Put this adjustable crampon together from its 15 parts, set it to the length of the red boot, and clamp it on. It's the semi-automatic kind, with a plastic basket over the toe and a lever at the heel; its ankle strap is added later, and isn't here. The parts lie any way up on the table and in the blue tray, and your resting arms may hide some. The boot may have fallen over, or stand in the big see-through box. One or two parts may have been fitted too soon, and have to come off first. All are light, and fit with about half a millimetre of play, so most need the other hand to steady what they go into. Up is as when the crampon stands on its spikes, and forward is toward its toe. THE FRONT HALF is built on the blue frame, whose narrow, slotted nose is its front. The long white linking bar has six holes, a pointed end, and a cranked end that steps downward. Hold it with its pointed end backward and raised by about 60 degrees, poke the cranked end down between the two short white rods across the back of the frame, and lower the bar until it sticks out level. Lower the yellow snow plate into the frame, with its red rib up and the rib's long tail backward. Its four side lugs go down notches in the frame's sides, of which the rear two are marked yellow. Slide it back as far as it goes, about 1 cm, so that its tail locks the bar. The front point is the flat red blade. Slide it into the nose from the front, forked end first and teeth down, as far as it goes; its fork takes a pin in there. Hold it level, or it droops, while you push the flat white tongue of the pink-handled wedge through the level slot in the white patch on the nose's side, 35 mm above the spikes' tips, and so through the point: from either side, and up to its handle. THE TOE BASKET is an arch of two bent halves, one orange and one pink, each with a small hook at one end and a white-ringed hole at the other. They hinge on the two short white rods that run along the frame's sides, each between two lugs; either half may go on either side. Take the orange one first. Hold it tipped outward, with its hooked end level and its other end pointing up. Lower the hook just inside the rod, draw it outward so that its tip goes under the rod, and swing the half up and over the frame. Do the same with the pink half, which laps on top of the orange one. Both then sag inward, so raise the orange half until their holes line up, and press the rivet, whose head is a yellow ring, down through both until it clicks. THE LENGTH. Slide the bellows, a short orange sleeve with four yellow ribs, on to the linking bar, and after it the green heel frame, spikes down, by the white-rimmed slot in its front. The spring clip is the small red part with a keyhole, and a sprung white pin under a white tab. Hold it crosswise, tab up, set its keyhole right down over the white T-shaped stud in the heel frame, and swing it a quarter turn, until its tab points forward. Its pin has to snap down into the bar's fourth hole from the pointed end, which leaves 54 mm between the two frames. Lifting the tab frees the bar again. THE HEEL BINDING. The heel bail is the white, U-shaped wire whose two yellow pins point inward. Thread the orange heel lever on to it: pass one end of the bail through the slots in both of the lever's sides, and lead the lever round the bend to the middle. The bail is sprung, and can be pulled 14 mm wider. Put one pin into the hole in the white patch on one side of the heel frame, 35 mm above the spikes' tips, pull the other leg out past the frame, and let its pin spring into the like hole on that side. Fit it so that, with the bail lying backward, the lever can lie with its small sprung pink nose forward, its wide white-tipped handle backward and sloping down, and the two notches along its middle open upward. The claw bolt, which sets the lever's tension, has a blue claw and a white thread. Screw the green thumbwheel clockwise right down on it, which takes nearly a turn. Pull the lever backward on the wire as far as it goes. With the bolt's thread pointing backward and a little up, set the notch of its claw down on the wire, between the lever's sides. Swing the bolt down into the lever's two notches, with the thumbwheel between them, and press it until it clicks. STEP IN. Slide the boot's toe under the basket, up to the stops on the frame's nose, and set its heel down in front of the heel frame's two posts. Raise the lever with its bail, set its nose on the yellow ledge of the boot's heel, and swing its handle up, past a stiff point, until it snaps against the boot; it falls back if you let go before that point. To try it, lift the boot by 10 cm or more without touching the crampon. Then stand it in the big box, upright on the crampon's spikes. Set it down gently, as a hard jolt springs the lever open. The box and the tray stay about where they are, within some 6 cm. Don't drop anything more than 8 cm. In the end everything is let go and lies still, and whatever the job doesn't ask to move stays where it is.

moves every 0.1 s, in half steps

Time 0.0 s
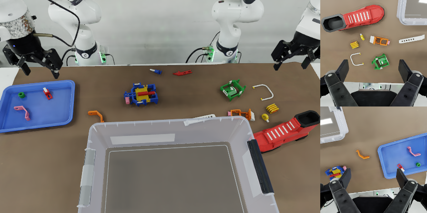C554 R409633373499600500401499511088e397584491 L605634384501600499400501492089e599584502

R519530513507490489460 L468514511498512501460
R540560525514478479460 L437530521497526503460
R569602543522466463460 L392550535493544504460
R585632554527458453471 L361564552492554507466
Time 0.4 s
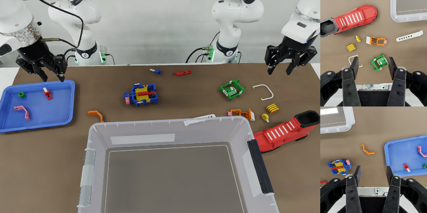C554 R416642378509599508400509501050e397584490 L595638384500600499400500505053e598584504

R591648559526460445487 L345572567490560509482
R593654560523464442494 L342574577489562510490
R594654562519472441500 L347574578487564511500
R595650564517476442500 L348574577487562511500
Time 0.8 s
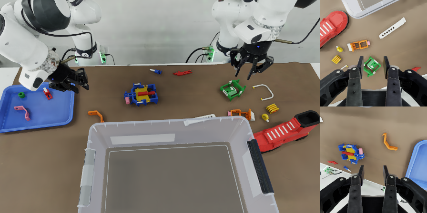C554 R431665387533590526409538486040e397585487 L570650392496600496407498536039e596583512

R596648563514484445500 L350576574489562510500
R598646562512490448500 L351576572489560510500
R600644562508496453500 L352576568489560510500
R603642563507498458500 L351576566489558512500
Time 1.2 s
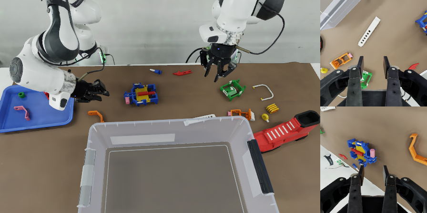C554 R446687397554576536423561485040e398587482 L546662401490599494423496563039e595583516

R592622556503500470500 L353576565489558512500
R581600547501502479500 L354576561489558512500
R564572534498502488500 L352578557489556512500
R552552525498502492500 L350582551489556512500
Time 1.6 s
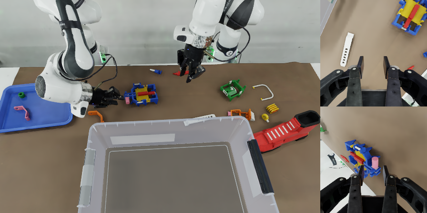C554 R457703404560570538429569487040e400589477 L523673410484598492445497583039e593583516

R534528514496502493500 L347588546490554509500
R520514504496502495500 L346594544490552509500
R510504499496502495500 L351596538492550509500
R507502496496504495500 L356598537493546511500
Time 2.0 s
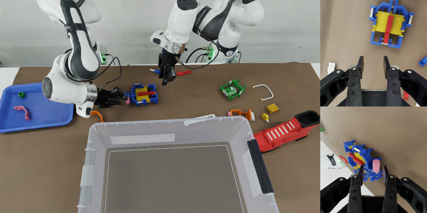C554 R460706406561570539429569487040e401589477 L501687418479597492468501595039e587584509

R507502496496504495500 L385590523496536508500
R505502496496502495500 L411582512498526507500
R504502499 L442568498497514505500
L461560490497508505500
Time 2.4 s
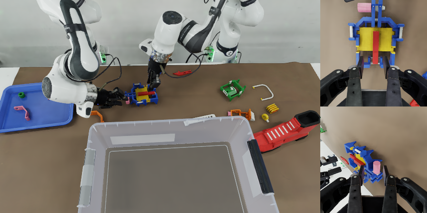C554 R461706406562569537430570486040e401589477 L489699421476597494480501598039e581587501

L475536487497506503500
L484518490
L487502492
L489494493
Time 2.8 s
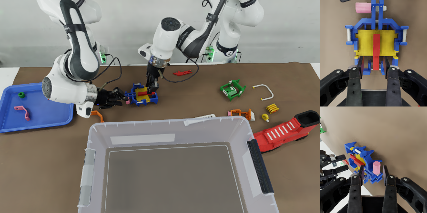C554 R461706406563569537431571486040e401589477 L487705421475597495480500598039e579588497

L491494492
L492496494
L494498496
L497500497
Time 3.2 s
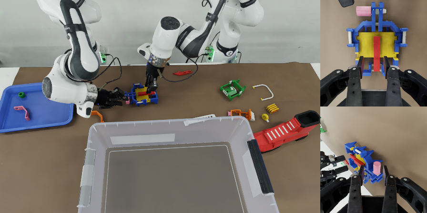C554 R461706406562569537431571486040e401589477 L486704420474596494482501598039e579588497

hold
hold
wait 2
R506506506 L496516499
R513510513 L491528499
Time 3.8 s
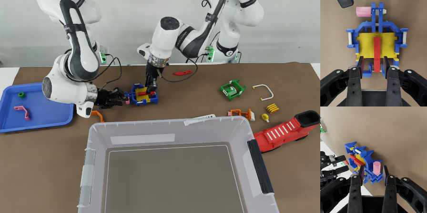C554 R461706406563569537431571486040e401589477 L486704420474596494483502598039e578588496

R516512516 L489532499
R516516516 L489534499
R515516514 L491530499
R514516512 L493524498
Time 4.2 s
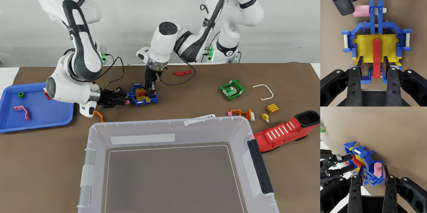C554 R463708408563569537431571486040e401589477 L484710420474596494484502599039e577590494

R514512510 L493516498
R513514508 L496508499
R515514508
R515516508
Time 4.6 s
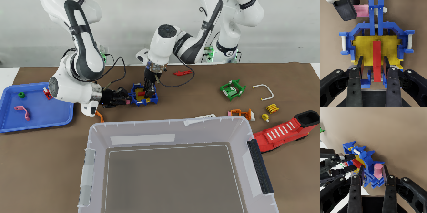C554 R465709409563569537431571486040e401589477 L484711420474596494484502599039e576591492

R515514506 L499496498
R512512504
R509510501
R506508500
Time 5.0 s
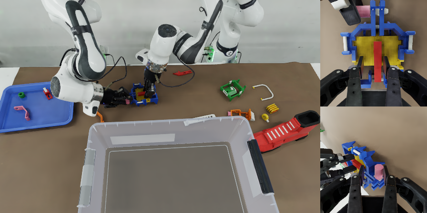C554 R465710410563569537430571486040e402589477 L483711420474596494483502599039e576591492

R506508500
R506508500
R506508500
R504506499
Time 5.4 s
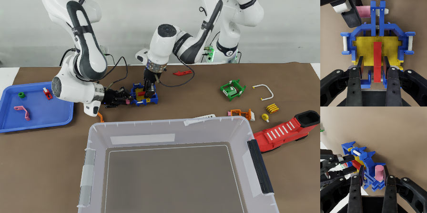C554 R466711410562569537430571486040e402589477 L483711420474596494482502598039e576591492

R501504497
R499502496
R499498496
R499498496
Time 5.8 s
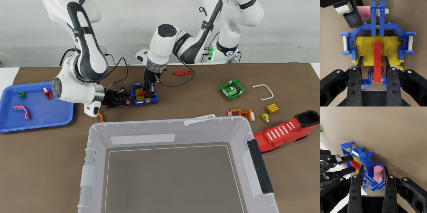C554 R466711410562569537430570486040e402589476 L483711420474596494482502598039e576591492

R501496496
R501496497
R501496497
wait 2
R500498500502500499460
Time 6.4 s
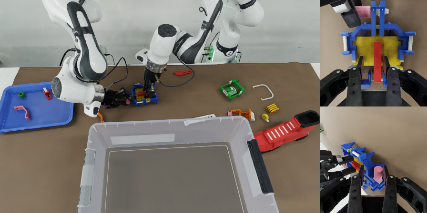C554 R466711410563569536430570486039e402589476 L483711420474596494482502598039e576591492

R501500502502500499460
R501500502502500499463
R501500502502500499479
R501498502502500499484
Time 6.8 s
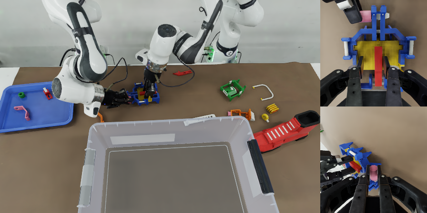C554 R466712410563569537430570486016e402590476 L483711420474596494482502598039e576591492

R503496501500500500484
R503496501500500500484
R503496501
R501496502
R501496502
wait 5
L500500506
L497502511
L497502511500500500462
L499502511500500500462
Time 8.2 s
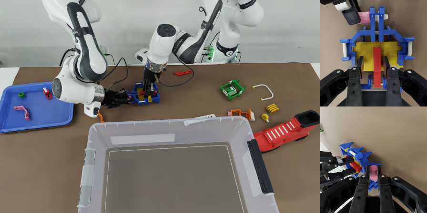C554 R466711410563569537431571486016e402590476 L483711420474596494483502598031e576591492

L501502508500500500462
L502502506500500500478
L503500503500498500487
L503500503500498500487
L503500503500498500487
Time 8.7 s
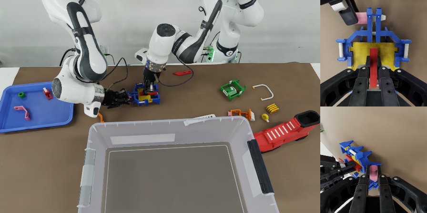C554 R466711409563569537431571486016e402590476 L483711421475597494483501598014e575591492

L503500503
L503500501
L503500501
hold
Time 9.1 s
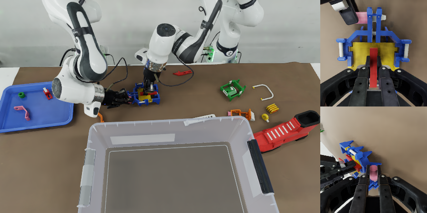C554 R466711410563569537431571486016e402589476 L483711421475597494482501598014e576590493

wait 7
L500498500
L500494500
R499500492 L499490498
R501500483 L499486498
R503500476 L499488498
R505502469 L499488498
R507502462 L500490500
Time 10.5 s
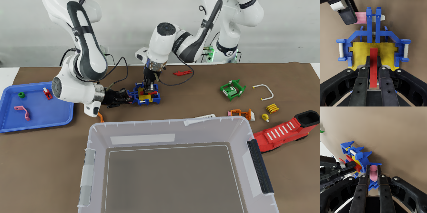C554 R467710409563569536430571486016e402589476 L483710421475597494482502598014e576590493

R507504458 L500492500
R507508456 L500492500
R506510460 L500494500
R505514458 L499496503
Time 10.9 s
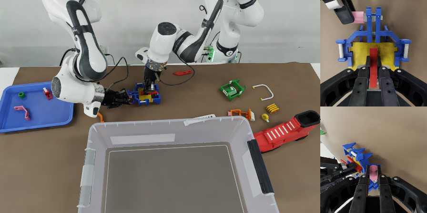C554 R467709407563569536430571487016e402589476 L483710420475596493481502598014e576590493

R504514454 L497496505
R505516450 L496496506
R504516448 L496496506
R503516451 L494498506
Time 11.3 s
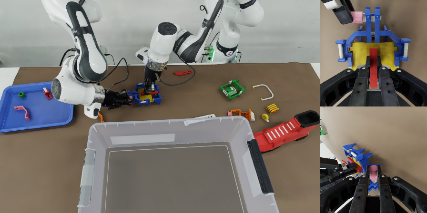C554 R468709406563568536431571487016e402590475 L484710420475597493481502598014e576590493

R501516451 L492498509
R500516454 L492498509
R498516456 L492498507
R499514458 L492498507
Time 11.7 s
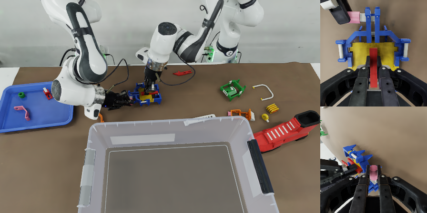C554 R468709405563568536431571487016e403591474 L484710420475597494481502598014e576590494

R497516459 L492498507
R498514463 L493498504
R500512468 L496498501
R499512485 L501498491
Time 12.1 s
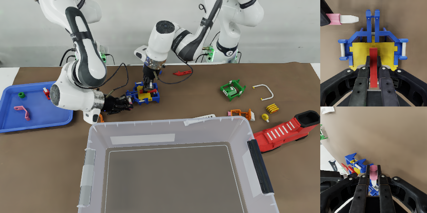C554 R468710399563569536431571487016e403593470 L482709423475597495483501599014e576590494

R499508503 L506500485
R500502513 L506502485
R499496515 L506502485
R500492513 L503502489
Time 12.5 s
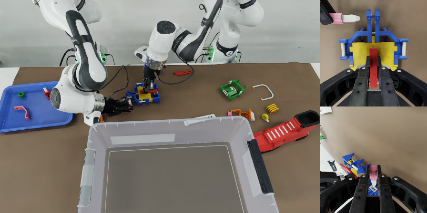C554 R468712399563569537431571487016e403594468 L483709422475597494482501598014e576590494

R500492513 L500502494
R499494511 L497502497
R499494509 L496502499
R499494509 L496502499
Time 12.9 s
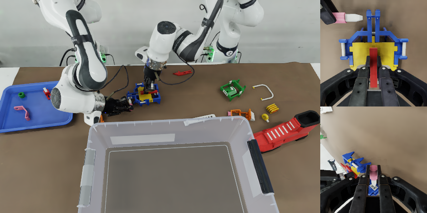C554 R468711399563568537431571486016e403594468 L484709421475597494482501598014e576590494

R499496509 L496502499
R499498509 L496502499
R497500505 L496502499
L496502499
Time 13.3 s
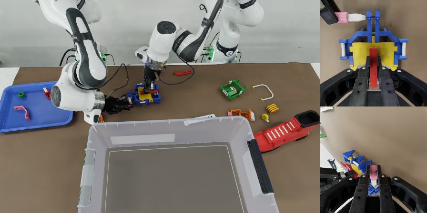C554 R468711401562569537431571486016e403593470 L483709421475597494482501598014e576590494

L497504499
R501502496 L497504499
R501502496 L497504499
R501502496 L497504499
R501502496 L498486501
R501502496 L498470501
R501502496 L500452500
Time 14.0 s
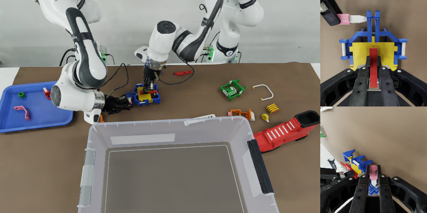C554 R468711401562569537430571486016e403593470 L483708420474596494482502598014e577590494

R501502496 L503440503
R501502496 L534432520501502496490
L565426538502504493490
R504486492 L614446564501506491490
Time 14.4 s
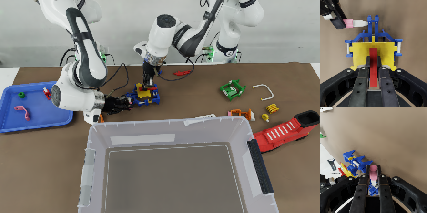C554 R468711401562569537430570486016e403593470 L483701421475597495483501599014e579588498

R504470486 L656468586501506491490
R505452484 L684504604502506493490
R505438484 L695530615502506493490
R495424518500490500490 L669552605501504496490
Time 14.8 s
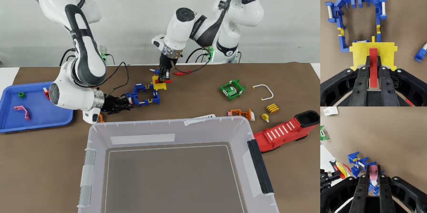C554 R469706398563569535430570486016e403592472 L504701433476597499488499599014e588584512

R486418553499484503490 L638564587499502498490
R479428608493468504490 L588566557
R477442655487456506490 L554566535
R481470692481440506490 L525542519
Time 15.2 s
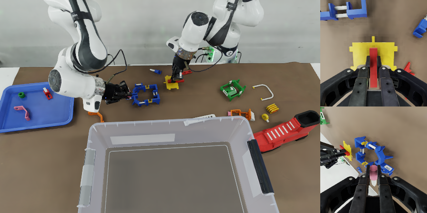C554 R467697410555572542432568473016e402587482 L516711441477597498488499599014e592583518

R482494710477430506490 L513524513
R488528702474422504490 L507512508
R490552687473416502490 L506506506
R497576625477430501490 L508506506
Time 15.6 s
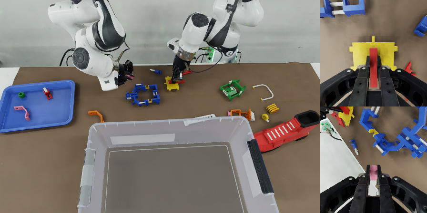C554 R467700439535579551446561442016e403583498 L517713441477597498488499599014e592583518

R505592572481446500490 L508506506
R503588528489466497490 L508506506
R500582506495480497490 L506504504
R499558496501488496490 L503500503
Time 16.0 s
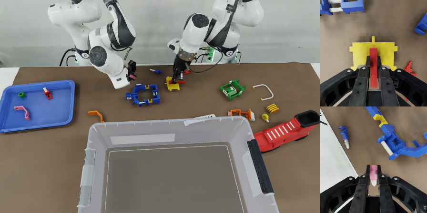C554 R468712446526583549456556430016e405583498 L518713442477597498488499599014e592583518

R498538494503492497490
R500520494503494497490
R502510493501494497490
R501504491501494496490
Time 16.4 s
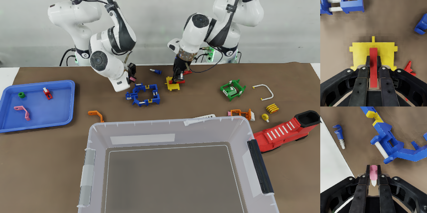C554 R467715446525583550457556430016e405584495 L518714442477597498488499599014e592583518

R501504491501494496490
R501504491
R502504493
R502504493
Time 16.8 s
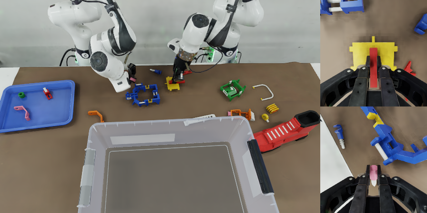C554 R468715446526582551459557429016e406584494 L518714442477597498488499599014e592583518

R501502496
hold
hold
R499496503
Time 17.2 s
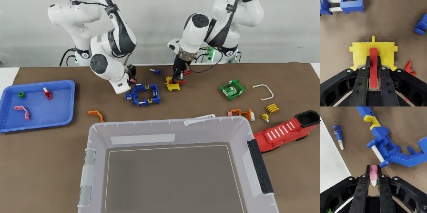C554 R468716445526582551459557429016e406584492 L518713442477597498488499599014e592583518

R499496504
R499496504
R499496504
R499496504
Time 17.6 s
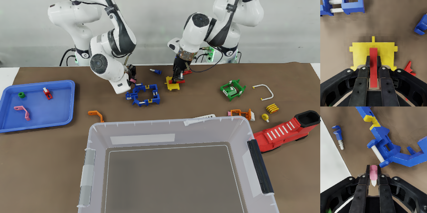C554 R468716445526582551459557429016e406584492 L517713442477597498488500599014e592583518

R499496504
R499496504
R499496503
R499496503
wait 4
R498502501 L502506499
R498508501 L500512500
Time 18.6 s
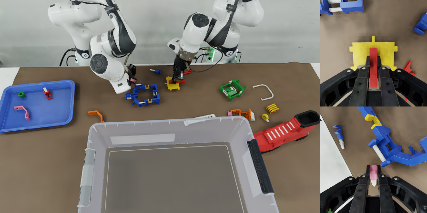C554 R468715445526582552459558429016e406584493 L518713442477597498488499599014e592583518

R498510501 L500514500
R498516501 L499518498
R498520501 L497522497
R498522501 L496520495
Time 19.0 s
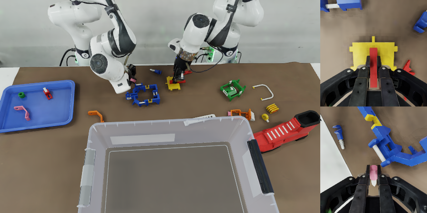C554 R468715445526582552459558429016e406584493 L518714443477597498488499599014e592583518

R498522501 L494518494
R498522501 L493516492
R498522501 L492514490
R498520501 L492514490
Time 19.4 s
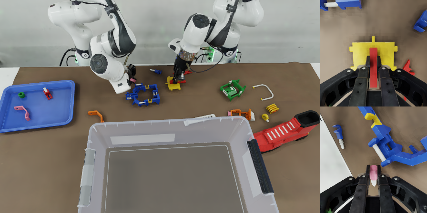C554 R467716446526582552459558429016e406584492 L519715443477597498488499599014e592583518

R499520498 L492514490
R501516497 L493514492
R504510499 L494514494
R504504499 L494508496
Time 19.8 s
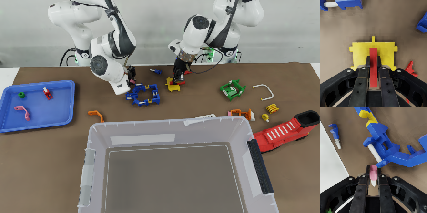C554 R467718445525582551459557429016e406585491 L518716442477597497488500599014e591583517

L494502496
L495502497
hold
hold
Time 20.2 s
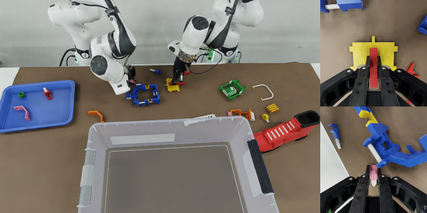C554 R467718445525582551459557429016e406585491 L518716442477597497488500599014e590583516

hold
hold
hold
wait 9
R502502499501500502514 L503502501500502500514
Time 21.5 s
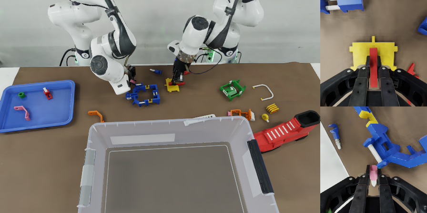C554 R467718445525582551459557429016e406585491 L517716442477597498488500599014e590583516

R502502499501500502510 L503502501500502500510
R502502499501500502510 L503502501502502499510
hold
R496504499 L500494500
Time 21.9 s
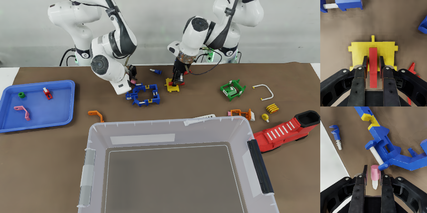C554 R468718445525582551460557428026e406585491 L518717442477597499489499599024e590583515

R496504499 L501494502
R496504499 L500494500
R496504499 L500494500
R496504499 L500494500
R496504499 L500494500
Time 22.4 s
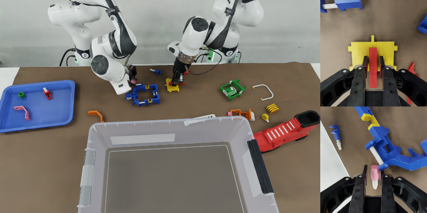C554 R468718445525582551460557428026e406585491 L518717442477597499489499599024e590583515

R496504499 L500494500
R496504499 L500494500
R496504499 L500494500
R496504499 L500494500
R496504499 L500494500
R496504499 L502496499
R496504499 L502496499
R496504499 L502496499
R496504499 L503496501
R496504499 L503496501
R496504499
R496504499
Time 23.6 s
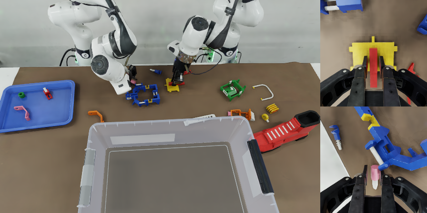C554 R468718445525582551460557428026e406585491 L517716442477597499489499599024e590583516

R496504499
R496504499 L503502501
R496504499 L503502501
R496504499 L503502501
R496504499 L503502501
R496504499
R496504499
R496504499
R496504499
R490484489 L506478498
R484466478 L510456499498498501500
R476448466 L515436499
R470432459 L518424498
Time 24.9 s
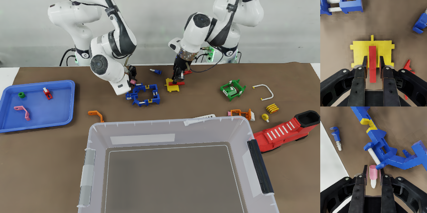C554 R468716442526582550460556428026e406584492 L518712442476597499490498599024e593583520

R446414465493494498500 L529426491504480501500
R424402472483486493500 L540432481511462503500
R415400477464470487530 L547452470520440504500
R413402480448458483530 L547470464527428506500
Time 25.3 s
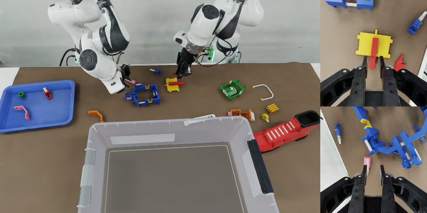C554 R461707434527586544471551419035e403583497 L523702441473596500471492595024e598583527

R431416476438448484528 L540484462532420508500
R448430469432446486514 L535494459535418510500
R477450451429444490500 L532498458537418509535
R500464435432442491500 L531500454537416509535
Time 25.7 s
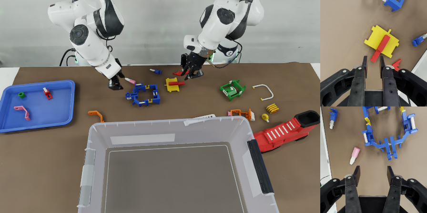C554 R457698425526594520500521402056e400582510 L530700437467594504437475574031e599583528

R520492439446452495500 L529504453539416508534
R531516448460464499500 L528508451539416510521
R524538471477478501500 L527512449541418510509
R517554488490488503500 L528516444543418509500
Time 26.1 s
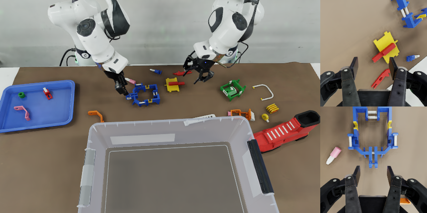C554 R463701416526596504518499402056e401582510 L535699432459591505416460536059e599583527

R504542499499494503500 L529520442544418511500
R496522501 L529522440545418510500
R492502502 L531522439546420512500
R492490502 L530522438546420512500
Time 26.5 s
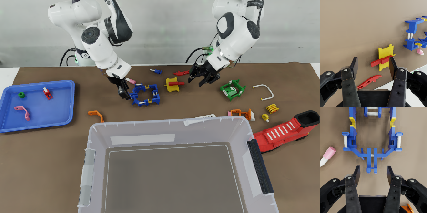C554 R464707416526597505520500402056e402582505 L540700427450587504414451491059e598583523

R492484502 L532522437546420512500
R492484502 L534524436549420514500
R492484502 L536524436549422515500
R492486502 L537524433549422515500
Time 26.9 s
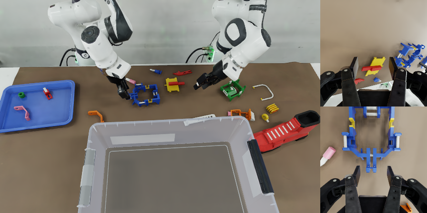C554 R464706416526597504520499402056e402582505 L545701420442581500431450448059e598583518

R493490504 L538526431550422517500
R494496508 L540528430550422517500
R497500509 L542530429550424519500
R498502507 L544532429551424521500
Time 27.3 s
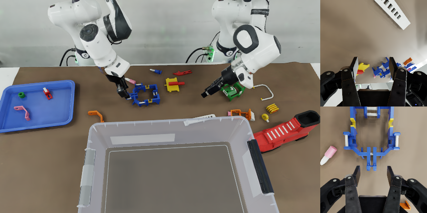C554 R463704416526597504520499402056e402582507 L551702412434575493463460416059e598583513

R497504505 L546532428552426523500
R497504503 L548536428552426523500
R499504503 L547538426552426525500
L547542424551428527500
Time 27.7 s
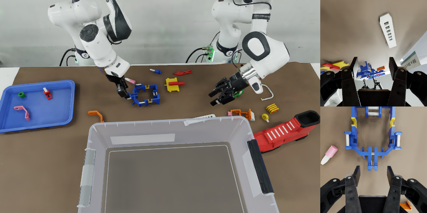C554 R463705416525597505520499402056e402582507 L557704404429568484502479402059e598584506

L531552429546438525500
L518560433541448522500
L494566443530466513500
L476570453521480506500
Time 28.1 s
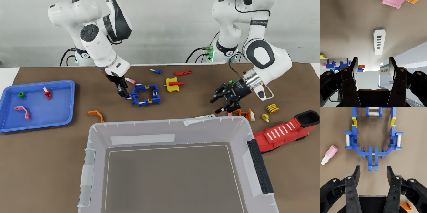C554 R463705417525597505520500402056e402582507 L559708398426563476527495404059e598585499

L478558465513490502500
L485546473510494499500
L494536477508496498500
L502530480507496496500
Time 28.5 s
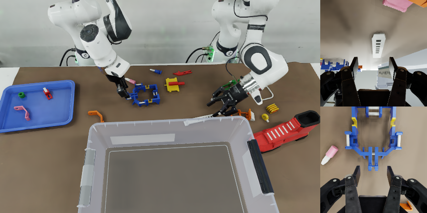C554 R463705417525597505520500402056e402582507 L556711396425562477529498404059e597587494

L503528482507496496500
L503530482507496496500
L499528485507496496500
L498522488
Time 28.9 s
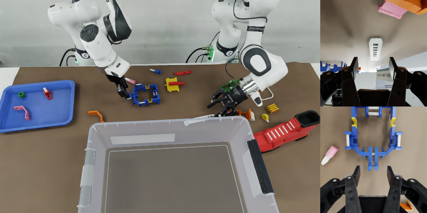C554 R463705417525597505520500402056e402582507 L557713394427564477530500405059e597587492

L498514492
L499504496
hold
L501494504
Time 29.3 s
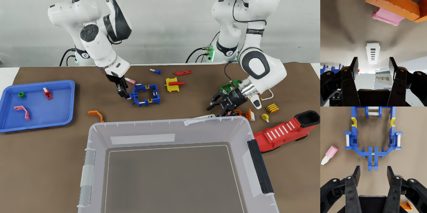C554 R463705416525597505520499402056e402582507 L557715393427565477531501405059e596588490

L502494506
L502494506
L502494506
L502494506
L502494506
L502494506
L502494506
L502494506
L502496506
L502498506
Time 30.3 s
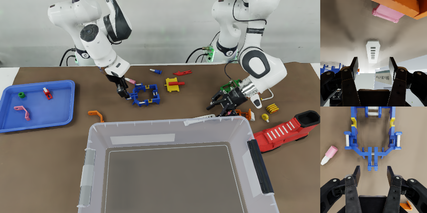C554 R463705416525597505520499402056e402582507 L557715393427565477531500405059e596588490

L501500504
hold
hold
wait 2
R503514501 L490508495
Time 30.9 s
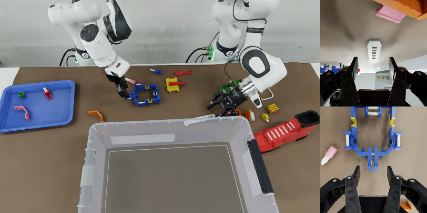C554 R463705416525597504520499402056e402582507 L557714394427565477531501405059e596588491

R506524500 L480514492
R509532501 L475518487499502503500
R510530499 L477520487
R512530498 L478524484
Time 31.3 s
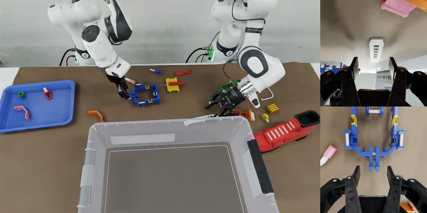C554 R463707417525597503520498402056e402582506 L555714394427564477530501405059e596588491

R513530496 L480526483
R515532495 L481528481
R515532495 L481530479
R515528495 L482528477
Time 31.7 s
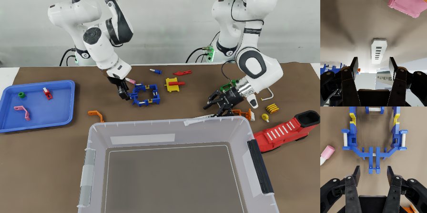C554 R463710417524597503520498402056e403582504 L553716394427564478531502405059e595588490

R513522496 L482528477
R513518496 L484526476
R511514496 L486524477
R511512496 L488522477
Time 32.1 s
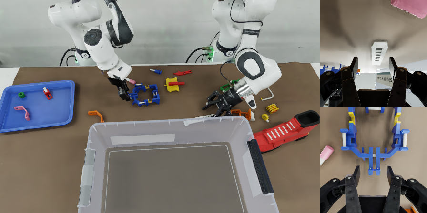C554 R463711417524597503520498402056e403582503 L552717394427564478531502405059e595589489

R511512496 L489520478
R511512496 L491520478
R511510496 L492520482
R511506494 L496516487
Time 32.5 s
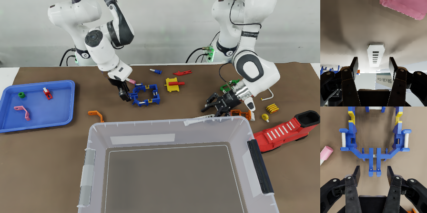C554 R463712418524597504520499402056e403582502 L551719392427564477530501405059e594590486

R511502494 L498508492
R508498493
R506496494 L503496501
R503496497 L503496503
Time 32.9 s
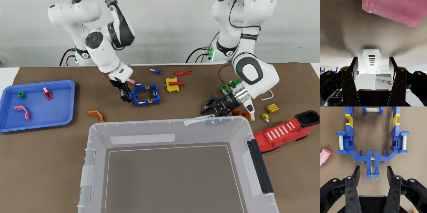C554 R465713417525597504519499402056e404582501 L550720391426564477530500405059e594591484

L504496505
L504496505
R496498501 L504496505
R496500501 L504496505
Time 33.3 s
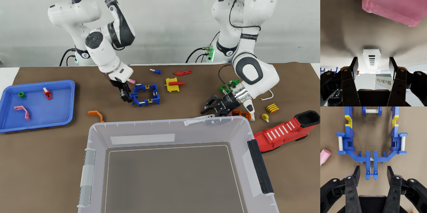C554 R465712416526597504519499402056e404583501 L550720391426564477530500405059e594591484

R496500501 L504496505
R496500501 L504496505
R496500501 L504496505
R497500503 L504496505
R497500503 L502496506
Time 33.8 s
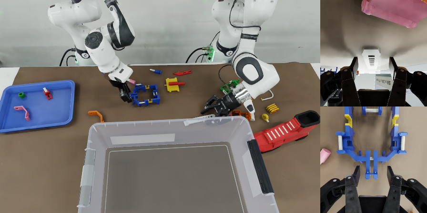C554 R465712416526597504520499402056e404583501 L551720391427564477530500405059e594591484

R499500503 L502496506
R499500504 L499496504
L499496503
L496496501
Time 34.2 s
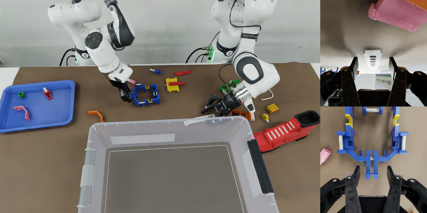C554 R465712417525597505520499402056e404583501 L551720391427564477530500405059e594590485

L498496501
L497496499
hold
hold
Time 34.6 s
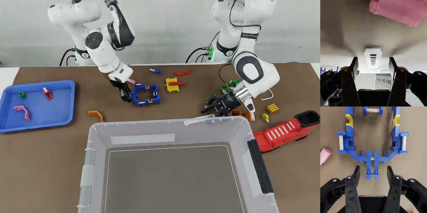C554 R465712417525597505520499402056e404583501 L551719391427564477530500405059e594590485

hold
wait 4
R498498501498502501460 L500500500502500499460
R498498501498502501460 L500500500502500499460
R498498501498502501460 L500500500502500499460
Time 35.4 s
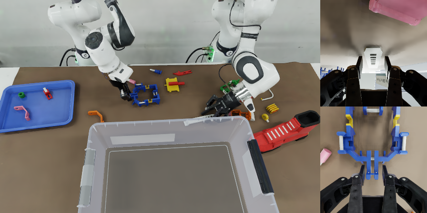C554 R465712417525597505520499402030e404583501 L551719391426564477530500405035e594590485

R498498501498502501464 L500500500502500499460
R498498501498502501477 L500500500502500499474
R498498501498502501477 L500502500502500499477
R498498501498502501477 L500502500502500499477
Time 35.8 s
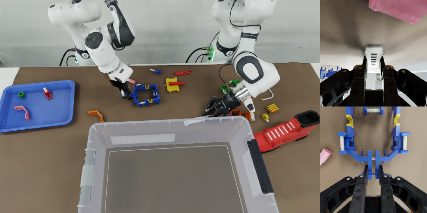C554 R465712417525597505520499402023e404583501 L551719391426564477530500405024e594590485

L500502500502500499477
hold
hold
hold
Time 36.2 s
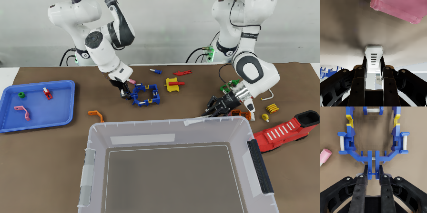C554 R465712417525597504519499402023e404582501 L551719391426564477530501405024e594590485

hold
hold
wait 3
R501484497
R499470498
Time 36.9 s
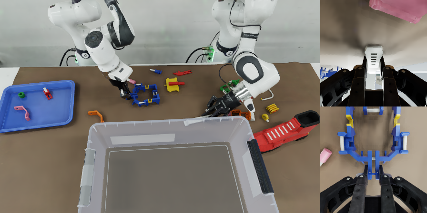C554 R465712417525597504519499402023e403582502 L551719391427564477530501405024e594590485

R500456500
R499446503
R518436496
R536432488503494501490
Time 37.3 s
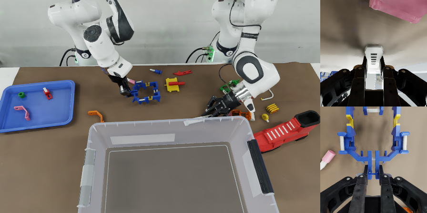C554 R466706417526596502518497402023e403582506 L551719391427564477530501405024e594590485

R578442468503490503490
R612458455505486503490
R634488446506486504490
R646518438508486504490
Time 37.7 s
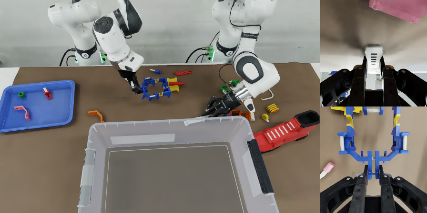C554 R479697413526597501523495403023e404583503 L551719391427564477530501405024e594590485

R624552441509488503490 L500486500
R600572446511490501490 L500470500
R563580454509494501490 L500456500
R536578463 L500442500
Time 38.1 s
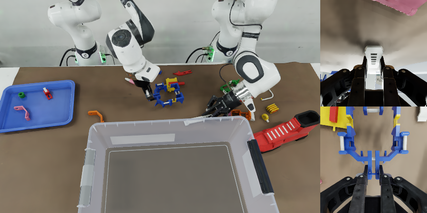C554 R492705409526596506526499404023e410586489 L551718391427565479530502404024e595590486

R522556472 L500412513506510500490
R517532480 L500386525515522499490
R513514483 L496370546529536493490
R513506483 L500368557541546484490
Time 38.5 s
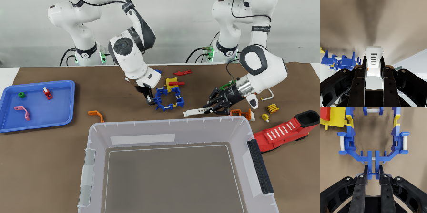C554 R493709408526596507526500403023e412588484 L550705396429570496516511402024e596587493

R513508483 L500382563546546468490
R512508486 L499400561546542453490
R511510488 L494420559537534439490
R508512491 L485432557529528429490
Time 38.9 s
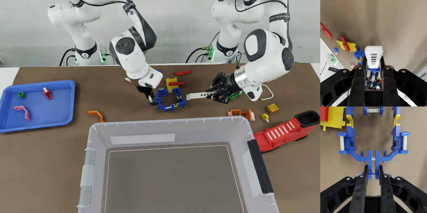C554 R494709407525597506527499404023e412588484 L552690405453584527502531405024e595586496

R504510492 L478438556517518423490
R498506494 L476440556507510420490
L478444556493502420490
R497496503 L483448556482496420490
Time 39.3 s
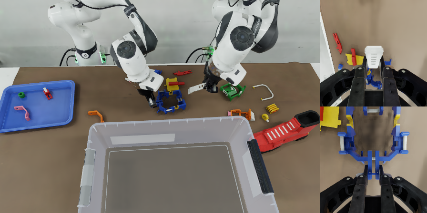C554 R494711405525597507527499404023e413589481 L548683411495595530512530405024e591585499

R497494505 L481456552471490425490
R498494507 L479462551467486431490
R496496506 L468480538470488447490
R495496504 L461498528475490462490
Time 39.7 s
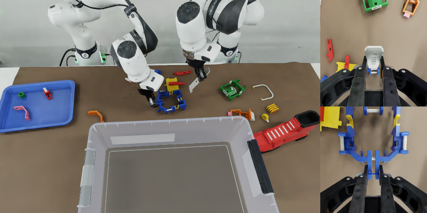C554 R495711405525597507527500404023e413589481 L542678416528595513525506403024e588585504

R495496504 L458514514487494479490
R495496504 L458526501496496489490
R495496504 L473526496504498494490
R496494501 L484520490506500498490
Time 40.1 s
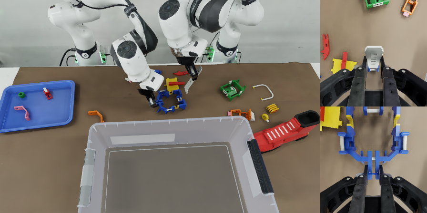C554 R495711406525597507528500404023e413589481 L536680418534594508527498404024e586585503

R496496501 L493514492
R496496501 L497506497
R497498503
R497500503
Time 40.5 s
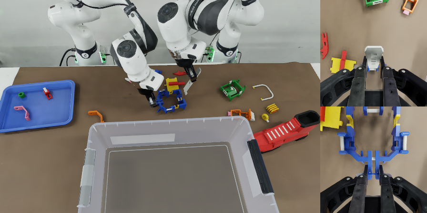C554 R495710406525597507528500404023e413589482 L535681417534594509527499404024e585586501

R497500503
R497500503
R497500503
R497502503
R497502503
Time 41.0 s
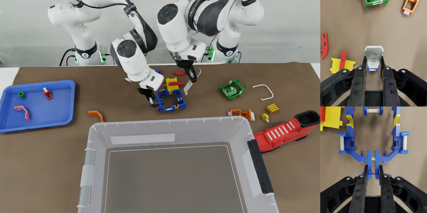C554 R494710406525597507528500404023e413589482 L536681417534593510528500404024e584586501

hold
hold
hold
hold
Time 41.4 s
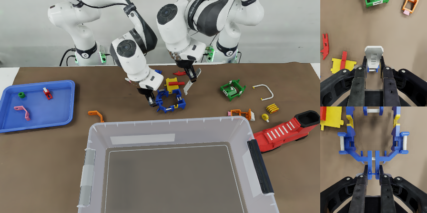C554 R494710406525597507528500404023e413589482 L536681417535593510527500404024e584586500

hold
R501506497 L491510499
R501512497 L482518497
R501512497 L482520497
R501514496 L479524494
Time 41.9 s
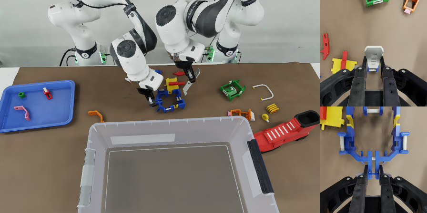C554 R494711407524597507528501404023e413589482 L535682417535593511526501403024e584586499

R502516493 L479524492
R504516492 L478524490
R505516490 L478520490494496502490
R507514489 L480520492494496502490
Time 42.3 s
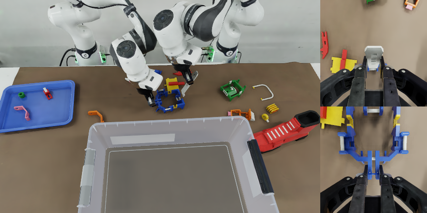C554 R493712407524597508527501404023e413589482 L533685417535593511525502403024e583587497

R507512489 L482520491494494502490
R507512489 L483522493494494502490
R507512489 L485518492494494502490
R508512491 L487514494494496502490
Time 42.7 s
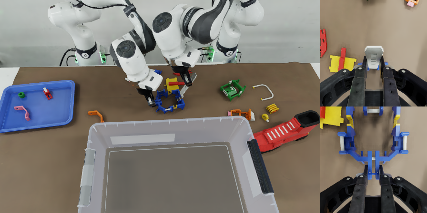C554 R493712407524597507527500404023e413589482 L532687416534593511525502403024e582588496

R506512492 L490510495494496500490
R504510494 L492506494494496500490
R505510496 L492506494494496500490
R505508496 L492506494494496500490
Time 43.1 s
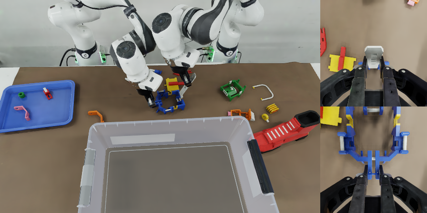C554 R494712406525597506527499404023e413589482 L531687416534593511526502403024e582588496

R505508496 L494506496
R504508499 L497504497
R504508499 L501504497
R502508499 L504502499
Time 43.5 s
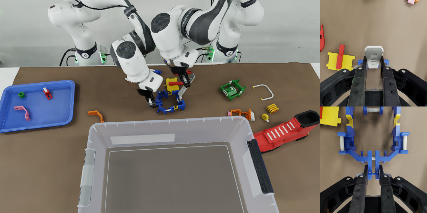C554 R494712406525597506527499404023e413589481 L530688416534594509527500404024e581588496

R502508499 L504500499
R502508499 L504500501
R502508499
R502508499
R502508499
R502508499
R502508499
R502508499
R502508499
R502508499
R502508499 L500502500
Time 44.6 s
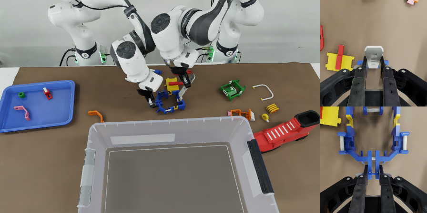C554 R494712406525597506527499404023e413589481 L530688416534593509527500404024e581588496

R502508499 L498508501
R502508499 L498508501
R502508499 L498506501
R502508499
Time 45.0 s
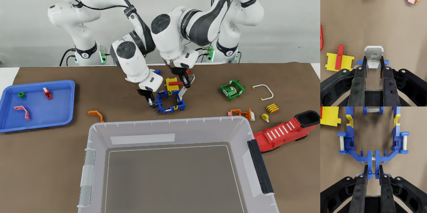C554 R494712406525597506527499404023e413589481 L530689416534594509527500404024e581588496

R502508499
R502508499
R502508499
R502508499
R502508499
R502508499 L497508499
R503508501 L497514499
R501508502 L497516499
R501508502 L498518501
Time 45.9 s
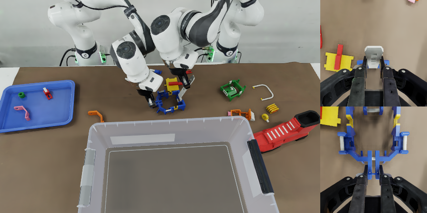C554 R494712406525597506527499404023e413589481 L530690416534594509527499404024e581588495

R501508502 L498520501
R501508502 L498518501
R501508502 L498518501
R501508502 L498520501
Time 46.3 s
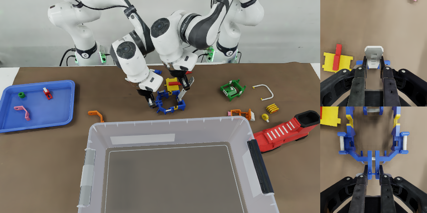C554 R494712406525597506527499404023e413589481 L530693416534594509527499404024e581588495

R501508502 L497518499
R501508502 L497518499
R501508502 L497520499
R501508502 L498518501
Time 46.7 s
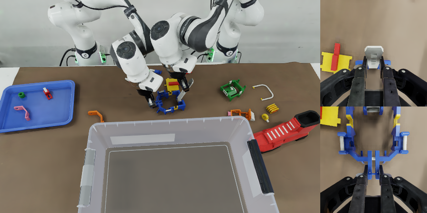C554 R494712406525597506527499404023e413589481 L529695415534594509527499404024e580589494

R501508502 L501514502
R501508502 L501508502
R501508502 L503504501
R501508502 L503504501
R501508502 L503504501
R501508502 L503504501
R501508502 L503504501
R501508502 L503504501
R501508502 L503504501
R501508502 L503504501
R501508502 L501504502
R501508502 L501504502
R501508502 L501504502
R501508502 L504504501500500506490
R501508502 L507504502497500511490
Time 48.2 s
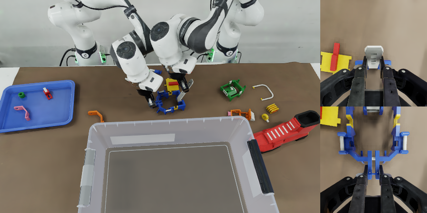C554 R494712406525597506527499404023e413589481 L529696415534594509527499404024e581589494

R501508502 L511508503495500518490
R501508502 L516510505495500525490
R501508502 L519512506495500529490
R501508502 L519510506494500533490
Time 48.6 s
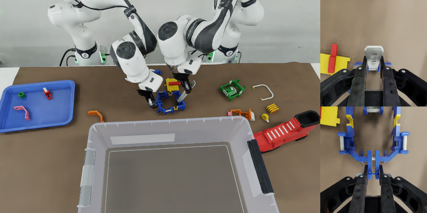C554 R494712405525597506527499404023e413589481 L532699416527596507528499404024e583587497

R501508504 L510498505495502529490
R501508504 L506494506492502528490
R499508504 L507494508492502528490
R499508504 L506494506494502527490
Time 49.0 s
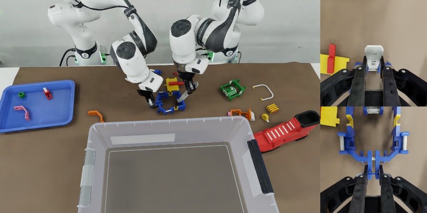C554 R494712405525597506527499404023e413589481 L534700416518598504528499404024e586585502

R499508504 L509496508495502529490
R499508504 L509496508495502529490
R499508504 L509496508494502527490
R499508504 L509496508493502530490
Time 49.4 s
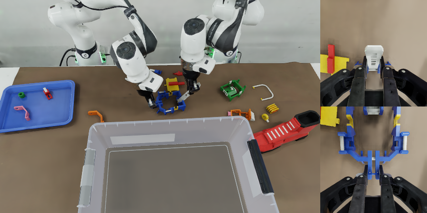C554 R494712405525597506527499404023e413589481 L535702416507600502528500404024e589584506

R500508506 L509498510493502530490
R500508506 L511498509493500530490
R500508506 L511498509491500530490
R500508506 L511500509491502530490
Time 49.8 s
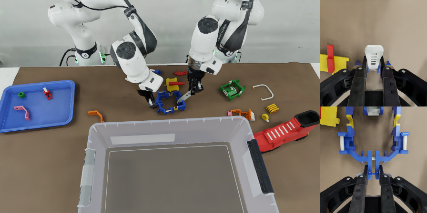C554 R494712405525597506527499404023e413589481 L537703417495600499528500404024e592583510

R500508506 L511500509491502530490
R500508506 L511502509491502530490
R500508506 L511502509491502530490
R500508506 L511502509491502530490
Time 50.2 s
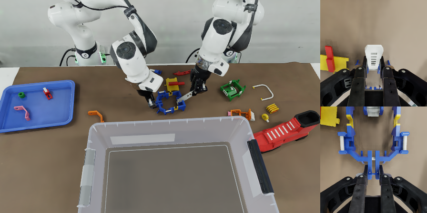C554 R494712405525597506527499404023e413589481 L539705417481598495528501404024e594583514

R500508506 L507498508492502521490
R499508504 L507498508492500521490
R500508506 L505496509491500524490
R500508506 L507498508490502528490
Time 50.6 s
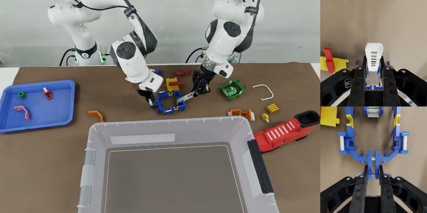C554 R494712405525597506527499404023e413589481 L540707418472596493528501404024e595583514

R500508506 L505494509490502522490
R500508506 L504494507490502522490
R500508506 L502494508491502524490
R500508506 L504494507490502528490
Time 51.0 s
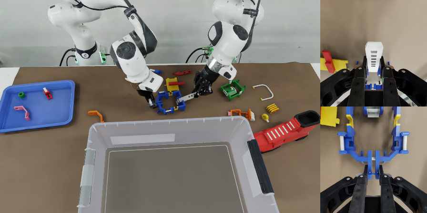C554 R494712405525597506527499404023e413589481 L541709418464593491528501404024e596583514

R500508506 L504496507489502531490
R500508506 L504498507489502531490
R500508506 L502498506488502529490
R499508504 L499498504487502530490
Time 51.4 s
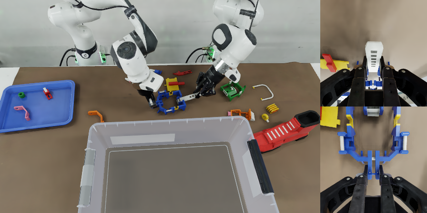C554 R495712405525597506527499404023e413589481 L543712419450586487528502404024e598583513

R496508501 L496498501487502530490
R494508502 L496498499488502529490
R494508502 L496500499488502529490
R492508501 L495500497489504531490
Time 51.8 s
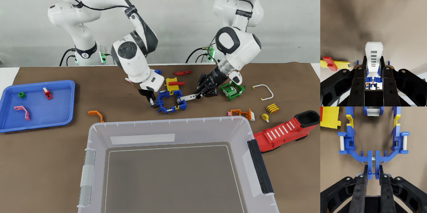C554 R495712406525597506527499404023e413589481 L544714420440578483529501404024e599583512

R491506499 L494500496489504531490
R489508499 L494496494491502524490
R489508499 L494494494492502515490
R489508499 L494494494494500508490
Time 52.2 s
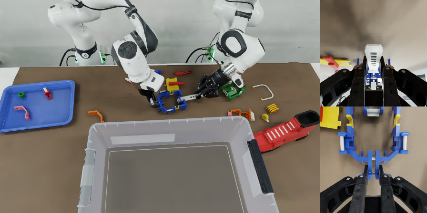C554 R495712406525596506527499404023e413589481 L544714420433572482527502404024e599583510

R489506499 L494494494494500506490
R489508499 L494494494494500506490
R489508499 L494494494494500506490
R489508499 L494494494496500506490
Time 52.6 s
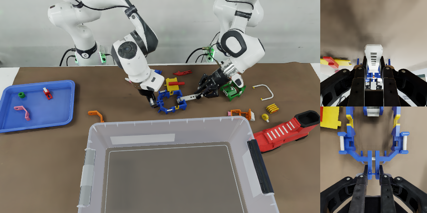C554 R495712406525596506527499404023e413589481 L544714420433572482528502404024e599583510

R489508499 L494494494496500506490
R489508499 L497498497497500503490
R489508499 L500500500500500500490
R489508499
R489508499
R489508499 L500500500500500500514
R489508499 L500500500500500500512
R489508499 L500500500500500500512
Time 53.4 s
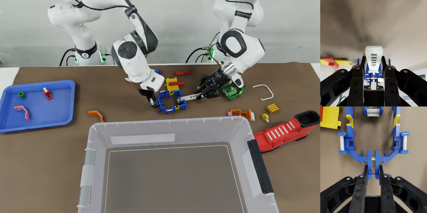C554 R495712406525596506527499404023e413589481 L544715420433573482527502404033e599583510

R489508499 L499498498500500500507
R489508499 L497490490
R489508499 L496486489
R489508499 L496486487
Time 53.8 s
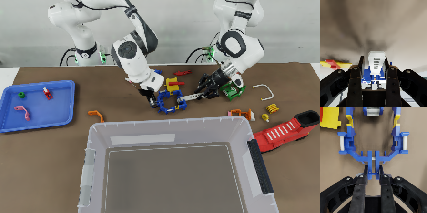C554 R495712406525596506527499404023e413589481 L544716421434573483527502404036e599583510

R489508499 L496488489
R489508499 L498490492
R489508499 L497494497
R489508499 L498496501
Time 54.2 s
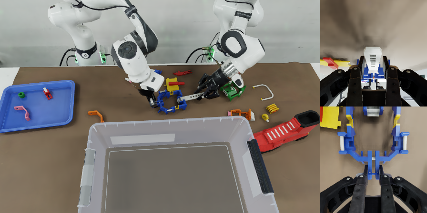C554 R495712406525596506527499404023e413589481 L544715420434573482527502404036e599583510

R489508499
R489508499
R489508499
R489508499
R489506499
R489508499
R489506499
R489506499
R489506499
R489506499
R489506499
R491506499 L515482506
R491506499 L530464509
R491506499 L543450515
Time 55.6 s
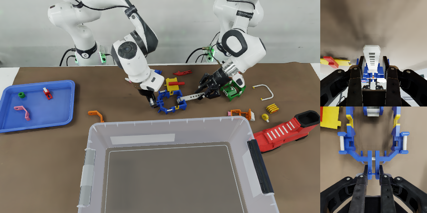C554 R495712406525596506527499404023e413589481 L545714420434573483527502404036e600583511

R491506499 L552440519
R491506499 L536428539503506497500
R489506499 L516420556509512489500
R491506499 L460426578513518468513
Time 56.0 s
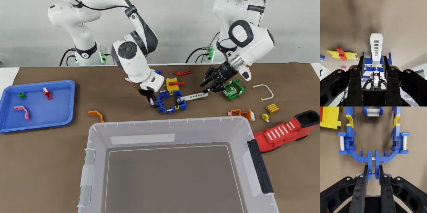C554 R495712406525596506527499404023e413589481 L549703424437576489523505403036e606583523

R491506499 L411438594514524451513
R491506499 L376470597507522439513
R491506499 L364498591501518432500
R491506499 L387534560497512446500
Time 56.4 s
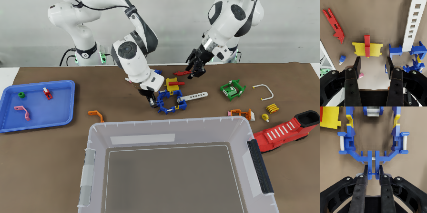C554 R495712406525596506527499404023e413589481 L530696440461592498514503401049e604584535

R491506499 L413558531494506462500
R491506499 L449576500497504478500
R491506499 L474588483500502487500
R491506499 L488572477504502492500
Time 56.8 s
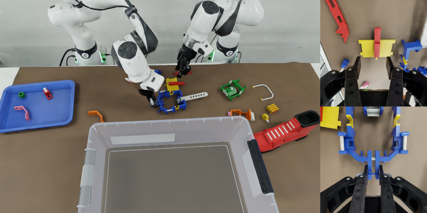C554 R495712406525596506527499404023e413589481 L522703444472596495512498401049e598584533

R491506499 L493552477504502494500
R491506499 L494530481
R491506499 L492516484
R491506499 L493512485
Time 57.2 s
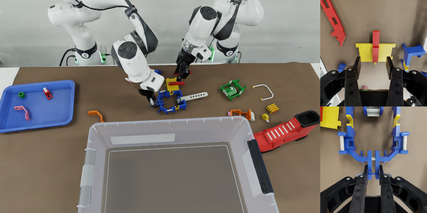C554 R495712406525596506527499404023e413589481 L521707443473596496513499401049e596583528

R491506499 L496514489
R491506499 L497516490
R491506499 L498514492
R491506499 L496510495
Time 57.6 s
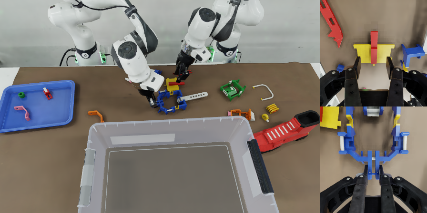C554 R495712406525596506527499404023e413589481 L521708442474597497512500401049e594583526

R491506499 L497504497
R491506499
R491506499
R491506499 L503496501
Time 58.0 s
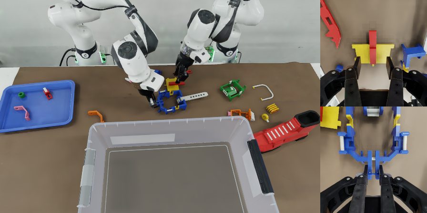C554 R495712406525596506527499404023e413589481 L520709442474597497511500401049e593583525

R491506499 L503496501
R491506499 L503496503
R491506499 L503496503
R491506499 L503496503
R491506499 L503496503
R491506499 L503496503
R491506499 L503496503
R491506499 L503496503
R491506499 L503496503
R491506499 L503498503
R491506499 L503500503
R489506499 L504500505
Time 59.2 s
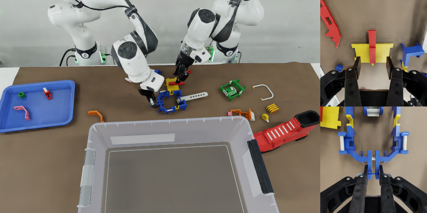C554 R495712406525596506527499404023e413589481 L521708442474596497511500401049e594583525

R491506499 L503502503
R491506499
R491506499
R491506499
R491506499
R491506499 L494512500
R491506499 L491522499
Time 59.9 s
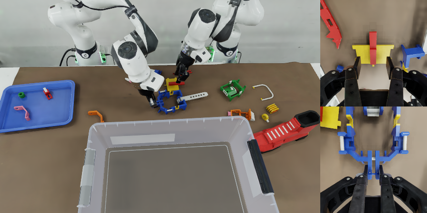C554 R495712406525596506527499404023e413589481 L521709442474597497511499401049e594583525

R491506499 L489528499
R491506499 L487532498501498502500
R491506499 L484534497
R491506499 L480536496
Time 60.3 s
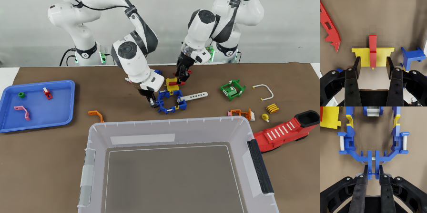C554 R495712406525596506527499404023e413589481 L522711442475597495511498401049e593583525

R491506499 L478538497
R491506499 L476538497
R491506499 L476534497
R491506499 L479528499
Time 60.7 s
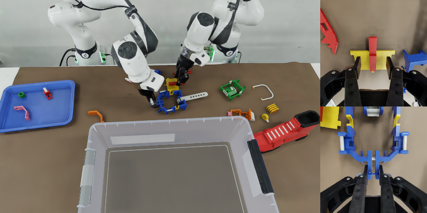C554 R495712406525596506527499404023e413589481 L521713442475597495512498401049e592583522

R491506499 L479522499
R491506499 L479518499
R491506499 L479516499
R491506499 L479514499
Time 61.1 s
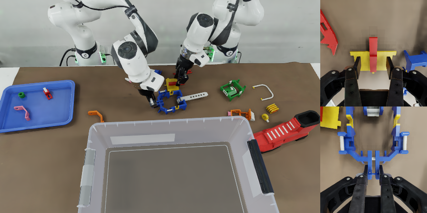C554 R495712406525596506527499404023e413589481 L521714442475597495512498401049e591583521

R491506499 L482514497
R491506499 L485510494
R491506499 L489506493
R491506499 L494500496
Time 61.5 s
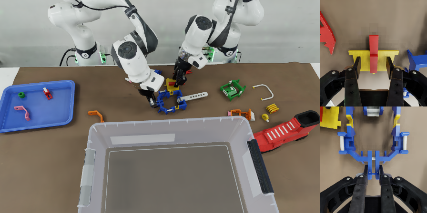C554 R495712406525596506527499404023e413589481 L519716442474596497512500401049e590583518

R491506499 L499498496
R491506499 L502496499
R491506499 L504496501
R491506499 L504496501
R491506499 L504496501
R491506499 L504496501
R491506499 L504496501
R491506499 L504496501
R491506499 L504496501
R491506499 L505496503
R491506499 L503496503
R491506499 L503496503
R491506499 L503496503
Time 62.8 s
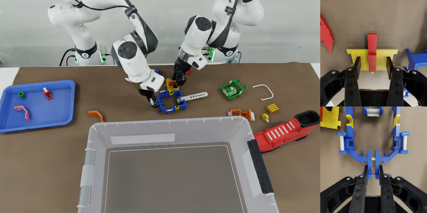C554 R495712406525596506527499404023e413589481 L518716441473596497512500401049e590583517

R491506499 L503498503
R491506499 L503498503
R491506499 L504500505
R491506499 L504500505
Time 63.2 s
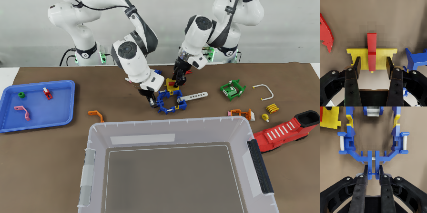C554 R495712406525596506527499404023e413589481 L519716441473596496512499401049e590583518

R491506499 L503502503
R491506499 L501500504
R491506499
R491506499
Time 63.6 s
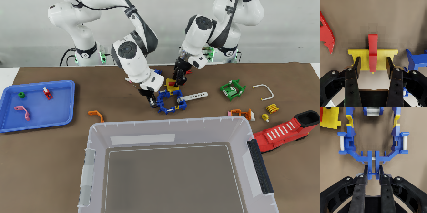C554 R495712406525596506527499404023e413589481 L519716442473596496512500401049e590583518

R491506499
R491506499
R491506499
R491506499
R491506499
R491506499
R491506499 L498500501500500500460
R491506499 L498500501500500500460
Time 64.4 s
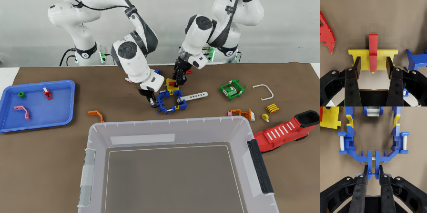C554 R495712406525597506527499404023e413589481 L519716442473596497512500401041e590583518

R491506499 L498500501500500500460
R491506499 L498500501500500500468
R491506499 L498500501500500500484
R491506499 L498500501500500500487
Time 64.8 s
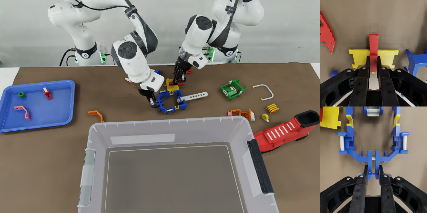C554 R495712406525597506527499404023e413589481 L519716442473596497512500401014e590583519

R491506499 L498500501500500500487
R491506499 L500500500500500500487
R491506499 L499500498
R491506499 L499500498
R491506499 L499500498
R491506499
R491506499
R491506499
R491506499
R491506499
R491506499
R491506499
R491506499
R491506499
R491506499 L500486500
R491506499 L500470500
R491506499 L500456500
R491506499 L504444501
R491506499 L505428477499496498490
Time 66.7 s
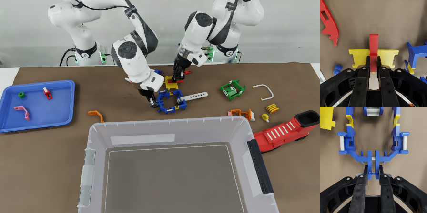C554 R495712406525597506527499404023e413589481 L517711442472596498511501401014e592583521

R491506499 L507418456499492498490
R491506499 L502418409501484497490
R491506499 L496424371501480497490
R491506499 L490448354503476495490
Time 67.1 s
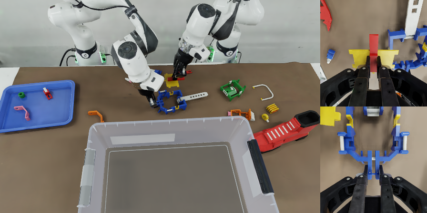C554 R495712406525597506527499404023e413589481 L517697432473596494517499401014e593583523

R491506499 L482476350505476496490
R491506499 L480522374505480496490
R491506499 L479558397508484498490
R491506499 L484580432506490498490
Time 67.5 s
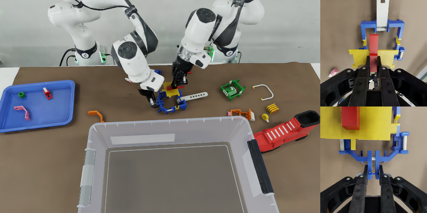C554 R495712406525597506527499404023e413589481 L515696416474596493526500403014e589583512

R491506499 L488586456504494499490
R491506499 L493564471
R491506499 L497540478
R491506499 L498518482
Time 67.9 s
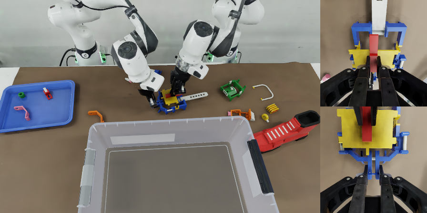C554 R495712406525597506527499404023e413589481 L514704414475597495527502404014e587585504

R491506499 L498510482
R491506499 L499508484
R491506499 L499510485
R491506499 L499512490
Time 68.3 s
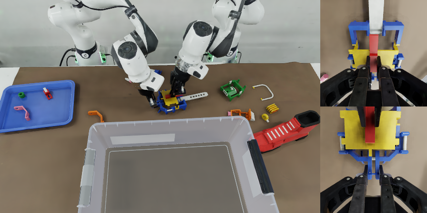C554 R495712406525597506527499404023e413589481 L514704412475597494527501404014e587585503

R491506499 L499510492
R491506499 L500508494
R491506499 L499502496
R491506499 L500498500
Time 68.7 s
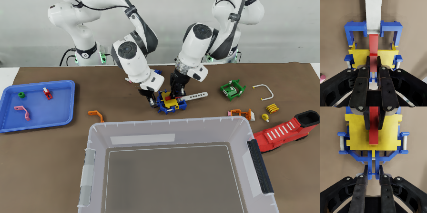C554 R495712406525597506527499404023e413589481 L514705411475597494528501404014e586585502

R491506499
R491506499 L501498504
R491506499 L501498504
R491506499 L501498504
R491506499 L501498504
R491506499 L501498504
R491506499 L503498503
R491506499 L503498503
R491506499 L503498503
R491506499 L503498503
R491506499 L503498503
R491506499 L503498503
R491506499 L503498503
R491506499 L503498503
R491506499 L503502503
R491506499 L503508503
R491506499 L503508503
R491506499 L503506501
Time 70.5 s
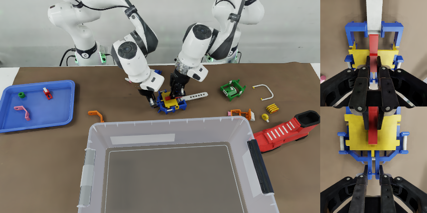C554 R495712406525597506527499404023e413589481 L514706411475597494528501404014e586585501

R491506499
R491506499
R491506499
R491506499
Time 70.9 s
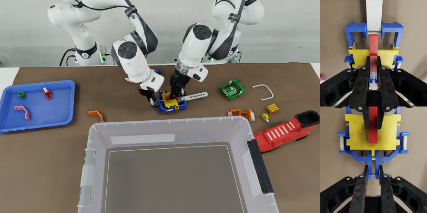C554 R495712406525597506527499404023e413589481 L514706411475597494528501404014e586585501

R491506499
R491506499
R491506499
R491506499 L500508500
R491506499 L500514500
R491506499 L498520501
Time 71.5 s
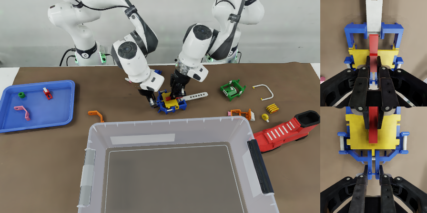C554 R495712406525597506527499404023e413589481 L515707412475597493528501404014e586585501

R491506499 L498524501
R491506499 L496522499
R491506499 L497528499
R491506499 L497534499
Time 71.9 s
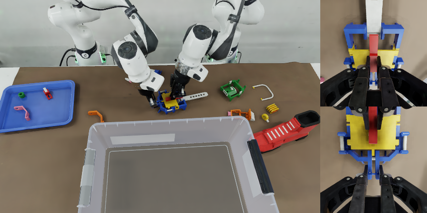C554 R495712406525597506527499404023e413589481 L514707411475597492528500404014e586585501

R491506499 L498536501
R491506499 L500536500
R491506499 L501534502506502498490
R491506499 L501530502506502498490
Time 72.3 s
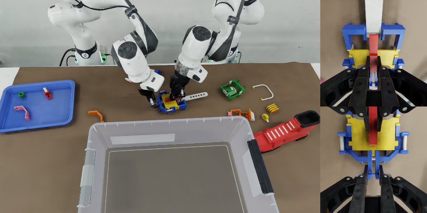C554 R495712406525597506527499404023e413589481 L514709411475596492528499404014e586586500

R491506499 L501524502
R491506499 L501520502
R491506499 L501520502
R491506499 L501518502
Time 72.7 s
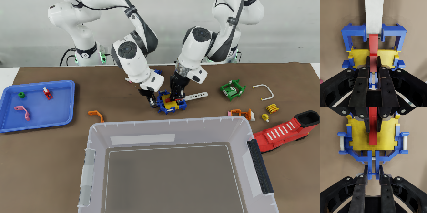C554 R495712406525597506527499404023e413589481 L514710411475597492529500404014e585586500

R491506499 L501516502
R491506499 L501512502
R491506499 L501506502
R489506499
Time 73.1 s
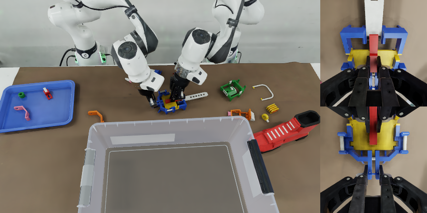C554 R495712406525597506527499404023e413589481 L514711411475597493528501404014e585586498

R489506499
R491506499
R491506499
R491506499
R491506499
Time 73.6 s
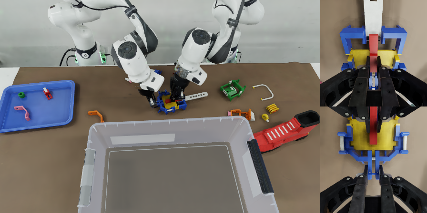C554 R495712406525597506527499404023e413589481 L514711411476597494528501404014e585586498

R491506499
R491506499
R489506499
R489506499 L505502503
R491506499 L509498503
R491506499 L512498504
R491506499 L517498507
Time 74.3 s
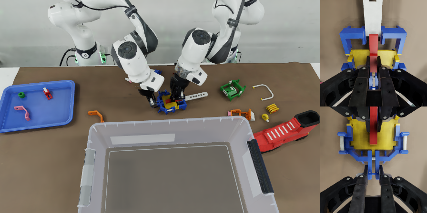C554 R495712406525597506527499404023e413589481 L515711411476597494527501404014e585586498

R491506499 L523498507
R491506499 L526498508
R491506499 L531498511
R491506499 L537498511
R491506499 L540498512
R489506499 L545498515
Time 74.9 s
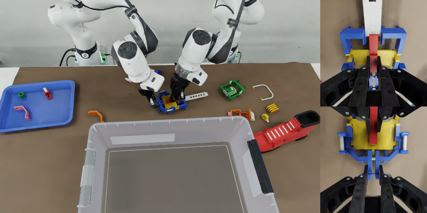C554 R495712406525596506527499404023e413589481 L515711411475597494526501404014e585586498

R489506499 L552498517
R489506499 L554498518
R489506499 L559498519
R489506499 L559498519
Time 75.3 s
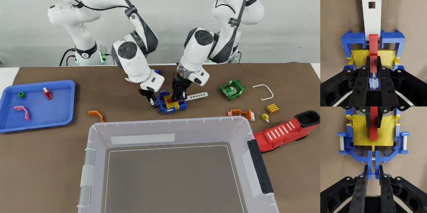C554 R496712406526596506527499404023e413589481 L517711412475597495526502403014e586586499

R489506499 L500500500500500500490
R487506500 L500500500
R485506501
R485506501
R485506501
R485506501 L500500500500500500514
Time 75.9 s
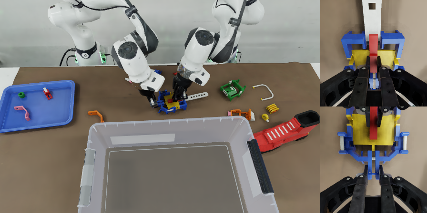C554 R496712406526596506528499404023e413589481 L517711412475597495526502403014e586586499

R485506501 L500500500500500500512
R485506501 L500500500500500500512
R485506501 L499498496498498501505
R487506500 L498490492
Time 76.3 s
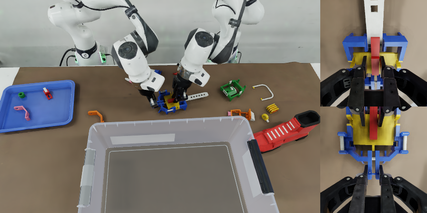C554 R496712406526596506528499404023e413589481 L517712413476597497525503403026e586586499

R487506500 L498490492
R487506500 L498490492
R487506500 L498490492
R487506500 L498490492
R487506500 L501492496
R487506500 L501492497
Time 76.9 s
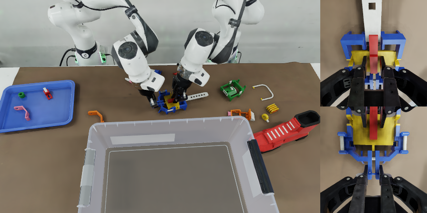C554 R496712406526596506528499404023e413589481 L517712412475597496525502403026e586586499

R487506500 L502494499
R487506500 L501494502
R487506500 L501494502
R487506500 L501494502
R487506500 L501494502
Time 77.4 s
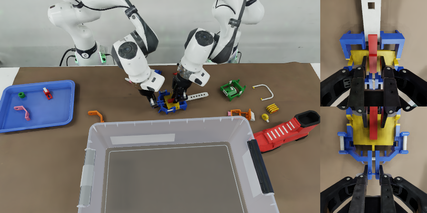C554 R496712406526596506528499404023e413589480 L517712411475597495526502403026e586586499

R487506500 L501496504
R487506500 L501498504
R487506500 L503500503
R487506500 L503502503
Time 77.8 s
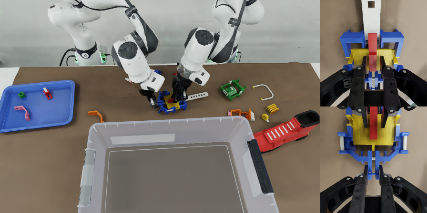C554 R496712406526596506528499404023e413589480 L517711412475597495526501404026e586586499

R487506500 L504502505
R487506500 L503502503
R487506500 L503502503
R487506500 L503500503
R487506500
R487506500
R487506500
R492504501
R498502501500500500490
R500500500
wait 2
R500500500500500500514
R500500500500500500512
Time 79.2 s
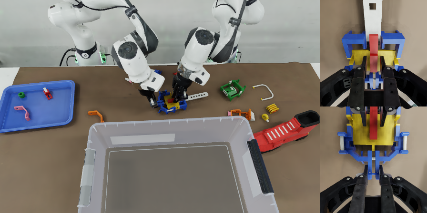C554 R496712406526596506528499404027e413590480 L517711412475597495526502404026e586586500

R500500500500500500512
hold
R502494499
R502490499
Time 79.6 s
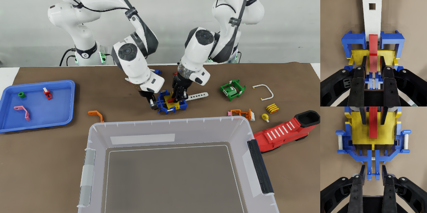C554 R496714406526596507527499404035e414590480 L517711412476597495526502404026e586586499

R503488501
R501490502
R499492504
R497494505
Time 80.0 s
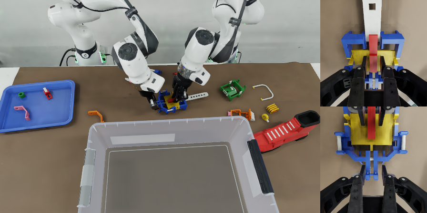C554 R496713405526596506527499404035e414590480 L517711412476597495526502404026e586586499

R497494505
R497494505
R497494505
R497496505
R496498506
R496500506
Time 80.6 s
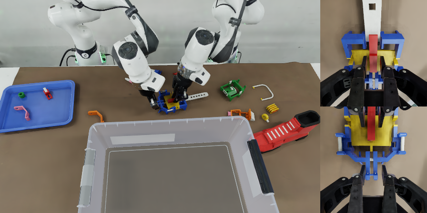C554 R496712405526596506527498404035e414590480 L517711412476597495526502404026e586586499

R494502506
R496502506
R495502504
R497502503
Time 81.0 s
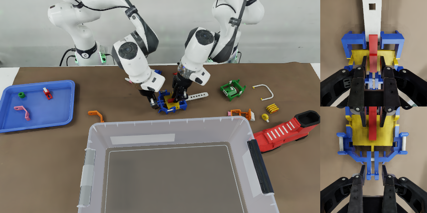C554 R496712406526596506528499404035e413590480 L517711412476597495526502404026e586586500

R496500501
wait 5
R495480497 L505480503
R489458497 L509458503
R484438497 L516436503500502500500
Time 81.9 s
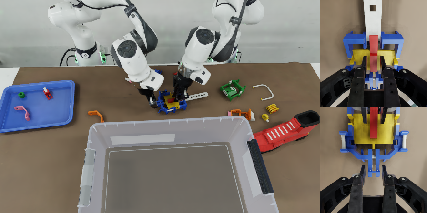C554 R495710406525597506528499404035e413589482 L518709412476597496526502404026e587585501

R484424495 L518420505
R470412493500502500500 L524414528502502499500
R459408490 L528416552503504501500
R430398487499506504500 L536438602505502496525
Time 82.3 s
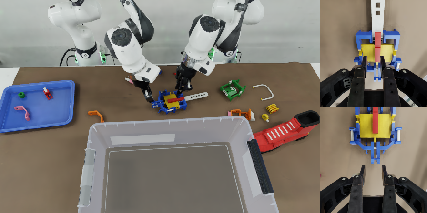C554 R489698405523597506527499404035e409585490 L521698416477597498525504403026e590584512

R406390484498510507500 L543462644506502494525
R384386485497514511500 L545492677506500485524
R369388486496516514500 L545512694504496480512
R360394489495518518500 L542534692500488473500
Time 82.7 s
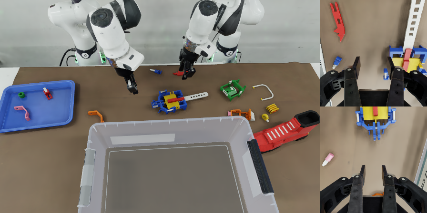C554 R472681403519598504521500402035e403582502 L527696441485599504524507403051e594584530

R356400490494520519500 L541550682496484470500
R356406490496524520500 L535564638494484475500
R356410490496528520500 L528572598494486481500
R355412488498530520500 L517570551495488491500
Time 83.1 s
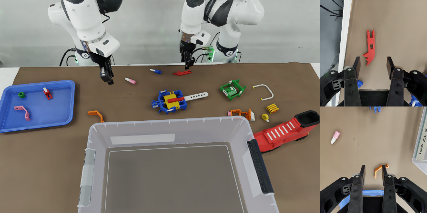C554 R449666403510600501511500401035e399582513 L532706463500600503531503405051e598587546

R358412485497532518500 L504568518495492497500
R375420484499530515500 L494548502496494501500
R393430482498528513500 L489530497
R434456484499520511500 L482518495
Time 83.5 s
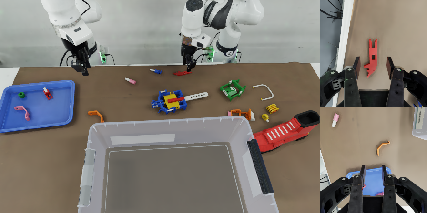C554 R430655403503600500498500400035e397582520 L535712464501600501532500405051e597587546

R467476483499512509500 L480510496
R491490484500508506500 L480508496
R499496484499506504500 L480508496
R501496485499506504500 L484508497
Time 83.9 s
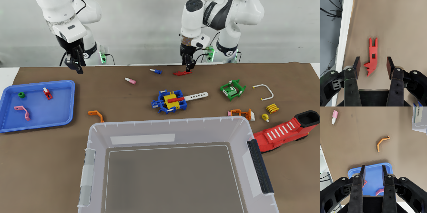C554 R427653403502600500496500400035e397582520 L534712464500600500533500406051e596587545

R501496483499504504500 L489506497
R503498484 L492502496
R504500486 L494498496
R503502489 L497496497
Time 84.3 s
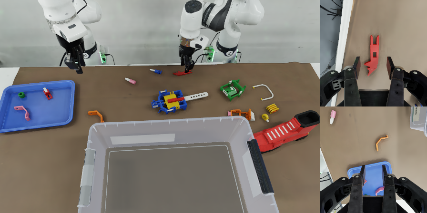C554 R427652402500600499494499400035e397582520 L532713464500600501534501406051e596586543

R501504489 L499496496
R500504494
hold
hold
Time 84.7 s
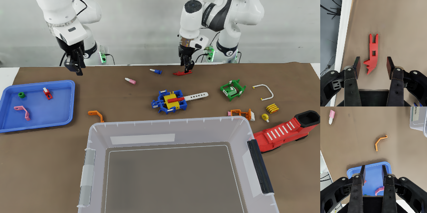C554 R427653400500600500494500400035e398582518 L532713464500600501534501406051e595586543

hold
R499498504
R499498504
R499498503
R499498503
R499498503
R499498503
R499498503
R499498503
R499498503
R499498503
R499498503
R499498503 L502512499
L502522499500502500500
L502530499
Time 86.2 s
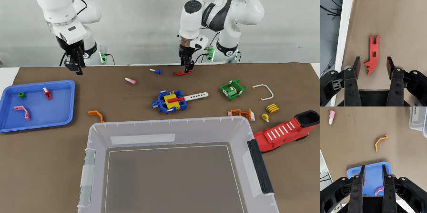C554 R427652401500600500494500400035e398582518 L532713464500600501534501406051e595586543

L502532499
R499502503 L499534498
R499504503 L499534496
L499534496
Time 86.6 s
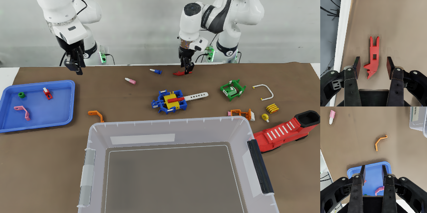C554 R427652401500600500494500400035e398582518 L532716464500600501533501406051e594585541

L499532496
L499530498
L499528498
L499522498
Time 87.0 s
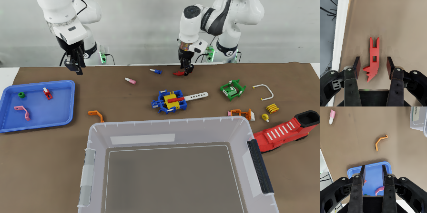C554 R427653401500600500494500400035e398582518 L532719464500600502533501406051e593585538

L501518497
L501516497
L501514496
L501514497
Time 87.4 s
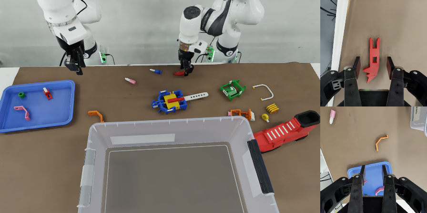C554 R427653401500600500494500400035e398582518 L532719464500600502533501406051e592585538

L501514497
L501512497
L500508500
L498504501
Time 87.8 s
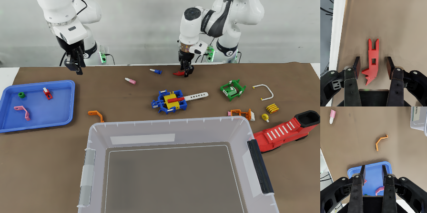C554 R427653401500600500494500400035e398582518 L533721464500600501533501406051e592585536

hold
hold
hold
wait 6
L500498500500502500460
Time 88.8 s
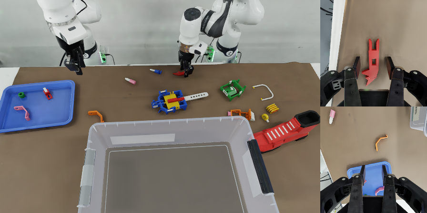C554 R427653401500600500494500400035e398582518 L532721464500600501533501406051e592584536

L500498500500502500460
L500498500500502500460
L503500501500500500466
L503502503500500500482
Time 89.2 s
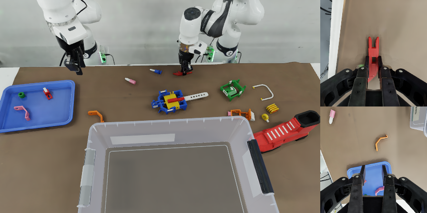C554 R427653401500600500494500400035e398582518 L532721463499600501533501405017e592584536

L503502503500500500483
L503502503500500500483
L503502503500500500483
L503502503
L503502503
L503502503
L503502503
L503502503
L503502503
L503502503
L503502503
L503502503
L503502503
L503502503
L503502503
R537502503512506486485 L503486503
R571506506525512473485 L503470503
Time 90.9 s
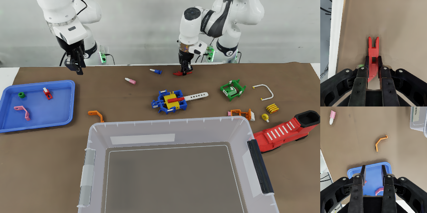C554 R429653401503600501494501400027e398582517 L532721464499600501532501405017e592585536

R617510510543520457487 L503456501
R644510508557526448500 L499440498
R659508498564530443500 L493410479496504501490
R666508492568530444500 L488384464492510502490
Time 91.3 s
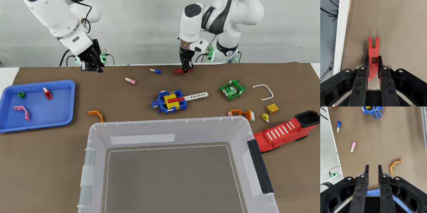C554 R445655405526595518487522403020e398581510 L533717464500600502532502405017e594585540

R665506490570530445500 L480356427486522502490
R666504492573528447500 L477340396479532501490
R664500495573528447500 L476336369474538498490
R663496497573526447500 L477340354471538495490
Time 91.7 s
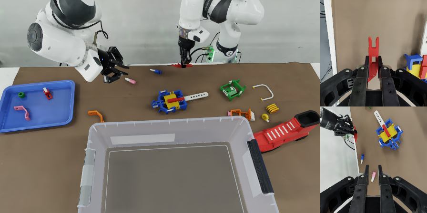C554 R471658406559570541486559421020e400584491 L528695451497600492515492401017e597587546

R662494500574526449500 L478350343470538491490
R660492500574526449500 L477358339468538487490
R651492499570524452500 L472366337470536485490
R639492501565520455500 L466374332471534482490
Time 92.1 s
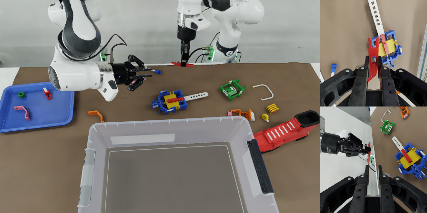C554 R494659406579536549495584445020e403588479 L525673430499596473494473404017e594586543

R593490501547512470500 L467392342473528482490
R555486501530506482500 L467408353475524483490
R525478498520502489500 L474442395486514488490
R513470496513502494500 L483466430491508492490
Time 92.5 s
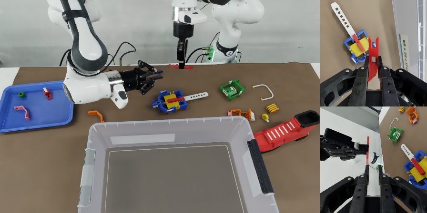C554 R502661407583524550501590456020e405591473 L521661414502593463480464409017e591584534

R511468496513502494500 L491482454496502495490
R511470496511500494500 L498486467
R508476498509500495500 L501486472
R505484496505500496500 L503484472
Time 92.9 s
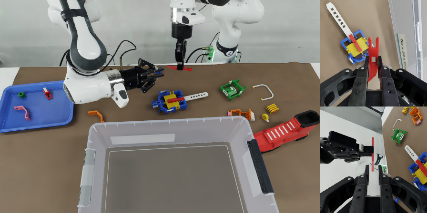C554 R503658407584520550502591459020e405591473 L521661412502592462478463410017e590584532

R503494497 L503488476
L501494483
R501504497 L499500492
R501504497
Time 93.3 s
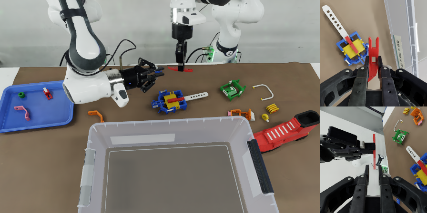C554 R503657406584519550503592460020e405591473 L521659409503592461478463410017e589584530

R501504497
R501504497 L499500504
L502498506
L501498504
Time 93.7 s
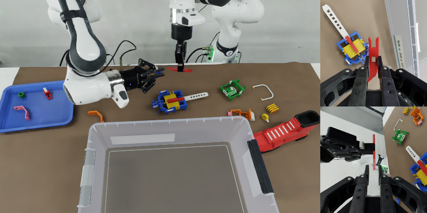C554 R503658406584519550503592461020e405592472 L520660409503592462478463410017e589584529

L501498504
L501498504
L501498504
L503498503
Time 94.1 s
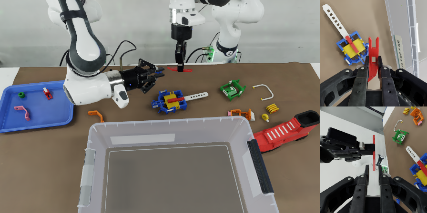C554 R503657406584519550503592461020e405592472 L520660409503592462479463410017e589584529

L503498503
L503498503
L503498503
L503498503
L503498503
L503498503
L503498503
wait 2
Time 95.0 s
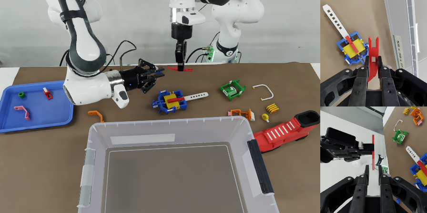C554 R503657406584519550503592461020e405592472 L521659409503592461479463410017e589584530

hold
L501504502
L501504502
hold
hold
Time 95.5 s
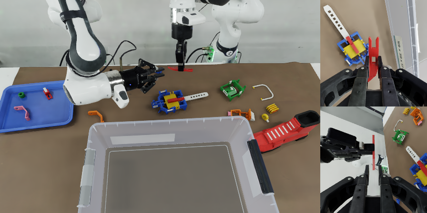C554 R503657406584519550503592461020e405592472 L521659409504592461479463410017e589584530

R511504509
R525508517
R535512522499498498500
R539514523
R535518516
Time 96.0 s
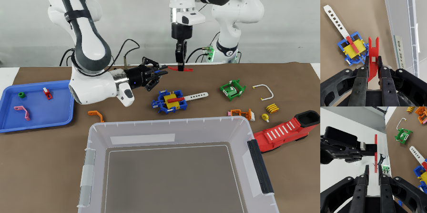C554 R507657409583518553505592461020e406592472 L521659409504592461479463410017e589584530

R531518511
R526516508
R523514507
R521514508
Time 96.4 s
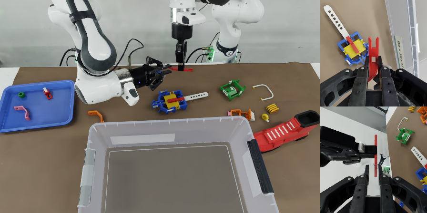C554 R510658411583517553506592461020e407592472 L521659409504592461479463410017e589584530

R521514508
R521516508
R518514505
R514514504
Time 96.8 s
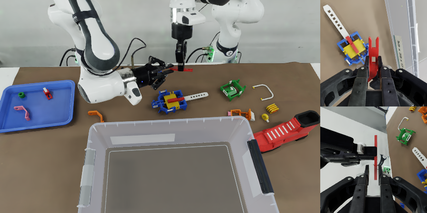C554 R512659412583517553506592461020e408592472 L521659409503592461479463410017e589584530

R509512501
R508512499
R506510498499506503500
R506510498
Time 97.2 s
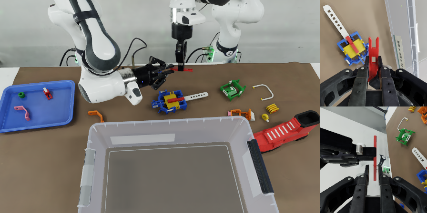C554 R513659412583517553505592461020e408592472 L521659409503592461479463410017e589584530

R504508501
R503504503
hold
hold
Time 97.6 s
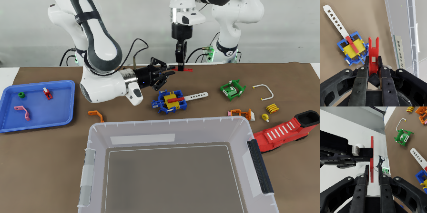C554 R514661412584518551504592461020e408592472 L521659409503592461479463410017e589584530

R496496501
R496496501
R496496501
R496496501
hold
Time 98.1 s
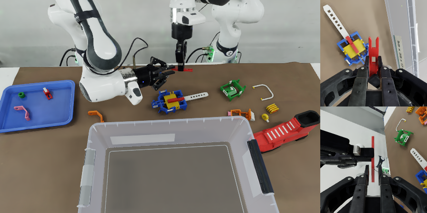C554 R513660412584518551504592461020e408592473 L521659409503592461479463410017e589584530

hold
hold
hold
R502502499500500500480
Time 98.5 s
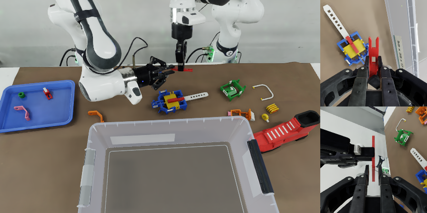C554 R513660412584519551504592460019e408592473 L521659409503592461479463410017e589584530

R502502499500500500480
R501502497500500500482
R499502498500500500495
R499500498500500500495
R499500498500500500495
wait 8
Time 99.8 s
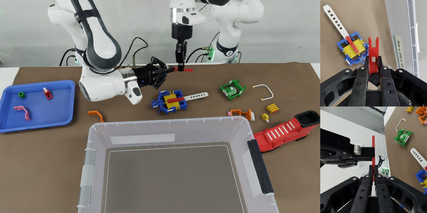C554 R513660412584519551504592460006e408592473 L521659409503592461479463410017e589584530

L500500500501500502514
L500500500501500502512
L500500500501500502512
L500500500500500500505
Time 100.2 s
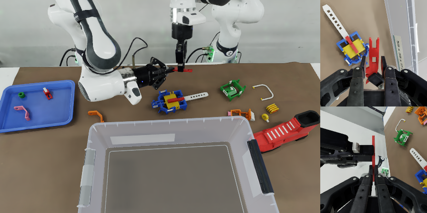C554 R513660412584519550503592460006e408592473 L521659409503592461479462410030e589584530

hold
R503500503
R503500503
R503500503
R503500503
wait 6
L500476513
L497450524
L499426534
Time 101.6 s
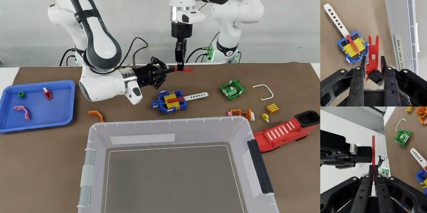C554 R513660412584519551504592460006e408592473 L520657410503592461479463410029e589584532

L500408540
L504426530
L506452517
L508478506
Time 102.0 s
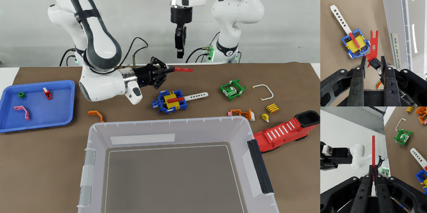C554 R513660412584519551504592460006e408592473 L520648415503592460480461410029e590585537

L506494500
L506498498504504499500
L506498498504504499500
L503498497
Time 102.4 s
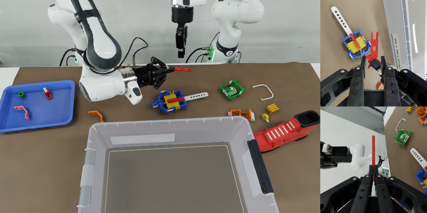C554 R513660412584519551504592460006e408592473 L521647415503592460480462410029e591585537

hold
L497496499
L496498499
L496500499
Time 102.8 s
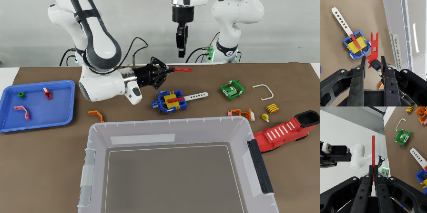C554 R513660412584519551504592460006e408592473 L521647415503592461479462410029e591585537

L497500499
L497502497
L497502497
L497502497
L497502497
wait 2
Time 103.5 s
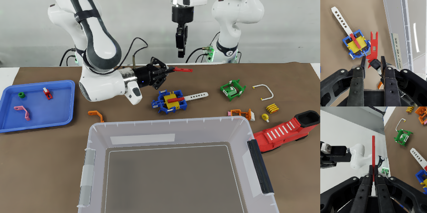C554 R513660412584519551504592461006e408592473 L520647415503592461479463410029e591585536

hold
hold
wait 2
R475526489481500500495
R449552479460502500495
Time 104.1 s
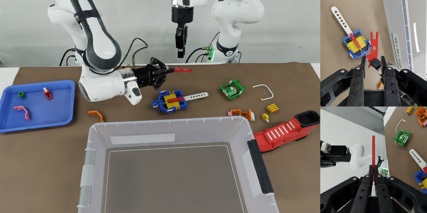C554 R513661411585520550505590456006e408592473 L520647415503592461479463410029e591585536

R414584469435500502495
R386606468422498507495
R369612471415492509495 L478522516504504501522
R360610478411488512495 L453544530511510501522
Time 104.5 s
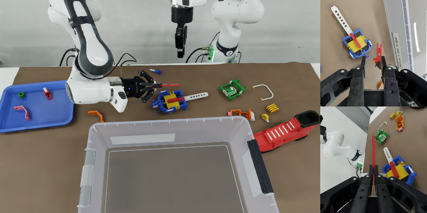C554 R499677403584537540506567426006e405591473 L519648415503592462478463410035e590584535

R359604487410480515495 L418578550518516503521
R360600491411476517495 L392604563524522503509
R365602494414470520495 L379622567528524501500
R368604495415466522495 L372630565528524501500
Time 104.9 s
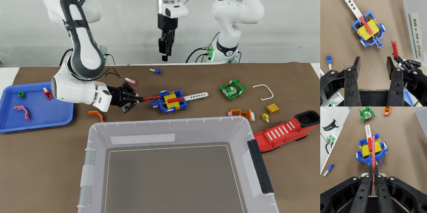C554 R480695397578557527514527405006e403590476 L505661426500596473468474409051e588584528

R394604505429466521495 L368630560528522501500
R420602512443470519495 L364628559528520503500
R461584521465480514495 L362628556526518502500
R488570523480488511495 L365630551525518500500
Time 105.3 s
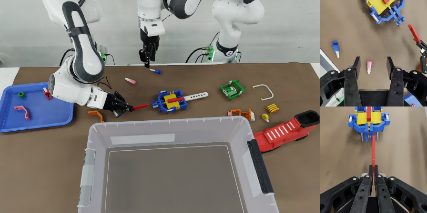C554 R470709397571568519525501403006e403590476 L487681437498599488457488411051e583585512

R502546520492494507495 L370634547522516497500
R506528513496496506495 L373636544522516497500
R502512506 L396626530516512499500
R497504503 L420614518513508500500
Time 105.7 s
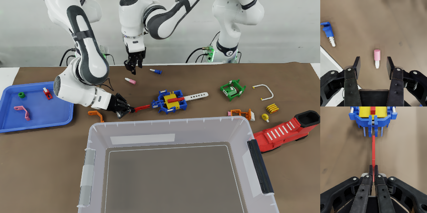C554 R471714398569570520528500404006e404590474 L471701446501600499448500414051e574591492

R496502501 L450592502
R494502502 L472572490
R497502503 L485540486494498502500
R496500506 L489514487492496502500
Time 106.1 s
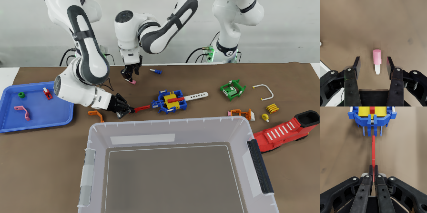C554 R471714398568570519528499404006e404590474 L468713447501600504447504415051e569597483

R496500506 L492496488492496502500
R496500506 L492490488492498502500
R495498504 L494492487492498502500
R497496503 L496494489492498502500
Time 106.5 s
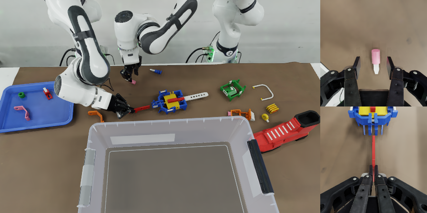C554 R471714398568571519528499404006e404590475 L467713446501600503447503415051e568597483

R497494503 L497494490494498502500
R499494503 L498496494
R499494503 L501496497
R499496503 L502498499
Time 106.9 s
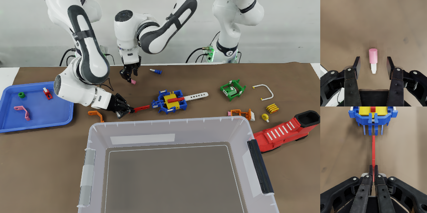C554 R471714398568571519527499404006e404590475 L466712446500600501448501415051e568597483

L504498499
L504498499
L504498499
L504498501
L503498501
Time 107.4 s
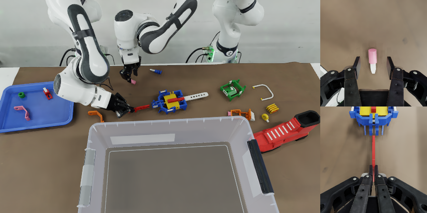C554 R470714399568571519527499404006e404590475 L466712445500600501448501414051e568597483

hold
L503500503
L505502503
L504502501
L504502501
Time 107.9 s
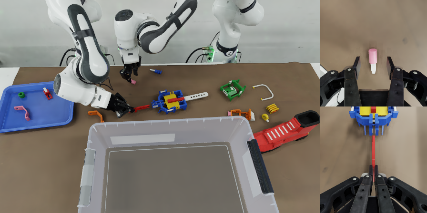C554 R470714399568571519527499404006e404590475 L466712445500600501448500414051e568597484

hold
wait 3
L498512501
L498522501500498500500
L498530501
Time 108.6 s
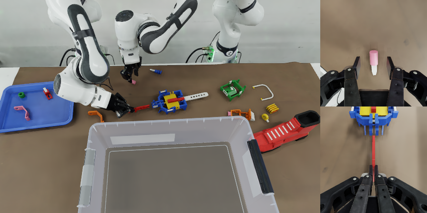C554 R470714399568571519527499404006e404590475 L467713445500600500448501414051e568597484

L496530501
L492528501
L490528501
L487530500
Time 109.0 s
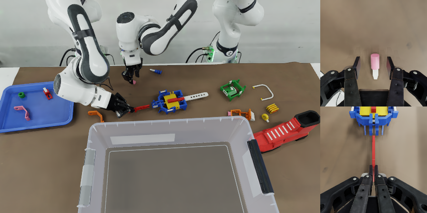C554 R470714399568571519527499404006e404590475 L468716446501600500449500414051e568597484

L487530500
L485530501
L485530499
L483526499
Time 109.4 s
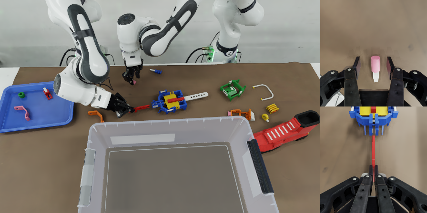C554 R470714399568571519527499404006e404590475 L469717446501600499449500414051e568598483

L483522499
L484520501
L483518499
L483518499
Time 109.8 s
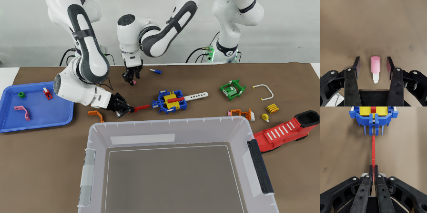C554 R470714399568571519527499404006e404590475 L468718446501600499449500414051e567598483

L485516501
L487512498
L489504497
L492498496
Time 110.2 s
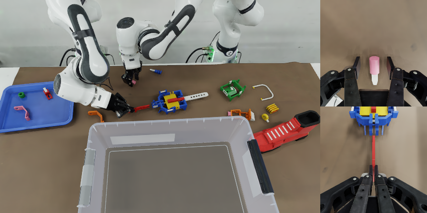C554 R470714399568571519527499404006e404590475 L467721446500600501449501414051e566600481

L495496497
L500494500
L503496501
L505496503
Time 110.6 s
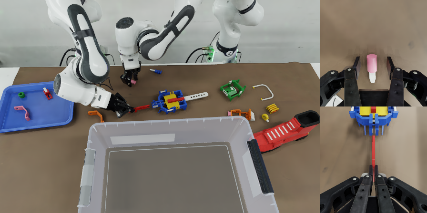C554 R470714399568571519527499404006e404590475 L466720445500600501449500414051e566600481

L507498502
L507498502
L507498502
L506498500
L504496501
L504496501
L503496501
L503496501
L503496501
L503496501
L503496501
L503496501
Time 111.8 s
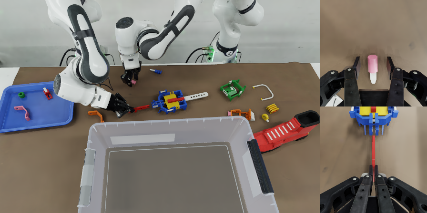C554 R470714399568571519527499404006e404590475 L466720445500600501449501414051e566600481

hold
L503500501500498500460
L503502501500498500460
L503502503500500500460
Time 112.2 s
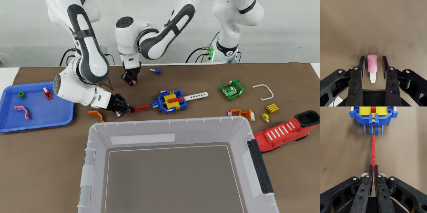C554 R470714399568571519527499404006e404590475 L466720445500600500449500414026e566600481

L503502503500500500467
L501502502501500502482
L501502502501500502484
L500502500501500502484
L498502501501500502484
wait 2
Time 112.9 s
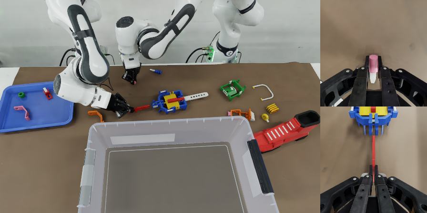C554 R470714399568571519527499404006e404590475 L467720446500600500449500414017e566599481

hold
hold
hold
hold
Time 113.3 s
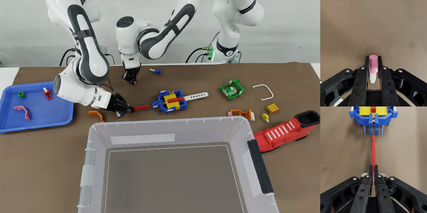C554 R470714399568571519527499404006e404590475 L466720446500600500449500414017e566599481

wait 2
R507498502
R512498504
R515498506
R514498504
R509498503
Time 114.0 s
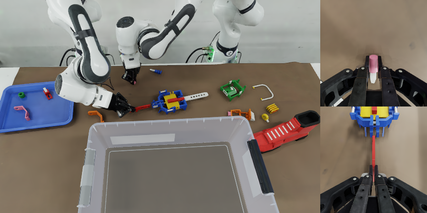C554 R472714399568571519528499404006e404590475 L466720446500600500450500414017e566599481

R506498500
R504498501
R504498501
R504498501
R504498501
R504498501
R504498499
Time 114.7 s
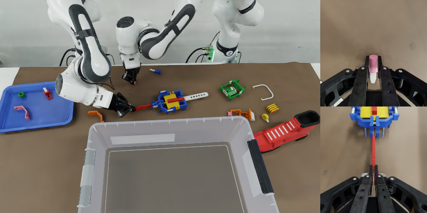C554 R472714399568571520528500404006e404590475 L466720446500600500450500414017e566599481

hold
hold
hold
hold
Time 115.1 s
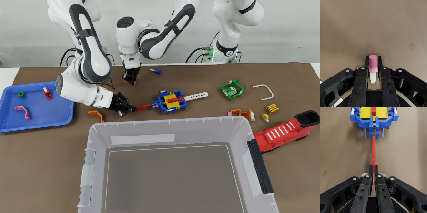C554 R473713399568571519528500404006e404590475 L466720446500600500450500414017e566599481

hold
hold
hold
hold
R500498500
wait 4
R504498501
R509498503
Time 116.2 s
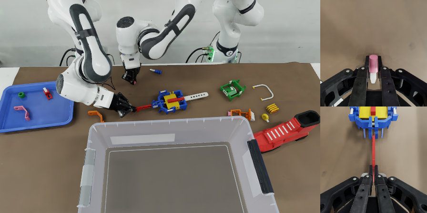C554 R473713399568571519527499404006e405590475 L466720446500600500449500414017e566599481

R516498505
R519498506
R514498504
R509500501
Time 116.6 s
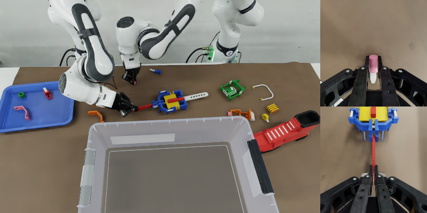C554 R475713400568571519528499404006e405590476 L466720446500600500449500414017e566599481

R504498501
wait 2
R514498504
R523498507
R535498510
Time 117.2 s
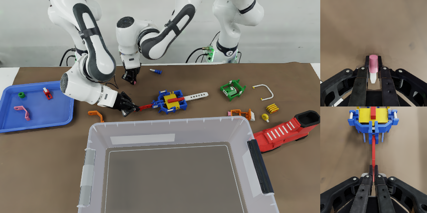C554 R477713400568571519527499404006e406590476 L466720446500600500449500414017e566599481

R540498512
R538500513
R533500510
R528500508501500502495
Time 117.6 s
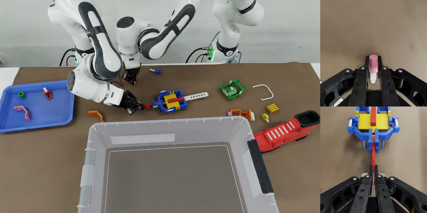C554 R482713402568571519527499404006e407590476 L466720446500600500449500414017e566599481

R516500505
R516500503
R516500503
R518500505
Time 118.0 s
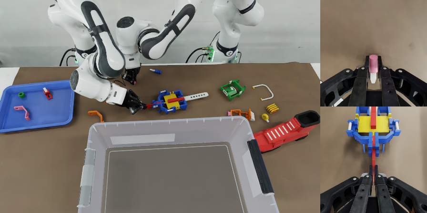C554 R485713403567571519527500404006e408590477 L466720446500600500449500414017e566599481

R521500506
R518502505
R511502503
R506502500
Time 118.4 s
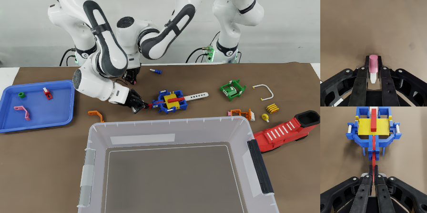C554 R486713404567572519527500404006e408590477 L466720446500600500449500414017e566599481

R504502499
R504502499
R504502499
R504502499
R504502499
R504502499
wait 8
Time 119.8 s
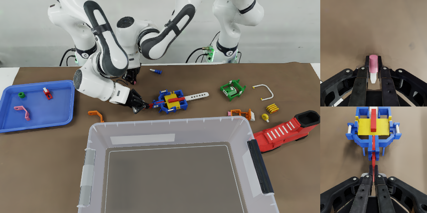C554 R487713403567571519527500404006e408590476 L466720446500600500449500414017e566599481

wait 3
L500486500
L501470502
L501456502
L501440502
L522412503497504499490
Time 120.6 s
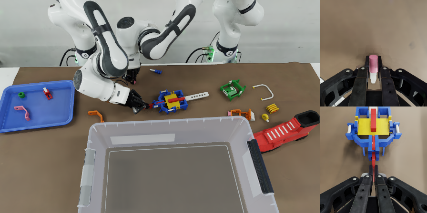C554 R487713403567571519527500404006e408590476 L466719446499600503449502414017e567599482

L546386504495508497490
L580372482495520497490
L610370464492528496490
L627388439492536496490
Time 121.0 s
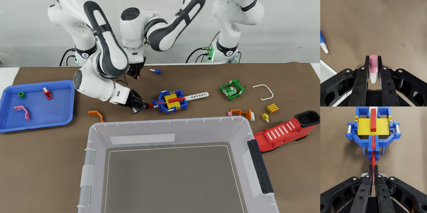C554 R487713403567571519527500404006e408590476 L472707443498600505442503419017e572594487

L631408424492540496490
L621432408493544498490
L609450397493546498490
L594468383495548497490
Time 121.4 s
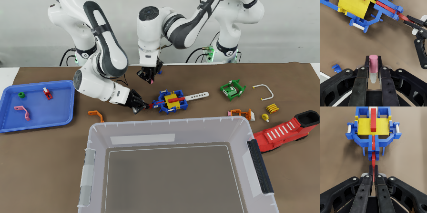C554 R487713403567571519527500404006e408590476 L492697425499600503423501436017e580589493

L583480374496548499490
L561492366496548499490
L544504357496546499490
L517524353497544497490
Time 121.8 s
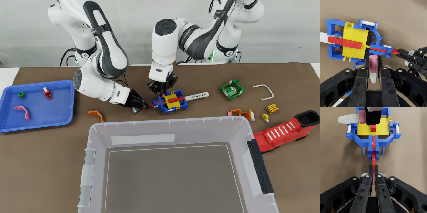C554 R487713403567571519527500404006e408590476 L504698406499600501410499457017e583591486

L498542351497542497490
L477556384497532497490
L463562413497522499490
L463554457497512497490
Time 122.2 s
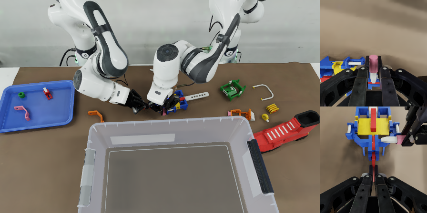C554 R487713403567571519527500404006e408590476 L505708391499600502405499470017e582600472

L465542484495508497490
L475512494492504496490
L485488492490502495490
L492474488490500495490
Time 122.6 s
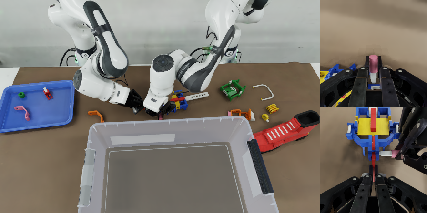C554 R487713403567571519527500404006e408590476 L501717391498600505404499473017e580605466

L495470485490500495490
L495470485490500495490
L495470485490500495490
L497474490491498497490
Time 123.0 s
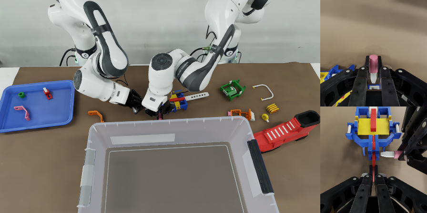C554 R487713403567571519527500404006e408590476 L500715389498600502403499474017e579605467

L499480498494498496490
L505486503
L508492504
L508498504
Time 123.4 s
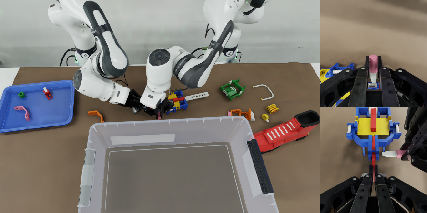C554 R487713403567571519527500404006e408590476 L500713389500600500404500473017e579604468

L508502504
L505504503
L503504503
L501504504
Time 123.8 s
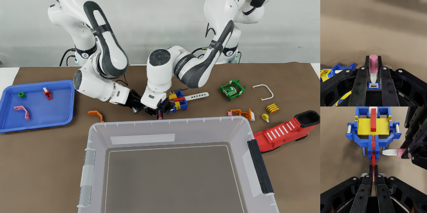C554 R487713403567571519527500404006e408590476 L500713389500600500404500473017e579604468

L499504503
hold
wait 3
R500498500 L497500505496500501490
R503498501 L497500509494498500490
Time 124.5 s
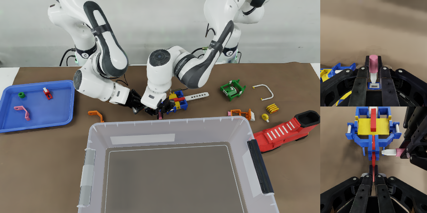C554 R487713403567571519527500404006e408590476 L501714389501600500404501473017e579603468

L497500509494498500490
L496498508
L497494503
L498494501
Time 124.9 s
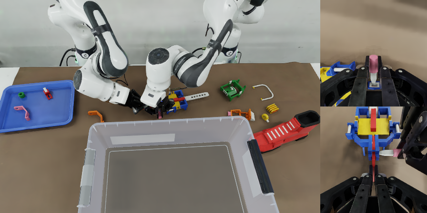C554 R487713403567571519527500404006e408590476 L500714390501600499404501473017e579603469

L499496498
hold
hold
hold
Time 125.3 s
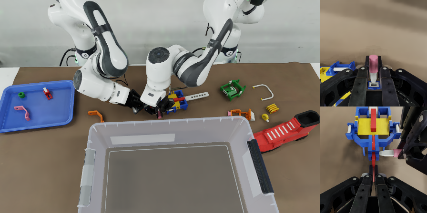C554 R487713403568571519527500404006e408590476 L500714390501600498404500473017e579603469

hold
hold
hold
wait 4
L498502501494502500490
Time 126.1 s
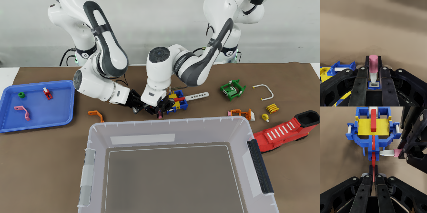C554 R487713403568571519527500404006e408590476 L500713390501600497404500472017e579602470

L498502501487502498490
L499502503489500497490
L500500506492500496490
L502496506
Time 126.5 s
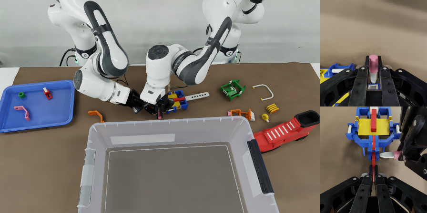C554 R488713404568571519527500404006e408590476 L500714390502600492404499473017e579601471

L501496502
hold
hold
hold
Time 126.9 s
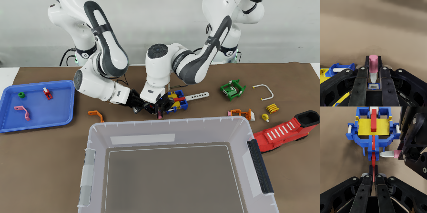C554 R488713404568571519527500404006e408590476 L500714390502600492404500473017e578601472

hold
hold
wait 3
L500500506
L497500511
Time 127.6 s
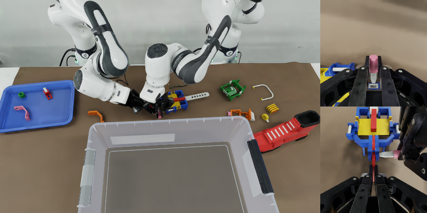C554 R488713404568571519527500404006e408590476 L500714391502600491404500473017e578601472

L496500514
L495500516
L494500521
L493500523
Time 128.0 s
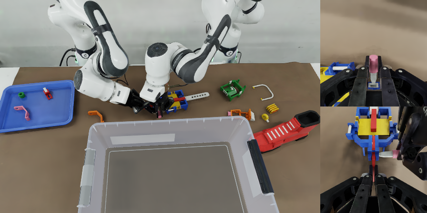C554 R488713404568571519528500404006e408590476 L500714391502600491404500473017e578600472

L493500523
L493500523
R497498497 L492502521
R497498497 L492502521
R497498497 L492502521
R497498497 L490502522
R497498497 L492502521
R497498497 L492502521
R497498497 L495502516505500503490
R497498497 L496500512508498504490
R497498497 L496500508509496503490
R497498497 L499500503512496504490
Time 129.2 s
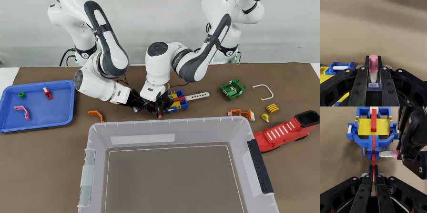C554 R488713404567571519528500404006e408590476 L500713391502599490404499472017e578600473

R497498497 L501498497515494506490
R497498497 L503498495516494505490
L500498494514498504490
L496500495512500504490
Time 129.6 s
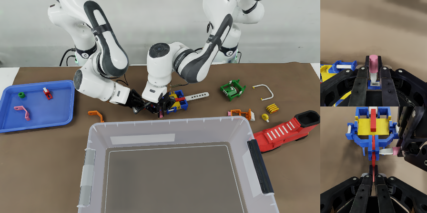C554 R487713403567571518527499404006e408590476 L501713391502600493405500469017e579600473

L492502496510502505490
R499500504 L493504498510502505490
R499500504 L493504498510502505490
R499500504 L493504498510502505490
R501500504 L494506496509502503490
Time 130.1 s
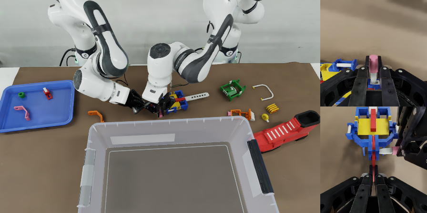C554 R487712403567571518527499404006e408590476 L501712391501600495405499469017e579600472

R501500504 L496506495507502502490
R500502506 L496506495
R502502506 L494506496
R502502506 L495502497
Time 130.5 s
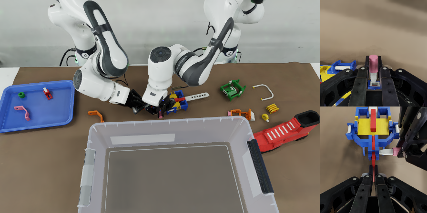C554 R487712403567572518527499404006e408590476 L501713390500600498405499470017e579602470

R501502504
R501502504
R501502504 L501496502
R501502504 L503498501
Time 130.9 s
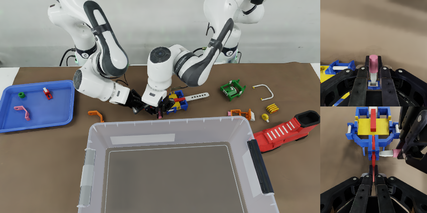C554 R487713403567572519527500404006e408590476 L500713390500600498405499470017e579602470

R501502504 L503498501
R501502504 L503498501
R501502504 L503498501
R501500504 L503498501
R501500504 L503498501
L503498501
L503498501
L503498501
L503498501
L503498501
L503498501504504501490
L501498504509508501490
L499498503509508501490
L497498499507506502490
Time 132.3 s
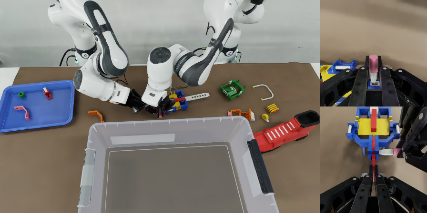C554 R487713403567571519527500404006e408590476 L501713391501600500404500472017e579602470

L495500497
L495502497
L495502497
L494502496
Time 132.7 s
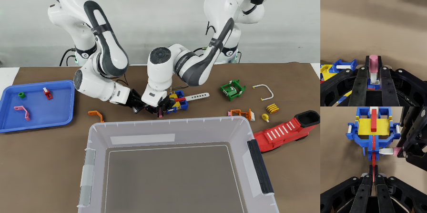C554 R487713403567571519527500404006e408590476 L501713391500600501404500473017e579602470

L494504496
L494506496
L495506497
L496506499
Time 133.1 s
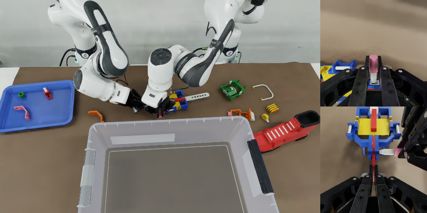C554 R487713403567571519527500404006e408590476 L500713391499600502404500473017e579603469

L497504499
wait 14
L500498506
L498498513
L499498515
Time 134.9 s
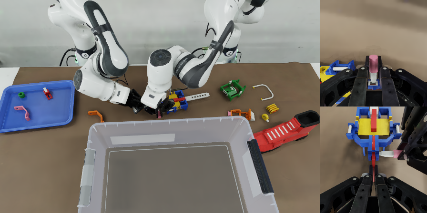C554 R487713403567571519527500404006e408590476 L499713391499600502404499473017e579603468

L498498520
L499498523
L501498523
L502498518
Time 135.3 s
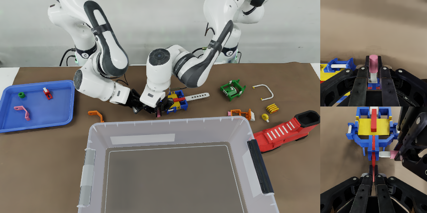C554 R487713403567571519527500404006e408590476 L499713392499600503403500474017e579603469

L503496516
L504498513
L504498511
L504498511
L503498510
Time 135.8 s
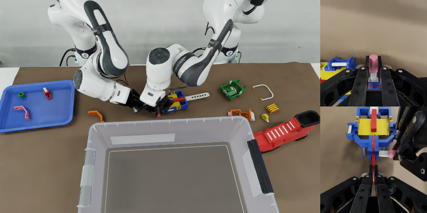C554 R488713404567571519527500404006e408590476 L499713393499600502403500475017e579603469

L501498508
L499498504
hold
hold
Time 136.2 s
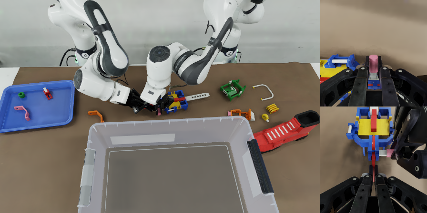C554 R488712404567571519527500404006e408590476 L499713394499600502404500473017e579601471

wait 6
L497500503
L497498509
L496498512
R501500497 L495498516
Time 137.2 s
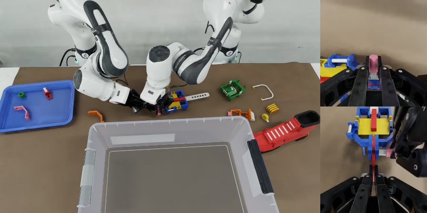C554 R487712404567571519527500404006e408590476 L499713395499600502404500473017e579601471

R503500495 L494498521
R504500494 L496498520
R503500491 L495498523
R504500488 L495498525
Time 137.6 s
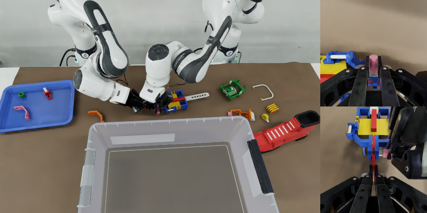C554 R487712404567571519527500404006e408590476 L498713397499600502404500473017e579601472

R506500485 L495498525
R505500482 L495498525
R506500479 L495498525
R508500479 L495500523
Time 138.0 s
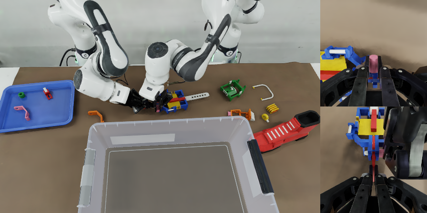C554 R487712404567571519528500404006e408590476 L498713399499600501404500473017e579600473

R508500474 L494500527
R509500470 L492500532
R508500468 L492500534
R509502463 L490500539
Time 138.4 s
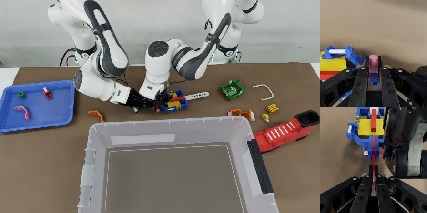C554 R488712404567571520529500404006e408590476 L498713399499600500404499473017e579599474

R510502461 L489500544
R509502457 L487502544
R511502456 L485502549
R510502455 L484502554
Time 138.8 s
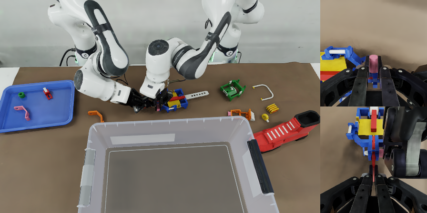C554 R488712405567571521530500405006e408590476 L498712400499600500404499472017e579598475

R510502453498506501495 L482502554
R500500500500500500495 L500500500500500500490
R500500500 L500500500
hold
hold
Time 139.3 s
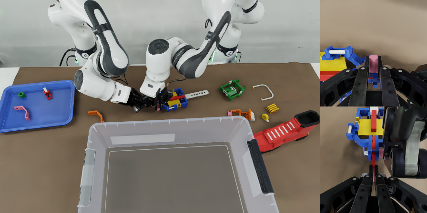C554 R488712405567571522530501405006e408590476 L498712400499600499404499472017e579598475

L500500500500500500514
L500500500500500500512
L500500500500500500512
L502500499500500500505
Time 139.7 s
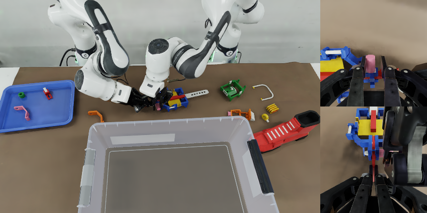C554 R488712405567571522531500405006e408590477 L497712400498600499404498472029e579598475

R497502497 L506502500
R497502497 L504502501
R497502497 L504502501
R497502497 L504502501
R497502497 L504502501
R497502497 L504502501
R497502497 L504502501
R497502497 L504500501
R497502497 L504502501
R497502497 L504500501
R497502497 L504500501
R497502497 L504500501
R497502497 L504500501
L504500501
L504500501
R497502497500500500514 L504500501
R497502497500500500512 L504500501
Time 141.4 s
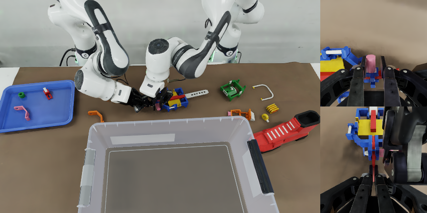C554 R488712405567571522530500405011e408590477 L498712400499600499404498472028e579598475

R497502497500500500512 L504500501
hold
R508500510 L496496499
R510500511 L494496500
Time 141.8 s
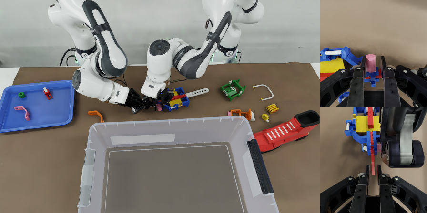C554 R486712404567571520529500404017e408590476 L499713401499600500404499471028e579598475

R510500511 L493496498
R509500510 L493496498
R507500508 L495496497
R504500505 L497496497
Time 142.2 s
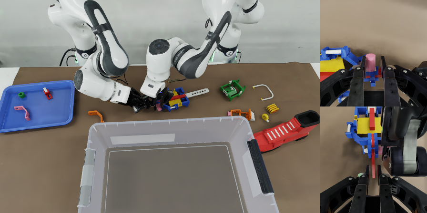C554 R488712405567571521530500405017e408590476 L498713401499600500404499472028e579598475

L497498497
L499500496
L499500496
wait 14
R488484496 L497480499
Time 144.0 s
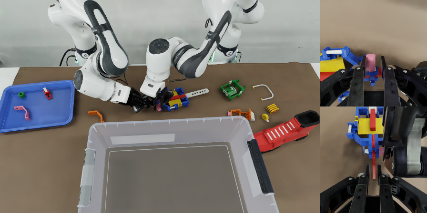C554 R488712405567571522531500405017e408590476 L498712400499600499404499472028e579598476

R473468490 L500458500
R460452486 L501436502
R452438482 L502422508
R437434483508512512500 L525408517503496495500
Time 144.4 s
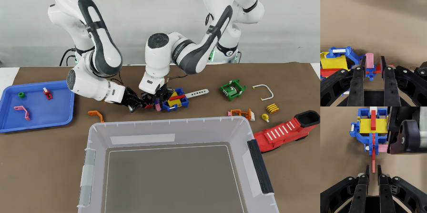C554 R482708403567571522531501405017e406589479 L498704398499600496404498471028e580596478

R425434484521524525500 L544402526504492494500
R420448488531540538521 L586396533503482491500
R421458490538552546521 L622394538503474489500
R427472490538560553519 L653398544502466487500
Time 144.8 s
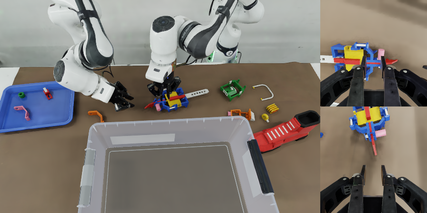C554 R469702401557579522512519403035e403586484 L508689398504600496407503463028e583591487

R431482489536566553506 L670406551500460487500
R436486485532570553500 L679414557499456490500
R437488483528572552500 L680422561499454492500
R439488476521576552500 L678428562501452497500
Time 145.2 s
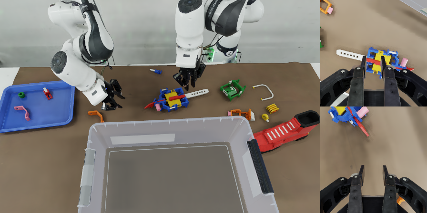C554 R458701399541589521472534410038e402585488 L534674401511599496416507445028e588585505

R441488473516578549500 L674432561501452502500
R445488467509580547500 L671434560502452506500
R446488465505582547500 L669438560501452510500
R450488462500584544500 L665440560502454514500
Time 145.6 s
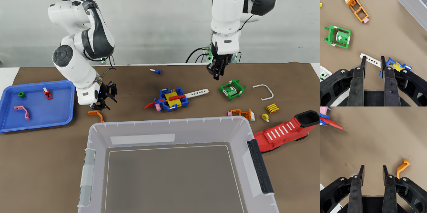C554 R447701396523596517432528433038e402585489 L561663406511599498433506426028e591583520

R453488459495584542500 L660442557502458518500
R457492457488584540500 L639452553502466520500
R458494457485584537500 L617460550503472522500
R470512459482574529500 L566480541504482518500
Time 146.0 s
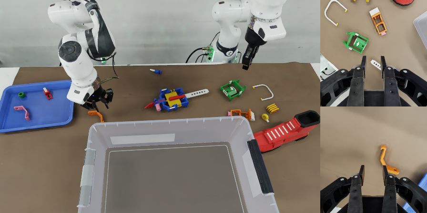C554 R438702391507599509406509467038e402585489 L585654410505600499448501415028e593583530

R478528465480564523500 L525494532504492513500
R494548475483542514500 L494506525503498510500
R505564484489524506500 L482510521502502508500
R515552487492512501500 L483510520502502508500
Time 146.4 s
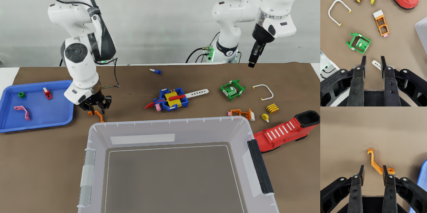C554 R434707390500600504401500487038e402585488 L588653411502600499450500413028e593584532

R517532486492506501500 L483508520502502508500
R516514484492504501500 L489506516
R516502484492504501500 L494502515
R516500484492504501500 L499500509
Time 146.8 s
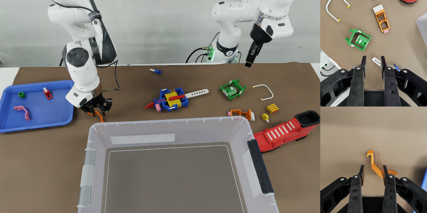C554 R434710389500600504401500488038e402586486 L586654413500600500450500414028e593584533

R516500484492504501500 L502498506
R513500489494504500500
R508502493
R503504497
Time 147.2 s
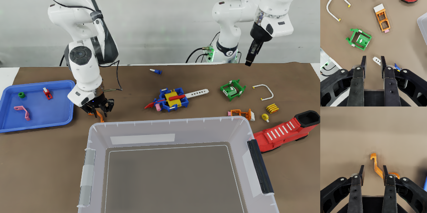C554 R437710388500600500401500489038e403586486 L586653414499600500450500414028e593584534

R499504498
R497504499
hold
hold
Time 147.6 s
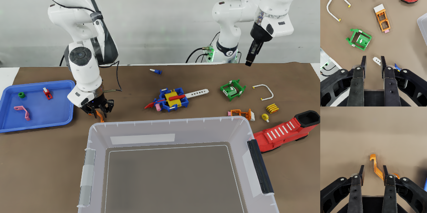C554 R436710388500600500401500490038e403586486 L586653414500600500450500414028e593584534

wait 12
R501512502
R501522502500498500500
R501530502
R499532503
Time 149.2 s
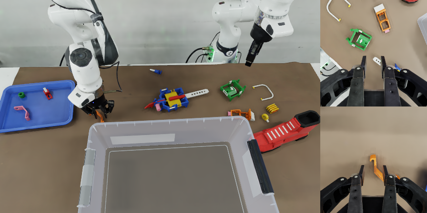C554 R436712388500600500401500489038e403586485 L586654414500600500450500414028e593584534

R501530502
R500526500
R500524500
R500524500
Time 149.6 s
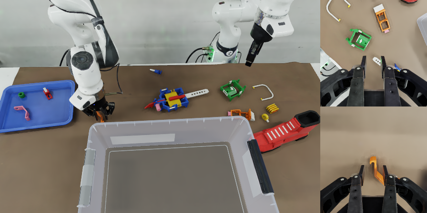C554 R436715388500600500401500489038e403587483 L586654413499600500450500414028e593584534

R498522501
R498518501
R498512501
R498508501
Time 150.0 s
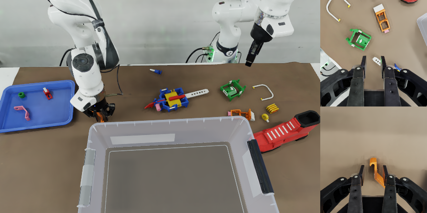C554 R436717388500600500401500489038e404587482 L586654413499600500450500414028e593584533

R498506501
R498506501
R498504501
R500504500
hold
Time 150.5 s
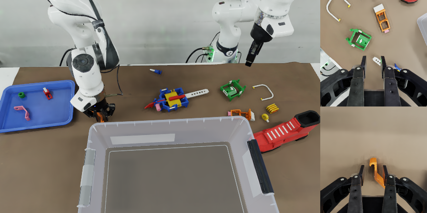C554 R436718388500600500401500489038e404587482 L586654413499600500450500414028e593584533

hold
hold
R499500498500500500462
R499498498500500500462
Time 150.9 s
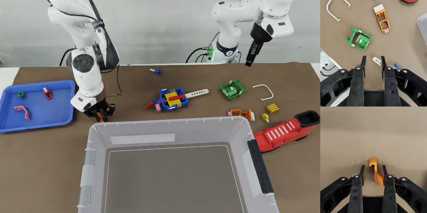C554 R436718388500600500401500488028e404587481 L586654413499600500450500414028e593584533

R499498498500500500464
R499498498500500500481
R499498498500500500495
R499498498500500500495
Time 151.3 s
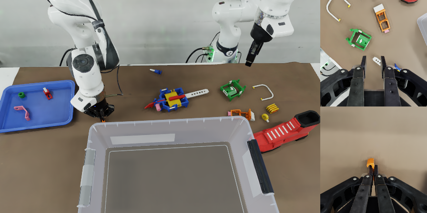C554 R436718388500600500401500489005e404587481 L586654413499600500450500414028e593584533

R499498498500500500495
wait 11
R501486502 L468500485499514503510
R501470502 L436498471496528506510
R499456503 L386496449491548511510
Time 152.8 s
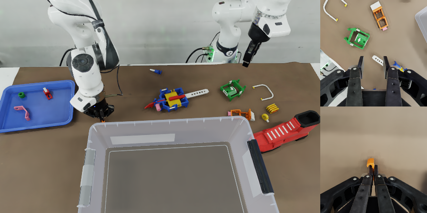C554 R437717387500600500401500489005e404587482 L582653412498600499443498418038e593584532

R498446507 L351498431489560516500
R515428514506518494495 L330500419487568517500
R533416519510536486495 L324500412485570520500
R558420523516560478495 L321500409483572520500
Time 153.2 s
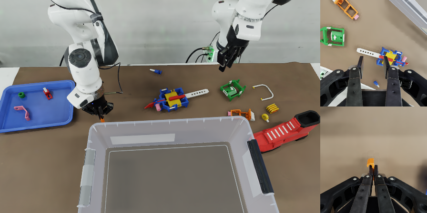C554 R438709386502600501400502499005e403586484 L557652403489599495420488442038e593583523

R580428526522572470495 L323498409483572520500
R593442528527580466495 L323496411483570520500
R599452526529582465495 L324496412483568520500
R600456524533582466495 L341496419483560520500
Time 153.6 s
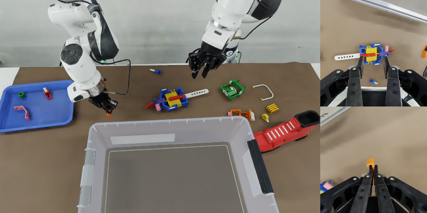C554 R449701388518598507409514540005e403586486 L532652392477597493406476475038e591584509

R602458523537582467495 L358496427485552518500
R606460520541580465495 L407496446489534512500
R608462515543578465495 L445496467494520508500
R611464510546576466495 L475494481496510506500
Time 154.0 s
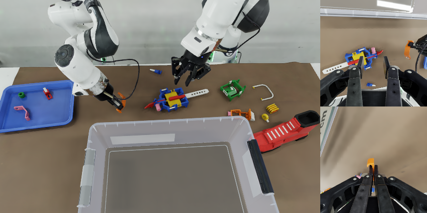C554 R461695390537592512437515576005e403586485 L518652384470595494405470492038e589586498

R612464508548576465495 L487492492497504503500
R613462505551574464495 L491492497
R613460505553572464495 L494494500
R611456504558568464495 L494498500
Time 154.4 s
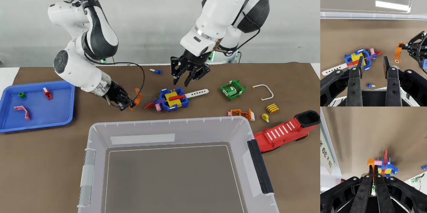C554 R475690390556581514474501596005e404587483 L518651384470595494405469493038e589586497

R610454502560566464495 L496500501
R611450499562564463495
R610448496563562462495
R608446494567560461495
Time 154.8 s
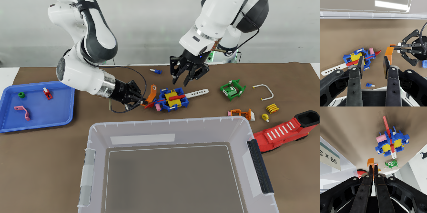C554 R489684389573567514506473596005e405588481 L517651384469595494405469494038e589586497

R605446493569558459495
R602444490569554459495
R599442489570550458495
R593442488567544459495
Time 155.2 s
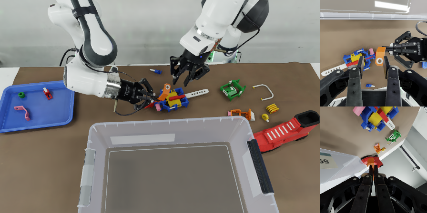C554 R501677388587548510524440577005e406589478 L517651384469595493405469494038e589586497

R586444487565540460495
R562458490545528471495
R542472493527516481495
R528478495513508487495
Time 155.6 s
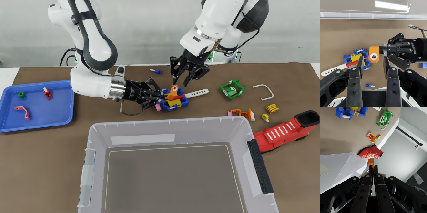C554 R508674387593537507526423558005e407590477 L517651384469595493405469494038e589586497

R522478497507504489495
R520480498504502488495
R520480498503502489495
R516486499501502491495
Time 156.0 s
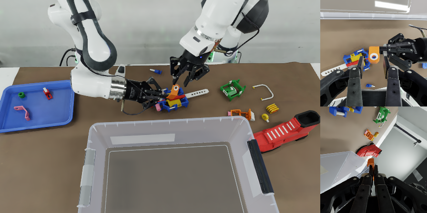C554 R510672386594533506524421556005e407590476 L517651384469595493405469494038e589586497

R512494498
R506498500
hold
hold
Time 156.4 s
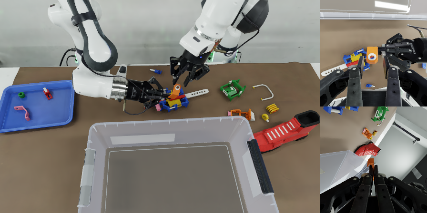C554 R511671386595532506523420555005e408590476 L517651384469595493405469494038e589586497

hold
hold
L496514499
L491528497
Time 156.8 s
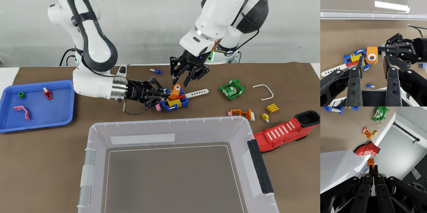C554 R511671386595532506523421556005e408590476 L517652384469595493405469494038e589586497

L488540496
L485544494503502501500
L487540494
L486534490
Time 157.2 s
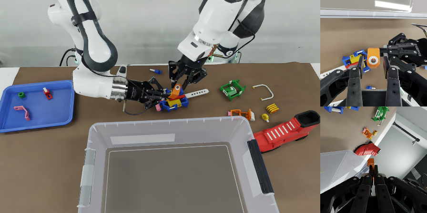C554 R511671386595532506523421557005e408590476 L516657384469595494405469494038e589586497

L486530488
L486528488
L484526489
L484526489
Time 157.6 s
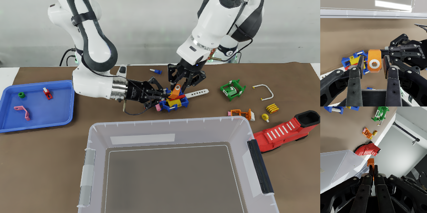C554 R511671386595532506523421557005e408590476 L516660384469595494405469494038e588587496

L484526489
L486522488
L486518488
L488512489
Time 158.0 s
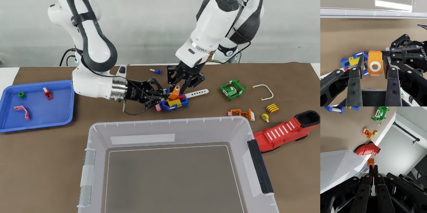C554 R511671386595532506523421557005e408590476 L515662384469595494405469494038e588587495

L488510489
L488508489
L488508489
L490508489
L491504490
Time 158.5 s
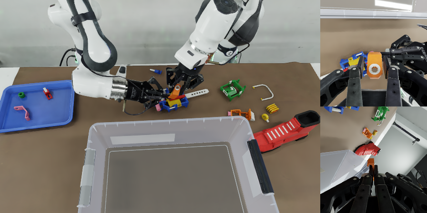C554 R511671386595532506523421557005e408590476 L514663383469595494405468494038e588587495

L493500492
L496496493
L501496496
L503496501
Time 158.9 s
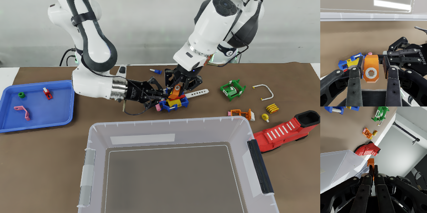C554 R511671386595532506523421556005e408590476 L513663382468595494406468494038e587588493

L505498503
L506500504
L506500504
L506500504
L506500504
L506500504
L505500503
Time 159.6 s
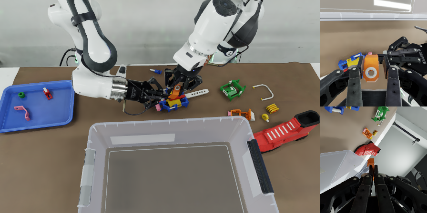C554 R511672386595532506523421557005e408590476 L513663382468595495405468494038e588588493

L505500503
L504498501
L504498501
L504498501
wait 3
L501498504
L503498503
L503498503
L503500503
hold
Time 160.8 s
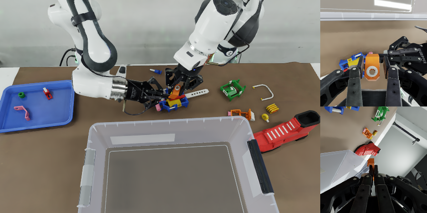C554 R511672386595532506523421557005e408590476 L513663382468595495405468494038e588588493

hold
hold
hold
hold
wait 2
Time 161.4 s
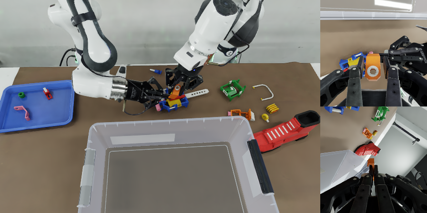C554 R511672386595532506523421557005e408590476 L514663383469595495405468494038e588587493

hold
L499498498498498501462
L499498498498498501462
L499500498498498501462
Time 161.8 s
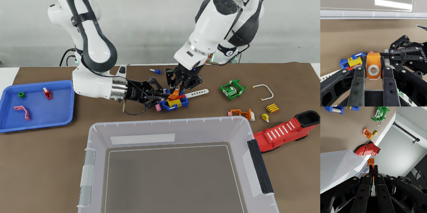C554 R511671386595532506523421557005e408590476 L514663383469595495405469494025e588587494

L497500497498498501476
L497500497500498500476
L497500497500498500476
hold
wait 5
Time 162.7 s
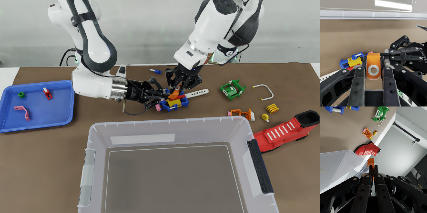C554 R511671386595532506523421557005e408590476 L514663383469595494405469494025e588587494

hold
hold
R501500502501500502514
R501500502501500502512
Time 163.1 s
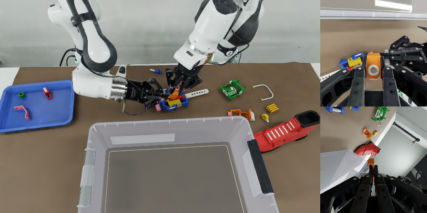C554 R511671386595532506523421557011e408590476 L514663383469595494405469493025e588587494

R501500502501500502512
hold
hold
hold
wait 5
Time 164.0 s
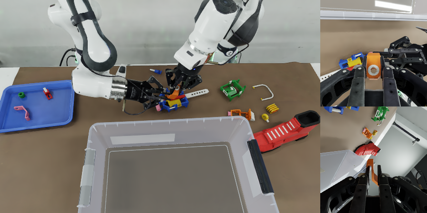C554 R511671386595532506523421556017e408590476 L514663383469595494405469493025e588587494

hold
hold
hold
hold
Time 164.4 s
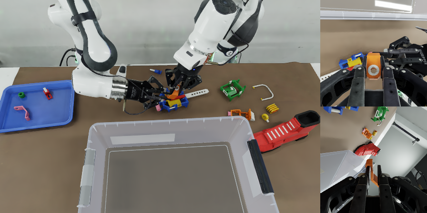C554 R511671387595532506523421556017e408590476 L513663383469595494405469493025e588587494

R478494497
R463490495
R450486495
R455486498
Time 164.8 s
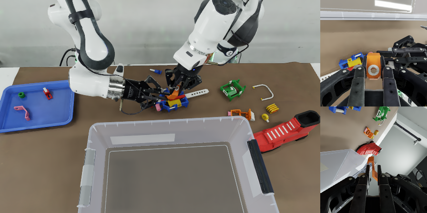C554 R507670385594533505525421556017e407589477 L513663383469595494405469494025e588587494

R458486501
R463488504
R466488505501496496500
R468490504501496496500
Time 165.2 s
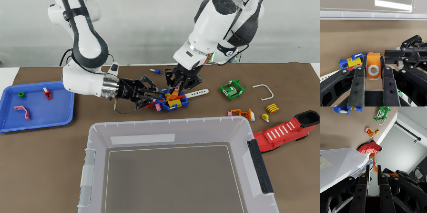C554 R503669385594533504525421556017e405588479 L513663383469595494405469494025e588587494

R470490504501496496500
R470490506501494496500
R472490505499494496500
R472490505
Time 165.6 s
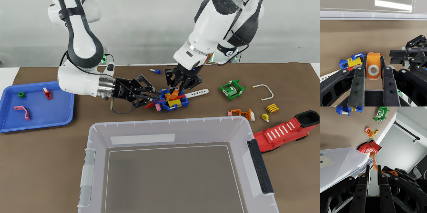C554 R500668385594533504525421556017e405588480 L513663383469595494405469494025e588587494

R478492505
R485494505
R489494506
R489496506
R489496506
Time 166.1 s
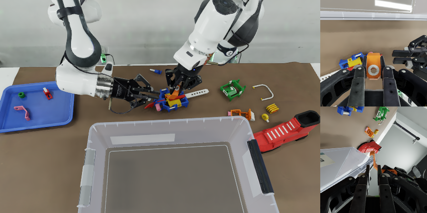C554 R499668385594532505524421556017e404588480 L514663383469595494405469494025e588587494

R489496506
R490496503
R494498502
hold
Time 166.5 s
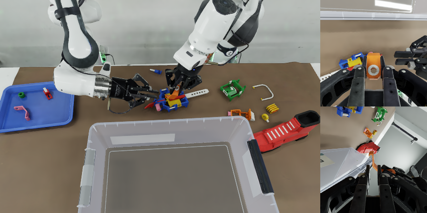C554 R498667385595531506523420556017e404588480 L513663383469595494405469494025e588587494

hold
hold
hold
hold
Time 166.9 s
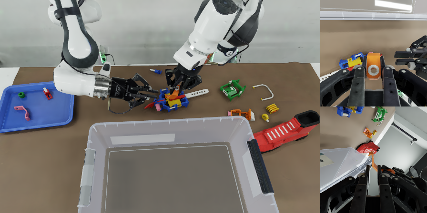C554 R498667385595531506522421557017e404588480 L513663383469595494405469494025e588587493

hold
R491518511487490511505 L504522507520494496490
R482536523474480523505 L506544513539488491490
R470550531460470532505 L509570514558482485490
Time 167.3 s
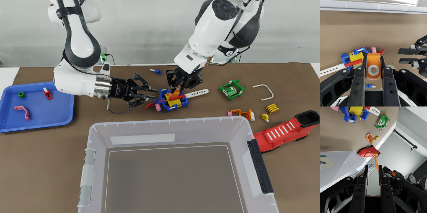C554 R496671388592538511522427565022e404588480 L515666386472596505405472489025e587589490

R464556533451464537500 L505588509568478482490
R462560531445460537500 L504602505568478478490
R464562531442456536500 L503610503563478475490
R464564531442452534500 L499606498548482478490
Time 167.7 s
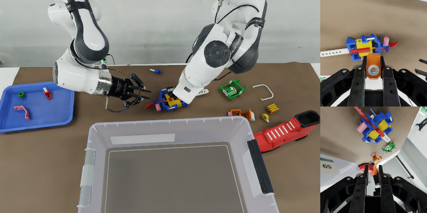C554 R489680394579558519516451586022e404587483 L518681391480592535404490474025e584598473

R465562528442450534500 L499598496534486482490
R466562524443448531500 L496580495519490487490
R468560523442446529500 L498564494508492491490
R473562521444444529500 L498534494503494495490
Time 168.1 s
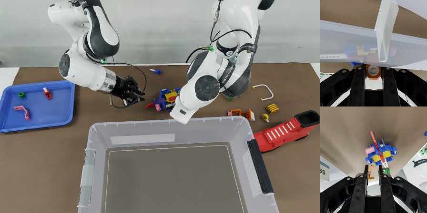C554 R482690399562576521494478597022e404586485 L518695391484587546404498470025e581607464

R477566520445442526500 L500512494499494496490
R494570519454452521500 L499498492497494497490
R509574516463462516500 L499496492495494497490
R520570510476478510500 L499496492497494497490
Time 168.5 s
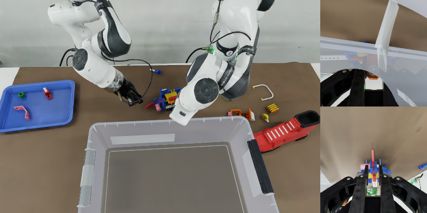C554 R480700403548586518470497595022e406586486 L518696391484587546405498470025e581608463

R529564505487488504500 L499496492497494497490
R525546494492496502500 L498496494497496497490
R520532485 L499498496
R517520480
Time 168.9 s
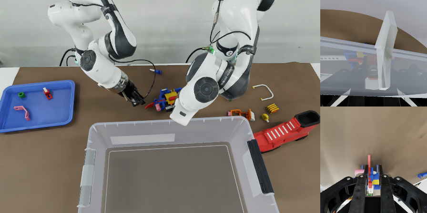C554 R481706406546587517467499594022e407586486 L518696390484588545405499468025e581608463

R517514480
R517510480
R515510482
R515506487
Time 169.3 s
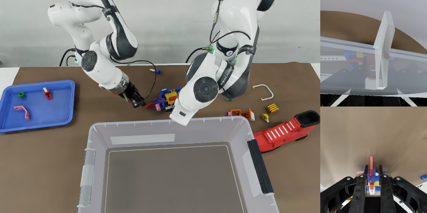C554 R482707404546587515467501594022e408587484 L518696389485588544405499468025e581608463

R511504488
R506500492
R503498495
hold
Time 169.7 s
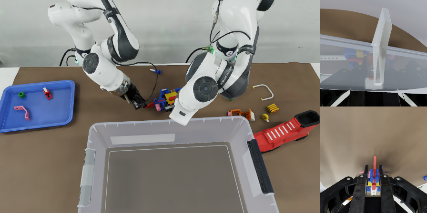C554 R484707403546587515467501594022e408588483 L518696390485588544405499468025e581608463

R499498503
R497498503
R497498503
R497498503
R497498503
R497498503
R497498503
R497498503
R497498503
R497498503
R497498503
R497498503
R497498503
R497498503
R502510506
R507518508
R511524509
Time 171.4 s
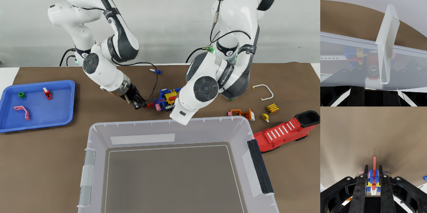C554 R483708403546587515467501594022e408588483 L518696390485588544405499468025e581607463

R515526508
R520528502
R521530499
R522532497
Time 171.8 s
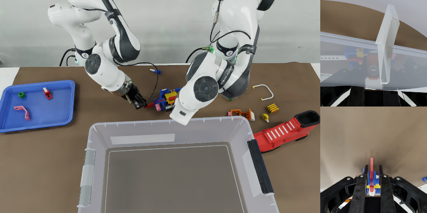C554 R484710405546588516466500594022e409588482 L518696390485588544405499468025e581607463

R522532497
R522530495
R520524496
R519518494
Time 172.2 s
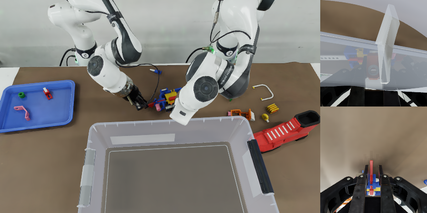C554 R485712405545588516466500594022e409588481 L518696390485588544405499468025e581607463

R516514492
R516512492
R516512492
R516512492
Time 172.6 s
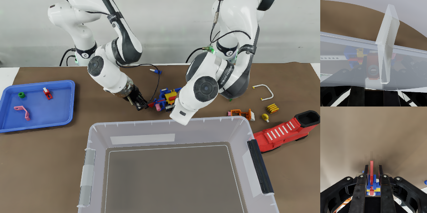C554 R485713405545588516466500594022e410589481 L518696390485588544405499468025e581607463

R515510495
R513508496
R510502497
R507498496
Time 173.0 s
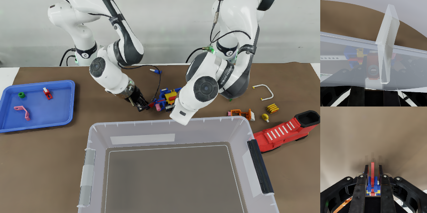C554 R487715405546588515468500595022e410589480 L518696390485588544405499468025e581607463

R504496494
R503496495
R501498497
hold
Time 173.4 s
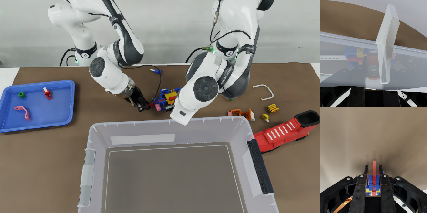C554 R487714405546587515468501595022e410589479 L518696390485588544405499468025e581607463

hold
hold
R498500501501500497478
R498498501501500497478
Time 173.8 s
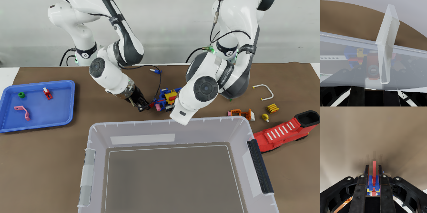C554 R487714405547587515467501595013e410589479 L518696390485588544405499468025e581607463

R498498501500500500480
R496498499500500500495
R496498499500500500495
R496498499500500500495
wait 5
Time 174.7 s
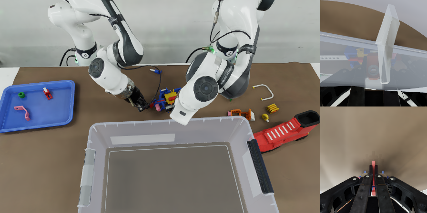C554 R487714404547587515468502595005e410589479 L518696390485588544405499468025e581607463

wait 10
L497506499
L496510499
L495514497502500499490
L495514497
L495512497
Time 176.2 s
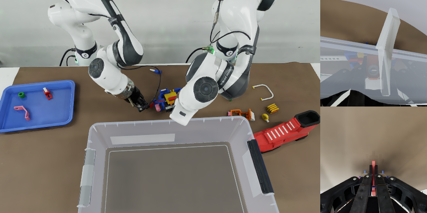C554 R487714404547587515468501595005e410589479 L518697390485588545405500468025e581607463

L495510497
L495508497
L494506496
L494506496
L494506496
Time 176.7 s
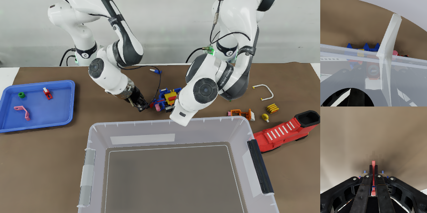C554 R487714404547587515468501595005e410589479 L518697390485588545405500468025e581608463

L494504496
L494502496
L494500496
L497498497
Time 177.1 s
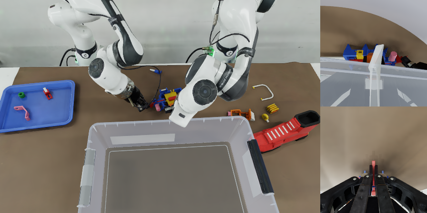C554 R487714404547587515467501595005e410589479 L517698390484588545405500468025e581609462

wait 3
L503500503
L503500503
L503500503
L503500503
L503500503
hold
hold
L503498503
L504498505
L504498505
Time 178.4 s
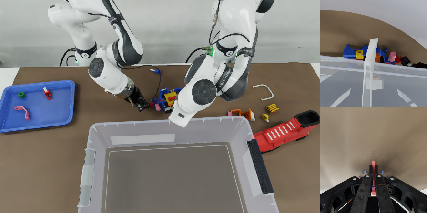C554 R487714405547587515467501595005e410589479 L517698390485588545405500468025e581609462

L504498505
L504498505
L503498503
L503498503
L503498503
L503498503
L503498503
L503498503
L503498503
L501498504
L501498504
L501496504
L501496502
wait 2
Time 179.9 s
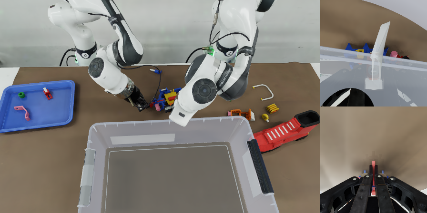C554 R487714405547587515467501595005e410589479 L518697390485588545405500468025e581608463

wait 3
L497504499501498502490
L495506497
L495504497
L494504496
L494502496
L494502496
L492502496
L492502496
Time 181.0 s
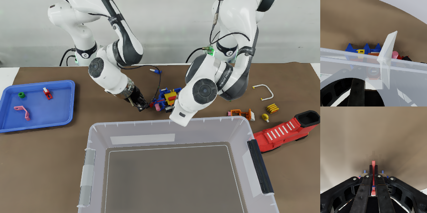C554 R487714405547587515467501595005e410589479 L518698390485588545405500468025e581608463

L492502496
L493502498
L494502500
L494502500
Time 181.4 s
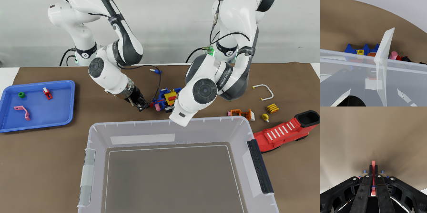C554 R487714405547587515467501595005e410589479 L518698390485588545405500468025e581608463

L496502499
hold
hold
hold
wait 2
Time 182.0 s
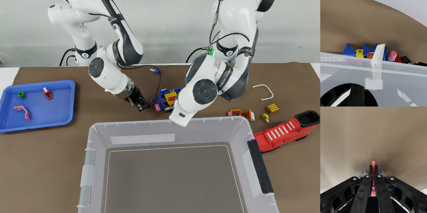C554 R487714405547587515467501595005e410589479 L517698390484588545405500468025e581608463

hold
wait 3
L499504498
L499510498
L499512498
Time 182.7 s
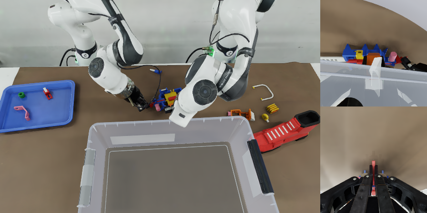C554 R487714405547587515467501595005e410589479 L517699390484588545405500467025e581608462

L500518500
L500520500
L500518500
L500514500
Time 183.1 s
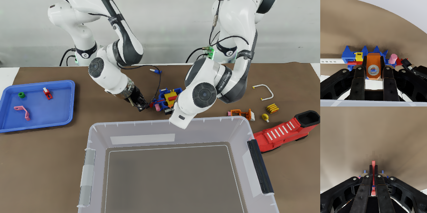C554 R487714405547587515467501595005e410589479 L517701390484587546406500467025e581609462

L500508500
L500506500
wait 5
L503502495
L503502491
L503500484
L504500480
L505496482
L503492482
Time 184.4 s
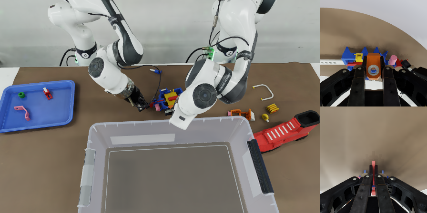C554 R487714405547587515468502595005e410589479 L517701389484588546406500467025e581609461

L501488489496504499490
L500484494493504498490
L497482499485504494490
L498478501476504491490
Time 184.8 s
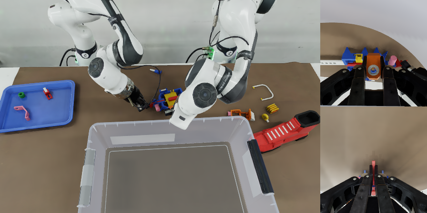C554 R487714404547587515468501595005e410589479 L517701389484589544406499467025e580609462

L498476507469504489490
R503500503 L500474513464502487490
R506500504 L501474516463500485490
R506500504 L501474516463498485490
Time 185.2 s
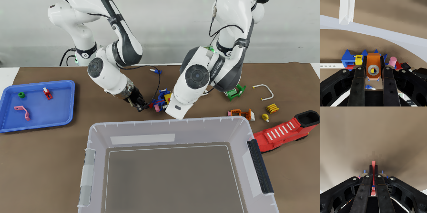C554 R486714404547587514468502595005e410589479 L516699389489595530405499469025e580602470

R506500504 L501476516463498485490
R506500504 L503476516463498485490
R506500504 L503478516461498485490
R506500504 L503478516462498487490
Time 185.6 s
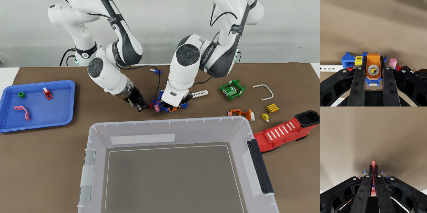C554 R486714404547587514468502595005e410589479 L515698391495599514405500469025e580596479

R506500504 L504480511462498487490
R506500504 L506484506464498487490
R506500504 L507486502468500487490
R506500504 L508488499473500490490
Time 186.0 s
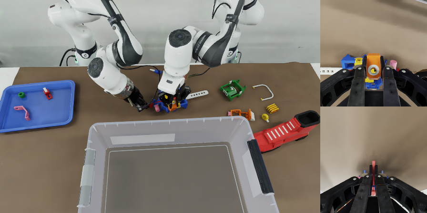C554 R486714404547587514468502595005e410589479 L515697393500600498405500469025e581592486

R506500504 L510490497481500494490
R506500504 L511490494487498494490
R506500504 L510492492490498495490
R503500503 L508492493492498496490
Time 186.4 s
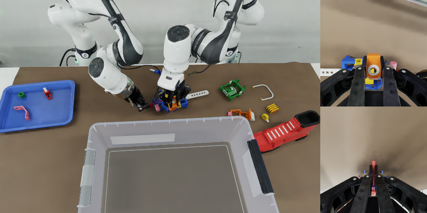C554 R487714404547587515468502595005e410589479 L515697393501600494405499468025e581591488

L506492492492500496490
L506492494495500497490
L506492494
L506492494
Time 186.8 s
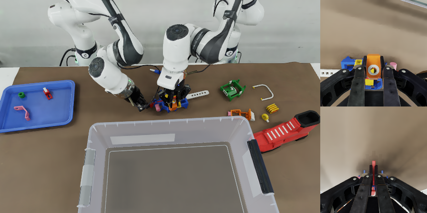C554 R487714405547587515467502595005e410589480 L515696393502600492405500468025e581590489

L504492494
L503494495
R496502501 L503494497
R496504501 L501494497
R496504501 L501494497
R496504501 L501494497
R496504501 L501496497
R496504501 L501496497
R496504501 L499496503497500499490
R496504501 L498496507495500497490
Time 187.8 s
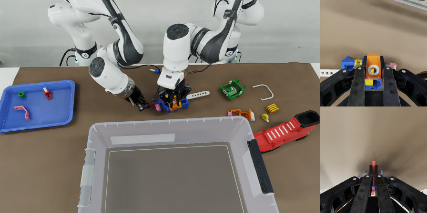C554 R487714404547587515467502595005e410589480 L516696392503600491405500468025e581590489

R496504501 L496494512483502493490
R496504501 L494494515472502490490
R496504501 L494496521465502488490
R496504501 L494496527461504490490
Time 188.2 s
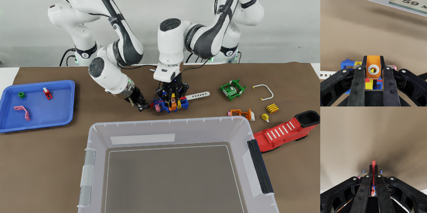C554 R487714404547587515468502595006e410589479 L515695393508597477405501469025e581589493

R499502503 L495496531461504490490
L498498532461502490490
L499500534463502489490
L497502535463500489490
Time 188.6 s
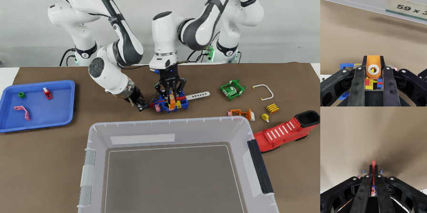C554 R487714404547587515468501595006e410589479 L514695396514588456405500470025e582587499

L498504532465500490490
L497506530470500491490
L498506526476500491490
L498506526476500491490
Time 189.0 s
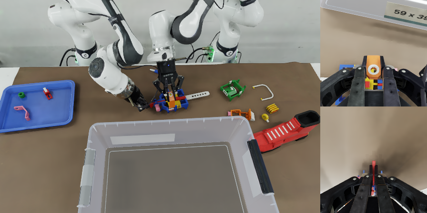C554 R487714405547587515468501595006e410589479 L513695399517579441404499471025e582586502

L498506526475498489490
L498508526475498489490
L499506521475498489490
L499506515473498488490
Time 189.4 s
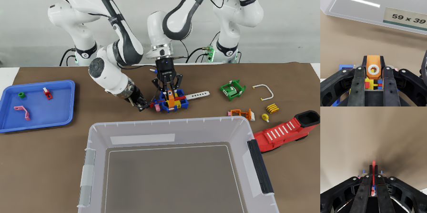C554 R487714405547587515468501595006e410589479 L513695401519569430404498471025e581586503

L499504511480498490490
L500504506489496491490
L501504502496496493490
L502506499498496494490
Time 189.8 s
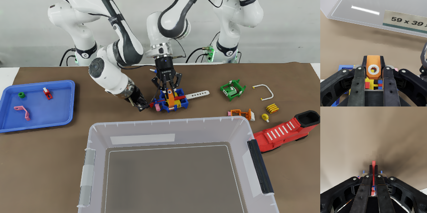C554 R487714405547587515467501595006e410589479 L512695402520565426404497471025e581586503

L502506499498498494490
L502506499498498494490
L502506499498498494490
R499500496 L501504497
R498500494 L501504496
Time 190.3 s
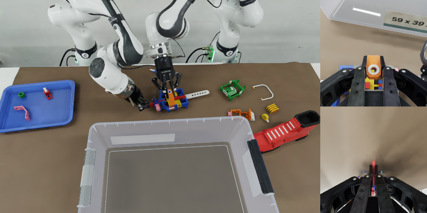C554 R487714405547587516467501594006e410589479 L513696403522563426404499471025e580586503

R498500494 L501504496
R498500494 L501504496
R498500494
R498500494
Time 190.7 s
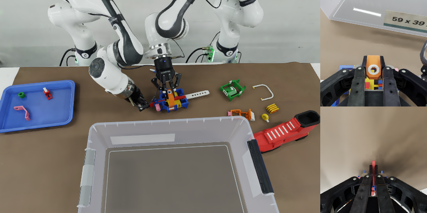C554 R487714405547587515467501594006e410589479 L512696402523563426404499470025e580586502

R499500496
R499500496
R499500496
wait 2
L502500499500500500514
L502500499500500500512
L502500499500500500512
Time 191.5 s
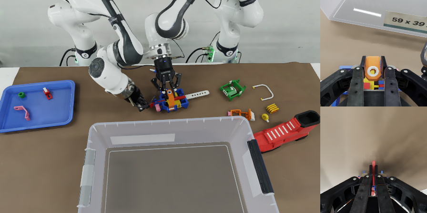C554 R487714405547587515467501594006e410589479 L513696402523563426405500470033e580587502

L501502502502500499506
L499504504
L496504508
L496504508
L496504508
L496504508
L496504508
L496502508
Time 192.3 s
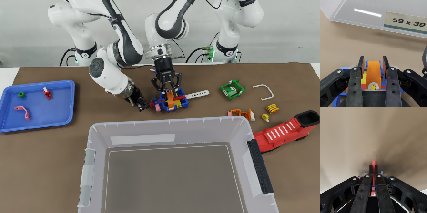C554 R487714405547587515467501594006e410589479 L513696401523563426405500470036e579587502

L497502505
L499502504
hold
hold
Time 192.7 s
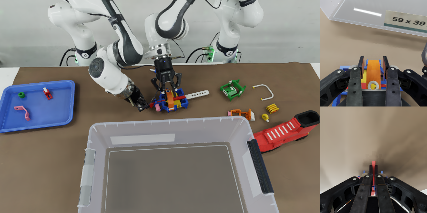C554 R487714405547587515467501595006e410589479 L513696402523563426405500470036e579587502

hold
hold
hold
hold
R500498500500500500514
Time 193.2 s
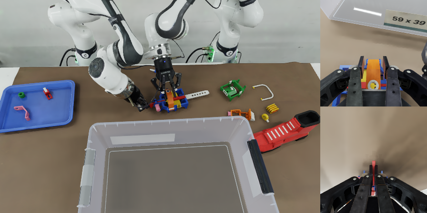C554 R487714405547587515467501595006e410589479 L512696402523564426405500470036e579587502

R500498500500500500512
R500498500500500500512
hold
R505498503
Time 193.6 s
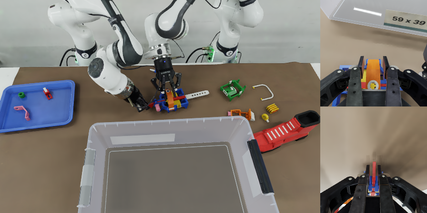C554 R487714404547587515468501595017e410589479 L512696402523564426405500470036e579587502

R505498503
R505498503
R505498503
R505498503
R505498503
R504498501
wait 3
R491478497 L495484516
R479458492 L490470533
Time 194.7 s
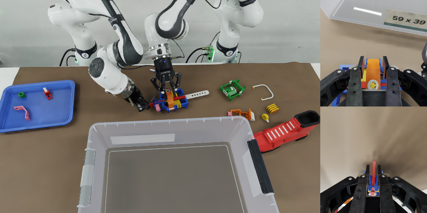C554 R487714404547587515468502595017e410589480 L512696403523564427405500470036e580586503

R468440492 L486454547
R455426492 L486440555496500499500
R423422496493486504500 L521422550497488499500
R396424498485474507500 L552414544501476497500
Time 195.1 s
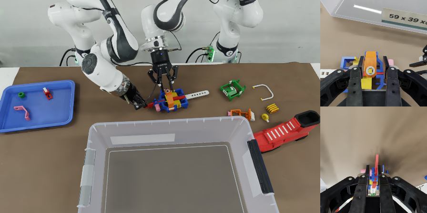C554 R483706402548586514465504594017e408587483 L509690409524566429405500468036e582585507

R353440494473454513500 L596412523506464498500
R320456491465438516500 L623414508510456499500
R300474492463426521522 L652420496518448503500
R291484493463422523522 L671424490525444505500
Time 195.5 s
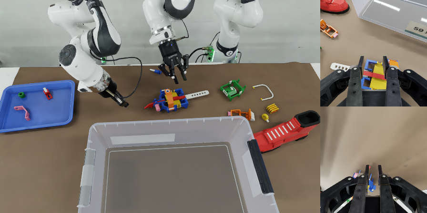C554 R460699397539591511438517576026e403585490 L526679412539571442415503447036e589583515

R292490494466418524520 L683424488532440513500
R295492498470416525506 L689424493536438520500
R294494502475414525500 L688426502540440531500
R295494504479414526500 L687426510540444539500
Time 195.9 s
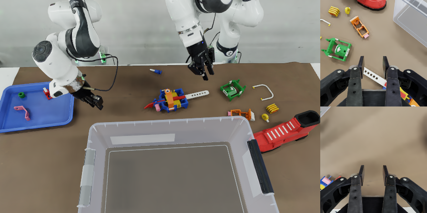C554 R430699392525596509410520539039e398583493 L554669410543586472435508424036e597583521

R293494509483414526500 L678424515538452553500
R291494512488412527500 L669422520535456562500
R291494518494412527500 L646424522528466567500
R291492522499412528500 L625426522519474565500
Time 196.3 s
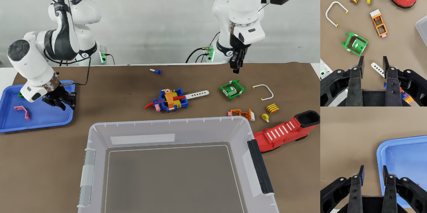C554 R400700391509599509401510492039e395583493 L579659411514599496450504413036e605583527

R292492528504412526500 L577450517510484543500
R293492530511412526500 L537472515505492522500
R296496531516414524500 L504490513504496505500
R297502529520416523500 L491498511
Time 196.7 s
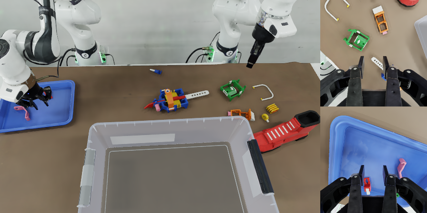C554 R370700394493599512414500448039e392583493 L587654412498600498454498411036e609584531

R330518520521430520500 L495500510505498496500
R358536511520446517500 L499500509504498494500
R405552506515466514500 L502500506
R437562502509482510500 L504500501
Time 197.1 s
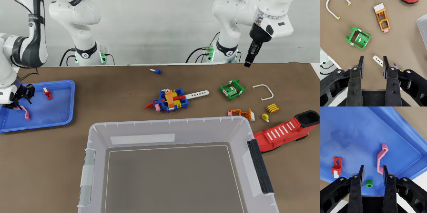C554 R352705397484597517431501428039e389584489 L585654414499600500453500412036e609584531

R460546500505492509500 L508498498
R470526499502494508500 L508498498
R473508500501496508500 L507500496
R475496500501498508500 L503500495
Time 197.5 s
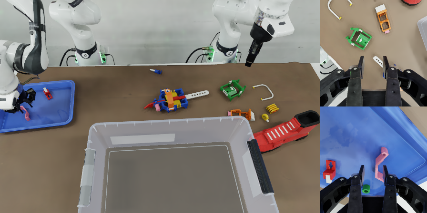C554 R351710396484597518432502426039e389586485 L586653414500600500454500411036e609584532

R475494502501498508500 L503502495
R475494502501498508500
R480496502
R485496501
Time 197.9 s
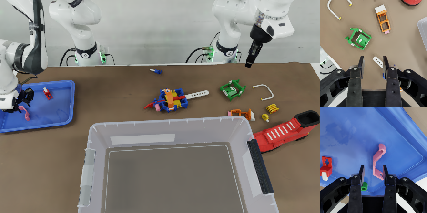C554 R349710397481596518434501425039e389586485 L586654413500600501454501411036e608584531

R492498501
hold
hold
hold
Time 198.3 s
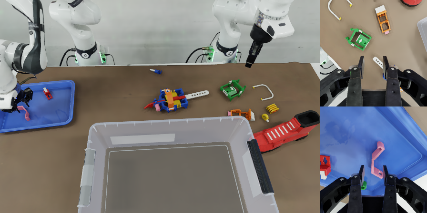C554 R348710397480596518433500425039e389586485 L586654413501600501454501411036e608584531

hold
hold
hold
R501512502
R499522504
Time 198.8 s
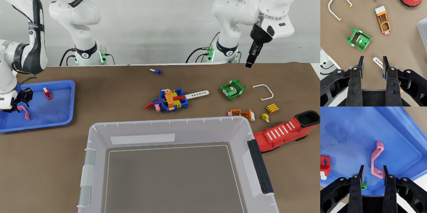C554 R348710397480596518433500426039e389586485 L586654413501600500454501411036e608584531

R497530505
R496534508
R494534508
R494532508
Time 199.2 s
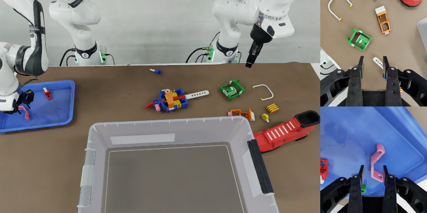C554 R348713397480596518433500426039e388586484 L586654413501600500454501411036e608584531

R495530510
R495528510
R495526510
R494520508
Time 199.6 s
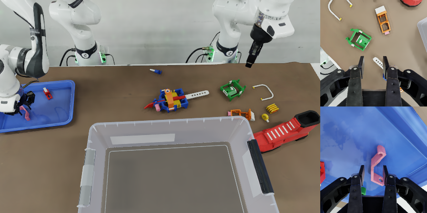C554 R347716397480596518433500426039e388587482 L586654413501600500454501411036e608584531

R496514508
R498510507
R498508507
R498508507
R498508507
R497508505
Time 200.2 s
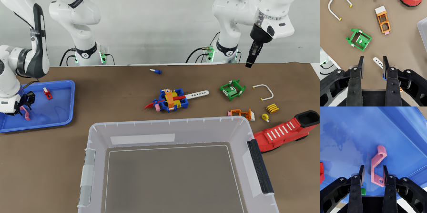C554 R347717398480596518433500426039e388587482 L586654413501600500454501411036e608584531

R499506503
hold
hold
hold
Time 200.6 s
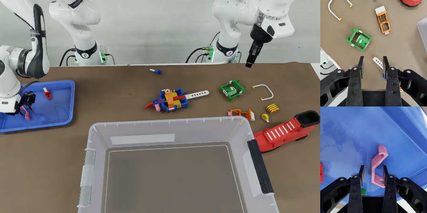C554 R347717398480596518433500426039e388587482 L586654413501600500454501411036e608584531

R500500500500502500461
R500500500500502500461
R500500500500502500464
R500500500499500498480
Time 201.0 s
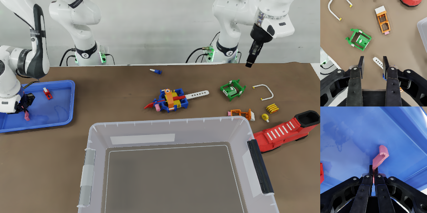C554 R347717398480596518433500426005e388587482 L586653413501600500454501411036e608584531

R500500500499500498495
R500498500499500498495
R502500499499500498495
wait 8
R502476499 L467488481494514506500
R502454499 L434476465489530510500
R500432500 L388460440480550517500
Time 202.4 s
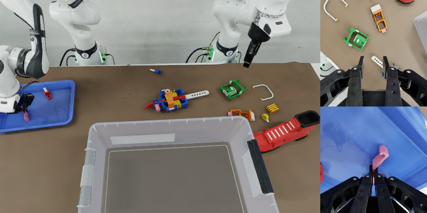C554 R346716397480596517432499426005e388587483 L582652411499600497448497415036e609584531

R499412504 L354446421478564522500
R528398503499510496495 L335440407475572525500
R558392502495522491495 L329440394473574526500
R608392496491540484495 L325446385470574525500
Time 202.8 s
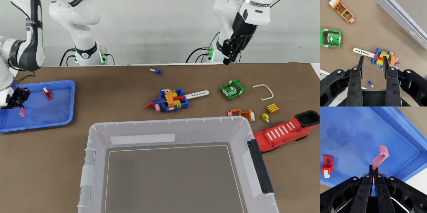C554 R349705396484597516428500430005e389585488 L559642402484597484423477441036e608583526

R644392491487556479495 L324448381470574523500
R671398488490566476495 L326450380468572523500
R680402490493570473495 L325448378466572524500
R682410489496572470495 L345454387469562521500
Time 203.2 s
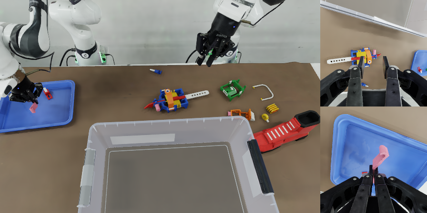C554 R374692392503599511410507457005e392583496 L534634389465591477411460478036e602583516

R679414488500572466495 L365460395470552518500
R680418490505572465495 L411476420481534513500
R680420490511572463495 L447488442488520508500
R680420490517570461495 L474496460495510504500
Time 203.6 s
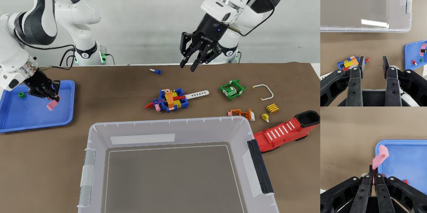C554 R401681388526597506404526492005e394582500 L521630381456586475411454497036e596583509

R682420489520568460495 L486498469497506505500
R682422491526566458495 L487500473499504504500
R684422490530564457495 L487504475
R684424490536560455495 L488506477
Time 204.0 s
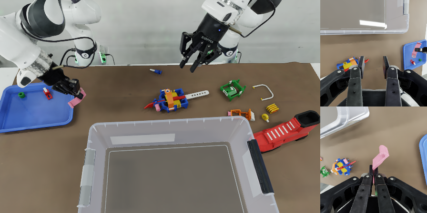C554 R428671385549587502416547528005e395582500 L521629380455586475412453499036e595583507

R684426490541558453495 L490506482
R685430486548554453495 L492504488
R685434481551550452495 L496500495
R689438478556546452495
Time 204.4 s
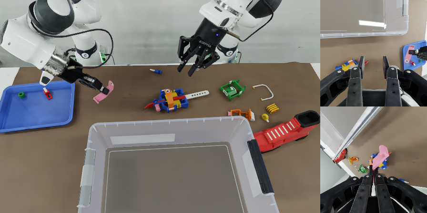C554 R456661383570571500443556560005e397583498 L519630377454585475412453499036e594584505

R689440474560542451495 L504496505
R691440471564538450495 L504498507
R692440469566534451495 L505500509
R692442469568530450495 L503500510
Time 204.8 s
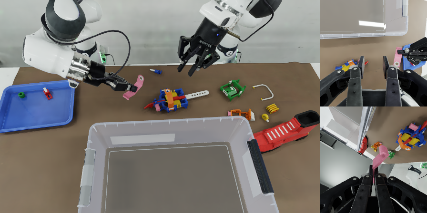C554 R483652379587549502473545585005e401584490 L519630377454585475412453499036e593584504

R692442469570526452495 L503500510
R674446472565520455495 L503500510
R658450474561514461495 L502500508
R608462482542506474495 L502498508
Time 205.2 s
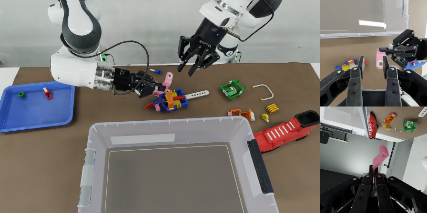C554 R506646376596527503491521597005e405588480 L519630377454586475412453499036e594584505

R565472487525502486495 L502498508
R534478493512500492495 L502500506
R520476498509498495495 L502502506
R518476505507498496495 L501504504
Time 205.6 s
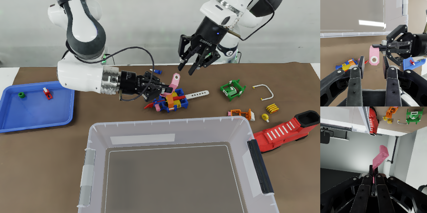C554 R510646374597524503493515599005e406590477 L519630378454585476412453499036e594584505

R518478505505498496495
R517482507503496497495
R515490508
R508496506
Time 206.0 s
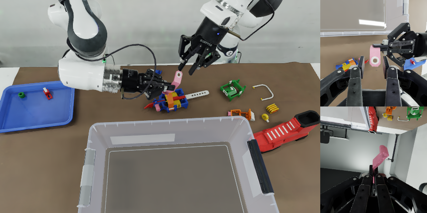C554 R512643375597523504493513599005e407590477 L520630378454586476412453499036e594584505

R503502503
hold
hold
hold
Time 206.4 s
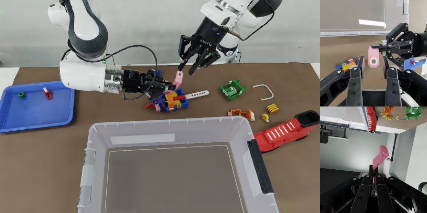C554 R513643375597522505492513599005e407590476 L520630378454586476412453499036e594584505

hold
hold
R496498499
hold
hold
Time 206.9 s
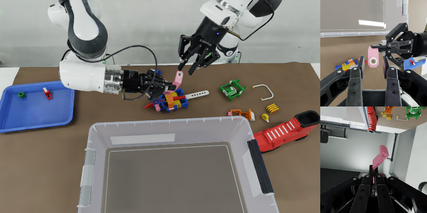C554 R513643375597522505492513599005e407590476 L519630378454585475412452499036e594584505

hold
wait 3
L494516494
L488530489501500497500
L485532486
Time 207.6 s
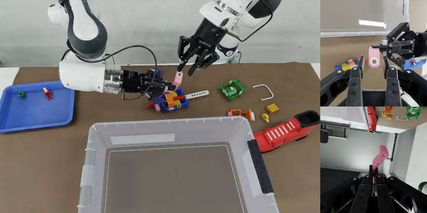C554 R513643374597522505492513599005e407590476 L519631378454586476412453499036e594584505

L482536483
L481534479501498497500
L481532479
L483526480
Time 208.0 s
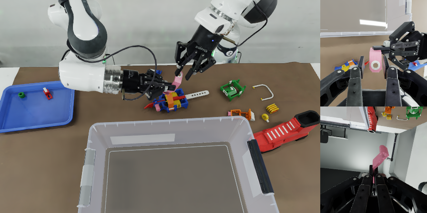C554 R513643374597522505492513599005e407590476 L517635377455586476411453499036e593584504

L486522482
L486520482
L484520484
L484522482
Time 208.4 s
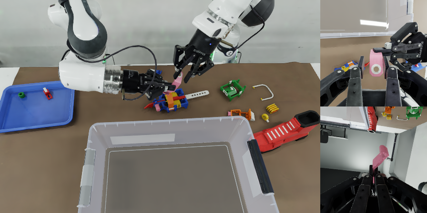C554 R513643374597522505492513599005e407590476 L516638376456586475411454499036e592584503

L484518484
L487512485
L489508487
L490506489
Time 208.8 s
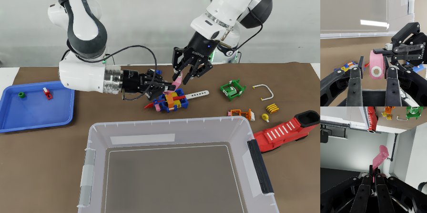C554 R513643374597522505492513599005e407590476 L515639376456586475411454499036e591585503

L492504488
L490504489
L492504488
L492502488
L494500489
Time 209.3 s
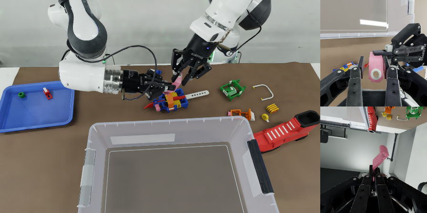C554 R513643374597522505492513599005e407590476 L515640375456586476411454498036e591585502

L498496492
L499496496
hold
L503498503
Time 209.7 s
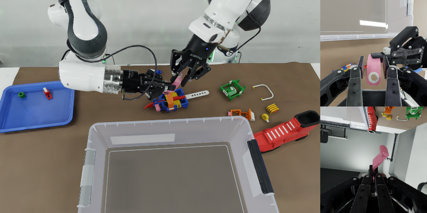C554 R512643374597522505492513599005e407590476 L514640374456586475411454498036e590585501

L503500503
L503502503
L503502503
L504502505
L504502505
L501500504
L501500504
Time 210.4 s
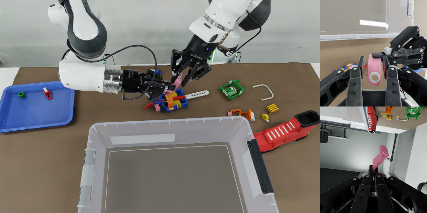C554 R512643375597522505492513599005e407590476 L514640374456586476411454498036e590585501

hold
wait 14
L501498502502500499464
L501500502502500499464
L501500502502500499465
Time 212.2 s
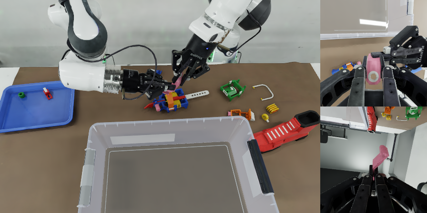C554 R512643375597522505492513599005e407590476 L514640375455586476411454498024e590585501

L502500499500500500477
L502500499500500500477
L501500497500500500477
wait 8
R499500498500502500514
R499500498500502500512
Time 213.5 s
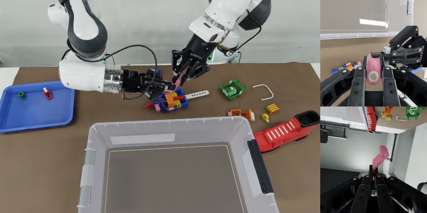C554 R512643375597522505492513599011e407590476 L514640375455586476411454498024e590585501

R499500498500502500512
hold
R505500503 L496500501
R506500504 L494500502
R505500503 L494500502
R505500503 L496500501
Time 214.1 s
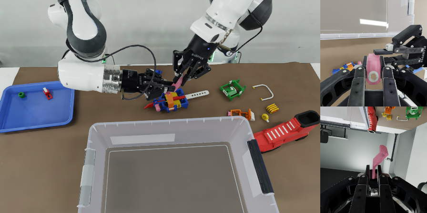C554 R512643375597522505492513599017e407590476 L515640375455586476411454497024e590585501

R505502503 L496500501
R504502501
hold
hold
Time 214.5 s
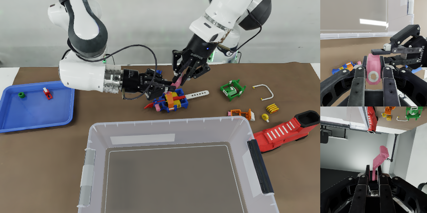C554 R513643375597523505492513599017e407590477 L514640375455586477411454498024e590585501

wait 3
R479494499
R461490498
R449486498
R454486500
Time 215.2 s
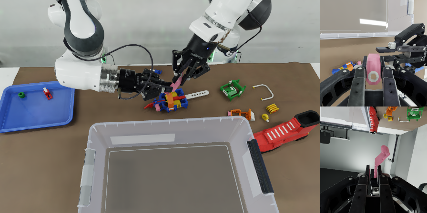C554 R509643374597523502494514599017e406589478 L514640375455586477411454498024e590585501

R458486505
R463490508502494499500
R467492509502492499500
R469496508502492499500
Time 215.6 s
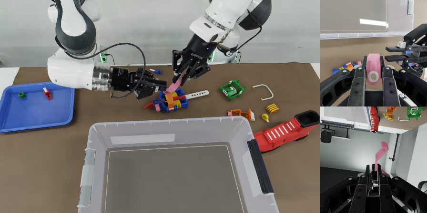C554 R505641373598522502495514599017e405588479 L514640375455586477411454498024e590585501

R469498508500494500500
R469498508501494502500
R470498510501492502500
R470498512501492502500
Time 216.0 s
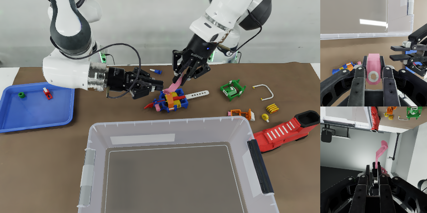C554 R502640373598521502495513599017e404588480 L514640375455586476411454498024e590585501

R477500512501492502500
R480504511501492504500
R485506511499492504500
R487506513499492504500
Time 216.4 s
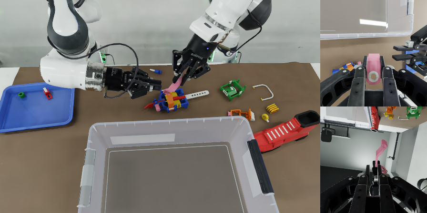C554 R501639373598521502495513599017e403588480 L514640375455586476411454498024e590585501

R487506513499492504500
R487506513499492504500
R490504508501494502500
R493500504
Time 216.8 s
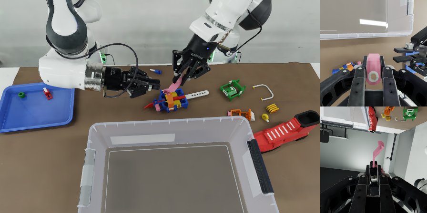C554 R499640374597522505492514599017e403588480 L514640375455586476411454498024e590585501

hold
hold
hold
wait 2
L490512520496518487490
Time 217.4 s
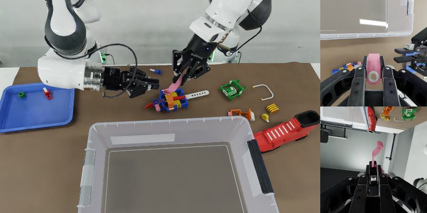C554 R499640374597522505492513599017e403588480 L514640375455586476411454499024e590585501

L481520540490534476490
L475536559486550465490
L475544571484558457490
L479550578483564453490
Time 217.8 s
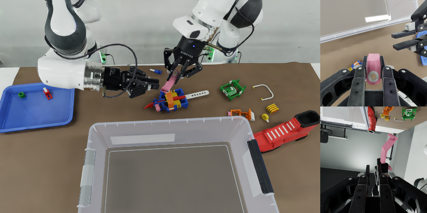C554 R499640374597522505492513599017e403588480 L509645382464591480408469524024e589585502

L483550583482566451490
L491550587482570451490
L495548588482572451490
L501546588482574451490
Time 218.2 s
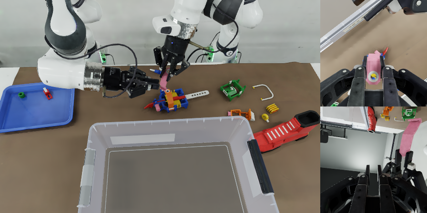C554 R499640374597522505492513599017e403588480 L504653393478596481419493559024e587585504

L505544587483576449490
R494530513502498512505 L508542584483576449490
R484560528504496526505 L510540581483576449490
R469604548506494544500 L512536576484576451490
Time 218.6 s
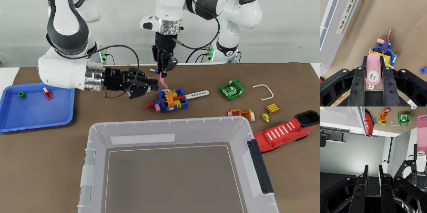C554 R498645377595530509488511599022e403588480 L502661404494598479450516585024e587584506

R460634564507494554500 L515534573484576451490
R451654575503496562500 L519532570484576451490
R445660583500494565500 L519530565484576451490
R438660588495492567500 L521530563484576451490
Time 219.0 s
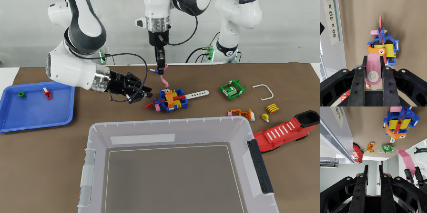C554 R491668386580558515480503598022e404587483 L501668414507596472494529596024e587584509

R434658589492490566500 L522528560484576451490
R439654585488490561500 L521526556483576449490
R445652581485488556500 L520524554483576449490
R465634566486490540500 L517524551483576449490
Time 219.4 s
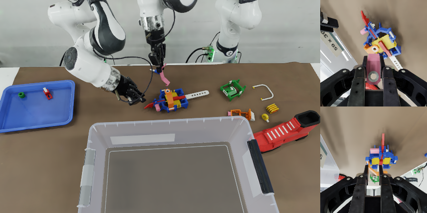C554 R483691398556581516473500596022e405586486 L501675423517591461539530587024e587584512

R484616554488492529500 L516524548483576449490
R501590535492496515500 L513526546483574449490
R511574520494498508500 L512526542484574451490
R509554508 L507532542484574451490
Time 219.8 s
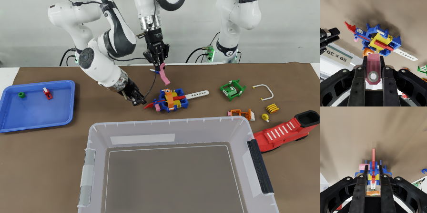C554 R483703404549586515470501595022e407586486 L501682431522583449576518562024e587583514

R506538500 L505536541483576449490
R501526497 L504548532484564457490
R501518496 L504558524485550467490
R501516496 L503560510489532480490
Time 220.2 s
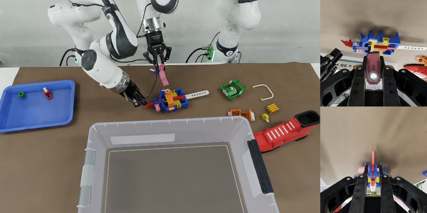C554 R484705404548586515470500595022e408587485 L502691438521575437594502535024e586584516

R501516496 L499560496492518490490
R499516498 L494538489494508496490
R500514500 L491518484494502500490
R500508500 L488502483492500502490
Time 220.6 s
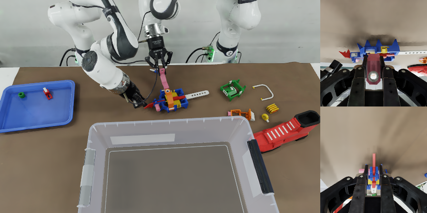C554 R484707404548587514471501596022e408587484 L503698439521574437596497529024e584584514

L488494483491498505490
L488490483491498505490
L488490483491498505490
L489492485495498504490
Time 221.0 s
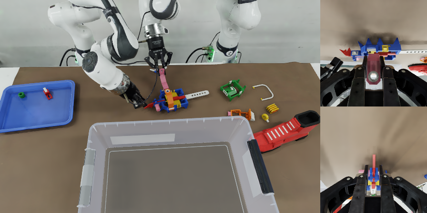C554 R484707404548587514470501595022e408587484 L503697438521573435596499529024e583584514

L491496490
L492500494
L496502499
L496504501
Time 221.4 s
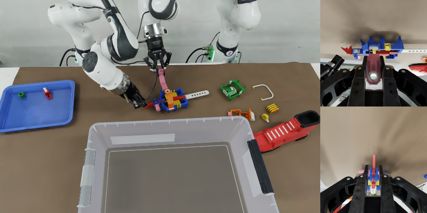C554 R484707404548587514470501595022e408587484 L502697436520573434595500530024e583584513

hold
hold
hold
L504498499
L504498501
L503498501
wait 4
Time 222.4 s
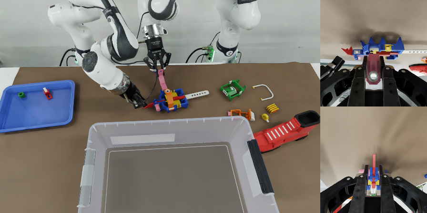C554 R484707404548587514470501595022e408587484 L501698437520573435595500530024e582584513

hold
L503498501
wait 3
R506512504
R510522505
R513528506
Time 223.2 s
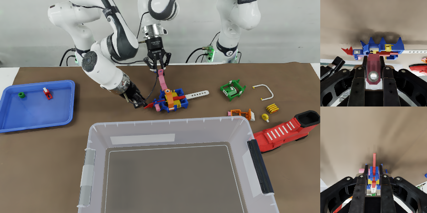C554 R484707404548586514470501595022e408587484 L501698437520573435595500530024e582584513

R515532506
R516536505
R518538503
R517538501
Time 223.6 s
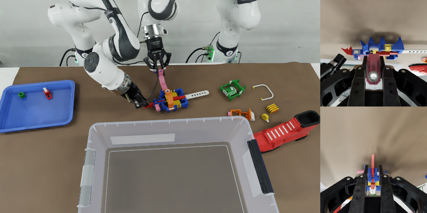C554 R485709405548586514470501595022e409587484 L501698437521573435595500530024e582584513

R517538501
R517536501
R515530499
R512524498
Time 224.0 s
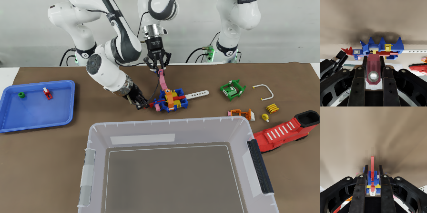C554 R486711405548586514470501595022e410588482 L501698437521573435595500530024e582584513

R510520497
R510518497
R510516497
R508512498
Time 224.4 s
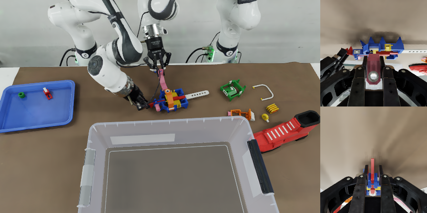C554 R487713405548587514470501595022e410588481 L501697437520573434595500530024e582584513

R507506496
R504500494
R504494494
R503494497
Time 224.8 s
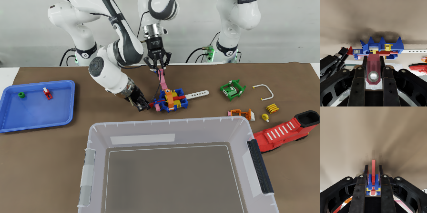C554 R488714405548587514470501595022e411589480 L502697437520573434595500530024e583584513

R500496500
hold
hold
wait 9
R498500501500502500478
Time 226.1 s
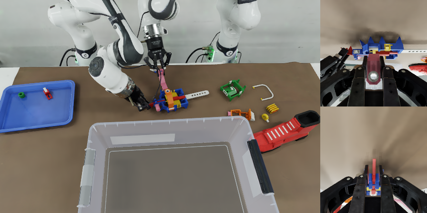C554 R488714405548587514470501595021e411589480 L502697437521573434595500530024e583584513

R498500501500502500478
R498500501500500500480
R498500501501500502495
R498500501501500502495
R498500501501500502495
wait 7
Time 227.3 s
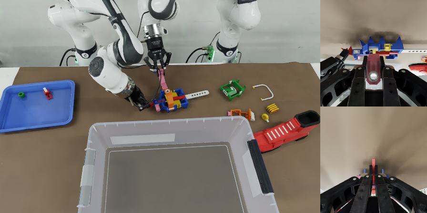C554 R488714405548586514470501595006e411589480 L502697437521573434595500530024e583584513

hold
L500506500
L499512498498502501490
L499512498
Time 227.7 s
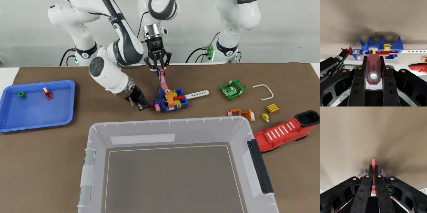C554 R488714405548587514470501596006e411589480 L502698437521573435596500530024e583584513

L497510499
L497508497
L494506496
L494504496
L494504496
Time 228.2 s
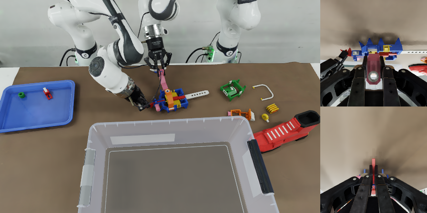C554 R488714405548587514470501595006e411589480 L502698437520573435596499529024e583584513

L496504495
L496504495
L499504496
L497504497
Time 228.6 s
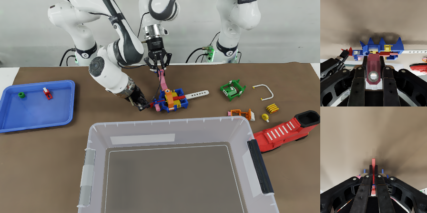C554 R488714405548587514470501595006e411589480 L502698437520572434596500528024e583584513

L497504499
L497504499
L497504499
L497504499
L497504499
L497504499
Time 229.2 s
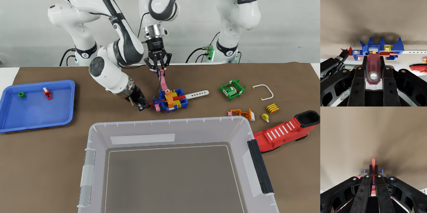C554 R488714405548587514470501595006e411589480 L502698437520572434596501529024e583584513

hold
hold
hold
hold
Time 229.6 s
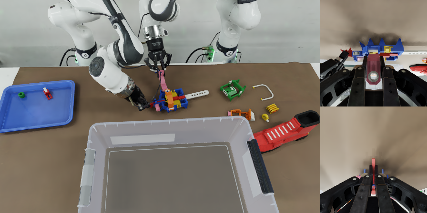C554 R488714405548587514470501595006e411589480 L502699437520572434596500529024e582584513

L497498499
L497498499
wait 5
L498500501
L497498499501498502490
hold
hold
hold
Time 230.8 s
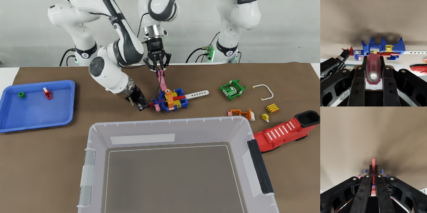C554 R488714405548587514470501595006e411589480 L501698436519572434596501529024e582584513

hold
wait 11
L501508502
L499512503
L499516503
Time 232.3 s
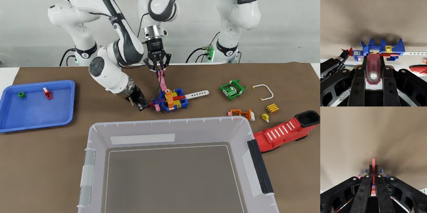C554 R488714405548587514470501595006e411589480 L501699436520573434595501530024e582585512

L500518500
L500520500
L499518498
L501512497
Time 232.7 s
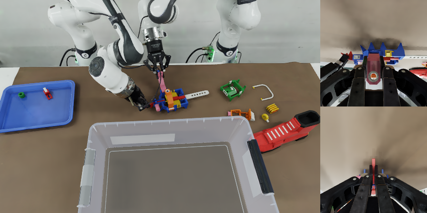C554 R488714405548587514470501595006e411589480 L501702437520573435595501530024e580585512

L501506496
L503504495
L503504495
L503504495
L503504495
L503504495
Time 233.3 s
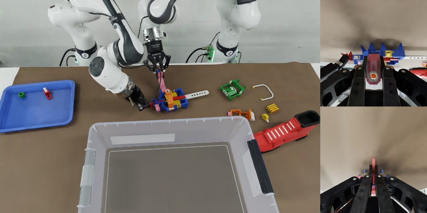C554 R488714405548587514470501595006e411589480 L501702437520573435595501530024e580585511

L503502495
L501502497
hold
hold
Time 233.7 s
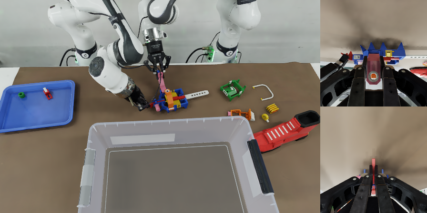C554 R488714405548587514470501595006e411589480 L501702437520573434595501530024e580585511

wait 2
L499500504
L497500511
L497498516
L496498520
L495492518
L499488515
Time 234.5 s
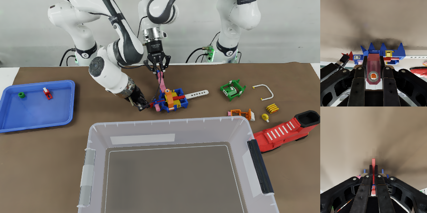C554 R488714405548587514470501595006e411589480 L501702437519572434596501529024e580585511

L501482510504500501490
L502476506507500502490
L503472503516500505490
L502468499526500508490
L504464499533502510490
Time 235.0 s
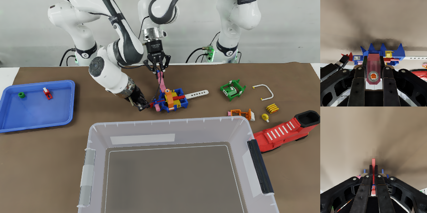C554 R488714405548587514470501595006e411589480 L501701437519577439595501531024e581585512

L505464496535504512490
L505464496533504512490
L506466498533504512490
L506468498533504512490
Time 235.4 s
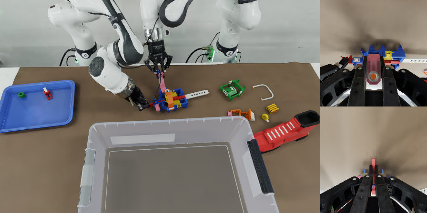C554 R488714405548587514470501595006e411589480 L501699435514587452595501531024e585584512

L504468499533504512490
L504470499533504512490
L504470499533504512490
L501474504533504512490
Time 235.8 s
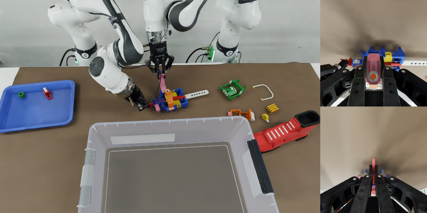C554 R488714405548587514470501595006e411589480 L502697433510594467595501531024e587584511

L501478510535504512490
L501480515530506509490
L497484518526506508490
L496486520518506505490
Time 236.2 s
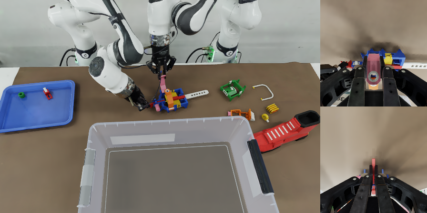C554 R488714405548587514470501595006e411589480 L503696432505598478595502531024e587584511

L496488520513504502490
L496490520511504501490
L496490520509504501490
L496490520509506501490
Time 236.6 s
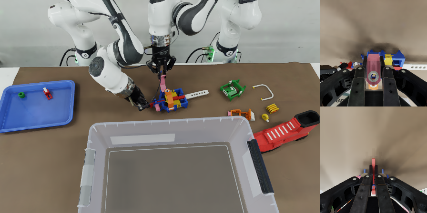C554 R488714405548587514470501595006e411589480 L502696432504598481595502531024e587584511

L497490518506504500490
L498490513
L497492511
R497500497 L497492509
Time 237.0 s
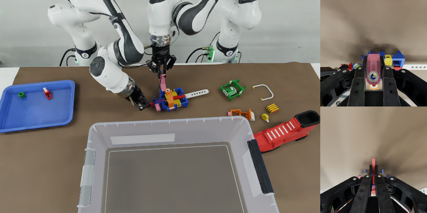C554 R488714406547587515470501595006e411589480 L502696433505598483595501530024e587584511

R496500495 L497492509
R498500494 L496492508
R498500494 L498492507
R498500492 L498492507
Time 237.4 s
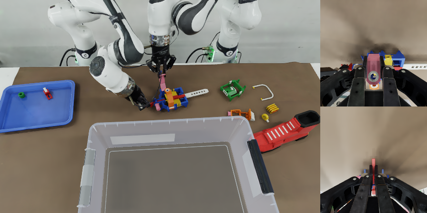C554 R488714406547587515470501595006e411589481 L502695434505598483595501530024e587584511

R498500492 L497494505
R498500492 L499494504
R498500492 L502490499503500503490
R498500492 L504488492505500503490
R498500492 L506486487517500507490
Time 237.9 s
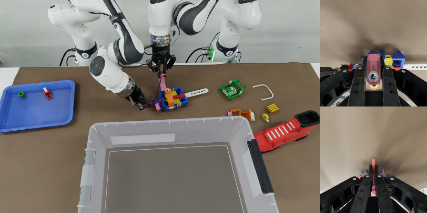C554 R488714406547587515470500595006e411589481 L502695433503599486595501530024e587584510

R498500492 L508484485526500508490
R497500490 L510488478533498510490
R496500489 L508492472535498512490
R495502485 L508500468537498509490
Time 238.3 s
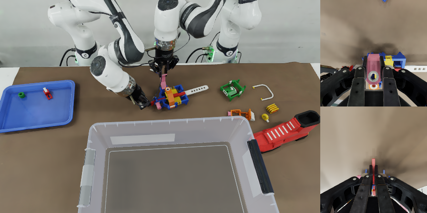C554 R489713407547587516469500595006e411589481 L503692432496600502595503531024e587584508

R492502484 L508502461537498509490
R492502482 L508504460539498508490
R492502482 L507506458539498508490
R492502482 L509508457536498507490
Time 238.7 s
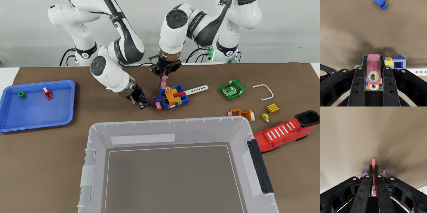C554 R489713407547587516469500595006e411589481 L504692430490597522595503531024e583586502

R492502482 L509510457532498506490
R492502482 L508512460527498506490
R494502483 L508514461527498504490
R495502485 L511514463527498504490
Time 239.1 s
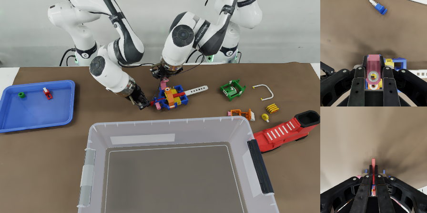C554 R488713407547587516469500595006e410589481 L505691427485592536595503531024e579588495

R498502486 L512516460527498504490
R498502486 L512516465529498505490
R498502486 L512514471532498506490
R499502490 L511514475524498503490
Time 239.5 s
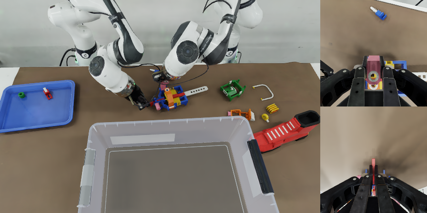C554 R488713406547587515469500595006e410589481 L505691425482586548595503531024e576592489

R499502490 L512514477515498501490
R501502491 L511514482508498498490
R503502495 L512514486506496498490
R503502497 L513514487503496497490
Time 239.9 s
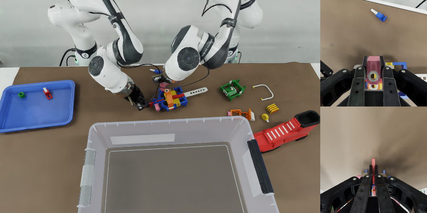C554 R487713405547587514470501595006e410589481 L504692424481584551595503531024e575593486

R504502499 L515514487503496497490
R504502499 L515514487
R504502501 L513514487
R504502501 L511512490
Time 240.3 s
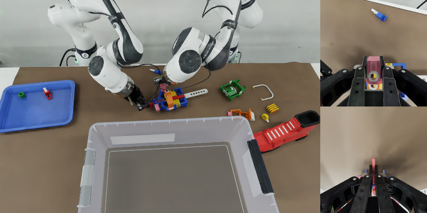C554 R487713405547587513470501596006e410589481 L505692424480583552595503532024e575594486

R505502503 L510510492
R503502503 L508508493
R503500503 L508506493
R503500503 L507504496
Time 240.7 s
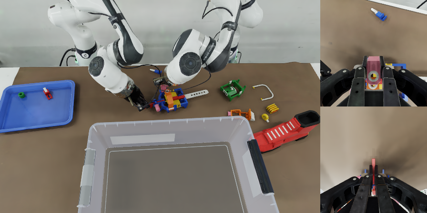C554 R487714404548587514470501596006e411589480 L505693423480583552595502532024e575594485

R501500504 L507504496
R501500504 L507504496
R501500504 L505504496
R501500504 L505504496
R499500504 L505504496
R499500504 L503502497
hold
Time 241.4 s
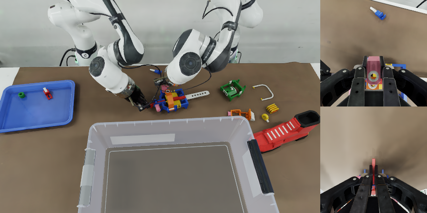C554 R488714405548587514470501595006e411589480 L506693423481583552595501532024e575594485

hold
hold
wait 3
L499500498500500500514
L499500498500500500512
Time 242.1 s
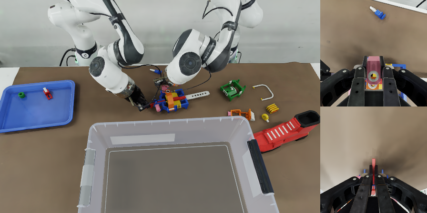C554 R488714405548587514470501595006e411589480 L506693423482583552595501532027e575594485

L499500498500500500512
L496500499501500502507
L489498504
L487498504
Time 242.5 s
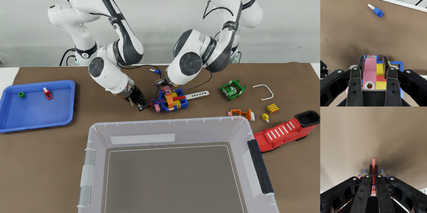C554 R487714405548587515470500595006e411589480 L508694422483584551595500532036e575594485

L487498504
L487498504
L489498504
L489498504
L492498502
L496500501
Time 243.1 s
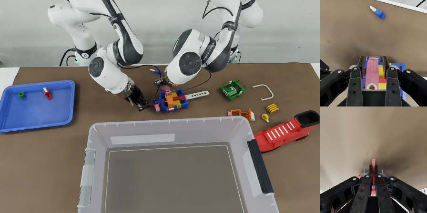C554 R487714405548587515470500595006e411589480 L506693423481583552595501532036e575594485

hold
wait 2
L504482488
L510464478
L515446468
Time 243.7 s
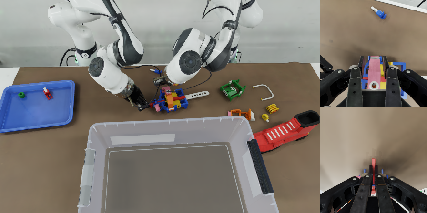C554 R487714405548587515470500595006e411589480 L506691421481584551595502532036e575594484

L523436461
L553440455496494493500
L579448453489488487500
L629470456477478476500
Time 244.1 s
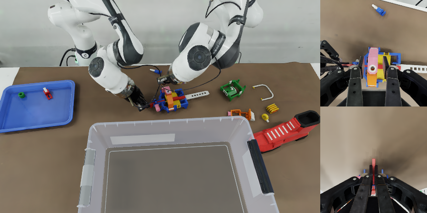C554 R487714405548587515470500595006e411589480 L509684415479585549594503534036e576594484

L666478467467470469500
L690490478459466465508
L702500495455464466508
L707510508453468467508
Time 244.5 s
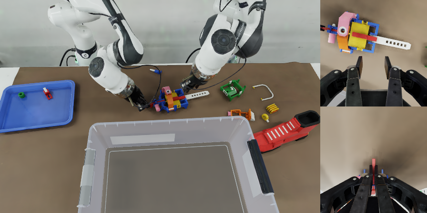C554 R488714405548587515470500595006e411589480 L536683404490596528587495549044e586588493

L705520515454472469500
L701528516455478471500
L699532515455482471500
L695538512455486473500
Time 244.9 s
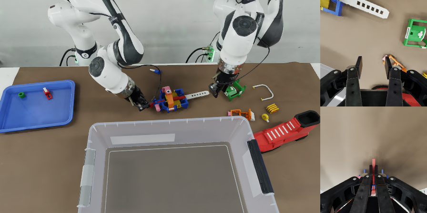C554 R488714405548587514470501595006e411589480 L566688401504600505581494559044e597584507

L691540511456490474500
L687544510457494478500
L684546509460498480500
L675550508463502485500
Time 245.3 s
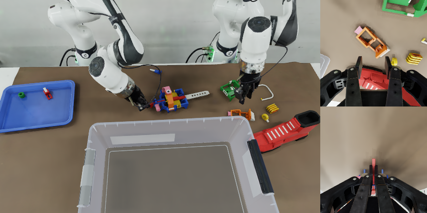C554 R488714405548587514470501595006e411589480 L595695399517597485579496562044e603583515

L666554505464504487500
L629558502472504490500
L597562500479504494500
L555562495488502496500
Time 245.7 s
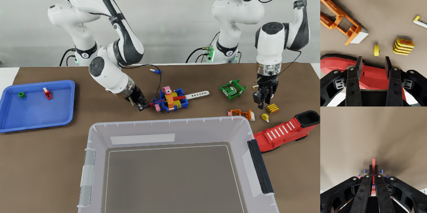C554 R488714405548587514470501595006e411589480 L616704398520594471580501560044e605583515

L529564486495502497500
L511548488
L505532490
L506512492
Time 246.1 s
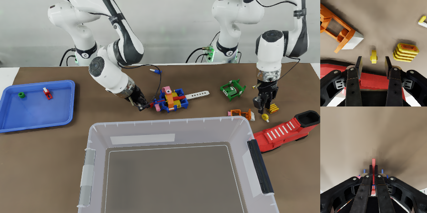C554 R488714405548587514470501595006e411589480 L618711397520594471580501560044e604583509

L506500494
L505496496
L504496499
L504496501
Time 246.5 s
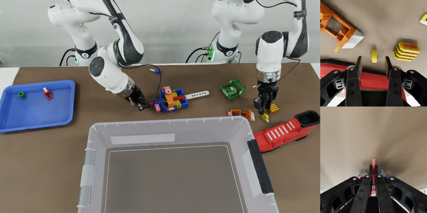C554 R488714405548587514470501595006e411589480 L618711396521593470580501560044e604583508

L504498501
hold
hold
hold
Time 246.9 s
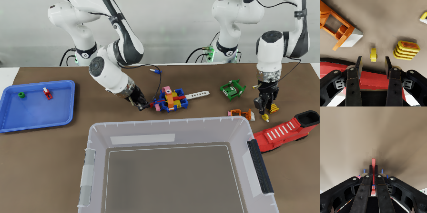C554 R488714405548587514470501595006e411589480 L619711396521593470580501560044e604583508

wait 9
L501510497
L503520495
L506526492
L508530491
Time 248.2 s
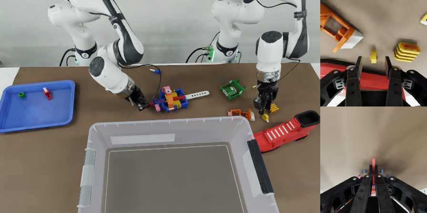C554 R488714405548587514470501595006e411589480 L619712396521593469580502560044e604584507

L509532489
L508532487
L510530484
L509530482
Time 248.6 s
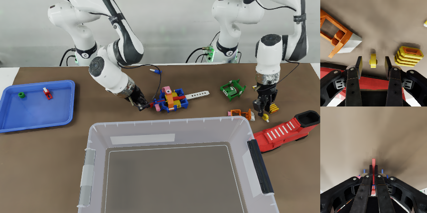C554 R488714405548587514470501595006e411589480 L619715396520593469580503560044e604584504

L511526482
L511520482
L509514482
L509508482
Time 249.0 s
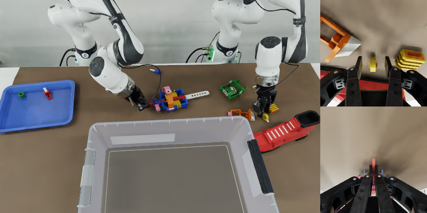C554 R488714405548587514470501595006e411589480 L619718396520593469580503560044e603584502

L509506482
L509506482
L508506485
L508506487
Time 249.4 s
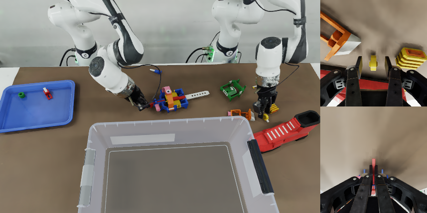C554 R488714405548587514470501595006e411589480 L620718395520593469580502560044e603585501

L505506490
L503504495
hold
hold
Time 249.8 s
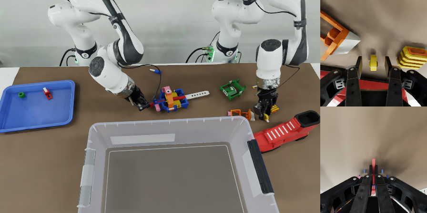C554 R488714405548587514470501595006e411589480 L621719394521593470580501560044e602585499

hold
L496496501
L496498501
L497498503
L499498503
L499498503
L499498503
L499498503
L499498503
L499498503
L499498503
L499498503
L499498503
L499498503
L499498503
L497498503
L497498503
L497498503
L499498503
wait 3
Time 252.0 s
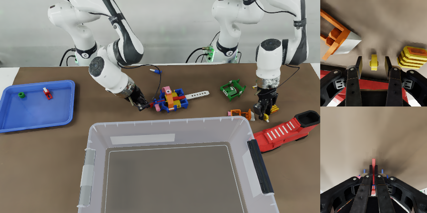C554 R488714405548587514470501595006e411589480 L620718394521593469580502560044e602585500

L501500502500498500460
L501500502500498500460
L500500500500498500460
L500500500500500500473
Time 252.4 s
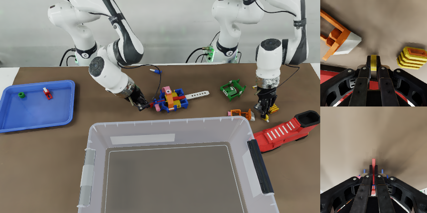C554 R488714405548587514470501595006e411589480 L620718394521593469580502560011e603585500

L500500500500500500489
L500500500500500500491
L500500500500500500491
L500500500500500500490
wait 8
R500500500500500500514
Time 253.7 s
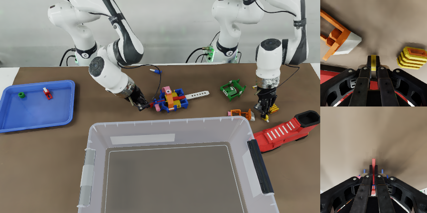C554 R488714405548587514470501595006e411589480 L620718394521593469580502560010e603585500

R500500500500500500512
R500500500500500500511
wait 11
L500486500
L500470500
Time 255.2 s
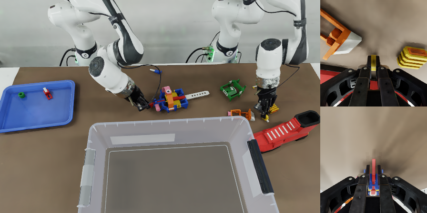C554 R488714405548587514470501595017e411589480 L620718394521593469580502560010e603585501

L501456502
L501448502
L475430506496488506491
L449416510489476512491
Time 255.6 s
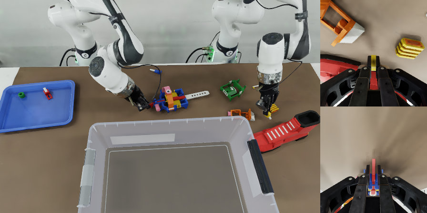C554 R488714405548587514470501595017e411589480 L619710393522592468578504563010e604584507

L407410518478456524491
L376412526471440535491
R488480496 L359422533468432542491
R477460493 L359432538469430546491
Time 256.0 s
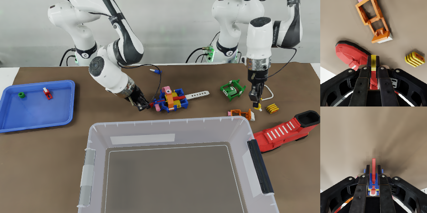C554 R488713405548587514470501595017e410589481 L601697395517589459554526580010e604583521

R467442490 L363440537469428548491
R456432489 L366446535473428551491
R462422487498482501500 L367450531474430555491
R472418486496464501500 L366452527474430557491
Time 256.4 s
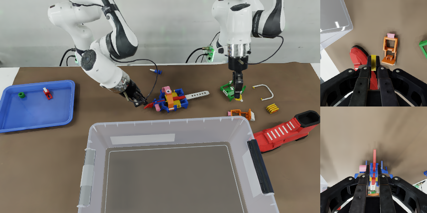C554 R484702404549586515467502594017e408587485 L579688399512586450512549587010e601584532

R494426483494440502523 L365452525475432559491
R513438477492426501523 L363454524476432562491
R529456474490416501521 L362456522479434566491
R540472468490412501508 L362458522480436568491
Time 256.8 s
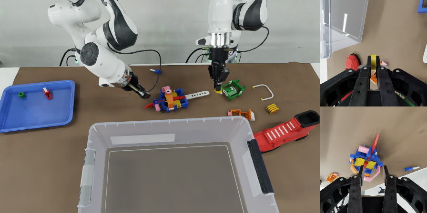C554 R486689404543586527436508576040e408587484 L557681404505582442466555576010e597585538

R551488464490410503500 L361460520483438569491
R559498462491410505500 L361460518485438570491
R565502462492410507500 L358460515488440571491
R569504461490410509500 L354460512490442573491
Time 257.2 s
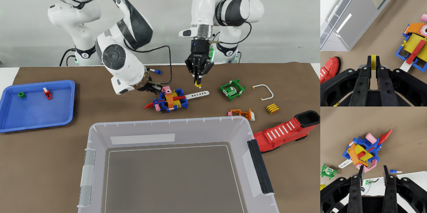C554 R495684403527588539409511539040e413593474 L536677408497577436427542554010e590586542

R569506461491414511500 L350464511493442576491
R569508461492418513500 L348468510496444577491
R570514462494422515500 L368490508499454568491
R570520462495426516500 L389510503500462557491
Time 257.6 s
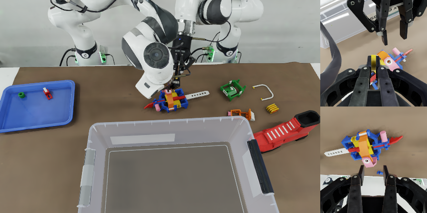C554 R505681403505591542400507497040e423603464 L516676411489572432405513530010e581588544

R560544470495438516500 L427530496500478538491
R551566477496448514500 L455542492502488525491
R529580486497468511500 L471526488501496515491
R508584491499482509500 L478510490502500512491
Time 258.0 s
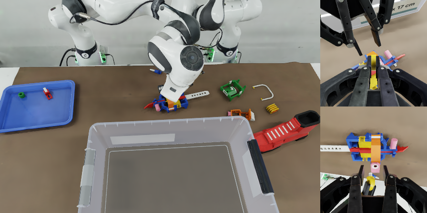C554 R513686403491591540404503473040e434615458 L512682411488571431403505522010e573590542

R492562488498492507500 L477496495501502510491
R486540482495496504500 L474490498501502510491
R487526479493498504500 L472488499501502510491
R487522479493498504500 L472488499501502510491
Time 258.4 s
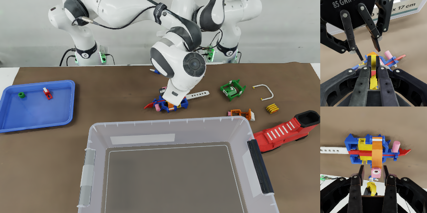C554 R513691404490590542404502471040e435617457 L512683411488571430402504521010e572590542

R487522481493498504500 L474490498503502510491
R487522481493498504500 L479494499502502508491
R491520486 L483498499504502505491
R493516492 L490502501
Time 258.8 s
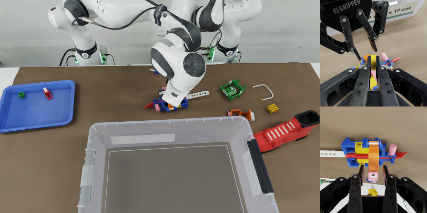C554 R512692402488591539405500470040e435617457 L510681410485570430402501522010e573590541

R497510497 L494502502
R499506498
hold
hold
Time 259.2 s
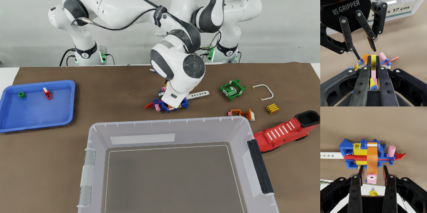C554 R511693402487591539405500470040e435617457 L509682410484571431402499522010e573589539

L503498503
L504498501
L506498500
L506498500
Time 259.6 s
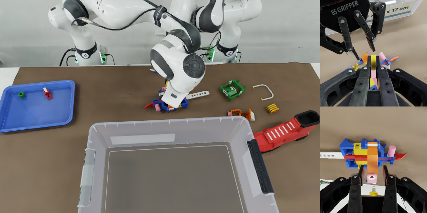C554 R512693402487591539405500470040e435617457 L508682411484571431403500523010e573589540

L506500500
L504500501
L504502501
L504502501
L504502501
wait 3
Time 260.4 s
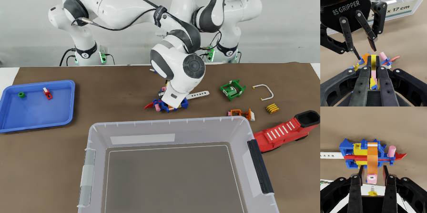C554 R512694402487591539405500470040e435617457 L509682411484571432403500523010e573589540

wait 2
R502510506
R501520510
R500528513
R497528516503498501500
R493526517
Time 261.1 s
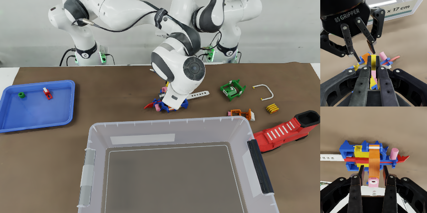C554 R512697403488591539405500469040e435617457 L509682411484571432403500523010e573589540

R492522515
R492520513
R492518513
R490516514
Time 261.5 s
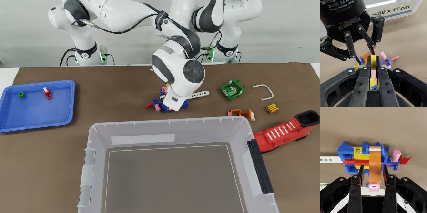C554 R513700404487591539405500469040e435617456 L509682411484571432403500523010e573589540

R489510512
R489504510
R490498509
R490496508
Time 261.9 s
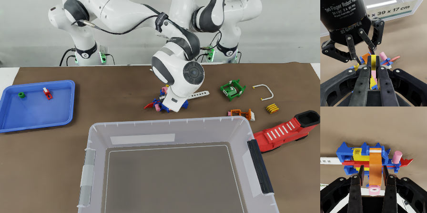C554 R512702404487591540405500469040e435617457 L509682411484571431403500523010e573589540

R490496508
R492494507
R494494506
R496494506
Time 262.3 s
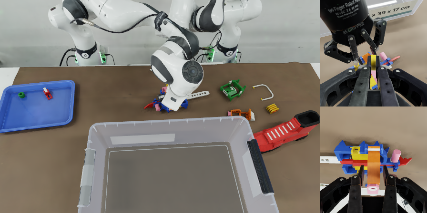C554 R511701405487591539405500469040e434616457 L509682411485571431403501523010e573589540

R499496503
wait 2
R504504499
R504504499
R504502499
R504502499
R504502499
R504502499
R504502499
R504502499
R504502499
R504502499
R504502499
R504502499
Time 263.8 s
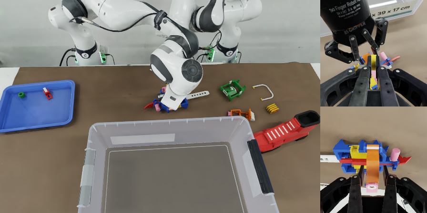C554 R511701405486591539405499469040e434615458 L509682411485571431403501523010e573589540

R504500499
R504500499
R504498499
R504498499
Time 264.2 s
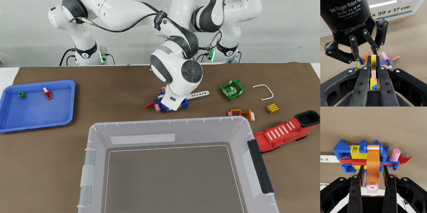C554 R511701405487591540405500469040e434615457 L509682411485571431403501522010e573589540

hold
hold
hold
hold
hold
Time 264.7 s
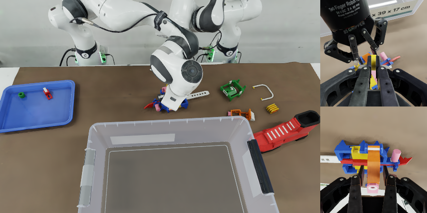C554 R511701405487591539405500469040e434615457 L509682411485571431403501522010e573589540

R501500502500500500460
R499500503500500500460
R498500501500500500463
R498500501500500500476
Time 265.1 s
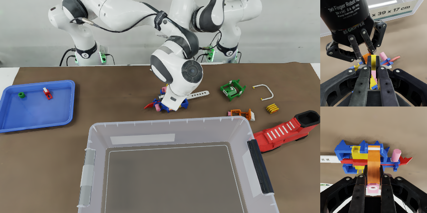C554 R511701405487591540405500469024e434616457 L509682411485571431403500522010e573589540

R498500501500500500476
R498500501500500500476
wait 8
R499498498505500503490 L500506500
R499498498508502504490 L500512500
R501496497510502505490 L503514501
R503496495515502506490 L503518501
R506496494516502505490 L504520501
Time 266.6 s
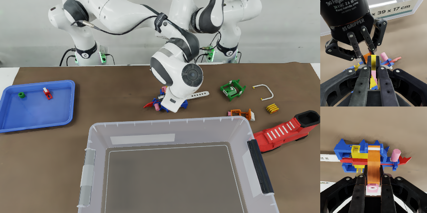C554 R511701405486589544405500469024e435618456 L509683410485571431403500522010e572590540

R508496493515502506490 L505522503
R508496493509502503490 L505516503
R509498495507502502490 L504510501
R509498495 L503504501
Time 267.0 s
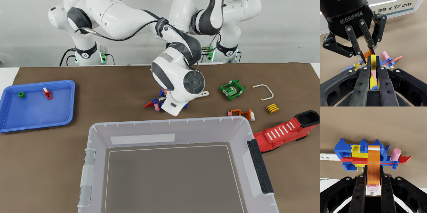C554 R511701405485586548405501470024e437624453 L509685410485571431402500522010e571590539

R508498498
R508498498
R506498498
R504498499
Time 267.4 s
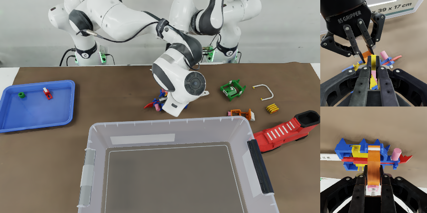C554 R512700405485586549405501469024e438625453 L509685410485571431402500522010e571590539

hold
hold
hold
hold
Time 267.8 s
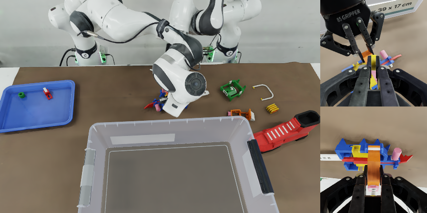C554 R512700404485586549405501470024e439626452 L509686411484571431403500522010e571590539

hold
hold
L501500502
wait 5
L500500500
L499500498496500501491
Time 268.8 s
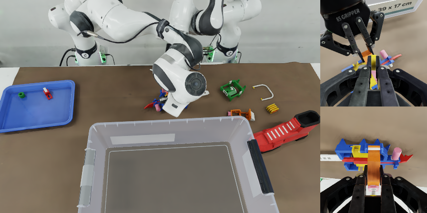C554 R512700404485586549404500470024e439626452 L509686411484571431403500523010e570590539

hold
hold
L503500497
L503498495
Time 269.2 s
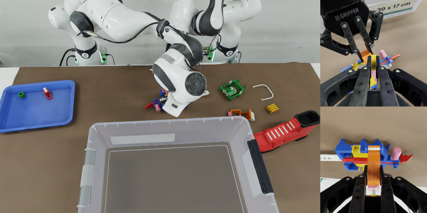C554 R512700404485586549404500470024e439626452 L509686411483570431403500523010e570590539

L501498496
hold
hold
hold
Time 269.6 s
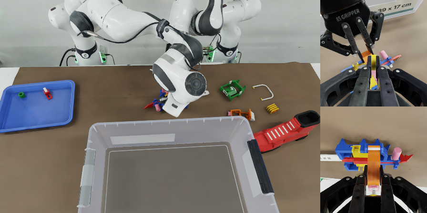C554 R512700404485586549404500470024e439626452 L509686411484570430403500522010e569591540

hold
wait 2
L498506501
L498512501
L500514500
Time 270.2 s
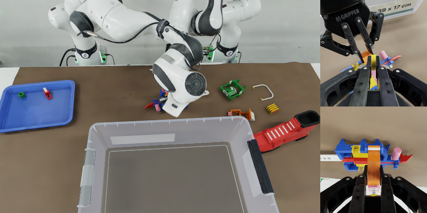C554 R512700404485586549404500471024e439626452 L509686411484569430403500522010e568591540

L500518500
L502520499
L502518499
L501520502
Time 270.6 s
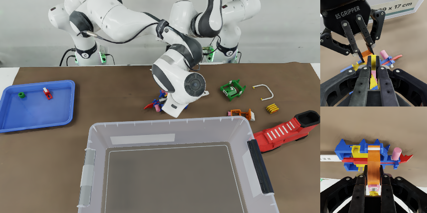C554 R511700404486586549404500471024e438626452 L509688410484569429403500522010e566592539

R501498504 L501526504
R502498506 L500500500500500500491
R502498508 L500500500
R502498508
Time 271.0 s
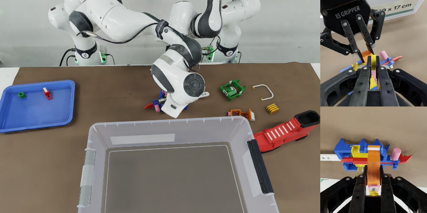C554 R511700403486586549404500471024e438626452 L509688410484568429403500523010e565592540

R502498508
R502498506 L500494500506502500491
R501500502 L500490500512502498491
R500500500500500500490 L500484500518504496491
L496486501518506498491
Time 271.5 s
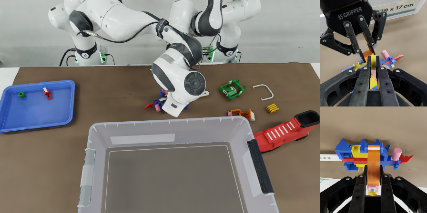C554 R512700404486586548404501471024e438626452 L510686410485570430402501521010e568591540

R495504497 L491492499516508499491
R494506496 L492502496515508499491
R494508496 L494508494512506498491
R494508496 L492506496510506499491
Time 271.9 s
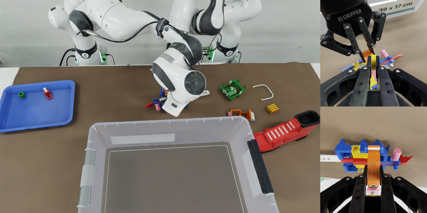C554 R512700404486586549404501471024e438626452 L510685410485572432403500522010e572589538

R494506496 L492504496508506498491
R496506493 L492504496506506500491
R498504494 L495504497506504500491
R499504496 L497504499
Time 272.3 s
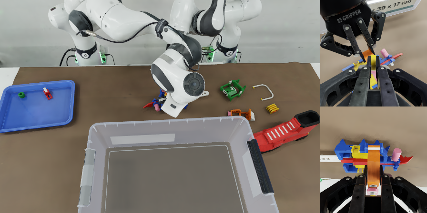C554 R511700404486586549404500471024e438626452 L509685410484573434403500524010e573588535

hold
hold
hold
R504500499
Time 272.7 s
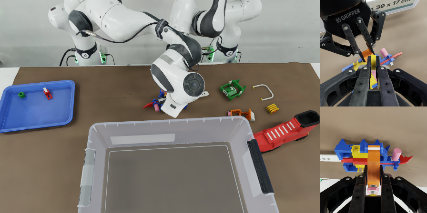C554 R511700404485586549404500471024e438626452 L509686409483575436403499525010e575587533

R504500499
hold
hold
hold
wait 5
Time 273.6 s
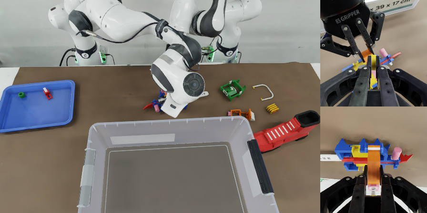C554 R511700404485586549404500471024e438626452 L509685409483574435403500525010e575587534

hold
L503504501
L503506503
L503508503
L503508503
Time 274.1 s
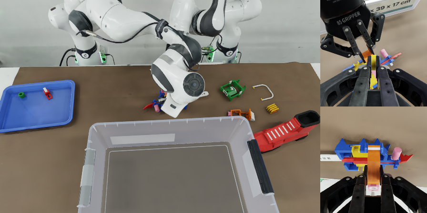C554 R511700404485586549404500471024e438626452 L509685409483574435403500525010e574587534

L501506502
L501504502
hold
hold
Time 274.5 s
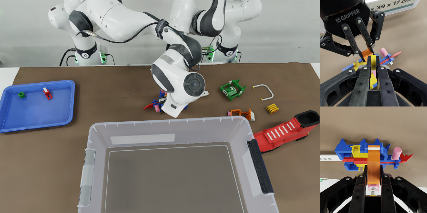C554 R511700404486586549404500471024e438626452 L509686410484574435403500525010e574587534

hold
hold
hold
R497498499503500501490 L499498498492498502491
R497496499505498503490 L499498498487498504491
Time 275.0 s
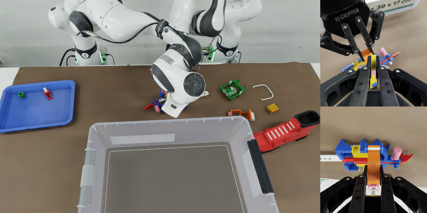C554 R511700403486586549404500471024e438626452 L509686410483574435403499524010e573588535

R496496499505498503490 L501496497480496504491
R496496499 L506494498478496503491
R496496501 L508494499481496500491
R496496501 L508496499487498500491
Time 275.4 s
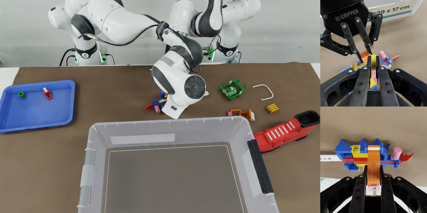C554 R511700403485585550404500471024e439629451 L509686410483568429403500523010e567591539

R497496503 L506496500492498501491
R497496503 L502494499
R494498502 L497492497
R494498502 L497490497
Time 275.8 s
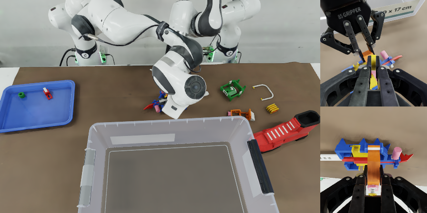C554 R511700403485585550404500471024e439629451 L509686410484567427402501522010e565593542

R496498501 L497492497
R496498501 L497494497
L499496498
hold
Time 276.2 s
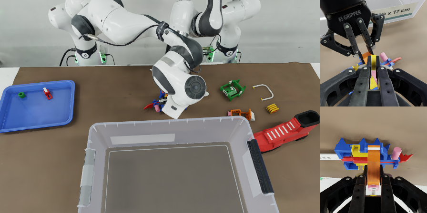C554 R511700403485585551404500471024e439629451 L509686409483566427402499522010e565593542

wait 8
L499500503
L499502504501502497491
L499506504
L499508504
L499514504
L499520504
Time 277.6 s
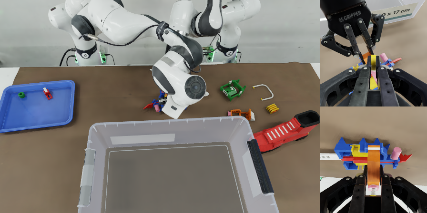C554 R511700403485585551404500470024e439629451 L509685409483566426403500522010e564593542

L499522504
L501526504
L502532506
L504534507
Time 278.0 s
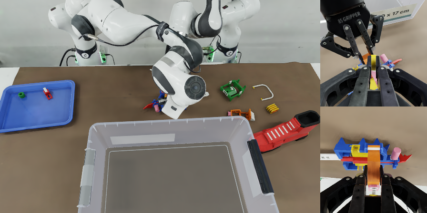C554 R511700403484585551405500470024e439629451 L509686409483564425403501523010e562594542

L500500500500500500491
R501496502 L500500500
R501496502
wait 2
L499492504
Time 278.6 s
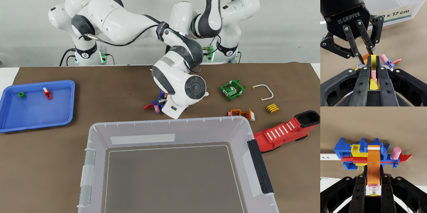C554 R511700403484585550405500470024e439629451 L509686408483564425403501523010e562595542

L500484506504500501491
L499486509
L496490512508502499491
R499506503 L494504513508502499491
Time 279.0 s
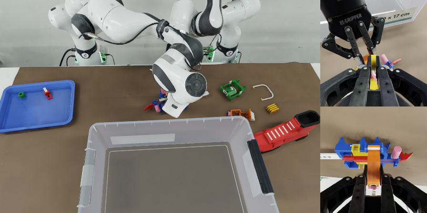C554 R511699403485585550405500470024e439628452 L509684408483564425402500522010e563594543

R496510501 L493514511508504499491
R496510501 L492518507508504499491
R498510501 L492516507506504500491
R498508501 L491514505506504500491
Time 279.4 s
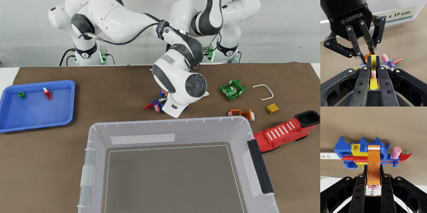C554 R511699403484585550405500470024e439628452 L510684409484564425402501522010e564594544

R500506500 L490512503506504500491
R502504499 L490510503506504500491
R502504499 L490508503506504500491
R504502499 L490508503506504500491
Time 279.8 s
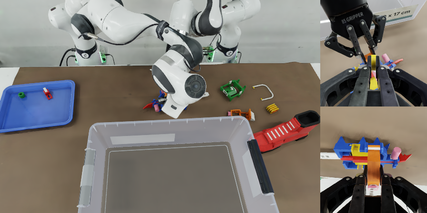C554 R510700403484585550405500470024e439628451 L509685409484565425403501522010e564594543

R504502499 L490508503506504500491
R504502499 L492506501
R504502499 L494502500
R504500501
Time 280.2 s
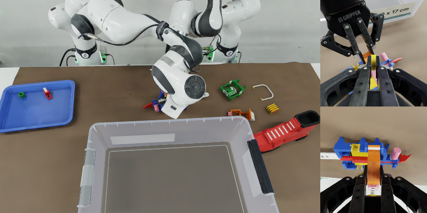C554 R510700403484585550405500470024e439629451 L508686409482566427403500524010e565593541

R506500500
R506498500
R506498500
R506498500
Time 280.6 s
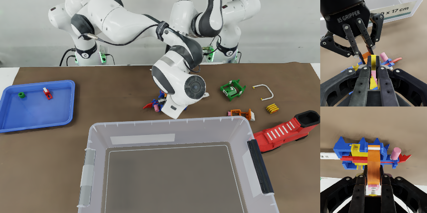C554 R510700403484585551405500470024e439629451 L508686409482567428403500524010e566592540

R506498500
R506498500
R504498501
hold
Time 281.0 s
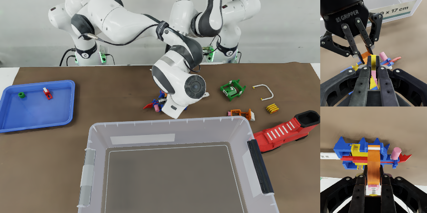C554 R511700403484585550405500470024e439629451 L508686410482567428403500524010e566592540

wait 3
L501494504506500498491
L502488506512502498491
L498494507512502498491
L491508505510504499491
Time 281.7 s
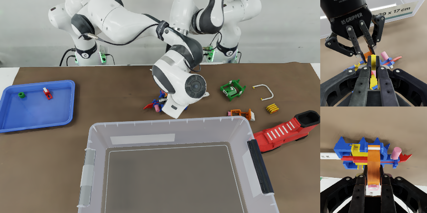C554 R511700403484585550405500470024e439629451 L510683410484569429403501523010e570591541

L490518501508506499491
L491518499506506500491
L492512496504504501491
L492508496
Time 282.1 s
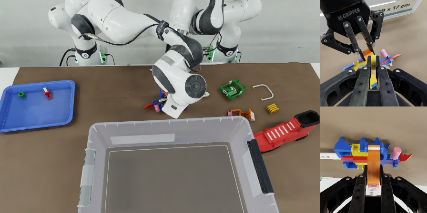C554 R511700403484585550405500470024e439629451 L509685411484570431403500524010e571590539

L494506496
L494506496
L494506496
L494504494
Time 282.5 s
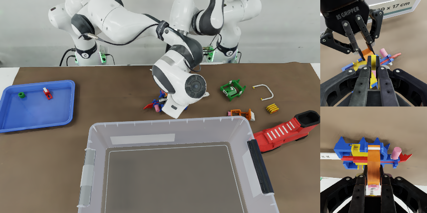C554 R511700403484585550404500470024e439629451 L509685411483571431403501524010e571590539

L494502494
L497500497
hold
hold
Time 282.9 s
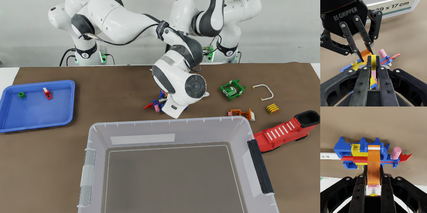C554 R511700403484585550404500470024e439629451 L508686410482571432403500525010e571589537

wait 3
L503504501
L503508501
L504514501
L506518500
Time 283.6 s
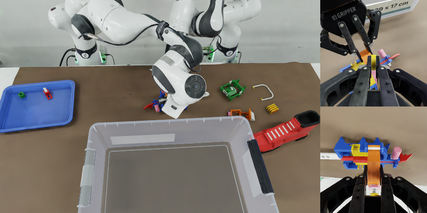C554 R511700403485585550404500471024e439629451 L508687410482571432403500526010e570589536

L506518500
L505518503
L505520503
R499496498 L506522504
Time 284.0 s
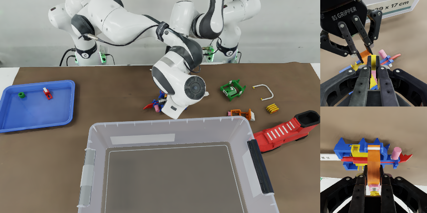C554 R511700403485585551404500471024e439629451 L508688409481570432403500526010e569590536

R502496499 L500500500500500500491
R503496501 L500500500
R503496501
R503496501
R503496501 L503500503
R503496501 L504502505499496498491
R503496503 L506504506
R503496503 L509504508501494497491
R503496503 L509508508501494497491
R503496503 L509514510501494497491
R503496503 L509518510501494497491
R503496503 L509522510501494497491
R503496503 L510528511501494497491
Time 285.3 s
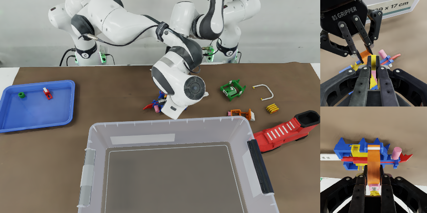C554 R511700403485585551404500471024e439629451 L508688409481570431404500526010e568590535

R503496501 L500500500500500500491
R503496501
R503496501
R503496503
R503496503
R503496503
R503496503 L501502504
R501496504 L502502506
R501496504 L504502507
R501496504 L505502509
R501496504 L508502510
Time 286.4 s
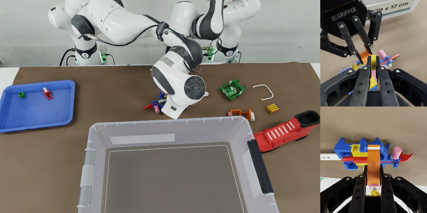C554 R511700403485585551404500471024e439629451 L508688409481570431404499526010e568590535

L509502514
L509502514
R497498499 L506502513
R495498497 L506502511
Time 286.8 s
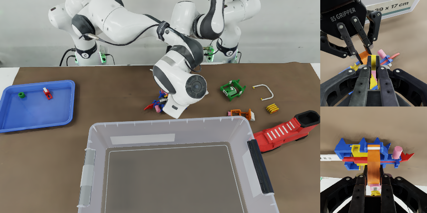C554 R512700404484585550405500470024e440629451 L508688409481570431404499526010e569590536

R494498496 L505502509
R494498496 L505502509
R494498496 L503502510
R494498496 L503504510
R492500496 L504504507
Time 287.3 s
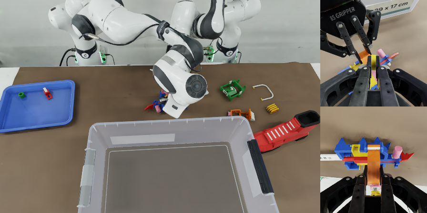C554 R512700404485585550405500470024e440629451 L508687410480570431404499527010e569590536

R492500496 L504504505
R492500496 L506506504
R494502496 L505506503
R495502497 L505506503
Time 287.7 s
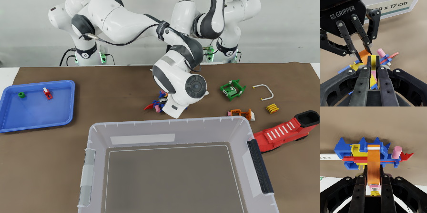C554 R511700404485585550404500470024e440629451 L508687410480570431404499527010e570589536

R495502497 L505506503
R497502499 L505506503
R497502499 L505506503
hold
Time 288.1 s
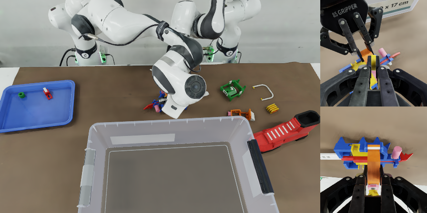C554 R511700404484585551404500470024e439629451 L509688410480570432404499527010e569590536

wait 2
L501508502
L501514502
L501514502
L503518501
L503522501
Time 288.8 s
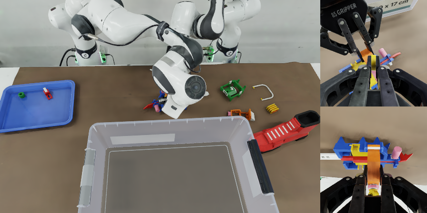C554 R511700404484585551405500470024e439629451 L509689410481570432404500527010e569590536

R501498496 L503520501
R500498494 L503520501
R501500496 L503526503
R501500496 L505526503
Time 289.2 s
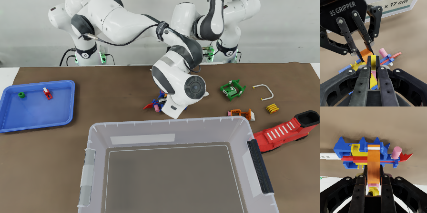C554 R511700404484585551404500471024e439629451 L508689410480569431404500528010e567590536

L500500500500500500491
R504500499 L500500500
R504500499
R504500499
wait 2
L501506502
L501510502
L501514504
L502518506
L502524506
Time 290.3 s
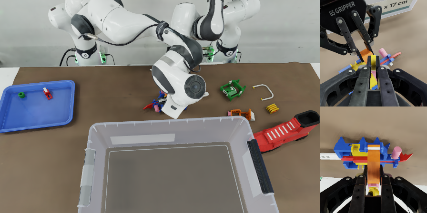C554 R511700403484585550404500470024e439629451 L508689410480569430404500528010e566591536

L502528508
L500500500500500500491
hold
hold
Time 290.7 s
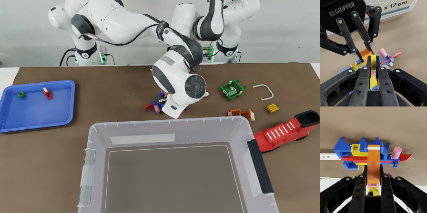C554 R511700403484585550404500470024e439629451 L508689409480568430404501529010e566591537

hold
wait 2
R501502502501500502514 L498500501500500500514
R501502502501500502512 L498500501500500500512
R501502502501500502512 L498500501500500500512
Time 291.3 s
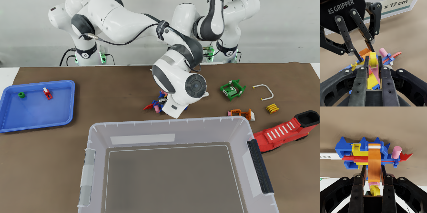C554 R512699403485586549405500470034e439629451 L509690410480569430404501529021e566591537

R499504503 L496498499
R494510506 L492488494
R489514506 L491486490
R491514505 L491486490
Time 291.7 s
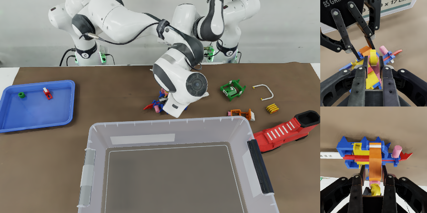C554 R511699403484585549405500470036e440629452 L509691411480569430404501529022e566591537

R495510504 L491486492
R497506503 L496490493
L500494494
L503498495
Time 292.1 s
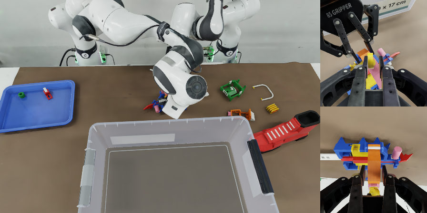C554 R511700403484585550405499470036e440630451 L508689410479568430404501529022e566591537

L503500497
L503500497
L503500497
L503500497
hold
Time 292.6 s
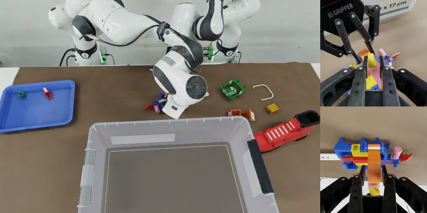C554 R511700403484585550405499470036e440630451 L508689410479568430404500529022e566591537

hold
hold
hold
hold
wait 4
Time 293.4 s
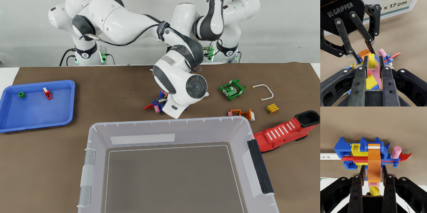C554 R511700403484585550404499470036e440629451 L508689409480568430404501529022e566591537

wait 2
R499478503 L506486517
R498454501 L509470533
R500434500 L514456548
R503422495499500496500 L516452562
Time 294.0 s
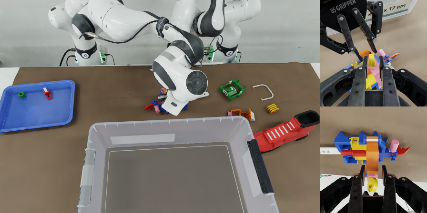C554 R510694404483585550405498470036e440628452 L508684412480568430404499528022e571590540

R501426491496502495500 L546458565503490503500
R499436490497502497500 L578466565506478506500
R488442489495504497500 L626482556513456515500
R480446485495506497500 L657496550519440521500
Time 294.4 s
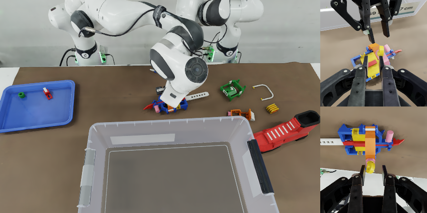C554 R509684403484586548404499471036e439626453 L519678418486571431401494514022e582590550

R463442478491508497500 L676512543523430526518
R448434475489510497500 L681522538524426528518
R420420469485514499500 L678532534525426530518
R403408462479516499500 L672538532526426529506
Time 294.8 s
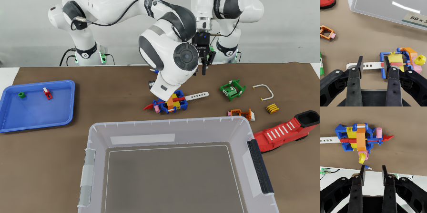C554 R501673399487589544403498476036e433617455 L545679420502578437405481473040e589594561

R384398456474520498500 L667544529529426531500
R371392454470522497500 L666546526529426531500
R364394452470524497500 L668550519529424531500
R360398451468524498500 L668552517529424531500
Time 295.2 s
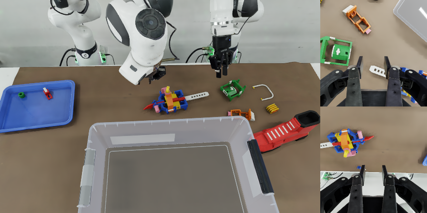C554 R483655391492594533401496488036e421603463 L571683422513586451428474436041e588597564

R361402449468526498500 L663556516530426532500
R362406446468524498500 L659558515531426532500
R362408444468524498500 L652562513532426534500
R362408440468524498500 L645568507535426535500
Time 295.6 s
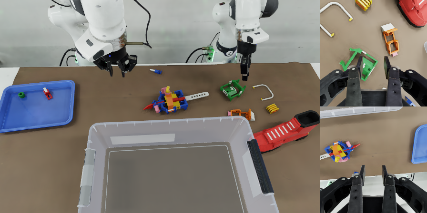C554 R462638384497598520400496505036e411593472 L599687424518593467463475410041e582595559

R362408438468524498500 L640576498536426539500
R364408437468524498500 L639582493536426541500
R378418441470522497500 L635592487537428543500
R394430446474518498500 L632598484535428543500
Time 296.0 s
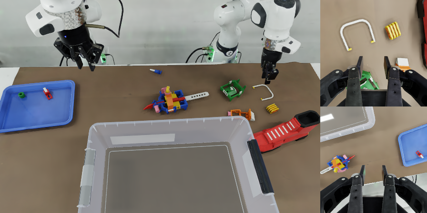C554 R442624377500600506402499520036e405589479 L623693425513598486505485401041e582588542

R433456461481510500500 L602606483531444536500
R465480471487502500500 L574610482525458530500
R488494477492498501500 L531608486518476522500
R498500480494496502500 L505602490513490515500
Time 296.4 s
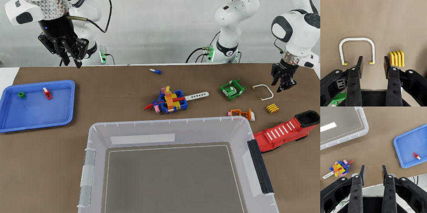C554 R436620375501600502403500525036e403588481 L636705424503600497529496404041e591583522

R498502480494496502500 L492578494508498510500
R498500480494496502500 L489554499504502507500
R499502484494496502500 L490536501504502505500
R500502487 L490528501504502505500
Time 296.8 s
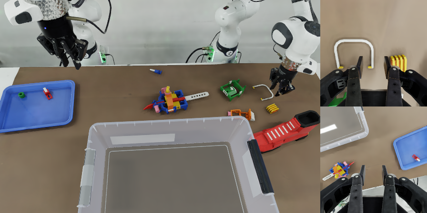C554 R435620373500600500403500524036e403588481 L636709423501600498530498405041e594583517

R499502492 L489528504504502505500
L489530504504504505500
L489528504504504505500
L490526503
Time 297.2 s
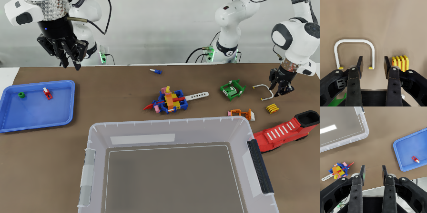C554 R435620372500600499403500523036e403588481 L636711423500600500530500405041e595583516

L492518501
L493508498
L495500497
L497494499
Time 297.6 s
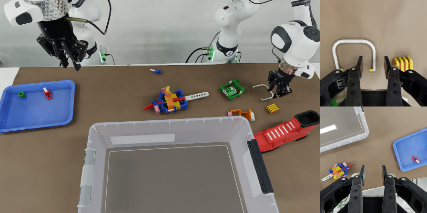C554 R435620372500600499403500523036e403588481 L635714423499600501529501404041e596583514

L497492499
L498494501
L498494501
L498494501
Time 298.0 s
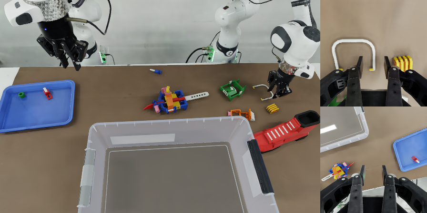C554 R435620372500600499403500523036e403588480 L635714423499600500528501404041e596583514

L501494502
L501494502
L501494502
L501494502
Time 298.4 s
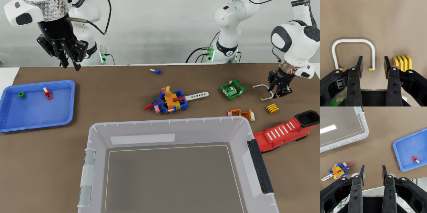C554 R435620372500600499403500523036e403588480 L635713423499600500529500404041e596583514

L499496503
L499498503
L499500504
L497500505
L497502505
L500514506
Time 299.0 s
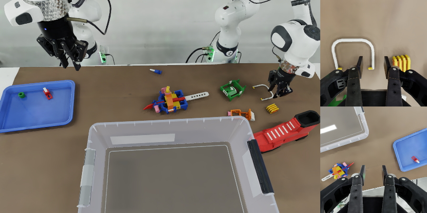C554 R435620372500600499403500523036e403588480 L635713423499600499529500404041e596583514

L500526506
L502532506
L503532501
L505534496
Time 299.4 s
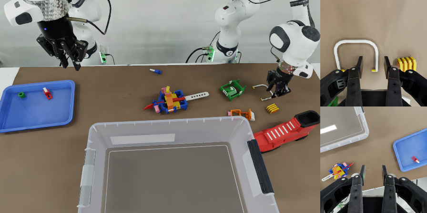C554 R435620372500600499403500523036e403588480 L635715425499600500529500404041e596583514

L506534492
L505536490
L504538488
L504536488
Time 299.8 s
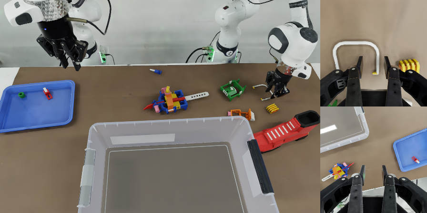C554 R435620372500600499403500523036e403588480 L635717425499600500529500404041e597583513

L504536488
L504530488
L506524487
L506520487
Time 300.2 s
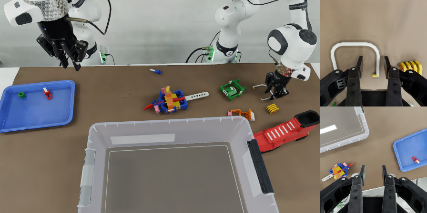C554 R435620372500600499403500523036e403588480 L635719425499600500529500404041e598583512

L506518487
L506518487
L506518487
L505518490
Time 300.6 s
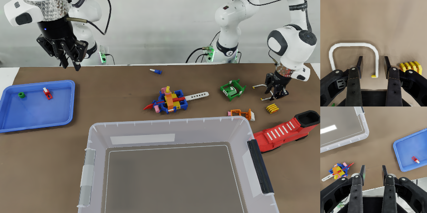C554 R435620372500600499403500523036e403588480 L635720425499600499529500404041e598583511

L506514492
L506506492
L504500494
L500500500
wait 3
L503500497
L508498493
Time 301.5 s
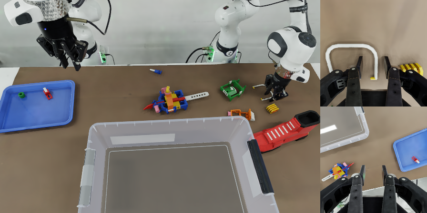C554 R435620372500600499403500523036e403588480 L635721424499600499529500404041e599583509

L506498494
L506498494
L505498496
L506498498
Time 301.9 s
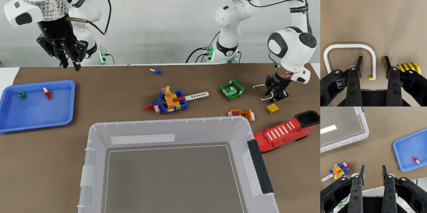C554 R435620372500600499403500523036e403588480 L635721423499600499528500404041e600583509

L504498499
L504498501
L504498501
hold
hold
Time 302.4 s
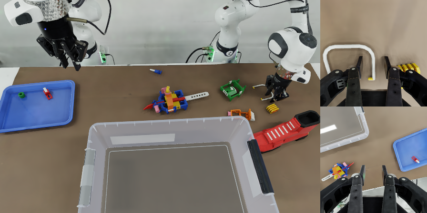C554 R435620372500600499403500523036e403588480 L635721423499600500528500404041e600583509

hold
L501498502502498499460
L501498502502498499460
L501500502502498499460
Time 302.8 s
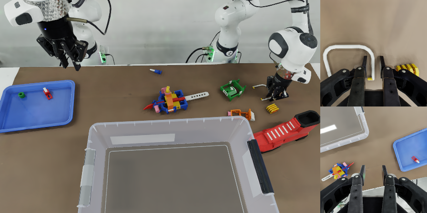C554 R435620372500600499403500523036e403588480 L636721423499600500529500404017e600583509

L499502503500500500476
L499502503500500500492
L499502503500500500495
L499502503500500500495
L499502503500500500495
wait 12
L499486503
L501470502
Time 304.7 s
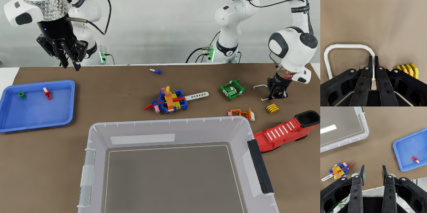C554 R435620372500600499403500523036e403588480 L636721423499600500529500404006e600583509

L501456502
L502440499
L478416505497512499495
L456398514497524499495
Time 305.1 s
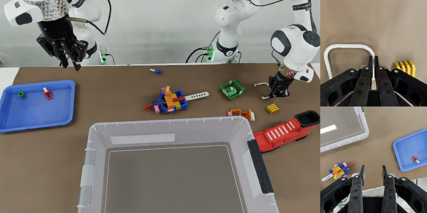C554 R435620372500600499403500523036e403588480 L635716423499600502528503404006e598583512

L409392530496548499495
L368394541494568500495
L336410552492582501495
L324426562492588502495
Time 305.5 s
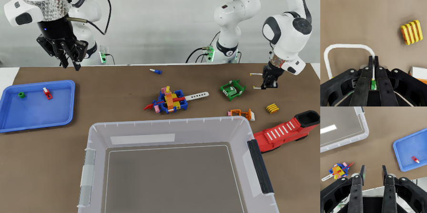C554 R435620372500600499403500523036e403588480 L619704427501600504496504400006e590583526

L323444569490590503495
L327456569491590505495
L331466568491590505495
L332474566492592507495
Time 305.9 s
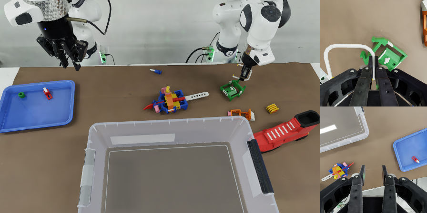C554 R435620372500600499403500523036e403588480 L594699435502600504453504412006e588587543

L331480564494592506495
L331484564494592506495
L331490564494592508495
L331494564496592508495
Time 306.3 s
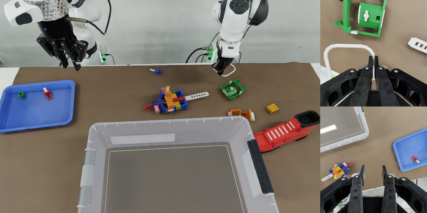C554 R435620372500600499403500523036e403588480 L569699443503600502418504442006e592589551

L334500565496592508495
L333506561497592509495
L329514556497592509495
L324524553501592510495
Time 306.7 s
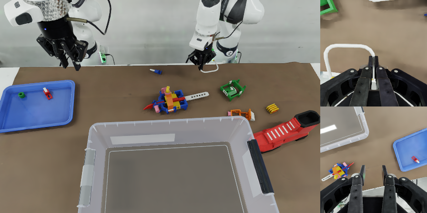C554 R435620372500600499403500523036e403588480 L547701453504600499401504484006e597589550

L319538551503592510495
L316550550507592508495
L341566542507576508495
L368576533508562506495
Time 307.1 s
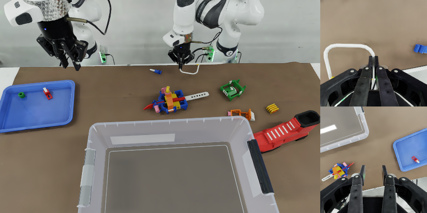C554 R435620372500600499403500523036e403588480 L524708460502600498403503526006e594585538

L415576517506540504495
L449570506506524504495
L470542499504514505495
L482518495501508504495
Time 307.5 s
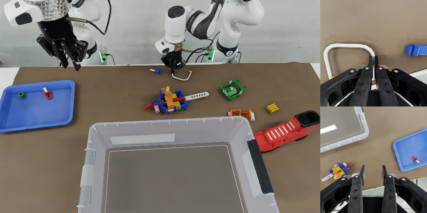C554 R435620372500600499403500523036e403588480 L518719463502600501407501536006e588583525

L485498492499508504495
L488488489497506503495
L488486489495506504495
L491488490497506503495
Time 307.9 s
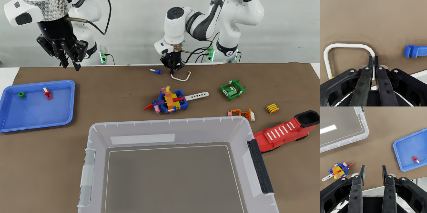C554 R435620372500600499403500523036e403588480 L516720462501600501407501537006e587583524

L493490492497504503495
L496492495
L499494498
L502496499
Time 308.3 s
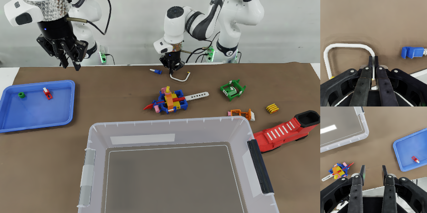C554 R435620372500600499403500523036e403588480 L515719462500600500408500539006e587583524

L503496501
L503496501
L503496501
L503496503
L501498504
L501498504
L504500505
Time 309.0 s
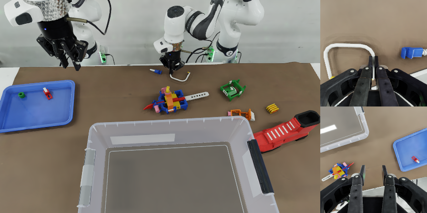C554 R435620372500600499403500523036e403588480 L515718461500600500408500539006e588583524

L504502505
L505502503
L503502503
hold
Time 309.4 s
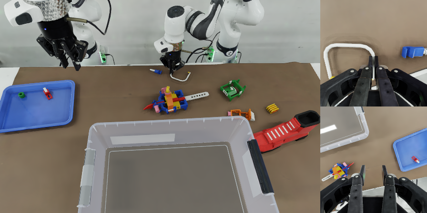C554 R435620372500600499403500523036e403588480 L516718461500600500408500539006e588583524

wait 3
L498506501
L498512501
L498516501
L496522499
L493520498
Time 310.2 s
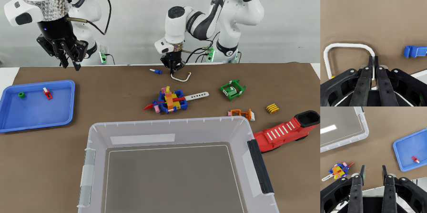C554 R435620372500600499403500523036e403588480 L517719462501600500408501539006e588583524

L491516499
L489514497
L489514497
L489514497
L489514497
L489514499
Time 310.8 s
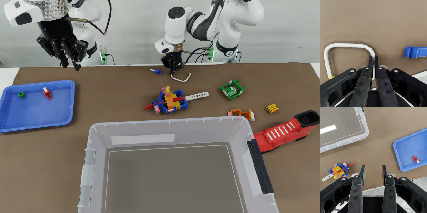C554 R435620372500600499403500523036e403588480 L516720462500600499408500539006e588583524

L491512499
L493508498
L495506497
L497504497
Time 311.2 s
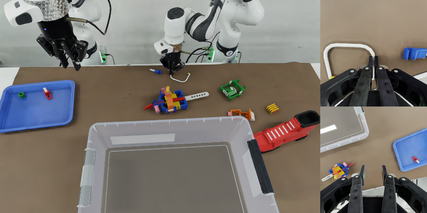C554 R435620372500600499403500523036e403588480 L516721462500600499408500539006e587583523

L497504499
L499504498
L499504498
L500504500502500499514
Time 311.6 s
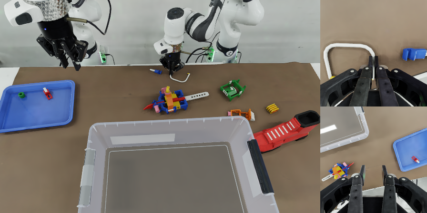C554 R435620372500600499403500523036e403588480 L515721462500600499408500539006e587583522

L502504499502500499512
L502504499500500500512
L500500500
L500500500
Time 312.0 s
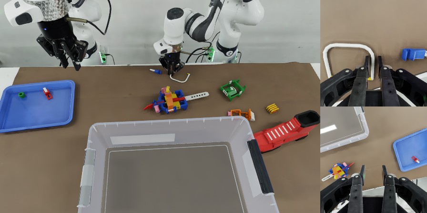C554 R435620372500600499403500523036e403588480 L515721462500600499408500539018e587583522

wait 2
L502478499
L503454501
R526520523500478500504 L504432501
R554540543501456502500 L509412501
R584564569501430502500 L527390493498496501500
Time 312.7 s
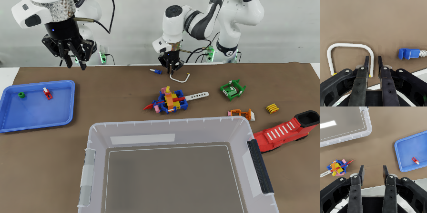C554 R440622375499600500401499512040e404587482 L514716460501600500407501538018e588583524

R598580586499416503500 L544374488499494503500
R599590598499408503500 L577362471499486504500
R594592602497406503500 L601354456499480504500
R590594601497404503500 L620356444498474507500
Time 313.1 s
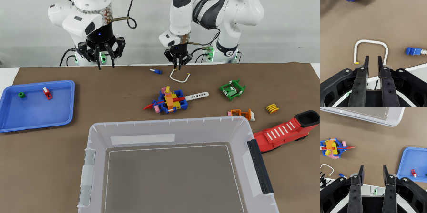C554 R456632386498600501404498474040e405585490 L522702454503600500405502531018e594584533

R589594599497404503500 L631362436498472507500
R588594595498404501500 L638370432498470507500
R587592593498402501500 L640376431499470504500
R588592589498402501500 L641382429499468503500
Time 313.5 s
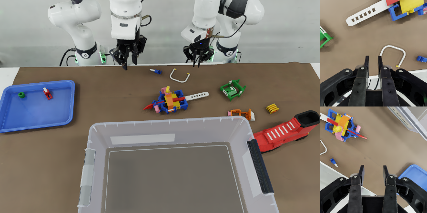C554 R475647402496600501431498427040e406583498 L544683440500600499400501510018e598586543

R590592588497402499500 L638386427501468502500
R590590588499404498500 L636388428501466502500
R589590586499404498500 L634390427501466502500
R591588584499402498500 L631392425501464502500
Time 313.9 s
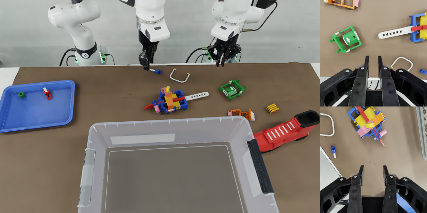C554 R490660416495600500473498404040e408583500 L566668426501600498401501489018e597586542

R594590581499402498500 L629398424503462501500
R598592580499402498500 L612412430505464503500
R601598576501402497500 L595424437507468502500
R601602572502402499500 L555448461507480502500
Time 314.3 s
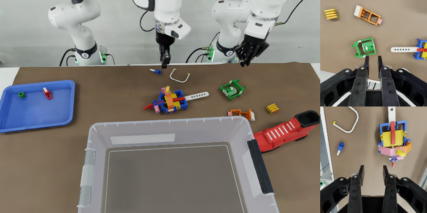C554 R506673431497600499520500402040e411584500 L585657414501600498404500471018e596584536

R602604568502402499500 L523466482505490503500
R603606565499400498500 L501476502
R605608563497400499500 L494480515
R607612562497400499500 L495478518
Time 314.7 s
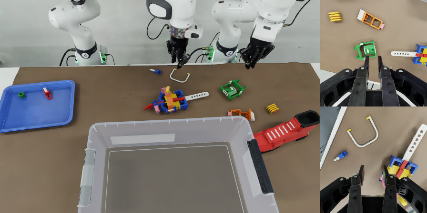C554 R521687444498600500563501422040e418586495 L587656411501600500406501467018e596583531

R607616562497400499500 L496478520
R594614549499414496500 L495480518
R583608534499428496500 L494484515
R556596511499452496500 L496490512
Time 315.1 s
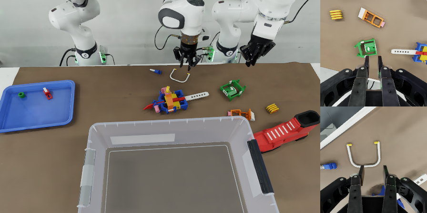C554 R532703455499600501588501452040e426591488 L587654412501600500406501467018e596583532

R536584494497470499500 L495496510
R523554486497482499500 L496500508
R518530484495486497500 L496504506
R515512482495488497500 L497506503
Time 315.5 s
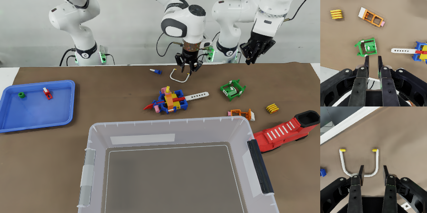C554 R535711456499600502590502457040e430595483 L587653413501600500405501468018e596584533

R513504483493488498500 L497508503
R511504484493488498500 L498506501
R510506484493488498500
R509508489495492497500
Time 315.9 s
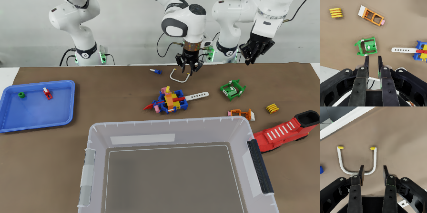C554 R535711454499600500592501460040e430595483 L586654414501600501405501468018e596584533

R506508494 L499498496
R505508496 L499498496
R501506497
hold
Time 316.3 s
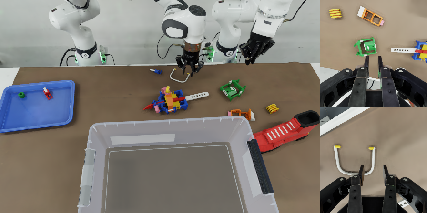C554 R536712454500600499592500461040e431595483 L586653413500600500405500468018e596584533

hold
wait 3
R497512499
R496522499500504500500
R495530497
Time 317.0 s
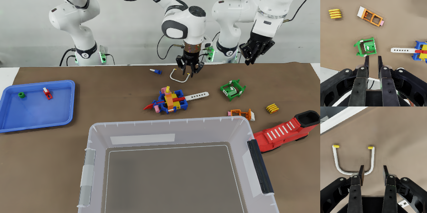C554 R536713453500600499592499461040e431596482 L586654413500600500405500468018e596584533

R494530500502506499500
R494530502500506500500
R492526502
R493524504
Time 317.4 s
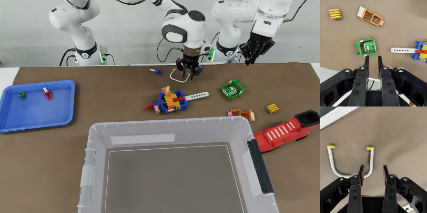C554 R536717452500600500592500461040e432597481 L586654413500600500405500468018e596584533

R494522506500506500500
R492520507500506500500
R491520505500506500500
R491514505498506501500
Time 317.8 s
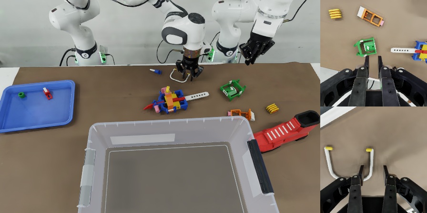C554 R537719453500600500592500462040e433598480 L586654413500600500405500468018e596584533

R491510505498506501500
R491506505498506501500
R493504504498506501500
R493504504498506501500
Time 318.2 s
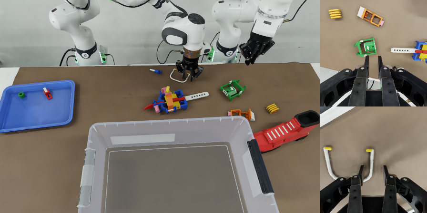C554 R537720453500600500592500462040e434598480 L586654413500600500405500468018e596584533

R493504504498508501500
R493504504
R492502502
R494500500
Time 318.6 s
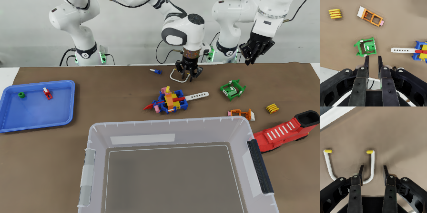C554 R536720453500600500591500459040e434598480 L586654413500600500405500468018e596584533

R496498499
R496496499
R496496499
R496496499
R496496499
R496496499
R496496499
R496496499
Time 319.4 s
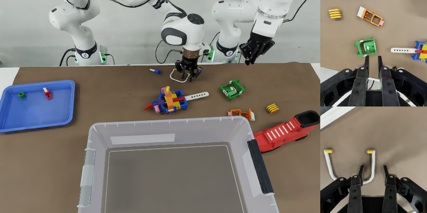C554 R536720453500600499591500459040e433598480 L586654413500600500405500468018e596584533

hold
hold
hold
hold
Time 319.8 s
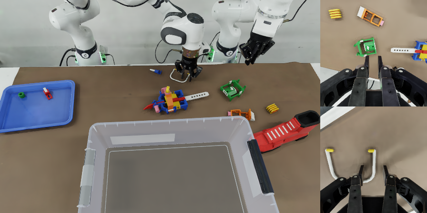C554 R535720453500600499591500459040e433598480 L586654413500600500405500468018e596584533

hold
R502502499502498499461
R502502499502498499461
R502502499502498499463
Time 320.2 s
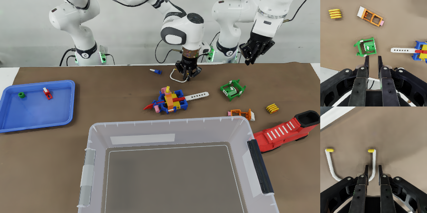C554 R535720453500600499591500459013e433598480 L586654413500600500405500468018e596584533

R502502499502498499480
R502502499502498499495
R503502501502498499495
R503502501502498499495
hold
R503502503
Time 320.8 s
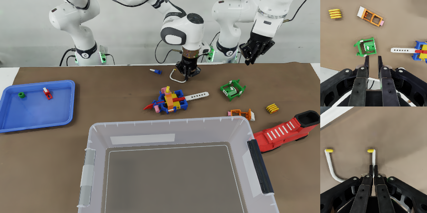C554 R535720453500600499591500459005e433598480 L586654413500600500405500468018e596584533

R503502503
R503502503
R503502503
R503502503
R501502504
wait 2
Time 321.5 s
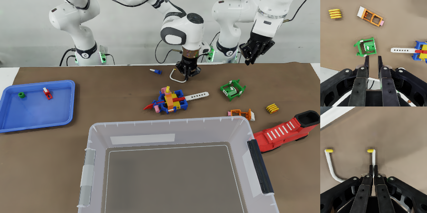C554 R535720453500600499591500460005e433598480 L586654413500600500405500468018e596584533

hold
hold
L517528488505482509540
L536558476512464517540
L556592460517442526540
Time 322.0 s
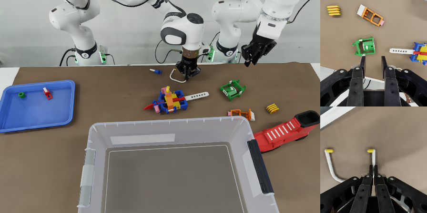C554 R535720453500600499591500460005e433598480 L589656413495600502408496460037e597583531

L569618446523428530540
L571632439527420531531
L565636436529416531518
L560636438530414528505
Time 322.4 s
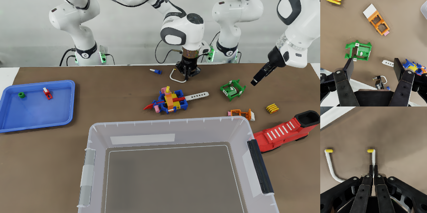C554 R535720453500600500591500459005e433598480 L599674406476597507432488427074e599583517

L556632440530414526500
L552634441531414524500
L548636440533416523500
L528628451528432516500
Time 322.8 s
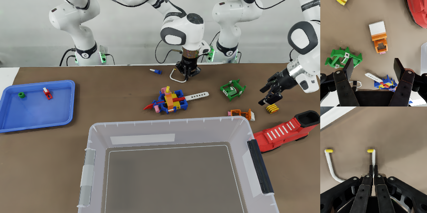C554 R535720453500600500591500459005e433598480 L607692400461592506466492406074e603584503

L512620458523448512500
L489598472515468506500
L475578483509482503500
L478548490506490500500
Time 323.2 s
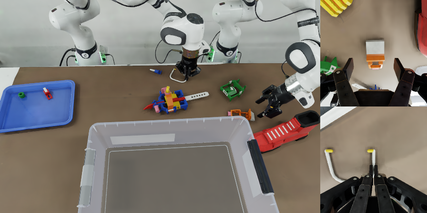C554 R535720453500600500591500459005e433598480 L608709396455589505486498401074e606588491

L482526495504494501500
L486512496504496499500
L489506497
L489506497
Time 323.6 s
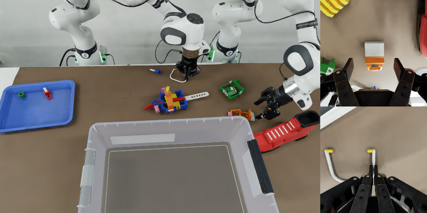C554 R535720453500600500591500459005e433598480 L607710395455589505486499401074e606589489

L489506497
L491506499
L494506500
L498506501
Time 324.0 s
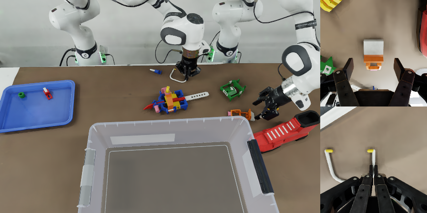C554 R535720453500600500591500459005e433598480 L606711395455589506488500401074e605589489

L503506501
L503506501
L503504501
hold
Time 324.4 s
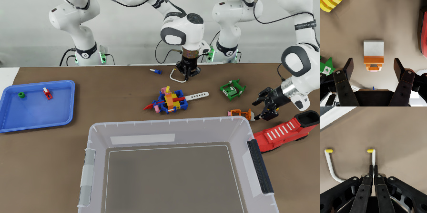C554 R535720453500600500591500459005e433598480 L606711395455589506488500401074e605589489

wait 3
L497510499
L494520500
L490526501
L485526501
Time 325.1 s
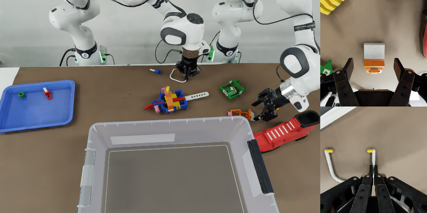C554 R535720453500600500591500459005e433598480 L605714396456590506488501401074e605589488

L485524499
L485520499
L485518499
L483516499
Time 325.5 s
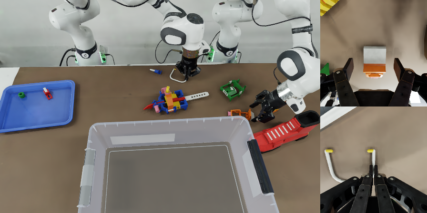C554 R535720453500600500591500459005e433598480 L604717396456590507488502401074e605590486

L485514499
L487510498
L489506497
L491502497
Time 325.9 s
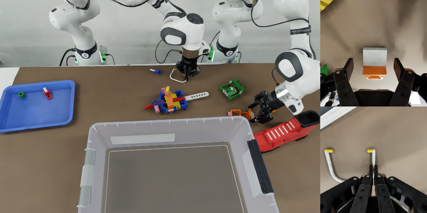C554 R535720453500600500591500459005e433598480 L603718396456590507489502401074e605590486

L492500496
L495500497
hold
hold
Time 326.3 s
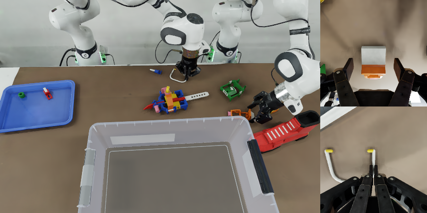C554 R535720453500600500591500459005e433598480 L602718395455589506488501401074e605590486

hold
hold
L500500500501500502460
L500500500501500502460
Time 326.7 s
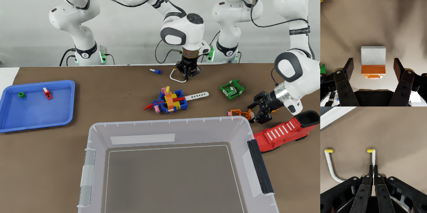C554 R535720453500600500591500459005e433598480 L602719395455589506488500401066e605590486

L500500500501500502460
L503500501500500500460
L503498501500500500460
L503498501500500500460
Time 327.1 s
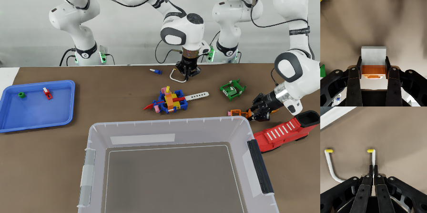C554 R535720453500600500591500459005e433598480 L602719395455589506488500401041e605590485

L503498501500500500460
L503498501500500500460
hold
hold
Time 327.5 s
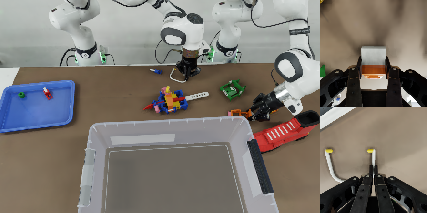C554 R535720453500600500591500459005e433598480 L603719395455589506488500401041e605590485

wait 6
R502486499 L500484500
R500470500 L500470500
R500456500 L500454500
R498440494 L501442502
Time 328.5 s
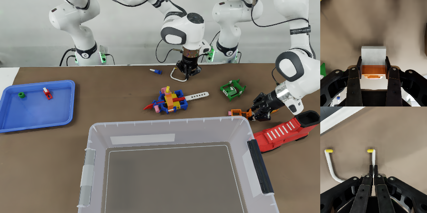C554 R537719455501600501591499459005e432597481 L602717395454589505487499401041e605590487

R468414481495506504496 L496408506497512497490
R438392470494512506496 L490380508494522494490
R392374447490522508496 L474360511486546490490
R357362431487530511496 L459352511479564486490
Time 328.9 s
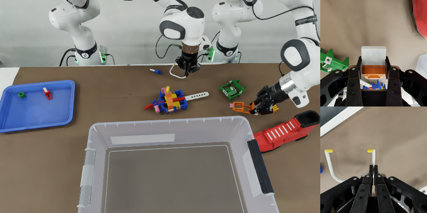C554 R533709451500600502588501453005e428594484 L600701395456590508473495404041e603587493

R326364420485538511496 L449368510475578483490
R311370419483542512496 L444388510474584483490
R308376420485546511496 L444410508475586483490
R306382422485548511495 L447426507476586485490
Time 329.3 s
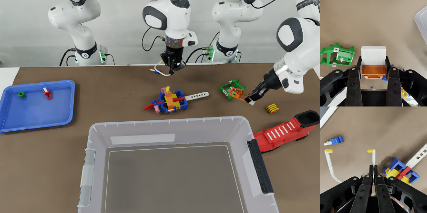C554 R511693437496600498577502436005e416586495 L591684395467594511435485425041e600584502

R307386426488550508496 L449436504476588485490
R311388429489550506496 L449440504477588487490
R312388433491552505496 L446444503479588486490
R314390439490554503496 L446446503479588488490
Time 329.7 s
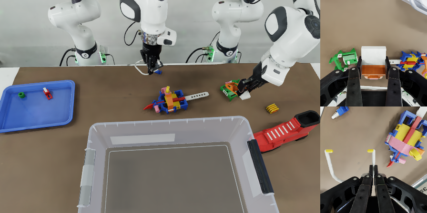C554 R487679424493600497560502420005e406582506 L581676395476597512408482464041e598584505

R316390445492556501496 L446452503479590488490
R317390448494558500496 L446456503479590488490
R316390453495560497496 L446460503480590490490
R319390456496562495496 L444462504482590489490
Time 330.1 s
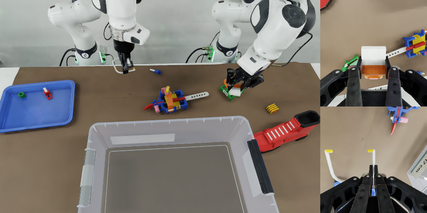C554 R462666412493600498538501407005e400582513 L572671395485598510402484512041e596584506

R326386456498562492496 L442464504482590489490
R332384456499564490496 L442468502482590489490
R357390456501558489496 L439472501482590489490
R383400458501554489496 L439474501482590489490
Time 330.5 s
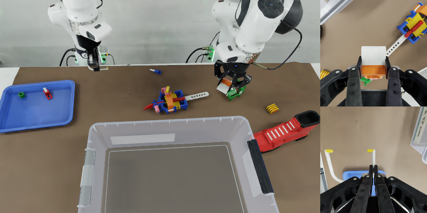C554 R439653403498600499511499401005e397582516 L561668395491599507419489557041e594584507

R425428478502538493496 L436478498480590490490
R460452494501526496496 L436480496478590490490
R485472507502516499496 L433484495479590492490
R491480511503512501496 L434486496480588492490
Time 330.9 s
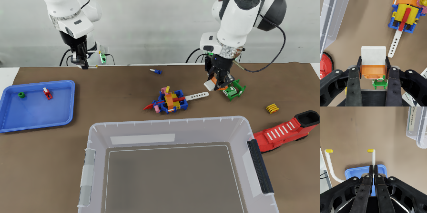C554 R433648399501600499502499400005e396582516 L550666395496600502454497589041e593584507

R491480511501510502496 L432490497480588492490
R491478511501510502496 L430494498478590490490
R491480511501508502496 L428498498478590490490
R492484509 L427504501478590490490
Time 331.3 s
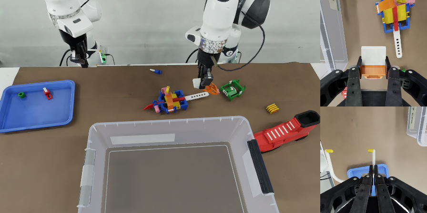C554 R433646400501600500498500400005e396582516 L538665396497600494500506600041e591584508

R492490507 L425510503480590492490
R491496505 L423514504480590492490
R493498504 L421518503478590490490
R493500504 L419522503478590490490
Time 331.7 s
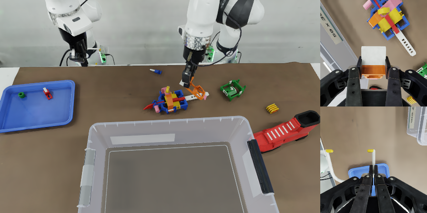C554 R432645400501600500497500400005e396582516 L526667398495599487546513588041e590584509

R493500504 L415526505478590490490
R492500502 L413528505478590490490
R492502502 L414532507478588490490
R494504502 L412536508478588490490
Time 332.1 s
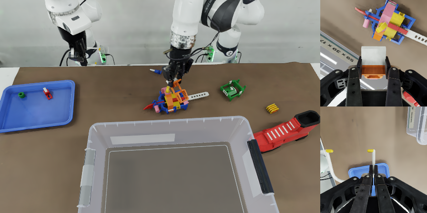C554 R432644401501600500497500400005e396582516 L513671400491598481581518556041e588584508

R494506502 L411540510476588491490
R496506501 L409542513477590493490
R496504501 L408546515474590492490
L409550517474590492490
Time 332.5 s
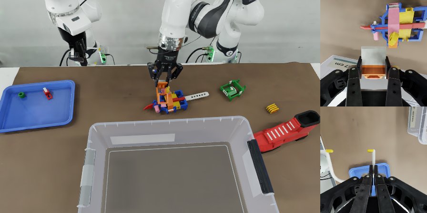C554 R432645401501600501497501400005e396582517 L500677403484596476598519511041e586585506

L408556522472588492490
L407562524472588492490
R501500496 L406570527471588495490
R501500496 L404578529471588495490
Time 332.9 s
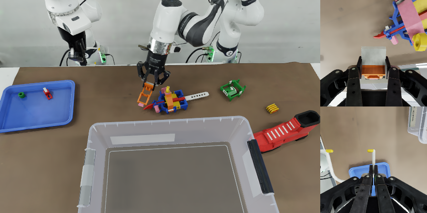C554 R431645401500600500497500400005e396582517 L487686408475593473592514464041e582586501

R501500496 L405594531469588495490
R503500495 L404608534468586494490
R503500495 L417620529473572496490
L431626521479560501490
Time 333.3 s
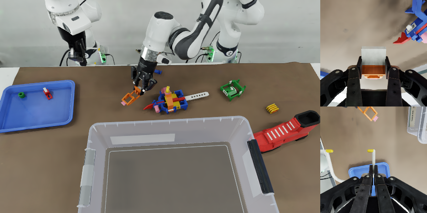C554 R431645401500600500497500400005e396582517 L475702414468590472570503428041e578590491

L454610507488540502490e481554397
L471594501492522502490e484548413
L481554494497508503490
L480520492
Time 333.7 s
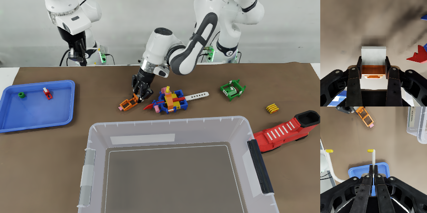C554 R431645401500600500497500400005e396582517 L472716415465590473559499419041e576596480

L481500494
L482492497
L485492499
L487494498
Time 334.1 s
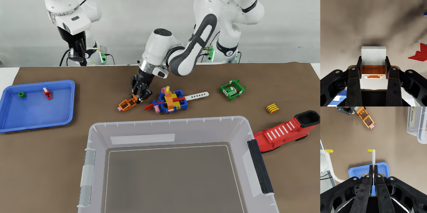C554 R431645401500600500497500400005e396582517 L471716414464589473559499419041e576597479

L489496497
L493500498
L496502499
L496504501
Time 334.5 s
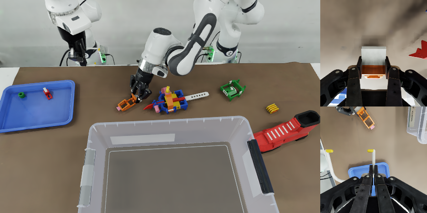C554 R431645401500600500497500400005e396582517 L470715414463589472559499420041e576597479

L498504501
L498504501
hold
hold
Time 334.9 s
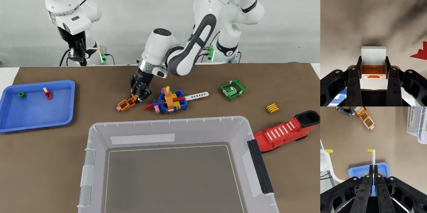C554 R431645401500600500497500400005e396582517 L470716414463589472559500420041e576597478

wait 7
L500506500
L499512498
L499512498
L498516501e504512480
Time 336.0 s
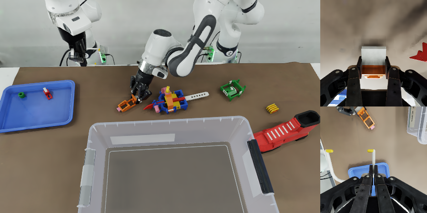C554 R432645401500600500498500400005e396582517 L470717414463589472559499419041e575598478

L496518499e505514475
L496516499
L497510497
L499506498
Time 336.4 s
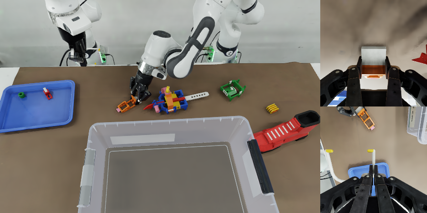C554 R432645401500600500498500400005e396582517 L470718414463588471559499419041e575599476

L500506500
L501506502
L501506502
L501506502
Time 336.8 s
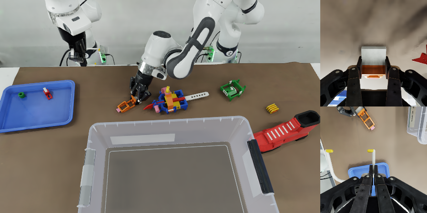C554 R432645401500600500498500400005e396582517 L470718414463588472559499419041e576599476

L501506502
L501506502
L501506502
L501506502
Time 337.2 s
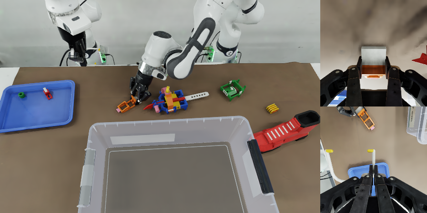C554 R432645401500600500498500400005e396582517 L470718414462588472559500420041e576599475

L501506502
R499534504500514500496 L501506502
R497570505500530500496 L501506502
R492622515501552497496 L503506501
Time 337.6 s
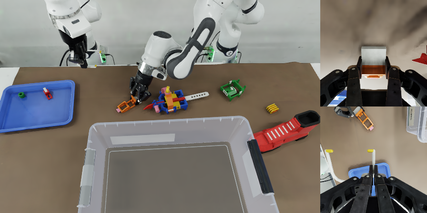C554 R432649400500600499490499400005e396582516 L470718414463588472559500420041e576599475

R489662525501566497496 L503506501
R485686539501576497496 L503506501
R482694548501580497496 L503506501
R481692557501580497496 L503506501
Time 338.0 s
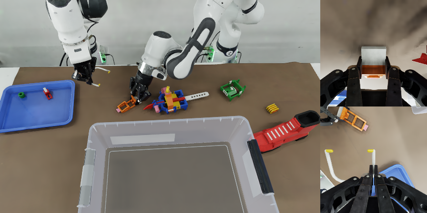C554 R430675403500600500457500410005e397582516 L469718414463588472559500420041e576599475

R481688559501580497496 L503506501
R486680555501576496496 L503506501
R491672549501572496496 L503506501
R499644530501556496496 L503506501
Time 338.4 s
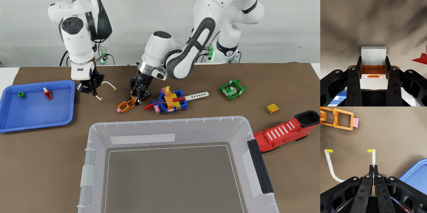C554 R428701410499600499429499429005e399582513 L469718414463588472559500420041e576599475

R508618512501542496496 L503506501
R515590493501526496496 L503506501
R519572481501518496496 L503506501
R511546484501512497496 L503506501
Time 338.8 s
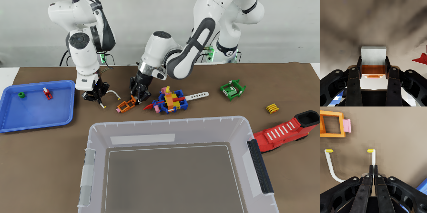C554 R430715409501600499422500437005e401582503 L469718414463588472559500420041e576599475

R504526488501510497496 L503506501
R499510492500510500496 L503506501
R496502495500510500496 L503506501
R495500497498508501496 L503506501
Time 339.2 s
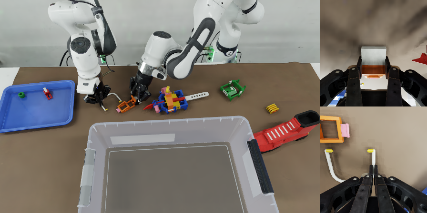C554 R431717408501600500421501438005e401582500 L469718414463588472559500420041e576599475

R493500498500508500496 L503506501
R494502500500506500496 L503506501
R494500500 L503506501
R498500501 L503506501
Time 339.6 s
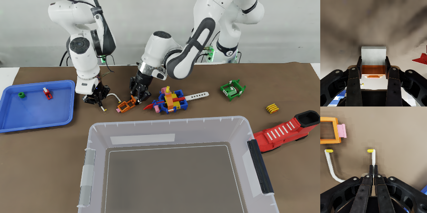C554 R430717408501600500420501440005e401582500 L469718414463588472559500420041e576599475

L503506501
L503506501
L503506501
L503506501
L503506501
R503502497 L503506501
R506502492 L503506501
R511504488 L503506501
R510504486 L503506501
R509504489 L503506501
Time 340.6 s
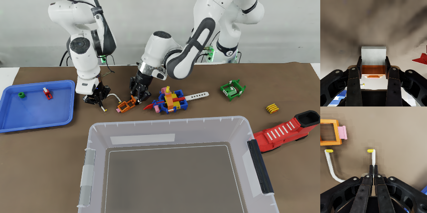C554 R431717407501600500420501441005e401582499 L469718414463588472559500420041e576599475

R507504489 L503506501
R506504492 L503506501
R504504492 L503506501
R504504492 L503506501
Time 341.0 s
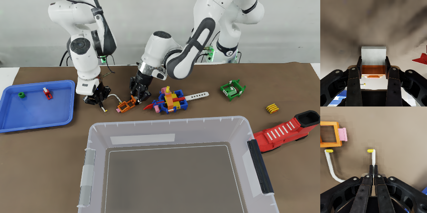C554 R432717407501600500420501441005e401583499 L469718414463588472559500420041e576599475

R503504495 L503506501
R503504495 L503506501
L503506501
L503506501
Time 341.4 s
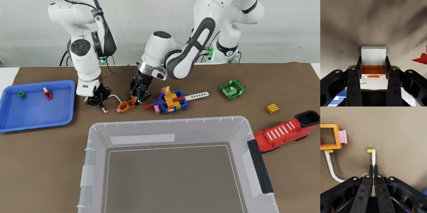C554 R432718406502600500419501441005e402583497 L469718414463588472559500420041e576599475

L503506501
L503506501
L503506501
L503506501
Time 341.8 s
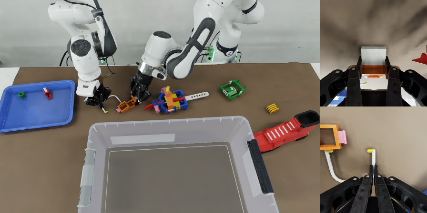C554 R432718406501600500420501441005e402583497 L469718414463588472559500420041e576599475

L503506501
L503506501
L503506501
L503506501
L503506501
L503506501
L503506501
L503506501
L503506501
L503506501
L503506501
L503506501
R501498497 L503506501
R506498492 L503506501
R507498489 L503506501
R510498484 L503506501
R513500483 L503506501
R513502481 L503506501
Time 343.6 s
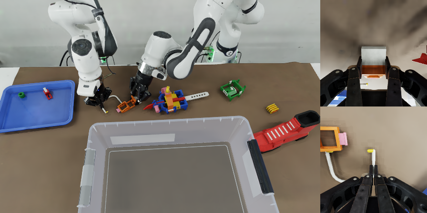C554 R433717405501600499420500440005e402583497 L469718414463588472560500420041e576599475

R518502477 L503506501
R521502474 L503506501
R522502472 L501506504
R522502472 L501506504
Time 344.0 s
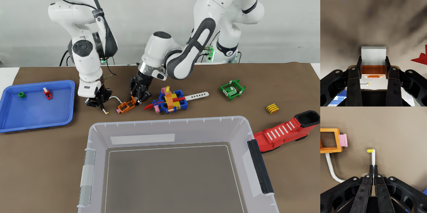C554 R433718404500600499420500440005e402583496 L470718413463588472560500420041e576599475

R526502470 L500506506
R526502470 L499506509
R528502470 L499506511
R531502467 L498506513
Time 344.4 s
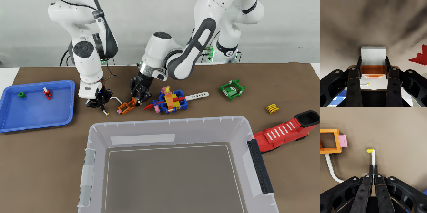C554 R434718402500600499421500439005e402583494 L470718412463588472561500421041e576599475

R531502467 L496506514
R532502464 L495506516
R534502462 L494506519
R536502461 L492506520
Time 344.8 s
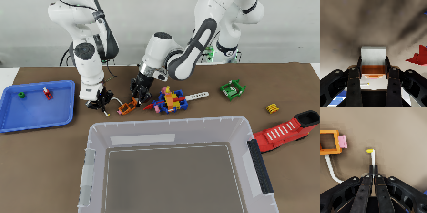C554 R435718401500600500421499439005e402584492 L471718411463589471561500421041e577599474

R538500460501506497495 L490506522
R537500458501506497495 L490506522
R532502464 L490506520
R525506473 L496506514
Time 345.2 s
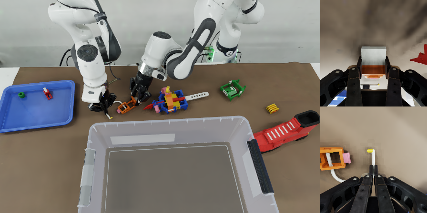C554 R439717397500600499420499440005e403585489 L470718413463589472560500420041e576600474

R520508477 L499506511
R522506476 L499506511
R520506477 L499506511
R520506477 L499506511
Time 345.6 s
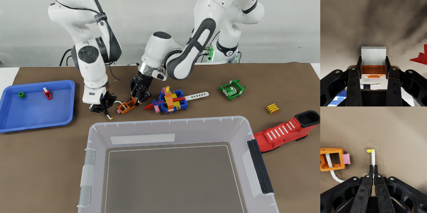C554 R439717396500600500420499439005e403585488 L470718413463589472560500420041e576600474

R520506479 L499506511
R520506479 L499506511
R520504479 L499506511
R518504479 L499506511
R518504479 L499506511
R518504479 L499506511
R518504479499502496495 L499506504
R516502478499500496495 L502506499500500500490
R516502478 L502506499
R516502478 L502506499
R515502480 L500506500
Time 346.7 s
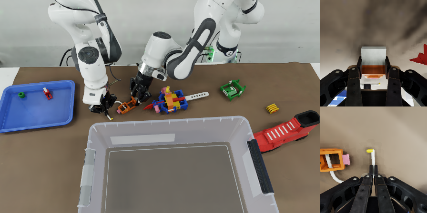C554 R439717396500600500420499439005e403585487 L470718413463589472560500420041e576600474

R515502480 L500506500
R515502480 L500506500
R513502481 L500506500
R513500481 L500506500
R513500481 L500506500
R518502477 L500506500
R520502472 L500506500
R525502469 L500506500
R524502469 L499506503
R523502474 L497506505
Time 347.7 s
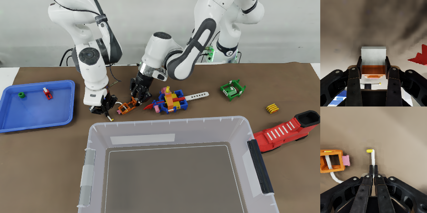C554 R440717394500600499421499439005e403586486 L470718412463589472561500421041e576600474

R520502477 L497506505
R515502482 L497506505
R508504491 L499506504
R503504497 L501506502
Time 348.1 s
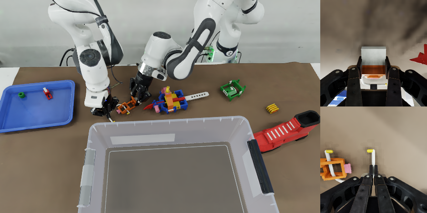C554 R442717392501600499420500440005e403586484 L470718413463589472560500420041e576600474

R502504499 L501506502
R501504502 L502506499
L502506499
R499502503 L502506499
L502506499
L502506499
L502506499
L502506499
L502506499
L502506499
L502506499
L502506499
R496502506499514498496 L502506499
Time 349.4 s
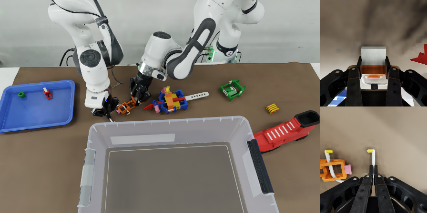C554 R442717391501600499420500440005e403587483 L470718413463589472560500420041e576600474

R491502511499528498496 L502506499
R489502516499542498496 L502506499
R488502521499548498496 L502506499
R489498525499550498496 L502506499
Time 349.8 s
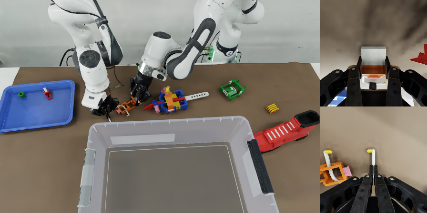C554 R441719393501600500411501454005e403586484 L470718413463589472560500420041e576600474

R490496528497552499496 L502506499
R491492530497552499496 L502506499
R494488532496554499495 L502506499
R496484533495554497495 L502506499
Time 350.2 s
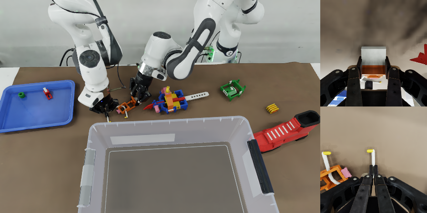C554 R440720395500600501404500474005e403586485 L470718413463589472560500420041e576600474

R499484534495554497495 L502506499
R503486535495554497495 L502506499
R506486536495556497495 L502506499
R510486537494556496495 L502506499
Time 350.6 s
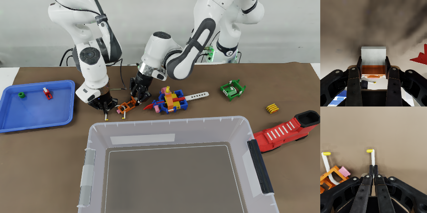C554 R438720400499600501400499500005e403585488 L470718413463589472560500420041e576600474

R512486536494556496495 L502506499
R513486534494558496495 L502506499
R514486531494558496495 L503506501
R514486529494558496495 L503506501
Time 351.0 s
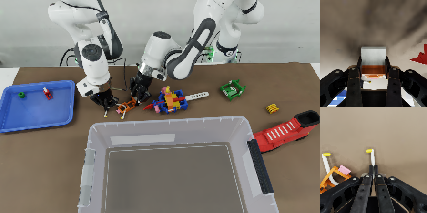C554 R439719404498600501403498524005e403584491 L470718413463588472560500420041e576600474

R514488529494560496495 L503506501
R515488527494560496495 L503506501
R517488526494560496495 L503506501
R517488526494560496494 L503506501
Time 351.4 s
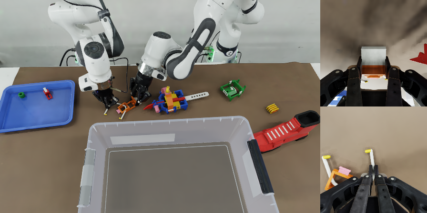C554 R440719407498600501412498547007e403584493 L470718413463588472560499420041e576600474

R519488525494560496494 L503506501
R522488522496560495494 L503506501
R525488519496560495493 L503506501
R526490508496550493493 L503506501
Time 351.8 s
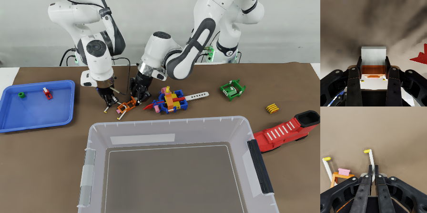C554 R441719409497600501425497566007e403583495 L470718413463588472560499420041e576600474

R527490498494540494493 L503506501
R528490489494532494493 L503506501
R530490482494528494493 L501506502
R532490477494526494493 L501506502
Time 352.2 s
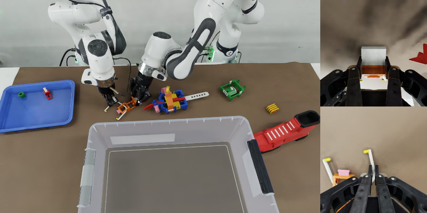C554 R442719410497600501433497574008e404583495 L470718412463588471560499420041e576600474

R532490475494524494493 L501506502
R530490475494520494493 L499506504
R529490474494516494493 L499506504
R527490474494514494493 L499506504
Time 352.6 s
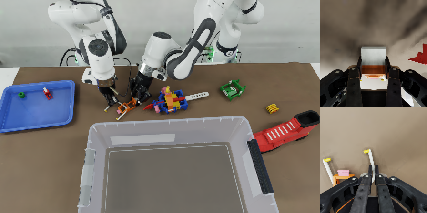C554 R442719410497600501436497577008e404583495 L470718412463588471560499420041e576600474

R527490474494512494493 L499506504
R527490472494512494493 L499506504
R527490472494512494493 L499506504
R527490472494510494493 L499506504
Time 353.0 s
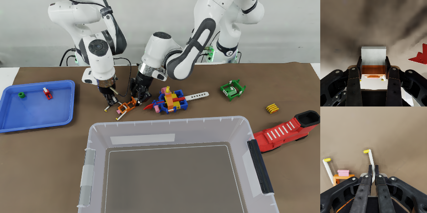C554 R443719410497600501436497577008e404583495 L470718412463588471560499420041e576600474

R527490472494510494493 L499506504
R525492473494514500493 L499506504
R523492474496518508493 L499506504
R523492474494516508493 L499506504
R520494472496510506493 L499506504
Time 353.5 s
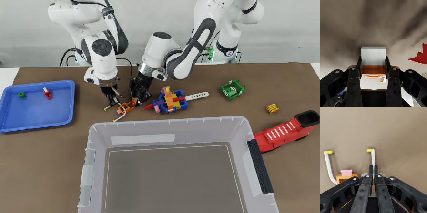C554 R444718409494600501441496580005e404584494 L470718412463588471560499420041e576600474

R512496479497506503495 L499506504
R506496485499504503495 L499506504
R503496489497504503495 L499506504
R501496491 L499506504
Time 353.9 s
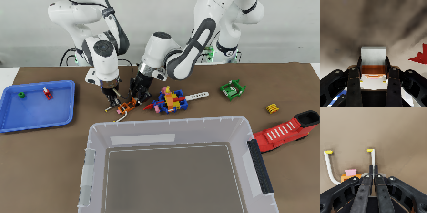C554 R445718408494600500442496581005e404584493 L470718412463588471560499420041e576600474

R502496493 L499506504
R500498494 L499506504
R500498494 L499506504
R499498496 L499506504
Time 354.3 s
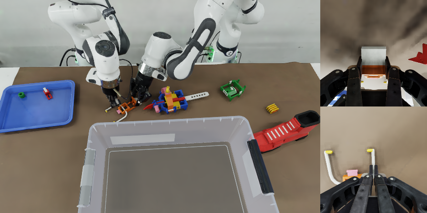C554 R446718407493600500442496582005e405584492 L470718412463588471560499420041e576600474

L499506504
L499506504
L499506504
L499506504
L501502502
L500500500
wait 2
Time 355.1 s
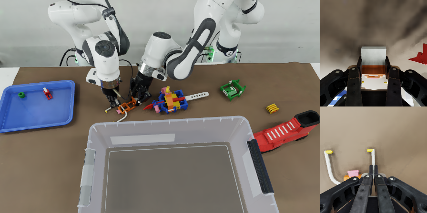C554 R445718407493600499443496582005e405584492 L470718412463588471560499420041e576600474

R501498502500500500514 L502500499500500500514
R501498502500500500512 L501500497500500500512
R501498502500500500512 L501500497500500500512
L501500497500500500509
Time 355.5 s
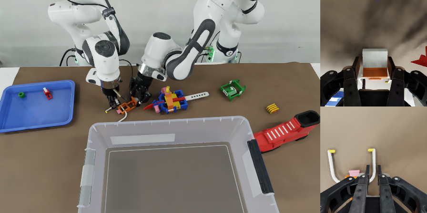C554 R446718406493600499443497582017e405584492 L470720413463589472560500420053e576600474

R499500504 L502492493
R497500505 L503484489
R499500504 L503484489
R497500505 L503484489
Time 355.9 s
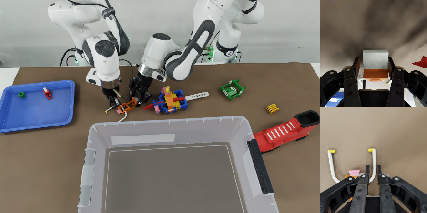C554 R446718406493600499443497582017e405584492 L470720413463589473560500420053e576600474

R497500505 L504486492
R497500505 L505488496
R499500504 L506490498
L504492501
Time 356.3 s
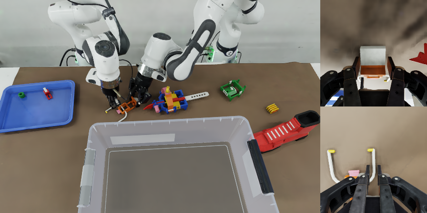C554 R446718407493600499443496582017e405584492 L469719411463588472560500420053e576600474

L505496503
L506500504
L506504506
L504504507
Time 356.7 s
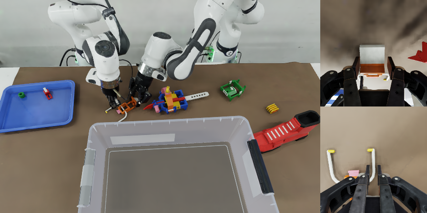C554 R445718407493600500443496582017e405584492 L470718412463588471560499420053e576600474

L504502505
hold
hold
hold
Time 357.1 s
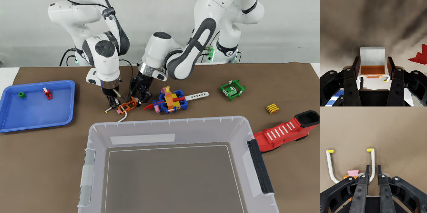C554 R445718407493600500443496582017e404584493 L470718412463589471560499420053e576599475

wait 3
R500476500
R503454501
R505434503
R509420501
R506404500
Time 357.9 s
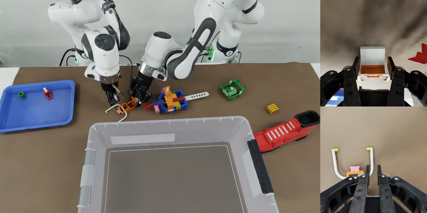C554 R445710407491600498443496582017e404583498 L470718412463588471560499420053e576599475

R503392497
R487366492503496495500
R470346487502496493500
R453330480501496491500
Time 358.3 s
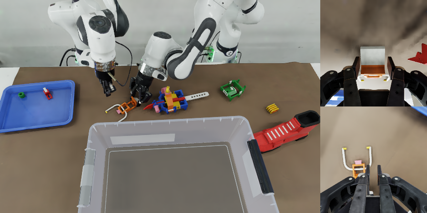C554 R442691407490599498444496583017e402582508 L470718412463588471560499420053e576599475

R444324476503496489500
R437326474504494486500
R436332472503492484500
R444356472505492482500
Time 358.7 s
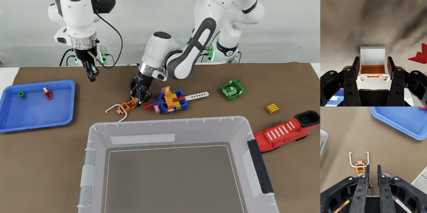C554 R431665404493600497443498582017e399582518 L470718412463588471560499420053e576599475

R453378473505492482500
R474424479504492486500
R492462482504492488500
R504488488503492491500
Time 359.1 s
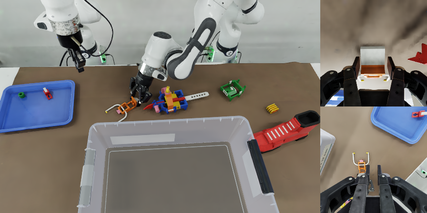C554 R426653402497600497443500582017e398582520 L470718412463588471560499420053e576599475

R507500489504494492500
R507500489504494492500
R507500489504494492500
R505500490504496494500
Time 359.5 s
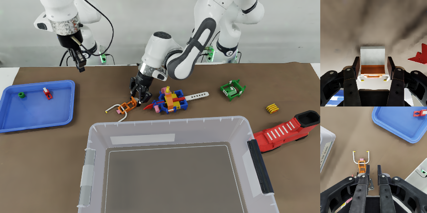C554 R427653402499600498441501581017e398582519 L470718412463588471560499420053e576599475

R501500489503498497500
R501500489
R501502491
R503502495
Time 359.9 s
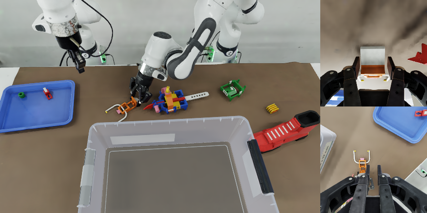C554 R427653401500600499440501580017e398582518 L470718412463588471560499420053e576599475

hold
hold
hold
R501498504
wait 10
L511472509
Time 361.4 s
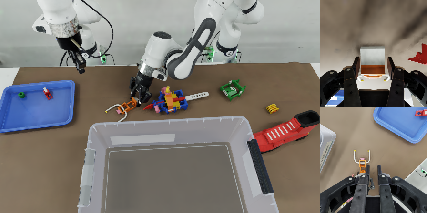C554 R427653401500600499440500580017e398582517 L470718412463588472560500420053e577599475

L523442518
L528412520
L540392519495504497500
L544384511493504492500e565448569
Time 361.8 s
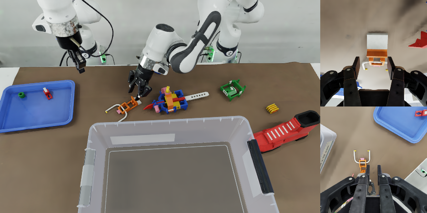C554 R427652401500600499440501580017e398582517 L470707414459587473561504421053e581595479

L540386508492504490500e560452569
L533388504494502489500
L527390498495502491500
L524392496495504491500
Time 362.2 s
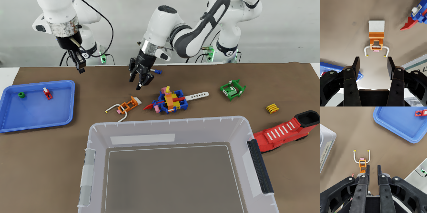C554 R427652401500600499440500580017e398582517 L472690416461588472561503421053e589590487

L519390494496504493500e554484524
L516418491496504493500
L513448487496504495500
L509472489
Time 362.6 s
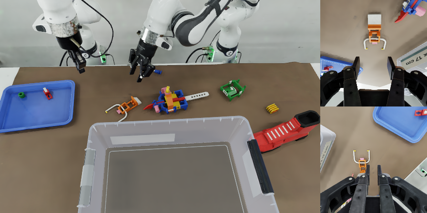C554 R427653401500600499441500580017e398582517 L473680416462588471562501421053e594588491

L506484492
L506486492
L506486492
L503486491
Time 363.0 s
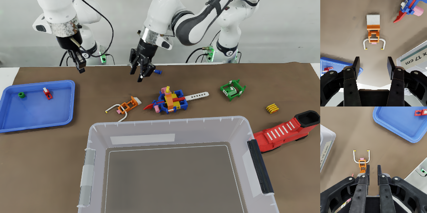C554 R427653401500600499441500580017e398582518 L474679416463588471561499421053e594588491

L502488493
L499492496
hold
hold
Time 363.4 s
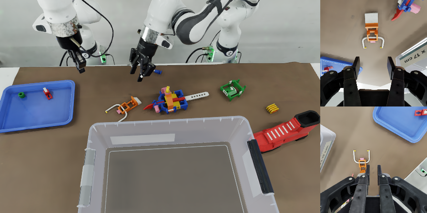C554 R427653401500600499441500580017e398582518 L474678415463588471560499420053e594588491

hold
hold
L502502499501498502500e500500500
L508506493503492501500e499500503
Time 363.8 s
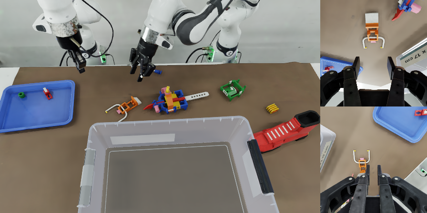C554 R427653401500600499441500580017e398582518 L474678415463588472560499420053e595588490

L522510484504484501500e497498505
L537516473508472499500e497496509
L553522464513460500500e494496513
L567526455515450501500e491494518
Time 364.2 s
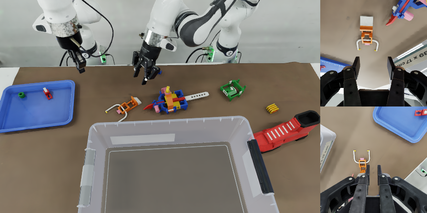C554 R427653401500600499441501580017e398582518 L480679411466590471568502427053e596588490

L581530446517440501500e488492523
L596534441520430502500e482490529
L610536439521420501500e476488535
L624536436519410500500e470486543
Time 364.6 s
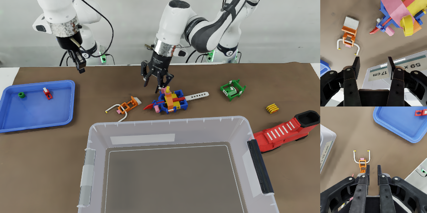C554 R427653401500600499441501580017e398582518 L493684402473593474587512453053e598588490

L638534434518402498500e462484550
L651532436516394497500e454482557
L663530438516388497500e447482562
L673526443513382496500e443482563
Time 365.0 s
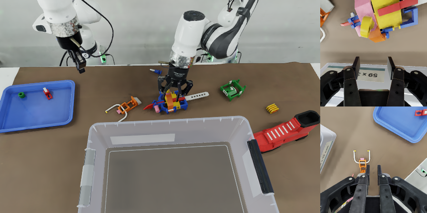C554 R427653401500600499441501580017e398582518 L514689393484596477598517502053e599587492

L681522449513378496500e439482564
L687518455511374496500e436484561
L690514463510370497500e433486560
L691508473507366496500e431488558
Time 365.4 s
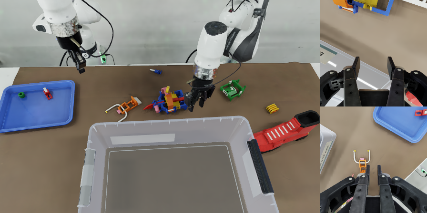C554 R427653401500600499441501580017e398582518 L541694386495598482579514560053e597586495

L687498485506364498500e430490557
L683492495503364497500e428492557
L686490502503362497500e423494555
L683486512501362496500e422496551
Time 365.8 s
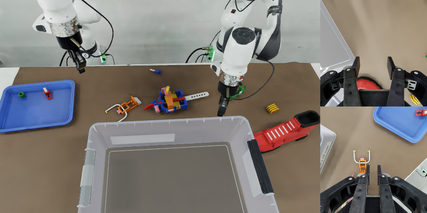C554 R427653401500600499441501580017e398582518 L567695385502599490524509597053e594585499

L677482520499362496500e419498548
L669480527498362494500e418500544
L660474532496364495500e416502540
L651470537496368495500e418504538
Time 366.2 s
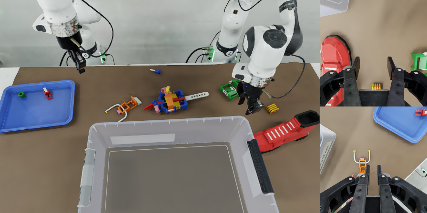C554 R427653401500600499441501580017e398582518 L591694388504600497459504591053e590585502

L642468542496372495500e416506534
L633466545496374493500e415508530
L622464546494378494500e416510527
L612464545494384494500e418512525
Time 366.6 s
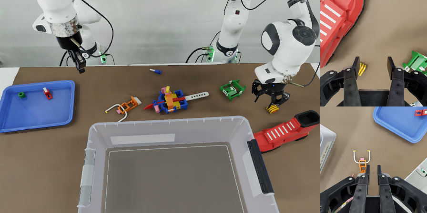C554 R427653401500600499441501580017e398582518 L610692394502600502414501551053e586585503

L601462545494390494500e419514522
L593462545494398494500e420514518
L581462543494404494500e421516517
L573464541494412494500e423516515
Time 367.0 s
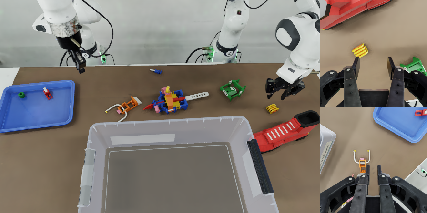C554 R427653401500600499441501580017e398582518 L623689399499600503400499505053e583585504

L563464538494418494500e425516514
L555466534494428494500e428516513
L545468529493436492500e430516512
L538470525493446492500e434516511
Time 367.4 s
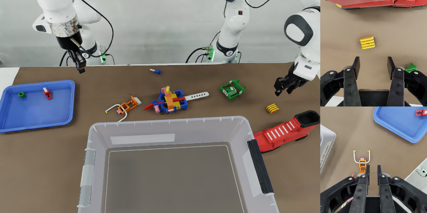C554 R427653401500600499441501580017e398582518 L630687403497600503404498473053e580586504

L530472522493456492500e436516510
L522474516493468492500e440516509
L514478512495478491500e442514510
L509480510495484491500
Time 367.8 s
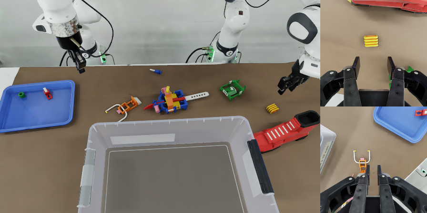C554 R427653401500600499441501580017e398582518 L633686405496600503407497463053e579586504

L507480508495486491500
L506480506495488491500
L508480506494488489500
L509480508494490489500
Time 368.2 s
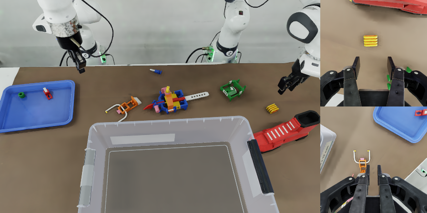C554 R427653401500600499441501580017e398582518 L632686405495600502409496459053e577587504

L509482508496494489500
L508484506497496490500
L506488500498500492500
L504494499
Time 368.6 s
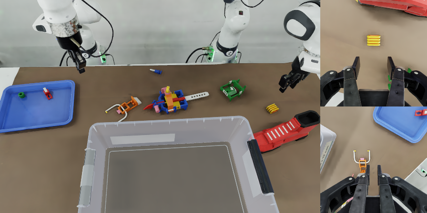C554 R427653401500600499441501580017e398582518 L634683406500600500410500457053e572588505

L501498496
L499502496
L498504494
L498504494
L498502494
L498502494
L498502494
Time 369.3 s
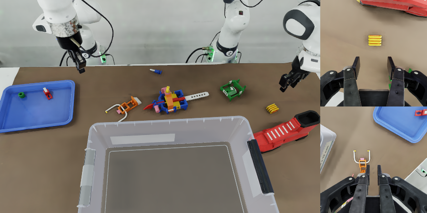C554 R427653401500600499441501580017e398582518 L634683406501600500410501457053e571589505

L496504495
L496504495
L496504495
L496502495
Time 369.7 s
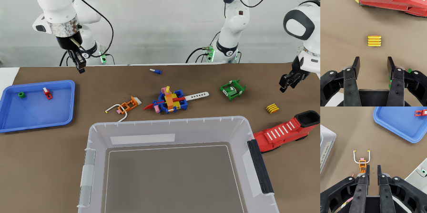C554 R427653401500600499441501580017e398582518 L634683406500600500409500458053e571588505

L497500497
hold
hold
hold
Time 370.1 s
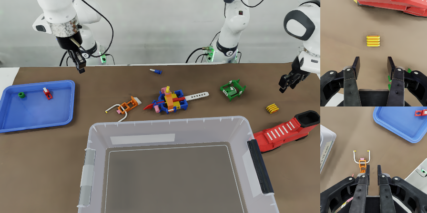C554 R427653401500600499441501580017e398582518 L633684406499600500409499458053e572588505

hold
L502528499501498497525
L502558499501498497525
L503562501502498499525
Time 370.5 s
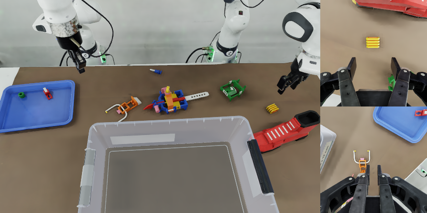C554 R427653401500600499441501580017e398582518 L633687405500600499409499459071e573588505

L504582505504496499513
L508586506504496499500
L510576505504494499500
L511570507505496496500
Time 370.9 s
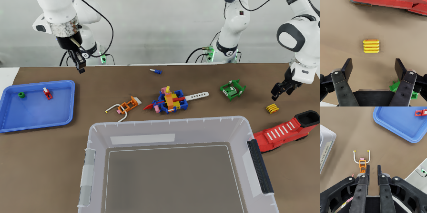C554 R427653401500600499441501580017e398582518 L632698405499600499409499459078e578587503

L512560504505496496500
L512554504505496496500
L512548504503496497500
L510536505503496497500
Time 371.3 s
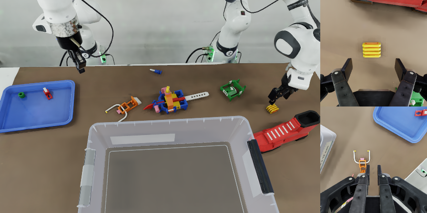C554 R427653401500600499441501580017e398582518 L633704405499600499409499459078e582586501

L510532505503496497500
L510528505503496497500
L510528505503496497500
L510528505503496497500
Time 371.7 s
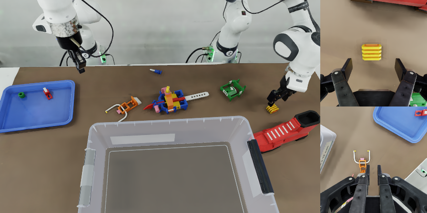C554 R427653401500600499441501580017e398582518 L633708405499600499409499459078e585586499

L510528505503496497500
L510526505503496497500
L510520505503496497500
L508514504
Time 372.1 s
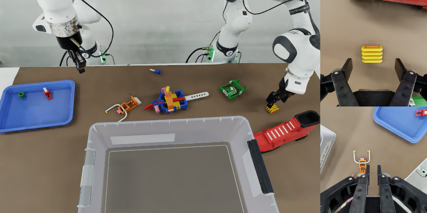C554 R427653401500600499441501580017e398582518 L633711405499600499409499459078e588586499

L508510504
L508508506
L510508505503496497500
L510508505503496497500
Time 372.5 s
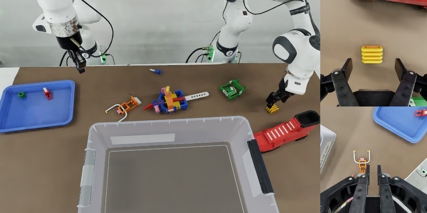C554 R427653401500600499441501580017e398582518 L633711405500600500409500458078e589586498

L508506504
L505504503
hold
hold
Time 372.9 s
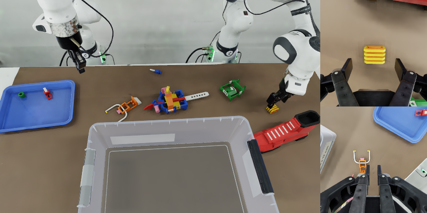C554 R427653401500600499441501580017e398582518 L634712406500600501410501457078e590586498

hold
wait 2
L500512500
L499522498
L497530499
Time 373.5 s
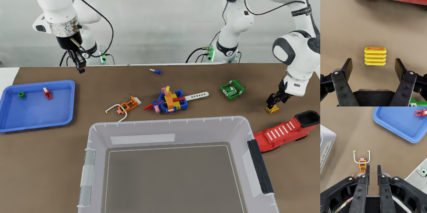C554 R427653401500600499441501580017e398582518 L634713406502600501410503457078e591586498

L496530499
L496526499
L496522501
L497522503
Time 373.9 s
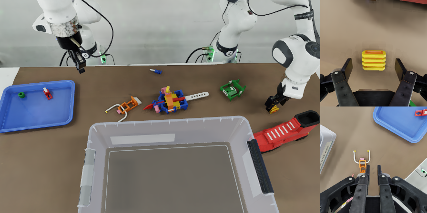C554 R427653401500600499441501580017e398582518 L634717405501600501410501457078e597586497

L499522504
L500522506
L500518506
L502514508
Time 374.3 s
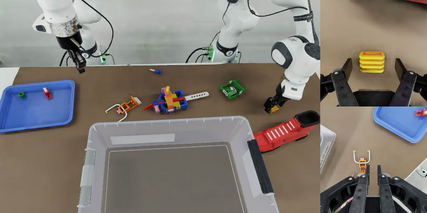C554 R427653401500600499441501580017e398582518 L633719405500600500410500456078e598586496

L504512507
L506510506
L506510506
L506510506
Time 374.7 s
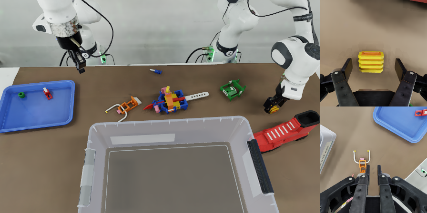C554 R427653401500600499441501580017e398582518 L632719405499600500410499456078e597586496

L509510508
L510508505
L509506503
L506502500
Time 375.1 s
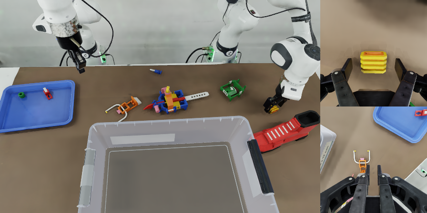C554 R427653401500600499441501580017e398582518 L633720406500600501410500457078e595586494

hold
hold
L497496497
L496496495
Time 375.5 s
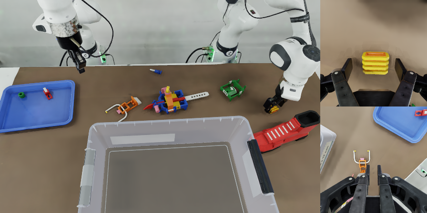C554 R427653401500600499441501580017e398582518 L634721406502600501410502457078e593587494

L496496495
L497496497
L497496499
hold
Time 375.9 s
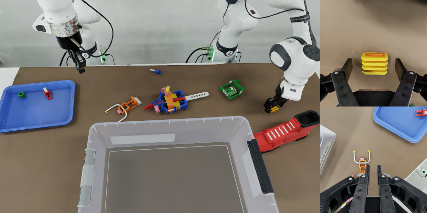C554 R427653401500600499441501580017e398582518 L634720406501600501410502457078e593587494

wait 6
L496498501
L496498501
L494500502499502503500
L494500502
L494500502
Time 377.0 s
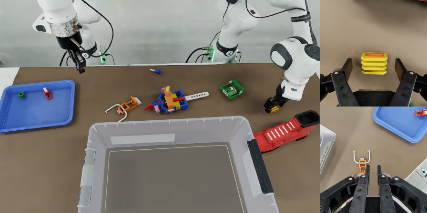C554 R427653401500600499441501580017e398582518 L634720405500600500410500457078e595586494

L495502504
L495504504
L497504505
L497504505
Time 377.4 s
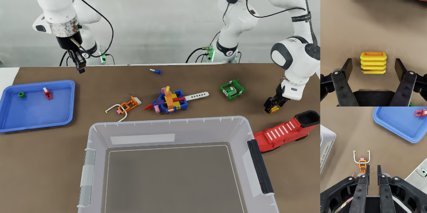C554 R427653401500600499441501580017e398582518 L633720405499600500410500457078e595586495

L499504504
hold
hold
hold
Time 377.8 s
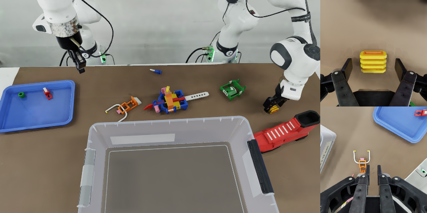C554 R427653401500600499441501580017e398582518 L633720406500600501409500458078e595586495

hold
hold
hold
hold
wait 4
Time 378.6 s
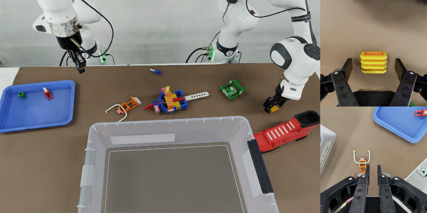C554 R427653401500600499441501580017e398582518 L633720406500600500409500458078e595586495

L500502500500498500460
L500502500500498500460
L500502500500500500460
L499500498500500500460
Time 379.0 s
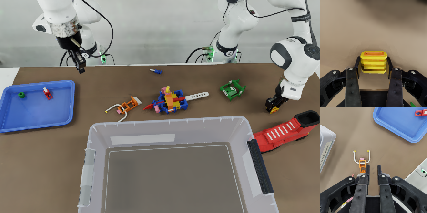C554 R427653401500600499441501580017e398582518 L633720406500600500410500457045e595586495

L499500498500500500460
L499500498500500500460
L499500498500500500460
L499500498500500500460
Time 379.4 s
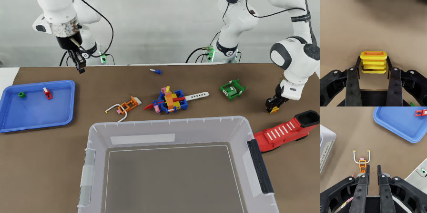C554 R427653401500600499441501580017e398582518 L633720406500600500409500457044e595586495

hold
hold
hold
hold
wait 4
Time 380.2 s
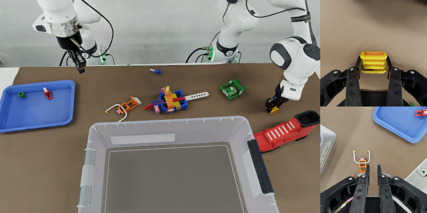C554 R427653401500600499441501580017e398582517 L633720406500600500409500458044e595586495

R527522500503500489505 L502486499
R554546499506502479505 L502474499
R552544500506502479505 L500470500
R582570500510506467500 L491462499e487494523
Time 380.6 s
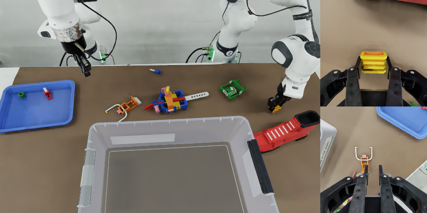C554 R432657401506600501441502581022e398582515 L635717405502600499410501456044e595586497

R609590500514512458500 L485458501
R635610500518518452500 L479432507501512502490
R644624501520522453500 L478406511503520497490
R645630501522528457500 L459380524503544489490
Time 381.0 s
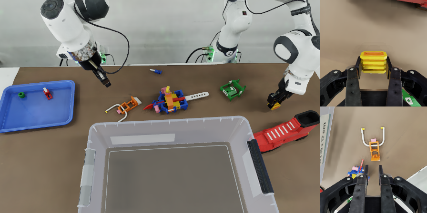C554 R451673401527596508448508585022e399582507 L631710405495600499408495461044e589586500

R645630501523534461500 L438364535502564480490
R642626502524538469500 L416376546499578479490
R636624504524538475500 L407394556499584479490
R615608504518532484500 L405424563499586484490
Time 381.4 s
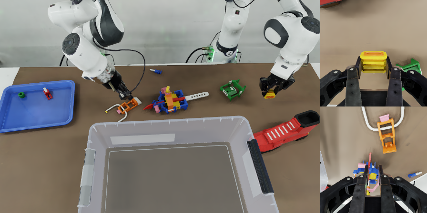C554 R471693401543589513462505592022e403584493 L617693408502600500400502498044e570588512

R594594505513526487500 L406452567500588487490
R567572505508518491500 L409478568500588494490
R549556507506512494500 L408494566501588497490
R531530505504510494500 L405512565502588499490
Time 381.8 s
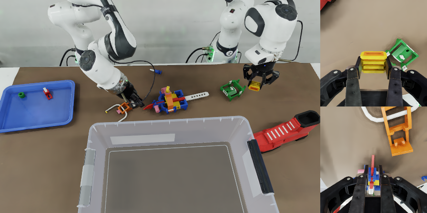C554 R481706402545588514467502595022e407587484 L602689415505600498409506541044e561592526

R520510502503510495500 L403522563503588501490
R515496499501508496500 L400538560503588501490
R512490498501508496500 L399550558501588504490
R512490498501508496500 L399572552499588504490
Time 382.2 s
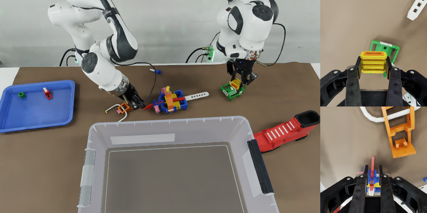C554 R482708402546588514468502595022e408587483 L584694421503600498436504577044e562593535

R512490498501508496500 L399590550500586506490
R508490499501506496500 L409602538502570506490
R504492501 L420610526504556505490
R501494502 L434598511506534506490
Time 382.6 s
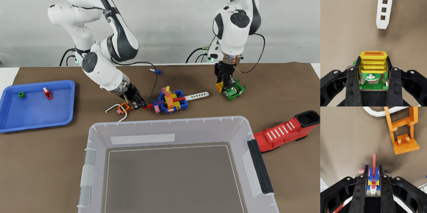C554 R484707402548587513471502596022e408587483 L572707426503600496465505593044e565592537

R496496501 L444582502507520508490
R496496501 L461554498508512510490
R494496502 L479532499505506509490
R496496501 L491516499504504507490
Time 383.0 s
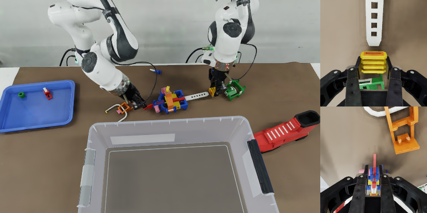C554 R484707402548587513471502596022e408587483 L566715426501600497470503595044e569589530

R497498503 L495508497
R497498505 L497504499
R497500505 L497504499
R497502505 L497504499
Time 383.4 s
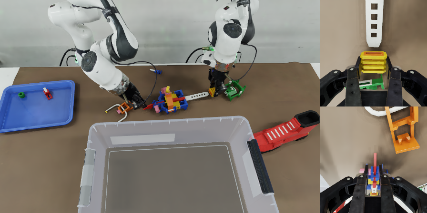C554 R484706402548587512471502596022e408587483 L566715426500600498470502595044e569588529

R497502505 L497504499
R497502505
hold
hold
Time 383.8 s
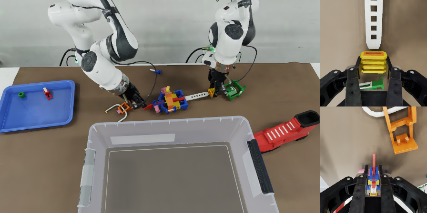C554 R483707402548587513471502596022e408587484 L565716426498600499471501596044e571588528

hold
hold
hold
hold
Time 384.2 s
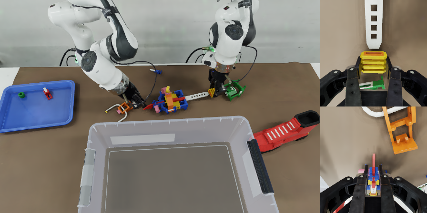C554 R483707402548587513471502596022e408587484 L566716426498600499472501596044e571587527

R507510502
R511520503
R514526504
R515528499
R515530495
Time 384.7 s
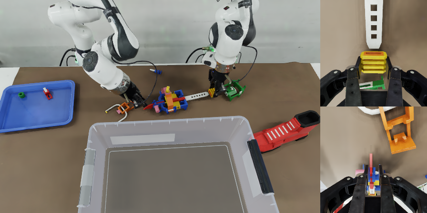C554 R484708404548587513471501596022e408587484 L566716426498600499472501596044e571587527

R518532492
R520536489
R520538489
R520536489
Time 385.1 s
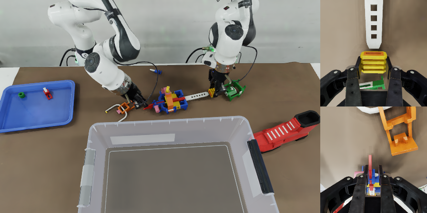C554 R485710405548587513472501596022e408587483 L566716426498600499472501596044e571587527

R517530488
R515524489
R515520487
R515518487
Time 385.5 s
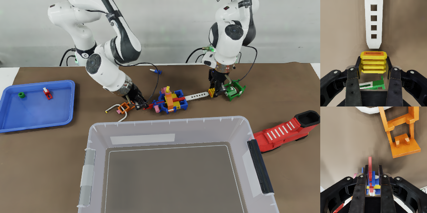C554 R486712405548587513472501596022e409588482 L566716426498600499472501596044e571587527

R513516487
R511512488
R507506489
R503500491
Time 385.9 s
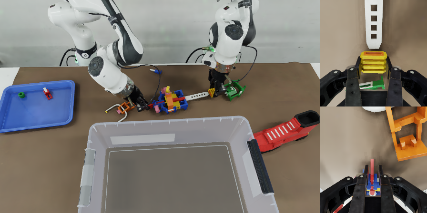C554 R487714404548587513471502596022e410589480 L565716426498600499472501596044e571588527

R500496494
R499496498
R499496503
R499496504
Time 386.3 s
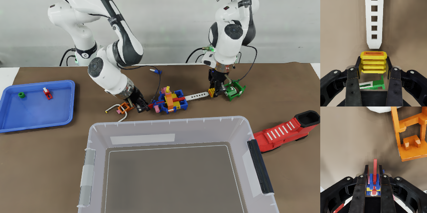C554 R487714403548587512471502596022e410589479 L565716426499600498471501596044e571588528

R497498505
R497498505
R497498505 L501502504
R497498505 L501502504
R497498505
R497498505
R497498505
R497498505
R497498503
R497498503
R497498503
R499498503
R499496503
R499496503500500500478
R499496503500500500478
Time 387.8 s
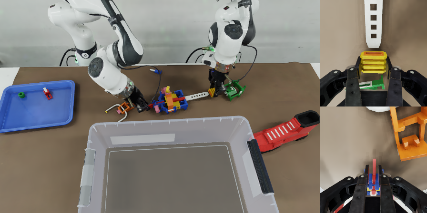C554 R487714403548587513471502596013e410589479 L566716426499600498471501596044e571588528

R498498501500502500480
R498498501500502500495
R498498501500502500495
R498498501500500500495
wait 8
L495500497
L488502496
L485502494502502499490
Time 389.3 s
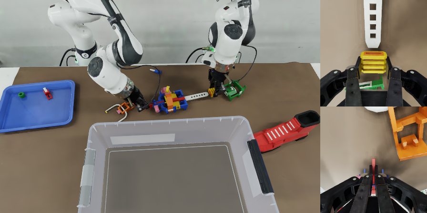C554 R487713403548587513471502596006e410589480 L565716427499600499472501596044e571588528

L485502494
L489500491
L494498489
L496498489
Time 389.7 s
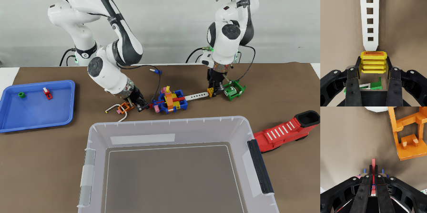C554 R487713403548587513471502596006e410589480 L564716427500600499472501596044e570588528

L497498490
L497498490
L497500490
L498502492
L498504494
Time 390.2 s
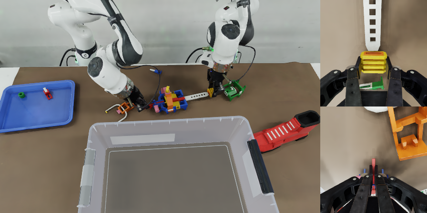C554 R487713403548587513471502596006e410589480 L564715426500600498472502596044e570588528

L499504496
L497506499
L496506499
L496504499
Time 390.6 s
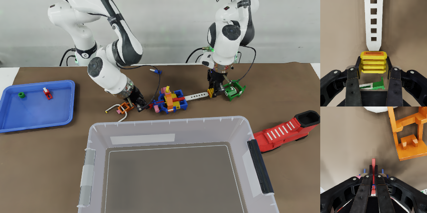C554 R487713403548587513471502596006e410589480 L564716426500600499472500596044e571588527

L496502499
hold
hold
hold
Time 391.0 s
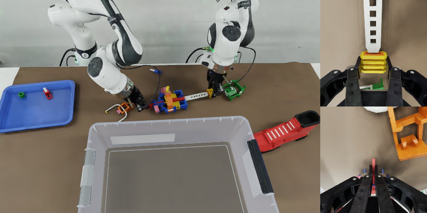C554 R487713403548587513471502596006e410589480 L563716426499600500472500596044e571587526

hold
L492500496
L485500494
L479500492
L481500494
L483502493
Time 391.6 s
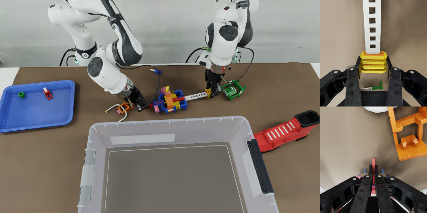C554 R487713403548587513471502596006e410589480 L561716425499600500473500596044e571587526

L485502492
L482502491
L480502490
L480502492
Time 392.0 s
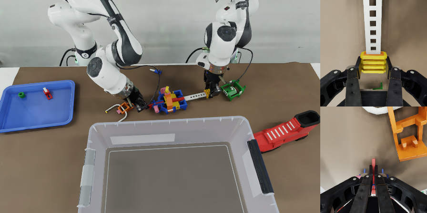C554 R486713403548587513471502596006e410589480 L560716424500600500473500596044e571587525

L481502494
R505500503 L484502495
R506500504 L484500495
R506500504 L484500495
R506502504 L484500495
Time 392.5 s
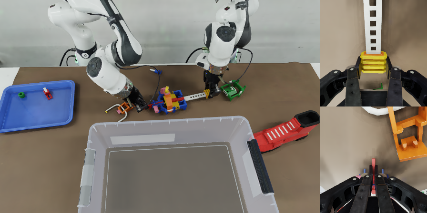C554 R486713403548587513471502596006e410589480 L560716424501600500472500596044e571587524

R506502504 L484500495
R506502504 L484500495
R506502504 L484500495
R503502503 L493500498
R501502502 L500500500
R499502503 L507500502499502504490
L507500502
L512500504499504504490
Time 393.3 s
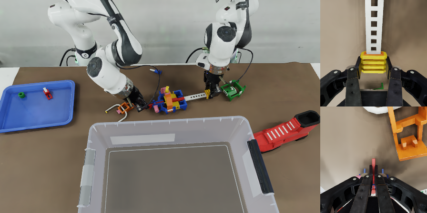C554 R487713403548587513471502596006e410589480 L560716424500600500472500596044e571587524

L515500508499504504490
R495502497 L520502510499506504490
R495502497 L523502513499506504490
R494502496 L521502514499504504490
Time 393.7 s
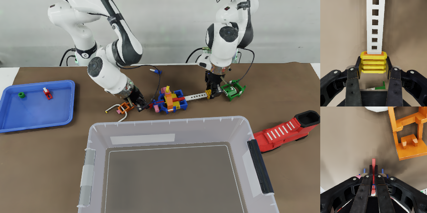C554 R487713403548587513471502596006e410589480 L562716423499600500473500596044e572587524

R494502496 L520504515
R494502496 L513504515
R494502496 L507502515
R494502496 L504502513
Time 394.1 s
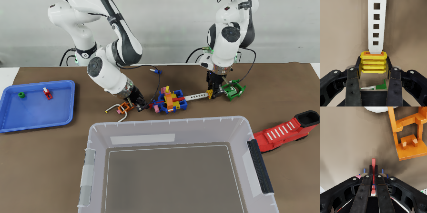C554 R487713403548587513471502596006e410589480 L563716424499600500472500596044e572587524

R495502497 L504502513
R497502499 L506502511
L507500508
L506498504
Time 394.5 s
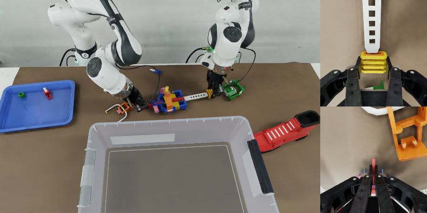C554 R486713403548587513471502596006e410589480 L563717425497600500474499596044e573587524

L504496501
L506494498
L506494498
L506494498
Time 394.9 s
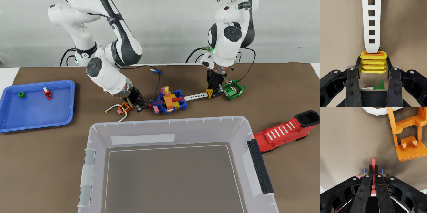C554 R486713403548587513471502596006e410589480 L563716425497600500474500597044e573587525

L504496501
L503498501
hold
hold
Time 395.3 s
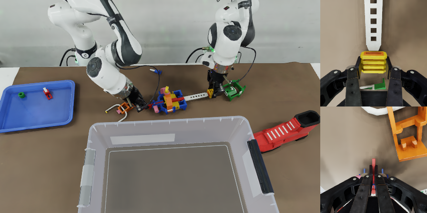C554 R486713403548587513471502596006e410589480 L564716425498600499474501596044e572587526

L497502503
L497502503
L497502503
hold
hold
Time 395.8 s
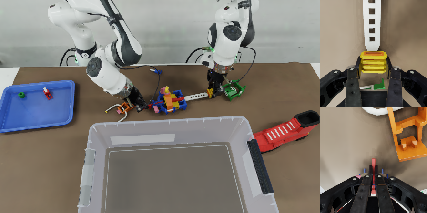C554 R486713403548587513471502596006e410589480 L563716425498600499474500597044e572587526

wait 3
L490500495
L481500494
L476498491
L477498488
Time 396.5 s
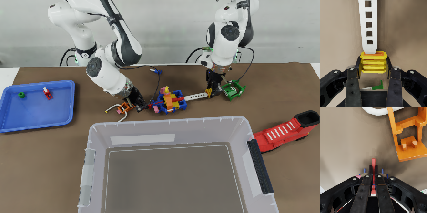C554 R486713403548587513471502596006e410589480 L562716426498600499475500597044e571587526

L479496486
L476496485
L472498484
L472500484
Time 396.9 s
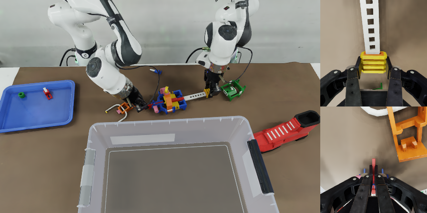C554 R486713403548587513471502596006e410589480 L559716425499600499476501597044e571587526

L476500485
L482500485
L489502487
L492502488
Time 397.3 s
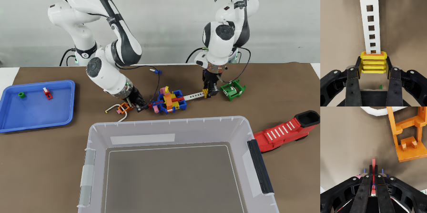C554 R486713403548587513471502596006e410589480 L558716425499600498475501597044e570588526

L492502488
L492502490
L493504492
L496504495
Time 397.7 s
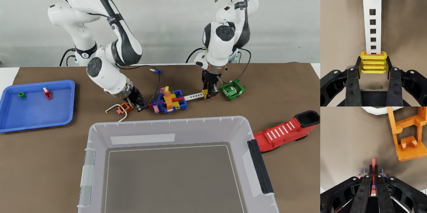C554 R486713403548587513471502596006e410589480 L557716424498600499474500596044e571587524

L497504497
hold
hold
hold
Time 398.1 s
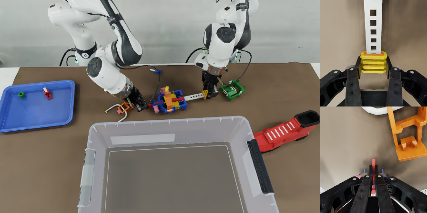C554 R486713403548587513471502596006e410589480 L557716423498600500474499596044e572587522

hold
L484500497
L468500494
L455500490
L443500485
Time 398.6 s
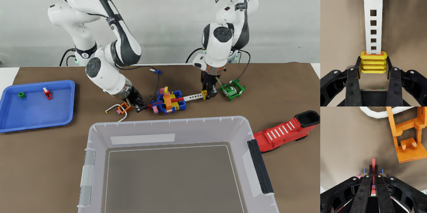C554 R485713402548587513472502596006e409589479 L556716422500600499473501596044e572587522

R505500503 L432500484500502506490
R509500508 L423500483501504508490
R514500510 L412500482501504510490
R519498513 L406498482502504512490
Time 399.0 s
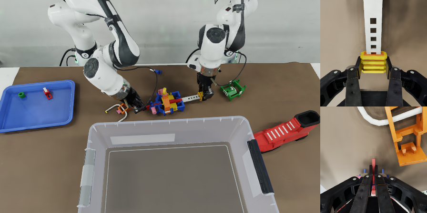C554 R484714401548587512472502596006e409589479 L549716420502600498473502596044e572587519

R520498515 L411500485502502512490
R514500510 L439500486503502510490
R508500506 L456500487502502508490
L476500491
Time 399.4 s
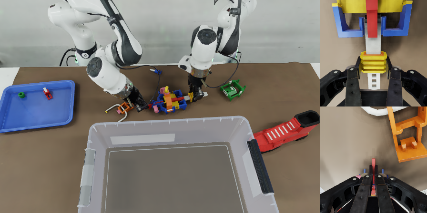C554 R486713403548587513470502595006e410589480 L540716419498600499474501597044e575586513

L482500491
L480500492
L477500493
L474500492
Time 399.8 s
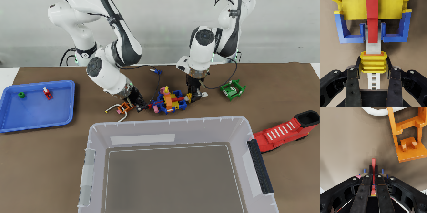C554 R486713403548587513470502595006e410589480 L538716418498600499474500597044e576586511

L474500492
L481500494
L488500496
L493500498
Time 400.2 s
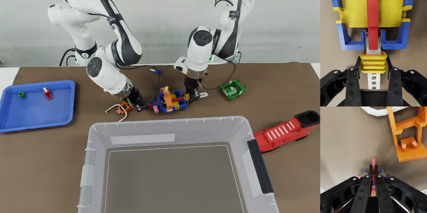C554 R486713403548587513470502596006e410589480 L535716417498600499474500597044e577586509

L496500499
L496500499
L496500499
L496500499
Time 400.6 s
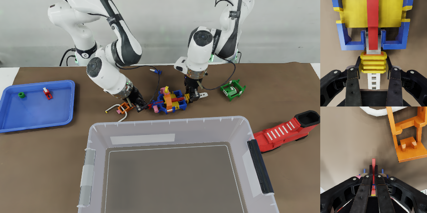C554 R486714403548587513471502596006e410589480 L535716417497600499474500597044e577586509

L496500499
L496500499
L496500499501500502514
L496500499500500500512
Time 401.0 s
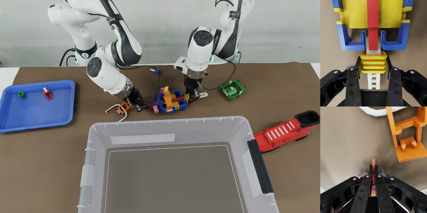C554 R486714403548587513471501596006e410589480 L535716417497600499474500597046e577586509

L497500499500500500512
L500500500500500500509
R497498497 L511504503
R496498495 L516506503
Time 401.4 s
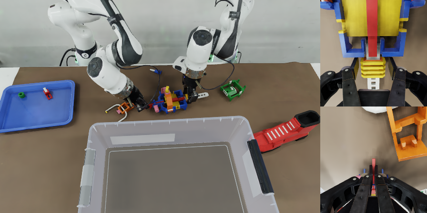C554 R487714404548587513471501596006e410589480 L533715417495600499475500597057e578586508

R496498495 L516506503
R496498495 L514506504
R496498495 L512504504
R496498495 L509504503
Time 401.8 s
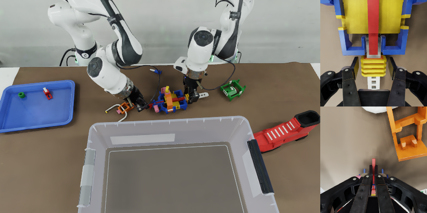C554 R487714404548587513471501596006e410589480 L534716417495600499474500597057e578586508

R496498495 L507502502
R496498495 L504500501
R496498495
R496498495
R496498495
R497498497
R497498497
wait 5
L502474499
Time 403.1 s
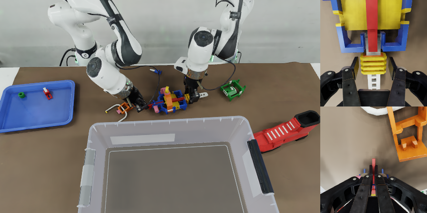C554 R486713403548587513472502596006e410589480 L535716417496600500474499597057e578586509

L504452501
L503432501
L499422503499502498500
L515420506501500496500
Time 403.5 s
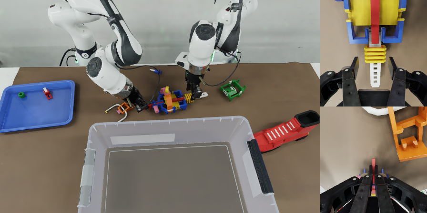C554 R486713403548587513471502596006e410589480 L536707416498600500473499596057e576586515

L531418511504498492500
L578436519513492483532
L616454525521486474532
L647488530527480460532
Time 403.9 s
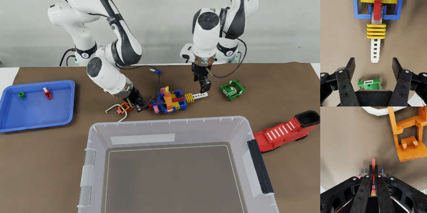C554 R486713403548587513471502596006e410589480 L548695419510599506468497595076e570587523

L665514528529474448520
L659542528524472444507
L642560529520474445500
L602572528515482463500
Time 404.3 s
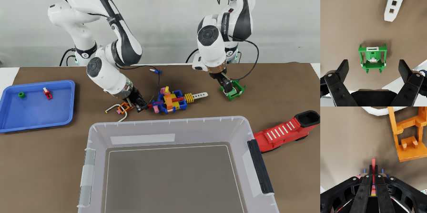C554 R486713403548587513471502596006e410589480 L573698422539590519454501589089e566589518

L570580528512490477500
L544578526508496493500
L528576520
L513560513502500508500
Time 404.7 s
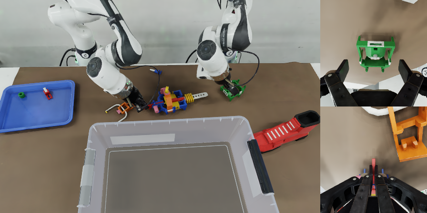C554 R486713403548587513471502596006e410589480 L582706426547585524451503587089e564590514

L501544508501500510500
L493532504501502510500
L488526502501502510500
L488526502501502510500
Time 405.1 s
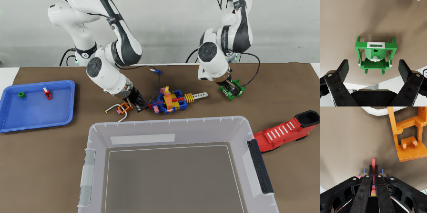C554 R486713403548587513471502596006e410589480 L583708426548585524451503587089e564590514

L488526502501502510500
L488524502503502510500
L490518503503500510500
L494510500502500508500
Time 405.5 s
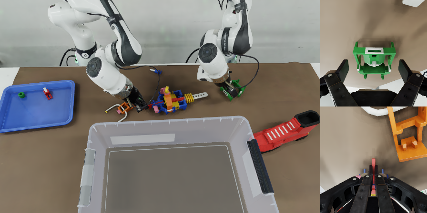C554 R486713403548587513471502596006e410589479 L582710426545586524451501587089e566590512

L496504499
hold
hold
L502496499
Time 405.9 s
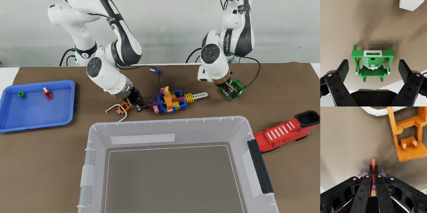C554 R486713403548587513471502596006e410589479 L581711426542587525451499587089e569588511

L504494499
L504494499
L504494499
L504494499
L504494499
L504494499
L504494499
L504496499
L502496499
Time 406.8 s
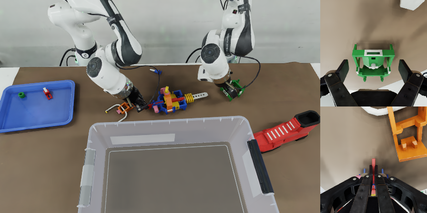C554 R486713403548587513471502596006e410589480 L582711426543587524451500587089e568589511

hold
hold
hold
hold
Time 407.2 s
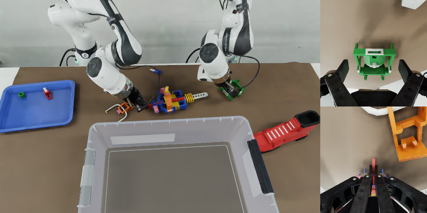C554 R486713403548587513471502596006e410589480 L582710426544586523452501587089e567589512

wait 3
L504514507
L508522510
L512530511
L511532509
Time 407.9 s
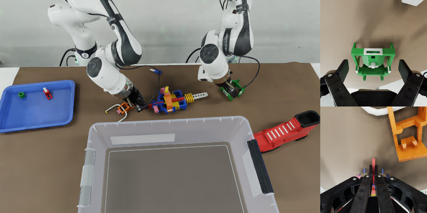C554 R486713403548587513471502596006e410589480 L583712427545586524451501587089e567589512

L510532505
L509532503
L509530501
L509530501
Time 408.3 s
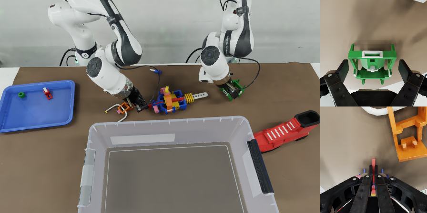C554 R486713403548587513471502596006e410589480 L584714428545586524451501587089e567589511

L507530502
L504524501
L502520499
L499514496
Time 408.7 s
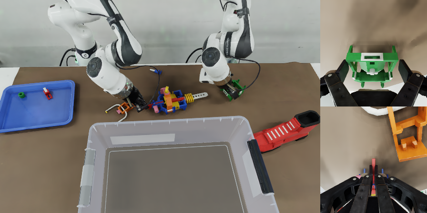C554 R486713403548587513471502596006e410589480 L585716429545586525451500587089e566589510

L499512496
L498512494
L498512494
L499512496
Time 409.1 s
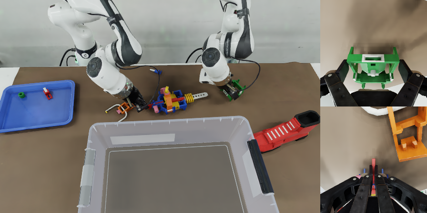C554 R486713403548587513471502596006e410589480 L585717428545586524451501587089e566590510

L498508501
L498506501
L496502501
L496502501
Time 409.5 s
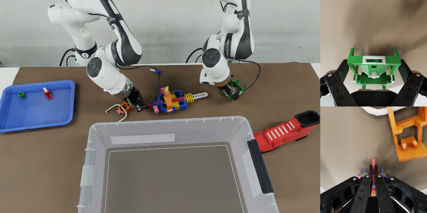C554 R486713403548587513471502596006e410589480 L586718428545586524451501587089e566590509

L496500501
L496500501
L496500501
hold
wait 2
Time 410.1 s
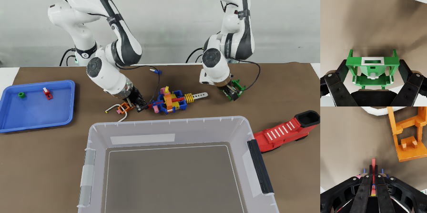C554 R486713403548587513471502596006e410589480 L585718429544587524452500588089e567589509

hold
L502498499499498498460
L502498499499498498460
L502498499499498498460
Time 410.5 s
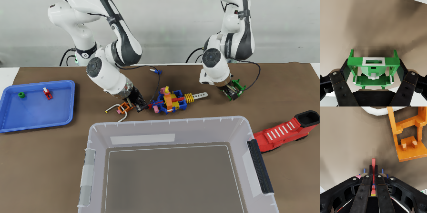C554 R486713403548587513471502596006e410589480 L585718429544587524451500587081e568589509

L502498499502500499460
L502498499502500499460
L502498499502500499460
hold
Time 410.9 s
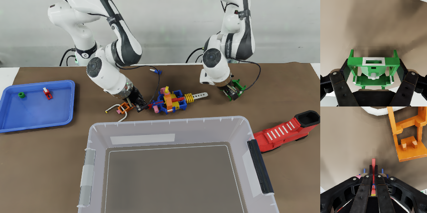C554 R486713403548587513471502596006e410589480 L585718428544587524451500587081e568589509

hold
hold
hold
hold
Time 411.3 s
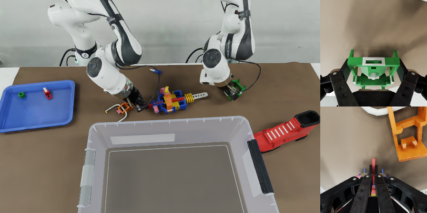C554 R486713403548587513471502596006e410589480 L585718428544586525451500587081e568589509

hold
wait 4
L500484500
L500470500
L502456499
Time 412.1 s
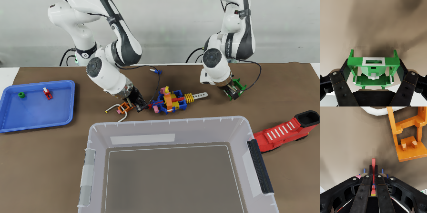C554 R486713403548587513471502596006e410589480 L585717428544586525451500587081e568589509

L500448500
L479448499493512504490
L460448499487522511490
L436472498490530508490
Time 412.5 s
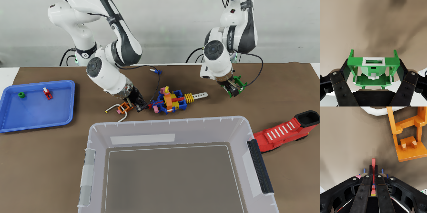C554 R486713403548587513471502596006e410589480 L582709427541588522455498589081e570588514

L426492499494532500490
L432510497496530495490
L448520494498524492490
L465524488497518490490
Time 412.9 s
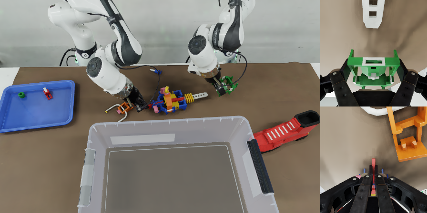C554 R486713403548587513471502596006e410589480 L571710429545588517469498595081e569588516

L480526483496510493490
L486524482496504495490
L489522485
L489522487
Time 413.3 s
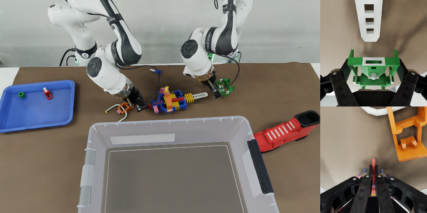C554 R486713403548587513471502596006e410589480 L569713428548586516473498596081e566589513

L487520487
L488522489494498500490
L488522489494498500490
L491518490494498500490
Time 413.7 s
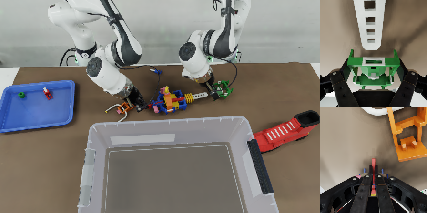C554 R486713403548587513471502596006e410589480 L567716427549586515473498596081e565590511

L493512492494498500490
L496508493494498500490
L496506493494496500490
L498506492494496500490
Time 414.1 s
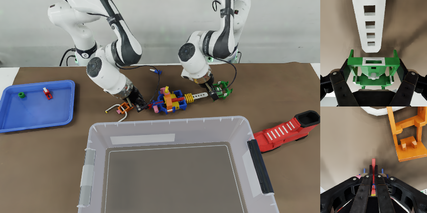C554 R486713403548587513471502596006e410589480 L567716427548586515474498596081e565590511

L498506492494496500490
L498506494
L499506498
L500506500
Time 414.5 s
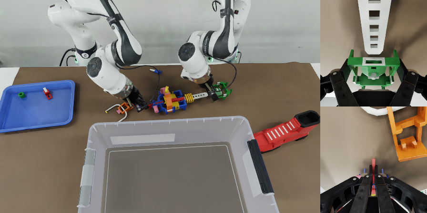C554 R486713403548587513471502596006e410589480 L566717426548587514472500596081e565590511

L503504501
L504504501
L506502500
L506502500
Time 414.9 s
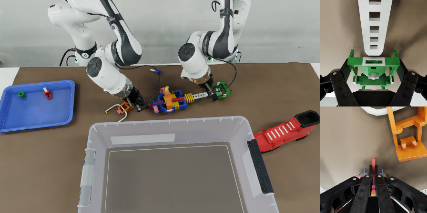C554 R486713403548587513471502596006e410589480 L566717426548587514472500596081e564591511

hold
hold
hold
hold
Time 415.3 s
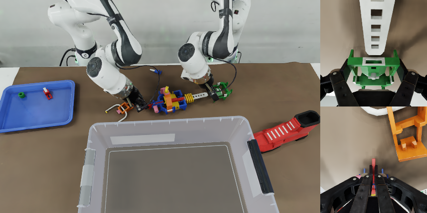C554 R486713403548587513471502596006e410589480 L567717426549586513471501596081e563591511

hold
L492500501
L487502498
L482504497
L485502494
L491500492
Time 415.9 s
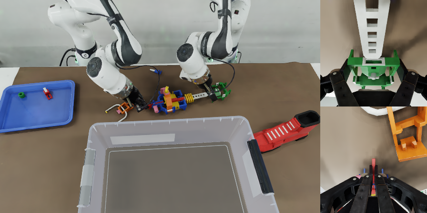C554 R486713403548587513471502596006e410589480 L565718426548587513472501596081e562591511

L494500496
L495500497
L495500497
L495500497
L495500497
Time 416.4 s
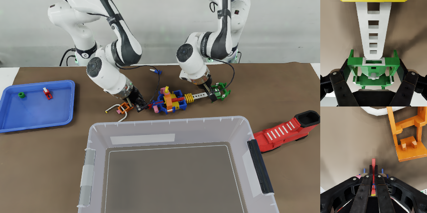C554 R486713403548587513471502596006e410589480 L565718426548587513472501596081e562591511

L496500499
L497500499
L486500496
L479500494
L474500492
L479500494
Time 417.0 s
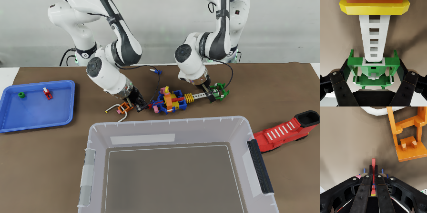C554 R486713403548587513471502596006e410589480 L563718425548587513472501596081e561592511

L479500494
L480500496
L477500495
L475500494
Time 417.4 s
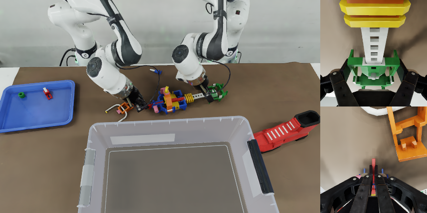C554 R486713403548587513471502596006e410589480 L561718424548586513472501596081e559593510

L477500495
L482500497
L487500498
L489500499
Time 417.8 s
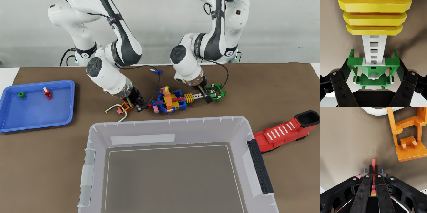C554 R486713403548587513471502596006e410589480 L560718424549586513472501596081e558594510

L491500499
L491500499
L491500499
L491500499
L491500499
L475500495
L461500492
L463500491
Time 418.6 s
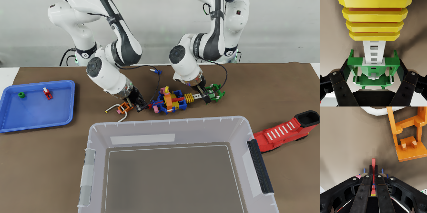C554 R486713403548587513471502596006e410589480 L558718423548587513472501596081e557594510

L461498490
L500500500
L500500500
L507500502
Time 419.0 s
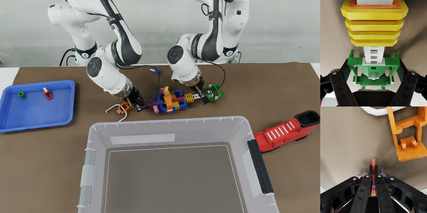C554 R486713403548587513471502596006e410589480 L556718423548587513472501596081e556595510

L507500502
L493500498
L479500494
L468500492
L461500490
L461500490
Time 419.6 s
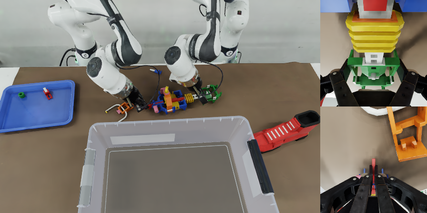C554 R486713403548587513471502596006e410589480 L553718422548587513472501596081e555596509

L470500493
L472500492
L472500492
L470500491
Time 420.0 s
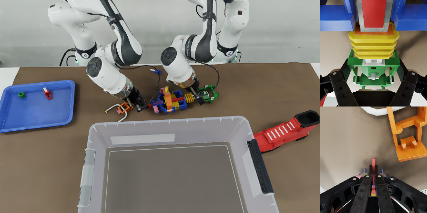C554 R486713403548587513471502596006e410589480 L551718421549586514472501596081e553597509

L468500492
L470500491
L475500494
L481500494
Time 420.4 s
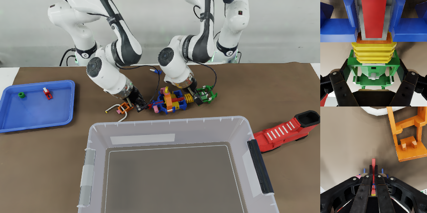C554 R486713403548587513471502596006e410589480 L548718421549586514473501596081e551598509

L484500495
L484500497
L484500497
L484500497
L484500497
L484500497
L491500497
L497498499
L503498501
L507498502501500504490
L514498504
L514498504
L512498504
L512498504
L512498504
L512498504
L510498505
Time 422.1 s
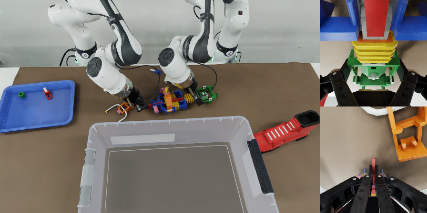C554 R486713403548587513471502596006e410589480 L549718420549586514472501596081e551598508

L508498506
L506498506
L506498506
L497498503
L490500503
L485500501
L480500498
L473502496
L469502495
L467502494
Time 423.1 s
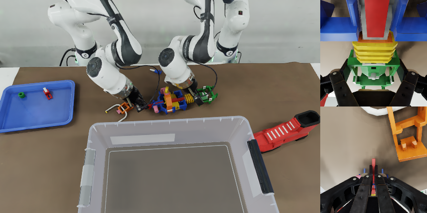C554 R486713403548587513471502596006e410589480 L549718420549586514472500596081e551598508

L469502495
L474502498
L479502499
L479502499
L479502499
L480502498
L481502500
L481502500
L485502501
L492502501
L498502501
L504500501500500500490
L507500502
L507500502
L507500502
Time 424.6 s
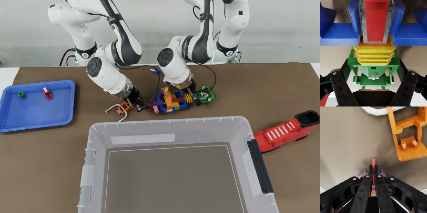C554 R486713403548587513471502596006e410589480 L548718420549586514472500596081e551599508

L507500502500500500514
L507500502500500500508
L507500502500500500508
L507500502500500500507
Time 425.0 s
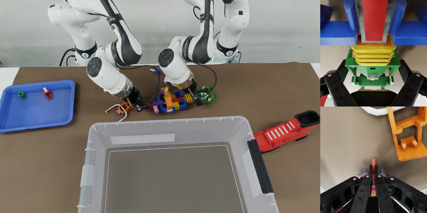C554 R486713403548587513471502596006e410589480 L549719421549586514472500596089e551599508

L501496496
L496492493
L494490494
L494490496
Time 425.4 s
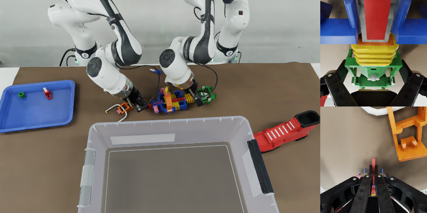C554 R486713403548587513471502596006e410589480 L549719420549586514472500596089e551599508

L493492498
L494492500
L496494501
L497496503
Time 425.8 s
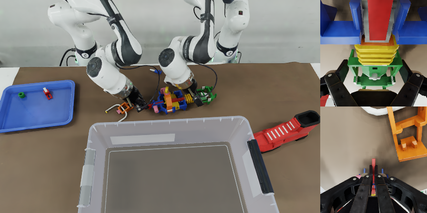C554 R486713403548587513471502596006e410589480 L548718419548587513473501596089e551599508

L499498504
L501498504
L501498504
L501498504
L501498504
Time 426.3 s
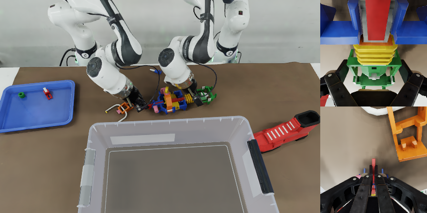C554 R486713403548587513471502596006e410589480 L548718420549586513473500596089e551599508

hold
hold
hold
R500502500500500500514
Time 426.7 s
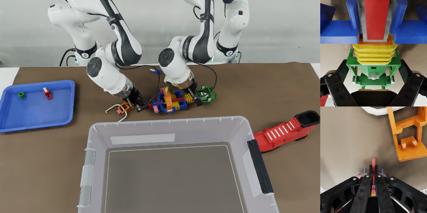C554 R486713403548587513471502596006e410589480 L548718420549586514473500596089e551598508

R500502500500500500512
R500502500500500500512
hold
hold
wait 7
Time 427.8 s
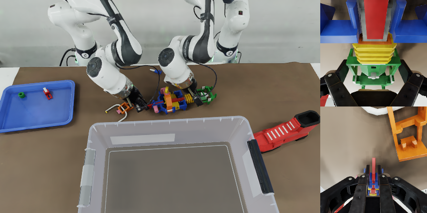C554 R486713403548587513471502596017e410589480 L548718420548586514473500596089e551598508

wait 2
R489482497 L489480497
R477462495 L477462495
R468442492 L465444490
R460426494 L458434488
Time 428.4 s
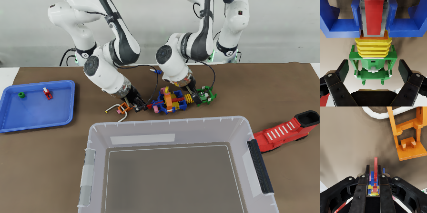C554 R484710401549587512472503596017e409588481 L546713419549586514473500596089e553597509

R435424507497486503500 L472418486492496501500
R411428519492474507500 L486404483486494502500
R370446528482452514500 L522386484477488507500
R340464538475436519500 L537386490475486513500
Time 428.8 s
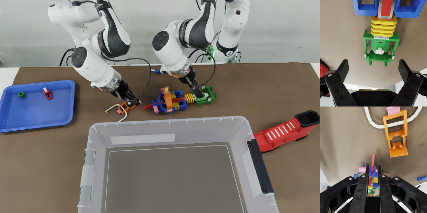C554 R473701401546588512460508591017e405585488 L546696415551586506471511595089e559593511

R371480536482448516500 L543412503478486518500
R365488538483442518538 L549442515487486523500e588460551
R407494532490458514538 L544466519491488524500e534486571
R386498531487446517536 L567436505479484526500
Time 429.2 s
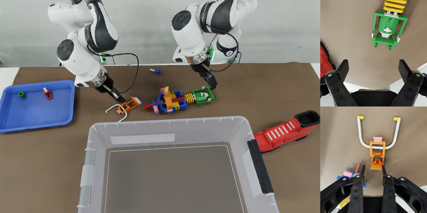C554 R457699404537592514438513577039e401583495 L555686415540591505461512591089e575586517

R363500532485434520523 L587400495473482532500
R333500536484422522510 L612364489468480536500
R319496538488416523500 L627348490471480541500
R314494542490414522500 L627352496477480545500
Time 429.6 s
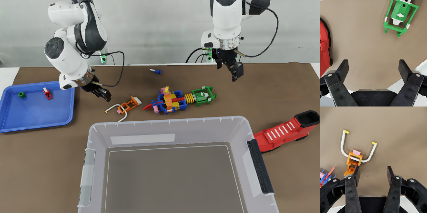C554 R436701406523596517413512548056e399582499 L572669413521598501447511584089e575586529

R314494544497412522500 L609376504489482544500
R316494543499412523500 L588400505497486543500
R317494545505412522500 L544438498499494530500
R317494545509412520500 L510462492498498520500
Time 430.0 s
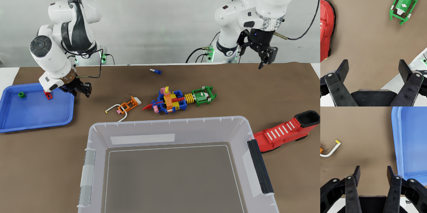C554 R410701410505597522400504505056e396582502 L589655415504600501439502579089e577587534

R316494548517414520500 L486480488497502511500
R316492550521414518500 L477488488496504508500
R320494548525416517500 L479488488496504508500
R324496547528418516500 L481486487496504506500
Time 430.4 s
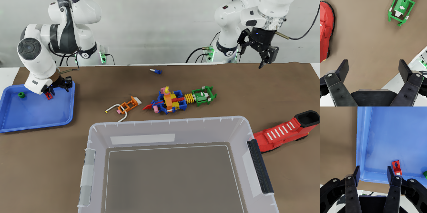C554 R385702415487595529408499462056e394582502 L587655415502600501439500579089e578586534

R349510541528432514500 L488488489497504503500
R375524535525446513500 L496490493
R413538531518466511500 L499496496
R437550525513480508500
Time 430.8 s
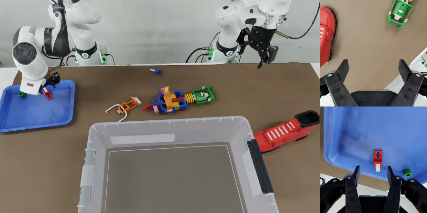C554 R371704420477592533419501441056e393582502 L586653413501600500440501580089e577587533

R456540514506490506500
R465526507504492507500
R469510502502494508500
R470502499502494508500
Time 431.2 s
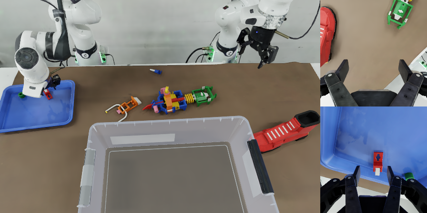C554 R369709422476591535421502439056e393582499 L586653413501600500440500580089e577587533

R470500499502494508500
R470500499502494506500
R477500499502496506500
R485502501
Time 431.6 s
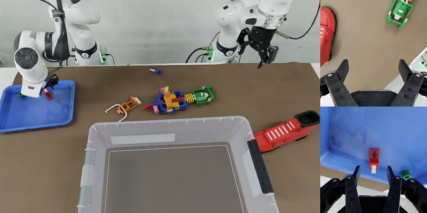C554 R366709422473590535422501438056e393582499 L586653413501600500440500580089e577587533

R493502498
hold
hold
hold
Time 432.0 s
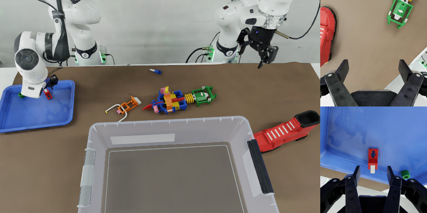C554 R365709422472590535422500437056e393582498 L586653413501600500440500580089e577587533

hold
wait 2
R496510501
R494518506500504500500
R492526509
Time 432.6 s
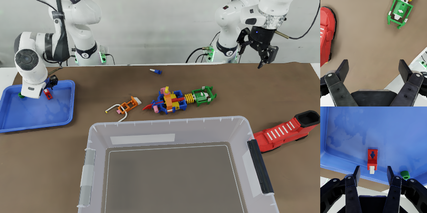C554 R365710422472590535422500437056e393582498 L586653413501600500440500580089e577587533

R491528511
R494526513
R494524515
R497522516
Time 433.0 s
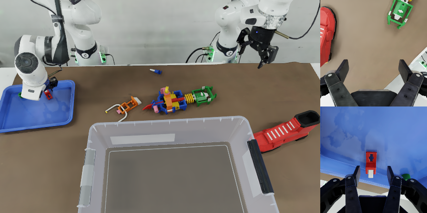C554 R364713422473589535422501437056e393583496 L586653413501600500440500580089e577587533

R495522516
R497520516
R498514513
R497510511
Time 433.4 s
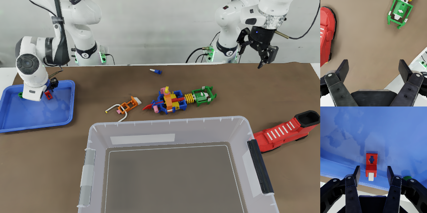C554 R363715423473589535422501437056e392583495 L586653413501600500440500580089e577587533

R499506509
R499504509
R499504509
R499504509
R501504508
R502502506
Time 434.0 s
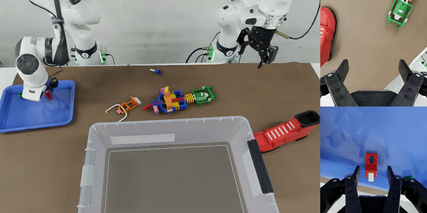C554 R363716424473589536422501438056e392583495 L586653413501600500440500580089e577587533

R503500503
R504498501
R504496501
R502496499
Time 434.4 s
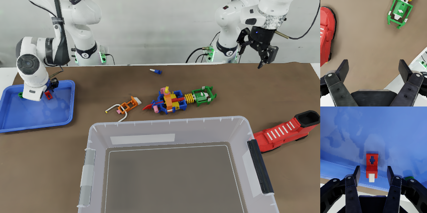C554 R363717424473589535421501438056e392583495 L586654413501600500440500580089e577587533

R502496499
R501496502
R501496502
R501496502
R501496502
R501496502
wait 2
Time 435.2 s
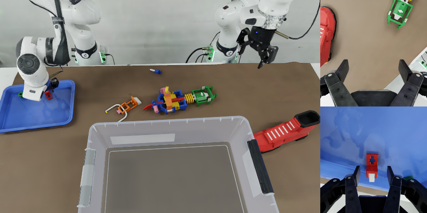C554 R363716424473590535421500438056e392583495 L586654413501600500440500580089e577587533

hold
hold
hold
R498500501500500500460
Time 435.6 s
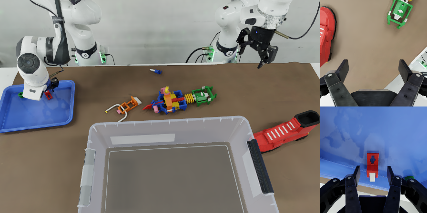C554 R363716424473590535421500438055e392583496 L586653413501600500440500580089e577587533

R498500501500500500460
R500500500500500500460
R500500500500500500464
R500500500500500500478
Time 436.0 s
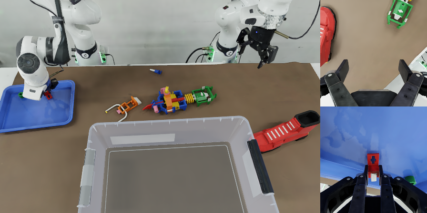C554 R363716424473590535421500438022e392583496 L586653413501600500440500580089e577587533

R500500500500500500478
R500500500500500500478
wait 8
R500478500
R500456500
R500434500
R500420500
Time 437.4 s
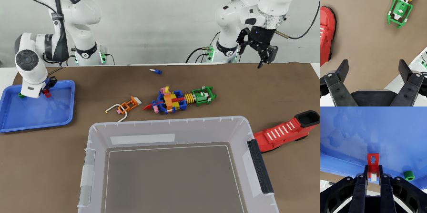C554 R363712425472590535421499439022e393582500 L586653414501600500440500580089e577587533

R528414503501496497490
R555414507501490497490
R609430517501482497490
R652444526503476495490
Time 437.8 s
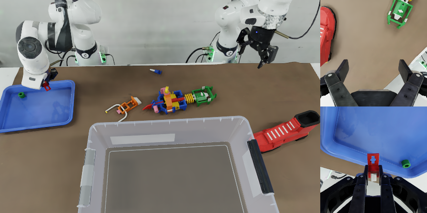C554 R370700425468589532424497435022e394581509 L586653413501600500440500580089e577587533

R683466537502474493490
R692482547501474496490
R691496551501476496490
R689502552503476495490
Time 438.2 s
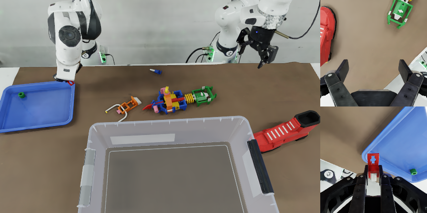C554 R394697429464589527434496425022e396582517 L586653413501600500440500580089e577587533

R689510550504476494490
R688514548504476494490
R688520546506476494490
R691526543508478493490
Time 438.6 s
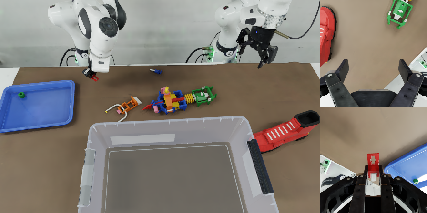C554 R423698438460590518448494415022e398582518 L586653414501600500440500580089e577587533

R693538538510478492490
R698552532513478494490
R674570523513484494490
R649582518515488493490
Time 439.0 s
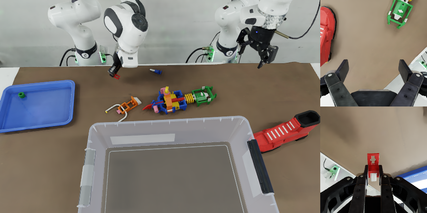C554 R446703443458590512460493409022e403582512 L586653413501600500440500580089e577587533

R602586509515496493490
R566584502513500494490
R541562495511502494490
R530538494508502498490
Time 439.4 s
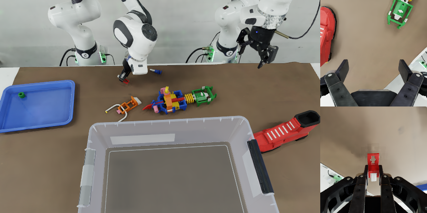C554 R453713445459590515461498408022e408583502 L586653413501600500440501580089e577587533

R525520492506502498490
R524510490
R524508490
R522508491
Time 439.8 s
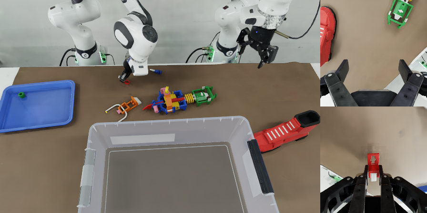C554 R454713445459590515461498408022e409583501 L586653413501600500440501580089e577587533

R518510492
R515510495
R508508499
R504504501
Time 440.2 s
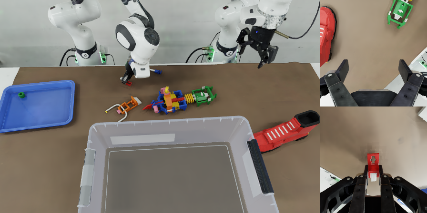C554 R456715444460590517460500408022e410584497 L586653413501600500440501580089e577587533

hold
R499496503
R497494503
R495494504
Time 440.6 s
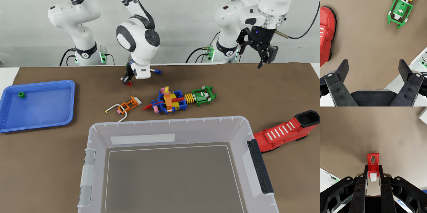C554 R457715444460590518460500408022e411584496 L586653413501600500440501580089e577587533

R495494504
R494494502
R494494502
R494494502
R495494504
R495494504
R497496503
R497498503
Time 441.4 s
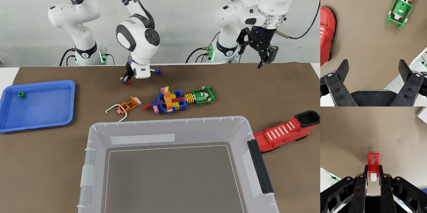C554 R457714443460590517460500408022e410584497 L586653413501600500440501580089e577587533

R497500503
R497502503
R497504503
R499502503
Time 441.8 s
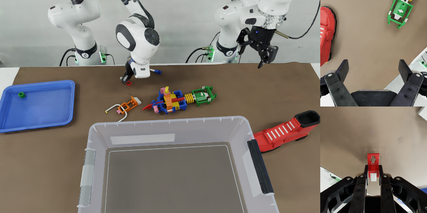C554 R456714444459590517460500408022e410584497 L586653413501600500440501580089e577587533

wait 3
R504508499
R504514499498502501490
R504514499
R506520498496504501490
R507524496496506501490
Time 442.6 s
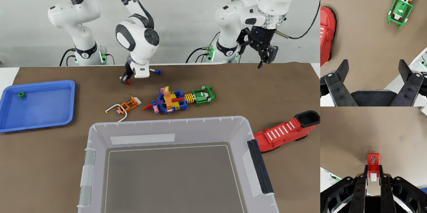C554 R455715444459590518459499409022e410584498 L586653413501600500440501580089e577587533

R508526493496504501490
R508524493
R508522491
R510520491
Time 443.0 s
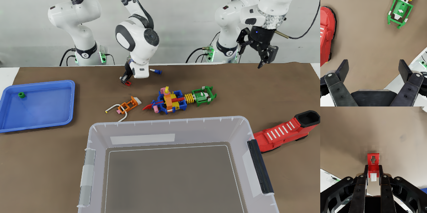C554 R455715445459590517458498409022e410584498 L586653413501600500440501580089e577587533

R510518491
R510518491
R510518491
R508518491
R506514494
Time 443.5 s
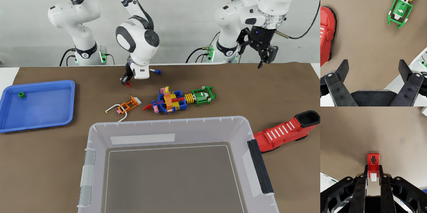C554 R456717444459590517458497409022e411584497 L586653413501600500440501580089e577587533

R507508496
R507502496
R507502496
R507502496
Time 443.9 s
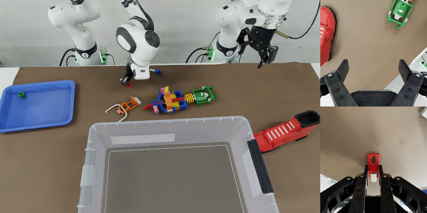C554 R456717444459590516458497409022e411584496 L586653413501600500440501580089e577587533

R502502499
R497500503
R494500506
R494500506
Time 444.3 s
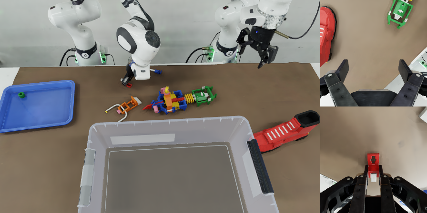C554 R456717443459590516458497409022e411585495 L586653413501600500440501580089e577587533

R494500506500500500514
R494500506500500500512
R494500506500500500512
R494500506
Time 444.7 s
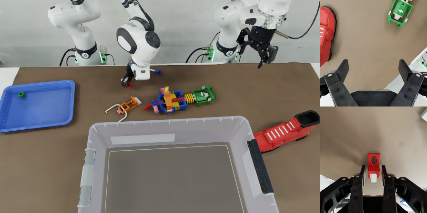C554 R456718444459590517458498409034e411585495 L586653413501600500440501580089e577587533

R495498504
R496496501
R498494501
R498494501
R498494501
R496494501
R496494501
R496494501
R496494501
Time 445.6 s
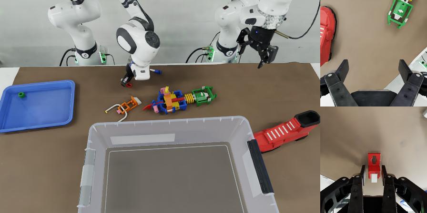C554 R456718444459590516458497409034e411585495 L586653413501600500440501580089e577587533

R498494501
hold
hold
hold
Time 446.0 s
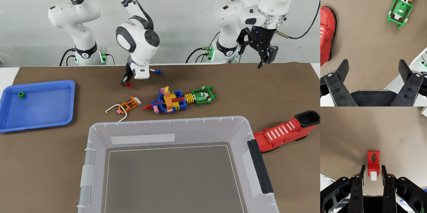C554 R455717444459590516458496409034e411584497 L586653413501600500440501580089e577587533

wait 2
R512482498
R521462493
R530442490 L467510509499508503468
R535426491 L434520517499516503468
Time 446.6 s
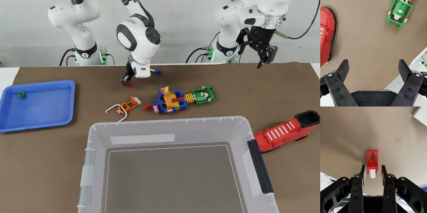C554 R457714443459590514458495409034e410584498 L585654414501600500441501581081e577587534

R530410484504506499500 L385536529497528505468
R522400478503510497500 L350546537496536508484
R500380456499520492500 L333552544494542508500
R480364439496528487500 L333554548492544509500
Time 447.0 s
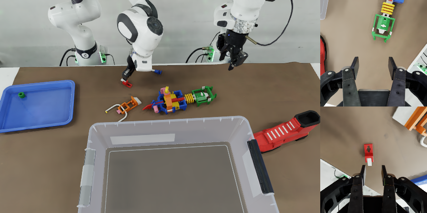C554 R460700438462591514452493412034e408583502 L562661418498600500456499590056e578587537

R456354424492534482500 L335552550493544511500
R442352418489538478500 L339552548493544511500
R433356419488538477500 L341552548495544510500
R431360419488538477500 L340554544495544510500
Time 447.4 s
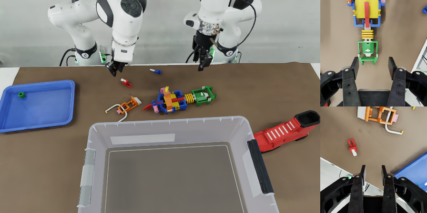C554 R451679424475596511435492425034e401582511 L537669425494600498476501597056e578588540

R430366420488538477500 L337558541497544511500
R431370419487538475500 L332560538500544513500
R429374418487538475500 L327564536505544515500
R429378418487538473500 L324564534508544516500
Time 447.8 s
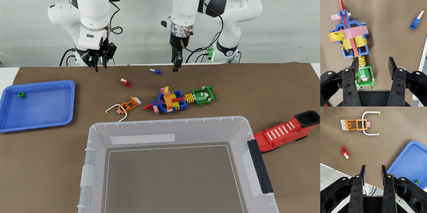C554 R440659411489599504420494441034e397582517 L513679432492600495497504600056e577587536

R436392426490532476500 L319562532509544516500e505482368
R445406436491528478500 L318560530509544516500
R469440462498518486500 L335556523511540513500
R488470483502508493500 L367534512513528515500
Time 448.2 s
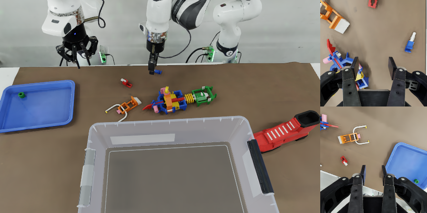C554 R431646401500600497412498453034e395582518 L490690438491600496519506598056e578586518

R503490497505502496500 L357530513517528520500
R507498502506500498500 L349538514519528521500
R507498502506500498500 L334560525521530518500
R507498502506500500500 L354578529521524514500
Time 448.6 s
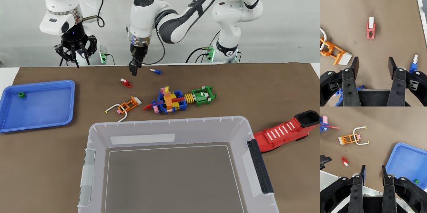C554 R431645401500600497411499454034e396582518 L470697442485599501534505594056e583591488

R504498501506500500500 L383580522518518509500
R503498497 L427566503511508507500
R502500493 L458550486504502505500
R501502491 L480520477
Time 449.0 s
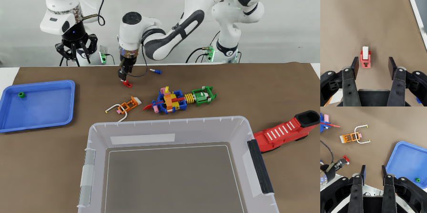C554 R431645402501600499411500454034e396582517 L458711447483598509541499591056e576601472

R502504493 L489500474
R501504496 L494484475
L494480475
L494482477
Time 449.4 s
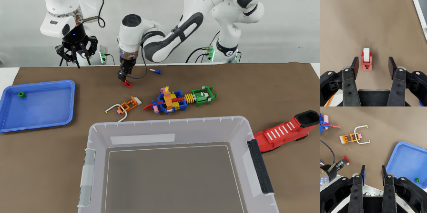C554 R431645400500600500411500454034e397582516 L458712446482598509541499591056e575602471

L494482477
R499498503 L498486480
L502490487
L504496494
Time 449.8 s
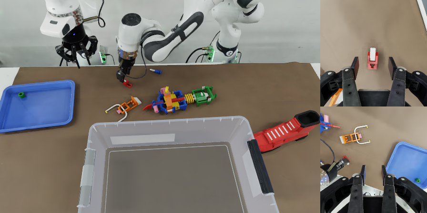C554 R431645400500600500411500454034e397582516 L456710444481598507540501592056e575602471

L506500498
L506500500
L504500501
hold
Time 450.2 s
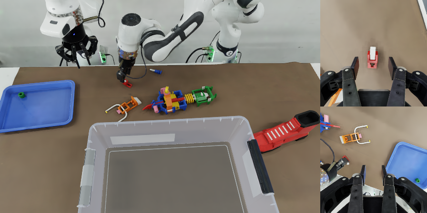C554 R431645400500600500411500454034e397582516 L457710444481598507539501592056e575602471

hold
hold
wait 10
L502514499
L501524497
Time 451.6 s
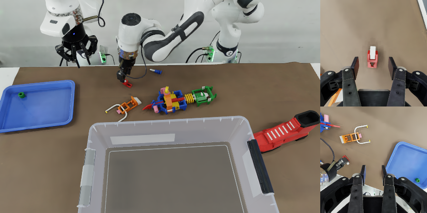C554 R431645401500600500411500454034e396582516 L457710444482598507540501592056e576602471

L501532497
L499534496
L493532498
L487532500
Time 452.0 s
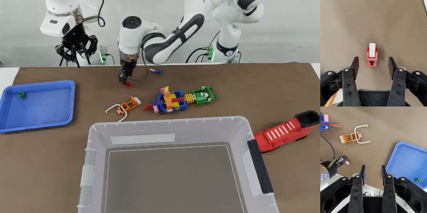C554 R431645401500600500411500454034e396582516 L459713443483598507540500592056e576603470

L484530503
L482530504
L483528506
L484522503
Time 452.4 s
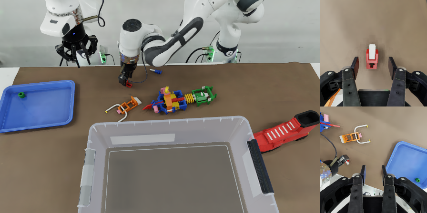C554 R431645401500600500411500454034e396582516 L459715443483598508540500592056e575604469

L484516503
L485512501
L485512501
L485512501
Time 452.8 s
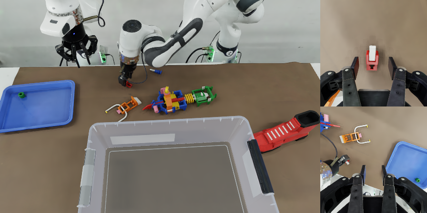C554 R431645401500600500411500454034e396582516 L458716443482598508540500592056e575605469

L488510502
L492506502
L496502499
hold
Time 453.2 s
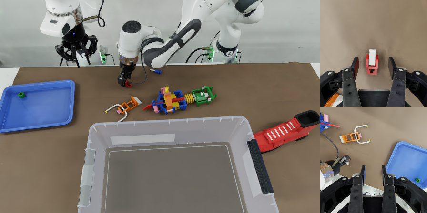C554 R431645401500600500411500454034e396582516 L457718444482598508540500592056e573605469

hold
hold
hold
L497498497
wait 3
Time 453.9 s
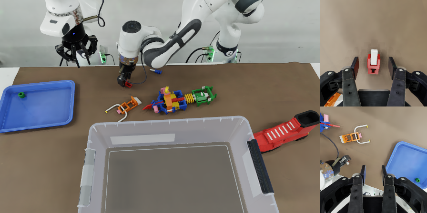C554 R431645401500600500411500454034e396582516 L457717443481598507539501592056e573605469

hold
hold
L501500502502498499460
L501500502502498499460
L501500502500500500460
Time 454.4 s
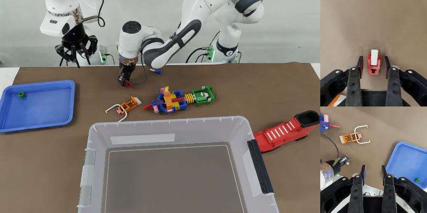C554 R431645401500600500411500454034e396582516 L456717443481598507539501592032e573605468

L501500502499500498461
L501498502499500498476
L503500501499500498478
L502500499500500500478
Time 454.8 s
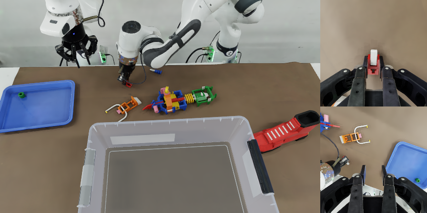C554 R431645401500600500411500454034e396582516 L456717443481598508539500592022e573605468

L504500499500500500478
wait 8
L502484499
L502470499
L503454501
L503442503
L537432509498508494490
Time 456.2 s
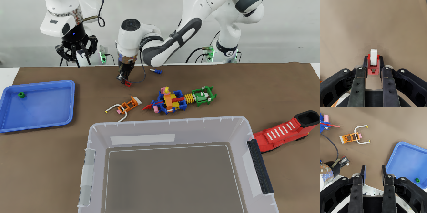C554 R431645401500600500411500454034e396582516 L456714443481598508539500592022e575604469

L570426513495516491490
R525524500501478496488 L625432508488530483490
R551546500501456491488 L669444502484540478490
R578574502502436487490 L702462493481548473490
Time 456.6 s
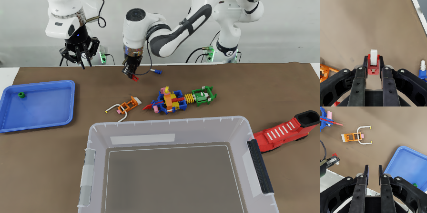C554 R435648401502600499419502442022e396582516 L469704443487599508552500585022e582597477

R595590500501424485500 L714474487480548471490
R571570498502444487500 L665488490484534476490
R575574497502442487500 L635498489484526478490e512452620
R549548495501462489500 L609504492487522481490e516470581
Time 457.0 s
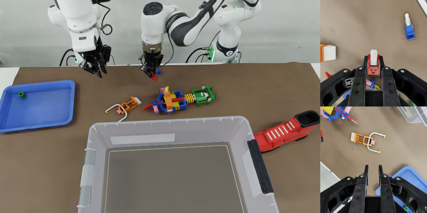C554 R446659402508600500442505419022e396581513 L492700440498600503566499575022e589587493

R532530496502476493500 L575502498494518487490
R549544496501464489500 L608496483496528487490
R577568498499444485500 L642490470496538487490
R602596496498428482500 L667480471501546489490
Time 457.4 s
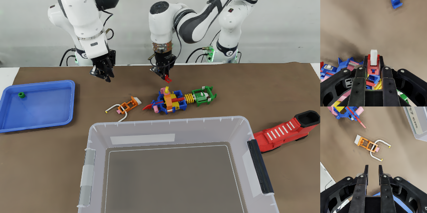C554 R454666402513599501462506408022e397582510 L510700436511599496575494566022e597586496

R617620497496420482500 L671470476509550501490
R623630496494418481500 L670464480514552510490
R623638496494420481500 L662472481515556520490
R621640496492424484500 L654482481513560527490
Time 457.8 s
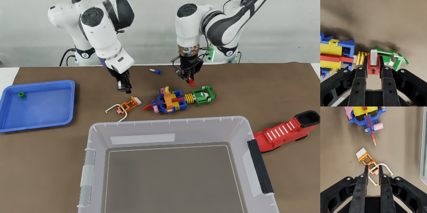C554 R471685402521598504505503400022e402582500 L538697428513599497589490545022e623591493

R600626497494442487500 L607512486511550528490
R582614499497458490500 L565536491506540525490
R559592500500476494500 L520552504504526518490
R542574501503488495500 L494562506501518510490
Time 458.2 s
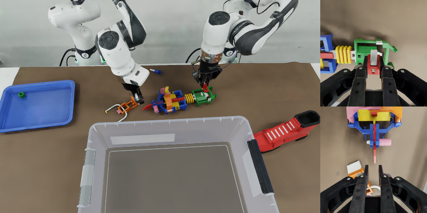C554 R481702402523597506527499404022e408585490 L552702425501600501595498530022e643601493

R530546501503496495500 L484544508497512505490
R521524499 L482524504496510501490
R517508501 L485508499496508499490
R515502501 L490504495496506499490
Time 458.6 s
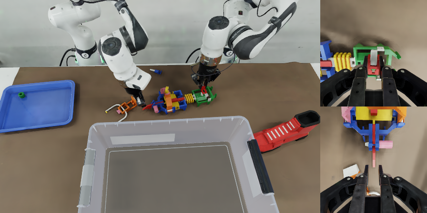C554 R482706402524597506528499404022e410586487 L551706427500600502596499527022e643602492

R516502503 L491502492496506499490
R516502503 L491502492496504499490
R513502502 L494504496
R508502499 L497504497
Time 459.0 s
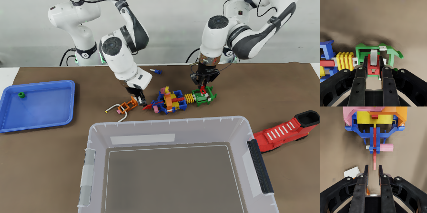C554 R484706403525597507528499404022e410586487 L549705426499600500596500526022e643602492

R503502495 L499504498
R500502494 L501504497
R500502494
R502502493
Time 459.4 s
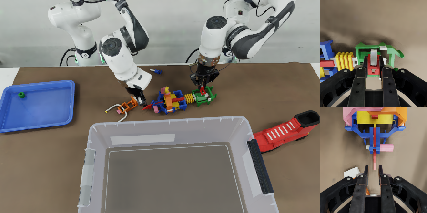C554 R484706403525596507528500404022e410586487 L549706426501600499597499525022e641600492

R503500495
R503500497
hold
hold
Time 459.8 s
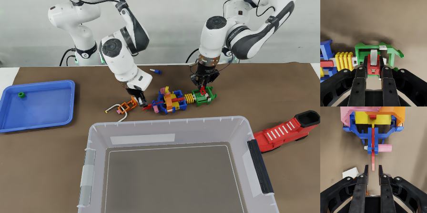C554 R484706402526596507528500404022e410587486 L550706426501600499597499526022e641600492

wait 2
R501510504
R506520504
R506528504
R507530502
R505528503
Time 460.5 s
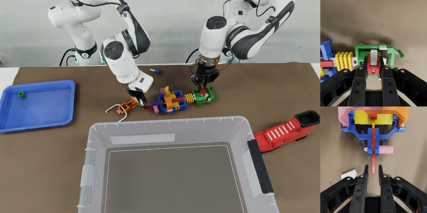C554 R485709402525596508528500404022e411587485 L550706426501600499597499526022e641600492

R505524503
R505520503
R505520503
R503518503
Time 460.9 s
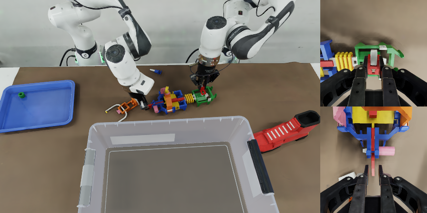C554 R486712402525596508528500404022e412588483 L550706426501600499597499526022e641600492

R503512503
R501508504
R501504504
hold
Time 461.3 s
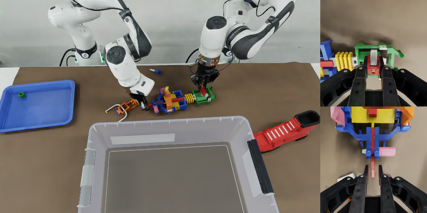C554 R486713402525596508528500404022e413589482 L550706426501600499597499526022e641600492

hold
hold
R499502504
R499502504
R497502505
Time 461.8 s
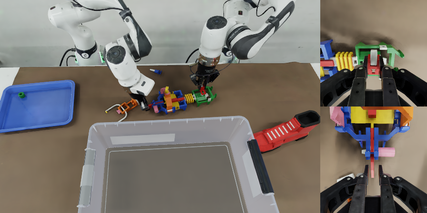C554 R486714402526596507528500404022e413589482 L549706426501600499597500526022e641600492

R497502505
R497500505
hold
R498496501
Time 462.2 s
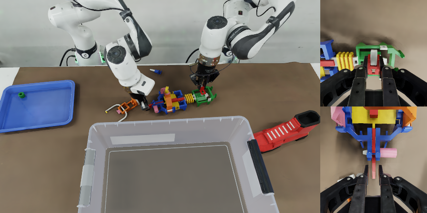C554 R486714403526596507528500404022e413589482 L549706426500600500597500526022e642601492

R497496499
R497496499
R497496499
R497496499
R498496501
R498496501
R499496503
R499496503
R499496503
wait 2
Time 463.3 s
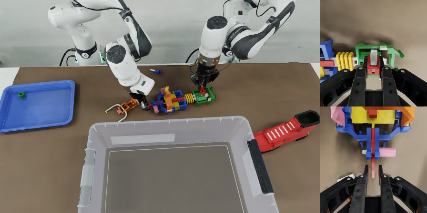C554 R486714403526596507528499404022e413589482 L549706426500600500597500526022e642601492

hold
hold
R499502503501500502479
R499500503501500502479
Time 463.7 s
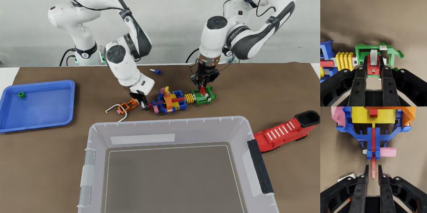C554 R486714403526596507528499404013e413589483 L550706426500600500597500526022e642601492

R500500500500500500480
R498500501500500500494
R498500501500500500495
R500500500500500500495
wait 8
L500506500
L499512498503498501490
L499514498
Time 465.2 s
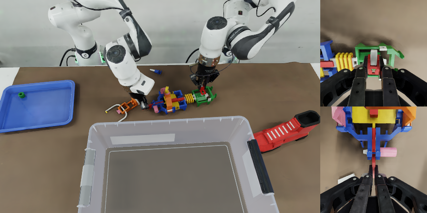C554 R486714403526596507528500404006e413589483 L550707426501600501597499526022e642601491

L499510498
L497506497
L496502495
L494500496
L496500495
L496500495
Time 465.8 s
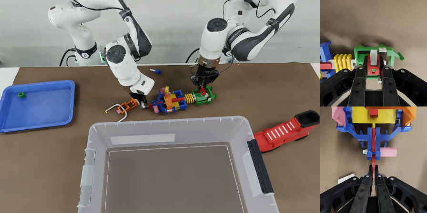C554 R486714403526596507528500404006e413589483 L550708427500600501597499526022e642601491

L496500495
L499502496
hold
hold
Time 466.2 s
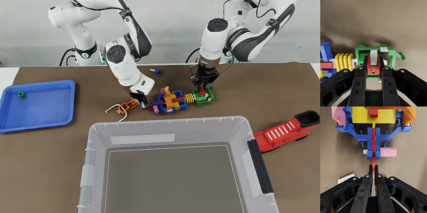C554 R486714403526596507528500404006e413589483 L549708426499600501596500526022e642601491

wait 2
L499502498
L499502496
L501502496
L501502496
L503500495
L503500495
L503500495
L503500495
L503500495
hold
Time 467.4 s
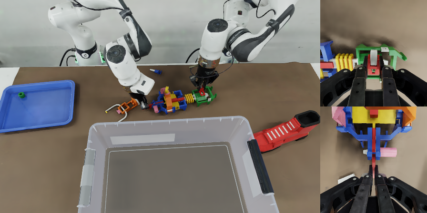C554 R486714403526596507528500404006e413589483 L549708426499600501596501527022e641601490

hold
hold
hold
hold
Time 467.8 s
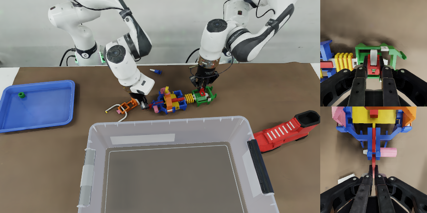C554 R486714403526596507528500404006e413589483 L549708426500600501596500527022e641601490

hold
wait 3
L499506503
L499512503
L499512503
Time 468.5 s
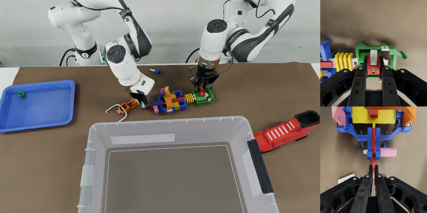C554 R486714403526596507528500404006e413589483 L549708425500600501596500527022e641600490

L501516502
L501518504
L501516504
L503514503
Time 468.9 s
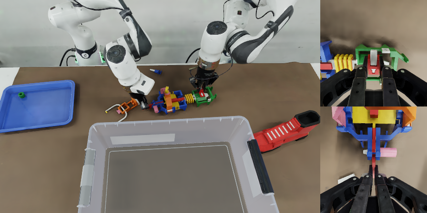C554 R486714403526596507528500404006e413589483 L549710425499600502596500527022e640600490

L503510503
L503508503
L503506503
L503506503
L503506503
L503506501
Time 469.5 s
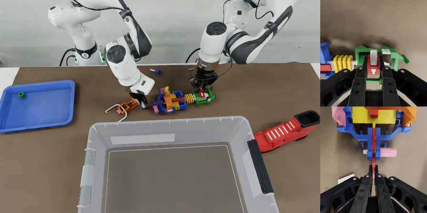C554 R486714403526596507528500404006e413589483 L549711426500600502596500527022e640600489

L503504501
hold
L503502501
L503502501
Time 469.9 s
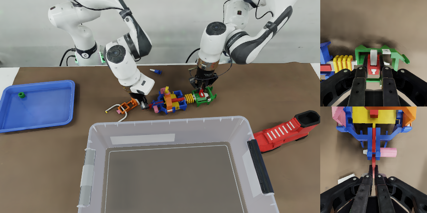C554 R486714403526596507528500404006e413589483 L549711426500600501596500526022e639600490

L500502500498484501490
L497502499498468501490
L495502497498452501490
L492502496500444500490
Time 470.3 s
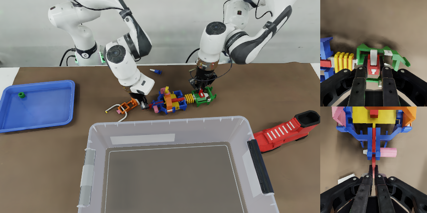C554 R486714403526596507528500404006e413589483 L548711425499600500592501539022e638599490

L495502497500440500490
L495502497502438499490
L494500496502438499490
L494500496502438499490
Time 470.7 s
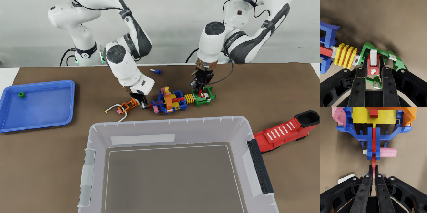C554 R486714403526596507528500404006e413589483 L546711424498600499578502563022e635597491

L496498493502438499490
L496498493502438499490
L498498492502438499490
L497498490502438499490
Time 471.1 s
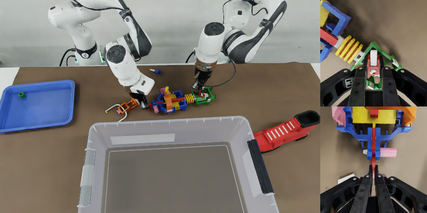C554 R486714403526596507528500404006e413589483 L545711423498600499557502582022e630594493

L497498490502438499490
L499498490502438499490
L499498490502438499490
L501498489502436499490
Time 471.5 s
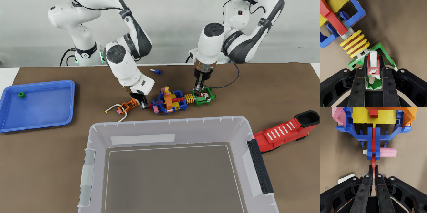C554 R486714403526596507528500404006e413589483 L545711422497600499531502595022e625591494

L501498489501436497490
L503498489501436497490
L503498489501438497490
L503496489501438497490
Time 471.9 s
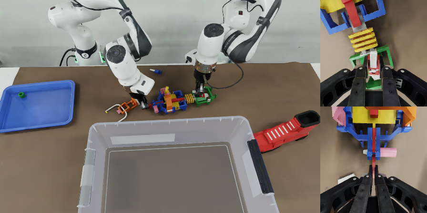C554 R486714403526596507528500404006e413589483 L545711420498600498502502600022e621589496

L504496488502438499490
L504496488502438499490
L503496491502454499490
L503496495502470499490
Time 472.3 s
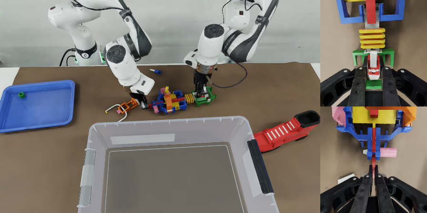C554 R486714403526596507528500404006e413589483 L545711419498600498478502598022e617588497

L503496497501482497490
L501496497502488499490
L501496497502490499490
L502496499504492499490
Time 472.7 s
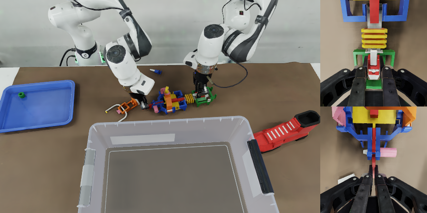C554 R486714403526596507528500404006e413589483 L545711418498600498474502597022e616587497

L502496499502494499490
hold
hold
hold
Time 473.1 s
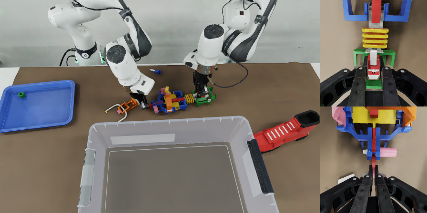C554 R486714403526596507528500404006e413589483 L545711418499600498472502596022e614587498

hold
hold
hold
hold
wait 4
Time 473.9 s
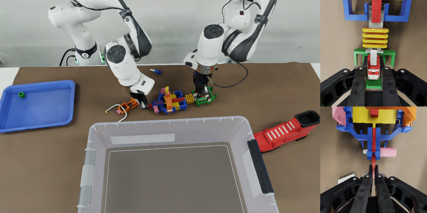C554 R486714403526596507528500404006e413589483 L545711418499600498472502596022e614587498

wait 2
L501498502
L503500501
L505500503
L505500503
L505500503
L503500503
L503500503
L503500503
L503500503
L503500503
L503500503
L503500503
L503502503
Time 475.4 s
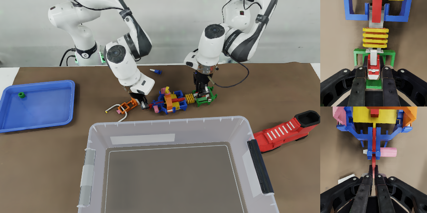C554 R486714403526596507528500404006e413589483 L546710418498600498471501596022e615587498

hold
hold
hold
hold
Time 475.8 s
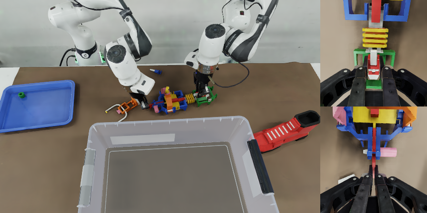C554 R486714403526596507528500404006e413589483 L546710418498600498472501596022e616587498

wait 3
L504502501
L505502503
L507502502
L507502502
L507502502
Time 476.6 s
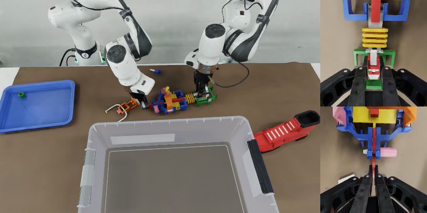C554 R486714403526596507528499404006e413589483 L546710419498600498472501596022e616587498

L507502502
L507502502
L507502502
L506502500
L506502500
L506502500
L509502501
L511502501
L511502503
R497500497 L513502502
R495500497 L513504502
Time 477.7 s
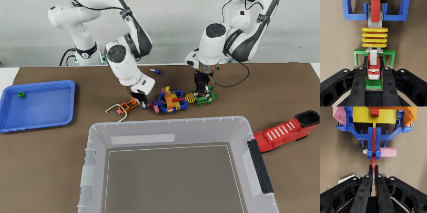C554 R487714403526596507528499404006e413589483 L546710419498600498473501596022e617587498

R495500497 L511504501
R494500496 L511504501
R494500496 L511504501
R494500496 L511504501
R494500496 L511504501
R494500496 L511504501
R494500496 L511504501
R494500496 L506500500
R494500496 L503498501500500500490
R494500496
R494500496
R494500496 L503500501500498500514
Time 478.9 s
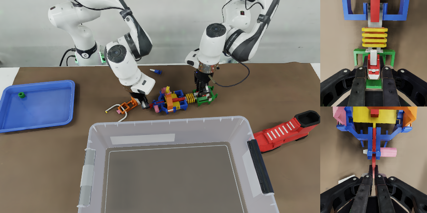C554 R487714403526596507528499404006e413589483 L546710419498600498473501596022e618587499

R494500496 L503500501500498500512
R494500496 L503500501500498500512
R495500497 L500498500501498502506
L490498501
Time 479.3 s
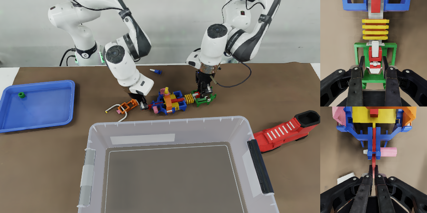C554 R485714402526596507527499404006e413589483 L548710419499600498472501596034e618588499

R504500505 L486498502
R504500505 L486498502
R504500505 L490500501
R504500505 L492500501
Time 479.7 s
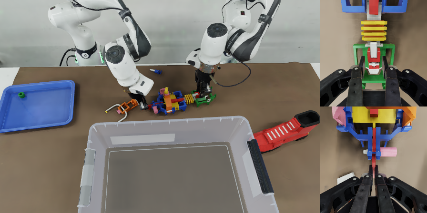C554 R485714402526596507527499404006e413589483 L548710419498600498473501596034e618588499

R504500505 L494502500
R504500505 L494502500
R504500505 L494502500
R504500505 L494502500
R504500505 L496502499
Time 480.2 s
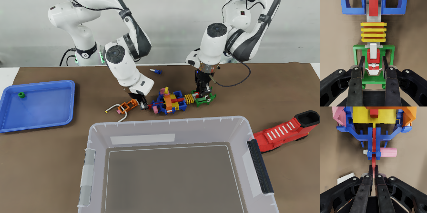C554 R486714403526596507527499404006e413589483 L547710419497600498473501596034e618588499

R503500503
hold
hold
hold
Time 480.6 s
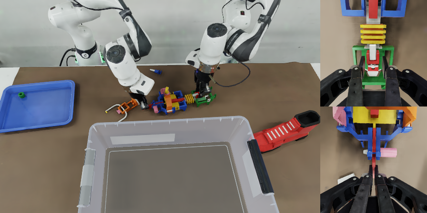C554 R486714403526596507528499404006e413589483 L547710419497600498472501596034e618588499

hold
hold
hold
R500500500501500502514
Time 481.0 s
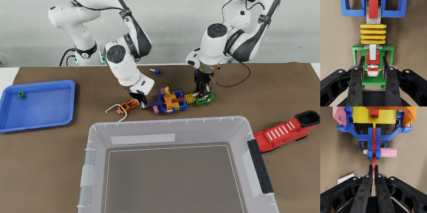C554 R486714403526596507528499404006e413589483 L547710419497600499472501596034e618588498

R500500500501500502512
R500500500501500502512
hold
R497500497
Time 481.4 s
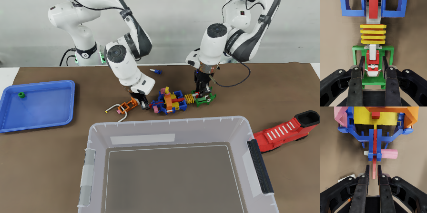C554 R486714403525597507529499404018e413589483 L547710419497600499472501596034e618588498

R495500497
R497500497
R497500497
R497500497
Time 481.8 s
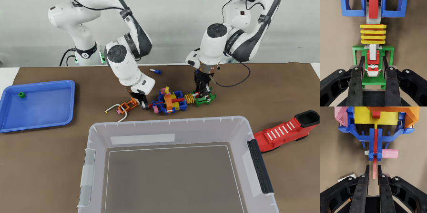C554 R486714403525597507529500404018e413589483 L547710419497600498472501596034e618588498

R497500497
R497500497
hold
hold
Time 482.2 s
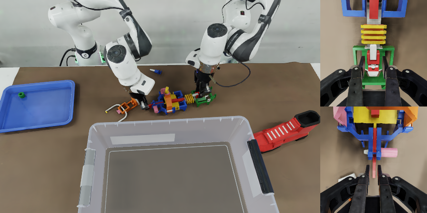C554 R486714403525597507528500404018e413589483 L546710419497600498472501596034e618588498

hold
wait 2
R496478499
R491458497
R484436495 L502478499
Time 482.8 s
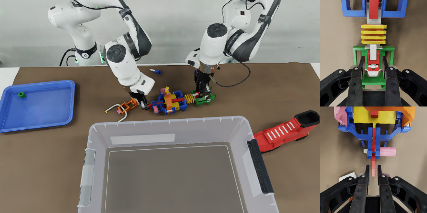C554 R486712403525597508528500404018e413588483 L546710419497600498472501596034e618588498

R480424496 L502454499
R463412491499502498500 L504434501
R452410488498504501500 L506418504
R424402472499510503500 L492400507502496506500
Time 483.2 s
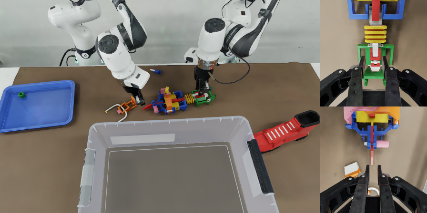C554 R480699400524597507527501404018e408586489 L546703418500600498474502596034e619587500

R402398463499514504500 L475384508502492514500
R385396451498516507500 L432376503507486523500
R375398446498518507500 L395374501511482528500
R374404444499522509500 L362392497517476526489
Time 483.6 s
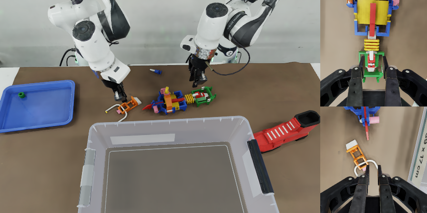C554 R462684392521598505518501402018e403583494 L534687417489599501469496595034e620588500

R376410444499522511500 L340412493520474523489
R378414443497524511500 L329444485521472512489
R380416441498526513500 L360482476520474498500
R423442458499518509500 L386486468510478491500
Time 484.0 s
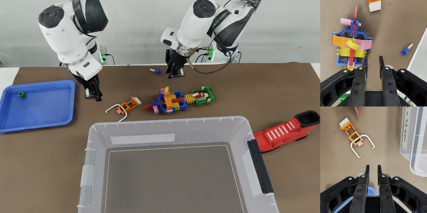C554 R441670382514599502504501400018e399583496 L507678420474595515460475588022e604587496

R423444458499518509500 L398486458496482482500e194510613
R457466472499512504500 L424492455489488478500
R437458462501516508500 L406520457491486471500
R416448450501522510500 L390558458494482470500
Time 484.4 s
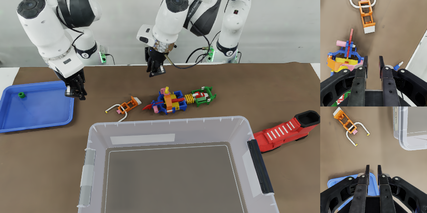C554 R429663378509600500494501400018e398583496 L487675417476597511453479586022e568590509

R395438436501528515500 L370570456498480473500
R399440430500528513500 L364582452492480475500
R412452432502524512500 L360584451487480479500
R453476448502514508500 L366594451480482483500
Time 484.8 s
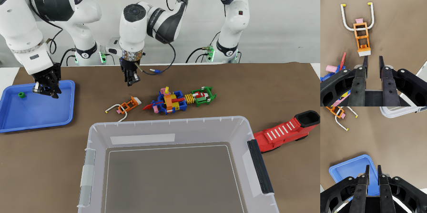C554 R411652371501600499479499402018e397583492 L463688415485599504447488584022e543605509

R488494462501506504500 L374600451477484488500
R510508473 L408598450479486494500
R518510484 L438592451484488497500
R519508487 L472572452492488501500
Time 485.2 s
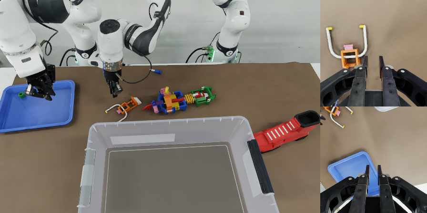C554 R408652369499600500476499403018e397584489 L447707413490599494445500584022e530620509

R520506489 L491552454497488503500
R518506490 L503518459499488504500
R514506491 L508492466499490504500
R508504493 L507476470501492504500
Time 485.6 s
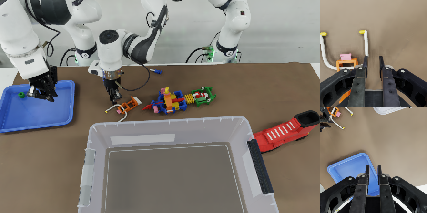C554 R410652368499600500477500403018e398585488 L446715411490599492444501583022e527626507

R505502496 L505470475501492504500
L507472477501492504500
L509474476501492504500
L510478480501492504500
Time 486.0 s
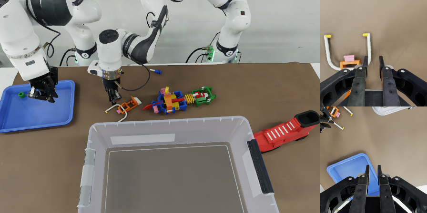C554 R411653367499600500478500403018e398585487 L446714409489599491443501582022e527626506

L509482489503494503500
L504486501
L501492510
L500496513
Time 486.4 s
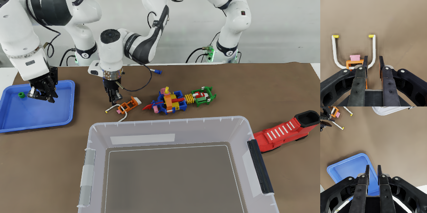C554 R411653367499600500478500403018e398585487 L446711407488599492441500581022e528625505

L501500510
L506504504
L506504500
L506504500
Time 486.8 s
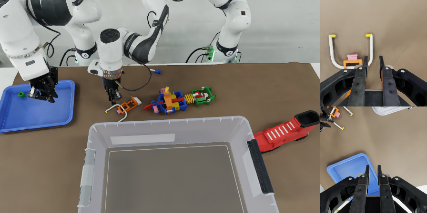C554 R411653367499600500478500403018e398585487 L446711408488599493441499581022e528624505

L506502498
L506502498
L506500498
hold
hold
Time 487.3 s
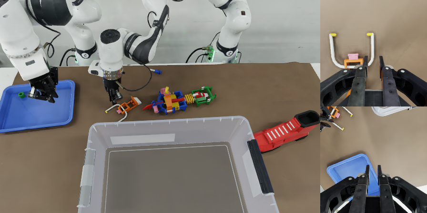C554 R411653367500600500477499403018e398585487 L447712408488599493441499581022e528624505

hold
hold
hold
hold
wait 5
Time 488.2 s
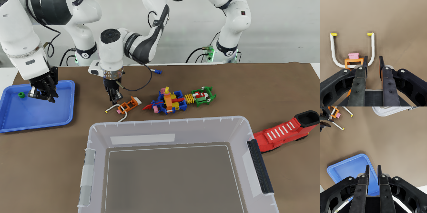C554 R411652367500600500478500402018e398585488 L447712408488599493441499581022e528624505

hold
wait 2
L495514497499498498500
L494526496
L492534494499496498500
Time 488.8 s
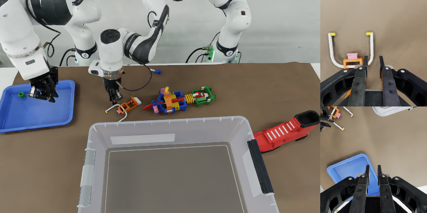C554 R411653367500600500478499402018e398585488 L447712409489599493441499581022e528624505

L492534490
L492534484497494499500
L491534480497494499500
L491534480
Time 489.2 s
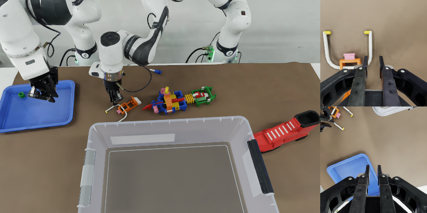C554 R411653367500600500478499402018e398585488 L447715409490599494441499580022e528625505

L489534478
L487528481
L486526482
L486524482
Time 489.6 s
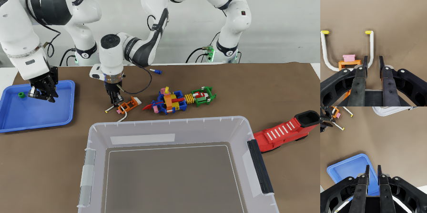C554 R411653367500600500478499402018e398585488 L447718409490599493440499580022e527626505

L486522482
L486520482
L486520482
L484518482
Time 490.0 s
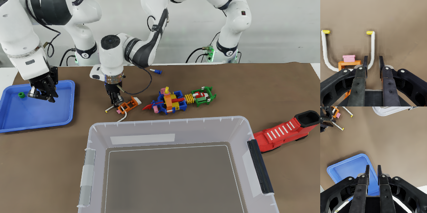C554 R411653367500600500478499403018e398585488 L447718409490599493440499580022e527627504

L484516482
L484514482
L484514484
L486510488
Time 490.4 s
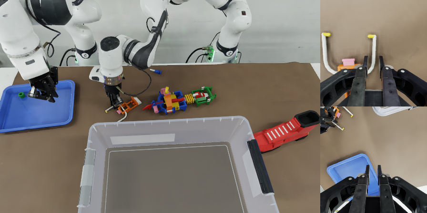C554 R411653367500600500478499403018e398585488 L446720407490599493439500579022e527628504

L489506493
L495502497
hold
L503502503
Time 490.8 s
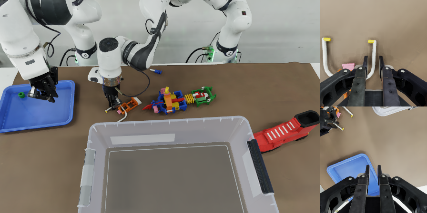C554 R411653367500600500478499403018e398585488 L445720406489599492439500579022e526630503

L503502503
L503500503
L503500503
L503500503
L503500503
L503500503
L503500503
L503500503
L503500503
L503500503
L503500503
L503500503
L503500503
L503500503
L503500503
L503500503
hold
L503500503500500500478
L503500501500500500478
L503500501500500500478
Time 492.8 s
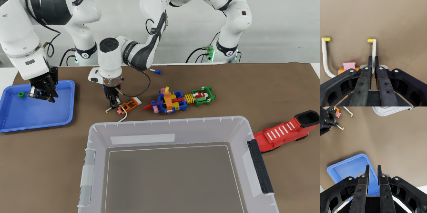C554 R411653367500600500478499403018e398585488 L446720406490599492439500579006e526630503

L499500503498502501494
L499500503498502501495
L499500503498502501495
L499500503498502501495
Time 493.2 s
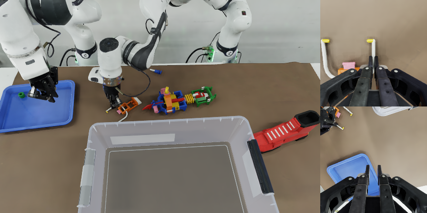C554 R411653367500600500478500403018e398585488 L446720407490599492439500579006e526630503

hold
hold
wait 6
L500478500
L500456500
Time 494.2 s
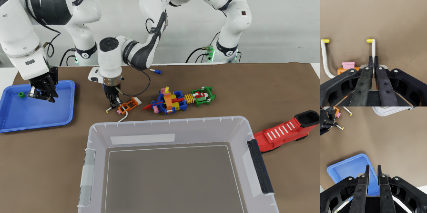C554 R411653367500600500478499402018e398585488 L445720407490599492439500579006e526629504

L502434499
L504412499500500500495
L511400503
L519398506
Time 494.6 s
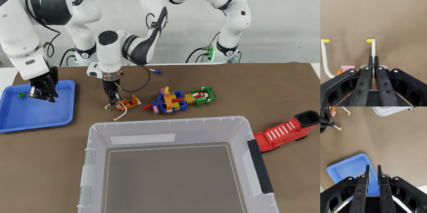C554 R411653367500600500478499402018e398585488 L446712407489599492439500579006e527626505

L525400511
L530406513
L533408517
L533410517
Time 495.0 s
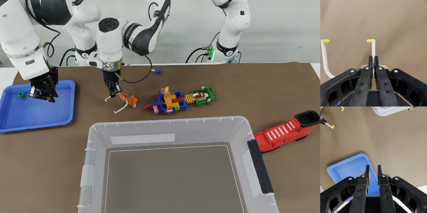C554 R411653367500600500478499402018e398585488 L448700409489599492440500580006e530620508

L551400515501498497495
L567388512503500497495
L602370511507502496495
L630358510510506497495
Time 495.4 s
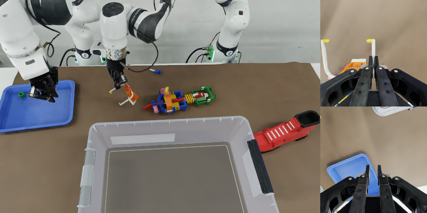C554 R411653367500600500478499402018e398585488 L457686410492599492440501580006e536612511

R529488512499494496540 L654356513512512498495
R561478524498488492540 L666362517515514499495
R607480545498480488540 L674376523516516499495
R643484563497474484540 L675388527516518499495
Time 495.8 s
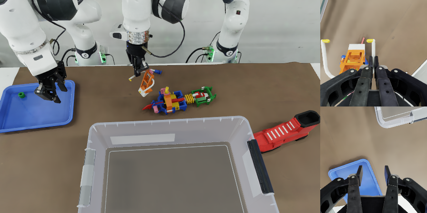C554 R421650369505600499484500401052e398584490 L481667411494600498444499583006e551598513

R662500577496472482540 L678404530516518497495
R665516585496472482529 L679416532516518497495e661424496
R661532586496474480517 L667438534516518499495e632444510
R605530564498482486500 L626464526515516499495
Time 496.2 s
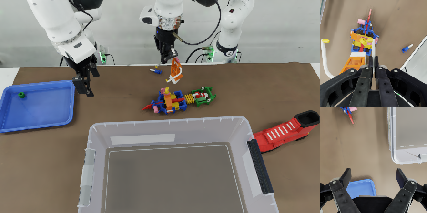C554 R447651379515599499498499400088e400583495 L507654415496600505450493586006e570588515

R601536564498484486500 L636474523511516496495
R610542565499482485500 L654486521508516491495
R635548572498480482500 L683488524506518487495
R652558579500480481500 L695502529504516486495
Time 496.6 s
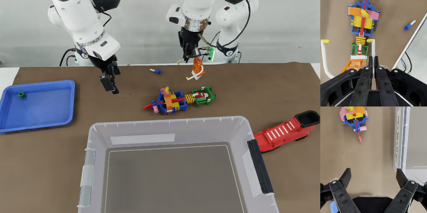C554 R466656387524597500507498400088e402583497 L529653419497599515458485590006e576586519

R655564580500482481500 L695516537502516487495
R649572577501482483500 L688540546502516487495
R648578572501484483500 L684558553503516484495
R648586567503484484500 L676580560503516484495
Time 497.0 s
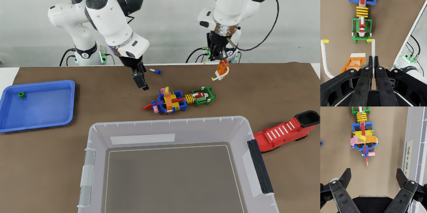C554 R490665398534594502516497401088e405583497 L556660425502598520466481592006e574587528

R649594563505486484500 L672594562503516482495
R650600558506486485500 L659608562502516480495
R649606556506488485500 L649616563502516480495
R646612555506490485500 L614610551499514484495
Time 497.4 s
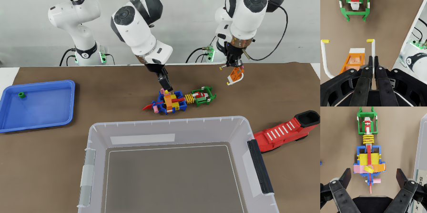C554 R513678407542591507522497402088e411586491 L577677434507597525471478593006e572588535

R645616556506490487500 L586598537498512486495
R639622551507490489500 L557578519496508487495
R636624548507492489500 L538562507496506487495
R615614536506494492500 L527534498496506489495
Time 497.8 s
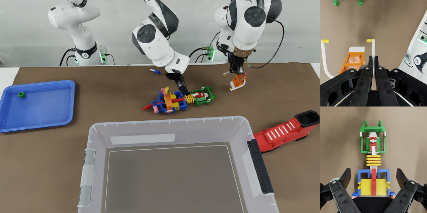C554 R531695416546588511525498403088e420591482 L584691438509596525473478594006e572589536

R597606525504494492500 L519514494496506489495
R572586514503496495500 L516500491497504490495
R558570510 L515494489495504491495
R542544507 L515494489495504491495
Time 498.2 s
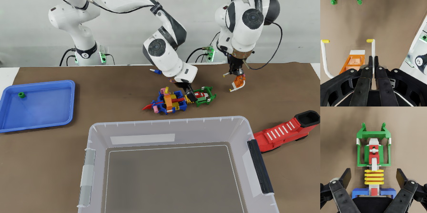C554 R540708418548587512526499403088e427597475 L584693439510596524473479594006e571589536

R532524506 L515494489498504492495
R523510507 L514494491498504492495
R518506509 L511494494498502494495
R516506510 L507494496
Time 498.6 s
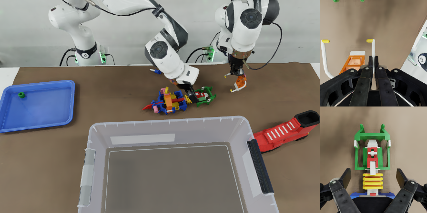C554 R542709418548587512526499404088e428598474 L585693438513596523475481595006e571589536

R514508510 L505494496
R510508505 L504494499
R506508500 L504494499
R501504497 L504496499
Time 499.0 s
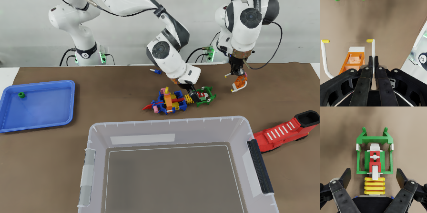C554 R544710419549586513527499404088e429599474 L586692437514596523474481595006e571589536

R499502496
R497500497
R497498497
hold
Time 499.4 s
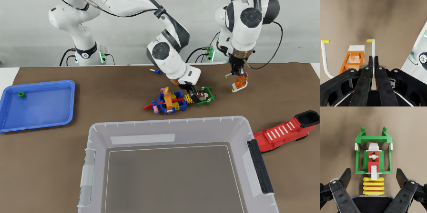C554 R544710418549586513527499404088e429599473 L586692437514596522474482595006e570589536

hold
hold
hold
hold
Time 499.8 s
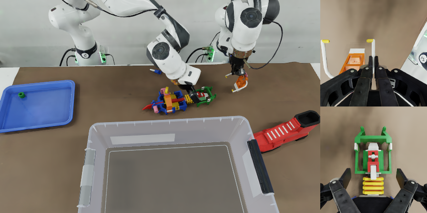C554 R544710418549586513527499404088e429599473 L586692437514596522474482595006e570589536

hold
hold
hold
hold
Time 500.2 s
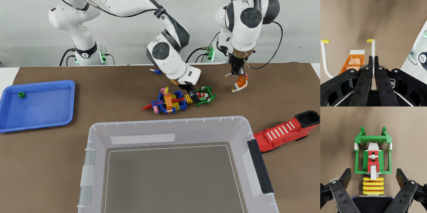C554 R544710418549586513527499404088e429599473 L586692437514596523474481595006e570589536

hold
hold
hold
hold
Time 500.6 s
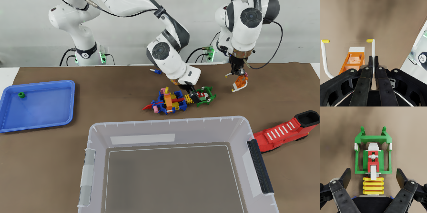C554 R544710418549586513527499404088e429599473 L586692437514596523474481595006e570589536

hold
hold
hold
hold
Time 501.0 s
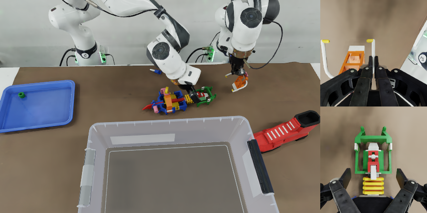C554 R544710418549586513527499404088e429599473 L586692437514596523474481595006e570589536

hold
hold
hold
hold
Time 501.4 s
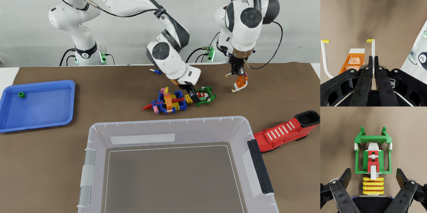C554 R544710418549586513527499404088e429599473 L586692437514596523474481595006e570589536

hold
hold
R503510503
R508518506
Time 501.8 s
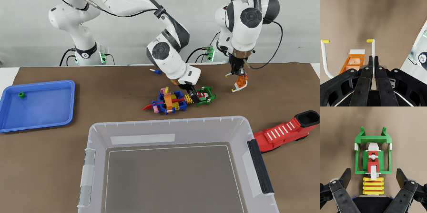C554 R544710418549586513527499404088e429599473 L586692437514596523474481595006e570589536

R513526506
R514530504
R515534501
R516536497
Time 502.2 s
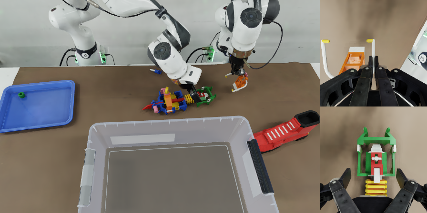C554 R545711420548587514528499404088e430600473 L586692437514596523474481595006e570589536

R517536494
R521536493
R520532491
R520526491
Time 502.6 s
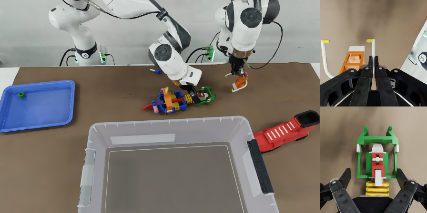C554 R545714421548587513528499404088e431601473 L586692437514596523474481595006e570589536

R518522490
R516522491
R516522491
R516522491
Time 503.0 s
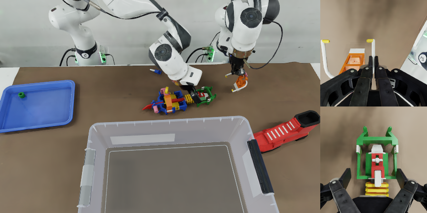C554 R546714421548587513528499404088e432601472 L586692437514596523474481595006e570589536

R514522491
R511522494
R507518496
R507506496
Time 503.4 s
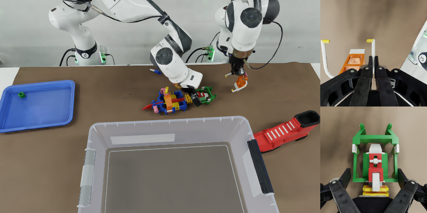C554 R547718420548587513527500404088e433603471 L586692437514596523474481595006e570589536

R505494496
R501488497
R500488500
R497492503
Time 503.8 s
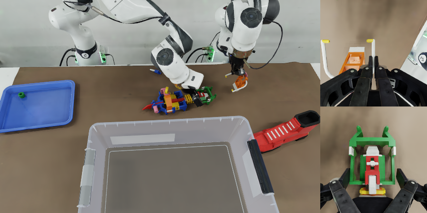C554 R548717419549586513527499404088e434604470 L586692437514596523474481595006e570589536

R493496504
R493496504
R492496502
R492496502
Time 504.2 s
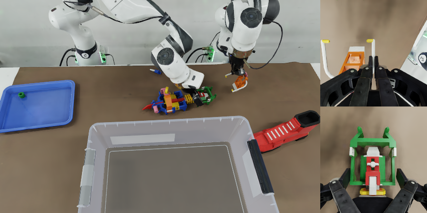C554 R548717419549586513528498404088e434604470 L586692437514596523474481595006e570589536

R492496502
R492496502
R492498502
R490500503
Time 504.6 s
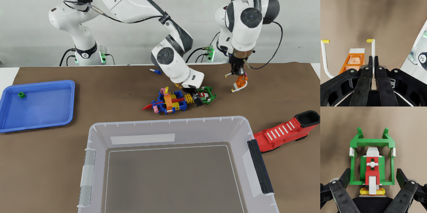C554 R548716419549586512527498404088e433603470 L586692437514596523474481595006e570589536

R491502505
R493502504
R497500503
hold
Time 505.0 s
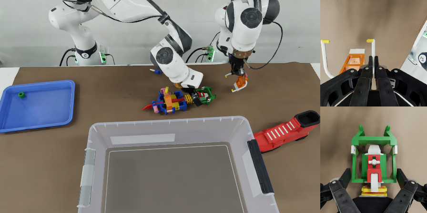C554 R547717420549587513527499404088e433603471 L586692438514596523474481595006e570589536

hold
R502500499500500500460
R502500499500500500460
R500500500500500500460
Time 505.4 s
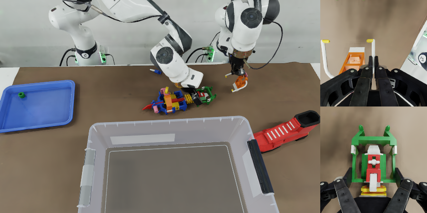C554 R547716420548587512527499404080e433603471 L586692437514596523474481595006e570589536

R502500499502500499460
R502500499500500500460
R502500499500500500460
hold
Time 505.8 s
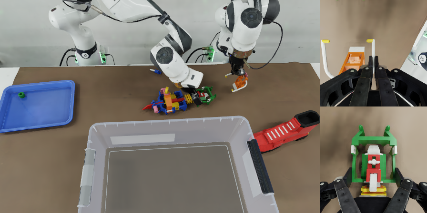C554 R547716420548587512527499404080e433603471 L586692437514596523474481595006e570589536

hold
hold
hold
hold
hold
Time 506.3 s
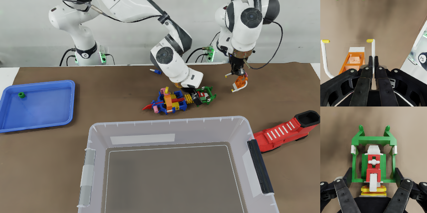C554 R547716420548587512527499404080e433603471 L586692437514596523474481595006e570589536

hold
hold
hold
hold
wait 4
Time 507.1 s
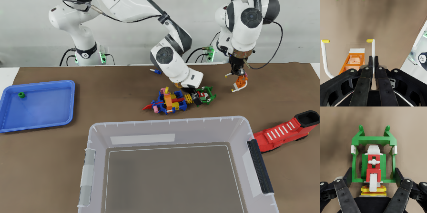C554 R547716420548587512527499404080e433603471 L586692437514596523474481595006e571589536

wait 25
L491518497
L482534495
L467548490
L456554489498500501495
L443552487
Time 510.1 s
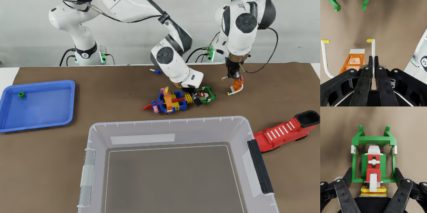C554 R547716420548587512527499404080e433603471 L582697436514596523477481595006e572588533

L436546485
L431538483
L432528480
L443520481
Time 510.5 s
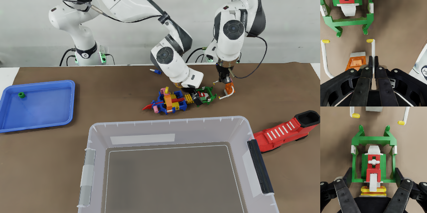C554 R547716420548587512527499404080e433603471 L573702434514596522477481595006e573587529

L454518481
L465518484
L472518484
L477516487
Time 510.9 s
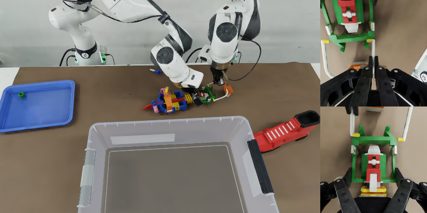C554 R547716420548587512527499404080e433603471 L566703432513597522477481595006e575586525

L486514488
L488514489
L491514490
L491514490
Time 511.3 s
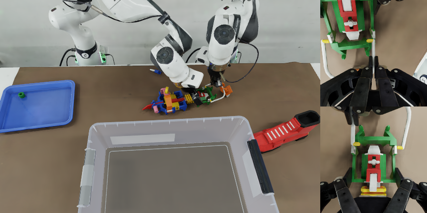C554 R547716420548587512527499404080e433603471 L563705432511597523476480595006e576586522

L491514490498498494495
L495512491498498494495
L499508492498498494495
L504506492498496494495
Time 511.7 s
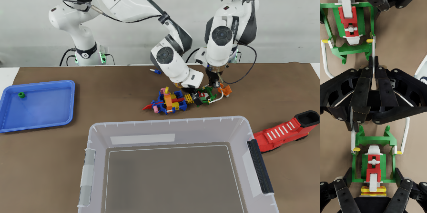C554 R547716420548587512527499404080e433603471 L562706431511597523477480595006e576586521

L506506492498498494495
L506506494498498494495
L506506494498498494495
L504504494498498494495
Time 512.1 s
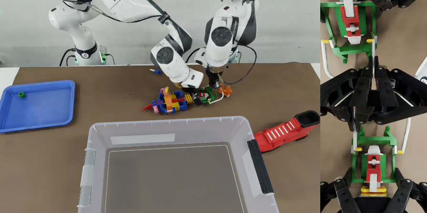C554 R547716420548587512527499404080e433603471 L562706431512597522476481595006e576585520

L503502497
hold
hold
hold
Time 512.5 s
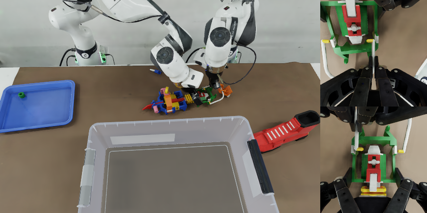C554 R547716420548587512527499404080e433603471 L562706431513597522475481595006e576585520

hold
L501500504
L500500506503500501495
L500500506
L500500506
L500500506
L500500506
L500500506
L500500506
L500500506
L501498504
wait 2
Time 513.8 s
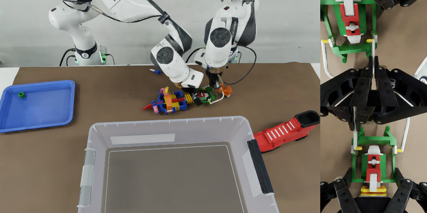C554 R547716420548587512527499404080e433603471 L563706431513596523475481595006e576585519

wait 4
L496498506
L493498511
L492496515
L494496519
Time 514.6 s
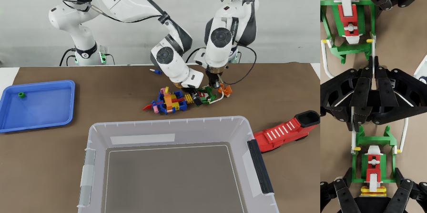C554 R547716420548587512527499404080e433603471 L562706432512596524475480595006e576585520

L495496516
L499496517
L499496515
L501498515
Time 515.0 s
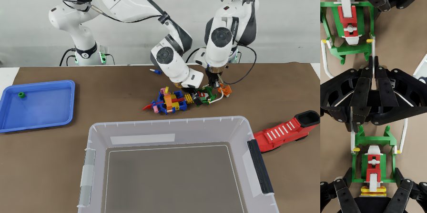C554 R547716420548587512527499404080e433603471 L562706432512596524475479595006e577585520

L501498515
L501498515
L501498515
L502498512
L501500510
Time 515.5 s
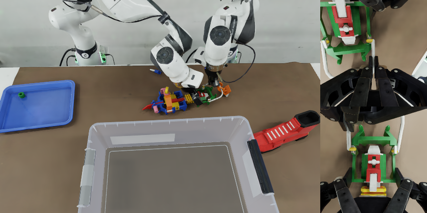C554 R547716420548587513527499404080e433603471 L561706434512596524475480595006e575586522

hold
L504500499
L503500495
R497500497 L503500495
R497500497 L501500496
R497500497 L501500496
R497500497 L501500496
R497500497 L501500496
R497500497 L501500496
R497500497 L501500496
R497500497 L501502496
L501502496
hold
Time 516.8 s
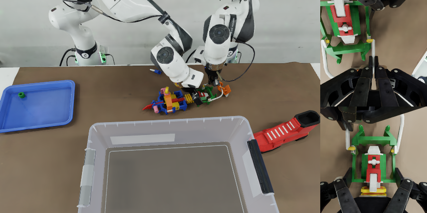C554 R548716420548587513527499404080e433603471 L562706434513597523475481595006e574586524

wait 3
R501502496 L498500507
R502502493 L497498511499498498495
R503502491 L497498516
R503502491 L495496523
R503502491 L494496527
R506502492 L494494532
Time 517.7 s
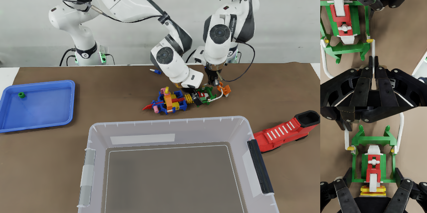C554 R547716419548587512527499404080e433603471 L561706434512597523475481595006e574586524

R506502492 L495494531
R506502494 L497494530
R506502494 L499494530
R505502496 L499496528
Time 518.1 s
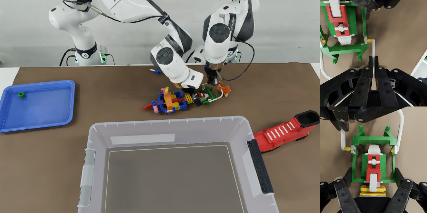C554 R547716419549587513527499404080e433603470 L561705435512597522474481595006e574586525

R505502496 L499496523
R505502496 L502498518
R505502496 L502498512
R504502492 L502498508
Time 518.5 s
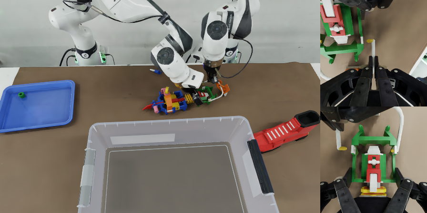C554 R548716420548586514528500404080e433603470 L561705437514597521474483595006e572587529

R501504491 L499498504
R501504489
R501504491500500500490 L501504504496502499495
R501502491 L501510504488500496495
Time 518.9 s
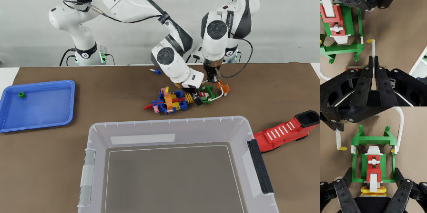C554 R548716420548586514528500404080e433603470 L561705438514597521474483595006e572588530

R503502491 L501516504483502493495
R503500491 L501520504479500492495
R503500491 L501516502481500494495
R503500491 L501518502481500494495
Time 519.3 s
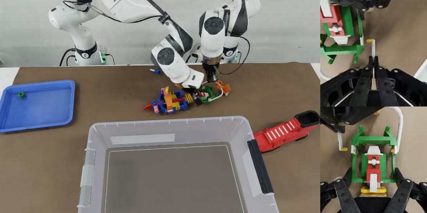C554 R548716420548586514528501404080e433603470 L561708438516598512475492596006e570589536

R503502489 L501518502480498492495
R503502489 L498516501483498493495
R503502489 L498512501487498494495
R501502489 L498508501492498496495
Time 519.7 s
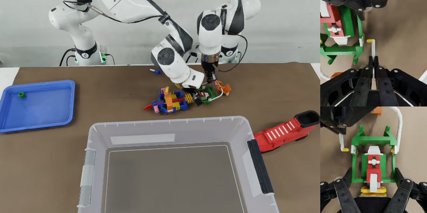C554 R548716420548586515528501404080e433603470 L561709438518598505475500597006e569591541

R501502489 L497504499
R501502489 L497504499
R501502489 L496504499
R501502489 L496504499
R501502489 L496504499
R501502489 L496504499
R500502494 L498504492
R500502500500500500490 L499504485501496497495
R499502503 L500504481
L503504476
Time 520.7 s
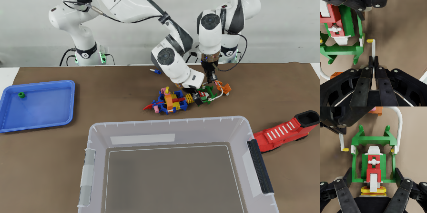C554 R548716420548586515528501404080e433604470 L561709438518598504475500597006e568592542

L505504471504496499495
L506504467506496498495
L503504470506496498495
R498504501 L501506472506498498495
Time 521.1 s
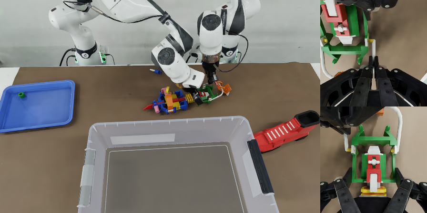C554 R548716421548586515528501404080e433604470 L562709437518598504474501597006e567592541

R496504501 L501506477
R496504501 L500506481
L500504481
L500504481
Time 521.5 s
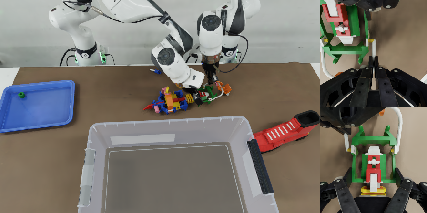C554 R548716420548586515528501404080e433604470 L562709436519598505474500597006e567591539

L500506481
R497502505 L501506485
R499502509 L503506489
R499502511 L502504493
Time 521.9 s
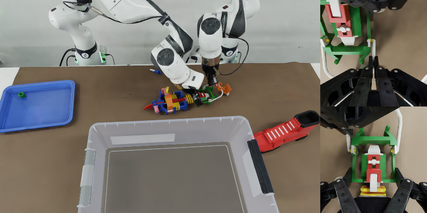C554 R548716419549586514527500404080e433604470 L562709434519598507473498596006e568590535

R499502511
R499502511 L499502503
R499502511
R499502511
R499502511
R499502511
R499502511
R499502511
R499502511
R499502511
R499502511
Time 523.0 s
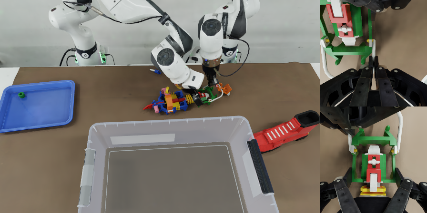C554 R548716419549586514528500404080e433604470 L562710434519598508473498596006e569589534

R499502511
R499502511
R499502511
R499502511
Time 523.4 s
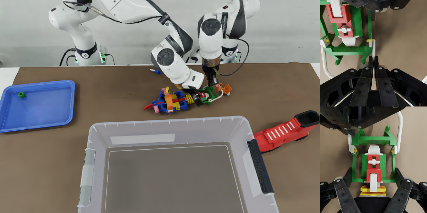C554 R548716419549586514528500404080e433604470 L562710434519598507474498596006e569589534

R499502511
R499502511
R499502511
R499502509
R499502504
R500500500
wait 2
R500500500500500500514 L498500501501500502514
R500500500500500500506 L498500501501500502506
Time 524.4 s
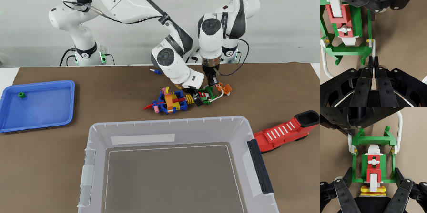C554 R548716419549586514528500404083e433604470 L562710434519598507473498596010e569589534

R500500500500500500506 L498500501501500502506
hold
R503496495 L499498496
R504494492 L499498496
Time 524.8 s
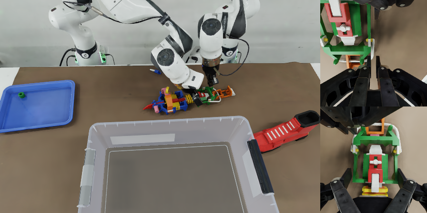C554 R548717420548586515528501404086e433604470 L562710435519598507473498596011e569589535

R504494492 L499498496
R504494492 L499498496
R504494492 L499498496
R504494492 L499498496
R504494492 L499498496
R504494492
R502496493
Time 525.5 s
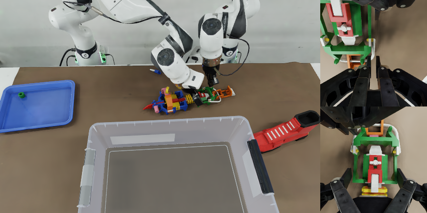C554 R548717420548586515528501404086e433604470 L562710434518598507473498596011e569589535

R501498496
hold
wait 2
R487482494 L495478497
R476462491 L492456496
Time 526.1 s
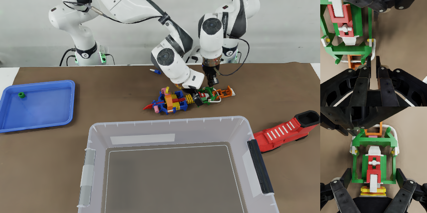C554 R548716419549586514528500404086e433603470 L562709433518598506474499596011e569589535

R467444490 L491436497
R458430493 L491424499503498497500
R461446502 L495442504
R466466511 L500464506
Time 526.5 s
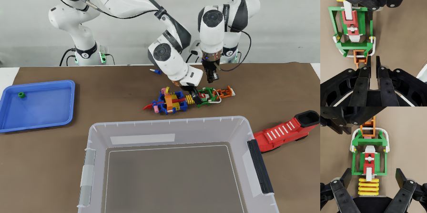C554 R546707415550586512527498404086e430600472 L559700432517598506473498596011e569590537

R475488519 L506486511
R480500521505498503500 L510496511
R483504520505498503500 L510500511
R486500515 L510500511
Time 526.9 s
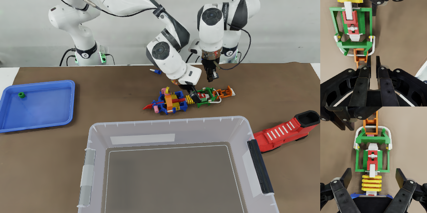C554 R544707417549586514528500404086e429599473 L559699432518598507473498596011e568590538

R490496509 L509500510
R496492506 L508498506
R499494503 L507498502
R501496502 L506498500
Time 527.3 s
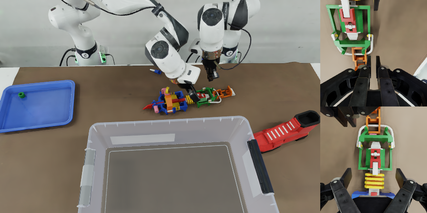C554 R543707418548586514528500404086e428598473 L560699433518598508473497596011e568591538

L506500500
L504500501
L504502501
L504502501
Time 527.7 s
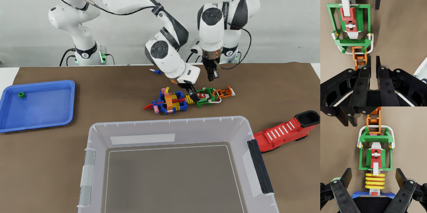C554 R543706418549586515528501404086e428598474 L560698433519598508473497596011e568591539

hold
hold
hold
hold
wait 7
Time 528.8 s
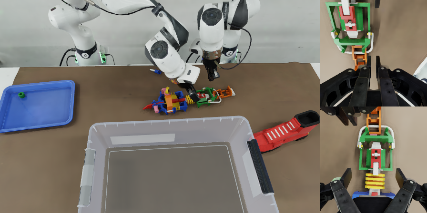C554 R543706418549586515528501404086e427598474 L560698433519598508473498596011e568591539

R485472499501504502472 L532504494497500499540
R468442500499506504472 L564508490494500496540
R431406502499514509474 L606520484497500490540
R397380506500522513491 L635530481499504484532
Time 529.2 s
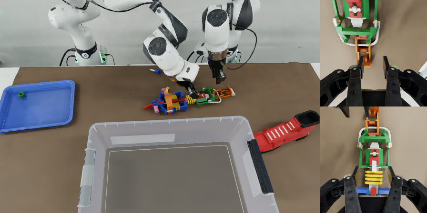C554 R540700417549586514526501403058e424595477 L570700432523597506471500596043e568591539

R358370511499530517500 L625544482503506484519
R330372516499534521500 L605556487506508485507
R310384518497538524500 L566564491506508492500
R299396517496542527500 L536570494506506498500
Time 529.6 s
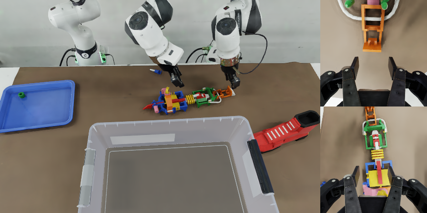C554 R520681417545589508511503401058e412586493 L586706431532595506472503596056e566591535

R291410516496546527500 L511556494506506504500
R288420515498546526500 L500538494506504506500
R286430513498548526500 L495524491506504506500
R285436512500550525500 L492516488506504504500
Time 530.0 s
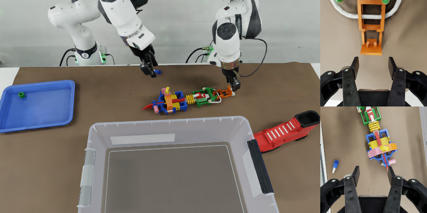C554 R492669417536593500491504401058e400582513 L588710432532594506473503596056e567590533

R285444512500552525500 L492514488504504505500
R285450512499552523500 L492514488504504505500
R283458512501554523500 L492512488504502507500
R281466513501556523500 L492508490504502505500
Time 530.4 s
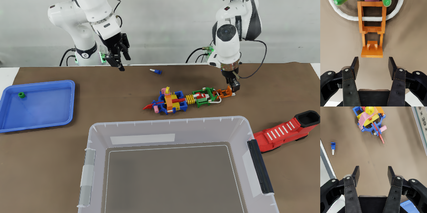C554 R462661418527596495467504406058e393584529 L588711431531595507474502596056e567590531

R280474511502556520500 L493504492
R282482510502556520500 L494502496
R283492512502556518500
R285500512504558518500
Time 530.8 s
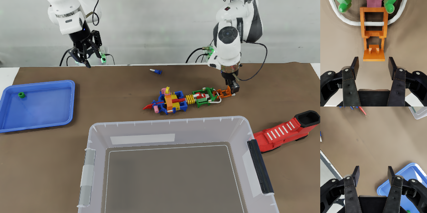C554 R435659418519598493447504415058e392587540 L587712430529595508474500597056e569589528

R286510513506558517500 L503496503
R288516515506558517500 L503496503
R290526514507556515500 L505496503
R292534515507556515500 L505496503
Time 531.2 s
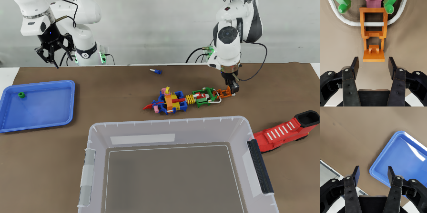C554 R401662418511599493425503434058e395588544 L586712430529595508474500597056e569589528

R295546517507556515500 L505496503
R298554513508556512500 L505496503
R304568505508554512500 L505496503
R305582496508552512500 L505496503
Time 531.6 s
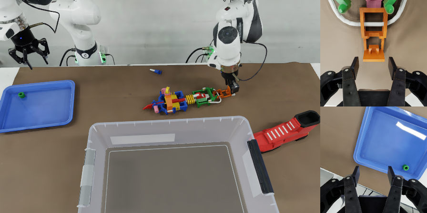C554 R372670422507600494411504455058e397587541 L586712430529595508474500597056e568589528

R312600492510550511500 L505496503
R316612491509550510500 L505496503
R327630493511546509500 L503498503
R336642495511542509500 L501500504
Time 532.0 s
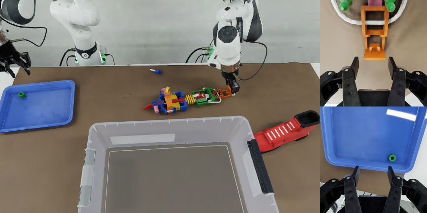C554 R348686422506600496403505476058e394583528 L587712430530595507474501597056e568589529

R372640496511532509500 L499500504
R403634494509524510500 L499502504
R439610493508514510500 L497502503
R464590493505510509500 L496502501
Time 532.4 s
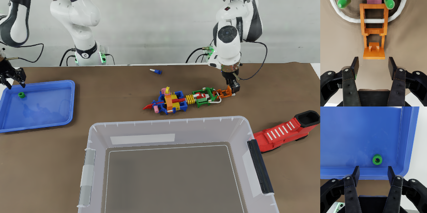C554 R335706422504600500401504486058e389582511 L587712430531595507474501597056e568589529

R479554494502506508500 L496500501
R485526494500506506500
R488506496497506505500
R490496495497506505500
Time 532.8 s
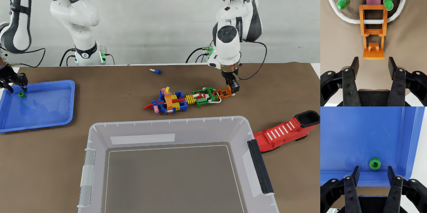C554 R334711422504600501401504487058e387582506 L587712430531595507475501597056e568589529

R490496495497506505500
R490496495497506505500
R491498497497504505500
R494498500
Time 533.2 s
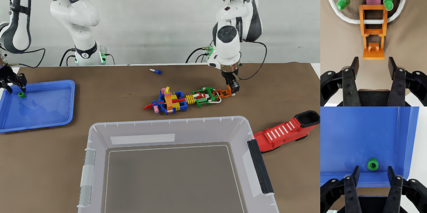C554 R333711421503600499401503489058e387582506 L587712430531595507475501597056e568589529

hold
hold
hold
hold
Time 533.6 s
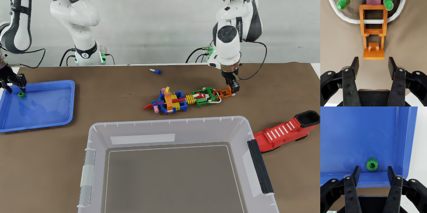C554 R333711421501600500401501489058e387582506 L587712430531595507475501597056e568589529

hold
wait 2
L501514502
L503524503
L505530503
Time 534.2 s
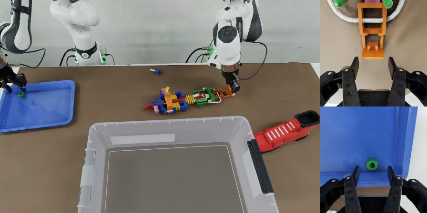C554 R333711421501600500401501489058e387582506 L588712431531595508474500597056e568589529

L504532499
L503534495
L504534492
L503534491
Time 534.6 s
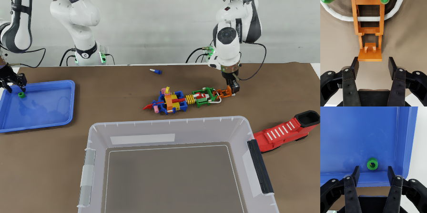C554 R333710421501600499401501489058e387582507 L589715432532595507475501597056e567589529

L503536491
L501536489
L498530488
L496524489
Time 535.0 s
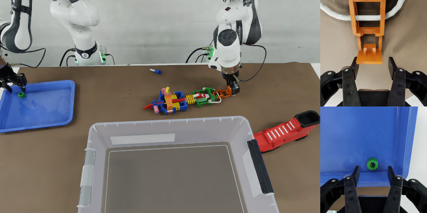C554 R333710421501600499401501489058e387582507 L590717433531595507475501597056e567589528

L496520487
L496518487
L496518487
L494516489
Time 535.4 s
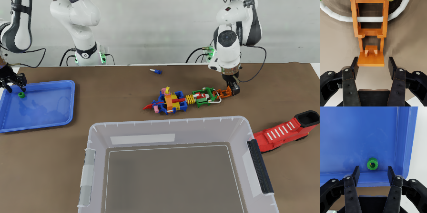C554 R333710421501600499401501489058e387582507 L590718432531595507475502597056e568589526

L494512494
L494506494
L496500495
L499496496
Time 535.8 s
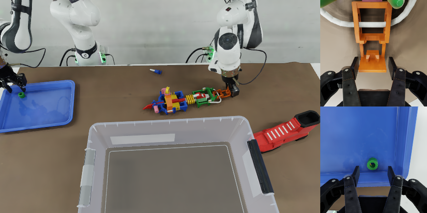C554 R333710421501600499401501489058e387582507 L589720431529595508474500597056e570588523

L499494498
L503494501
L503496503
L503496503
L503496503
L503496503
L503496503
L503496503
L503496503
L503496503
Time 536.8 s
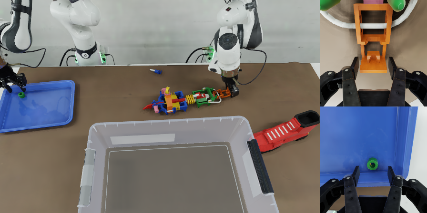C554 R333710421501600499401501489058e387582507 L589720431529595508474500597056e570587522

L503496501
L503496501
L503496501
hold
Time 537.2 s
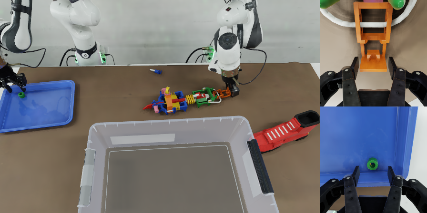C554 R333710421501600499401501489058e387582507 L589719431530595508474500597056e570588523

hold
hold
L499502503503500501460
L499502503503500501460
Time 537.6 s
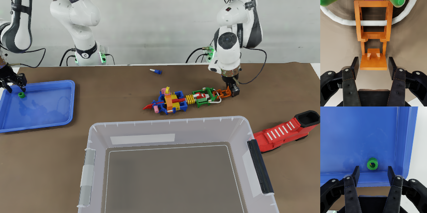C554 R333710421501600499401501489058e387582507 L589719431531595508474501597049e569588523

L498502501501500502460
L497502499501500502460
L497502499501500502461
L497502499501500502461
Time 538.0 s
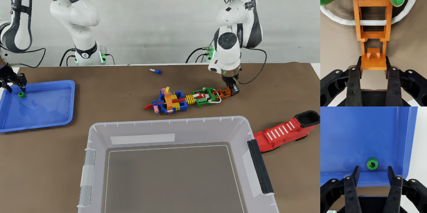C554 R333710421501600499401501489058e387582507 L589719431531595508474500597040e569588523

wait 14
L503502497
L508502493
L510500492500502500490
L516500491
L522500489
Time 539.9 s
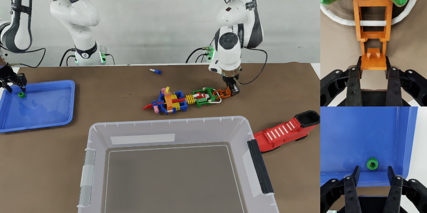C554 R333710421501600500401501489058e387582507 L590719431530595508473500596040e570588523

L523500488
L520500489
L516500491
L512500492
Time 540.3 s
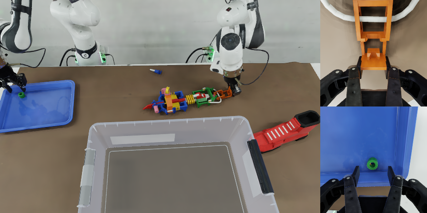C554 R333710421501600500401501489058e387582507 L591719430530595509473500596040e570587522

L512500492
L512500492
L508500493
L505500496
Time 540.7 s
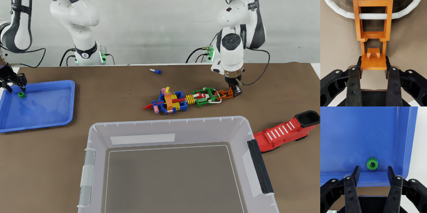C554 R333710421501600500401501489058e387582507 L592719429530595508474500597040e571587521

hold
hold
hold
L500500500500502500514
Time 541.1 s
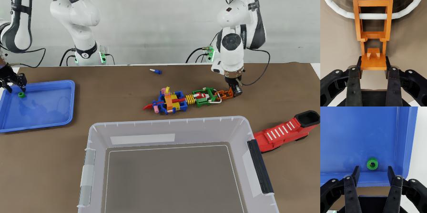C554 R333710421501600500401501489058e387582507 L592719429530595508475500597040e571587521

L500500500500502500512
L500500500500500500512
L501500502499500498509
hold
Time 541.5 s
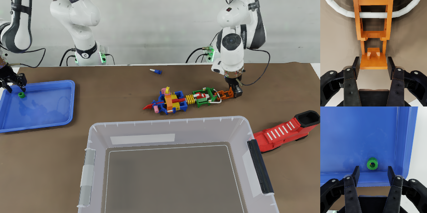C554 R333710421501600500401501489058e387582507 L592719429530595508475500597053e571587521

hold
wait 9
L496478499
L489456497500498500500
L482434495
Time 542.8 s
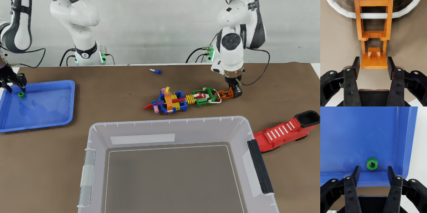C554 R333710421501600500401501489058e387582507 L592718429531595508475500597053e570587522

L476418497
L447412507497504505500
L422410519497510509500
L383420542494522515500
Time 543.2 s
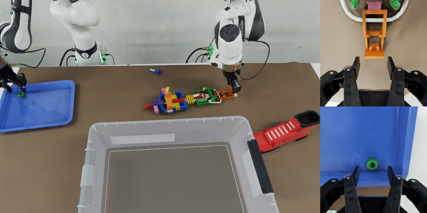C554 R333710421501600500401501489058e387582507 L585707428529595507476501597053e569589530

L353428559494532519500
L333442574492538521500
L325454583492542521500
L327468588497542522500
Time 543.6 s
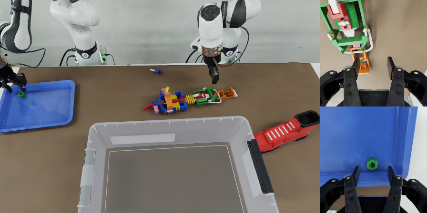C554 R333710421501600500401501489058e387582507 L560700436521598498493504600053e570593547

L331478589499542523500
L331488589503542522500
L329496588507542521500
L324502585509540520500
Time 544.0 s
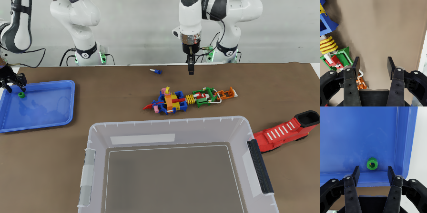C554 R333710421501600500401501489058e387582507 L539699447514599494510505599053e575595555

L317506583511540520500
L316518581514540517500
L314528582516538516500
L343546568520530515500
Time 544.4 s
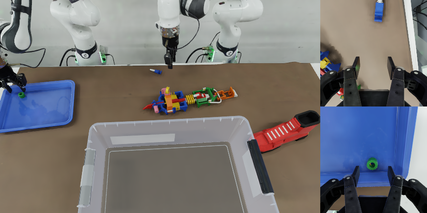C554 R333710421501600500401501489058e387582507 L515700457510599491530506595053e575595555

L373558554520520515500
L420562531519510513500
L451562516516504511500
L470540510513502508500
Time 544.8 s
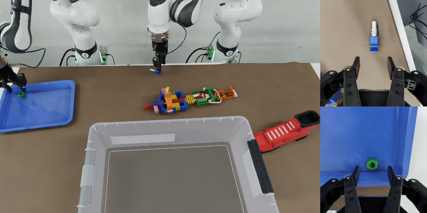C554 R333710421501600500401501489058e387582507 L502711463505600494538503593053e572591545

L478520509511500507500
L483506512510500505500
L485498511508500504500
L486496509506500504500
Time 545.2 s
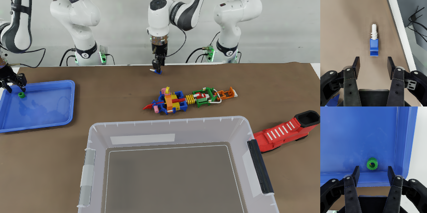C554 R333710421501600500401501489058e387582507 L501713463504600496538502593053e571590541

L486496509505500503500
L486496509505500503500
L488496508
L492498507
L497500505
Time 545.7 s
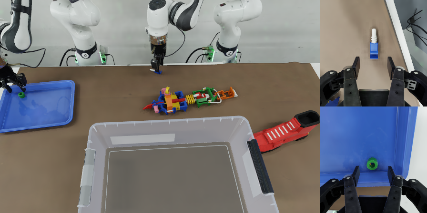C554 R333710421501600500401501489058e387582507 L499712464503600498538501593053e572589539

hold
hold
hold
L504498499
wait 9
R502512499 L502512499
R502524499 L502522499500498500500
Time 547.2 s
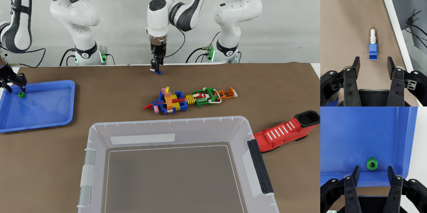C554 R333711421501600500401501489058e387582506 L499713464503600499538500593053e572589538

R502532499 L502530499
R501532497500498500500 L501532497
R501532496 L500532494
R502530493 L498532494
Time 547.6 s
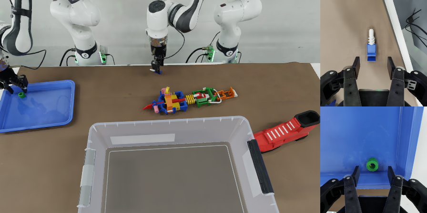C554 R333714422501600502401502488058e386582504 L500715465504600499537499593053e571589538

R502530493 L496532495
R504526492 L495530497
R504526492 L493528498502500506500
R506524492 L494524500502500508500
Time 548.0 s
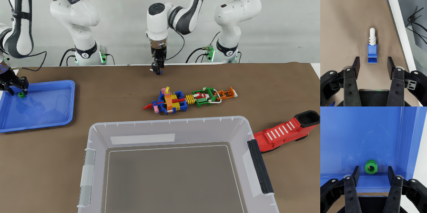C554 R332716422501600503401501488058e386582502 L501718464505600497537500593053e569590537

R506520494 L492520501504500507500
R508516493 L490516503504500507500
R508512493495502497500 L490514503504500507500
R508510493495502497500 L490512501504500507500
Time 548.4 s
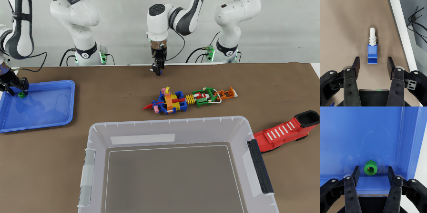C554 R332717422501600503401501488058e385583501 L501719464505600497537501593053e569590536

R508508493493502498500 L490512503504500507500
R508508493493502498500 L490510503504500507500
R506508494 L493506504504500505500
R505506496 L497504503
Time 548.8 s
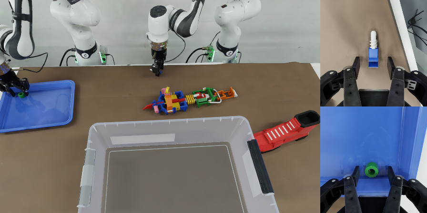C554 R333718421502600500401502489058e385583501 L500720464502600499537500593053e569589533

R503504497
hold
hold
hold
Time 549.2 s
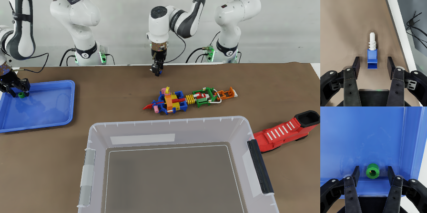C554 R334719421502600500401502489058e385583501 L499721465501600500537499593053e570588531

L503498497
L503498495
L503498495
L503498495
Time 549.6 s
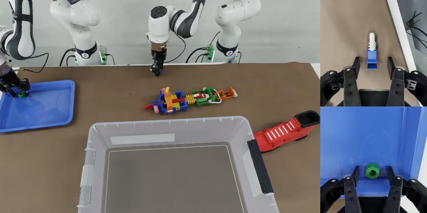C554 R333719421502600500401502489058e385583501 L499721465501600500537499593053e570588532

L503498495
L503498495
L503498495
L503498495
L503498497
hold
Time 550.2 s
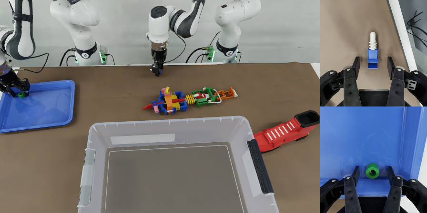C554 R333719421502600500401502489058e385583501 L499721464502600499537500593053e570589532

hold
hold
hold
L499500504
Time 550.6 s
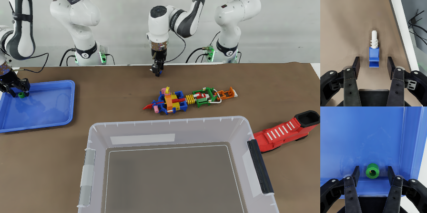C554 R333719421502600500401502489058e385583501 L500720464502600498537501593053e569589533

L497500505
L497500505
L497500505
L497500505
L499500504
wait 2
R500500500502500499460 L499500503502498499460
R500500500502500499460 L499500503503498501460
R500500500502500499460 L498500501503500501460
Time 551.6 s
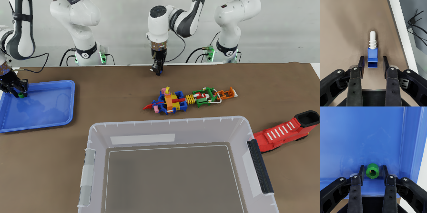C554 R333719421502600500401502489033e385583501 L500721464503600498537500593028e570589533

R500500500502500499461 L498498501503500501464
R500500500502500499475 L498498501503500501480
R500500500502500499475 L498500501503500501484
R501500502502500499475 L496500501503500501484
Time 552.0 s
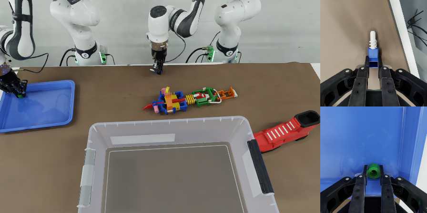C554 R333719421502600500401502489026e385583500 L500721464503600499537500593017e570589533

L496500501503500501484
hold
hold
hold
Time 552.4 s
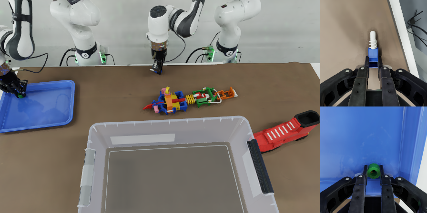C554 R333719421502600500401502489025e385583500 L500720464503600499536500593017e570589533

hold
hold
hold
hold
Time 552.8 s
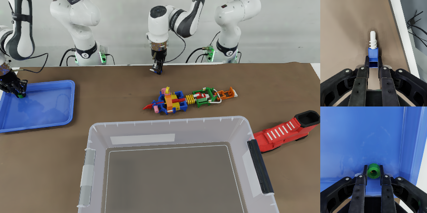C554 R333719421502600501401502489025e385583500 L500720464502600499536500593017e569589533

hold
hold
hold
hold
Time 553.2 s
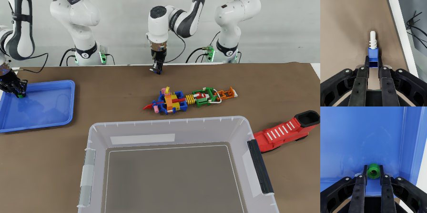C554 R333719421502600501401502489025e385583500 L499720464502600500536499593017e570589532

hold
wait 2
R500476500 L501484497
R500454500 L501470497
R500434500 L504456499
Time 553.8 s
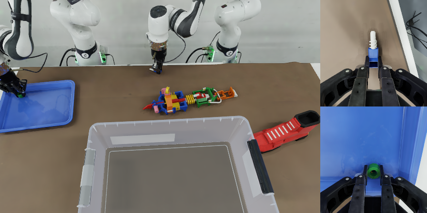C554 R333717421503600502401503489025e385583501 L499719464502600501536499593017e570588532

R501416502 L504448501
R529402499497488499490 L512426486488490496490
R556396498497478497490 L520408466479480492490
R603394492496458493490 L538386431460460488490
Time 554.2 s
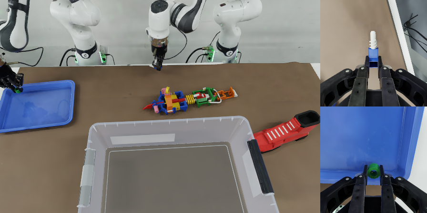C554 R337706419506600502402506483025e387582508 L500710462501600502532498595017e573589536

R639394486494444489490 L550372403445444486490
R665400482492432484490 L560370388433432488490
R677406480489428478490 L569370383427428490490
R680414479487426473490 L573374383425426495490
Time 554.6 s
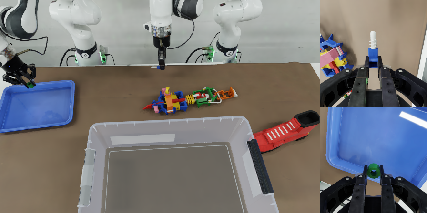C554 R361692416513599504414514451025e390582518 L504694446505598479502520598017e569595551

R678420479484424471490 L575378383425426502490
R678424479484422470490 L573380381425428510490
R678426479483422468490 L569382383423430517490
R678428479482420466490 L569386389425432527490
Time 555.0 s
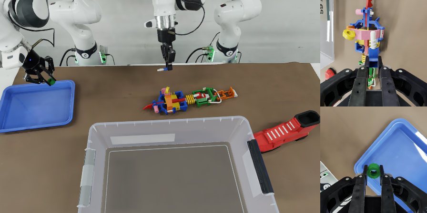C554 R389682412527596506444521420025e389582522 L511680429511588454468547582017e561606563

R678430478480420464490 L567390396426434533490
R676432478479422461490 L562396408430440538490
R672438477479422461490 L557402418433446539490
R666444475478424459490 L544428448450462527490
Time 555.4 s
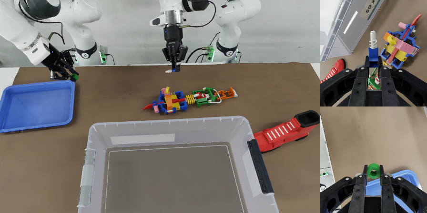C554 R418671410542590511486518403025e387582520 L518668415511575434438557554017e554615568

R663448470478424459490 L534450474465476514490
R661454466477426457490 L523466493477486506490
R658456463477426455490 L515472499482490502490
R658458463476428453490 L513474502484492501490
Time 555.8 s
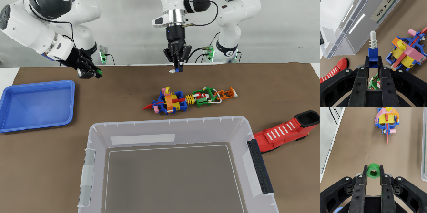C554 R444663407556580520528504404025e389582511 L520666413512571430433558547017e552619569

R658458463476430453490 L511476503485494501490
R658460463476432451490 L511478503487494500490
R658460463475434449490 L509482503489496499490
R659462465474434445490 L506486504493498498490
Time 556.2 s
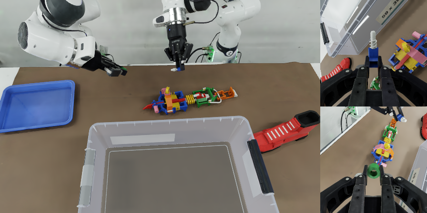C554 R469656405566567533558481421025e396583497 L521663413514567427432560542017e551622571

R661464464473436444490 L502492506
R662470468473440444490 L497500505
R665474471475442443490 L496504506
R642488483481454454490 L497506503
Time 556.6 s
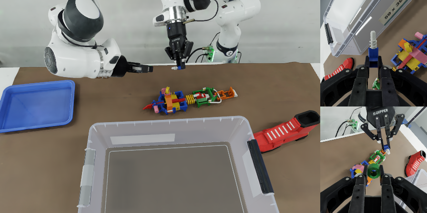C554 R493651403571552547570452447025e407587482 L522662413515565425432561540017e551624573

R620500492484466465490 L496506501
R587512503491482480490 L498504501
R564516515494492489490 L496504501
R535506512498500494490 L496504501
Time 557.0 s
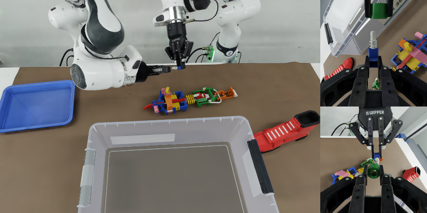C554 R507654406570546554571443458025e413592475 L522662413515565425432561540017e551624573

R517500501 L496504501
R508498491497506497490 L496504501
R503498489497506497490 L496504501
R503498489497506497490 L496504499
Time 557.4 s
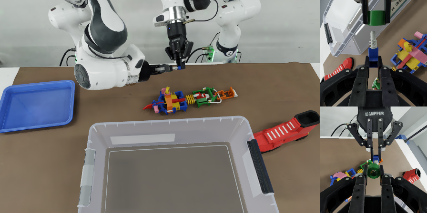C554 R509654406570546555571442459025e414592475 L522662413515565426432561541017e551624573

R503498489499506496490 L497502499
R501498491499506498490 L497502499
hold
hold
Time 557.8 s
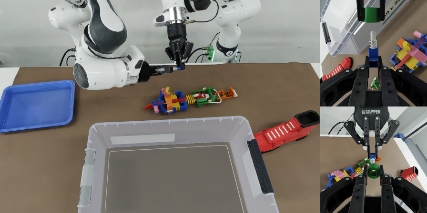C554 R509654405571546553569441458025e414592475 L522663413514567427432560541017e551623572

R497500503 L497496499
R497500505 L497496499
R498498507 L497496499
R500498506
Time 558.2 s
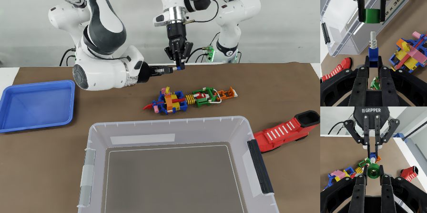C554 R509654405572546553569442457025e414592475 L521663413513567427431560542017e552622572

R499496504
R499496503
hold
hold
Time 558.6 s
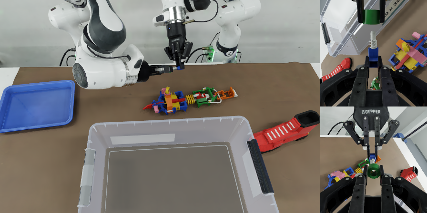C554 R509654405572546552569441457025e413592475 L521663413513567427432560542017e552622572

hold
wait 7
Le515476493
Le531452486
Le549430477
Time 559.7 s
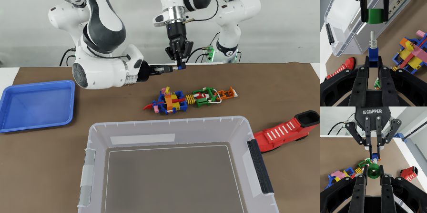C554 R509654405572546552569441457025e413592476 L522661413517564425434563540017e553620571

L492506502502502508490e563412469
L491514505505504509490e574404463
L496518506505504509490e577406458
L497516503504502505490e574414455
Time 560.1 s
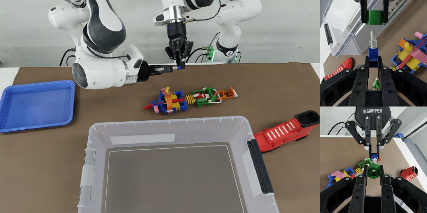C554 R509654405572546552569441457025e413592476 L522662413514566426432561542017e562609567

L499508503e569426454
Le563438456
L499488498e560446459
L501486497e560452457
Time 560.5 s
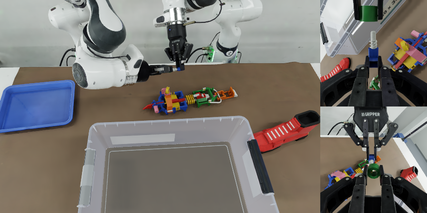C554 R509654405572546552569441457025e413592476 L521664413512567427432559543017e572598559

L501486497e563454454
L501490497e565454447
L502494499e569454440
L501496496e570454431
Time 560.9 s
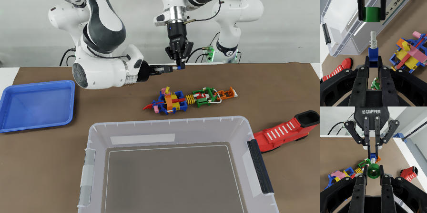C554 R509654405572546552569441457025e413592476 L522663414513566426432560542017e582592553

L498498494e571458426
L498500494e569462423
L496502495e569468423
L497502497e563474429
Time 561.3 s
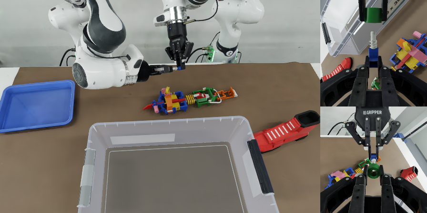C554 R509654405572546552569441457025e413592476 L522663413514567427432560542017e591586542

hold
L500496500
L503490501
L506488500
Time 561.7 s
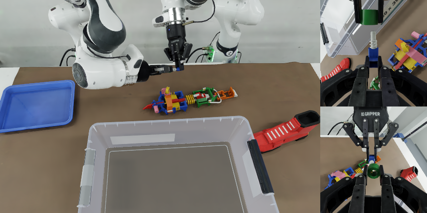C554 R509654405572546552569441457025e413592476 L520664413513567427432559543017e595584537

L507490502
L507494502
L507496502
L507496502
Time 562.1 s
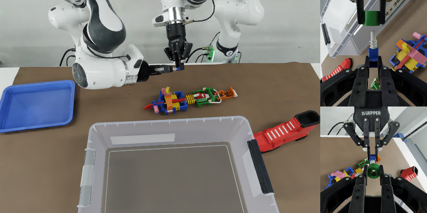C554 R509654405572546552569441457025e413592476 L521663413514567427432560542017e596584536

L506498504
L506498504
L504498505
L506498504
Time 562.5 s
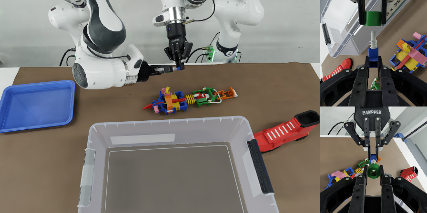C554 R509654405572546552569442457025e413592475 L521663413514566426432560542017e596584537

L506500504
L503502503
hold
hold
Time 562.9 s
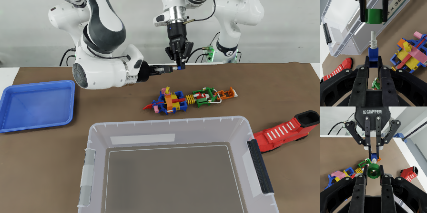C554 R509654405572546552569442457025e413592475 L522663413514566426432561541017e596585538

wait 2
R506500504498498501490
R509502508
R514502510498496501490
R512504511496496501490
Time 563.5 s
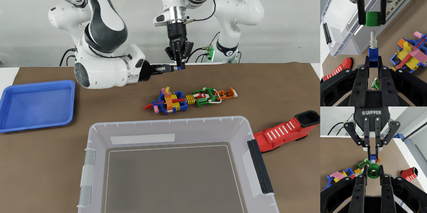C554 R510654406572546553569441458025e413592475 L522663413514566426432561541017e596585538

R509504508
R504504505
R499504503
R498504501
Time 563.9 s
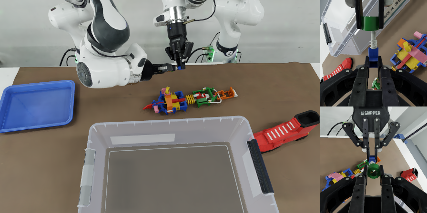C554 R511654406571546553569441458025e414592476 L522663413514566426432561541017e596585538

R496504501
R498504501
hold
hold
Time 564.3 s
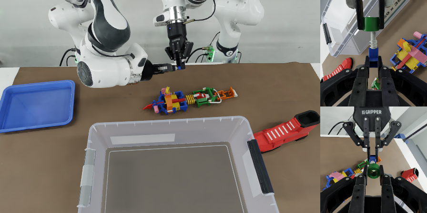C554 R511654406571547553570441459025e414592476 L521663413514566426432561541017e596585538

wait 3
R504502505
R509506510
R514510512
R515512514
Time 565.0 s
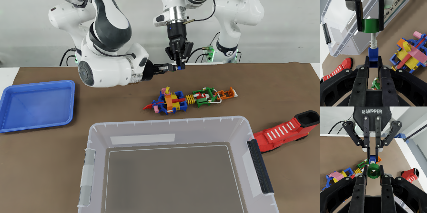C554 R512654407570548553570441460025e414592476 L522663413514566426432561542017e596585538

R516512516
R519512519
R522514522 L497496497
R524514522 L496496499
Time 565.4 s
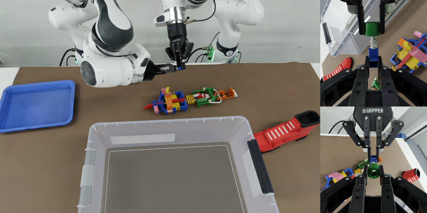C554 R513656408570548553571441460025e414592476 L522663413514566426432560541017e596585538

R521510518 L496496499
R516506516 L496498499
R513502515 L496498499
R513502513 L496498499
R513502513 L496498499
R513502513 L496498499
R513502513 L496498499
R513500513 L494496500
R509500510503500495490 L494496500
R504502505504500492490 L494496500
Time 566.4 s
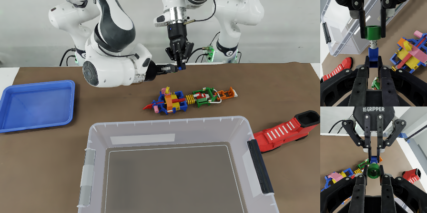C554 R514657408570548553571441461025e415592476 L522663413514566426432560541017e596585538

R504500505506502494490 L494496500
R506500504511504496490 L494496500
R507500508517508501490 L494496500
R509500510523512505490 L494496500
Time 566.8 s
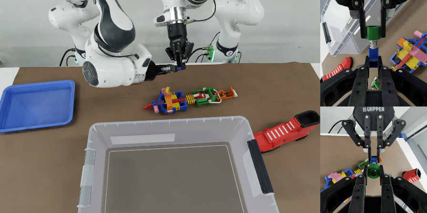C554 R514657408570548553571441460025e415592476 L522663413514566427432560541017e596585538

R513502513526514508490 L495496497
R517504513527514510490 L495496497
R517504513523512507490 L495496497
R517504513518508503490 L495496497
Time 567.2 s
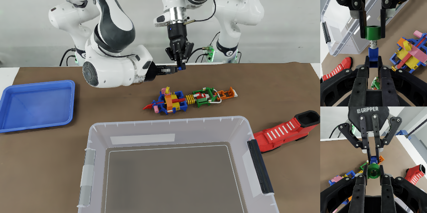C554 R514657408570548553571448452025e415592476 L522663413514566427432560541017e596585538

R517504513513506500490 L495496497
R517504513513506500490 L495494497
R517504513512506498490 L495494497
R517504513510504499490 L495494497
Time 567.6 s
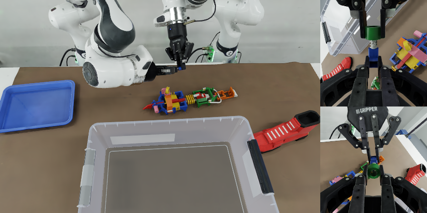C554 R514657408570548553571450451025e415592476 L522663413514567427432560541017e596585538

R517502513510504499490 L495494497
R517502513510504499490 L495494497
R517502513510504499490 L495494497
R511502509510504499490 L495494497
R506502506512502498490 L495494497
R506500506515504499490 L495494497
R506500504518506503490 L495494497
R508500506523508505490 L495494497
R511498509526512508490 L495494497
R514502512529512512490 L495494497
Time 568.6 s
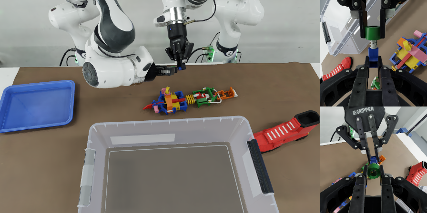C554 R514657408570548553571455446025e415592476 L522663413514567427432560541017e596585538

R517504513531514511490 L495494497
R517504513525510506490 L495494497
R517504513520506504490 L495494497
R517504513515504501490 L493494498
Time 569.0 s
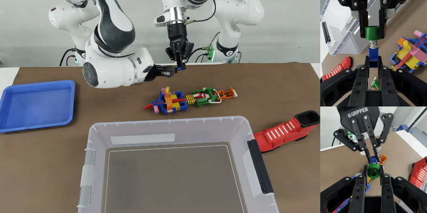C554 R514657408570547553571462440025e415592476 L522664413514567427432560541017e596585538

R517504513513504500490 L493494498
R517504513512502498490 L493494498
R517504513512502498490 L493494498
R517504513512502498490 L493494498
R517504513512502498490 L493494498
R512504511512502498490 L493494498
R508502506510502499490 L493494498
R508502506510502499490 L493494498
R506502506513504500490 L493494498
R506500504515506501490 L493494498
R508500506521510506490 L493494498
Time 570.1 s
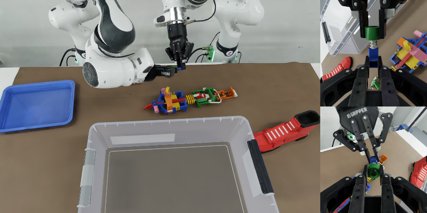C554 R514657408570547553571464439025e415592476 L522664413514567427432560541017e596585538

R509500508526512508490 L493494498
R514502510529514512490 L493494498
R517506513529516512490 L493494498
R517506513524512509490 L493494498
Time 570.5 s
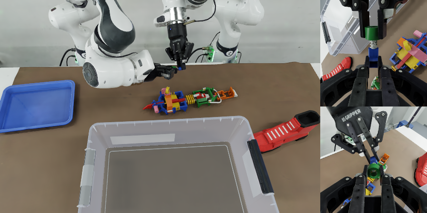C554 R514657408570547554569474433025e415592476 L522664413514567427432560541017e596585538

R517506513518508505490 L495494497
R517506513513506502490 L495494497
R517506513513504500490 L495494497
R517506513510504499490 L495494497
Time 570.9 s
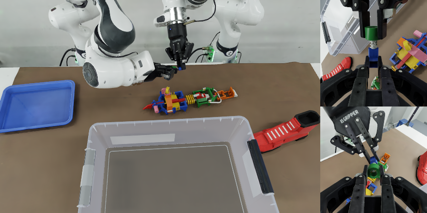C554 R514657409570547554569476431025e415592476 L522664413514567427432560541017e596585538

R517506513510504499490 L495494497
R517506513510504499490 L495494497
R517506513510504499490 L495494497
R516504511516508503490 L495494497
R514504512520512508490 L495494497
R514502510523514512490 L495494497
R513502508521516514490 L495494497
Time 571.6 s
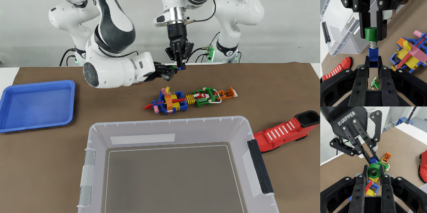C554 R514657409570547554567483428025e415592476 L522663413514567427432560541017e596585538

R511500507522516516490 L495494497
R510500505520518517490 L495494497
R508500504520518517490 L495494497
R504498499520518517490
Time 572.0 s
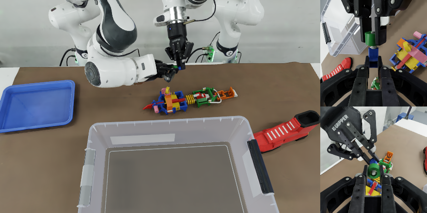C554 R515657409570547554564494423025e415592476 L522663413514566427431560541017e596585538

R502498499520518517490
R502498499520518517490
R502498499521516518490
R502498499521516518490
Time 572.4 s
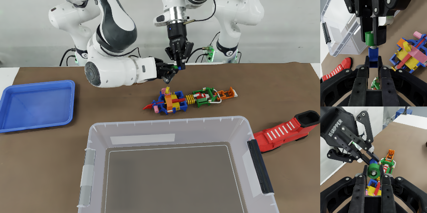C554 R515657409570547554559505419025e415592476 L522663413514566427431560541017e596585538

R504498499521516518490
R504498499520516517490
R504498499520516517490
R504498499521514518490
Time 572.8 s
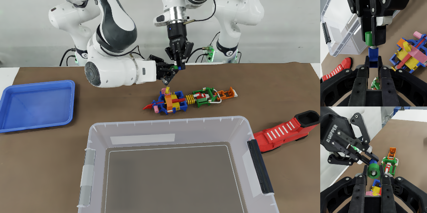C554 R515657409570547554553516417025e415592476 L522663413514566427431560541017e596585538

R504498499521514518490
R504498499521514518490
R504498499521514518490
R506498498521514518490
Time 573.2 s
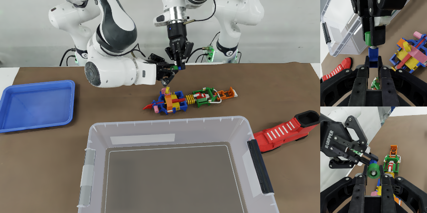C554 R515657409570546554548526416025e415592476 L522663413514566427431560541017e596585538

R506498498521514518490
R506496498521514518490
R506498498515510514490
R506498498509506510490
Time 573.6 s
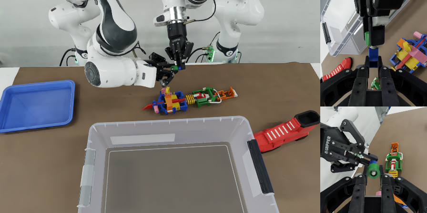C554 R515657409570546554541537416025e415592476 L522663413514566427431560541017e596585538

R506498498506504506490
R506498498506502506490
R506498498504502507490
R506498498504502505490
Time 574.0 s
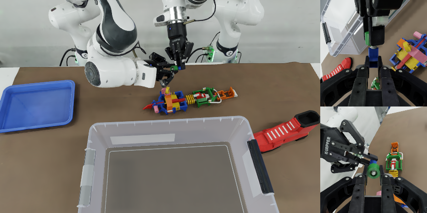C554 R515657409570546554540537416025e415592476 L522663413514566427431560541017e596585538

R506498498504502505490
R506498498504502505490
R504500501531520525490
R505502503559536546490
R506502504584550563490
R506502504595556572490
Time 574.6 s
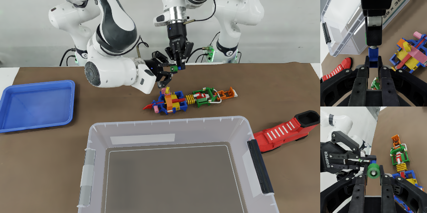C554 R515657409570546554514566426025e415592476 L522663413514566426431560541017e596585538

R508502504601558576490
R508502504603558576490
R508502504603558578490
R508502504603556578490
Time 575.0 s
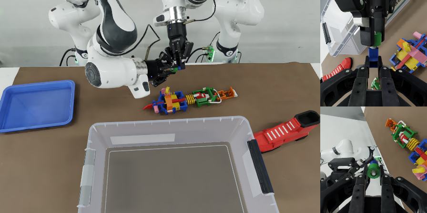C554 R515657410571545555465589471025e416592476 L521663413514566426431560541017e596585538

R508502504605556577490
R509502503605558575490
R509504503605558575490
R509502503605560575490
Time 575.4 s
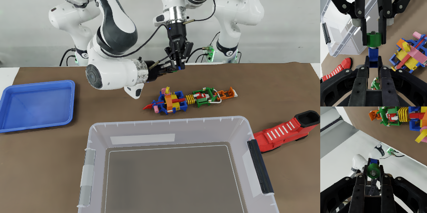C554 R515657410570545555433568530025e416593475 L521663413514566426432560541017e596585538

R511502503606560575490
R511502503606560573490
R511502503608562572490
R511502503608562572490
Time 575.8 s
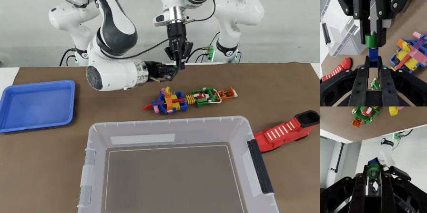C554 R515658410571544555434512574025e416593475 L521663413513566426432560542017e596585537

R511502503608562572490
R511502503606564573490
R509502503605564571490
R509502503605566571490
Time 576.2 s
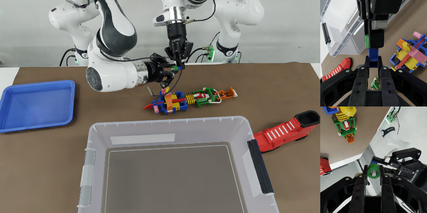C554 R515658410571544555469450581025e417593475 L521663413514566427432560542017e596585537

R509502503606566573490
R509502503604566573490
R509502503602568574490
R509500503602568574490
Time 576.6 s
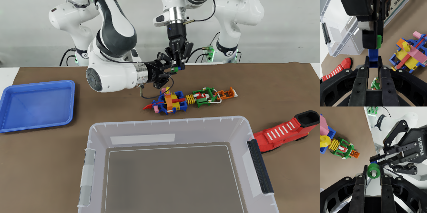C554 R515658410571544555519413546025e417593475 L521663413514567427432560542017e596584537

R508500504572550552490
R508498504543532528490
R506498504522518510490
R506498504512512504490
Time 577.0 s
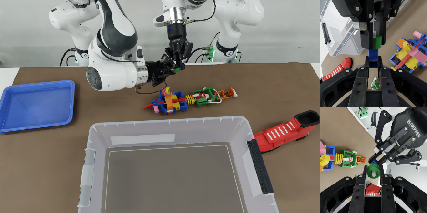C554 R516658410571545555539411523025e417593475 L521663413514567427432560542017e596584537

R506498504509510501490
R506498504508510499490
R506498504508510499490
R506498504506510500490
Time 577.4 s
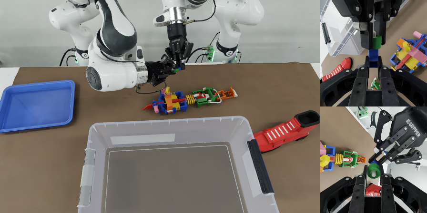C554 R516658410571544554539411522025e417593476 L521663413514567427432560542017e596584537

R506498504506510500490
R506498504506508500490
R506498504506508500490
R506498504506508500490
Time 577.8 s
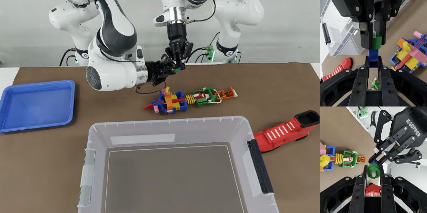C554 R516658410571545554539411522025e417593476 L521663413514566427432560542017e596584537

R506498504506508500514
R506498504506508500509
R508500504506508500509
R506498504508508499500 L507504502
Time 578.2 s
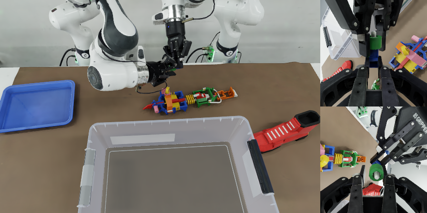C554 R517659411572544553540411521035e417593476 L519661413511565425432560542017e596584537

R499494503506506500500 L518516505
R494492500504504501500 L518516503
R492492501 L518516503
R492490501 L518514503
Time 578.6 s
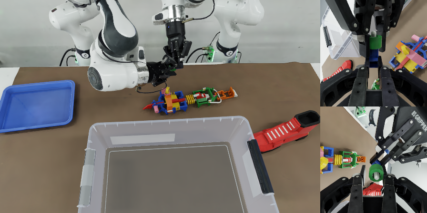C554 R517659411573543553541410518034e417592476 L520661413512566426432560542017e596584537

R494490500 L516514503
R496492501 L511510503
R501494502 L507506502
hold
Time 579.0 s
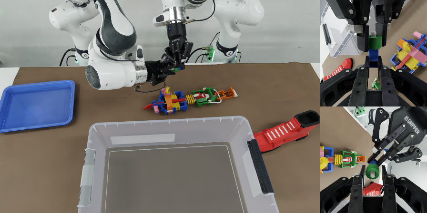C554 R516658411573543553540410518034e416592477 L521663413514566426433561542017e596584537

hold
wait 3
R499502498468478473500
R499502498434458448500
R500502500407440427500
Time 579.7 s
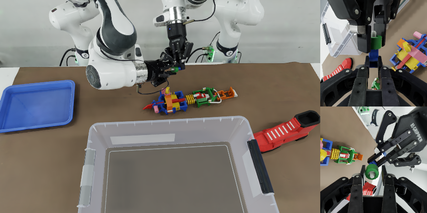C554 R516658411573543552526411537034e416592477 L521663413514566426432561542017e596584537

R500502500395432417500
R497502499395430417500
R496502495420446436500
R496504495418444436500
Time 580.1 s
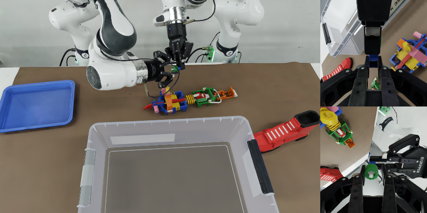C554 R517658411574542553480439576034e416592477 L521663413514566426432560542017e596584537

R498504494410438431500
R498504494397430422500
R498506492392426420500
R495508491387424419500
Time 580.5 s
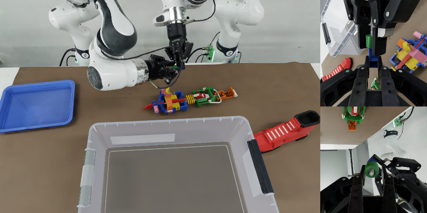C554 R517657412574540554442497581034e416592476 L521663413514566426432560542017e596584537

R494510489385422418500
R494510487388424421500
R494510487418442443500
R494510487417442441500
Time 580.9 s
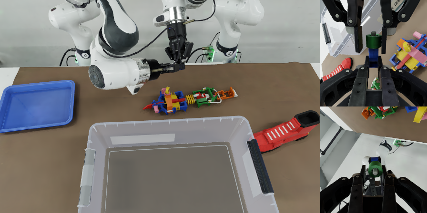C554 R517657412572542556431557546034e416592476 L521663413514566426432560541017e596584537

R493512485407438436500
R493514485394430425500
R495512485387428419500
R497510484388430421500
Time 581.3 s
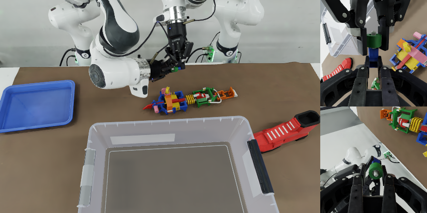C554 R516657413570543557455588489034e415592475 L521662413514566426432560541017e596585537

R499508484416448441500
R498506486413446440500
R496506489438462459500
R494506489458474476500
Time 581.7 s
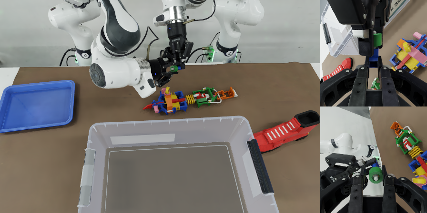C554 R517658412570544556487585450034e415592475 L521662413514566426432560541017e596585538

R492504490478486490500
R491504490486490496500
R491504490489492497500
R491504490489494499500
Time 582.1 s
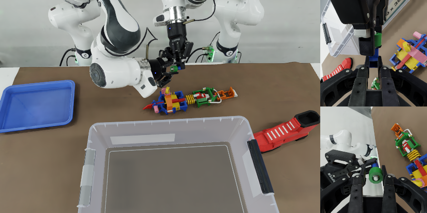C554 R517658412570545556491583445034e415592475 L521663413514566426432560541017e596585538

R492504490492496501500
R496502493
R499502496
R501504497
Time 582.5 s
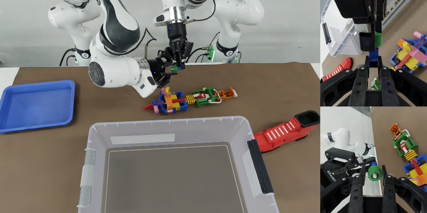C554 R516658411569547556492581442034e414592475 L521663413514566426432560541017e596585538

R502504499
R502504499
hold
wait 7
R502500499502500499466
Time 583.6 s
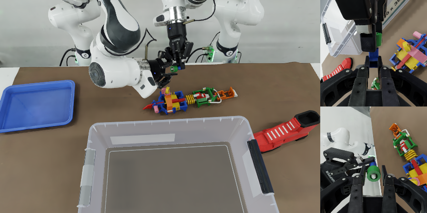C554 R516658411569547556492581442033e415593475 L521663413514566426432560542017e596585538

R502498499500500500466
R502498499500500500468
R502498499500500500475
R502498499500500500475
R502498499500500500475
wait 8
R501500502519510513490
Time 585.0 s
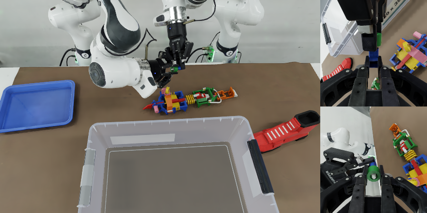C554 R516658410569547556491581443025e415593474 L521663413514566426432560542017e596585538

R499502504537522528490
R502502506550528536490
R502502508555530539490
R502500508555530541490
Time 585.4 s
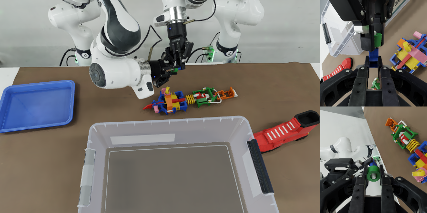C554 R516659410569546556469588464025e415593474 L522663413514566426432560542017e596585538

R501500510557530540490
R501500510557530540490
R501498510557528540490
R502498508557528538490
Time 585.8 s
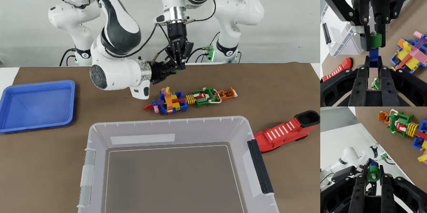C554 R516659411568546557447585495025e415593473 L522663413514566426432560542017e596585538

R502498508557528538490
R502498508557530538490
R504496507559530538490
R504496507559532538490
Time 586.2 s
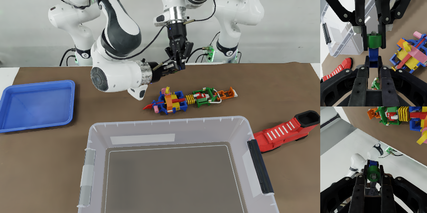C554 R516659411568545558432569525025e416594472 L521663413514566426432560542017e596585538

R504496507559532538490
R506496506558532536490
R506494506560532535490
R506494506560532535490
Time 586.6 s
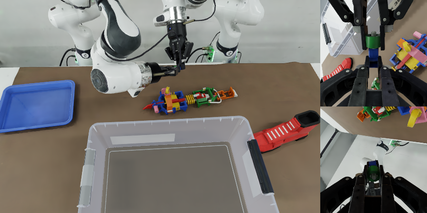C554 R516659411568544558427544553025e416594472 L521663413514566426432560542017e596585538

R506494506560532535490
R508494506560534535490
R508494506558534536490
R508494504557534534490
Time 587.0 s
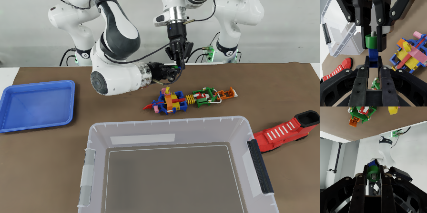C554 R516659411569543559432511572025e416595471 L521663413514566426432560542017e596585538

R508494504557534534490
R508494504559536533490
R508494504559536533490
R508496504559536533490
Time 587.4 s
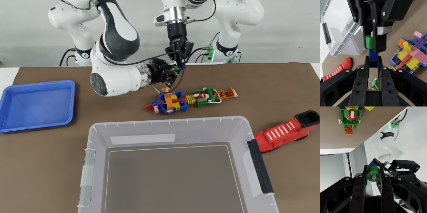C554 R517659411570541559445478581025e416595471 L522663413514566426432560542017e596585538

R508496504557538534490
R508496504558538536490
R507496502558538536490 L496498501
R505496503556538536490 L496498499
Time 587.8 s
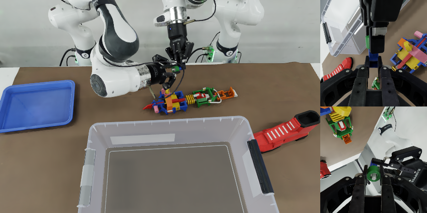C554 R517659411571540558466446577025e416595471 L522663413514566426432560541017e596585538

R505496503556540536490 L494498500
R505496503556540536490 L494498502
R504496501554540537490 L494498502
R503496501554542537490 L494498502
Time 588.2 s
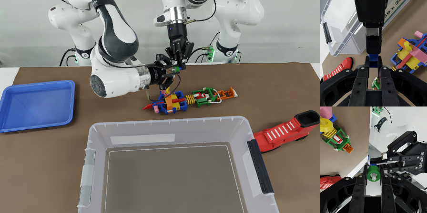C554 R517659411571539558491423563025e416595472 L522663413514566426432560541017e596585538

R504496501552542538490 L494498502
R502498499552542538490 L494498502
R502498499553542539490 L494498502
R502498499553544539490 L494498502
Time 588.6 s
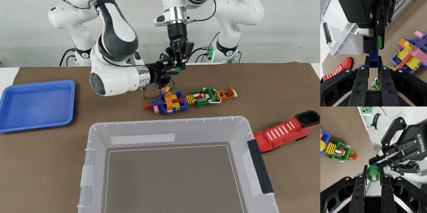C554 R517659411572540557519410540025e416594473 L522663413514566426432560541017e596585538

R502498499552544538490 L494500502
R502500499538534525490 L494500502
R502500499523524513490 L494500502
R502500499512518504490 L494500502
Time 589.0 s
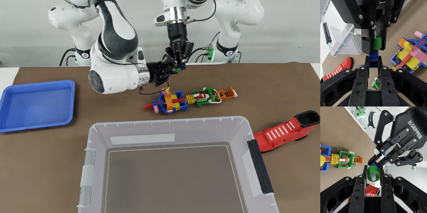C554 R517659411572541556535409522025e416593474 L522663413514566426432560541017e596585538

R502500499507514502490 L494500502
R502500499504514501490 L494500502
R504500499504512499490 L496500501
R504500499504512499490 L496500501
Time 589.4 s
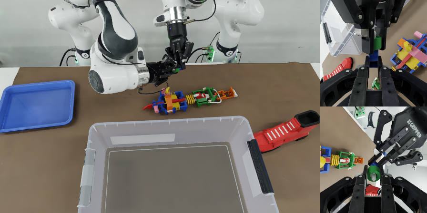C554 R517659412572541556536409521025e416593474 L522663413514566426432560541017e596585538

R504500499504512499490 L496500501
R504500499504512499514 L496500501
R504500499504512499509 L496500501
R504500499504512499509 L496500501
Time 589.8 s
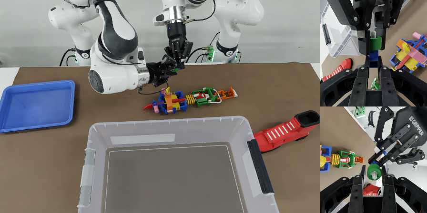C554 R518659411573541554536409520034e416593474 L520662414512566426432560542017e596585538

R503498501504510499500 L504502499
R498494507504508499500 L517508494
R492490509 L523510493
R492490509 L523510493
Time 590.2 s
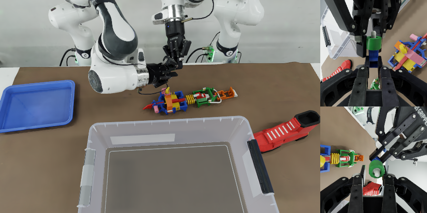C554 R518660411575540552537409517034e416593475 L519662414512566426432560542017e596585538

R494490506 L519510494
R497494503 L513508496
L508506498
L504502499
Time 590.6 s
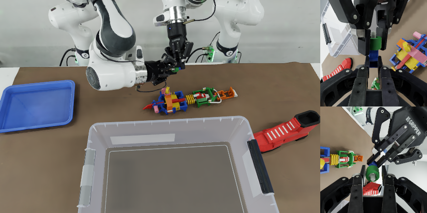C554 R517658412576540552537409517034e414591477 L521663413514566426432560542017e596585538

R503504497
R503502497
R503502497
R503502497
R503502497
R503502497
R503502497
R503502495
R503502495
R503502495
R503502497
R503502497
R503500497
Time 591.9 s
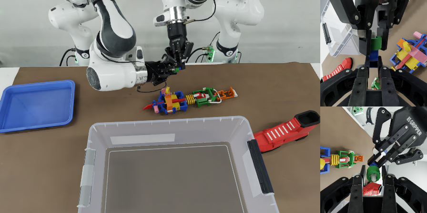C554 R518659412576540552537409517034e415592477 L522663413514566426432560542017e596585538

hold
hold
hold
hold
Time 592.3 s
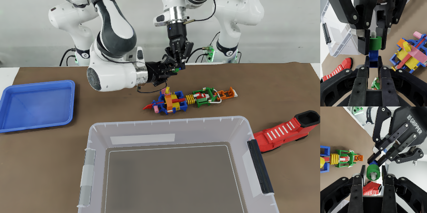C554 R518659411576540552537409517034e415592476 L522663413514566426432560542017e596585538

hold
R499498503468480473500
R499498503434460446500
R498500501412448430500
R494500502428456441500
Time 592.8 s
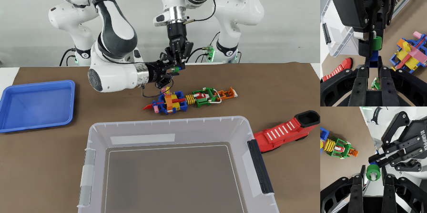C554 R519659411576539552511413549034e415592475 L521663413514566426432560542017e596585538

R494498500423452437500
R492494501414446429500
R492494501400438419500
R490496501392434415500
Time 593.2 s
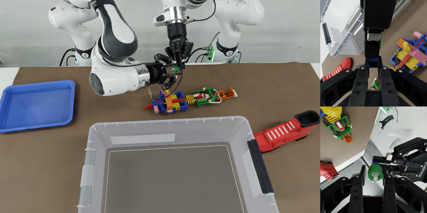C554 R519659411576536554468448579034e416594473 L521663413514566426432560542017e596585538

R488498502390434414500
R486500502388432415500
R484502503384432416500
R484506501382432417500
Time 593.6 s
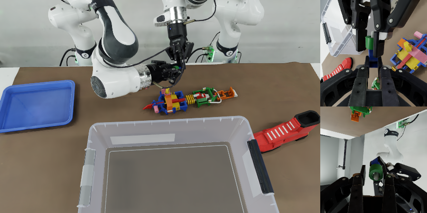C554 R520658411574534557435518574034e416595471 L522663413514566426432560541017e596585538

R484508501385434420500 L494500502
R485508499416450443500 L494500502
R485510499414450442500 L492500502
R486508496405444436500 L492500502
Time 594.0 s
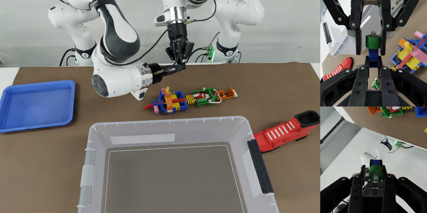C554 R519658412572537559436569535034e416595471 L522663413514566426432560541017e596585538

R488508496391438424500 L494500502
R490508495385436420500 L496502501
R492508494382436417500
R491506497380434417500 L502504499
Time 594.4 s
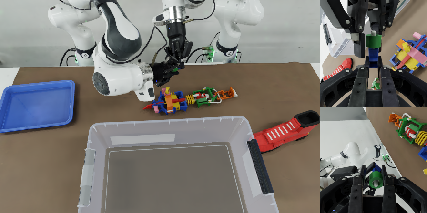C554 R519658411571539559466592481034e415595471 L521662413514566426432561542017e596585538

R485506499414452444500 L504504499
R482506502446470469500 L506504498
R480506502471484488500 L506504498
R480506502483492499500 L506504498
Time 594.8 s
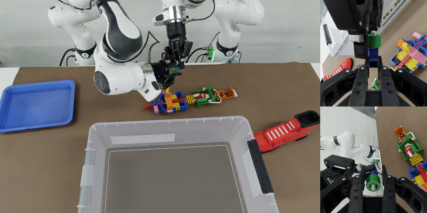C554 R520658411571540559495585447034e415595471 L521662413514566426432561542017e596585538

R478506505488494502500 L504504499
R478506505490496503500 L504504499
R478508505490496503500 L502504499
R483504506492496502500
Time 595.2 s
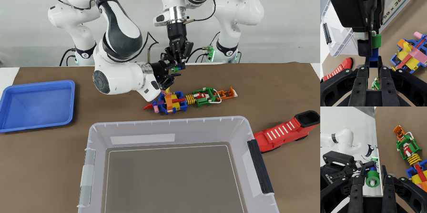C554 R519659410569542558496583445034e415595471 L522663413514566426432560541017e596585538

R487502506495498504500
R492500507
R496502506
R497502505
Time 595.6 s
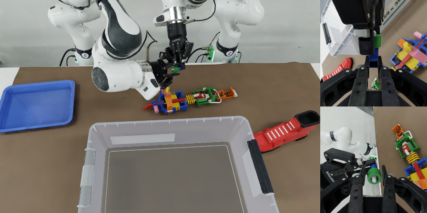C554 R518658411568544558496582443034e414594472 L522663413514566426432560542017e596585537

R497504505
R499504503
hold
hold
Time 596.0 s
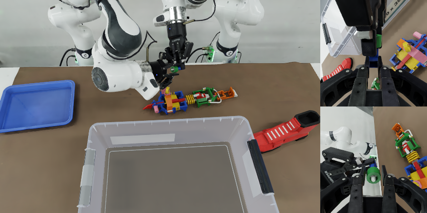C554 R517659411568544558495582443034e414594472 L521663413514566426432560542017e596585537

hold
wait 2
R502498499500500500466
R502498499500500500466
R502498499500500500468
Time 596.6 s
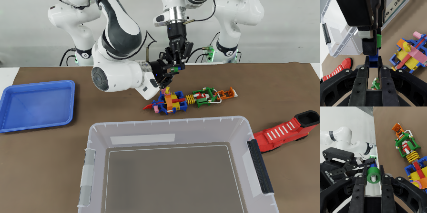C554 R517659411568544558495582443026e414594472 L521663413514566426432560542017e596584537

R502498499500500500475
R502498499502500499475
R502498499502500499475
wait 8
R502500499516508511490
R503502501531518524490
R504502501542524532490
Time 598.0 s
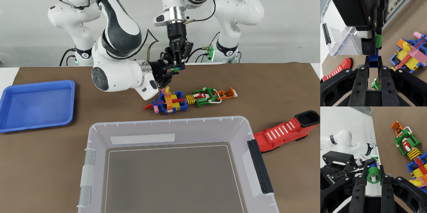C554 R517659411568544558486586451026e414594472 L521663413514566426432560542017e596584537

R505502503547526535490
R505502503550526536490
R505502503550526538490
R505502503552526538490
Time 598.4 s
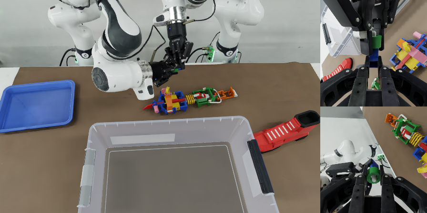C554 R517659412569544558462590477026e414594472 L521663413513566426432560542017e596584537

R505502503552526538490
R507502502552524536490
R507502502554524535490
R507502502554526535490
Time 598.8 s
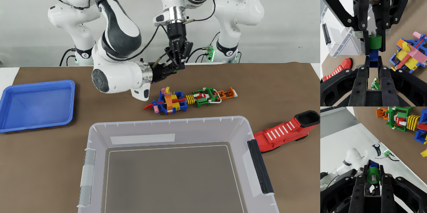C554 R517659412569543559443582506026e414594471 L521663413513566426432560542017e596584537

R507502502554526535490
R507502502554526535490
R507502502552526538490
R507502502552526538490
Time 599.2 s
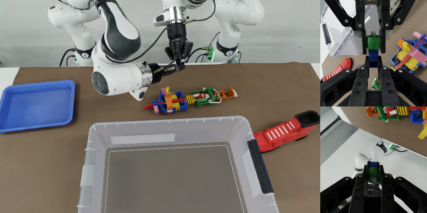C554 R517660412569541559432564536026e415595471 L521663413513566426432560542017e596584537

R507502502552526536490
R507502502554526535490
R505500503554526535490
R505502503554526535490
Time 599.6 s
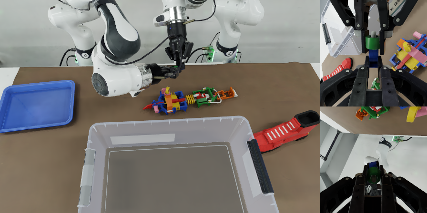C554 R518660412570540559429537560026e415595470 L521663413513566426432560542017e596584537

R505500503554526535490
R505500503554526535490
R503500503552528536490
R503500503552528536490
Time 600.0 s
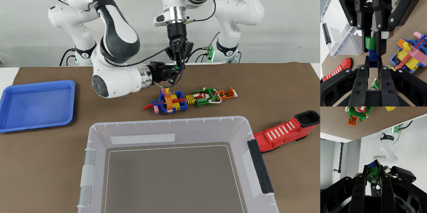C554 R518660412571539559434505575026e415595470 L521663413514566426432560542017e596584537

R503500503552528536490
R503500503552528536490
R503500503552530536490
R503500503552530536490
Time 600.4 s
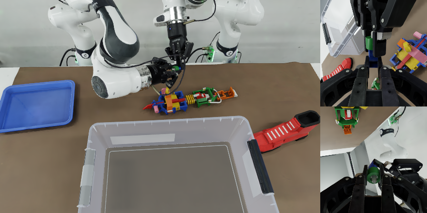C554 R518660412571538559446476581026e415595470 L522663413514566426432560542017e596584537

R501500504552530536490
R501500502550530536490
R501498504550532538490
R499498503550532538490 L497500503
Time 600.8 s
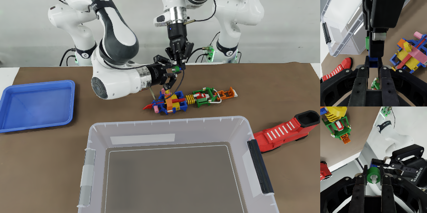C554 R518660412572537559468443575026e415595470 L522663413514566426431560541017e596584537

R500500500500500500490 L497498503
R500500500500500500490 L496498501
hold
hold
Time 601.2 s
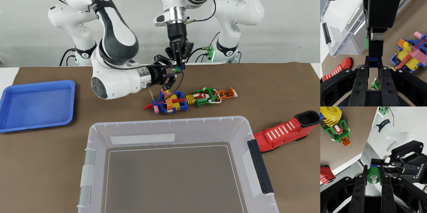C554 R518660412572537559471439574026e415595470 L522663413514566426431560541017e596584537

hold
R500500500512508511490
R500498500526516521490
R500500500500500500490
R500500500500500500490
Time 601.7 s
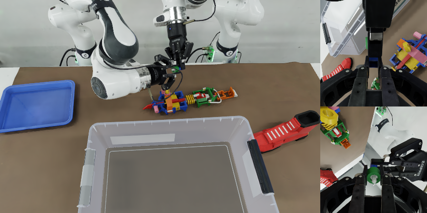C554 R518660412572537559475435572026e415595471 L521663413514566426432560541017e596584537

hold
hold
hold
R500500500497500499514
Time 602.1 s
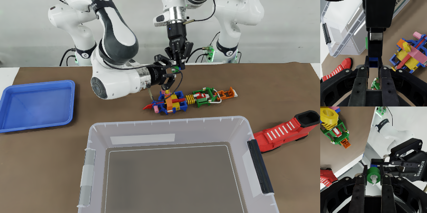C554 R518660412572537559475435572026e415595471 L521663413514566426432560541017e596584537

R500500500497500499512
R502500499497500499512
hold
L508502498
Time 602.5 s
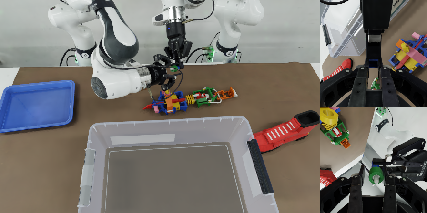C554 R518660412572537559474435572038e415595471 L520662414513566426432561542017e596585537

L510502497
L510502497
L508502498
L506502498
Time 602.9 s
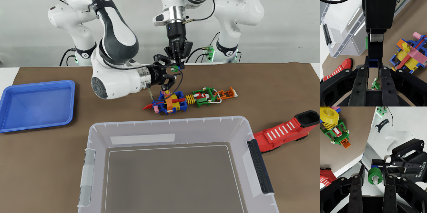C554 R518660412572537559474436572038e415595471 L521662413513566426432561542017e596585537

L504502499
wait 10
R484494489
R472488480
R464482474
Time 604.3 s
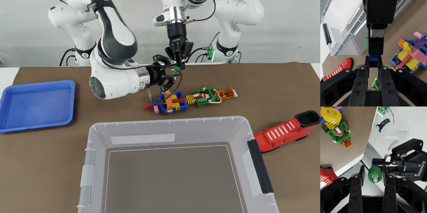C554 R517659410573538558475437573038e415595471 L521662413514566426432560541017e596584537

R468482479
R469482483
R470484487504494501500
R471486488504494501500
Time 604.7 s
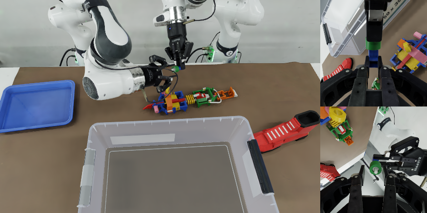C554 R514657407574537557475437574038e414595470 L521662413514566426432560541017e596584537

R473490488503494501500
R473492488503494503500
R475494489503494503500
R473496490503494503500
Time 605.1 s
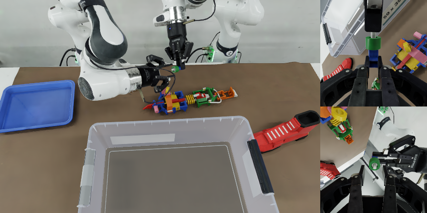C554 R512655406574537556475437574038e413595470 L521663413514566426432560541017e596584537

R476498491503494503500
R479500494504494505500
R482502497504494505500
R485504499504494505500
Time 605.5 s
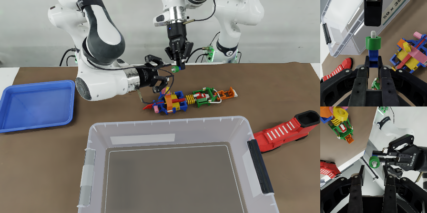C554 R511655405574537556475437574038e413595470 L521663413514566426432560541017e596584537

R487504500504494505500
R487504500504494505500
R487506498504494505500
R491508497502496506500
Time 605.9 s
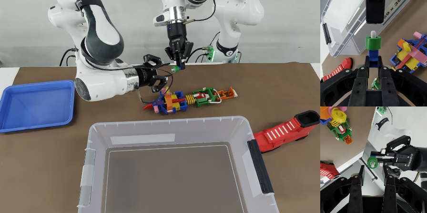C554 R509654405573537558474437573038e413595469 L521663413514566426432560542017e596584537

R496508495
R501506497
R504504501
hold
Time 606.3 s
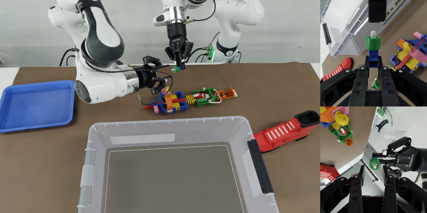C554 R509655404572537559475436572038e413596468 L521663413514566426432560542017e596584537

hold
hold
hold
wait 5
R480490498514514498500 L511488513513494506490
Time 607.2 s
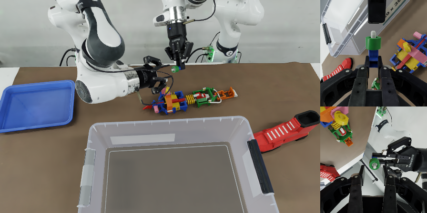C554 R509655405572537559474436572038e413596468 L521663413514566426432560542017e596584537

R460482494528530495500 L521474525525486513490
R449472479546546491500 L527456525536480520490
R445460467558558490500 L532440521541474522490
R453456452565562487500 L530436515547474527490
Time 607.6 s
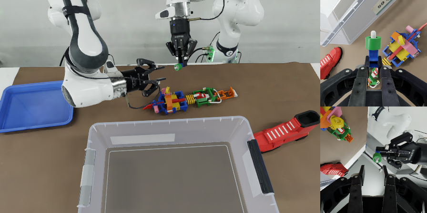C554 R503653399582525551487421560038e409594469 L524660416512582444421542545017e599584536

R464454440568562488500 L525440511550472532490
R479456429570560488500 L518446505552474538490
R488460420569558486500 L511454496555474541490
R497462408569554486500 L502460487555476547490
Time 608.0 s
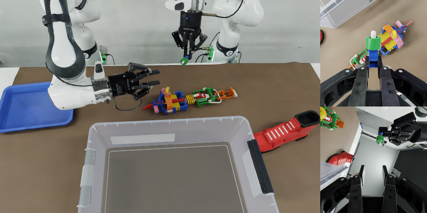C554 R499647388595506531495405531038e406593471 L527652418498595469410511541017e602584533

R503464400568552484500 L495466478555478552490
R512468395563546486500 L488470468552478557490
R521474392556540486500 L484472465549478560490
R519484422538528488500 L481472460544478563490
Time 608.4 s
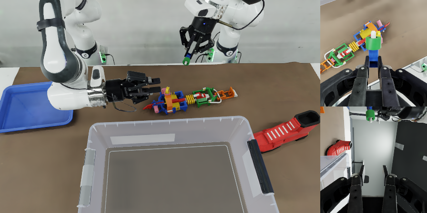C554 R501642374599494511494400503038e406593470 L526647414468594493409471529017e603583526

R515494449522518491500 L480472458541478567490
R508500466511510494500 L477474455533478569490
R505500471507508496500 L476476451527476571490
R504498473504508494500 L472480446519474572490
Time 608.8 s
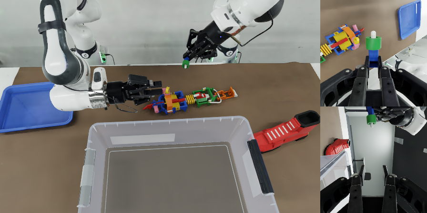C554 R502641372599492508492400497038e406594469 L523642406434575501425434510017e604583520

R503498476503508495500 L471486442515470573490
R504500480503506497500 L469494438508466571490
R504502488 L468498435504464570490
R504500494 L464502430499460568490
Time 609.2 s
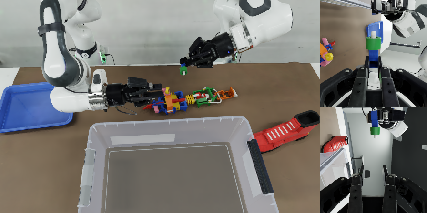C554 R502641369599490505490401496038e407594469 L518639395410542489458409497017e603583515

L461504425495456567490
L454512418493458557490
L449520416492462547490
L462518441497476528490
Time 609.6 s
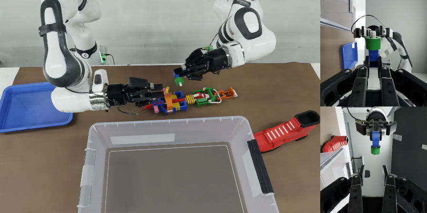C554 R503641369599490505490401496038e407594468 L512640383406511467489401495017e600583510

L476512464498488513490
L490498482
L497484490
L496482495
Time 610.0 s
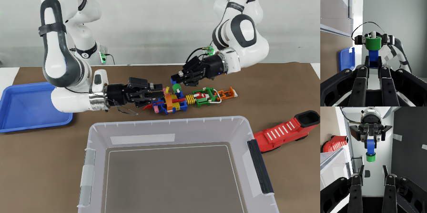C554 R503641369599490505490401496038e407594468 L511642380407509463493400495017e597584506

L495486497
L494490500
L494494502
L497498503
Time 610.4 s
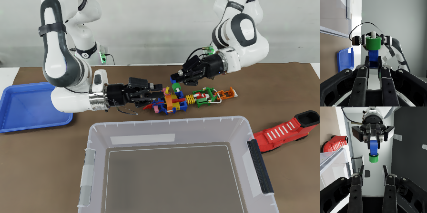C554 R503641369599490505490401496038e407594468 L510641379407508463493400496017e597584506

hold
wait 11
R513498502
R528498503
R541496503
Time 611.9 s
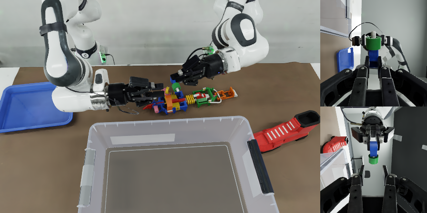C554 R504641370599490505490401496038e408594469 L510641379407508463493400496017e597584506

R546496500
R541496495
R534496493
R528498489
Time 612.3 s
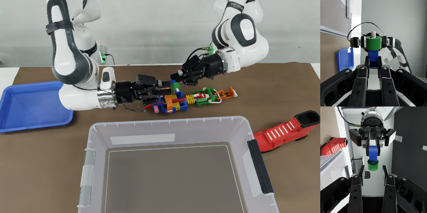C554 R509640371599490506491401496038e409594469 L510641380407508463494400496017e597584506

R523500488
R525500487
R527502487
R529502486
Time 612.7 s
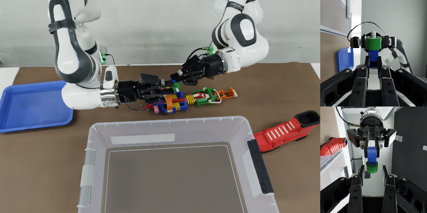C554 R512640371599490506491401496038e410594469 L510641380407508463494400496017e597584506

R525504486
R518504486
R514506485
R511506484
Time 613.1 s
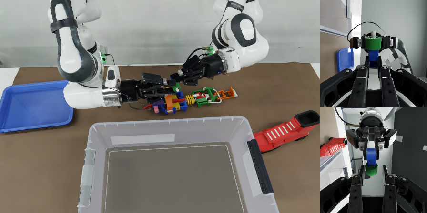C554 R513639372599491506491401496038e410594469 L510641380407508463494400496017e597584506

R510506484
R510506484
R510506486
R506506487
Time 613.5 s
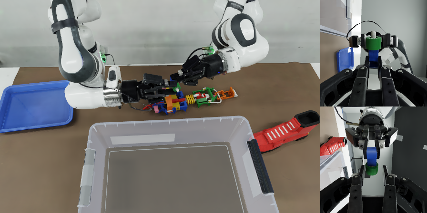C554 R514640371599491505491401496038e410595469 L510641380407508463494400496017e597584506

R503506491
R500504494
R497500497
R496496499
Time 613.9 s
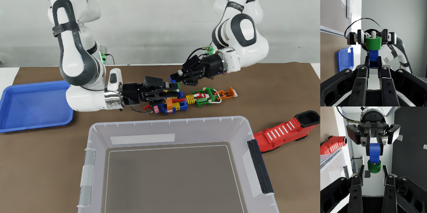C554 R515641369599490505490401495038e411596467 L510641380407508463494400496017e597584506

R497496503
R497496505
R500498506
R500498506
R497498505
R497498505
R497498505
R497498505
R497498505
R497498505
R497498505
R497498505
R497500505
R497500505
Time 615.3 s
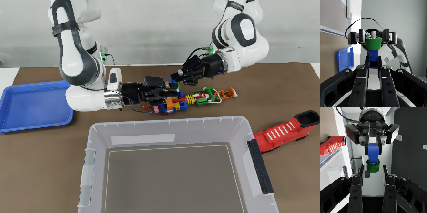C554 R515640369599490505490401496038e411596467 L510641380407508463494400496017e597584506

R497502503
R497502503
R497502505
R497502503
R497502503
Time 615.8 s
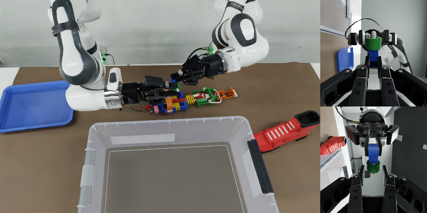C554 R514640370599490505490401495038e410595468 L510641380407508463494400496017e597584506

hold
hold
hold
R500500500498500501463
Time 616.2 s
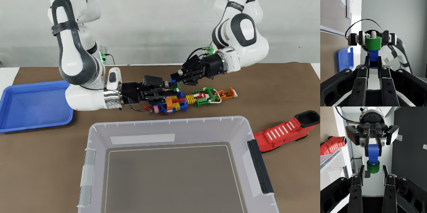C554 R514640370599490505490401495037e410595468 L510641380407508463494400496017e597584506

R500500500498500501463
R500500500498500501465
R500500500498500501476
R500500500498500501476
R500500500498500501476
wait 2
R500502500
R500502500
R500502500
R500502500
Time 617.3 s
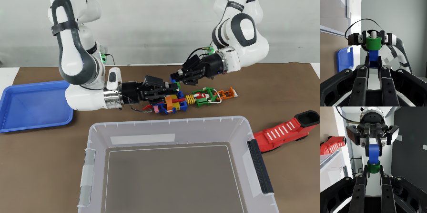C554 R514640370599490505490401496025e410595468 L510641380407507463494400496017e597584506

R500502500
hold
L500500500502500499514
L500500500502500499512
L500500500502500499512
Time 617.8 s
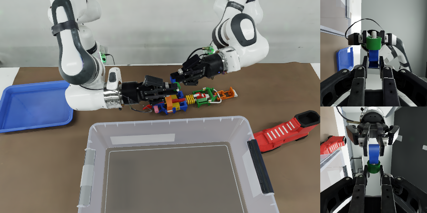C554 R514640370599490505490401497025e410595468 L510641380407507463494400496027e597584506

L500500500502500499505
hold
R505500503
R505500503
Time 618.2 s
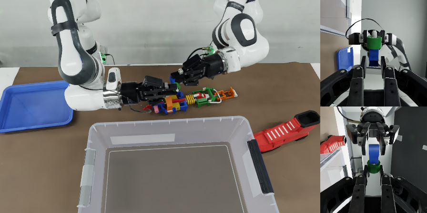C554 R514640370599490504490401497025e410595468 L510641380407508463494400495029e597584506

R505500503
R503500501
hold
hold
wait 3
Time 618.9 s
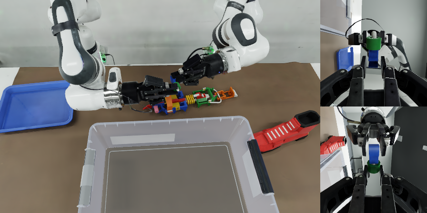C554 R514640370599490505490401497025e410595468 L510641380407508463494400495029e598584507

hold
L519498506
L533498512
L546496519
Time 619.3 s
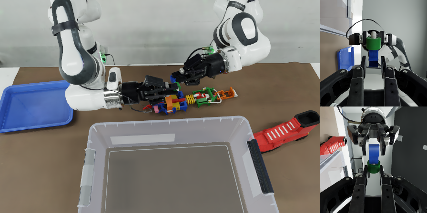C554 R514640370599490505490401496025e410595468 L512641380407509463493400495029e598583507

L542496518
L538496521
L532498521499502504500
L530498520
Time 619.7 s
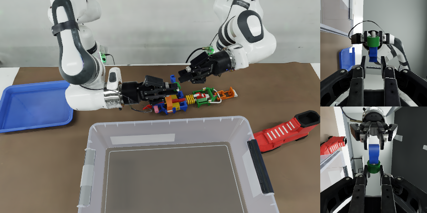C554 R514640370599490505490401496025e410595468 L517640381408509463492400495029e601583510

L528500520
L525498519
L523498520
L523496518
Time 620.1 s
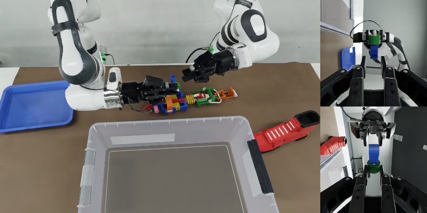C554 R514640370599490505490401496025e410595468 L520640383408509463492400495029e602583512

L522496516
L517496513
L513496513
L508498512
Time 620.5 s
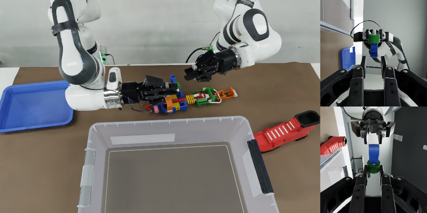C554 R514640370599490505490401496025e410595468 L522640383408509462492400495029e603583513

L506498511
L505498509
L505498509
L504498507
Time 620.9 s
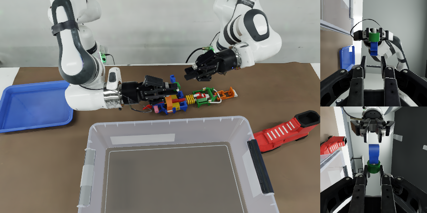C554 R514640370599490505490401496025e410595468 L522640384407508463493400495029e604583513

L504498505
L503498503
hold
hold
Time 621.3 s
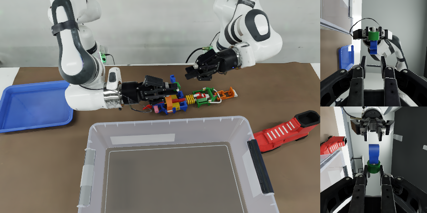C554 R514640370599490505490401496025e410595468 L522640385407507464494400495029e604583513

hold
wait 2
L528508508489512485500
L556514517480526471500
L589514521471538457500
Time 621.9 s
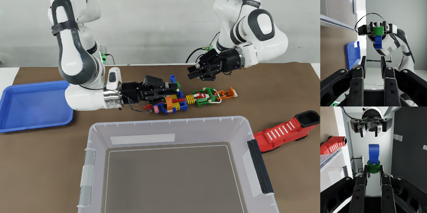C554 R514640370599490505490401496025e410595468 L527642388405515472484401501029e605583514

L607510520466544448500
L611510518464546440500
L607512518464546436500
R525524519490494509490 L604514514467546433500
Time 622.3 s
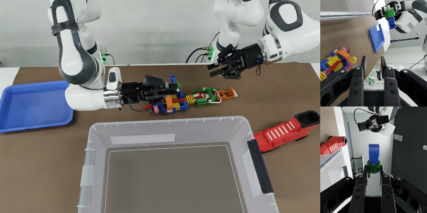C554 R514640370599490505490401496025e410595468 L543645393408538489460411521029e607583515

R549546541479488519490 L602516515469544430500
R585574567461478530490 L603516513472542427500
R612592583449472536490 L603516513475540424500
R625606594436464536490 L604514514478536421500
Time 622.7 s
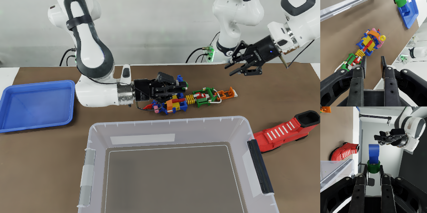C554 R524650381598509517507401513025e414596469 L564650399433574502434440546029e608583517

R630614594431460533490 L602512515480534420500
R625614592427456528490 L600510518484530419500
R619614587425454522490 L599508518486524418500
R613608583423452517490 L592508518489518422500
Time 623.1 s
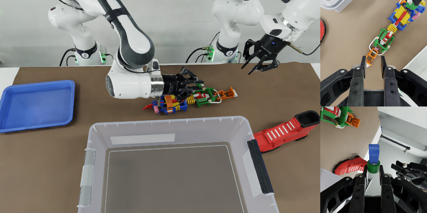C554 R542666397589535530517415549025e422598469 L583653403473596503424477561029e607583521

R610604580422450513490 L585506516490514425500
R610600578423448508490 L552506510495508451500
R610596578423446504490 L518506505496504474500
R609594576424446500490 L500504500497500490500
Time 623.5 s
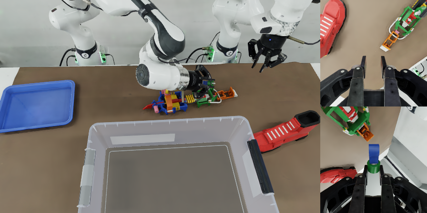C554 R557679410577553534505441581025e431602470 L592653405499600501425499566029e606583524

R609594576425444495490 L494504496
R608596574425444491490 L492502494
R608598574427444488490 L489500493
R588600557442454490490 L489500493
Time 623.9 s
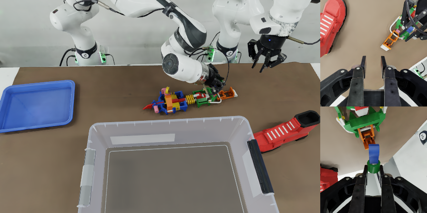C554 R572690423570564532480475595025e440608472 L592653405500600501424499565029e606583524

R569600543457464491490 L492500494
R542596520475478494490 L496500495
R523590505486486496490
R512566498493490498490
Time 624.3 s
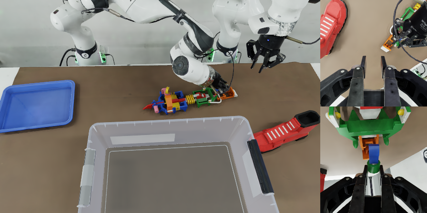C554 R578702426568566530470488595025e446613471 L591653405500600500424500565029e606583524

R510542499495492497490
R509524501495494497490
R507516502497494497490
R506516504497494497490
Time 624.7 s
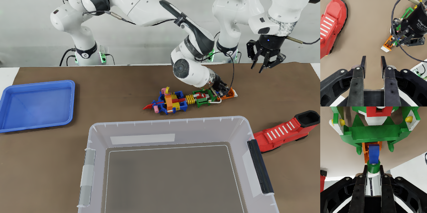C554 R579704426568567530470489595025e447615471 L591653405500600500424500565029e606583524

R504518507497494497490
R504518507
R504514505
R505508503
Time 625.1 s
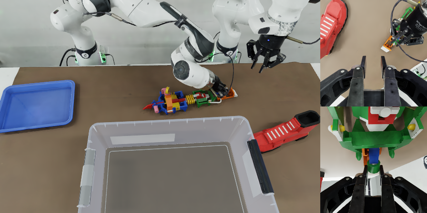C554 R579706426568567531467490594025e448616470 L591653405500600500424500565029e606583524

R505500503
R504496501
R504494501
R503494501
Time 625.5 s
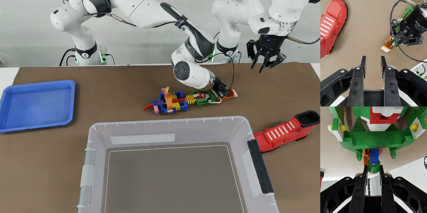C554 R579706426568566531467490594025e448616470 L591653405500600500424500565029e606583524

hold
hold
hold
hold
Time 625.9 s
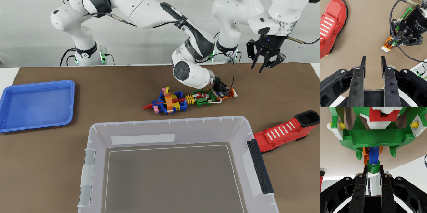C554 R580706426569566531467490594025e448616470 L591653405500600500424500565029e606583524

R501506504
R504512505499502503490
R506516504
R505514503
R502510499
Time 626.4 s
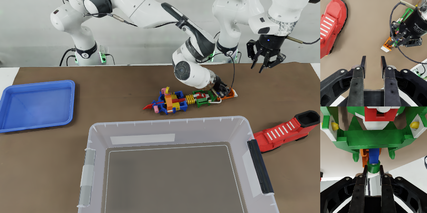C554 R580707428568566531467490594025e449617470 L591653405500600500424500565029e606583524

R501506496
R500504494
R499504496
R499504496
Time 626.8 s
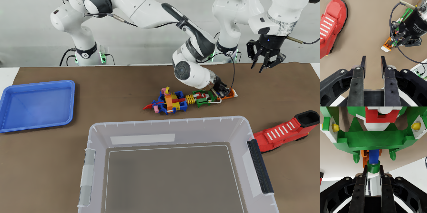C554 R581708427569566530468491594025e449617470 L591653405500600500424500565029e606583524

hold
hold
hold
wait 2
R503504503
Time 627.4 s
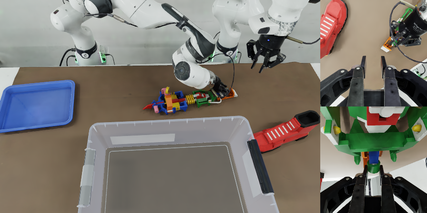C554 R580708427568567530468491594025e449617470 L591653405500600500424500565029e606583524

R508510504
R508512504
R509516503
R509518503
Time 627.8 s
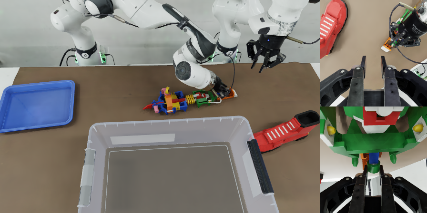C554 R581709428568567530468490594025e450618471 L591653405500600500424500565029e606583524

R509516501
R507512502
R506508500
R504504499
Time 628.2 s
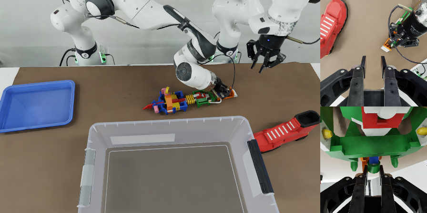C554 R582710428568567530468490594025e450619470 L591653405500600500424500565029e606583524

R504504499
R504504499
R504504499
R502504499
R502504499
R500504500
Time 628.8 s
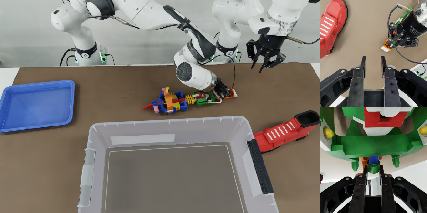C554 R582710428568567530468490594025e451619470 L591653405500600500424500565029e606583524

R501504502
R501504502
R501504502
R501504502
R501506502501500508490
R503510501499500517490
R503512503497500524490
R503514503494498527490
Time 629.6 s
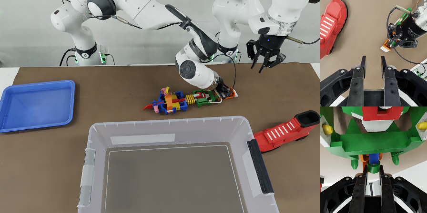C554 R583711428565571528471488595025e452620471 L591653405500600500424500565029e606583524

R501514504494498527490
R501516504496498527490
R500516500497498522490
R499514498497496518490
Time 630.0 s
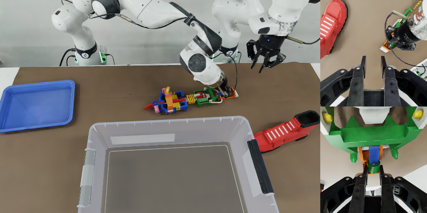C554 R584711428557578526473488596025e455622474 L591653405500600500424500565029e606583524

R497514497498496513490
R496514495498496513490
R493516498498496513490
R492516501497496516490
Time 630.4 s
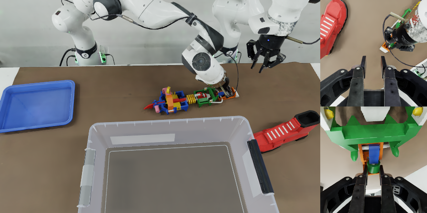C554 R585711428554580526473487595025e456623474 L591653405500600500424500565029e606583524

R492518502497496516490
R491518505495496516490
R492520502491498518490
R492522502489500516490
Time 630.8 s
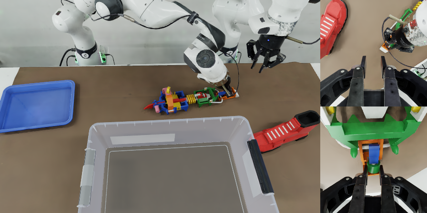C554 R585712428550583524474488596025e457624475 L591653405500600500424500565029e606583524

R494524500485500518490
R493528498481502519490
R493532498480502523490
R493534498479502526490
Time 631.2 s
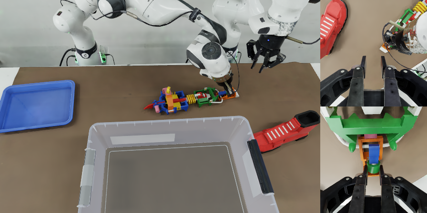C554 R585712428544588517476494597025e459625478 L591653405500600500424500565029e606583524

R493538498479502526490
R492542501480502528490
R491540499486500521490
R491540499493500517490
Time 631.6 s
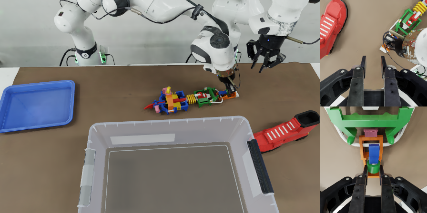C554 R586712428537593508477500597025e462626482 L591653405500600500424500565029e606583524

R489538497497500511490
R487538498499500511490
R487538498499500509490
R487538498499500509490
R487538498499500509490
R487538498499500509490
R491542497500500506490
R493548498
R494548500
R496554501499500503490
R499558503500500500490
R501560502
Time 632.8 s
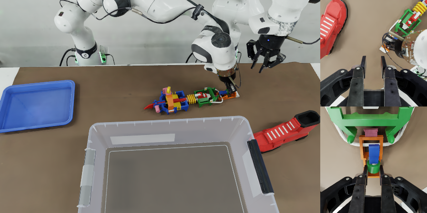C554 R586713428536593508477501597025e462627482 L591653405500600500424500565029e606583524

R499560503
R500500500
hold
hold
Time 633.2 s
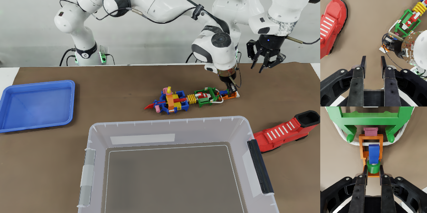C554 R587712428537593508477501597025e462627482 L591653405500600500424500565029e606583524

hold
R495502497
R495502497
R495502497
R491494497503500497490
R488486496506500492490
R484482495511500484490
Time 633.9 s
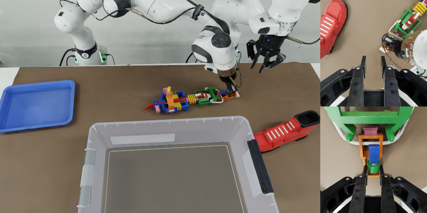C554 R587712428538592509478500597025e462627481 L591653405500600500424500565029e606583524

R481480494517500474490
R475478494521498468490
R467474496522498465490
R464472499522498465490
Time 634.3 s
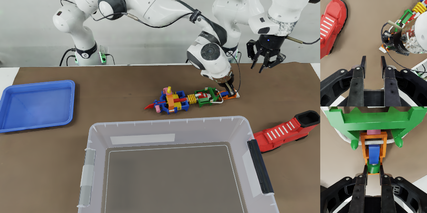C554 R588712426551584518478493597025e459625477 L591653405500600500424500565029e606583524

R460472500520498466490
R457474504519498467490
R455476504517498467490
R458480505510498478490
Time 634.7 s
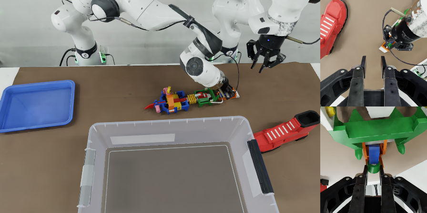C554 R587709425565571527476485596025e454623471 L591653405500600500424500565029e606583524

R460486507504498488490
R467490509
R470490512
R472492511
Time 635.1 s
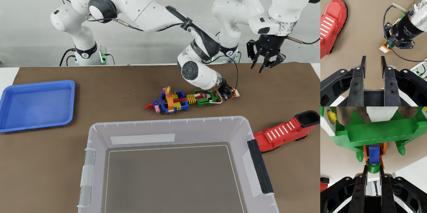C554 R586709425567569529476484596025e452622470 L591653405500600500424500565029e606583524

R472492511
R472492511
R476494510
R480500511
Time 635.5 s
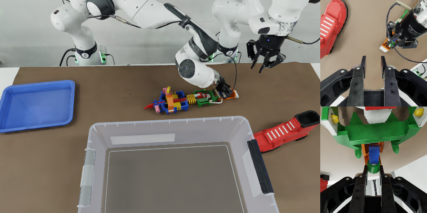C554 R584707425568568528475486596025e451619470 L591653405500600500424500565029e606583524

R489506510
R496510506
R503510501
R506506498
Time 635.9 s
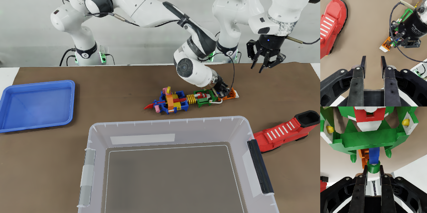C554 R581707427567569528475485596025e450617471 L591653405500600500424500565029e606583524

R508502498
R510502497
R510502497
R510502497
R510502497
R510502497
R510502497
R508502498
R506502498
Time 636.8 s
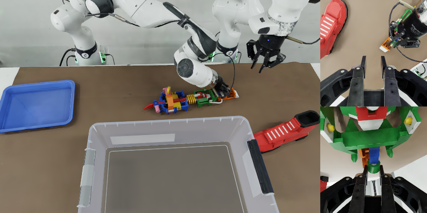C554 R582707427567569528475485596025e450618471 L591653405500600500424500565029e606583524

R504502499
hold
hold
hold
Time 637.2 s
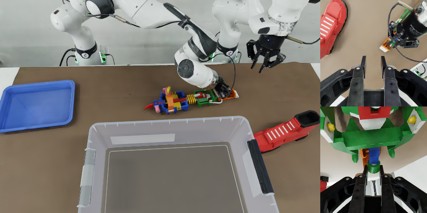C554 R582708426567569528475485596025e450618471 L591653405500600500424500565029e606583524

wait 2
R496498499497496497490
R493498498491494492490
R493498498491494492490
R491500499494496496490
R488504502
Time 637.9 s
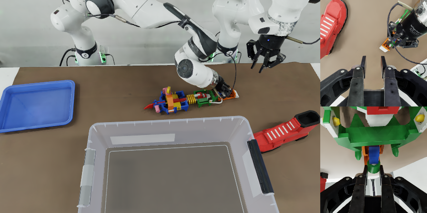C554 R583707426569567527473489596025e450618471 L591653405500600500424500565029e606583524

R488504502
R488504502
R488504502
R488502502
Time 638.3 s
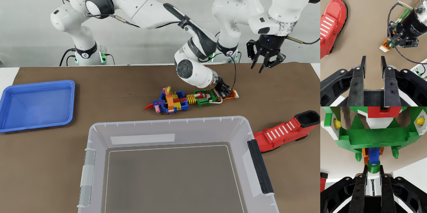C554 R583708426569567527472490596025e450618471 L591653405500600500424500565029e606583524

R490500501
R492498502
R495494504
R497494503
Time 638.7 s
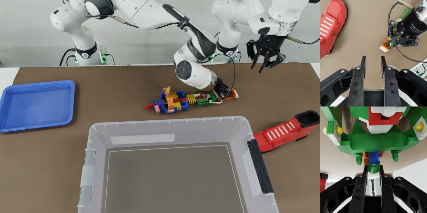C554 R582708426569567527472490595025e450618470 L591653405500600500424500565029e606583524

R497494503
R497494503
R496496501
hold
hold
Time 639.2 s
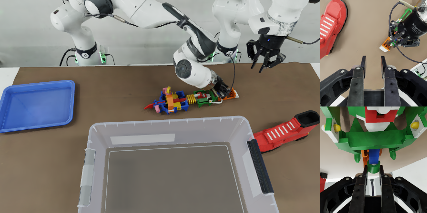C554 R582707426569567527472490595025e449617470 L591653405500600500424500565029e606583524

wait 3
R504506501
R507510502
R509514501
R513518502
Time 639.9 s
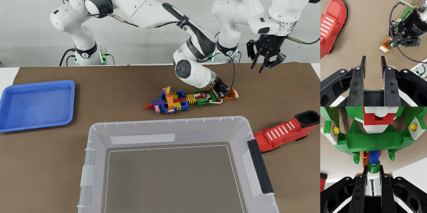C554 R581708426568568528472489595025e449617471 L591653405500600500424500565029e606583524

R518520503
R520522504
R520520502
R520520502
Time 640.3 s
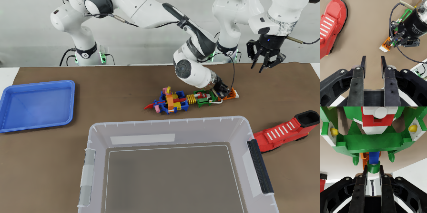C554 R581708426568568527472490595025e449617471 L591653405500600500424500565029e606583524

R518520503
R518520503
R518520503
R518520503
R517518501
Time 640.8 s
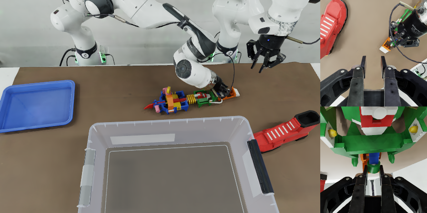C554 R582709427568568527472490596025e450618471 L591653405500600500424500565029e606583524

R517516501
R515514499
R510512499
R506510498
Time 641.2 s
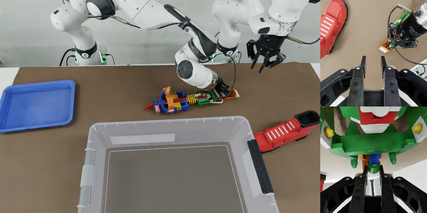C554 R584710427569567527472490595025e451619470 L591653405500600500424500565029e606583524

R503510497
R499508498
R497506499
R496506499
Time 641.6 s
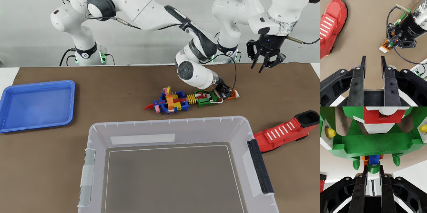C554 R584710427569567527472490596025e451620470 L591653405500600500424500565029e606583524

R494504502
R494504502
R494504502
R494502506506496500490
R494500508511492496490
R495500510514490498490
R494500513515488499490
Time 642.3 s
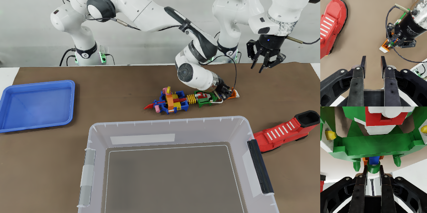C554 R584710427569566530471488595025e451621469 L591653405500600500424500565029e606583524

R496502512511490507490
R497506511506492513490
R497510511502494518490
R499512511500496525490
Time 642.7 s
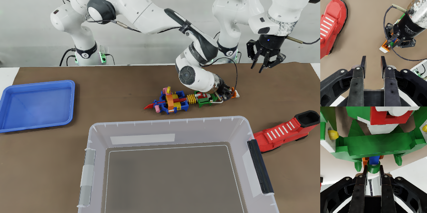C554 R585710427567566533469485594025e452623468 L591653405500600500424500565029e606583524

R499512509499496521490
R497512509499498517490
R494512508500498513490
R492504502501498510490
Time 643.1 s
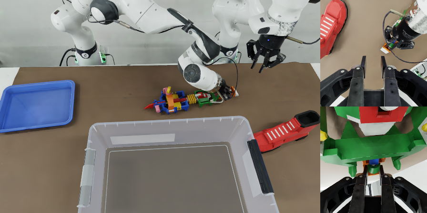C554 R585713429564570533469484594025e454624470 L591653405500600500424500565029e606583524

R492494494501500508490
R491492492501500508490
R491492492500500506490
R494492494
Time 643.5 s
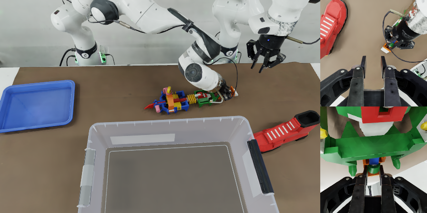C554 R585713429562571533469483594025e454624470 L591653405500600500424500565029e606583524

R496492495
R497492499
R497494499
R498494501
R498496501
R498496501
R498496501
R498496501
R498496501
R498496501
R496496501
R496498501
R496498501
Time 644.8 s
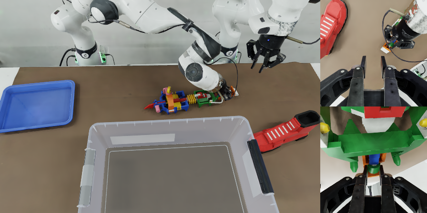C554 R585712428561572533470483594025e454624470 L591653405500600500424500565029e606583524

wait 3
R496500501
R496500501
R498502501495502504490
R497504499487506506490
R499506496482508508490
R501508496478512509490
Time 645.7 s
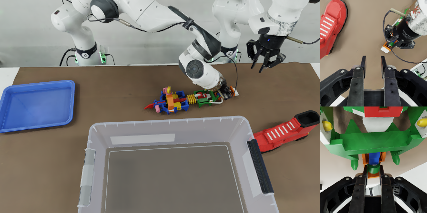C554 R584712427560575529471486595025e454623471 L591653405500600500424500565029e606583524

R503508497476512510490
R503508497477512512490
R503510495480510515490
R504512492482508516490
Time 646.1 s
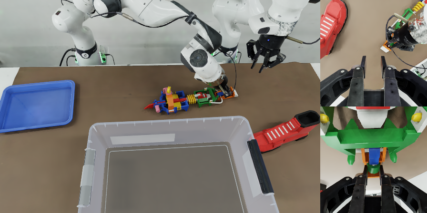C554 R584713427555581519476493597025e456621476 L591653405500600500424500565029e606583524

R506514492485506520490
R508516491485504520490
R510520492488502523490
R513522494490500522490
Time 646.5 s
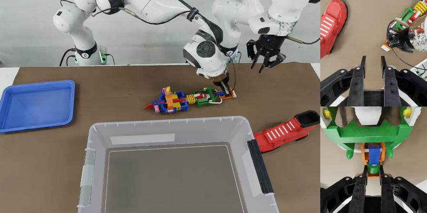C554 R583713427546588513479497598025e457621479 L591653405500600500424500565029e606583524

R516522492495500516490
R523522493496500508490
R525522494
R526522496
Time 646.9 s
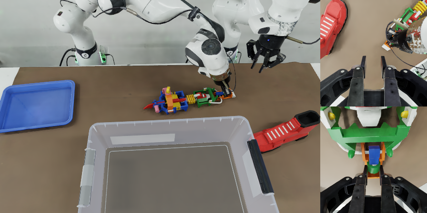C554 R582714427542590512479496598025e459622480 L591653405500600500424500565029e606583524

R524520496
R522518497
R522516497
R520514498
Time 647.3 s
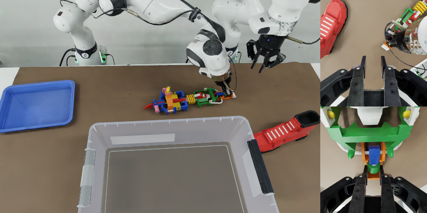C554 R583714426541590512479496598025e459624480 L591653405500600500424500565029e606583524

R518514498
R516514499
R516514499
R516514499
R512510498496500501490
R508508499
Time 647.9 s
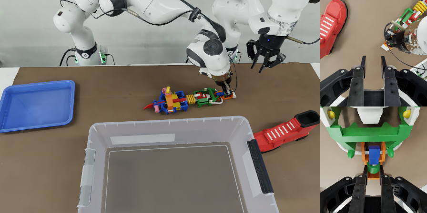C554 R583714426541591512479497598025e460624480 L591653405500600500424500565029e606583524

R504504499496502506490
R500500500496502508490
R500500500497502509490
R504500499497500509490
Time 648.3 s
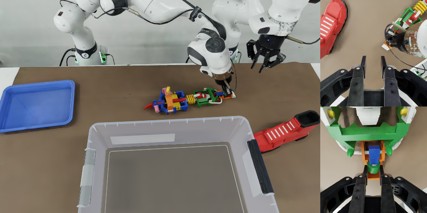C554 R582714427537592510480497598025e460624481 L591653405500600500424500565029e606583524

R508500498497500511490
R508500498497500511490
R510502497496500512490
R511502496496500512490
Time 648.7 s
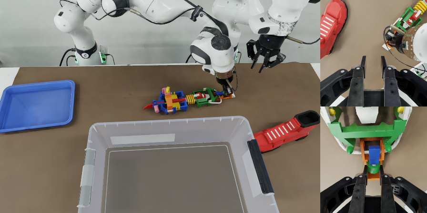C554 R582714427532594510481496598025e461626481 L591653405500600500424500565029e606583524

R511500496496498512490
R511500496496498512490
R511500496496498508490
R511500496
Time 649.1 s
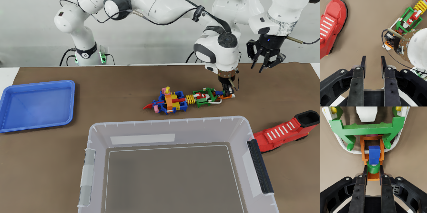C554 R582715427525597508481497598025e463630481 L591653405500600500424500565029e606583524

R511498496
R511498496
R510496497
R510496499
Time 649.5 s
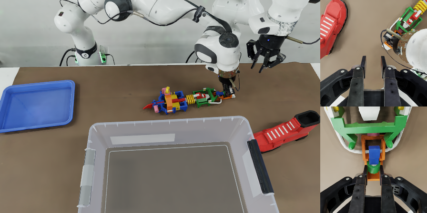C554 R582715426524597508481497598025e464632481 L591653405500600500424500565029e606583524

R509498501
R507498502
R503498503
hold
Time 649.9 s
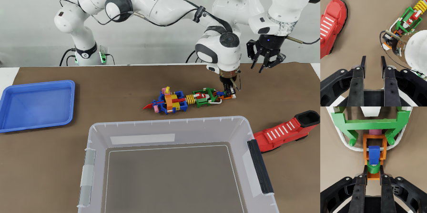C554 R583714426525597507480498598025e464633481 L591653405500600500424500565029e606583524

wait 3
R501498502
R503498501
R507498502
R509498501
R511500501
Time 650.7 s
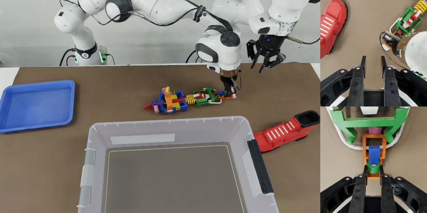C554 R584714427525597507481497598025e464633481 L591653405500600500424500565029e606583524

R511502501
R508504499
R506504498
R504504499
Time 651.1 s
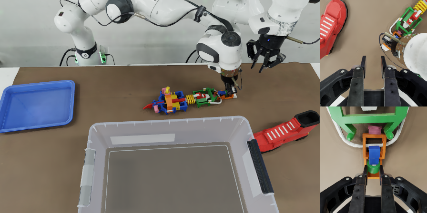C554 R585714427525597507481497598025e465634481 L591653405500600500424500565029e606583524

R504502499
hold
hold
hold
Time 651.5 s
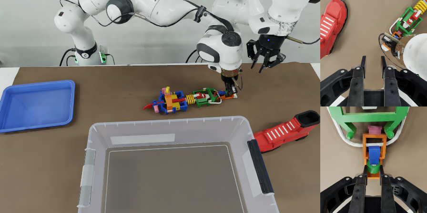C554 R585714427525597507480498598025e465634480 L591653405500600500424500565029e606583524

hold
hold
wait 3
R497500499501500497490
R497500499501502496490
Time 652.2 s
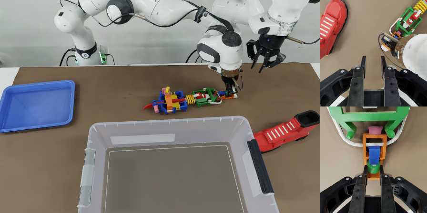C554 R585714427525597507480498598025e465635480 L591653405500600500424500565029e606583524

R497500499502502493490
R498500501503502491490
R497500505503500491490
R497498509504500488490
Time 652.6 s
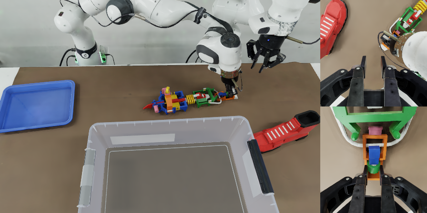C554 R586715425527596506482499598025e465635480 L591653405500600500424500565029e606583524

R496496512506500487490
R492494513506498487490
R490492516508498487490
R490492516508496487490
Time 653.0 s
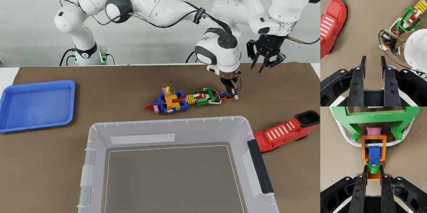C554 R586715425530595506483500599025e464633480 L591653405500600500424500565029e606583524

R490492516508496487490
R490492516508496487490
R490494516506498487490
R490494516506498485490
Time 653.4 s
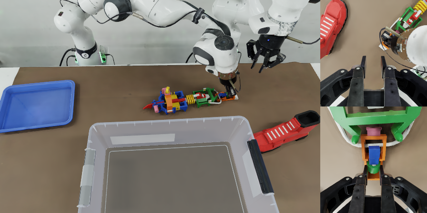C554 R586715425533594507483499599025e463631480 L591653405500600500424500565029e606583524

R490494516506496487490
R489494516505496490490
R489496516506496492490
R490496516506496494490
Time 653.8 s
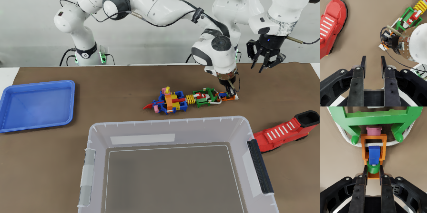C554 R586714425536593507483499599025e462629480 L591653405500600500424500565029e606583524

R488498514505496496490
R487504513
R488510508
R491514505
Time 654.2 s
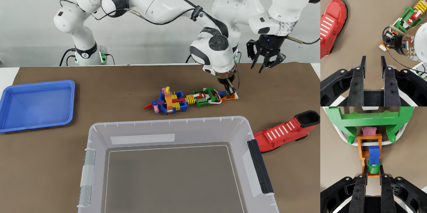C554 R585713427538592510481497598025e461626481 L591653405500600500424500565029e606583524

R496512501
R499508498
R499508498
R500508500
R499508498
R499508498
R499508498
R499508498504500501490
R499508498505500503490
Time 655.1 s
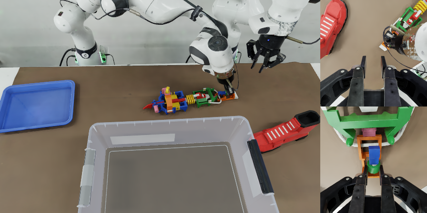C554 R585713427538592510482497598025e461626481 L591653405500600500424500565029e606583524

R499508498507500502490
R499508498508500504490
R501508497509498503490
R503508497508498504490
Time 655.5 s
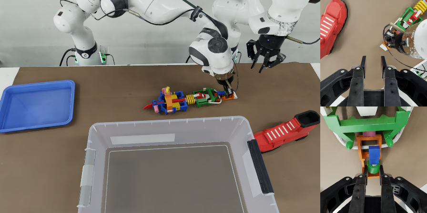C554 R584713427537592513482494598025e461626480 L591653405500600500424500565029e606583524

R507506496507498502490
R508506493
R510508492
R510508491
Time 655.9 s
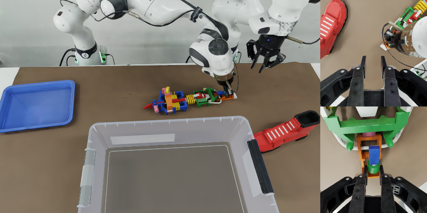C554 R583713427537592515482491598025e461627479 L591653405500600500424500565029e606583524

R510508491
R509508489
R511508488
R511508488
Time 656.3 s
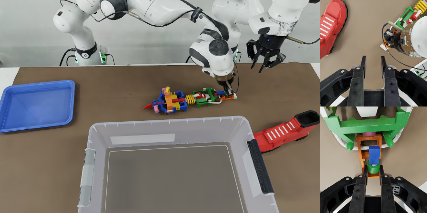C554 R583713427536592515481491598025e461627478 L591653405500600500424500565029e606583524

R511508488
R511508488
R511508488
R511508488
R511508488
R511508488
R511508488
R510506486
R510506486
R510506484
R510506484
R509504482
R511504482
R509504482
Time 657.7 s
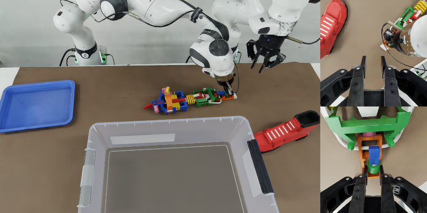C554 R584713427536592516481490598025e461628478 L591653405500600500424500565029e606583524

R510504484
R510504484
R510504484
R510504484
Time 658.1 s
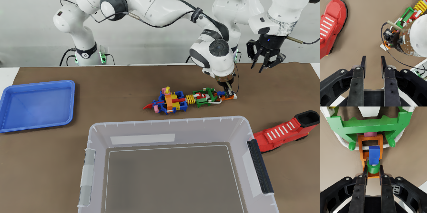C554 R584713426536592516481490598025e461628478 L591653405500600500424500565029e606583524

R510504486
R509504489
R511494494
R508492498
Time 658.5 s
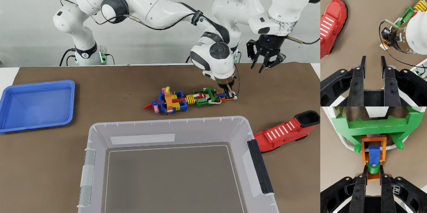C554 R584715424537592516481491598025e462630477 L591653405500600500424500565029e606583524

R504492501
R501490502
R499490503
R499492503
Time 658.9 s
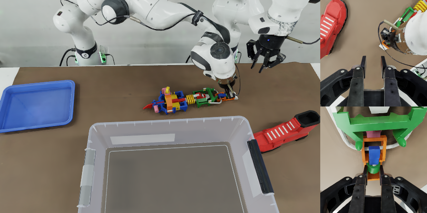C554 R585714424537592516481491598025e462631477 L591653405500600500424500565029e606583524

R496494501
R496496501
R496496501
R496496501
R496496501
R496498501
R496498501
R496498501
R496498501
R496498501
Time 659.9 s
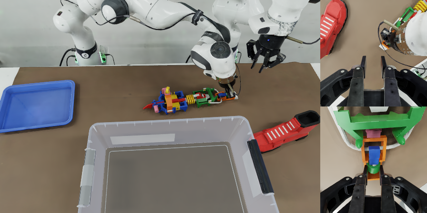C554 R585714424537592516481491598025e462631477 L591653405500600500424500565029e606583524

R496500501
R496502501
R496502501
R496504501
R496504501
R496504501498502501490
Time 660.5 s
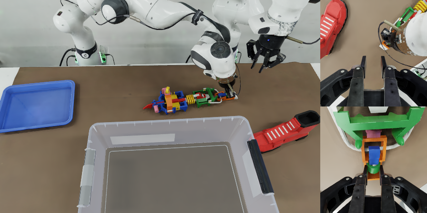C554 R585714425536592516481491598025e462631477 L591653405500600500424500565029e606583524

R497502503
R499502503496502501490
hold
R504502499494502500490
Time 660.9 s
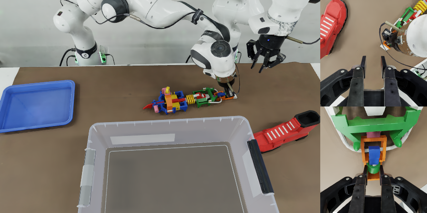C554 R584714426535592515480491598025e462630478 L591653405500600500424500565029e606583524

R503504497493502498490
R503504497495502497490
R503504497495502497490
R503504497
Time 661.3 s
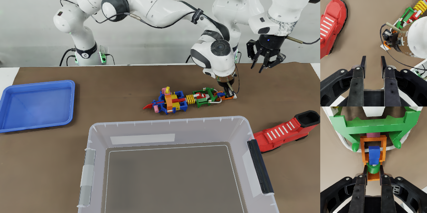C554 R584715426535593514480493598025e462629478 L591653405500600500424500565029e606583524

R505504496495502497490
R506504498493502498490
R506504498493502498490
R506504498493502498490
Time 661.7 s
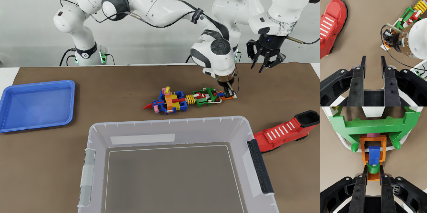C554 R584715426535593512480495598025e462629479 L591653405500600500424500565029e606583524

R506504498
R506504498
R505504496
R505504496
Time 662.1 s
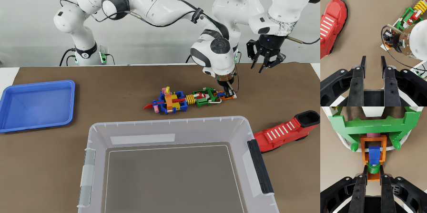C554 R584715426535593511480496598025e462628480 L591653405500600500424500565029e606583524

R506504498
R504502499
hold
hold
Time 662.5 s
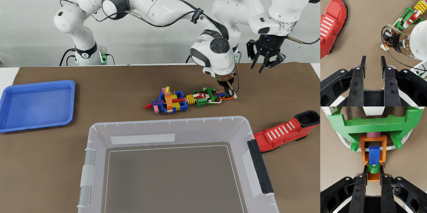C554 R584715426536593510481497598025e462628480 L591653405500600500424500565029e606583524

R500506500
R500510500
R501514502
R501518502
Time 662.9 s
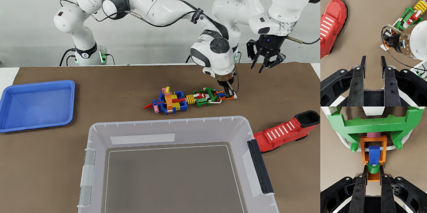C554 R584715426536593510481497598025e462628480 L591653405500600500424500565029e606583524

R501522502
R501526502
R499530504
R499534504
R500500500
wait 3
R501496502
R503492501
R503486503
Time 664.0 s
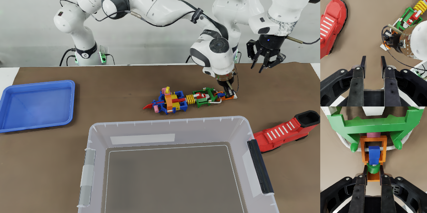C554 R584715426536593509481498598025e462628480 L591653405500600500424500565029e606583524

R506482504
R506482504
R504484505
R504488505
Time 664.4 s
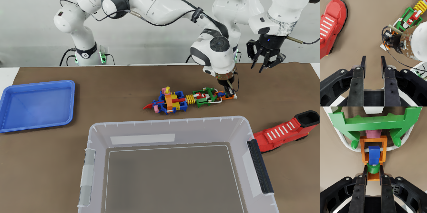C554 R585714426536593509481498598025e462627480 L591653405500600500424500565029e606583524

R504490505
R504492505
R504492505
R503492503
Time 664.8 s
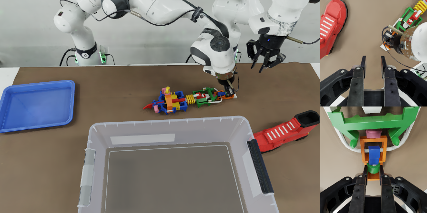C554 R585714426536593509481497598025e462627480 L591653405500600500424500565029e606583524

R504494501
R502496499
hold
R501502497
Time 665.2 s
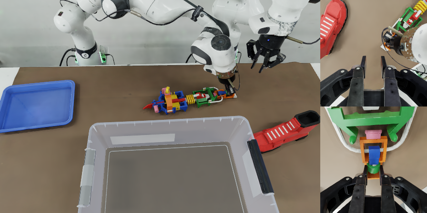C554 R585713427536593510481497598025e462627480 L591653405500600500424500565029e606583524

R501504497
R501504497
R501504497
R501504497
R501504497
R501504497
R501504497
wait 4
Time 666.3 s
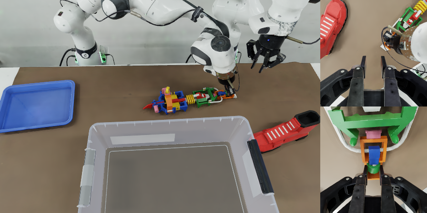C554 R585713426535593510481497598025e462628480 L591653405500600500424500565029e606583524

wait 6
R501504502
R499510503
R499514503
R496518501
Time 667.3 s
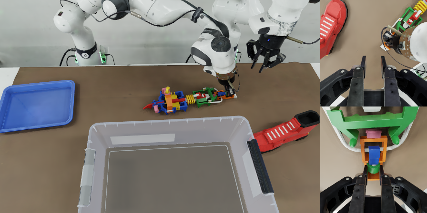C554 R585714426535593510481496598025e462628480 L591653405500600500424500565029e606583524

R498512501
R498508501
hold
hold
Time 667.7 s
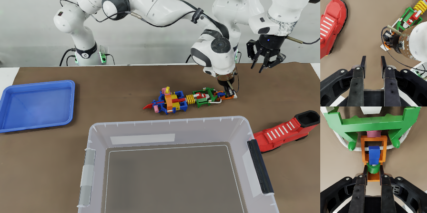C554 R585715426535593510481496598025e462629480 L591653405500600500424500565029e606583524

hold
R500502500497500497514
R500502500497500497508
R498502501497500499508
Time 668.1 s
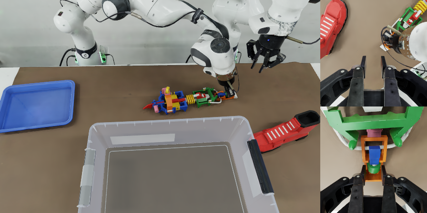C554 R585716426536593509481497598033e462629480 L591653405500600500424500565029e606583524

R495502504
R495500504
R495498504
R495496504
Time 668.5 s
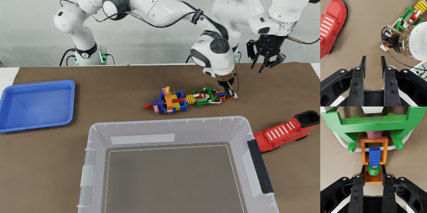C554 R585717426536593509481498598032e462629480 L591653405500600500424500565029e606583524

R495494504
R494494502
R496494501
R496496499
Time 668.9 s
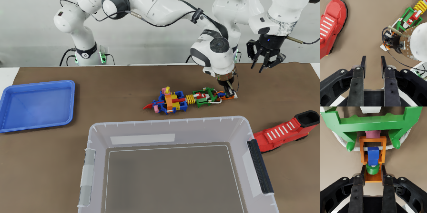C554 R585716427536593509481498598032e462628480 L591653405500600500424500565029e606583524

hold
hold
hold
hold
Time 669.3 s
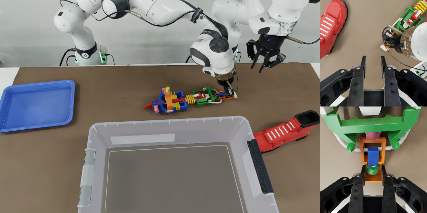C554 R584716426536593509481498598032e462627480 L591653405500600500424500565029e606583524

hold
hold
R495480497 L518518477501508496540
R487458494 L536534455503514489540
R479438492503500501500 L565560422505528482540
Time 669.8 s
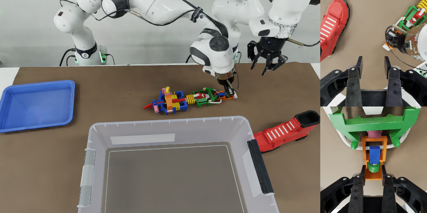C554 R584713425536593508481499598032e461626481 L594655402503600500427502568048e605583521

R471426495 L584580397507536477540
R448422496 L596596382511542475529
R429422494502500506500 L601604377515544476516
R392424491498498507500 L601606377517546480500
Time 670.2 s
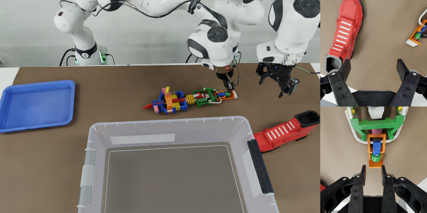C554 R579702423536593507482499598032e456618482 L607669387514599502442506581083e600584505

R362426490495498510500 L601606378517546482500
R334426493493498511500 L598606388518544486500
R318426497493498511500 L595606397517542488500
R310430499492498509500 L574596423513532494500
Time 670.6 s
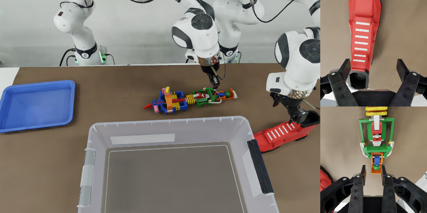C554 R558690419532595504481502598032e443603486 L622686372523597507461502592083e596591484

R309434502492500507500 L556586446510522497500
R311438501494500506500 L532570470504512501500
R313442500496500506500 L517558486501508504500
R316442497 L504532494499504504500
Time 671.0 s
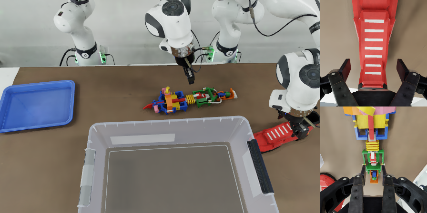C554 R530681417528596501482505598032e424590492 L628698367527596509467500594083e595596474

R317442495497498503500 L497514499500504506500
R315442493 L494504502498502507500
R315440495501496504500 L494500500498502507500
R315440495505496503500 L494500500498502507500
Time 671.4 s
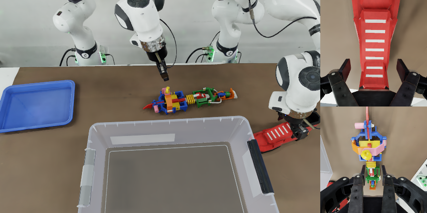C554 R503674415527596501481504598032e405583498 L629700367527596510467500595083e595597474

R319438494504494501500 L492500501498502507500
R339444492504494501500 L494500502497502505500
R359450494502494499500 L495498504
R411464498 L496498506
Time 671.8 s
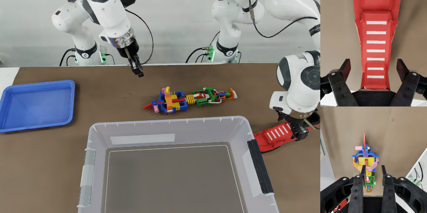C554 R479667413527596504478502598032e391582504 L628700366525596509468500595083e595597474

R453478498 L496498508
R483486499 L496498508
R495492497 L498496507
R498490492 L497496505
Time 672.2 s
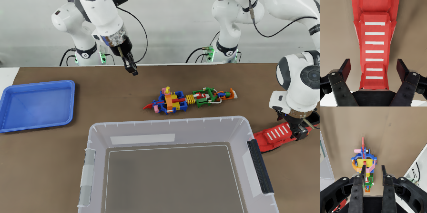C554 R475666414528596505478501597032e387582506 L628700367524597508468500595083e595596474

R498488492 L499496503
R499488492 L501498502
R499488492
R498488492
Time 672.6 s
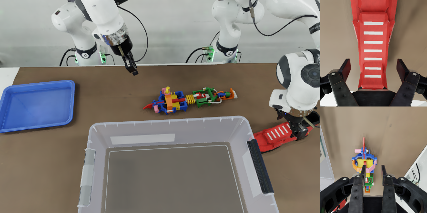C554 R475665414527596504477502597032e388582506 L628699368524597508468500595083e596596475

R498492494
R499498496
hold
R502504499
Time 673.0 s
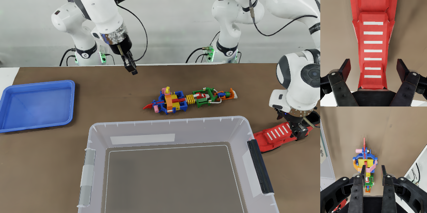C554 R475664413527596504477502597032e388582506 L628699368524597508468500595083e596596475

R502504499
R502504499
R501504497
R501504497
R501504497
R501504497
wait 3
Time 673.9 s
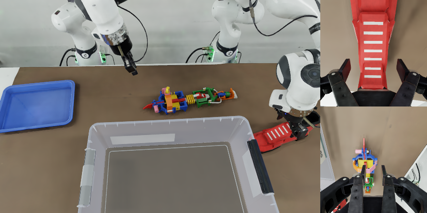C554 R475665413526596504477502597032e388582506 L628699368524597508468500595083e596596475

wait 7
L504514499
L506524500
L506532500
L507532502
L505530503
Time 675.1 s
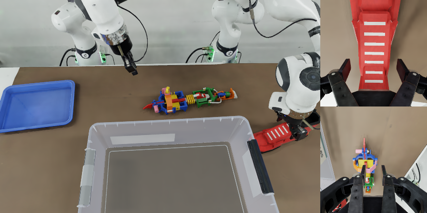C554 R475665413526596504477502597032e388582506 L629703367524597508468500595083e596597474

L503526503
L503522503
L504522505
L502520506
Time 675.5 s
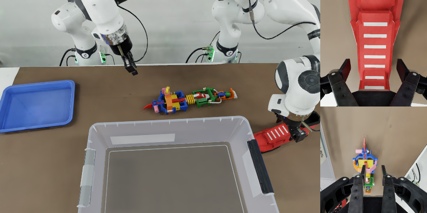C554 R475665413526596504477502597032e388582506 L630706368525597508468500595083e596597473

L501516504
L499510503
L499506503
L499504503
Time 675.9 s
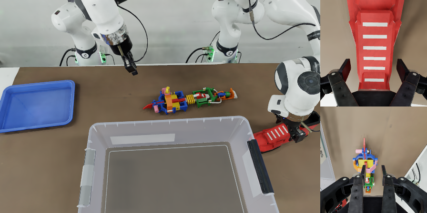C554 R475665413526596504477502597032e388582506 L630707368525597508468500595083e596597472

L499504503
L499504503
L499504503
L499504503
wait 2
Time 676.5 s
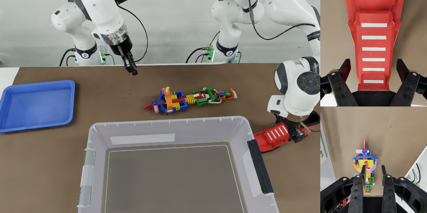C554 R475665413526596504478502597032e388582506 L630707368524597508468500595083e596597472

hold
hold
L500498500501500502460
L500498500501500502460
L500498500501500502460
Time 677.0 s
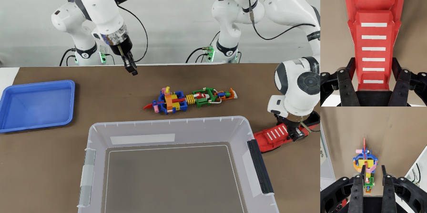C554 R475665413526596504478502597032e388582506 L630707368524597508468500595063e596597472

L497498499501500502460
L497498499501500502460
L497498499501500502460
L497498499501500502460
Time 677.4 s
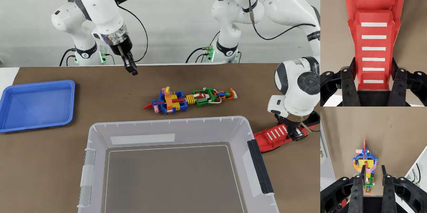C554 R475665413526596504478502597032e388582506 L630707368524597508468500595059e596597472

hold
hold
hold
hold
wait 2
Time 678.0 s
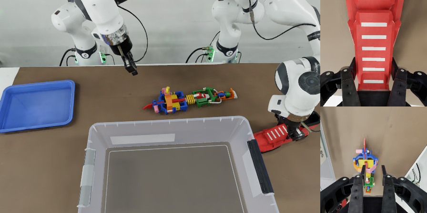C554 R475665413526596504478502597032e388582506 L630707368523597508468500595059e596597472

hold
hold
hold
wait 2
L502484499
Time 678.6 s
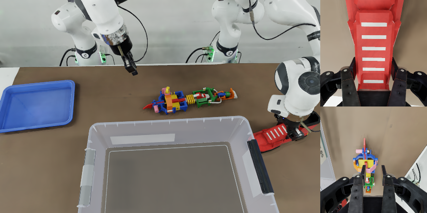C554 R475665413526596504478502597032e388582506 L629707368523597509468499595059e596598472

L502470499
L500456500
L500448500
L487434525
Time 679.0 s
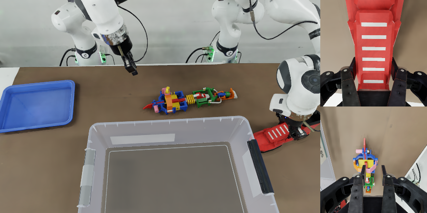C554 R475665413526596504478502597032e388582506 L629703367523597509468499595059e596597473

L474420550
L445412590499504498490
L422406620500506494490
L397414643499506490490
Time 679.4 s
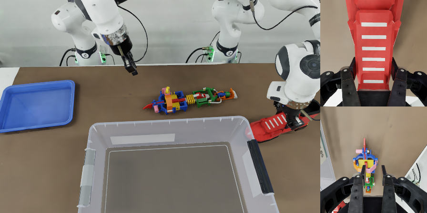C554 R475665413526596504478502597032e388582506 L622692375523597511470497595059e596592482

L382424654499504490490
L376436654496504489490
L378444649496504489490
L378452641496504487490
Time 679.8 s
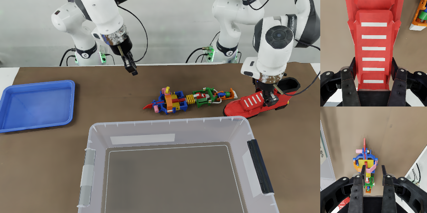C554 R475665413526596504478502597032e388582506 L601682394526596512472496596059e597585501

L379456632495506485490
L375462621495506485490
L372468611493506485490
L367476596492504484490
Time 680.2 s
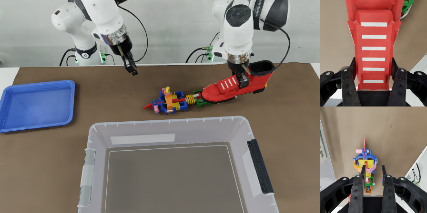C554 R475665413526596504478502597032e388582506 L579676410531595511476496597059e597583512

L364484587493504485490
L376504559494502487490
L390520536495502491490
L428538513498498492490
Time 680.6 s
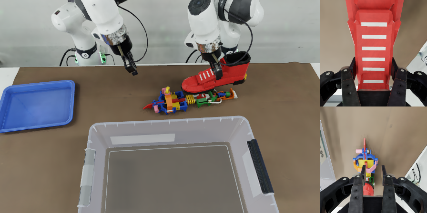C554 R475665413526596504478502597032e388582506 L559676420536593508480499598059e595583514

L459552497498496494490
L477562487499494496490
L480564485497494499490
L486546488496496499490
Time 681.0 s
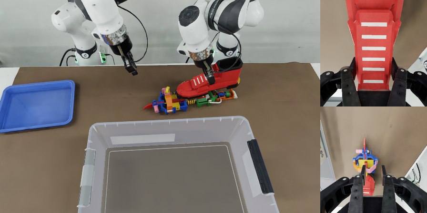C554 R475665413526596504478502597032e388582506 L555684419537592510480498598059e591583509

L489526493494496500490
L495510497494496500490
L496500499494496500490
L498498501494496500490
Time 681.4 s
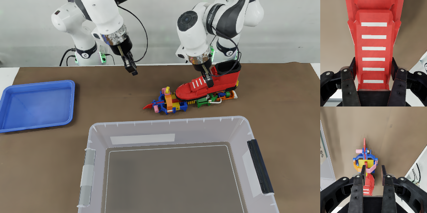C554 R475665413526596504478502597032e388582506 L554687419537592510480497598059e590584507

L498500501494496500490
L498500501494498500490
hold
L503500503
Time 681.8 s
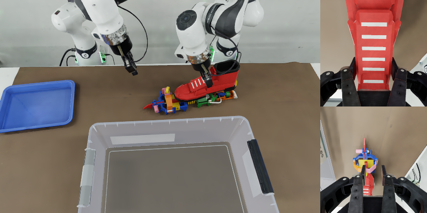C554 R475665413526596504478502597032e388582506 L553687418537592509478499598059e590584507

L508500504
L509498503
L509498501
L509496501
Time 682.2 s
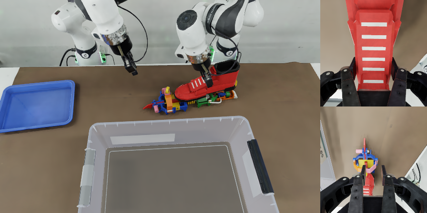C554 R475665413526596504478502597032e388582506 L553687419537593509478499598059e590584507

L506496500
hold
hold
hold
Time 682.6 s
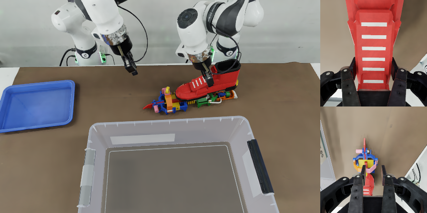C554 R475665413526596504478502597032e388582506 L554686419537592508478500598059e591584508

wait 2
L480516496502498499490
L461532496504498499490
L441538492504498501490
L425544484505498503490
L419540478504496505490
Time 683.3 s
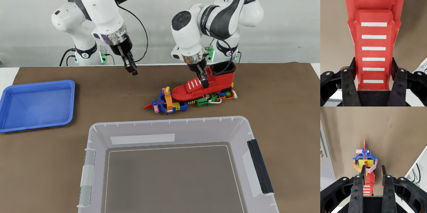C554 R475665413526596504478502597032e388582506 L548690419537593507480501598059e589584506

L417532477504496507490
L435524481504494507490
L440520484507494508490
L445516486505494509490
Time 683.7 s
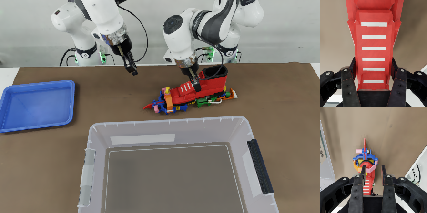C554 R475665413526596504478502597032e388582506 L541693416536593506480502598059e585586502

L450514489505496509490
L451514491506496506490
L453514492506496506490
L453516492506494506490
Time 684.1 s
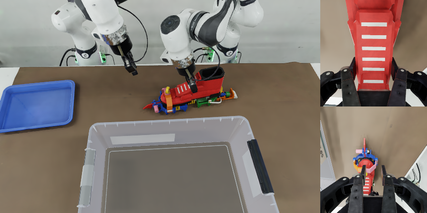C554 R475665413527596504478502597032e388582506 L537693415534594505480502598059e584586500

L460516492506494506490
L460516494506494506490
L460516494508494504490
L458514493508494504490
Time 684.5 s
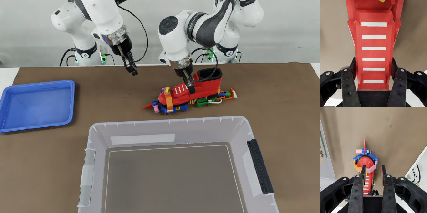C554 R475665413526596504478502597032e388582506 L535693415533594505480502598059e583587499

L460514494508496504490
L465512497508496504490
L472512499508494504490
L477510499508494504490
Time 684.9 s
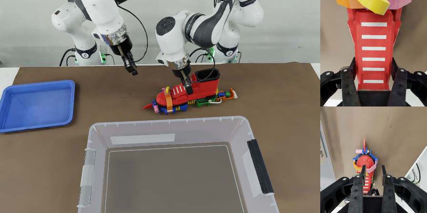C554 R475665413526596504478502597032e388582506 L533694414533594504480502598059e582587498

L479510501508494504490
L479510501508494504490
L483510499507496502490
L487508500504496501490
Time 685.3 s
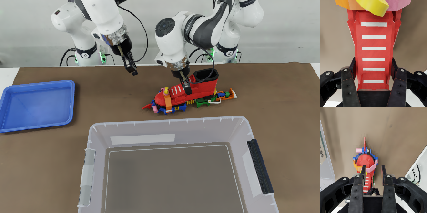C554 R475665413526596504478502597032e388582506 L531694414531595507478500598059e581588497

L491508499
L496508501
L499506503
hold
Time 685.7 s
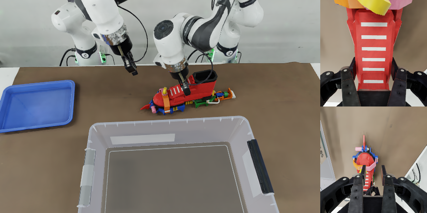C554 R475665413526596504478502597032e388582506 L530695414531595508477499597059e580588495

hold
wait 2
L496502501498498501490
L491504499496496501490
L491504499496496501490
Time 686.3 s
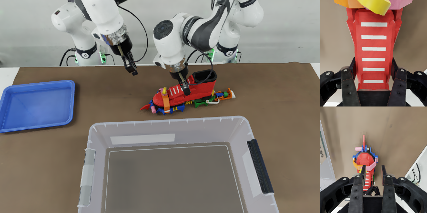C554 R475665413526596504478502597032e388582506 L529695414531595508476499597059e580588495

L493510498495498504490
L496516495496498506490
L496514495496500506490
L499514496
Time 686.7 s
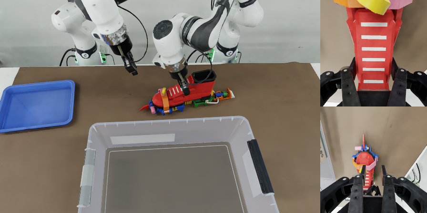C554 R475665413526596504478502597032e388582506 L529695414531595508475500597059e580588495

L499514496
L499514496
L499514496
L499514496
L499514496
L499514496
L499506498499500503490
L497500499501500502490
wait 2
L497500499501500502516
L497500499501500502516
L497500499500500500516
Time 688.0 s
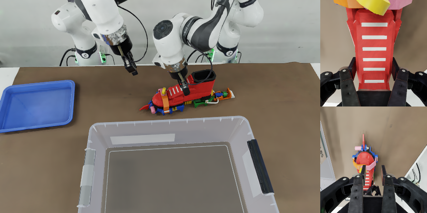C554 R475665413527596504478502597032e388582506 L529695414530595508475499597069e580588495

L499500498500500500513
L503500497
L505500496
L505500496
L505500496
L505500496
L505500496
L505498496
L505498496
L504498499
hold
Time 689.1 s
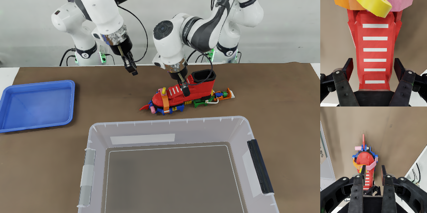C554 R475665413527596504478502597032e388582506 L528696414530595509474499597075e580588495

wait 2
L495476497
L488452496
L482430495
L475418495
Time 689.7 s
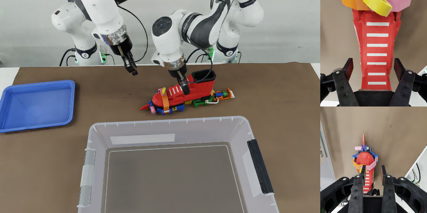C554 R475665413527596504478502597032e388582506 L527690413530595509474500596075e580588495

L481404500
L489392504501504502500
L513374508502506508500
L534356514504506511500
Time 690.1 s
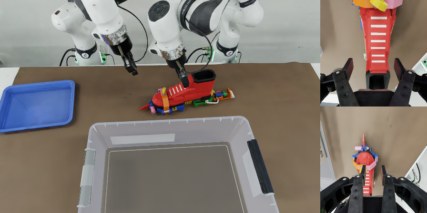C554 R475665413527596504477502597032e388582506 L526675411530595508475500597075e581588497

L573356523503506522460
L603362532504506532460
R529508499503496491540 L636416542501506542460
R558518496504492480540 L657466556498506547460
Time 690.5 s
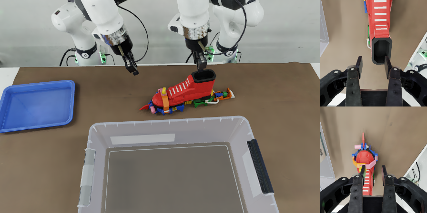C554 R477665413530595505477502597041e389582505 L541655410518598508478496597039e590584507

R598534491508490468540 L652542566492504547460
R625550484512490460527 L635596572490504545466
R645564480515494455514 L606640573488502540477
R656572476515498455500 L582662572487502536493
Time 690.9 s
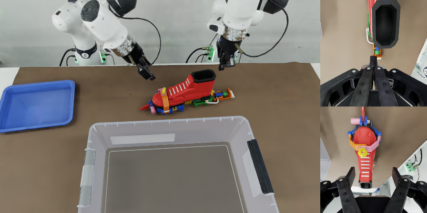C554 R492668414550586512473502596075e394582501 L561664415501600505480495598002e602583523

R653574477514504460500 L557672564487500530500
R649572479512506465500 L542674558488500527500
R625564484507506477500 L524656547488500521500
R604558491504504486500 L510640537491500518500
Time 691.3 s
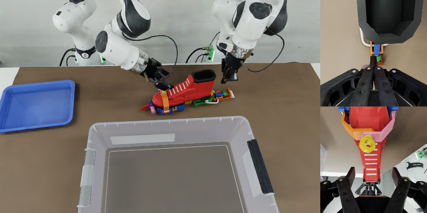C554 R514681413568572516477500597075e410585493 L571693421490599499481498598001e607584529

R583546496502500493500 L494604525494500513500
R570538500 L481582513497500509500
R550522498 L472566503498500507500
R537510496 L468562498498500507500
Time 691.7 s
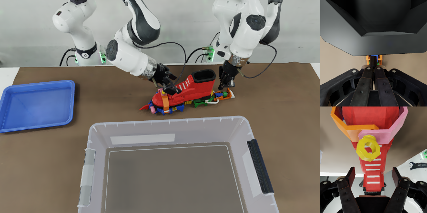C554 R521687414569570516478500598075e417587490 L571705423487599498480500598001e606583526

R526502496 L472546499
R522496497 L479530501
R522498497 L486516502
R520498498 L489506504
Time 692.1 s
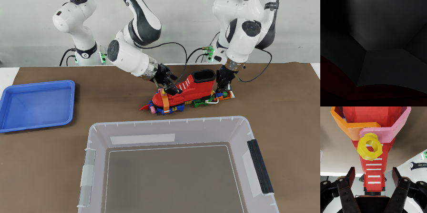C554 R522687413570570516478500597075e418588490 L569710423487599498481500598001e604583521

R518500498 L489502504497500505500
R514504498 L489500504497500505500
R508504498 L491502505
R501502497 L494502506
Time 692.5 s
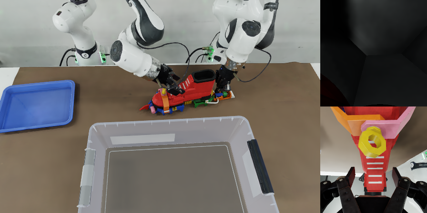C554 R525688413570570516477501597075e420588489 L568710422486599497481500598001e604583521

L497502505
R496496499 L499498504
R496496501 L501496502
R497496503 L501496502
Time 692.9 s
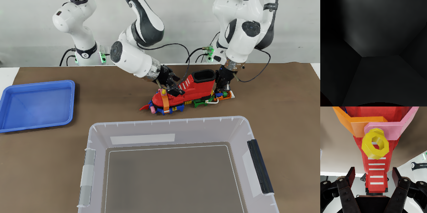C554 R525688412570570516477501597075e420589489 L568710423485599497481500598001e604583521

R497496505 L501496502
R498496507 L501496502
R497496505 L501496502
R499496504 L501496502
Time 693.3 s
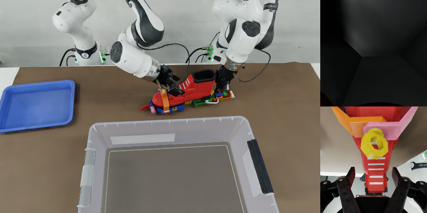C554 R525688413570570516477500597075e420589489 L568710423485599497481500598001e604583521

R499496503 L501496502
R499496503
R499496503
R499498503
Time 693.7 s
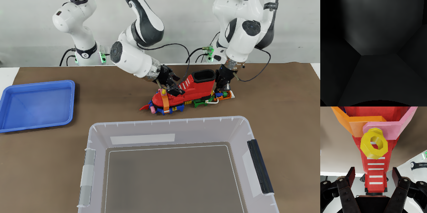C554 R525688413570570516477500597075e420588489 L567710423485599497481500598001e605583522

R499498503
R499498503
R497498503
R497498503
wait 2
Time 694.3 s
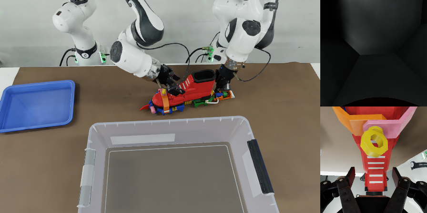C554 R525687413570570516477500597075e420588489 L567710423485599497481500598001e605583522

R497502503
R497502503
R497502503
R506510506
R513516508
R520520508
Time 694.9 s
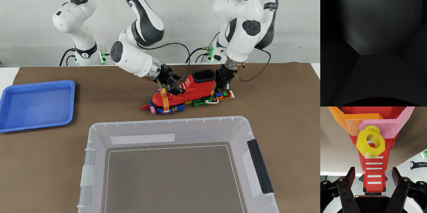C554 R525688414570569517476500597075e420588489 L568710423485599497481500598001e605583522

R520522504
R520524498
R520528491
R522530489
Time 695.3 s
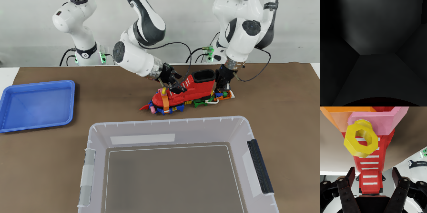C554 R527688417570569519475499597075e420589489 L568710423485599497481500598001e605583522

R523534486497504503500
R522534484495504504500
R520530483494504502500
R517524482494504502500
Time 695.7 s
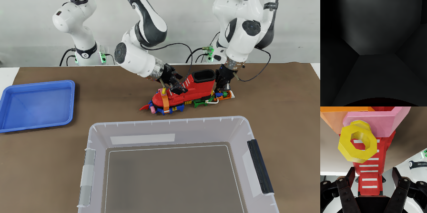C554 R528690417571568518476499597075e421589489 L568710423485599497481500598001e605583522

R515524482
R513522483
R513522483
R514518485
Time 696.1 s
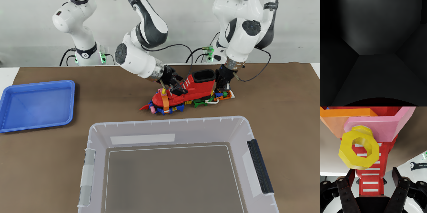C554 R528692416570569517477500597075e422589489 L568710423485599497481500598001e605583522

R513510487
R511504490
R508498493
R503496497
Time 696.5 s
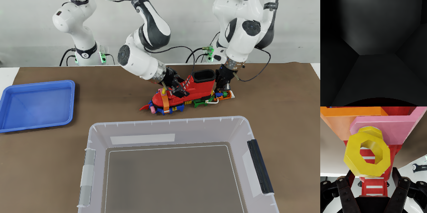C554 R530693415570570516477501597075e424590488 L568710423485599497481500598001e605583522

R499496498
R496496501
R496498501
R496498501
R497498503
R497498503
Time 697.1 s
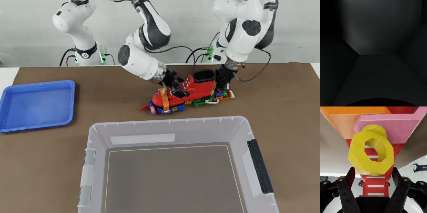C554 R530693414570570515477501597075e424591488 L568710423485599497481500598001e605583522

R497498505
R497498505
R497498505
R497498503
R497498503
R497498503
R497498503
R497498503
R497498503
R497498505
R497498505
R497498505
R497496505
R499496504
R499496503
hold
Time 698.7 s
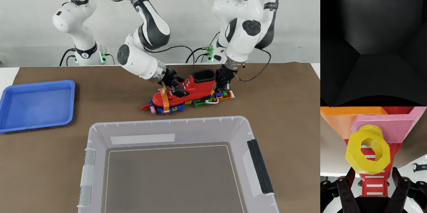C554 R530693415570570515478501597075e424590488 L568710423485599497481500598001e605583522

hold
hold
hold
R500502500501498502460
R500502500501498502460
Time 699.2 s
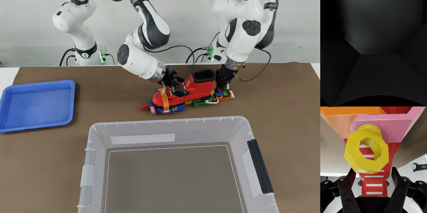C554 R530693415570569516478501597066e424590488 L568710423485599497481500598001e605583522

R500502500501498502460
R499502498501498502460
R501502497501498502460
R501502497501498502460
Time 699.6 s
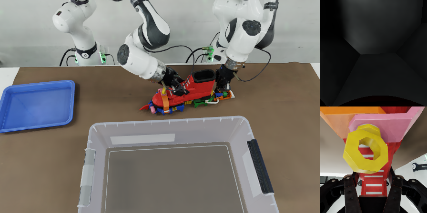C554 R530693415570569516477501597059e424590488 L568710423485599497481500598001e605583522

hold
hold
hold
hold
R501502496
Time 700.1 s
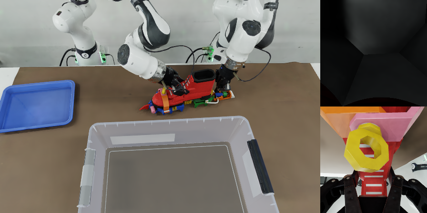C554 R530692416570570517477500597059e424590488 L568710423485599497481500598001e605583522

R501502496
R501502496
R501502496
R501502496
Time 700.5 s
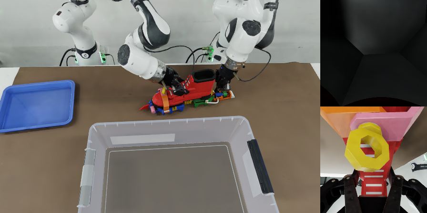C554 R530692415570570517477500597059e424590488 L568710423485599497481500598001e605583522

R501502496
R501502496
R501502497
R501502497
R501502497
R501502497
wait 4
L500506500
L500512500
L497516499
L497518499
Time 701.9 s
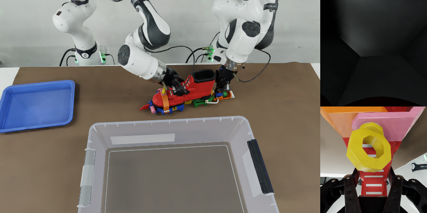C554 R530692415569570517476500597059e424590488 L568711423486599498481499598001e604583521

L497520497
L496518495
L494518496
L495518497
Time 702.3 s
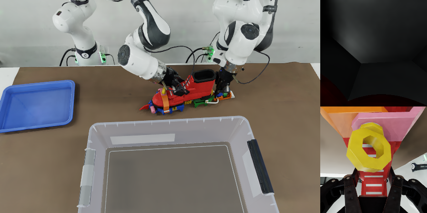C554 R530692415569570517476500597059e424590488 L568713423487599498480499598001e603583519

L493518498
L491520499
L492522501
L490524503
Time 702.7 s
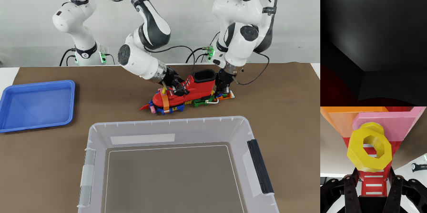C554 R530693415569570517477500597059e424590488 L569715422487599497480500598001e603583518

L490526503
L489528506
L489526506498500507500
L500500500500500500500
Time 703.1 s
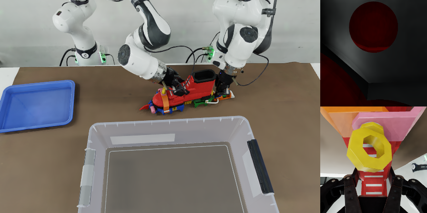C554 R530693415569570517477500597059e424590488 L569716422487599497480500598001e602583516

L500500500
hold
hold
hold
L499486503501498502500
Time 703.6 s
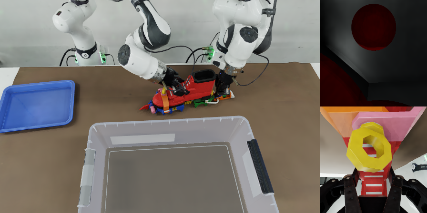C554 R530693415569570517477500597059e424590488 L569716422487599497480500598001e602583516

L496472506500498506500
L505460509501498502500
L515452514499498498500
L525446519500498494500
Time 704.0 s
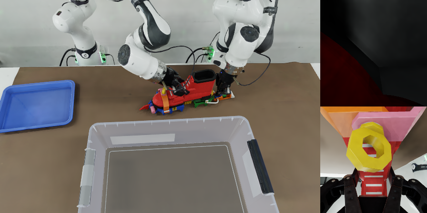C554 R530693415569570517477500597059e424590488 L570713422489599499480499598001e603583518

L530444522498498492500
L521454520
L510466518
L501478516
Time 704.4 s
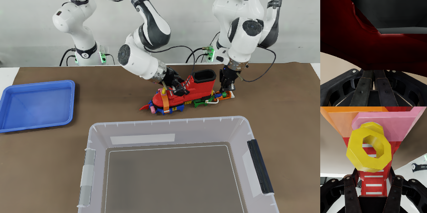C554 R530693415569570517477500597059e424590488 L573708422493600499479499598001e604583522

L499486515
L499490515
L499490515
L500492513
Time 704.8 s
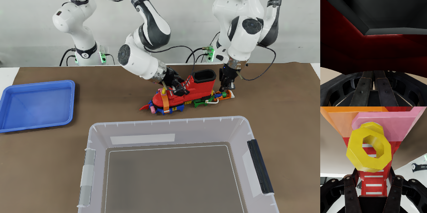C554 R530693415569570517477500597059e424590488 L573708423492600498479500598001e605583524

L501494510
L501496504
hold
hold
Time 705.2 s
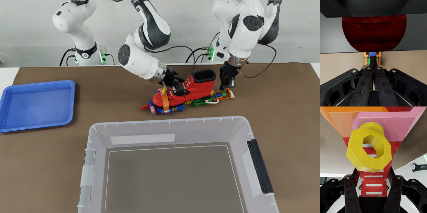C554 R530693415569570517477500597059e424590488 L573706425492600497479501598001e606583527

L499504496
L499504496
L499504496
L499504496
L499504496
L499504496
L499504496
L499504496
L499504496
L499504496
L499502496
L499500496
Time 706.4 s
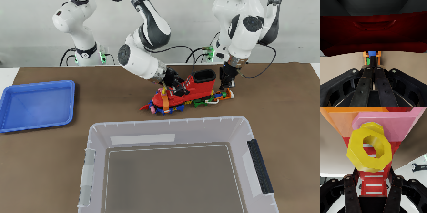C554 R530693415569570517477500597059e424590488 L573707425492600498479500598001e606583526

L498498494
L499498496
hold
hold
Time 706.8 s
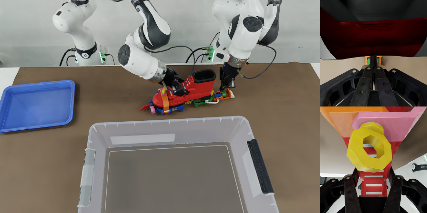C554 R530693415569570517477500597059e424590488 L573707424492600498479501598001e606583526

hold
hold
L527490506504500492540
L552482510504500486540
L559478512505498484540
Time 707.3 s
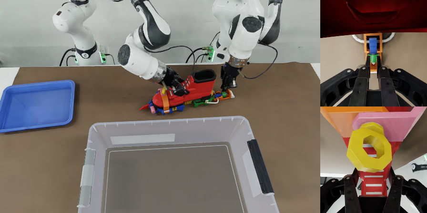C554 R530693415569570517477500597059e424590488 L577707425496600499480500598020e605583526

L561486512503498484540
L554494516502498487530
L546502519501498489517
L537502517501498491505
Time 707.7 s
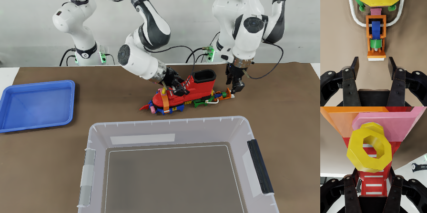C554 R530693415570570517477500597059e424590488 L584706425504600501480500598056e605583526

L525510517
L516514516
L509518516
L508522512
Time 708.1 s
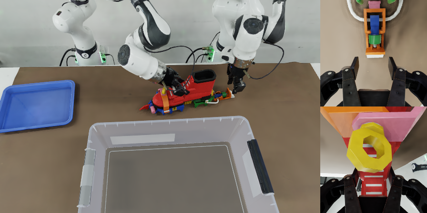C554 R530693415570570517477500597059e424590488 L586708426506600502480499598056e605583526

L507524508
L508526506
L508522504
L508516504
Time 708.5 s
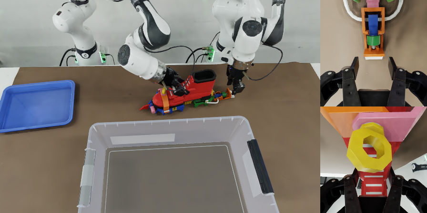C554 R530693415570570517477500597059e424590488 L586710427506600502480499598056e604583525

L507510502
L507508502
L507506502
L507506502
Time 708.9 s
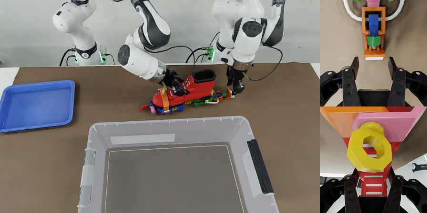C554 R530693415570570517477500597059e424590488 L586711427506600502479499598056e604583525

L506506504
L503504503
hold
hold
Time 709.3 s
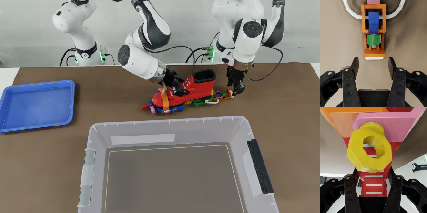C554 R530693415570570517477500597059e424590488 L587712427506600502479500598056e604583525

hold
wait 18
L501512504
L501522504
L503530503
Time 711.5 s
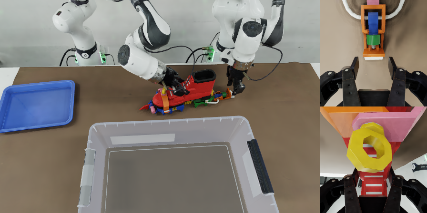C554 R530693415570570517477500597059e424590488 L587712427506600501479500598056e604583525

L503532501501498502500
L504534499
L503534495
L502536493
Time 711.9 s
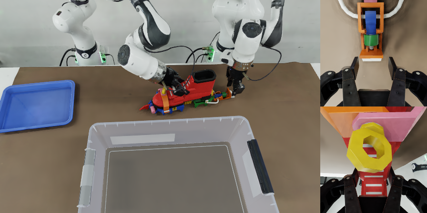C554 R530693415570570517477500597059e424590488 L587714428505600500478501598056e604583525

L501538491
L501538491
L501532491
L501526491
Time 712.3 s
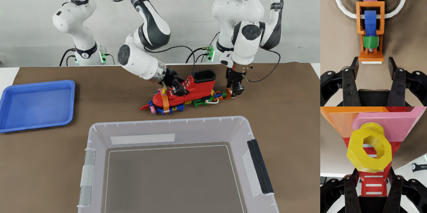C554 R530693415570570517477500597059e424590488 L587717428505600500478501598056e604583523

L501522491
L501518491
L501518491
L500516494
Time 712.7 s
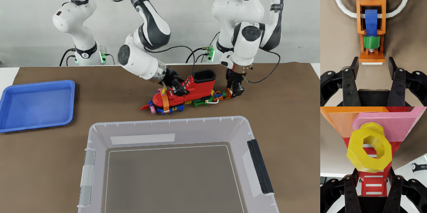C554 R530693415570570517477500597059e424590488 L588718428505600501478500598056e603583521

L498512494
L496506495
L496500493
L496496495
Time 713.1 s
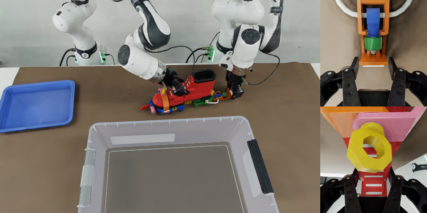C554 R530693415570570517477500597059e424590488 L588720427505600501478500597056e602583519

L495496497
L494496502
L495498504
L496498506
L496498506
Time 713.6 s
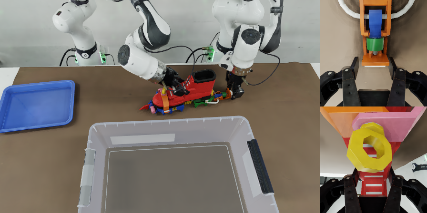C554 R530693415570570517477500597059e424590488 L588719427505600501478500598056e602583519

L497498505
L499498504
L499498504
L501498504
L501498504
L501498504
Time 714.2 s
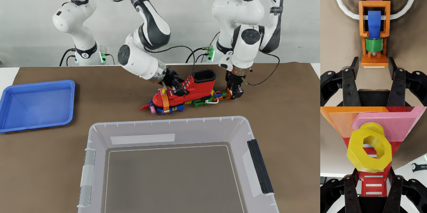C554 R530693415570570517477500597059e424590488 L587720427505600502478500597056e602583518

hold
hold
hold
hold
L500496500498500501460
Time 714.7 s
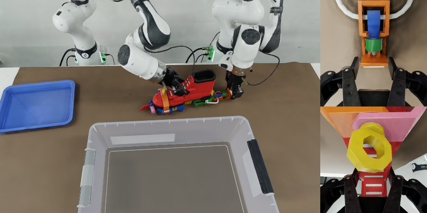C554 R530693415570570517477500597059e424590488 L587720427505600502478499598056e602583519

L500496500498500501460
L500496500498500501460
L501498502500500500460
L501498502500500500461
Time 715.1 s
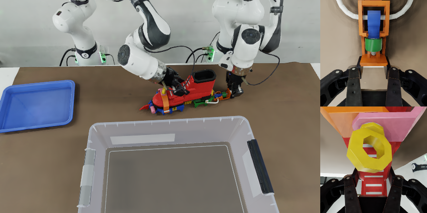C554 R530693415570570517477500597059e424590488 L587719427505600502478500598040e603583519

L501500502500500500461
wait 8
L503496501496500508490
L505492503495498516490
L508490504492498526490
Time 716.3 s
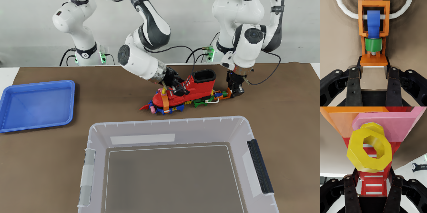C554 R530693415570570517477500597059e424590488 L588719428500600502478499597040e604583520

L508488504490496528490
L503492501489498531490
L501496502488498529490
L497500499490498528490
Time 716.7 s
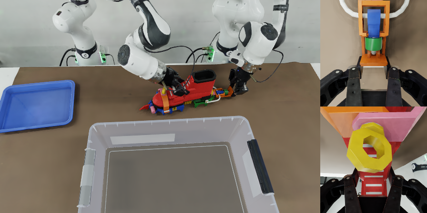C554 R530693415570570517477500597059e424590488 L588717428484599497477499597040e609583524

L497504499490498528490
L497504497490500528490
L497504497490500528490
L497502497490500527490
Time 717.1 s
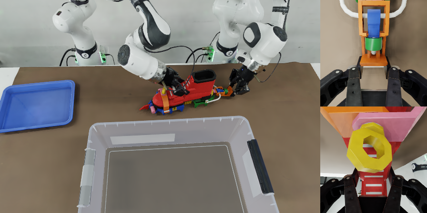C554 R530693415570570517477500597059e424590488 L586717428468594494477498597040e613584525

L498502494490498527490
L501502496493498517490
L505500496494498508490
L509500495
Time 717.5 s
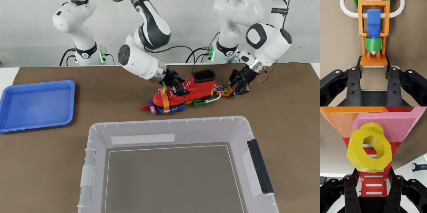C554 R530693415570570517477500597059e424590488 L585718428459591492477498597040e617585525

L508500493
L510500492
L510500492
L510500492
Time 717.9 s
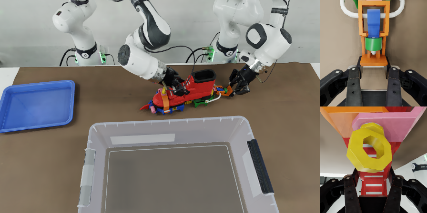C554 R530693415570570517477500597059e424590488 L585718428459591492478499597040e617585525

L508500493
L508498493
L506498494496498508490
L504500494496498514490
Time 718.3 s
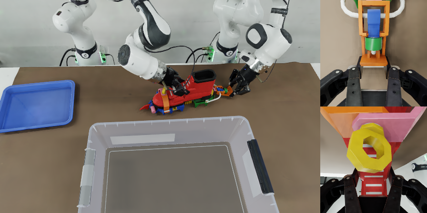C554 R530693415570570517476500597059e424590488 L585718428457590490477499597040e618585525

L504500494494498521490
L504498494495498523490
L504498494495500523490
L503498495495500523490
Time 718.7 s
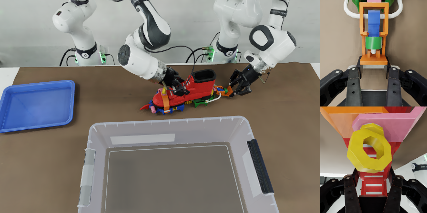C554 R530693415570570517476500597059e424590488 L585718428447584487477500597040e622586524

L502498493495500523490
L500498494497500522490
L498498492497500522490
L493498492497502522490
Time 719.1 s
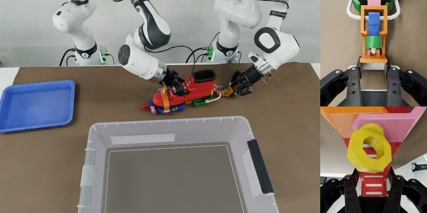C554 R530693415570570517476500597059e424590488 L585718428438577484476501597040e626588524

L491496490497502522490e503500472
L486494490497502522490e500500468
L486494488496502520490
L487492485498502520490
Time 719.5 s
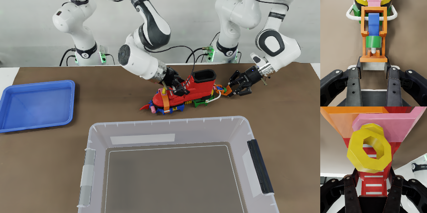C554 R530693415570570517476500597059e424590488 L582717428427566481475500597040e630589522

L492492484500504513490
L496494482499504504490
L501494483
L503496484
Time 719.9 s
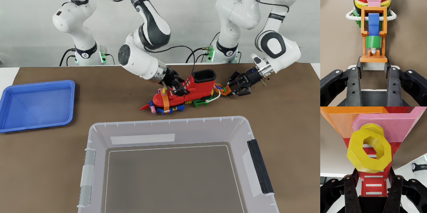C554 R530693415570570517476500597059e424590488 L581717428424562481476500597040e631589520

L503496484
L503496484
L506498485
L507502489
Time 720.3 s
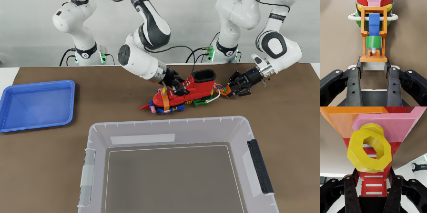C554 R530693415570570517476500597059e424590488 L581716427423561481477501597040e631589520

L507506496
L504506499
L502504499
hold
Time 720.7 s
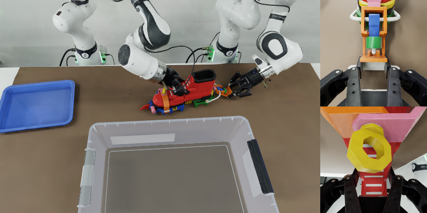C554 R530693415570570517476500597059e424590488 L582717426425563482477500597040e628588518

hold
L497498503
L497498503
L499490503503498491490
L499482503506498481490
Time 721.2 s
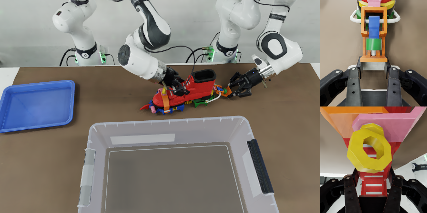C554 R530693415570570517477500597059e424590488 L581716426426565483478500597040e627588518

L503476503507498470490
L508474506507498464490
L507470508507498464490
L503464510505498465490
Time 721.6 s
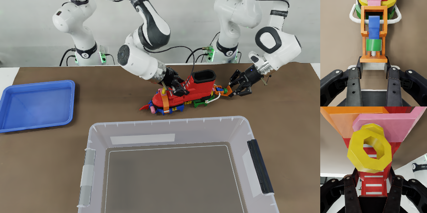C554 R530693415570570516477500597059e424590488 L583714425439578488478498598040e622586522

L501470508501496477490
L497476509498496486490
L497486511496496495490
R501500504 L499488511
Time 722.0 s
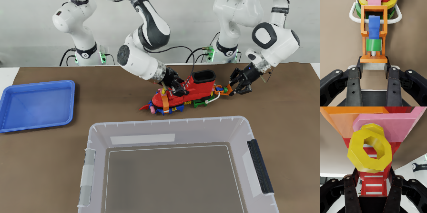C554 R530693414570570516477500597059e424590488 L583712425445583489478498597040e619585526

R501500504 L499488511
R501500504 L499488511
R501500504 L499488509
R501500504 L498488507
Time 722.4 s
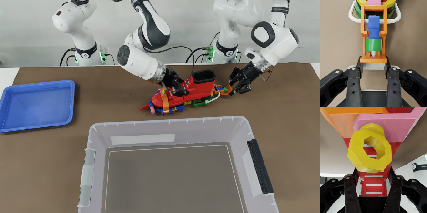C554 R530693414570570516477500597059e424590488 L582712426446584488477499597040e620586528

R501500504 L499490504
R501500504 L500492500
R501500504 L501496497
R501500504 L503498495
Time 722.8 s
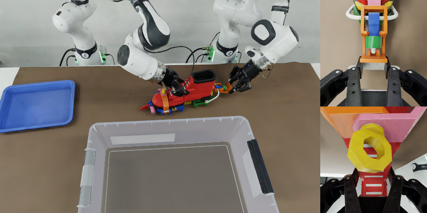C554 R530693414570570516477500597059e424590488 L582710427445583487477500597040e622587531

R501500504 L503500495
R501500504 L503500495
R501500504 L507490496505500484490
R501500504 L510480497508500468490
R501500504 L511468496511498456490
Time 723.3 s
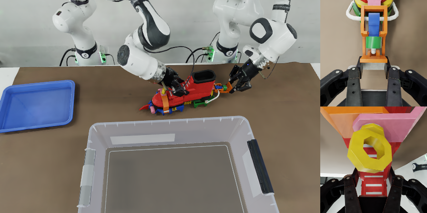C554 R530693414570570516477500597059e424590488 L583709427454588489477500597040e619586532

R501500504 L510462499512498454490
R501500504 L509460501514498453490
R501500504 L508462504515498455490
R501500504 L507460502515500455490
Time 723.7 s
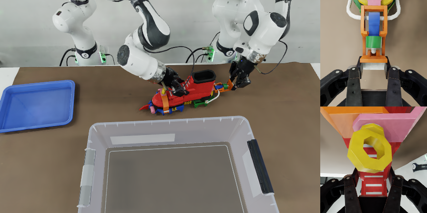C554 R530693414570570516477500597059e424590488 L584704427479598493475501597040e611585536

R501500504 L506458500514500453490
R501500504 L501456497516500453490
R501500504 L499454496515500451490
R501500504 L496454493517502450490
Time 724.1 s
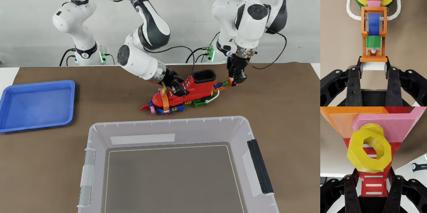C554 R530693415570570517477500597059e424590488 L583697428504600497475503597040e606585537

L494458489519502450490
L491460484522500451490
L487460481522500451490
R497502497 L477458476519500467490
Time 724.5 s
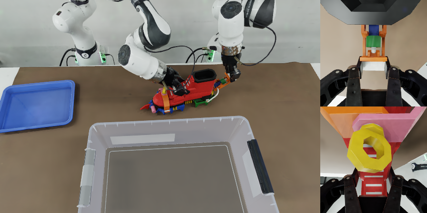C554 R530692415570570517476500597059e424590488 L580690428528596503475504597040e601584532

R497502497 L468456473515502480490
R497502497 L457454470508502506490
R497502497 L446452469502502525490
R497502499 L438454472499502534490
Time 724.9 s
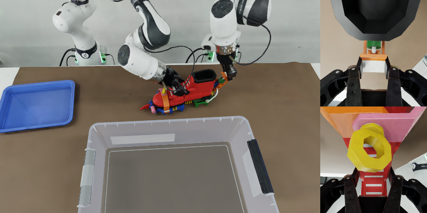C554 R530692415570570517477500597059e424590488 L575685425529596505474503597041e599583528

L438458476498504539490
L441464479495504537490
R501502504 L453470484497504530490
R501502504 L455474485499504521490
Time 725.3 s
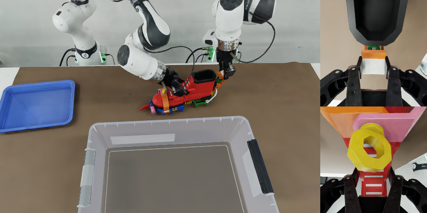C554 R530692414570570516477500597059e424590488 L570682424517599503474502596041e600583530

R501504504 L458478486499504515490
R501504504 L458480486500504513490
R501504504 L456480487502504512490
R501504504 L455480485501504510490
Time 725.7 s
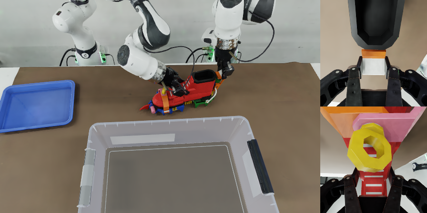C554 R530692414570570516477500597059e424590488 L567681423515599502474502597040e600583530

R501504504 L455480485503504510490
R501504504 L455482485503502510490
R501504504 L460484486503502510490
R501504504 L462486487505502509490
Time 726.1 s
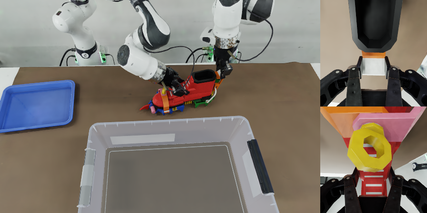C554 R530692414570570516477500597059e424590488 L566680423514599501475503597040e600583530

R501504504 L465486488504502507490
R501504504 L465486488504502507490
R501504504 L467486488504502507490
R501504504 L467488488504502507490
R501504504 L467488490504502507490
R502506506 L468492492504502507490
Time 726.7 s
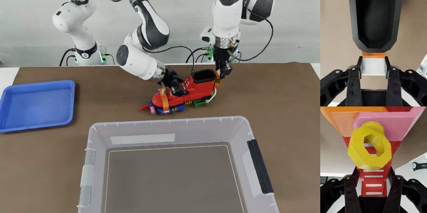C554 R529692414570569516478500597059e424590488 L565679422514599501475502597040e600583529

R505508509 L471496495504502507490
R506510511 L474500498502502508490
R508510512 L475502500502502508490
R508510512 L477502499502502508490
R508510512 L477502499502502506490
R508510512 L477502499502502506490
R508510512 L477502499502502506490
R508510512 L483502499
R508510512 L487500500501502502490
R508510512 L494500500
R508510512 L500498500500500500490
R508510512
R508510512
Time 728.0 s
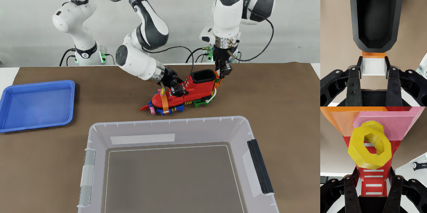C554 R529691413570569516478500598059e423590487 L564678421513599502474501597040e600583528

R508510512 L500500500500500500516
R508510512 L500500500500500500516
R508510512 L500500500500500500516
R508510512 L500500500500500500513
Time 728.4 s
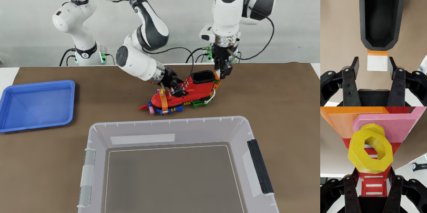C554 R529693414570570517478499597059e424590487 L563675420513599500474503597056e600583528

R509500510 L508514510
R509500508 L513524515
R509500508 L513526515
R509500508 L509522510
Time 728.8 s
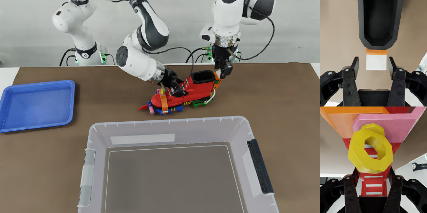C554 R529693414570570517478499597059e424590487 L564677421513599502474501597056e600583528

R509500510 L504514505
R509500510 L502506499
R509500508 L499500496
R509500508 L498500494
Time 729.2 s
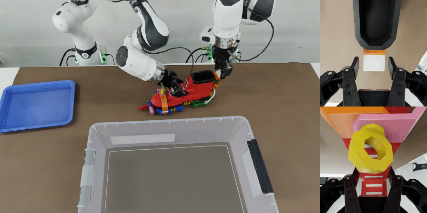C554 R529693414570570517478499597059e424590487 L565678422513599503474501596056e600583528

R509500508 L498498494
R509500510
R509500510
R509500508
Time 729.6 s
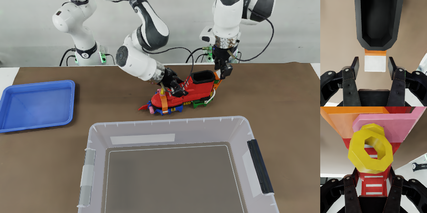C554 R529693414570570517478499597059e424590487 L564678421513599502474501597056e600583528

R509500508
R509500510
R509500510
R509500508 L525492506
R509500508 L548482512
R509500508 L573474516
R509500510 L588466524
R509500510 L601458532
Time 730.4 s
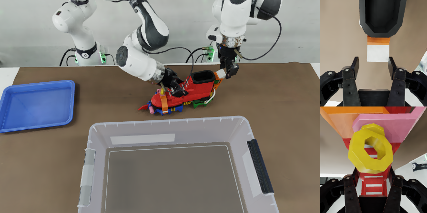C554 R529693414570570517478499597059e424590487 L571676421513599503474501596056e602583531

R509500508 L609454536498500501500
R509500508 L628448542499500503500
R509500510 L643444550497502505500
R509474510 L655440556498502507500
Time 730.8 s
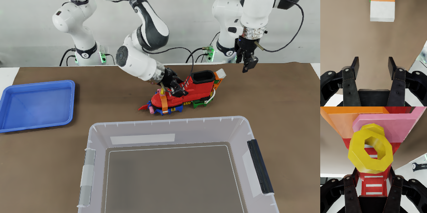C554 R529693414570570517478499597059e424590487 L589669425511599502474501596056e606586540

R510448511 L661438561497502509500
R511422513 L657438562497504511500
R513398515 L651438562496504514500
R514372512 L629446554496504514500
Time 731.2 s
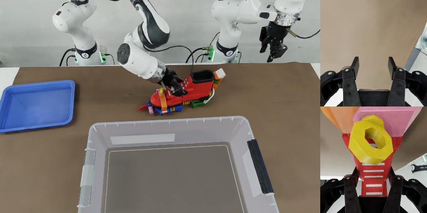C554 R528692414567573517477498597059e423590488 L612661431505600501475500597056e611590551

R518350511499500492490 L612452547497504511500
R520332508500500487490 L572464533498504507500
R517320507500500487490 L541476522
R512318504500500487490 L518484515
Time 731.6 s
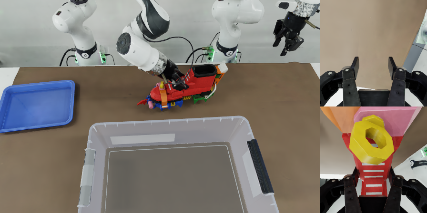C554 R528681414566573517478498597059e419588490 L623657435499600498476501597056e612592556

R507320502500500487490 L511488513
R504324499500500487490 L511488513
R501328497500500487490 L511488513
R504356501498500488490 L508488510
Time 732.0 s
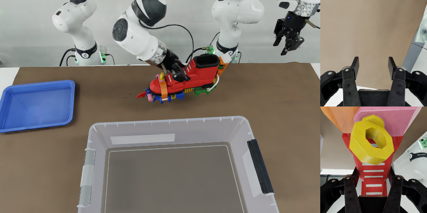C554 R528667413567572517478497598059e415586492 L623656436500600499476501597056e612592556

R508382504498500488490 L507490508
R509404508499500490490 L504494505
R509416510499498492490 L503498503
R509418508499498492490
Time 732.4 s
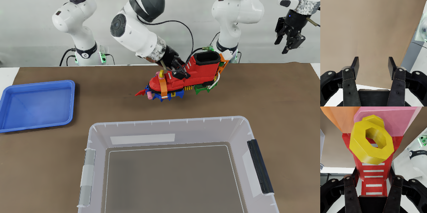C554 R528664413567572517478497598059e413586493 L624655436500600500476500597056e612592556

R509418508499498490490
R508422506499500490490
R504442505498500492490
R500470506
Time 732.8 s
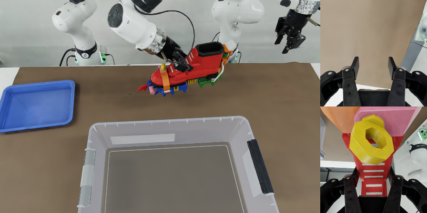C554 R529653414570569517478499598059e411585494 L624655436500600499476501597056e612592556

R499496504
R501514502
R500520500
R502518499
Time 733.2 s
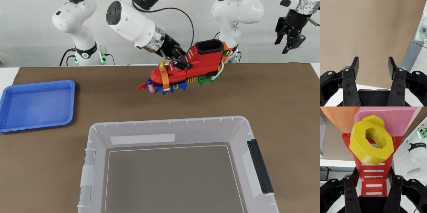C554 R528653414570569517478499597059e410584495 L624655436500600500476501597056e612592556

R503512497
R504506494
R506502494
R506500492
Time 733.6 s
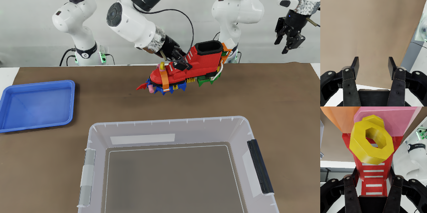C554 R528654415570569517478498597059e410584495 L624656437500600500476500597056e612592556

R506500492
R504498492
R503498495
R503498497
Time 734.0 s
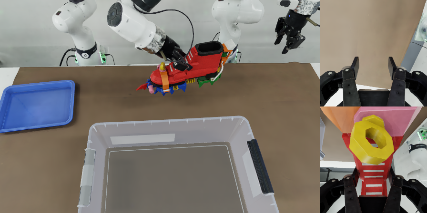C554 R528654414570569516478499598059e410584495 L624656437500600500476500597056e612592556

R503498497
R504498499
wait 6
R492482475502506499490
R484464451502512499490
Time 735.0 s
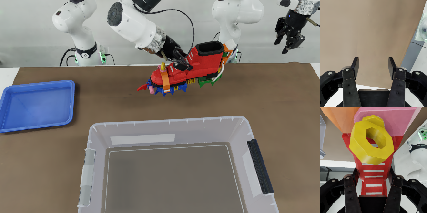C554 R529653413570569516478500598059e410585494 L624656436500600499476501597056e612593556

R480456425500518500490
R476454409501522502490
R477458404501522504490
R485474427503518503490
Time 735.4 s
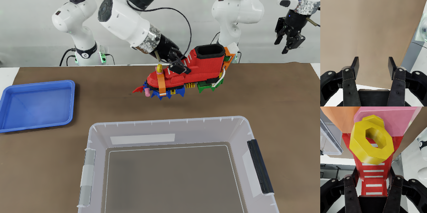C554 R526646401573568507487503599059e411585492 L624656436500600499476501597056e612593556

R487478428504516505490
R486480427504518505490
R485476415504520505490
R485480429504516505490
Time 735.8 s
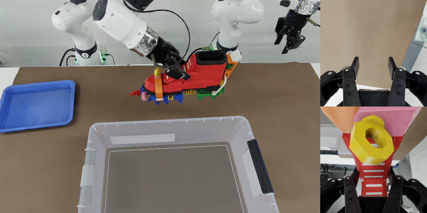C554 R524642390573569501495504600059e413586489 L624656436500600499476501597056e612593556

R483480423503518503490
R482482420504518505490
R480480412504522505490
R483484428504518505490
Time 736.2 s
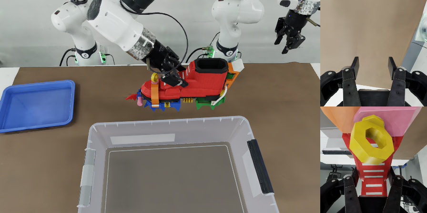C554 R522639378572569494504505600059e416588486 L624656436500600499476501597056e612593556

R483484423503518503490
R484486419503518503490
R480484408503522503490
R483488423503518503490
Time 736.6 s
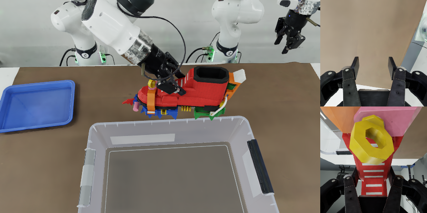C554 R520637367571569487512506599059e419591482 L624656436500600499476501597056e612593556

R483488417504520505490
R484490413504520505490
R481488403504522505490
R482492420503518503490
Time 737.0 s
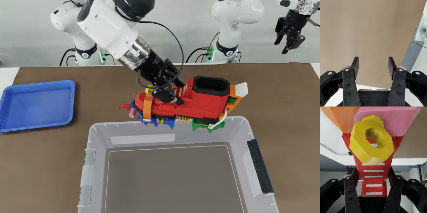C554 R518634356570569481520507598059e423594477 L624656436500600499476501597056e612593556

R480496414501520504490
R479498410501520504490
R478496400501524504490
R481498416501520504490
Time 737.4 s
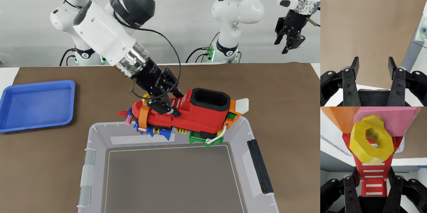C554 R516634346568569475527508596059e425598472 L624656436500600499476501597056e612593556

R481502409501520504490
R480506406501522504490
R477508396501524504490
R478508413501520504490
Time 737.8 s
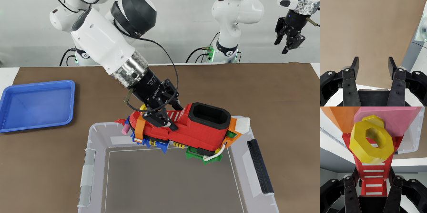C554 R514634333565569468536509593059e429605464 L624656436500600499476501597056e612593556

R477520411502520506490
R476532409502522506490
R477536411501522504490
R479554429503518503490
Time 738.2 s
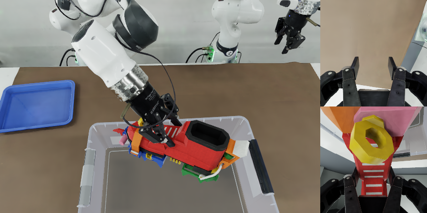C554 R512638323561570463543510590059e431613457 L624656436500600499476501597056e612593556

R481570449504514501490
R484580465504510499490
R488582477505508496490
R489582485506506494490
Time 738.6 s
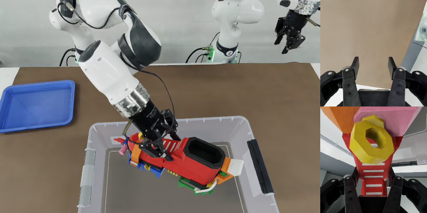C554 R512651319558573463545509589059e432619453 L624656436500600499476501597056e612593556

R486582490506506492490
R484582490505504490490
R485584492503504491490
R483584493503502491490
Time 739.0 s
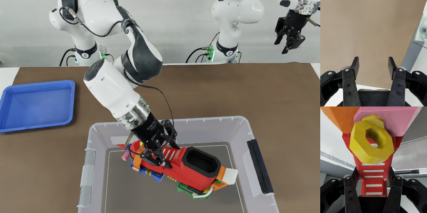C554 R512664318559573465546506589059e433620453 L624656436500600499476501597056e612593556

R485586494504502492490
R485580494504502492490
R485570494504504492490
R487556494501504491490
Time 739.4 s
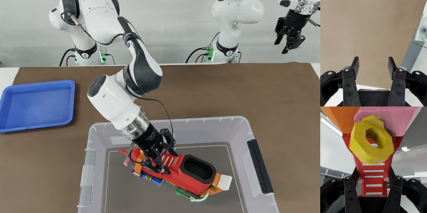C554 R512675319559573466546504589059e434622452 L624656436500600499476501597056e612593556

R487534494501504491490
R487526494502504493490
R487522494502502493490
R487520494500502494490
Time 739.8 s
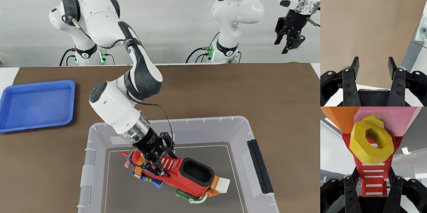C554 R512681318559573467546503589059e434623451 L624656436500600499476501597056e612593556

R487522494499502492490
R487522494500504494490
R488522496500504494490
R488522496502504493490
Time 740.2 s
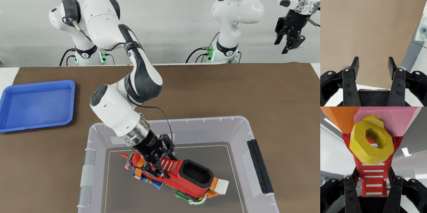C554 R512684318560573467546503589059e434624451 L624656436500600499476501597056e612593556

R488518496502502493490
R488512496500502494490
R485506494500502494490
R487502494500504494490
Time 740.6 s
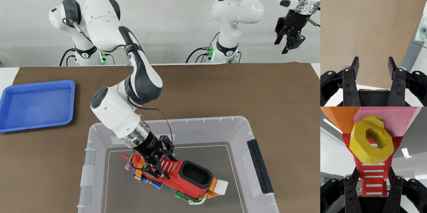C554 R512686318560573467546502589059e434625450 L624656436500600499476501597056e612593556

R487500494500504494490
R488500496500504494490
R489500497500502494490
R489500499
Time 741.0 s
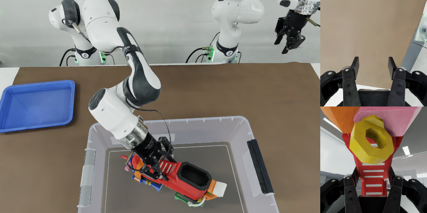C554 R511686317561572466547502588059e434625450 L624656436500600499476501597056e612593556

R495498504
R497494505
R502492508
R502492508
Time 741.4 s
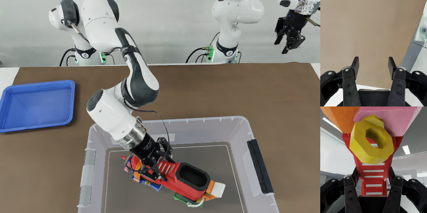C554 R510686317562571466547501588059e433625450 L624656436500600499476501597056e612593556

R502494506
R499498504
hold
R498504501
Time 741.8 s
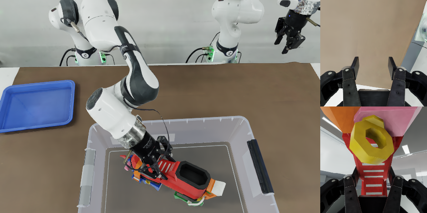C554 R510686318562571466547501588059e433624450 L624656436500600499476501597056e612593556

R500504500
hold
hold
hold
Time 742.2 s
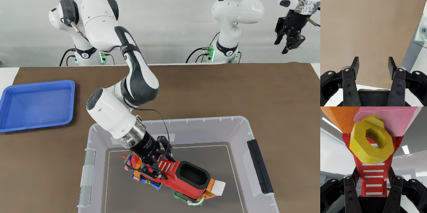C554 R510686318562571467547501588059e433624450 L624656436500600499476501597056e612593556

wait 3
R499504498
R499510498
R499514498
R499518498
R499520498
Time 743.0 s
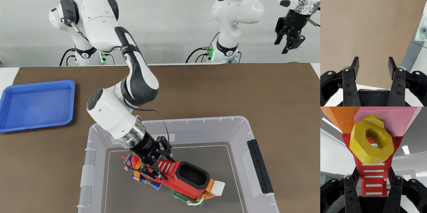C554 R510687318562571466547501588059e433624450 L624656436500600499476501597056e612593556

R501520497
R503522497
R503522497
R505522496
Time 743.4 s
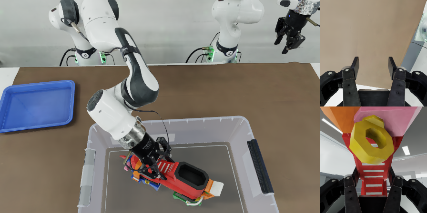C554 R509689318561571467547501588059e433624450 L624656436500600499476501597056e612593556

R505524496
R507524496
R507524496
R507524496
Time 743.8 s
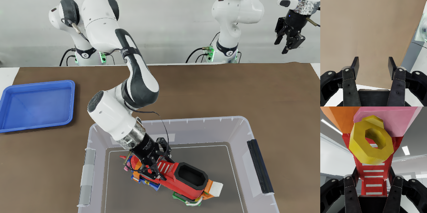C554 R509690319561571466547501588059e433624450 L624656436500600499476501597056e612593556

R507528496
R507532496
R505536496
R505540496
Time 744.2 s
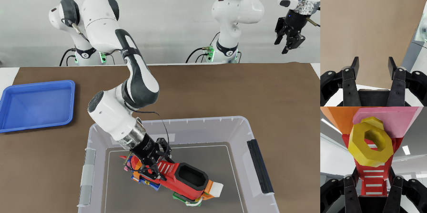C554 R510690318562571466547501588059e433624450 L624656436500600499476501597056e612593556

R506544498
R504548499
R504552499
R504556499
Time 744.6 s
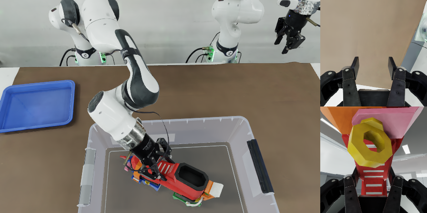C554 R510690318562570465548501588059e433624450 L624656436500600499476501597056e612593556

R504560499
R502560499
R502560499
R502560499
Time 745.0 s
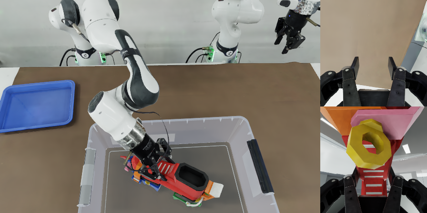C554 R510691318562570465548501588059e433624450 L624656436500600499476501597056e612593556

R502558499
R502558499
R500558500
R500558500
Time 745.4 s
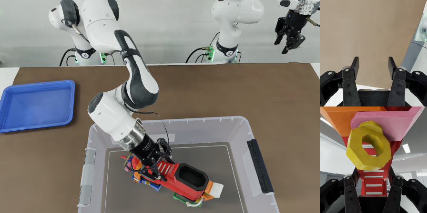C554 R510691318563569465548501588059e433624450 L624656436500600499476501597056e612593556

R501558502502498506490
R500530500501500502490
R500502500500500500490
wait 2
R500502500500500500520
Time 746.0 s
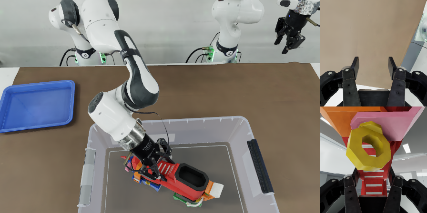C554 R510691318563569465548501588059e433624450 L624656436500600499476501597056e612593556

R500502500500500500520
R500502500500500500520
R499506503502498499512
R497512503
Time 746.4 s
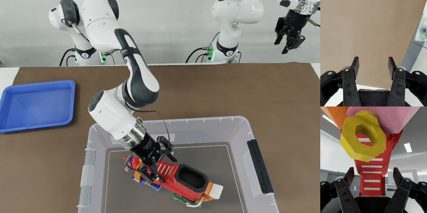C554 R511689318563568464549502587078e433623450 L624656436500600499476501597056e612593556

R494516502
R495516504
R497516505
R499514504
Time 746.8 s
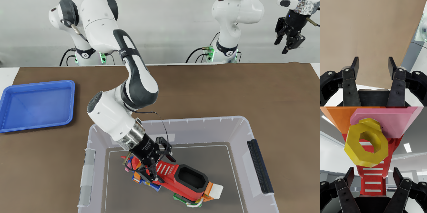C554 R510690318563569464548501588078e433624450 L624656436500600499476501597056e612593556

R501510504
R500506500
hold
hold
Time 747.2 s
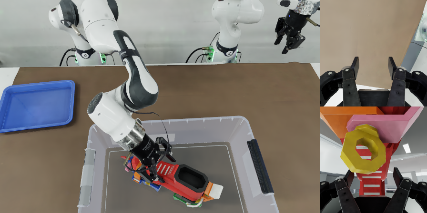C554 R510691318564569465548500588078e432623450 L624656436500600499476501597056e612593556

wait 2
R485484505
R470468512
R458452520
R449440531
R444434541
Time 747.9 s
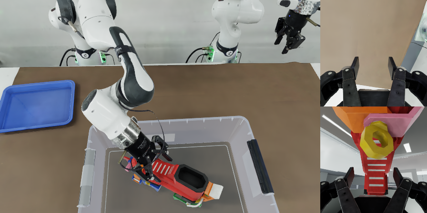C554 R506686318564568464548501588078e431620451 L624656436500600499476501597056e612593556

R440436549
R436426555
R431418558
R426406562
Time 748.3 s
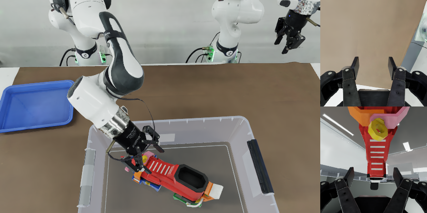C554 R498675321564568464548502588078e426611456 L624656436500600499476501597056e612593556

R422400565
R422396565
R423398567
R422400565505502503500
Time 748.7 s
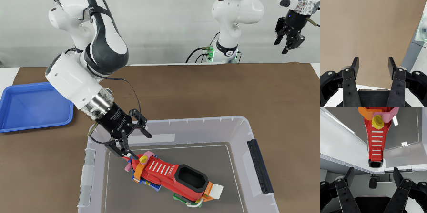C554 R488659327564568464546503589078e420601464 L624656436500600499476501597056e612593556

R424402565507504502500
R444434554506506500500
R465464541506506500500
R481492532506506500500
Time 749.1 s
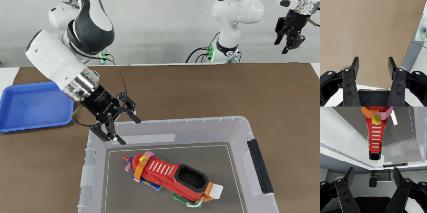C554 R481647332564568464546503589078e415595470 L624656436500600499476501597056e612593556

R490508522507504502500
R493508517507504502500
R495504516506504500500
R496498514504504501500
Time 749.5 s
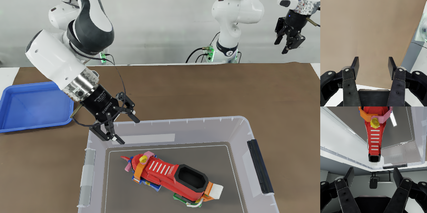C554 R480649333563569465547502588078e414594471 L624656436500600499476501597056e612593556

R498496513
R499494511
R500496506
hold
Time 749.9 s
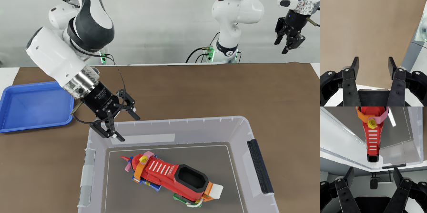C554 R480648335563569465548501588078e414593472 L624656436500600499476501597056e612593556

R497502497
R498502494
R498502494
R500500494
R500500494
R500500494
R500500494
R500500494
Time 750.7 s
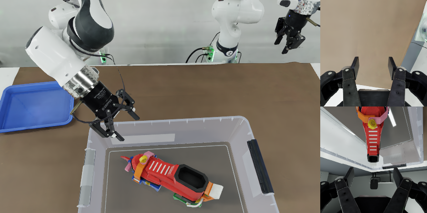C554 R480648335563569465548501588078e413593473 L624656436500600499476501597056e612593556

R501500496
R501502496
R503502497
R503502497
R501502497
R501502496
R501502496
R501502496
R501502496
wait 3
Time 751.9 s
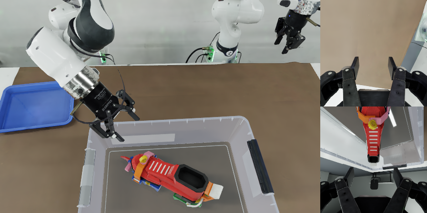C554 R480649334563570465548501588078e414593472 L624656436500600499476501597056e612593556

R501496497
R501496497
hold
hold
hold
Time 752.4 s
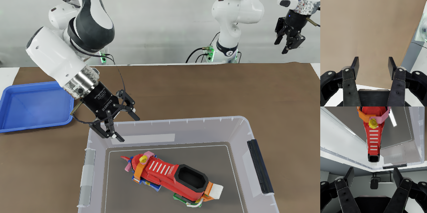C554 R480648334563569465548501588078e414594472 L624656436500600499476501597056e612593556

hold
hold
hold
hold
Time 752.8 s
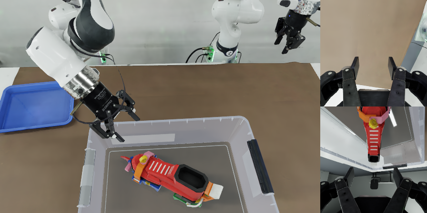C554 R480648334563569465548501588078e414594472 L624656436500600499476501597056e612593556

hold
hold
hold
hold
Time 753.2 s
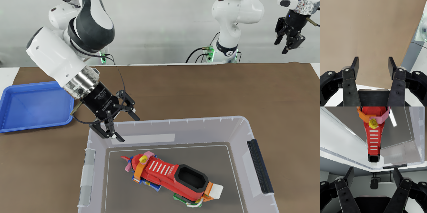C554 R480648334563569465548501588078e414594472 L624656436500600499476501597056e612593556

hold
hold
hold
hold
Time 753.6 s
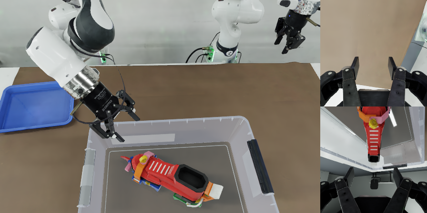C554 R480648334563569465548501588078e414594472 L624656436500600499476501597056e612593556

done
